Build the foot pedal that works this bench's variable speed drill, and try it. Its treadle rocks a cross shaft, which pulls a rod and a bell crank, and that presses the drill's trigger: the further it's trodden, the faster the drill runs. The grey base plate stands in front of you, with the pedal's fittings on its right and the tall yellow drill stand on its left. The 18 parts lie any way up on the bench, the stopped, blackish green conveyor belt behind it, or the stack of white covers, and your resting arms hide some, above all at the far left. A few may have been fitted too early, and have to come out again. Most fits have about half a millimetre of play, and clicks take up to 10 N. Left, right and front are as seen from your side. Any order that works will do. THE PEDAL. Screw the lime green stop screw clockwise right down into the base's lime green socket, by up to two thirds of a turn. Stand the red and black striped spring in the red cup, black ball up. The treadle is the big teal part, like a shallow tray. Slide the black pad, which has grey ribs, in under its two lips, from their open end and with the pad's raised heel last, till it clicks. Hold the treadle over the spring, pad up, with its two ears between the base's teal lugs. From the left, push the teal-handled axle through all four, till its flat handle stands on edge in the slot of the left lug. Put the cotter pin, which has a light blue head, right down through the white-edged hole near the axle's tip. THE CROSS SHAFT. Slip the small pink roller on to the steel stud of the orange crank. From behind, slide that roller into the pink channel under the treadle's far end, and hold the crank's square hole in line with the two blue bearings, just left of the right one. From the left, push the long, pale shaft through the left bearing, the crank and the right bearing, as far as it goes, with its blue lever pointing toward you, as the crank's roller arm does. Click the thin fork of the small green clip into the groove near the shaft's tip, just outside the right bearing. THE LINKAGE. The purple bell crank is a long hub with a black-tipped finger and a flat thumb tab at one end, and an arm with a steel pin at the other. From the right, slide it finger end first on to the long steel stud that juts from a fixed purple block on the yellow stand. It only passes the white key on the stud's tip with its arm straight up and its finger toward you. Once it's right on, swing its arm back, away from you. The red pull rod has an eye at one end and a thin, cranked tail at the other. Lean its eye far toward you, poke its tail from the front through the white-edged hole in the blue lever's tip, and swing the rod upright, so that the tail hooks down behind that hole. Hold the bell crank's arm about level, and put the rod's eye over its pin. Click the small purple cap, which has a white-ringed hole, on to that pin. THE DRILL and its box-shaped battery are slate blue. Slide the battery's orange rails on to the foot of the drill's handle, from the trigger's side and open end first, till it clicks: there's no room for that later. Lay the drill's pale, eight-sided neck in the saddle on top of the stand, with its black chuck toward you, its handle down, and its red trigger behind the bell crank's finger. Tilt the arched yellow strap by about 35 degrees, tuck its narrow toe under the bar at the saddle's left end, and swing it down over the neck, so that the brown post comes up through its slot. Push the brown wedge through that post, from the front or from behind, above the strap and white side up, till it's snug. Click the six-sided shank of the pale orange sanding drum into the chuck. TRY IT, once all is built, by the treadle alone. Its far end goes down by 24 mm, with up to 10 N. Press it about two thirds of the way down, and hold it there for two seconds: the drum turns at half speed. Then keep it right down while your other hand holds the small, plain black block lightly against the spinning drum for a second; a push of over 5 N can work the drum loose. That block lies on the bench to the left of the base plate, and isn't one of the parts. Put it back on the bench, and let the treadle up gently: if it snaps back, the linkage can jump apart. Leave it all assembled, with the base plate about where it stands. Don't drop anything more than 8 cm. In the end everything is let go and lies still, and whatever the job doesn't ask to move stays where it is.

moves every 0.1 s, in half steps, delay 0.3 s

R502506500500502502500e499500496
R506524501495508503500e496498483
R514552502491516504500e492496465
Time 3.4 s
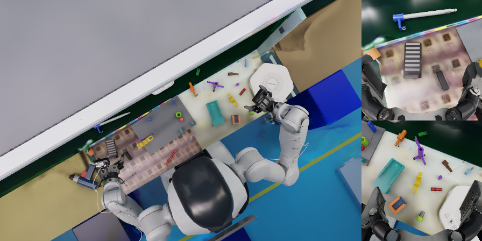C588 R588815294437558551559495580121e632815196 L407839219478559578596502526121e473828117

R521576499486522507500e486492449
R527598492484528506500e481486435
R537614483484532504500e476480424
R543622468485534502500e472472416
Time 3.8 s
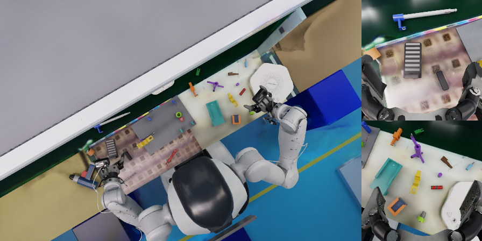C588 R590821295440559554566499575121e631815192 L407839219478559578596502526121e473828117

R547624452486534498500e468466415
R548620440489530495500e463460418
R547608429492526492500e462456424
R540594424494524490500e462454430
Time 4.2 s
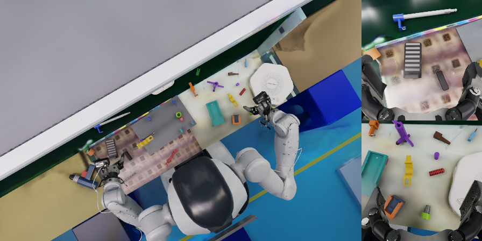C588 R597843292452562562582505558121e626810178 L407839219478559578596502526121e473828117

R531578425494520490500e463456441
R524560432496514493500e468462455
R518540447498508493500e475470467
R511526466497504495500e484480481
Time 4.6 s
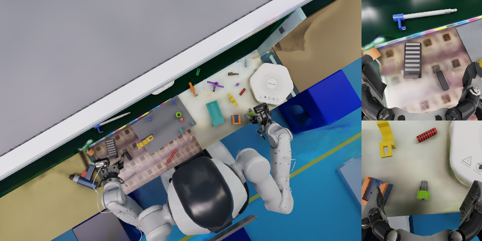C588 R607865277470568567592500540121e618802162 L407839219478559578596502526121e473828117

R504512485e494492492
R501504494
hold
hold
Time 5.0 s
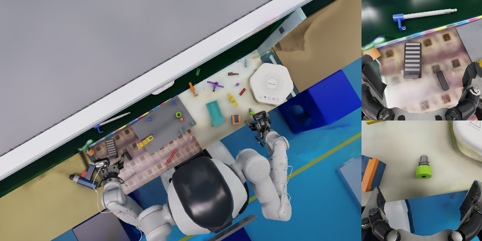C588 R609870271475569568593498537121e614797157 L407839219478559578596502526121e473828117

hold
R499506504500502500460
R498510508500502500460
R495512511500500500460
R497512512500500500462
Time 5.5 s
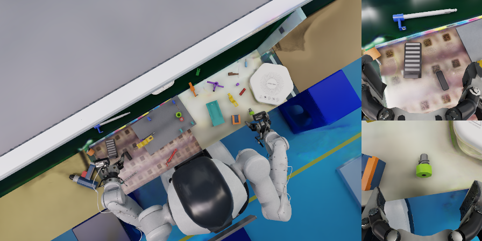C588 R609871270476569568593498536109e614797157 L407839219478559578596502526121e473828117

R497510512500500500474
R496508509500500500488
R496506507
R499506506
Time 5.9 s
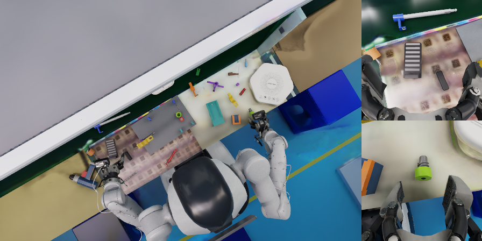C588 R609873272476569568593498536059e614799158 L407839219478559578596502526121e473828117

R499506506
R498506508
R496506507
R496506507
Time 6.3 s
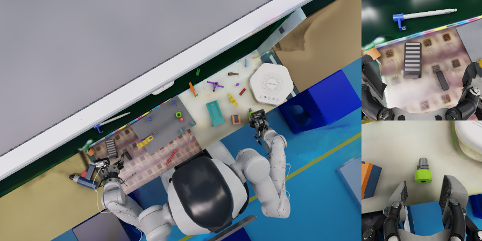C588 R608874273476569568593498536052e615801159 L407839219478559578596502526120e473828117

R497508505
R499508506
R498506508
R498504508
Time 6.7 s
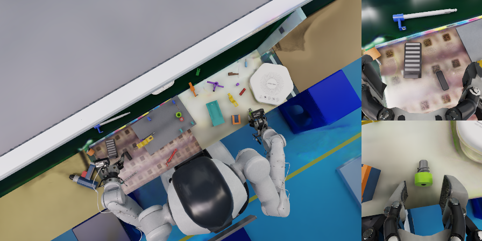C588 R608875274476569568593498536052e615802160 L407839219478559578596502526120e473828117

R498506508
R498506508
R497506503
R498506500498500500460
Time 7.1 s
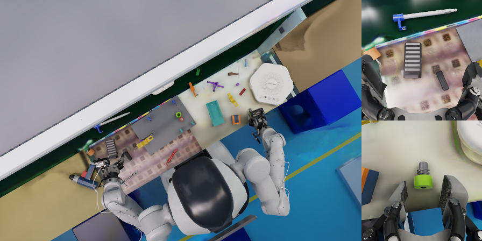C588 R608876276476569568593498536052e615803161 L407839219478559578596502526120e473828117

R499506498498500500460
R497506497498500501461
R497506495498500501473
R499506496498500500473
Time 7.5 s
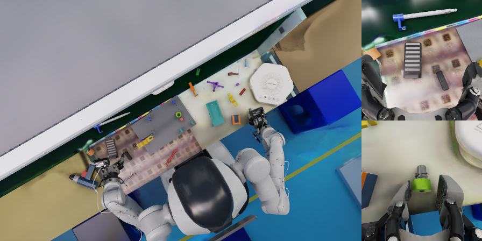C588 R608876277476569569594497535034e616804162 L407839219478559578596502526120e473828117

R499506496498500500473
R497506495
R499506496
R499506496
R499506496
R499506496
R499506496
R499506496
R499506496
R500484498
R502462499500502500490
R503446503
R502448500
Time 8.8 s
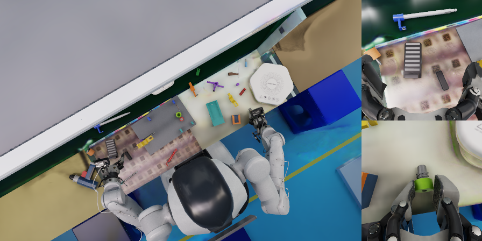C588 R608876276476569568594498535028e616803162 L407839219478559578596502526120e473828117

R502468500
R502490500
hold
hold
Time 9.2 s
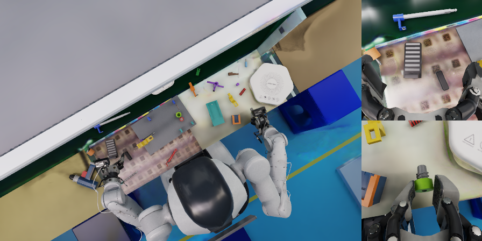C588 R608867277477569569594497534028e616800160 L407839219478559578596502526120e473828117

R501498504e507500506
R504496517496502501490e522504518
R501494535489502501490e545508541
R499488553487500503490e562512563
R488482561483498504490e572510580
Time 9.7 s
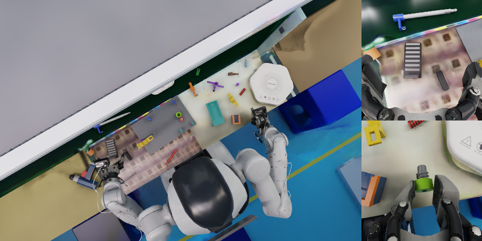C588 R608866277477569568594498533028e618800161 L407839219478559578596502526120e473828117

R478474561478498505490e576506598
R461466556474496506490e571500609
R449462545470492505490e565494616
R438454532469490507490e555488617
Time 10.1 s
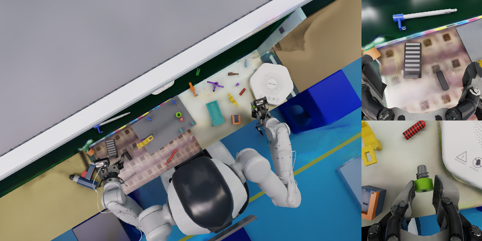C588 R607864286476577559595505531028e629801174 L407839219478559578596502526120e473828117

R437452519472488505490e541482607
R442454508474488504490e530482592
R454462501479490503490e518484573
R473474501489494501490e509488544
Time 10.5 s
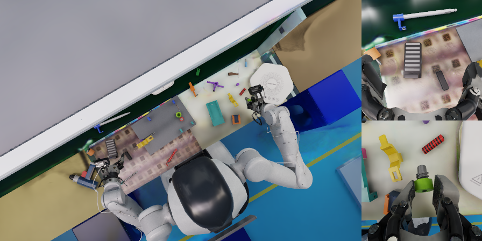C588 R596856292470587538593518532028e641800195 L407839219478559578596502526120e473828117

R491488504e504494517
R498496501
hold
hold
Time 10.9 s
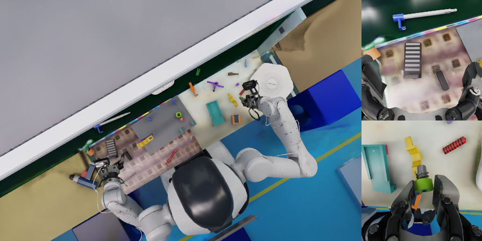C588 R589850292466591526591524534028e645797208 L407839219478559578596502526120e473828117

hold
R498500501e502498507
R491500502496498501490e504494516
R483502502493496502490e506488526
R477504502491494502490e507484537
R470504503487494503490e508478550
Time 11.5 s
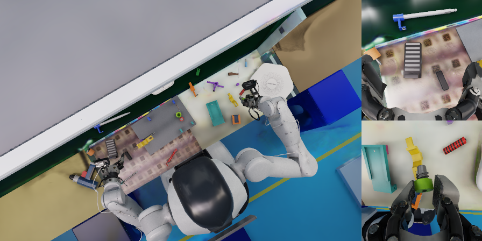C588 R588850292466591525591524535028e645796209 L407839219478559578596502526120e473828117

R464506503485492502490e507472562
R460506504481492501490e504466571
R456508501477492500490e498462580
R454508501477492500490e493458585
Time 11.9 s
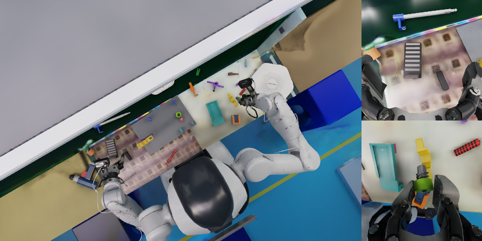C588 R582850292463591516588530536028e646793218 L407839219478559578596502526120e473828117

R451508498476492498490e485452591
R452506496473494493490e475450597
R449506497471494491490e463448602
R447506497472496489490e451446603
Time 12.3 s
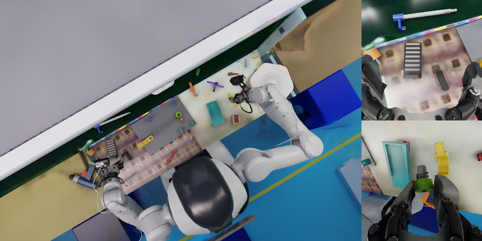C588 R573850292461592499586537535028e646785234 L407839219478559578596502526120e473828117

R445508496473496485490e439446600
R442508493473498483490e426446597
R443504496476500479490e415446590
R440502499479500478490e404448583
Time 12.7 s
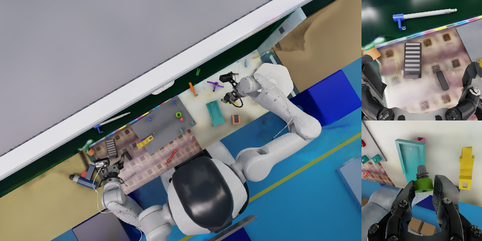C588 R561850290467592478587539530028e637774254 L407839219478559578596502526120e473828117

R436504498481502477490e394452574
R435506496484504475490e387458564
R432506493488502476490e381462552
R430506492490502475490e378466541
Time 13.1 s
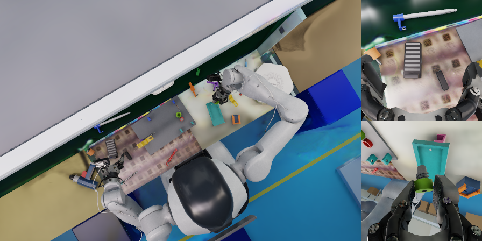C588 R548850289479590461592532522028e620764271 L407839219478559578596502526120e473828117

R428506490492504475490e375472530
R425506487495504478490e378478518
R425508485499502479490e381482507
R424508481501502480490e385486499
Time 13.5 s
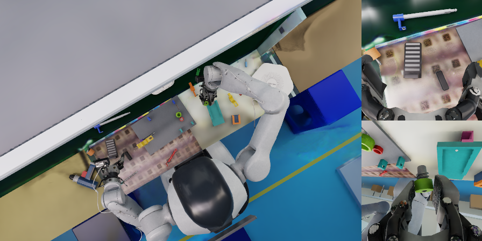C588 R533850286492588452597518516028e596756281 L407839219478559578596502526120e473828117

R427508477501502482490e391492491
R430508476502500486490e399494484
R434508475503500488490e408496479
R439506474505500489490e419498477
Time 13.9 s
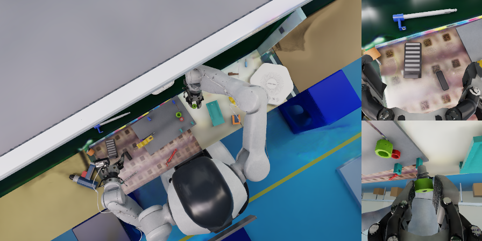C588 R515851281504587450599503513028e570752282 L407839219478559578596502526120e473828117

R447506474504500491490e432502476
R455506476504500493490e444502477
R465506483503498495490e455504480
R474504487e467504485
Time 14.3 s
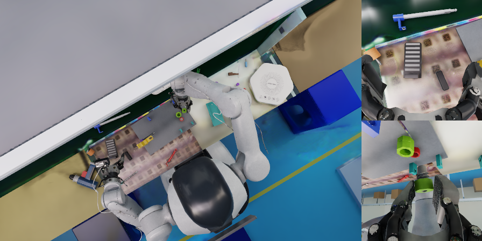C588 R503852276509587451599496512028e555752279 L407839219478559578596502526120e473828117

R485502492500500498490e482502491
R496502499e493502496
hold
hold
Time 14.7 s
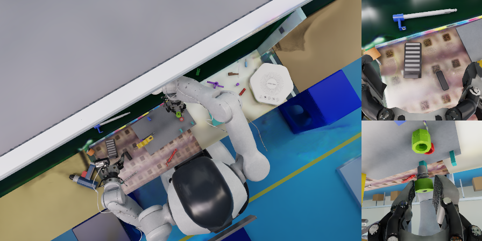C588 R496853272512587452599493513028e547752275 L407839219478559578596502526120e473828117

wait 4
R500506502
R500510502
R500514500
R500512500e480498489
R500512502e477494486
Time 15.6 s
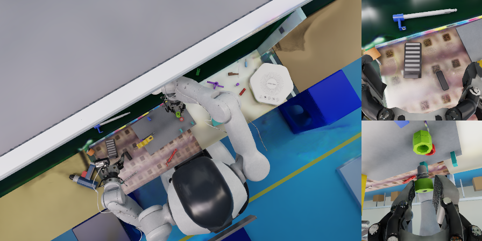C588 R496854272512587452599493512028e545752275 L407839219478559578596502526120e473828117

R502510507
R501506504
R500506500
R500508500
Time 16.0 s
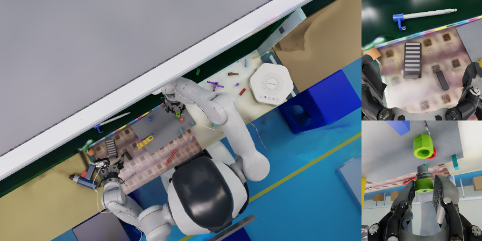C588 R496856272512587452599493512028e543753274 L407839219478559578596502526120e473828117

R500510502502500499490e484498490
R500510502e481498487
R503508505
R500506506
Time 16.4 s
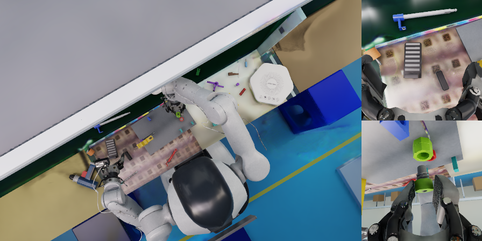C588 R496858271512587451599492512028e542754273 L407839219478559578596502526120e473828117

R499508504
R500510500
R502510500
R500506502e486500490
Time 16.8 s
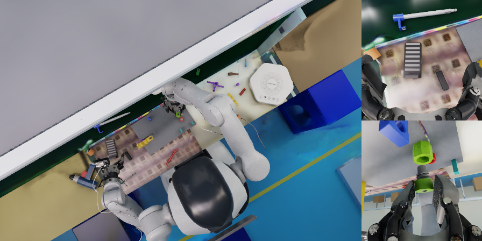C588 R496859272513587452599492512028e540754272 L407839219478559578596502526120e473828117

Re486498490
hold
hold
hold
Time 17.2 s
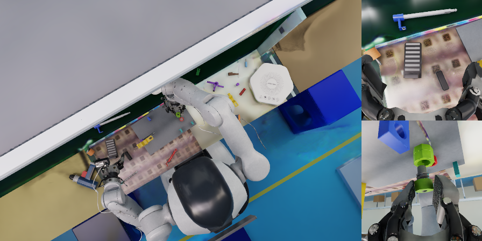C588 R496861272513587452599492512028e539755271 L407839219478559578596502526120e473828117

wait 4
R504500501500500498490
R508500500503500497490
R506500500
hold
hold
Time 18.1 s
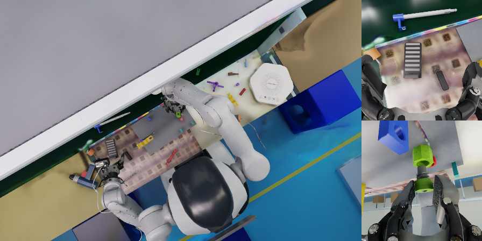C588 R496861272513587453599491512028e538754271 L407839219478559578596502526120e473828117

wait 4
R500502500
R500506500
R500508502
R500510502
R500506502
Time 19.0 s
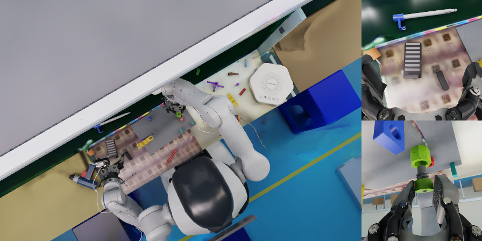C588 R497861272514588454599490512028e538754271 L407839219478559578596502526120e473828117

R500506500e489502493
R500508502e487504493
R500508502
R498508500500500498490
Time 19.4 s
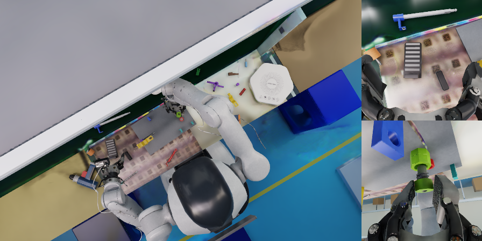C588 R497862272514587454599490512028e538755271 L407839219478559578596502526120e473828117

R499506498
R500506498
R500506500
R500506500
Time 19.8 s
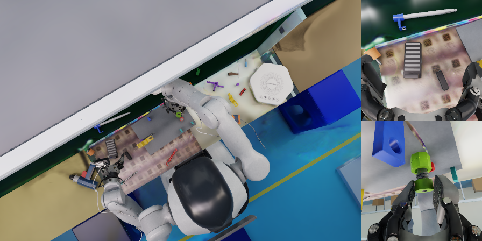C588 R497864272515588454599489512028e536756270 L407839219478559578596502526120e473828117

R500506502
R498508501
R498510501
R500510500
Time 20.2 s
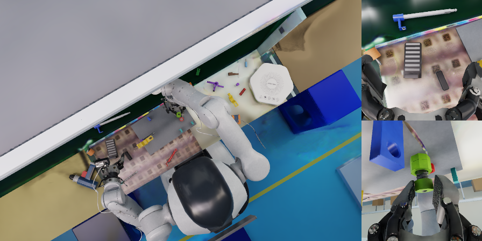C588 R497865272515588454599489512028e536757270 L407839219478559578596502526120e473828117

R502510500
R501510502
R500510502
R500508502
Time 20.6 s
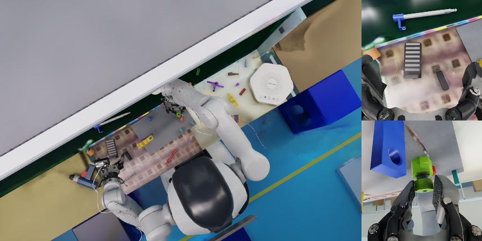C588 R497866272515587454599489512028e535758270 L407839219478559578596502526120e473828117

R501504502
R500500500
hold
hold
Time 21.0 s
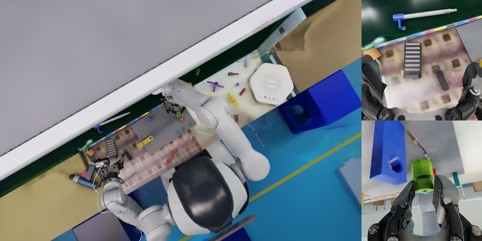C588 R497867272515587454599489512028e535759270 L407839219478559578596502526120e473828117

hold
R500500500500500500520
R500500500500500500520
R500500500500500500517
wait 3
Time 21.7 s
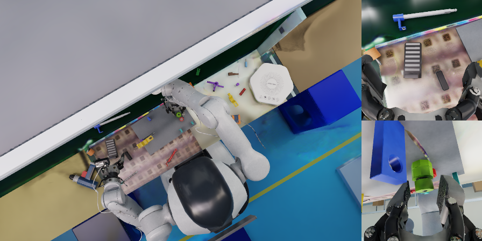C588 R497867272515588454599489512045e535759270 L407839219478559578596502526120e473828117

hold
R498486508
R496470517
R492460525
R492460525
R496478515
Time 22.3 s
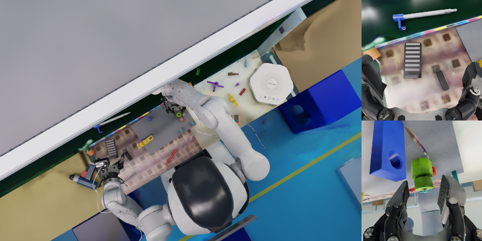C588 R497866272515587453599489512047e535758270 L407839219478559578596502526120e473828117

R498492508
hold
hold
R501498502502494500500e499496498
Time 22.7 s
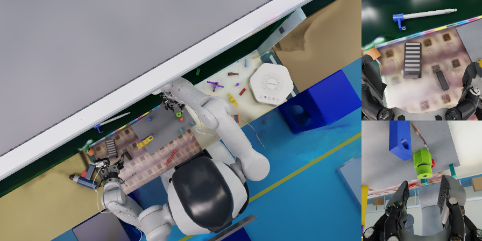C588 R495860276515587454599489512047e535756269 L407839219478559578596502526120e473828117

R504494507509476504500e498482493
R503488511515454512500e496462484
R497478512521436516500e492446475
R493470511522424518500e494438467
R485466502520418520500e495434464
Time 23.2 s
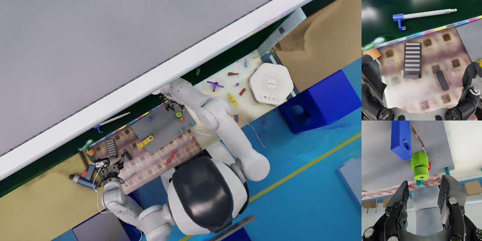C588 R497859277518590460597491524047e535753268 L407839219478559578596502526120e473828117

R483464494514420516500e497438462
R484468483509428513500e497448462
R488474482506442510500e500458469
R495484486503464505500e501474480
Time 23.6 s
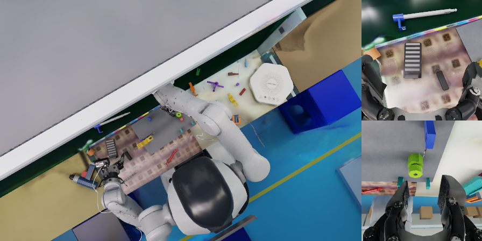C588 R496854279521597488565495576047e534741261 L407839219478559578596502526120e473828117

R498492493502488500500e500488492
R499498498
hold
hold
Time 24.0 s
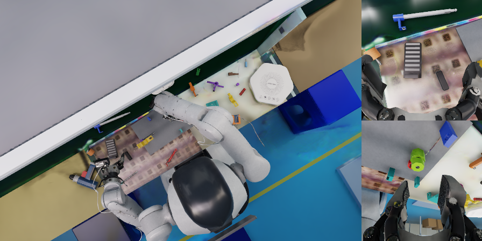C588 R495850277518598497541495591047e534735257 L407839219478559578596502526120e473828117

hold
R500500500502498500500e500498500
R500502508504494501500e502498500
R498502516505490503500e502498500
R497504526509486504500e502498500
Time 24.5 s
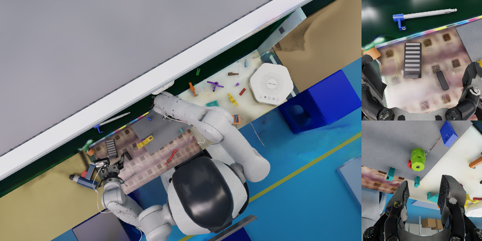C588 R495850277519598498541494591047e534734257 L407839219478559578596502526120e473828117

R497504534514482503500e502498500
R496504538514476503500e504498501
R492504539515472506500e504496501
R487504542515468508500e506496501
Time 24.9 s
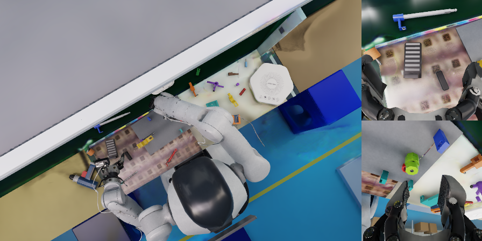C588 R495851282516598506531489594047e534734257 L407839219478559578596502526120e473828117

R485502542515464508500e506496501
R481500541515460506500e506496501
R479498534515456506500e506496501
R475500527513454507500e506494501
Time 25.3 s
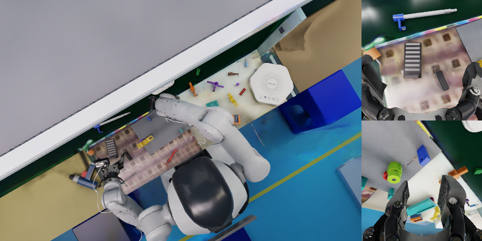C588 R493852289510598519511480597047e534734257 L407839219478559578596502526120e473828117

R473500516509452506500e506496501
R473500508507450504500e506496501
R475502500506448501500e506496501
R478504488504448501500e506496501
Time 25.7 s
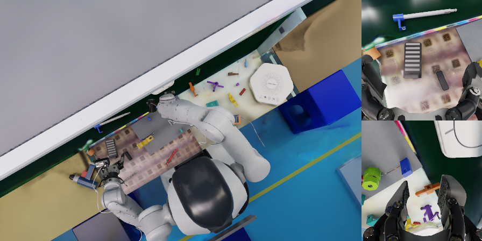C588 R487852297495595531475469592047e535733257 L407839219478559578596502526120e473828117

R483506479502448500500e508494502
R489508472499448498500e508494502
R497510464495448495500e506496501
R506512462494450492500e506496501
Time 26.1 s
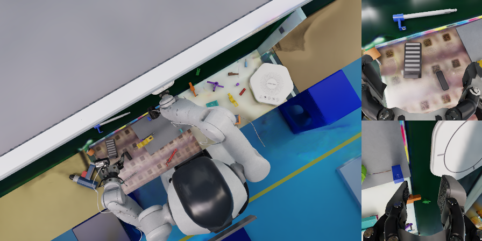C588 R482853297483594530446465577047e536732257 L407839219478559578596502526120e473828117

R514512460494452490500e508496502
R521512460495454488500e508496502
R527514457493456488500e506496501
R531512458491460485500e506496501
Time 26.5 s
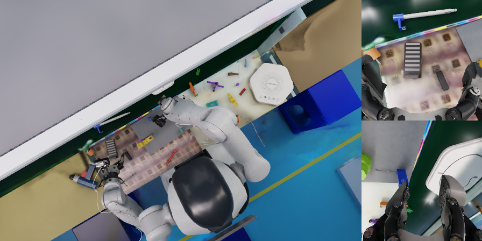C588 R482855291478595520419470551047e537731257 L407839219478559578596502526120e473828117

R538512464492464483500e506496501
R539508469491466485500e506496501
R540508471493470486500e506496501
R540506479495474486500e506496501
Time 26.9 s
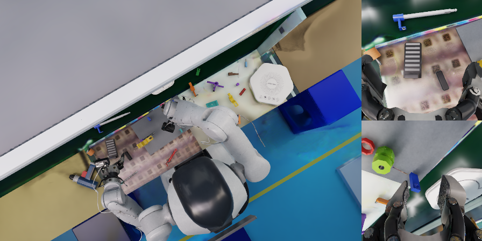C588 R487857283483598509405481523047e538731257 L407839219478559578596502526120e473828117

R538506481493478488500e504498501
R533504484495482488500e504498501
R529502491496486491500e504498501
R519500490498490493500e504498501
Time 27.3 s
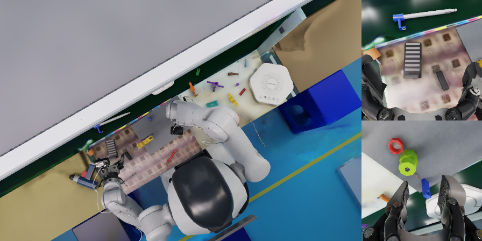C588 R495859278492600502400492502047e538730257 L407839219478559578596502526120e473828117

R513500497499496496500e504498501
R505500497e502498500
hold
hold
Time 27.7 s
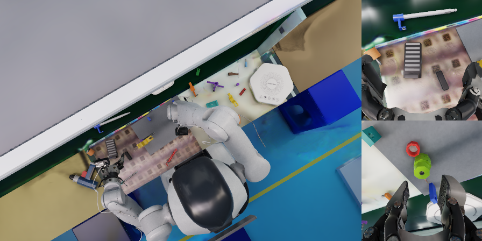C588 R499859276498600500400498493047e538730257 L407839219478559578596502526120e473828117

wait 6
R500506500
R500512500500496500500
R502516500
R500516500e511516523
R500514500502498500500e512516524
R497512497
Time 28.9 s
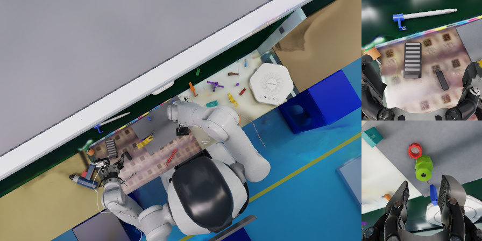C588 R500861276498600499400498491047e539731258 L407839219478559578596502526120e473828117

R499510498
R499510498
R498510501
R498510501e507512514
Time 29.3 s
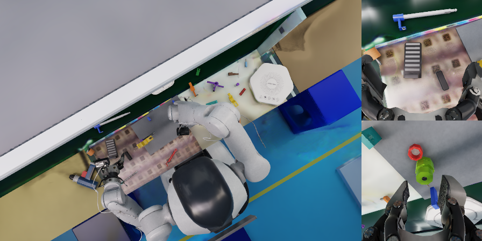C588 R500863276498600500401498490047e540733261 L407839219478559578596502526120e473828117

R500508502e509512515
R496508499
R496508499
R498510500
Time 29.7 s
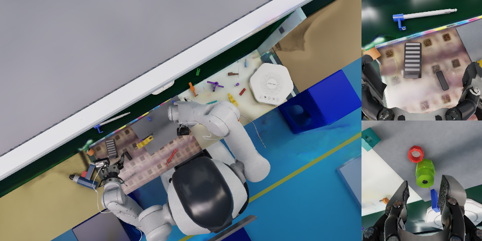C588 R500865276499600500401499490047e540734262 L407839219478559578596502526120e473828117

R498510500
R498508501
R498508501
R498510501
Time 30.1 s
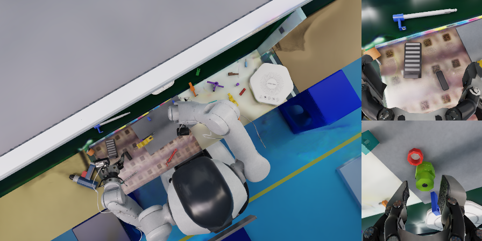C588 R500866276498600500401498490047e540736264 L407839219478559578596502526120e473828117

R498506501500498500460
R500502502500498500460e504506507
R498502500500500500467
R498502500500500500474
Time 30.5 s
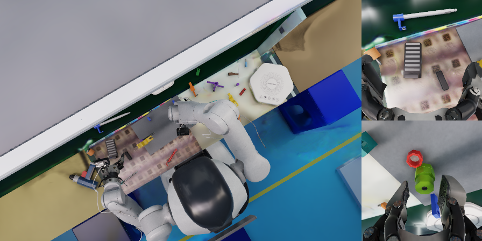C588 R500868276498600500401498490041e540737264 L407839219478559578596502526120e473828117

R500502500500500500474
R500502500500500500474
hold
hold
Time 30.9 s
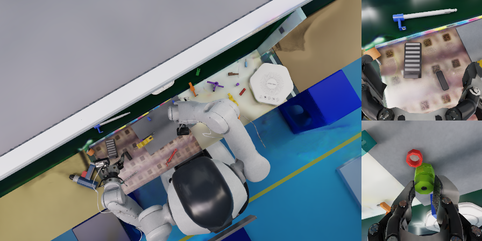C588 R500868276498600500401498490028e540737265 L407839219478559578596502526120e473828117

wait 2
R500500500
R500498500
R500498500498530500490
R500500498498560500490
R500504498500568500490
R500508498500568500490
R500506498498568500490
R500504498498568500490
R500502498500568498490
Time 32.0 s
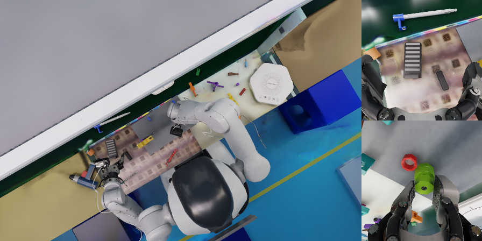C588 R501868275498600500407498537028e541738265 L407839219478559578596502526120e473828117

R500500498500568498490
R500500498500568500490
R500504498500568500490
R500508498498568500490
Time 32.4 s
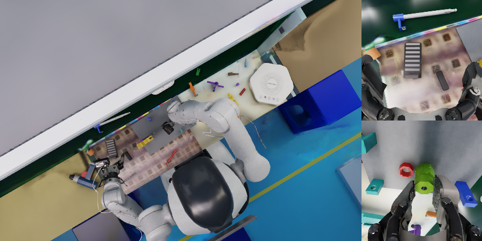C588 R501868274499600501438498578028e541739266 L407839219478559578596502526120e473828117

R500506498498568500490
R501504496498562500490
R501502496500554500490
R500500498500550500490
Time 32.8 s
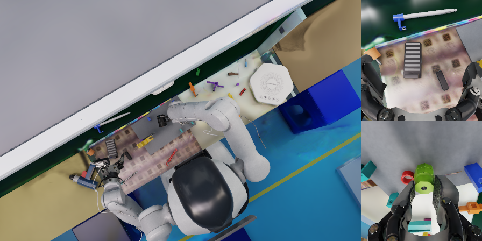C588 R500868273499600501479498598028e542740267 L407839219478559578596502526120e473828117

R500500498498550500490
R500500498498550500490
R500504498498550500490
R499506498498552501490
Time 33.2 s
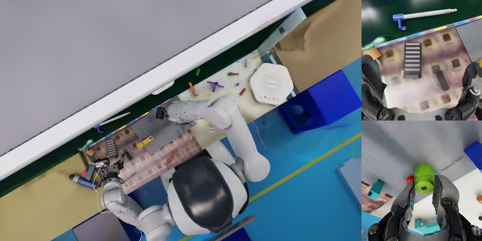C588 R499869272500600502520498598028e544741270 L407839219478559578596502526120e473828117

R499506498500552502490
R500504498500550500490
R500502498500550500490
R500500498498550501490
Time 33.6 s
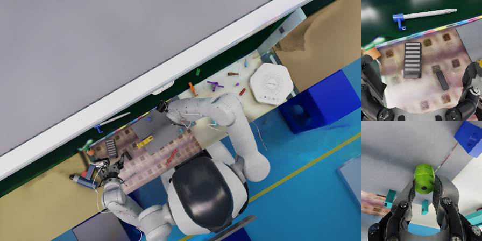C588 R498869272500600502555498583028e547744272 L407839219478559578596502526120e473828117

R500500498498550501490
R500500498500552500490
R500504498500552500490e507508506
R500506498498550501490e500504502
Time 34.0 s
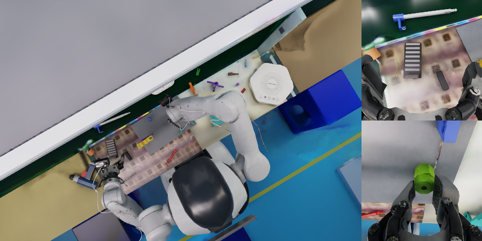C588 R497869272501600501582499557028e551747276 L407839219478559578596502526120e473828117

R500500500500500500490
R500500500500500500490
R500500500500512500490
R500500500500506500490
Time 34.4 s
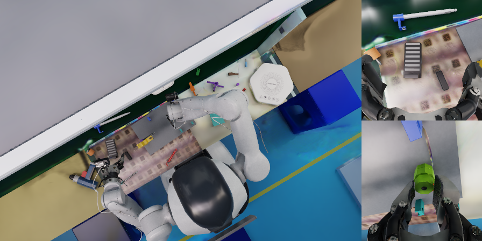C588 R497869272501600501596499529029e553748277 L407839219478559578596502526120e473828117

hold
hold
R500500500500500500520
R500500500500500500520
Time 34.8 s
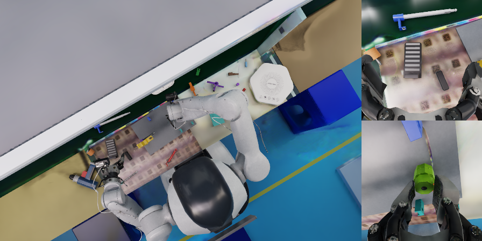C588 R497869272501600501596499527028e553749277 L407839219478559578596502526120e473828117

R500500500500500500517
hold
hold
hold
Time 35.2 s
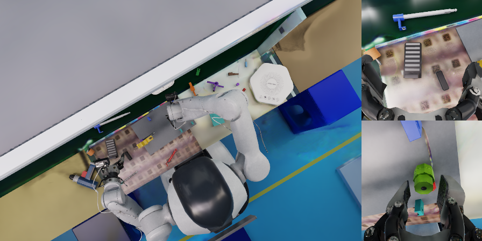C588 R497869272501600501596498527045e553748277 L407839219478559578596502526120e473828117

hold
R498482500
R498466500
R498454500
R500454500e494446474
R498472500e489458477
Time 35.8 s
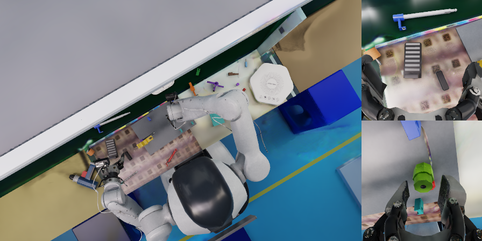C588 R497867272502600501596498526047e553747277 L407839219478559578596502526120e473828117

R501490504
hold
hold
hold
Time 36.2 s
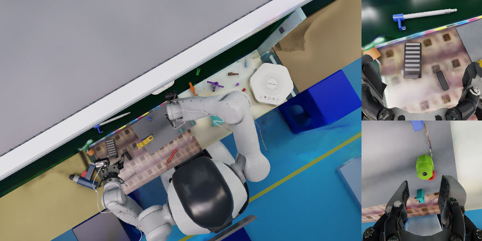C588 R496860272501600501596499526047e553740274 L407839219478559578596502526120e473828117

R502486500
R500470500
R498462501
R498460500e497456472
R500474500e494466476
R502490507
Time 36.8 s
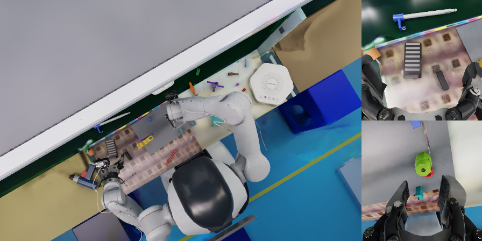C588 R497857272502600501596498527047e554738273 L407839219478559578596502526120e473828117

hold
hold
hold
R501502502e502500500
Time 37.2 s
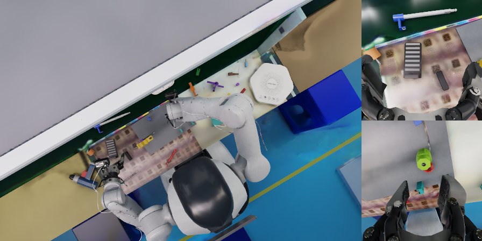C588 R497853272501600501596498526047e553733270 L407839219478559578596502526120e473828117

R509504515504496499500e502498500
R519508532511492497500e500496498
R529510547518490494500e501494496
R538510561522486493500e501494496
R545510574525482492500e501492494
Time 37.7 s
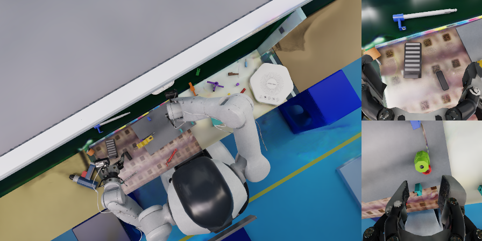C588 R498853274502600504596497528047e554733270 L407839219478559578596502526120e473828117

R553506584529478491500e500490494
R558502589532474488500e500488492
R561496592531472485500e500488492
R562490594531468483500e500488492
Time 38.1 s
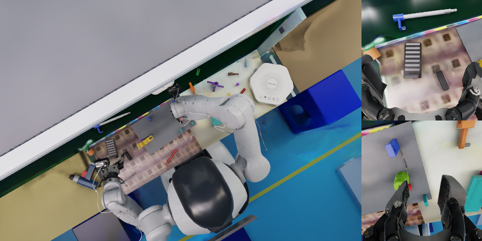C588 R506856288505598521591487538047e554732269 L407839219478559578596502526120e473828117

R566482595531466483500e501486490
R566478589530462481500e501486488
R567474583528462478500e501486488
R566472573524460477500e501486488
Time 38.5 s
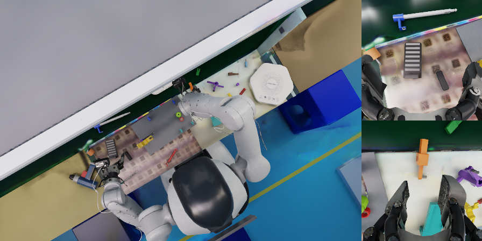C588 R521855310507588547576465555047e554729267 L407839219478559578596502526120e473828117

R566470564521458476500e501484488
R567470554517460473500e501484488
R567472544513460472500e501486488
R566476533507460473500e503486488
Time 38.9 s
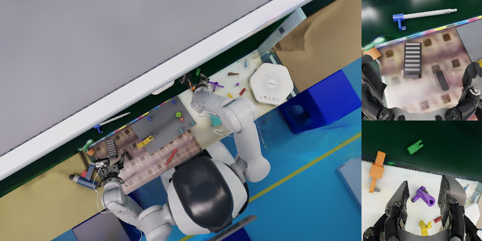C588 R534849326503577564549443566047e554726265 L407839219478559578596502526120e473828117

R568478524505464472500e503484486
R569478514503466472500e502486486
R570484501497468470500e502486486
R571486496495470472500e503486486
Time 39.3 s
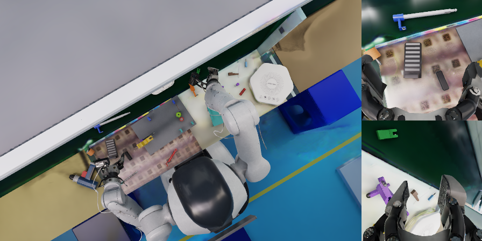C588 R546845333498573569520433571047e554724262 L407839219478559578596502526120e473828117

R570486491494474476500e503486486
R570488485491478477500e501488488
R565490481491480477500e501488488
R559492478491482479500e502490490
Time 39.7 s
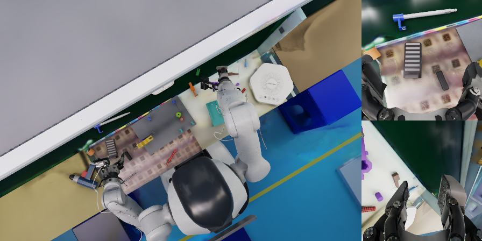C588 R560842333496575566488434574047e555721260 L407839219478559578596502526120e473828117

R554494477490486483500e502492490
R546494481491490485500e502492492
R537494485492492490500e501494494
R526496486496494493500e501496496
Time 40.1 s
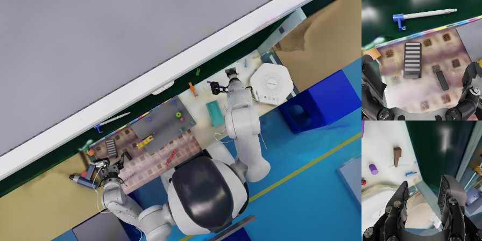C588 R575840329500580560465444575047e555719257 L407839219478559578596502526120e473828117

R517496492e499498498
R507498498e499500498
hold
hold
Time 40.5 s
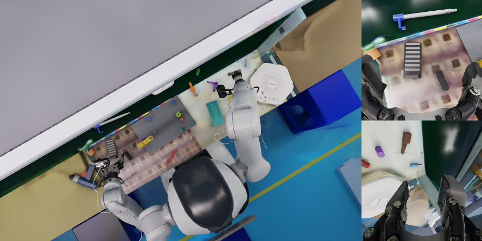C588 R581839326502582557459449575047e556718256 L407839219478559578596502526120e473828117

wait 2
R498510500496494499500e499506506
R497534495486482498500e498520524
R502566484472470495500e501540546
R519592468461464492500e503560561
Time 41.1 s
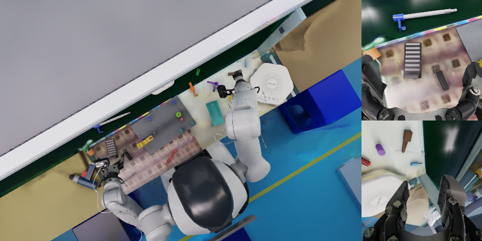C588 R581839326501583556457449575047e555719258 L407839219478559578596502526120e473828117

R538604450453460490500e504574565
R561602433448462487500e506580564
R575586426450468485500e509576554
R573562434458476487500e510564542
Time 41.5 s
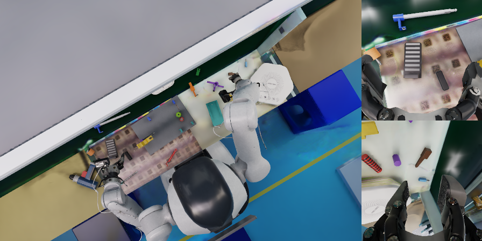C588 R582853322493593536439467572047e555726265 L407839219478559578596502526120e473828117

R553536456473486491500e508542525
R525516484489496495500e503520511
R507504498
hold
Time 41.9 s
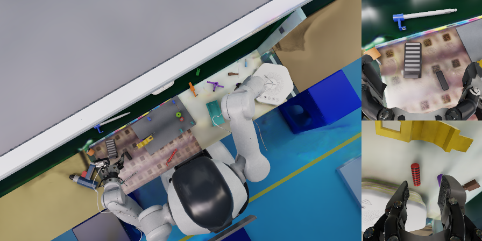C588 R594867308497600503422496562047e556739274 L407839219478559578596502526120e473828117

hold
hold
R502508500
R502516500
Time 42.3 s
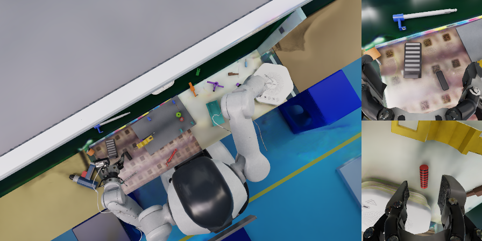C588 R596868307499600500421499561047e557741276 L407839219478559578596502526120e473828117

R500518500500500502500
R500516502
R500514502
R498514501
R498510501
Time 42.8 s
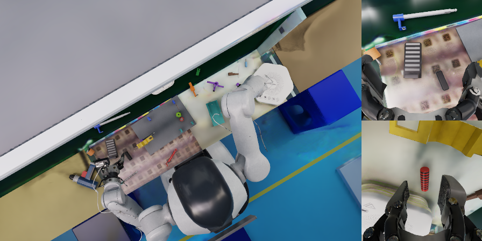C588 R597871307498600500421499561047e557743277 L407839219478559578596502526120e473828117

R500510500
R500510502
R500510500
R498510501
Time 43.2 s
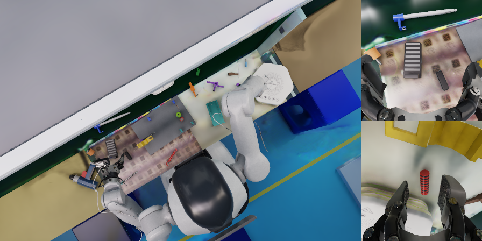C588 R596873307498600500421499561047e558745277 L407839219478559578596502526120e473828117

R498510501
R500510502
R500508500
R500508500
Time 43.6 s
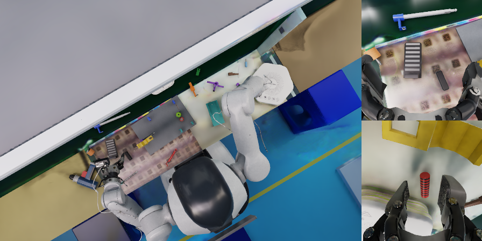C588 R596875307498600500421499561047e558746278 L407839219478559578596502526120e473828117

R498510501
R498510501
R498510501
R500506500
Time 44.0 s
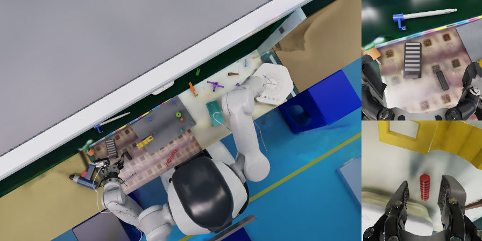C588 R597876307498600500421499561047e558747279 L407839219478559578596502526120e473828117

R500504500500502502460
R500502500500502502460
R495502503501500502465
R496502501501500502485
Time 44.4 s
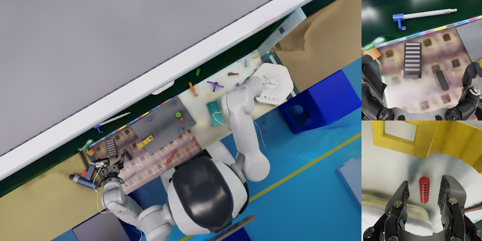C588 R597877307498600499421499562036e559748279 L407839219478559578596502526120e473828117

R498500500500500500486
R498500500500500500486
R498500500500500500486
R498500500
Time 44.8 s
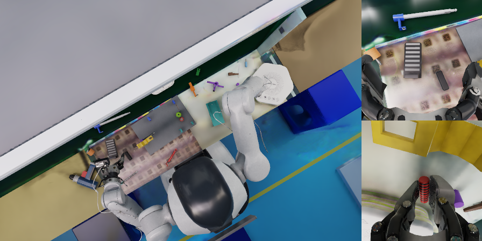C588 R597877307497600500421498562015e559748279 L407839219478559578596502526120e473828117

R500500498
R500500498
R498500500
R500480500
R500460500
R503448503
R503448503
R503468503
R503486503
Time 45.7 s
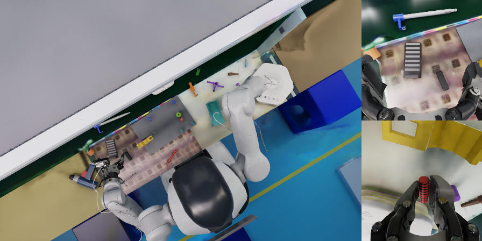C588 R596873307497600500421498562015e558745278 L407839219478559578596502526120e473828117

R504496499
R504498499
hold
hold
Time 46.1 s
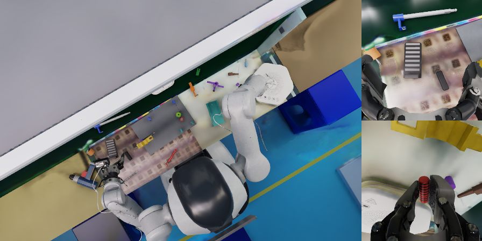C588 R596867307497600500421498562015e558741276 L407839219478559578596502526120e473828117

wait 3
R491498510503504503490e500498498
R471496534511512507490e497494495
R443490560518522511490e496490493
R419482582523530514490e492484490
R405474589524534521490e491482487
R400468584523534524490e491484487
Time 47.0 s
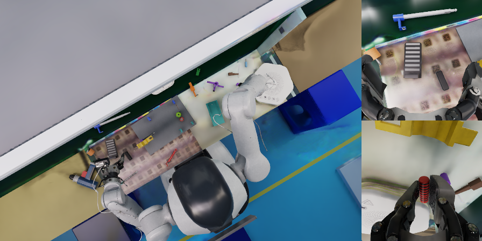C588 R591867313494600507428491569015e557739275 L407839219478559578596502526120e473828117

R409468572517532521490e491484487
R426472555512526518490e494488490
R450480535509516513490e498492493
R480490513503506505490e499496498
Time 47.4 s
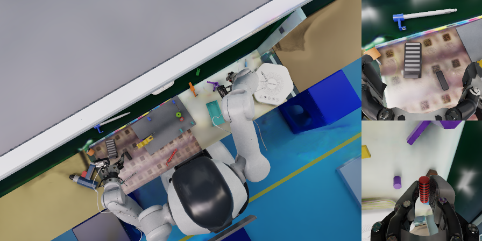C588 R575862327484596523448472581015e556737273 L407839219478559578596502526120e473828117

R495498503
R497500503
hold
hold
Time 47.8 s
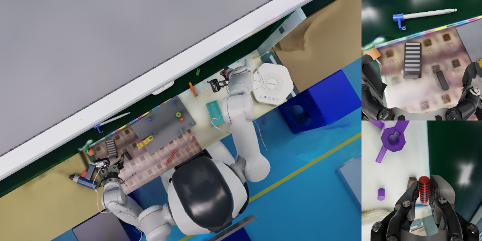C588 R567859332480594529458465584015e555735272 L407839219478559578596502526120e473828117

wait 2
R497500503501500502490e502500500
R488500507503502503490e500502500
R478502513505508505490e500502502
R466502520506510508490e498504501
R456502526506512510490e497506503
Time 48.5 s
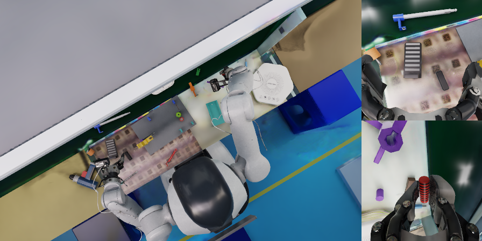C588 R566859333480593529459464584015e555735272 L407839219478559578596502526120e473828117

R447502530507516512490e495508503
R436504531507520514490e493510502
R429504529506522516490e493510502
R423502526506524518490e493510502
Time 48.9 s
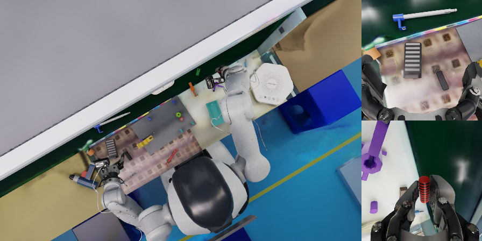C588 R558859338477591535469459586015e554736272 L407839219478559578596502526120e473828117

R418504520503528521490e491512502
R413504517500532523490e491514504
R411506508496534524490e491514504
R405508498492534525490e489514503
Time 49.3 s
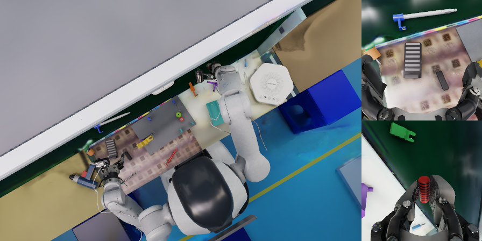C588 R542860344473585545494452588015e553739273 L407839219478559578596502526120e473828117

R402510489485534527490e489516503
R398510478480536528490e489516503
R398510470478536528490e489514501
R391508458474534530490e489516501
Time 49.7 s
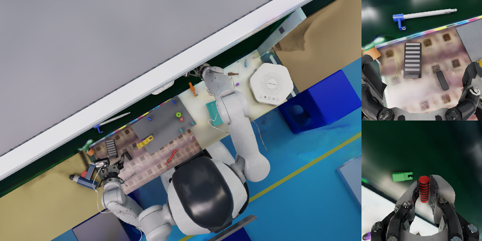C588 R525862344470583547522458588015e551741273 L407839219478559578596502526120e473828117

R390506447467534531490e489516501
R386500438463532530490e489514501
R382494428460530529490e489514501
R380486422457526530490e491514502
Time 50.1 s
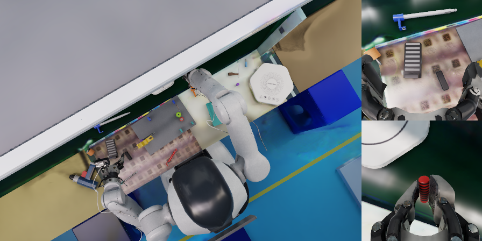C588 R503863336465584541553482583015e549744274 L407839219478559578596502526120e473828117

R379478417455524532490e491514502
R381468416455522532490e492514500
R385458417455518532490e492512500
R391450418455514530490e492512500
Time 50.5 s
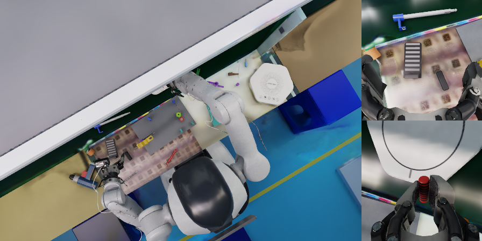C588 R478861321453585524570519569015e547747274 L407839219478559578596502526120e473828117

R398444424456512528490e492512500
R405438428458510528490e494512500
R417434437462508527490e494508500
R427434446465508524490e496508499
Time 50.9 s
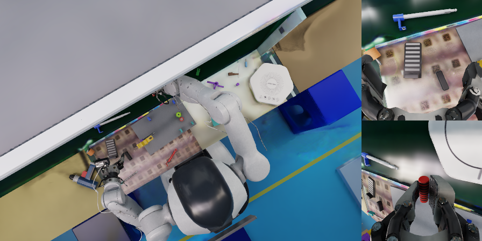C588 R452849302435576500569559543015e545750274 L407839219478559578596502526120e473828117

R439438455470506519490e496508499
R450446462475504516490e496506499
R462456472480502515490e496506499
R474468481485500511490e498504500
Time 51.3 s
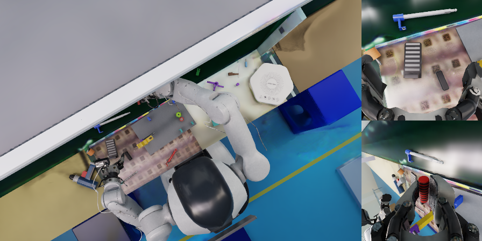C588 R438836292423563488559577524015e544751274 L407839219478559578596502526120e473828117

R486482490490500506490e500502500
R495492497e500500500
hold
hold
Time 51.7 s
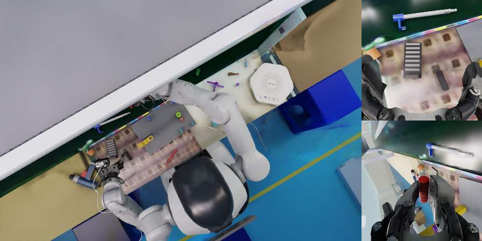C588 R431827287418553481552585512015e544752274 L407839219478559578596502526120e473828117

hold
hold
L500500500500500500460
L500500500500500500460
L500500500500500500460
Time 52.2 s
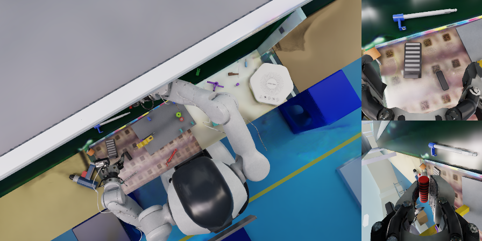C588 R430827286417552481551585511015e543752274 L407839219478559578596502526120e473828117

L500500500500500500460
L500500500500500500460
L500500500500500500471
L500500500500500500487
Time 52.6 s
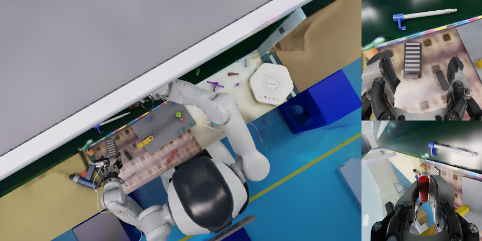C588 R430827286417552481551585511015e543752274 L407839219478559578596502526070e473828117

hold
hold
hold
L504498509503500497500e495502503
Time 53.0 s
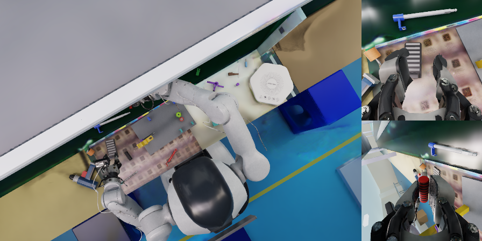C588 R430827286417553481551585511015e543752274 L407839219478559578596502526034e473828117

L509496535509502488500e484508514
L519490571519504476500e463514530
L530484599524508463500e447518546
L540478618525510453500e433518559
L546472627522512448500e422514569
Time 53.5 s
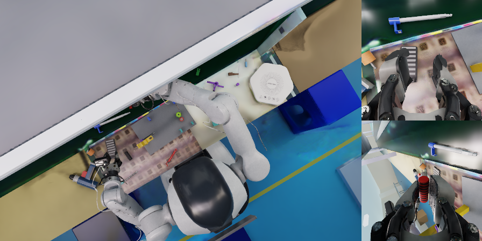C588 R430827286417553481551585511015e543752274 L409838225484555582596491525034e469830120

L552468629516516444500e417506576
L554466621508518444500e414498579
L552466610499516446500e416488580
L548468595493516449500e419478574
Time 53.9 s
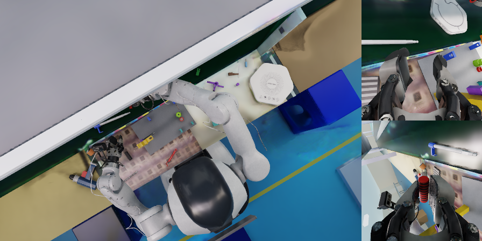C588 R430827286417553481551585511015e543752274 L417833247507544590589456515034e458832130

L538472578489516454500e425472567
L526478560485512463500e436470558
L517482546485508471500e449470547
L510486532487506478500e462476534
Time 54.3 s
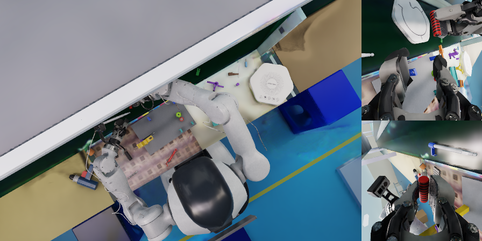C588 R430827286417553481551585511015e543752274 L427826267533536587565424507034e441830145

L504494517493502488500e477484519
L500498506e490492508
hold
hold
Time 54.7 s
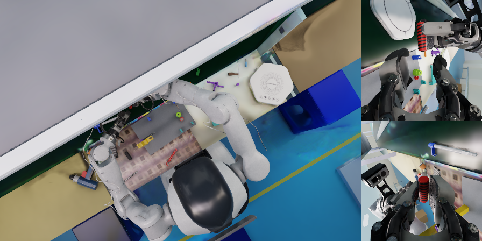C588 R430827286417553481551585511015e543752274 L430822276546536582548413511034e432824154

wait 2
L502502507498498500500
L507504514498494501500
L508504517500494502500
L513504516
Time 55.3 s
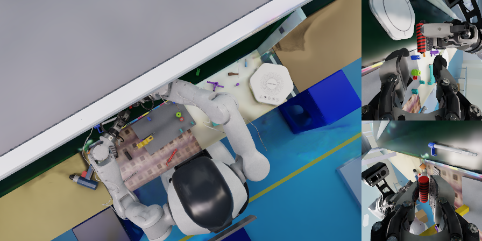C588 R430827286417553481551585511015e543752274 L430823277545536582547413513034e431824154

L513506516500496500500
L511506515
L512504511
L508504510
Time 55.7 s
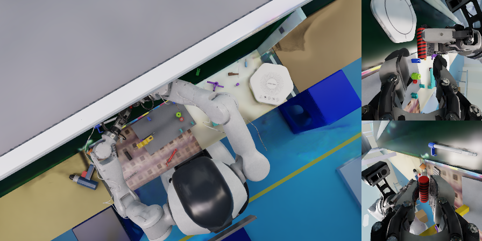C588 R430827286417553481551585511015e543752274 L431824280542537583548413515034e432824155

L505504512
L507504512
L507504512
L507504512
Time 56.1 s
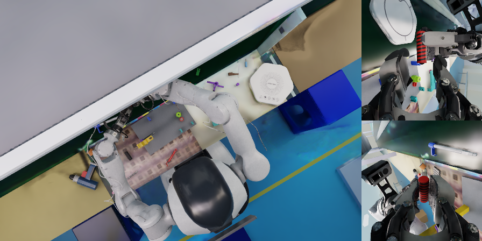C588 R430827286417553481551585511015e543752274 L433825282541537583547413515034e433825157

L504502507
L503500503502498500466
L501498502502498500466
L502500499500500500480
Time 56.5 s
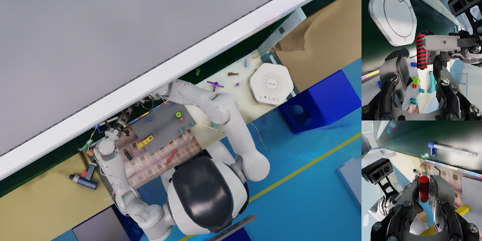C588 R430827286417553481551585511015e543752274 L434826284541537583547413515034e434825158

L502500499500500500486
L502498499500500500486
L502500500500502500486
hold
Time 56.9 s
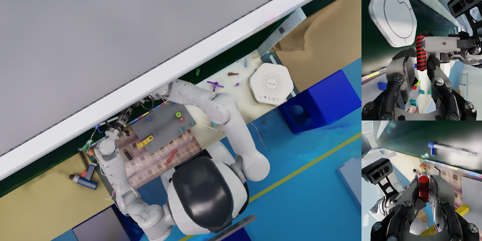C588 R431827286417553480551585511015e543752274 L434826284540537584548413515015e434825158

hold
hold
hold
R500500500500500498520
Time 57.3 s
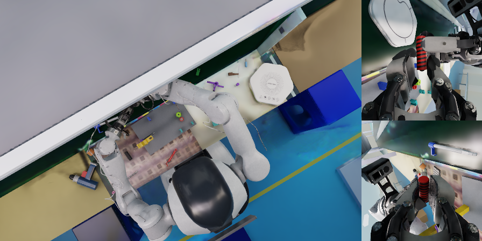C588 R431827286417553480551585511015e543752274 L434826284540537584548413515015e434825159

R500500498500500498520
R515488504500500500516
R533480507
R554468516
R561462518
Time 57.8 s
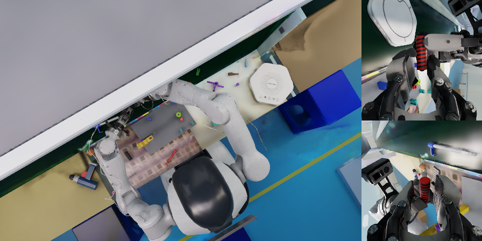C588 R431827286418553480552585511032e544751274 L434826284541537583548413515015e434825159

R556464516
R546470512
R526484505
R510494502
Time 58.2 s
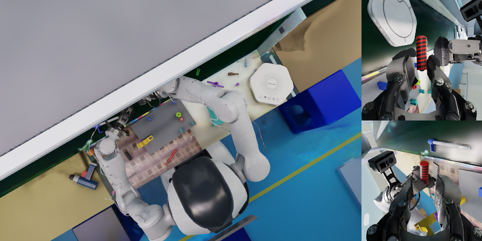C588 R442820289417553481552585511034e552744275 L434826284541537583548413515015e434825159

hold
hold
hold
hold
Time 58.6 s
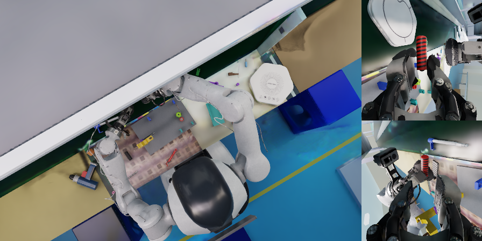C588 R445818290417553481552585511034e556741275 L434826284541537583548413515015e434825159

hold
R519520499502498492500e502496499
R572568494507492473500e511490499
R643624489509486449500e519482499
R716654487510484430500e528476497
R774652486508482420500e534470494
R807626480505484417500e537470493
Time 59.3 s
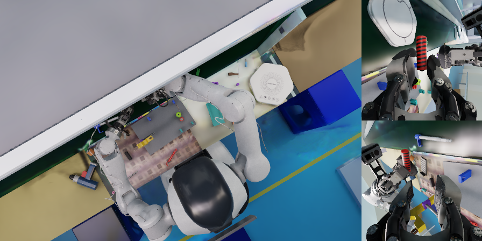C588 R455828288427565479563576516034e557740275 L434826284541537583548413515015e434825159

R806588473502486420500e535470491
R777548466499488432500e533474492
R715520468497492448500e527478492
R630504477498498468500e516488496
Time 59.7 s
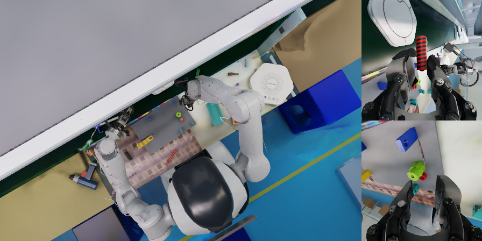C588 R512857285478595477591529530034e563735274 L434826284541537583548413515015e434825159

R548500490499500489500e507494498
R509500498
hold
hold
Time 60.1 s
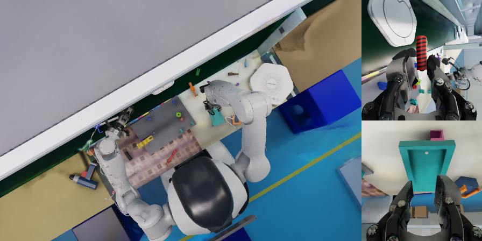C588 R550862279510596475594499535034e568731273 L434826284541537583548413515015e434825159

hold
L502496499503498497490e503502497
L507486498507496487490e509508488
L514476495514492477490e519514476
L513468491521486466490e529520466
L506464483523482458490e536522456
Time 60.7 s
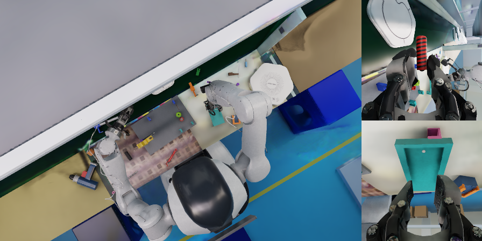C588 R550862279510596475594499535034e568731273 L434824284541534585545412514015e435826158

L492462475523478452490e542522449
L475464469524472448490e545520445
L459472460520468445490e548516442
L448486454516468446490e545512444
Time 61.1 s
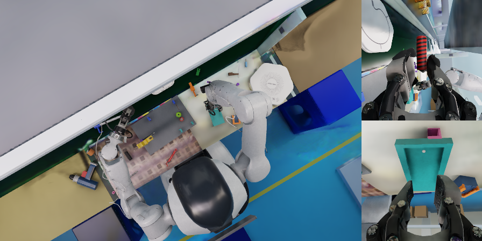C588 R550862279510596475594499535034e568731273 L434816282536510593520402503015e440829151

L444494453512470452490e542508449
L447504456507474458490e536504456
L458508462504480468490e527502466
L475508475503488480490e518500478
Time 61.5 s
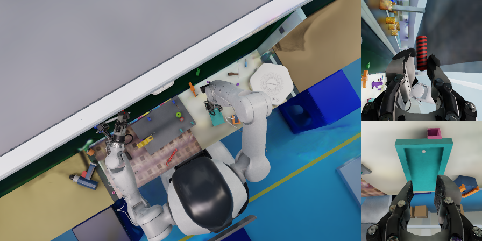C588 R550862279510596475594499535034e568731273 L423810274513485598482402488015e448832141

L492506490500496492490e509500490
hold
hold
hold
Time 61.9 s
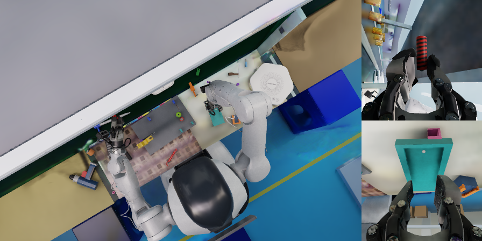C588 R550862279510596475594499535034e568731273 L415812267497481598465408481015e453832135

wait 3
L496486499505496497490e505502503
L478450496516486486490e514506510
L453406490530476473490e524512521
L432378474540470459490e531514531
L416366456547466444490e540516539
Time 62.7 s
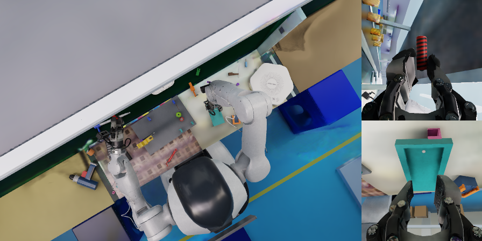C588 R550862279510596475594499535034e568731273 L414810267494479598462410478015e455833135

L409380437550464432490e546516545
L414408426550470424490e550514548
L428440426547478421490e552510548
L448468435543488422490e550506548
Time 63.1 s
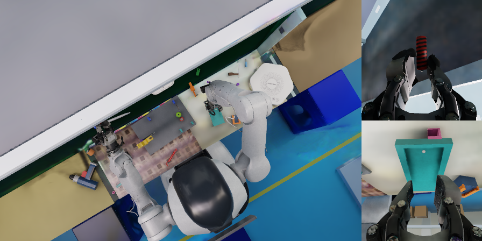C588 R550862279510596475594499535034e568731273 L398789259460462583443439445015e462836141

L471488451537496427490e544502544
L488500466530502438490e538500539
L503500482524506455490e527498530
L504498491515504473490e516498519
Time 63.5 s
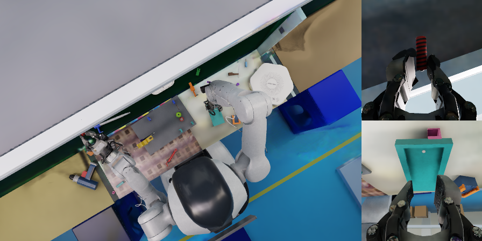C588 R550862279510596475594499535034e568731273 L386782246429472565433497426015e472838150

L501496494506502491490e506500510
L499496498
hold
hold
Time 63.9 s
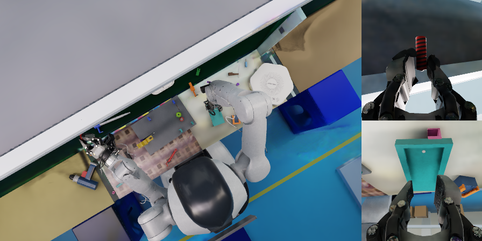C588 R550862279510596475594499535034e568731273 L386783243425485564434527430015e477838155

hold
L506498508500502498490e499500504
L523500533501508496490e494500509
L549500566501518496490e488500514
L578504597499526496490e483500518
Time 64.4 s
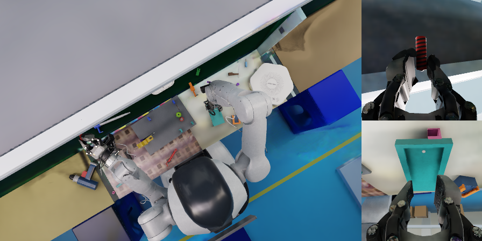C588 R550862279510596475594499535034e568731273 L386783243425485564434527430015e477837156

L607504616498532493490e478498523
L634506629496540493490e472498528
L660510632493544496490e470496529
L685520626490546499490e470494529
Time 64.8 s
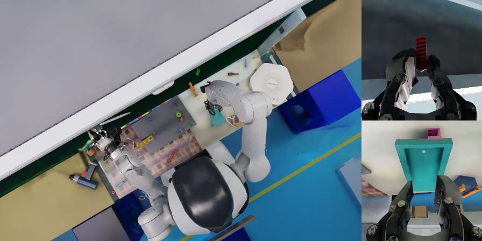C588 R550862279510596475594499535034e568731273 L398784257434487574427530439015e475837159

L702530614485548500490e467494531
L711542595483548504490e467492531
L713554573480546507490e467490531
L704568550477542511490e468490527
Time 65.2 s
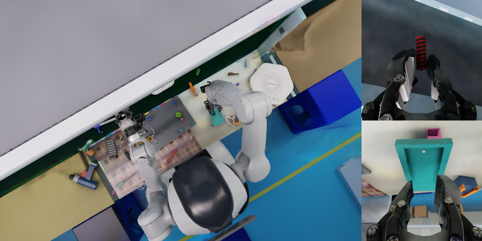C588 R550862279510596475594499535034e568731273 L431787283459494591412530463015e469836164

L687576527478538513490e471490526
L662580511478534515490e472490522
L632580499480528515490e477490519
L603570491484522514490e480492515
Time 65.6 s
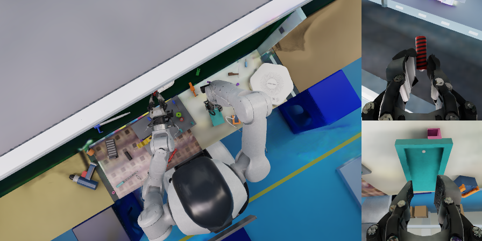C588 R550862279510596475594499535034e568731273 L472799296489507599403522488015e463835170

L573558490487516511490e485494511
L541536492492508506490e490496508
L513516497e495498503
L502506500
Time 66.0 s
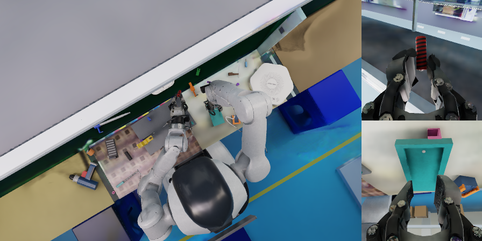C588 R550862279510596475594499535034e568731273 L497813296507520598401513504015e459833174

hold
hold
hold
hold
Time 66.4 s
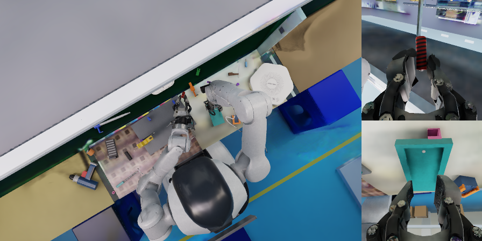C588 R550862279510596475594499535034e568731273 L501816295508522597401511506015e458832174

L503532488491506504490e489500493
L510606459468516512490e471500478
L511682416443528522490e452498461
L502716379429532527490e445494451
L484692368433528526490e448492452
L483622399456518518490e465492466
L491548454483508508490e484496483
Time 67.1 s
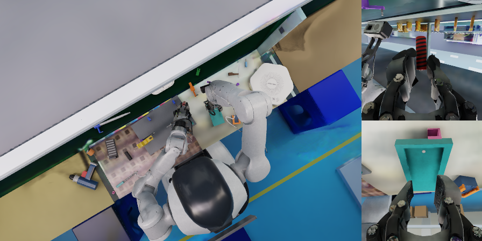C588 R550862279510596475594499535034e568731273 L502848280518557580402502521015e451832169

L501508490
hold
hold
hold
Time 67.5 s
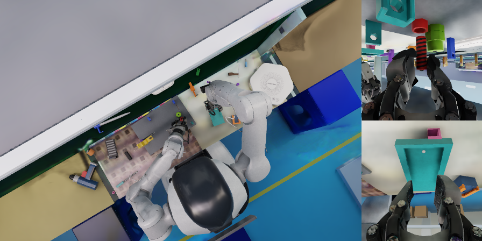C588 R550862279510596475594499535034e568731273 L500863268519573566404499529015e445831163

L503500497
L503498497498500500490
hold
hold
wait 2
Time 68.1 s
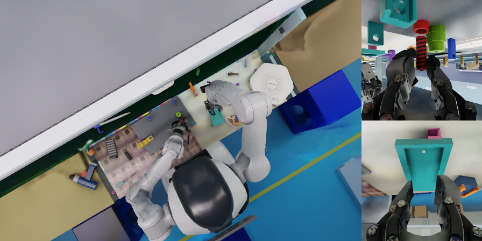C588 R550862279510596475594499535034e568731273 L500863267519573565404499529015e445831163

hold
hold
hold
hold
L498500501
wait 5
L498506500
L500512500
L500512500
L500512498
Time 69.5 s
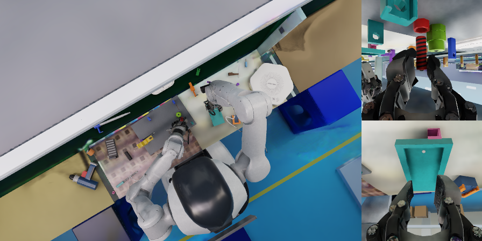C588 R550862279510596475594499535034e568731273 L500862267519573565404500529015e445831164

L501512496
L501512496
L501510496
L501512496
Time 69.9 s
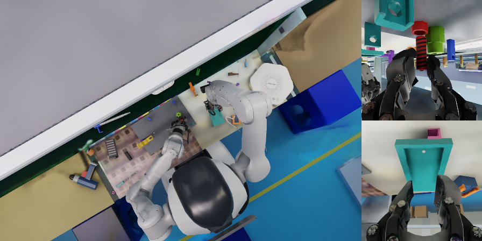C588 R550862279510596475594499535034e568731273 L499864268519573566404500528015e445831163

L503516497
L501518494
L501520494
L500500500500500500490
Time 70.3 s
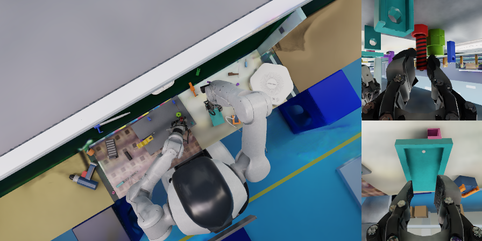C588 R550862279510596475594499535034e568731273 L499865268519573566404500528015e445831163

L500500500
hold
L500504498
L500504498
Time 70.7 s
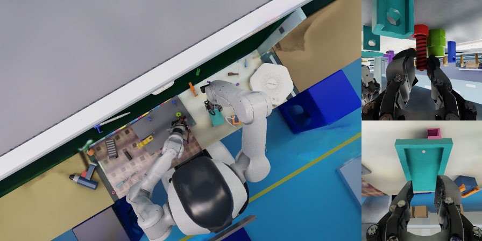C588 R550862279510596475594499535034e568731273 L500865269520572567404500528015e446831163

L500502500
L500500502498500501490
L499500498495500503490
L498500493
L498500491
L499502489
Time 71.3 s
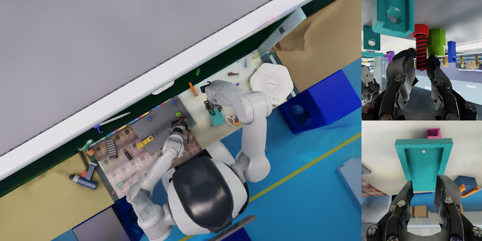C588 R550862279510596475594499535034e568731273 L500865269519573566404499529015e446831163

L500504492
L501506496
L500508498
L499512498
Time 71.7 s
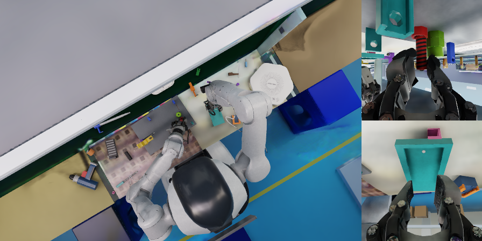C588 R550862279510596475594499535034e568731273 L499865267519574565404499529015e445831163

L499514498
L499514498
L499516498
L499510498
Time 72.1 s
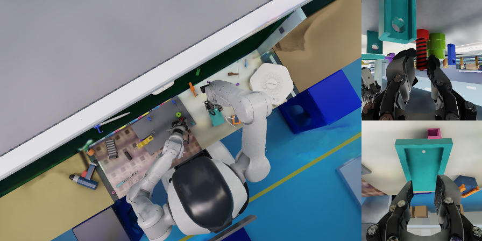C588 R550862279510596475594499535034e568731273 L500867267519573565404499528015e446831163

L499506498
L499504498
L499504498
L499504498
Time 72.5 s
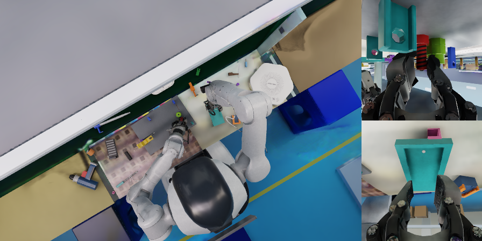C588 R550862279510596475594499535034e568731273 L500868267519573565404499528015e446831162

L499504498
L499504498
L499504498
L499504498500500502514
L499504498500500502512
L499504498498500500509
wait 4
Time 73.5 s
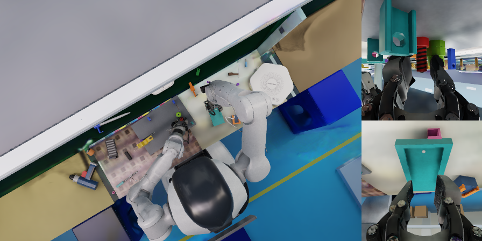C588 R550862279510596475594499535034e568731273 L499869267519574565404499528025e445831162

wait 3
L498484485
L493470471
L492448467
L492436467
L479446462500502502500
L464462456497506503500
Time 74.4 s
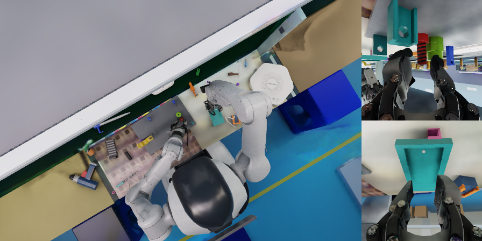C588 R550862279510596475594499535034e568731273 L498865263519574564404499529025e443831160

L452482453494508507500
L448492452492510508500
L447500449490510508500
L446500451490508506500
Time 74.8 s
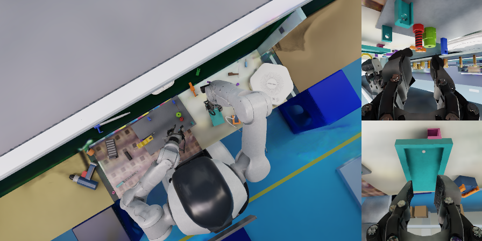C588 R550862279510596475594499535034e568731273 L493856254519576562405498531025e437828155

L447502449490508508500e447454464
L446500451490508508500e447448466
L464498472497506505500
L464498472497506505500
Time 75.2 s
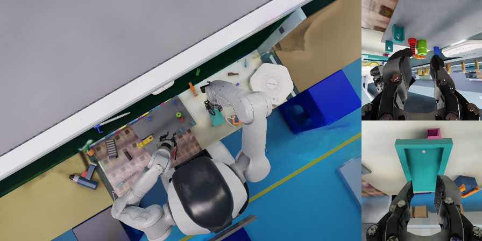C588 R550862279510596475594499535034e568731273 L483857243520582554408497538025e428821147

L458500456490508506500
L445500451489508510500
L465500468494506507500
L467500469495506505505
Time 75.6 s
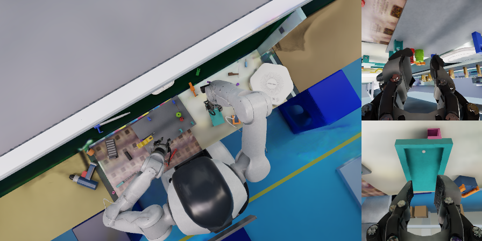C588 R550862279510596475594499535034e568731273 L474857235519586548410496544025e420813141

L458500456493508504505e470438465
L445502451490508508500e469426461
L463500468494506507500
L464498472494506507500
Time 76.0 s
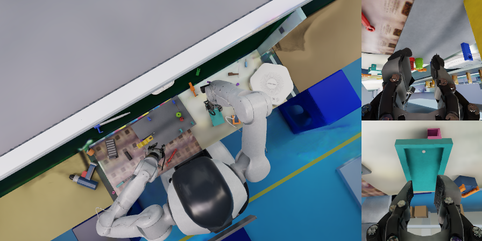C588 R550862279510596475594499535034e568731273 L466857227518589542413495549028e415804135

L457500458492508506500
L446502451490508508500
L465502466492506506500
L465502468494506507500
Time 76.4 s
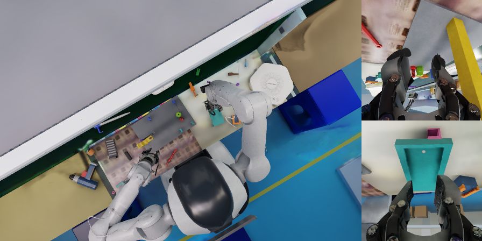C588 R550862279510596475594499535034e568731273 L456857218516592535416494555029e411791128

L458502456492508506500
L446504447488508507500
L465502466493506504500
L463502468494504507500
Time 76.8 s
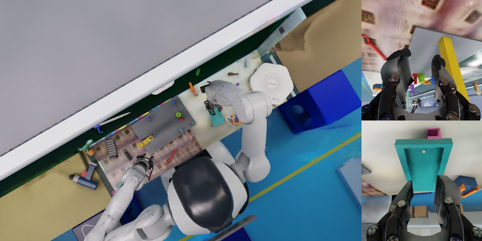C588 R550862279510596475594499535034e568731273 L449858211514595529419493559029e409780123

L456502456490508506500
L446504447488510507500
L461504465492504506500
L464504464492504506505
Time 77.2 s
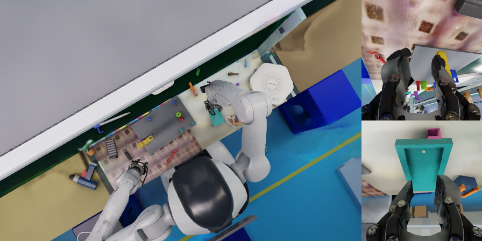C588 R550862279510596475594499535034e568731273 L441858203512597523423494564029e410767120

L458504456490508506505
L444504446490508508500
L463504466493504504500
L464504462490504506500
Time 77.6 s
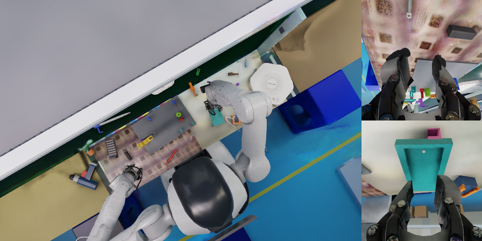C588 R550862279510596475594499535034e568731273 L432858195509598516427495568032e411757118

L456504454490508508500
L444504446490508508500
L466502464493504504500
L464502464492504506500
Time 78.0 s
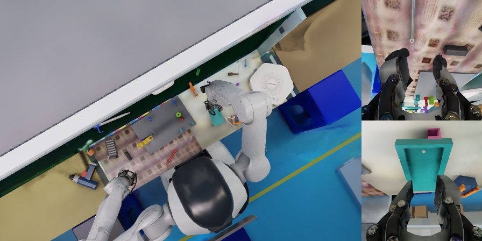C588 R550862279510596475594499535034e568731273 L424858187505599510431496572034e413748117

L456504454490510506500
L447504447488508507500
L465504466493504504500
L474508473495504503500
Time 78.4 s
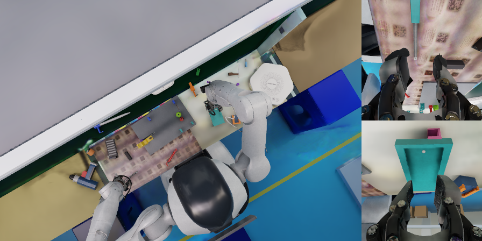C588 R550862279510596475594499535034e568731273 L415859179501600504435498576034e415742117

L473512470495504505500
L473512470493502504500
L479510476495502503500
L489516487
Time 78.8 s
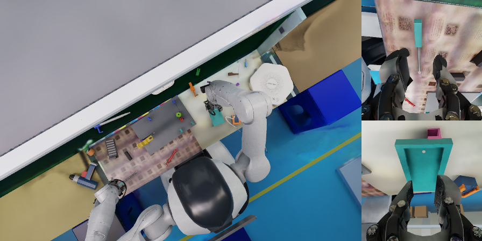C588 R550862279510596475594499535034e568731273 L408860172497600499439499579034e417739117

L498520493
L500518500
L498516500
L498514500
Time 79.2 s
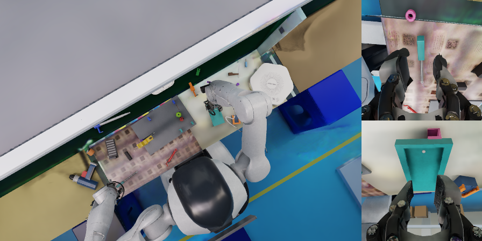C588 R550862279510596475594499535034e568731273 L405863168495600496440501580034e416740118

L500514500
L500514500
L498512500
L499508498
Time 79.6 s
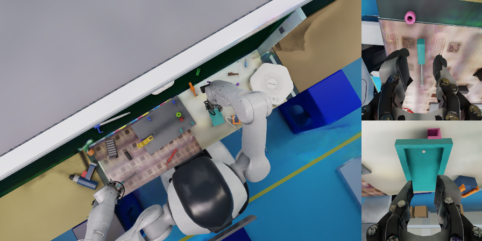C588 R550862279510596475594499535034e568731273 L404865168495600496440501580034e415742118

hold
hold
hold
hold
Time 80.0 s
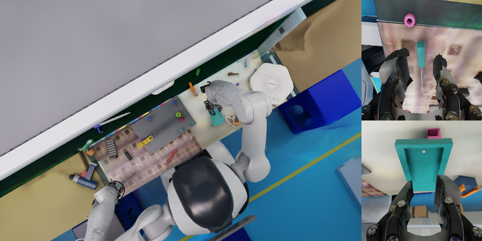C588 R550862279510596475594499535034e568731273 L404867167495600496440501580034e415743118

R500506498500500500540 L502508500
R501512496500500500540 L500514500
R501514496500500500540 L500516498
R499514496500500500529 L500514498
R499512498500500500517 L500512498
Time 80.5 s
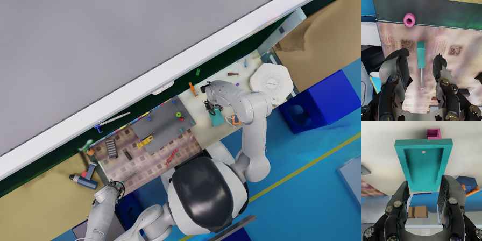C588 R550863279510596475594499535056e568731273 L404868168495600496440500580034e414744118

R499512498500500500506 L499512498
R499510498 L499510498
R499508498 L500508498
R500508498 L500508500
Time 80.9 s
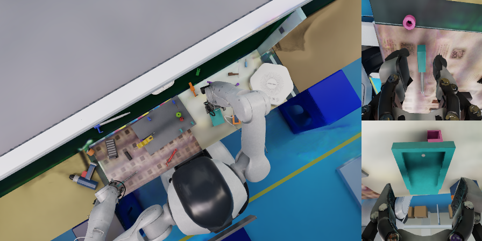C588 R551866278511596475594499535094e568733274 L404871167495600496440500580034e413747118

R500508498 L498508500
R499508498 L498508500
R499508498 L500508498
R499508498 L500508498
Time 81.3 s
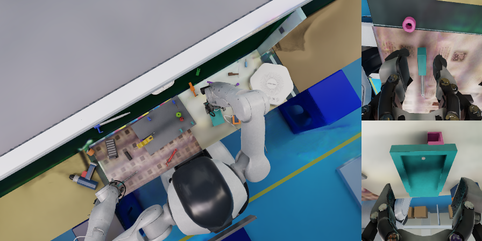C588 R551867278511596475594499535094e567734275 L404872167496600496440500580034e413748118

R499508498 L498508500
R499508498 L498508500
R499510498 L500508500
R499510498 L500510498
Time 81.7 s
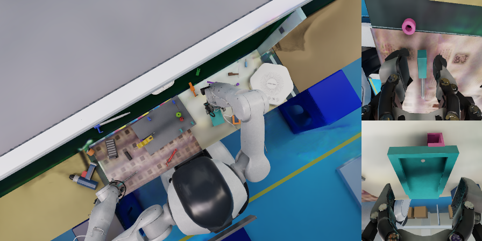C588 R551869277511596475594498535094e567735275 L404874167496600496440500580034e412750118

R499508498 L499508498
R498504500500500500460 L499504498498500500466
R498502501500500500460 L500502500498500500466
R498500501500500500460 L501500502500500500479
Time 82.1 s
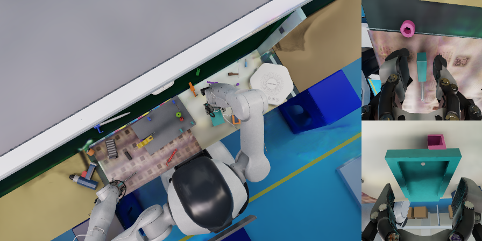C588 R551870277511596475594498535094e567736276 L404875167495600496440500580034e412751118

R498500500500500500460 L501500502500500500486
R498500500500500500460 L500500502500500500486
R498500500500500500460 L500500502500500500486
hold
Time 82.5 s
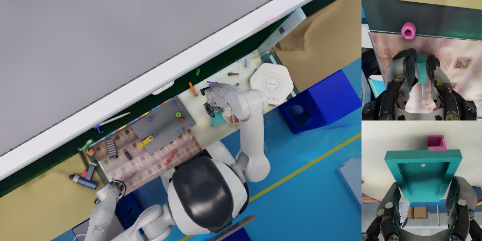C588 R551871277511596475594499535075e567737276 L404876167495600495440501580015e412752118

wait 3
R500480500
R500460502
R500450502
R501450502
R502468500
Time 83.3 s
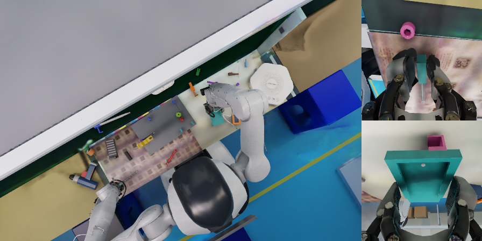C588 R550867277511596475594499535075e567734274 L404876167495600495440501580015e412752118

R501488502
R504498499
R504498499
hold
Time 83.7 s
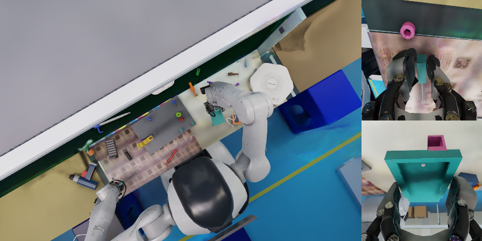C588 R550861277510596475594499535075e567729271 L404876167495600495440501580015e412752118

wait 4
R466490504501496502490e481496493
R387470504502492509490e442488477
R320454493502486517490e412486463
R343460483500484516490e425490464
R427482487500490508490e464496480
R484496500
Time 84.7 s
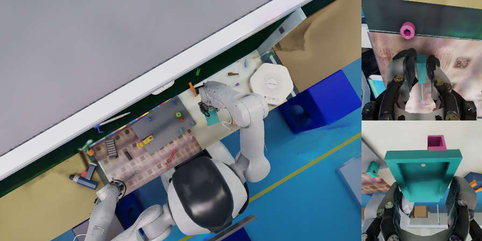C588 R537857277508597476593502537075e563728269 L404876167495600495440501580015e412752118

hold
hold
hold
R468502498510496502490e485500492
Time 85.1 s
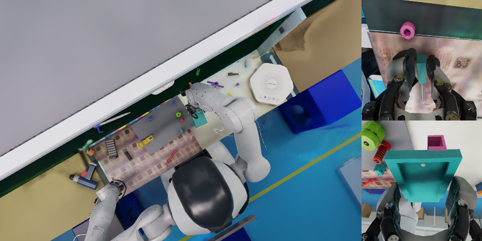C588 R523853274504597476590507543075e553727264 L404876167495600495440501580015e412752118

R404506481528484503490e453498474
R361506454540470506490e430500457
R382504443529470507490e442502462
R448502462512486503490e471502482
R491502487
R503502497
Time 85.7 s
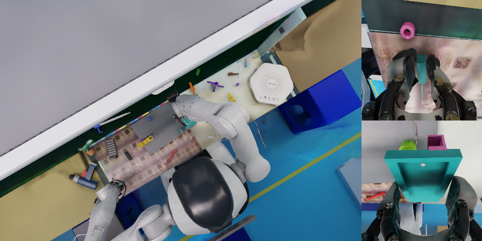C588 R501854269502600499583499556075e546726260 L404876167495600495440501580015e412752118

hold
hold
hold
L500480498
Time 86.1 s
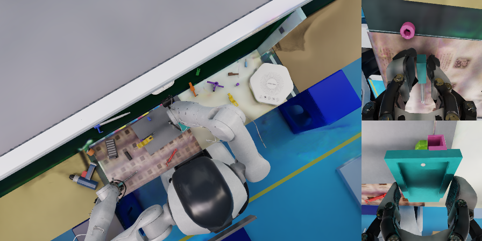C588 R500854268502600500582498557075e543726258 L404876167495600495440501580015e412751118

L500462498
L498452500
L497450503
L497468503
L497488503
hold
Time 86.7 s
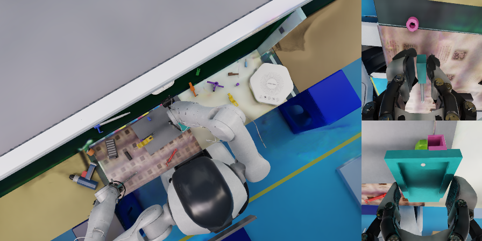C588 R500855268502600500582498557075e543726258 L404869166496600495440502580015e414746118

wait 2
L507502512504498499490e499508496
L531510541511494497490e495534488
L566520581521490491490e487566486
L598520618529490485490e481592493
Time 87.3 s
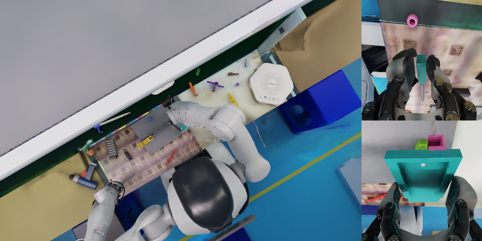C588 R500855268502600500582498557075e543726258 L404866167496600495440501580015e415744118

L618508636527494482490e477604511
L626492638525500482490e473600532
L619480623520504485490e475582547
L596476591515506489490e479562548
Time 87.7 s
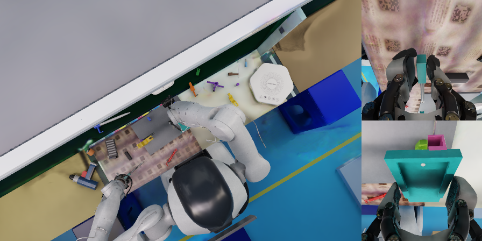C588 R500855268502600500582498557075e543726258 L419870184503600509434495575015e412756117

L562480555510506494490e487534536
L526492521e494512517
L505498505
hold
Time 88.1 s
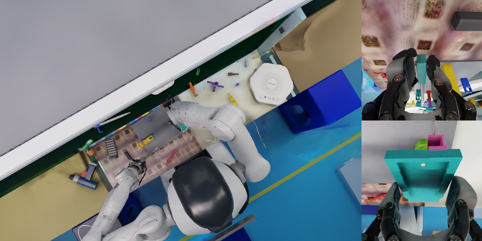C588 R500855268502600500582498557075e543726258 L441866206513597522435492576015e408772124

hold
hold
hold
L505504505e498508508
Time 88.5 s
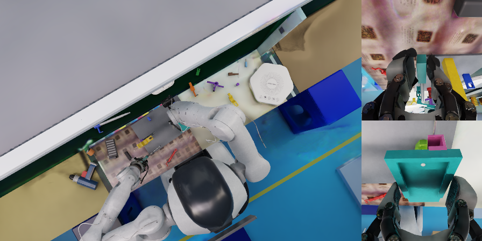C588 R500855268502600500582498557075e543726258 L442866207513597522435491576015e407774127

L515508520501500502490e494522525
L529514540501500504490e489540551
L542518554502502507490e487550575
L555518560502502509490e489552598
L561516559498504514490e494546618
L561512553497508518490e502536630
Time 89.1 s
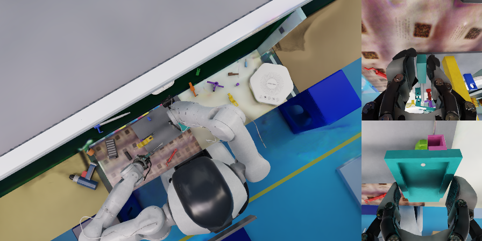C588 R500855268502600500582498557075e543726258 L447869213510597523435489575015e406780136

L555508545498510522490e510520631
L543504534500510525490e518508622
L530500526500510525490e522496607
L516498517499508520490e520492582
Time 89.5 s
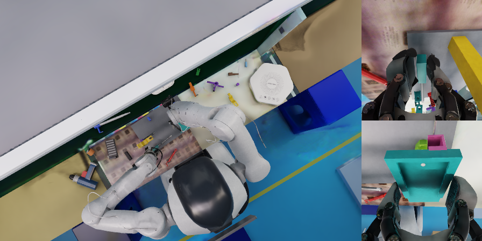C588 R500855268502600500582498557075e543726258 L459871223498598521439482578014e406787158

L507498512501504513490e514492549
L500500506500502506490e505496520
hold
hold
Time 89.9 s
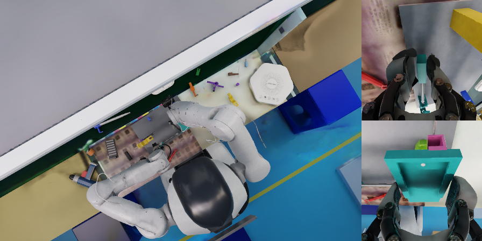C588 R500855268502600500582498557075e543726258 L464871227486597521446475580014e409787175

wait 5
R500502500
R500506500498500500490
R500508500
R500508500
R500506502
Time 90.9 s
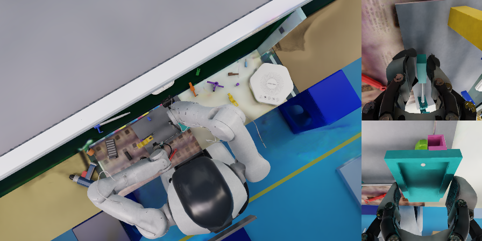C588 R500855268502600500582498557075e543727258 L463871227485597521447474581014e409787177

R500506502
R499506504
R499506504e503510511
R500508502e503510513
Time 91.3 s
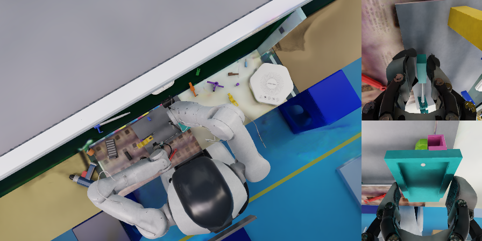C588 R501856267502600499582498557075e543728259 L463871227485597521447474581014e409787177

R498508500
R498506501
R497506503
R497508503
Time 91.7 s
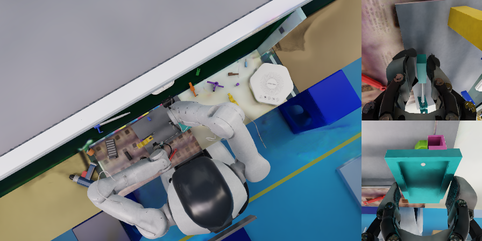C588 R501858267503600499582498557075e543729260 L463871227485597521447474581014e409787177

R498508501
R498508501
R498506501
R498506501
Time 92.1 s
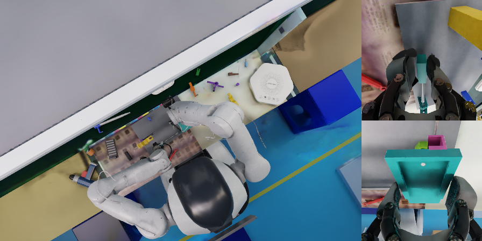C588 R501859267503600499582498557075e543730261 L463871227485597521447474581014e409787177

R498508501
R498508501
R498508501
R498506501
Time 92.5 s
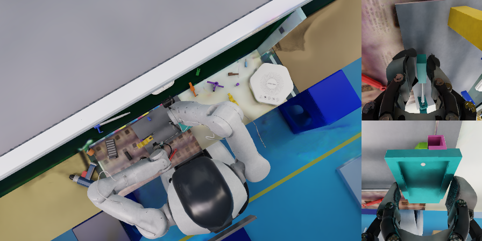C588 R501860267503600499582498556074e542731261 L463871227485597521447474581014e409787177

R498504501e502508507
Re502506507
hold
hold
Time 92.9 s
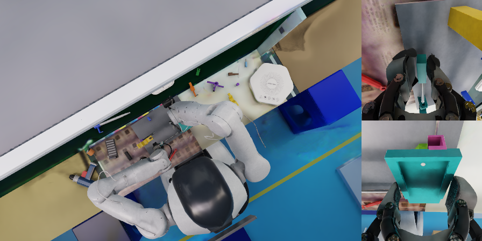C588 R501862267503600499582498557074e542732262 L463871227485597521447474581014e409787177

hold
hold
hold
hold
hold
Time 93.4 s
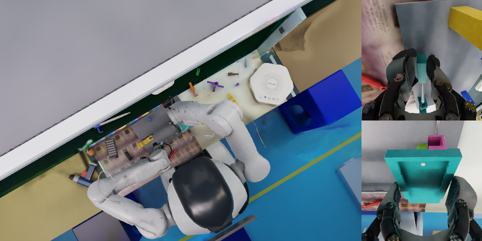C588 R501862267503600499582498557074e542732263 L463871227485597521447474581014e409787177

R500500500502498500490
R500500500503498503490
hold
hold
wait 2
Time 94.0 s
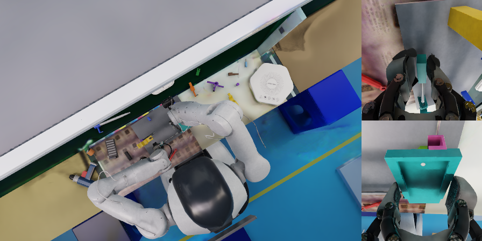C588 R500862268501600501582498557074e542732262 L463871227485597521447474581014e409787177

hold
hold
hold
hold
hold
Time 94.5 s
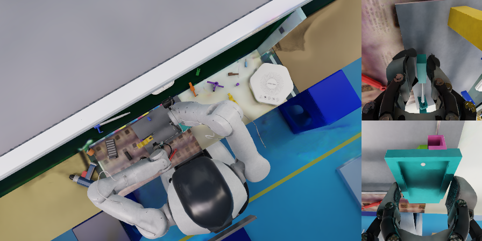C588 R500862267501600501582498558074e542732262 L463871227485597521447474581014e409787177

hold
R500502502
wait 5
L505500503
L509500506
L510500509
L507500506e504478524
L507500504e503472528
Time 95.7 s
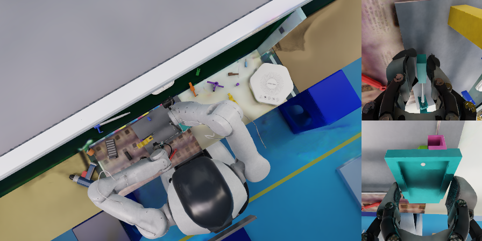C588 R500862268501600501582499557074e542732262 L464871228485597521447474581014e410787178

L504498507
L508498508
L507500504
L507500506e506478524
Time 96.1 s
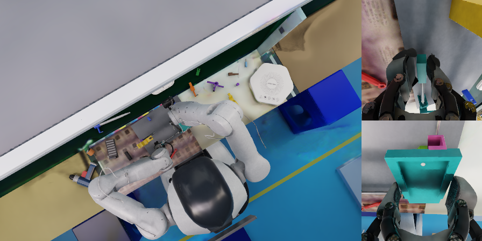C588 R500862268501600501582499557074e542732263 L466871229485597521447474581014e411784182

L509500506e509474529
L506498510
L505498505
L507500504
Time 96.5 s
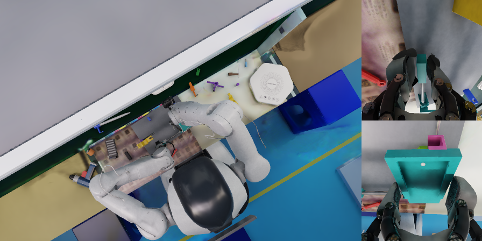C588 R500862268501600501582499557074e542732263 L467871230485597521447474581014e412782186

L509500504e510482525
L511500505e513478528
L505498505
L507500506502500500490
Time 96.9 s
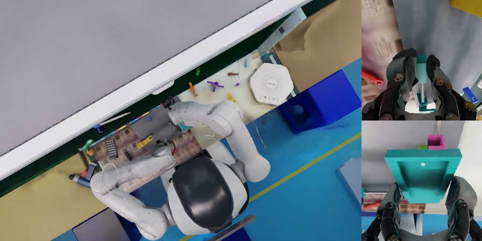C588 R500862268501600501582499557074e542732263 L469871231485597521447474581014e413781189

L511500507
L511500507e513486522
L507500504e511480521
L505500505
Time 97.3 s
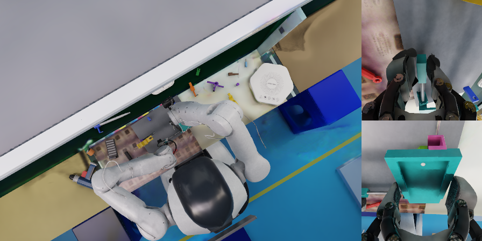C588 R500862268501600501582499557074e542732263 L470871232484596521447474581014e415778192

L509500506
L511500507
L509500504
L509500504e512486518
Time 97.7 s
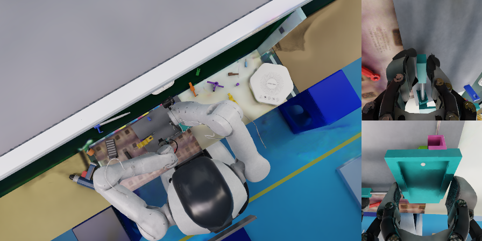C588 R500862268501600501582499557074e542732263 L472871233484596522447473581014e417776196

L511500505e515484520
L509498506
L507500504
L507500504
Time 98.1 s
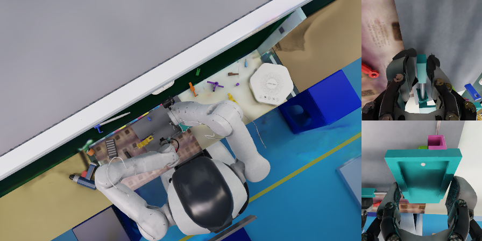C588 R500862268501600501582499557074e542732263 L474871235484596522447473580014e419775198

L509500504
L511500507e514490518
L509500504e514488516
L507498506
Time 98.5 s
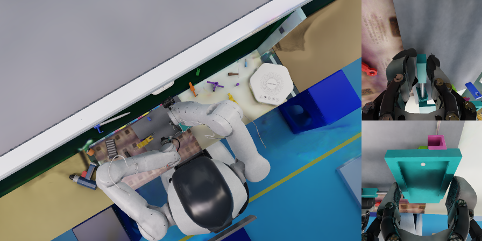C588 R500862268501600501582499557074e542732263 L475871235484596522447473581014e420774200

L509500506
L513500507502498500490
L509500504
L509500504
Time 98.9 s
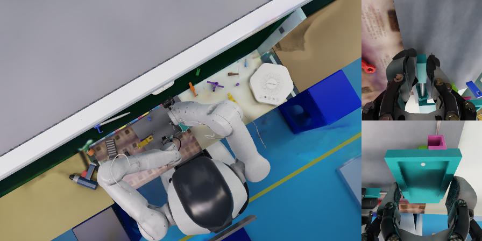C588 R500862268501600501582499557074e542732263 L476871236484596522447473581014e422773202

L509500506
L511500507e513492514
L507500506e510490511
L507498506
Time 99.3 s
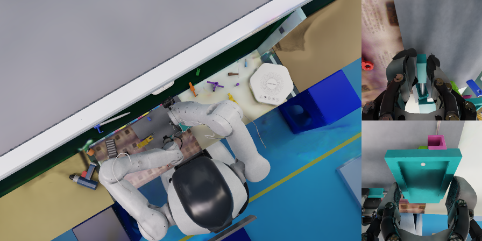C588 R500862268501600501582499557074e542732263 L478871237484596522447472580014e424773204

L509500506
L511500507
L507500506
L509500506
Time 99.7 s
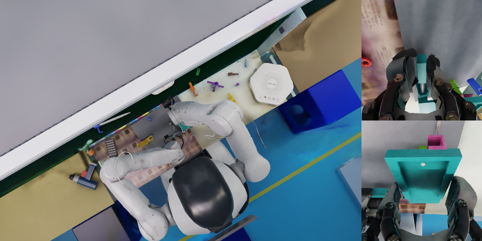C588 R500862268501600501582499557074e542732263 L480871239484596522447472580014e426772206

L511500507
L513500507
L507500504
L507500504
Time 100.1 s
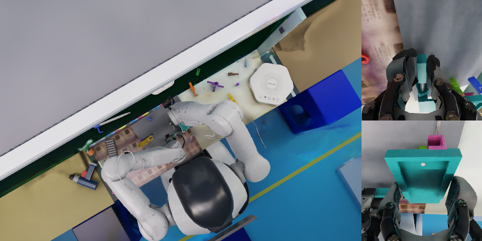C588 R500862268501600501582499557074e542732263 L481871240484596522447472580014e427773207

L511500507
L513500507
L500500500500500500490
hold
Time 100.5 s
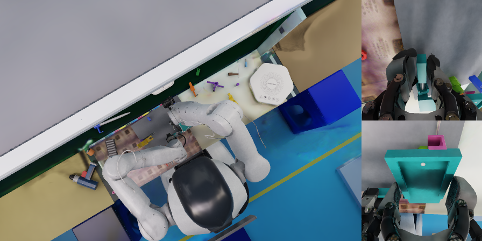C588 R500862268501600501582499557074e542732263 L483871240483596522447472580014e429773208

hold
hold
hold
hold
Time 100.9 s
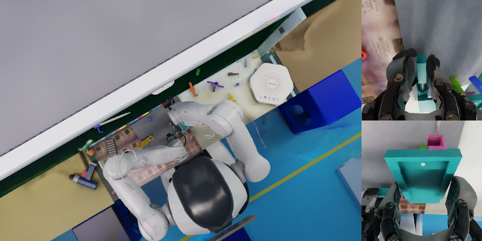C588 R500862268501600501582499557074e542732263 L483871241483596522447472580015e429773208

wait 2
L502500500500498502490
L505500503
L509500506
L509502506
L500500500
L500500500500500500490
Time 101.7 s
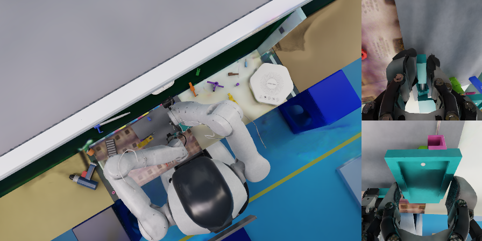C588 R500862268501600501582499557074e542732263 L483871240482596521447472580015e430773209

hold
hold
hold
hold
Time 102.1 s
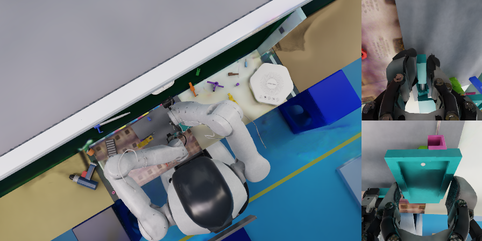C588 R500862268501600501582499557074e542732263 L483871240482596521447472580014e430773209

hold
R500500498
L502500500
R500502500
hold
L502500500
R500500502 L502500500
L501500502
R500498502 L501500502
R500498500 L501500502
L504500501
L504500501
R500500498 L501500502
L503500503
hold
R500500500
hold
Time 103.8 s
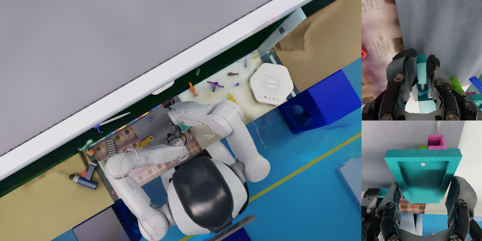C588 R500862268501600501582499557074e542732263 L483871241481596521447472580014e431773210

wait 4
L505500503
L509500506
L509500506
L500500500
L500500500
hold
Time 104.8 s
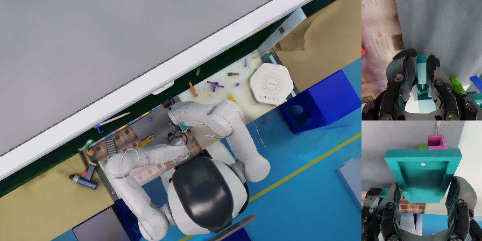C588 R500862268501600501582499557074e542732263 L484871241481596521447472580014e431774210

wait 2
L503500503
L507500506
L511500507
L507500504
L503500503
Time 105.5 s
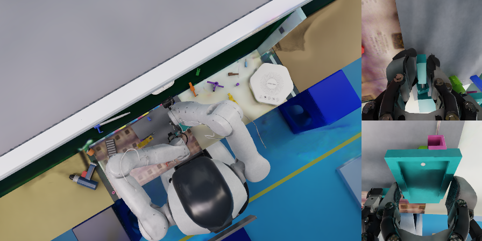C588 R500862268501600501582499557074e542732263 L485871242481596521447472580014e432774210

hold
hold
hold
R500500500502500500520
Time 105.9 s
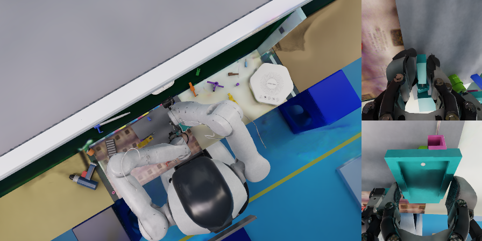C588 R500862268501600501582499557074e542732263 L485871242481596521447472580014e433774211

R500500500502500500520
R500500500500500500517
hold
hold
hold
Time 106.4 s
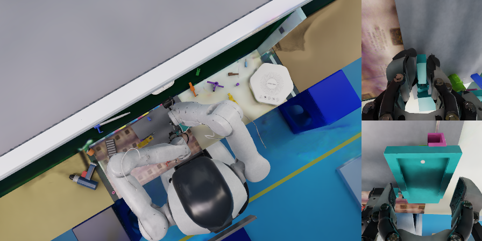C588 R501862268501600501582498558091e542732262 L486871243481596521447472580014e433774211

hold
R498484501
R498468501498500500500
R500458500
R502456500
R502472500
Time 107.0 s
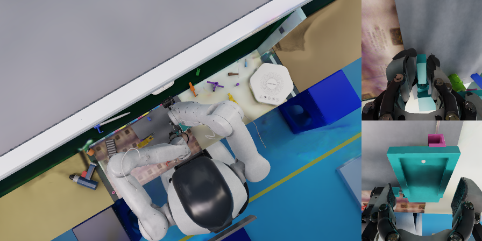C588 R500860268501600501582498558093e543731262 L486871243481596521447472580014e433774211

R500490500
hold
hold
hold
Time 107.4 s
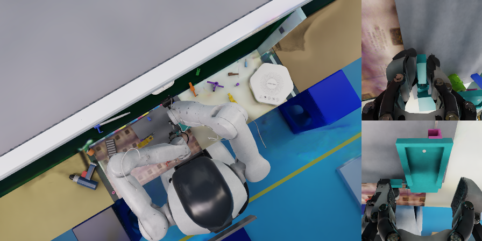C588 R500854268501600501582499558093e545727260 L486871243481596521447472580014e433774211

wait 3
R500500498500500500460
R498500500500500500460
R498500500500500500460
R498500501500500500460
R498500500500500500470
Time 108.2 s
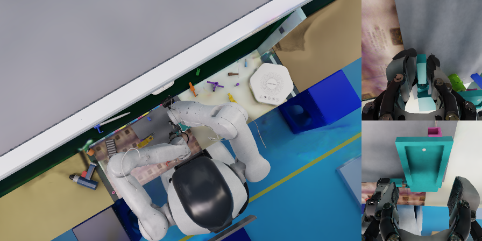C588 R500854268501600500582499558072e545727260 L486871243481596521447472580014e433774211

R500500500500500500484
hold
hold
hold
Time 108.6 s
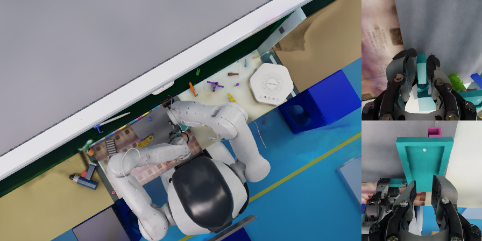C588 R500854268501600500582499557022e545727260 L486871243481596521447472580014e433774211

hold
R502500507502498500500e500500500
R511500521506494500500e504498501
R524498543513490497500e508494500
R535492565519486497500e515490500
R544488579524480494500e518486501
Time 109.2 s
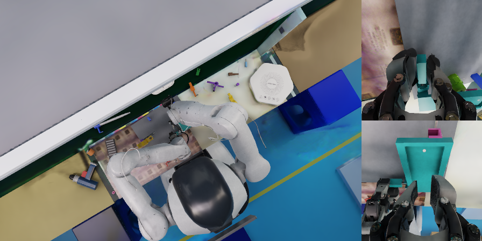C588 R500854269502600501581498559020e546726260 L486871243481596521447472580014e433774211

R551484590527476492500e523486500
R556478597527474492500e525484498
R561472598527472490500e527482499
R564468597530470489500e530482497
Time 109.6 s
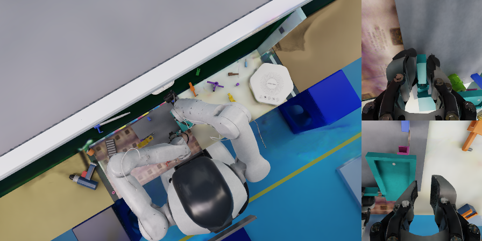C588 R508853282504598517572485568020e548725260 L486871243481596521447472580014e433774211

R563466591528470489500e530482497
R561464584524470486500e530482495
R557462575522470485500e530484495
R554466563520470487500e530484495
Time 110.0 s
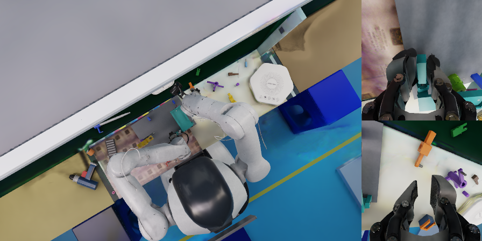C588 R522847305505591540551463578020e554721259 L486871243481596521447472580014e433774211

R551470552518472488500e530484495
R545474542514474487500e528486495
R537478532509478488500e524488496
R529482524508482492500e520490495
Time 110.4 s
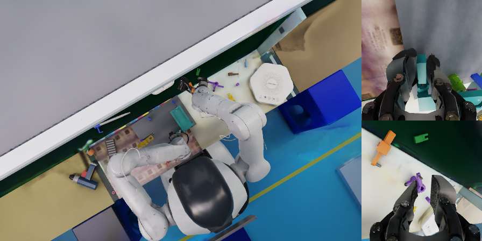C588 R533840320503583555527446580020e560718259 L486871243481596521447472580014e433774211

R523486516505488495500e516492496
R515492508503494497500e509496498
R506498501e504498499
R502500499
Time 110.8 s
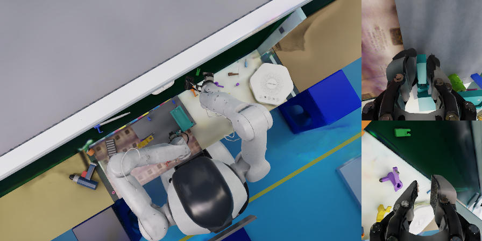C588 R540836325500580560512440579020e563716258 L486871243481596521447472580014e433774211

hold
hold
hold
R503500505e501500502
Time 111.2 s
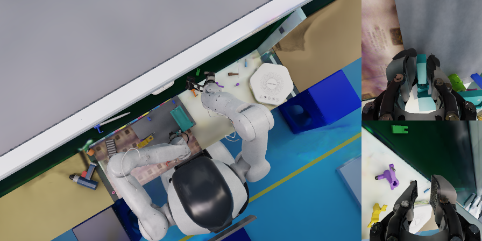C588 R540836326500579561511439579020e564716258 L486871243481596521447472580014e433774211

R504500517502496499500e500504506
R507500537509492498500e499510512
R513502553512488495500e497516518
R521504563515484491500e496522524
R525506572517480490500e497526526
R532508578516476487500e496530530
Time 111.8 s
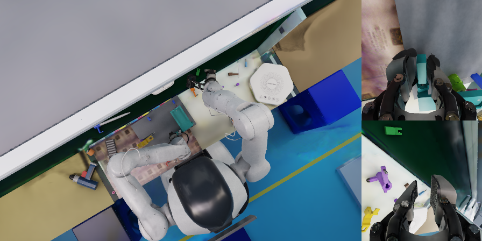C588 R542835332498576565504435576020e564718260 L486871243481596521447472580014e433774211

R535512579517472484500e498536532
R540516576516468479500e497540534
R545526567512462476500e497544534
R551530560511460472500e499546535
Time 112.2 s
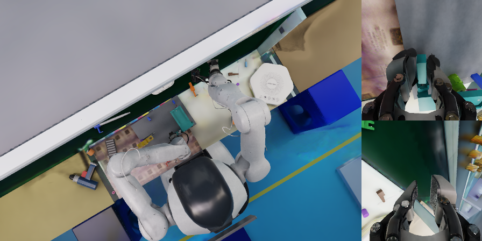C588 R547836349491567573484426566020e563723266 L486871243481596521447472580014e433774211

R558540548508458467500e499548535
R561548534503454466500e500550533
R567556519495452462500e503552530
R577560505490452460500e503550528
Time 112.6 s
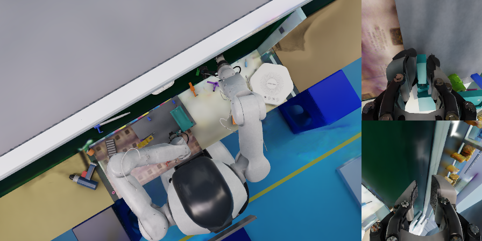C588 R554840360482564574456427552020e563731271 L486871243481596521447472580014e433774211

R583564492486454459500e504550526
R591564482484456457500e505550522
R594562472480458458500e505548520
R598556465477462459500e506546518
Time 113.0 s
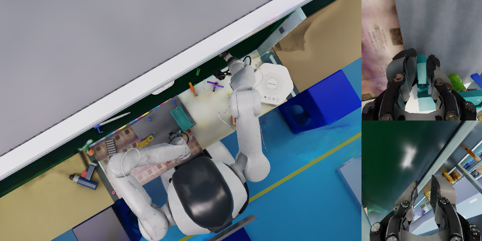C588 R567851364475573563423446532020e564741277 L486871243481596521447472580014e433774211

R598546463476466463500e505542514
R594538462476470465500e505538512
R587528467479474468500e506532510
R571520473482480475500e504526507
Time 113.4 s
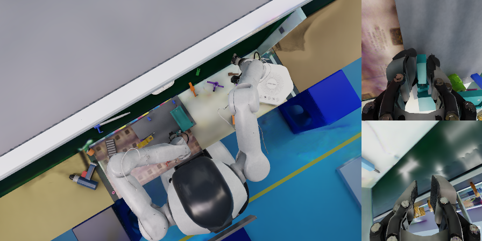C588 R586862357482588543404475511020e565749281 L486871243481596521447472580014e433774211

R553512480486486482500e503520505
R530506489492492490500e501510502
R511502497e500504500
hold
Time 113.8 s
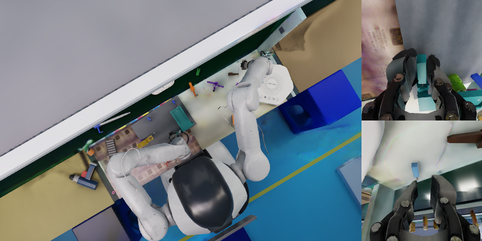C588 R601868351495596527400496496020e566755283 L486871243481596521447472580014e433774211

hold
hold
hold
L500500500495500497490
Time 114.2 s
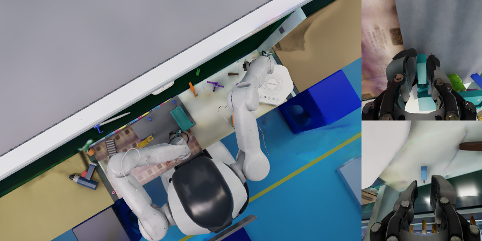C588 R604868350497597525400499494020e566756283 L486871243481596521447472580014e432774211

L500500498489500493490
L500500498486500490490
L502500499485500488490
L502500500485498488490
L502500500485498488490e481530479
L504500501486500488490e483534479
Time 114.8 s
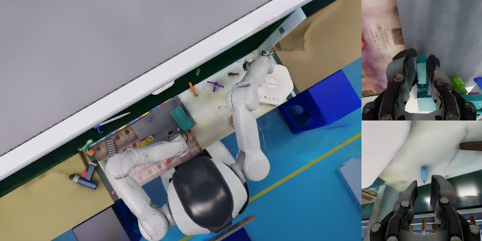C588 R604868350497597525400499494020e566756283 L485871242487598512446483582014e430775209

L504502499488498489490
L502502500494498492490
L502500500
hold
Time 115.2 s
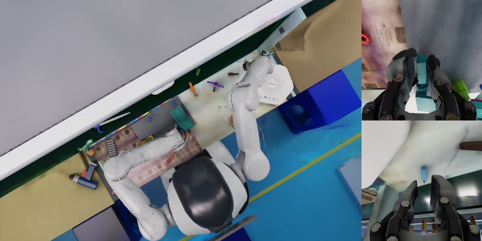C588 R604868350497597525400499494020e566756283 L486871242494600502445495583014e427778206

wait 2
L503500503
L505500503
L507500506
L509500506e502518499
L507500506e503522497
L507500504
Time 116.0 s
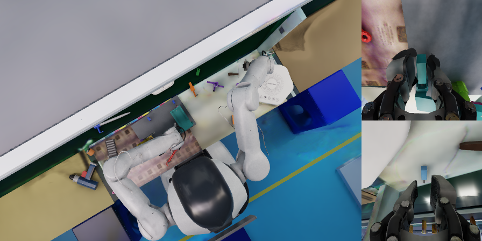C588 R604868350497597525400499494020e566756283 L486871242496600500444498583015e427780205

L507500504
L511500507
L512500509
L511500507
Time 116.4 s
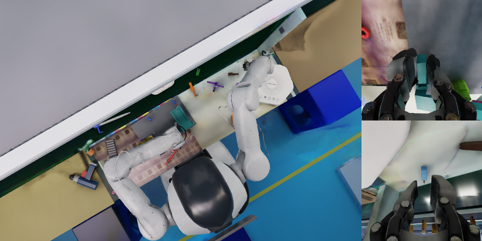C588 R604868350497597525400499494020e566756283 L487871243496600500444498583015e427782205

L507500504
hold
hold
hold
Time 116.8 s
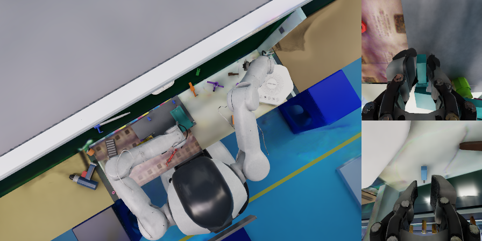C588 R604868350497597525400499494020e566756283 L489871244496600500444498583015e429782206

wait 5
L503500503500500500520
L503500503500500500520
L502500500500500500516
hold
hold
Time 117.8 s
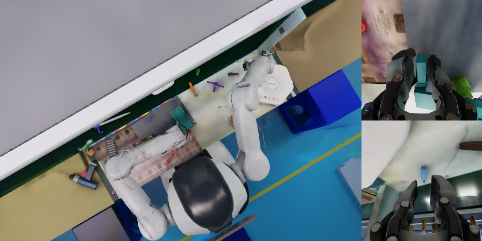C588 R604868350497597525400499494020e566756283 L489871245496600501444498583030e429782206

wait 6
R500508502
R501514504
R501516504502500500500
R501514502
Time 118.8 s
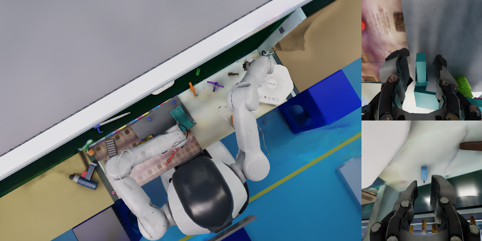C588 R604868350497597525400499494020e566757283 L489871245496600500444498583033e429782207

R501514504
R501512504
R501510502
R501510502e516498502
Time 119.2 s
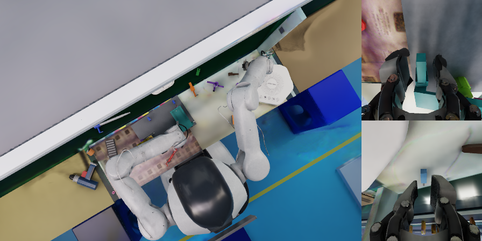C588 R604871351497597526400499493020e566759284 L489871245496600500444498583033e429782207

R501510502e520496503
R499506504
R499506504
R501508502
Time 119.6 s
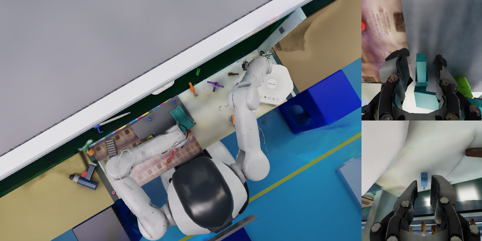C588 R604873351498597525400499493020e568760284 L489871245496600500444498583033e429782207

R502510500
R501508502
R501508502
R501510502e518498503
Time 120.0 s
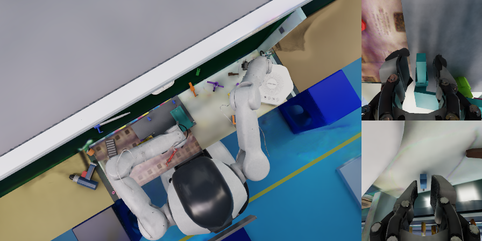C588 R603874352497597526400499493020e569760284 L489871245496600500444498583033e429782207

R501510502e520498501
R499506504
R499502504502498500481
R502502500500498500481
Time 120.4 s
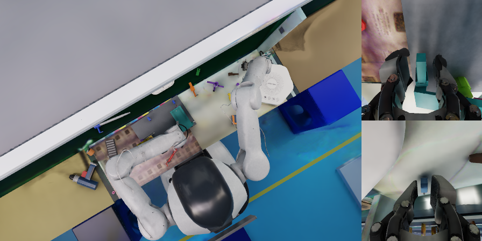C588 R604876352498597525400499493020e571761284 L489871245496600500444498583033e429782207

R502500499500500500491
R502500499500500500491
R502502499500500500491
hold
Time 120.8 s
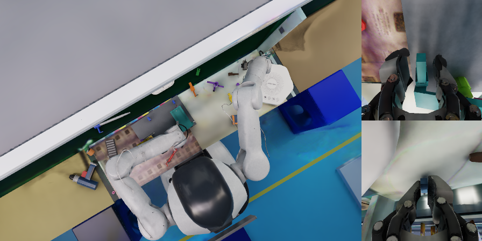C588 R603876353497597526400499492010e572761285 L489871245496600500444498583033e429782207

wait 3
L500478500
L500454498
L496450483500510498500
L492460461501520496500
L489478439499526496500
L488490433499530496500
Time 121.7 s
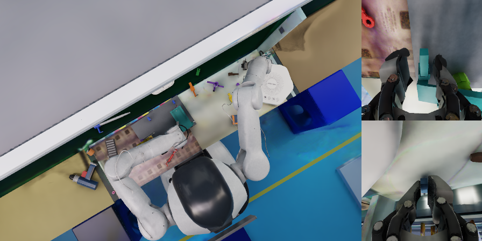C588 R603876353497596526400499492010e572761285 L489865242497600500446499584033e427780205

L490498444499526498500
L489496446499524498507
L487496437499528496507
L488496443499526496500
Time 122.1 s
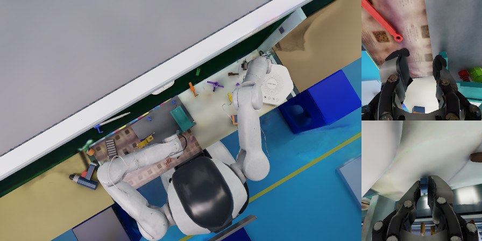C588 R603876353497596526400499492010e572761285 L488862232499600499461501592033e421777200

L486498443497526495500
L481496437497530495500
L484496448499524498500e480472474
L472496456499526496506e474466464
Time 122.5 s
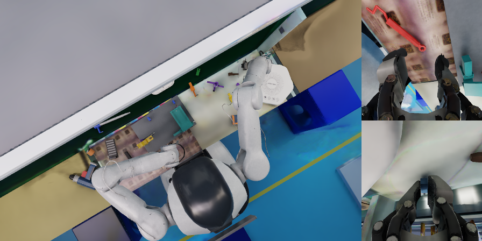C588 R603876353497596526400499492010e572761285 L486862219502600497482503598040e415774194

L454496455497534495506
L463498468497520497500
L458496479499518498505
L441496479499528496500
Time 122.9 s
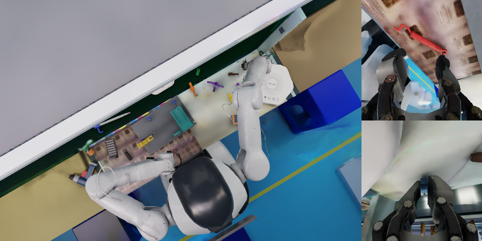C588 R603876353497596526400499492010e572761285 L482862209505600495501505600043e411770187

L447496482499522498500
L447496482499520498500
L437496482499528496500
L442496483499520496500
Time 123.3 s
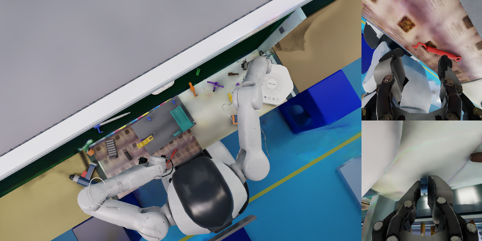C588 R603876353497596526400499492010e572761285 L473861204506599492519507598049e405766174

L442496483497520495508
L435496481497526495508e501434463
L440496485498520500505e507422487
L429494486498524501505
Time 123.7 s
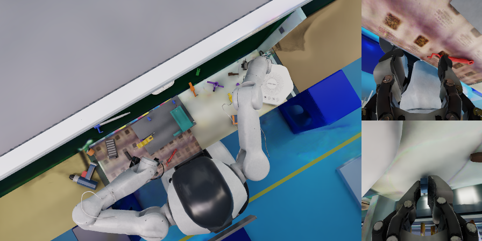C588 R603876353497596526400499492010e572761285 L463861200508599490537507593050e402763160

L425494485497528497500
L433496487498520500500
L435496496498520500500e514446502
L431496503499526498500e522430528
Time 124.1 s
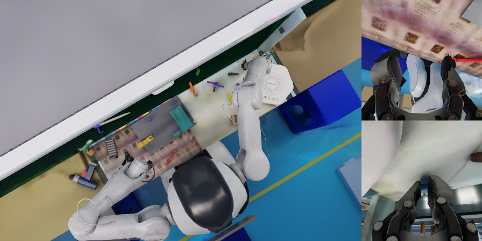C588 R603876353497596526400499492010e572761285 L452860197510599486555506583059e403752155

L428494506498522501500
L432496516498520500500
L430496525499524498500
L424496530498524500500e519468546
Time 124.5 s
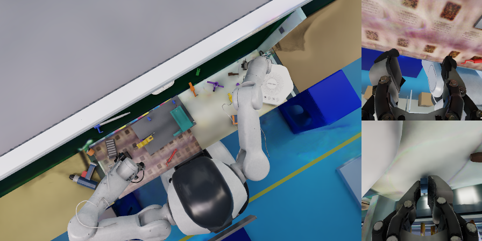C588 R603876353497596526400499492010e572761285 L440860196510598483569506572060e406742155

L428496533498522500500e519476548
L427496535498524500500
L427498535498524500500
L451500523498514501500
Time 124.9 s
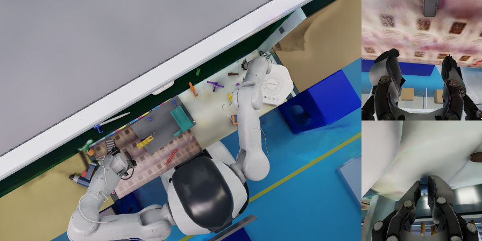C588 R603876353497596526400499492010e572761285 L428859200510597480581504558060e409736162

L452500525500514500500
L445498531499522496500
L430498538499522498500
L454498525500514500500
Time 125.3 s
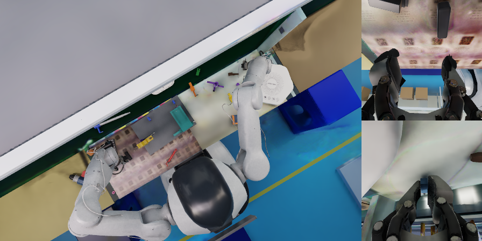C588 R603876353497596526400499492010e572761285 L417859206508597477589504546060e411735169

L460504521500512500500
L460506521498516500500
L458506520498514500500
L469506517498512500500
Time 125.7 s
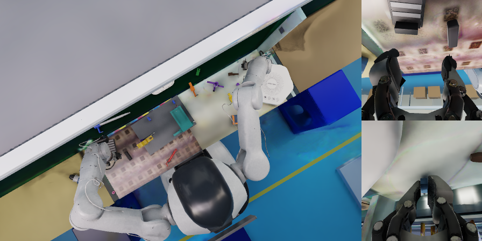C588 R603876353497596526400499492010e572761285 L407859211507597476594501533060e411737174

L482512508
L494516500
L499516498
L498514500
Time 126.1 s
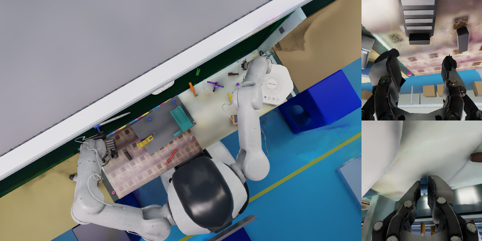C588 R603876353497596526400499492010e572761285 L400861214505596474597501524060e411741178

L498512500
L498510500
L498510500
L498510500
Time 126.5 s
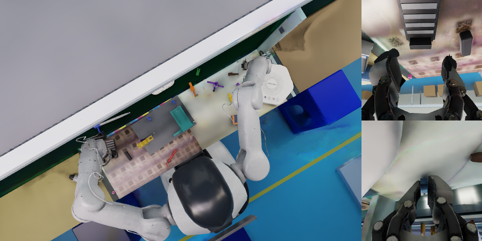C588 R603876353497596526400499492010e572761285 L401863213505596474597501524060e411742179

L498506501
L497502503
L497500503
L497498503
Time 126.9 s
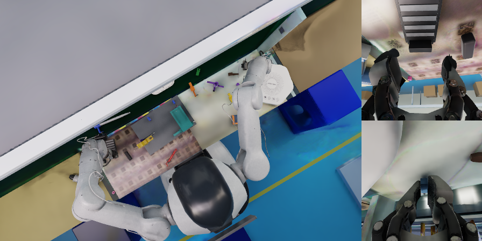C588 R603876353497596526400499492010e572761285 L401866213506596474597501524060e411743180

L497498503
L497498503
hold
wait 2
R500480500
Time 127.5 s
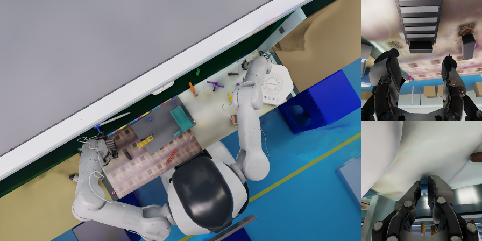C588 R603876353497596526400499492010e572761285 L400866213505596474597501524060e411744180

R500460502
R497446505
R494444507
R497464505
R497484505
R496496501
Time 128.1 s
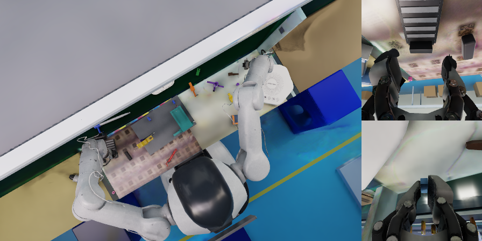C588 R604870352497597526400499493010e572757284 L400866213505596474597501524060e411744180

R496496501
R495496503
R497496503
hold
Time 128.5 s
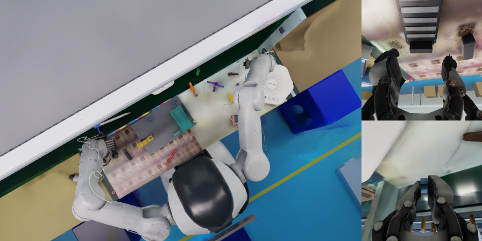C588 R604867353497597526400499493010e571754283 L400866213505596474597501524060e411744180

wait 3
R499498498e496498499
R495498486494504500491e494494499
R487498470487510501491e491488496
R478494457481516503491e487484495
R464490445474520506491e485480492
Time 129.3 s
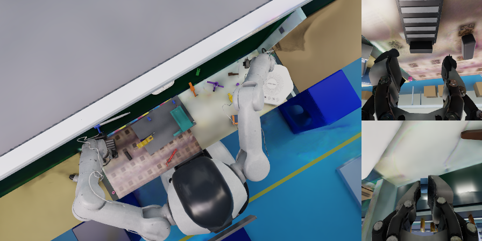C588 R603866352497597525400499493010e570753283 L400866213505596474597501524060e411744180

R454484437469522507491e484476490
R440476427466522512491e482474489
R430468420463524515491e481472487
R420460418463524517491e481472485
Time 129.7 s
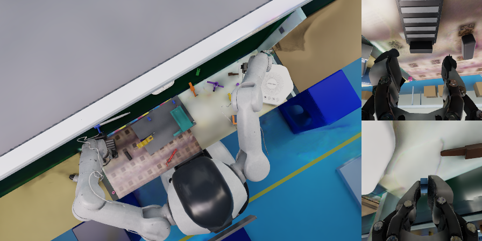C588 R599865342497600509400497506010e568750282 L400866213505596474597501524060e411744180

R411452421462522521491e479472484
R408444425463522524491e481474485
R410442433467520523491e484474483
R418442442470516521491e485476486
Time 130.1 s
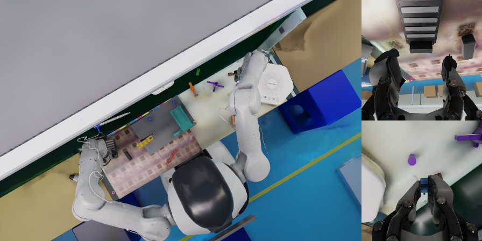C588 R584858325485597483404489526010e564745279 L400866213505596474597501524060e411744180

R428446453475512518491e489482487
R446458468482510514491e492486490
R466474481489506510491e495492495
R488492491495502505491e499498498
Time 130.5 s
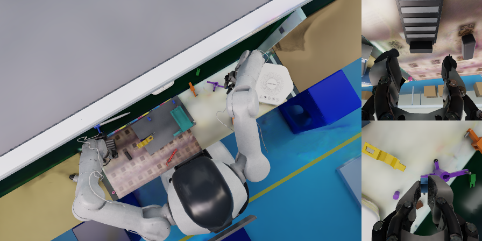C588 R566847311466587464411483542010e561740276 L400866213505596474597501524060e411744180

R497500497
hold
hold
hold
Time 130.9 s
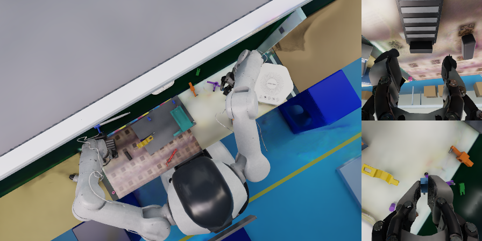C588 R560842307460582459413481546010e560738275 L400866213505596474597501524060e411744180

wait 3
R491510487495502503491e501504502
R469538459485508511491e512518511
R440566419468518519491e525536523
R414580383454526525491e535554532
R397570364447530530491e543564532
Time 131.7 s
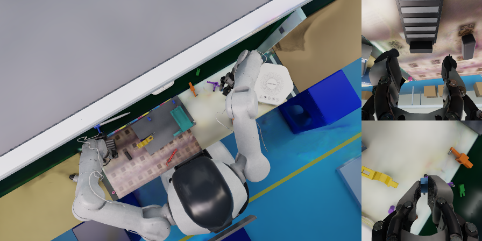C588 R558844306458580458414480547010e561740276 L400866213505596474597501524060e411744180

R391550361445530531491e550568529
R395524372445530529491e552568524
R408500394450526524491e547560516
R429488424462520519491e537546509
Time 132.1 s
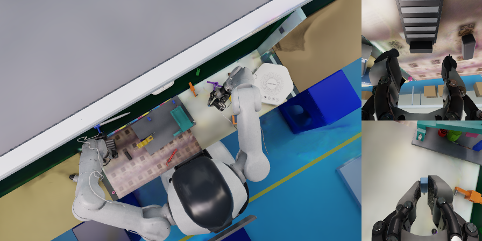C588 R537859279433550445431485571010e569751282 L400866213505596474597501524060e411744180

R456490456477512511491e524528504
R483496479491504504491e510512502
R497498495
hold
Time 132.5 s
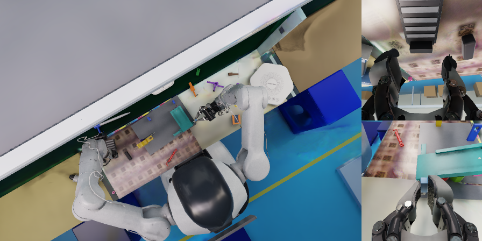C588 R522858262420525446444498583010e576761285 L400866213505596474597501524060e411744180

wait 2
R502502499500500502491
R504502499499500504491
hold
Re518506501
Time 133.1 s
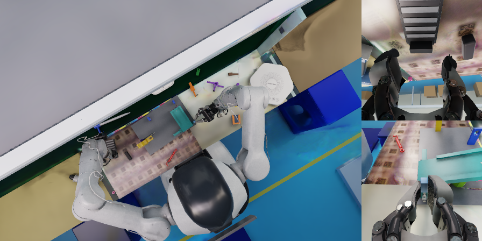C588 R521858261419524446444498583010e578762285 L400866213505596474597501524060e411744180

Re518504501
hold
hold
hold
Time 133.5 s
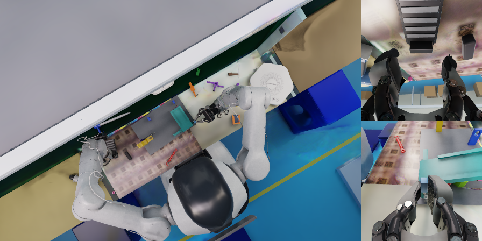C588 R522858261419523446444498583010e579763285 L400866213505596474597501524060e411744180

hold
R498500500
R498500501
hold
Re516502500
Re516502500
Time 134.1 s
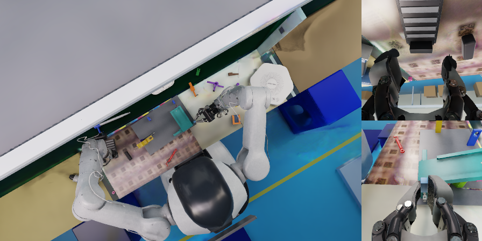C588 R521858261419523446444498583010e580763285 L400866213505596474597501524060e411744180

hold
hold
hold
R500502500
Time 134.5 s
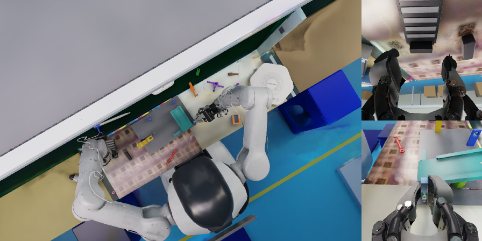C588 R521858261419523446444498583010e582764285 L400866213505596474597501524060e411744180

R500506500
R502508500
R502508500e523512500
R500508498e527512499
R500506502
R500506500
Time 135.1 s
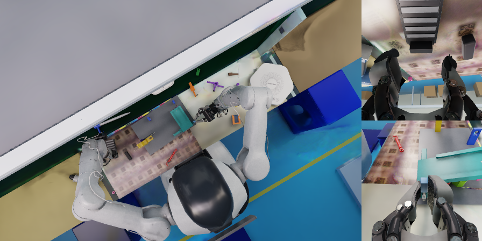C588 R521859261419523445444498583010e582765285 L400866213505596474597501524060e411744180

R500506500
R500506500
R500508500e516512500
R502508499e519512499
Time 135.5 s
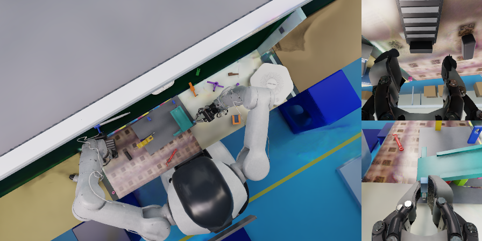C588 R521860262419523446444498583010e585766285 L400866213505596474597501524060e411744180

R500500500
R500500500500500500491
hold
hold
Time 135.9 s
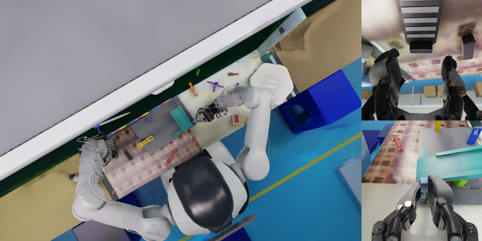C588 R521860262419522446444498583010e587768285 L400866213505596474597501524060e411744180

hold
hold
R500504500
R500506500
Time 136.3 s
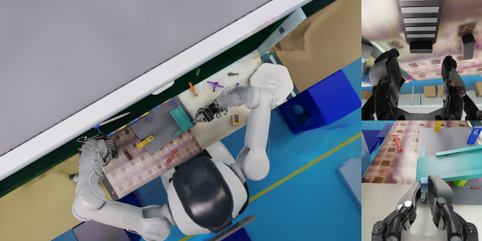C588 R521860262419522446444498583010e587768285 L400866213505596474597501524060e411744180

R500510500
R500508500
R500508498
R501508496
R501510496
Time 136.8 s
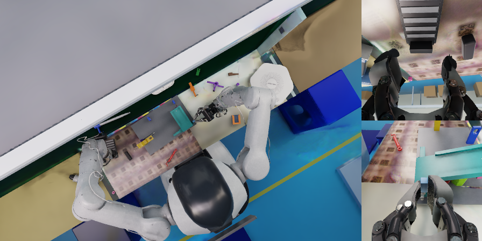C588 R521861262418521446445497583010e587769285 L400866213505596474597501524060e411744180

R501510496
R501508496e506508500
R499508496e506508500
R501510496
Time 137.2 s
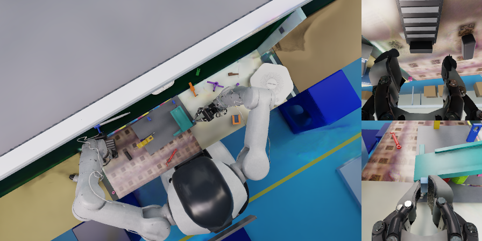C588 R521863263418522447445497583010e587770285 L400866213505596474597501524060e411744180

R503508497
R503508497
R501510496
R500500500
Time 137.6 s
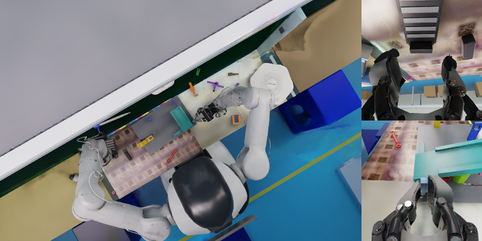C588 R520864262418521446445497583010e587771285 L400866213505596474597501524060e411744180

R500500500500500500491
hold
hold
hold
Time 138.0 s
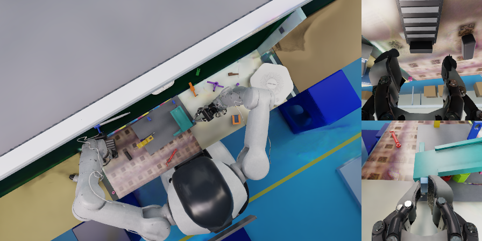C588 R520864262418521446445497583010e587772285 L400866213505596474597501524060e411744180

hold
R500502500
R498506500500498498491
R498508501
R498510501
R498506501
hold
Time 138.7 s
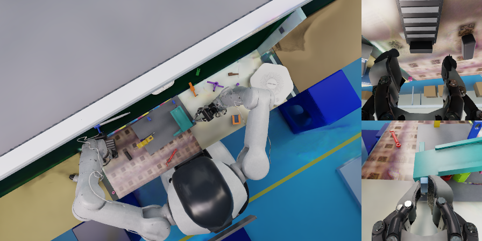C588 R520865263419521446444497583010e587773285 L400866213505596474597501524060e411744180

hold
hold
hold
hold
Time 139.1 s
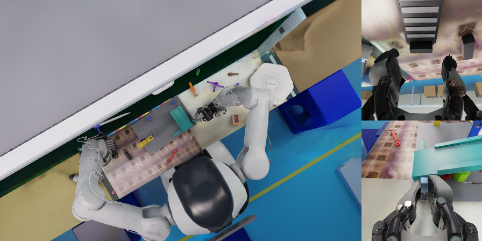C588 R520866263419521446444497583010e586773285 L400866213505596474597501524060e411744180

hold
R500502498500500498520
R500502498500500498520
R500498498498500500515
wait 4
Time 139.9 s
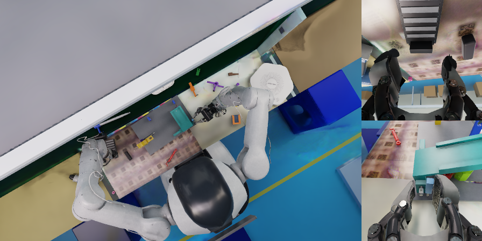C588 R520866262419522446444498583028e586773285 L400866213505596474597501524060e411744180

R505498505
R510496509
R514496512
R514496512
R512498509501500502500
R510498509
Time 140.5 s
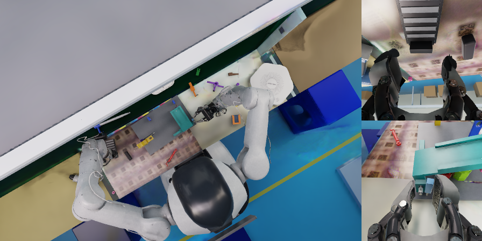C588 R521865264419522445444498583028e586773285 L400866213505596474597501524060e411744180

R509500506
R509500504
R509500504e519502497
R511498507e521502497
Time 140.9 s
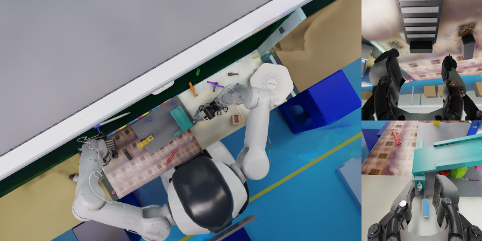C588 R523865265419521445444497583028e588772285 L400866213505596474597501524060e411744180

R508498508
R507500506
R507498506
R509498506
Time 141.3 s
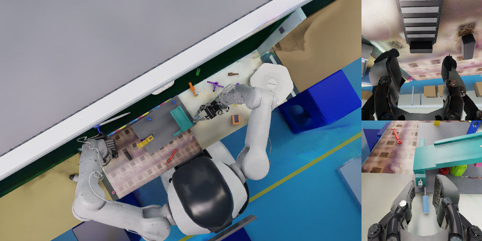C588 R525864266419521445444497583028e590773285 L400866213505596474597501524060e411744180

R509498506
R509498506
R509500504
R509500504e519502497
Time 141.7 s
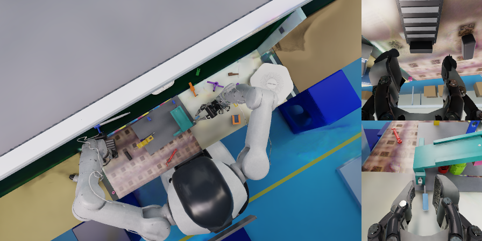C588 R525864267419521445444497583028e591772284 L400866213505596474597501524060e411744180

R507500504e517502496
R503500505
hold
hold
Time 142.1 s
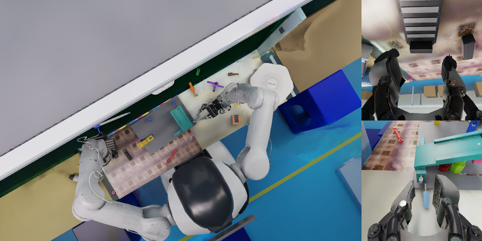C588 R527863267419521445443497582028e592772284 L400866213505596474597501524060e411744180

hold
R513484507
R525464515
R521464516491508494500
R514476512483516487500
R507486506477518484500e534484490
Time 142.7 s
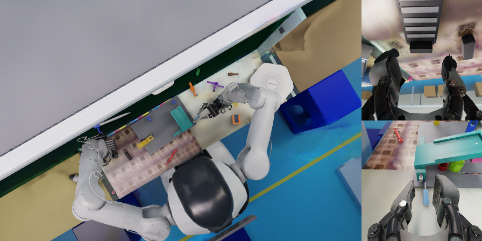C588 R529862269419521445444497582028e594771284 L400866213505596474597501524060e411744180

R503490503475520483500e532486490
R499488504473522483500
R500490500473522483500
R502492500473522483500
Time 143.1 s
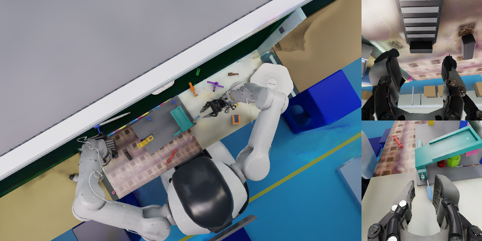C588 R531857270416523451453514587028e600766282 L400866213505596474597501524060e411744180

R502492499472520480500
R502492500474520481500
R500492500474520481500
R500492498474520481500
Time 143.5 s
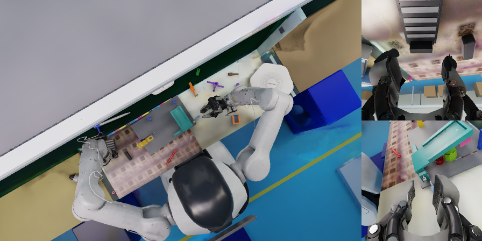C588 R531855271411526462474540588028e602762281 L400866213505596474597501524060e411744180

R502494499474520481500e462464505
R502494499474520481500e453464505
R503496497474518481500
R505498497472518480500
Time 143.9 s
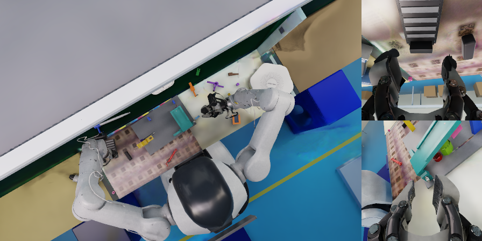C588 R531853271410531470492557582028e600756281 L400866213505596474597501524060e411744180

R504500499472520478500
R504502499474520479496
R505502497474520479500
R505502497474518479500
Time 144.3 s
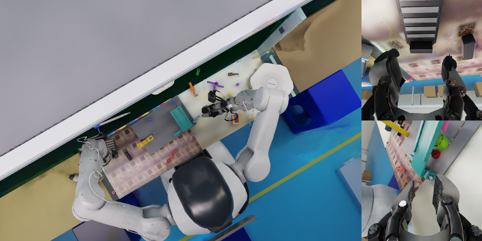C588 R531852272410537477512572568028e591750281 L400866213505596474597501524060e411744180

R505502497474518481500e541474486
R499494504473522485500e541476486
R497494503473522483500
R500494502473520483500
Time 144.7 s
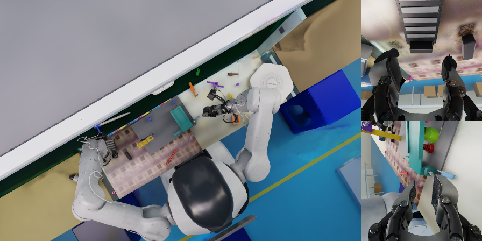C588 R532852272414549482536581547025e584744280 L400866213505596474597501524060e411744180

R503498497474520481500e484474490
R502500499474520481500
R502498500474520481500
R504500501474520479500e529478485
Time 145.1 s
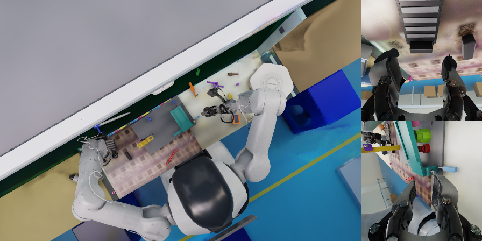C588 R531852273418556486552582523025e586739278 L400866213505596474597501524060e411744180

R504500499474520481500e554482483
R495494503474522487495
R495498503475520485495
R498502500473520483500
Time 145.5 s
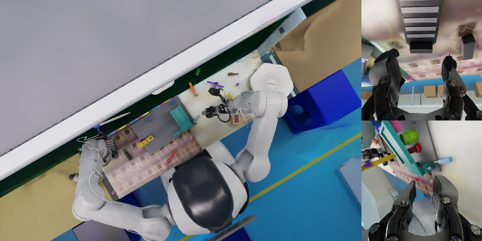C588 R532852273425565485565576501025e586736276 L400866213505596474597501524060e411744180

R500504500474520481500
R500506500474520481500
R498508501473520483500e506500500
R500510502475520483500e506504501
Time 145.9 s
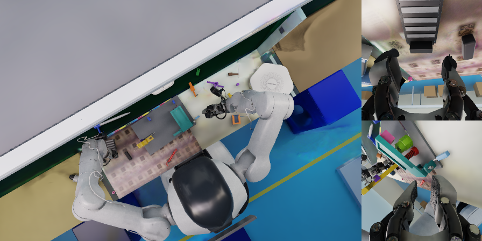C588 R532853274432572483573563473021e590734274 L400866213505596474597501524060e411744180

R499512504475522483500
R500514502474522481500
R500514500474520481500
R500514500473518483500
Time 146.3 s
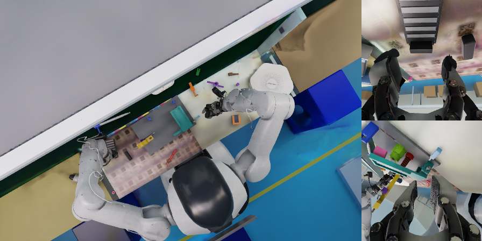C588 R532855275438576479574548453021e590734274 L400866213505596474597501524060e411744180

R500516500473520483500
R500516502474520481500
R500514500474520481500
R498514500481514487500e494516509
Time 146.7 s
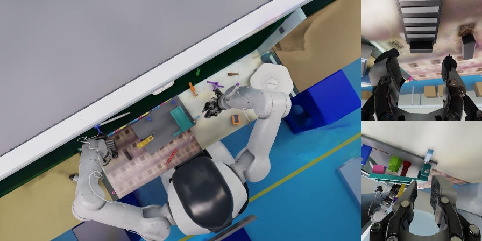C588 R532858275445579473571526434021e587735276 L400866213505596474597501524060e411744180

R497516497488510491500e498516510
R494514499490510491500
R497510497491506494500
R497510497
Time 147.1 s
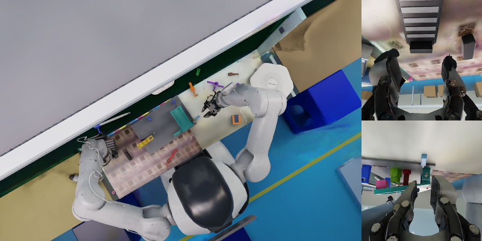C588 R531862276451580466563507423021e584738277 L400866213505596474597501524060e411744180

R497510497
R495510497
R495508497
R497508497
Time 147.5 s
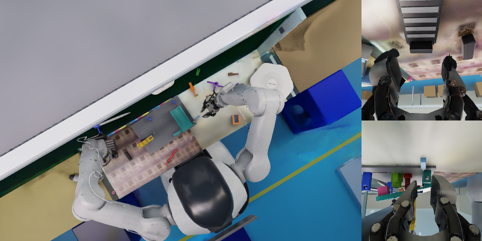C588 R531864275452580464561501420021e583740279 L400866213505596474597501524060e411744180

R497508497
R497506497
R497506497
R496508499
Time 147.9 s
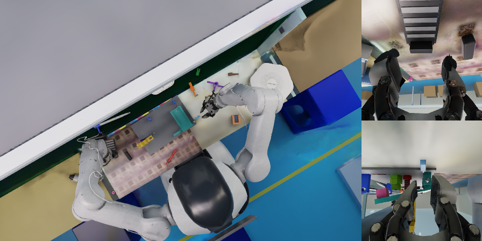C588 R530865275452580464561501420021e583741279 L400866213505596474597501524060e411744180

R496508499
R497506497
R495506497
R495508497
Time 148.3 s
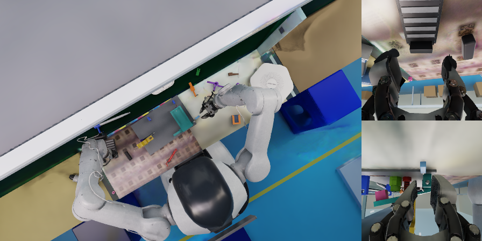C588 R529867274452580464561501420021e582743280 L400866213505596474597501524060e411744180

R497506497
hold
hold
hold
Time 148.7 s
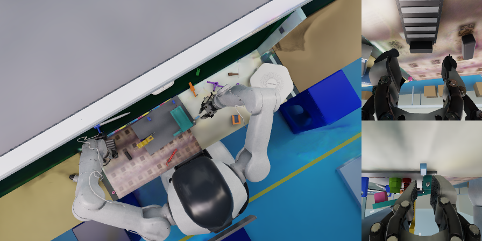C588 R528868274452580464561501420021e581744280 L400866213505596474597501524060e411744180

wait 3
R497506497
R493512496
R493512494
R493510494
R493510496
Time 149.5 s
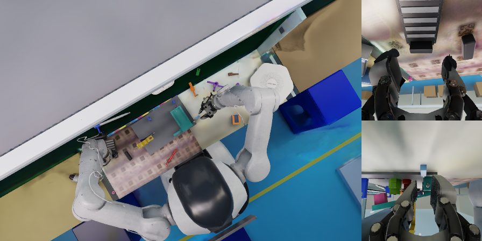C588 R527869273452580464561501420021e581744281 L400866213505596474597501524060e411744180

R495510497
R497506497
R497506497
R496506499
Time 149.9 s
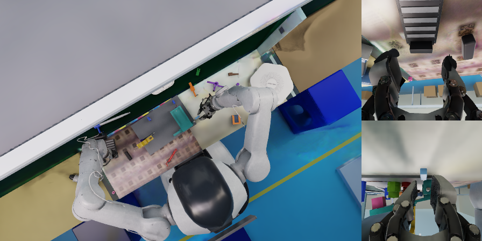C588 R526871272452580464561501420021e579746281 L400866213505596474597501524060e411744180

R497506497
R497506497
R497506497
R497508497
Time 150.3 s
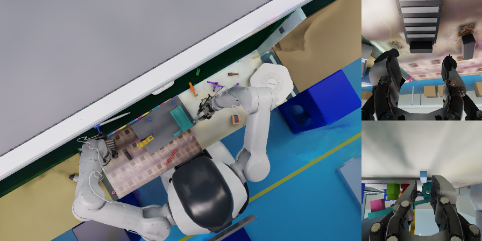C588 R525872272452580464561501420021e579747282 L400866213505596474597501524060e411744180

R496508499
R497506497
R497506497
R495506497
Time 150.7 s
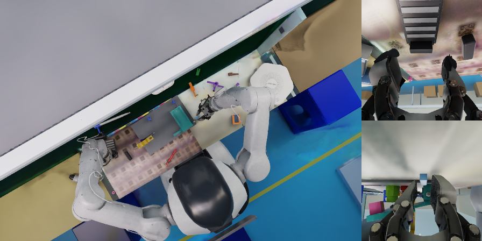C588 R525874271452580464561501420021e578748282 L400866213505596474597501524060e411744180

R497506497
R500500500
hold
hold
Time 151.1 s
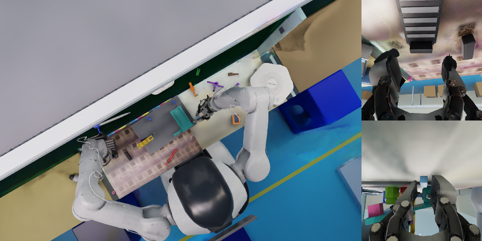C588 R524874271452580464561501420021e577749282 L400866213505596474597501524060e411744180

hold
R502500500500500500480
R502500500500500500480
R500500500500500500491
R500500500500500500491
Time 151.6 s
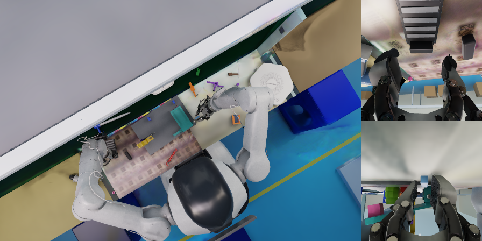C588 R524875271452580465561501420011e577749282 L400866213505596474597501524060e411744180

R500500500500500500491
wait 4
R500478500
R502456500
R500446502505496503491
R500448502511490507491
R498462501517482513491
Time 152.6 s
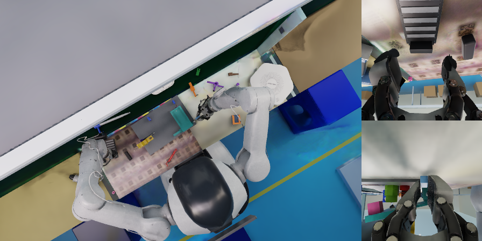C588 R524872271453580464561501421010e578747281 L400866213505596474597501524060e411744180

R498476501521478516491
R499484498521476516491e522490493
R499484496523476516491e524490494
R497482497522476518491
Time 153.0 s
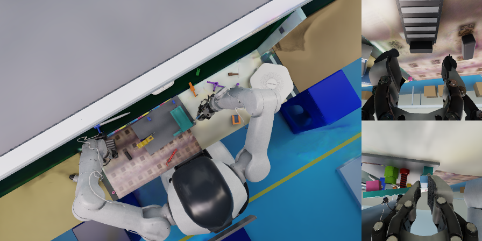C588 R524863271451581467568512428010e581739278 L400866213505596474597501524060e411744180

R499482498520476518491
R500484498522476518491
R501484496523474516491
R501484496523476516491
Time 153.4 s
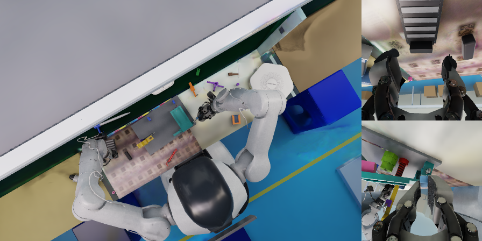C588 R524860270447580472577532445010e584737277 L400866213505596474597501524060e411744180

R500484500523476516491
R500488498523474516491
R500490498523474514491
R501492496523476514491
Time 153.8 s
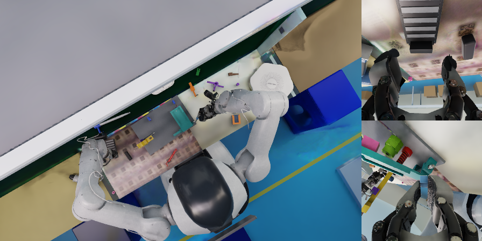C588 R524856269442577475580550467010e585735275 L400866213505596474597501524060e411744180

R500494498523476516491e510502501
R503496497521474516491e510506502
R500496498523476516491
R500500500523476516491
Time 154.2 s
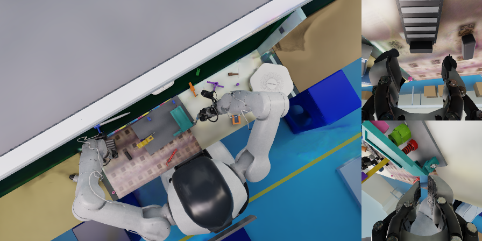C588 R524854268438575477578562493010e585733275 L400866213505596474597501524060e411744180

R501502494521474516491
R503504497523474514491
R502502499523476514491
R502502499523476516491e528516505
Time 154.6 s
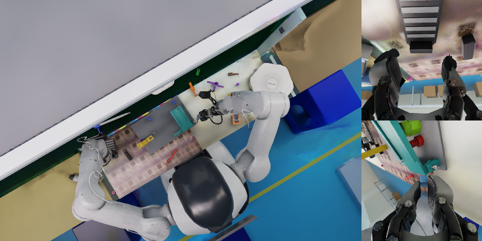C588 R525854267433571477568571518010e586734275 L400866213505596474597501524060e411744180

R502502500523476516491e538520506
R498500501522476518491
R498498500523476516491
R498500500521476516491
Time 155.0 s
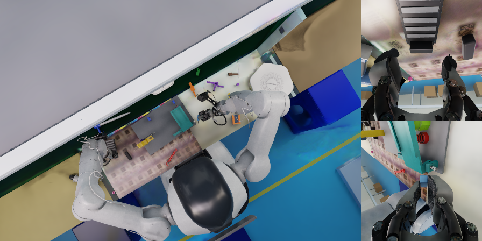C588 R526854266430567476554572543010e588736276 L400866213505596474597501524060e411744180

R498500500523476516491e541524502
R498500501522476518491e545526501
R496498501522476518491
R498498501522476518491
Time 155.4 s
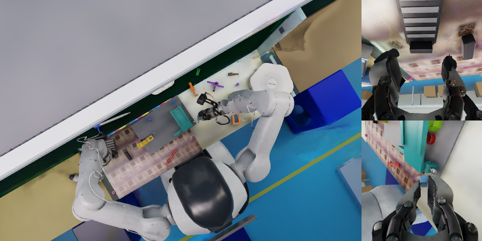C588 R527855266427563473535568564010e593740277 L400866213505596474597501524060e411744180

R498498501522476518491
R500500502523476516491
R498500501523476516491
R498498501523476516491
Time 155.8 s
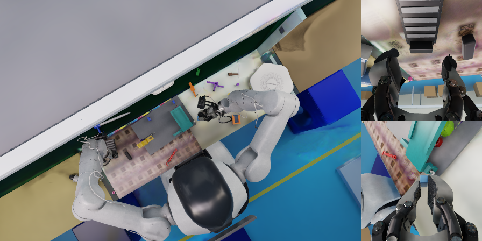C588 R527855265425559469513559580010e600744277 L400866213505596474597501524060e411744180

R498498501522476518491
R498498501522476518491
R500500502523476516491
R500498502525476517491
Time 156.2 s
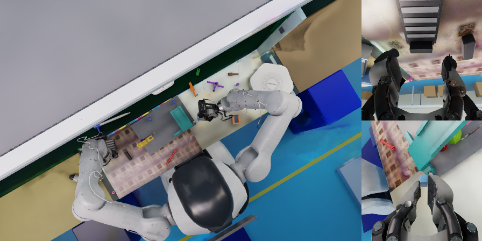C588 R527855265425555464487542590010e605749277 L400866213505596474597501524060e411744180

R500498502524476519491
R498498501522476518491
R498498501523478516491
R500498502521478514491
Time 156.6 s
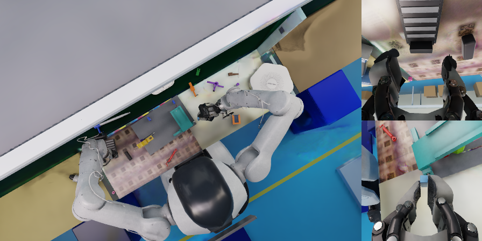C588 R528855265425553459469526591010e608752276 L400866213505596474597501524060e411744180

R500498502519480513491
R494504500514486510491
R491506496507492506491
R491508494505494505491
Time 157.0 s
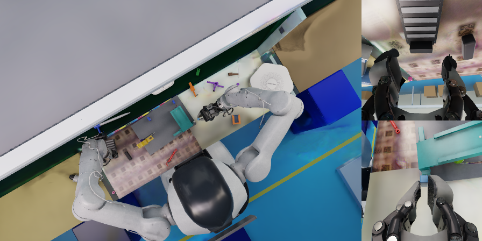C588 R528855265427551455451507587010e609754276 L400866213505596474597501524060e411744180

R493506496505494503491
R493506496
R493504496
R495506497
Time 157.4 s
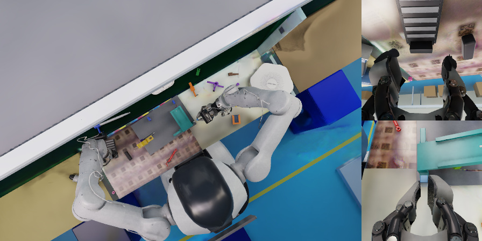C588 R526857265427550453445499584010e608755277 L400866213505596474597501524060e411744180

R495506497
R493506494
R493506494
R493506494
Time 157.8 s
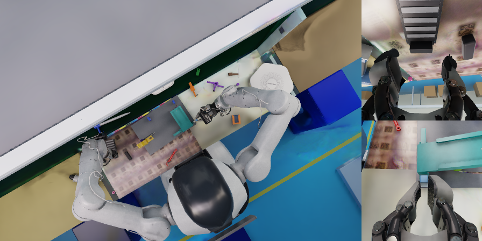C588 R525857264428550453445498583010e607756278 L400866213505596474597501524060e411744180

R493504494
R495504495
R495506495
R493506494
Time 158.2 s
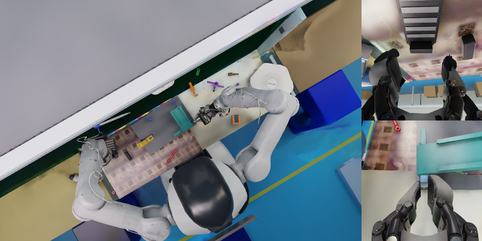C588 R524858264428551453445498583010e606756278 L400866213505596474597501524060e411744180

R493506496
R495504497
hold
hold
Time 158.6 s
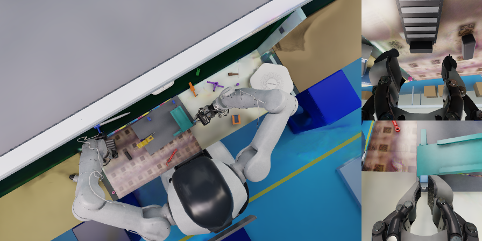C588 R523859263428550453445498583010e605757279 L400866213505596474597501524060e411744180

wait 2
R500504500
R500506500
R502508500500500502491
R502508500
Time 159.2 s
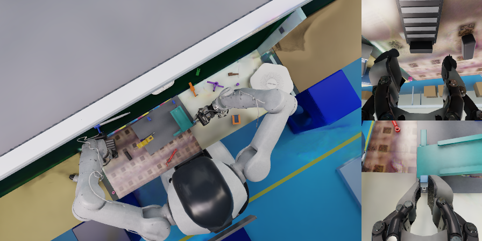C588 R522860262428551453444498583010e605758279 L400866213505596474597501524060e411744180

R502506500
hold
hold
hold
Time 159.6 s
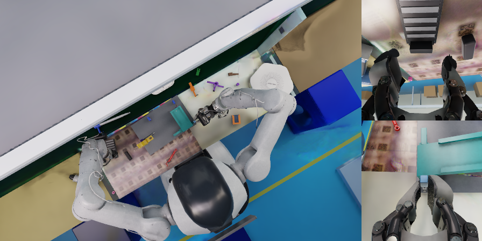C588 R523861262427550453445498583010e604759280 L400866213505596474597501524060e411744180

R498502500
R498506500
R500506500
R500506500
R500508500
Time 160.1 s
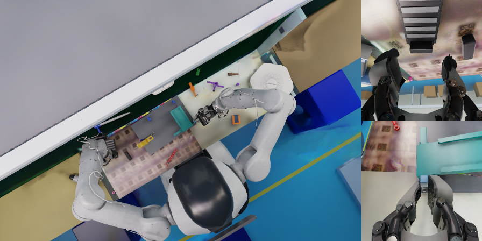C588 R523862262427550453445498583010e604759280 L400866213505596474597501524060e411744180

R500506498
R500506498
R498506500
R500508500
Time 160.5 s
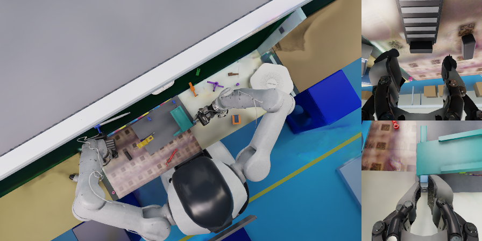C588 R523863262427550453445498583010e603760280 L400866213505596474597501524060e411744180

R500508500
R500510500
R500508500
R500508500
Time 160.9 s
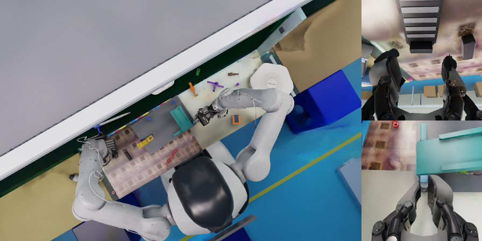C588 R523864262427550453445498583010e603761281 L400866213505596474597501524060e411744180

R500508500
R500508500
R500508500
R498510500
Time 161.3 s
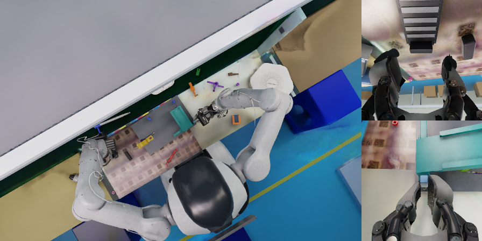C588 R523866262427550453445498583010e602762281 L400866213505596474597501524060e411744180

R499510498
R500506500
R500500500
R500500500500500500491
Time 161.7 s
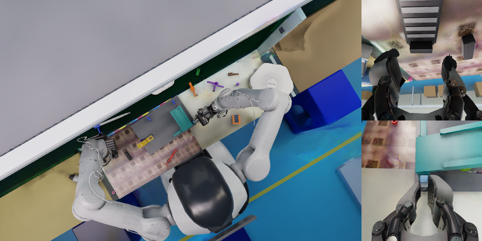C588 R522867262427549453445498583010e601763281 L400866213505596474597501524060e411744180

R502500500
hold
hold
hold
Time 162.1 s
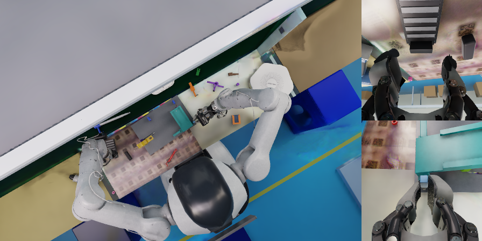C588 R522867262427549453444498583010e601763281 L400866213505596474597501524060e411744180

R504500501
R503500503
R503500503
hold
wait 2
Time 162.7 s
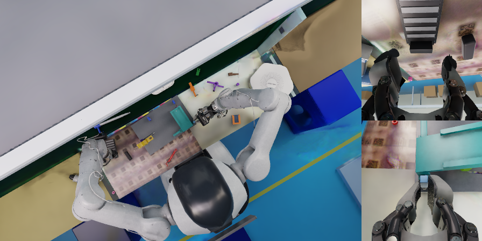C588 R522867262427549452444498583010e601763281 L400866213505596474597501524060e411744180

hold
R500500500500500500520
R500500500500500500520
R500500500500500500516
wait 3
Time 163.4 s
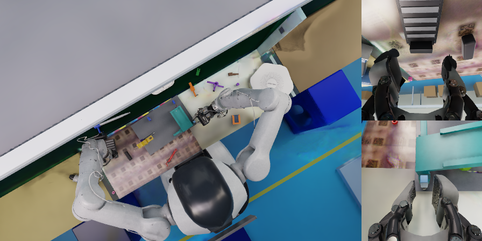C588 R523867262427549453444498583029e601763281 L400866213505596474597501524060e411744180

hold
R513490507
R523482516
R517484515
R508492508
R505496503
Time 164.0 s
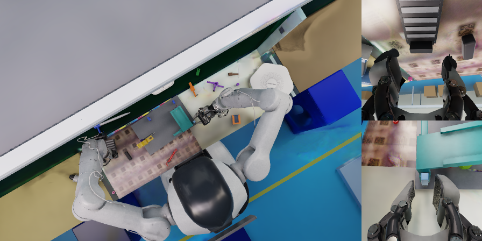C588 R525865264427549452444498583029e603762281 L400866213505596474597501524060e411744180

R505496503
R505496503
R505496505
R505496505
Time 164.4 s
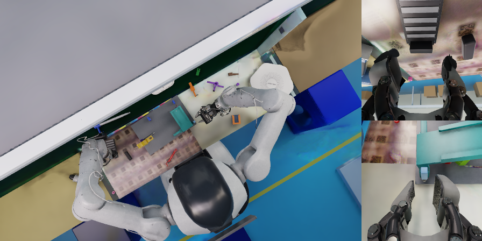C588 R527864265427549453444498583029e605761280 L400866213505596474597501524060e411744180

R505494505
R507494504
R505496503
R503496503
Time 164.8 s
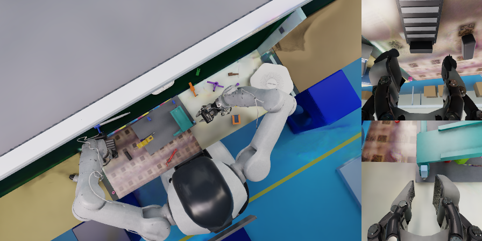C588 R528863266427549453444498583029e605760279 L400866213505596474597501524060e411744180

hold
hold
hold
hold
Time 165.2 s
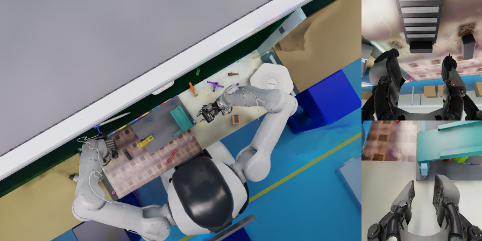C588 R529862266427549453444498583029e606759279 L400866213505596474597501524060e411744180

L501508496
L500516494
L500520492
L500520492
L500514494
L500514494
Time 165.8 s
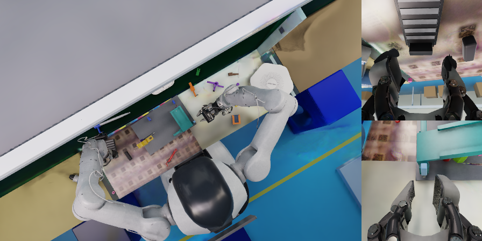C588 R529862266427549453444498583029e606759279 L401867213505596474597501523060e411744180

L499516496
L500516494
L499514496
L499512496
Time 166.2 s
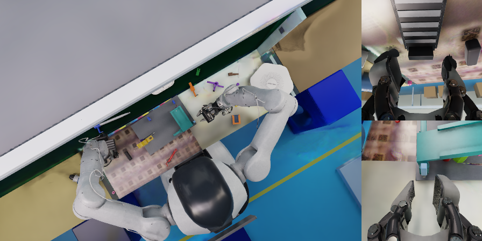C588 R529862266427549453444498583029e606759279 L401870212505596474597501524060e410746181

L499512496
L499512498
L499508498500500500460
L500504500500500500460
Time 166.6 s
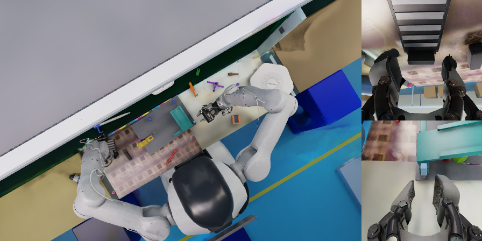C588 R529862266427549453444498583029e606759279 L401873211505596474597501524060e410748181

L500500502500500500460
L500500502500500500460
L500502502500500500460
L502502500500500500460
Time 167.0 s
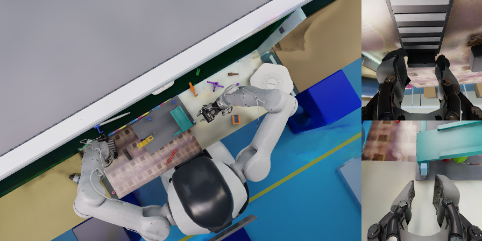C588 R529862266427549453444498583029e606759279 L401874210505596474597501524041e410749181

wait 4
R501506502507494498500e493496502
R505518514525476492500e473484508
R508530535549456486500e448466511
R502530565569440482500e427452512
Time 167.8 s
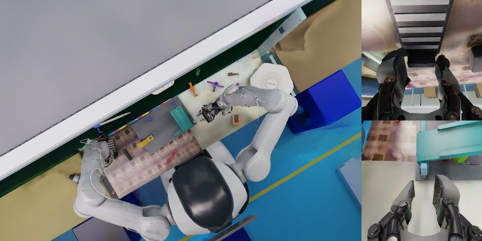C588 R529862266427550452444497583029e605759279 L401874211505596474597501524041e410749182

R492520597581430482500e414442507
R475502624587428483500e407438499
R457480634586430487500e409440491
R443462624576436493500e420446484
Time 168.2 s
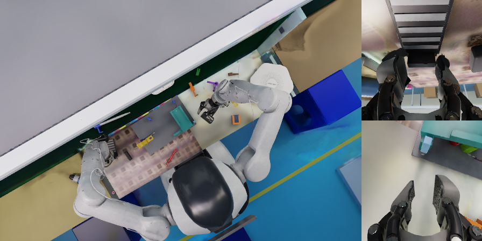C588 R532869277451575455418478553029e595752281 L401874211505596474597501524041e410749182

R442458597559450495500e434458483
R458468557536470497500e458474487
R478486521515486500500e481490493
R493496504
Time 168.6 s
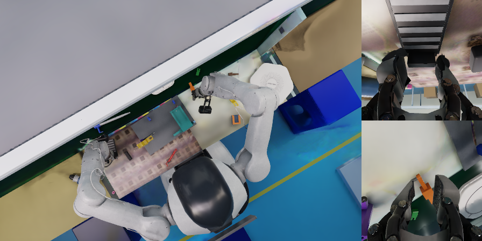C588 R522863307474596492404473489029e579741279 L401874211505596474597501524041e410749182

R496500499
R496500499
R496500499
R496500499
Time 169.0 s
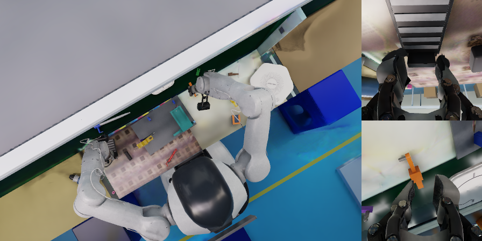C588 R520861310475597496405474481029e571739278 L401874211505596474597501524041e410749182

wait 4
R501516521510494492500e475506500
R499544568535480478500e422518499
R486558595553468472500e383532491
R475544572543470478500e400532487
R487522528518484488500e453518492
R500508508505496497500
R505502503
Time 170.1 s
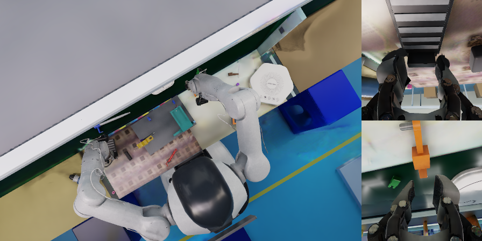C588 R517868323486597519407494463029e560742277 L401874211505596474597501524041e410749182

R504500501
R504502499
R504502501
hold
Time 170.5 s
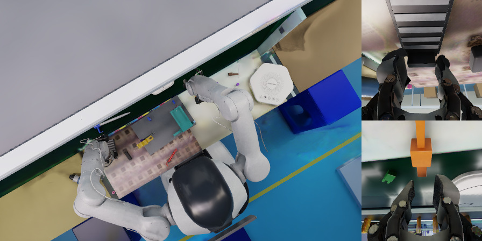C588 R515870326488596523409498458029e555744276 L401874211505596474597501524041e410749182

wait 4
L500478500
L500458500
L498446501
L498448501
L498468501
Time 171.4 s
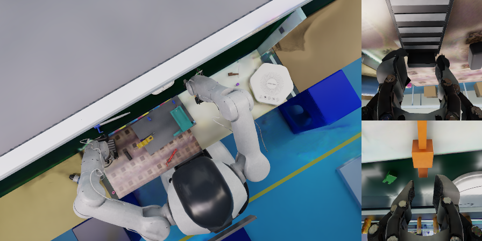C588 R516870326488597523409499458029e555744276 L401870211506596474597501523041e410746180

L498488500
L499498496
hold
hold
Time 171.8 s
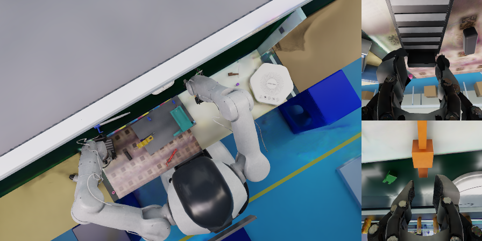C588 R516870326488597523409499458029e555744276 L401864211505596474597501523041e411742178

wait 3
L504498509e503498505
L515494537506498501490e509494515
L534486577515496504490e516486527
L554476611522494504490e526480536
L575466635526494503490e536474546
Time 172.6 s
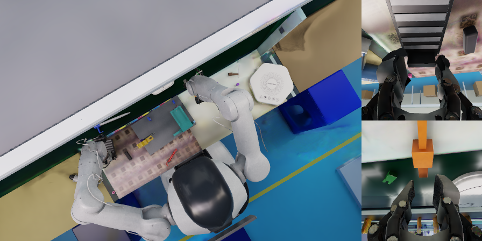C588 R516870326488597523409499458029e555744276 L402863213505597475597501525041e412741179

L592460649528494503490e546470553
L612454653530494504490e555468558
L632450647528492503490e565466560
L646448630524492502490e576466559
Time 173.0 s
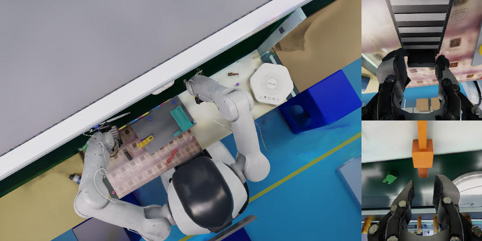C588 R516870326488597523409499458029e555744276 L413858235504599490595499531041e417737186

L657452611522494504490e583468556
L662460585517494504490e590472552
L665470557511494505490e593476547
L658480526506496508490e597480541
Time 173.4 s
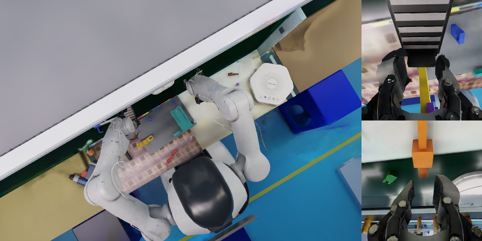C588 R516870326488597523409499458029e555744276 L440848263502600510592494539041e431731198

L650490501501498511490e596484535
L634500478497498512490e592490528
L617508462495498513490e588496520
L595512450492500515490e578498516
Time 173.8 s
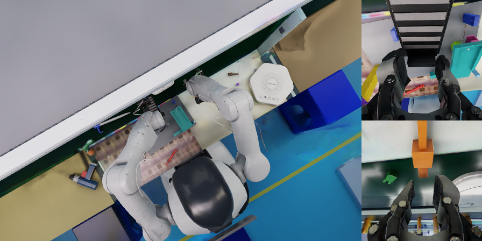C588 R516870326488597523409499458029e555744276 L471842273497599516589496545041e449726207

L577512448493502513490e569500512
L559512453493502513490e556502506
L540510463493502511490e542504505
L526506478497502505490e524502502
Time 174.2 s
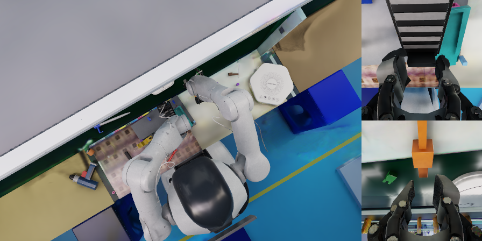C588 R516870326488597523409499458029e555744276 L493844265487598512588506547041e466725211

L510502494e510500501
hold
hold
hold
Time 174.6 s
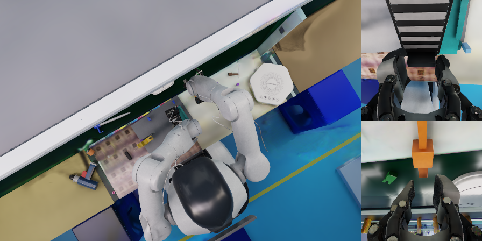C588 R516870326488597523409499458029e555744276 L500846258481598508588513546041e473726212

hold
L532528479496498491490e495518511
L599582426485488469490e487562536
L652612376476480457490e481600551
L627586382475482467490e486590540
L563538438486492484490e495546519
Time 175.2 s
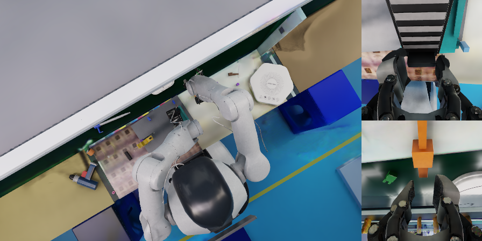C588 R516870326488597523409499458029e555744276 L505850256486599506587509548041e473729214

L518508486
hold
hold
hold
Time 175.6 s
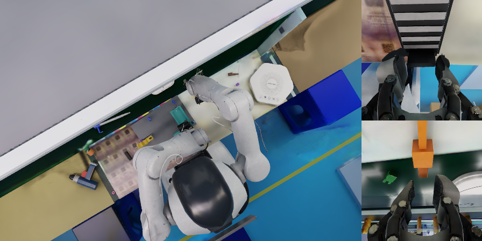C588 R516870326488597523409499458029e555744276 L524864239504600494583500556041e471742220

L504500501
L504502499502500500490
L504502499e484516504
Le484516504
L503500497
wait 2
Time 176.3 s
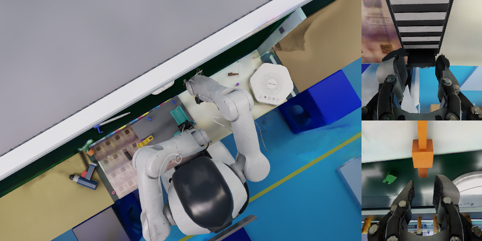C588 R516870326488597523409499458029e555744276 L525864239504600495583499556041e470743220

hold
L498500500
L496500499
hold
Le487512503
Le487512503
L503500497
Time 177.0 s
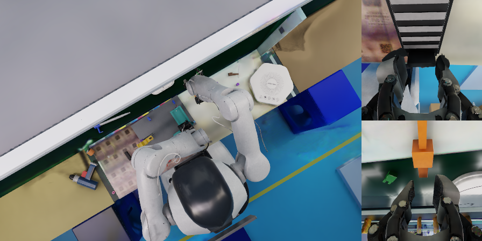C588 R516870326488597523409499458029e555744276 L524864239504600495583499556041e469744221

hold
hold
hold
hold
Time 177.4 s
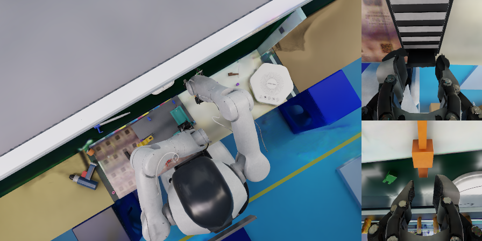C588 R516870326488597523409499458029e555744276 L524864239504600494583499556041e467745221

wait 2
L497502503
L494502509
L491502512
L494502509e481518503
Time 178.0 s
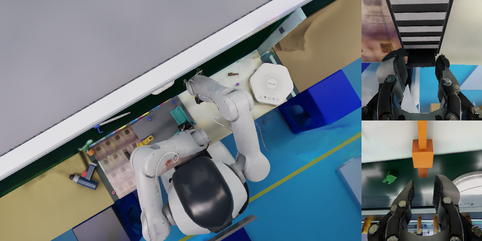C588 R516870326488597523409499458029e555744276 L524864239504600495583500556041e467745221

L494502509e481518503
L498500508
L495498511
L496498509
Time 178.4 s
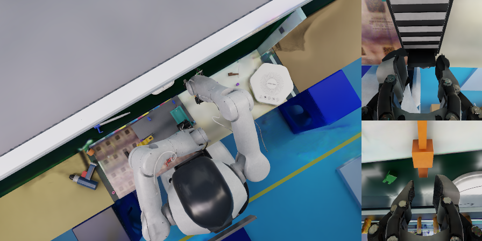C588 R516870326488597523409499458029e555744276 L523864240504600495583500556041e465746221

L495498511
L492498515
L490498516503498503490
L492498516
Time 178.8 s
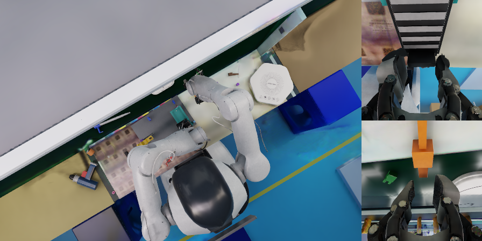C588 R516870326488597523409499458029e555744276 L522864241504600494583500556041e464747221

L492498515e492504500
L493500513e492504500
L494500515502500500490
L496500509
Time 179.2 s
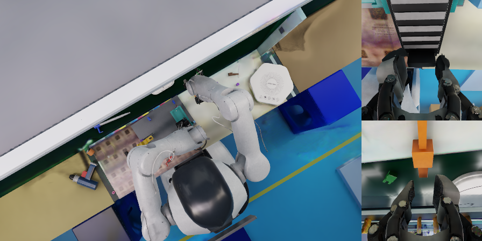C588 R516870326488597523409499458029e555744276 L521864243503600495583500556041e463747221

L493498511
L493498513
L492498516
L493498513
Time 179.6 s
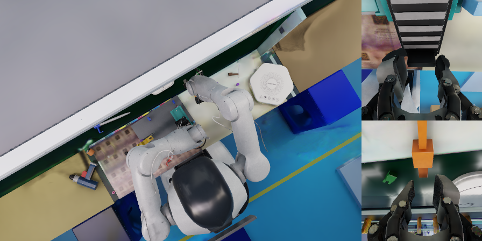C588 R516870326488597523409499458029e555744276 L520864244503600495583500556041e463748221

L493498513
L493498513
L492498515
L495498513
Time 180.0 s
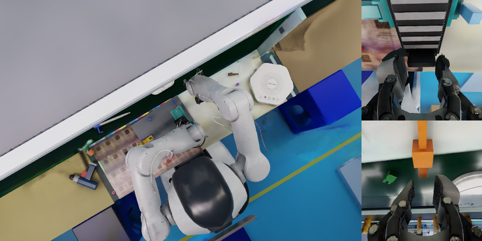C588 R516870326488597523409499458029e555744276 L519863246503600495583500556041e462748221

L493498513504498501490
L492498516e505490497
L492496516
L493498511
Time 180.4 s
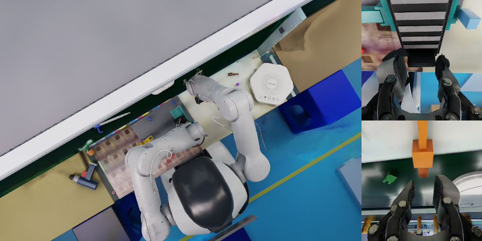C588 R516870326488597523409499458029e555744276 L518863247503600495583500556041e462748221

L493498513
L492498515
L489496518
L492496515
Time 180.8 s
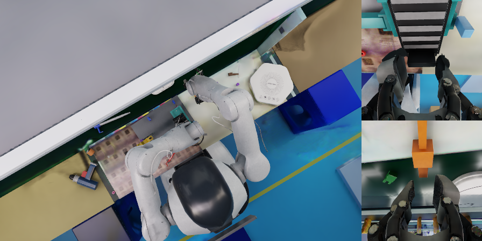C588 R516870326488597523409499458029e555744276 L517862249503600496583500556041e462747221

L493498513
L492498515e509490498
L489496518e509488498
L492496515
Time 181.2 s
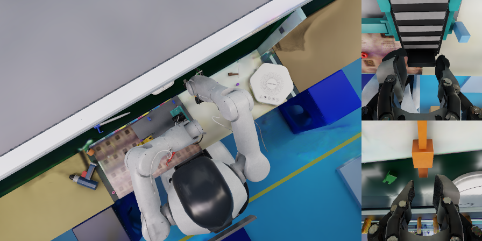C588 R516870326488597523409499458029e555744276 L516862250503600496583500556041e462746220

L496498509
L499500506
L499500506
L499500506
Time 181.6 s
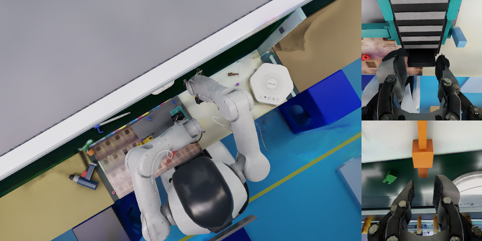C588 R516870326488597523409499458029e555744276 L515862252503600496582500557041e462745220

L499500506
hold
hold
hold
hold
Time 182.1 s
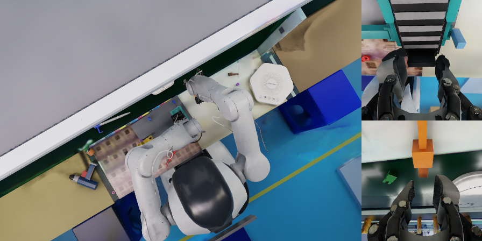C588 R516870326488597523409499458029e555744276 L515862253502600497582500557041e462745220

L500498500500500500520
L500498500500500500520
L500500500500500500517
hold
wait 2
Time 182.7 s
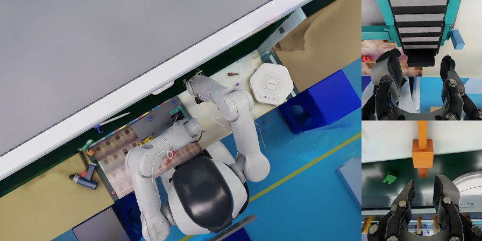C588 R516870326488597523409499458029e555744276 L514862253502600497582500557058e463745220

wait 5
L500478500
L500458500
L500450502502508500500
L498454501504518501500
L498464501506528500500e508458484
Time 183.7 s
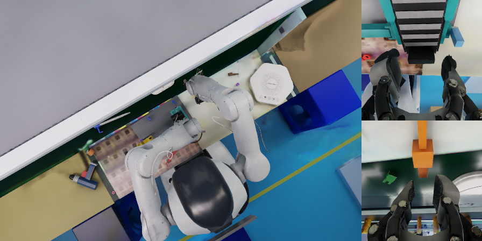C588 R516870326488597523409499458029e555744276 L515859253502600497582500557059e462743220

L498474501508534500500e514458485
L494480500510536502494
L496480499508536502494
L498482500508536500492
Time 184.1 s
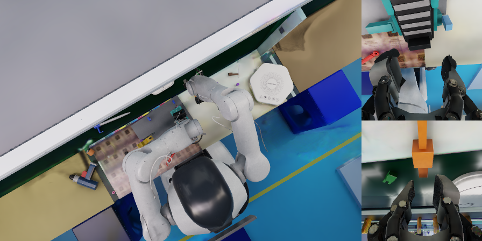C588 R516870326488597523409499458029e555744276 L515851253503600499590498543059e462737217

L500482500508536500495
L499488498508536502494
L498492500508536500500
L499496498506536500493
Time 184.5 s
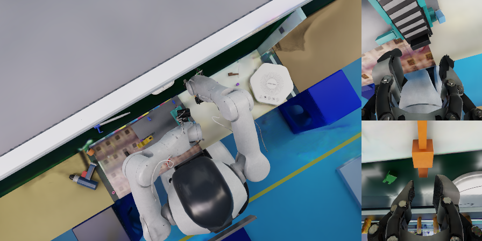C588 R516870326488597523409499458029e555744276 L515847252502600505599497517052e463731214

L494498499508536502495e486498497
L496498501508536502493e484500498
L503500495506534500495
L501500496506536500493
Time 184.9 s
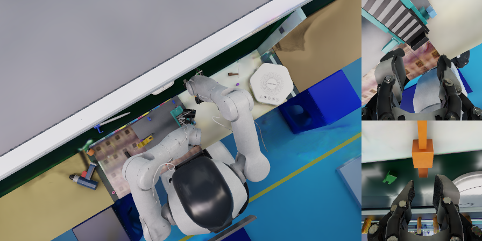C588 R516870326488597523409499458029e555744276 L516846252504599510599497489045e464728213

L495500497506536500495
L494504499508536502494e488500497
L494508499508536502500e487506501
L501518494506534500500
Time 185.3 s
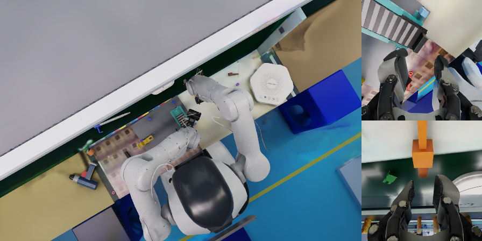C588 R516870326488597523409499458029e555744276 L517846251508599514593498462037e462727212

L497524495506534500500
L498528493506536501500
L497530495506536501500
L497528495506534501500e487522511
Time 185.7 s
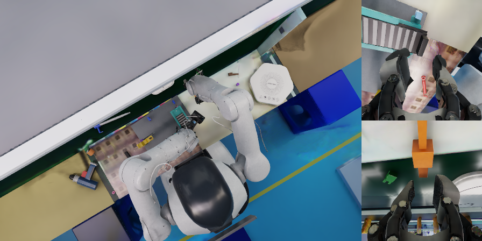C588 R516870326488597523409499458029e555744276 L517848250512598518577502436032e461728212

L495526495506530501500e481524512
L501526494502520499500
L503526497500514498500
L502518500500508500500
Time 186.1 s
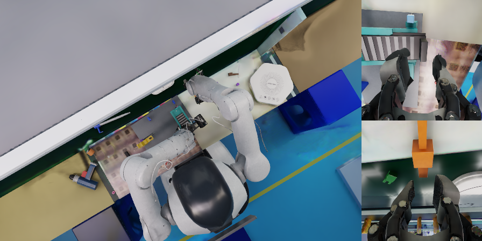C588 R516870326488597523409499458029e555744276 L516853250515597520560507421032e462730213

L500514502e483524508
L501514502e477528509
L506514501
L505512503
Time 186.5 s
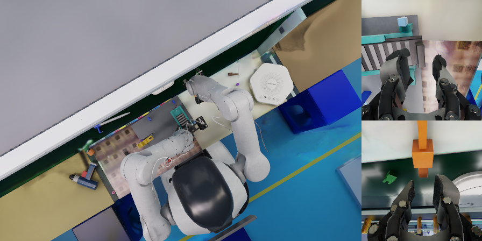C588 R516870326488597523409499458029e555744276 L516857249517597519553508415032e461733215

L501512504
L501512504e484524506
L501512504e478526505
L504506501
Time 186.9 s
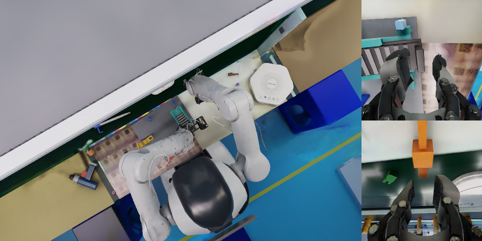C588 R516870326488597523409499458029e555744276 L517860249518597519553507415032e458738217

hold
hold
hold
L496498507
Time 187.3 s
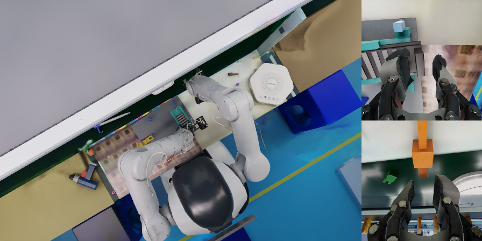C588 R516870326488597523409499458029e555744276 L517862249518597519553507415032e456741218

L495498511
L496498509
L494500507
L492500508e480512499
L491498510e478514498
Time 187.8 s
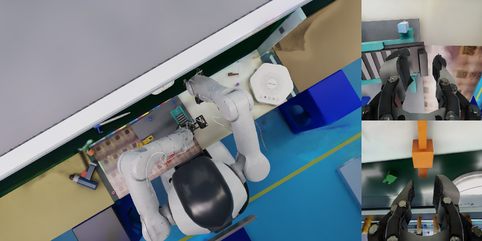C588 R516870326488597523409499458029e555744276 L517861251518596519553507416032e456741217

L496496509
L496496509
L493498511
L493498513
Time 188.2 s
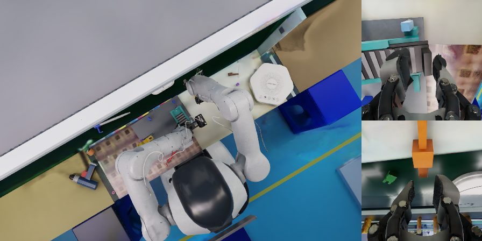C588 R516870326488597523409499458029e555744276 L515861252517597519553507415032e453743217

L491498512
L489498512e486508498
L489498512e484508498
L493496511
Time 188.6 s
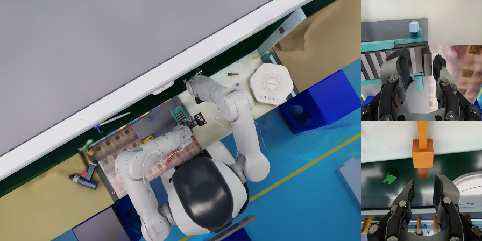C588 R516870326488597523409499458029e555744276 L515860254518596519553507415032e452743217

L496496509
L493496511
L493496513
L491496512
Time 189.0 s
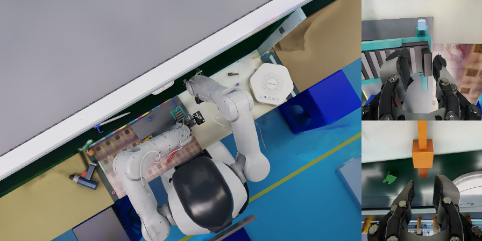C588 R516870326488597523409499458029e555744276 L513860256517597519553507416032e451744217

L491498512
L489498512
L489498512
L486496515
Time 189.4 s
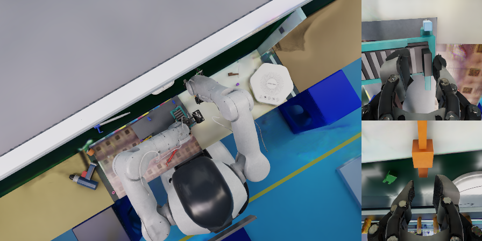C588 R516870326488597523409499458029e555744276 L512859258518597519553507415032e450744217

L486496515
L488496515
L491498510
L491498510
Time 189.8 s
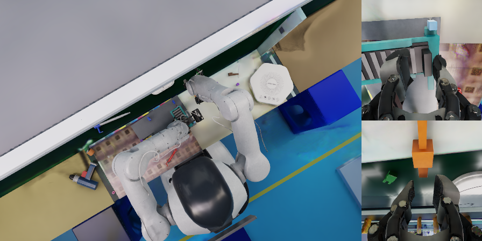C588 R516870326488597523409499458029e555744276 L511859259518597519553507415032e450744216

L492498508
L492498508
L492498508
L492498508
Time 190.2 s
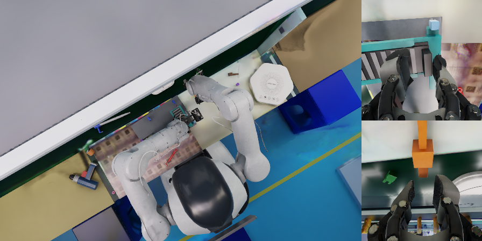C588 R516870326488597523409499458029e555744276 L511859260518597518552506415032e450744216

L492498508
L492498508
L494500507
L494500507
L495498505
L495498505
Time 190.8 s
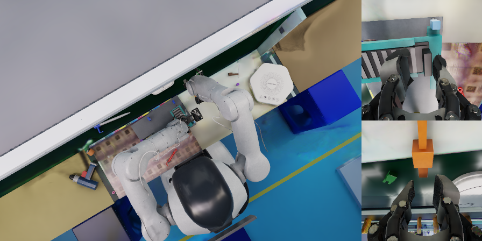C588 R516870326488597523409499458029e555744276 L510859260518597518553506415032e450743216

L500500500
L503502497
L506502493
L509502490
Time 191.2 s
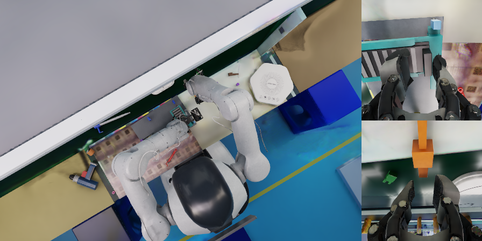C588 R516870326488597523409499458029e555744276 L510859260518597519553506415032e450743216

L511502488
L511502488
L512502486
L511502488
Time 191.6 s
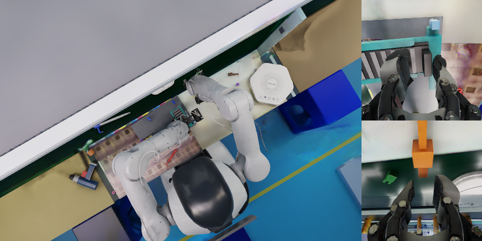C588 R516870326488597523409499458029e555744276 L511859259517597520553508416032e450743216

L508502492
L508500494
L508500494
L508500492
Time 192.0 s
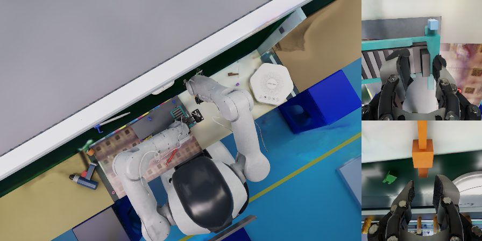C588 R516870326488597523409499458029e555744276 L511859259517597520553508416032e450743217

L506500493
L503500497
hold
hold
L497478495
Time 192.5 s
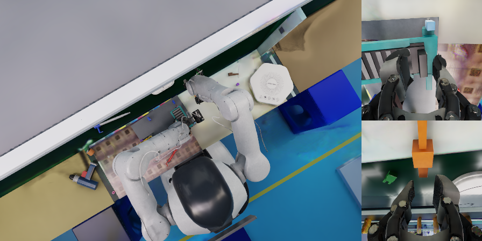C588 R516870326488597523409499458029e555744276 L512860258517597520553508416032e450743216

L494458492
L479440493500496500500
L472434489500492500500
L454426488500486502500
L442420485498480501500
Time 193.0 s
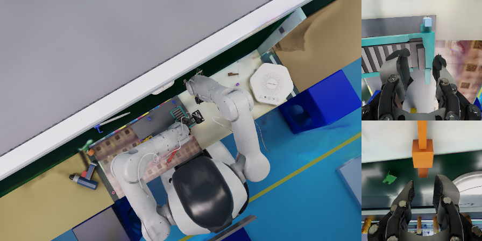C588 R516870326488597523409499458029e555744276 L511854256518597519553507416032e448739214

L431412486498476500500
L427410485498476500500
L427408485496476499500e465442419
L430408484496474499500e472446416
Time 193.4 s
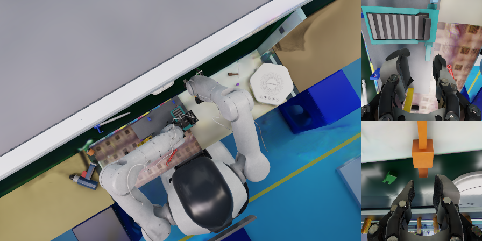C588 R516870326488597523409499458029e555744276 L500837253515597518564505424032e440728202

L422410482498474501500
L423414478498474501500
L432434476498476501500
L439454472498480501500
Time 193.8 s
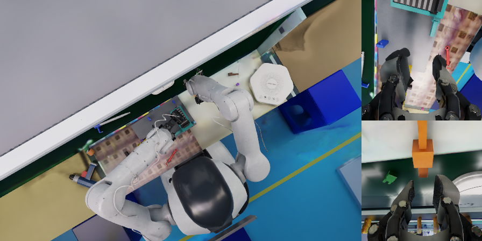C588 R516870326488597523409499458029e555744276 L487821250513598517576502435032e433719188

L442464469498480500500
L462476480498486500500
L461486474498488500500
L450492460498484501500
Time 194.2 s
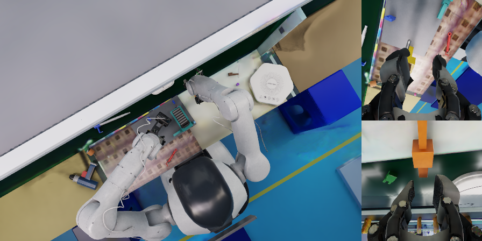C588 R516870326488597523409499458029e555744276 L474808245509598516585501447032e427715173

L440490454496480501500
L460494469498488500500
L462498470498488500500
L453500457498484500500e488508443
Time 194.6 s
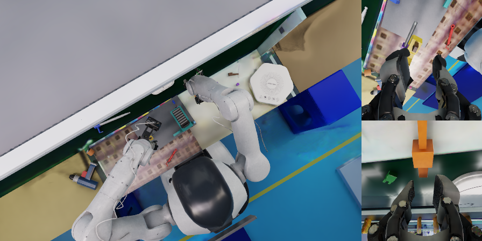C588 R516870326488597523409499458029e555744276 L465805238508599515590500456032e423715163

L445500451498482500500e486514432
L461500467498488501500
L463500468498488501500
L451500457498484501500
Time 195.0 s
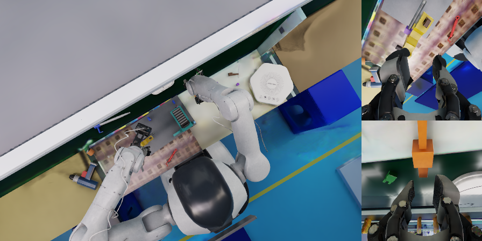C588 R516870326488597523409499458029e555744276 L456805231507599514594499465032e420718153

L445502449496480499500
L465500468499488498500
L467500469499488498500
L454500455496484499500
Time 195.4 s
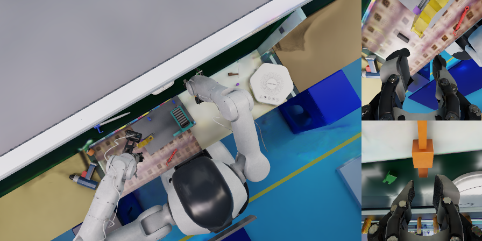C588 R516870326488597523409499458029e555744276 L447805223505599513597499475032e418722142

L446502451498482500500e502530436
L466500471500488500500e510508459
L465500466498488500500
L454504453496484499500
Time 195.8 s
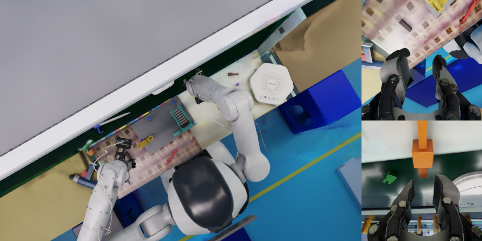C588 R516870326488597523409499458029e555744276 L437805214504599511599497486032e416729130

L451506450498482500500e518516447
L468502471500488500500e531478469
L468510465498488501500
L461524453496484499500
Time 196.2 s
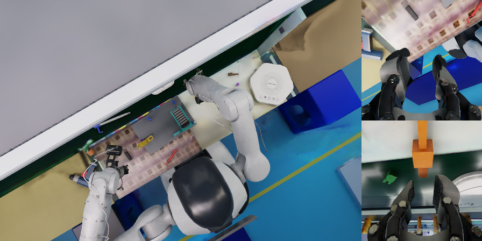C588 R516870326488597523409499458029e555744276 L430806207503599510600497495032e417734122

L458530446496482499500e544468472
L474518466498488500500e542454490
L476528463496488501500
L476544459496486499500
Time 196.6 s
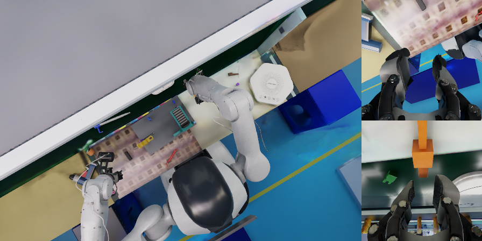C588 R516870326488597523409499458029e555744276 L422809199502600509600497504032e422732115

L476552448494484499500
L484534465496490499500e515486498
L488538468498490500500e512484503
L483550461496488499500
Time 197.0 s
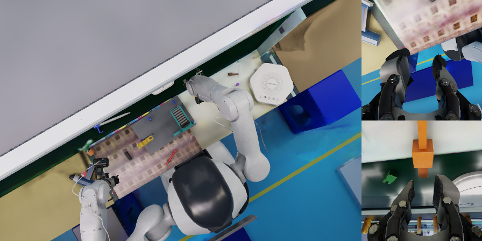C588 R516870326488597523409499458029e555744276 L416817191501600507599498515032e428726113

L486560451494486499500
L490540466496490499500
L491542465496490499500
L483552461496488499500
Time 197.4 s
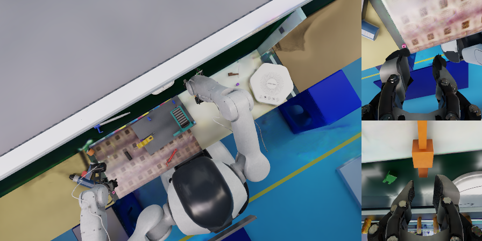C588 R516870326488597523409499458029e555744276 L413824185501600506598498521032e430724113

L484560450495486497500
L490540468496490499500e492494515
L490540466496490499500e492494516
L484552459496488499500
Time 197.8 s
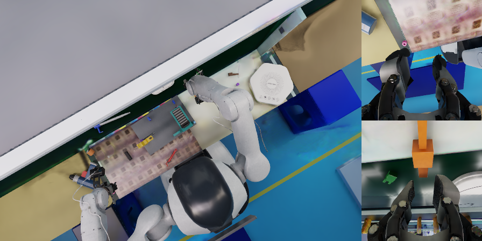C588 R516870326488597523409499458029e555744276 L410833179501600505596498529032e430724113

L482560450494486499500
L490542466496490499500
L490542466496490499500
L483552461496488499500
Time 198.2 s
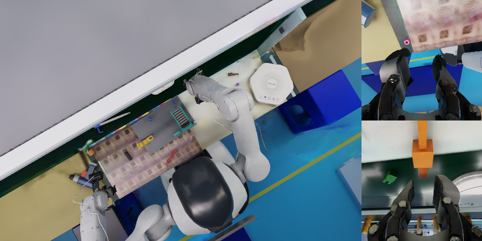C588 R516870326488597523409499458029e555744276 L407842172501600503593498536032e427725115

L483558452494486499500
L490538468496490499500e484508513
L494534476498492500500e484510514
L492538475498494500500
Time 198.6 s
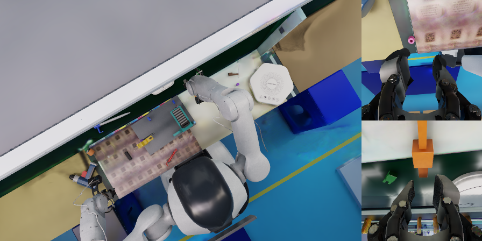C588 R516870326488597523409499458029e555744276 L403852166501600502590498543032e424728116

L494540474496494499500
L495532478496494499500
L497526487
L498524493
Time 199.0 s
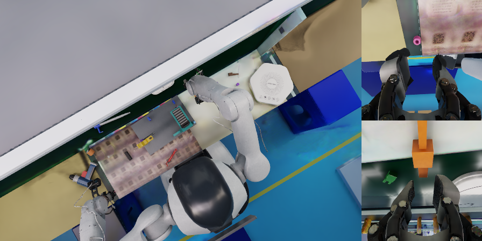C588 R516870326488597523409499458029e555744276 L402859161501600501588499548032e421731118

L501520496
L501518494
L500516494
L500516494
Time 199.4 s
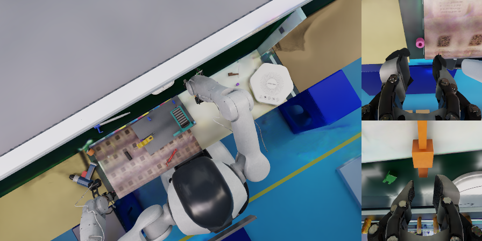C588 R516870326488597523409499458029e555744276 L401864160501600500587499549032e418735118

L501514496
L501514496
L501510496
L499504496
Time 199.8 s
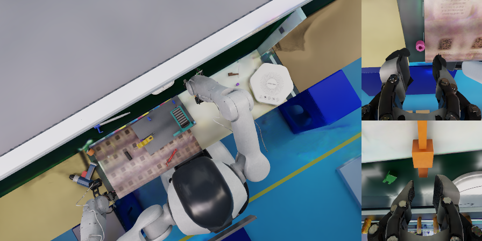C588 R516870326488597523409499458029e555744276 L401866159501600500587499549032e417737118

L499502496
L499502496
L499502496
L499502496
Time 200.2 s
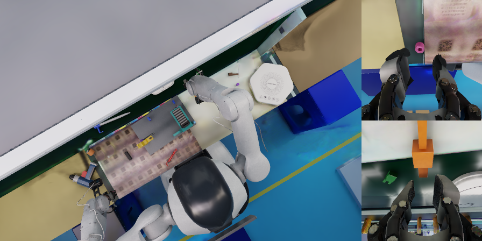C588 R516870326488597523409499458029e555744276 L401867159502600500587499549032e417738118

L501502496
hold
hold
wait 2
R500506500 L500508500
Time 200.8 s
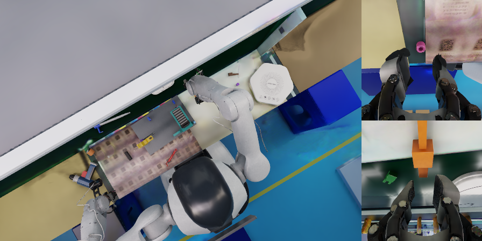C588 R516870326488597523409499458029e555744276 L401868159501600500587499549032e416738118

R501512502 L500514500
R501514504502502500500 L500514502
R501514504 L498514501
R501512502502502499500 L498512501
R501510504 L498510501
R500508502 L500508502
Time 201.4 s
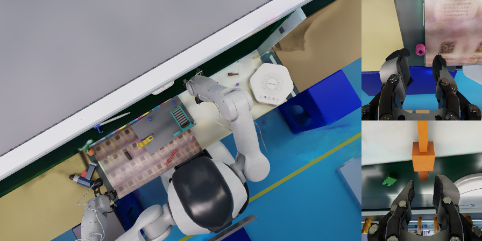C588 R516872326488596524409499459029e555746277 L401870159502600500587499549032e416740118

R498508501 L500508502
R498508501 L498508501
R495508503 L498506501
R496508501 L498506501
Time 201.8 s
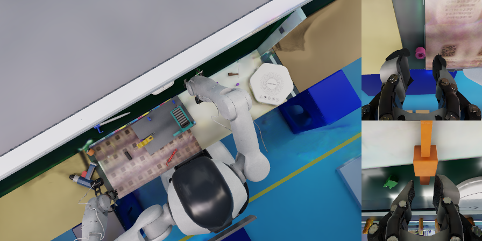C588 R516874327489596525408500460029e554747277 L401872159502600500587499549032e415742118

R496508501 L498508501
R496508501 L498508501
R496506501 L500508502
R496506501 L500506502
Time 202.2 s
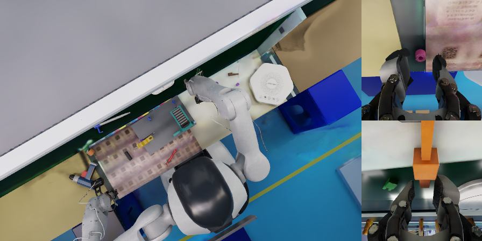C588 R516875327489596525408500460029e554749278 L401874159502600500587499549032e414743118

R495508503 L498506501
R496508501 L498508501
R496508501 L498508501
R496504501502498500471 L500504502500502500468
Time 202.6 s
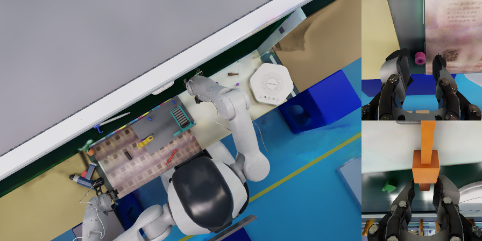C588 R516876328489596525408500460029e554750278 L401875159502600500587499549032e414745118

R496500499502498500471 L498500501500502502468
R499500498500500500484 L500498502500500500481
R499500498500500500487 L501498502500500500485
R498500500500500500487 L501498502502500500485
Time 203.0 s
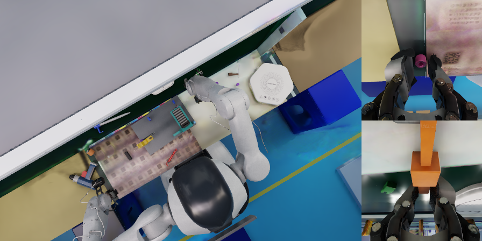C588 R516878328489596525408500460015e553751278 L401877159501600499587500549016e413746118

R499500498500500500487 L500500502502500500485
hold
hold
hold
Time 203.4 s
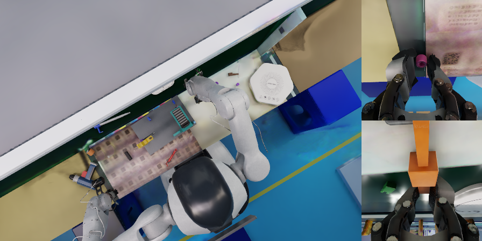C588 R516878328489596525409500460015e553751278 L401877159501600500587499549016e413746118

hold
R500480500
R502460499
R501448502
R503448503
R503468505
R505488505
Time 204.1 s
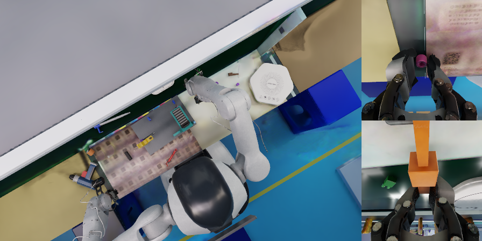C588 R516873327488596525409500459015e554747277 L401877159501600500587499549016e413746118

R506500501
R506500501
R504500501
R503500503
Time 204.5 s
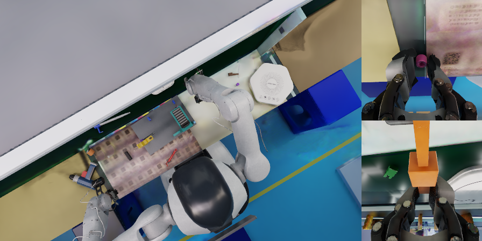C588 R516868327488596525409500459015e555743276 L401877159501600500587499549016e413746118

R503500503
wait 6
R498500500498504500490e500502500
R494500499495514505490e503504503
R485502496493528513490e509508506
R483502496490540516490e514512510
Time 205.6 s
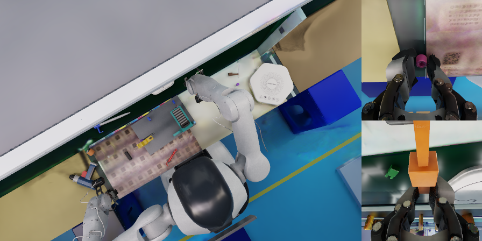C588 R516867328489596525408500460015e556743276 L401877159501600500587499549016e413746118

R477500494485548519490e518514511
R473498493480552522490e520516511
R471498491478554523490e520516511
R472496487474554520490e522516512
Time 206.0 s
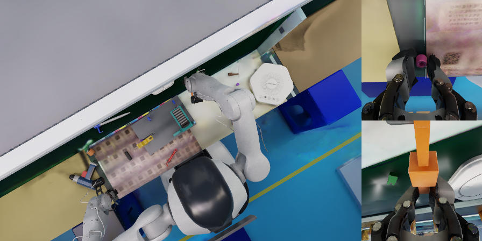C588 R514868327486597522402490483015e558745277 L401877159501600500587499549016e413746118

R471494484472552520490e522516512
R470492486475546518490e520516509
R474492487478538515490e516512508
R478492488481528512490e513510505
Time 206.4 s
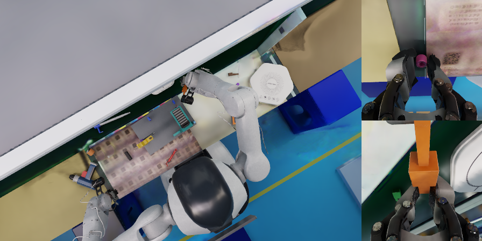C588 R509868323478597512406475525015e562747280 L401877159501600500587499549016e413746118

R487494493488516507490e507506504
R494498499495508505490e504502501
hold
hold
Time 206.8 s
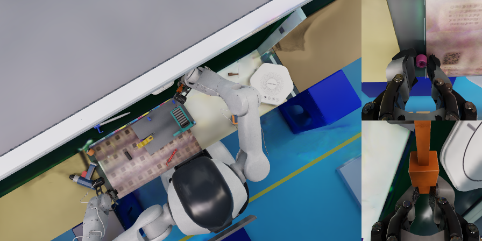C588 R505867320470595504418473551015e565750281 L401877159501600500587499549016e413746118

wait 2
R497500497e498500500
R491498496498504501490e496498499
R480496491497508503490e492498498
R470492486494510507490e488498497
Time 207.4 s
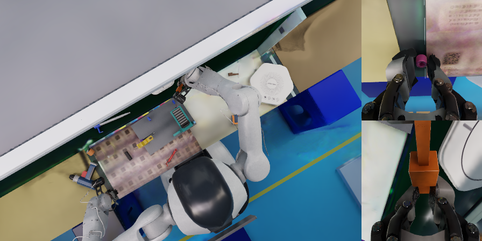C588 R505866320469595503420472553015e565750281 L401877159501600500587499549016e413746118

R459490481492512508490e485500496
R452488479489516510490e483500496
R444486477487518511490e479500495
R440484474484522513490e477500494
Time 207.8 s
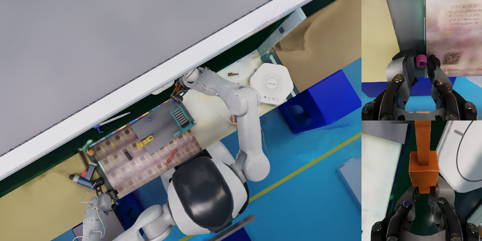C588 R500866318466594502425471560015e564750281 L401877159501600500587499549016e413746118

R435482471482524512490e475500494
R432480468482524512490e475500494
R429478463480524513490e473500491
R427476463478526513490e471500491
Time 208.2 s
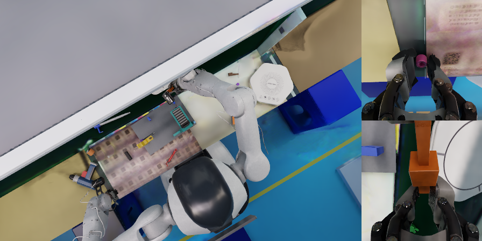C588 R489863313457590498439473574015e560750280 L401877159501600500587499549016e413746118

R427476463476526512490e471502491
R426474458474526514490e471502491
R428474457474526512490e472502489
R430472457474524512490e472502489
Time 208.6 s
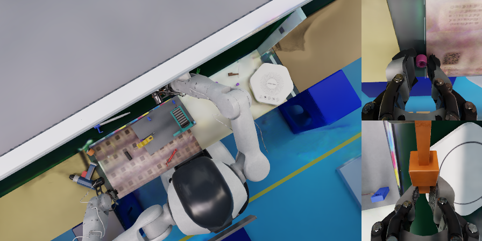C588 R475858305448585493457481588015e555750278 L401877159501600500587499549016e413746118

R431472455472522511490e472502489
R435472456471522509490e472504487
R437472455473520510490e474502487
R443474456473518508490e476502488
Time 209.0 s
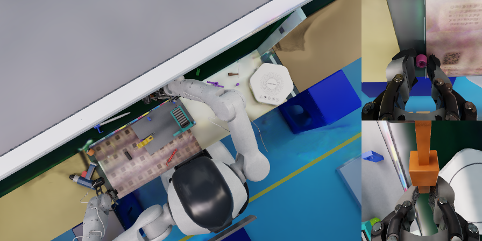C588 R460852297438577488478497597015e550750276 L401877159501600500587499549016e413746118

R448476460476516506490e478502488
R452476463478514507490e480502489
R459478467478512505490e482502491
R466482471483510504490e485502492
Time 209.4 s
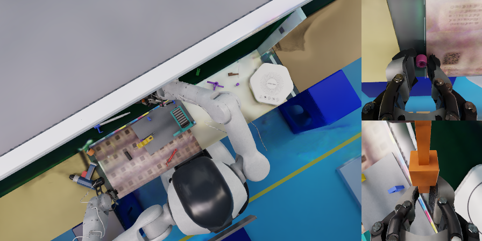C588 R447846288430570483493516598015e545751274 L401877159501600500587499549016e413746118

R472486474486508505490e489502493
R481490479489506503490e491502494
R489496485494502500490e493500496
R494500490e495500497
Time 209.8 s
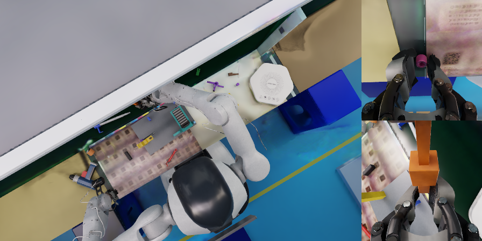C588 R438841282425564481502531595015e542751272 L401877159501600500587499549016e413746118

R498500493
R499500496
R499500496
R500500494
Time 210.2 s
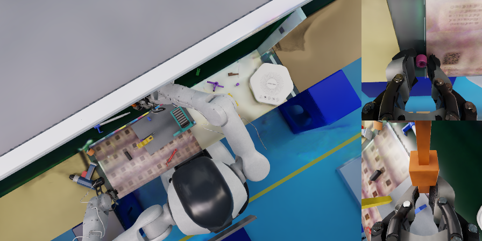C588 R437840281425563480503534594015e541751272 L401877159501600500587499549016e414746118

R499500496
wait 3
L502480500
L502462500
L502452500
L502450500
L501470502
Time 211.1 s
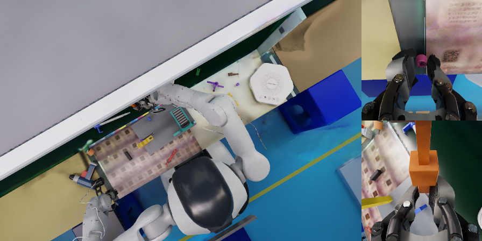C588 R437840280425563480503534594015e541751272 L401874159501600500587499549016e414744118

L500490502
hold
hold
L503502513504500501490e499506498
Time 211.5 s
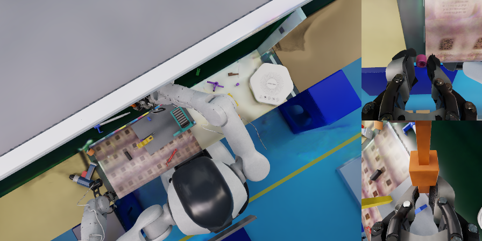C588 R437840280425563480503534594015e541751272 L401867159501600500587499549016e417737118

L504508549512502501490e493522494
L509518595524502502490e484548490
L510518645536502503490e478572488
L514508685545504503490e475592494
L522490720553504503490e474608506
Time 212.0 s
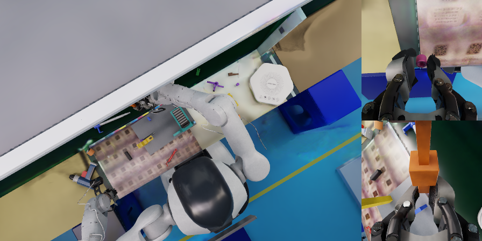C588 R437840280425563480503534594015e541751272 L402868165501600506587497549016e416741118

L530464745559504503490e474616520
L540434756564502502490e476618539
L548404756564502502490e479616557
L556378741562502499490e486610571
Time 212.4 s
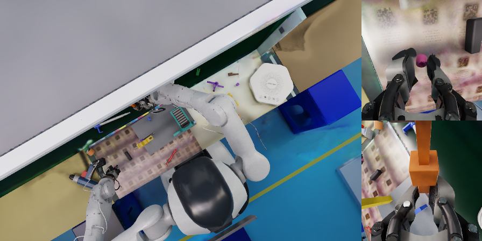C588 R437840280425563480503534594015e541751272 L406868204499593538588483544016e411759118

L563358721560500499490e491596582
L562346691556500498490e499580586
L563350657550502496490e503564585
L552366621540500498490e505546576
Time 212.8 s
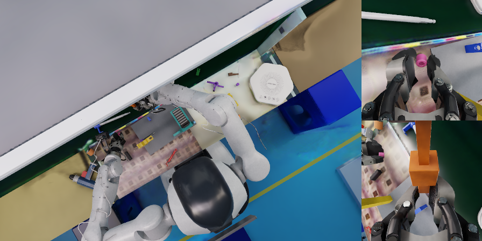C588 R437840280425563480503534594015e541751272 L418843258498564577589465530016e408784131

L541396583530500497490e505530559
L525432548519500499490e503516536
L508474518506500500490e502506515
L500494506
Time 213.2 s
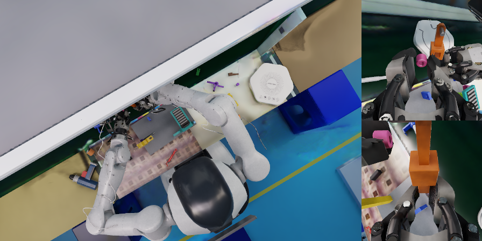C588 R437840280425563480503534594015e541751272 L428819281500541591588457519016e408794145

hold
hold
hold
L500496502501500502490
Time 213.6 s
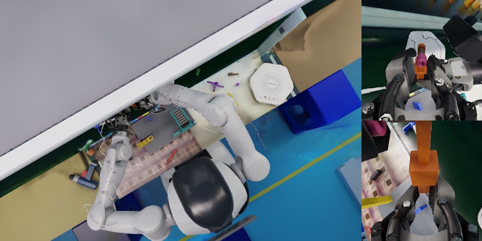C588 R437840280425563480503534594015e541751272 L430814285500536593588455517016e408796148

L498496501503500505490
hold
L500500500501500504490
hold
hold
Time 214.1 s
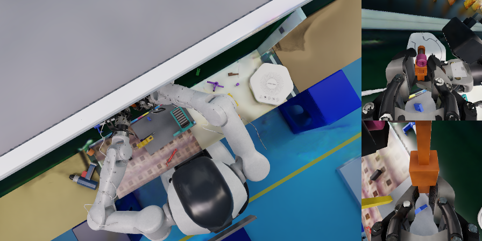C588 R437840280425563480503534594015e541751272 L430813285500535594589457516016e408796149

hold
hold
hold
L499502498501500502490
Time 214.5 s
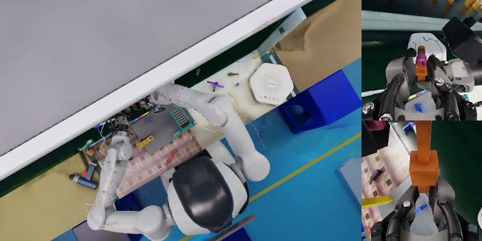C588 R437840280425563480503534594015e541751272 L430813285499535594589458516016e408796149

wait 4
L501502504
L500504508
L500502508
L500500508
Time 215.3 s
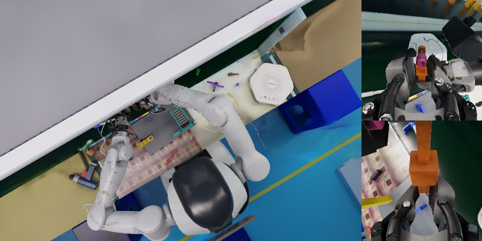C588 R437840280425563480503534594015e541751272 L430813285499534594590459516016e408796148

L500500508
L500502508
L499502510
L499502512
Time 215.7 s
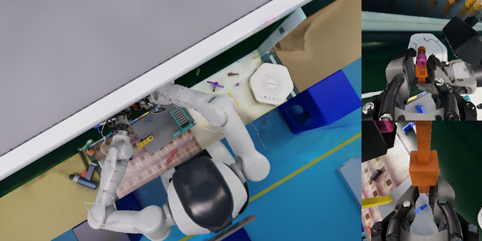C588 R437840280425563480503534594015e541751272 L430814286499534594590459516016e409796150

L499502512
L499502512
L500500508
L499500504
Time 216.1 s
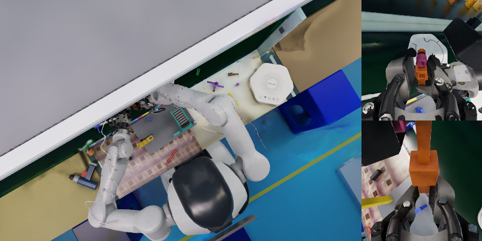C588 R437840280425563480503534594015e541751272 L430815288499534594590459516016e409797151

L500500500
hold
hold
hold
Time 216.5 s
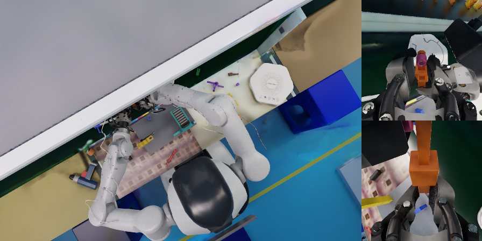C588 R437840280425563480503534594015e541751272 L430815289499534594590459516016e409798152

L500500500500500500520
L500500500500500500520
L500500500500500500516
hold
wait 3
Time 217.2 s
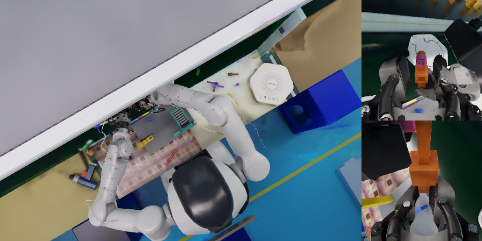C588 R437840280425563479502534594015e541751272 L430815289499534594590459516034e409797152

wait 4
L499492479
L498484458
L490488450497504505500
L485498453493510511500
L477516467487516517500
L470528480484520523500
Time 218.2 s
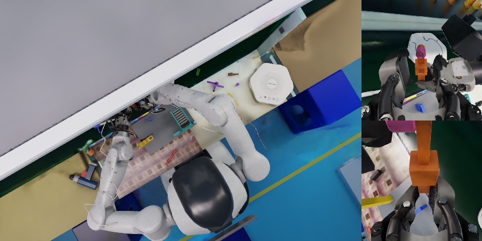C588 R437840280425563479503534594015e541751272 L430813284500534594590460515034e408795148

L462532486483522525500
L462534486483522527500
L462534486483522527500
L462532486483522525500
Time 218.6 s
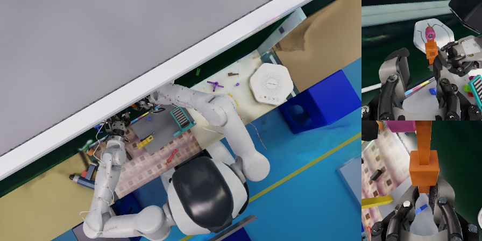C588 R437840280425563479503534594015e541751272 L427818278507544590596473505034e406789142

L460532488483522525496
L462534488483522527500
L464534489483524525500
L466532489483524525500
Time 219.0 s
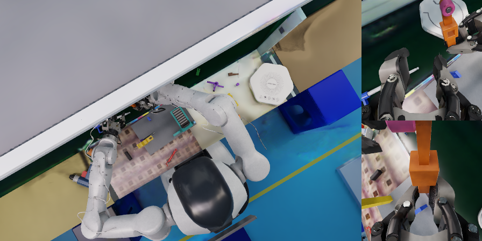C588 R437840280425563479503534594015e541751272 L421826274514557581599491490034e405786144

L464532489483522525500
L468532490483522525500
L466534489483522525500
L468532490483524525500
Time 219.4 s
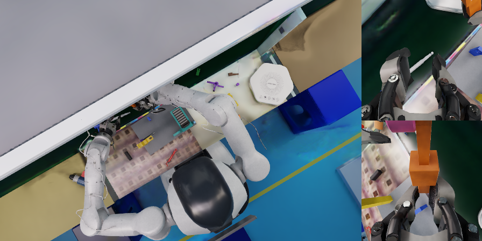C588 R437840280425563479503534594015e541751272 L414834271516569570596507472031e404785147

L468532490483524525495
L468532490483524525495
L468534488483522525500
L468534488483522525500e506516526
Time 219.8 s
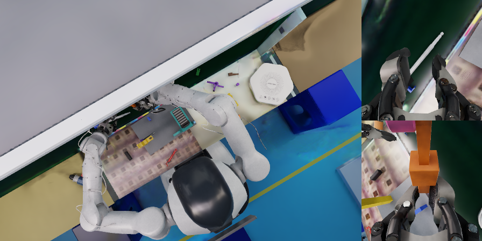C588 R437840280425563479503534594015e541751272 L408843267513581557584521451029e404785153

L468534488483524525500e507518529
L469534490484524523500
L470534488483524525500
L470534488483524525500
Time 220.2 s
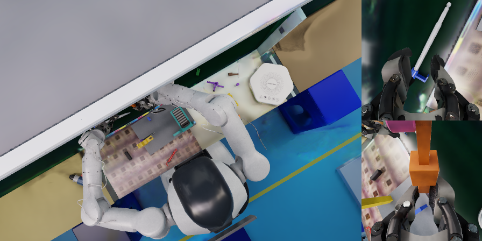C588 R437840280425563479503534594015e541751272 L402850264506589545571528436027e405786158

L472534489483524525500
L472534489483522525500
L477534492485518519495
L481532495488514514495
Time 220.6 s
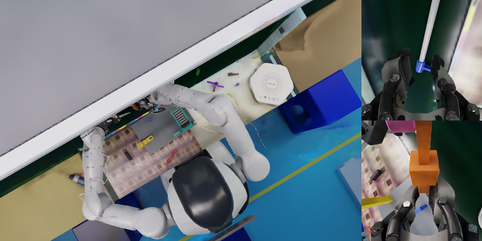C588 R437840280425563479503534594015e541751272 L394859260495595532550530419027e406787164

L482522497493510511500
L491518502497504505500
L497516505
L497516505
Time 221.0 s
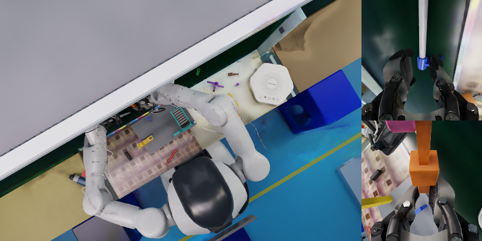C588 R437840280425563479503534594015e541751272 L390865258488596525538528412022e406786168

L497514503
L497514503
L499512504
L497512503
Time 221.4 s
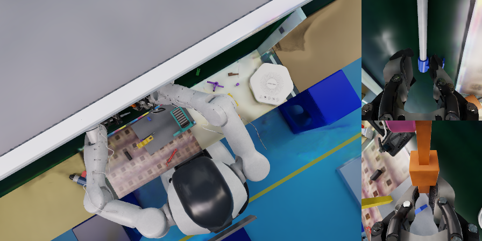C588 R437840280425563479503534594015e541751272 L389869259486596525536528411022e407787170

L499512504e508518502
L500508502e506516500
L502504500
hold
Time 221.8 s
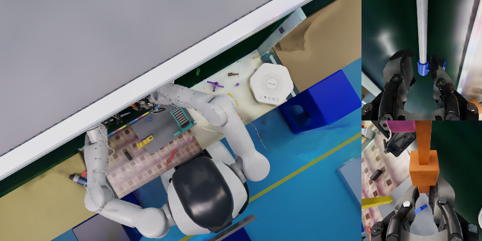C588 R437840280425563479503534594015e541751272 L389871259486596525536528411022e408788171

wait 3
L500508502
L497516503
L497520503
L498522501
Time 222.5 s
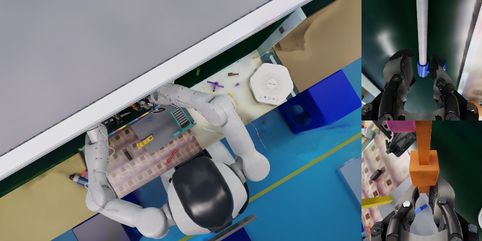C588 R437840280425563479503534594015e541751272 L389872260486596525536528411022e408790171

L498516501
L498516501e509518504
L497514503e509520504
L501516502
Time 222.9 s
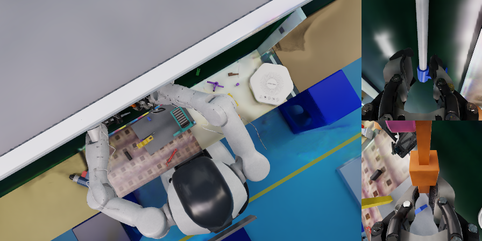C588 R437840280425563479503534594015e541751272 L388875260487596525536528411022e409791173

L500512502
L499512504
L499514504
L498512501
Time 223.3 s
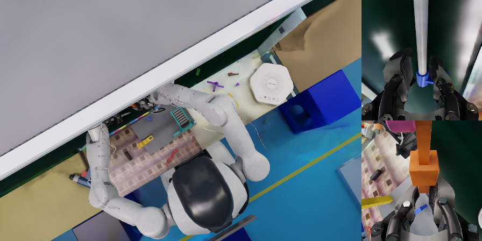C588 R437840280425563479503534594015e541751272 L388878261487596525536528411022e411794174

L498506500500500500478
L500502500500500500478e504510499
L500500500500500500488e504510499
L502502500500500500487
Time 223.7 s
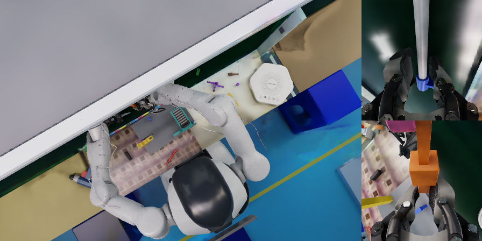C588 R437840280425563479503534594015e541751272 L388880261487596525536528411013e411794175

L500502500500500500487
hold
hold
hold
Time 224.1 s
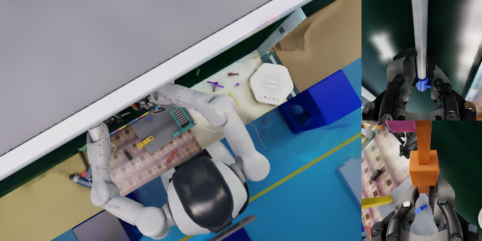C588 R437840280425563479503534594015e541751272 L388880261487596525536528411013e412795174

hold
L500478500
L500456502
L499442487501494502490
L504442470501486502490
L513466450501480502490
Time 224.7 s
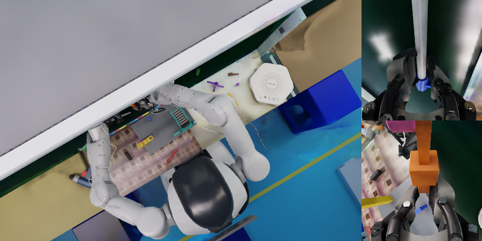C588 R437840280425563479503534594015e541751272 L388878261488596524537527411013e411794173

L518486439503474503490
L516496444501480502490
L516494446501480502490
L517490440504474501490
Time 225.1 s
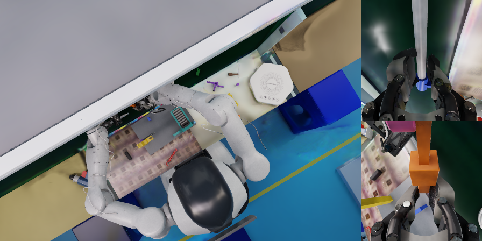C588 R437840280425563479503534594015e541751272 L390870253483596523548528417014e407790165

L515492442502478500490
L515492442501478502490e501502449
L516492438503474503490e504500445
L517494442502478500490
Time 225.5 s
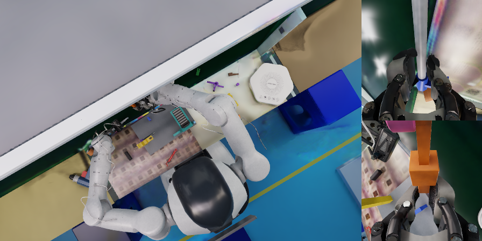C588 R437840280425563479503534594015e541751272 L394869242478596520562529427014e406789154

L515492442501478502490
L516490438501474502490
L515492442501478502490
L514492444501476502490
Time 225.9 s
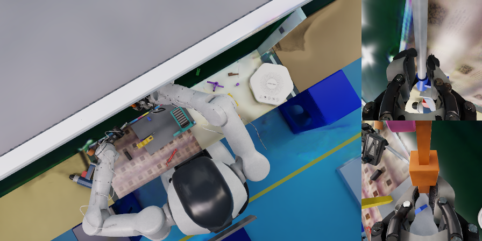C588 R437840280425563479503534594015e541751272 L397869230474595516574530440014e406788144

L515492440501474502490
L513492450501480502490
L510500459501486502490
L507506467501488502490
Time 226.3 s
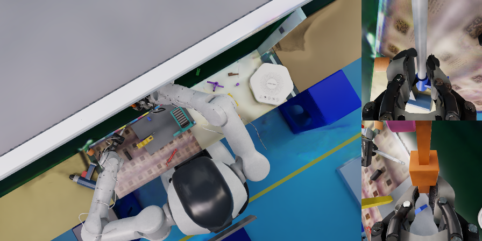C588 R437840280425563479503534594015e541751272 L400868217471595511584531455014e406784136

L505510472501490502490
L502506486501494502490
L501508496
L498512501
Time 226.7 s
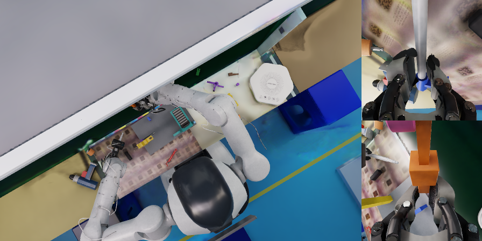C588 R437840280425563479503534594015e541751272 L403869209469595508588532466014e407781131

L497514503
L497510503
L497508505
L497510505
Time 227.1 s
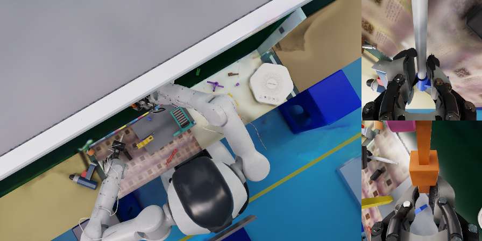C588 R437840280425563479503534594015e541751272 L403871207468595508589532467014e407781130

L497510503
L497508503
L497502503
L497498505
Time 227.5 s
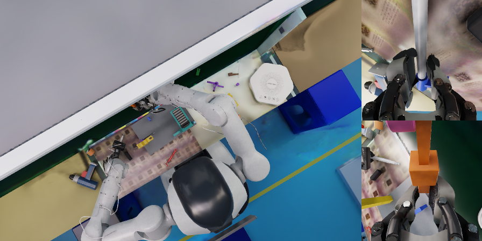C588 R437840280425563479503534594015e541751272 L403874207468595508589532467014e407782131

L497496505
L497496505
L497496505
L497496505
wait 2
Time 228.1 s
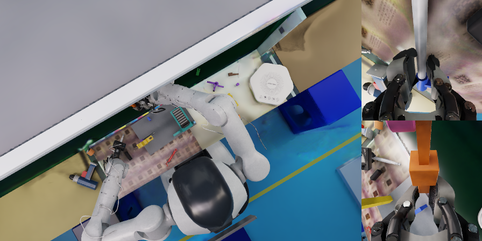C588 R437840280425563479503534594015e541751272 L403875207468594508589533467014e407783131

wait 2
L500502500
L500506500
L500508500
L500508498
L500508498
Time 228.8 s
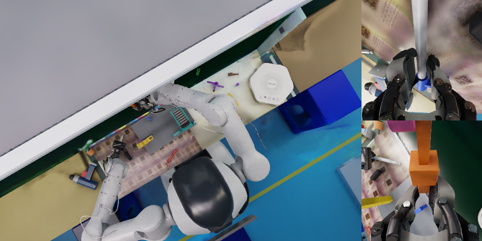C588 R437840280425563479503534594015e541751272 L403875208468594508588533467014e407783131

L500508498
L500506498
L499504498
hold
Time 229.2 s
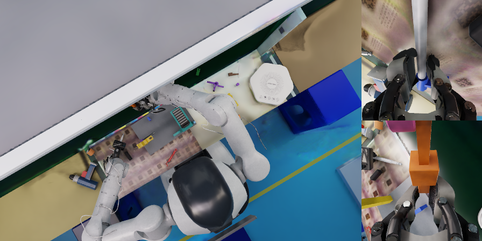C588 R437840280425563479503534594015e541751272 L403876208468594508588533467014e407784131

L500500500
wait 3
L500500500500500500518
L500500500500500500518
L500500500500500500514
hold
hold
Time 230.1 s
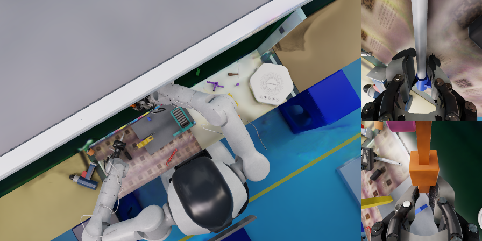C588 R437840280425563479503534594015e541751272 L403876208468594508588533467022e407784131

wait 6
L507480498
L514462495
L517442498
L519432497
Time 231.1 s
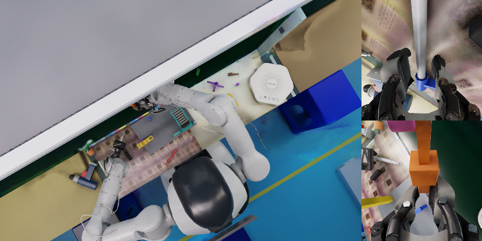C588 R437840280425563479503534594015e541751272 L403875207468594508589533467030e407783131

L512442493507502496500
L504458485515504491500
L487480470520504487500
L482498458523506481500
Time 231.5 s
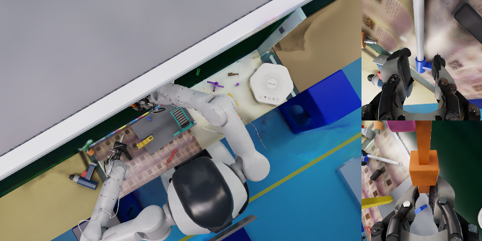C588 R437840280425563479503534594015e541751272 L407865206469595509589532467030e407777128

L474506448522506479507
L473510444522504479507
L471510445524504479507
L475510446522506477500
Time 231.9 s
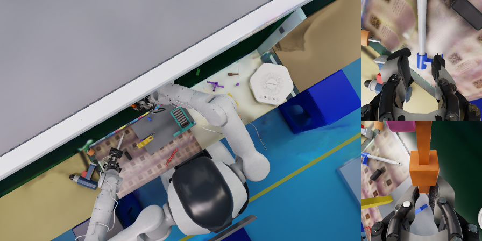C588 R437840280425563479503534594015e541751272 L405861203481594527591527468031e411762117

L473510446522504477500
L471510445524504479500e501472513
L473512446524504479505e491484520
L475514446520504480505
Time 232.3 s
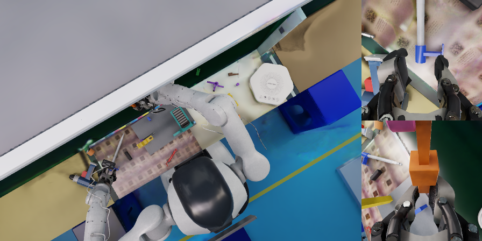C588 R437840280425563479503534594015e541751272 L401861194499589546593517468038e416749112

L483512463509502488500
L489516477509502490500
L495518486516504486500
L495516486509502490500e485518517
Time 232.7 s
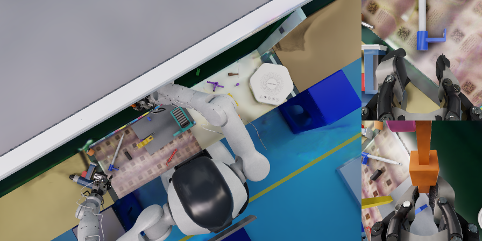C588 R437840280425563479503534594015e541751272 L396861185513578561594510467043e415748114

L499516496e487506517
L505514505
L504514507
L502510509
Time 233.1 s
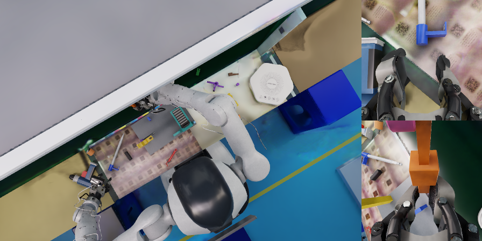C588 R437840280425563479503534594015e541751272 L394864183519572566594506466043e413752116

L502510509
L504510509
L504508509
L502506507
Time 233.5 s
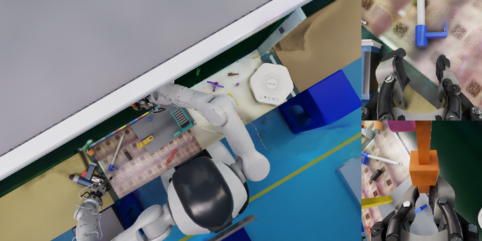C588 R437840280425563479503534594015e541751272 L395866184519573566594506466043e412754117

L501502504
hold
hold
hold
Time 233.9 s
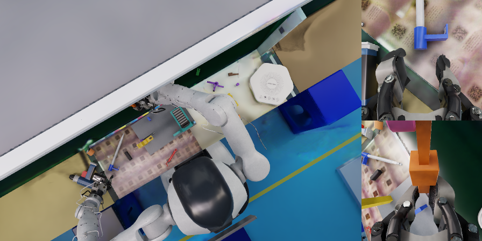C588 R437840280425563479503534594015e541751272 L396868186519573566594506466043e412755117

L500506508
L503512513
L504512516499500498500
L502512515
L501508513
L503508511
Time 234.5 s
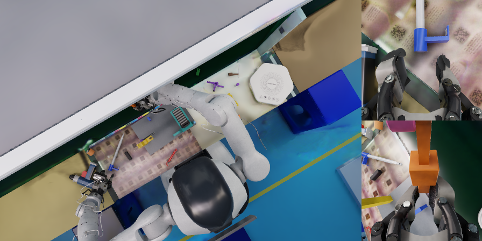C588 R437840280425563479503534594015e541751272 L396870187520573565594505466043e411758117

L504510509
L504510509
L502508509
L502508509
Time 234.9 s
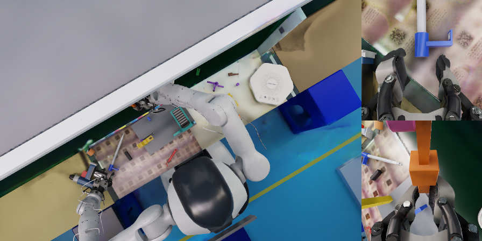C588 R437840280425563479503534594015e541751272 L396872189520573565594505466043e411760117

L504508509
L502506509
L500502506500500500460
L502502500500500500460
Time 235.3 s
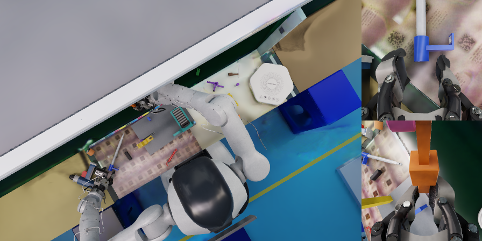C588 R437840280425563479503534594015e541751272 L397874191520573565594504466043e411762118

L502502499500500498470
L502502499500500498479
L502502499500500500479
L502502499498500500479
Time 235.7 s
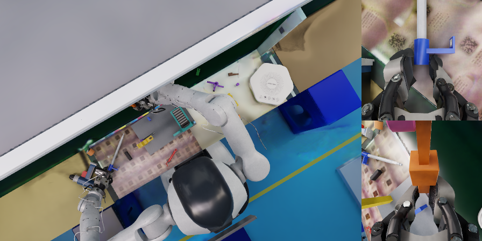C588 R437840280425563479503534594015e541751272 L397874192520573566594505467022e411763118

L502502499
L503502497
L503502497
L503502497
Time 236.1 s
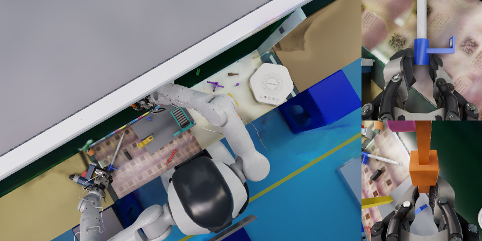C588 R437840280425563479503534594015e541751272 L397874192520573566594505467022e411763118

L503502497
L503502497
L502502499
hold
R500502500502498500490e500500500
R502504499506494500490e498500500
R507508498513486499490e497498497
R510510494519480499490e495498497
R514514495525474498490e495496495
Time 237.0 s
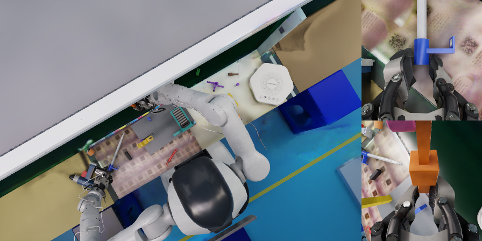C588 R437840280425563479502533594015e541751272 L397874192520573566594505467022e411763118

R518516494528468497490e493494494
R524522494530466495490e492494492
R526522496533462494490e492492492
R533524494533458492490e492494492
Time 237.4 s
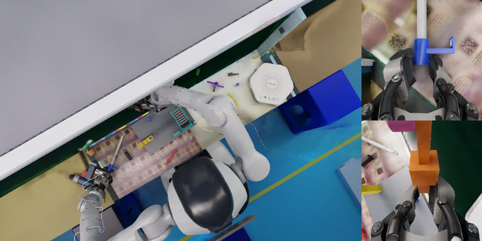C588 R440844279430568477486518597015e540751271 L397874192520573566594505467022e411763118

R535524499534458490490e492492492
R539526502532458490490e492492492
R541526502530458487490e490494491
R546526508527460484490e490494491
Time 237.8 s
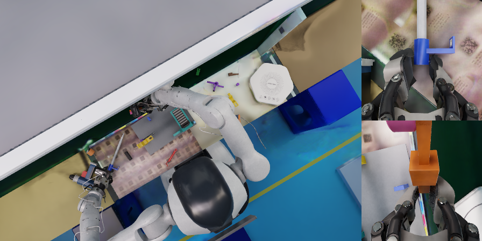C588 R448850280442578476455494589015e538750269 L397874192520573566594505467022e411763118

R543520511524462486490e492494492
R539518516522466487490e494496492
R535514515519472488490e494496492
R531510516518478488490e495496495
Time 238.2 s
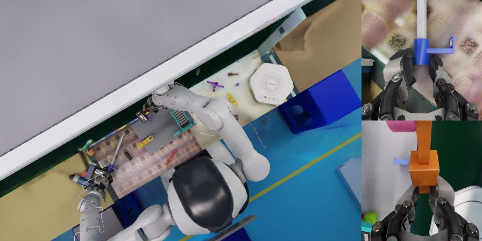C588 R457855281456587477432485572015e537749268 L397874192520573566594505467022e411763118

R524508510511482490490e497498495
R513504505505490495490e497500497
R503500503e499500498
hold
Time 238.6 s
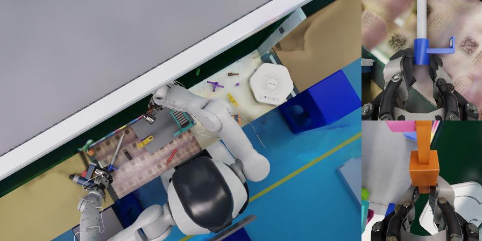C588 R464857285468593482418483555015e536748267 L397874192520573566594505467022e411763118

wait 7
R501502502502498500490e500502500
R504506509506494500490e500502500
R508508517511488499490e498502500
R511512521515482498490e498502500
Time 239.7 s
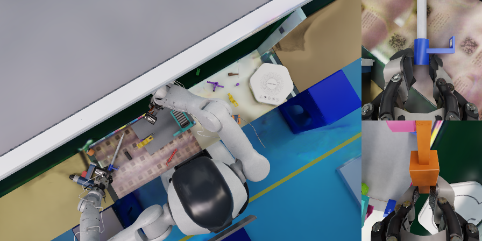C588 R465858286470594483417483552015e535748266 L397874192520573566594505467022e411763118

R513516528519476499490e498504500
R515516531521470497490e498504500
R519518532524466496490e498504500
R517518531524462496490e496504499
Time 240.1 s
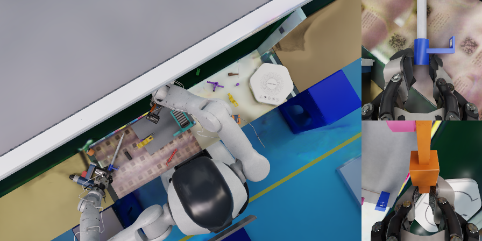C588 R467859291473596490410478538015e535748266 L397874192520573566594505467022e411763118

R520518528524460494490e496504499
R518516527522458493490e496504499
R519514523521454491490e496504499
R521514524519454488490e496504499
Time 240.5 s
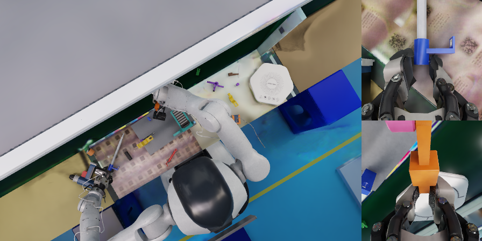C588 R470862298476597501403476511015e534748266 L397874192520573566594505467022e411763118

R520514518518456488490e498504500
R521514516515460489490e498504500
R520512511511464488490e498504500
R520512509509468488490e498504500
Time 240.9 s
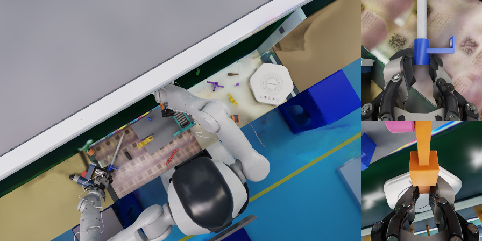C588 R473864305481598510405484475015e534749266 L397874192520573566594505467022e411763118

R515510508509472490490e498504500
R515508506506480491490e498502500
R510506501501490494490e498502500
R506504500e500502500
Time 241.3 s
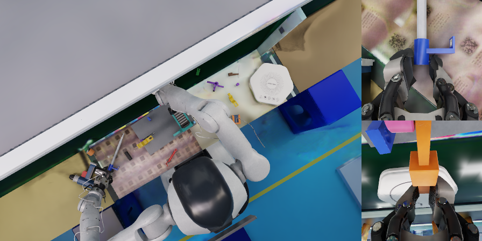C588 R475865308485598514414495449015e533749266 L397874192520573566594505467022e411763118

hold
hold
hold
hold
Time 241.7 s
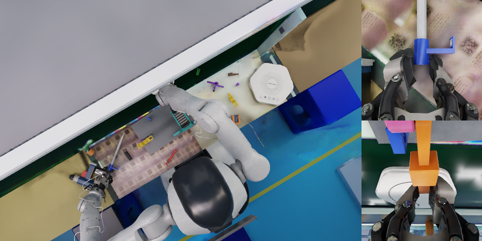C588 R477866308488598515418499443015e533750265 L397874192520573566594505467022e411763118

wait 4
L500482498
L500462500
L497448503
L496444507
L496464507
L496484507
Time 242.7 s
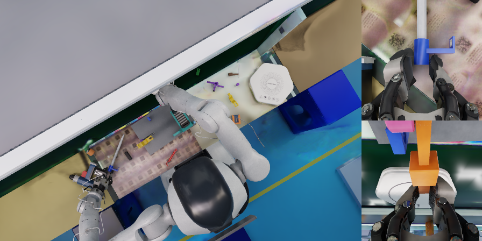C588 R477866308488598515418499443015e533750265 L397869191520574564594503467022e411759117

L499494506
L497494505
L497494503
L497496503
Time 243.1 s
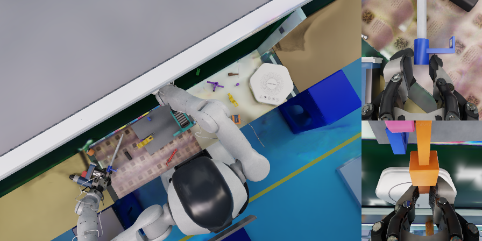C588 R477866308488598515418499443015e533750265 L397865191520574565594504466022e412754117

hold
hold
hold
hold
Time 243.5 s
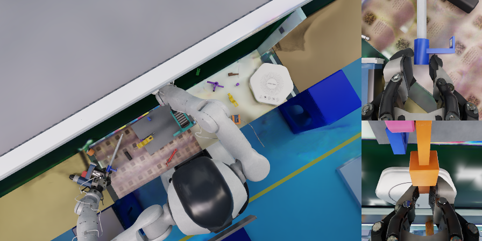C588 R477866308488598515418499443015e533750265 L397864192520573565594504466022e412754117

L497500497e500498500
L486496490499500504490e500492502
L471490478497498505490e500482506
L452484469494498509490e499472510
L439478466493500513490e500466516
L435472465493502513490e498462524
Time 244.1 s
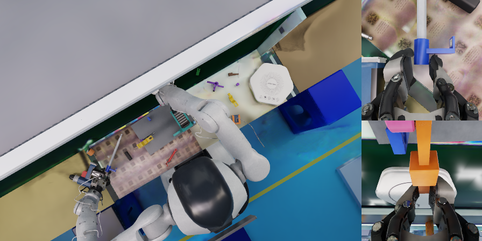C588 R477866308488598515418499443015e533750265 L395863191519573565594505467022e412753118

L432466468490504514490e495458534
L431462478488508515490e493458544
L435458496488512514490e490460555
L445460513491516512490e489466567
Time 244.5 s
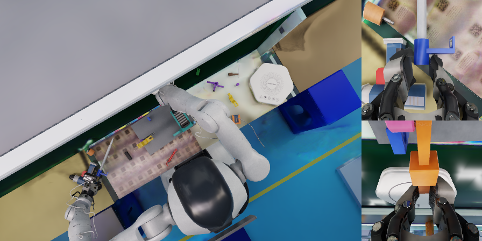C588 R477866308488598515418499443015e533750265 L383858186513577562593511466022e412746122

L458468535491520510490e486474579
L476478554490524506490e484486587
L496492571493528502490e484498593
L515508584494530499490e485512597
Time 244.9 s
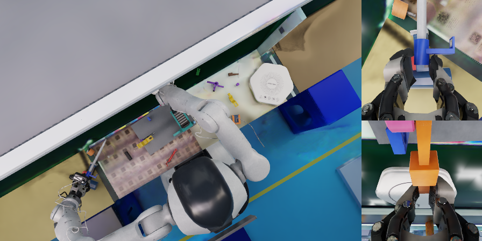C588 R477866308488598515418499443015e533750265 L371849187511582557588518457022e410739133

L538524594496530493490e487524598
L560536598497530487490e490536595
L577548594498528485490e494546587
L589556587501526482490e496554580
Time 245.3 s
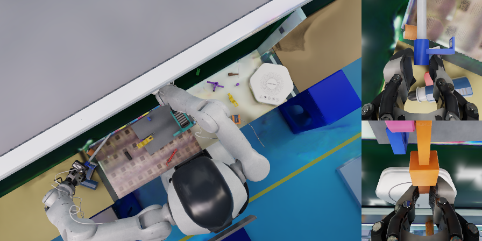C588 R477866308488598515418499443015e533750265 L371847203521583551578517440022e407739151

L598556579502524478490e500558572
L595556564501520480490e503558561
L590550552501516482490e504554549
L579542539501514482490e505548536
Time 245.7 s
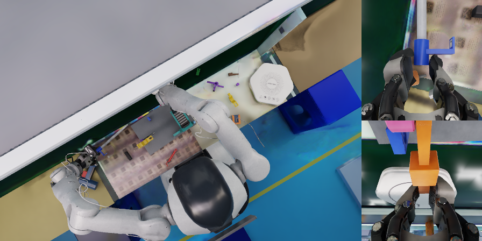C588 R477866308488598515418499443015e533750265 L387855222540579546567509426022e406748168

L560532526502510486490e506538526
L534522511500506494490e504522516
L514510503e502508507
L503502503
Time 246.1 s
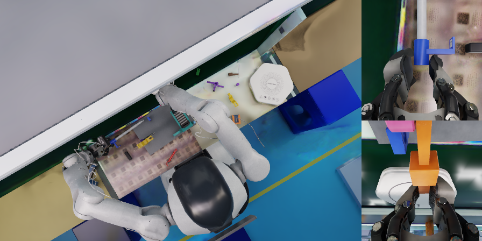C588 R477866308488598515418499443015e533750265 L404863232556572541558501419022e407757178

L500502498
L502502499
hold
hold
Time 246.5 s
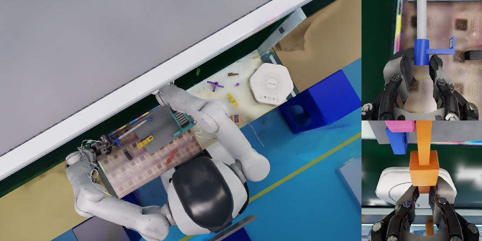C588 R477866308488598515418499443015e533750266 L406864233557571541557500418022e407759179

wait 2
R500502500
R502504500496500499490
R502504499494500499490
R500502500494498499490
hold
Re506506508
Re506504508
R497502497
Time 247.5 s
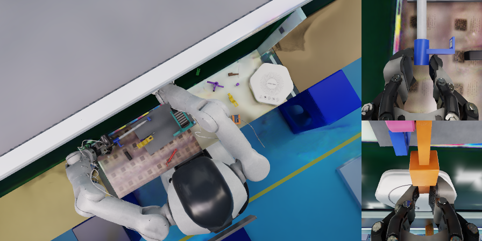C588 R477867308489599512418498443015e533751266 L406864233557571540557500418022e407759179

R499500498
hold
hold
R499500498
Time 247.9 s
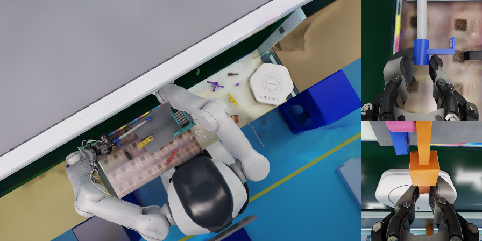C588 R477867308489599511418497443015e534752267 L406864233557571540557500418022e407759179

R499500498
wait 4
R500502498499500498490
R503504497
R501504494498500500490
R503506495497500497490
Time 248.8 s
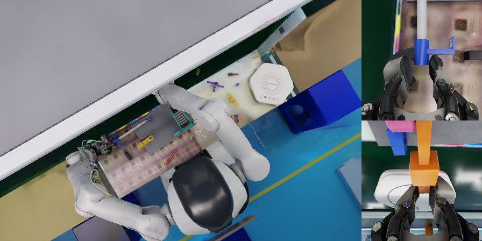C588 R477867308489599511418497443015e534752267 L406864233557571540557500418022e407759179

R504506493495500497490
R503506495
R505504497497500497490e508510508
R505506495495500497490e508512510
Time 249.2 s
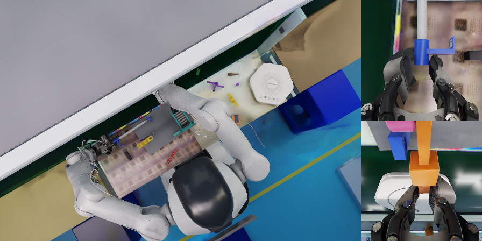C588 R478868307491599509418497443015e534753267 L406864233557571540557500418022e407759179

R501506494494500499490
R503504495497500497490
R503504495497500497490
R503506495495500497490
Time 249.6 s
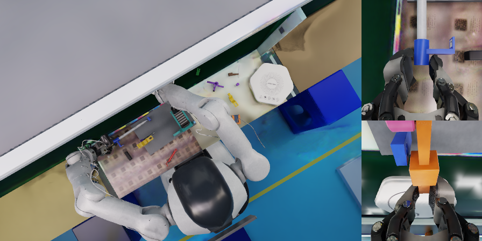C588 R478869306493600507418498443015e534754268 L406864233557571540557500418022e407759179

R503506495
R503504497497500497490
R505504495
R503506497497500497490
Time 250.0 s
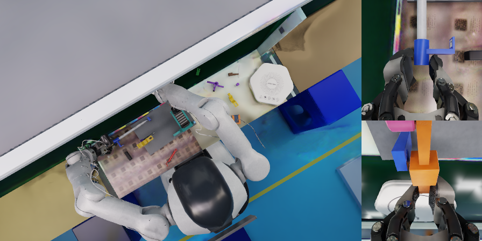C588 R479870305494600504418497443015e534755268 L406864233557571540557500418022e407759179

R505506495495500497490
R503506495
R503506495497500497490
R503506495495500497490
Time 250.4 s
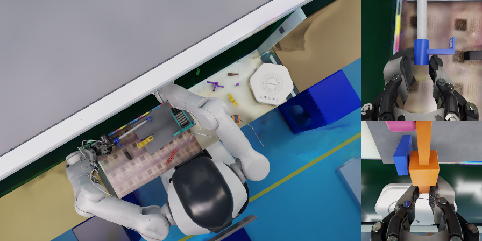C588 R480871304496600501418497443015e534756268 L406864233557571540557500418022e407759179

R505506495
R505504497497500497490
R503502497
hold
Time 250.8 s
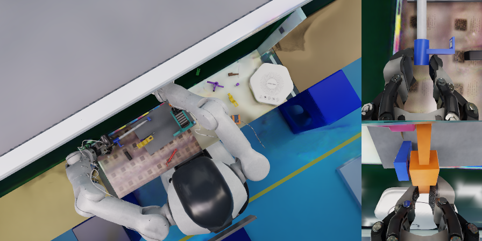C588 R481872303498600498418497443015e534758268 L406864233557571540557500418022e407759179

hold
hold
hold
L499502498500500498490
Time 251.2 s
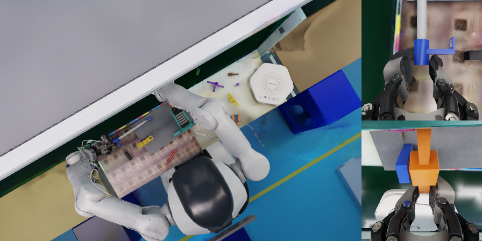C588 R481872302499600497418497443015e533758268 L406864233557571540557500418022e407759179

L499502498503498497490
hold
hold
hold
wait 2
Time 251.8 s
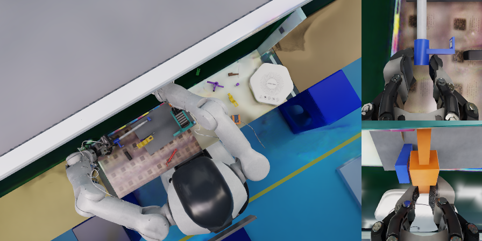C588 R481872302499600497418497443015e533758268 L406865232558570541558500418022e407760179

hold
hold
hold
hold
L498498501
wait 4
L503502497
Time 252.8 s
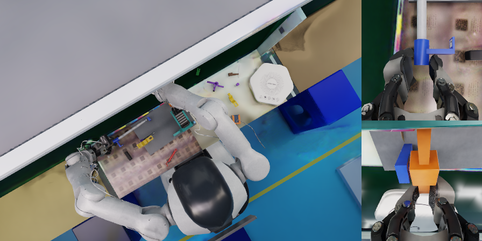C588 R481872302499600497418497443015e533758268 L405864233558570542558501419022e407760179

L505502495
L503502497
hold
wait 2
L504500501
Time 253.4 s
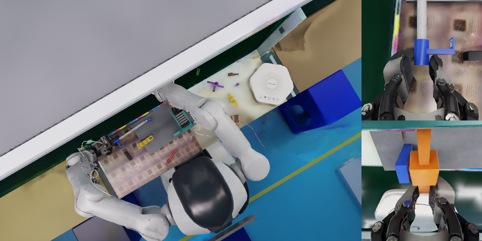C588 R481872302499600497418497443015e533758268 L406865232558570542558500419022e407760178

L510500502
L508500502
L507498506
L508498508
L510498509
L512498511
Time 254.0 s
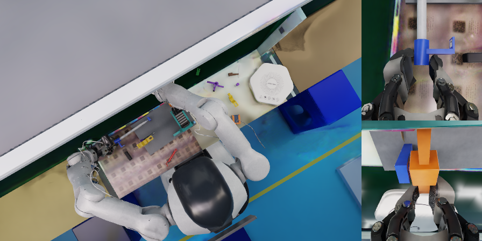C588 R481872302499600497418497443015e533758268 L407865232558570542558500419022e407760178

L512498511
L512498509498502500490
L512500509
L512500509
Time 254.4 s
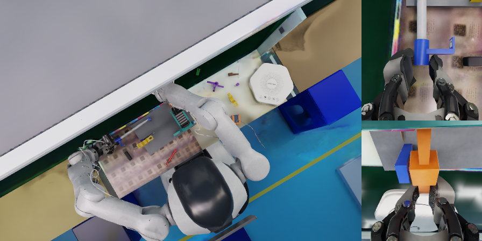C588 R481872302499600497418497443015e533758268 L409865234558570542558500419022e407759179

L513500507
L513500507499500498490
L509498504
L509500504
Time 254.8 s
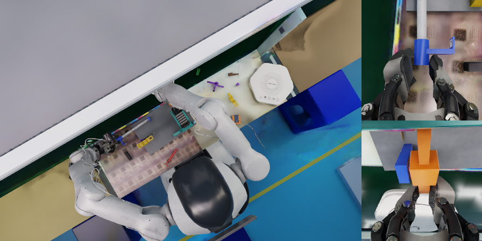C588 R481872302499600497418497443015e533758268 L411865235558570541558499419022e408759180

L511500507496502499490
L512500509
L509500506
L510500502
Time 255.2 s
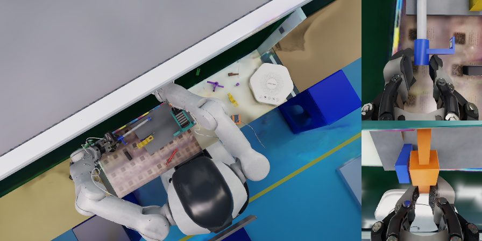C588 R481872302499600497418497443015e533758268 L413865236559570540558498418022e408759181

L511500505499500498490
L515500508
L511500505
L509502504498500500490
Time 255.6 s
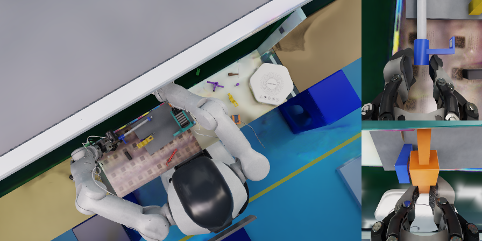C588 R481872302499600497418497443015e533758268 L414864238559570539558497418022e408758182

L511500505
L515500508496500499490
L509500504
L509500504
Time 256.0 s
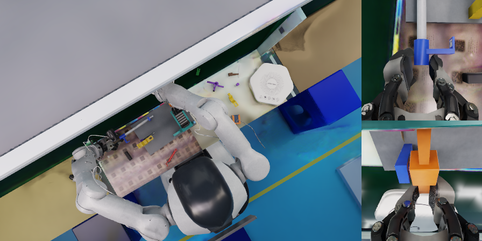C588 R481872302499600497418497443015e533758268 L415865239560570539558496419022e409758182

L511500505499502498490
L515500508
L509500506
L509500504498500500490
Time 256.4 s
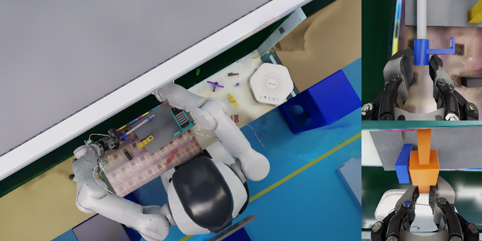C588 R481872302499600497418497443015e533758268 L417865240560570538558495419022e409758183

L511502505496500499490
L515500506e510498517
L509500504
L508500502498500500490
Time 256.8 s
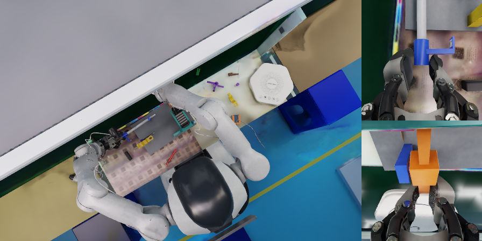C588 R481872302499600497418497443015e533758268 L419864241561570537558493419022e410758185

L509500504497500497490
L513500505
L509502504
L509502504
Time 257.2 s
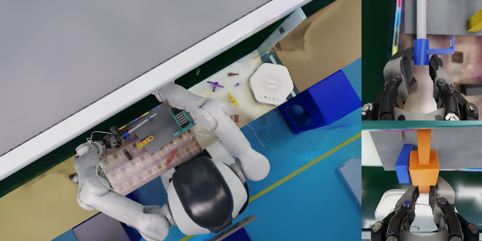C588 R481872302499600497418497443015e533758268 L420864242561570537558492419022e411758186

L511502505496500499490
L515500508
L509500504
L509500504499502498490e510500517
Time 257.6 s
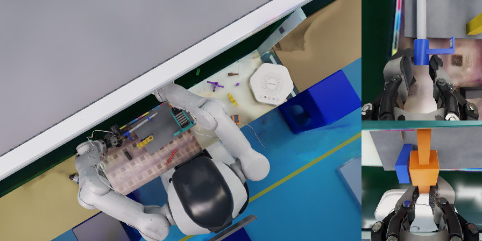C588 R481872302499600497418497443015e533758268 L421864243562570536558491419022e411758187

L511500505e512500519
L511502505496500499490
L506502500
L508502502
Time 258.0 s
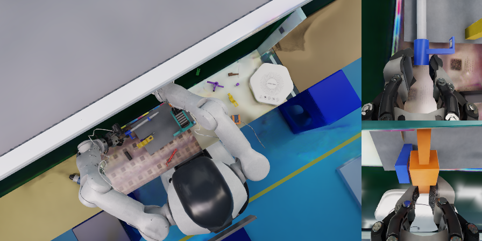C588 R481872302499600497418497443015e533758268 L423864244563570535557489419022e412758189

L509502504496502499490
L513502505
L510502502
L510502502
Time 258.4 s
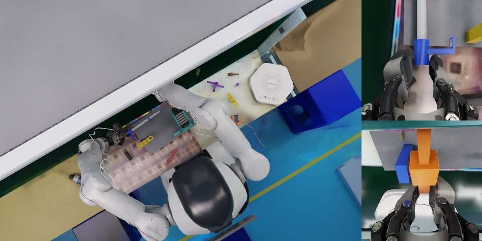C588 R481872302499600497418497443015e533758268 L425864245563570534558488419022e413758191

L512502503497500497490
L515500506
L510502502e512498518
L510502502e514498518
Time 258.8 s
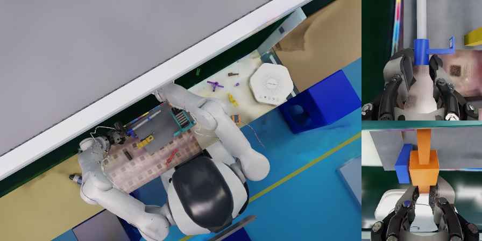C588 R481872302499600497418497443015e533758268 L426864246563570533557487419022e414758192

L510502502496502499490
L511502505
L508502502
L504502499
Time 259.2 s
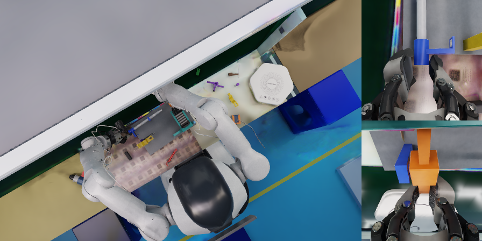C588 R481872302499600497418497443015e533758268 L428864248564569532557485419022e416758195

hold
hold
hold
hold
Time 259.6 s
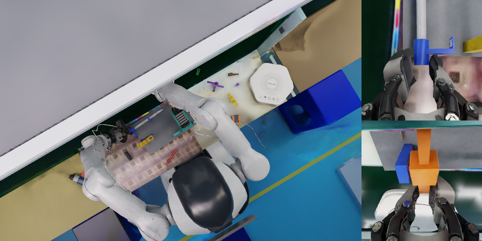C588 R481872302499600497418497443015e533758268 L429864248565569532557484419022e417758196

hold
R500502500499500498490
hold
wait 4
L504500501
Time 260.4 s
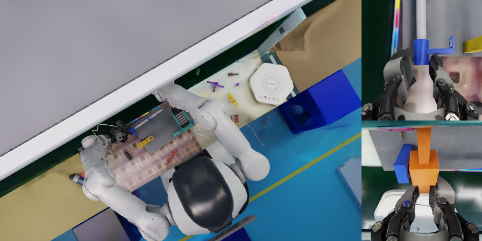C588 R481873302500600496418498443015e533759268 L429864248565569532557484419022e417758196

L508500502
L509500504
L507498506
L507498506
L506498508500500498490
L506496508
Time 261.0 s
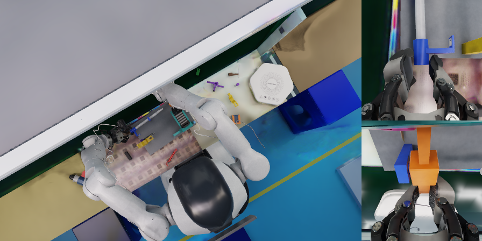C588 R481873302500600496418498443015e533759268 L430865248565570531557483419022e417758196

L504496509e513498514
L504496509e513496516
L502498507
L502498507
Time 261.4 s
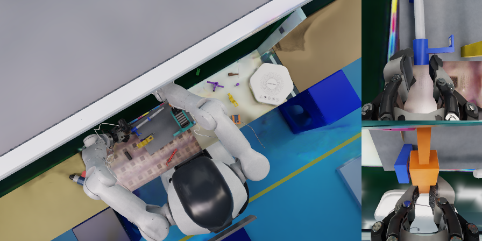C588 R481873302500600496418498443015e533759268 L432865249566569530556482419022e418758197

L502498507
L502496509500500500490
L504496509
L505496512
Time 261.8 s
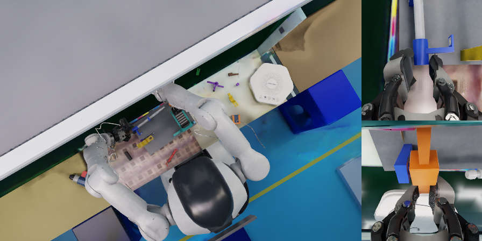C588 R481873302500600496418498443015e533759268 L433865250566569530556482419022e419758199

L505496512
Re507506506 L506496510e511498513
Re507506506 L504496509500500500490e513498514
L502498507
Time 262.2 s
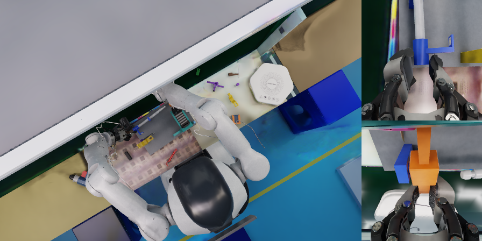C588 R481873302500600496418498443015e533759268 L434865251566569530556481419022e420758200

L502496509
L502496509
L504498507
L506498510
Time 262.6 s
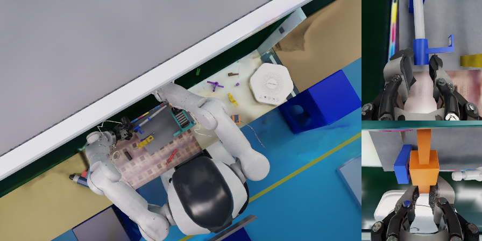C588 R481873302500600496418498443015e533760269 L436864252566569529556481419022e422758202

L508496510
L509494513
L511494515
L500500500500500500490
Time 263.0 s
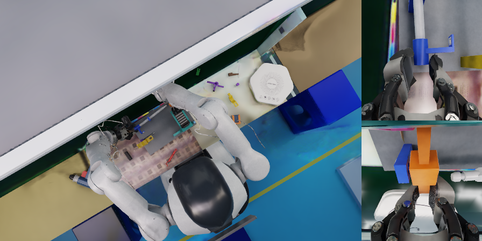C588 R481873302500600496418498443015e534760269 L436865252566570529556481419022e422758202

hold
hold
hold
R500500498
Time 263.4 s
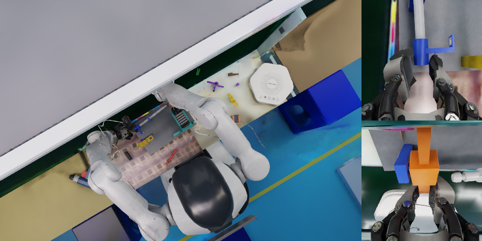C588 R481873302500600496418498443015e534760269 L436865252565570528556481419022e422757202

R501500496 L501500502
R500502498
hold
R497500503 L503500503
R497502505 L503500503
R499500504 L503500503
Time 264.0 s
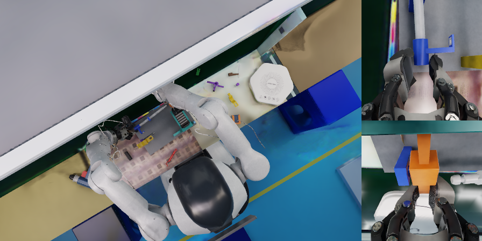C588 R481873302500600496418498443015e534760269 L436865252565570528556481419022e422757202

R500498502 L503500503
R500496500 L503500503e510498511
R500496500 L503500503e512498511
R500496498 L503500503
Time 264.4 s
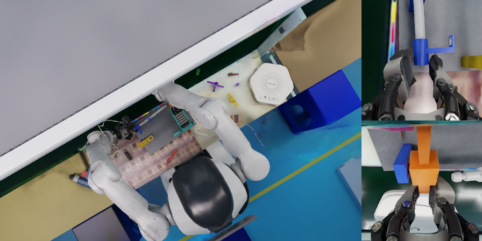C588 R481873302500600496417498444015e534760269 L436865252565570528556481419022e423757202

R503498497 L503500503
R500500498 L503500503
R500502498 L505500503
R500502500 L505500503
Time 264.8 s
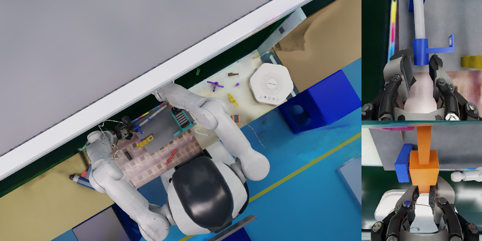C588 R481872302500600496418498443015e534760269 L436865252565570528556481419022e424757204

R498502501 L505500505
L505500503
L505498503
L505498503
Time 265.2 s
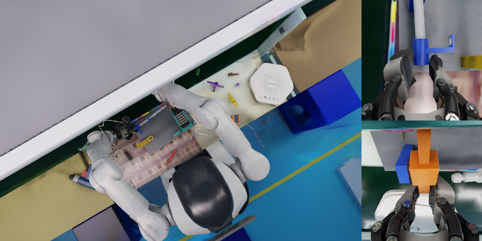C588 R481873302500600496418498443015e534759269 L436865252565570528556481419022e424757204

L505500503
L505500503
L505498503
L505498503
L505500503
L503498503
L502498500
L507498504
L511498507
L512498509
L516498510
L521496514
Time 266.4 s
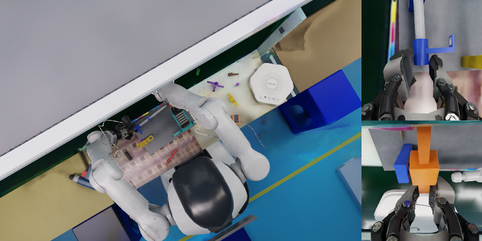C588 R481873302500600496418498443015e534760269 L436865252565571528556481419022e424757204

L500500500500500500490
hold
hold
hold
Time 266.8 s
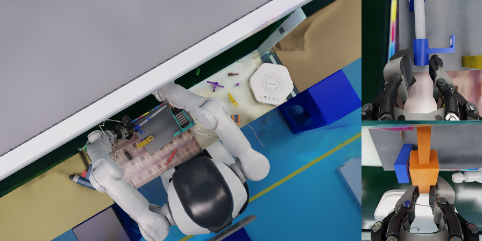C588 R481873302500600496418498443015e534760269 L436866252564572528556481419022e424757204

hold
R502500499 L503500503
R503500497 L503500503
L504500501
R500502502 L503500503
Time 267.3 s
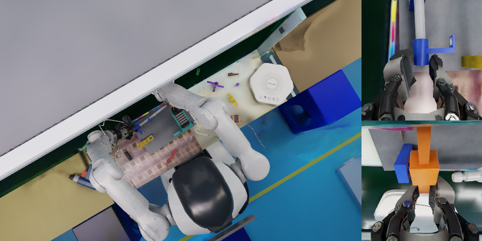C588 R481873302500600496418498443015e534760269 L436865252564572528556481419022e424757204

R497502503 L503500503
R497500505 L503500503
R499498504 L505500503
R499498504 L505500503
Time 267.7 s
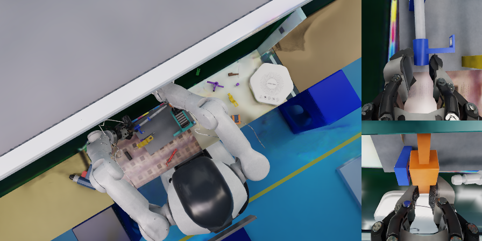C588 R481873302500600496418498443015e534760269 L436865252564572528556481419022e424757204

R500496502 L505500503
R502496500 L505500503e510500509
R503496497 L505500503e512500511
R503498497 L505500503
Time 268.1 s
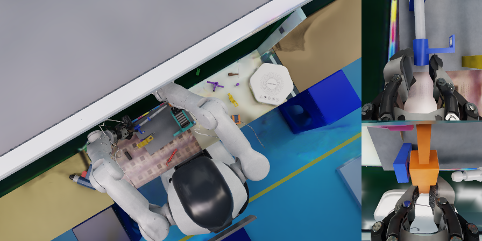C588 R481873302500600496418498444015e534760269 L436865252564572528556481419022e425757204

R502500499 L505500503
R502502499 L505500503
R500500502 L505500503
R499500504 L507500504
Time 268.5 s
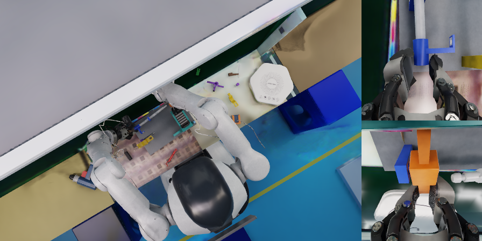C588 R481873302500600496418498443015e534759269 L436865252564572527556481419022e426757205

R499500504 L507500504
L505500503
L505500503
L507500504
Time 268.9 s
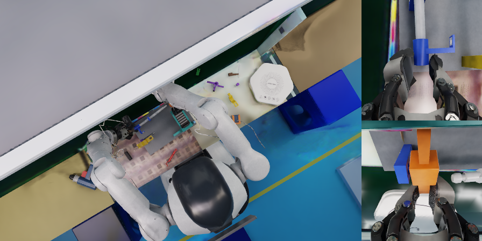C588 R481873302500600496418498443015e534760269 L436865252564572527556481419022e426757205

L507500504
L505500503
L505500503
L507500504
L506500501
L502498499
L508498502
L511498505
L515498508
L518500511
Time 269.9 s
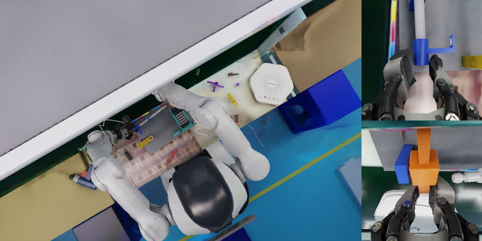C588 R481873302500600496418498443015e534760269 L436865252564572528556481419022e426757205

L522498512
L500500500500500500490
hold
hold
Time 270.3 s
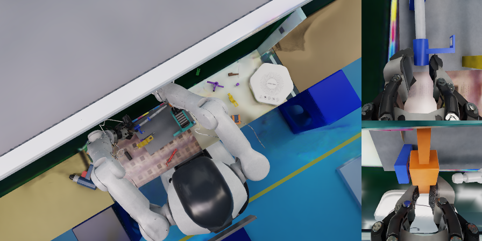C588 R481873302500600496418498443015e534760269 L436866252563573527556481420022e426756206

hold
hold
R500500498 L504500501
R503500497 L504500501
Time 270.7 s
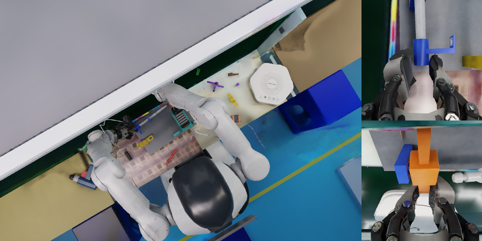C588 R481873302500600496418498443015e534760269 L436866252563573527556481419022e426756206

R500502498 L503500503
R498502501 L503500503
R497502503 L504500501
R497502503 L504500501
R497498505 L505500503
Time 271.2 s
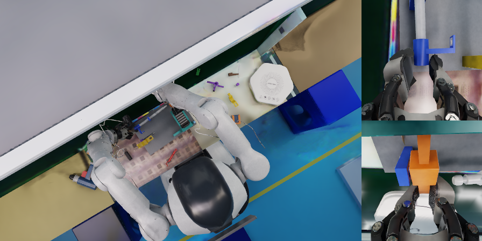C588 R481873302500600496418498443015e534760269 L436866252563573527556481419022e426756206

R497496503 L505500503
R498496500 L505500503
R499494498 L505500503
R501496496 L505500503
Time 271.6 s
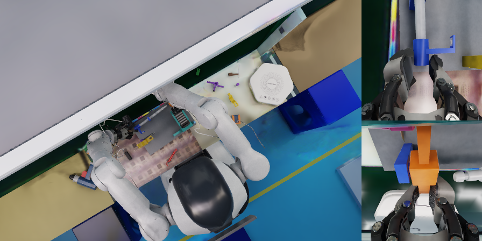C588 R481873303500600496417498444015e534760269 L436866252563573527556481419022e426756206

R501498494 L505500503e510500509
R501500494 L505500503e512500509
R499502496 L505502503
R498502501 L505502503
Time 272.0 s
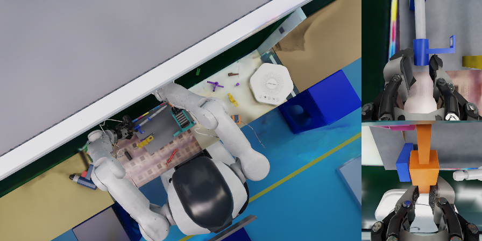C588 R481872302500600496418498443015e534760269 L436866252563573527556481419022e427756206

R497500503 L507500504
L507500504
L507500504
L507500504
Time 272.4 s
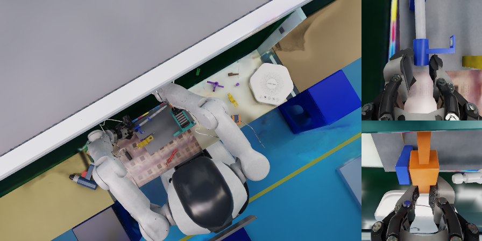C588 R481873302500600496418498443015e534759269 L436866252563573527556481420022e428756207

L507500504
L507500504
L507500504
L507500504
L507500504
L506500501
L504498499
L510498502
L513498505
L515498508
L518498511
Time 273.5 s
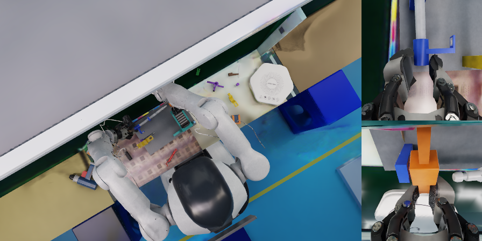C588 R481873302500600496418498443015e534760269 L436866252563573527556481420022e428756207

L522498512
L523498514
L500500500500500500490
hold
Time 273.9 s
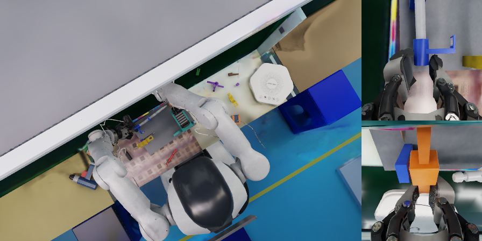C588 R481873302500600496418498443015e534760269 L436866252562574527557481420022e428756207

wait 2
R500500498
R503500495 L503500503
R503504497 L503500503
R500504502 L503500503
R497504505 L503500503
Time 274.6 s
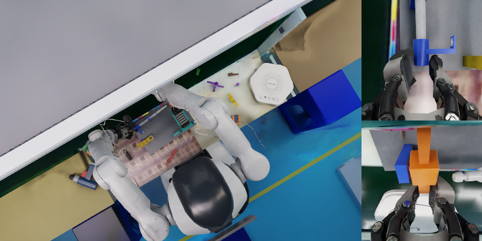C588 R481873302500600496418498443015e534760269 L436866252562574526557481420022e428756207

R496502507 L505500503
R497498505 L505500503
R499496506 L505500503
R500494502 L505500503
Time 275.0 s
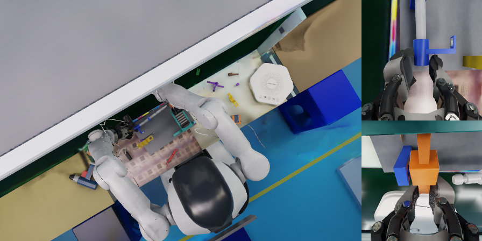C588 R481873302500600496418498444015e534760269 L436866252562574526557481420022e428756207

R501492502 L505500503
R502494499 L505500503
R503498497 L505500503
R503502497 L505500503
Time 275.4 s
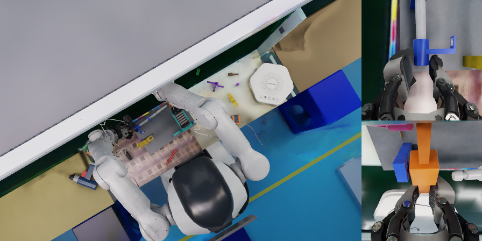C588 R481873302500600496418498443015e533760269 L436866252562574526557481420022e428756207

R503504497 L505500503e510500509
R501502502 L507500504e510502509
R499500506 L507502504
R499498506 L507500504
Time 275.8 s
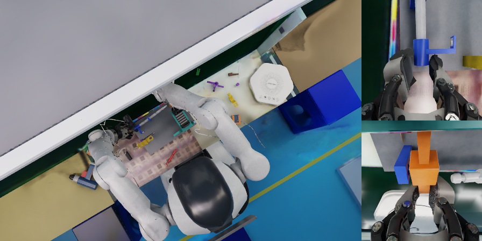C588 R481873301500600496418498443015e534759269 L436866252562574526557481420022e428756207

L507500504
L507500504
L507500504
L507500504
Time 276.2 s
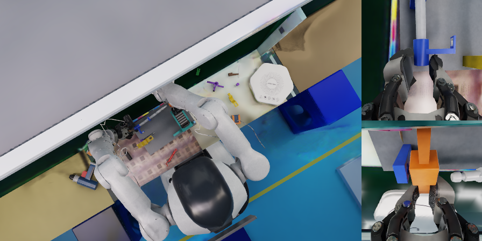C588 R481873302500600496418498443015e534760269 L436866252562574526557481420022e429756208

L507500504
L507500504
L507500504
L506500501
L504498501
L507498504
L513498507
L515498508
L518498511
L521498514
L525498515
L500500500500500500490
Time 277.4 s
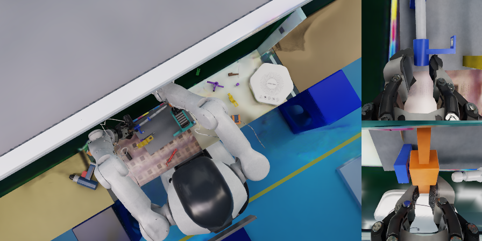C588 R481873302500600496418498443015e534760269 L436866252561575526557482420022e430755208

hold
hold
hold
hold
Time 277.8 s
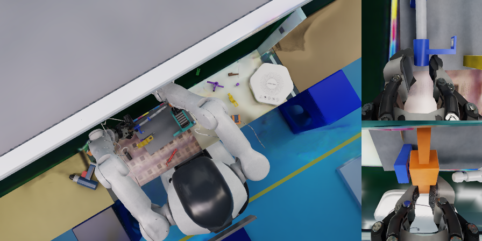C588 R481873302500600496418498443015e534760269 L436866252560576525557482420022e430755209

L501498502498500501490
L501498502496502501490
L501496502495502503490
L500496502495502503490
L500494502493502502490
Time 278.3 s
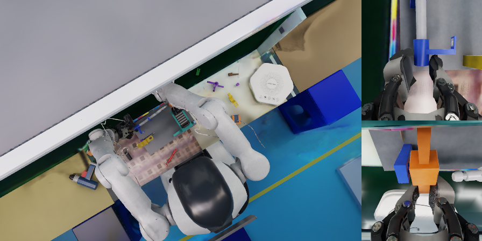C588 R481873302500600496418498443015e534760269 L436866252560576525557481420022e431755209

L500494502495502503490
L497494503495504503490
L496494501495502503490
L495496503
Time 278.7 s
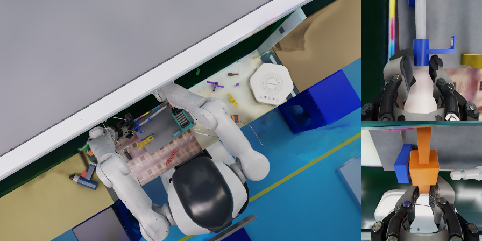C588 R481873302500600496418498443015e534760269 L436865253559578520556478420022e432755210

L496498501
L496498501
L496498501
L496498501
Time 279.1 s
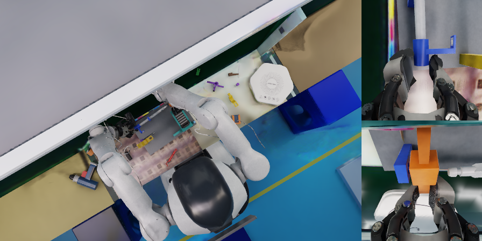C588 R481873302500600496418498443015e534760269 L436865253559579518555477420022e433754211

L496498501
L496498501
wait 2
L503500505
L507500506501502502490
L508500508503502503490
L506498508503502503490
L506498508503502503490
L508498508503502503490
L508500508503502503490
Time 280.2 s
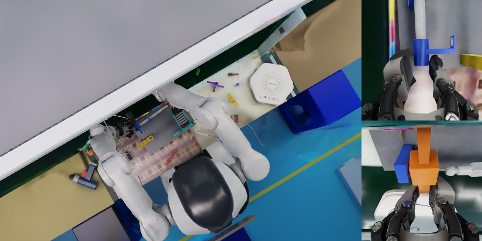C588 R481873302500600496418498443015e534760269 L437865253557580518555479419022e434753211

L508500508505502503490
L505500505
L503498503
hold
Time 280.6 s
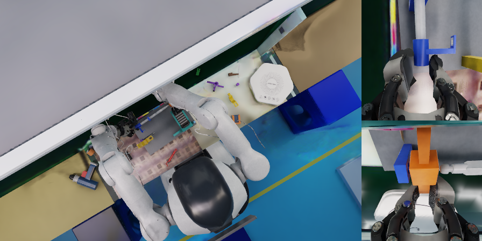C588 R481873302500600496418498443015e534760269 L438865254556581519554481418022e435752212

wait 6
L503500503
L505500503
L505500503
L505500503
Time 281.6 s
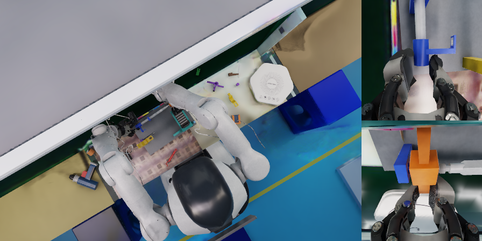C588 R481873302500600496418498443015e534760269 L438864255555581519554483418022e436751212

L507500506
L509500506
L509500506
L511500507
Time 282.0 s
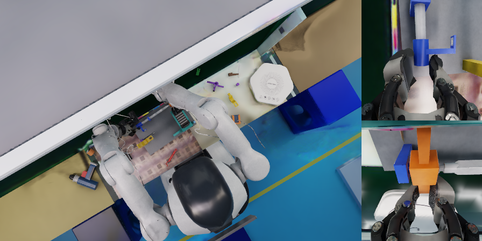C588 R481873302500600496418498443015e534760269 L440864256555581520554483418022e436751212

L507500504
L507500504
L509500506
L509500506
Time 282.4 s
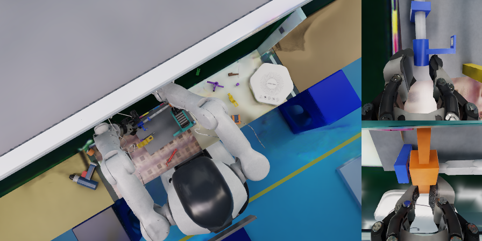C588 R481873302500600496418498443015e534760269 L442864257555581520554483418022e437751213

L507500504
L507500504
L505500503
L503500503
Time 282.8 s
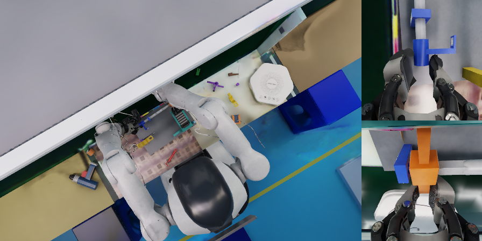C588 R481873302500600496418498443015e534760269 L443864258555581520554483418022e438751213

L507500504
L509500504
L507500504
L511500507
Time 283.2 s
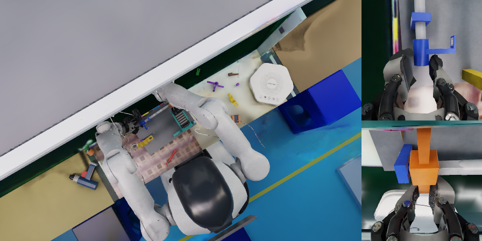C588 R481873302500600496418498443015e534760269 L444864259555581520554483418022e439751214

L514500510
L500500500
L500500500500500500490
hold
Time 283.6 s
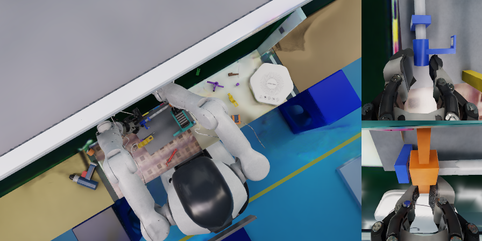C588 R481872302500600496418498443015e534760269 L445865259554582519554483418022e440751214

hold
hold
hold
R500502500500500500520
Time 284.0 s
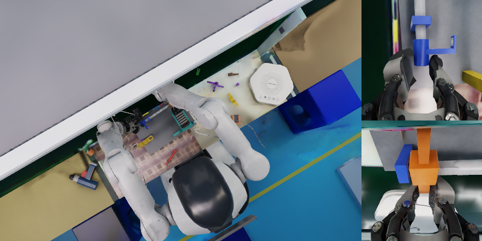C588 R481872302500600496418498443015e534760269 L445865259554582519554483418022e440751214

R500502500500500500520
R500500500500500500516
hold
hold
hold
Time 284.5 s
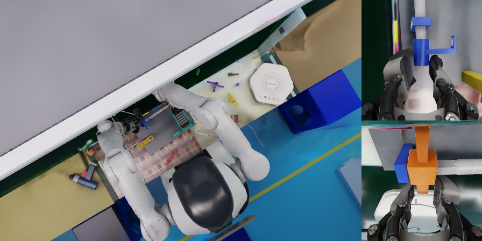C588 R481873302500600496418498443033e534760269 L445865259554582519554483418022e440751214

hold
R494488509
R485474519
R480468528
R481470526
R490484516
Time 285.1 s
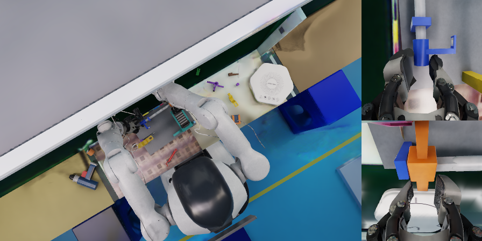C588 R480871303500600496418498444033e533760269 L445864259554582519554483418022e440751214

R497496505
hold
hold
hold
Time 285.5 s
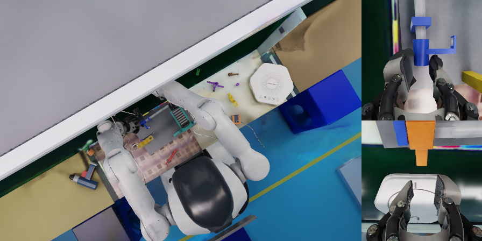C588 R477866307500600496417498444033e532761268 L445864259554582519554483418022e440751214

L503500503
L506500508
L508500508
L510500509
L510500509
L506500508
L508500508
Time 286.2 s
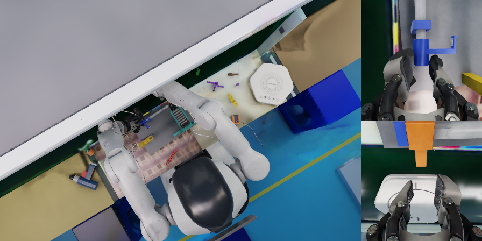C588 R477866307500600496418498443033e532761268 L446865260554582519555483418022e441751215

L510500509
L508500508
L506500508
L510500509
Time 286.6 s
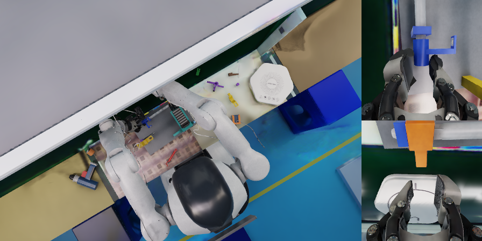C588 R477866307500600496418498443033e532761268 L447865261555582519555482418022e441751215

L508500508
L507500506
L500500500500500500490
hold
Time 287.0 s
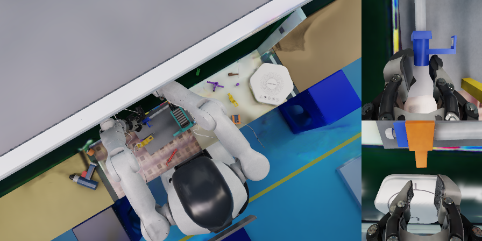C588 R477866307500600496418498443033e532761268 L448865262554582518555482418022e442751215

hold
hold
L500500500500500500520
L500500500500500500520
L500500500500500500516
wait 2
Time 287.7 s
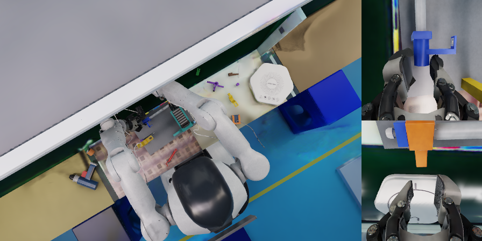C588 R477866307500600496418498443033e532761268 L448865262554582518555482418031e442751215

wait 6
L488482497
L477464492
L461446490
L457438489
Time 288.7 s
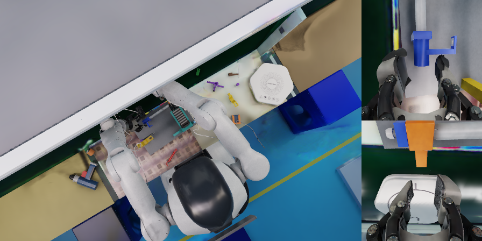C588 R477866307500600496418498443033e532761268 L448864262554582518554482418040e442750215

L446458476500494508500
L441480464498488514500
L462494472498490510500
L464504470497488512500
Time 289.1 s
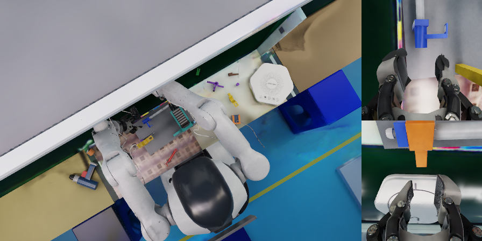C588 R477866307500600496418498443033e532761268 L441855259553583518555483418040e440744212

L455514459494486517500
L449516448491484518500
L451512448493484519500
L453510442491482520500
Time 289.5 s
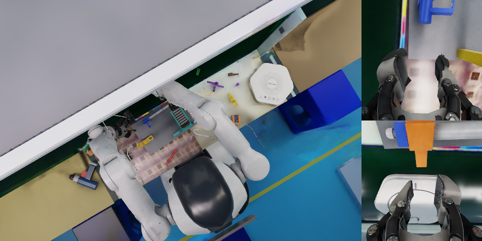C588 R477866307500600496418498443033e532761268 L432854253544587521563486424040e440739210

L456510445491482518500
L461508443492484516496
L463506437490482516500
L466506440490482516500
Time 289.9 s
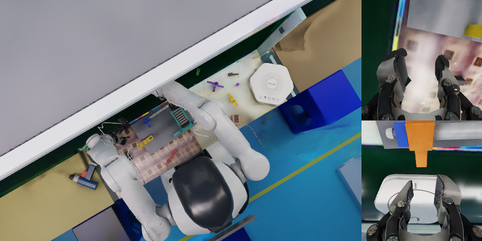C588 R477866307500600496418498443033e532761268 L421858242527594520575493434040e443735210

L468504438488482515500
L472504431486480515500e509486496
L477504436488482515500e507488496
L490504435488482514500
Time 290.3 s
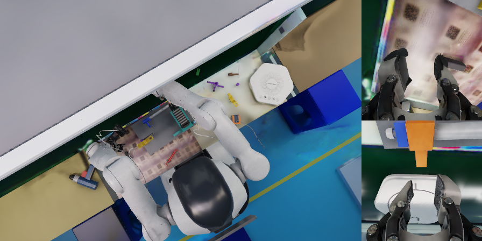C588 R477866307500600496418498443033e532761268 L415859231515598516582497443037e445733210

L498504429486480515500
L499504438486484513500
L512506439484486513495
L521506435482484514495
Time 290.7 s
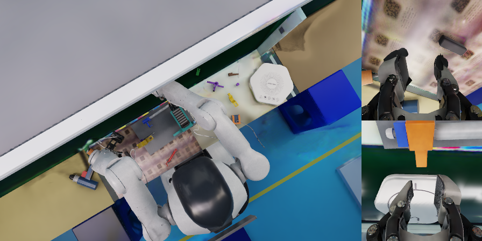C588 R477866307500600496418498443033e532761268 L411861217501600507590502457037e449731210

L527506437483486510500e510486494
L530504440485488511500e501482488
L536502441485484511500
L541502436481486512500
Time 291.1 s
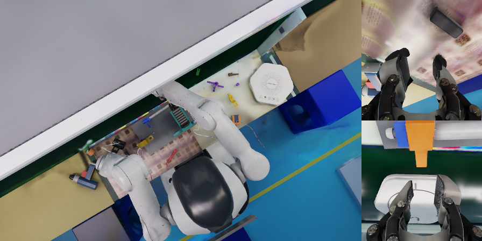C588 R477866307500600496418498443033e532761268 L413863206492600496594506466033e454731212

L537496435481490512500e508488494
L536492433481490510500e491482485
L537490435483488510500
L524494461488494505500
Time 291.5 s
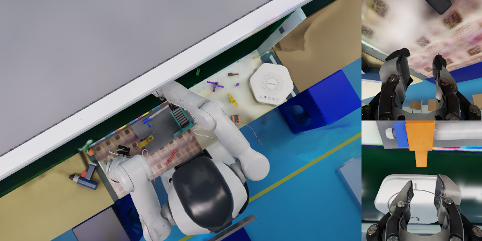C588 R477866307500600496418498443033e532761268 L419863192483597481596512475033e457729212

L528492462484498504495e490490491
L537488452480496507495e488488489
L553488446478494505500
L563492473479500501500
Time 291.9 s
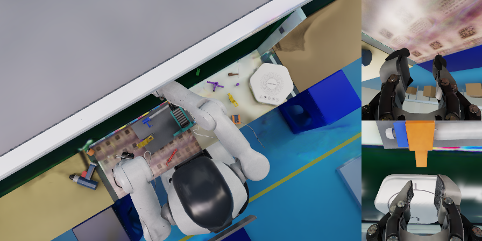C588 R477866307500600496418498443033e532761268 L424862182479593471597515479032e458727211

L571496498480508497500e502500500
L574500511483512494500e488500497
L576502519488510491500
L574500525490510491500
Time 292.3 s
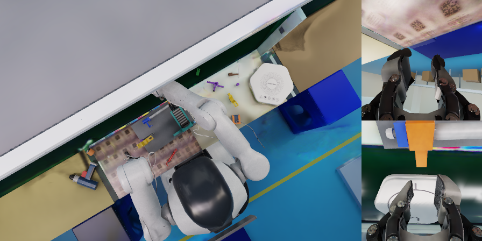C588 R477866307500600496418498443033e532761268 L436860174476585454596515477028e459727211

L571498529490510491500e491506502
L546498520493508494500e472506497
L550498521496506491494
L560492524494506490494
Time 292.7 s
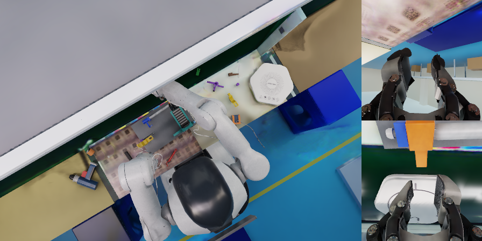C588 R477866307500600496418498443033e532761268 L449859177477583449595508470028e460727211

L569490530494508490500
L546494522497506495500e484506500
L542498531503506495500e476506498
L554500541506506491500
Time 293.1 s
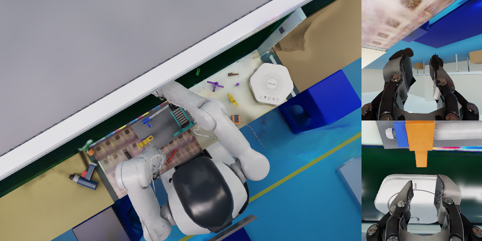C588 R477866307500600496418498443033e532761268 L462858182480581445594500465023e457728211

L557500550508510492500
L537500532505506495500
L531504539509506496500e485510502
L536508553516508496500e483512502
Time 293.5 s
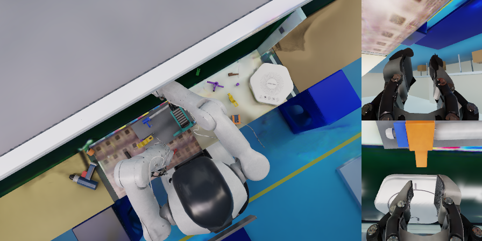C588 R477866307500600496418498443033e532761268 L470857188480583448592498461023e457729212

L549512560519508490500
L532508537512506495500
L532508537512506495500
L541510550516508494500e494516507
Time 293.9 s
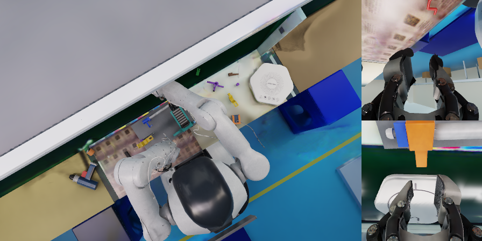C588 R477866307500600496418498443033e532761268 L478859199481589459590498456023e456730212

L547512558518508492500e492520508
L535508534510504494500
L529510530510506494500
L529512530512506495500
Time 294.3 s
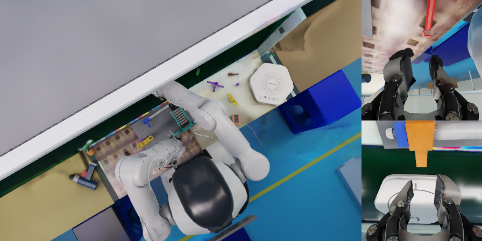C588 R477866307500600496418498443033e532761268 L484860207482593468587500452023e457732213

L530512528509504496500e491524510
L525510523507504498500e485526509
L518506511
L506510501
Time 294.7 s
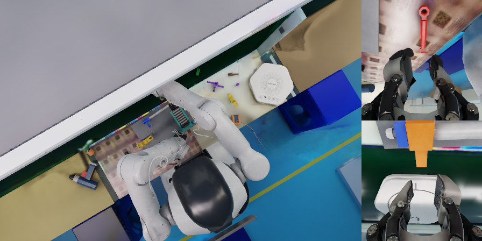C588 R477866307500600496418498443033e532761268 L490862214485596476586501448023e458734215

L500516500
L497518497e484524504
L497514497e481524503
L501512494
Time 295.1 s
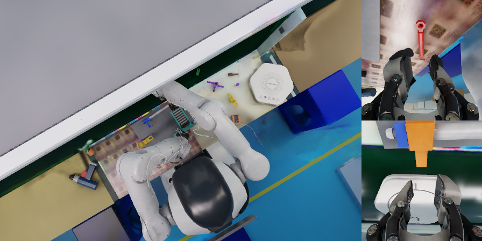C588 R477866307500600496418498443033e532761268 L493864216486596478585500447023e456738216

L503512497
L500512498502500499500
L499510498
L497506497e487512501
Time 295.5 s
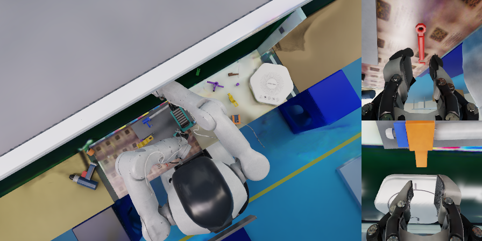C588 R477866307500600496418498443033e532761268 L493868215486596478585500447023e454742217

Le488510499
hold
hold
hold
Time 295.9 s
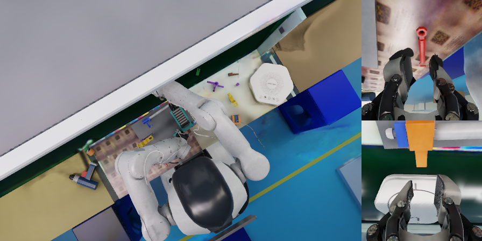C588 R477866307500600496418498443033e532761268 L492869215486597479585501447023e453744218

hold
R501502504500504500500e501502502
R510506519503512505500e511498507
R523510541506522510500e521490516
R546510563510534511500e533484523
R563510576514544510500e543480527
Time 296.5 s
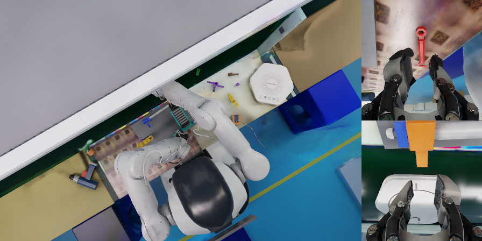C588 R478867308499600497417497445033e533761268 L492869215486597479585501447023e452744217

R584512582515550508500e548478529
R603512582515554506500e551478527
R622512579518554501500e553478526
R632510565517552496500e554478522
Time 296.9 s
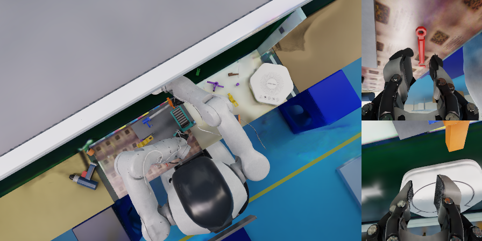C588 R487869320492599506405494468033e539758272 L492869215486597479585501447023e452744217

R632508548512548493500e551482519
R620506533510542492500e544486515
R596504520508532494500e534488511
R560502509503518495500e521494505
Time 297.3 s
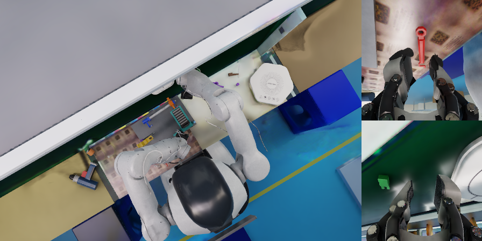C588 R512872334497598521400495505033e549754277 L492869215486597479585501447023e452744217

R525500506500508498500e510498502
R506498501
hold
hold
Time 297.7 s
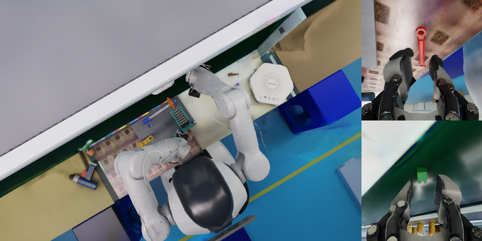C588 R528872337505597525403499524033e555752279 L492869215486597479585501447023e452744217

hold
hold
hold
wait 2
R500506502500500500491
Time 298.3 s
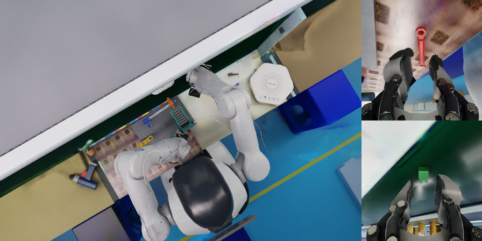C588 R529872337505597525403499524033e555752279 L492869215486597479585501447023e452744217

R501512504500500500491
R501514502500500500494
R501514502
R501512502
R501512502
R501510502
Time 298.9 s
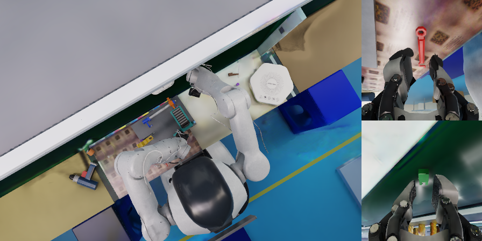C588 R529874337505597525403499525025e555753279 L492869215486597479585501447023e452744217

R501508502
R501508502
R501508504
R501508504
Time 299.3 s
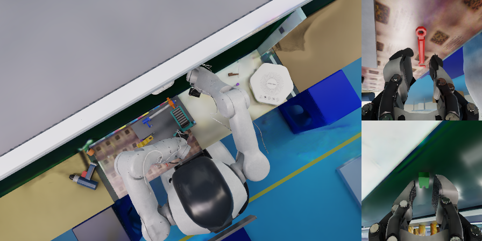C588 R529876338505597525403499525025e555755280 L492869215486597479585501447023e452744217

R500508502
R500510502
R500510502
R500510502
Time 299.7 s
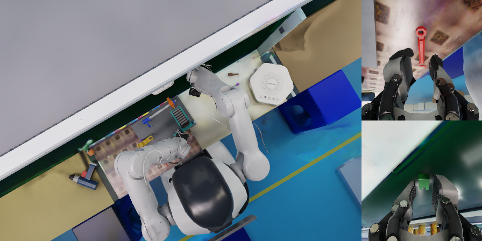C588 R529877338505597525403499525025e555757280 L492869215486597479585501447023e452744217

R500508502
R500508502
R500504500500500500476
R500502500500500500476
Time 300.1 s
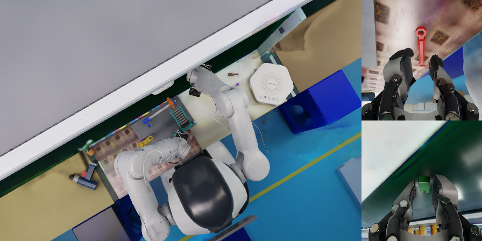C588 R529879339505597525403499525025e554758280 L492869215486597479585501447023e452744217

R498502500500500500484
R498502500500500500484
R498500500500500500484
hold
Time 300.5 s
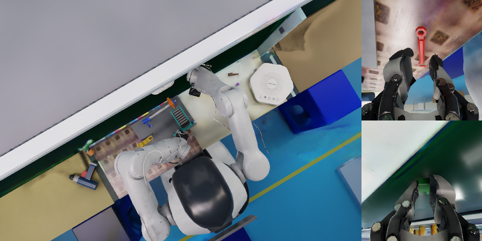C588 R529880339505597525403499525017e555758280 L492869215486597479585501447023e452744217

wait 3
R500480500
R501460502
R501446504
R503446503
R503468503
R503488503
R506498500
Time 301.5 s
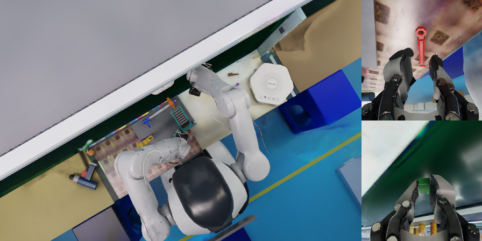C588 R529871339505597525403499525017e555753279 L492869215486597479585501447023e452744217

R504500499
R504498501
R503498503
hold
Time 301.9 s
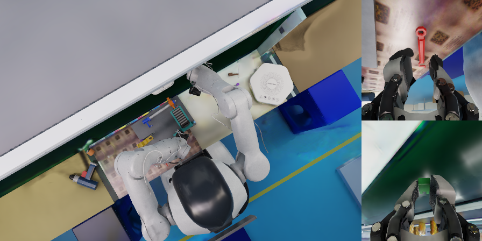C588 R529870339505597525403498525017e556751279 L492869215486597479585501447023e452744217

hold
hold
R496502493497504503490e506500501
R485504471484508514490e517500506
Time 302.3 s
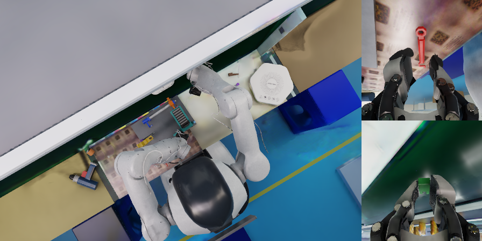C588 R529870339505597525403499525017e556751279 L492869215486597479585501447023e452744217

R466502448466514528490e532502510
R451490434455518538490e546504514
R438470435451520545490e554506514
R433452438452518550490e557506512
R438438453459516547490e553506510
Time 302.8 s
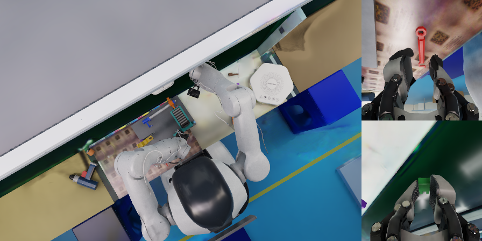C588 R525871331493599507406491533017e561751280 L492869215486597479585501447023e452744217

R448438468467512539490e542504507
R467454485481508524490e526504503
R486480497493502511490e510502501
R494494499
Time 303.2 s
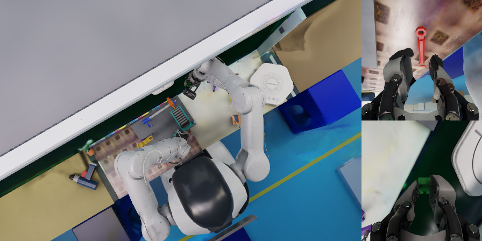C588 R513862318460589478417475549017e571752283 L492869215486597479585501447023e452744217

hold
hold
hold
R486508476490502508490e501512502
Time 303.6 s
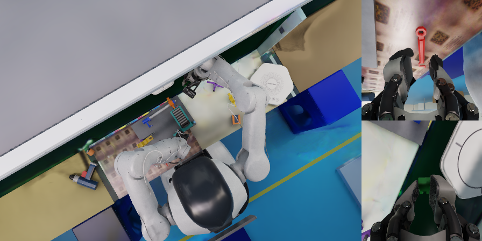C588 R510857317453584474420471553017e574753283 L492869215486597479585501447023e452744217

R456514423462508529490e510544511
R433508375433516551490e521580516
R437492376423522561490e530598512
R455478410429524558490e530592506
R480482456455518538490e522564502
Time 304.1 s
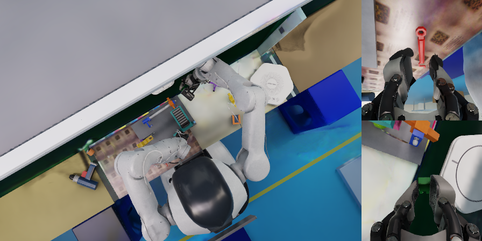C588 R503858306440570462427470561017e575758284 L492869215486597479585501447023e452744217

R497496487482508514490e511526499
R498496500497504503490
R498496501
hold
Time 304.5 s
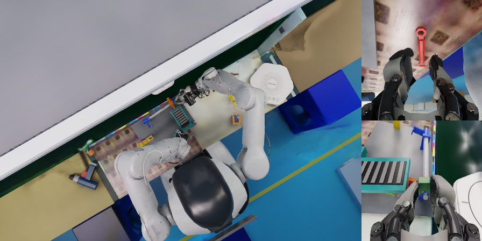C588 R494855290417528451445477580017e580773285 L492869215486597479585501447023e452744217

hold
hold
R500496502
R499496504
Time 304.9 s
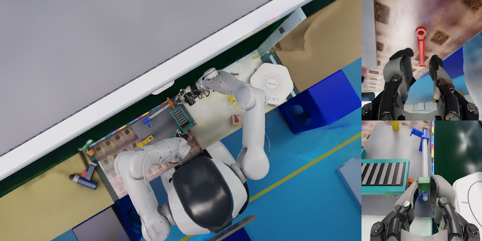C588 R494855290417527452446477581017e580773285 L492869215486597479585501447023e452744217

hold
Re490496499
Re490496499
hold
hold
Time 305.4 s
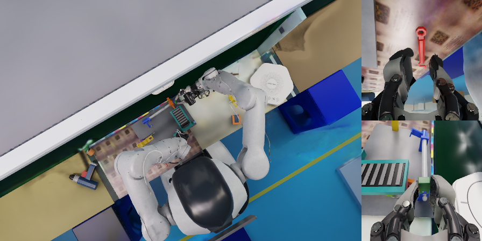C588 R494854290416527452446477581017e580773285 L492869215486597479585501447023e452744217

hold
hold
hold
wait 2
R500502500
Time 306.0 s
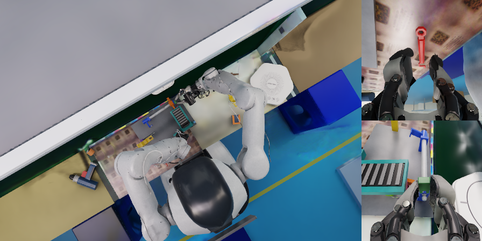C588 R494854290417527452446477581017e579773285 L492869215486597479585501447023e452744217

R500506502
R500508502
R500510500
R498510500e477498500
R498510500e475498500
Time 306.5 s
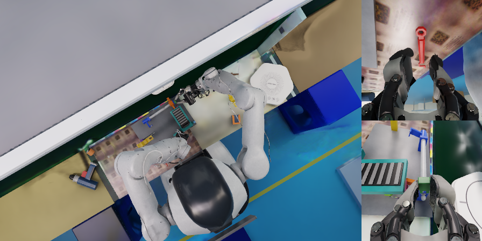C588 R494855291416527452446477581017e578773285 L492869215486597479585501447023e452744217

R501510496
R500506498
R498508500
R498510500
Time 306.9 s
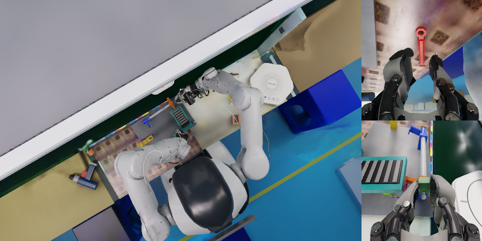C588 R493857291416527452446477581017e575773285 L492869215486597479585501447023e452744217

R499506498
R498508500e484500500
R498512500e480502499
R500500500500500500490
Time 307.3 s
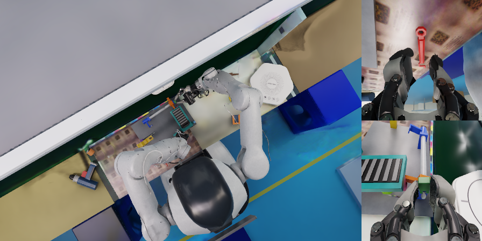C588 R493857291416527452446477581017e575774285 L492869215486597479585501447023e452744217

R500500500
hold
hold
hold
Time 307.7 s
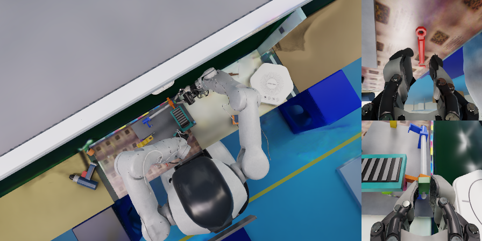C588 R493858291416526452446477581017e572774285 L492869215486597479585501447023e452744217

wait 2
R500504500
R500506502
R500506502
R498506501
R498508501
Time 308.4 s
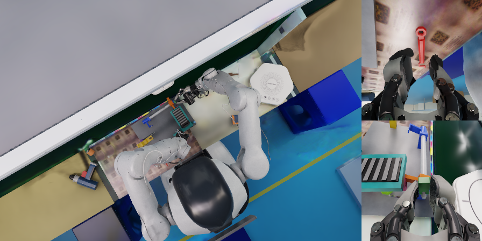C588 R493858291416526452447477582017e572775285 L492869215486597479585501447023e452744217

R498506501
R498504501
R498506501
R498506501
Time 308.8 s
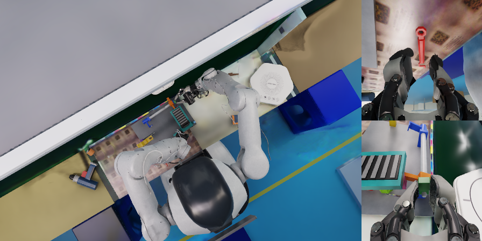C588 R493860291416526452447477582017e572776285 L492869215486597479585501447023e452744217

R498508501
R498512501e486502498
R498512501e484502498
R498512501
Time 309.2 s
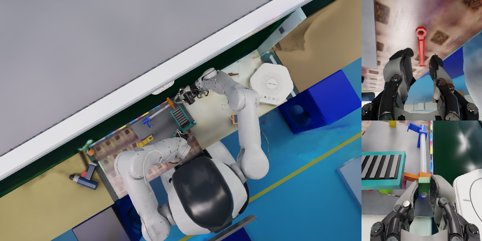C588 R493860291416525452447478582017e571777285 L492869215486597479585501447023e452744217

R500500500500500500490
hold
hold
hold
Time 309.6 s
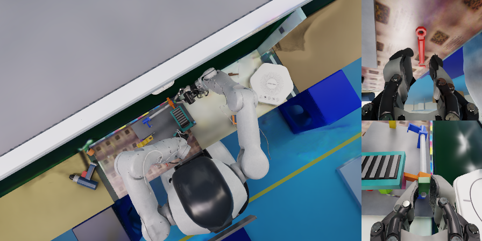C588 R493860291416524452447478582017e570777285 L492869215486597479585501447023e452744217

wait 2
R500504500
R500508500
R500510502
R500512502
R500512502
R500512502
R500512502
R500512502
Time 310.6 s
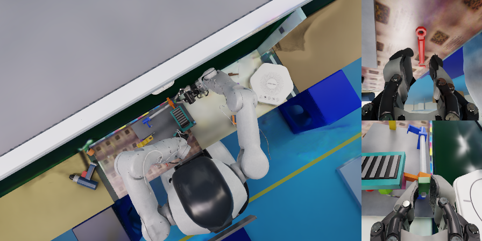C588 R493860291415522452447478582017e570778285 L492869215486597479585501447023e452744217

R500512502
R500510502
R500512502
R500512502
R500506500500500498490
R500502500
R500502500500500500514
R500504500500500500508
R500504500500500498505
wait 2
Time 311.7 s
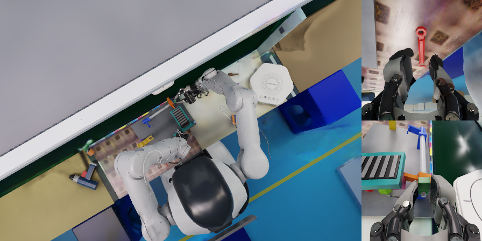C588 R493860291415522452447478582022e570779285 L492869215486597479585501447023e452744217

hold
R513490505
R526478513
R532472521
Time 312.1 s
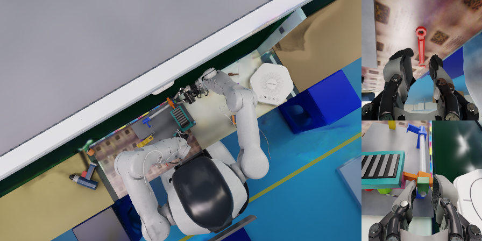C588 R493860292415522452447478582024e570778285 L492869215486597479585501447023e452744217

R532474521
R519484513
R509494506
hold
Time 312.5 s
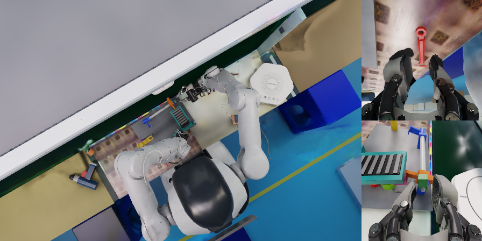C588 R497856294416522451447479582024e572776285 L492869215486597479585501447023e452744217

hold
hold
hold
hold
hold
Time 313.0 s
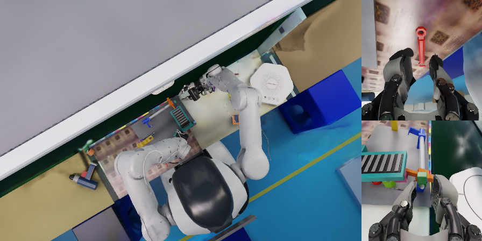C588 R499855295415522452447479582024e574774285 L492869215486597479585501447023e452744218

L499506498
L497514495
L498520493
L498520493
L497518495
L497516497e489526503
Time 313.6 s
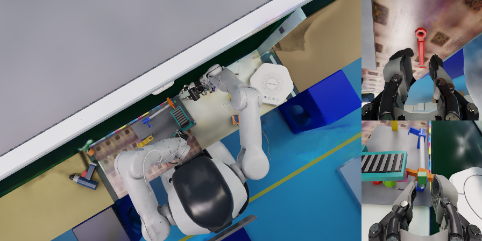C588 R499855295415522452447479582024e574774285 L492871215486597479585500447023e452745218

L497516497e485526502
L501514494
L499512496
L497512497
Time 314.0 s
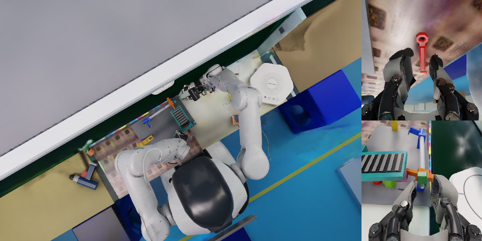C588 R499855295415522452447479582024e574774285 L491875214486597479585501447023e451749219

L498508500
L500504500500500502477
L500502500500502502477e494512500
L500502498500502502489e492510500
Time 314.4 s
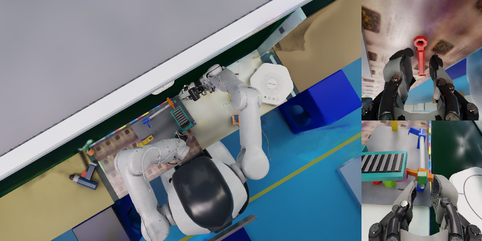C588 R499855295415522452447479582024e574774285 L491876213486597479585500447023e450751219

L502502499500498500491
L502502499499500498491
L500502498499500498491
hold
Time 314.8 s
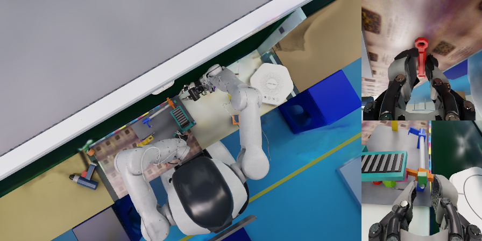C588 R499855295415522452447479582024e574774285 L491877213485597479585502447010e450753219

hold
hold
hold
L500496500
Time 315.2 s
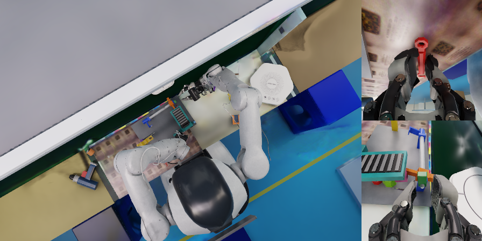C588 R499855295415522452447479582024e574774285 L491877213486597478585501447010e449753219

L500492500
L500488500
L502486500
L502486500
L501490502500508500491
L501492504500514500491
L504494507500522500491e510498502
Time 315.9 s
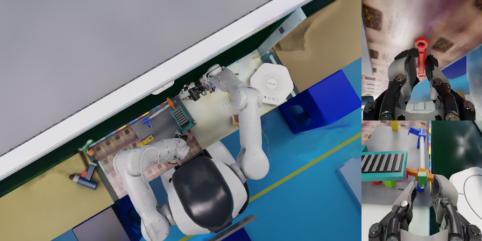C588 R499855295415522452447479582024e574774285 L491875213486597478585501447010e449751218

L506496508500526500491e511500505
L509500506500528498491
L506500508500530500491
L504498509500530502491
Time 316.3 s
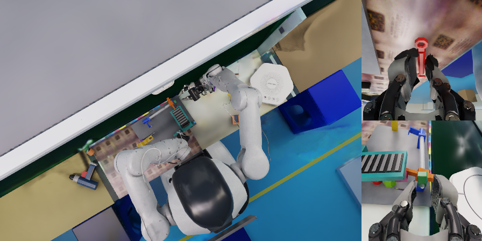C588 R499855295415522452447479582024e574774285 L491873214483597480578501437010e451750219

L503500511500530500491
L501500511500526500491e501508502
L500498508500522502491e492512500
L508500502499514498491
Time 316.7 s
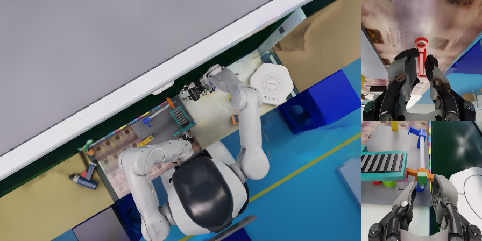C588 R499855295415522452447479582024e574774285 L493874215480597485561500420010e455749220

L506502501500508498491
L502506500
L500510498e487522501
L500508500498502500491e482526499
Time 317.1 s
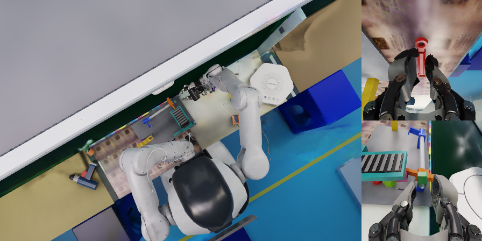C588 R499855295415522452447479582024e574774285 L493873216477597488552501414010e455751220

L502508499
L502510499
L500508498
L500504500
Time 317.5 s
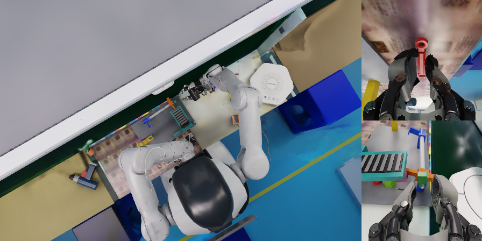C588 R499855295415522452447479582024e574774285 L493875216477597488550501413010e454753220

Le492512500
Le492512500
hold
hold
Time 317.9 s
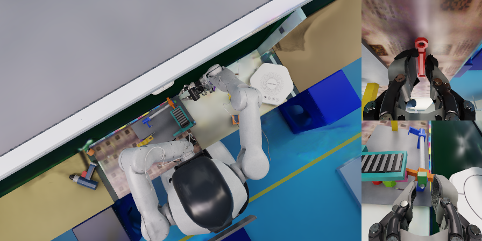C588 R499855295415522452447479582024e574774285 L493876216477597488550501413010e454755220

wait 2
L500500500500500500520
L500500500500500500520
L500500500500500500515
hold
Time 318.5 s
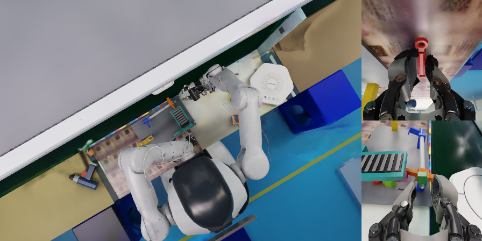C588 R499855295415522452447479582024e574774285 L493876216478597487550500413011e453756220

hold
hold
hold
hold
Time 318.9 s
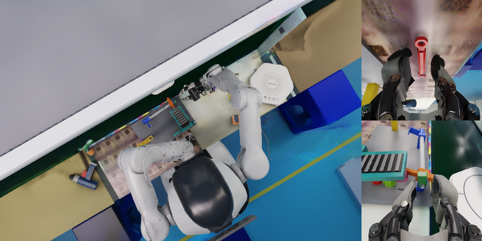C588 R499855295415522452447479582024e574774285 L493876216478597487550500413028e453755220

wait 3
L505478503
L511456507
L516438510
L516430510
L486444498500506498500
L456460485501512496500e452460469
L437480473499514496507
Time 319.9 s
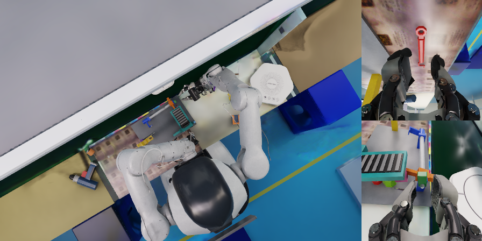C588 R499855295415522452447479582024e574774285 L495867217477597487551500414028e451750219

L434492469499514498507
L430496468499512498500
L456496478499508498500
L454498478499508498500
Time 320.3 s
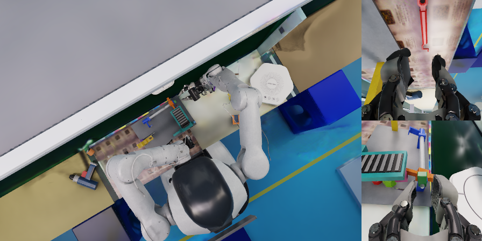C588 R499855295415522452447479582024e574774285 L487860215479597489543499410032e443743213

L443498473499512498500
L428496465497512497500
L454496478499508498500
L452498477498506500508
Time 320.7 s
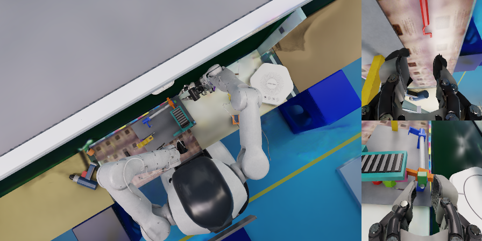C588 R499855295415522452447479582024e574774285 L476860210481598491536498407034e436738207

L443498473499512498508
L430496466499512498505
L455496476499506498500
L455496476497506497500
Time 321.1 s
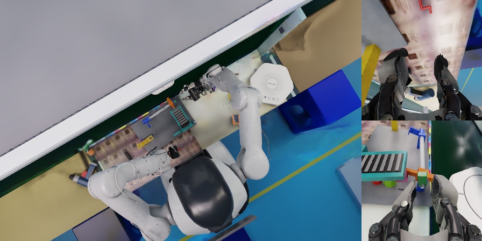C588 R499855295415522452447479582024e574774285 L463860205482598492527497404041e429734198

L443498473499512496500
L430496466499510498500e483472446
L455496474496506499500e494478467
L452496477498506500508
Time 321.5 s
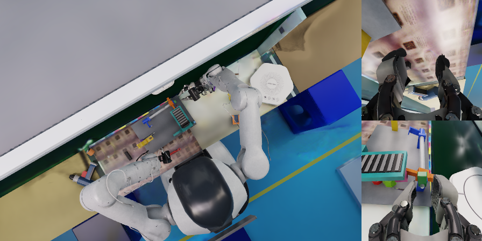C588 R499855295415522452447479582024e574774285 L454859201484598493520496402041e424730190

L442498475499510496508
L432496466497510495505
L454496478
L452496479500504500505
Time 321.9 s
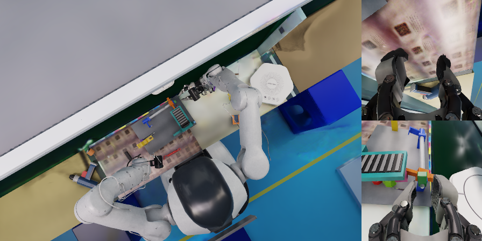C588 R499855295415522452447479582024e574774285 L442859195486599494511495401048e421726180

L440496474500512498505
L430496468499510498500
L454496478
L454496480499504498500
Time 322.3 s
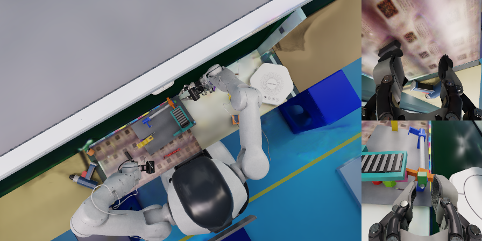C588 R499855295415522452447479582024e574774285 L431858191487599495503495400053e418724171

L442498475499512496500
L427496469499510498500e506486477
L452496477e507490489
L450496479498506500508
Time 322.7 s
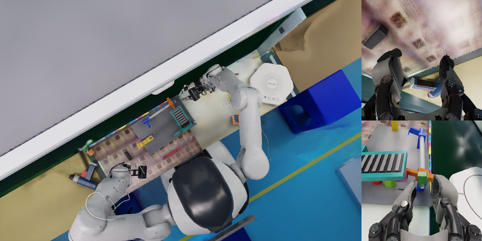C588 R499855295415522452447479582024e574774285 L422858187489599495497494400053e418722164

L440496474499512498508
L427496471500510498505
L454496480
L452496479499506498500
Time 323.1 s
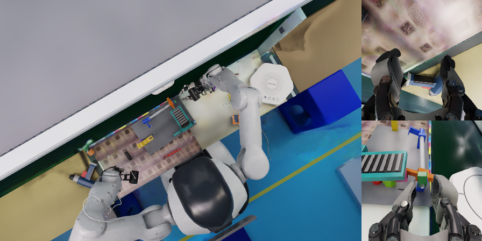C588 R499855295415522452447479582024e574774285 L411857182491599495489494401058e418721161

L442498475499512496500
L425496469498510500500
L455498476
L454498478499506498508
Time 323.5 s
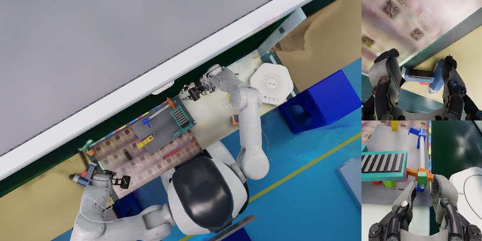C588 R499855295415522452447479582024e574774285 L397857177493600496480494402060e418721159

L445500473499512496508
L430498468499510498505
L456498478499506498500
L462504480498504500500
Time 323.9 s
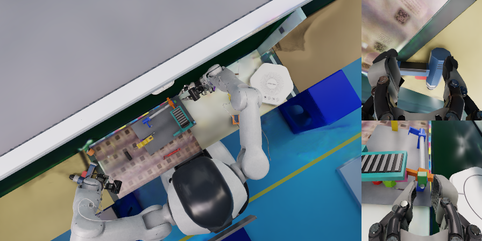C588 R499855295415522452447479582024e574774285 L388856173495600495474494404065e417722158

L464508480499506498500
L462508478499506498500
L469508484
L484514490
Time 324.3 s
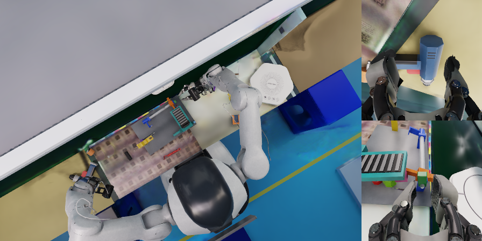C588 R499855295415522452447479582024e574774285 L379857169496600495468494405068e415725158

L495518495
L500516498
L499514498
L499512498500502500500
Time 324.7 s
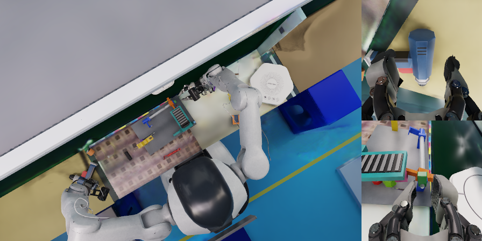C588 R499855295415522452447479582024e574774285 L374859166497600495466494406068e413728158

L500512498
L500512498
L500510500
L500506500
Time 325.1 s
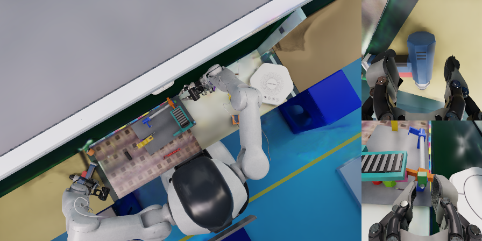C588 R499855295415522452447479582024e574774285 L373862166497600495466494406068e411730158

hold
hold
hold
R500500500500500500524
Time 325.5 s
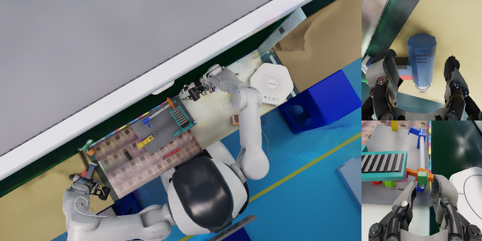C588 R499855295415522452447479582024e574774285 L373863166497600495466494406068e411731158

R500500500500500500524
R500500500500500500515
hold
hold
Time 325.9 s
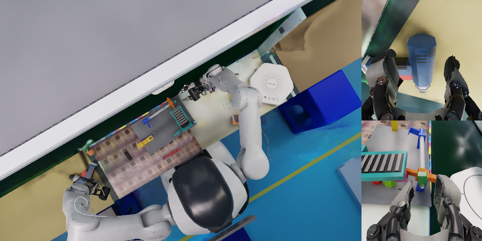C588 R499855295415522452447479582039e574774285 L373863166497600495466494406068e411731158

hold
R499502504500502498500e500496500
R495504513503504495500e498490500
R490506524507510487500e496480501
R485506535509514482500e494468500
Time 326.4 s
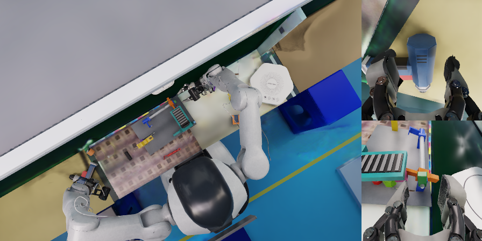C588 R499855295415523452447479582048e574774285 L373863166497600495466494406068e411731158

R485504542510516478500e492462500
R489506551511520474500e492456498
R498504555510522469500e493448496
R508502556509524465500e493444494
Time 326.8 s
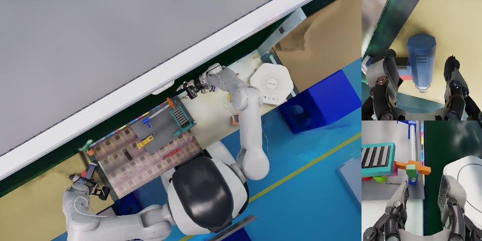C588 R497857301414534461453480586048e574769285 L373863166497600495466494406068e411731158

R521500555509524463500e494440490
R533496550508524463500e495438488
R544492544504524462500e496438484
R553488534502524461500e498438483
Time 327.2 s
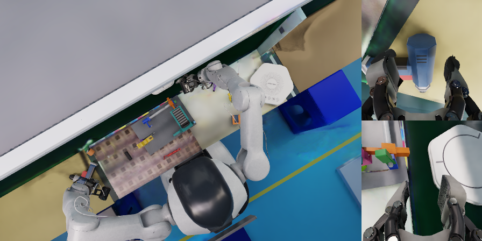C588 R499859313420556479464484592048e572759284 L373863166497600495466494406068e411731158

R561486528502522461500e501440482
R562482516501520465500e501446480
R562480510500518469500e501450480
R557480502497514472500e501458482
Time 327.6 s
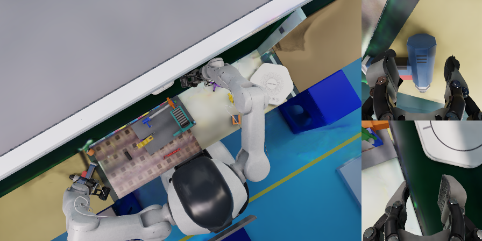C588 R511857322439579494480492598048e572747281 L373863166497600495466494406068e411731158

R548480500497512479500e502468484
R535484499498508485500e501476488
R521490497499504489500e500486492
R506496500e499494496
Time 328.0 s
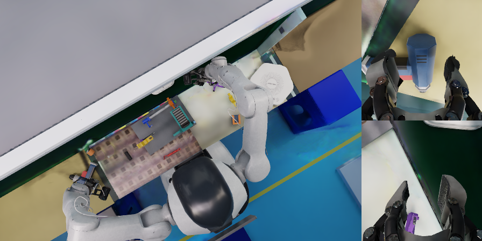C588 R523854323456590499491496599048e573738278 L373863166497600495466494406068e411731158

hold
hold
hold
hold
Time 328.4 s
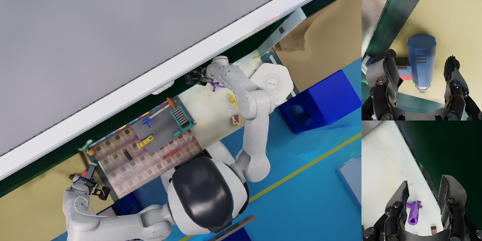C588 R526852322460592499492498600048e573736276 L373863166497600495466494406068e411731158

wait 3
R515508500500506494500e498498500
R554526497500516477500e489494495
R604540489498528460500e478488490
R634538478494536449500e470486486
R632524470494536451500e472486487
R591510476496524466500e482490491
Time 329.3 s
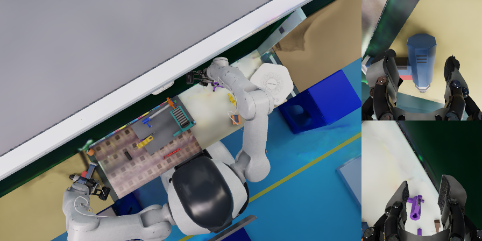C588 R533856322471596502501498600048e571735276 L373863166497600495466494406068e411731158

R540502488498508485500e493496496
R509500498
hold
hold
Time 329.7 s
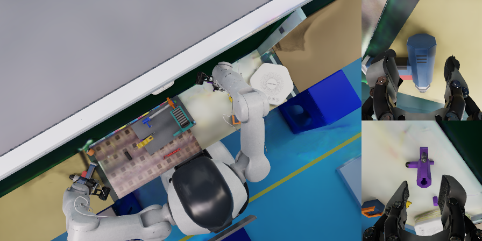C588 R555860317500600502521498598048e567733274 L373863166497600495466494406068e411731158

hold
R502506500
R502512500
R502516500
R502516500
R502514500
R500512500
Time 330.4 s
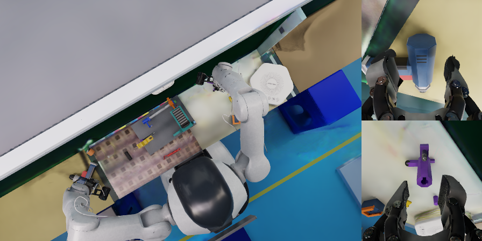C588 R555861317500600502521498598048e566734274 L373863166497600495466494406068e411731158

R500510502
R500510502
R500510502
R498510501
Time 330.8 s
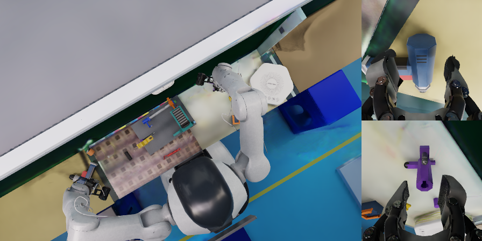C588 R556863317501600502521498598048e566735275 L373863166497600495466494406068e411731158

R498510501
R500510502
R500510500
R500510500
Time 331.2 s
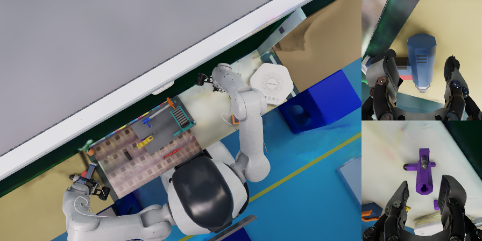C588 R555865317501600502521498598048e566736276 L373863166497600495466494406068e411731158

R498510501
R500510502
R500508502
R500508502
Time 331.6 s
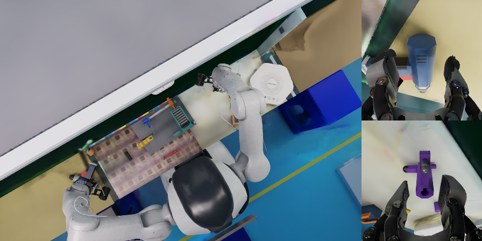C588 R556867317501600502521498598048e565738276 L373863166497600495466494406068e411731158

R498506501500502502460
R498504501500502502460
R500502500500502502466
R500500500500500502476
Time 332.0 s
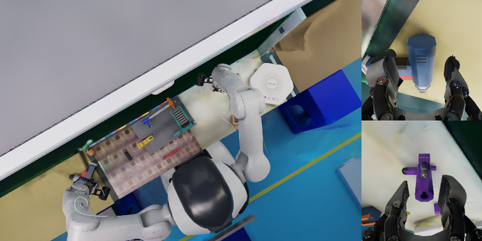C588 R556868317500600502521498598035e565739277 L373863166497600495466494406068e411731158

R500500500500500502476
R500502500500500500476
hold
hold
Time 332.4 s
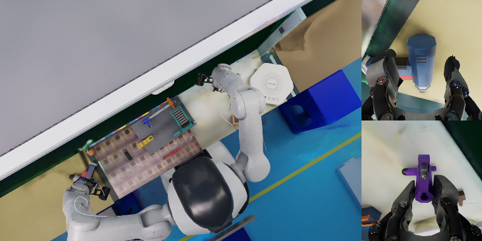C588 R555868317500600502521498598026e566739277 L373863166497600495466494406068e411731158

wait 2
R500480500
R502460500
R501446502
R500446502
R500468502
R500488502
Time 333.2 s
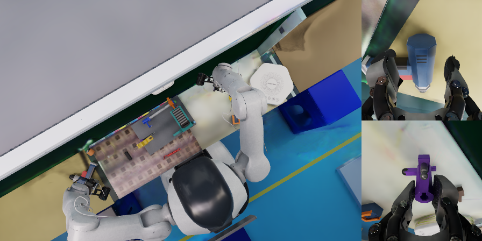C588 R556862317500600501521499598026e567735275 L373863166497600495466494406068e411731158

hold
hold
hold
R508494502500502502490e509496498
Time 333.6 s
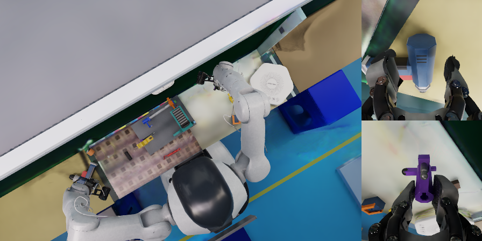C588 R555858317500600502521498598026e568732273 L373863166497600495466494406068e411731158

R525484506501504504490e530488497
R550472515504508509490e560478493
R567462513506512516490e588472485
R576460503505514522490e614470475
R572466485503514528490e633480466
R554476466501512535490e645494457
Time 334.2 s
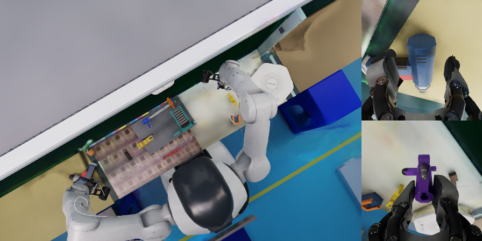C588 R562854318496600503524498597026e576729272 L373863166497600495466494406068e411731158

R526488449499508543490e649514449
R488498433498502549490e646536445
R448502423498496555490e638560445
R408496415499490560490e623580449
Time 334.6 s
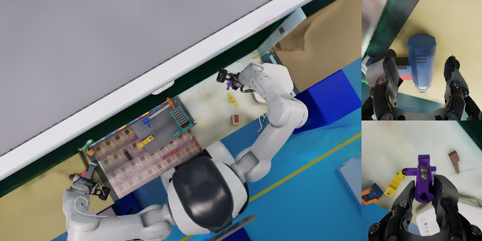C588 R576849313472596506532503595026e605728264 L373863166497600495466494406068e411731158

R380486411499484560490e600594457
R361470413499478560490e576602470
R358458416502476556490e554602481
R369448423504476550490e536592489
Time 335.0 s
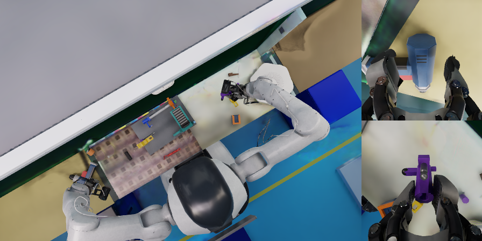C588 R564850298442581502523514596026e627739255 L373863166497600495466494406068e411731158

R387446432504478542490e521578497
R416454450504482532490e510560501
R450470469503490519490e504536501
R479486486502496509490e502514500
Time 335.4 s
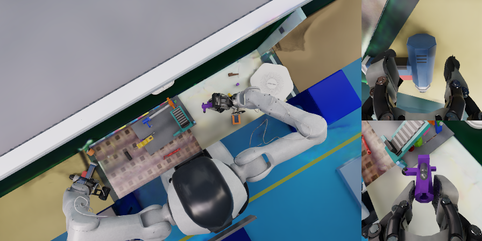C588 R535841280416553489498517599026e638758251 L373863166497600495466494406068e411731158

R493494496
R496498499
hold
hold
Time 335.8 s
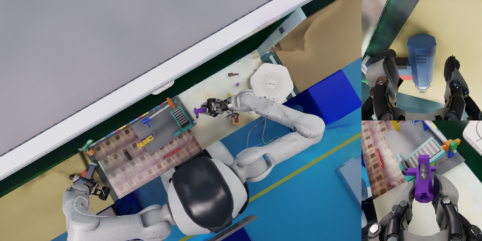C588 R529837276412546486492515599026e639764251 L373863166497600495466494406068e411731158

R495498503499500504490e500508500
R487498509499504510490e501524502
R475502516497506518490e499548504
R458504518495506526490e493570513
R440504516494502531490e480586520
R422504505495498534490e465594530
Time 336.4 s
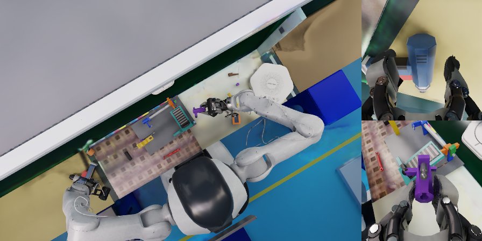C588 R527837276410541487493515599026e639768252 L373863166497600495466494406068e411731158

R405506490495492534490e448594540
R390506470496484532490e429586552
R380502451501476529490e410572562
R381498434504470524490e397552564
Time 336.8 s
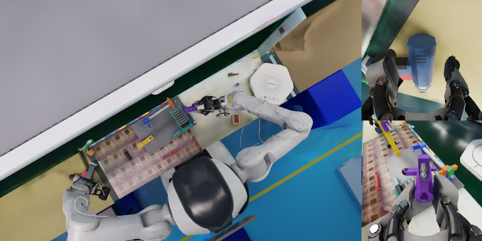C588 R511838277403516485488517598026e632786258 L373863166497600495466494406068e411731158

R390498429510466519490e391532563
R405500426513466514490e392512559
R423504431515466508490e398498550
R443506442517470506490e413488540
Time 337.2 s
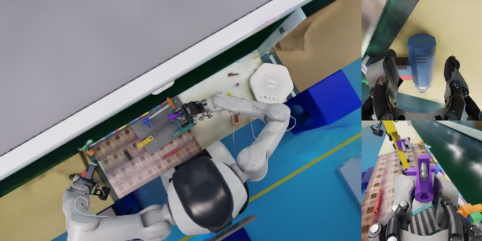C588 R491839267405500468469512594026e616798268 L373863166497600495466494406068e411731158

R461506459514478503490e435484529
R479506478508488500490e461488517
R491502494504496501490e484494506
hold
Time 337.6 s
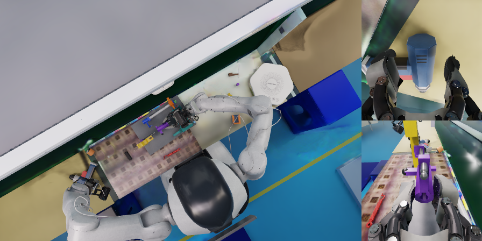C588 R477839253415498448448501585026e598798277 L373863166497600495466494406068e411731158

hold
hold
hold
hold
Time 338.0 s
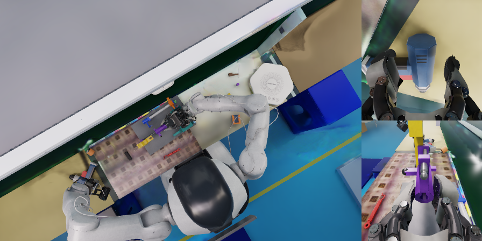C588 R475840252416499445445498584026e594797279 L373863166497600495466494406068e411731158

hold
R501502502502500499490
R502504507
R502502507
R501502502
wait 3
R498502500
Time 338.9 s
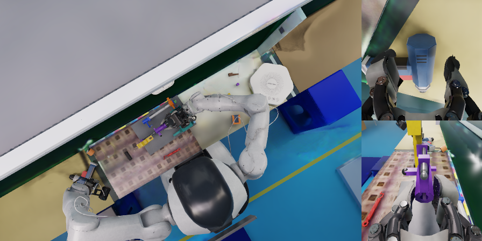C588 R475840252416500445445497584026e594797279 L373863166497600495466494406068e411731158

R497502497
R495500497
R493500494
R493500494
R493500494
R493500494
R493500494
R493500494
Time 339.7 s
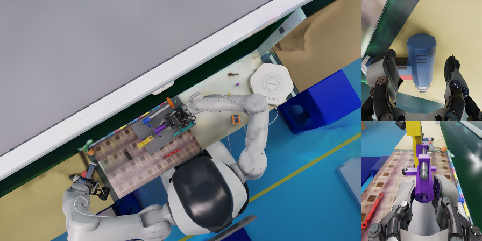C588 R474840252416500445445497584026e593797279 L373863166497600495466494406068e411731158

R495500497
R493500496
R493500496
R491500496
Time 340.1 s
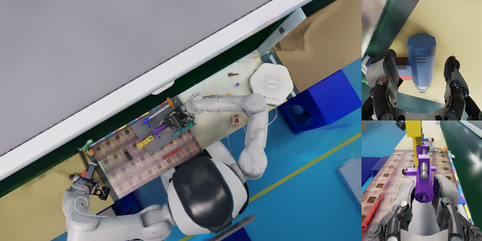C588 R473840251417500445445498583026e592797279 L373863166497600495466494406068e411731158

R491500496
R493500496
R497500497
hold
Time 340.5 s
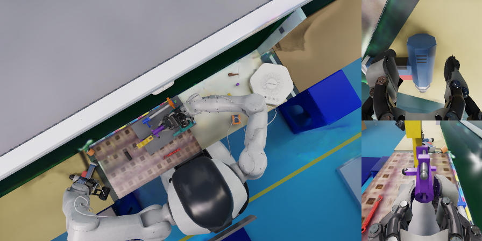C588 R472840250417500445445498583026e591798279 L373863166497600495466494406068e411731158

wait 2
R494500499
R493502496
R493502496
R493502496
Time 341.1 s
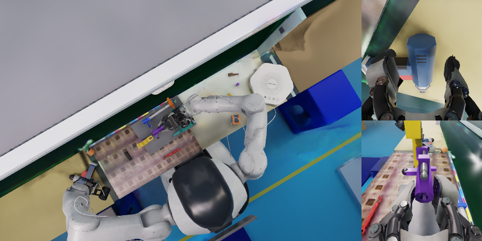C588 R471840249417500445445498583026e591798279 L373863166497600495466494406068e411731158

R493502496
R493502496
R495502497
R495502497
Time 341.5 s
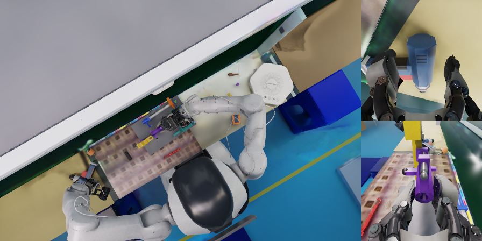C588 R469840249417500445445498583026e590798279 L373863166497600495466494406068e411731158

R494502499
R493502496
R493502496
R493502496
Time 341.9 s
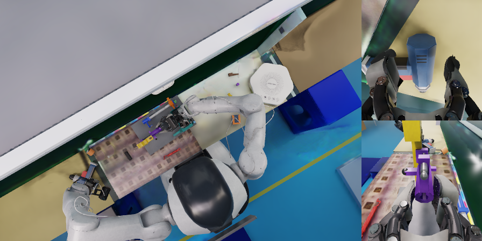C588 R468840248417500445445498583026e589799279 L373863166497600495466494406068e411731158

R493502496
R494502499
R494502499
R495502497
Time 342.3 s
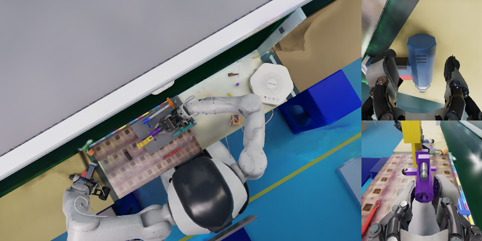C588 R467840247417500445445498583026e588799279 L373863166497600495466494406068e411731158

R493502496
R493502496
R495502497
R494502499
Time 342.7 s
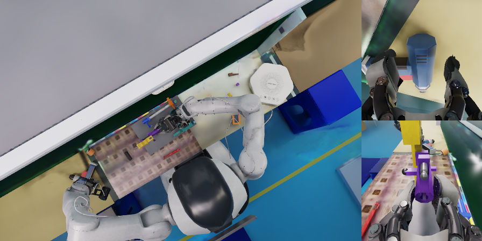C588 R466840246417500445445498583026e587799279 L373863166497600495466494406068e411731158

R493502496
R493502496
R493502496
R495502497
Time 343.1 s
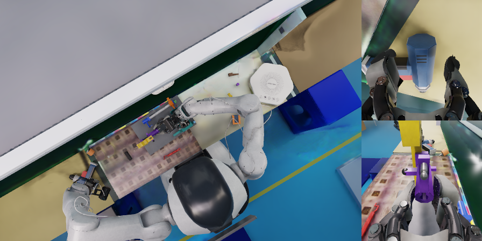C588 R464840245417500445445498583026e586800279 L373863166497600495466494406068e411731158

R495502497
R495502497
R493502496
R493502496
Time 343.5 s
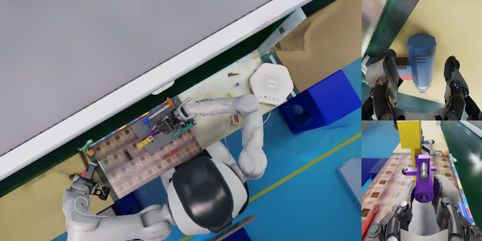C588 R463840244416500445445498583026e585800279 L373863166497600495466494406068e411731158

R495502497
R495502497
R493502496
R493502496
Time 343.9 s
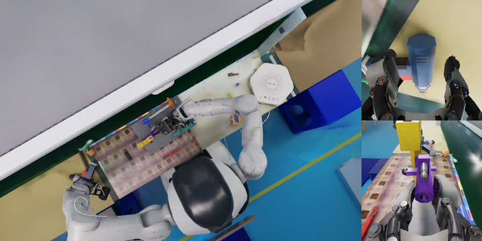C588 R462840244416500445445498583026e584800279 L373863166497600495466494406068e411731158

R493502496
R495502497
R495502497
R493502496
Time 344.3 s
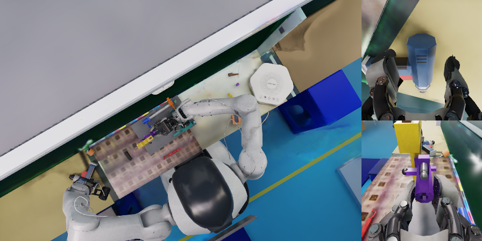C588 R461840243417500445445498583026e582801279 L373863166497600495466494406068e411731158

R493502496
R493502496
R495502497
R495502497
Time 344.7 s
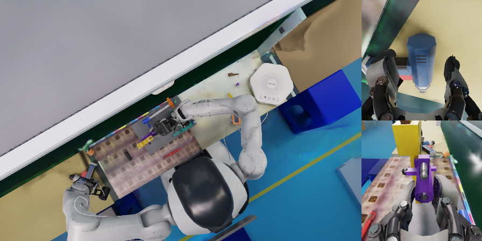C588 R459840242417500445445498583026e581801279 L373863166497600495466494406068e411731158

R495502497
R493502496
R493502496
R493502496
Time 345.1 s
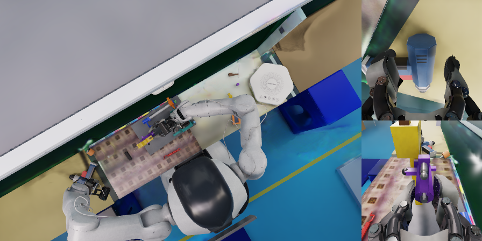C588 R458840241416500445445498584026e581801279 L373863166497600495466494406068e411731158

R500500500
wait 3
R500500500486500490490
R500500500473500483490
R500500498470500480490
R499500498470500480490
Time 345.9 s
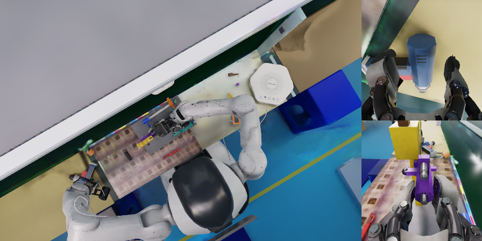C588 R458840241417500445445501583026e580801279 L373863166497600495466494406068e411731158

R499500498470500480490
R499500498471500478490
R499500498471498478490
R499500498470498480490
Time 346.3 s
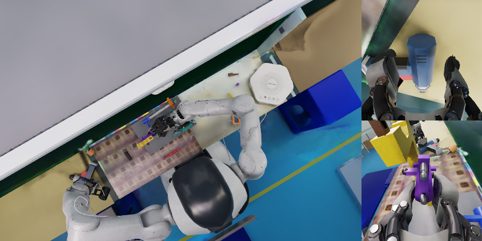C588 R458840240416500445447527581026e580801279 L373863166497600495466494406068e411731158

R499500498470500480490
R499500498472500480490
R499500498472500480490
R499500498470500480490
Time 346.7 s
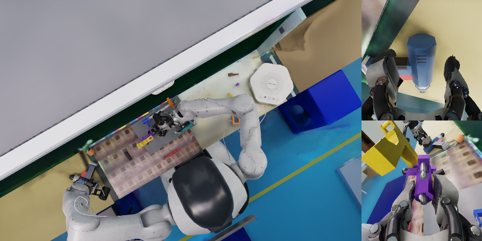C588 R458839240417501445454553571026e579800279 L373863166497600495466494406068e411731158

R499500498470498480490
R499500498471498478490
R499500498471500478490
R499500498470500480490
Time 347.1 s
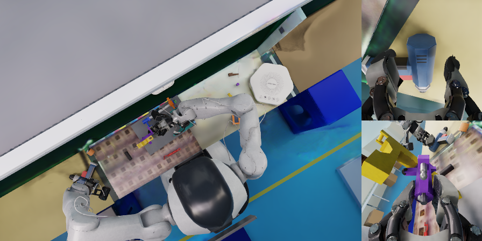C588 R459838240417501445463574556026e578799280 L373863166497600495466494406068e411731158

R499500498470500480490
R499500498470498480490
R499500498471498478490
R499500498472500478490e503510497
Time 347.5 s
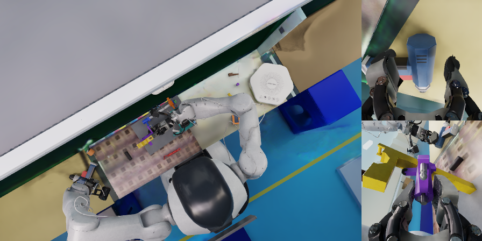C588 R458837240417501445478591535026e577798280 L373863166497600495466494406068e411731158

R499500498470500480490e505512495
R499500498468500479490
R499500498470500480490
R499500498470500480490
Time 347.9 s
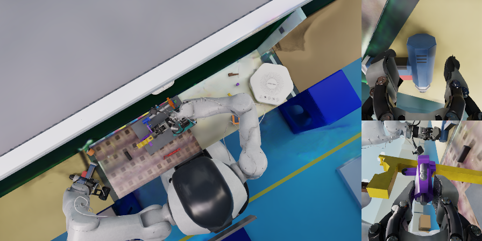C588 R458837240417502444491598516026e577798280 L373863166497600495466494406068e411731158

R499500498468500479490
R499498498468500479490
R499498498475500483490
R499500498481500487490
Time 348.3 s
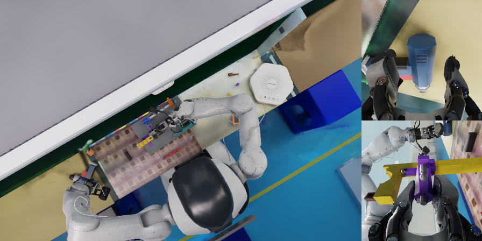C588 R458836241418501443509599490026e578799279 L373863166497600495466494406068e411731158

R499500498487500493490
hold
hold
hold
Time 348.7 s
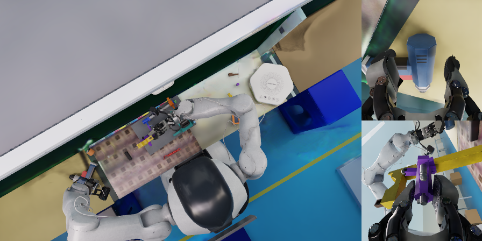C588 R458836241418501443518596476026e578800279 L373863166497600495466494406068e411731158

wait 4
R499500498500500500520
R499500498500500500520
R499500498500500500517
hold
hold
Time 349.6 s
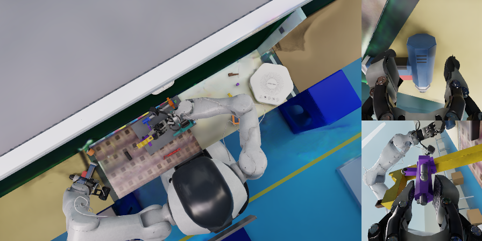C588 R458836241418501443518595475035e578800279 L373863166497600495466494406068e411731158

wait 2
R505500503
R510500509
R514500512
R514502512
R512500511
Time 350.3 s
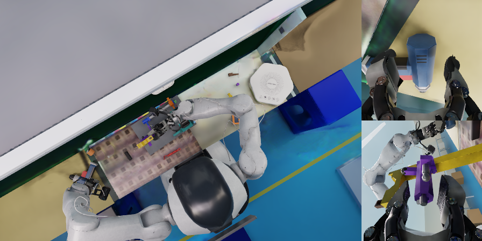C588 R458836241418501443518595475045e578800279 L373863166497600495466494406068e411731158

R512500511
R510500509
R508500508
R508500508
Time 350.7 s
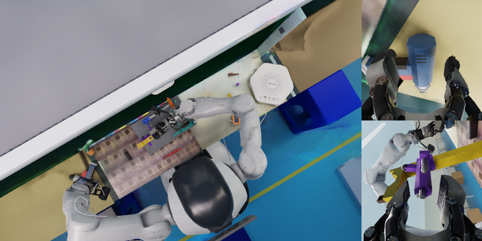C588 R460836242418501443518595475045e580800279 L373863166497600495466494406068e411731158

R510500509
R510500509
R508500508
R508500508
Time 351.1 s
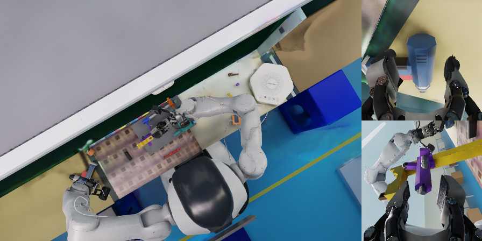C588 R461836243418501443518595475045e581800279 L373863166497600495466494406068e411731158

R508500508
R510500509
R511498507
R508500508
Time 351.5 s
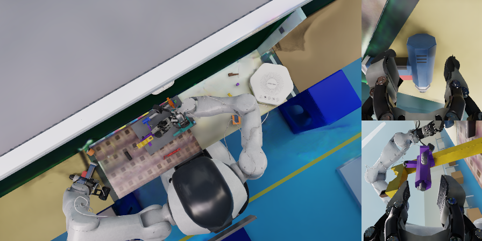C588 R463836245418501443518595475045e582799279 L373863166497600495466494406068e411731158

R508500508
R504500507
R503500505
R503500505
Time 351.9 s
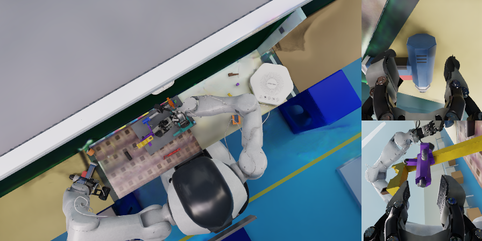C588 R464836245418501443518595475045e583799279 L373863166497600495466494406068e411731158

R503500505
R503500505
hold
hold
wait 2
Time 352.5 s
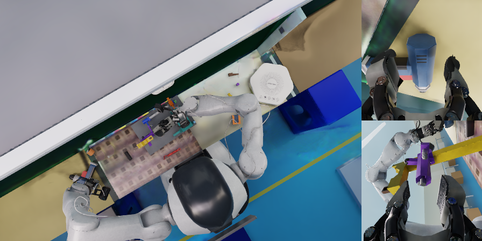C588 R465836246418501443518595475045e584798280 L373863166497600495466494406068e411731158

R509488506
R517476513
R528464522500500500489
R535456525500500500489
R531458524500500500478
R526464521500500500484
R514478510501500502491
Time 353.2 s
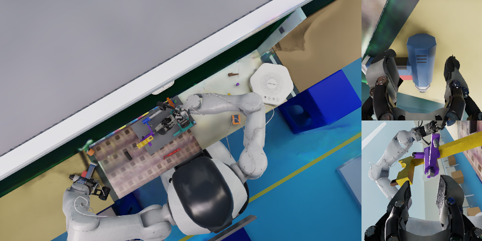C588 R469831249418501443519595475039e589796280 L373863166497600495466494406068e411731158

R505492503
R500498498
hold
hold
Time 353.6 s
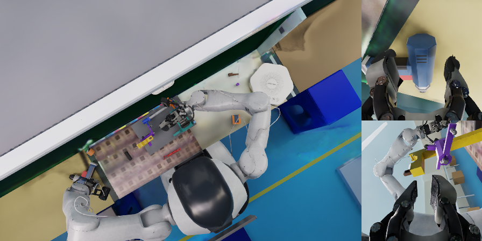C588 R473825252418501443518595475020e594792280 L373863166497600495466494406068e411731158

R497492497499502498500e502496500
R491474494491506496500e507486504
R486450490483512494500e511472505
R487440480477514486500e517462506
R492436467472514480500e521454505
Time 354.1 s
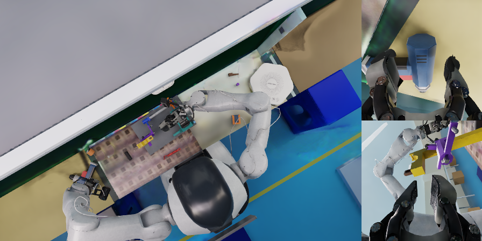C588 R473824252417501444519595473020e595791281 L373863166497600495466494406068e411731158

R501440455471512476500e526448503
R515454442471510470500e529448499
R526468432472508466500e530450495
R536482425476504465500e528456495
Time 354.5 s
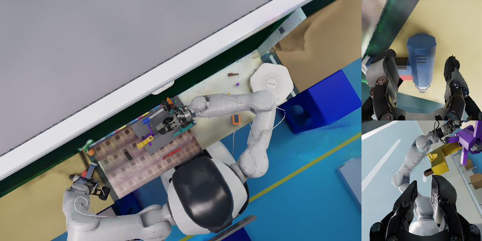C588 R470812248411501454525585454020e598783281 L373863166497600495466494406068e411731158

R540492426481500468500e525464492
R536496439486498474500e520474493
R524500461492498483500e512484495
R510500484497498495500e504492499
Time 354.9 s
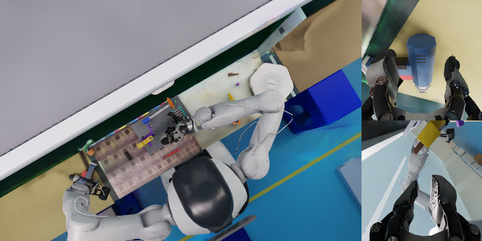C588 R474807236411515458541566437020e604774281 L373863166497600495466494406068e411731158

R503502497
hold
hold
hold
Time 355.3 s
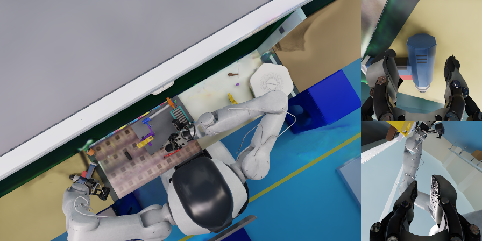C588 R478807229413521456548558434020e606771280 L373863166497600495466494406068e411731158

R493514494500502494500e486498505
R478546472498506483500e450498518
R469586443500510469500e404498529
R482620419501510455500e371498529
R506634411505510450500e361500518
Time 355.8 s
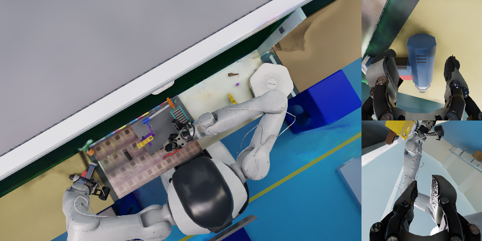C588 R477809229413524458548556433020e602771281 L373863166497600495466494406068e411731158

R526620422508506453500e379502506
R528580445507502467500e420502498
R513532474501500488500e466502497
R505508489
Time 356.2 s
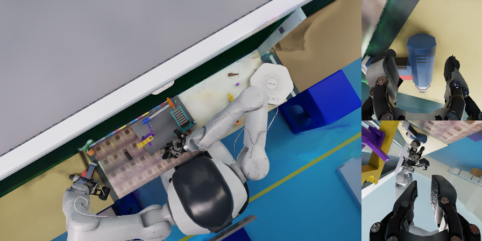C588 R473833217420551468556542429020e581771285 L373863166497600495466494406068e411731158

R501502496
hold
hold
R503518505500504492500e498508500
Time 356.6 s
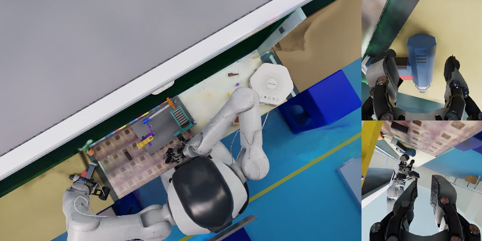C588 R476840212425559469559538429020e572771285 L373863166497600495466494406068e411731158

R515562522495516470500e500532498
R537606534491526448500e505556497
R558624531485530436500e510570494
R566608517484526440500e513568491
R548568504488516460500e510548492
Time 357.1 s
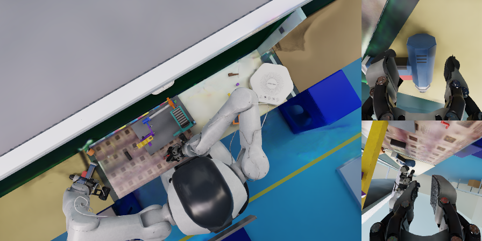C588 R480853216437573474558523422020e572776285 L373863166497600495466494406068e411731158

R521526499494506484500e505520495
R502504500
hold
hold
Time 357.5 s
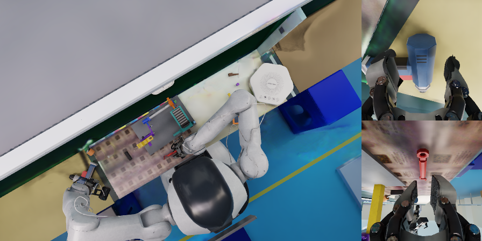C588 R489869218458587474552500414020e574786284 L373863166497600495466494406068e411731158

hold
R498506501
R494510500
R493512496
R493510494
R495510497
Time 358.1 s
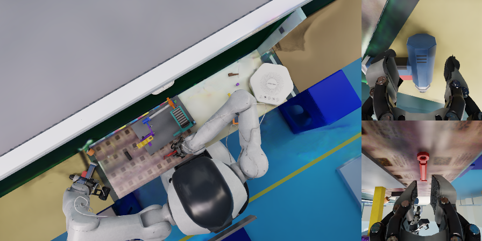C588 R489870219458587475551499414020e573786284 L373863166497600495466494406068e411731158

R494510499e499518496
R495508497502500500500e501518496
R497506497
R496506499
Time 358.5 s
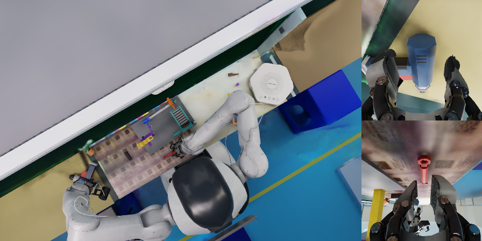C588 R487872218458587474551499414020e572788283 L373863166497600495466494406068e411731158

R494506499
R495506497
R495506495
R495506497
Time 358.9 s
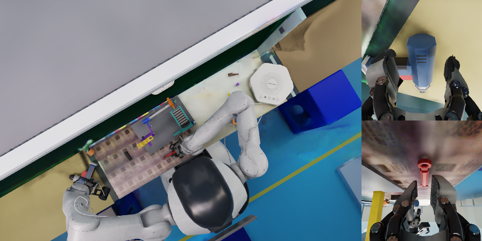C588 R487873218458587475551500414020e572790282 L373863166497600495466494406068e411731158

R497506497
R497508497
R497508497
R497506497
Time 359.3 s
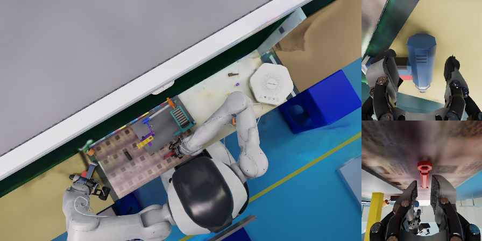C588 R486875218458587475551500414020e571791282 L373863166497600495466494406068e411731158

R497504497500500500480
R499502498500500500480
R499500498500500500491
R500500498500500500491
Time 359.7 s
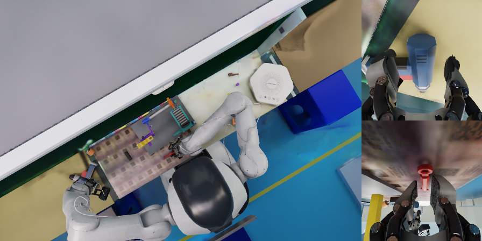C588 R485876217458587475551500414010e570792282 L373863166497600495466494406068e411731158

R500500500500500500491
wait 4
R500480500
R501460502
R499448504
R499448504
R498468501
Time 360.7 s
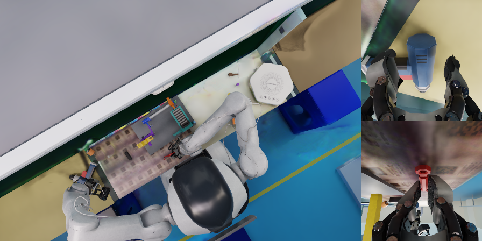C588 R486874217459588475551499414010e570791282 L373863166497600495466494406068e411731158

R497488503
Re506508500
hold
hold
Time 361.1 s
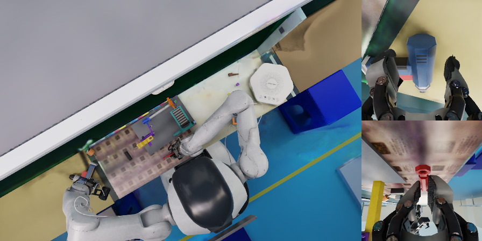C588 R485866217458587475551500414010e571788283 L373863166497600495466494406068e411731158

hold
hold
R496498499503498505491e500500500
R483494496509490515491e494500499
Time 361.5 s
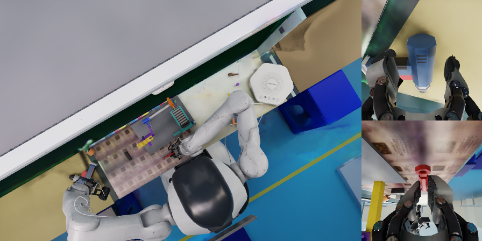C588 R485866217458587475551500414010e571788283 L373863166497600495466494406068e411731158

R469488490514480526491e490500499
R460480477518470536491e486498498
R463474466519464540491e482498497
R470470455519462540491e482498497
R479472453518464536491e482498497
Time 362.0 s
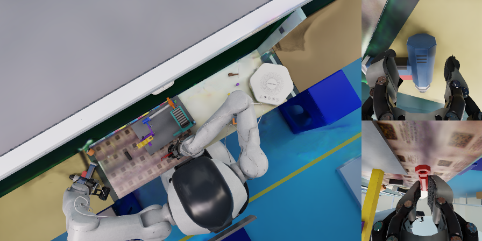C588 R480864216448582477558515420010e571788283 L373863166497600495466494406068e411731158

R489476456511470528491e484498498
R496486468506480516491e490498499
R500496485503492505491e494500499
R500498494
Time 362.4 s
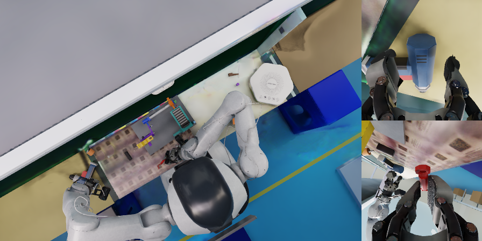C588 R475857208433569472568542440010e568788283 L373863166497600495466494406068e411731158

R500500498
hold
hold
R499498498501498502491e498500500
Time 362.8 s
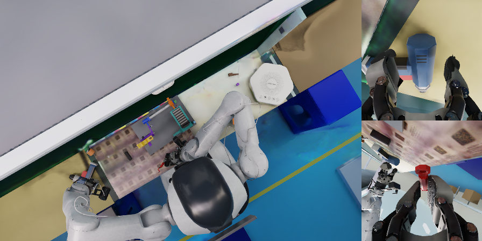C588 R475856205432566469570546445010e567787283 L373863166497600495466494406068e411731158

R499496498503496505491e498500500
R497496495507492506491e496496499
R495494495510488509491e494494500
R496490493514484512491e494492500
R496490493517480515491e494490500
R496488491520476518491e491488502
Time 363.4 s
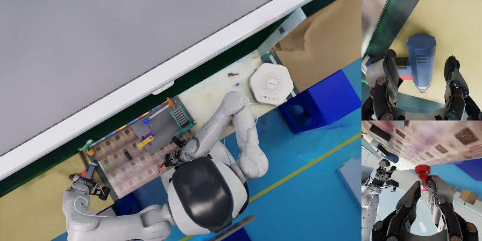C588 R474855204431565469570550449010e566787283 L373863166497600495466494406068e411731158

R497490489524472519491e491486502
R499490489526470519491e489486501
R499490489528470520491e489484501
R501494490532468521491e487482501
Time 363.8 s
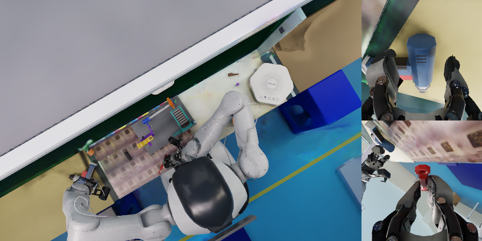C588 R474852201428561466570566472010e565785283 L373863166497600495466494406068e411731158

R503496488536464522491e487480501
R506498491538462522491e487478501
R507500496540462523491e487476501
R508504500542462523491e488476499
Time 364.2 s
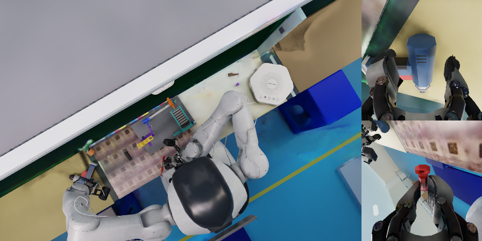C588 R474851199428558463563578500010e563782283 L373863166497600495466494406068e411731158

R508508502544462524491e488478499
R509510506546464522491e486476498
R508510510546464522491e486476498
R507510512546464522491e488474497
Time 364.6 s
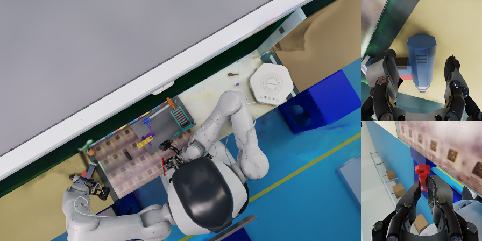C588 R477851197429558460543581540010e560777283 L373863166497600495466494406068e411731158

R504510517548464523491e486474497
R501508521550466523491e488474497
R497506526550468523491e488476497
R495504526546470522491e489474495
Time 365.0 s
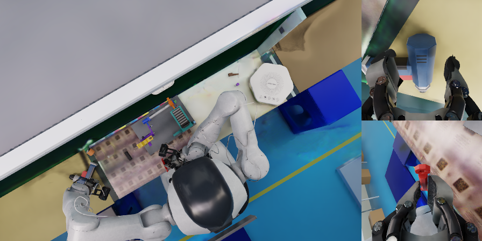C588 R479854199430559461515566574010e558772282 L373863166497600495466494406068e411731158

R493500527545472524491e489474495
R491498527545472524491e489476495
R491494527542474523491e491476496
R487490526540476523491e491478496
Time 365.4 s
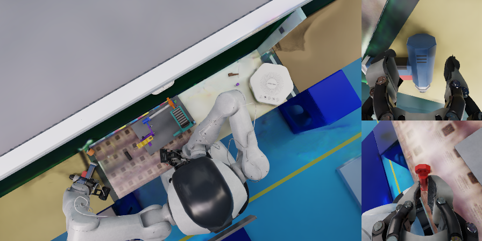C588 R478856204428560466486536592010e556768282 L373863166497600495466494406068e411731158

R488488524538478522491e491480494
R487486519536480522491e491480494
R487486517532482521491e493482494
R488484514528484520491e493484494
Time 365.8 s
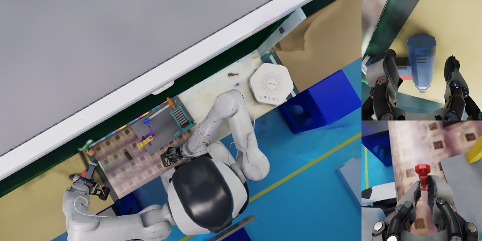C588 R476855210423556469465503594010e554763281 L373863166497600495466494406068e411731158

R491484512525486517491e495486495
R492486508521486516491e495486497
R494488507517488513491e495490497
R495490505514492510491e497492497
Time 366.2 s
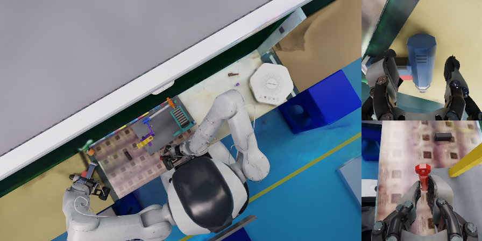C588 R473852214418550472454474585010e552760280 L373863166497600495466494406068e411731158

R495492505510494509491e497494497
R498496501505496505491e499496498
Re500498500
hold
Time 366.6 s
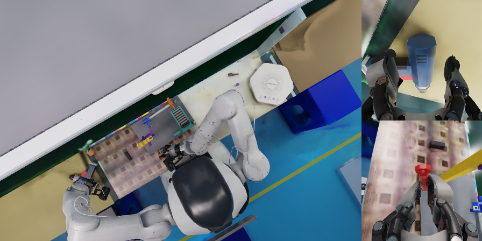C588 R472850215417547471451463579010e552758279 L373863166497600495466494406068e411731158

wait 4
R500500502504498501491e500498500
R498504510510496502491e502500500
R494510523515494504491e505502503
R491514535523492506491e511506505
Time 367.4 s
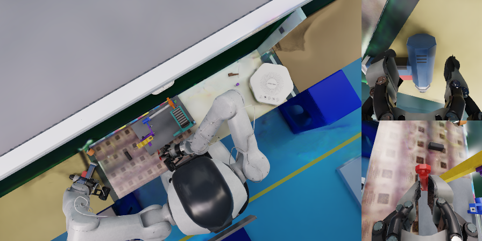C588 R472849215416546471451460578010e552758279 L373863166497600495466494406068e411731158

R490520547529492507491e515508508
R490520555533492508491e515510508
R490522563537492508491e516508508
R491520566539492508491e516508508
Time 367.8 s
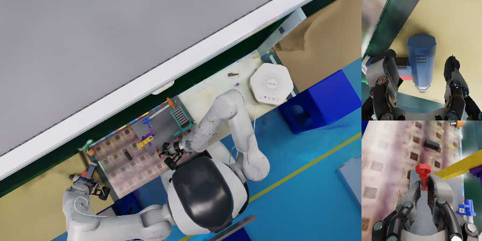C588 R470851220416546472449448568010e553758279 L373863166497600495466494406068e411731158

R491516566537492509491e517510506
R492514564533494508491e515510506
R493512558529498507491e513508505
R497508545523498506491e511508505
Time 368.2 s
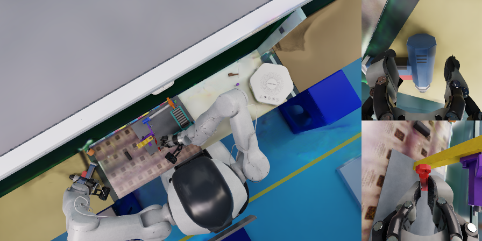C588 R468855233414547478449428547010e555759281 L373863166497600495466494406068e411731158

R499506527514500503491e507504504
R500504515e504502501
R501502504
hold
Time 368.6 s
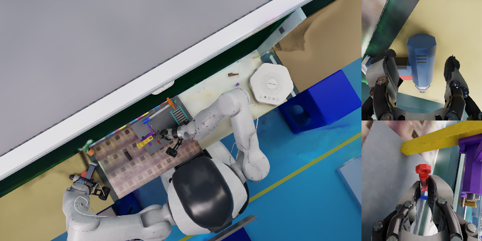C588 R466856243413546485452418531010e557761282 L373863166497600495466494406068e411731158

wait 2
R501502504
R500502506500498498491
R501502504
R499498504
hold
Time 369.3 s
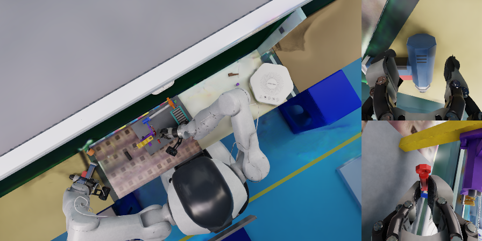C588 R466857245413546485452418530010e558761282 L373863166497600495466494406068e411731158

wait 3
R500502502
R497502505498502500491
R496504507
R495502505
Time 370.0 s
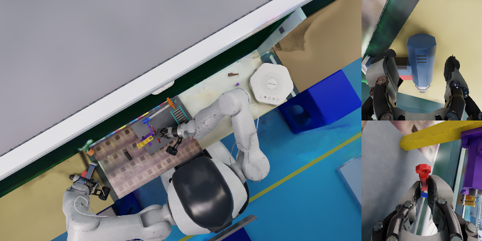C588 R466857245413547485451418529010e558761282 L373863166497600495466494406068e411731158

R495502505499500498491
R496502507
R496502507
R494502507498500500491
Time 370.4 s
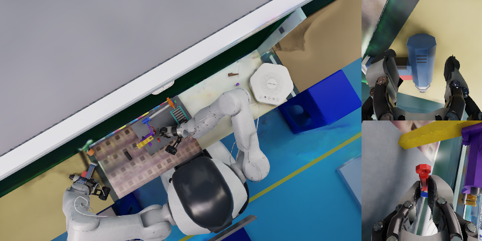C588 R466858246413548485450419531010e558761282 L373863166497600495466494406068e411731158

R494500507494502499491
R494496507492504498491
R495496505492502498491
R497496505492502500491
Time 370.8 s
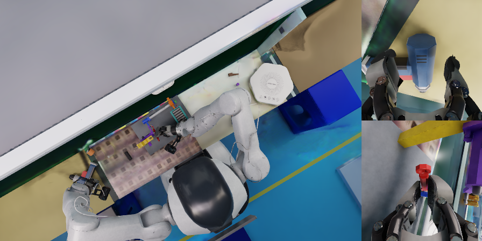C588 R465858248414548484450420532010e559761282 L373863166497600495466494406068e411731158

R497496505489504503491
R497496505487506503491
R497496505487506503491
R497496505489504503491
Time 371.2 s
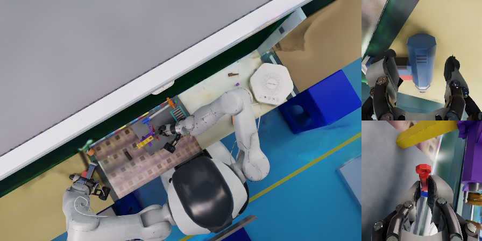C588 R465857248414548483449422538010e561762283 L373863166497600495466494406068e411731158

R497496505489504503491
R497496505487506503491
R496496507487506503491
R496496507489504501491
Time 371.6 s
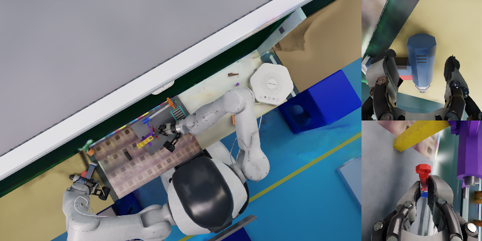C588 R464857248413545481452425546010e564765284 L373863166497600495466494406068e411731158

R496494507489504501491
R496494507487504501491
R496496507487502501491
R498496508487502501491
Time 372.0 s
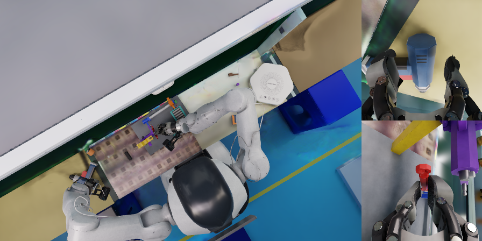C588 R464856249411542480454430555010e567767284 L373863166497600495466494406068e411731158

R498496508487504501491
R498496508487504501491
R496496507487502501491
R496496507487502501491
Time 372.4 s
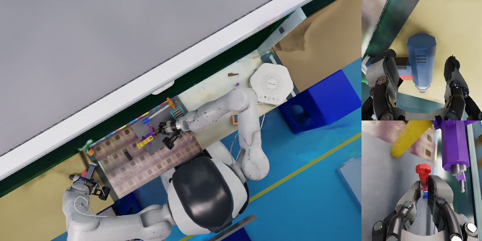C588 R464855249411540477455435561010e569769285 L373863166497600495466494406068e411731158

R496494507487504501491
R498494508487504501491
R499496506487502501491
R499496506487502501491
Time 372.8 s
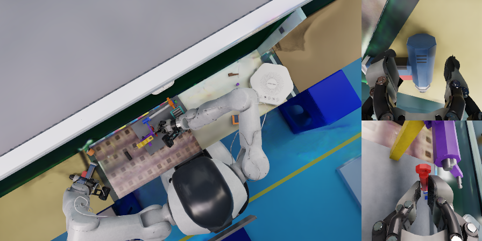C588 R463855250411538475456441568010e571770285 L373863166497600495466494406068e411731158

R497496505487502501491
R496498507488502499491
R496498507488500497491
R496496507486500497491
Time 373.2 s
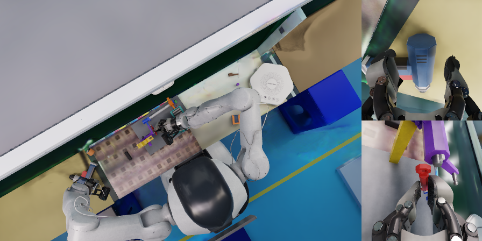C588 R463854251410535473457447573010e573772285 L373863166497600495466494406068e411731158

R496496507486500497491
R496496507488500497491
R496496507488500497491
R498498508488500497491
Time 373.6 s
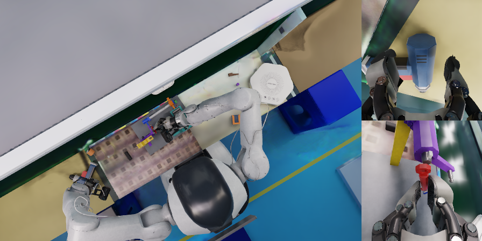C588 R463853252411534469456456578010e574773285 L373863166497600495466494406068e411731158

R498498508488500499491
R499500506487500501491
R499502506487500501491
R500504506487498503491
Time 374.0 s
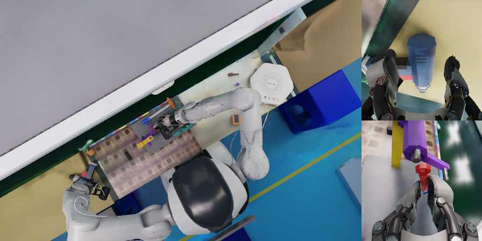C588 R463852253412534466455464582010e574773285 L373863166497600495466494406068e411731158

R500504508488498505491
R500506508489500503491
R500506506487500503491
R501506504486500505491
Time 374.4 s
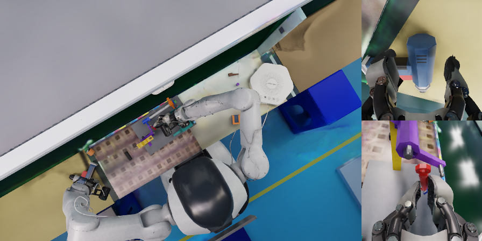C588 R463852254412529462454471584010e574776285 L373863166497600495466494406068e411731158

R501506504489500503491
R501506502493498502491
hold
R499504498
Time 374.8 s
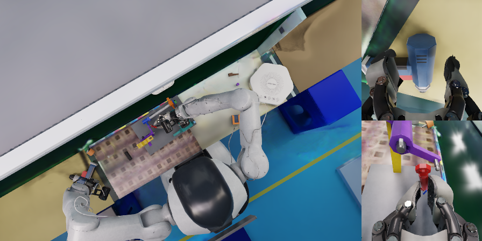C588 R463853255411522459455478586010e574779285 L373863166497600495466494406068e411731158

R499502498
R499502498
R499502498
hold
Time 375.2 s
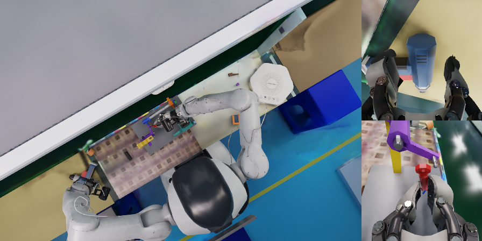C588 R463853256411521459455479587010e574780285 L373863166497600495466494406068e411731158

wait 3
R498502500499498496491
R498504500498496493491
R497504503496494493491
R497506505496492493491
R497506505496494493491
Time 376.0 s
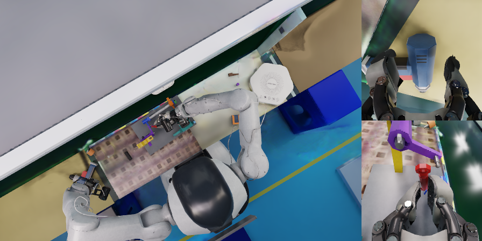C588 R463854255412522457453480586010e573780285 L373863166497600495466494406068e411731158

R497504505496494493491
R497506505496494491491
R497506505496492491491
R497506503496494491491
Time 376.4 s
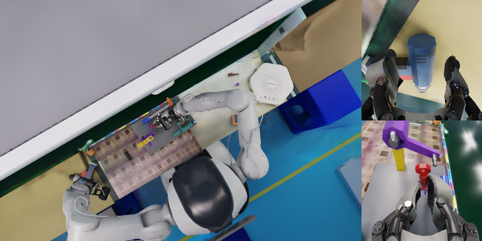C588 R463855256416525452448486584010e570780284 L373863166497600495466494406068e411731158

R497506503496496491491
R497508503496498491491
R495508503497500489491
R495506503497502487491
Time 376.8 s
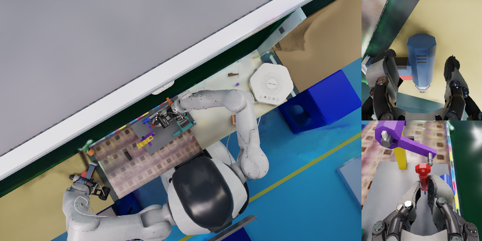C588 R462855256420528448443492582010e567779284 L373863166497600495466494406068e411731158

R498504501497502489491
R500504500498502493491
hold
hold
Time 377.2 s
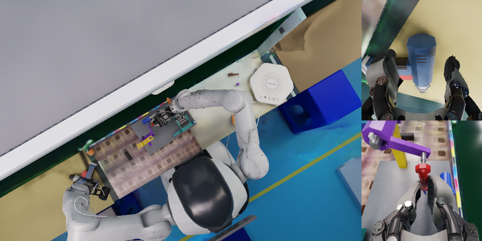C588 R461856257422533447444499583010e566778284 L373863166497600495466494406068e411731158

hold
hold
R502504500
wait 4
R502502500
R504502501
hold
hold
hold
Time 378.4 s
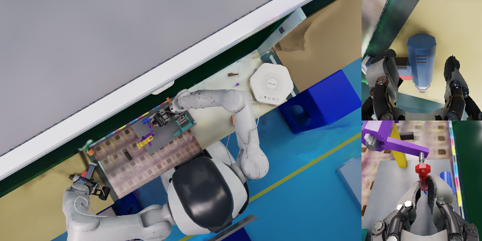C588 R461856257422534447444500583010e565778284 L373863166497600495466494406068e411731158

hold
R500500500500500498491
R500500500503500497491
R498500500503500495491
hold
R497500497503500497491
R497498497503500497491
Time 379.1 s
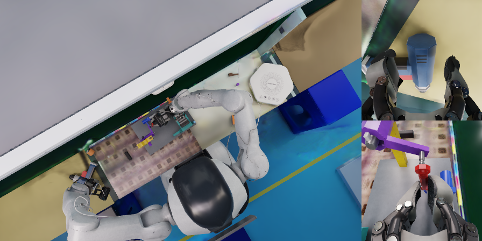C588 R461857257423536448444500583010e565777284 L373863166497600495466494406068e411731158

R497498497503500497491
R497498497503500497491
R495498497503500497491
R495498497503500497491
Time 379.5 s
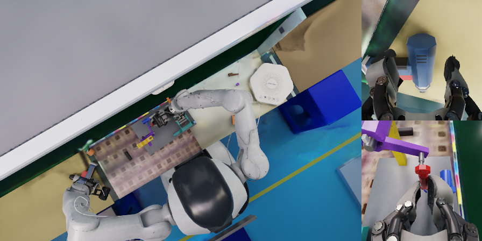C588 R461857257423539449444500583010e565776284 L373863166497600495466494406068e411731158

R495498497503500497491
R495498495503500497491
R495496495503500497491
R500500500500500500491
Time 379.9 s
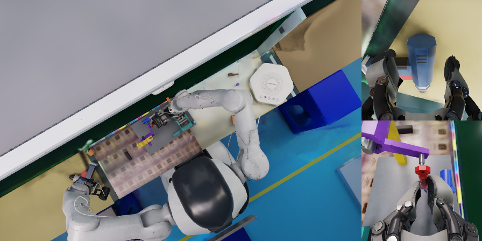C588 R461857257425542450444500583010e565774284 L373863166497600495466494406068e411731158

R500500500500500500491
hold
hold
hold
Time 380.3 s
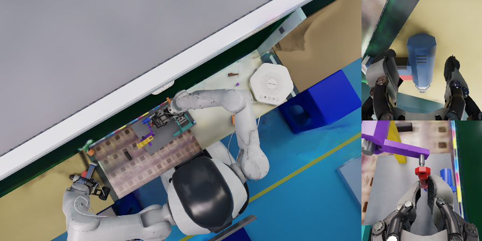C588 R461857257425544450445500583010e564773284 L373863166497600495466494406068e411731158

hold
R500500498
R501498496
hold
R501498496500500498491
R499500496501500496491
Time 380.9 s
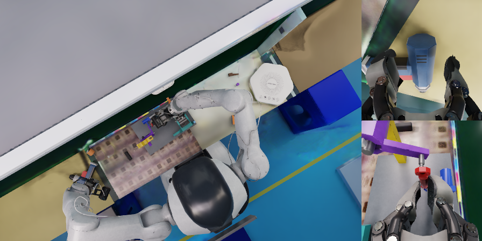C588 R461857257425544451445500583010e564773284 L373863166497600495466494406068e411731158

R499500496503500497491
R497500495503498495491
R497498495504498493491
R497498497
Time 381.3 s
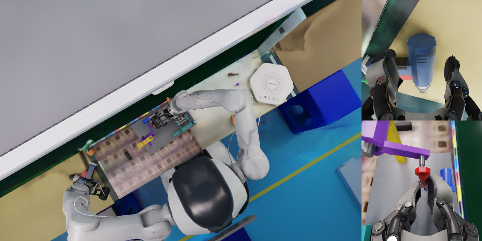C588 R461857257426546451445500584010e564772284 L373863166497600495466494406068e411731158

hold
hold
hold
hold
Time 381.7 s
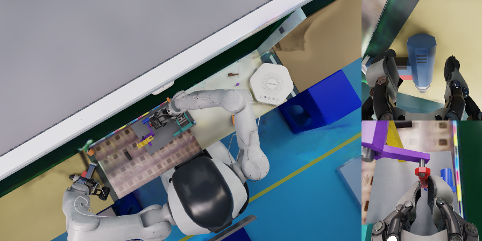C588 R461857257428550452445500583010e563770284 L373863166497600495466494406068e411731158

R499498498501500496491
R497498497503500495491
R497498495
R499498498501500496491
R499498498501500494491
R497498497
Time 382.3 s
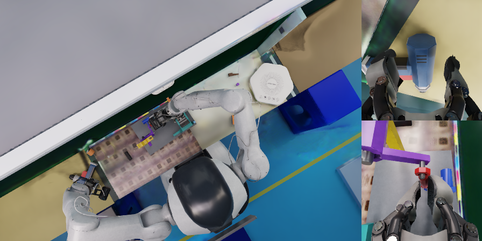C588 R460857256429552453445500583010e563769284 L373863166497600495466494406068e411731158

R497498497501498496491
R499498498501498494491
R497498495
R497498497503500497491
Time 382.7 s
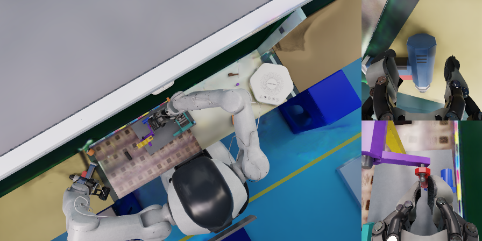C588 R460856256431555453444501583010e562768283 L373863166497600495466494406068e411731158

R499498498503500495491
R499496498
hold
hold
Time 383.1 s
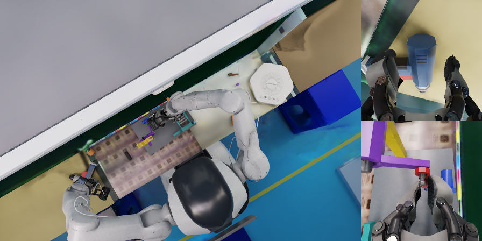C588 R460856256432557454444501583010e561767283 L373863166497600495466494406068e411731158

hold
R499496498
R499492498
R499490498498500500491
R498490500
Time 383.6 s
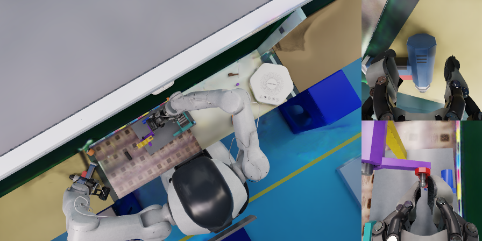C588 R460856256433558454444501583010e560766283 L373863166497600495466494406068e411731158

R498490500
R498488500
R498486500498498500491
R496486499
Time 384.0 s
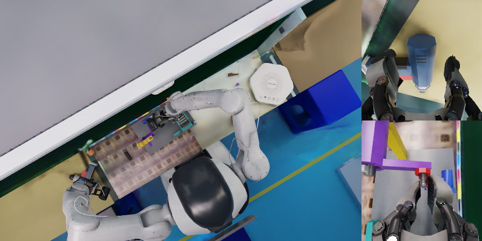C588 R460855256434559454444502583010e560765283 L373863166497600495466494406068e411731158

R496488499
R496490499
R496488499
R496486499501500502491
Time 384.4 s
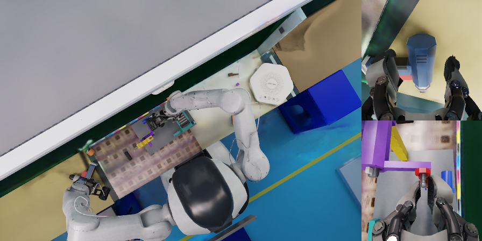C588 R460853256434559453443503582010e560764283 L373863166497600495466494406068e411731158

R496490499
R498492500
R498494500
R496494499
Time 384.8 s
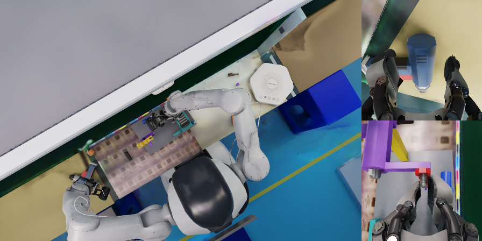C588 R460852256434559453443502582010e560763283 L373863166497600495466494406068e411731158

R496494499
R498494500
R498494500
R498496500
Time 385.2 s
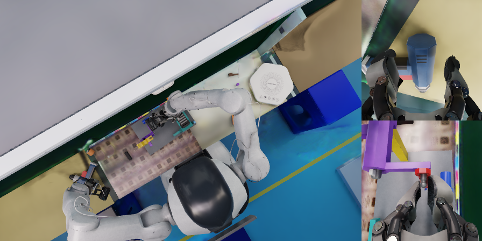C588 R460852256434559453443502582010e561763283 L373863166497600495466494406068e411731158

hold
hold
R498498500500500500520
R498498500500500500520
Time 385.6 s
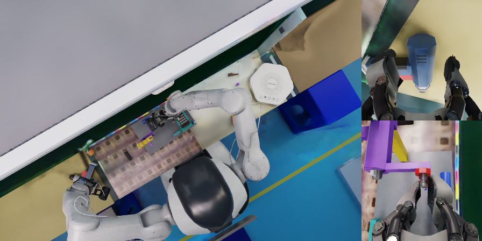C588 R460852256434559453443502582010e561763283 L373863166497600495466494406068e411731158

R500500500500500500515
hold
hold
hold
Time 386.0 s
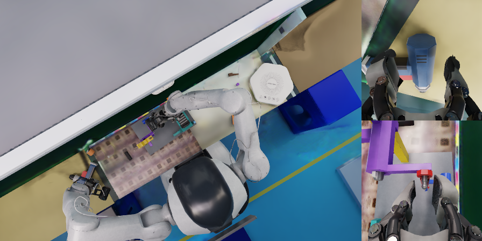C588 R459851256434559453443502582027e561763283 L373863166497600495466494406068e411731158

hold
R512492509
R525480517
R529474524
R529474524
R519486515
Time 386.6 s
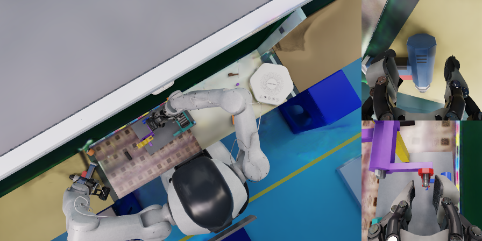C588 R461850256434559453443502582028e562762283 L373863166497600495466494406068e411731158

R506496508
R502502500
hold
hold
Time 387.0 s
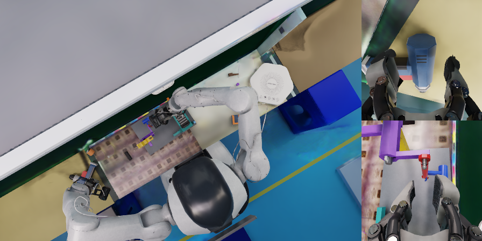C588 R465846260434558453443502582028e567759284 L373863166497600495466494406068e411731158

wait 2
R510492509
R519482515
R523476522500502500512
R526478521500500500512
R515488514500500500508
R503494505
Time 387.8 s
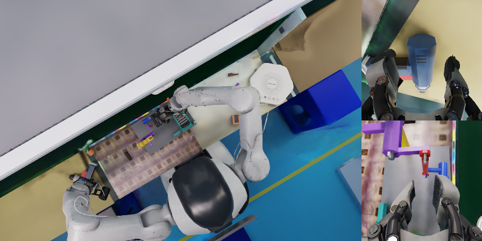C588 R467844261434559453443502582031e569758284 L373863166497600495466494406068e411731158

hold
hold
hold
hold
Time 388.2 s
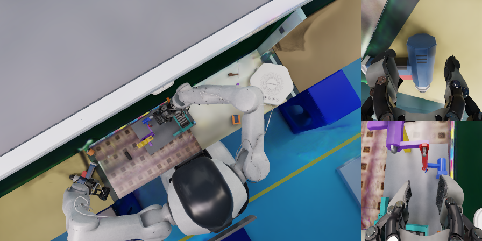C588 R470842263434559453443503582040e573756284 L373863166497600495466494406068e411731158

R504504516502504499500e506498500
R521514557508516492500e519492499
R548528611517530484500e537486499
R581536659522544477500e557480496
R619538689522556471500e570478493
R661538700520566464500e582480488
R700536694516574461500e589482482
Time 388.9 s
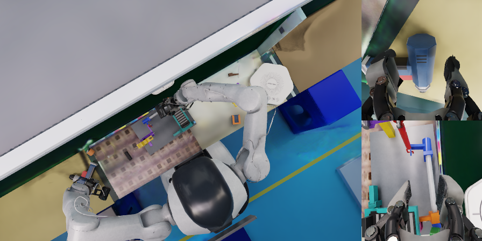C588 R479847283434570473461498592040e580754283 L373863166497600495466494406068e411731158

R734532667508580459500e595488477
R755532625498582458500e594494470
R758532574490580460500e591502468
R743532527482576464500e584508464
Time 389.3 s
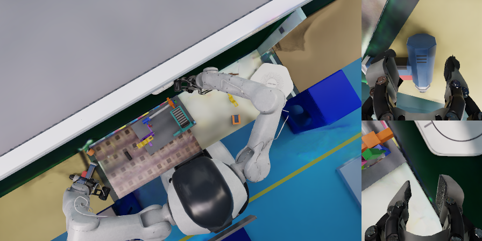C588 R512855318450586508504493600040e594751281 L373863166497600495466494406068e411731158

R713532484474568471500e575514466
R674530456472560478500e564516467
R632526445475550485500e551516470
R590518449480536491500e537514478
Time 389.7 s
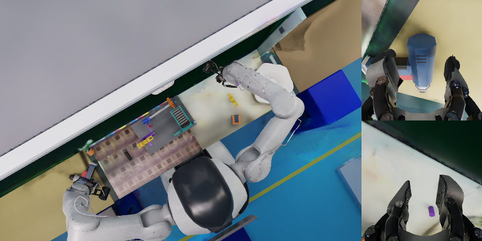C588 R567862328490598515559494580040e613752274 L373863166497600495466494406068e411731158

R548510467487520495500e522510487
R516504487494508499500e507506496
hold
hold
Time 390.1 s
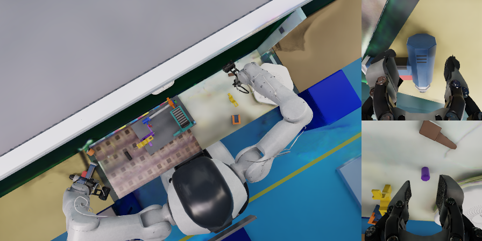C588 R586866319500600503578498563040e621754269 L373863166497600495466494406068e411731158

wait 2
R501506502502506499500
R501512502502510499500
R498510500500506500500
R500510500500506500500
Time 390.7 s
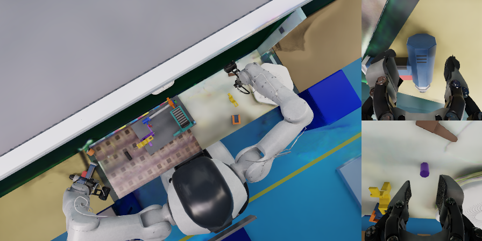C588 R588866318501600502581498559040e622755269 L373863166497600495466494406068e411731158

R499510504502506500500
R500512502502506500500
R500510502500506500500
R500508502
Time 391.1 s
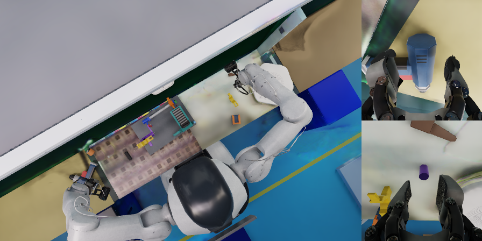C588 R587868318501600502583498556040e621756269 L373863166497600495466494406068e411731158

R500506502
R500506502
R500508502
R499508504502502500500
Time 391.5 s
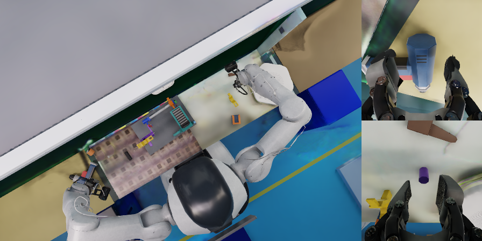C588 R587870318501600502585498553040e621757270 L373863166497600495466494406068e411731158

R499508504
R500508502
R500508502
R498506501
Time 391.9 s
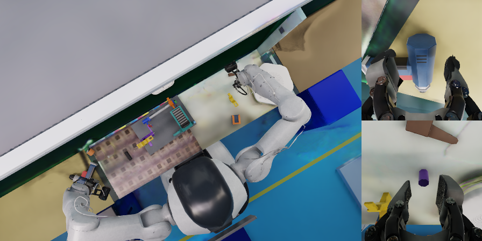C588 R588872318501600502585498552040e620757270 L373863166497600495466494406068e411731158

R498506501
R498506501
R499506504
R499504504500500500460
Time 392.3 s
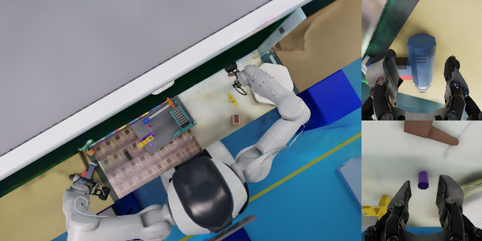C588 R588874318501600502586498552040e620758271 L373863166497600495466494406068e411731158

R497500503500498500460
R498498501502498500474
R498498501502500500485
R498500501500500500485
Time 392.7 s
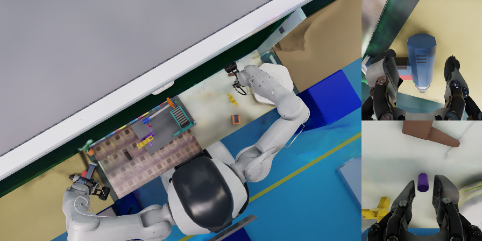C588 R588875318501600502586498552022e620758271 L373863166497600495466494406068e411731158

R500500500500500500485
hold
hold
hold
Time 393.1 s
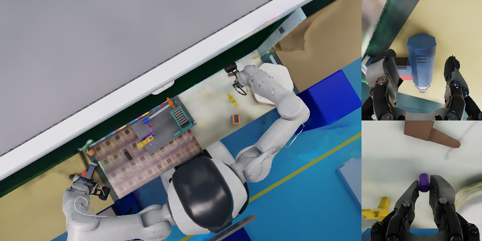C588 R587875318501600502586498552016e619758271 L373863166497600495466494406068e411731158

hold
R500480500
R500458502
R499448504
R499448504
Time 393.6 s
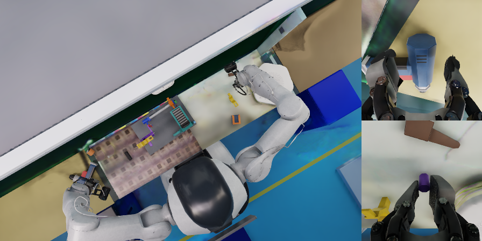C588 R588873318501600502585498552016e620757270 L373863166497600495466494406068e411731158

R498470501
R498490501
hold
hold
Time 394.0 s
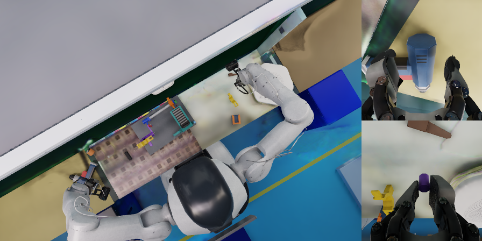C588 R587864319501600503585498552016e623755268 L373863166497600495466494406068e411731158

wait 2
R496500499e500500502
R482500497500496502490e497502503
R461502492498492508490e494506507
R441504487495490511490e491510510
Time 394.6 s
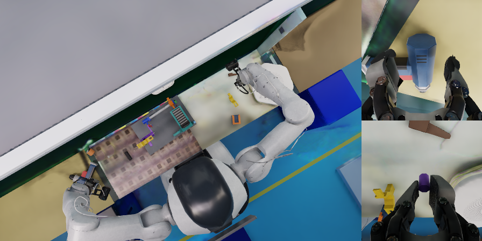C588 R587864318501600503586498552016e623755268 L373863166497600495466494406068e411731158

R424504483492488515490e488516514
R409502477491486518490e486520515
R400500472490484522490e485522517
R390498463490482524490e483524516
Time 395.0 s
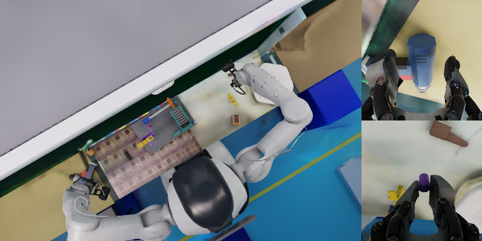C588 R579865317495600500583504556016e622757269 L373863166497600495466494406068e411731158

R385494456489482526490e483528516
R381490449486482530490e484534514
R381484447486482531490e484538514
R384478444486482531490e484540513
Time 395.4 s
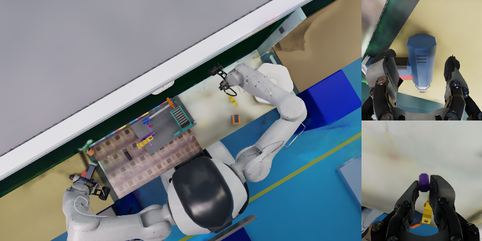C588 R558864310479598492574521564016e619761272 L373863166497600495466494406068e411731158

R389472441486484531490e487540509
R397466443485486533490e488542507
R407462445485486533490e491542504
R416458450486488531490e491542502
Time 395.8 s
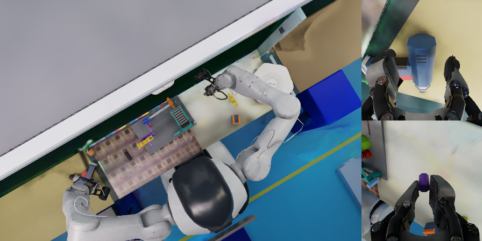C588 R532858299458588478556544570016e617770274 L373863166497600495466494406068e411731158

R425454454488490532490e494540500
R436454461488492530490e497538497
R446456468489494528490e497536495
R457460475490496524490e499530496
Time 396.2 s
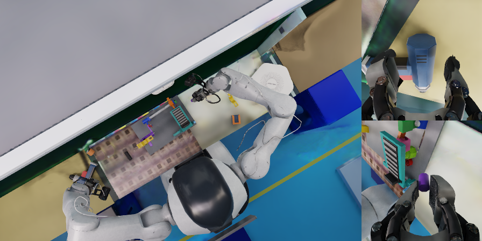C588 R517850290443575468540560569016e615777275 L373863166497600495466494406068e411731158

R468464479493498521490e499526496
R475470483494498517490e499522496
R482478489495498513490e499516498
R489488493498498508490e499510498
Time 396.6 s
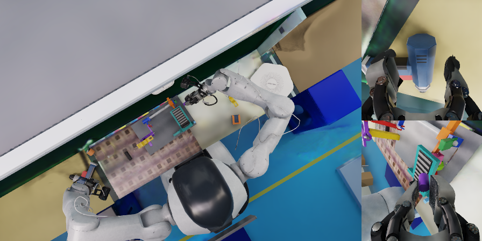C588 R507841284430560460524571566016e615783274 L373863166497600495466494406068e411731158

R495494497e498506500
R497498497
hold
hold
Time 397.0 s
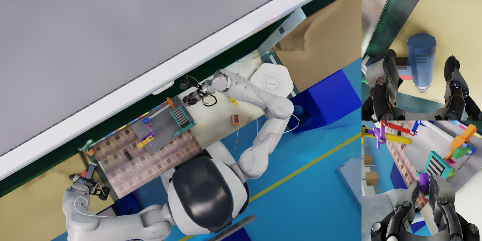C588 R505838283427555459519574564016e615786273 L373863166497600495466494406068e411731158

hold
hold
hold
hold
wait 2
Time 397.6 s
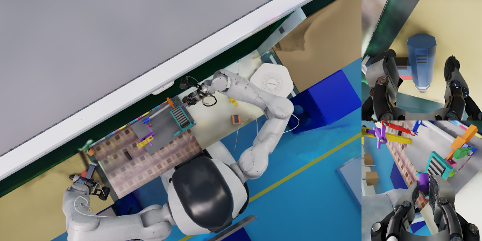C588 R505837283427555459519574564016e614787274 L373863166497600495466494406068e411731158

R486500497499498504490e491508504
R453504482499492512490e468528510
R412508463495486526490e439558513
R381506441488484538490e416586507
R370506425480488545490e405606490
R376502421476492545490e407612470
R395498428473498543490e417604454
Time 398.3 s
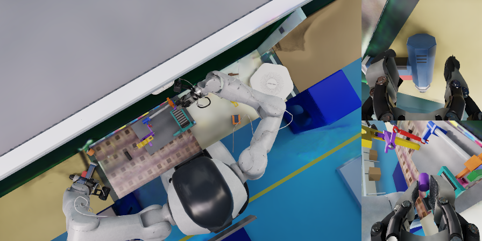C588 R489837276423540450499577563016e604797274 L373863166497600495466494406068e411731158

R421498445475504535490e436584451
R455502468482504520490e462552463
R484502490490502508490e484522483
hold
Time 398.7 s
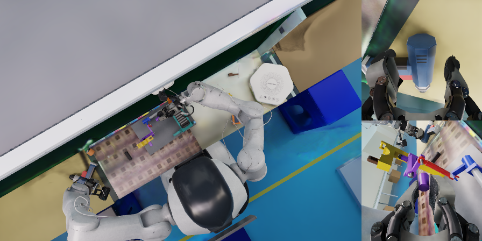C588 R469837262418510443474582552016e590814270 L373863166497600495466494406068e411731158

hold
hold
hold
R498502500500502498490
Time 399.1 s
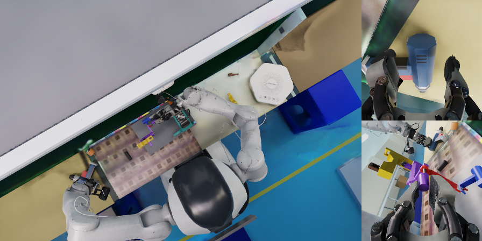C588 R466837260417501444470583547016e586819266 L373863166497600495466494406068e411731158

R495504497501502496490
R497502497
hold
hold
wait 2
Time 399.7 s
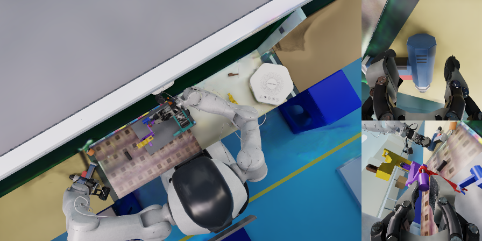C588 R465837259417503445471583547016e586819266 L373863166497600495466494406068e411731158

hold
R498500500
R496500499
R495498497
R493498494
R492498492
R492498492
R491498494
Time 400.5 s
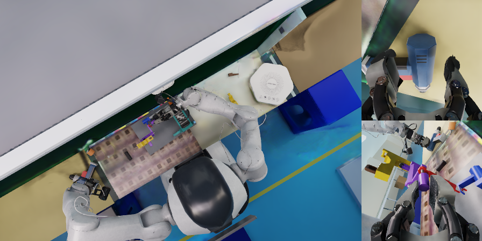C588 R464837259416503445472583548016e586819266 L373863166497600495466494406068e411731158

R493498494
R491498494
R491498496
R489498495
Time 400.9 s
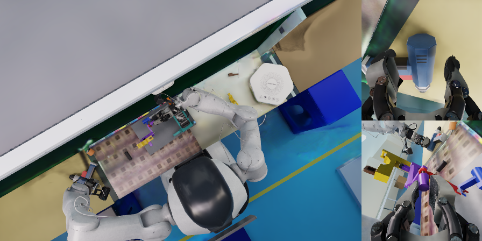C588 R463837258417503445472583548016e585820266 L373863166497600495466494406068e411731158

R491498496
R495498497
hold
hold
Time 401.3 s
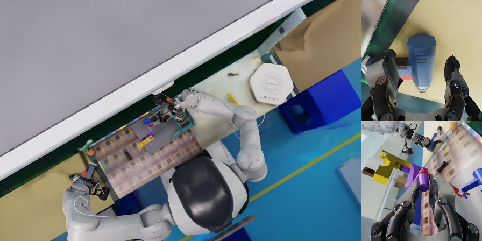C588 R462837257417503445472583548016e584820266 L373863166497600495466494406068e411731158

hold
R496500499
R494500499
R495500497
R500500500
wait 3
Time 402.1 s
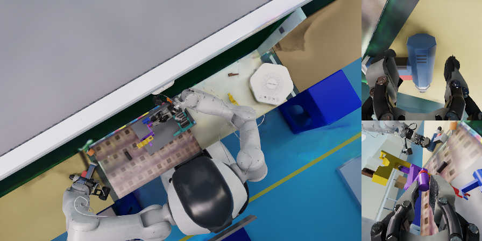C588 R462837257417503445472583548016e584820266 L373863166497600495466494406068e411731158

R500500500500500500520
R500500500500500500520
R500500500500500500516
hold
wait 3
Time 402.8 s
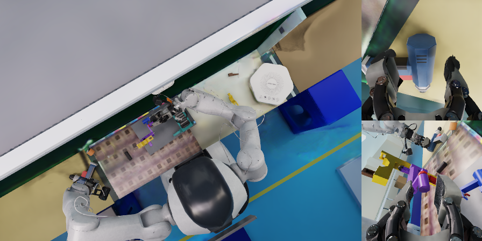C588 R462837257417503445472583548035e584820266 L373863166497600495466494406068e411731158

R505500503
R511500507
R515500508
R514500510
R515500508
R513500507
R511502507
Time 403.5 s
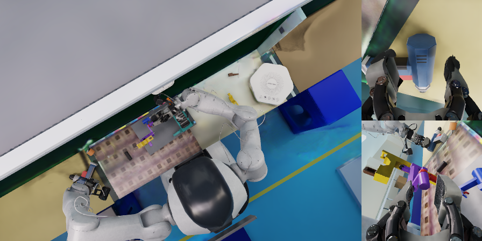C588 R463837258417503445472583548035e585820266 L373863166497600495466494406068e411731158

R509500504
R511502507
R511502507
R511502507
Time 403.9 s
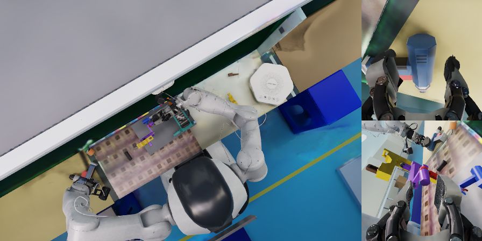C588 R465837259417503445471583548035e586819266 L373863166497600495466494406068e411731158

R511502507
R509502506
R509500506
R511500507
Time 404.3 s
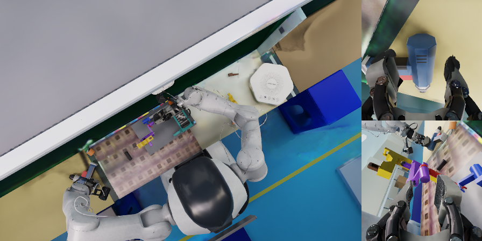C588 R466837260417503445472583548035e587819266 L373863166497600495466494406068e411731158

R511500507
R509500504
R509502504
R507502504
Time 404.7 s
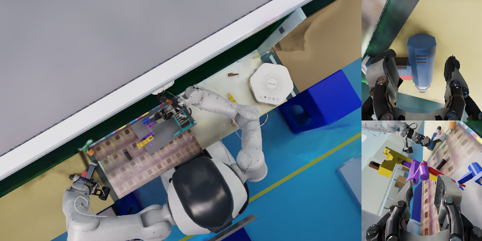C588 R468837261417503445472583548035e588819266 L373863166497600495466494406068e411731158

R505502503
R503502503
R503502503
hold
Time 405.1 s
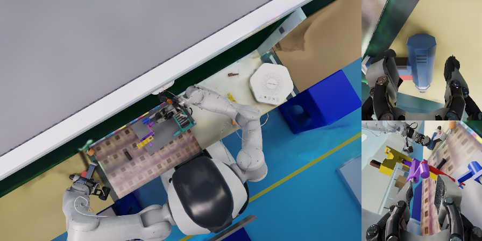C588 R468837261417503445471583548035e588818266 L373863166497600495466494406068e411731158

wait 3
R500500500500500500540
R499500498500500500540
R499500498500500500533
R498498500500500500514
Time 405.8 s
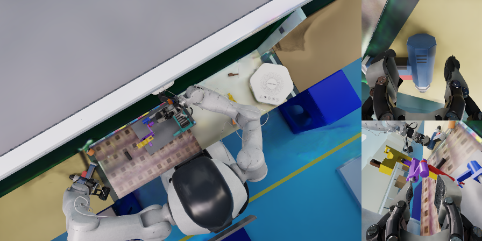C588 R469837262417503445472583548047e589818266 L373863166497600495466494406068e411731158

R498498500500500500505
hold
hold
R505498497e505502497
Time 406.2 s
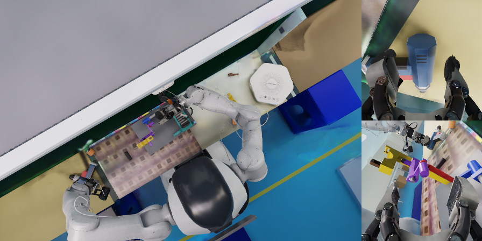C588 R469837262417503445472583548080e589819266 L373863166497600495466494406068e411731158

R520494493502500500500e521506489
R544492491506500500500e543512478
R567490488509500498500e562514466
R584488488514500495500e574512459
R596490487521500491500e584504453
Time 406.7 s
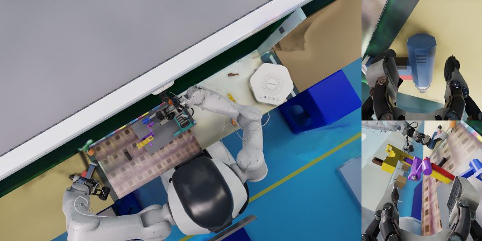C588 R471836261417504445471582549080e592819265 L373863166497600495466494406068e411731158

R605490486526500488500e589494451
R605494484529500483500e587484452
R602498481532498479500e579476456
R592500478532496479500e570472462
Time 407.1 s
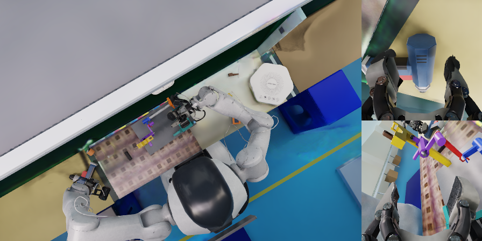C588 R488834258417515446475577559080e606820257 L373863166497600495466494406068e411731158

R578502479528496478500e557470469
R558502482521496483500e543474478
R536502489513498489500e526484488
R516502494505498495500e512492495
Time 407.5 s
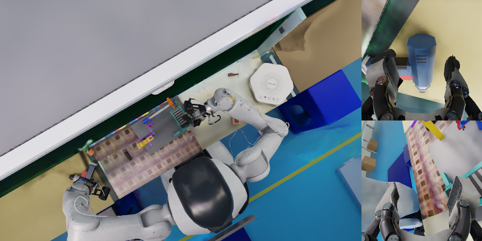C588 R508834255422538451485565575080e621816249 L373863166497600495466494406068e411731158

R505502497
hold
hold
hold
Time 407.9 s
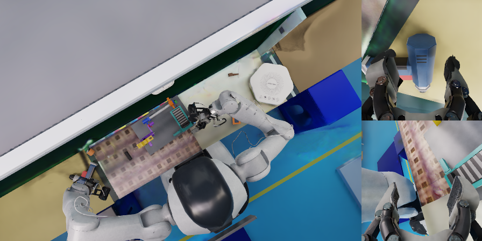C588 R514834253425547453487559580080e626813246 L373863166497600495466494406068e411731158

R506506501501502496500e504494499
R521520505501504488500e515482498
R544540513502506478500e529466499
R565556519504508468500e539448500
R588568520505510458500e545430501
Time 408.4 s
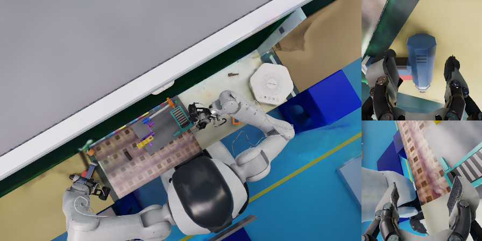C588 R515835253426549453489559580080e627812246 L373863166497600495466494406068e411731158

R606572521507510450500e544412507
R621572521510506445500e538396514
R629564519511502441500e525384525
R634554518514498438500e508378535
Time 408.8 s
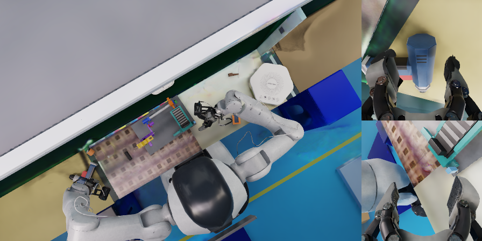C588 R530847257438567459509557581080e634800247 L373863166497600495466494406068e411731158

R631544519516492436500e489376545
R625532520518486437500e469388550
R619520526521480435500e441374569
R613512533526472430500e405340595
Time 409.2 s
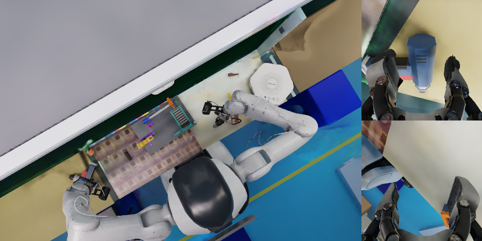C588 R555859261471590467531542585080e638779252 L373863166497600495466494406068e411731158

R597508531528464431500e363310622
R579504531528456433500e323284643
R570504532530446431500e284268657
R572502535533438428500e250258663
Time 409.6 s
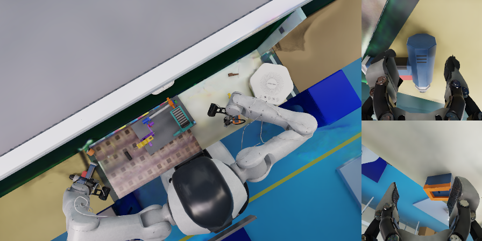C588 R572863263502596473534525591080e637778255 L373863166497600495466494406068e411731158

R574500540537432429500e226256657
R580496549540434432500e219260638
R594492559541440436500e234276605
R609484575542452443500e276310562
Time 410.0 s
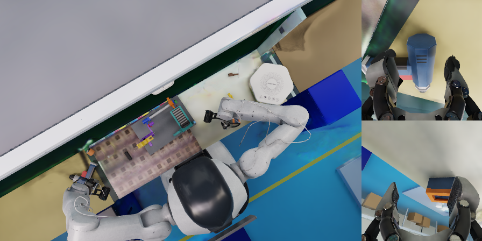C588 R569867258518596477520519596080e626776265 L373863166497600495466494406068e411731158

R597478583538470458500e348366521
R547480549519488482500e440446499
R507496506
hold
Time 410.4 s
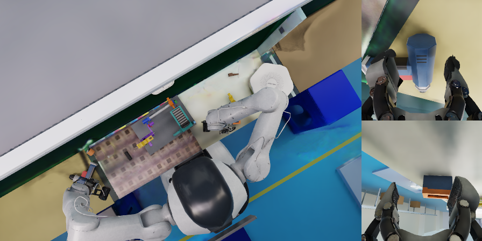C588 R576869261545589500493504600080e595756282 L373863166497600495466494406068e411731158

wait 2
R502506499 L498508500
R506510500 L498514500
R510512501499500498500 L500516498
R508512502 L500514498
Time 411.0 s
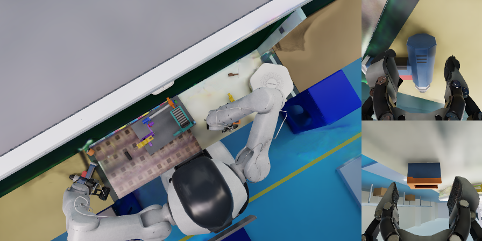C588 R580868265548587505491499600080e589750282 L373864166497600495466494406068e410732158

R508512502 L500514498
R506512501 L498512500500502498500
R506508501 L498510500
R503508503 L498510500
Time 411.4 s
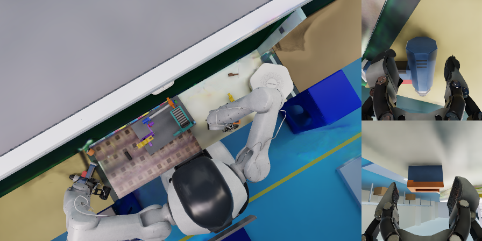C588 R581870264549587504491500600080e589751282 L373866166497600495466494406068e409734158

R503508503 L500510500
R505508503 L500508500
R506508501 L500508500
R504508501 L500510500
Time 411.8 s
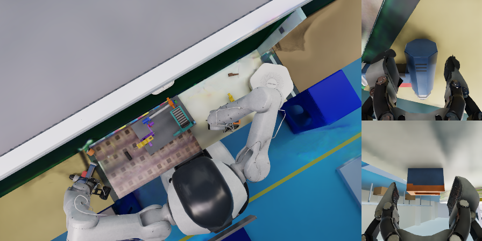C588 R582871264549587504491500600080e589752282 L373868166498600495465495406068e409735158

R504508501 L500510500
R503508503 L500508500
R505508503 L500508500
R506508501 L498510500
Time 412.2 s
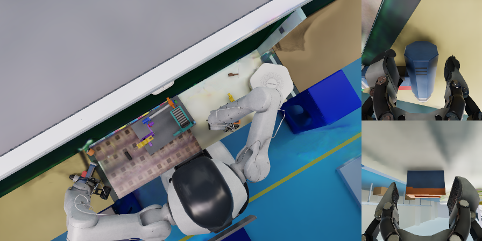C588 R583872264549587504490500600080e588753283 L373870166498600495465495406068e408737158

R504508501 L498510500
R504508501 L500508500
R503506503 L500506500
R502504500502500500460 L500502500500500500460
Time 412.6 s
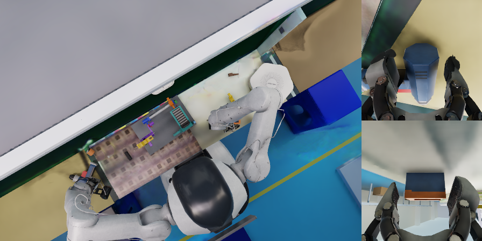C588 R584874265549587504490500600080e588754283 L373872165498600495465495406068e407738159

R500502502502500500460 L500502502500500500460
R500502500500498500460 L500500502502500500460
R500500498498498500460 L500500500500500500460
R500500498498500500460 L500500500500500500460
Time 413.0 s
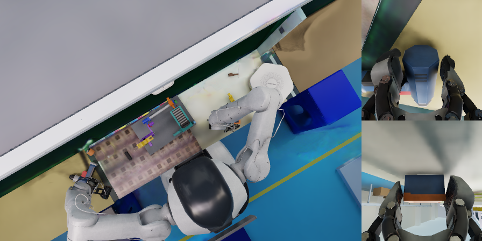C588 R584875265549587505491499600065e588755283 L373872165498600495465495406054e407739159

R500502500500500500460 L500500500500500500460
hold
hold
hold
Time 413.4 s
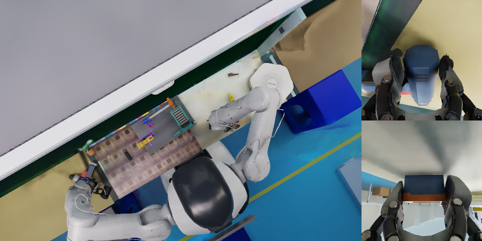C588 R584875265549587505490500599061e588755283 L373872165498600495465495406052e407739159

hold
R500500500500500500520
R500500500500500500520
R500502500500500500517
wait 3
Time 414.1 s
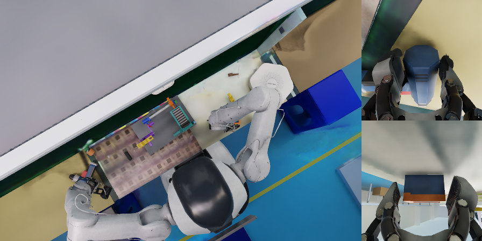C588 R584875265549587505490500600078e588755283 L373872165498600495465495406052e407739159

hold
R490484499
R482468499
R476460498
R476460498
R486476498
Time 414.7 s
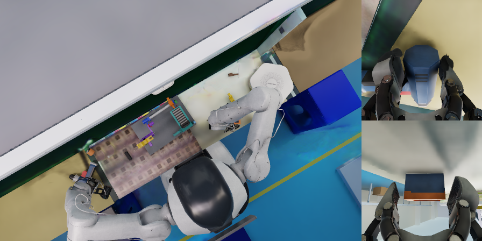C588 R583872265550587505490500600080e588753283 L373872165498600495465495406052e407739159

R494492500
hold
hold
hold
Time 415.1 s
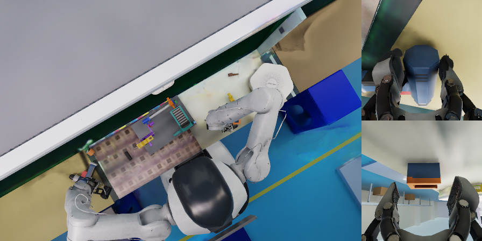C588 R580867265549587505490500600080e588749282 L373872165498600495465495406052e407739159

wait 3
R492484498
R482470497
R471458501
R469450500
R471452501
R473460501e483462487
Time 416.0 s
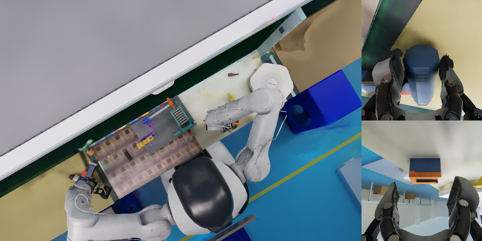C588 R578863264550587505490500600080e588747281 L373872165498600495465495406052e407739159

R485478502e482472491
R495494505
hold
hold
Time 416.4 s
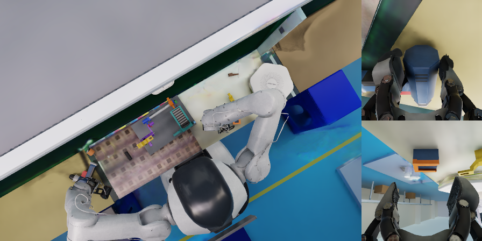C588 R573854264550587505490500600080e587742279 L373872165498600495465495406052e407739159

hold
R499502496498502501500e502504500
R493508480493510504500e512512503
R484516459487522511500e527524507
R472522441483534516500e546538508
R461522428479546519500e561550505
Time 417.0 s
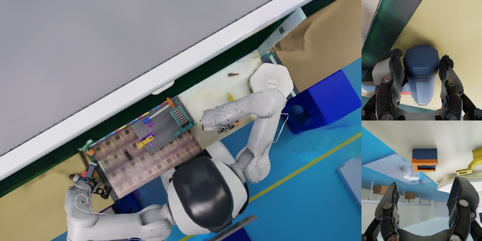C588 R572854263549587503491501600080e587741279 L373872165498600495465495406052e407739159

R451518419473556524500e572558500
R442512419471564524500e585564491
R434502425469572523500e591570482
R429492438468580521500e597572467
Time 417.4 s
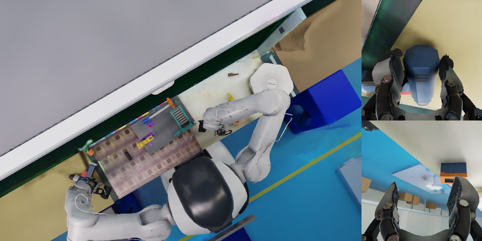C588 R565858249536591479517516597080e597749279 L373872165498600495465495406052e407739159

R430484459467586516500e601572454
R437478482465590514500e601568437
R449476506465592508500e601562421
R466478528466594504500e594554406
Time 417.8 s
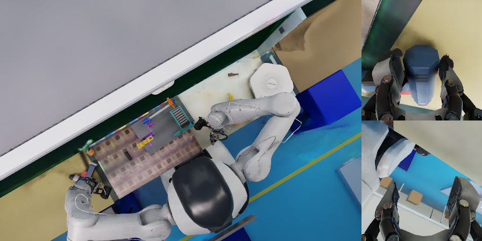C588 R551857234502585448560541569080e615762274 L373872165498600495465495406052e407739159

R486482546465594499500e587540394
R510486556466590495500e577526385
R533494564468588490500e566514381
R552496565468584488500e552502377
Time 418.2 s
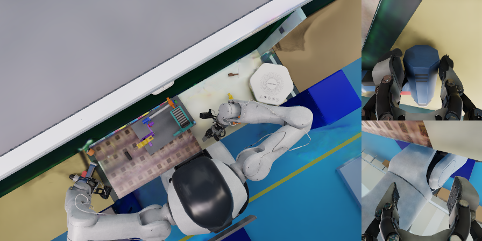C588 R539851236459570441584555507080e634774258 L373872165498600495465495406052e407739159

R567498561472576489500e541492380
R579502553474570487500e529482386
R586502545476564488500e519476395
R586502534478556488500e509472407
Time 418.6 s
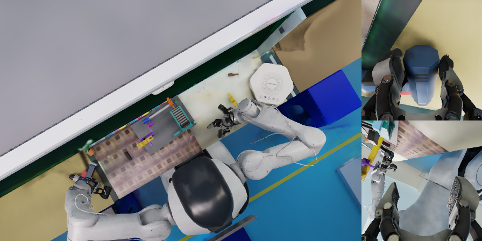C588 R546848251430561462568541439080e647776232 L373872165498600495465495406052e407739159

R580502525482546489500e504474420
R568500517486536490500e500476436
R551498511492526492500e497480454
R533500507495516495500e497486472
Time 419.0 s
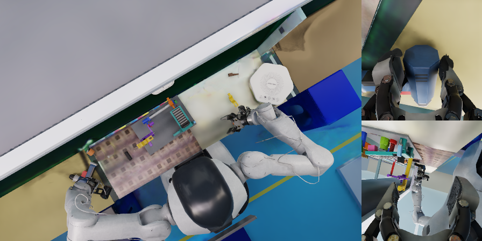C588 R560848259423561480543526414080e650772215 L373872165498600495465495406052e407739159

R516500502499506498500e499494487
R506500501
R504500501
hold
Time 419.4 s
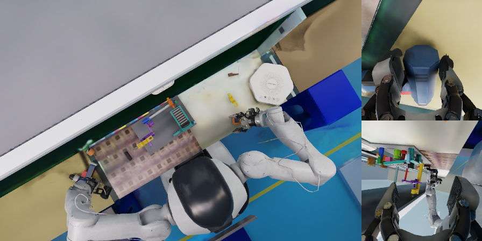C588 R569848261424563489530520407080e650769207 L373872165498600495465495406052e407739159

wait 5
R509510504497504497500e500492508
R533530515493512488500e501474527
R563556527488518476500e500456549
R586576528483522469500e495448567
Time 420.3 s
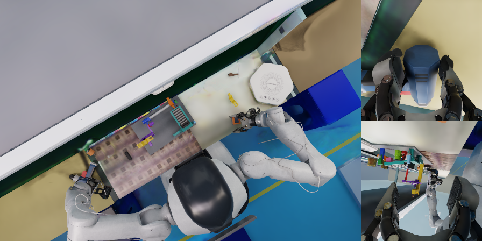C588 R570848261424564489529519406080e650768207 L373872165498600495465495406052e407739159

R591582525484524467500e491454574
R580574516485520469500e489466565
R554550506489512479500e492482546
R523522500494504490500e497494520
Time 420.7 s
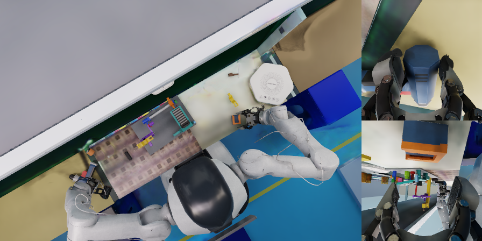C588 R582860267434575494517508402080e650760216 L373872165498600495465495406052e407739159

R504506499
hold
hold
hold
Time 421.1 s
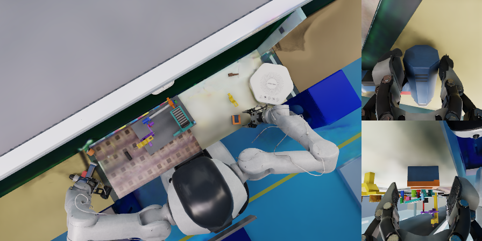C588 R592868269443582494510500401080e648756224 L373872165498600495465495406052e407739159

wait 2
R496506501
R491510502
R490512499502502500500
R492512500
R490510498
R488508499
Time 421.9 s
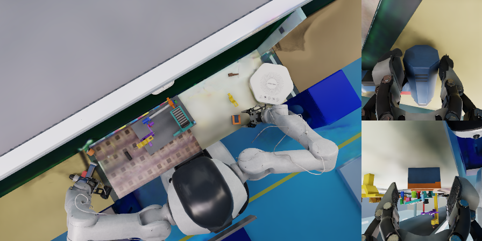C588 R591869269444582494510500400080e648757225 L373872165498600495465495406052e407739159

R492506500
R492506498
R494506499
R494506499
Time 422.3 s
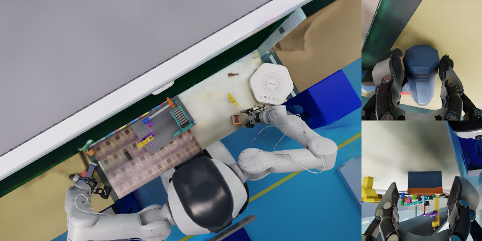C588 R589871269444582495509500400080e648758226 L373872165498600495465495406052e407739159

R494506500
R494506500
R496506501
R496506499
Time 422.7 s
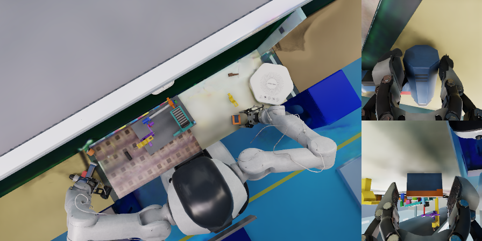C588 R588873269443582495509500400080e648759227 L373872165498600495465495406052e407739159

R496508499
R494508499
R494506500
R494506500
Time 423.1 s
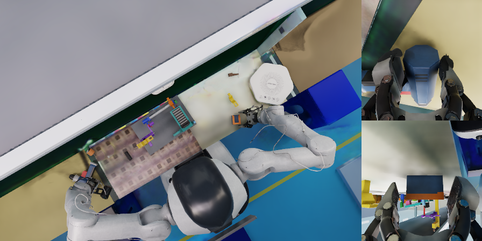C588 R587874269443582495509500400080e648760228 L373872165498600495465495406052e407739159

R498504501500500500460
R500502500500500500460
R500500500500500500460
R502502500500500500460
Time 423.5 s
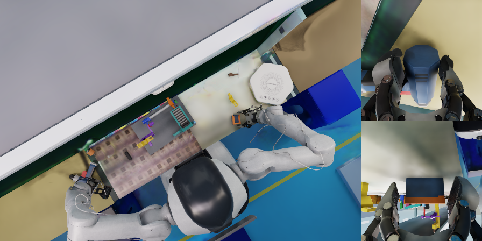C588 R586875269443582495509500400074e648761229 L373872165498600495465495406052e407739159

R502502500500500500460
R502502500502500500460
hold
hold
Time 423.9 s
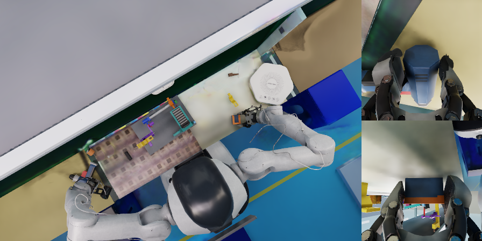C588 R586875269443582494509500400061e648761229 L373872165498600495465495406052e407739159

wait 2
L500480500
L502460500
L497448503
L497448505
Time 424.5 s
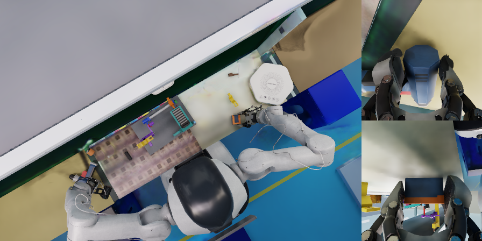C588 R586875269443582495509500400061e648761229 L373872165498600495465495406052e408738159

L497468503
L497488503
hold
hold
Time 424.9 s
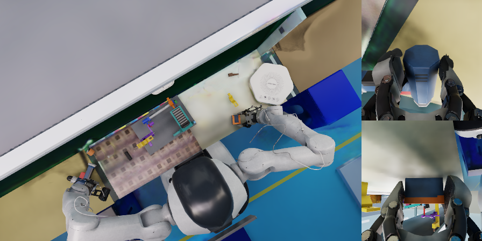C588 R586875269443582495509500400061e648761229 L373863165498600495465495407052e410732158

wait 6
L502498515504498499490e500500500
L509496552516494496490e501498504
L517488601529488491490e503498511
L520478639538484489490e504498517
L521466658545484487490e503498519
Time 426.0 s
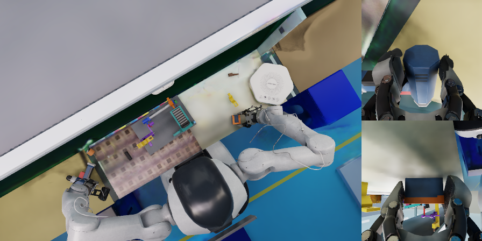C588 R586875269443582495509500400061e648761229 L374862168499600498467498406052e411731158

L520456662547484487490e503498519
L516452647542486488490e504498517
L513456617534490490490e502500515
L506472572522494495490e502500509
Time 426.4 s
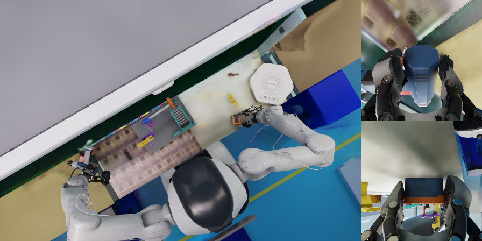C588 R586875269443582495509500400061e648761229 L379857197507596528480529406052e412730161

L503490530509498498490e499502504
L500500506
hold
hold
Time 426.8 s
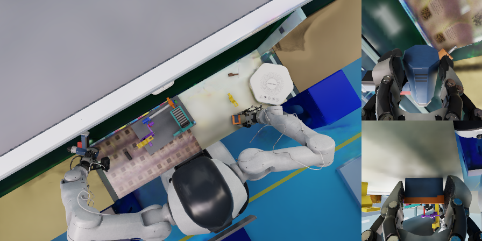C588 R586875269443582495509500400061e648761229 L381850217509587548488549413052e412730163

hold
L501500511500498500490e500502502
L507500539505492497490e497506505
L516496576512484495490e495514511
L527494604515478489490e492520516
L543490622515474483490e491524520
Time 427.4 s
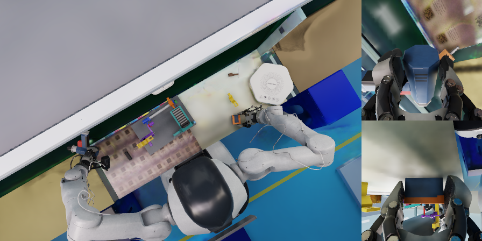C588 R586875269443582495509500400061e648761229 L382850221509587549492550414052e412731164

L555488630514472477490e491528520
L571482628513470472490e491532520
L579480617510472468490e491532518
L589476603507476465490e491530518
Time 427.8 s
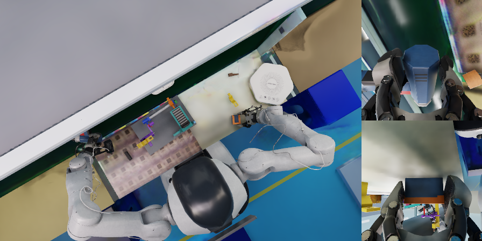C588 R586875269443582495509500400061e648761229 L388849242507581558511557419052e411734167

L585474586503480466490e494528515
L578474567502486469490e495524513
L559476550502490476490e496520509
L536486528500494485490e497512503
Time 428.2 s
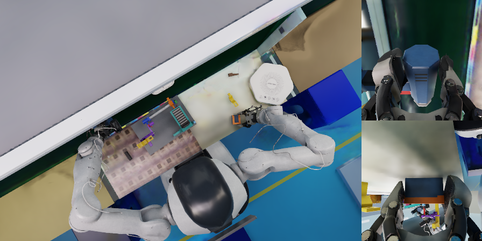C588 R586875269443582495509500400061e648761229 L405844265513576564541555427052e409740171

L514494512500498494490e498506501
hold
hold
hold
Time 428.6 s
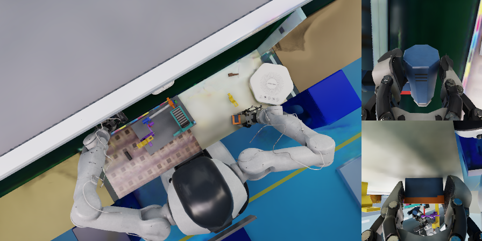C588 R586875269443582495509500400061e648761229 L415840274519573565553548430052e408743173

hold
L503498503e500502500
L516498510500496492490e499506504
L532496521500492484490e498512508
L548494531498490475490e498520514
L566488540496488466490e499526520
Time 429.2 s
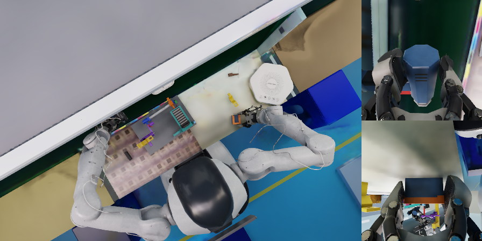C588 R586875269443582495509500400061e648761229 L416839274520573566555547431052e408744173

L579482545496486460490e500530523
L591476548495488453490e500534523
L597470548495488447490e500540525
L602460547494490443490e500542523
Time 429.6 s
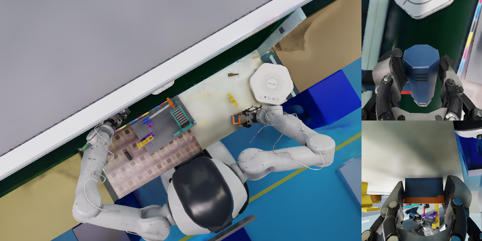C588 R586875269443582495509500400061e648761229 L429836282531568567572529437052e408749176

L603448543495492441490e503544521
L599436540495494441490e503544519
L590430535495496441490e504544517
L576424532496498441490e504542516
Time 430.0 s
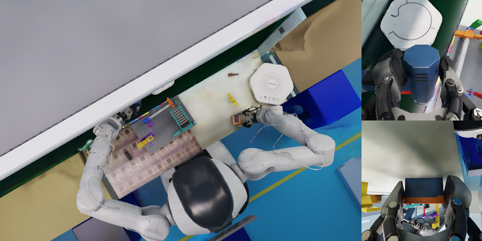C588 R586875269443582495509500400061e648761229 L448826292551554568582494443051e408757181

L561424526499498446490e503540511
L548430521500498452490e504536509
L535440515500500461490e504528507
L524454510501502471490e504522507
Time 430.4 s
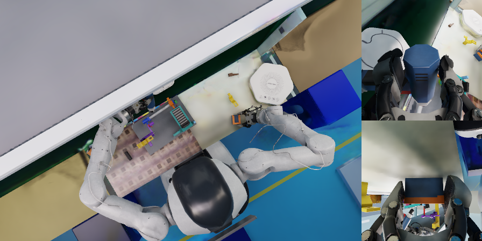C588 R586875269443582495509500400061e648761229 L462812298565534568575462446051e409764183

L513472505501502482490e503514503
L506488501500500492490e501506502
L504498501
L504498499
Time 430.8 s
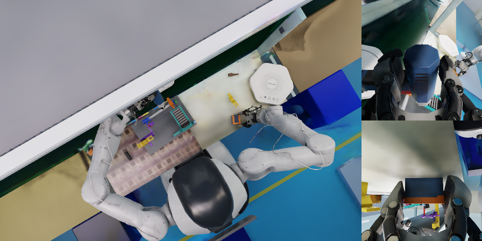C588 R586875269443582495509500400061e648761229 L467801301571516568564445446051e409769184

hold
hold
hold
hold
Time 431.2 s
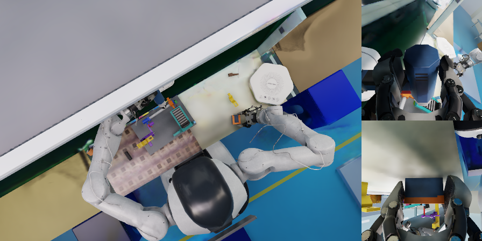C588 R586875269443582495509500400061e648760229 L467800301572514568562443446051e409770185

R501482502
R500460502
R497446503
R495446503
R497468503
R498488501
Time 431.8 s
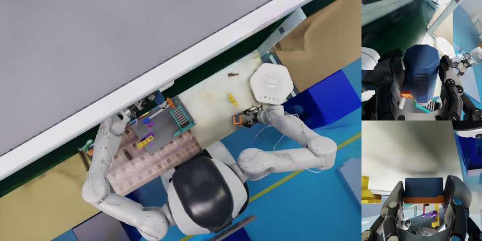C588 R586870269443582494510500400061e648759226 L468800301572514568562443446051e409770185

hold
hold
R427472520515484512490e502518509
R295408549548452529490e504552532
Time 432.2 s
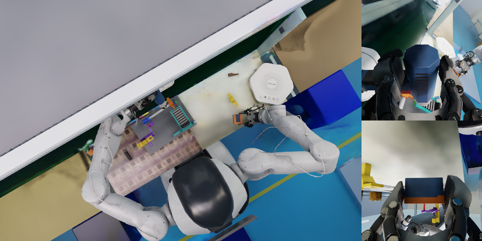C588 R586865269443582495510501400061e648758224 L468800301572514568562443446051e409770185

R263378547558444533490e502558542
R363418519534468521490e499532527
R468478504509492504490
hold
hold
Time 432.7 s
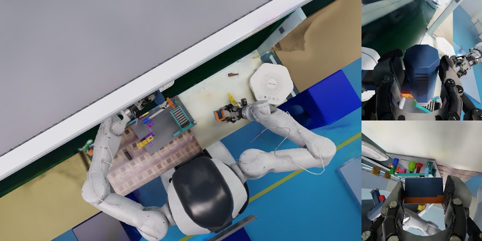C588 R552848275431572500533532411061e649764227 L468800301572514568562443446051e409770185

hold
R492498506500498502490e498506510
R476500523500494506490e493518533
R451500547504490509490e484532564
R426498564507486512490e471540588
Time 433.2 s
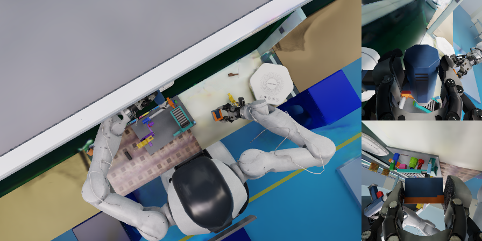C588 R552848276431573500534532412061e648765229 L468800301572514568562443446051e409770185

R405490573506484516490e457544603
R392482576508482517490e444542605
R385476570509482515490e435536601
R391474555507484512490e434528586
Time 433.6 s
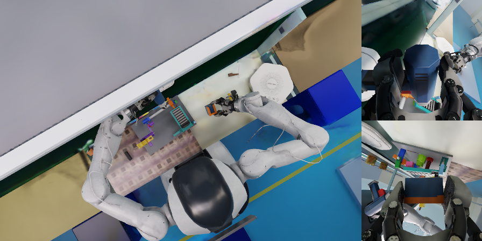C588 R541848285427568496538537415061e644771242 L468800301572514568562443446051e409770185

R411474541506488510490e442516566
R442482524504492507490e463508540
R477492509e483502516
R498500501
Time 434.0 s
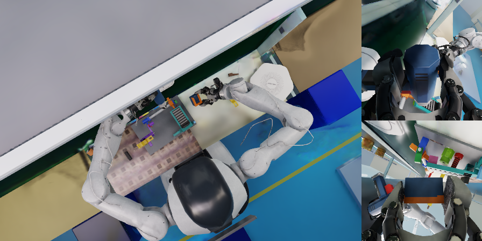C588 R519843297421561491544545422061e633778260 L468800301572514568562443446051e409770185

hold
hold
hold
R492502506502500500490e495502505
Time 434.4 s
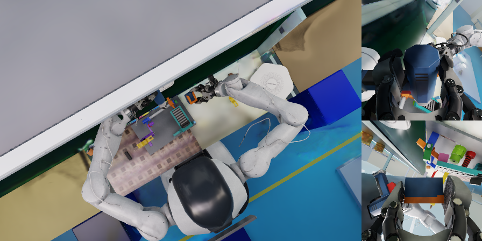C588 R514842299420559489545547424061e628778265 L468800301572514568562443446051e409770185

R470506521510498501490e479508519
R440512534518496501490e456518536
R407514542524494504490e432530549
R380514541527492509490e414540552
R359510536528494511490e399550548
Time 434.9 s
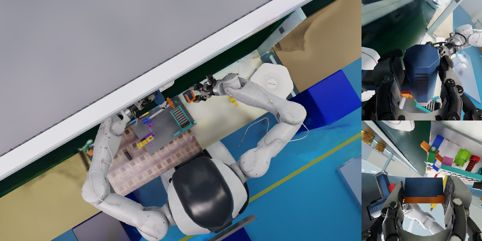C588 R509843303420559493545553428061e623781269 L468800301572514568562443446051e409770185

R347506525527496515490e393556539
R343498509522496520490e390558526
R355496496518498519490e398556513
R377494489512502518490e411548502
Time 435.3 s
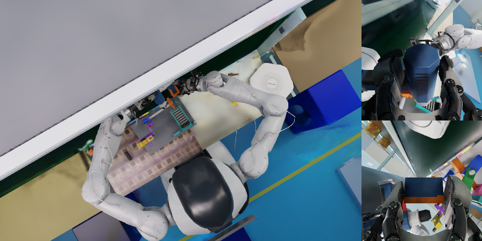C588 R481844312415553502543570443061e605789277 L468800301572514568562443446051e409770185

R406496486507502514490e433538497
R445500490504500507490e458524495
R478500496e482510497
R494500500
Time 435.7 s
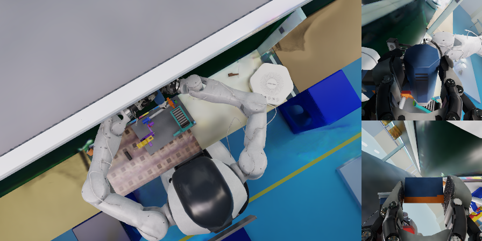C588 R458842310410543506534580451061e589797279 L468800301572514568562443446051e409770185

hold
hold
hold
hold
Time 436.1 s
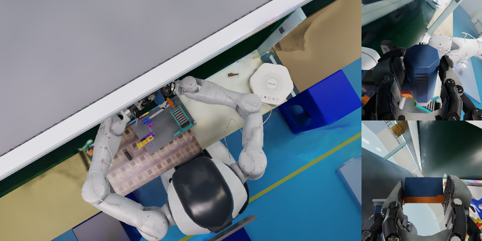C588 R454842310409541507533581452061e585800279 L468800301572514568562443446051e409770185

R502498499
R506496500500498502490
R506496500
R504498499
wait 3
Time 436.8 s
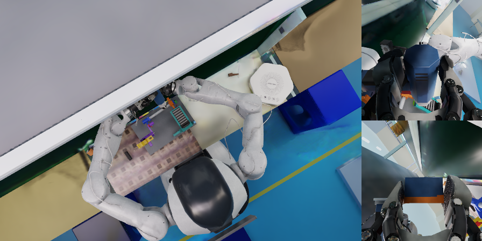C588 R454842310409540506532581452061e585800279 L468800301572514568562443446051e409770185

hold
R502498500
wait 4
R500498502
R499494504
R497492503
R497492505
R497494505
R497494503
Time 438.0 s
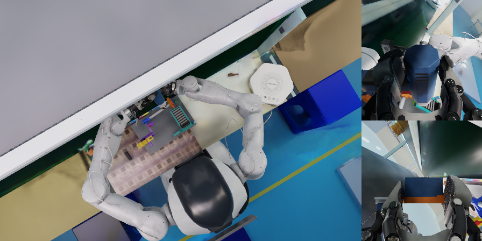C588 R454842310409540506533581452061e585799279 L468800301572514568562443446051e409770185

R495494503
R495492505
R495490505
R495488505
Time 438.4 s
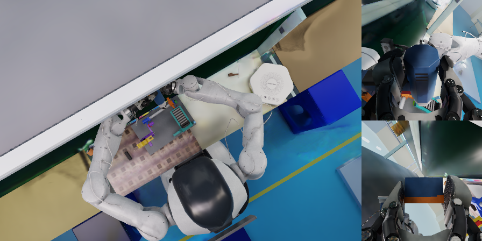C588 R454841310409540506533581452061e585799279 L468800301572514568562443446051e409770185

R494486507
R492486508
R492484508 L500504498
R500500500500500500490 L502504499
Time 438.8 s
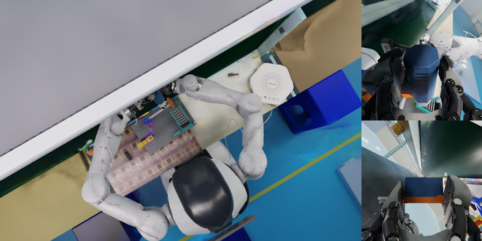C588 R454840311409541506533581452061e585799279 L467799301572514568562443446051e409770185

R500500500 L502504499
L500504498
hold
hold
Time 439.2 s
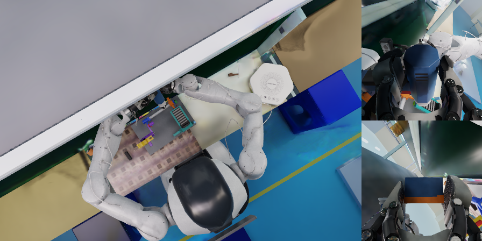C588 R454840311409541506534581452061e585799280 L467799301572514568562443446051e409770185

hold
R500500502
R500498502
R499496504
R499494504
R499492506
R496490507
R496490507
R498490508
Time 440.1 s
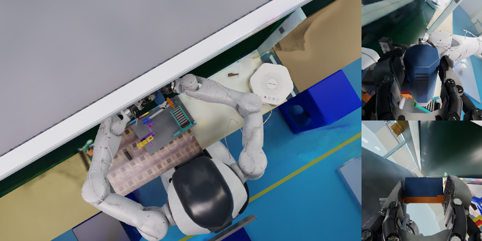C588 R454840311409541505534581452061e585798280 L468799301572514568562443446051e409770185

R499494506
R497492505
R500500500
R500500500
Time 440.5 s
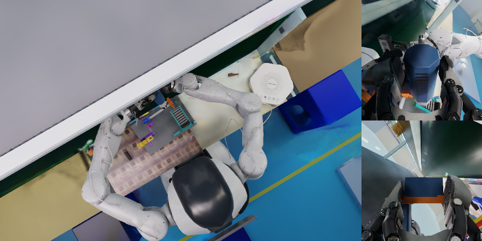C588 R453838312409541506533581452061e584798280 L468800301572514568562443446051e409770185

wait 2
R500498502
R499496504
R497494503
R497492505
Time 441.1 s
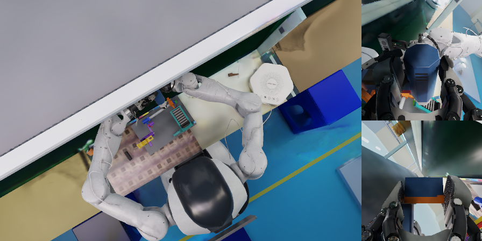C588 R453838313409541506533581452061e584798280 L468800301572514568562443446051e409770185

R497492503
R497490505
R497490505
R497488505
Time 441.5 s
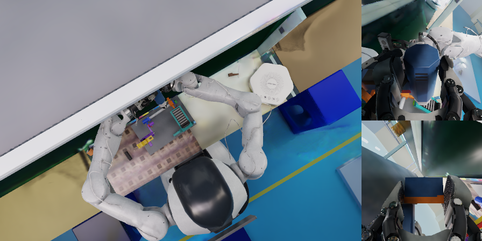C588 R453837313409541505534581452061e583797280 L468799301572514568562443446051e409770185

R497488505
R495490505
R494488507
R495490505
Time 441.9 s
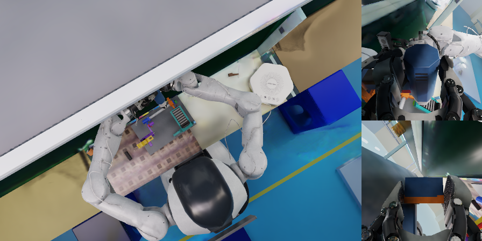C588 R453836314409542505534581452061e583797280 L468799301572514568562443446051e409770185

R497490503
R497490503
R497490503
R495490505
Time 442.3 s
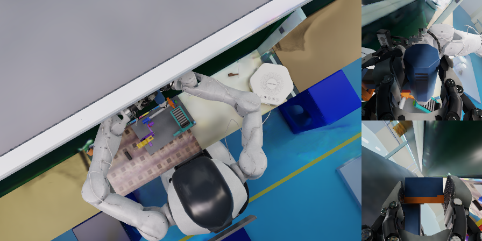C588 R452835315409541506534581452061e582796281 L468799301572514568562443446051e409770185

R495488505
R494486507
R494484507
R494484507
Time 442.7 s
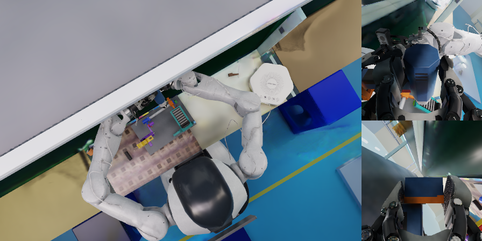C588 R452834315409542505534581452061e582796281 L467799301572514568562443446051e409770185

R494484507 L502502499
R494482509501500504490 L504504499
R494480509 L505504497
R493478511 L505506497
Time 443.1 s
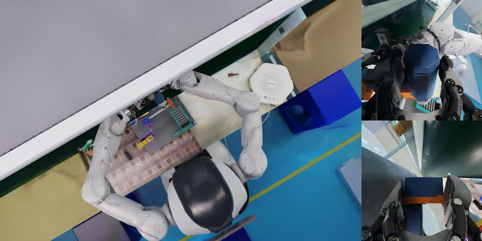C588 R451834315409542505535580452061e581796281 L467799302571514569562443446051e409770184

R493478511 L505506497
R495478511 L507508496
R495476511 L507508496
R493476513 L508510494
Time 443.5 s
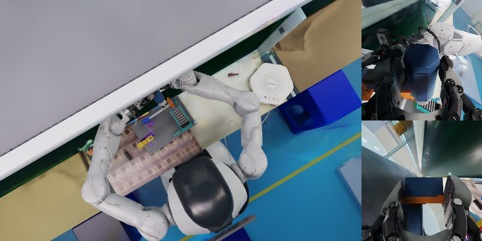C588 R451833316409542505535581452061e581795281 L467798302571513569563443446051e409770184

R493474513 L508510494
R500500500500500500490 L510512494
R500500500 L510512492
L510514492
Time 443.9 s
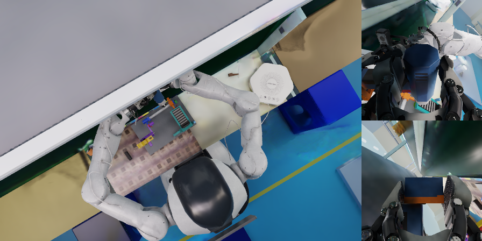C588 R451833316409542504535580452061e580795281 L466798302571513569563443446051e409770184

R500496502 L510512494
R500496502 L510512494
R500496502 L510512494
R499494504504498501490 L510512494
R499494504 L510512494
R497494503505498503490 L510510494
R497494503 L508510494
L507506496
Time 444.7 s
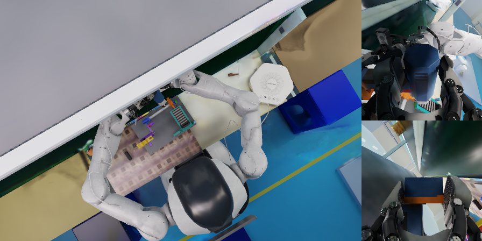C588 R451833316410543504536581453061e580795281 L466798302571513569563444446051e409770184

R501504496 L500496500
R501504496
R500504498
R500504498
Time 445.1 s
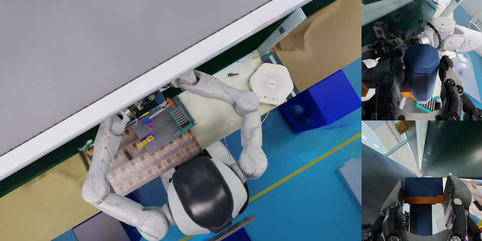C588 R450832317409541505534582455061e580795281 L467800301572515568562443446051e409770185

R500504498
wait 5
R498498500
R498496501
R499494504
R499492504
R497490505
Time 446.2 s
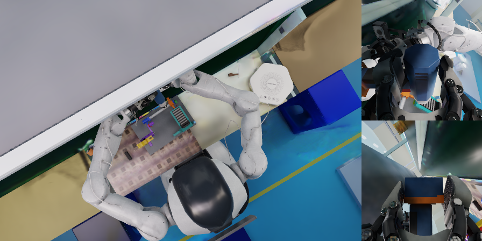C588 R450832317409541504535582455061e580795281 L467800301572514568562443446051e409770184

R496488507
R499490506
R499488506499502504490
R496486507
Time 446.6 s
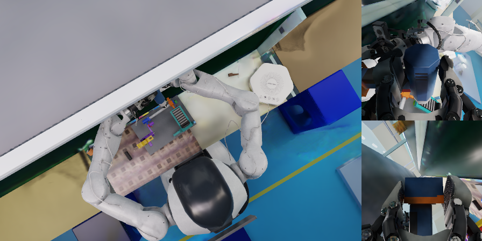C588 R450831317409542504536582455061e579794282 L467799301572514568562443446051e409770184

R496484509
R495482511498502501490
R498482510 L504502499
R498482510 L504504499
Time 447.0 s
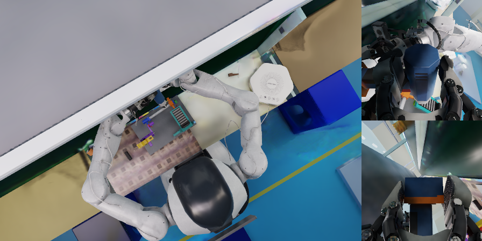C588 R450831317409541504536582455061e579794282 L467799301571514569563443446051e409770184

R498484510 L505504497
R498484510 L505504497
R498484510 L505504497
R498484510 L505506497
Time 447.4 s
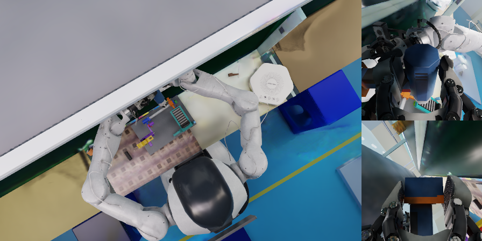C588 R450831317409542503536581454061e579794282 L467799302571514569563443447051e409770184

R498484508 L505506497
R498484508 L505506497
R498484510 L505506497
R498488508 L505506497
R499490506501500504490 L505506497
R499492504 L505506497
R499492506 L505506497
R498490508503500505490 L505506497
R499490506 L505506497
R499490506 L505506497
R499490506 L505506497
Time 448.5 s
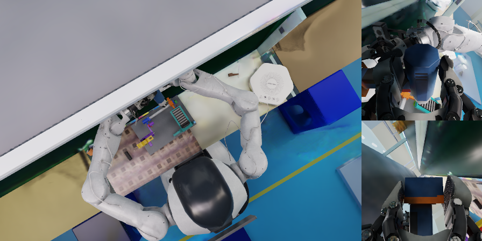C588 R450830318409541503536582455061e578794282 L467799302571514569563443447051e409770184

R499490506 L505506497
R499490506 L505506497
R499490506 L505506497
R499490506 L505506497
R499492506 L503504497
R499494504 L505506497
R501496502 L505506497
R502498500 L505504497
R504500499498502500490 L505504497
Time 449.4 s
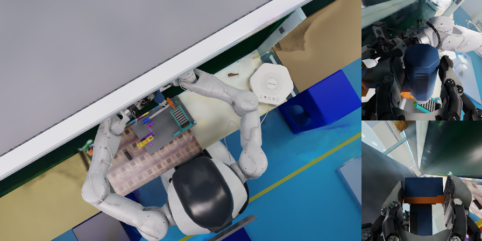C588 R450830318408540503535583456061e579794282 L467799302571514569563443446051e409770185

R502500499 L503504497
L502504499
hold
hold
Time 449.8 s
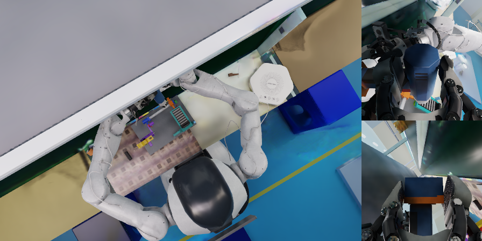C588 R450831317409540503535582455061e579794282 L467799302571514569563443446051e409770185

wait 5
R502496500500500502520
R502496500500500502520
R500496500500500500517
L495496503
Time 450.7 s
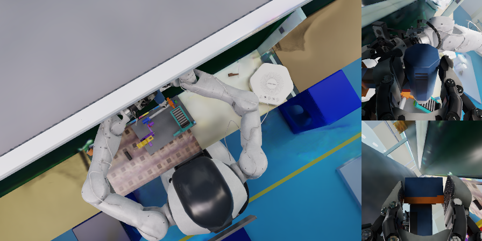C588 R450831317409540503535582455062e579794282 L467799302572514568563443446051e409770185

L495496503
L495496503
L495496503
R506500500 L495496503
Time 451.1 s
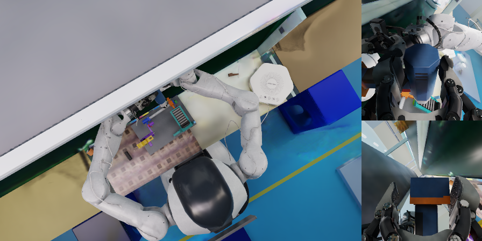C588 R450830318408540503534583455081e579794282 L468800301572514568562443446051e409770185

R512496501 L498496501
R516496502 L498496501
R516498502 L498498501
R515500504
R514500503
R512502503
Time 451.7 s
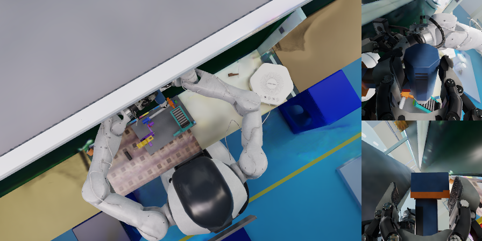C588 R452829317408540503534583455081e581794282 L468800301572514568562443446051e409770185

R510504501
R510506501
R510504501
R512504503
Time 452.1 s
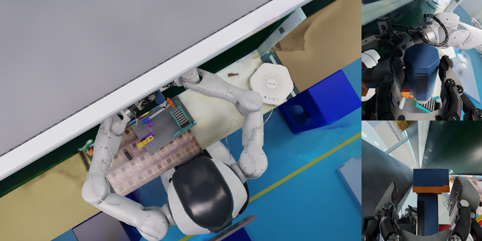C588 R454827317408539503534583455081e583793282 L468800301572514568562443446051e409770185

R512504503
R510506501
R511504499
R510504501
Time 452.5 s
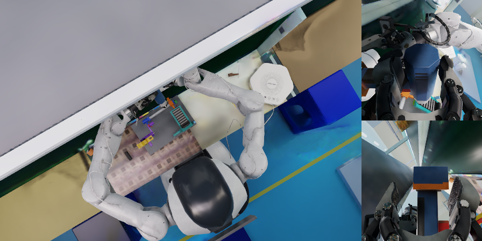C588 R455827317408539503534583455081e585793282 L468800301572514568562443446051e409770185

R512506503
R512506501
R510506501
R506506501
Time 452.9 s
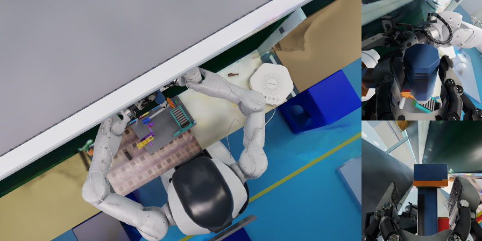C588 R456826317408539503534583455081e586792282 L468800301572514568562443446051e409770185

R504508501
R504508501
R504508501
R503508503
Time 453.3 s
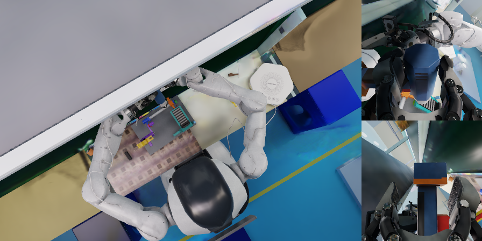C588 R458826317408539503534583455081e587792282 L468800301572514568562443446051e409770185

R504506501
R504506501
R502504500
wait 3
R506510500503500497500e504502499
R524528502511502490500e517504496
R548548504521504483500e537508491
R570562508531506477500e553510485
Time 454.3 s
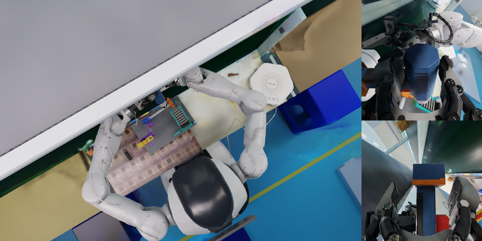C588 R458827317409540504535583456081e588792281 L468800301572514568562443446051e409770185

R587564508540506473500e565508480
R598558511546506473500e572506475
R603542510550506474500e575502472
R599522507552506476500e574496467
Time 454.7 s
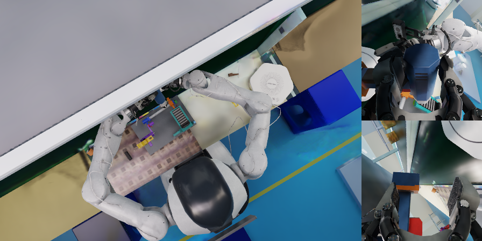C588 R469838319416551516546584470081e596794279 L468800301572514568562443446051e409770185

R588500502551504480500e568492468
R575484499548502483500e562488468
R561474495540500488500e551486472
R543474492531500493500e539488477
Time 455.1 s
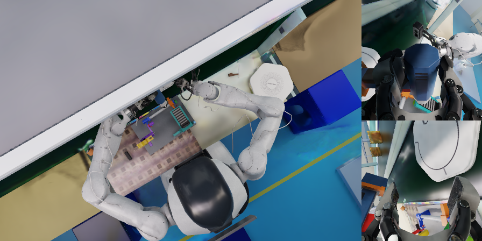C588 R489846321428556541561579499081e610794274 L468800301572514568562443446051e409770185

R524482494517500496500e524492486
R508492494506500500500e510496494
R502494500
hold
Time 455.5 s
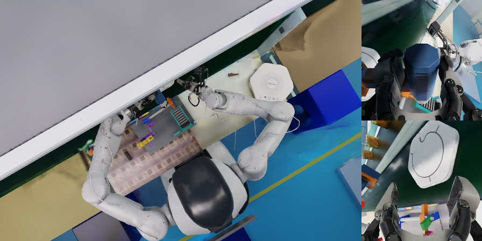C588 R500842321432549555567572519081e620792269 L468800301572514568562443446051e409770185

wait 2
R511502505502502499500e505498497
R543516517511506490500e517492490
R585532530523512481500e532484479
R627542537532516473500e545476468
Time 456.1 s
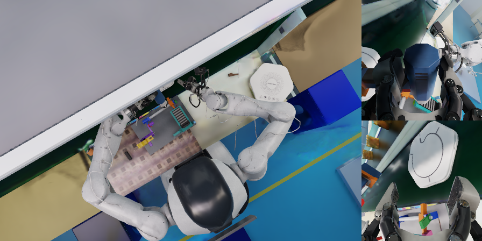C588 R501842321433547557567571520081e621791268 L468800301572514568562443446051e409770185

R655542531539516467500e554468458
R674530522545516462500e558458451
R679516503547512461500e557448447
R672496482547504461500e554440444
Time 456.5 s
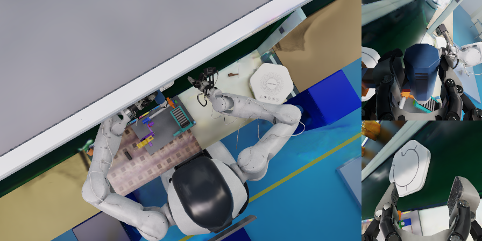C588 R525848329447541574581552528081e629786262 L468800301572514568562443446051e409770185

R656482462545498462500e546432442
R633470447542494463500e537430445
R607466437537490468500e527432449
R583464433530486473500e520436455
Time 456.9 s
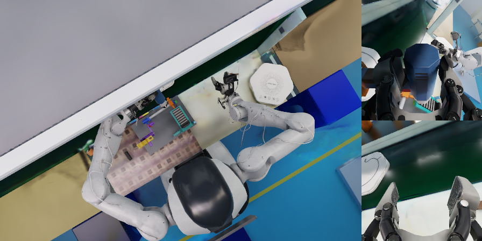C588 R555848329459526587591520537081e638777252 L468800301572514568562443446051e409770185

R562468435522486479500e512444462
R542476449516490486500e507458473
R523486467508494492500e502476484
R510496486e501490494
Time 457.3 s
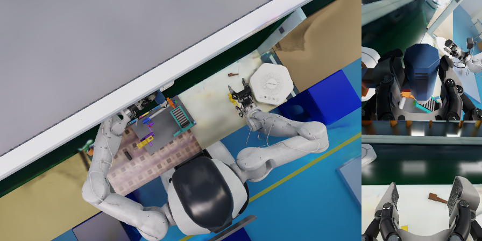C588 R577839315454509588587487547081e644763242 L468800301572514568562443446051e409770185

R503500497
hold
hold
hold
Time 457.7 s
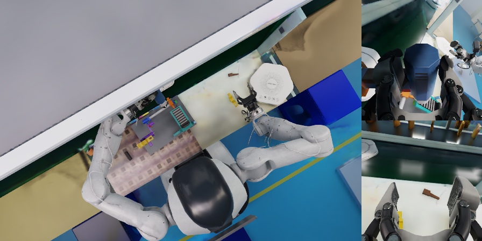C588 R580837311452508588586483548081e644759240 L468800301572514568562443446051e409770185

R499542479485498496500e499500506
R503628422449496489500e494502517
R508686366422496484500e492506525
R509652368431496486500e493508521
R503568431469498494500e498506510
R500516484494500499500
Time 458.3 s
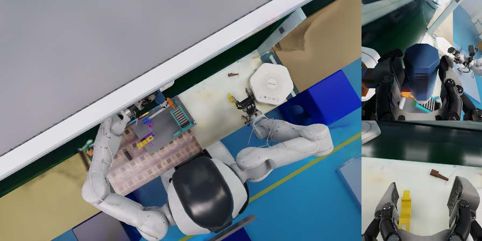C588 R581854301452531582584490553081e644759241 L468800301572514568562443446051e409770185

hold
hold
hold
hold
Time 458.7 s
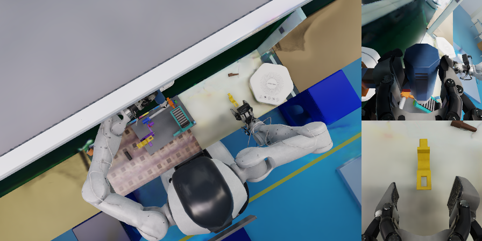C588 R582867288453550573583498556081e643760243 L468800301572514568562443446051e409770185

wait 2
L483498502495502497490
L468498504490502491490
L446496511486502484490
L437496511480504480490
L454502511488500489490
L454502501488500489490
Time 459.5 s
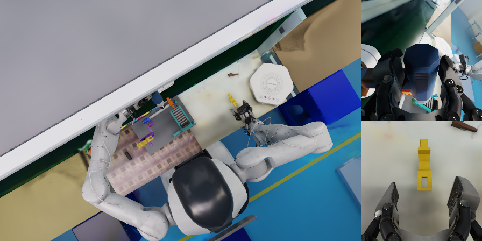C588 R582867288453549573583498555081e643760243 L463799302573514566558437449051e410770185

L447498490480504480490
L446500494483502485490
L454500478486502488490e497522489
L457500458484502483490e487520472
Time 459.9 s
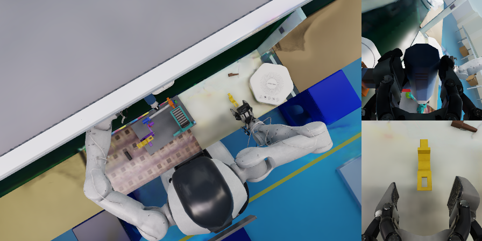C588 R582867288453549573583498555081e643760243 L450798302577513563548423458051e411772187

L448498452482500481490
L449500450482502483490
L452498446482502483490
L450500446482502483490
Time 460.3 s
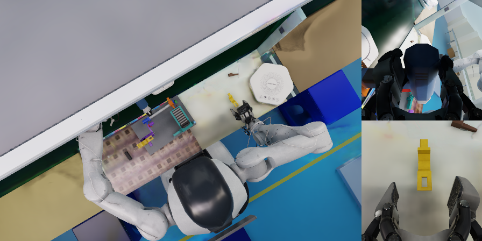C588 R582867288453549573583498555081e643760243 L441798297579512560540415465051e410774185

L471502468490502491490
L478502463490500491490
L475498444484502483490
L467500434482502483490
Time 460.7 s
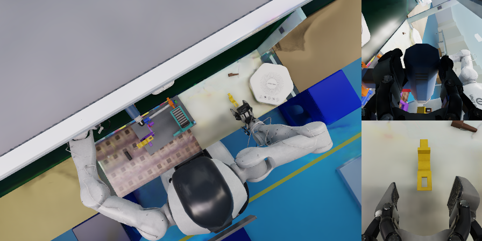C588 R582867288453549573583498555081e643760243 L431797287581510558530408475051e407775178

L481502431484504483490
L492500426484504483490
L499502425484504483490
L501502455490502491490
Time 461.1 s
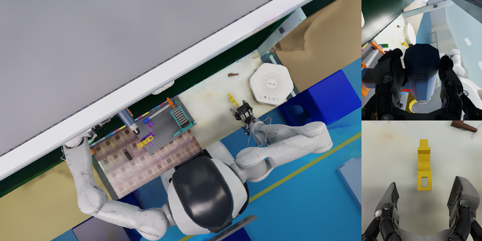C588 R582867288453549573583498555081e643760243 L426796277582508556520403484051e405775171

L504506453488502491490
L506506437485504486490
L501508447488504489490
L518524471490502491490
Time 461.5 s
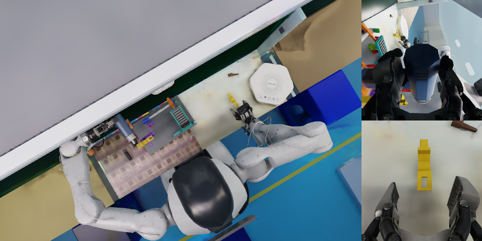C588 R582867288453549573583498555081e643760243 L424796265584506554511401493051e403774161

L531534485492502492490
L538544497493502494490
L535542509
L525528506
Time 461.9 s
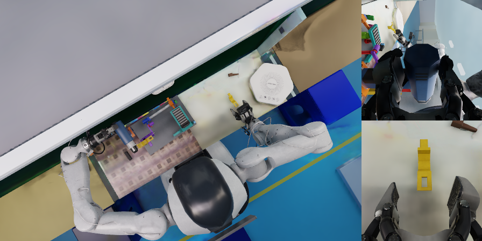C588 R582867288453549573583498555081e643760243 L425798258585504553505400500051e402773155

L523526506
L525528508
L525528508
L519520505
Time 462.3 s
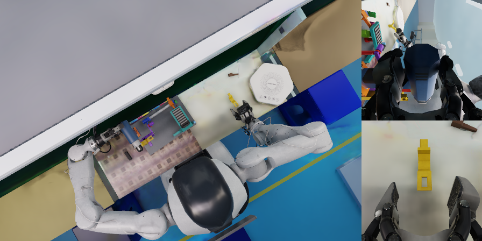C588 R582867288453549573583498555081e643760243 L430804259585503553503400501051e402776156

L515516504
L514516502
L514516502
L512516501
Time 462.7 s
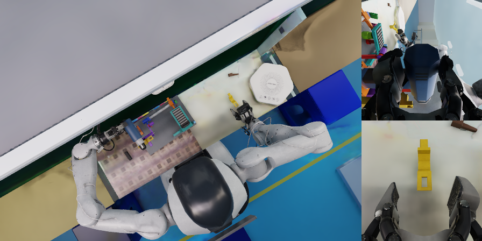C588 R582867288453549573583498555081e643760243 L434808261585503553503400501051e403777158

L514514502
L512514501
L512514501
L510512501
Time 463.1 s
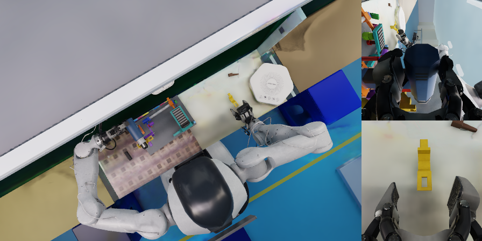C588 R582867288453549573583498555081e643760243 L435810262585503553503400502051e403778159

L506508500
L505506497
L505506497
L505506497
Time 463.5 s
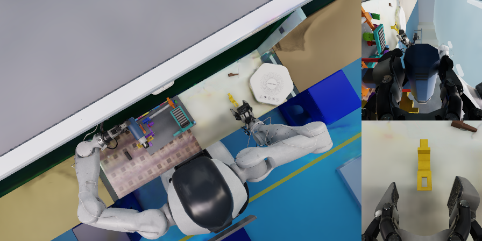C588 R582867288453549573583498555081e643760243 L436811263585503553503400502051e403778159

L505504497
L503502497
hold
hold
hold
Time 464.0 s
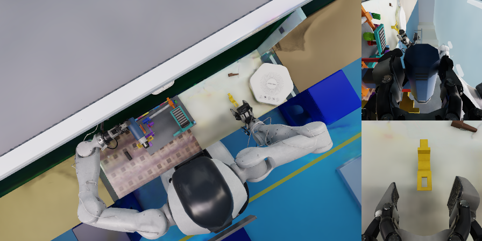C588 R582867288453549573583498555081e643760243 L437812263585504553503400502051e403779160

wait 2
L503502497
L503504495
L504506493
L502506490
L502504492
L501506494
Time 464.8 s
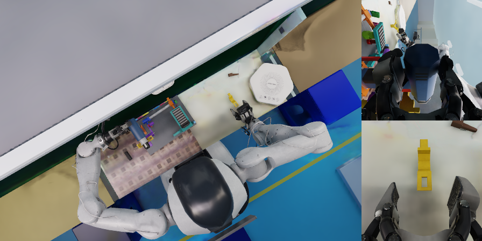C588 R582867288453549573583498555081e643760243 L438812262585503552503400502051e403779159

L504508493
L501508494
L500510498
L498512500
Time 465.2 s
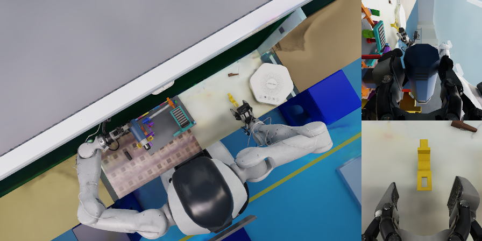C588 R582867288453549573583498555081e643760243 L438813260585503553502400502051e403779158

L498512500
L498512500
L500512502
L500512502
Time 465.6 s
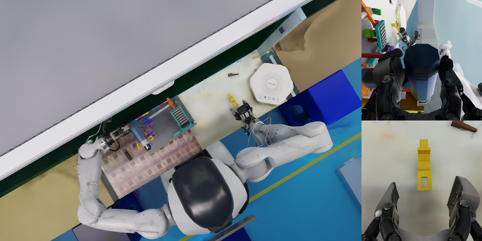C588 R582867288453549573583498555081e643760243 L439815260585503553502400502051e403779158

L498506501
hold
hold
hold
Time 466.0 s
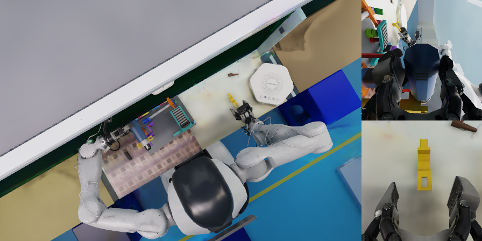C588 R582867288453549573583498555081e643760243 L439817260585503552502400502051e403780158

L498502501501500502520
L498502500502500500520
L498502500500498500517
hold
hold
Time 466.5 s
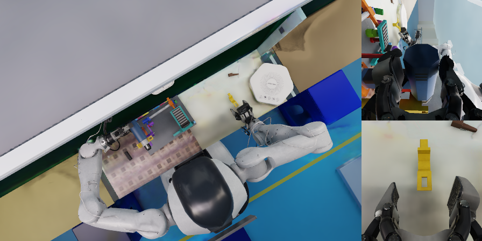C588 R582867288453549573583498555081e643760243 L438817260585503553503400501059e403780159

hold
hold
hold
hold
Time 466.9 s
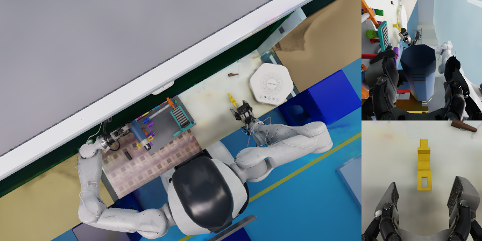C588 R582867288453549573583498555081e643760243 L438817260585503553503400501070e403780158

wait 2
R497502505500500500466
R493506511498500500466
R493506513500500500478
R493504513500500500495
R493506511
R493504511
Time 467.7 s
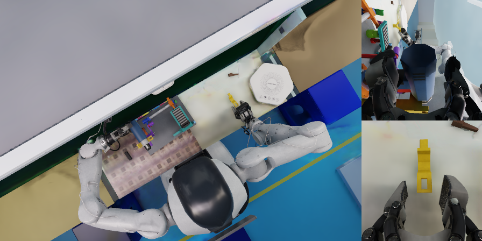C588 R581868289453550573583498555050e643761244 L438817260585503553503400501070e403780158

R494504509
R496504509
R496504507
R496504507
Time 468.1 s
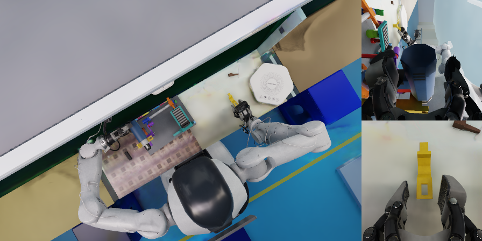C588 R580869291453550573583498555048e643762244 L438817260585503553503400501070e403780158

R494504507
R496504507
R496504507
R496504507
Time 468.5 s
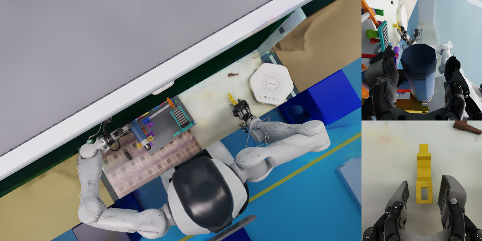C588 R579870292453550573583498555048e643763245 L438817260585503553503400501070e403780158

R494504507
R496504507
R496504507
R496504507
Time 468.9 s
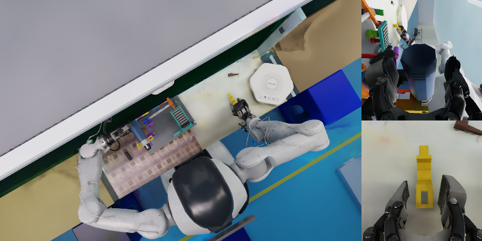C588 R578871293453550573583498555048e643765245 L438817260585503553503400501070e403780158

R497502505500500500460
R499500504500500500460
R500500502500500500466
R500500500500500500478
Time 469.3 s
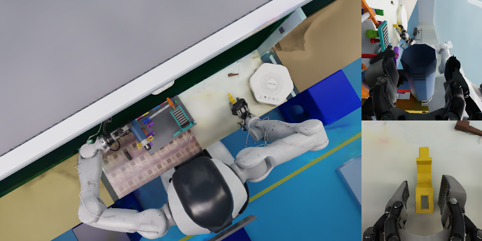C588 R577872294453550573583498555035e643766246 L438817260585503553503400501070e403780158

R500500500500500500478
R500500500500500500478
hold
hold
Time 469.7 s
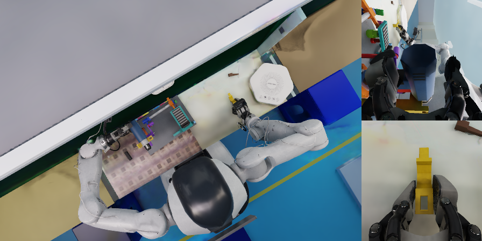C588 R577872294453550573583498555023e643764245 L438817260585503553503400501070e403780158

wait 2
R500480502
R500460502
R500446502
R498446500
R498468500
R500488502
hold
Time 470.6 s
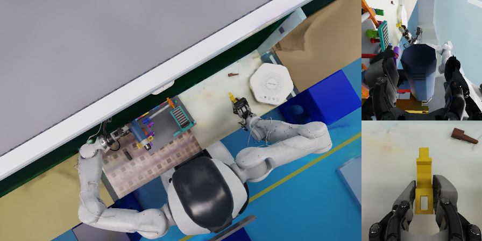C588 R578864295453550572583498555023e643760243 L438817260585503553503400501070e403780158

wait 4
R493500504498502501490e500504502
R476506521493508504490e500516508
R450512541485512509490e500536516
R419510551478514515490e495552526
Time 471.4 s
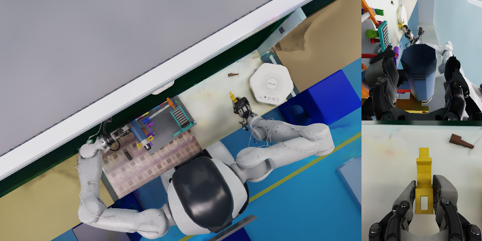C588 R577862295453550573583498555023e643757241 L438817260585503553503400501070e403780158

R395502556472516520490e492560533
R369488545466512526490e484566539
R347470527461506531490e477564542
R339450508459502533490e472560544
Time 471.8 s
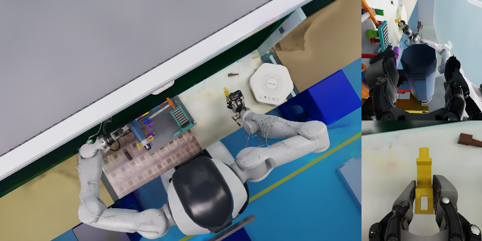C588 R566865302457558569588512545023e643764245 L438817260585503553503400501070e403780158

R339432490459494533490e469552542
R359424476464490528490e470542536
R392430477474490522490e474530528
R433454481485492517490e483518516
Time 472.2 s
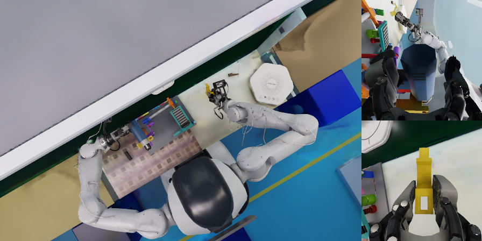C588 R537858304447568551584542533023e638776253 L438817260585503553503400501070e403780158

R473482493494498507490e492508506
R494498499
hold
hold
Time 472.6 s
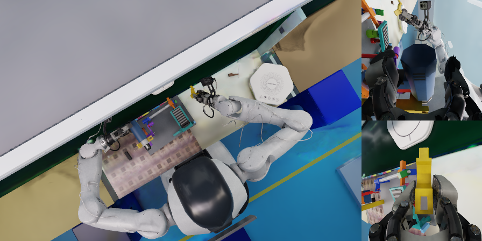C588 R518846300435566536576558530023e634781258 L438817260585503553503400501070e403780158

hold
R495502503e497504503
R481502510495502505490e487516511
R461504515487506509490e474530520
R441506520480508513490e459542531
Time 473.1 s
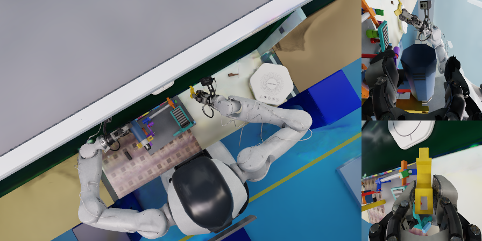C588 R518846300435567536576559529023e633782258 L438817260585503553503400501070e403780158

R420504523473510518490e445552538
R401498524468510521490e430560540
R382492517465510522490e415564540
R369488506459510524490e402562537
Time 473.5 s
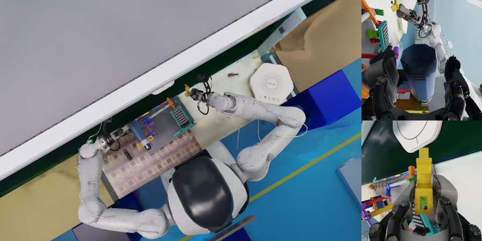C588 R508847303431566531572567518023e627789263 L438817260585503553503400501070e403780158

R359480495454508525490e393560532
R356472484452506525490e384554524
R351462468450502526490e380546517
R354458456448500524490e380536508
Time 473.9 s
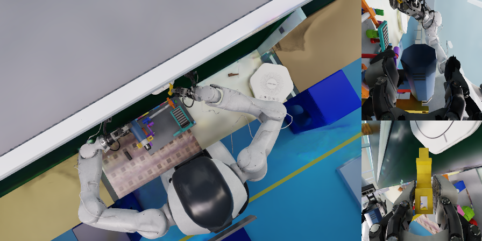C588 R484845305423561518560579492023e610801270 L438817260585503553503400501070e403780158

R364454449451498521490e384528501
R378452446454496519490e394520494
R395452444459494516490e407512491
R416458450466494512490e424506489
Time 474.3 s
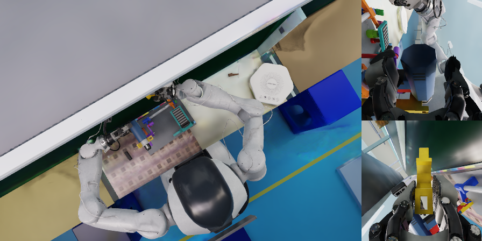C588 R455837298413549498546580461023e587810273 L438817260585503553503400501070e403780158

R440466462475496510490e445504490
R464480478486498507490e469502492
R487494493e488500497
hold
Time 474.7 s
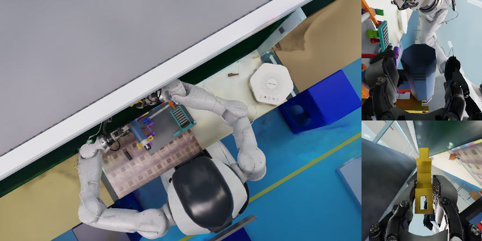C588 R434827287409536481540569440023e569812271 L438817260585503553503400501070e403780158

hold
hold
hold
L482498489
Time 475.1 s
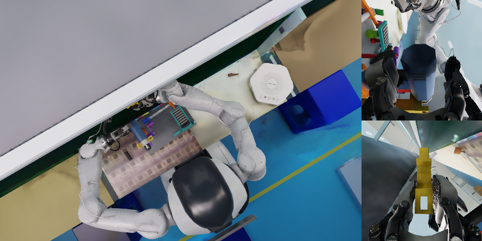C588 R433826286408534480539569438023e566812271 L438817260585503553503400501070e403780158

L464498478500502500500
L444498469
L437498465
L445500480504496509500
L459500498508494518500
L478496515512494526493
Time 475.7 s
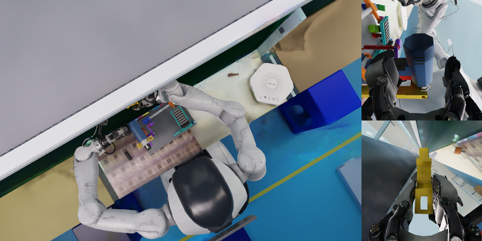C588 R432826286408534480539569438023e566812271 L431817255586503552503400502070e403780157

L485496525515492531493
L493494527514494533491
L493494527514494533494
L494492530516494533492
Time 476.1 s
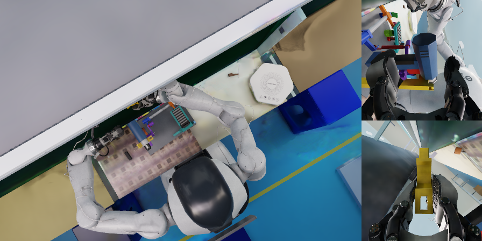C588 R433826286408534480539569438023e566812271 L424817255582513556517402497066e403778154

L495494528516494533494
L495494528516494533492
L495494528516494533494
L495494528514494533492
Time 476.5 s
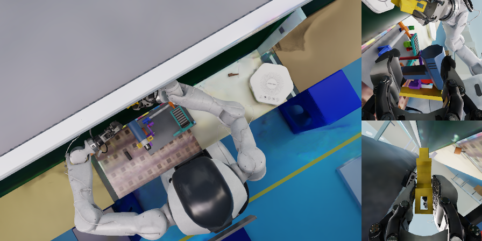C588 R433826286408534480539569438023e566812271 L423818260574527562542410489056e402774152

L495494528515492531495
L496494524514494526493
L497496520511496523495
L502500523508496518495
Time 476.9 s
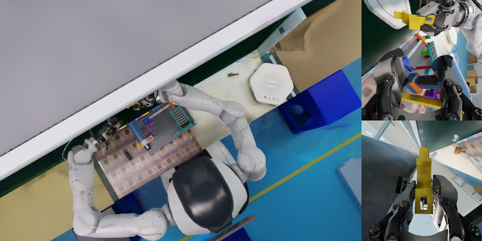C588 R433826286408534480539569438023e566812271 L422818266562537569563425483047e402771150

L508502525507496514500
L518506527504500507500
L520506526
L515510522
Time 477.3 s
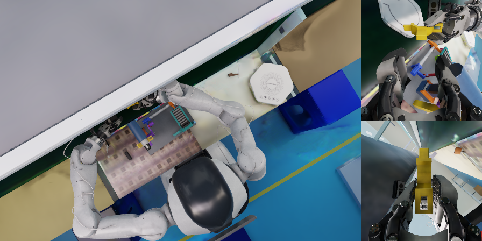C588 R433826286408534480539569438023e566812271 L421819271552541575576438481040e402770150

L507508514
L507508512
L507508512
L508508510
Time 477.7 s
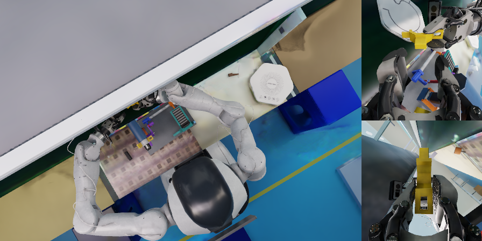C588 R433826286408534480539569438023e566812271 L425820274553541575576439480040e402771153

L506506510
L506506510
L508508510
L506506508
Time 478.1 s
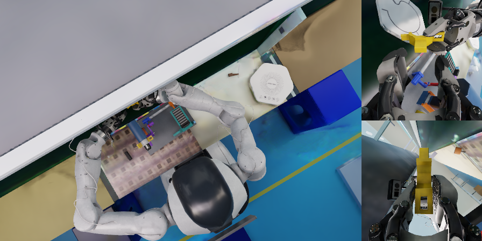C588 R433826286408534480539569438023e566812271 L426821277553541575576439480040e402771155

L503504505
hold
hold
hold
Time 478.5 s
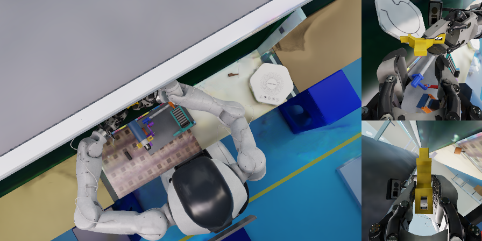C588 R433826286408534480539569438023e566812271 L427821278553541575576439480040e402772157

hold
L505506505
L510508511
L511510513
L511510515
L506506510
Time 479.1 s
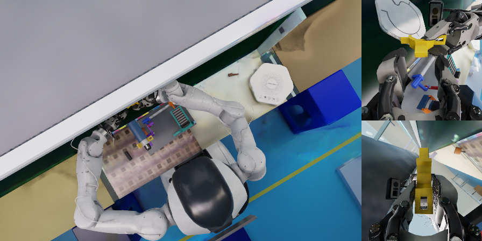C588 R433826286408534480539569438023e566812271 L428822279553541575576439480040e402772158

L506506508
L506506510500498500500
L508506508
L508506508
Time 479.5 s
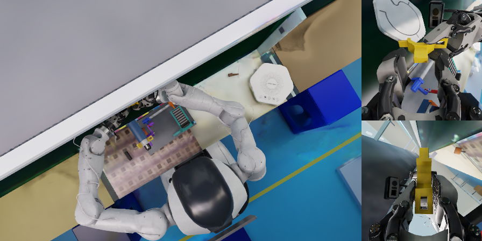C588 R433826286408534480539569438023e566812271 L429824281553541575576439480040e402773160

L510506509
L508506508
L505504505
L501502502500500500460
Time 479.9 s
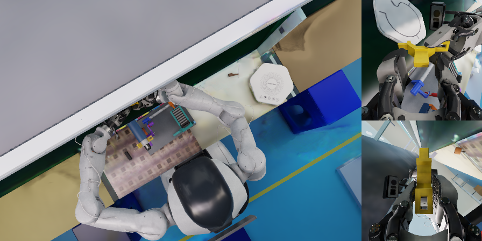C588 R433826286408534480539569438023e566812271 L431825283552541575577439480040e403774162

L500500502500500500460
L500500500500500500475
L500500500500500500478
L500500500500500500478
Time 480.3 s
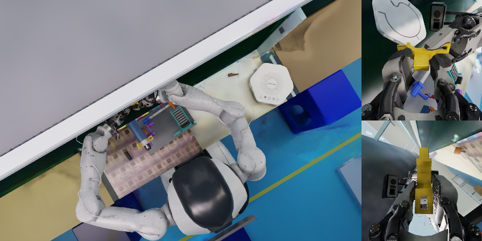C588 R433826286408534480539569438023e566812271 L431825284552541575577439480024e403774163

L500498500500500500478
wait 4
R500500500500500500520
R500500500500500500520
R510496502500500500516
R521492505
R529490507
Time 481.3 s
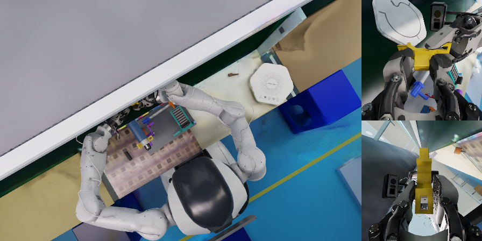C588 R433826286408534480539569438039e567812271 L432826284552541575577439481023e403774163

R521494505
R520494503e522488512
R520494503e526486513
R521494505
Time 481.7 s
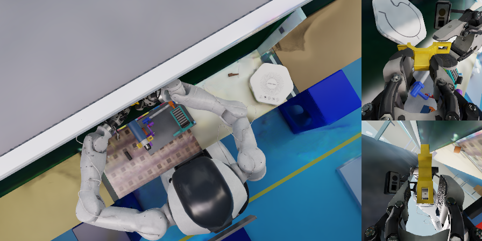C588 R436824287408534480539569439042e570812272 L431825284552541575577439481023e403774163

R519494505
R518494503
R515496504
R514496502
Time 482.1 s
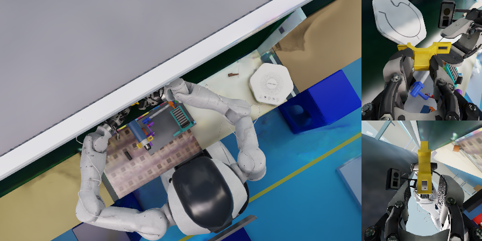C588 R440823288408534480539569439042e574811273 L431825284552541575577439481023e403774163

R514496502
R512496501e516486508
R512498503e514484510
R512498503
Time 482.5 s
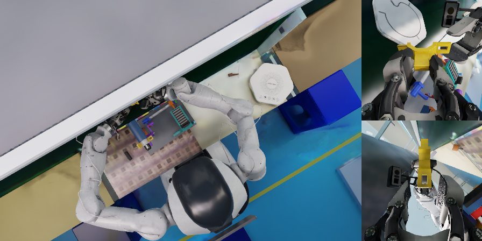C588 R443822288408534480539569439042e576810274 L431825284552541575577439481023e403774163

R508496500
R508496500
R508496502
R508496502
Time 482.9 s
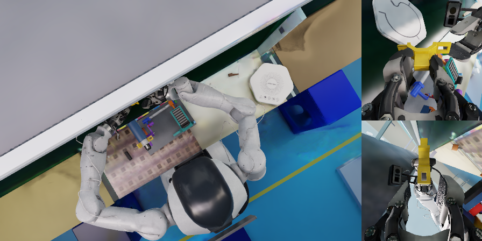C588 R445821289408535480539569438042e579808275 L431825284552541575577439481023e403774163

R508496500
R510496502
R510498502e511488507
R508498500e513486507
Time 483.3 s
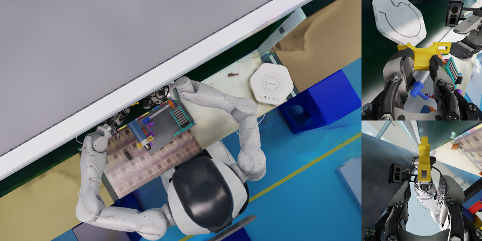C588 R446821289408534480539569439042e580808275 L431825284552541575577439481023e403774163

R508498500
R508496500
R506496500
hold
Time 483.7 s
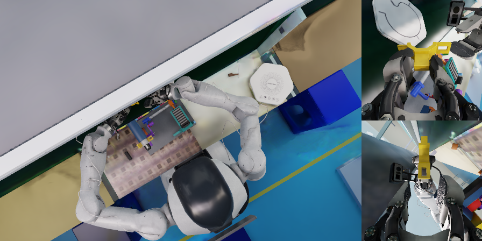C588 R448820289408535481539568438042e582806276 L431825284552541575577439481023e403774163

hold
hold
hold
R511504505502500500500e511500499
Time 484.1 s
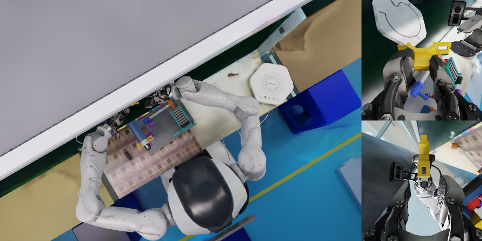C588 R449820289408535481539569439042e584806276 L431825284552541575577439481023e403774163

R542514515512502501500e541502494
R580530525526502503500e578502487
R614542521536498503500e609494478
R637550504542492498500e624482468
R646552480545484493500e628470461
R641548456544478491500e617458456
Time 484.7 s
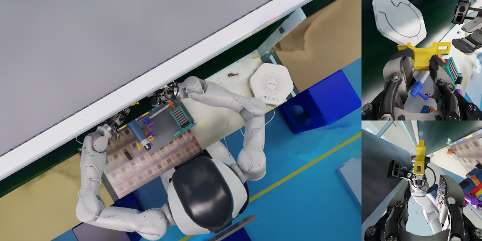C588 R460823292407535485537577449042e594805274 L431825284552541575577439481023e403774163

R626546444538474487500e600452457
R601538443528476487500e573454465
R563524463517484490500e543468476
R527510484507494496500e517486490
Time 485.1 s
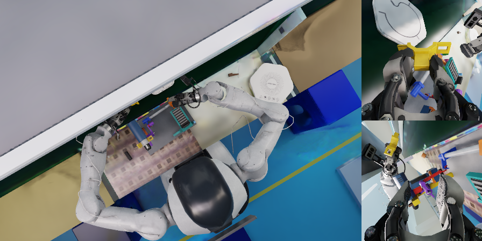C588 R488833287411543486545587481042e617800267 L431825284552541575577439481023e403774163

R505502495
hold
hold
hold
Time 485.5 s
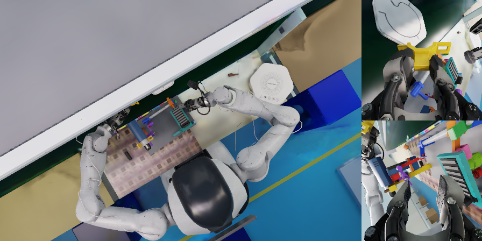C588 R499837280415550483551586495042e626794263 L431825284552541575577439481023e403774163

R507504504e505498497
R526512513506504500500e518490488
R549524525513508497500e533478475
R571534529520508493500e543466468
R589536525525506490500e546450464
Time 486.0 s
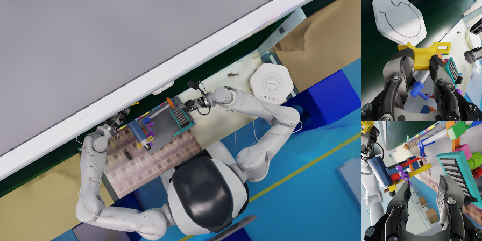C588 R500838281414549484550586496042e627793262 L431825284552541575577439481023e403774163

R595534516528502487500e544434466
R594534503529494485500e534422474
R583526490529486485500e521418483
R569520479525480484500e510418492
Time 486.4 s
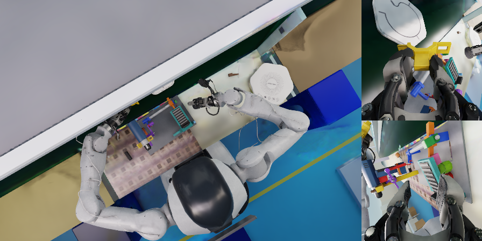C588 R515843286416554497554584508042e634785256 L431825284552541575577439481023e403774163

R550514467520474485500e497422505
R536516458518472486500e486428513
R525516459511476488500e484448514
R513510472504486493500e489472510
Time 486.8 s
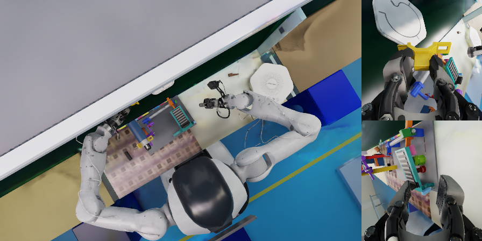C588 R530847284422562500559575531042e639770253 L431825284552541575577439481023e403774163

R505504489500494498500e495490505
R501502496
hold
hold
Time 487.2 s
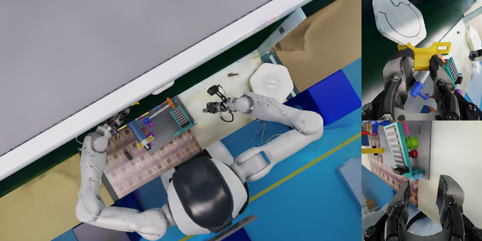C588 R534850278426567494558568544042e637760255 L431825284552541575577439481023e403774163

hold
R512508511503500497500e498494501
R540524537511498488500e492480506
R581544572524496477500e480462513
R617556600533490467500e467448523
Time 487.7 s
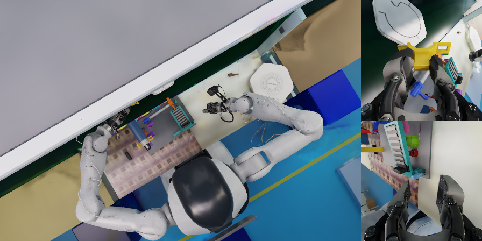C588 R534850278426567494558568544042e636759255 L431825284552541575577439481023e403774163

R640554614538480458500e450440535
R648544623539468452500e432440547
R640530623536456449500e413450556
R616518619529444450500e399464563
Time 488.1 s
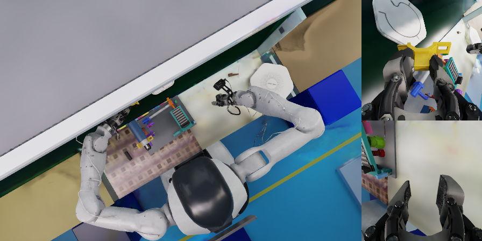C588 R552859293439579504565547560042e631752259 L431825284552541575577439481023e403774163

R583510610523436450500e387482564
R548508595516434454500e381500562
R514512576507436458500e383516555
R489520557501440463500e393530545
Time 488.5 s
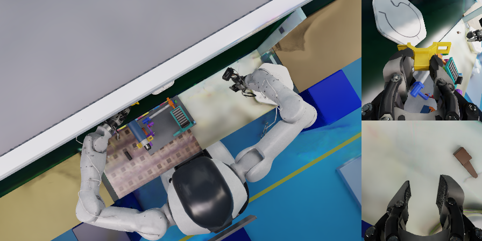C588 R579865318467594509547508588042e613743269 L431825284552541575577439481023e403774163

R474522539499450473500e409534532
R472522522497464481500e432532522
R481514512497478487500e460522512
R491508504497492495500e482510506
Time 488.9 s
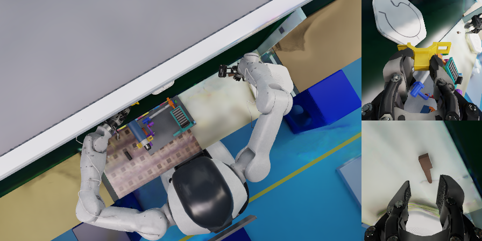C588 R582867334493600504500496600042e591745280 L431825284552541575577439481023e403774163

hold
hold
hold
hold
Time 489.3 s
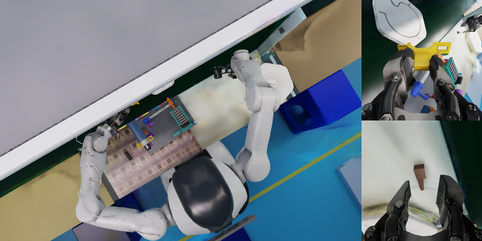C588 R579869336498600501490498600042e584749282 L431825284552541575577439481023e403774163

L486500488494496500490
L471498478487492503490
L456494464483488504490
L449492456478486505490
L463494468483490502490
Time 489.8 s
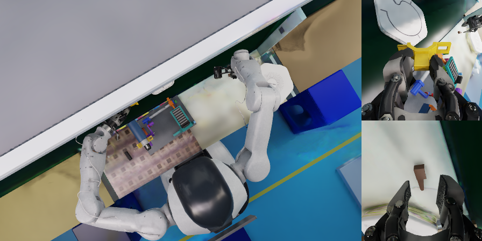C588 R579869335498600501490499600042e584749282 L430826283550544575577438484023e403773161

L468490463484490500490
L466494448478486498490
L465490452480488499490
L476488448481488495490
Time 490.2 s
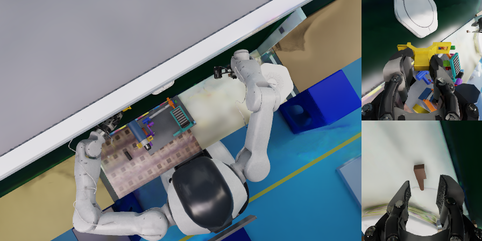C588 R579869335498600501490499600042e584749282 L420825275542556571579439502023e402769153

L479486439477486492490
L483488446479488493490
L493480449482488489490
L499474438479488484490
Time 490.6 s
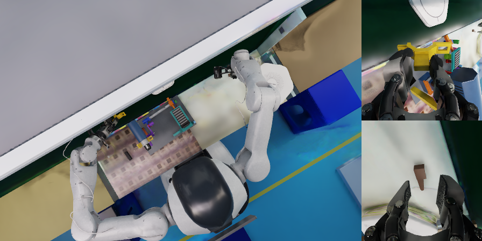C588 R579869335498600501490499600042e584749282 L414823265538565566576438518023e402766147

L498476452484490490490
L521448476492488483490
L545418487495484472490
L561404497499490473490
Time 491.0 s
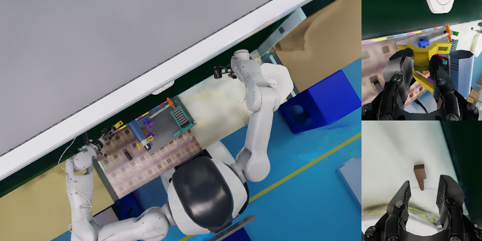C588 R579869335498600501490499600042e584749282 L412820253538571559568436534023e403764138

L568408501500496477490
L568438484495506488490
L560466466490514499490
L559478462487518501490
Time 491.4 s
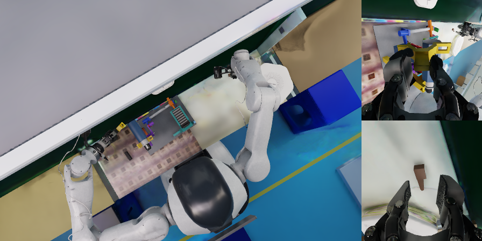C588 R579869335498600501490499600042e584749282 L421805251546566559552426543023e404762133

L539484477494512500490
L536488472493512502490
L544488458487516503490
L546484456489516503490
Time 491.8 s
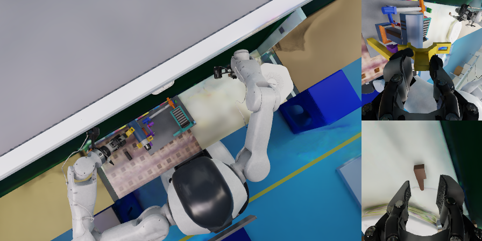C588 R579869335498600501490499600042e584749282 L433798245552569550553427544023e405761132

L527490476493510502490
L525498484495508503490
L529502483493508502490
L532502481493508502490
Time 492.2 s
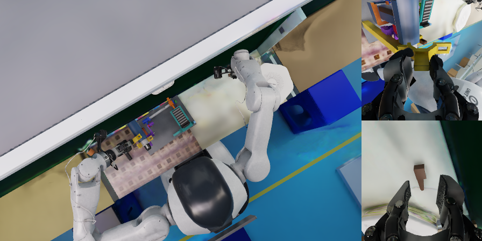C588 R579869335498600501490499600042e584749282 L442796237556573539559432544023e405760132

L519502490496506501490
L515506500
L511512505
L512514503
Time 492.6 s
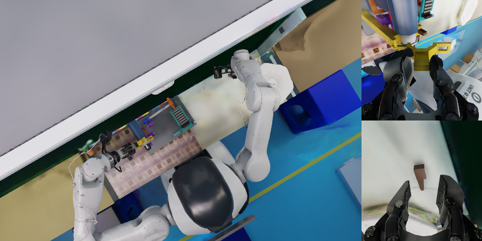C588 R579869335498600501490499600042e584749282 L447796234557575533561434544023e405759133

L510514502
L510512502
L512512503
L512512503
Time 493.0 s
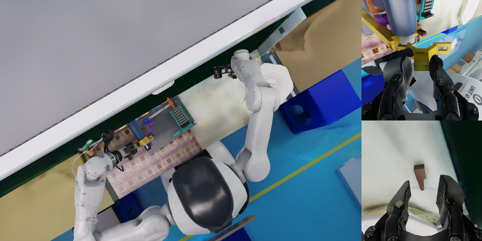C588 R579869335498600501490499600042e584749282 L449798235557575534561434544023e404759134

L508508502
L504504501
L502504500
L502504499
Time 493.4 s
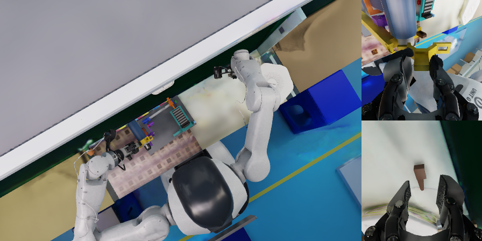C588 R579869335498600501490499600042e584749282 L450800236557575533561434544023e404760134

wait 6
L500500500501500502490
L500500502
hold
hold
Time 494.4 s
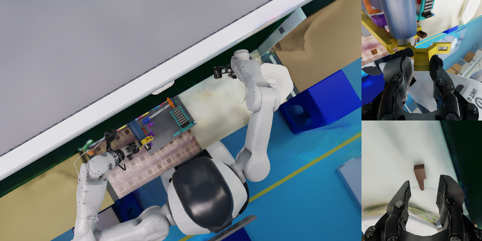C588 R579869335498600501490499600042e584749282 L451800236557575533562434543023e404760135

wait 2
L500504502
L500508500
L500508498
L501510496
L500512498
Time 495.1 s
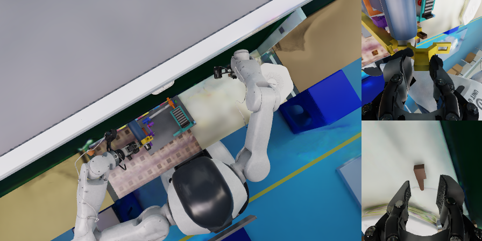C588 R579869335498600501490499600042e584749282 L450800236556576534562435543023e404760135

L500508498
L500504500
hold
L500504500
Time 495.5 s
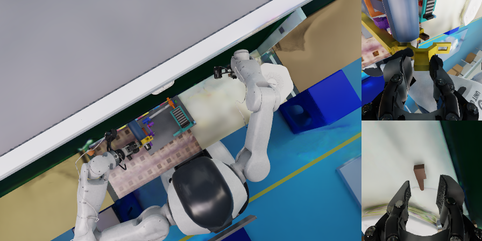C588 R579869335498600501490499600042e584749282 L450802236556576534562435543023e404760134

L500506500
L500508500500500502490
L500508500
L500500500
hold
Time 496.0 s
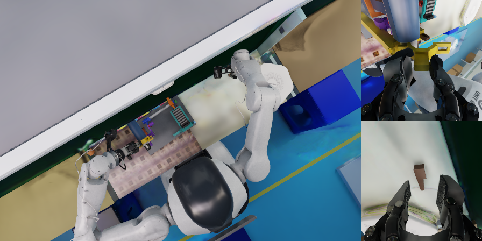C588 R579869335498600501490499600042e584749282 L450802236556576534562435543023e404760134

hold
hold
hold
L500502498500500498490
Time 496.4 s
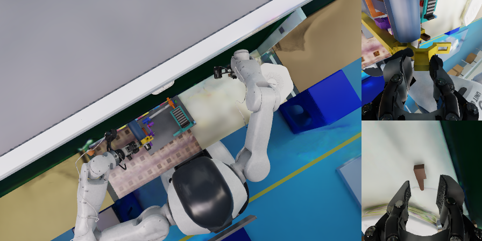C588 R579869335498600501490499600042e584749282 L450802236556576534562435543023e404760134

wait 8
L502500499
hold
hold
hold
hold
hold
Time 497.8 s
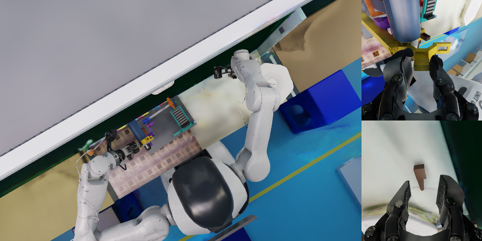C588 R579869335498600501490499600042e584749282 L450802236556576534562435543023e404760134

L500502500
L500504500
L500504500500500502490
L500504500
L500506500496500507490
L502506500493500513490
L506502501493502513490
L503500503493502513490
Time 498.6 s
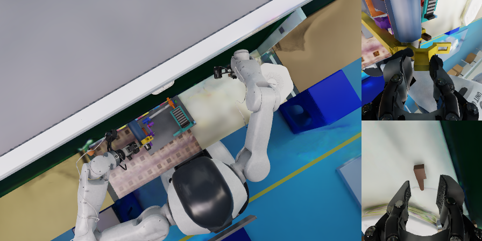C588 R579869335498600501490499600042e584749282 L450803236555577533563436544023e404760134

L503500503493502513490
L503500503495502511490
L503500503495502511490
L503500503493500511490
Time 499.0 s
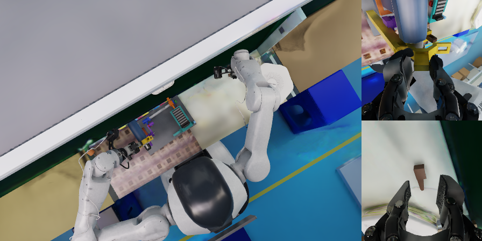C588 R579869335498600501490499600042e584749282 L450805236548583528568444548023e403759138

L503500503493500511490
L502502500493502511490
L502502500493502511490
L503502503493502511490
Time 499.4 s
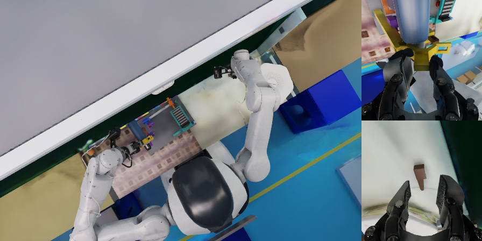C588 R579869335498600501490499600042e584749282 L451805236541588524572453551023e403757143

L503502503493502513490e504470524
L504502501493500513490e505466522
L502502500493500513490
L502502500493502511490
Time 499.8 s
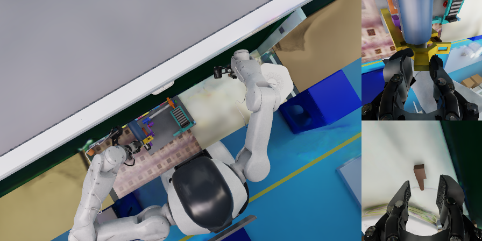C588 R579869335498600501490499600042e584749282 L452806237535592519576460552023e403754147

L504502501493502511490
L503502503493500513490
L505502503493500513490e513458530
L505502503493502513490e517448529
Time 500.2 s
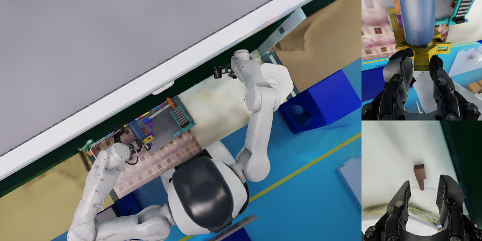C588 R579869335498600501490499600042e584749282 L452807237528595515579469554023e404749152

L501502502492502515490
L501502502491502512490
L501502502491500512490
L501504502490500514490e533438531
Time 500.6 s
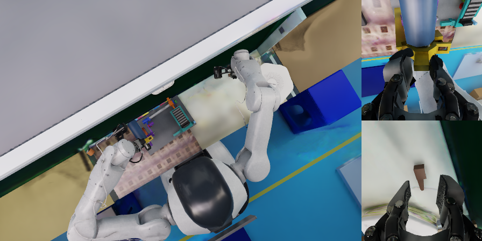C588 R579869335498600501490499600042e584749282 L453808238519598509581479555023e406742158

L501504502492500516490
L501504502492502516490
L502504500490502514490
L503502503490500514490e545450534
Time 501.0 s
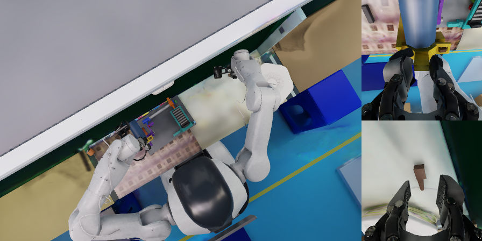C588 R579869335498600501490499600042e584749282 L454809238511599503582489556023e411732164

L501502502496500509490e532466521
hold
hold
hold
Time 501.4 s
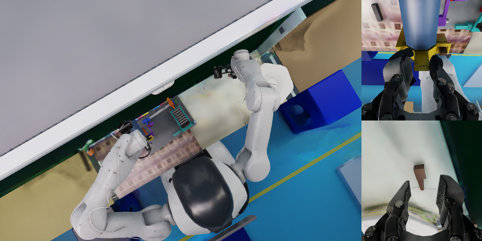C588 R579869335498600501490499600042e584749282 L455810238501600496583501556023e418724170

hold
L500500500500500500520
L500500500500500500520
L500500500500500500516
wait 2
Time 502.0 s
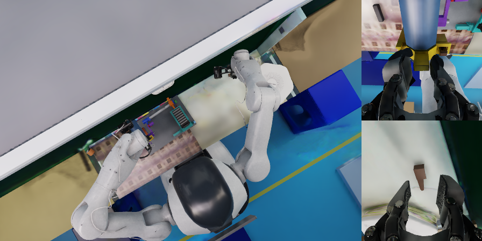C588 R579869335498600501490499600042e584749282 L455810239501600497583501556032e419722171

hold
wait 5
R502504499500494500486
R503508497500488500486
R502512492500486500491
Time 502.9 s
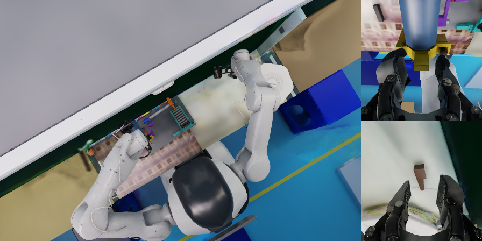C588 R579869335498600501490499600042e584749282 L455810239501600497583501556041e419722171

R502514490500486500500
R502514492500488500500
R501514494500492502500
R501512494500494502500
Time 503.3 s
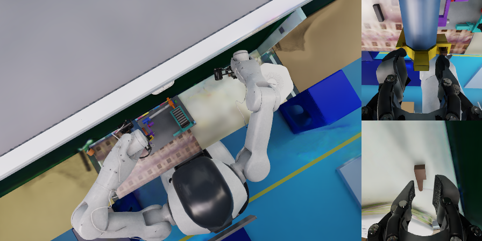C588 R580870335499600502482498598028e584749282 L455810239501600497583501556041e419722171

R501510494500494500500
R499510496
R499512496
R500510498e487506503
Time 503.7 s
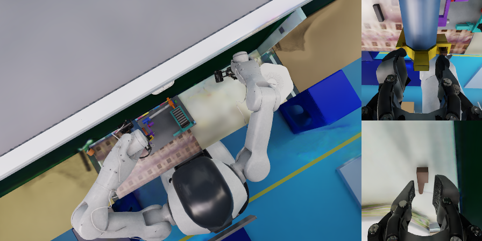C588 R580872335498600502476498597028e584750282 L455810239501600497583501556041e419722171

R500508500e487506503
R502508500
R502510500
R500508502
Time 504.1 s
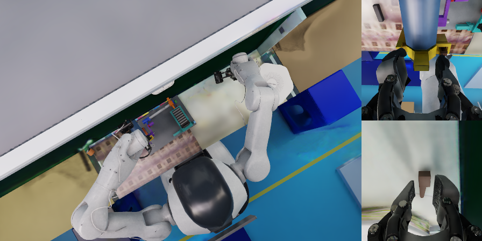C588 R580874334498600502475498597028e583751283 L455810239501600497583501556041e419722171

R498508501
R498508501
R498508500
R498506500
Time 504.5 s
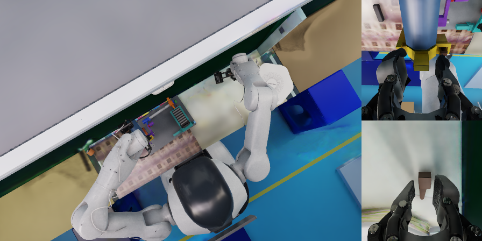C588 R581876334498600502475498597028e582753283 L455810239501600497583501556041e419722171

R498504500500500500472
R498502501500500500472
R498500501500500500482
R498500500500500500482
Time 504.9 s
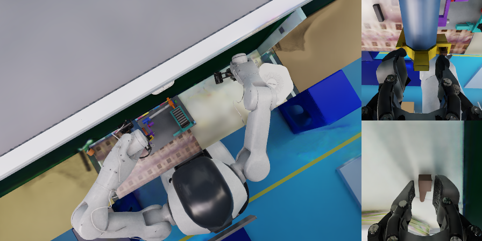C588 R581877334498600501474498597019e582753283 L455810239501600497583501556041e419722171

R498500500500500500482
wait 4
L500478500
L502458500
L479456495
L459462483e526458453
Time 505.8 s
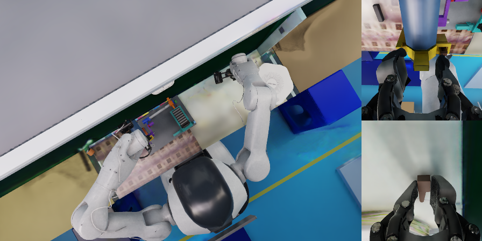C588 R580877334498600502474498597019e582754283 L455809238501600496583501556041e420721169

L445480473e522464446
L434496469503498503500
L434518467507498506500
L440530470510496509500e493504447
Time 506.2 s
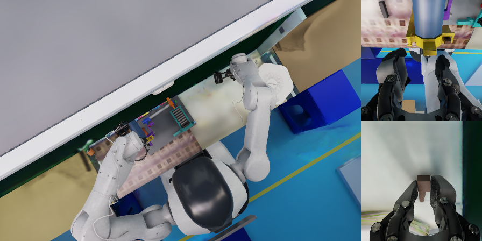C588 R580877334499600502474498597019e582754283 L449802235501600497583501555041e422717163

L468520481507498506500e507490471
L467526483508496508500
L454540484515496514500
L454546478515496512500
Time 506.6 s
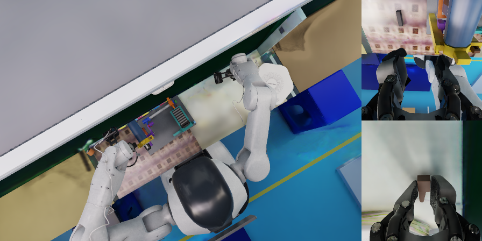C588 R580877334499600502474498597019e582754283 L438805230497600502583501556041e421717154

L458546479515496512506e493512461
L454548480517494513506e499508465
L451550475515494514500
L471532482508498508500
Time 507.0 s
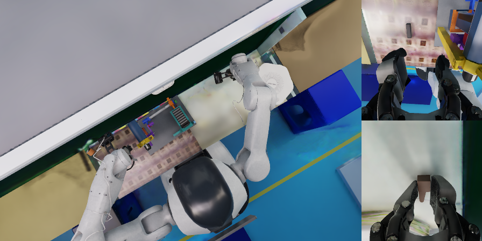C588 R580877334499600502474498597019e582754283 L428814228486598514581502559043e418720146

L473532483509498506500
L456540487515496512500e496512476
L454552478517494513500e497512479
L472532480508496508500
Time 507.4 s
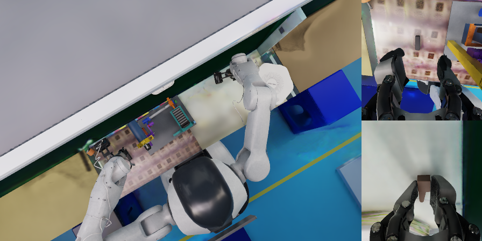C588 R580877334499600502474498597019e582754283 L420820225479595522579504561046e417723140

L474532481509496506506
L458540485515496512506
L455554476515494512500e488522491
L475536483509496506500e497502505
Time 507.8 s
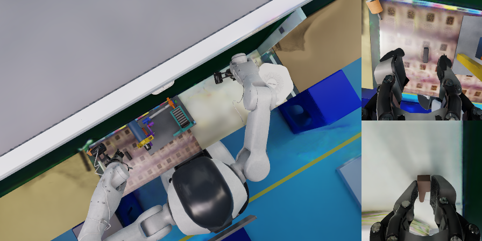C588 R580877334499600502474498597019e582754283 L412827222470590531577504564047e416725137

L474538479506496508500
L459542483515498512500
L453556474515494512500
L471538478507494506500
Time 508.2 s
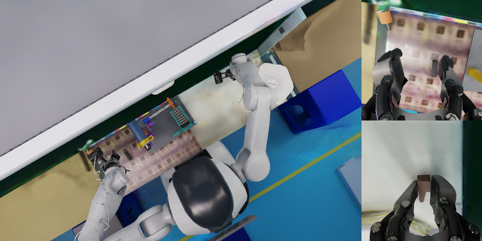C588 R580877334499600502474498597019e582754283 L404834220461583539575503567052e414730134

L472540478507496506505e488522505
L456542485515496512505e484538500
L452558471515494512500
L472540478509496506500
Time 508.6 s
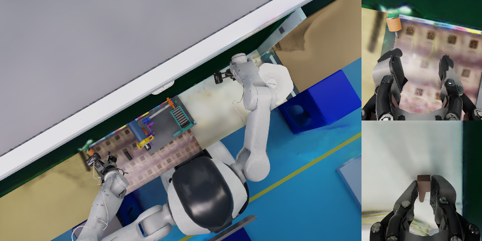C588 R580877334499600502474498597019e582754283 L395841217453574548573502568053e410738132

L471540478507496506500
L456542485515496514500
L455550476514492512500
L455552482512494509500
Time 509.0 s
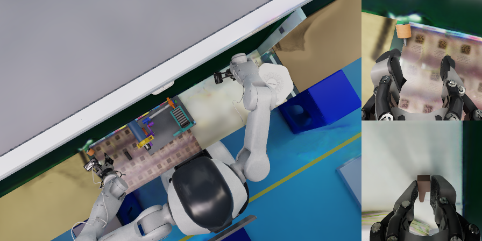C588 R580877334499600502474498597019e582754283 L388849214447567552571501570056e408746130

L450548495512496509500
L462536488507492504500
L467524502506490501500
L470518521
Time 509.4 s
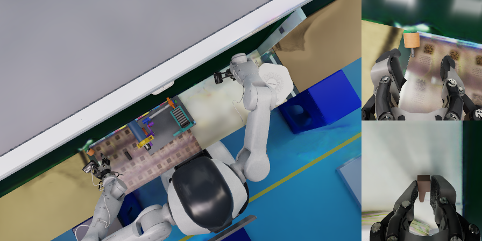C588 R580877334499600502474498597019e582754283 L380857213441556559571501571056e409764121

L474520522
L479514517
L484512514
L487510511
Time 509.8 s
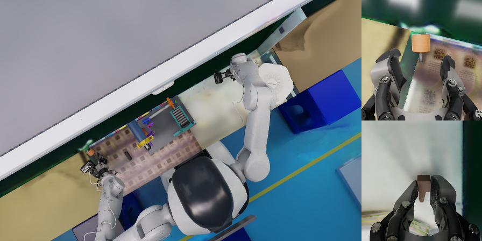C588 R580877334499600502474498597019e582754283 L374863213438554557568500573056e416781112

L489508510
L492508508
L494508509
L494508509
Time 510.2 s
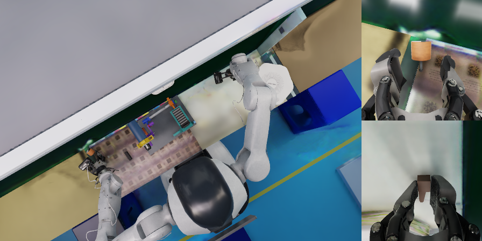C588 R580877334499600502474498597019e582754283 L370865216438553557568500574056e417787113

L492508506
L495506505
L498504501
hold
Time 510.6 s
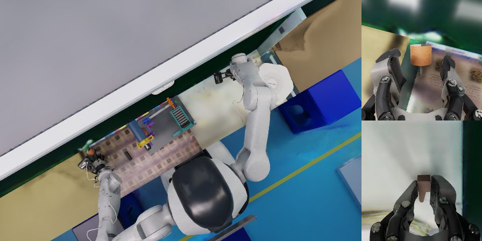C588 R580877334499600502474498597019e582754283 L368867218438553557568500574056e417790114

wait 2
R502480500
R502460500
R501448502
R501448502
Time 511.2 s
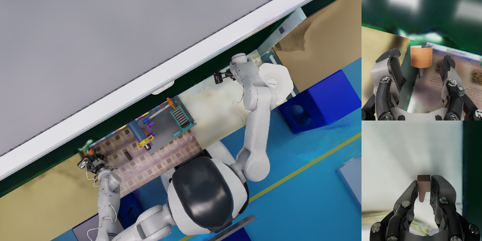C588 R580876334498600501474498597019e582753283 L368867218438553557568500574056e418790114

R501468502
R503488503
hold
hold
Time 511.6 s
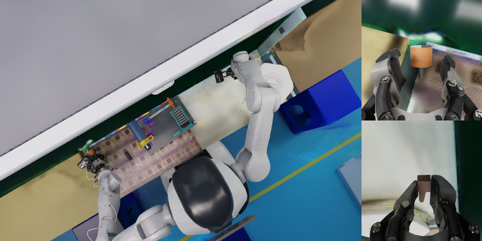C588 R580868334498600501475498597019e583747281 L368867218438553557568500574056e418790114

hold
R498500500502498500490e500498500
R480506497503490503490e502498499
R456512495506482508490e502500500
R424516491511474515490e502500500
R401516483514466518490e502498499
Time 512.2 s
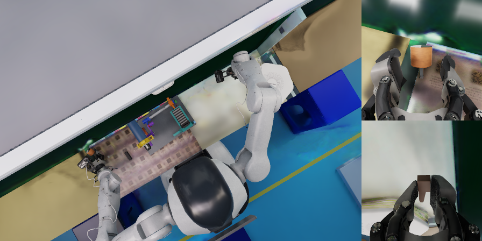C588 R579867334498600503471497596019e584746281 L368867218438553557568500574056e418790114

R371510473514460524490e504498499
R343500460516452533490e504498499
R318486445519446540490e504498499
R301464422520442544490e504498499
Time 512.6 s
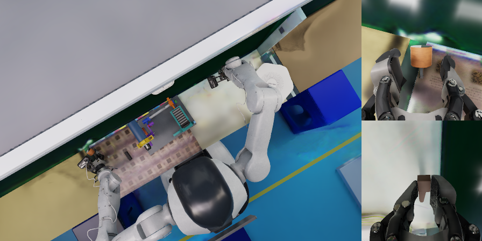C588 R564870333487599511453485587019e584745281 L368867218438553557568500574056e418790114

R287438398520436553490e507496498
R285412371520434559490e507496498
R300386346519434563490e507496498
R323362322516432566490e507494498
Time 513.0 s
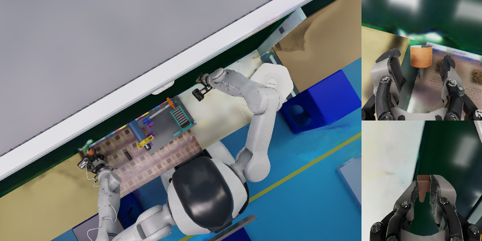C588 R520865320449585512430451552019e584745280 L368867218438553557568500574056e418790114

R353346308514432568490e505496497
R390340300512434565490e505496497
R429342302509438562490e505496497
R465352315506444557490e507496498
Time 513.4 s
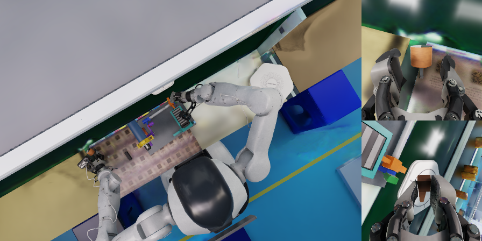C588 R481838286415551487447416511019e585744280 L368867218438553557568500574056e418790114

R492372339506452549490e507496498
R509396370505462538490e507496498
R516424405503470530490e504498499
R512454445501482519490e502500499
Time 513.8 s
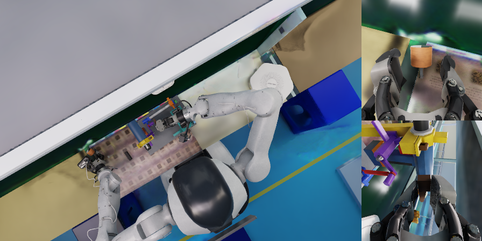C588 R470811252412520456482402491019e586743280 L368867218438553557568500574056e418790114

R505482481500494506490e502500500
R501494496
hold
hold
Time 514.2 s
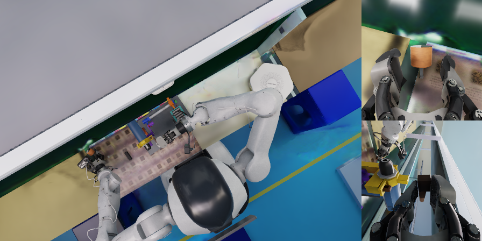C588 R472798235419506441501401488019e586743279 L368867218438553557568500574056e418790114

hold
R498510500498502501490e497512505
R492542492494506500490e483540518
R487576480488508499490e468574527
R488590468484508500490e462592529
R493582463482510499490e465592522
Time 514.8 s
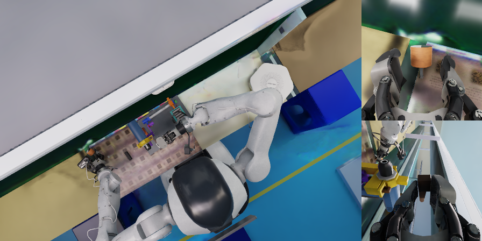C588 R471799234418505442502401488019e585745280 L368867218438553557568500574056e418790114

R497556470486506498490e479566511
R500524484494502500490e489532503
R499504498
hold
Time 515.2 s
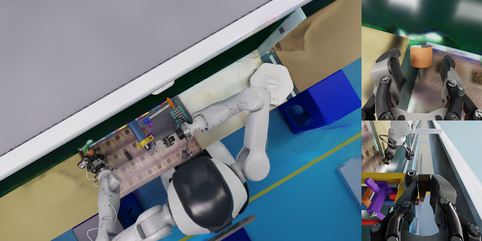C588 R470816228415499448501400499019e580760285 L368867218438553557568500574056e418790114

hold
hold
R498502501
R495502503
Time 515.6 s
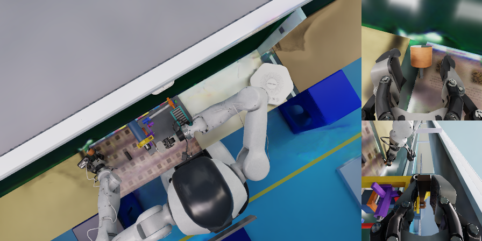C588 R469816228414499448502400499019e579763285 L368867218438553557568500574056e418790114

R495502505
R494502507
R494502507
R494502507
R497500503
R497500503500502500490
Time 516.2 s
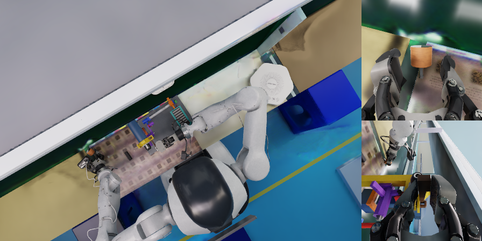C588 R468817229414499448502400499019e578763285 L368867218438553557568500574056e418790114

R497500503
R497500503
R497500503
R495500505
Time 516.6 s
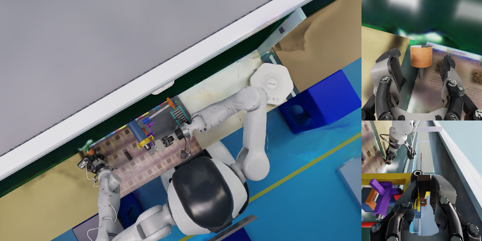C588 R468817230414499449502400499019e578763285 L368867218438553557568500574056e418790114

R494500507
R494502507
R494502507
R497500503
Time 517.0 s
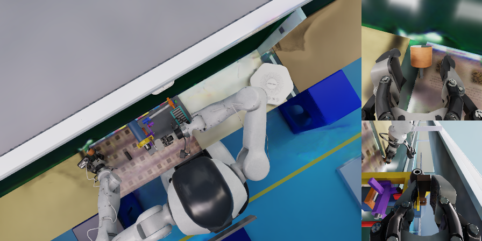C588 R467817231414499449502400499019e578763285 L368867218438553557568500574056e418790114

hold
hold
hold
R497502503498500500507
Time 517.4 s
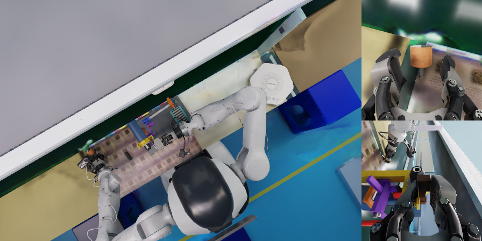C588 R466817232414498449502400499019e578763285 L368867218438553557568500574056e418790114

R495502505
R495502505
R495502505
R494502507
R496502509
R496502507
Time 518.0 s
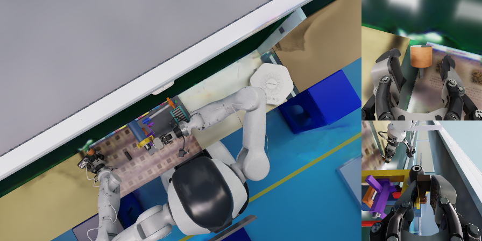C588 R466817233414498449502400500019e577763285 L368867218438553557568500574056e418790114

R496502509
R496502509500504500500
R493502511
R496502509
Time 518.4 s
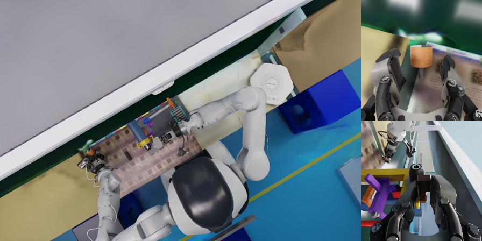C588 R465817233414498448502400500019e577763285 L368867218438553557568500574056e418790114

R496502509
R493502511
R493502513
R493502513
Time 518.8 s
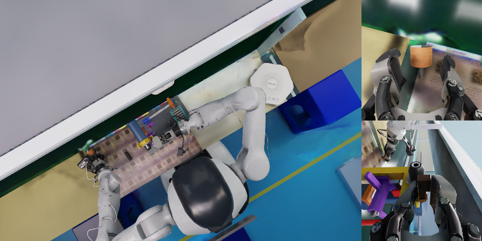C588 R464817234414498449502400500019e577764285 L368867218438553557568500574056e418790114

R492502515
R492502516
R491502518
R491502518
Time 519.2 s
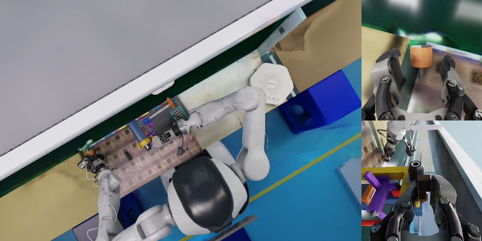C588 R464817235414498448503400500019e576764285 L368867218438553557568500574056e418790114

R500500500500500500500
hold
hold
hold
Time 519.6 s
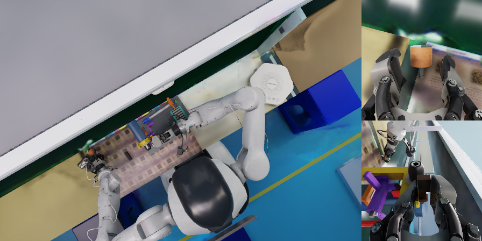C588 R464817235415498448503400500019e576764285 L368867218438553557568500574056e418790114

R500500502500500500520
R500500502500500500520
R500500502500500500514
hold
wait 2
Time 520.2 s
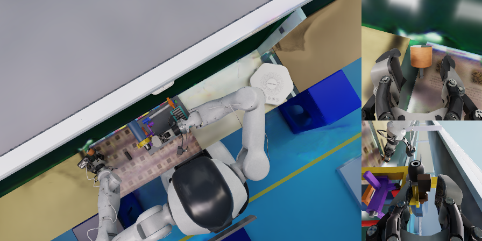C588 R464817235415498448503400500037e576764285 L368867218438553557568500574056e418790114

hold
R505500503
R511500507
R514500510
R515500506
R513500505
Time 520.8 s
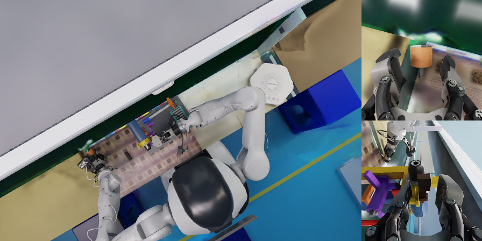C588 R464817235415498448502400500039e577764285 L368867218438553557568500574056e418790114

R511500505
R510500502
R508500502
R508500502
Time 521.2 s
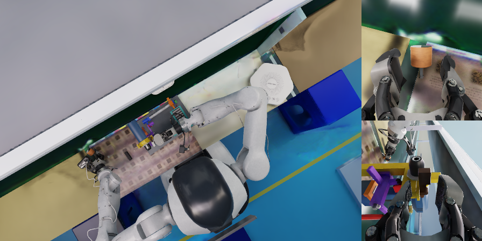C588 R466817237415498448502400500039e579763285 L368867218438553557568500574056e418790114

R510498502
R510498502
R508500502
R508500502
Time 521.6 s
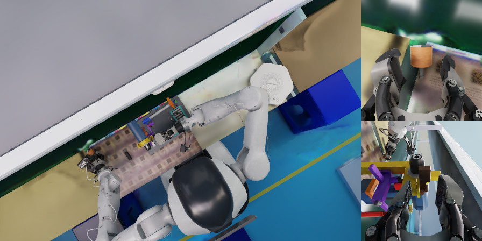C588 R468817238415498448502400500039e581763285 L368867218438553557568500574056e418790114

R510500502
R509500504
R509500504
R507500504
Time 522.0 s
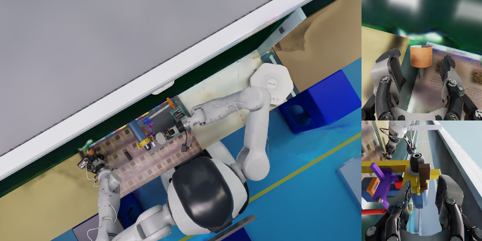C588 R469817239415498448502400500039e582763285 L368867218438553557568500574056e418790114

R508498502
R506498500
hold
hold
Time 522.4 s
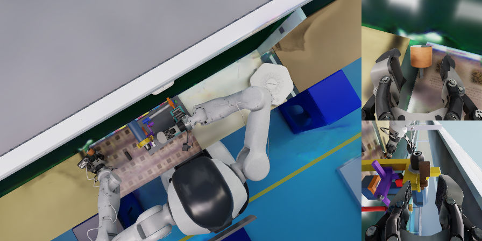C588 R470817240415498448502400500039e583763285 L368867218438553557568500574056e418790114

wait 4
L497504505
L491508512501502502500
L490508514
L492506508
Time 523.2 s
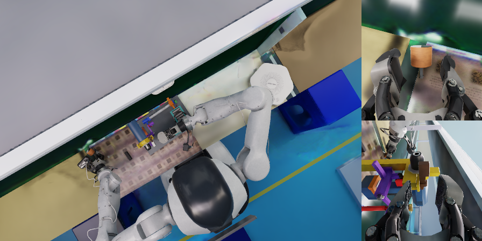C588 R471817239415498448502400500039e584763285 L368867218438553557568500574056e418791115

L494504509
L492506508
L492506508
L492506508
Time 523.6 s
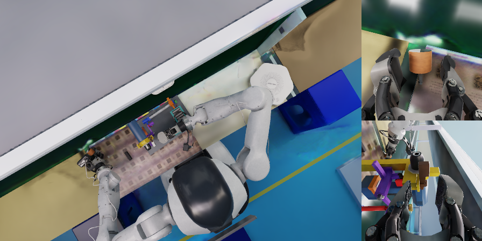C588 R471817239415498448502400500039e584763285 L366869220438552558568500573056e418794116

L494506509
L497502505500500500460
L498500501500500500460
L500500502500500500460
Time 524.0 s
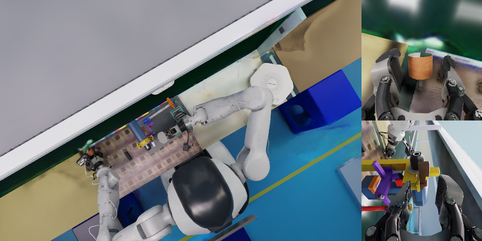C588 R471817239415498448503400500039e584763285 L365870221438552558568500573056e418796117

L500500502500500500463
L500500500500500500463
L500500500500500500463
hold
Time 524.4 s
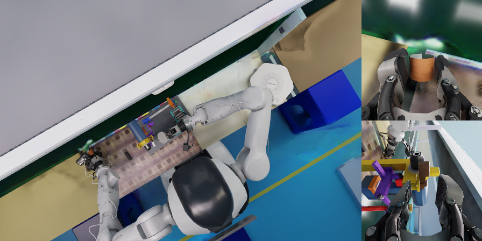C588 R471817239415498448503400500039e584763285 L365870222438552558568500573038e418796118

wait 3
R500500502500500500462
R500500502500500500462
R500500502500502500475
R499500504500502500495
hold
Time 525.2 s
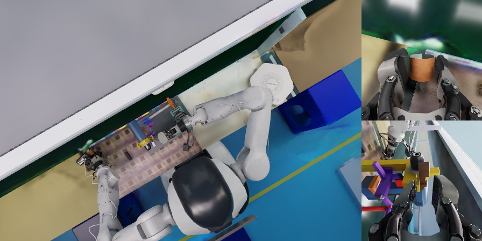C588 R471817239415498448503400500006e584763285 L365870222438552558568500573038e418796118

hold
R496502509499504496500e502498500
R489508528493512486500e511494499
R483514549488522474500e519488497
R486516562482528464500e528484495
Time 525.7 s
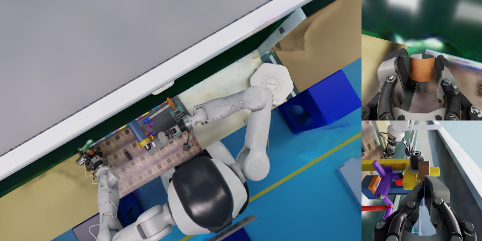C588 R471817240414498449502400500000e584763285 L365870222438552558568500573038e418796118

R496518565476530457500e535480492
R507516553470528455500e537480491
R516512535467522459500e535484491
R520506518468516465500e532486490
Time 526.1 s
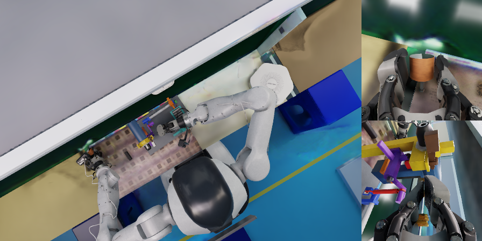C588 R469822251408514463480403513000e588760284 L365870222438552558568500573038e418796118

R521500505473512475500e527490492
R515496500485506486500e518494494
R505496497495502495500e507498498
hold
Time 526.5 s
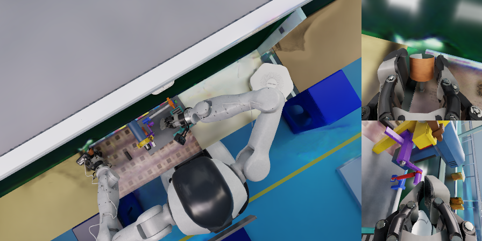C588 R474826257410533471457419539000e595757282 L365870222438552558568500573038e418796118

hold
hold
hold
R500508506497502495500e498500501
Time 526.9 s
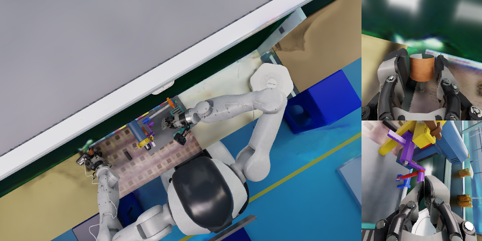C588 R475825256411536471454422544000e597756282 L365870222438552558568500573038e418796118

R505532522494506484500e491496502
R512560542490512468500e483492504
R523580554485518455500e474488504
R533586558482520448500e468484504
R542582554479520445500e464482503
R546568545475518446500e462482503
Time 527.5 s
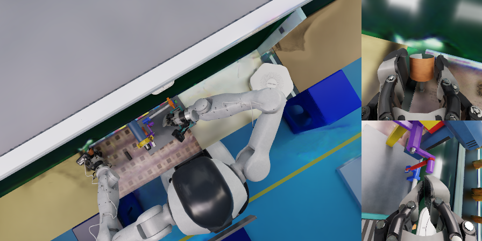C588 R478834261417549473445435552000e595756282 L365870222438552558568500573038e418796118

R547548535474516450500e463482501
R541530525476512459500e465484499
R533514515479508468500e469486498
R524506510484506475500e476488498
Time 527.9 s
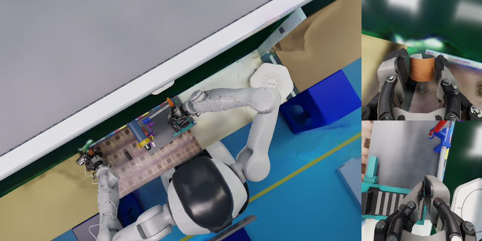C588 R489850270441575471434476571000e587752282 L365870222438552558568500573038e418796118

R513502507491504485500e484494498
R503502505e492498500
hold
hold
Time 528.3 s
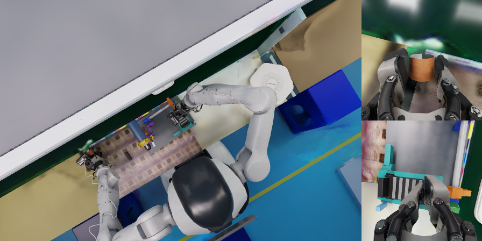C588 R495851271453580463435497576000e583750282 L365870222438552558568500573038e418796118

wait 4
L501478502
L503456505
L511442505503508505490
L520444501504516507490
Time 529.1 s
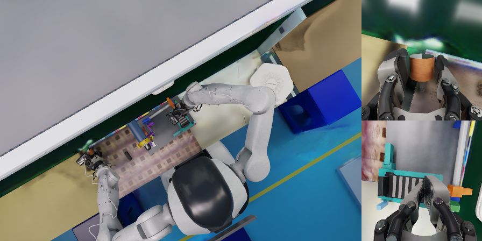C588 R495851272454581463435498576000e582750282 L365870222438552558568500573038e418795117

L534462496507524512490
L543476494508530517490
L550488490506532518490
L550484492507532520490
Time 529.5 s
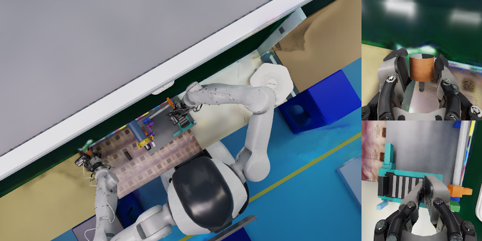C588 R495851272454581463435498576000e582750282 L368859223440548564573501568038e415786115

L551484493508532518490
L551486493508534518490
L551484493508534518490
L548486490506532518490
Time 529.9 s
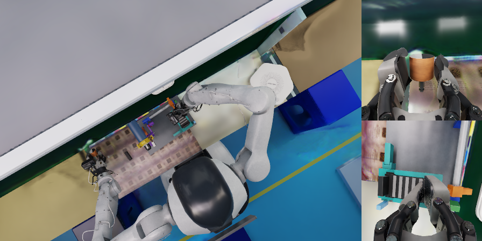C588 R495851272454581463435498576000e582750282 L377854222451534580586508550038e414778114

L548486492508532518490
L548484492508532518490
L546484491508532518490
L547482493508534518490
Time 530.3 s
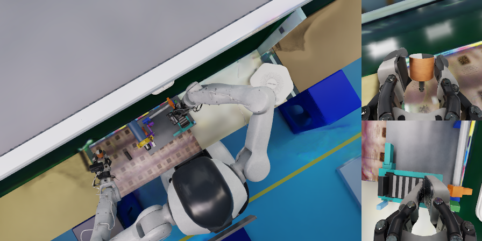C588 R495851272454581463435498576000e582750282 L390849220471521593595520525038e412772115

L546482491508532518490
L545482493510532519490
L545482493510532519490e503504495
L543480494510530519490
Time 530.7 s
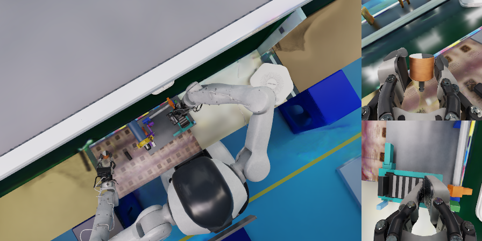C588 R495851272454581463435498576000e582750282 L400845218492512599594533504038e412771115

L545480495510532519490
L545480495510532519490
L542476496512532519490
L544476497512532519490
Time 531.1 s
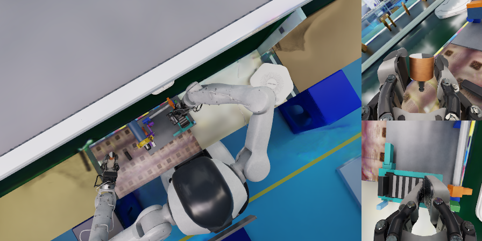C588 R495851272454581463435498576000e582750282 L410842216512506599588545486038e412771115

L542476498510530519490
L544474497510532519490
L546474497511534521490
L544474499512532519490
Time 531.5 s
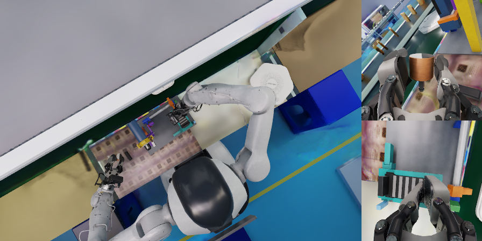C588 R495851272454581463435498576000e582750282 L420839214535503594576558470038e412772115

L542474498512532519490
L544474497512532519490
L546472499512532518490
L548472498512534519490
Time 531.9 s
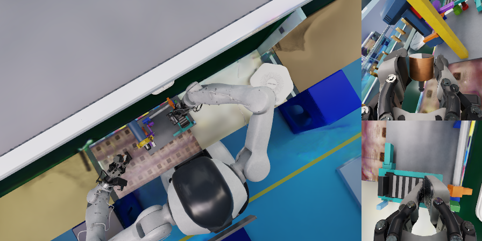C588 R495851272454581463435498576000e582750282 L430835212559504581554572456038e412771116

L548472500513532520490
L548472498512532518490
L548472498512534518490
L548470500512534519490
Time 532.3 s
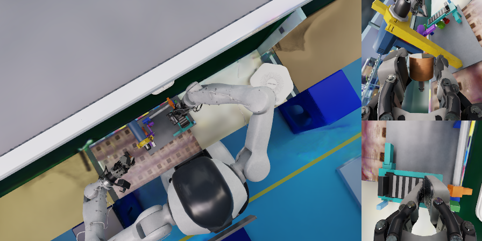C588 R495851272454581463435498576000e582750282 L438831210574508567535580452038e411772117

L546470499513532520490
L548470498514532518490
L548472498512534518490
L548472498512534519490
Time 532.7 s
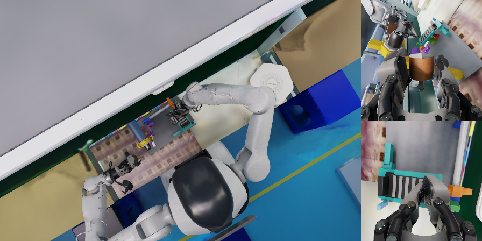C588 R495851272454581463435498576000e582750282 L447828209587515548511587452038e411775117

L548472498513534520490
L550472496514534518490
L546472497513530516490
L542476496511528515490
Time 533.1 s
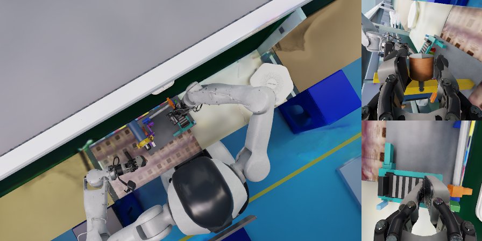C588 R495851272454581463435498576000e582750282 L456824207593526527487590458038e411781120

L525484498508518510490
L523490508507512506490e489502526
L524498512504512507490e490504532
L518498509502510507490
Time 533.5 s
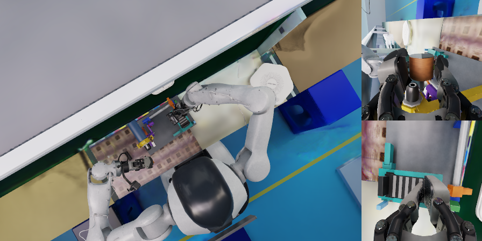C588 R495851272454581463435498576000e582750282 L464819206593536509468590470038e410787125

L512498511
L509502513
L507504512e494498515
L505504512e492490515
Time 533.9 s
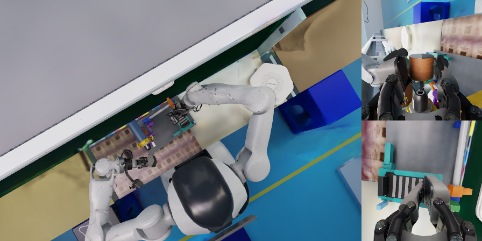C588 R495851272454581463435498576000e582750282 L467819208592539505464589473038e409788129

L503504511
L505504512
L505504512
L504502509
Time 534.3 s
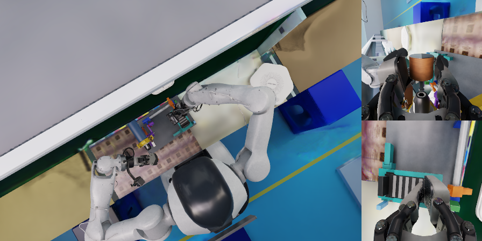C588 R495851272454581463435498576000e582750282 L469820211592539504463589474038e408789132

L501502504e494488507
Le493486502
hold
hold
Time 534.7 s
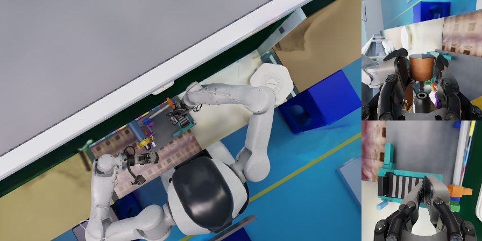C588 R495851272454581463435498576000e582750282 L470821212592539504464589474038e408790134

hold
hold
hold
hold
L498500500
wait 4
L498500500
L498498501498500500490
L498498501
hold
hold
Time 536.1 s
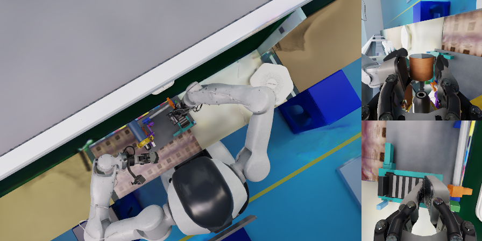C588 R495851272454581463435498576000e582750282 L469821213592539504463589474038e408788134

hold
L497500503
L494500507
L496500507
L497502505
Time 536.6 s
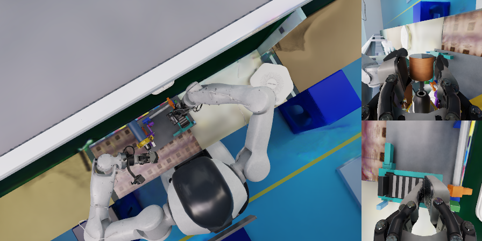C588 R495851272454581463435498576000e582750282 L469821213592539504464589473038e408788134

L497502505e494486507
L495502505e492484508
L492502506
L494500509
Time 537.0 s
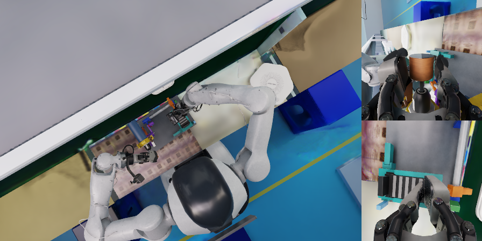C588 R495851272454581463435498576000e582750282 L468821214592538504464589473038e408789135

L493500511
L494500507
L497500503e495488505
Le495488503
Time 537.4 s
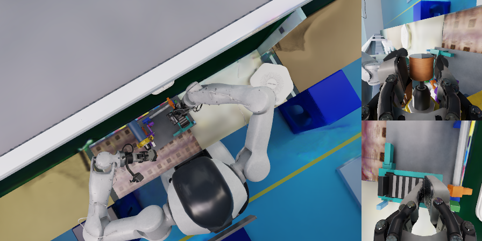C588 R495851272454581463435498576000e582750282 L467821216592539504464589473038e407787137

hold
hold
hold
L497500503
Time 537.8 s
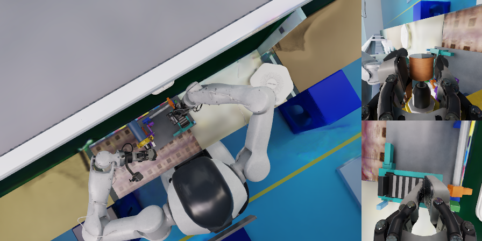C588 R495851272454581463435498576000e582750282 L467821216592539504464589473038e406786138

L497500505
L496500507
L494502507
L494502509
L494500509e495488513
L494500509e493486513
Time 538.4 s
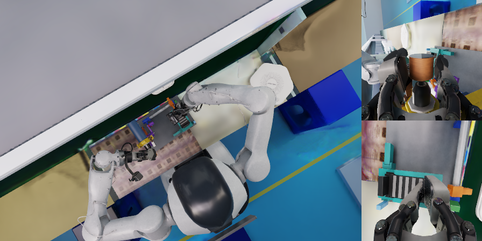C588 R495851272454581463435498576000e582750282 L466821217592539504464589473038e406787138

L494502507
L494502507
L496500507
L496502507
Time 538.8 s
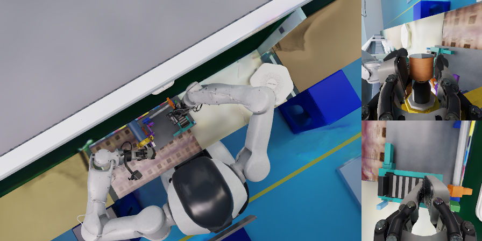C588 R495851272454581463435498576000e582750282 L466821218592538503464589473038e406785140

L496502507
L496502507
L496502507
L496500507
L494500507
L497500503500500500490
L500500502
L500500502500500500520
L500500502500500500520
L500502502502500500517
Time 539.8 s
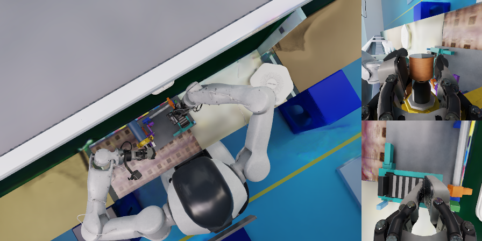C588 R495851272454581463435498576000e582750282 L466821217592538502464589473038e405786140

hold
hold
hold
hold
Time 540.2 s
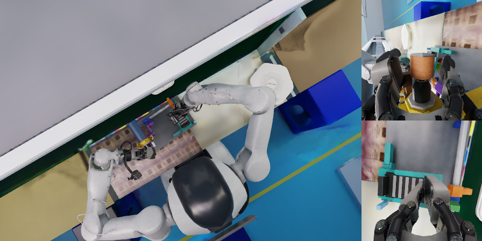C588 R495851272454581463435498576000e582750282 L465821218592538503464589473056e405785140

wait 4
L480490499
L461482500
L448474485
L448468468
L454472453
L461478443499498504500
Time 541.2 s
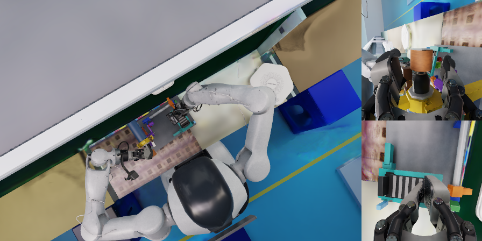C588 R495851272454581463435498576000e582750282 L461819217592538502464589474056e405783139

L479488462
L478508482497496514500
L475526485496494524500
L469540490494492531500
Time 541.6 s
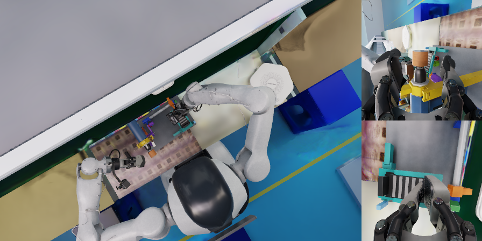C588 R495851272454581463435498576000e582750282 L453814208592539503463589473056e405772132

L470548496493492533500
L471552499493490535500
L471552499493490535500
L471552499493492535500e504506491
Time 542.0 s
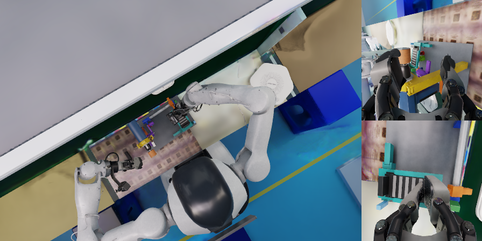C588 R495851272454581463435498576000e582750282 L446822205581558505446578468056e406769128

L471552499493490535500e504508493
L474554497493490533500
L474554495493492533500
L474554497493492535500
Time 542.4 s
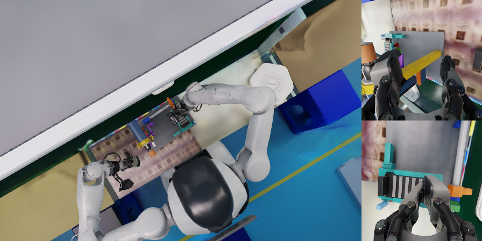C588 R495851272454581463435498576000e582750282 L440832205564576507432561461056e407768126

L474556497493492535500
L476554498493492533500
L476554496492490533500
L478554496492490533500
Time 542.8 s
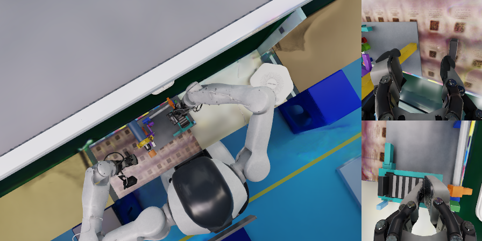C588 R495851272454581463435498576000e582750282 L433843205541591507421539453056e407769126

L480554497492492531500
L492532498496496517500
L497528497497498512500
L490532499497496514500
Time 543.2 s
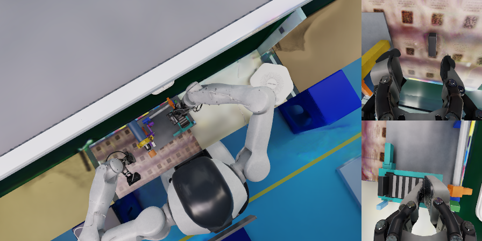C588 R495851272454581463435498576000e582750282 L426854205515599505418515445056e406772129

L492532498497498514500
L494518500498498508500
L498514500
L498516501
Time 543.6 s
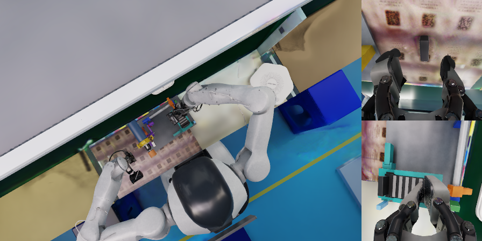C588 R495851272454581463435498576000e582750282 L424861205503600502418504443056e405774133

L500518498
L502516499
L502514499
L500514498
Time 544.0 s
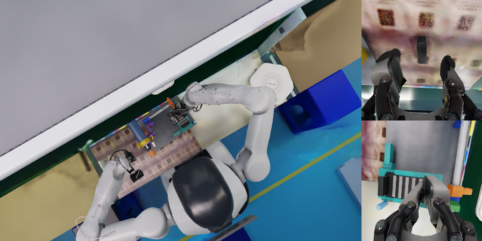C588 R495851272454581463435498576000e582750282 L424864205502600502418503443056e404774135

L500514498
L502512499
L502506499
hold
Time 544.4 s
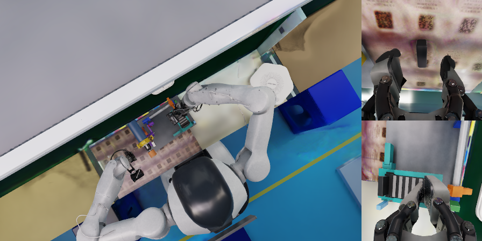C588 R495851272454581463435498576000e582750282 L424866205502600502418503443056e404775136

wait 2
L500510498
L502518499
L504520499
L504520499
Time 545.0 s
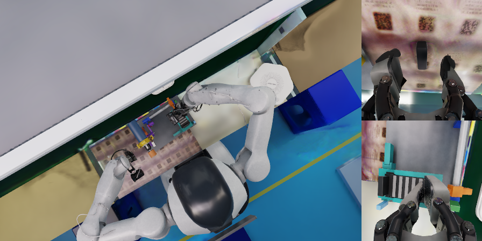C588 R495851272454581463435498576000e582750282 L424868205502600502418503443056e404776136

L502516499
L502516499
L500514500
L500514500
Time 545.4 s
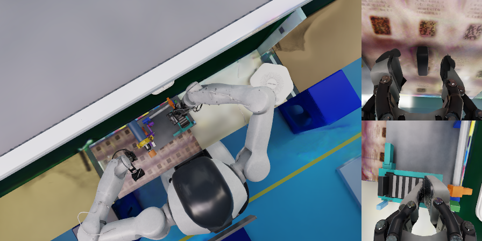C588 R495851272454581463435498576000e582750282 L424871205502600502418503443056e404778137

L500514500
L500514500
L500512500
L500510500
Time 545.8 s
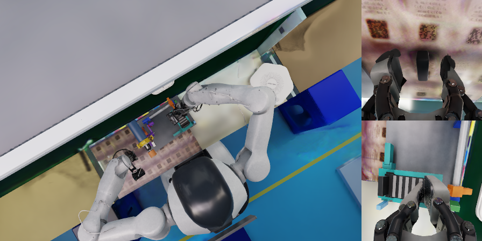C588 R495851272454581463435498576000e582750282 L424874205502600502418503443056e404779138

L500506500500500502460
L500502500500500502460
L500500498500502502460
L500500500500502500475
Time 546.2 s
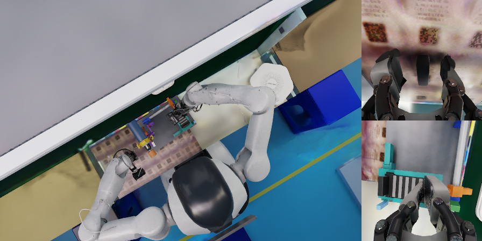C588 R495851272454581463435498576000e582750282 L424876205502600502418503442044e404780138

L500500498500500500481
L498500500500500502481
L498500500500500502481
hold
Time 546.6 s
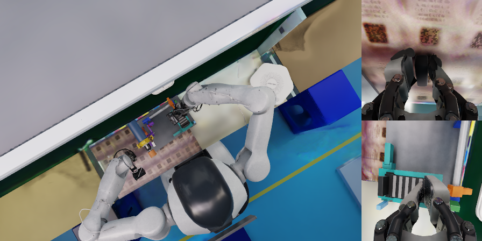C588 R495851272454581463435498576000e582750282 L425877205502600502418503443019e405780138

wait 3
L500482502500500500490
L501462504502500499490
L500450508
L500448506
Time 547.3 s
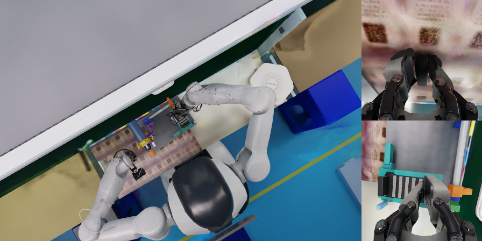C588 R495851272454581463435498576000e582750282 L425876205502600502418503442019e405780138

L500466506
L499486506
L500496502
hold
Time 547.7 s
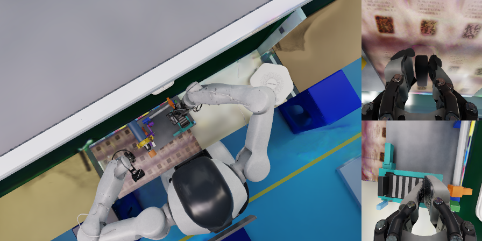C588 R495851272454581463435498576000e582750282 L425868205503600502418504442019e404777136

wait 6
L502500499e500500500
L511502490497498495490e501502496
L521504481495494486490e502502492
L535508470491492479490e503500486
L540506463489490477490e504500483
L550502457489488470490e506498477
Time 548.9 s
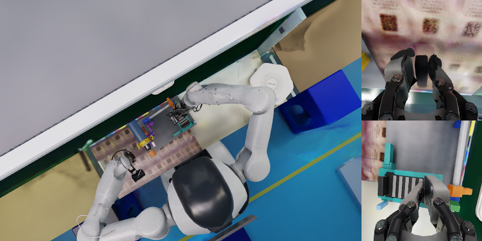C588 R495851272454581463435498576000e582750282 L427867204507600502420507441019e405776134

L558496453488484466490e507496473
L562490452487482464490e509494471
L563482454488482460490e509492471
L566472459488480458490e509488471
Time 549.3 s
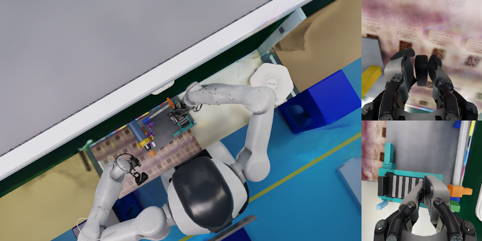C588 R495851272454581463435498576000e582750282 L437867197525597496426517434019e406776131

L563462464486476457490e509484471
L561452472489476456490e509480473
L554446483491474456490e509476473
L546440491491472456490e508474477
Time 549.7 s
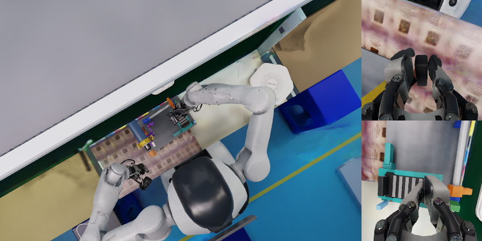C588 R495851272454581463435498576000e582750282 L451861189554584494444531423019e407774125

L537434499492470457490e509472480
L527430509494470459490e508468484
L518428517493470461490e505470489
L510430525495470464490e503468495
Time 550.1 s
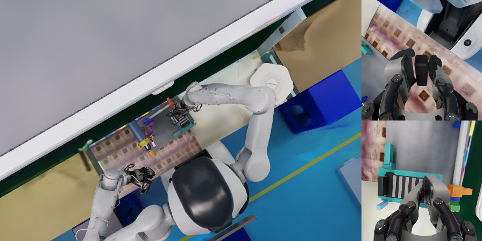C588 R495851272454581463435498576000e582750282 L464845187582557505477541411019e409768120

L502432532496472466490e501466502
L495436534496472468490e498464508
L491444535495472470490e498466510
L486450538497474472490e497470512
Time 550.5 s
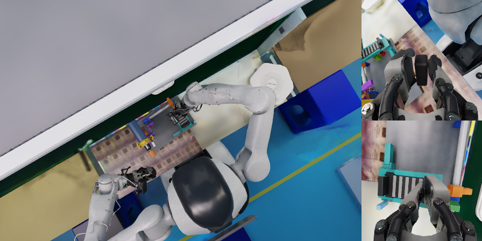C588 R495851272454581463435498576000e582750282 L467831192591535521505541409019e410762118

L482454539496476476490e497474514
L480460536497478479490e497476514
L480466536499478481490e496480515
L481474532498482485490e496482515
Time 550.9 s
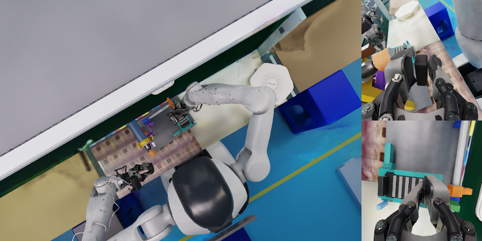C588 R495851272454581463435498576000e582750282 L465816202590513541535534413019e410755121

L483480527497486487490e497486514
L486484521499488489490e497490512
L488492515498490493490e498492508
L494496509499494496490e499496506
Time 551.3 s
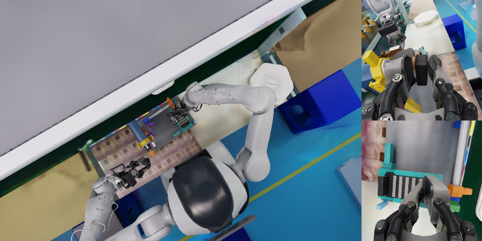C588 R495851272454581463435498576000e582750282 L461809210584502553551528419019e409752123

Le500500502
hold
hold
hold
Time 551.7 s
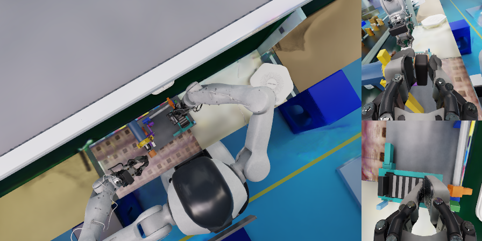C588 R495851272454581463435498576000e582750282 L460807212582500557556526421019e409750125

hold
R502508500
R502516500
R501520502
R502514500
R500512500
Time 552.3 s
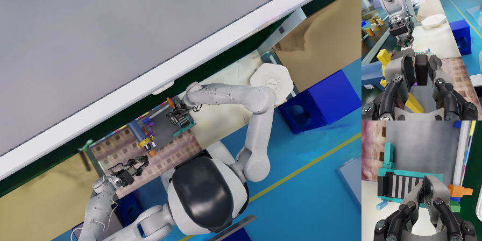C588 R495852272454581463435498576000e582750282 L460807212582500557556526421019e409750125

R500512500
R500514500
R500514500
R502512500
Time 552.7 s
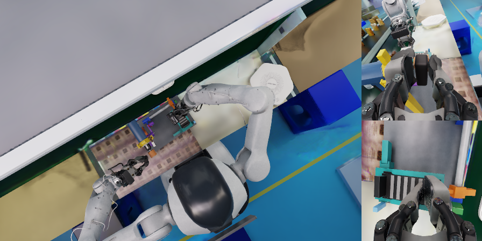C588 R495855272454581463435498576000e581752283 L460807212582500558556526421019e409751125

R500508500
R500508502
R499510504
R500508502
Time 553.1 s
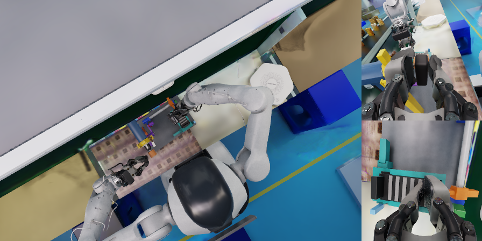C588 R495856272454581463435498576000e581753283 L460807212582500558556526421019e409751125

R500508502
R500508502
R500510502
R500508502
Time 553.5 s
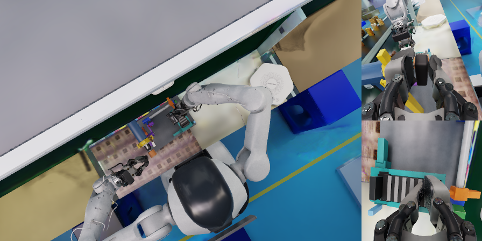C588 R495857272454581463435498576000e580754283 L460807212582500558556526421019e409751125

R500508502
R500510502
R499510504
R499510504
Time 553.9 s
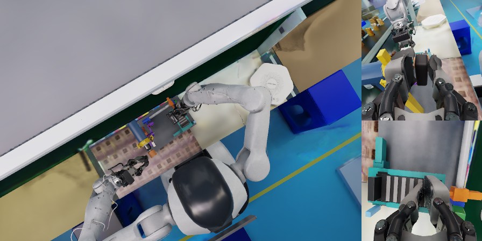C588 R495859273454581463435498576000e579754284 L460807212582500558556526421019e409751125

R500510502
R501508502
R502504500
R502504500
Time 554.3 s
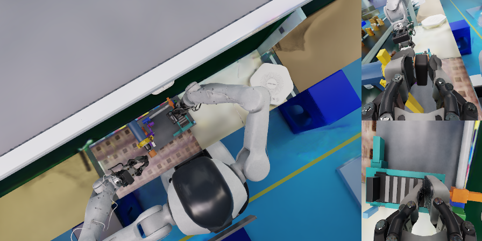C588 R494860273454581463435498576000e579755284 L460807212582500558556526421019e409751125

R502504500
R502504500
R502504500
R502504500
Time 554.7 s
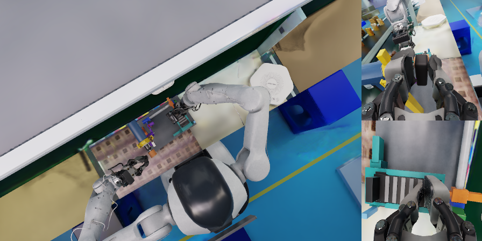C588 R494860273454580463435498576000e579756284 L460807212582500558556526421019e409751125

R502504500
R502504500
R502504500
R502504500
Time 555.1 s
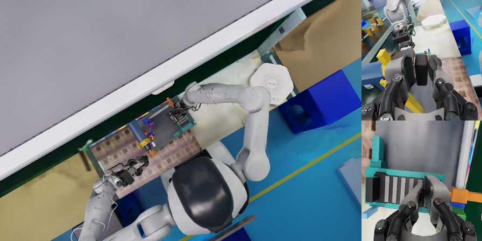C588 R494860273454580463435498576000e579756284 L460807212582500558556526421019e409751125

R502504500
R502504500
R502504500
R502504500
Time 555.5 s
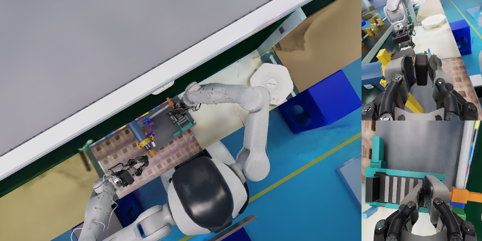C588 R494860273454580463435498576000e579756284 L460807212582500558556526421019e409751125

R502504500
R502504500
R502504500
R502504500
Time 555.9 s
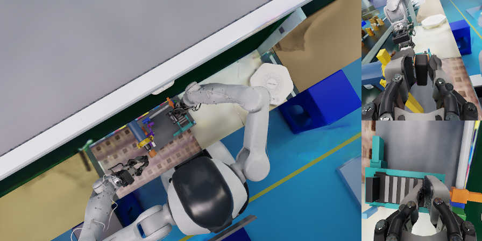C588 R494860273454580463435498576000e579756284 L460807212582500558556526421019e409751125

R502504500
R502504500
R502504500
R502504500
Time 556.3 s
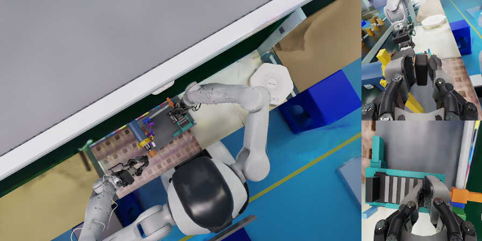C588 R494860273454580463435498576000e579756284 L460807212582500558556526421019e409751125

R502504500
R502504500
R502504500
R502504500
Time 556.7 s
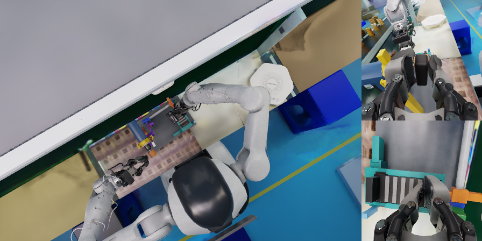C588 R494860273454580463435498576000e579756284 L460807212582500558556526421019e409751125

R502504500
R502504500
R502504500
R502504500
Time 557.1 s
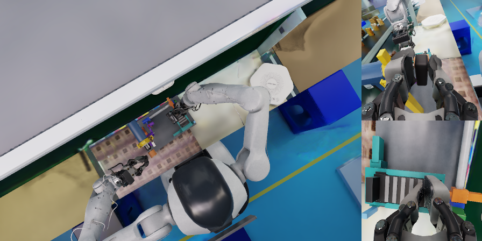C588 R494860273454580463435498576000e579756284 L460807212582500558556526421019e409751125

R502504500
R502504500
R502504500
R502504500
R502504500
R502504500
R502504500
R502504500
R502504500
R502502500
R502498499
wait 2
R502502500
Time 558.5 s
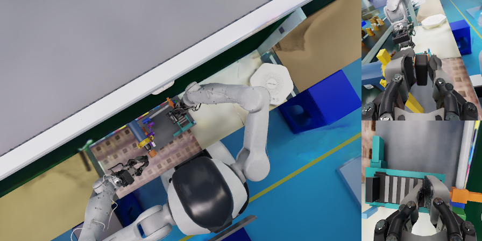C588 R494860273454581463435498576000e579755284 L460807212582500558556526421019e409751125

R504502501
hold
hold
hold
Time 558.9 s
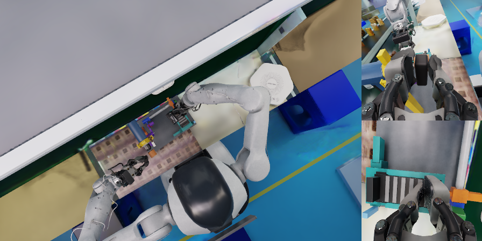C588 R494860273454581463435498576000e579755284 L460807212582500558556526421019e409751125

hold
hold
hold
hold
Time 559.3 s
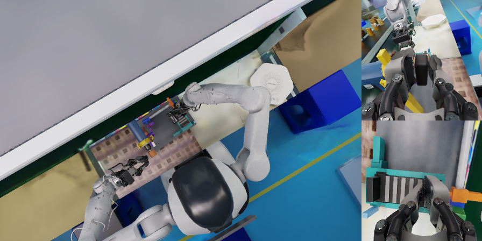C588 R494860273454581463435498576000e579755284 L460807212582500558556526421019e409751125

hold
hold
hold
hold
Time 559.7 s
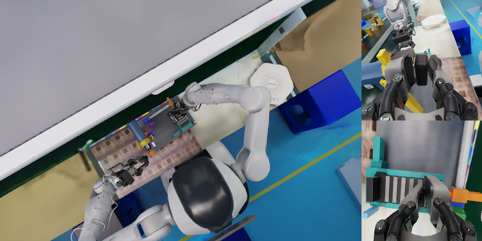C588 R494860273454581463435498576000e579755284 L460807212582500558556526421019e409751125

hold
hold
hold
hold
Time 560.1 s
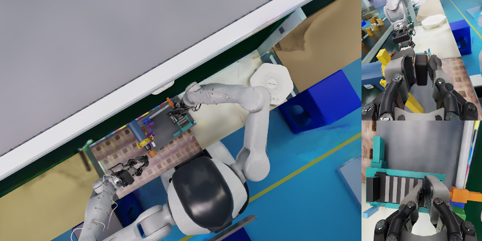C588 R494860273454581463435498576000e579755284 L460807212582500558556526421019e409751125

hold
hold
hold
hold
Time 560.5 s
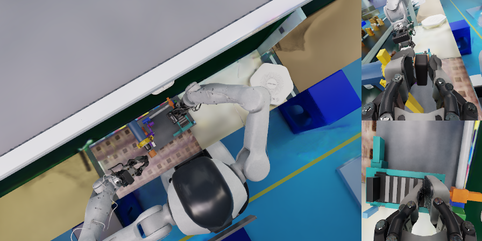C588 R494860273454581463435498576000e579755284 L460807212582500558556526421019e409751125

hold
R503504503
R502506507
R504506509
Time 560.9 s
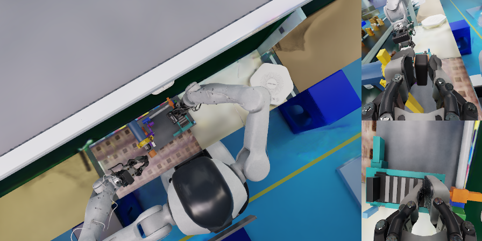C588 R494860273454581463435498576000e579755284 L460807212582500558556526421019e409751125

R506506510
R504506509
R505508512
R505510514
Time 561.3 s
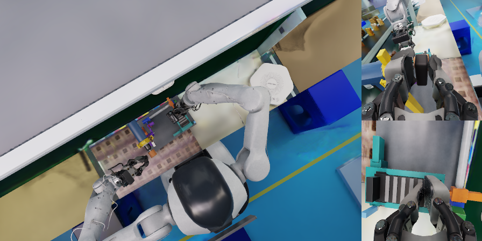C588 R494860273454580463435498576000e579756284 L460807212582500558556526421019e409751125

R505508512
R503508513
R502508515
R502508515
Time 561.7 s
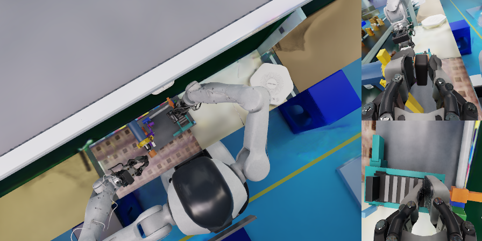C588 R495860274454580462435498576000e579756284 L460807212582500558556526421019e409751125

R503506511
R501506511
R501506511
R501506511
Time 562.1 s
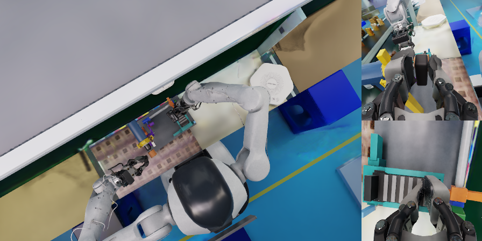C588 R495861274454580462435499576000e578757284 L460807212582500558556526421019e409751125

R501506511
R501506511
R501506511
R501506511
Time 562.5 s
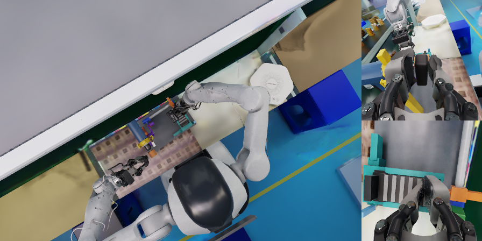C588 R495861274454580462435499576000e578757284 L460807212582500558556526421019e409751125

R501506511
R501506511
R501506511
R501506511
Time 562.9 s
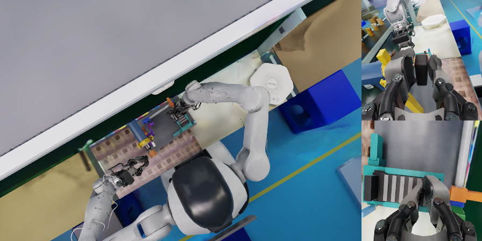C588 R495861274454580462435499576000e578757284 L460807212582500558556526421019e409751125

R501506511
R503506511
R501506511
R501506511
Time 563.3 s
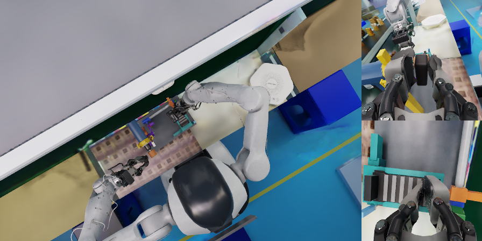C588 R495861274454580462435499576000e578757284 L460807212582500558556526421019e409751125

R501506511
R501506511 L503502503500500502509
R501506511 L507504506
R501506511 L509500506
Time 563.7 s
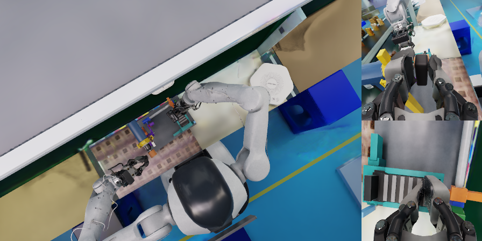C588 R495861274454580462435499576000e578757284 L460807212582500558556526421019e409751125

R501506511 L511500505
R503506511 L509500504
R503506511 L505498503
R501506511 L504498501
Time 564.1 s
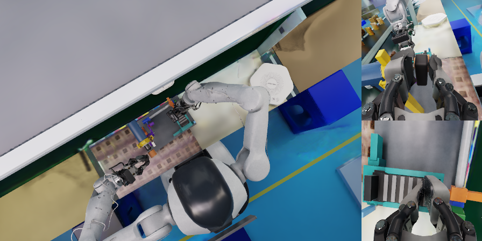C588 R495861274454580462435499576000e578757284 L461808213582501558556526421020e409752124

R501506511 L504500501
R501506511
R501506511
R503506511 L502498500
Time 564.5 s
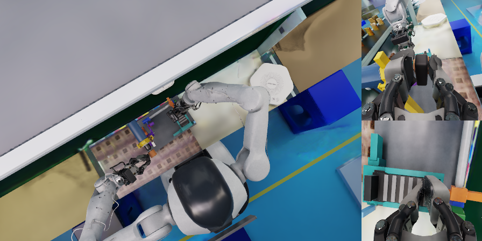C588 R495861274454580462435499576000e578757284 L462808214582501558555526421020e409753124

R503506511 L504498501
R501506511 L504500501
R501506511 L504498501
R501506511 L504498501
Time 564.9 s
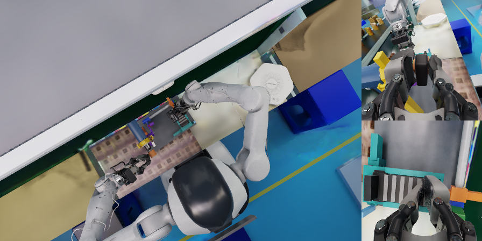C588 R495861274454580462435499576000e578757284 L462808214582501558555526421020e409753124

R501506511 L504498501
R503506511 L503498503
R503506511 L504498501
R501506511 L504498501
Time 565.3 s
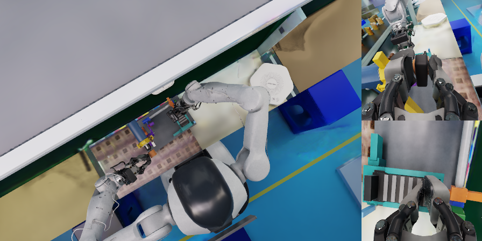C588 R495861274454580462435499576000e578757284 L463808214582501558556526421020e409753124

R501506511
R501506511
R501506511 L503498503
R503506511
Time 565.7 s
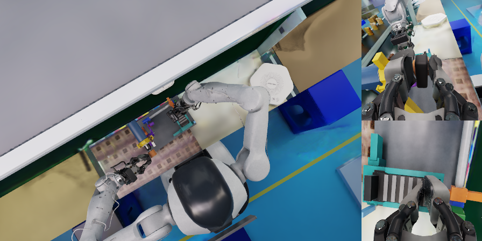C588 R495861274454580462435499576000e578757284 L463808214582501558555526421020e409754124

R503506511 L501500502
R501506511 L501502502
R501506511 L502502500
R501506511 L502500500
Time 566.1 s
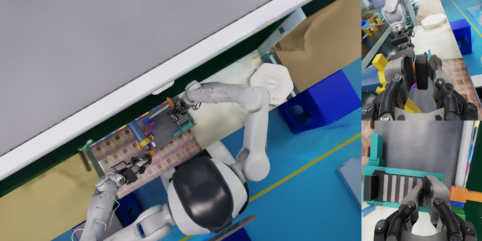C588 R495861274454580462435499576000e578757284 L463808215582501558555526421020e409754123

R503506511 L504502501
R503506511 L503502503
R501506511
R501506511 L503500503
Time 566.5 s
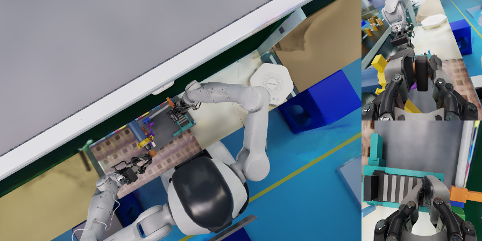C588 R495861274454580462435499576000e578757284 L464808215582500558555526421020e409755123

R501506511
R501506511 L504500501
R503506511
R503506511 L504500501
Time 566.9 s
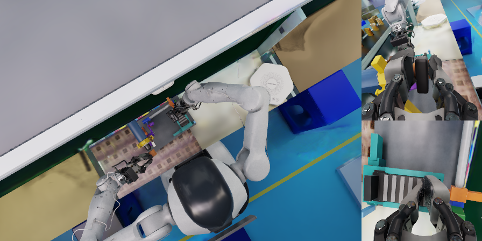C588 R495861274454580462435499576000e578757284 L464808216582500558555526421020e409756123

R501506511 L503502503
R501506511 L498502500
R503506511 L493502496
R503506511 L484502490
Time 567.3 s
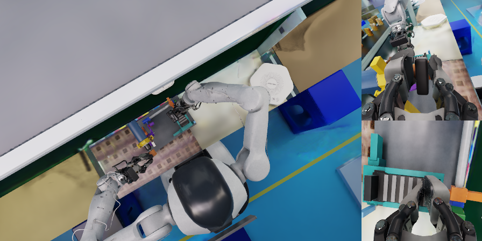C588 R495861274454580462435499576000e578757284 L465808216582500558555526421020e409756123

R501506511 L478504488
R501506511 L480504491
R503506511 L482504491
R503506511 L484504492
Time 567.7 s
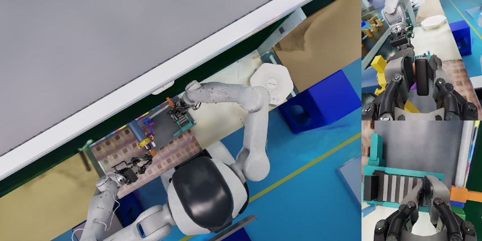C588 R495861274454580462435499576000e578757284 L464807214582500557555526421020e409754124

R501506511 L485504494
R501506511 L487502495
R503506511 L487502495
R503506511 L487502495
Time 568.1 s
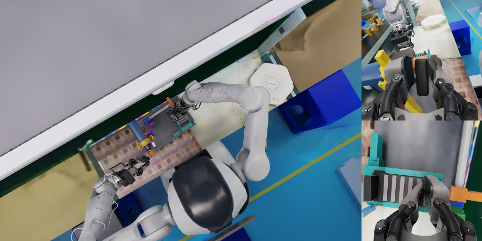C588 R495861274454580462435499576000e578757284 L461808212582500557555526421020e409751125

R501506511 L491504496
R501506511 L494504499
R503506511 L496502499
R503506511
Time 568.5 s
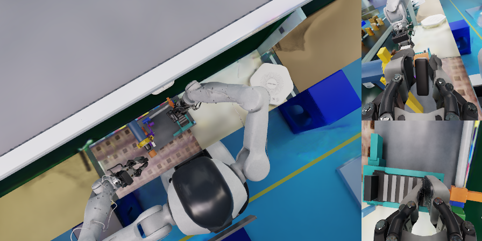C588 R495861274454580462435499576000e578757284 L459807211582500557555526421020e409749125

R501506511
R501506511
R503506511
R503506511
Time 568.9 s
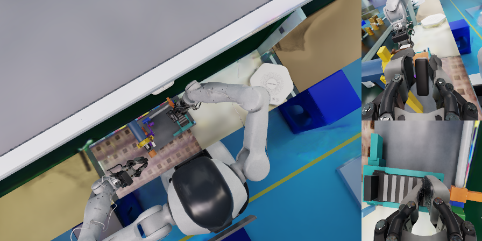C588 R495861274454580462435499576000e578757284 L459808211582500557555526421020e409749125

R501506511
R501506511
R503506511
R503506511
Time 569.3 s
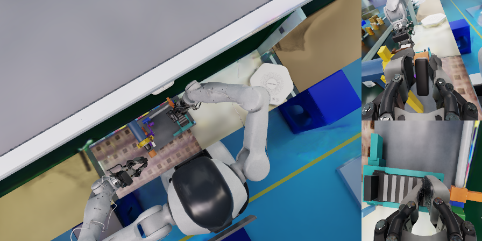C588 R495861274454580462435499576000e578757284 L458808211582500558555526421020e409749125

R501506511
R501506511
R503506511
R503506511
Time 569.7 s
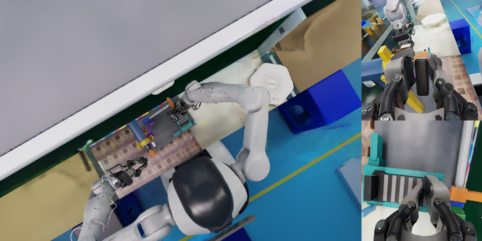C588 R495861274454580462435499576000e578757284 L458808211582500558555526421020e409749125

R501506511
R501506511
R503506511
R503506511
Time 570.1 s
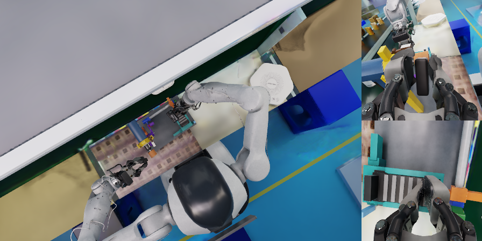C588 R495861274454580462435499576000e578757284 L458808211582500558555526421020e409749125

R502506509
R501506511
R503506511
R503506511
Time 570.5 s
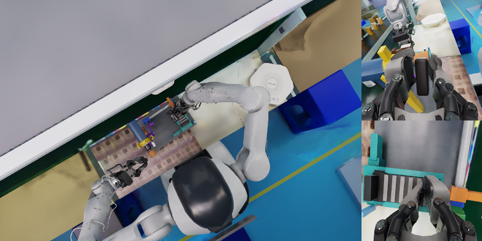C588 R495861274454580462435499576000e578757284 L458808211582500558555526421020e409749125

R501506511
R501506511
R503506511
R503506511
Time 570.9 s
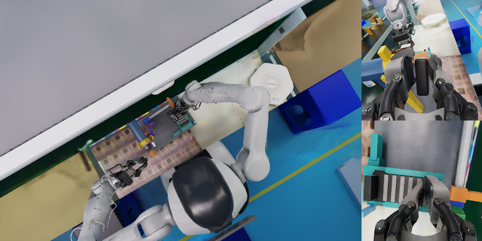C588 R495861274454580462435499576000e578757284 L458808211582500558555526421020e409749125

R502506509
R502506509
R503506511
R503506511
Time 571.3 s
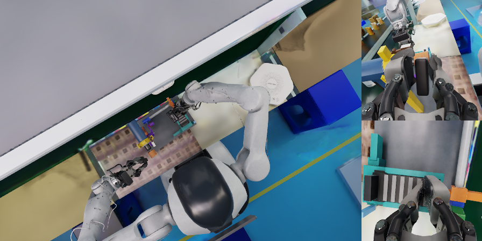C588 R495861274454580462435499576000e578757284 L458808211582500558555526421020e409749125

R501506511
R501506511
R503506511
R503506511 L493500496498500500505
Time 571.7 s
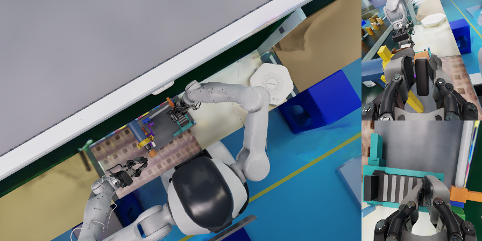C588 R495861274454580462435499576000e578757284 L458808211582500558555526421020e409749125

R501506511 L487500493
R502506509 L488500491
R503506511 L493500494
R503506511 L493500496
R502506509 L491498496
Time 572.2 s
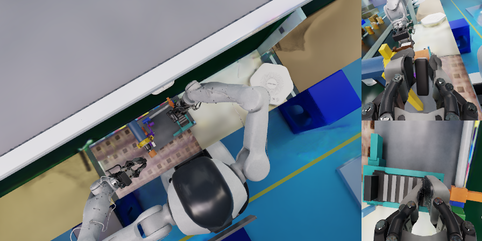C588 R495861274454580462435499576000e578757284 L457808210582501558555526421020e409748126

R501506511 L491500494
R503506511 L491500494
R503506511 L495500497
R501506511 Le500508494
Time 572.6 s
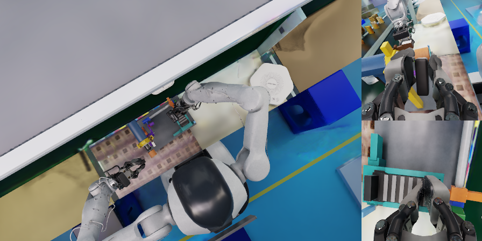C588 R495861274454580462435499576000e578757284 L455808209582501558555525421020e409747126

R502506509 Le500508492
R503506511
R503506511
R502506509
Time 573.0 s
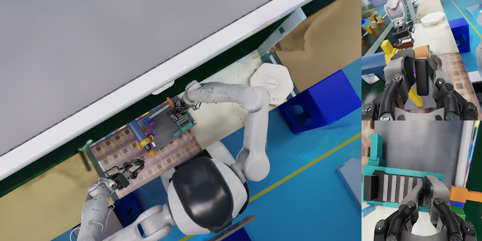C588 R494861274454580462435499576000e578757284 L454808208582501558555526421020e409747126

R501506511
R503506511
R503506511
R502506509
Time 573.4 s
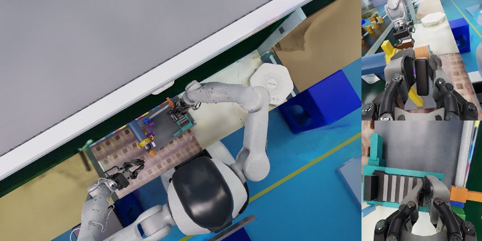C588 R494861274454580462435499576000e578757284 L454808208582501558555526421020e409747125

R502506509
R503506511 L497512495499504506500e499496504
R503506511 L490548483489512526500e499478520
R502506509 L476592465477522550500e499454543
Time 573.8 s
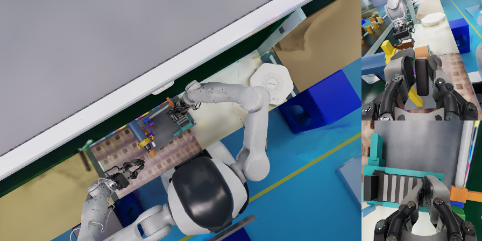C588 R494861274454580462435499576000e578757284 L454808208582501558555525421020e409746126

R502506509 L456624447471534571500e498440572
R503506511 L432642435468550583500e499438601
R503506511 L413642438470564585500e500450630
R502506509 L402632456477578583500e504470652
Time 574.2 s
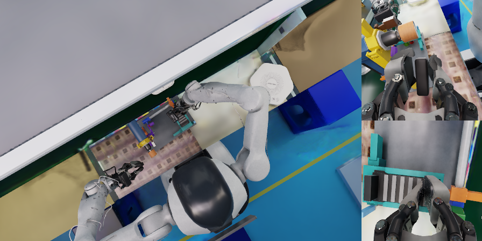C588 R494861274454580462435499576000e578757284 L451822203584529546538529412020e409742132

R502506509 L407618484485588575500e513494660
R503506511 L431606521493590558500e519518658
R503506511 L466598551502586542500e525540645
R502506509 L501588562506576526500e529548621
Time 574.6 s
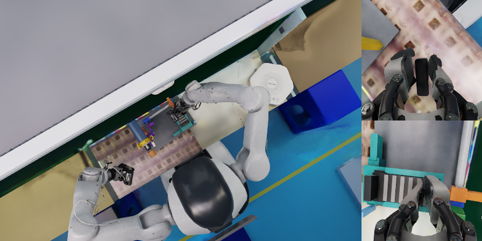C588 R494861274454580462435499576000e578757284 L428853191553585493466513407020e411734161

R502506509 L525570556507558514500e526546591
R503506511 L525544538505534505500e517532554
R503506511 L517518515502514500500e507516522
R502506509 L505506503
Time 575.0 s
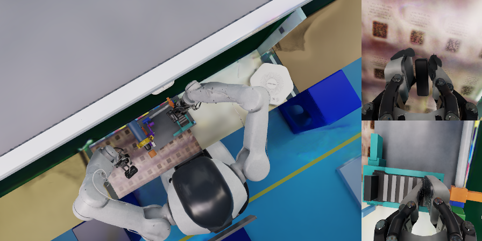C588 R494861274454580462435499576000e578757284 L423871203521595476421502438020e415739184

R502506509
R503506511
R503506511
R502506509
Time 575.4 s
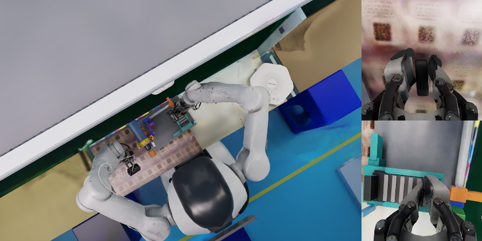C588 R494861274454580462435499576000e578757284 L424873204520595475418502443020e416742189

R502506509
R503506511
R503506511
R502506509
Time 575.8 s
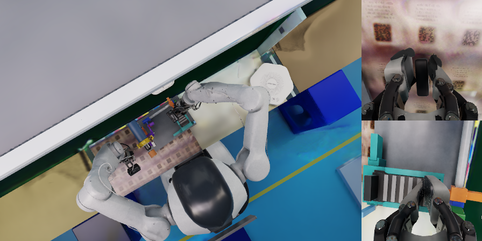C588 R494861274454580462435499576000e578757284 L424873204520595475418502443020e416742189

R502506509
R503506511
R503506511
R502506509 L500502500
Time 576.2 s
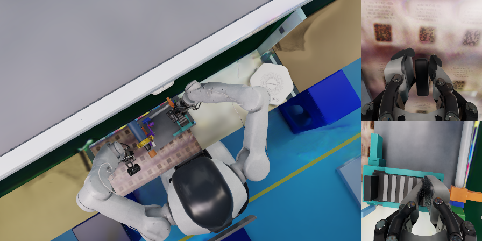C588 R494861274454580462435499576000e578757284 L424873204520595475418502443020e417742189

R502506509 L500504500
R503506511 L500506502
R503506511 L500508502499500498500
R502506509 L500500500500500500500
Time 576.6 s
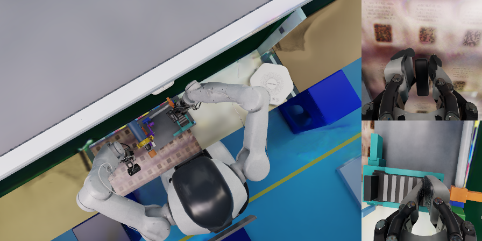C588 R494861274454580462435499576000e578757284 L425874204520595475418502443020e417743190

R502506509 L500500500
R503506511 L500498498
R503506511
R502506509
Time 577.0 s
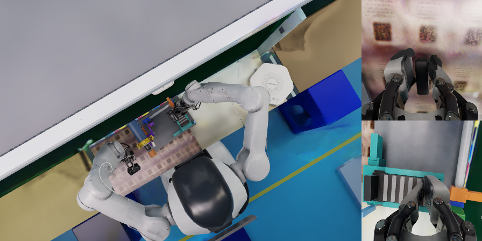C588 R494861274454580462435499576000e578757284 L425874205520595475418503444020e417743190

R502506509
R503506511
R503506511
R502506509 L498500500498500500520
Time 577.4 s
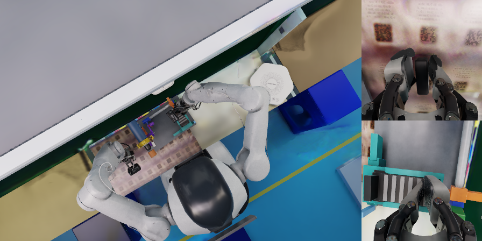C588 R494861274454580462435499576000e578757284 L425874205520595475417503444020e417743190

R502506509 L500500500498500500520
R503506511 L500500502500500500513
R503506511
R502506509
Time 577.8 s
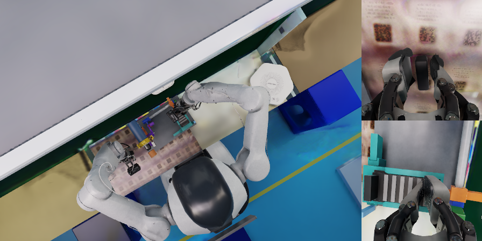C588 R494861274454580462435499576000e578757284 L424874205520595475418502444031e417743190

R502506509
R503506511
R503506511
R502506509
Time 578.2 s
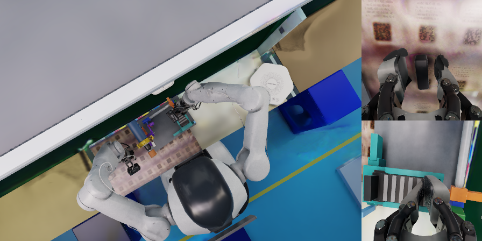C588 R494861274454580462435499576000e578757284 L424874205520595475417502444038e417743190

R502506509
R503506511
R503506511
R502506509
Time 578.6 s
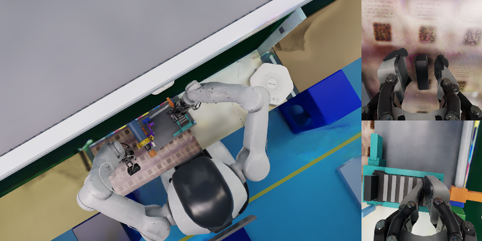C588 R494861274454580462435499576000e578757284 L424874205520595475418502443038e417743190

R502506509
R503506511
R503506511
R502506509
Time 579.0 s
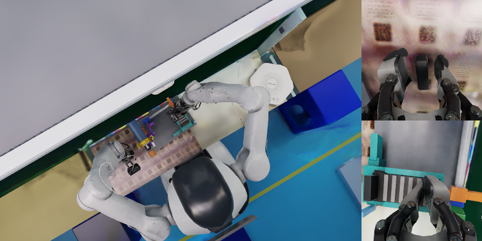C588 R494861274454580462435499576000e578757284 L424874205520595475418502443038e417743190

R502506509
R503506511
R503502505 L498488500
R502498500502500500500 L498476500
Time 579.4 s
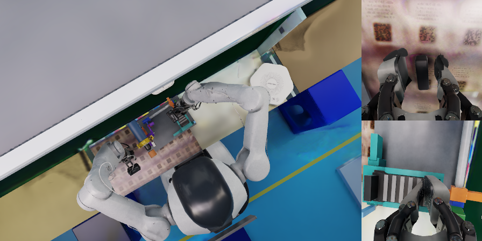C588 R494861274454580462435499576000e578757284 L424874205520595475418502443038e417743190

R502496499 L496474499
R502496499 L496474499
R502496499 L497472497
R502496499 L496476499
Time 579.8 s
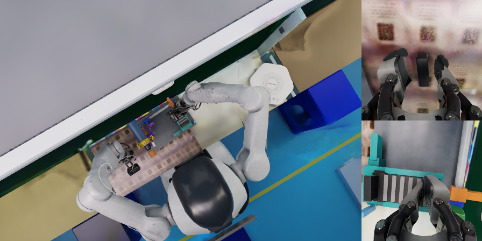C588 R494860274454580462435498576000e579756284 L425871205520595474417503444038e417741189

R502496499 L496476499
R503496497 L497472497
R503496497 L497476497
R503496497 L496476499
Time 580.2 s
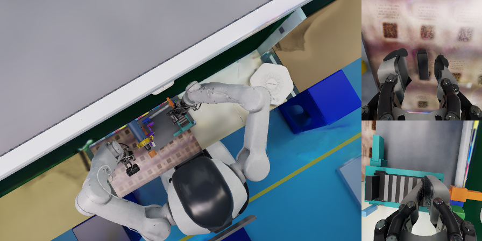C588 R495859274453580462435498576000e579755284 L425866205520595475417503444038e418737187

R503496497 L499472498
R503496497 L496476499
R503496497 L496476499
R503496495 L497474497
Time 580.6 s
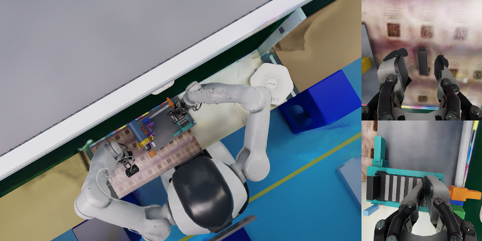C588 R495858273453580463435498576000e580755284 L425860205520595474417503444038e418733185

R503496497 L498478500
R503494497 L498488500
R503494495e497488497 L497496497
R501484496e499482496 L497500497
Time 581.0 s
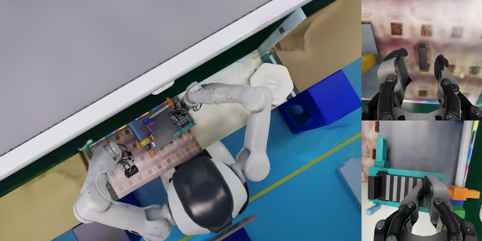C588 R495857273453580463435497576000e580754283 L425856205520595475417503444038e419730183

R501478496
R499480498
R499480498502500500525
R500478500502500500525
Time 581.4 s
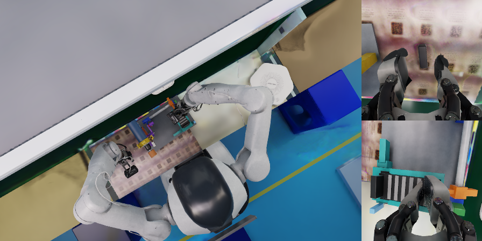C588 R495855272453580463435498576000e580752283 L424856205520595475417503444038e419729182

R500478500500500500519
R500480502
R498482500
R498482500
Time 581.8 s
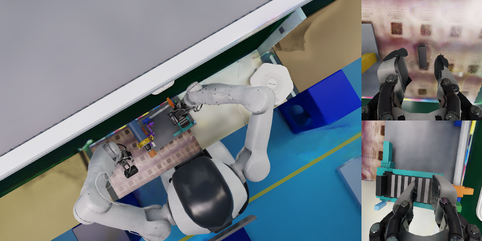C588 R495851272454581463435498576025e581749282 L424856205520595475418502444038e419729182

R498484500
R500486500
R500486500500498500525
R498486500500498500525
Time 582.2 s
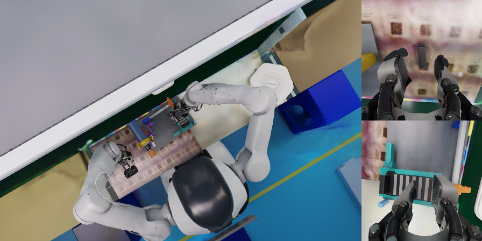C588 R495849272454581463435498576025e582747282 L424856205520595475418502444038e419729182

R496488501500500502516
R496488499
R498488500
R498488500
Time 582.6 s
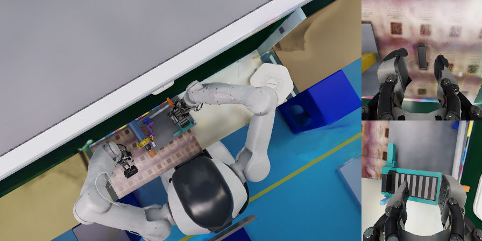C588 R496847272454581463435498576050e583746281 L424856205520595475418502444038e419729182

R498488500
R499488498e497486495
R499488498e495484495
R498488500
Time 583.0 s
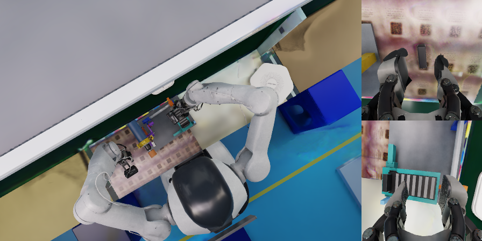C588 R496845272454581463435498576050e583745281 L424856205520595475418502444038e419729182

R498488500
R499488498
R499494498
R499496498
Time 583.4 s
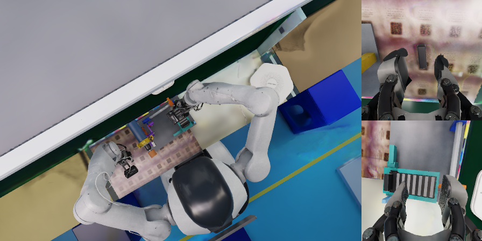C588 R496844272454581463435498576050e583743280 L424856205520595475418502444038e419729182

hold
hold
hold
hold
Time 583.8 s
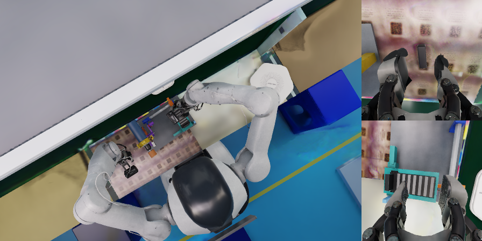C588 R495843272454581463435498576050e583743280 L424856205520595475418502444038e419729182

hold
hold
hold
hold
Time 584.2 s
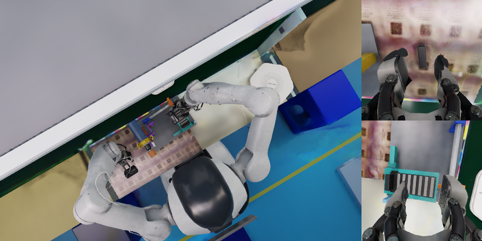C588 R495842272454581463435498576050e583743280 L424856205520595475418502444038e419729182

hold
hold
hold
hold
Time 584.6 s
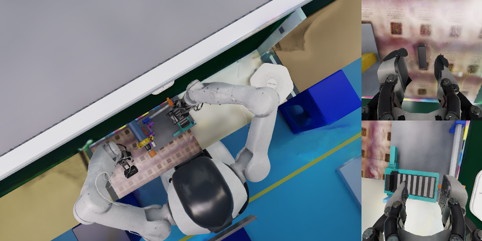C588 R495842272454581463435498576050e583743280 L424856205520595475418502444038e419729182

done
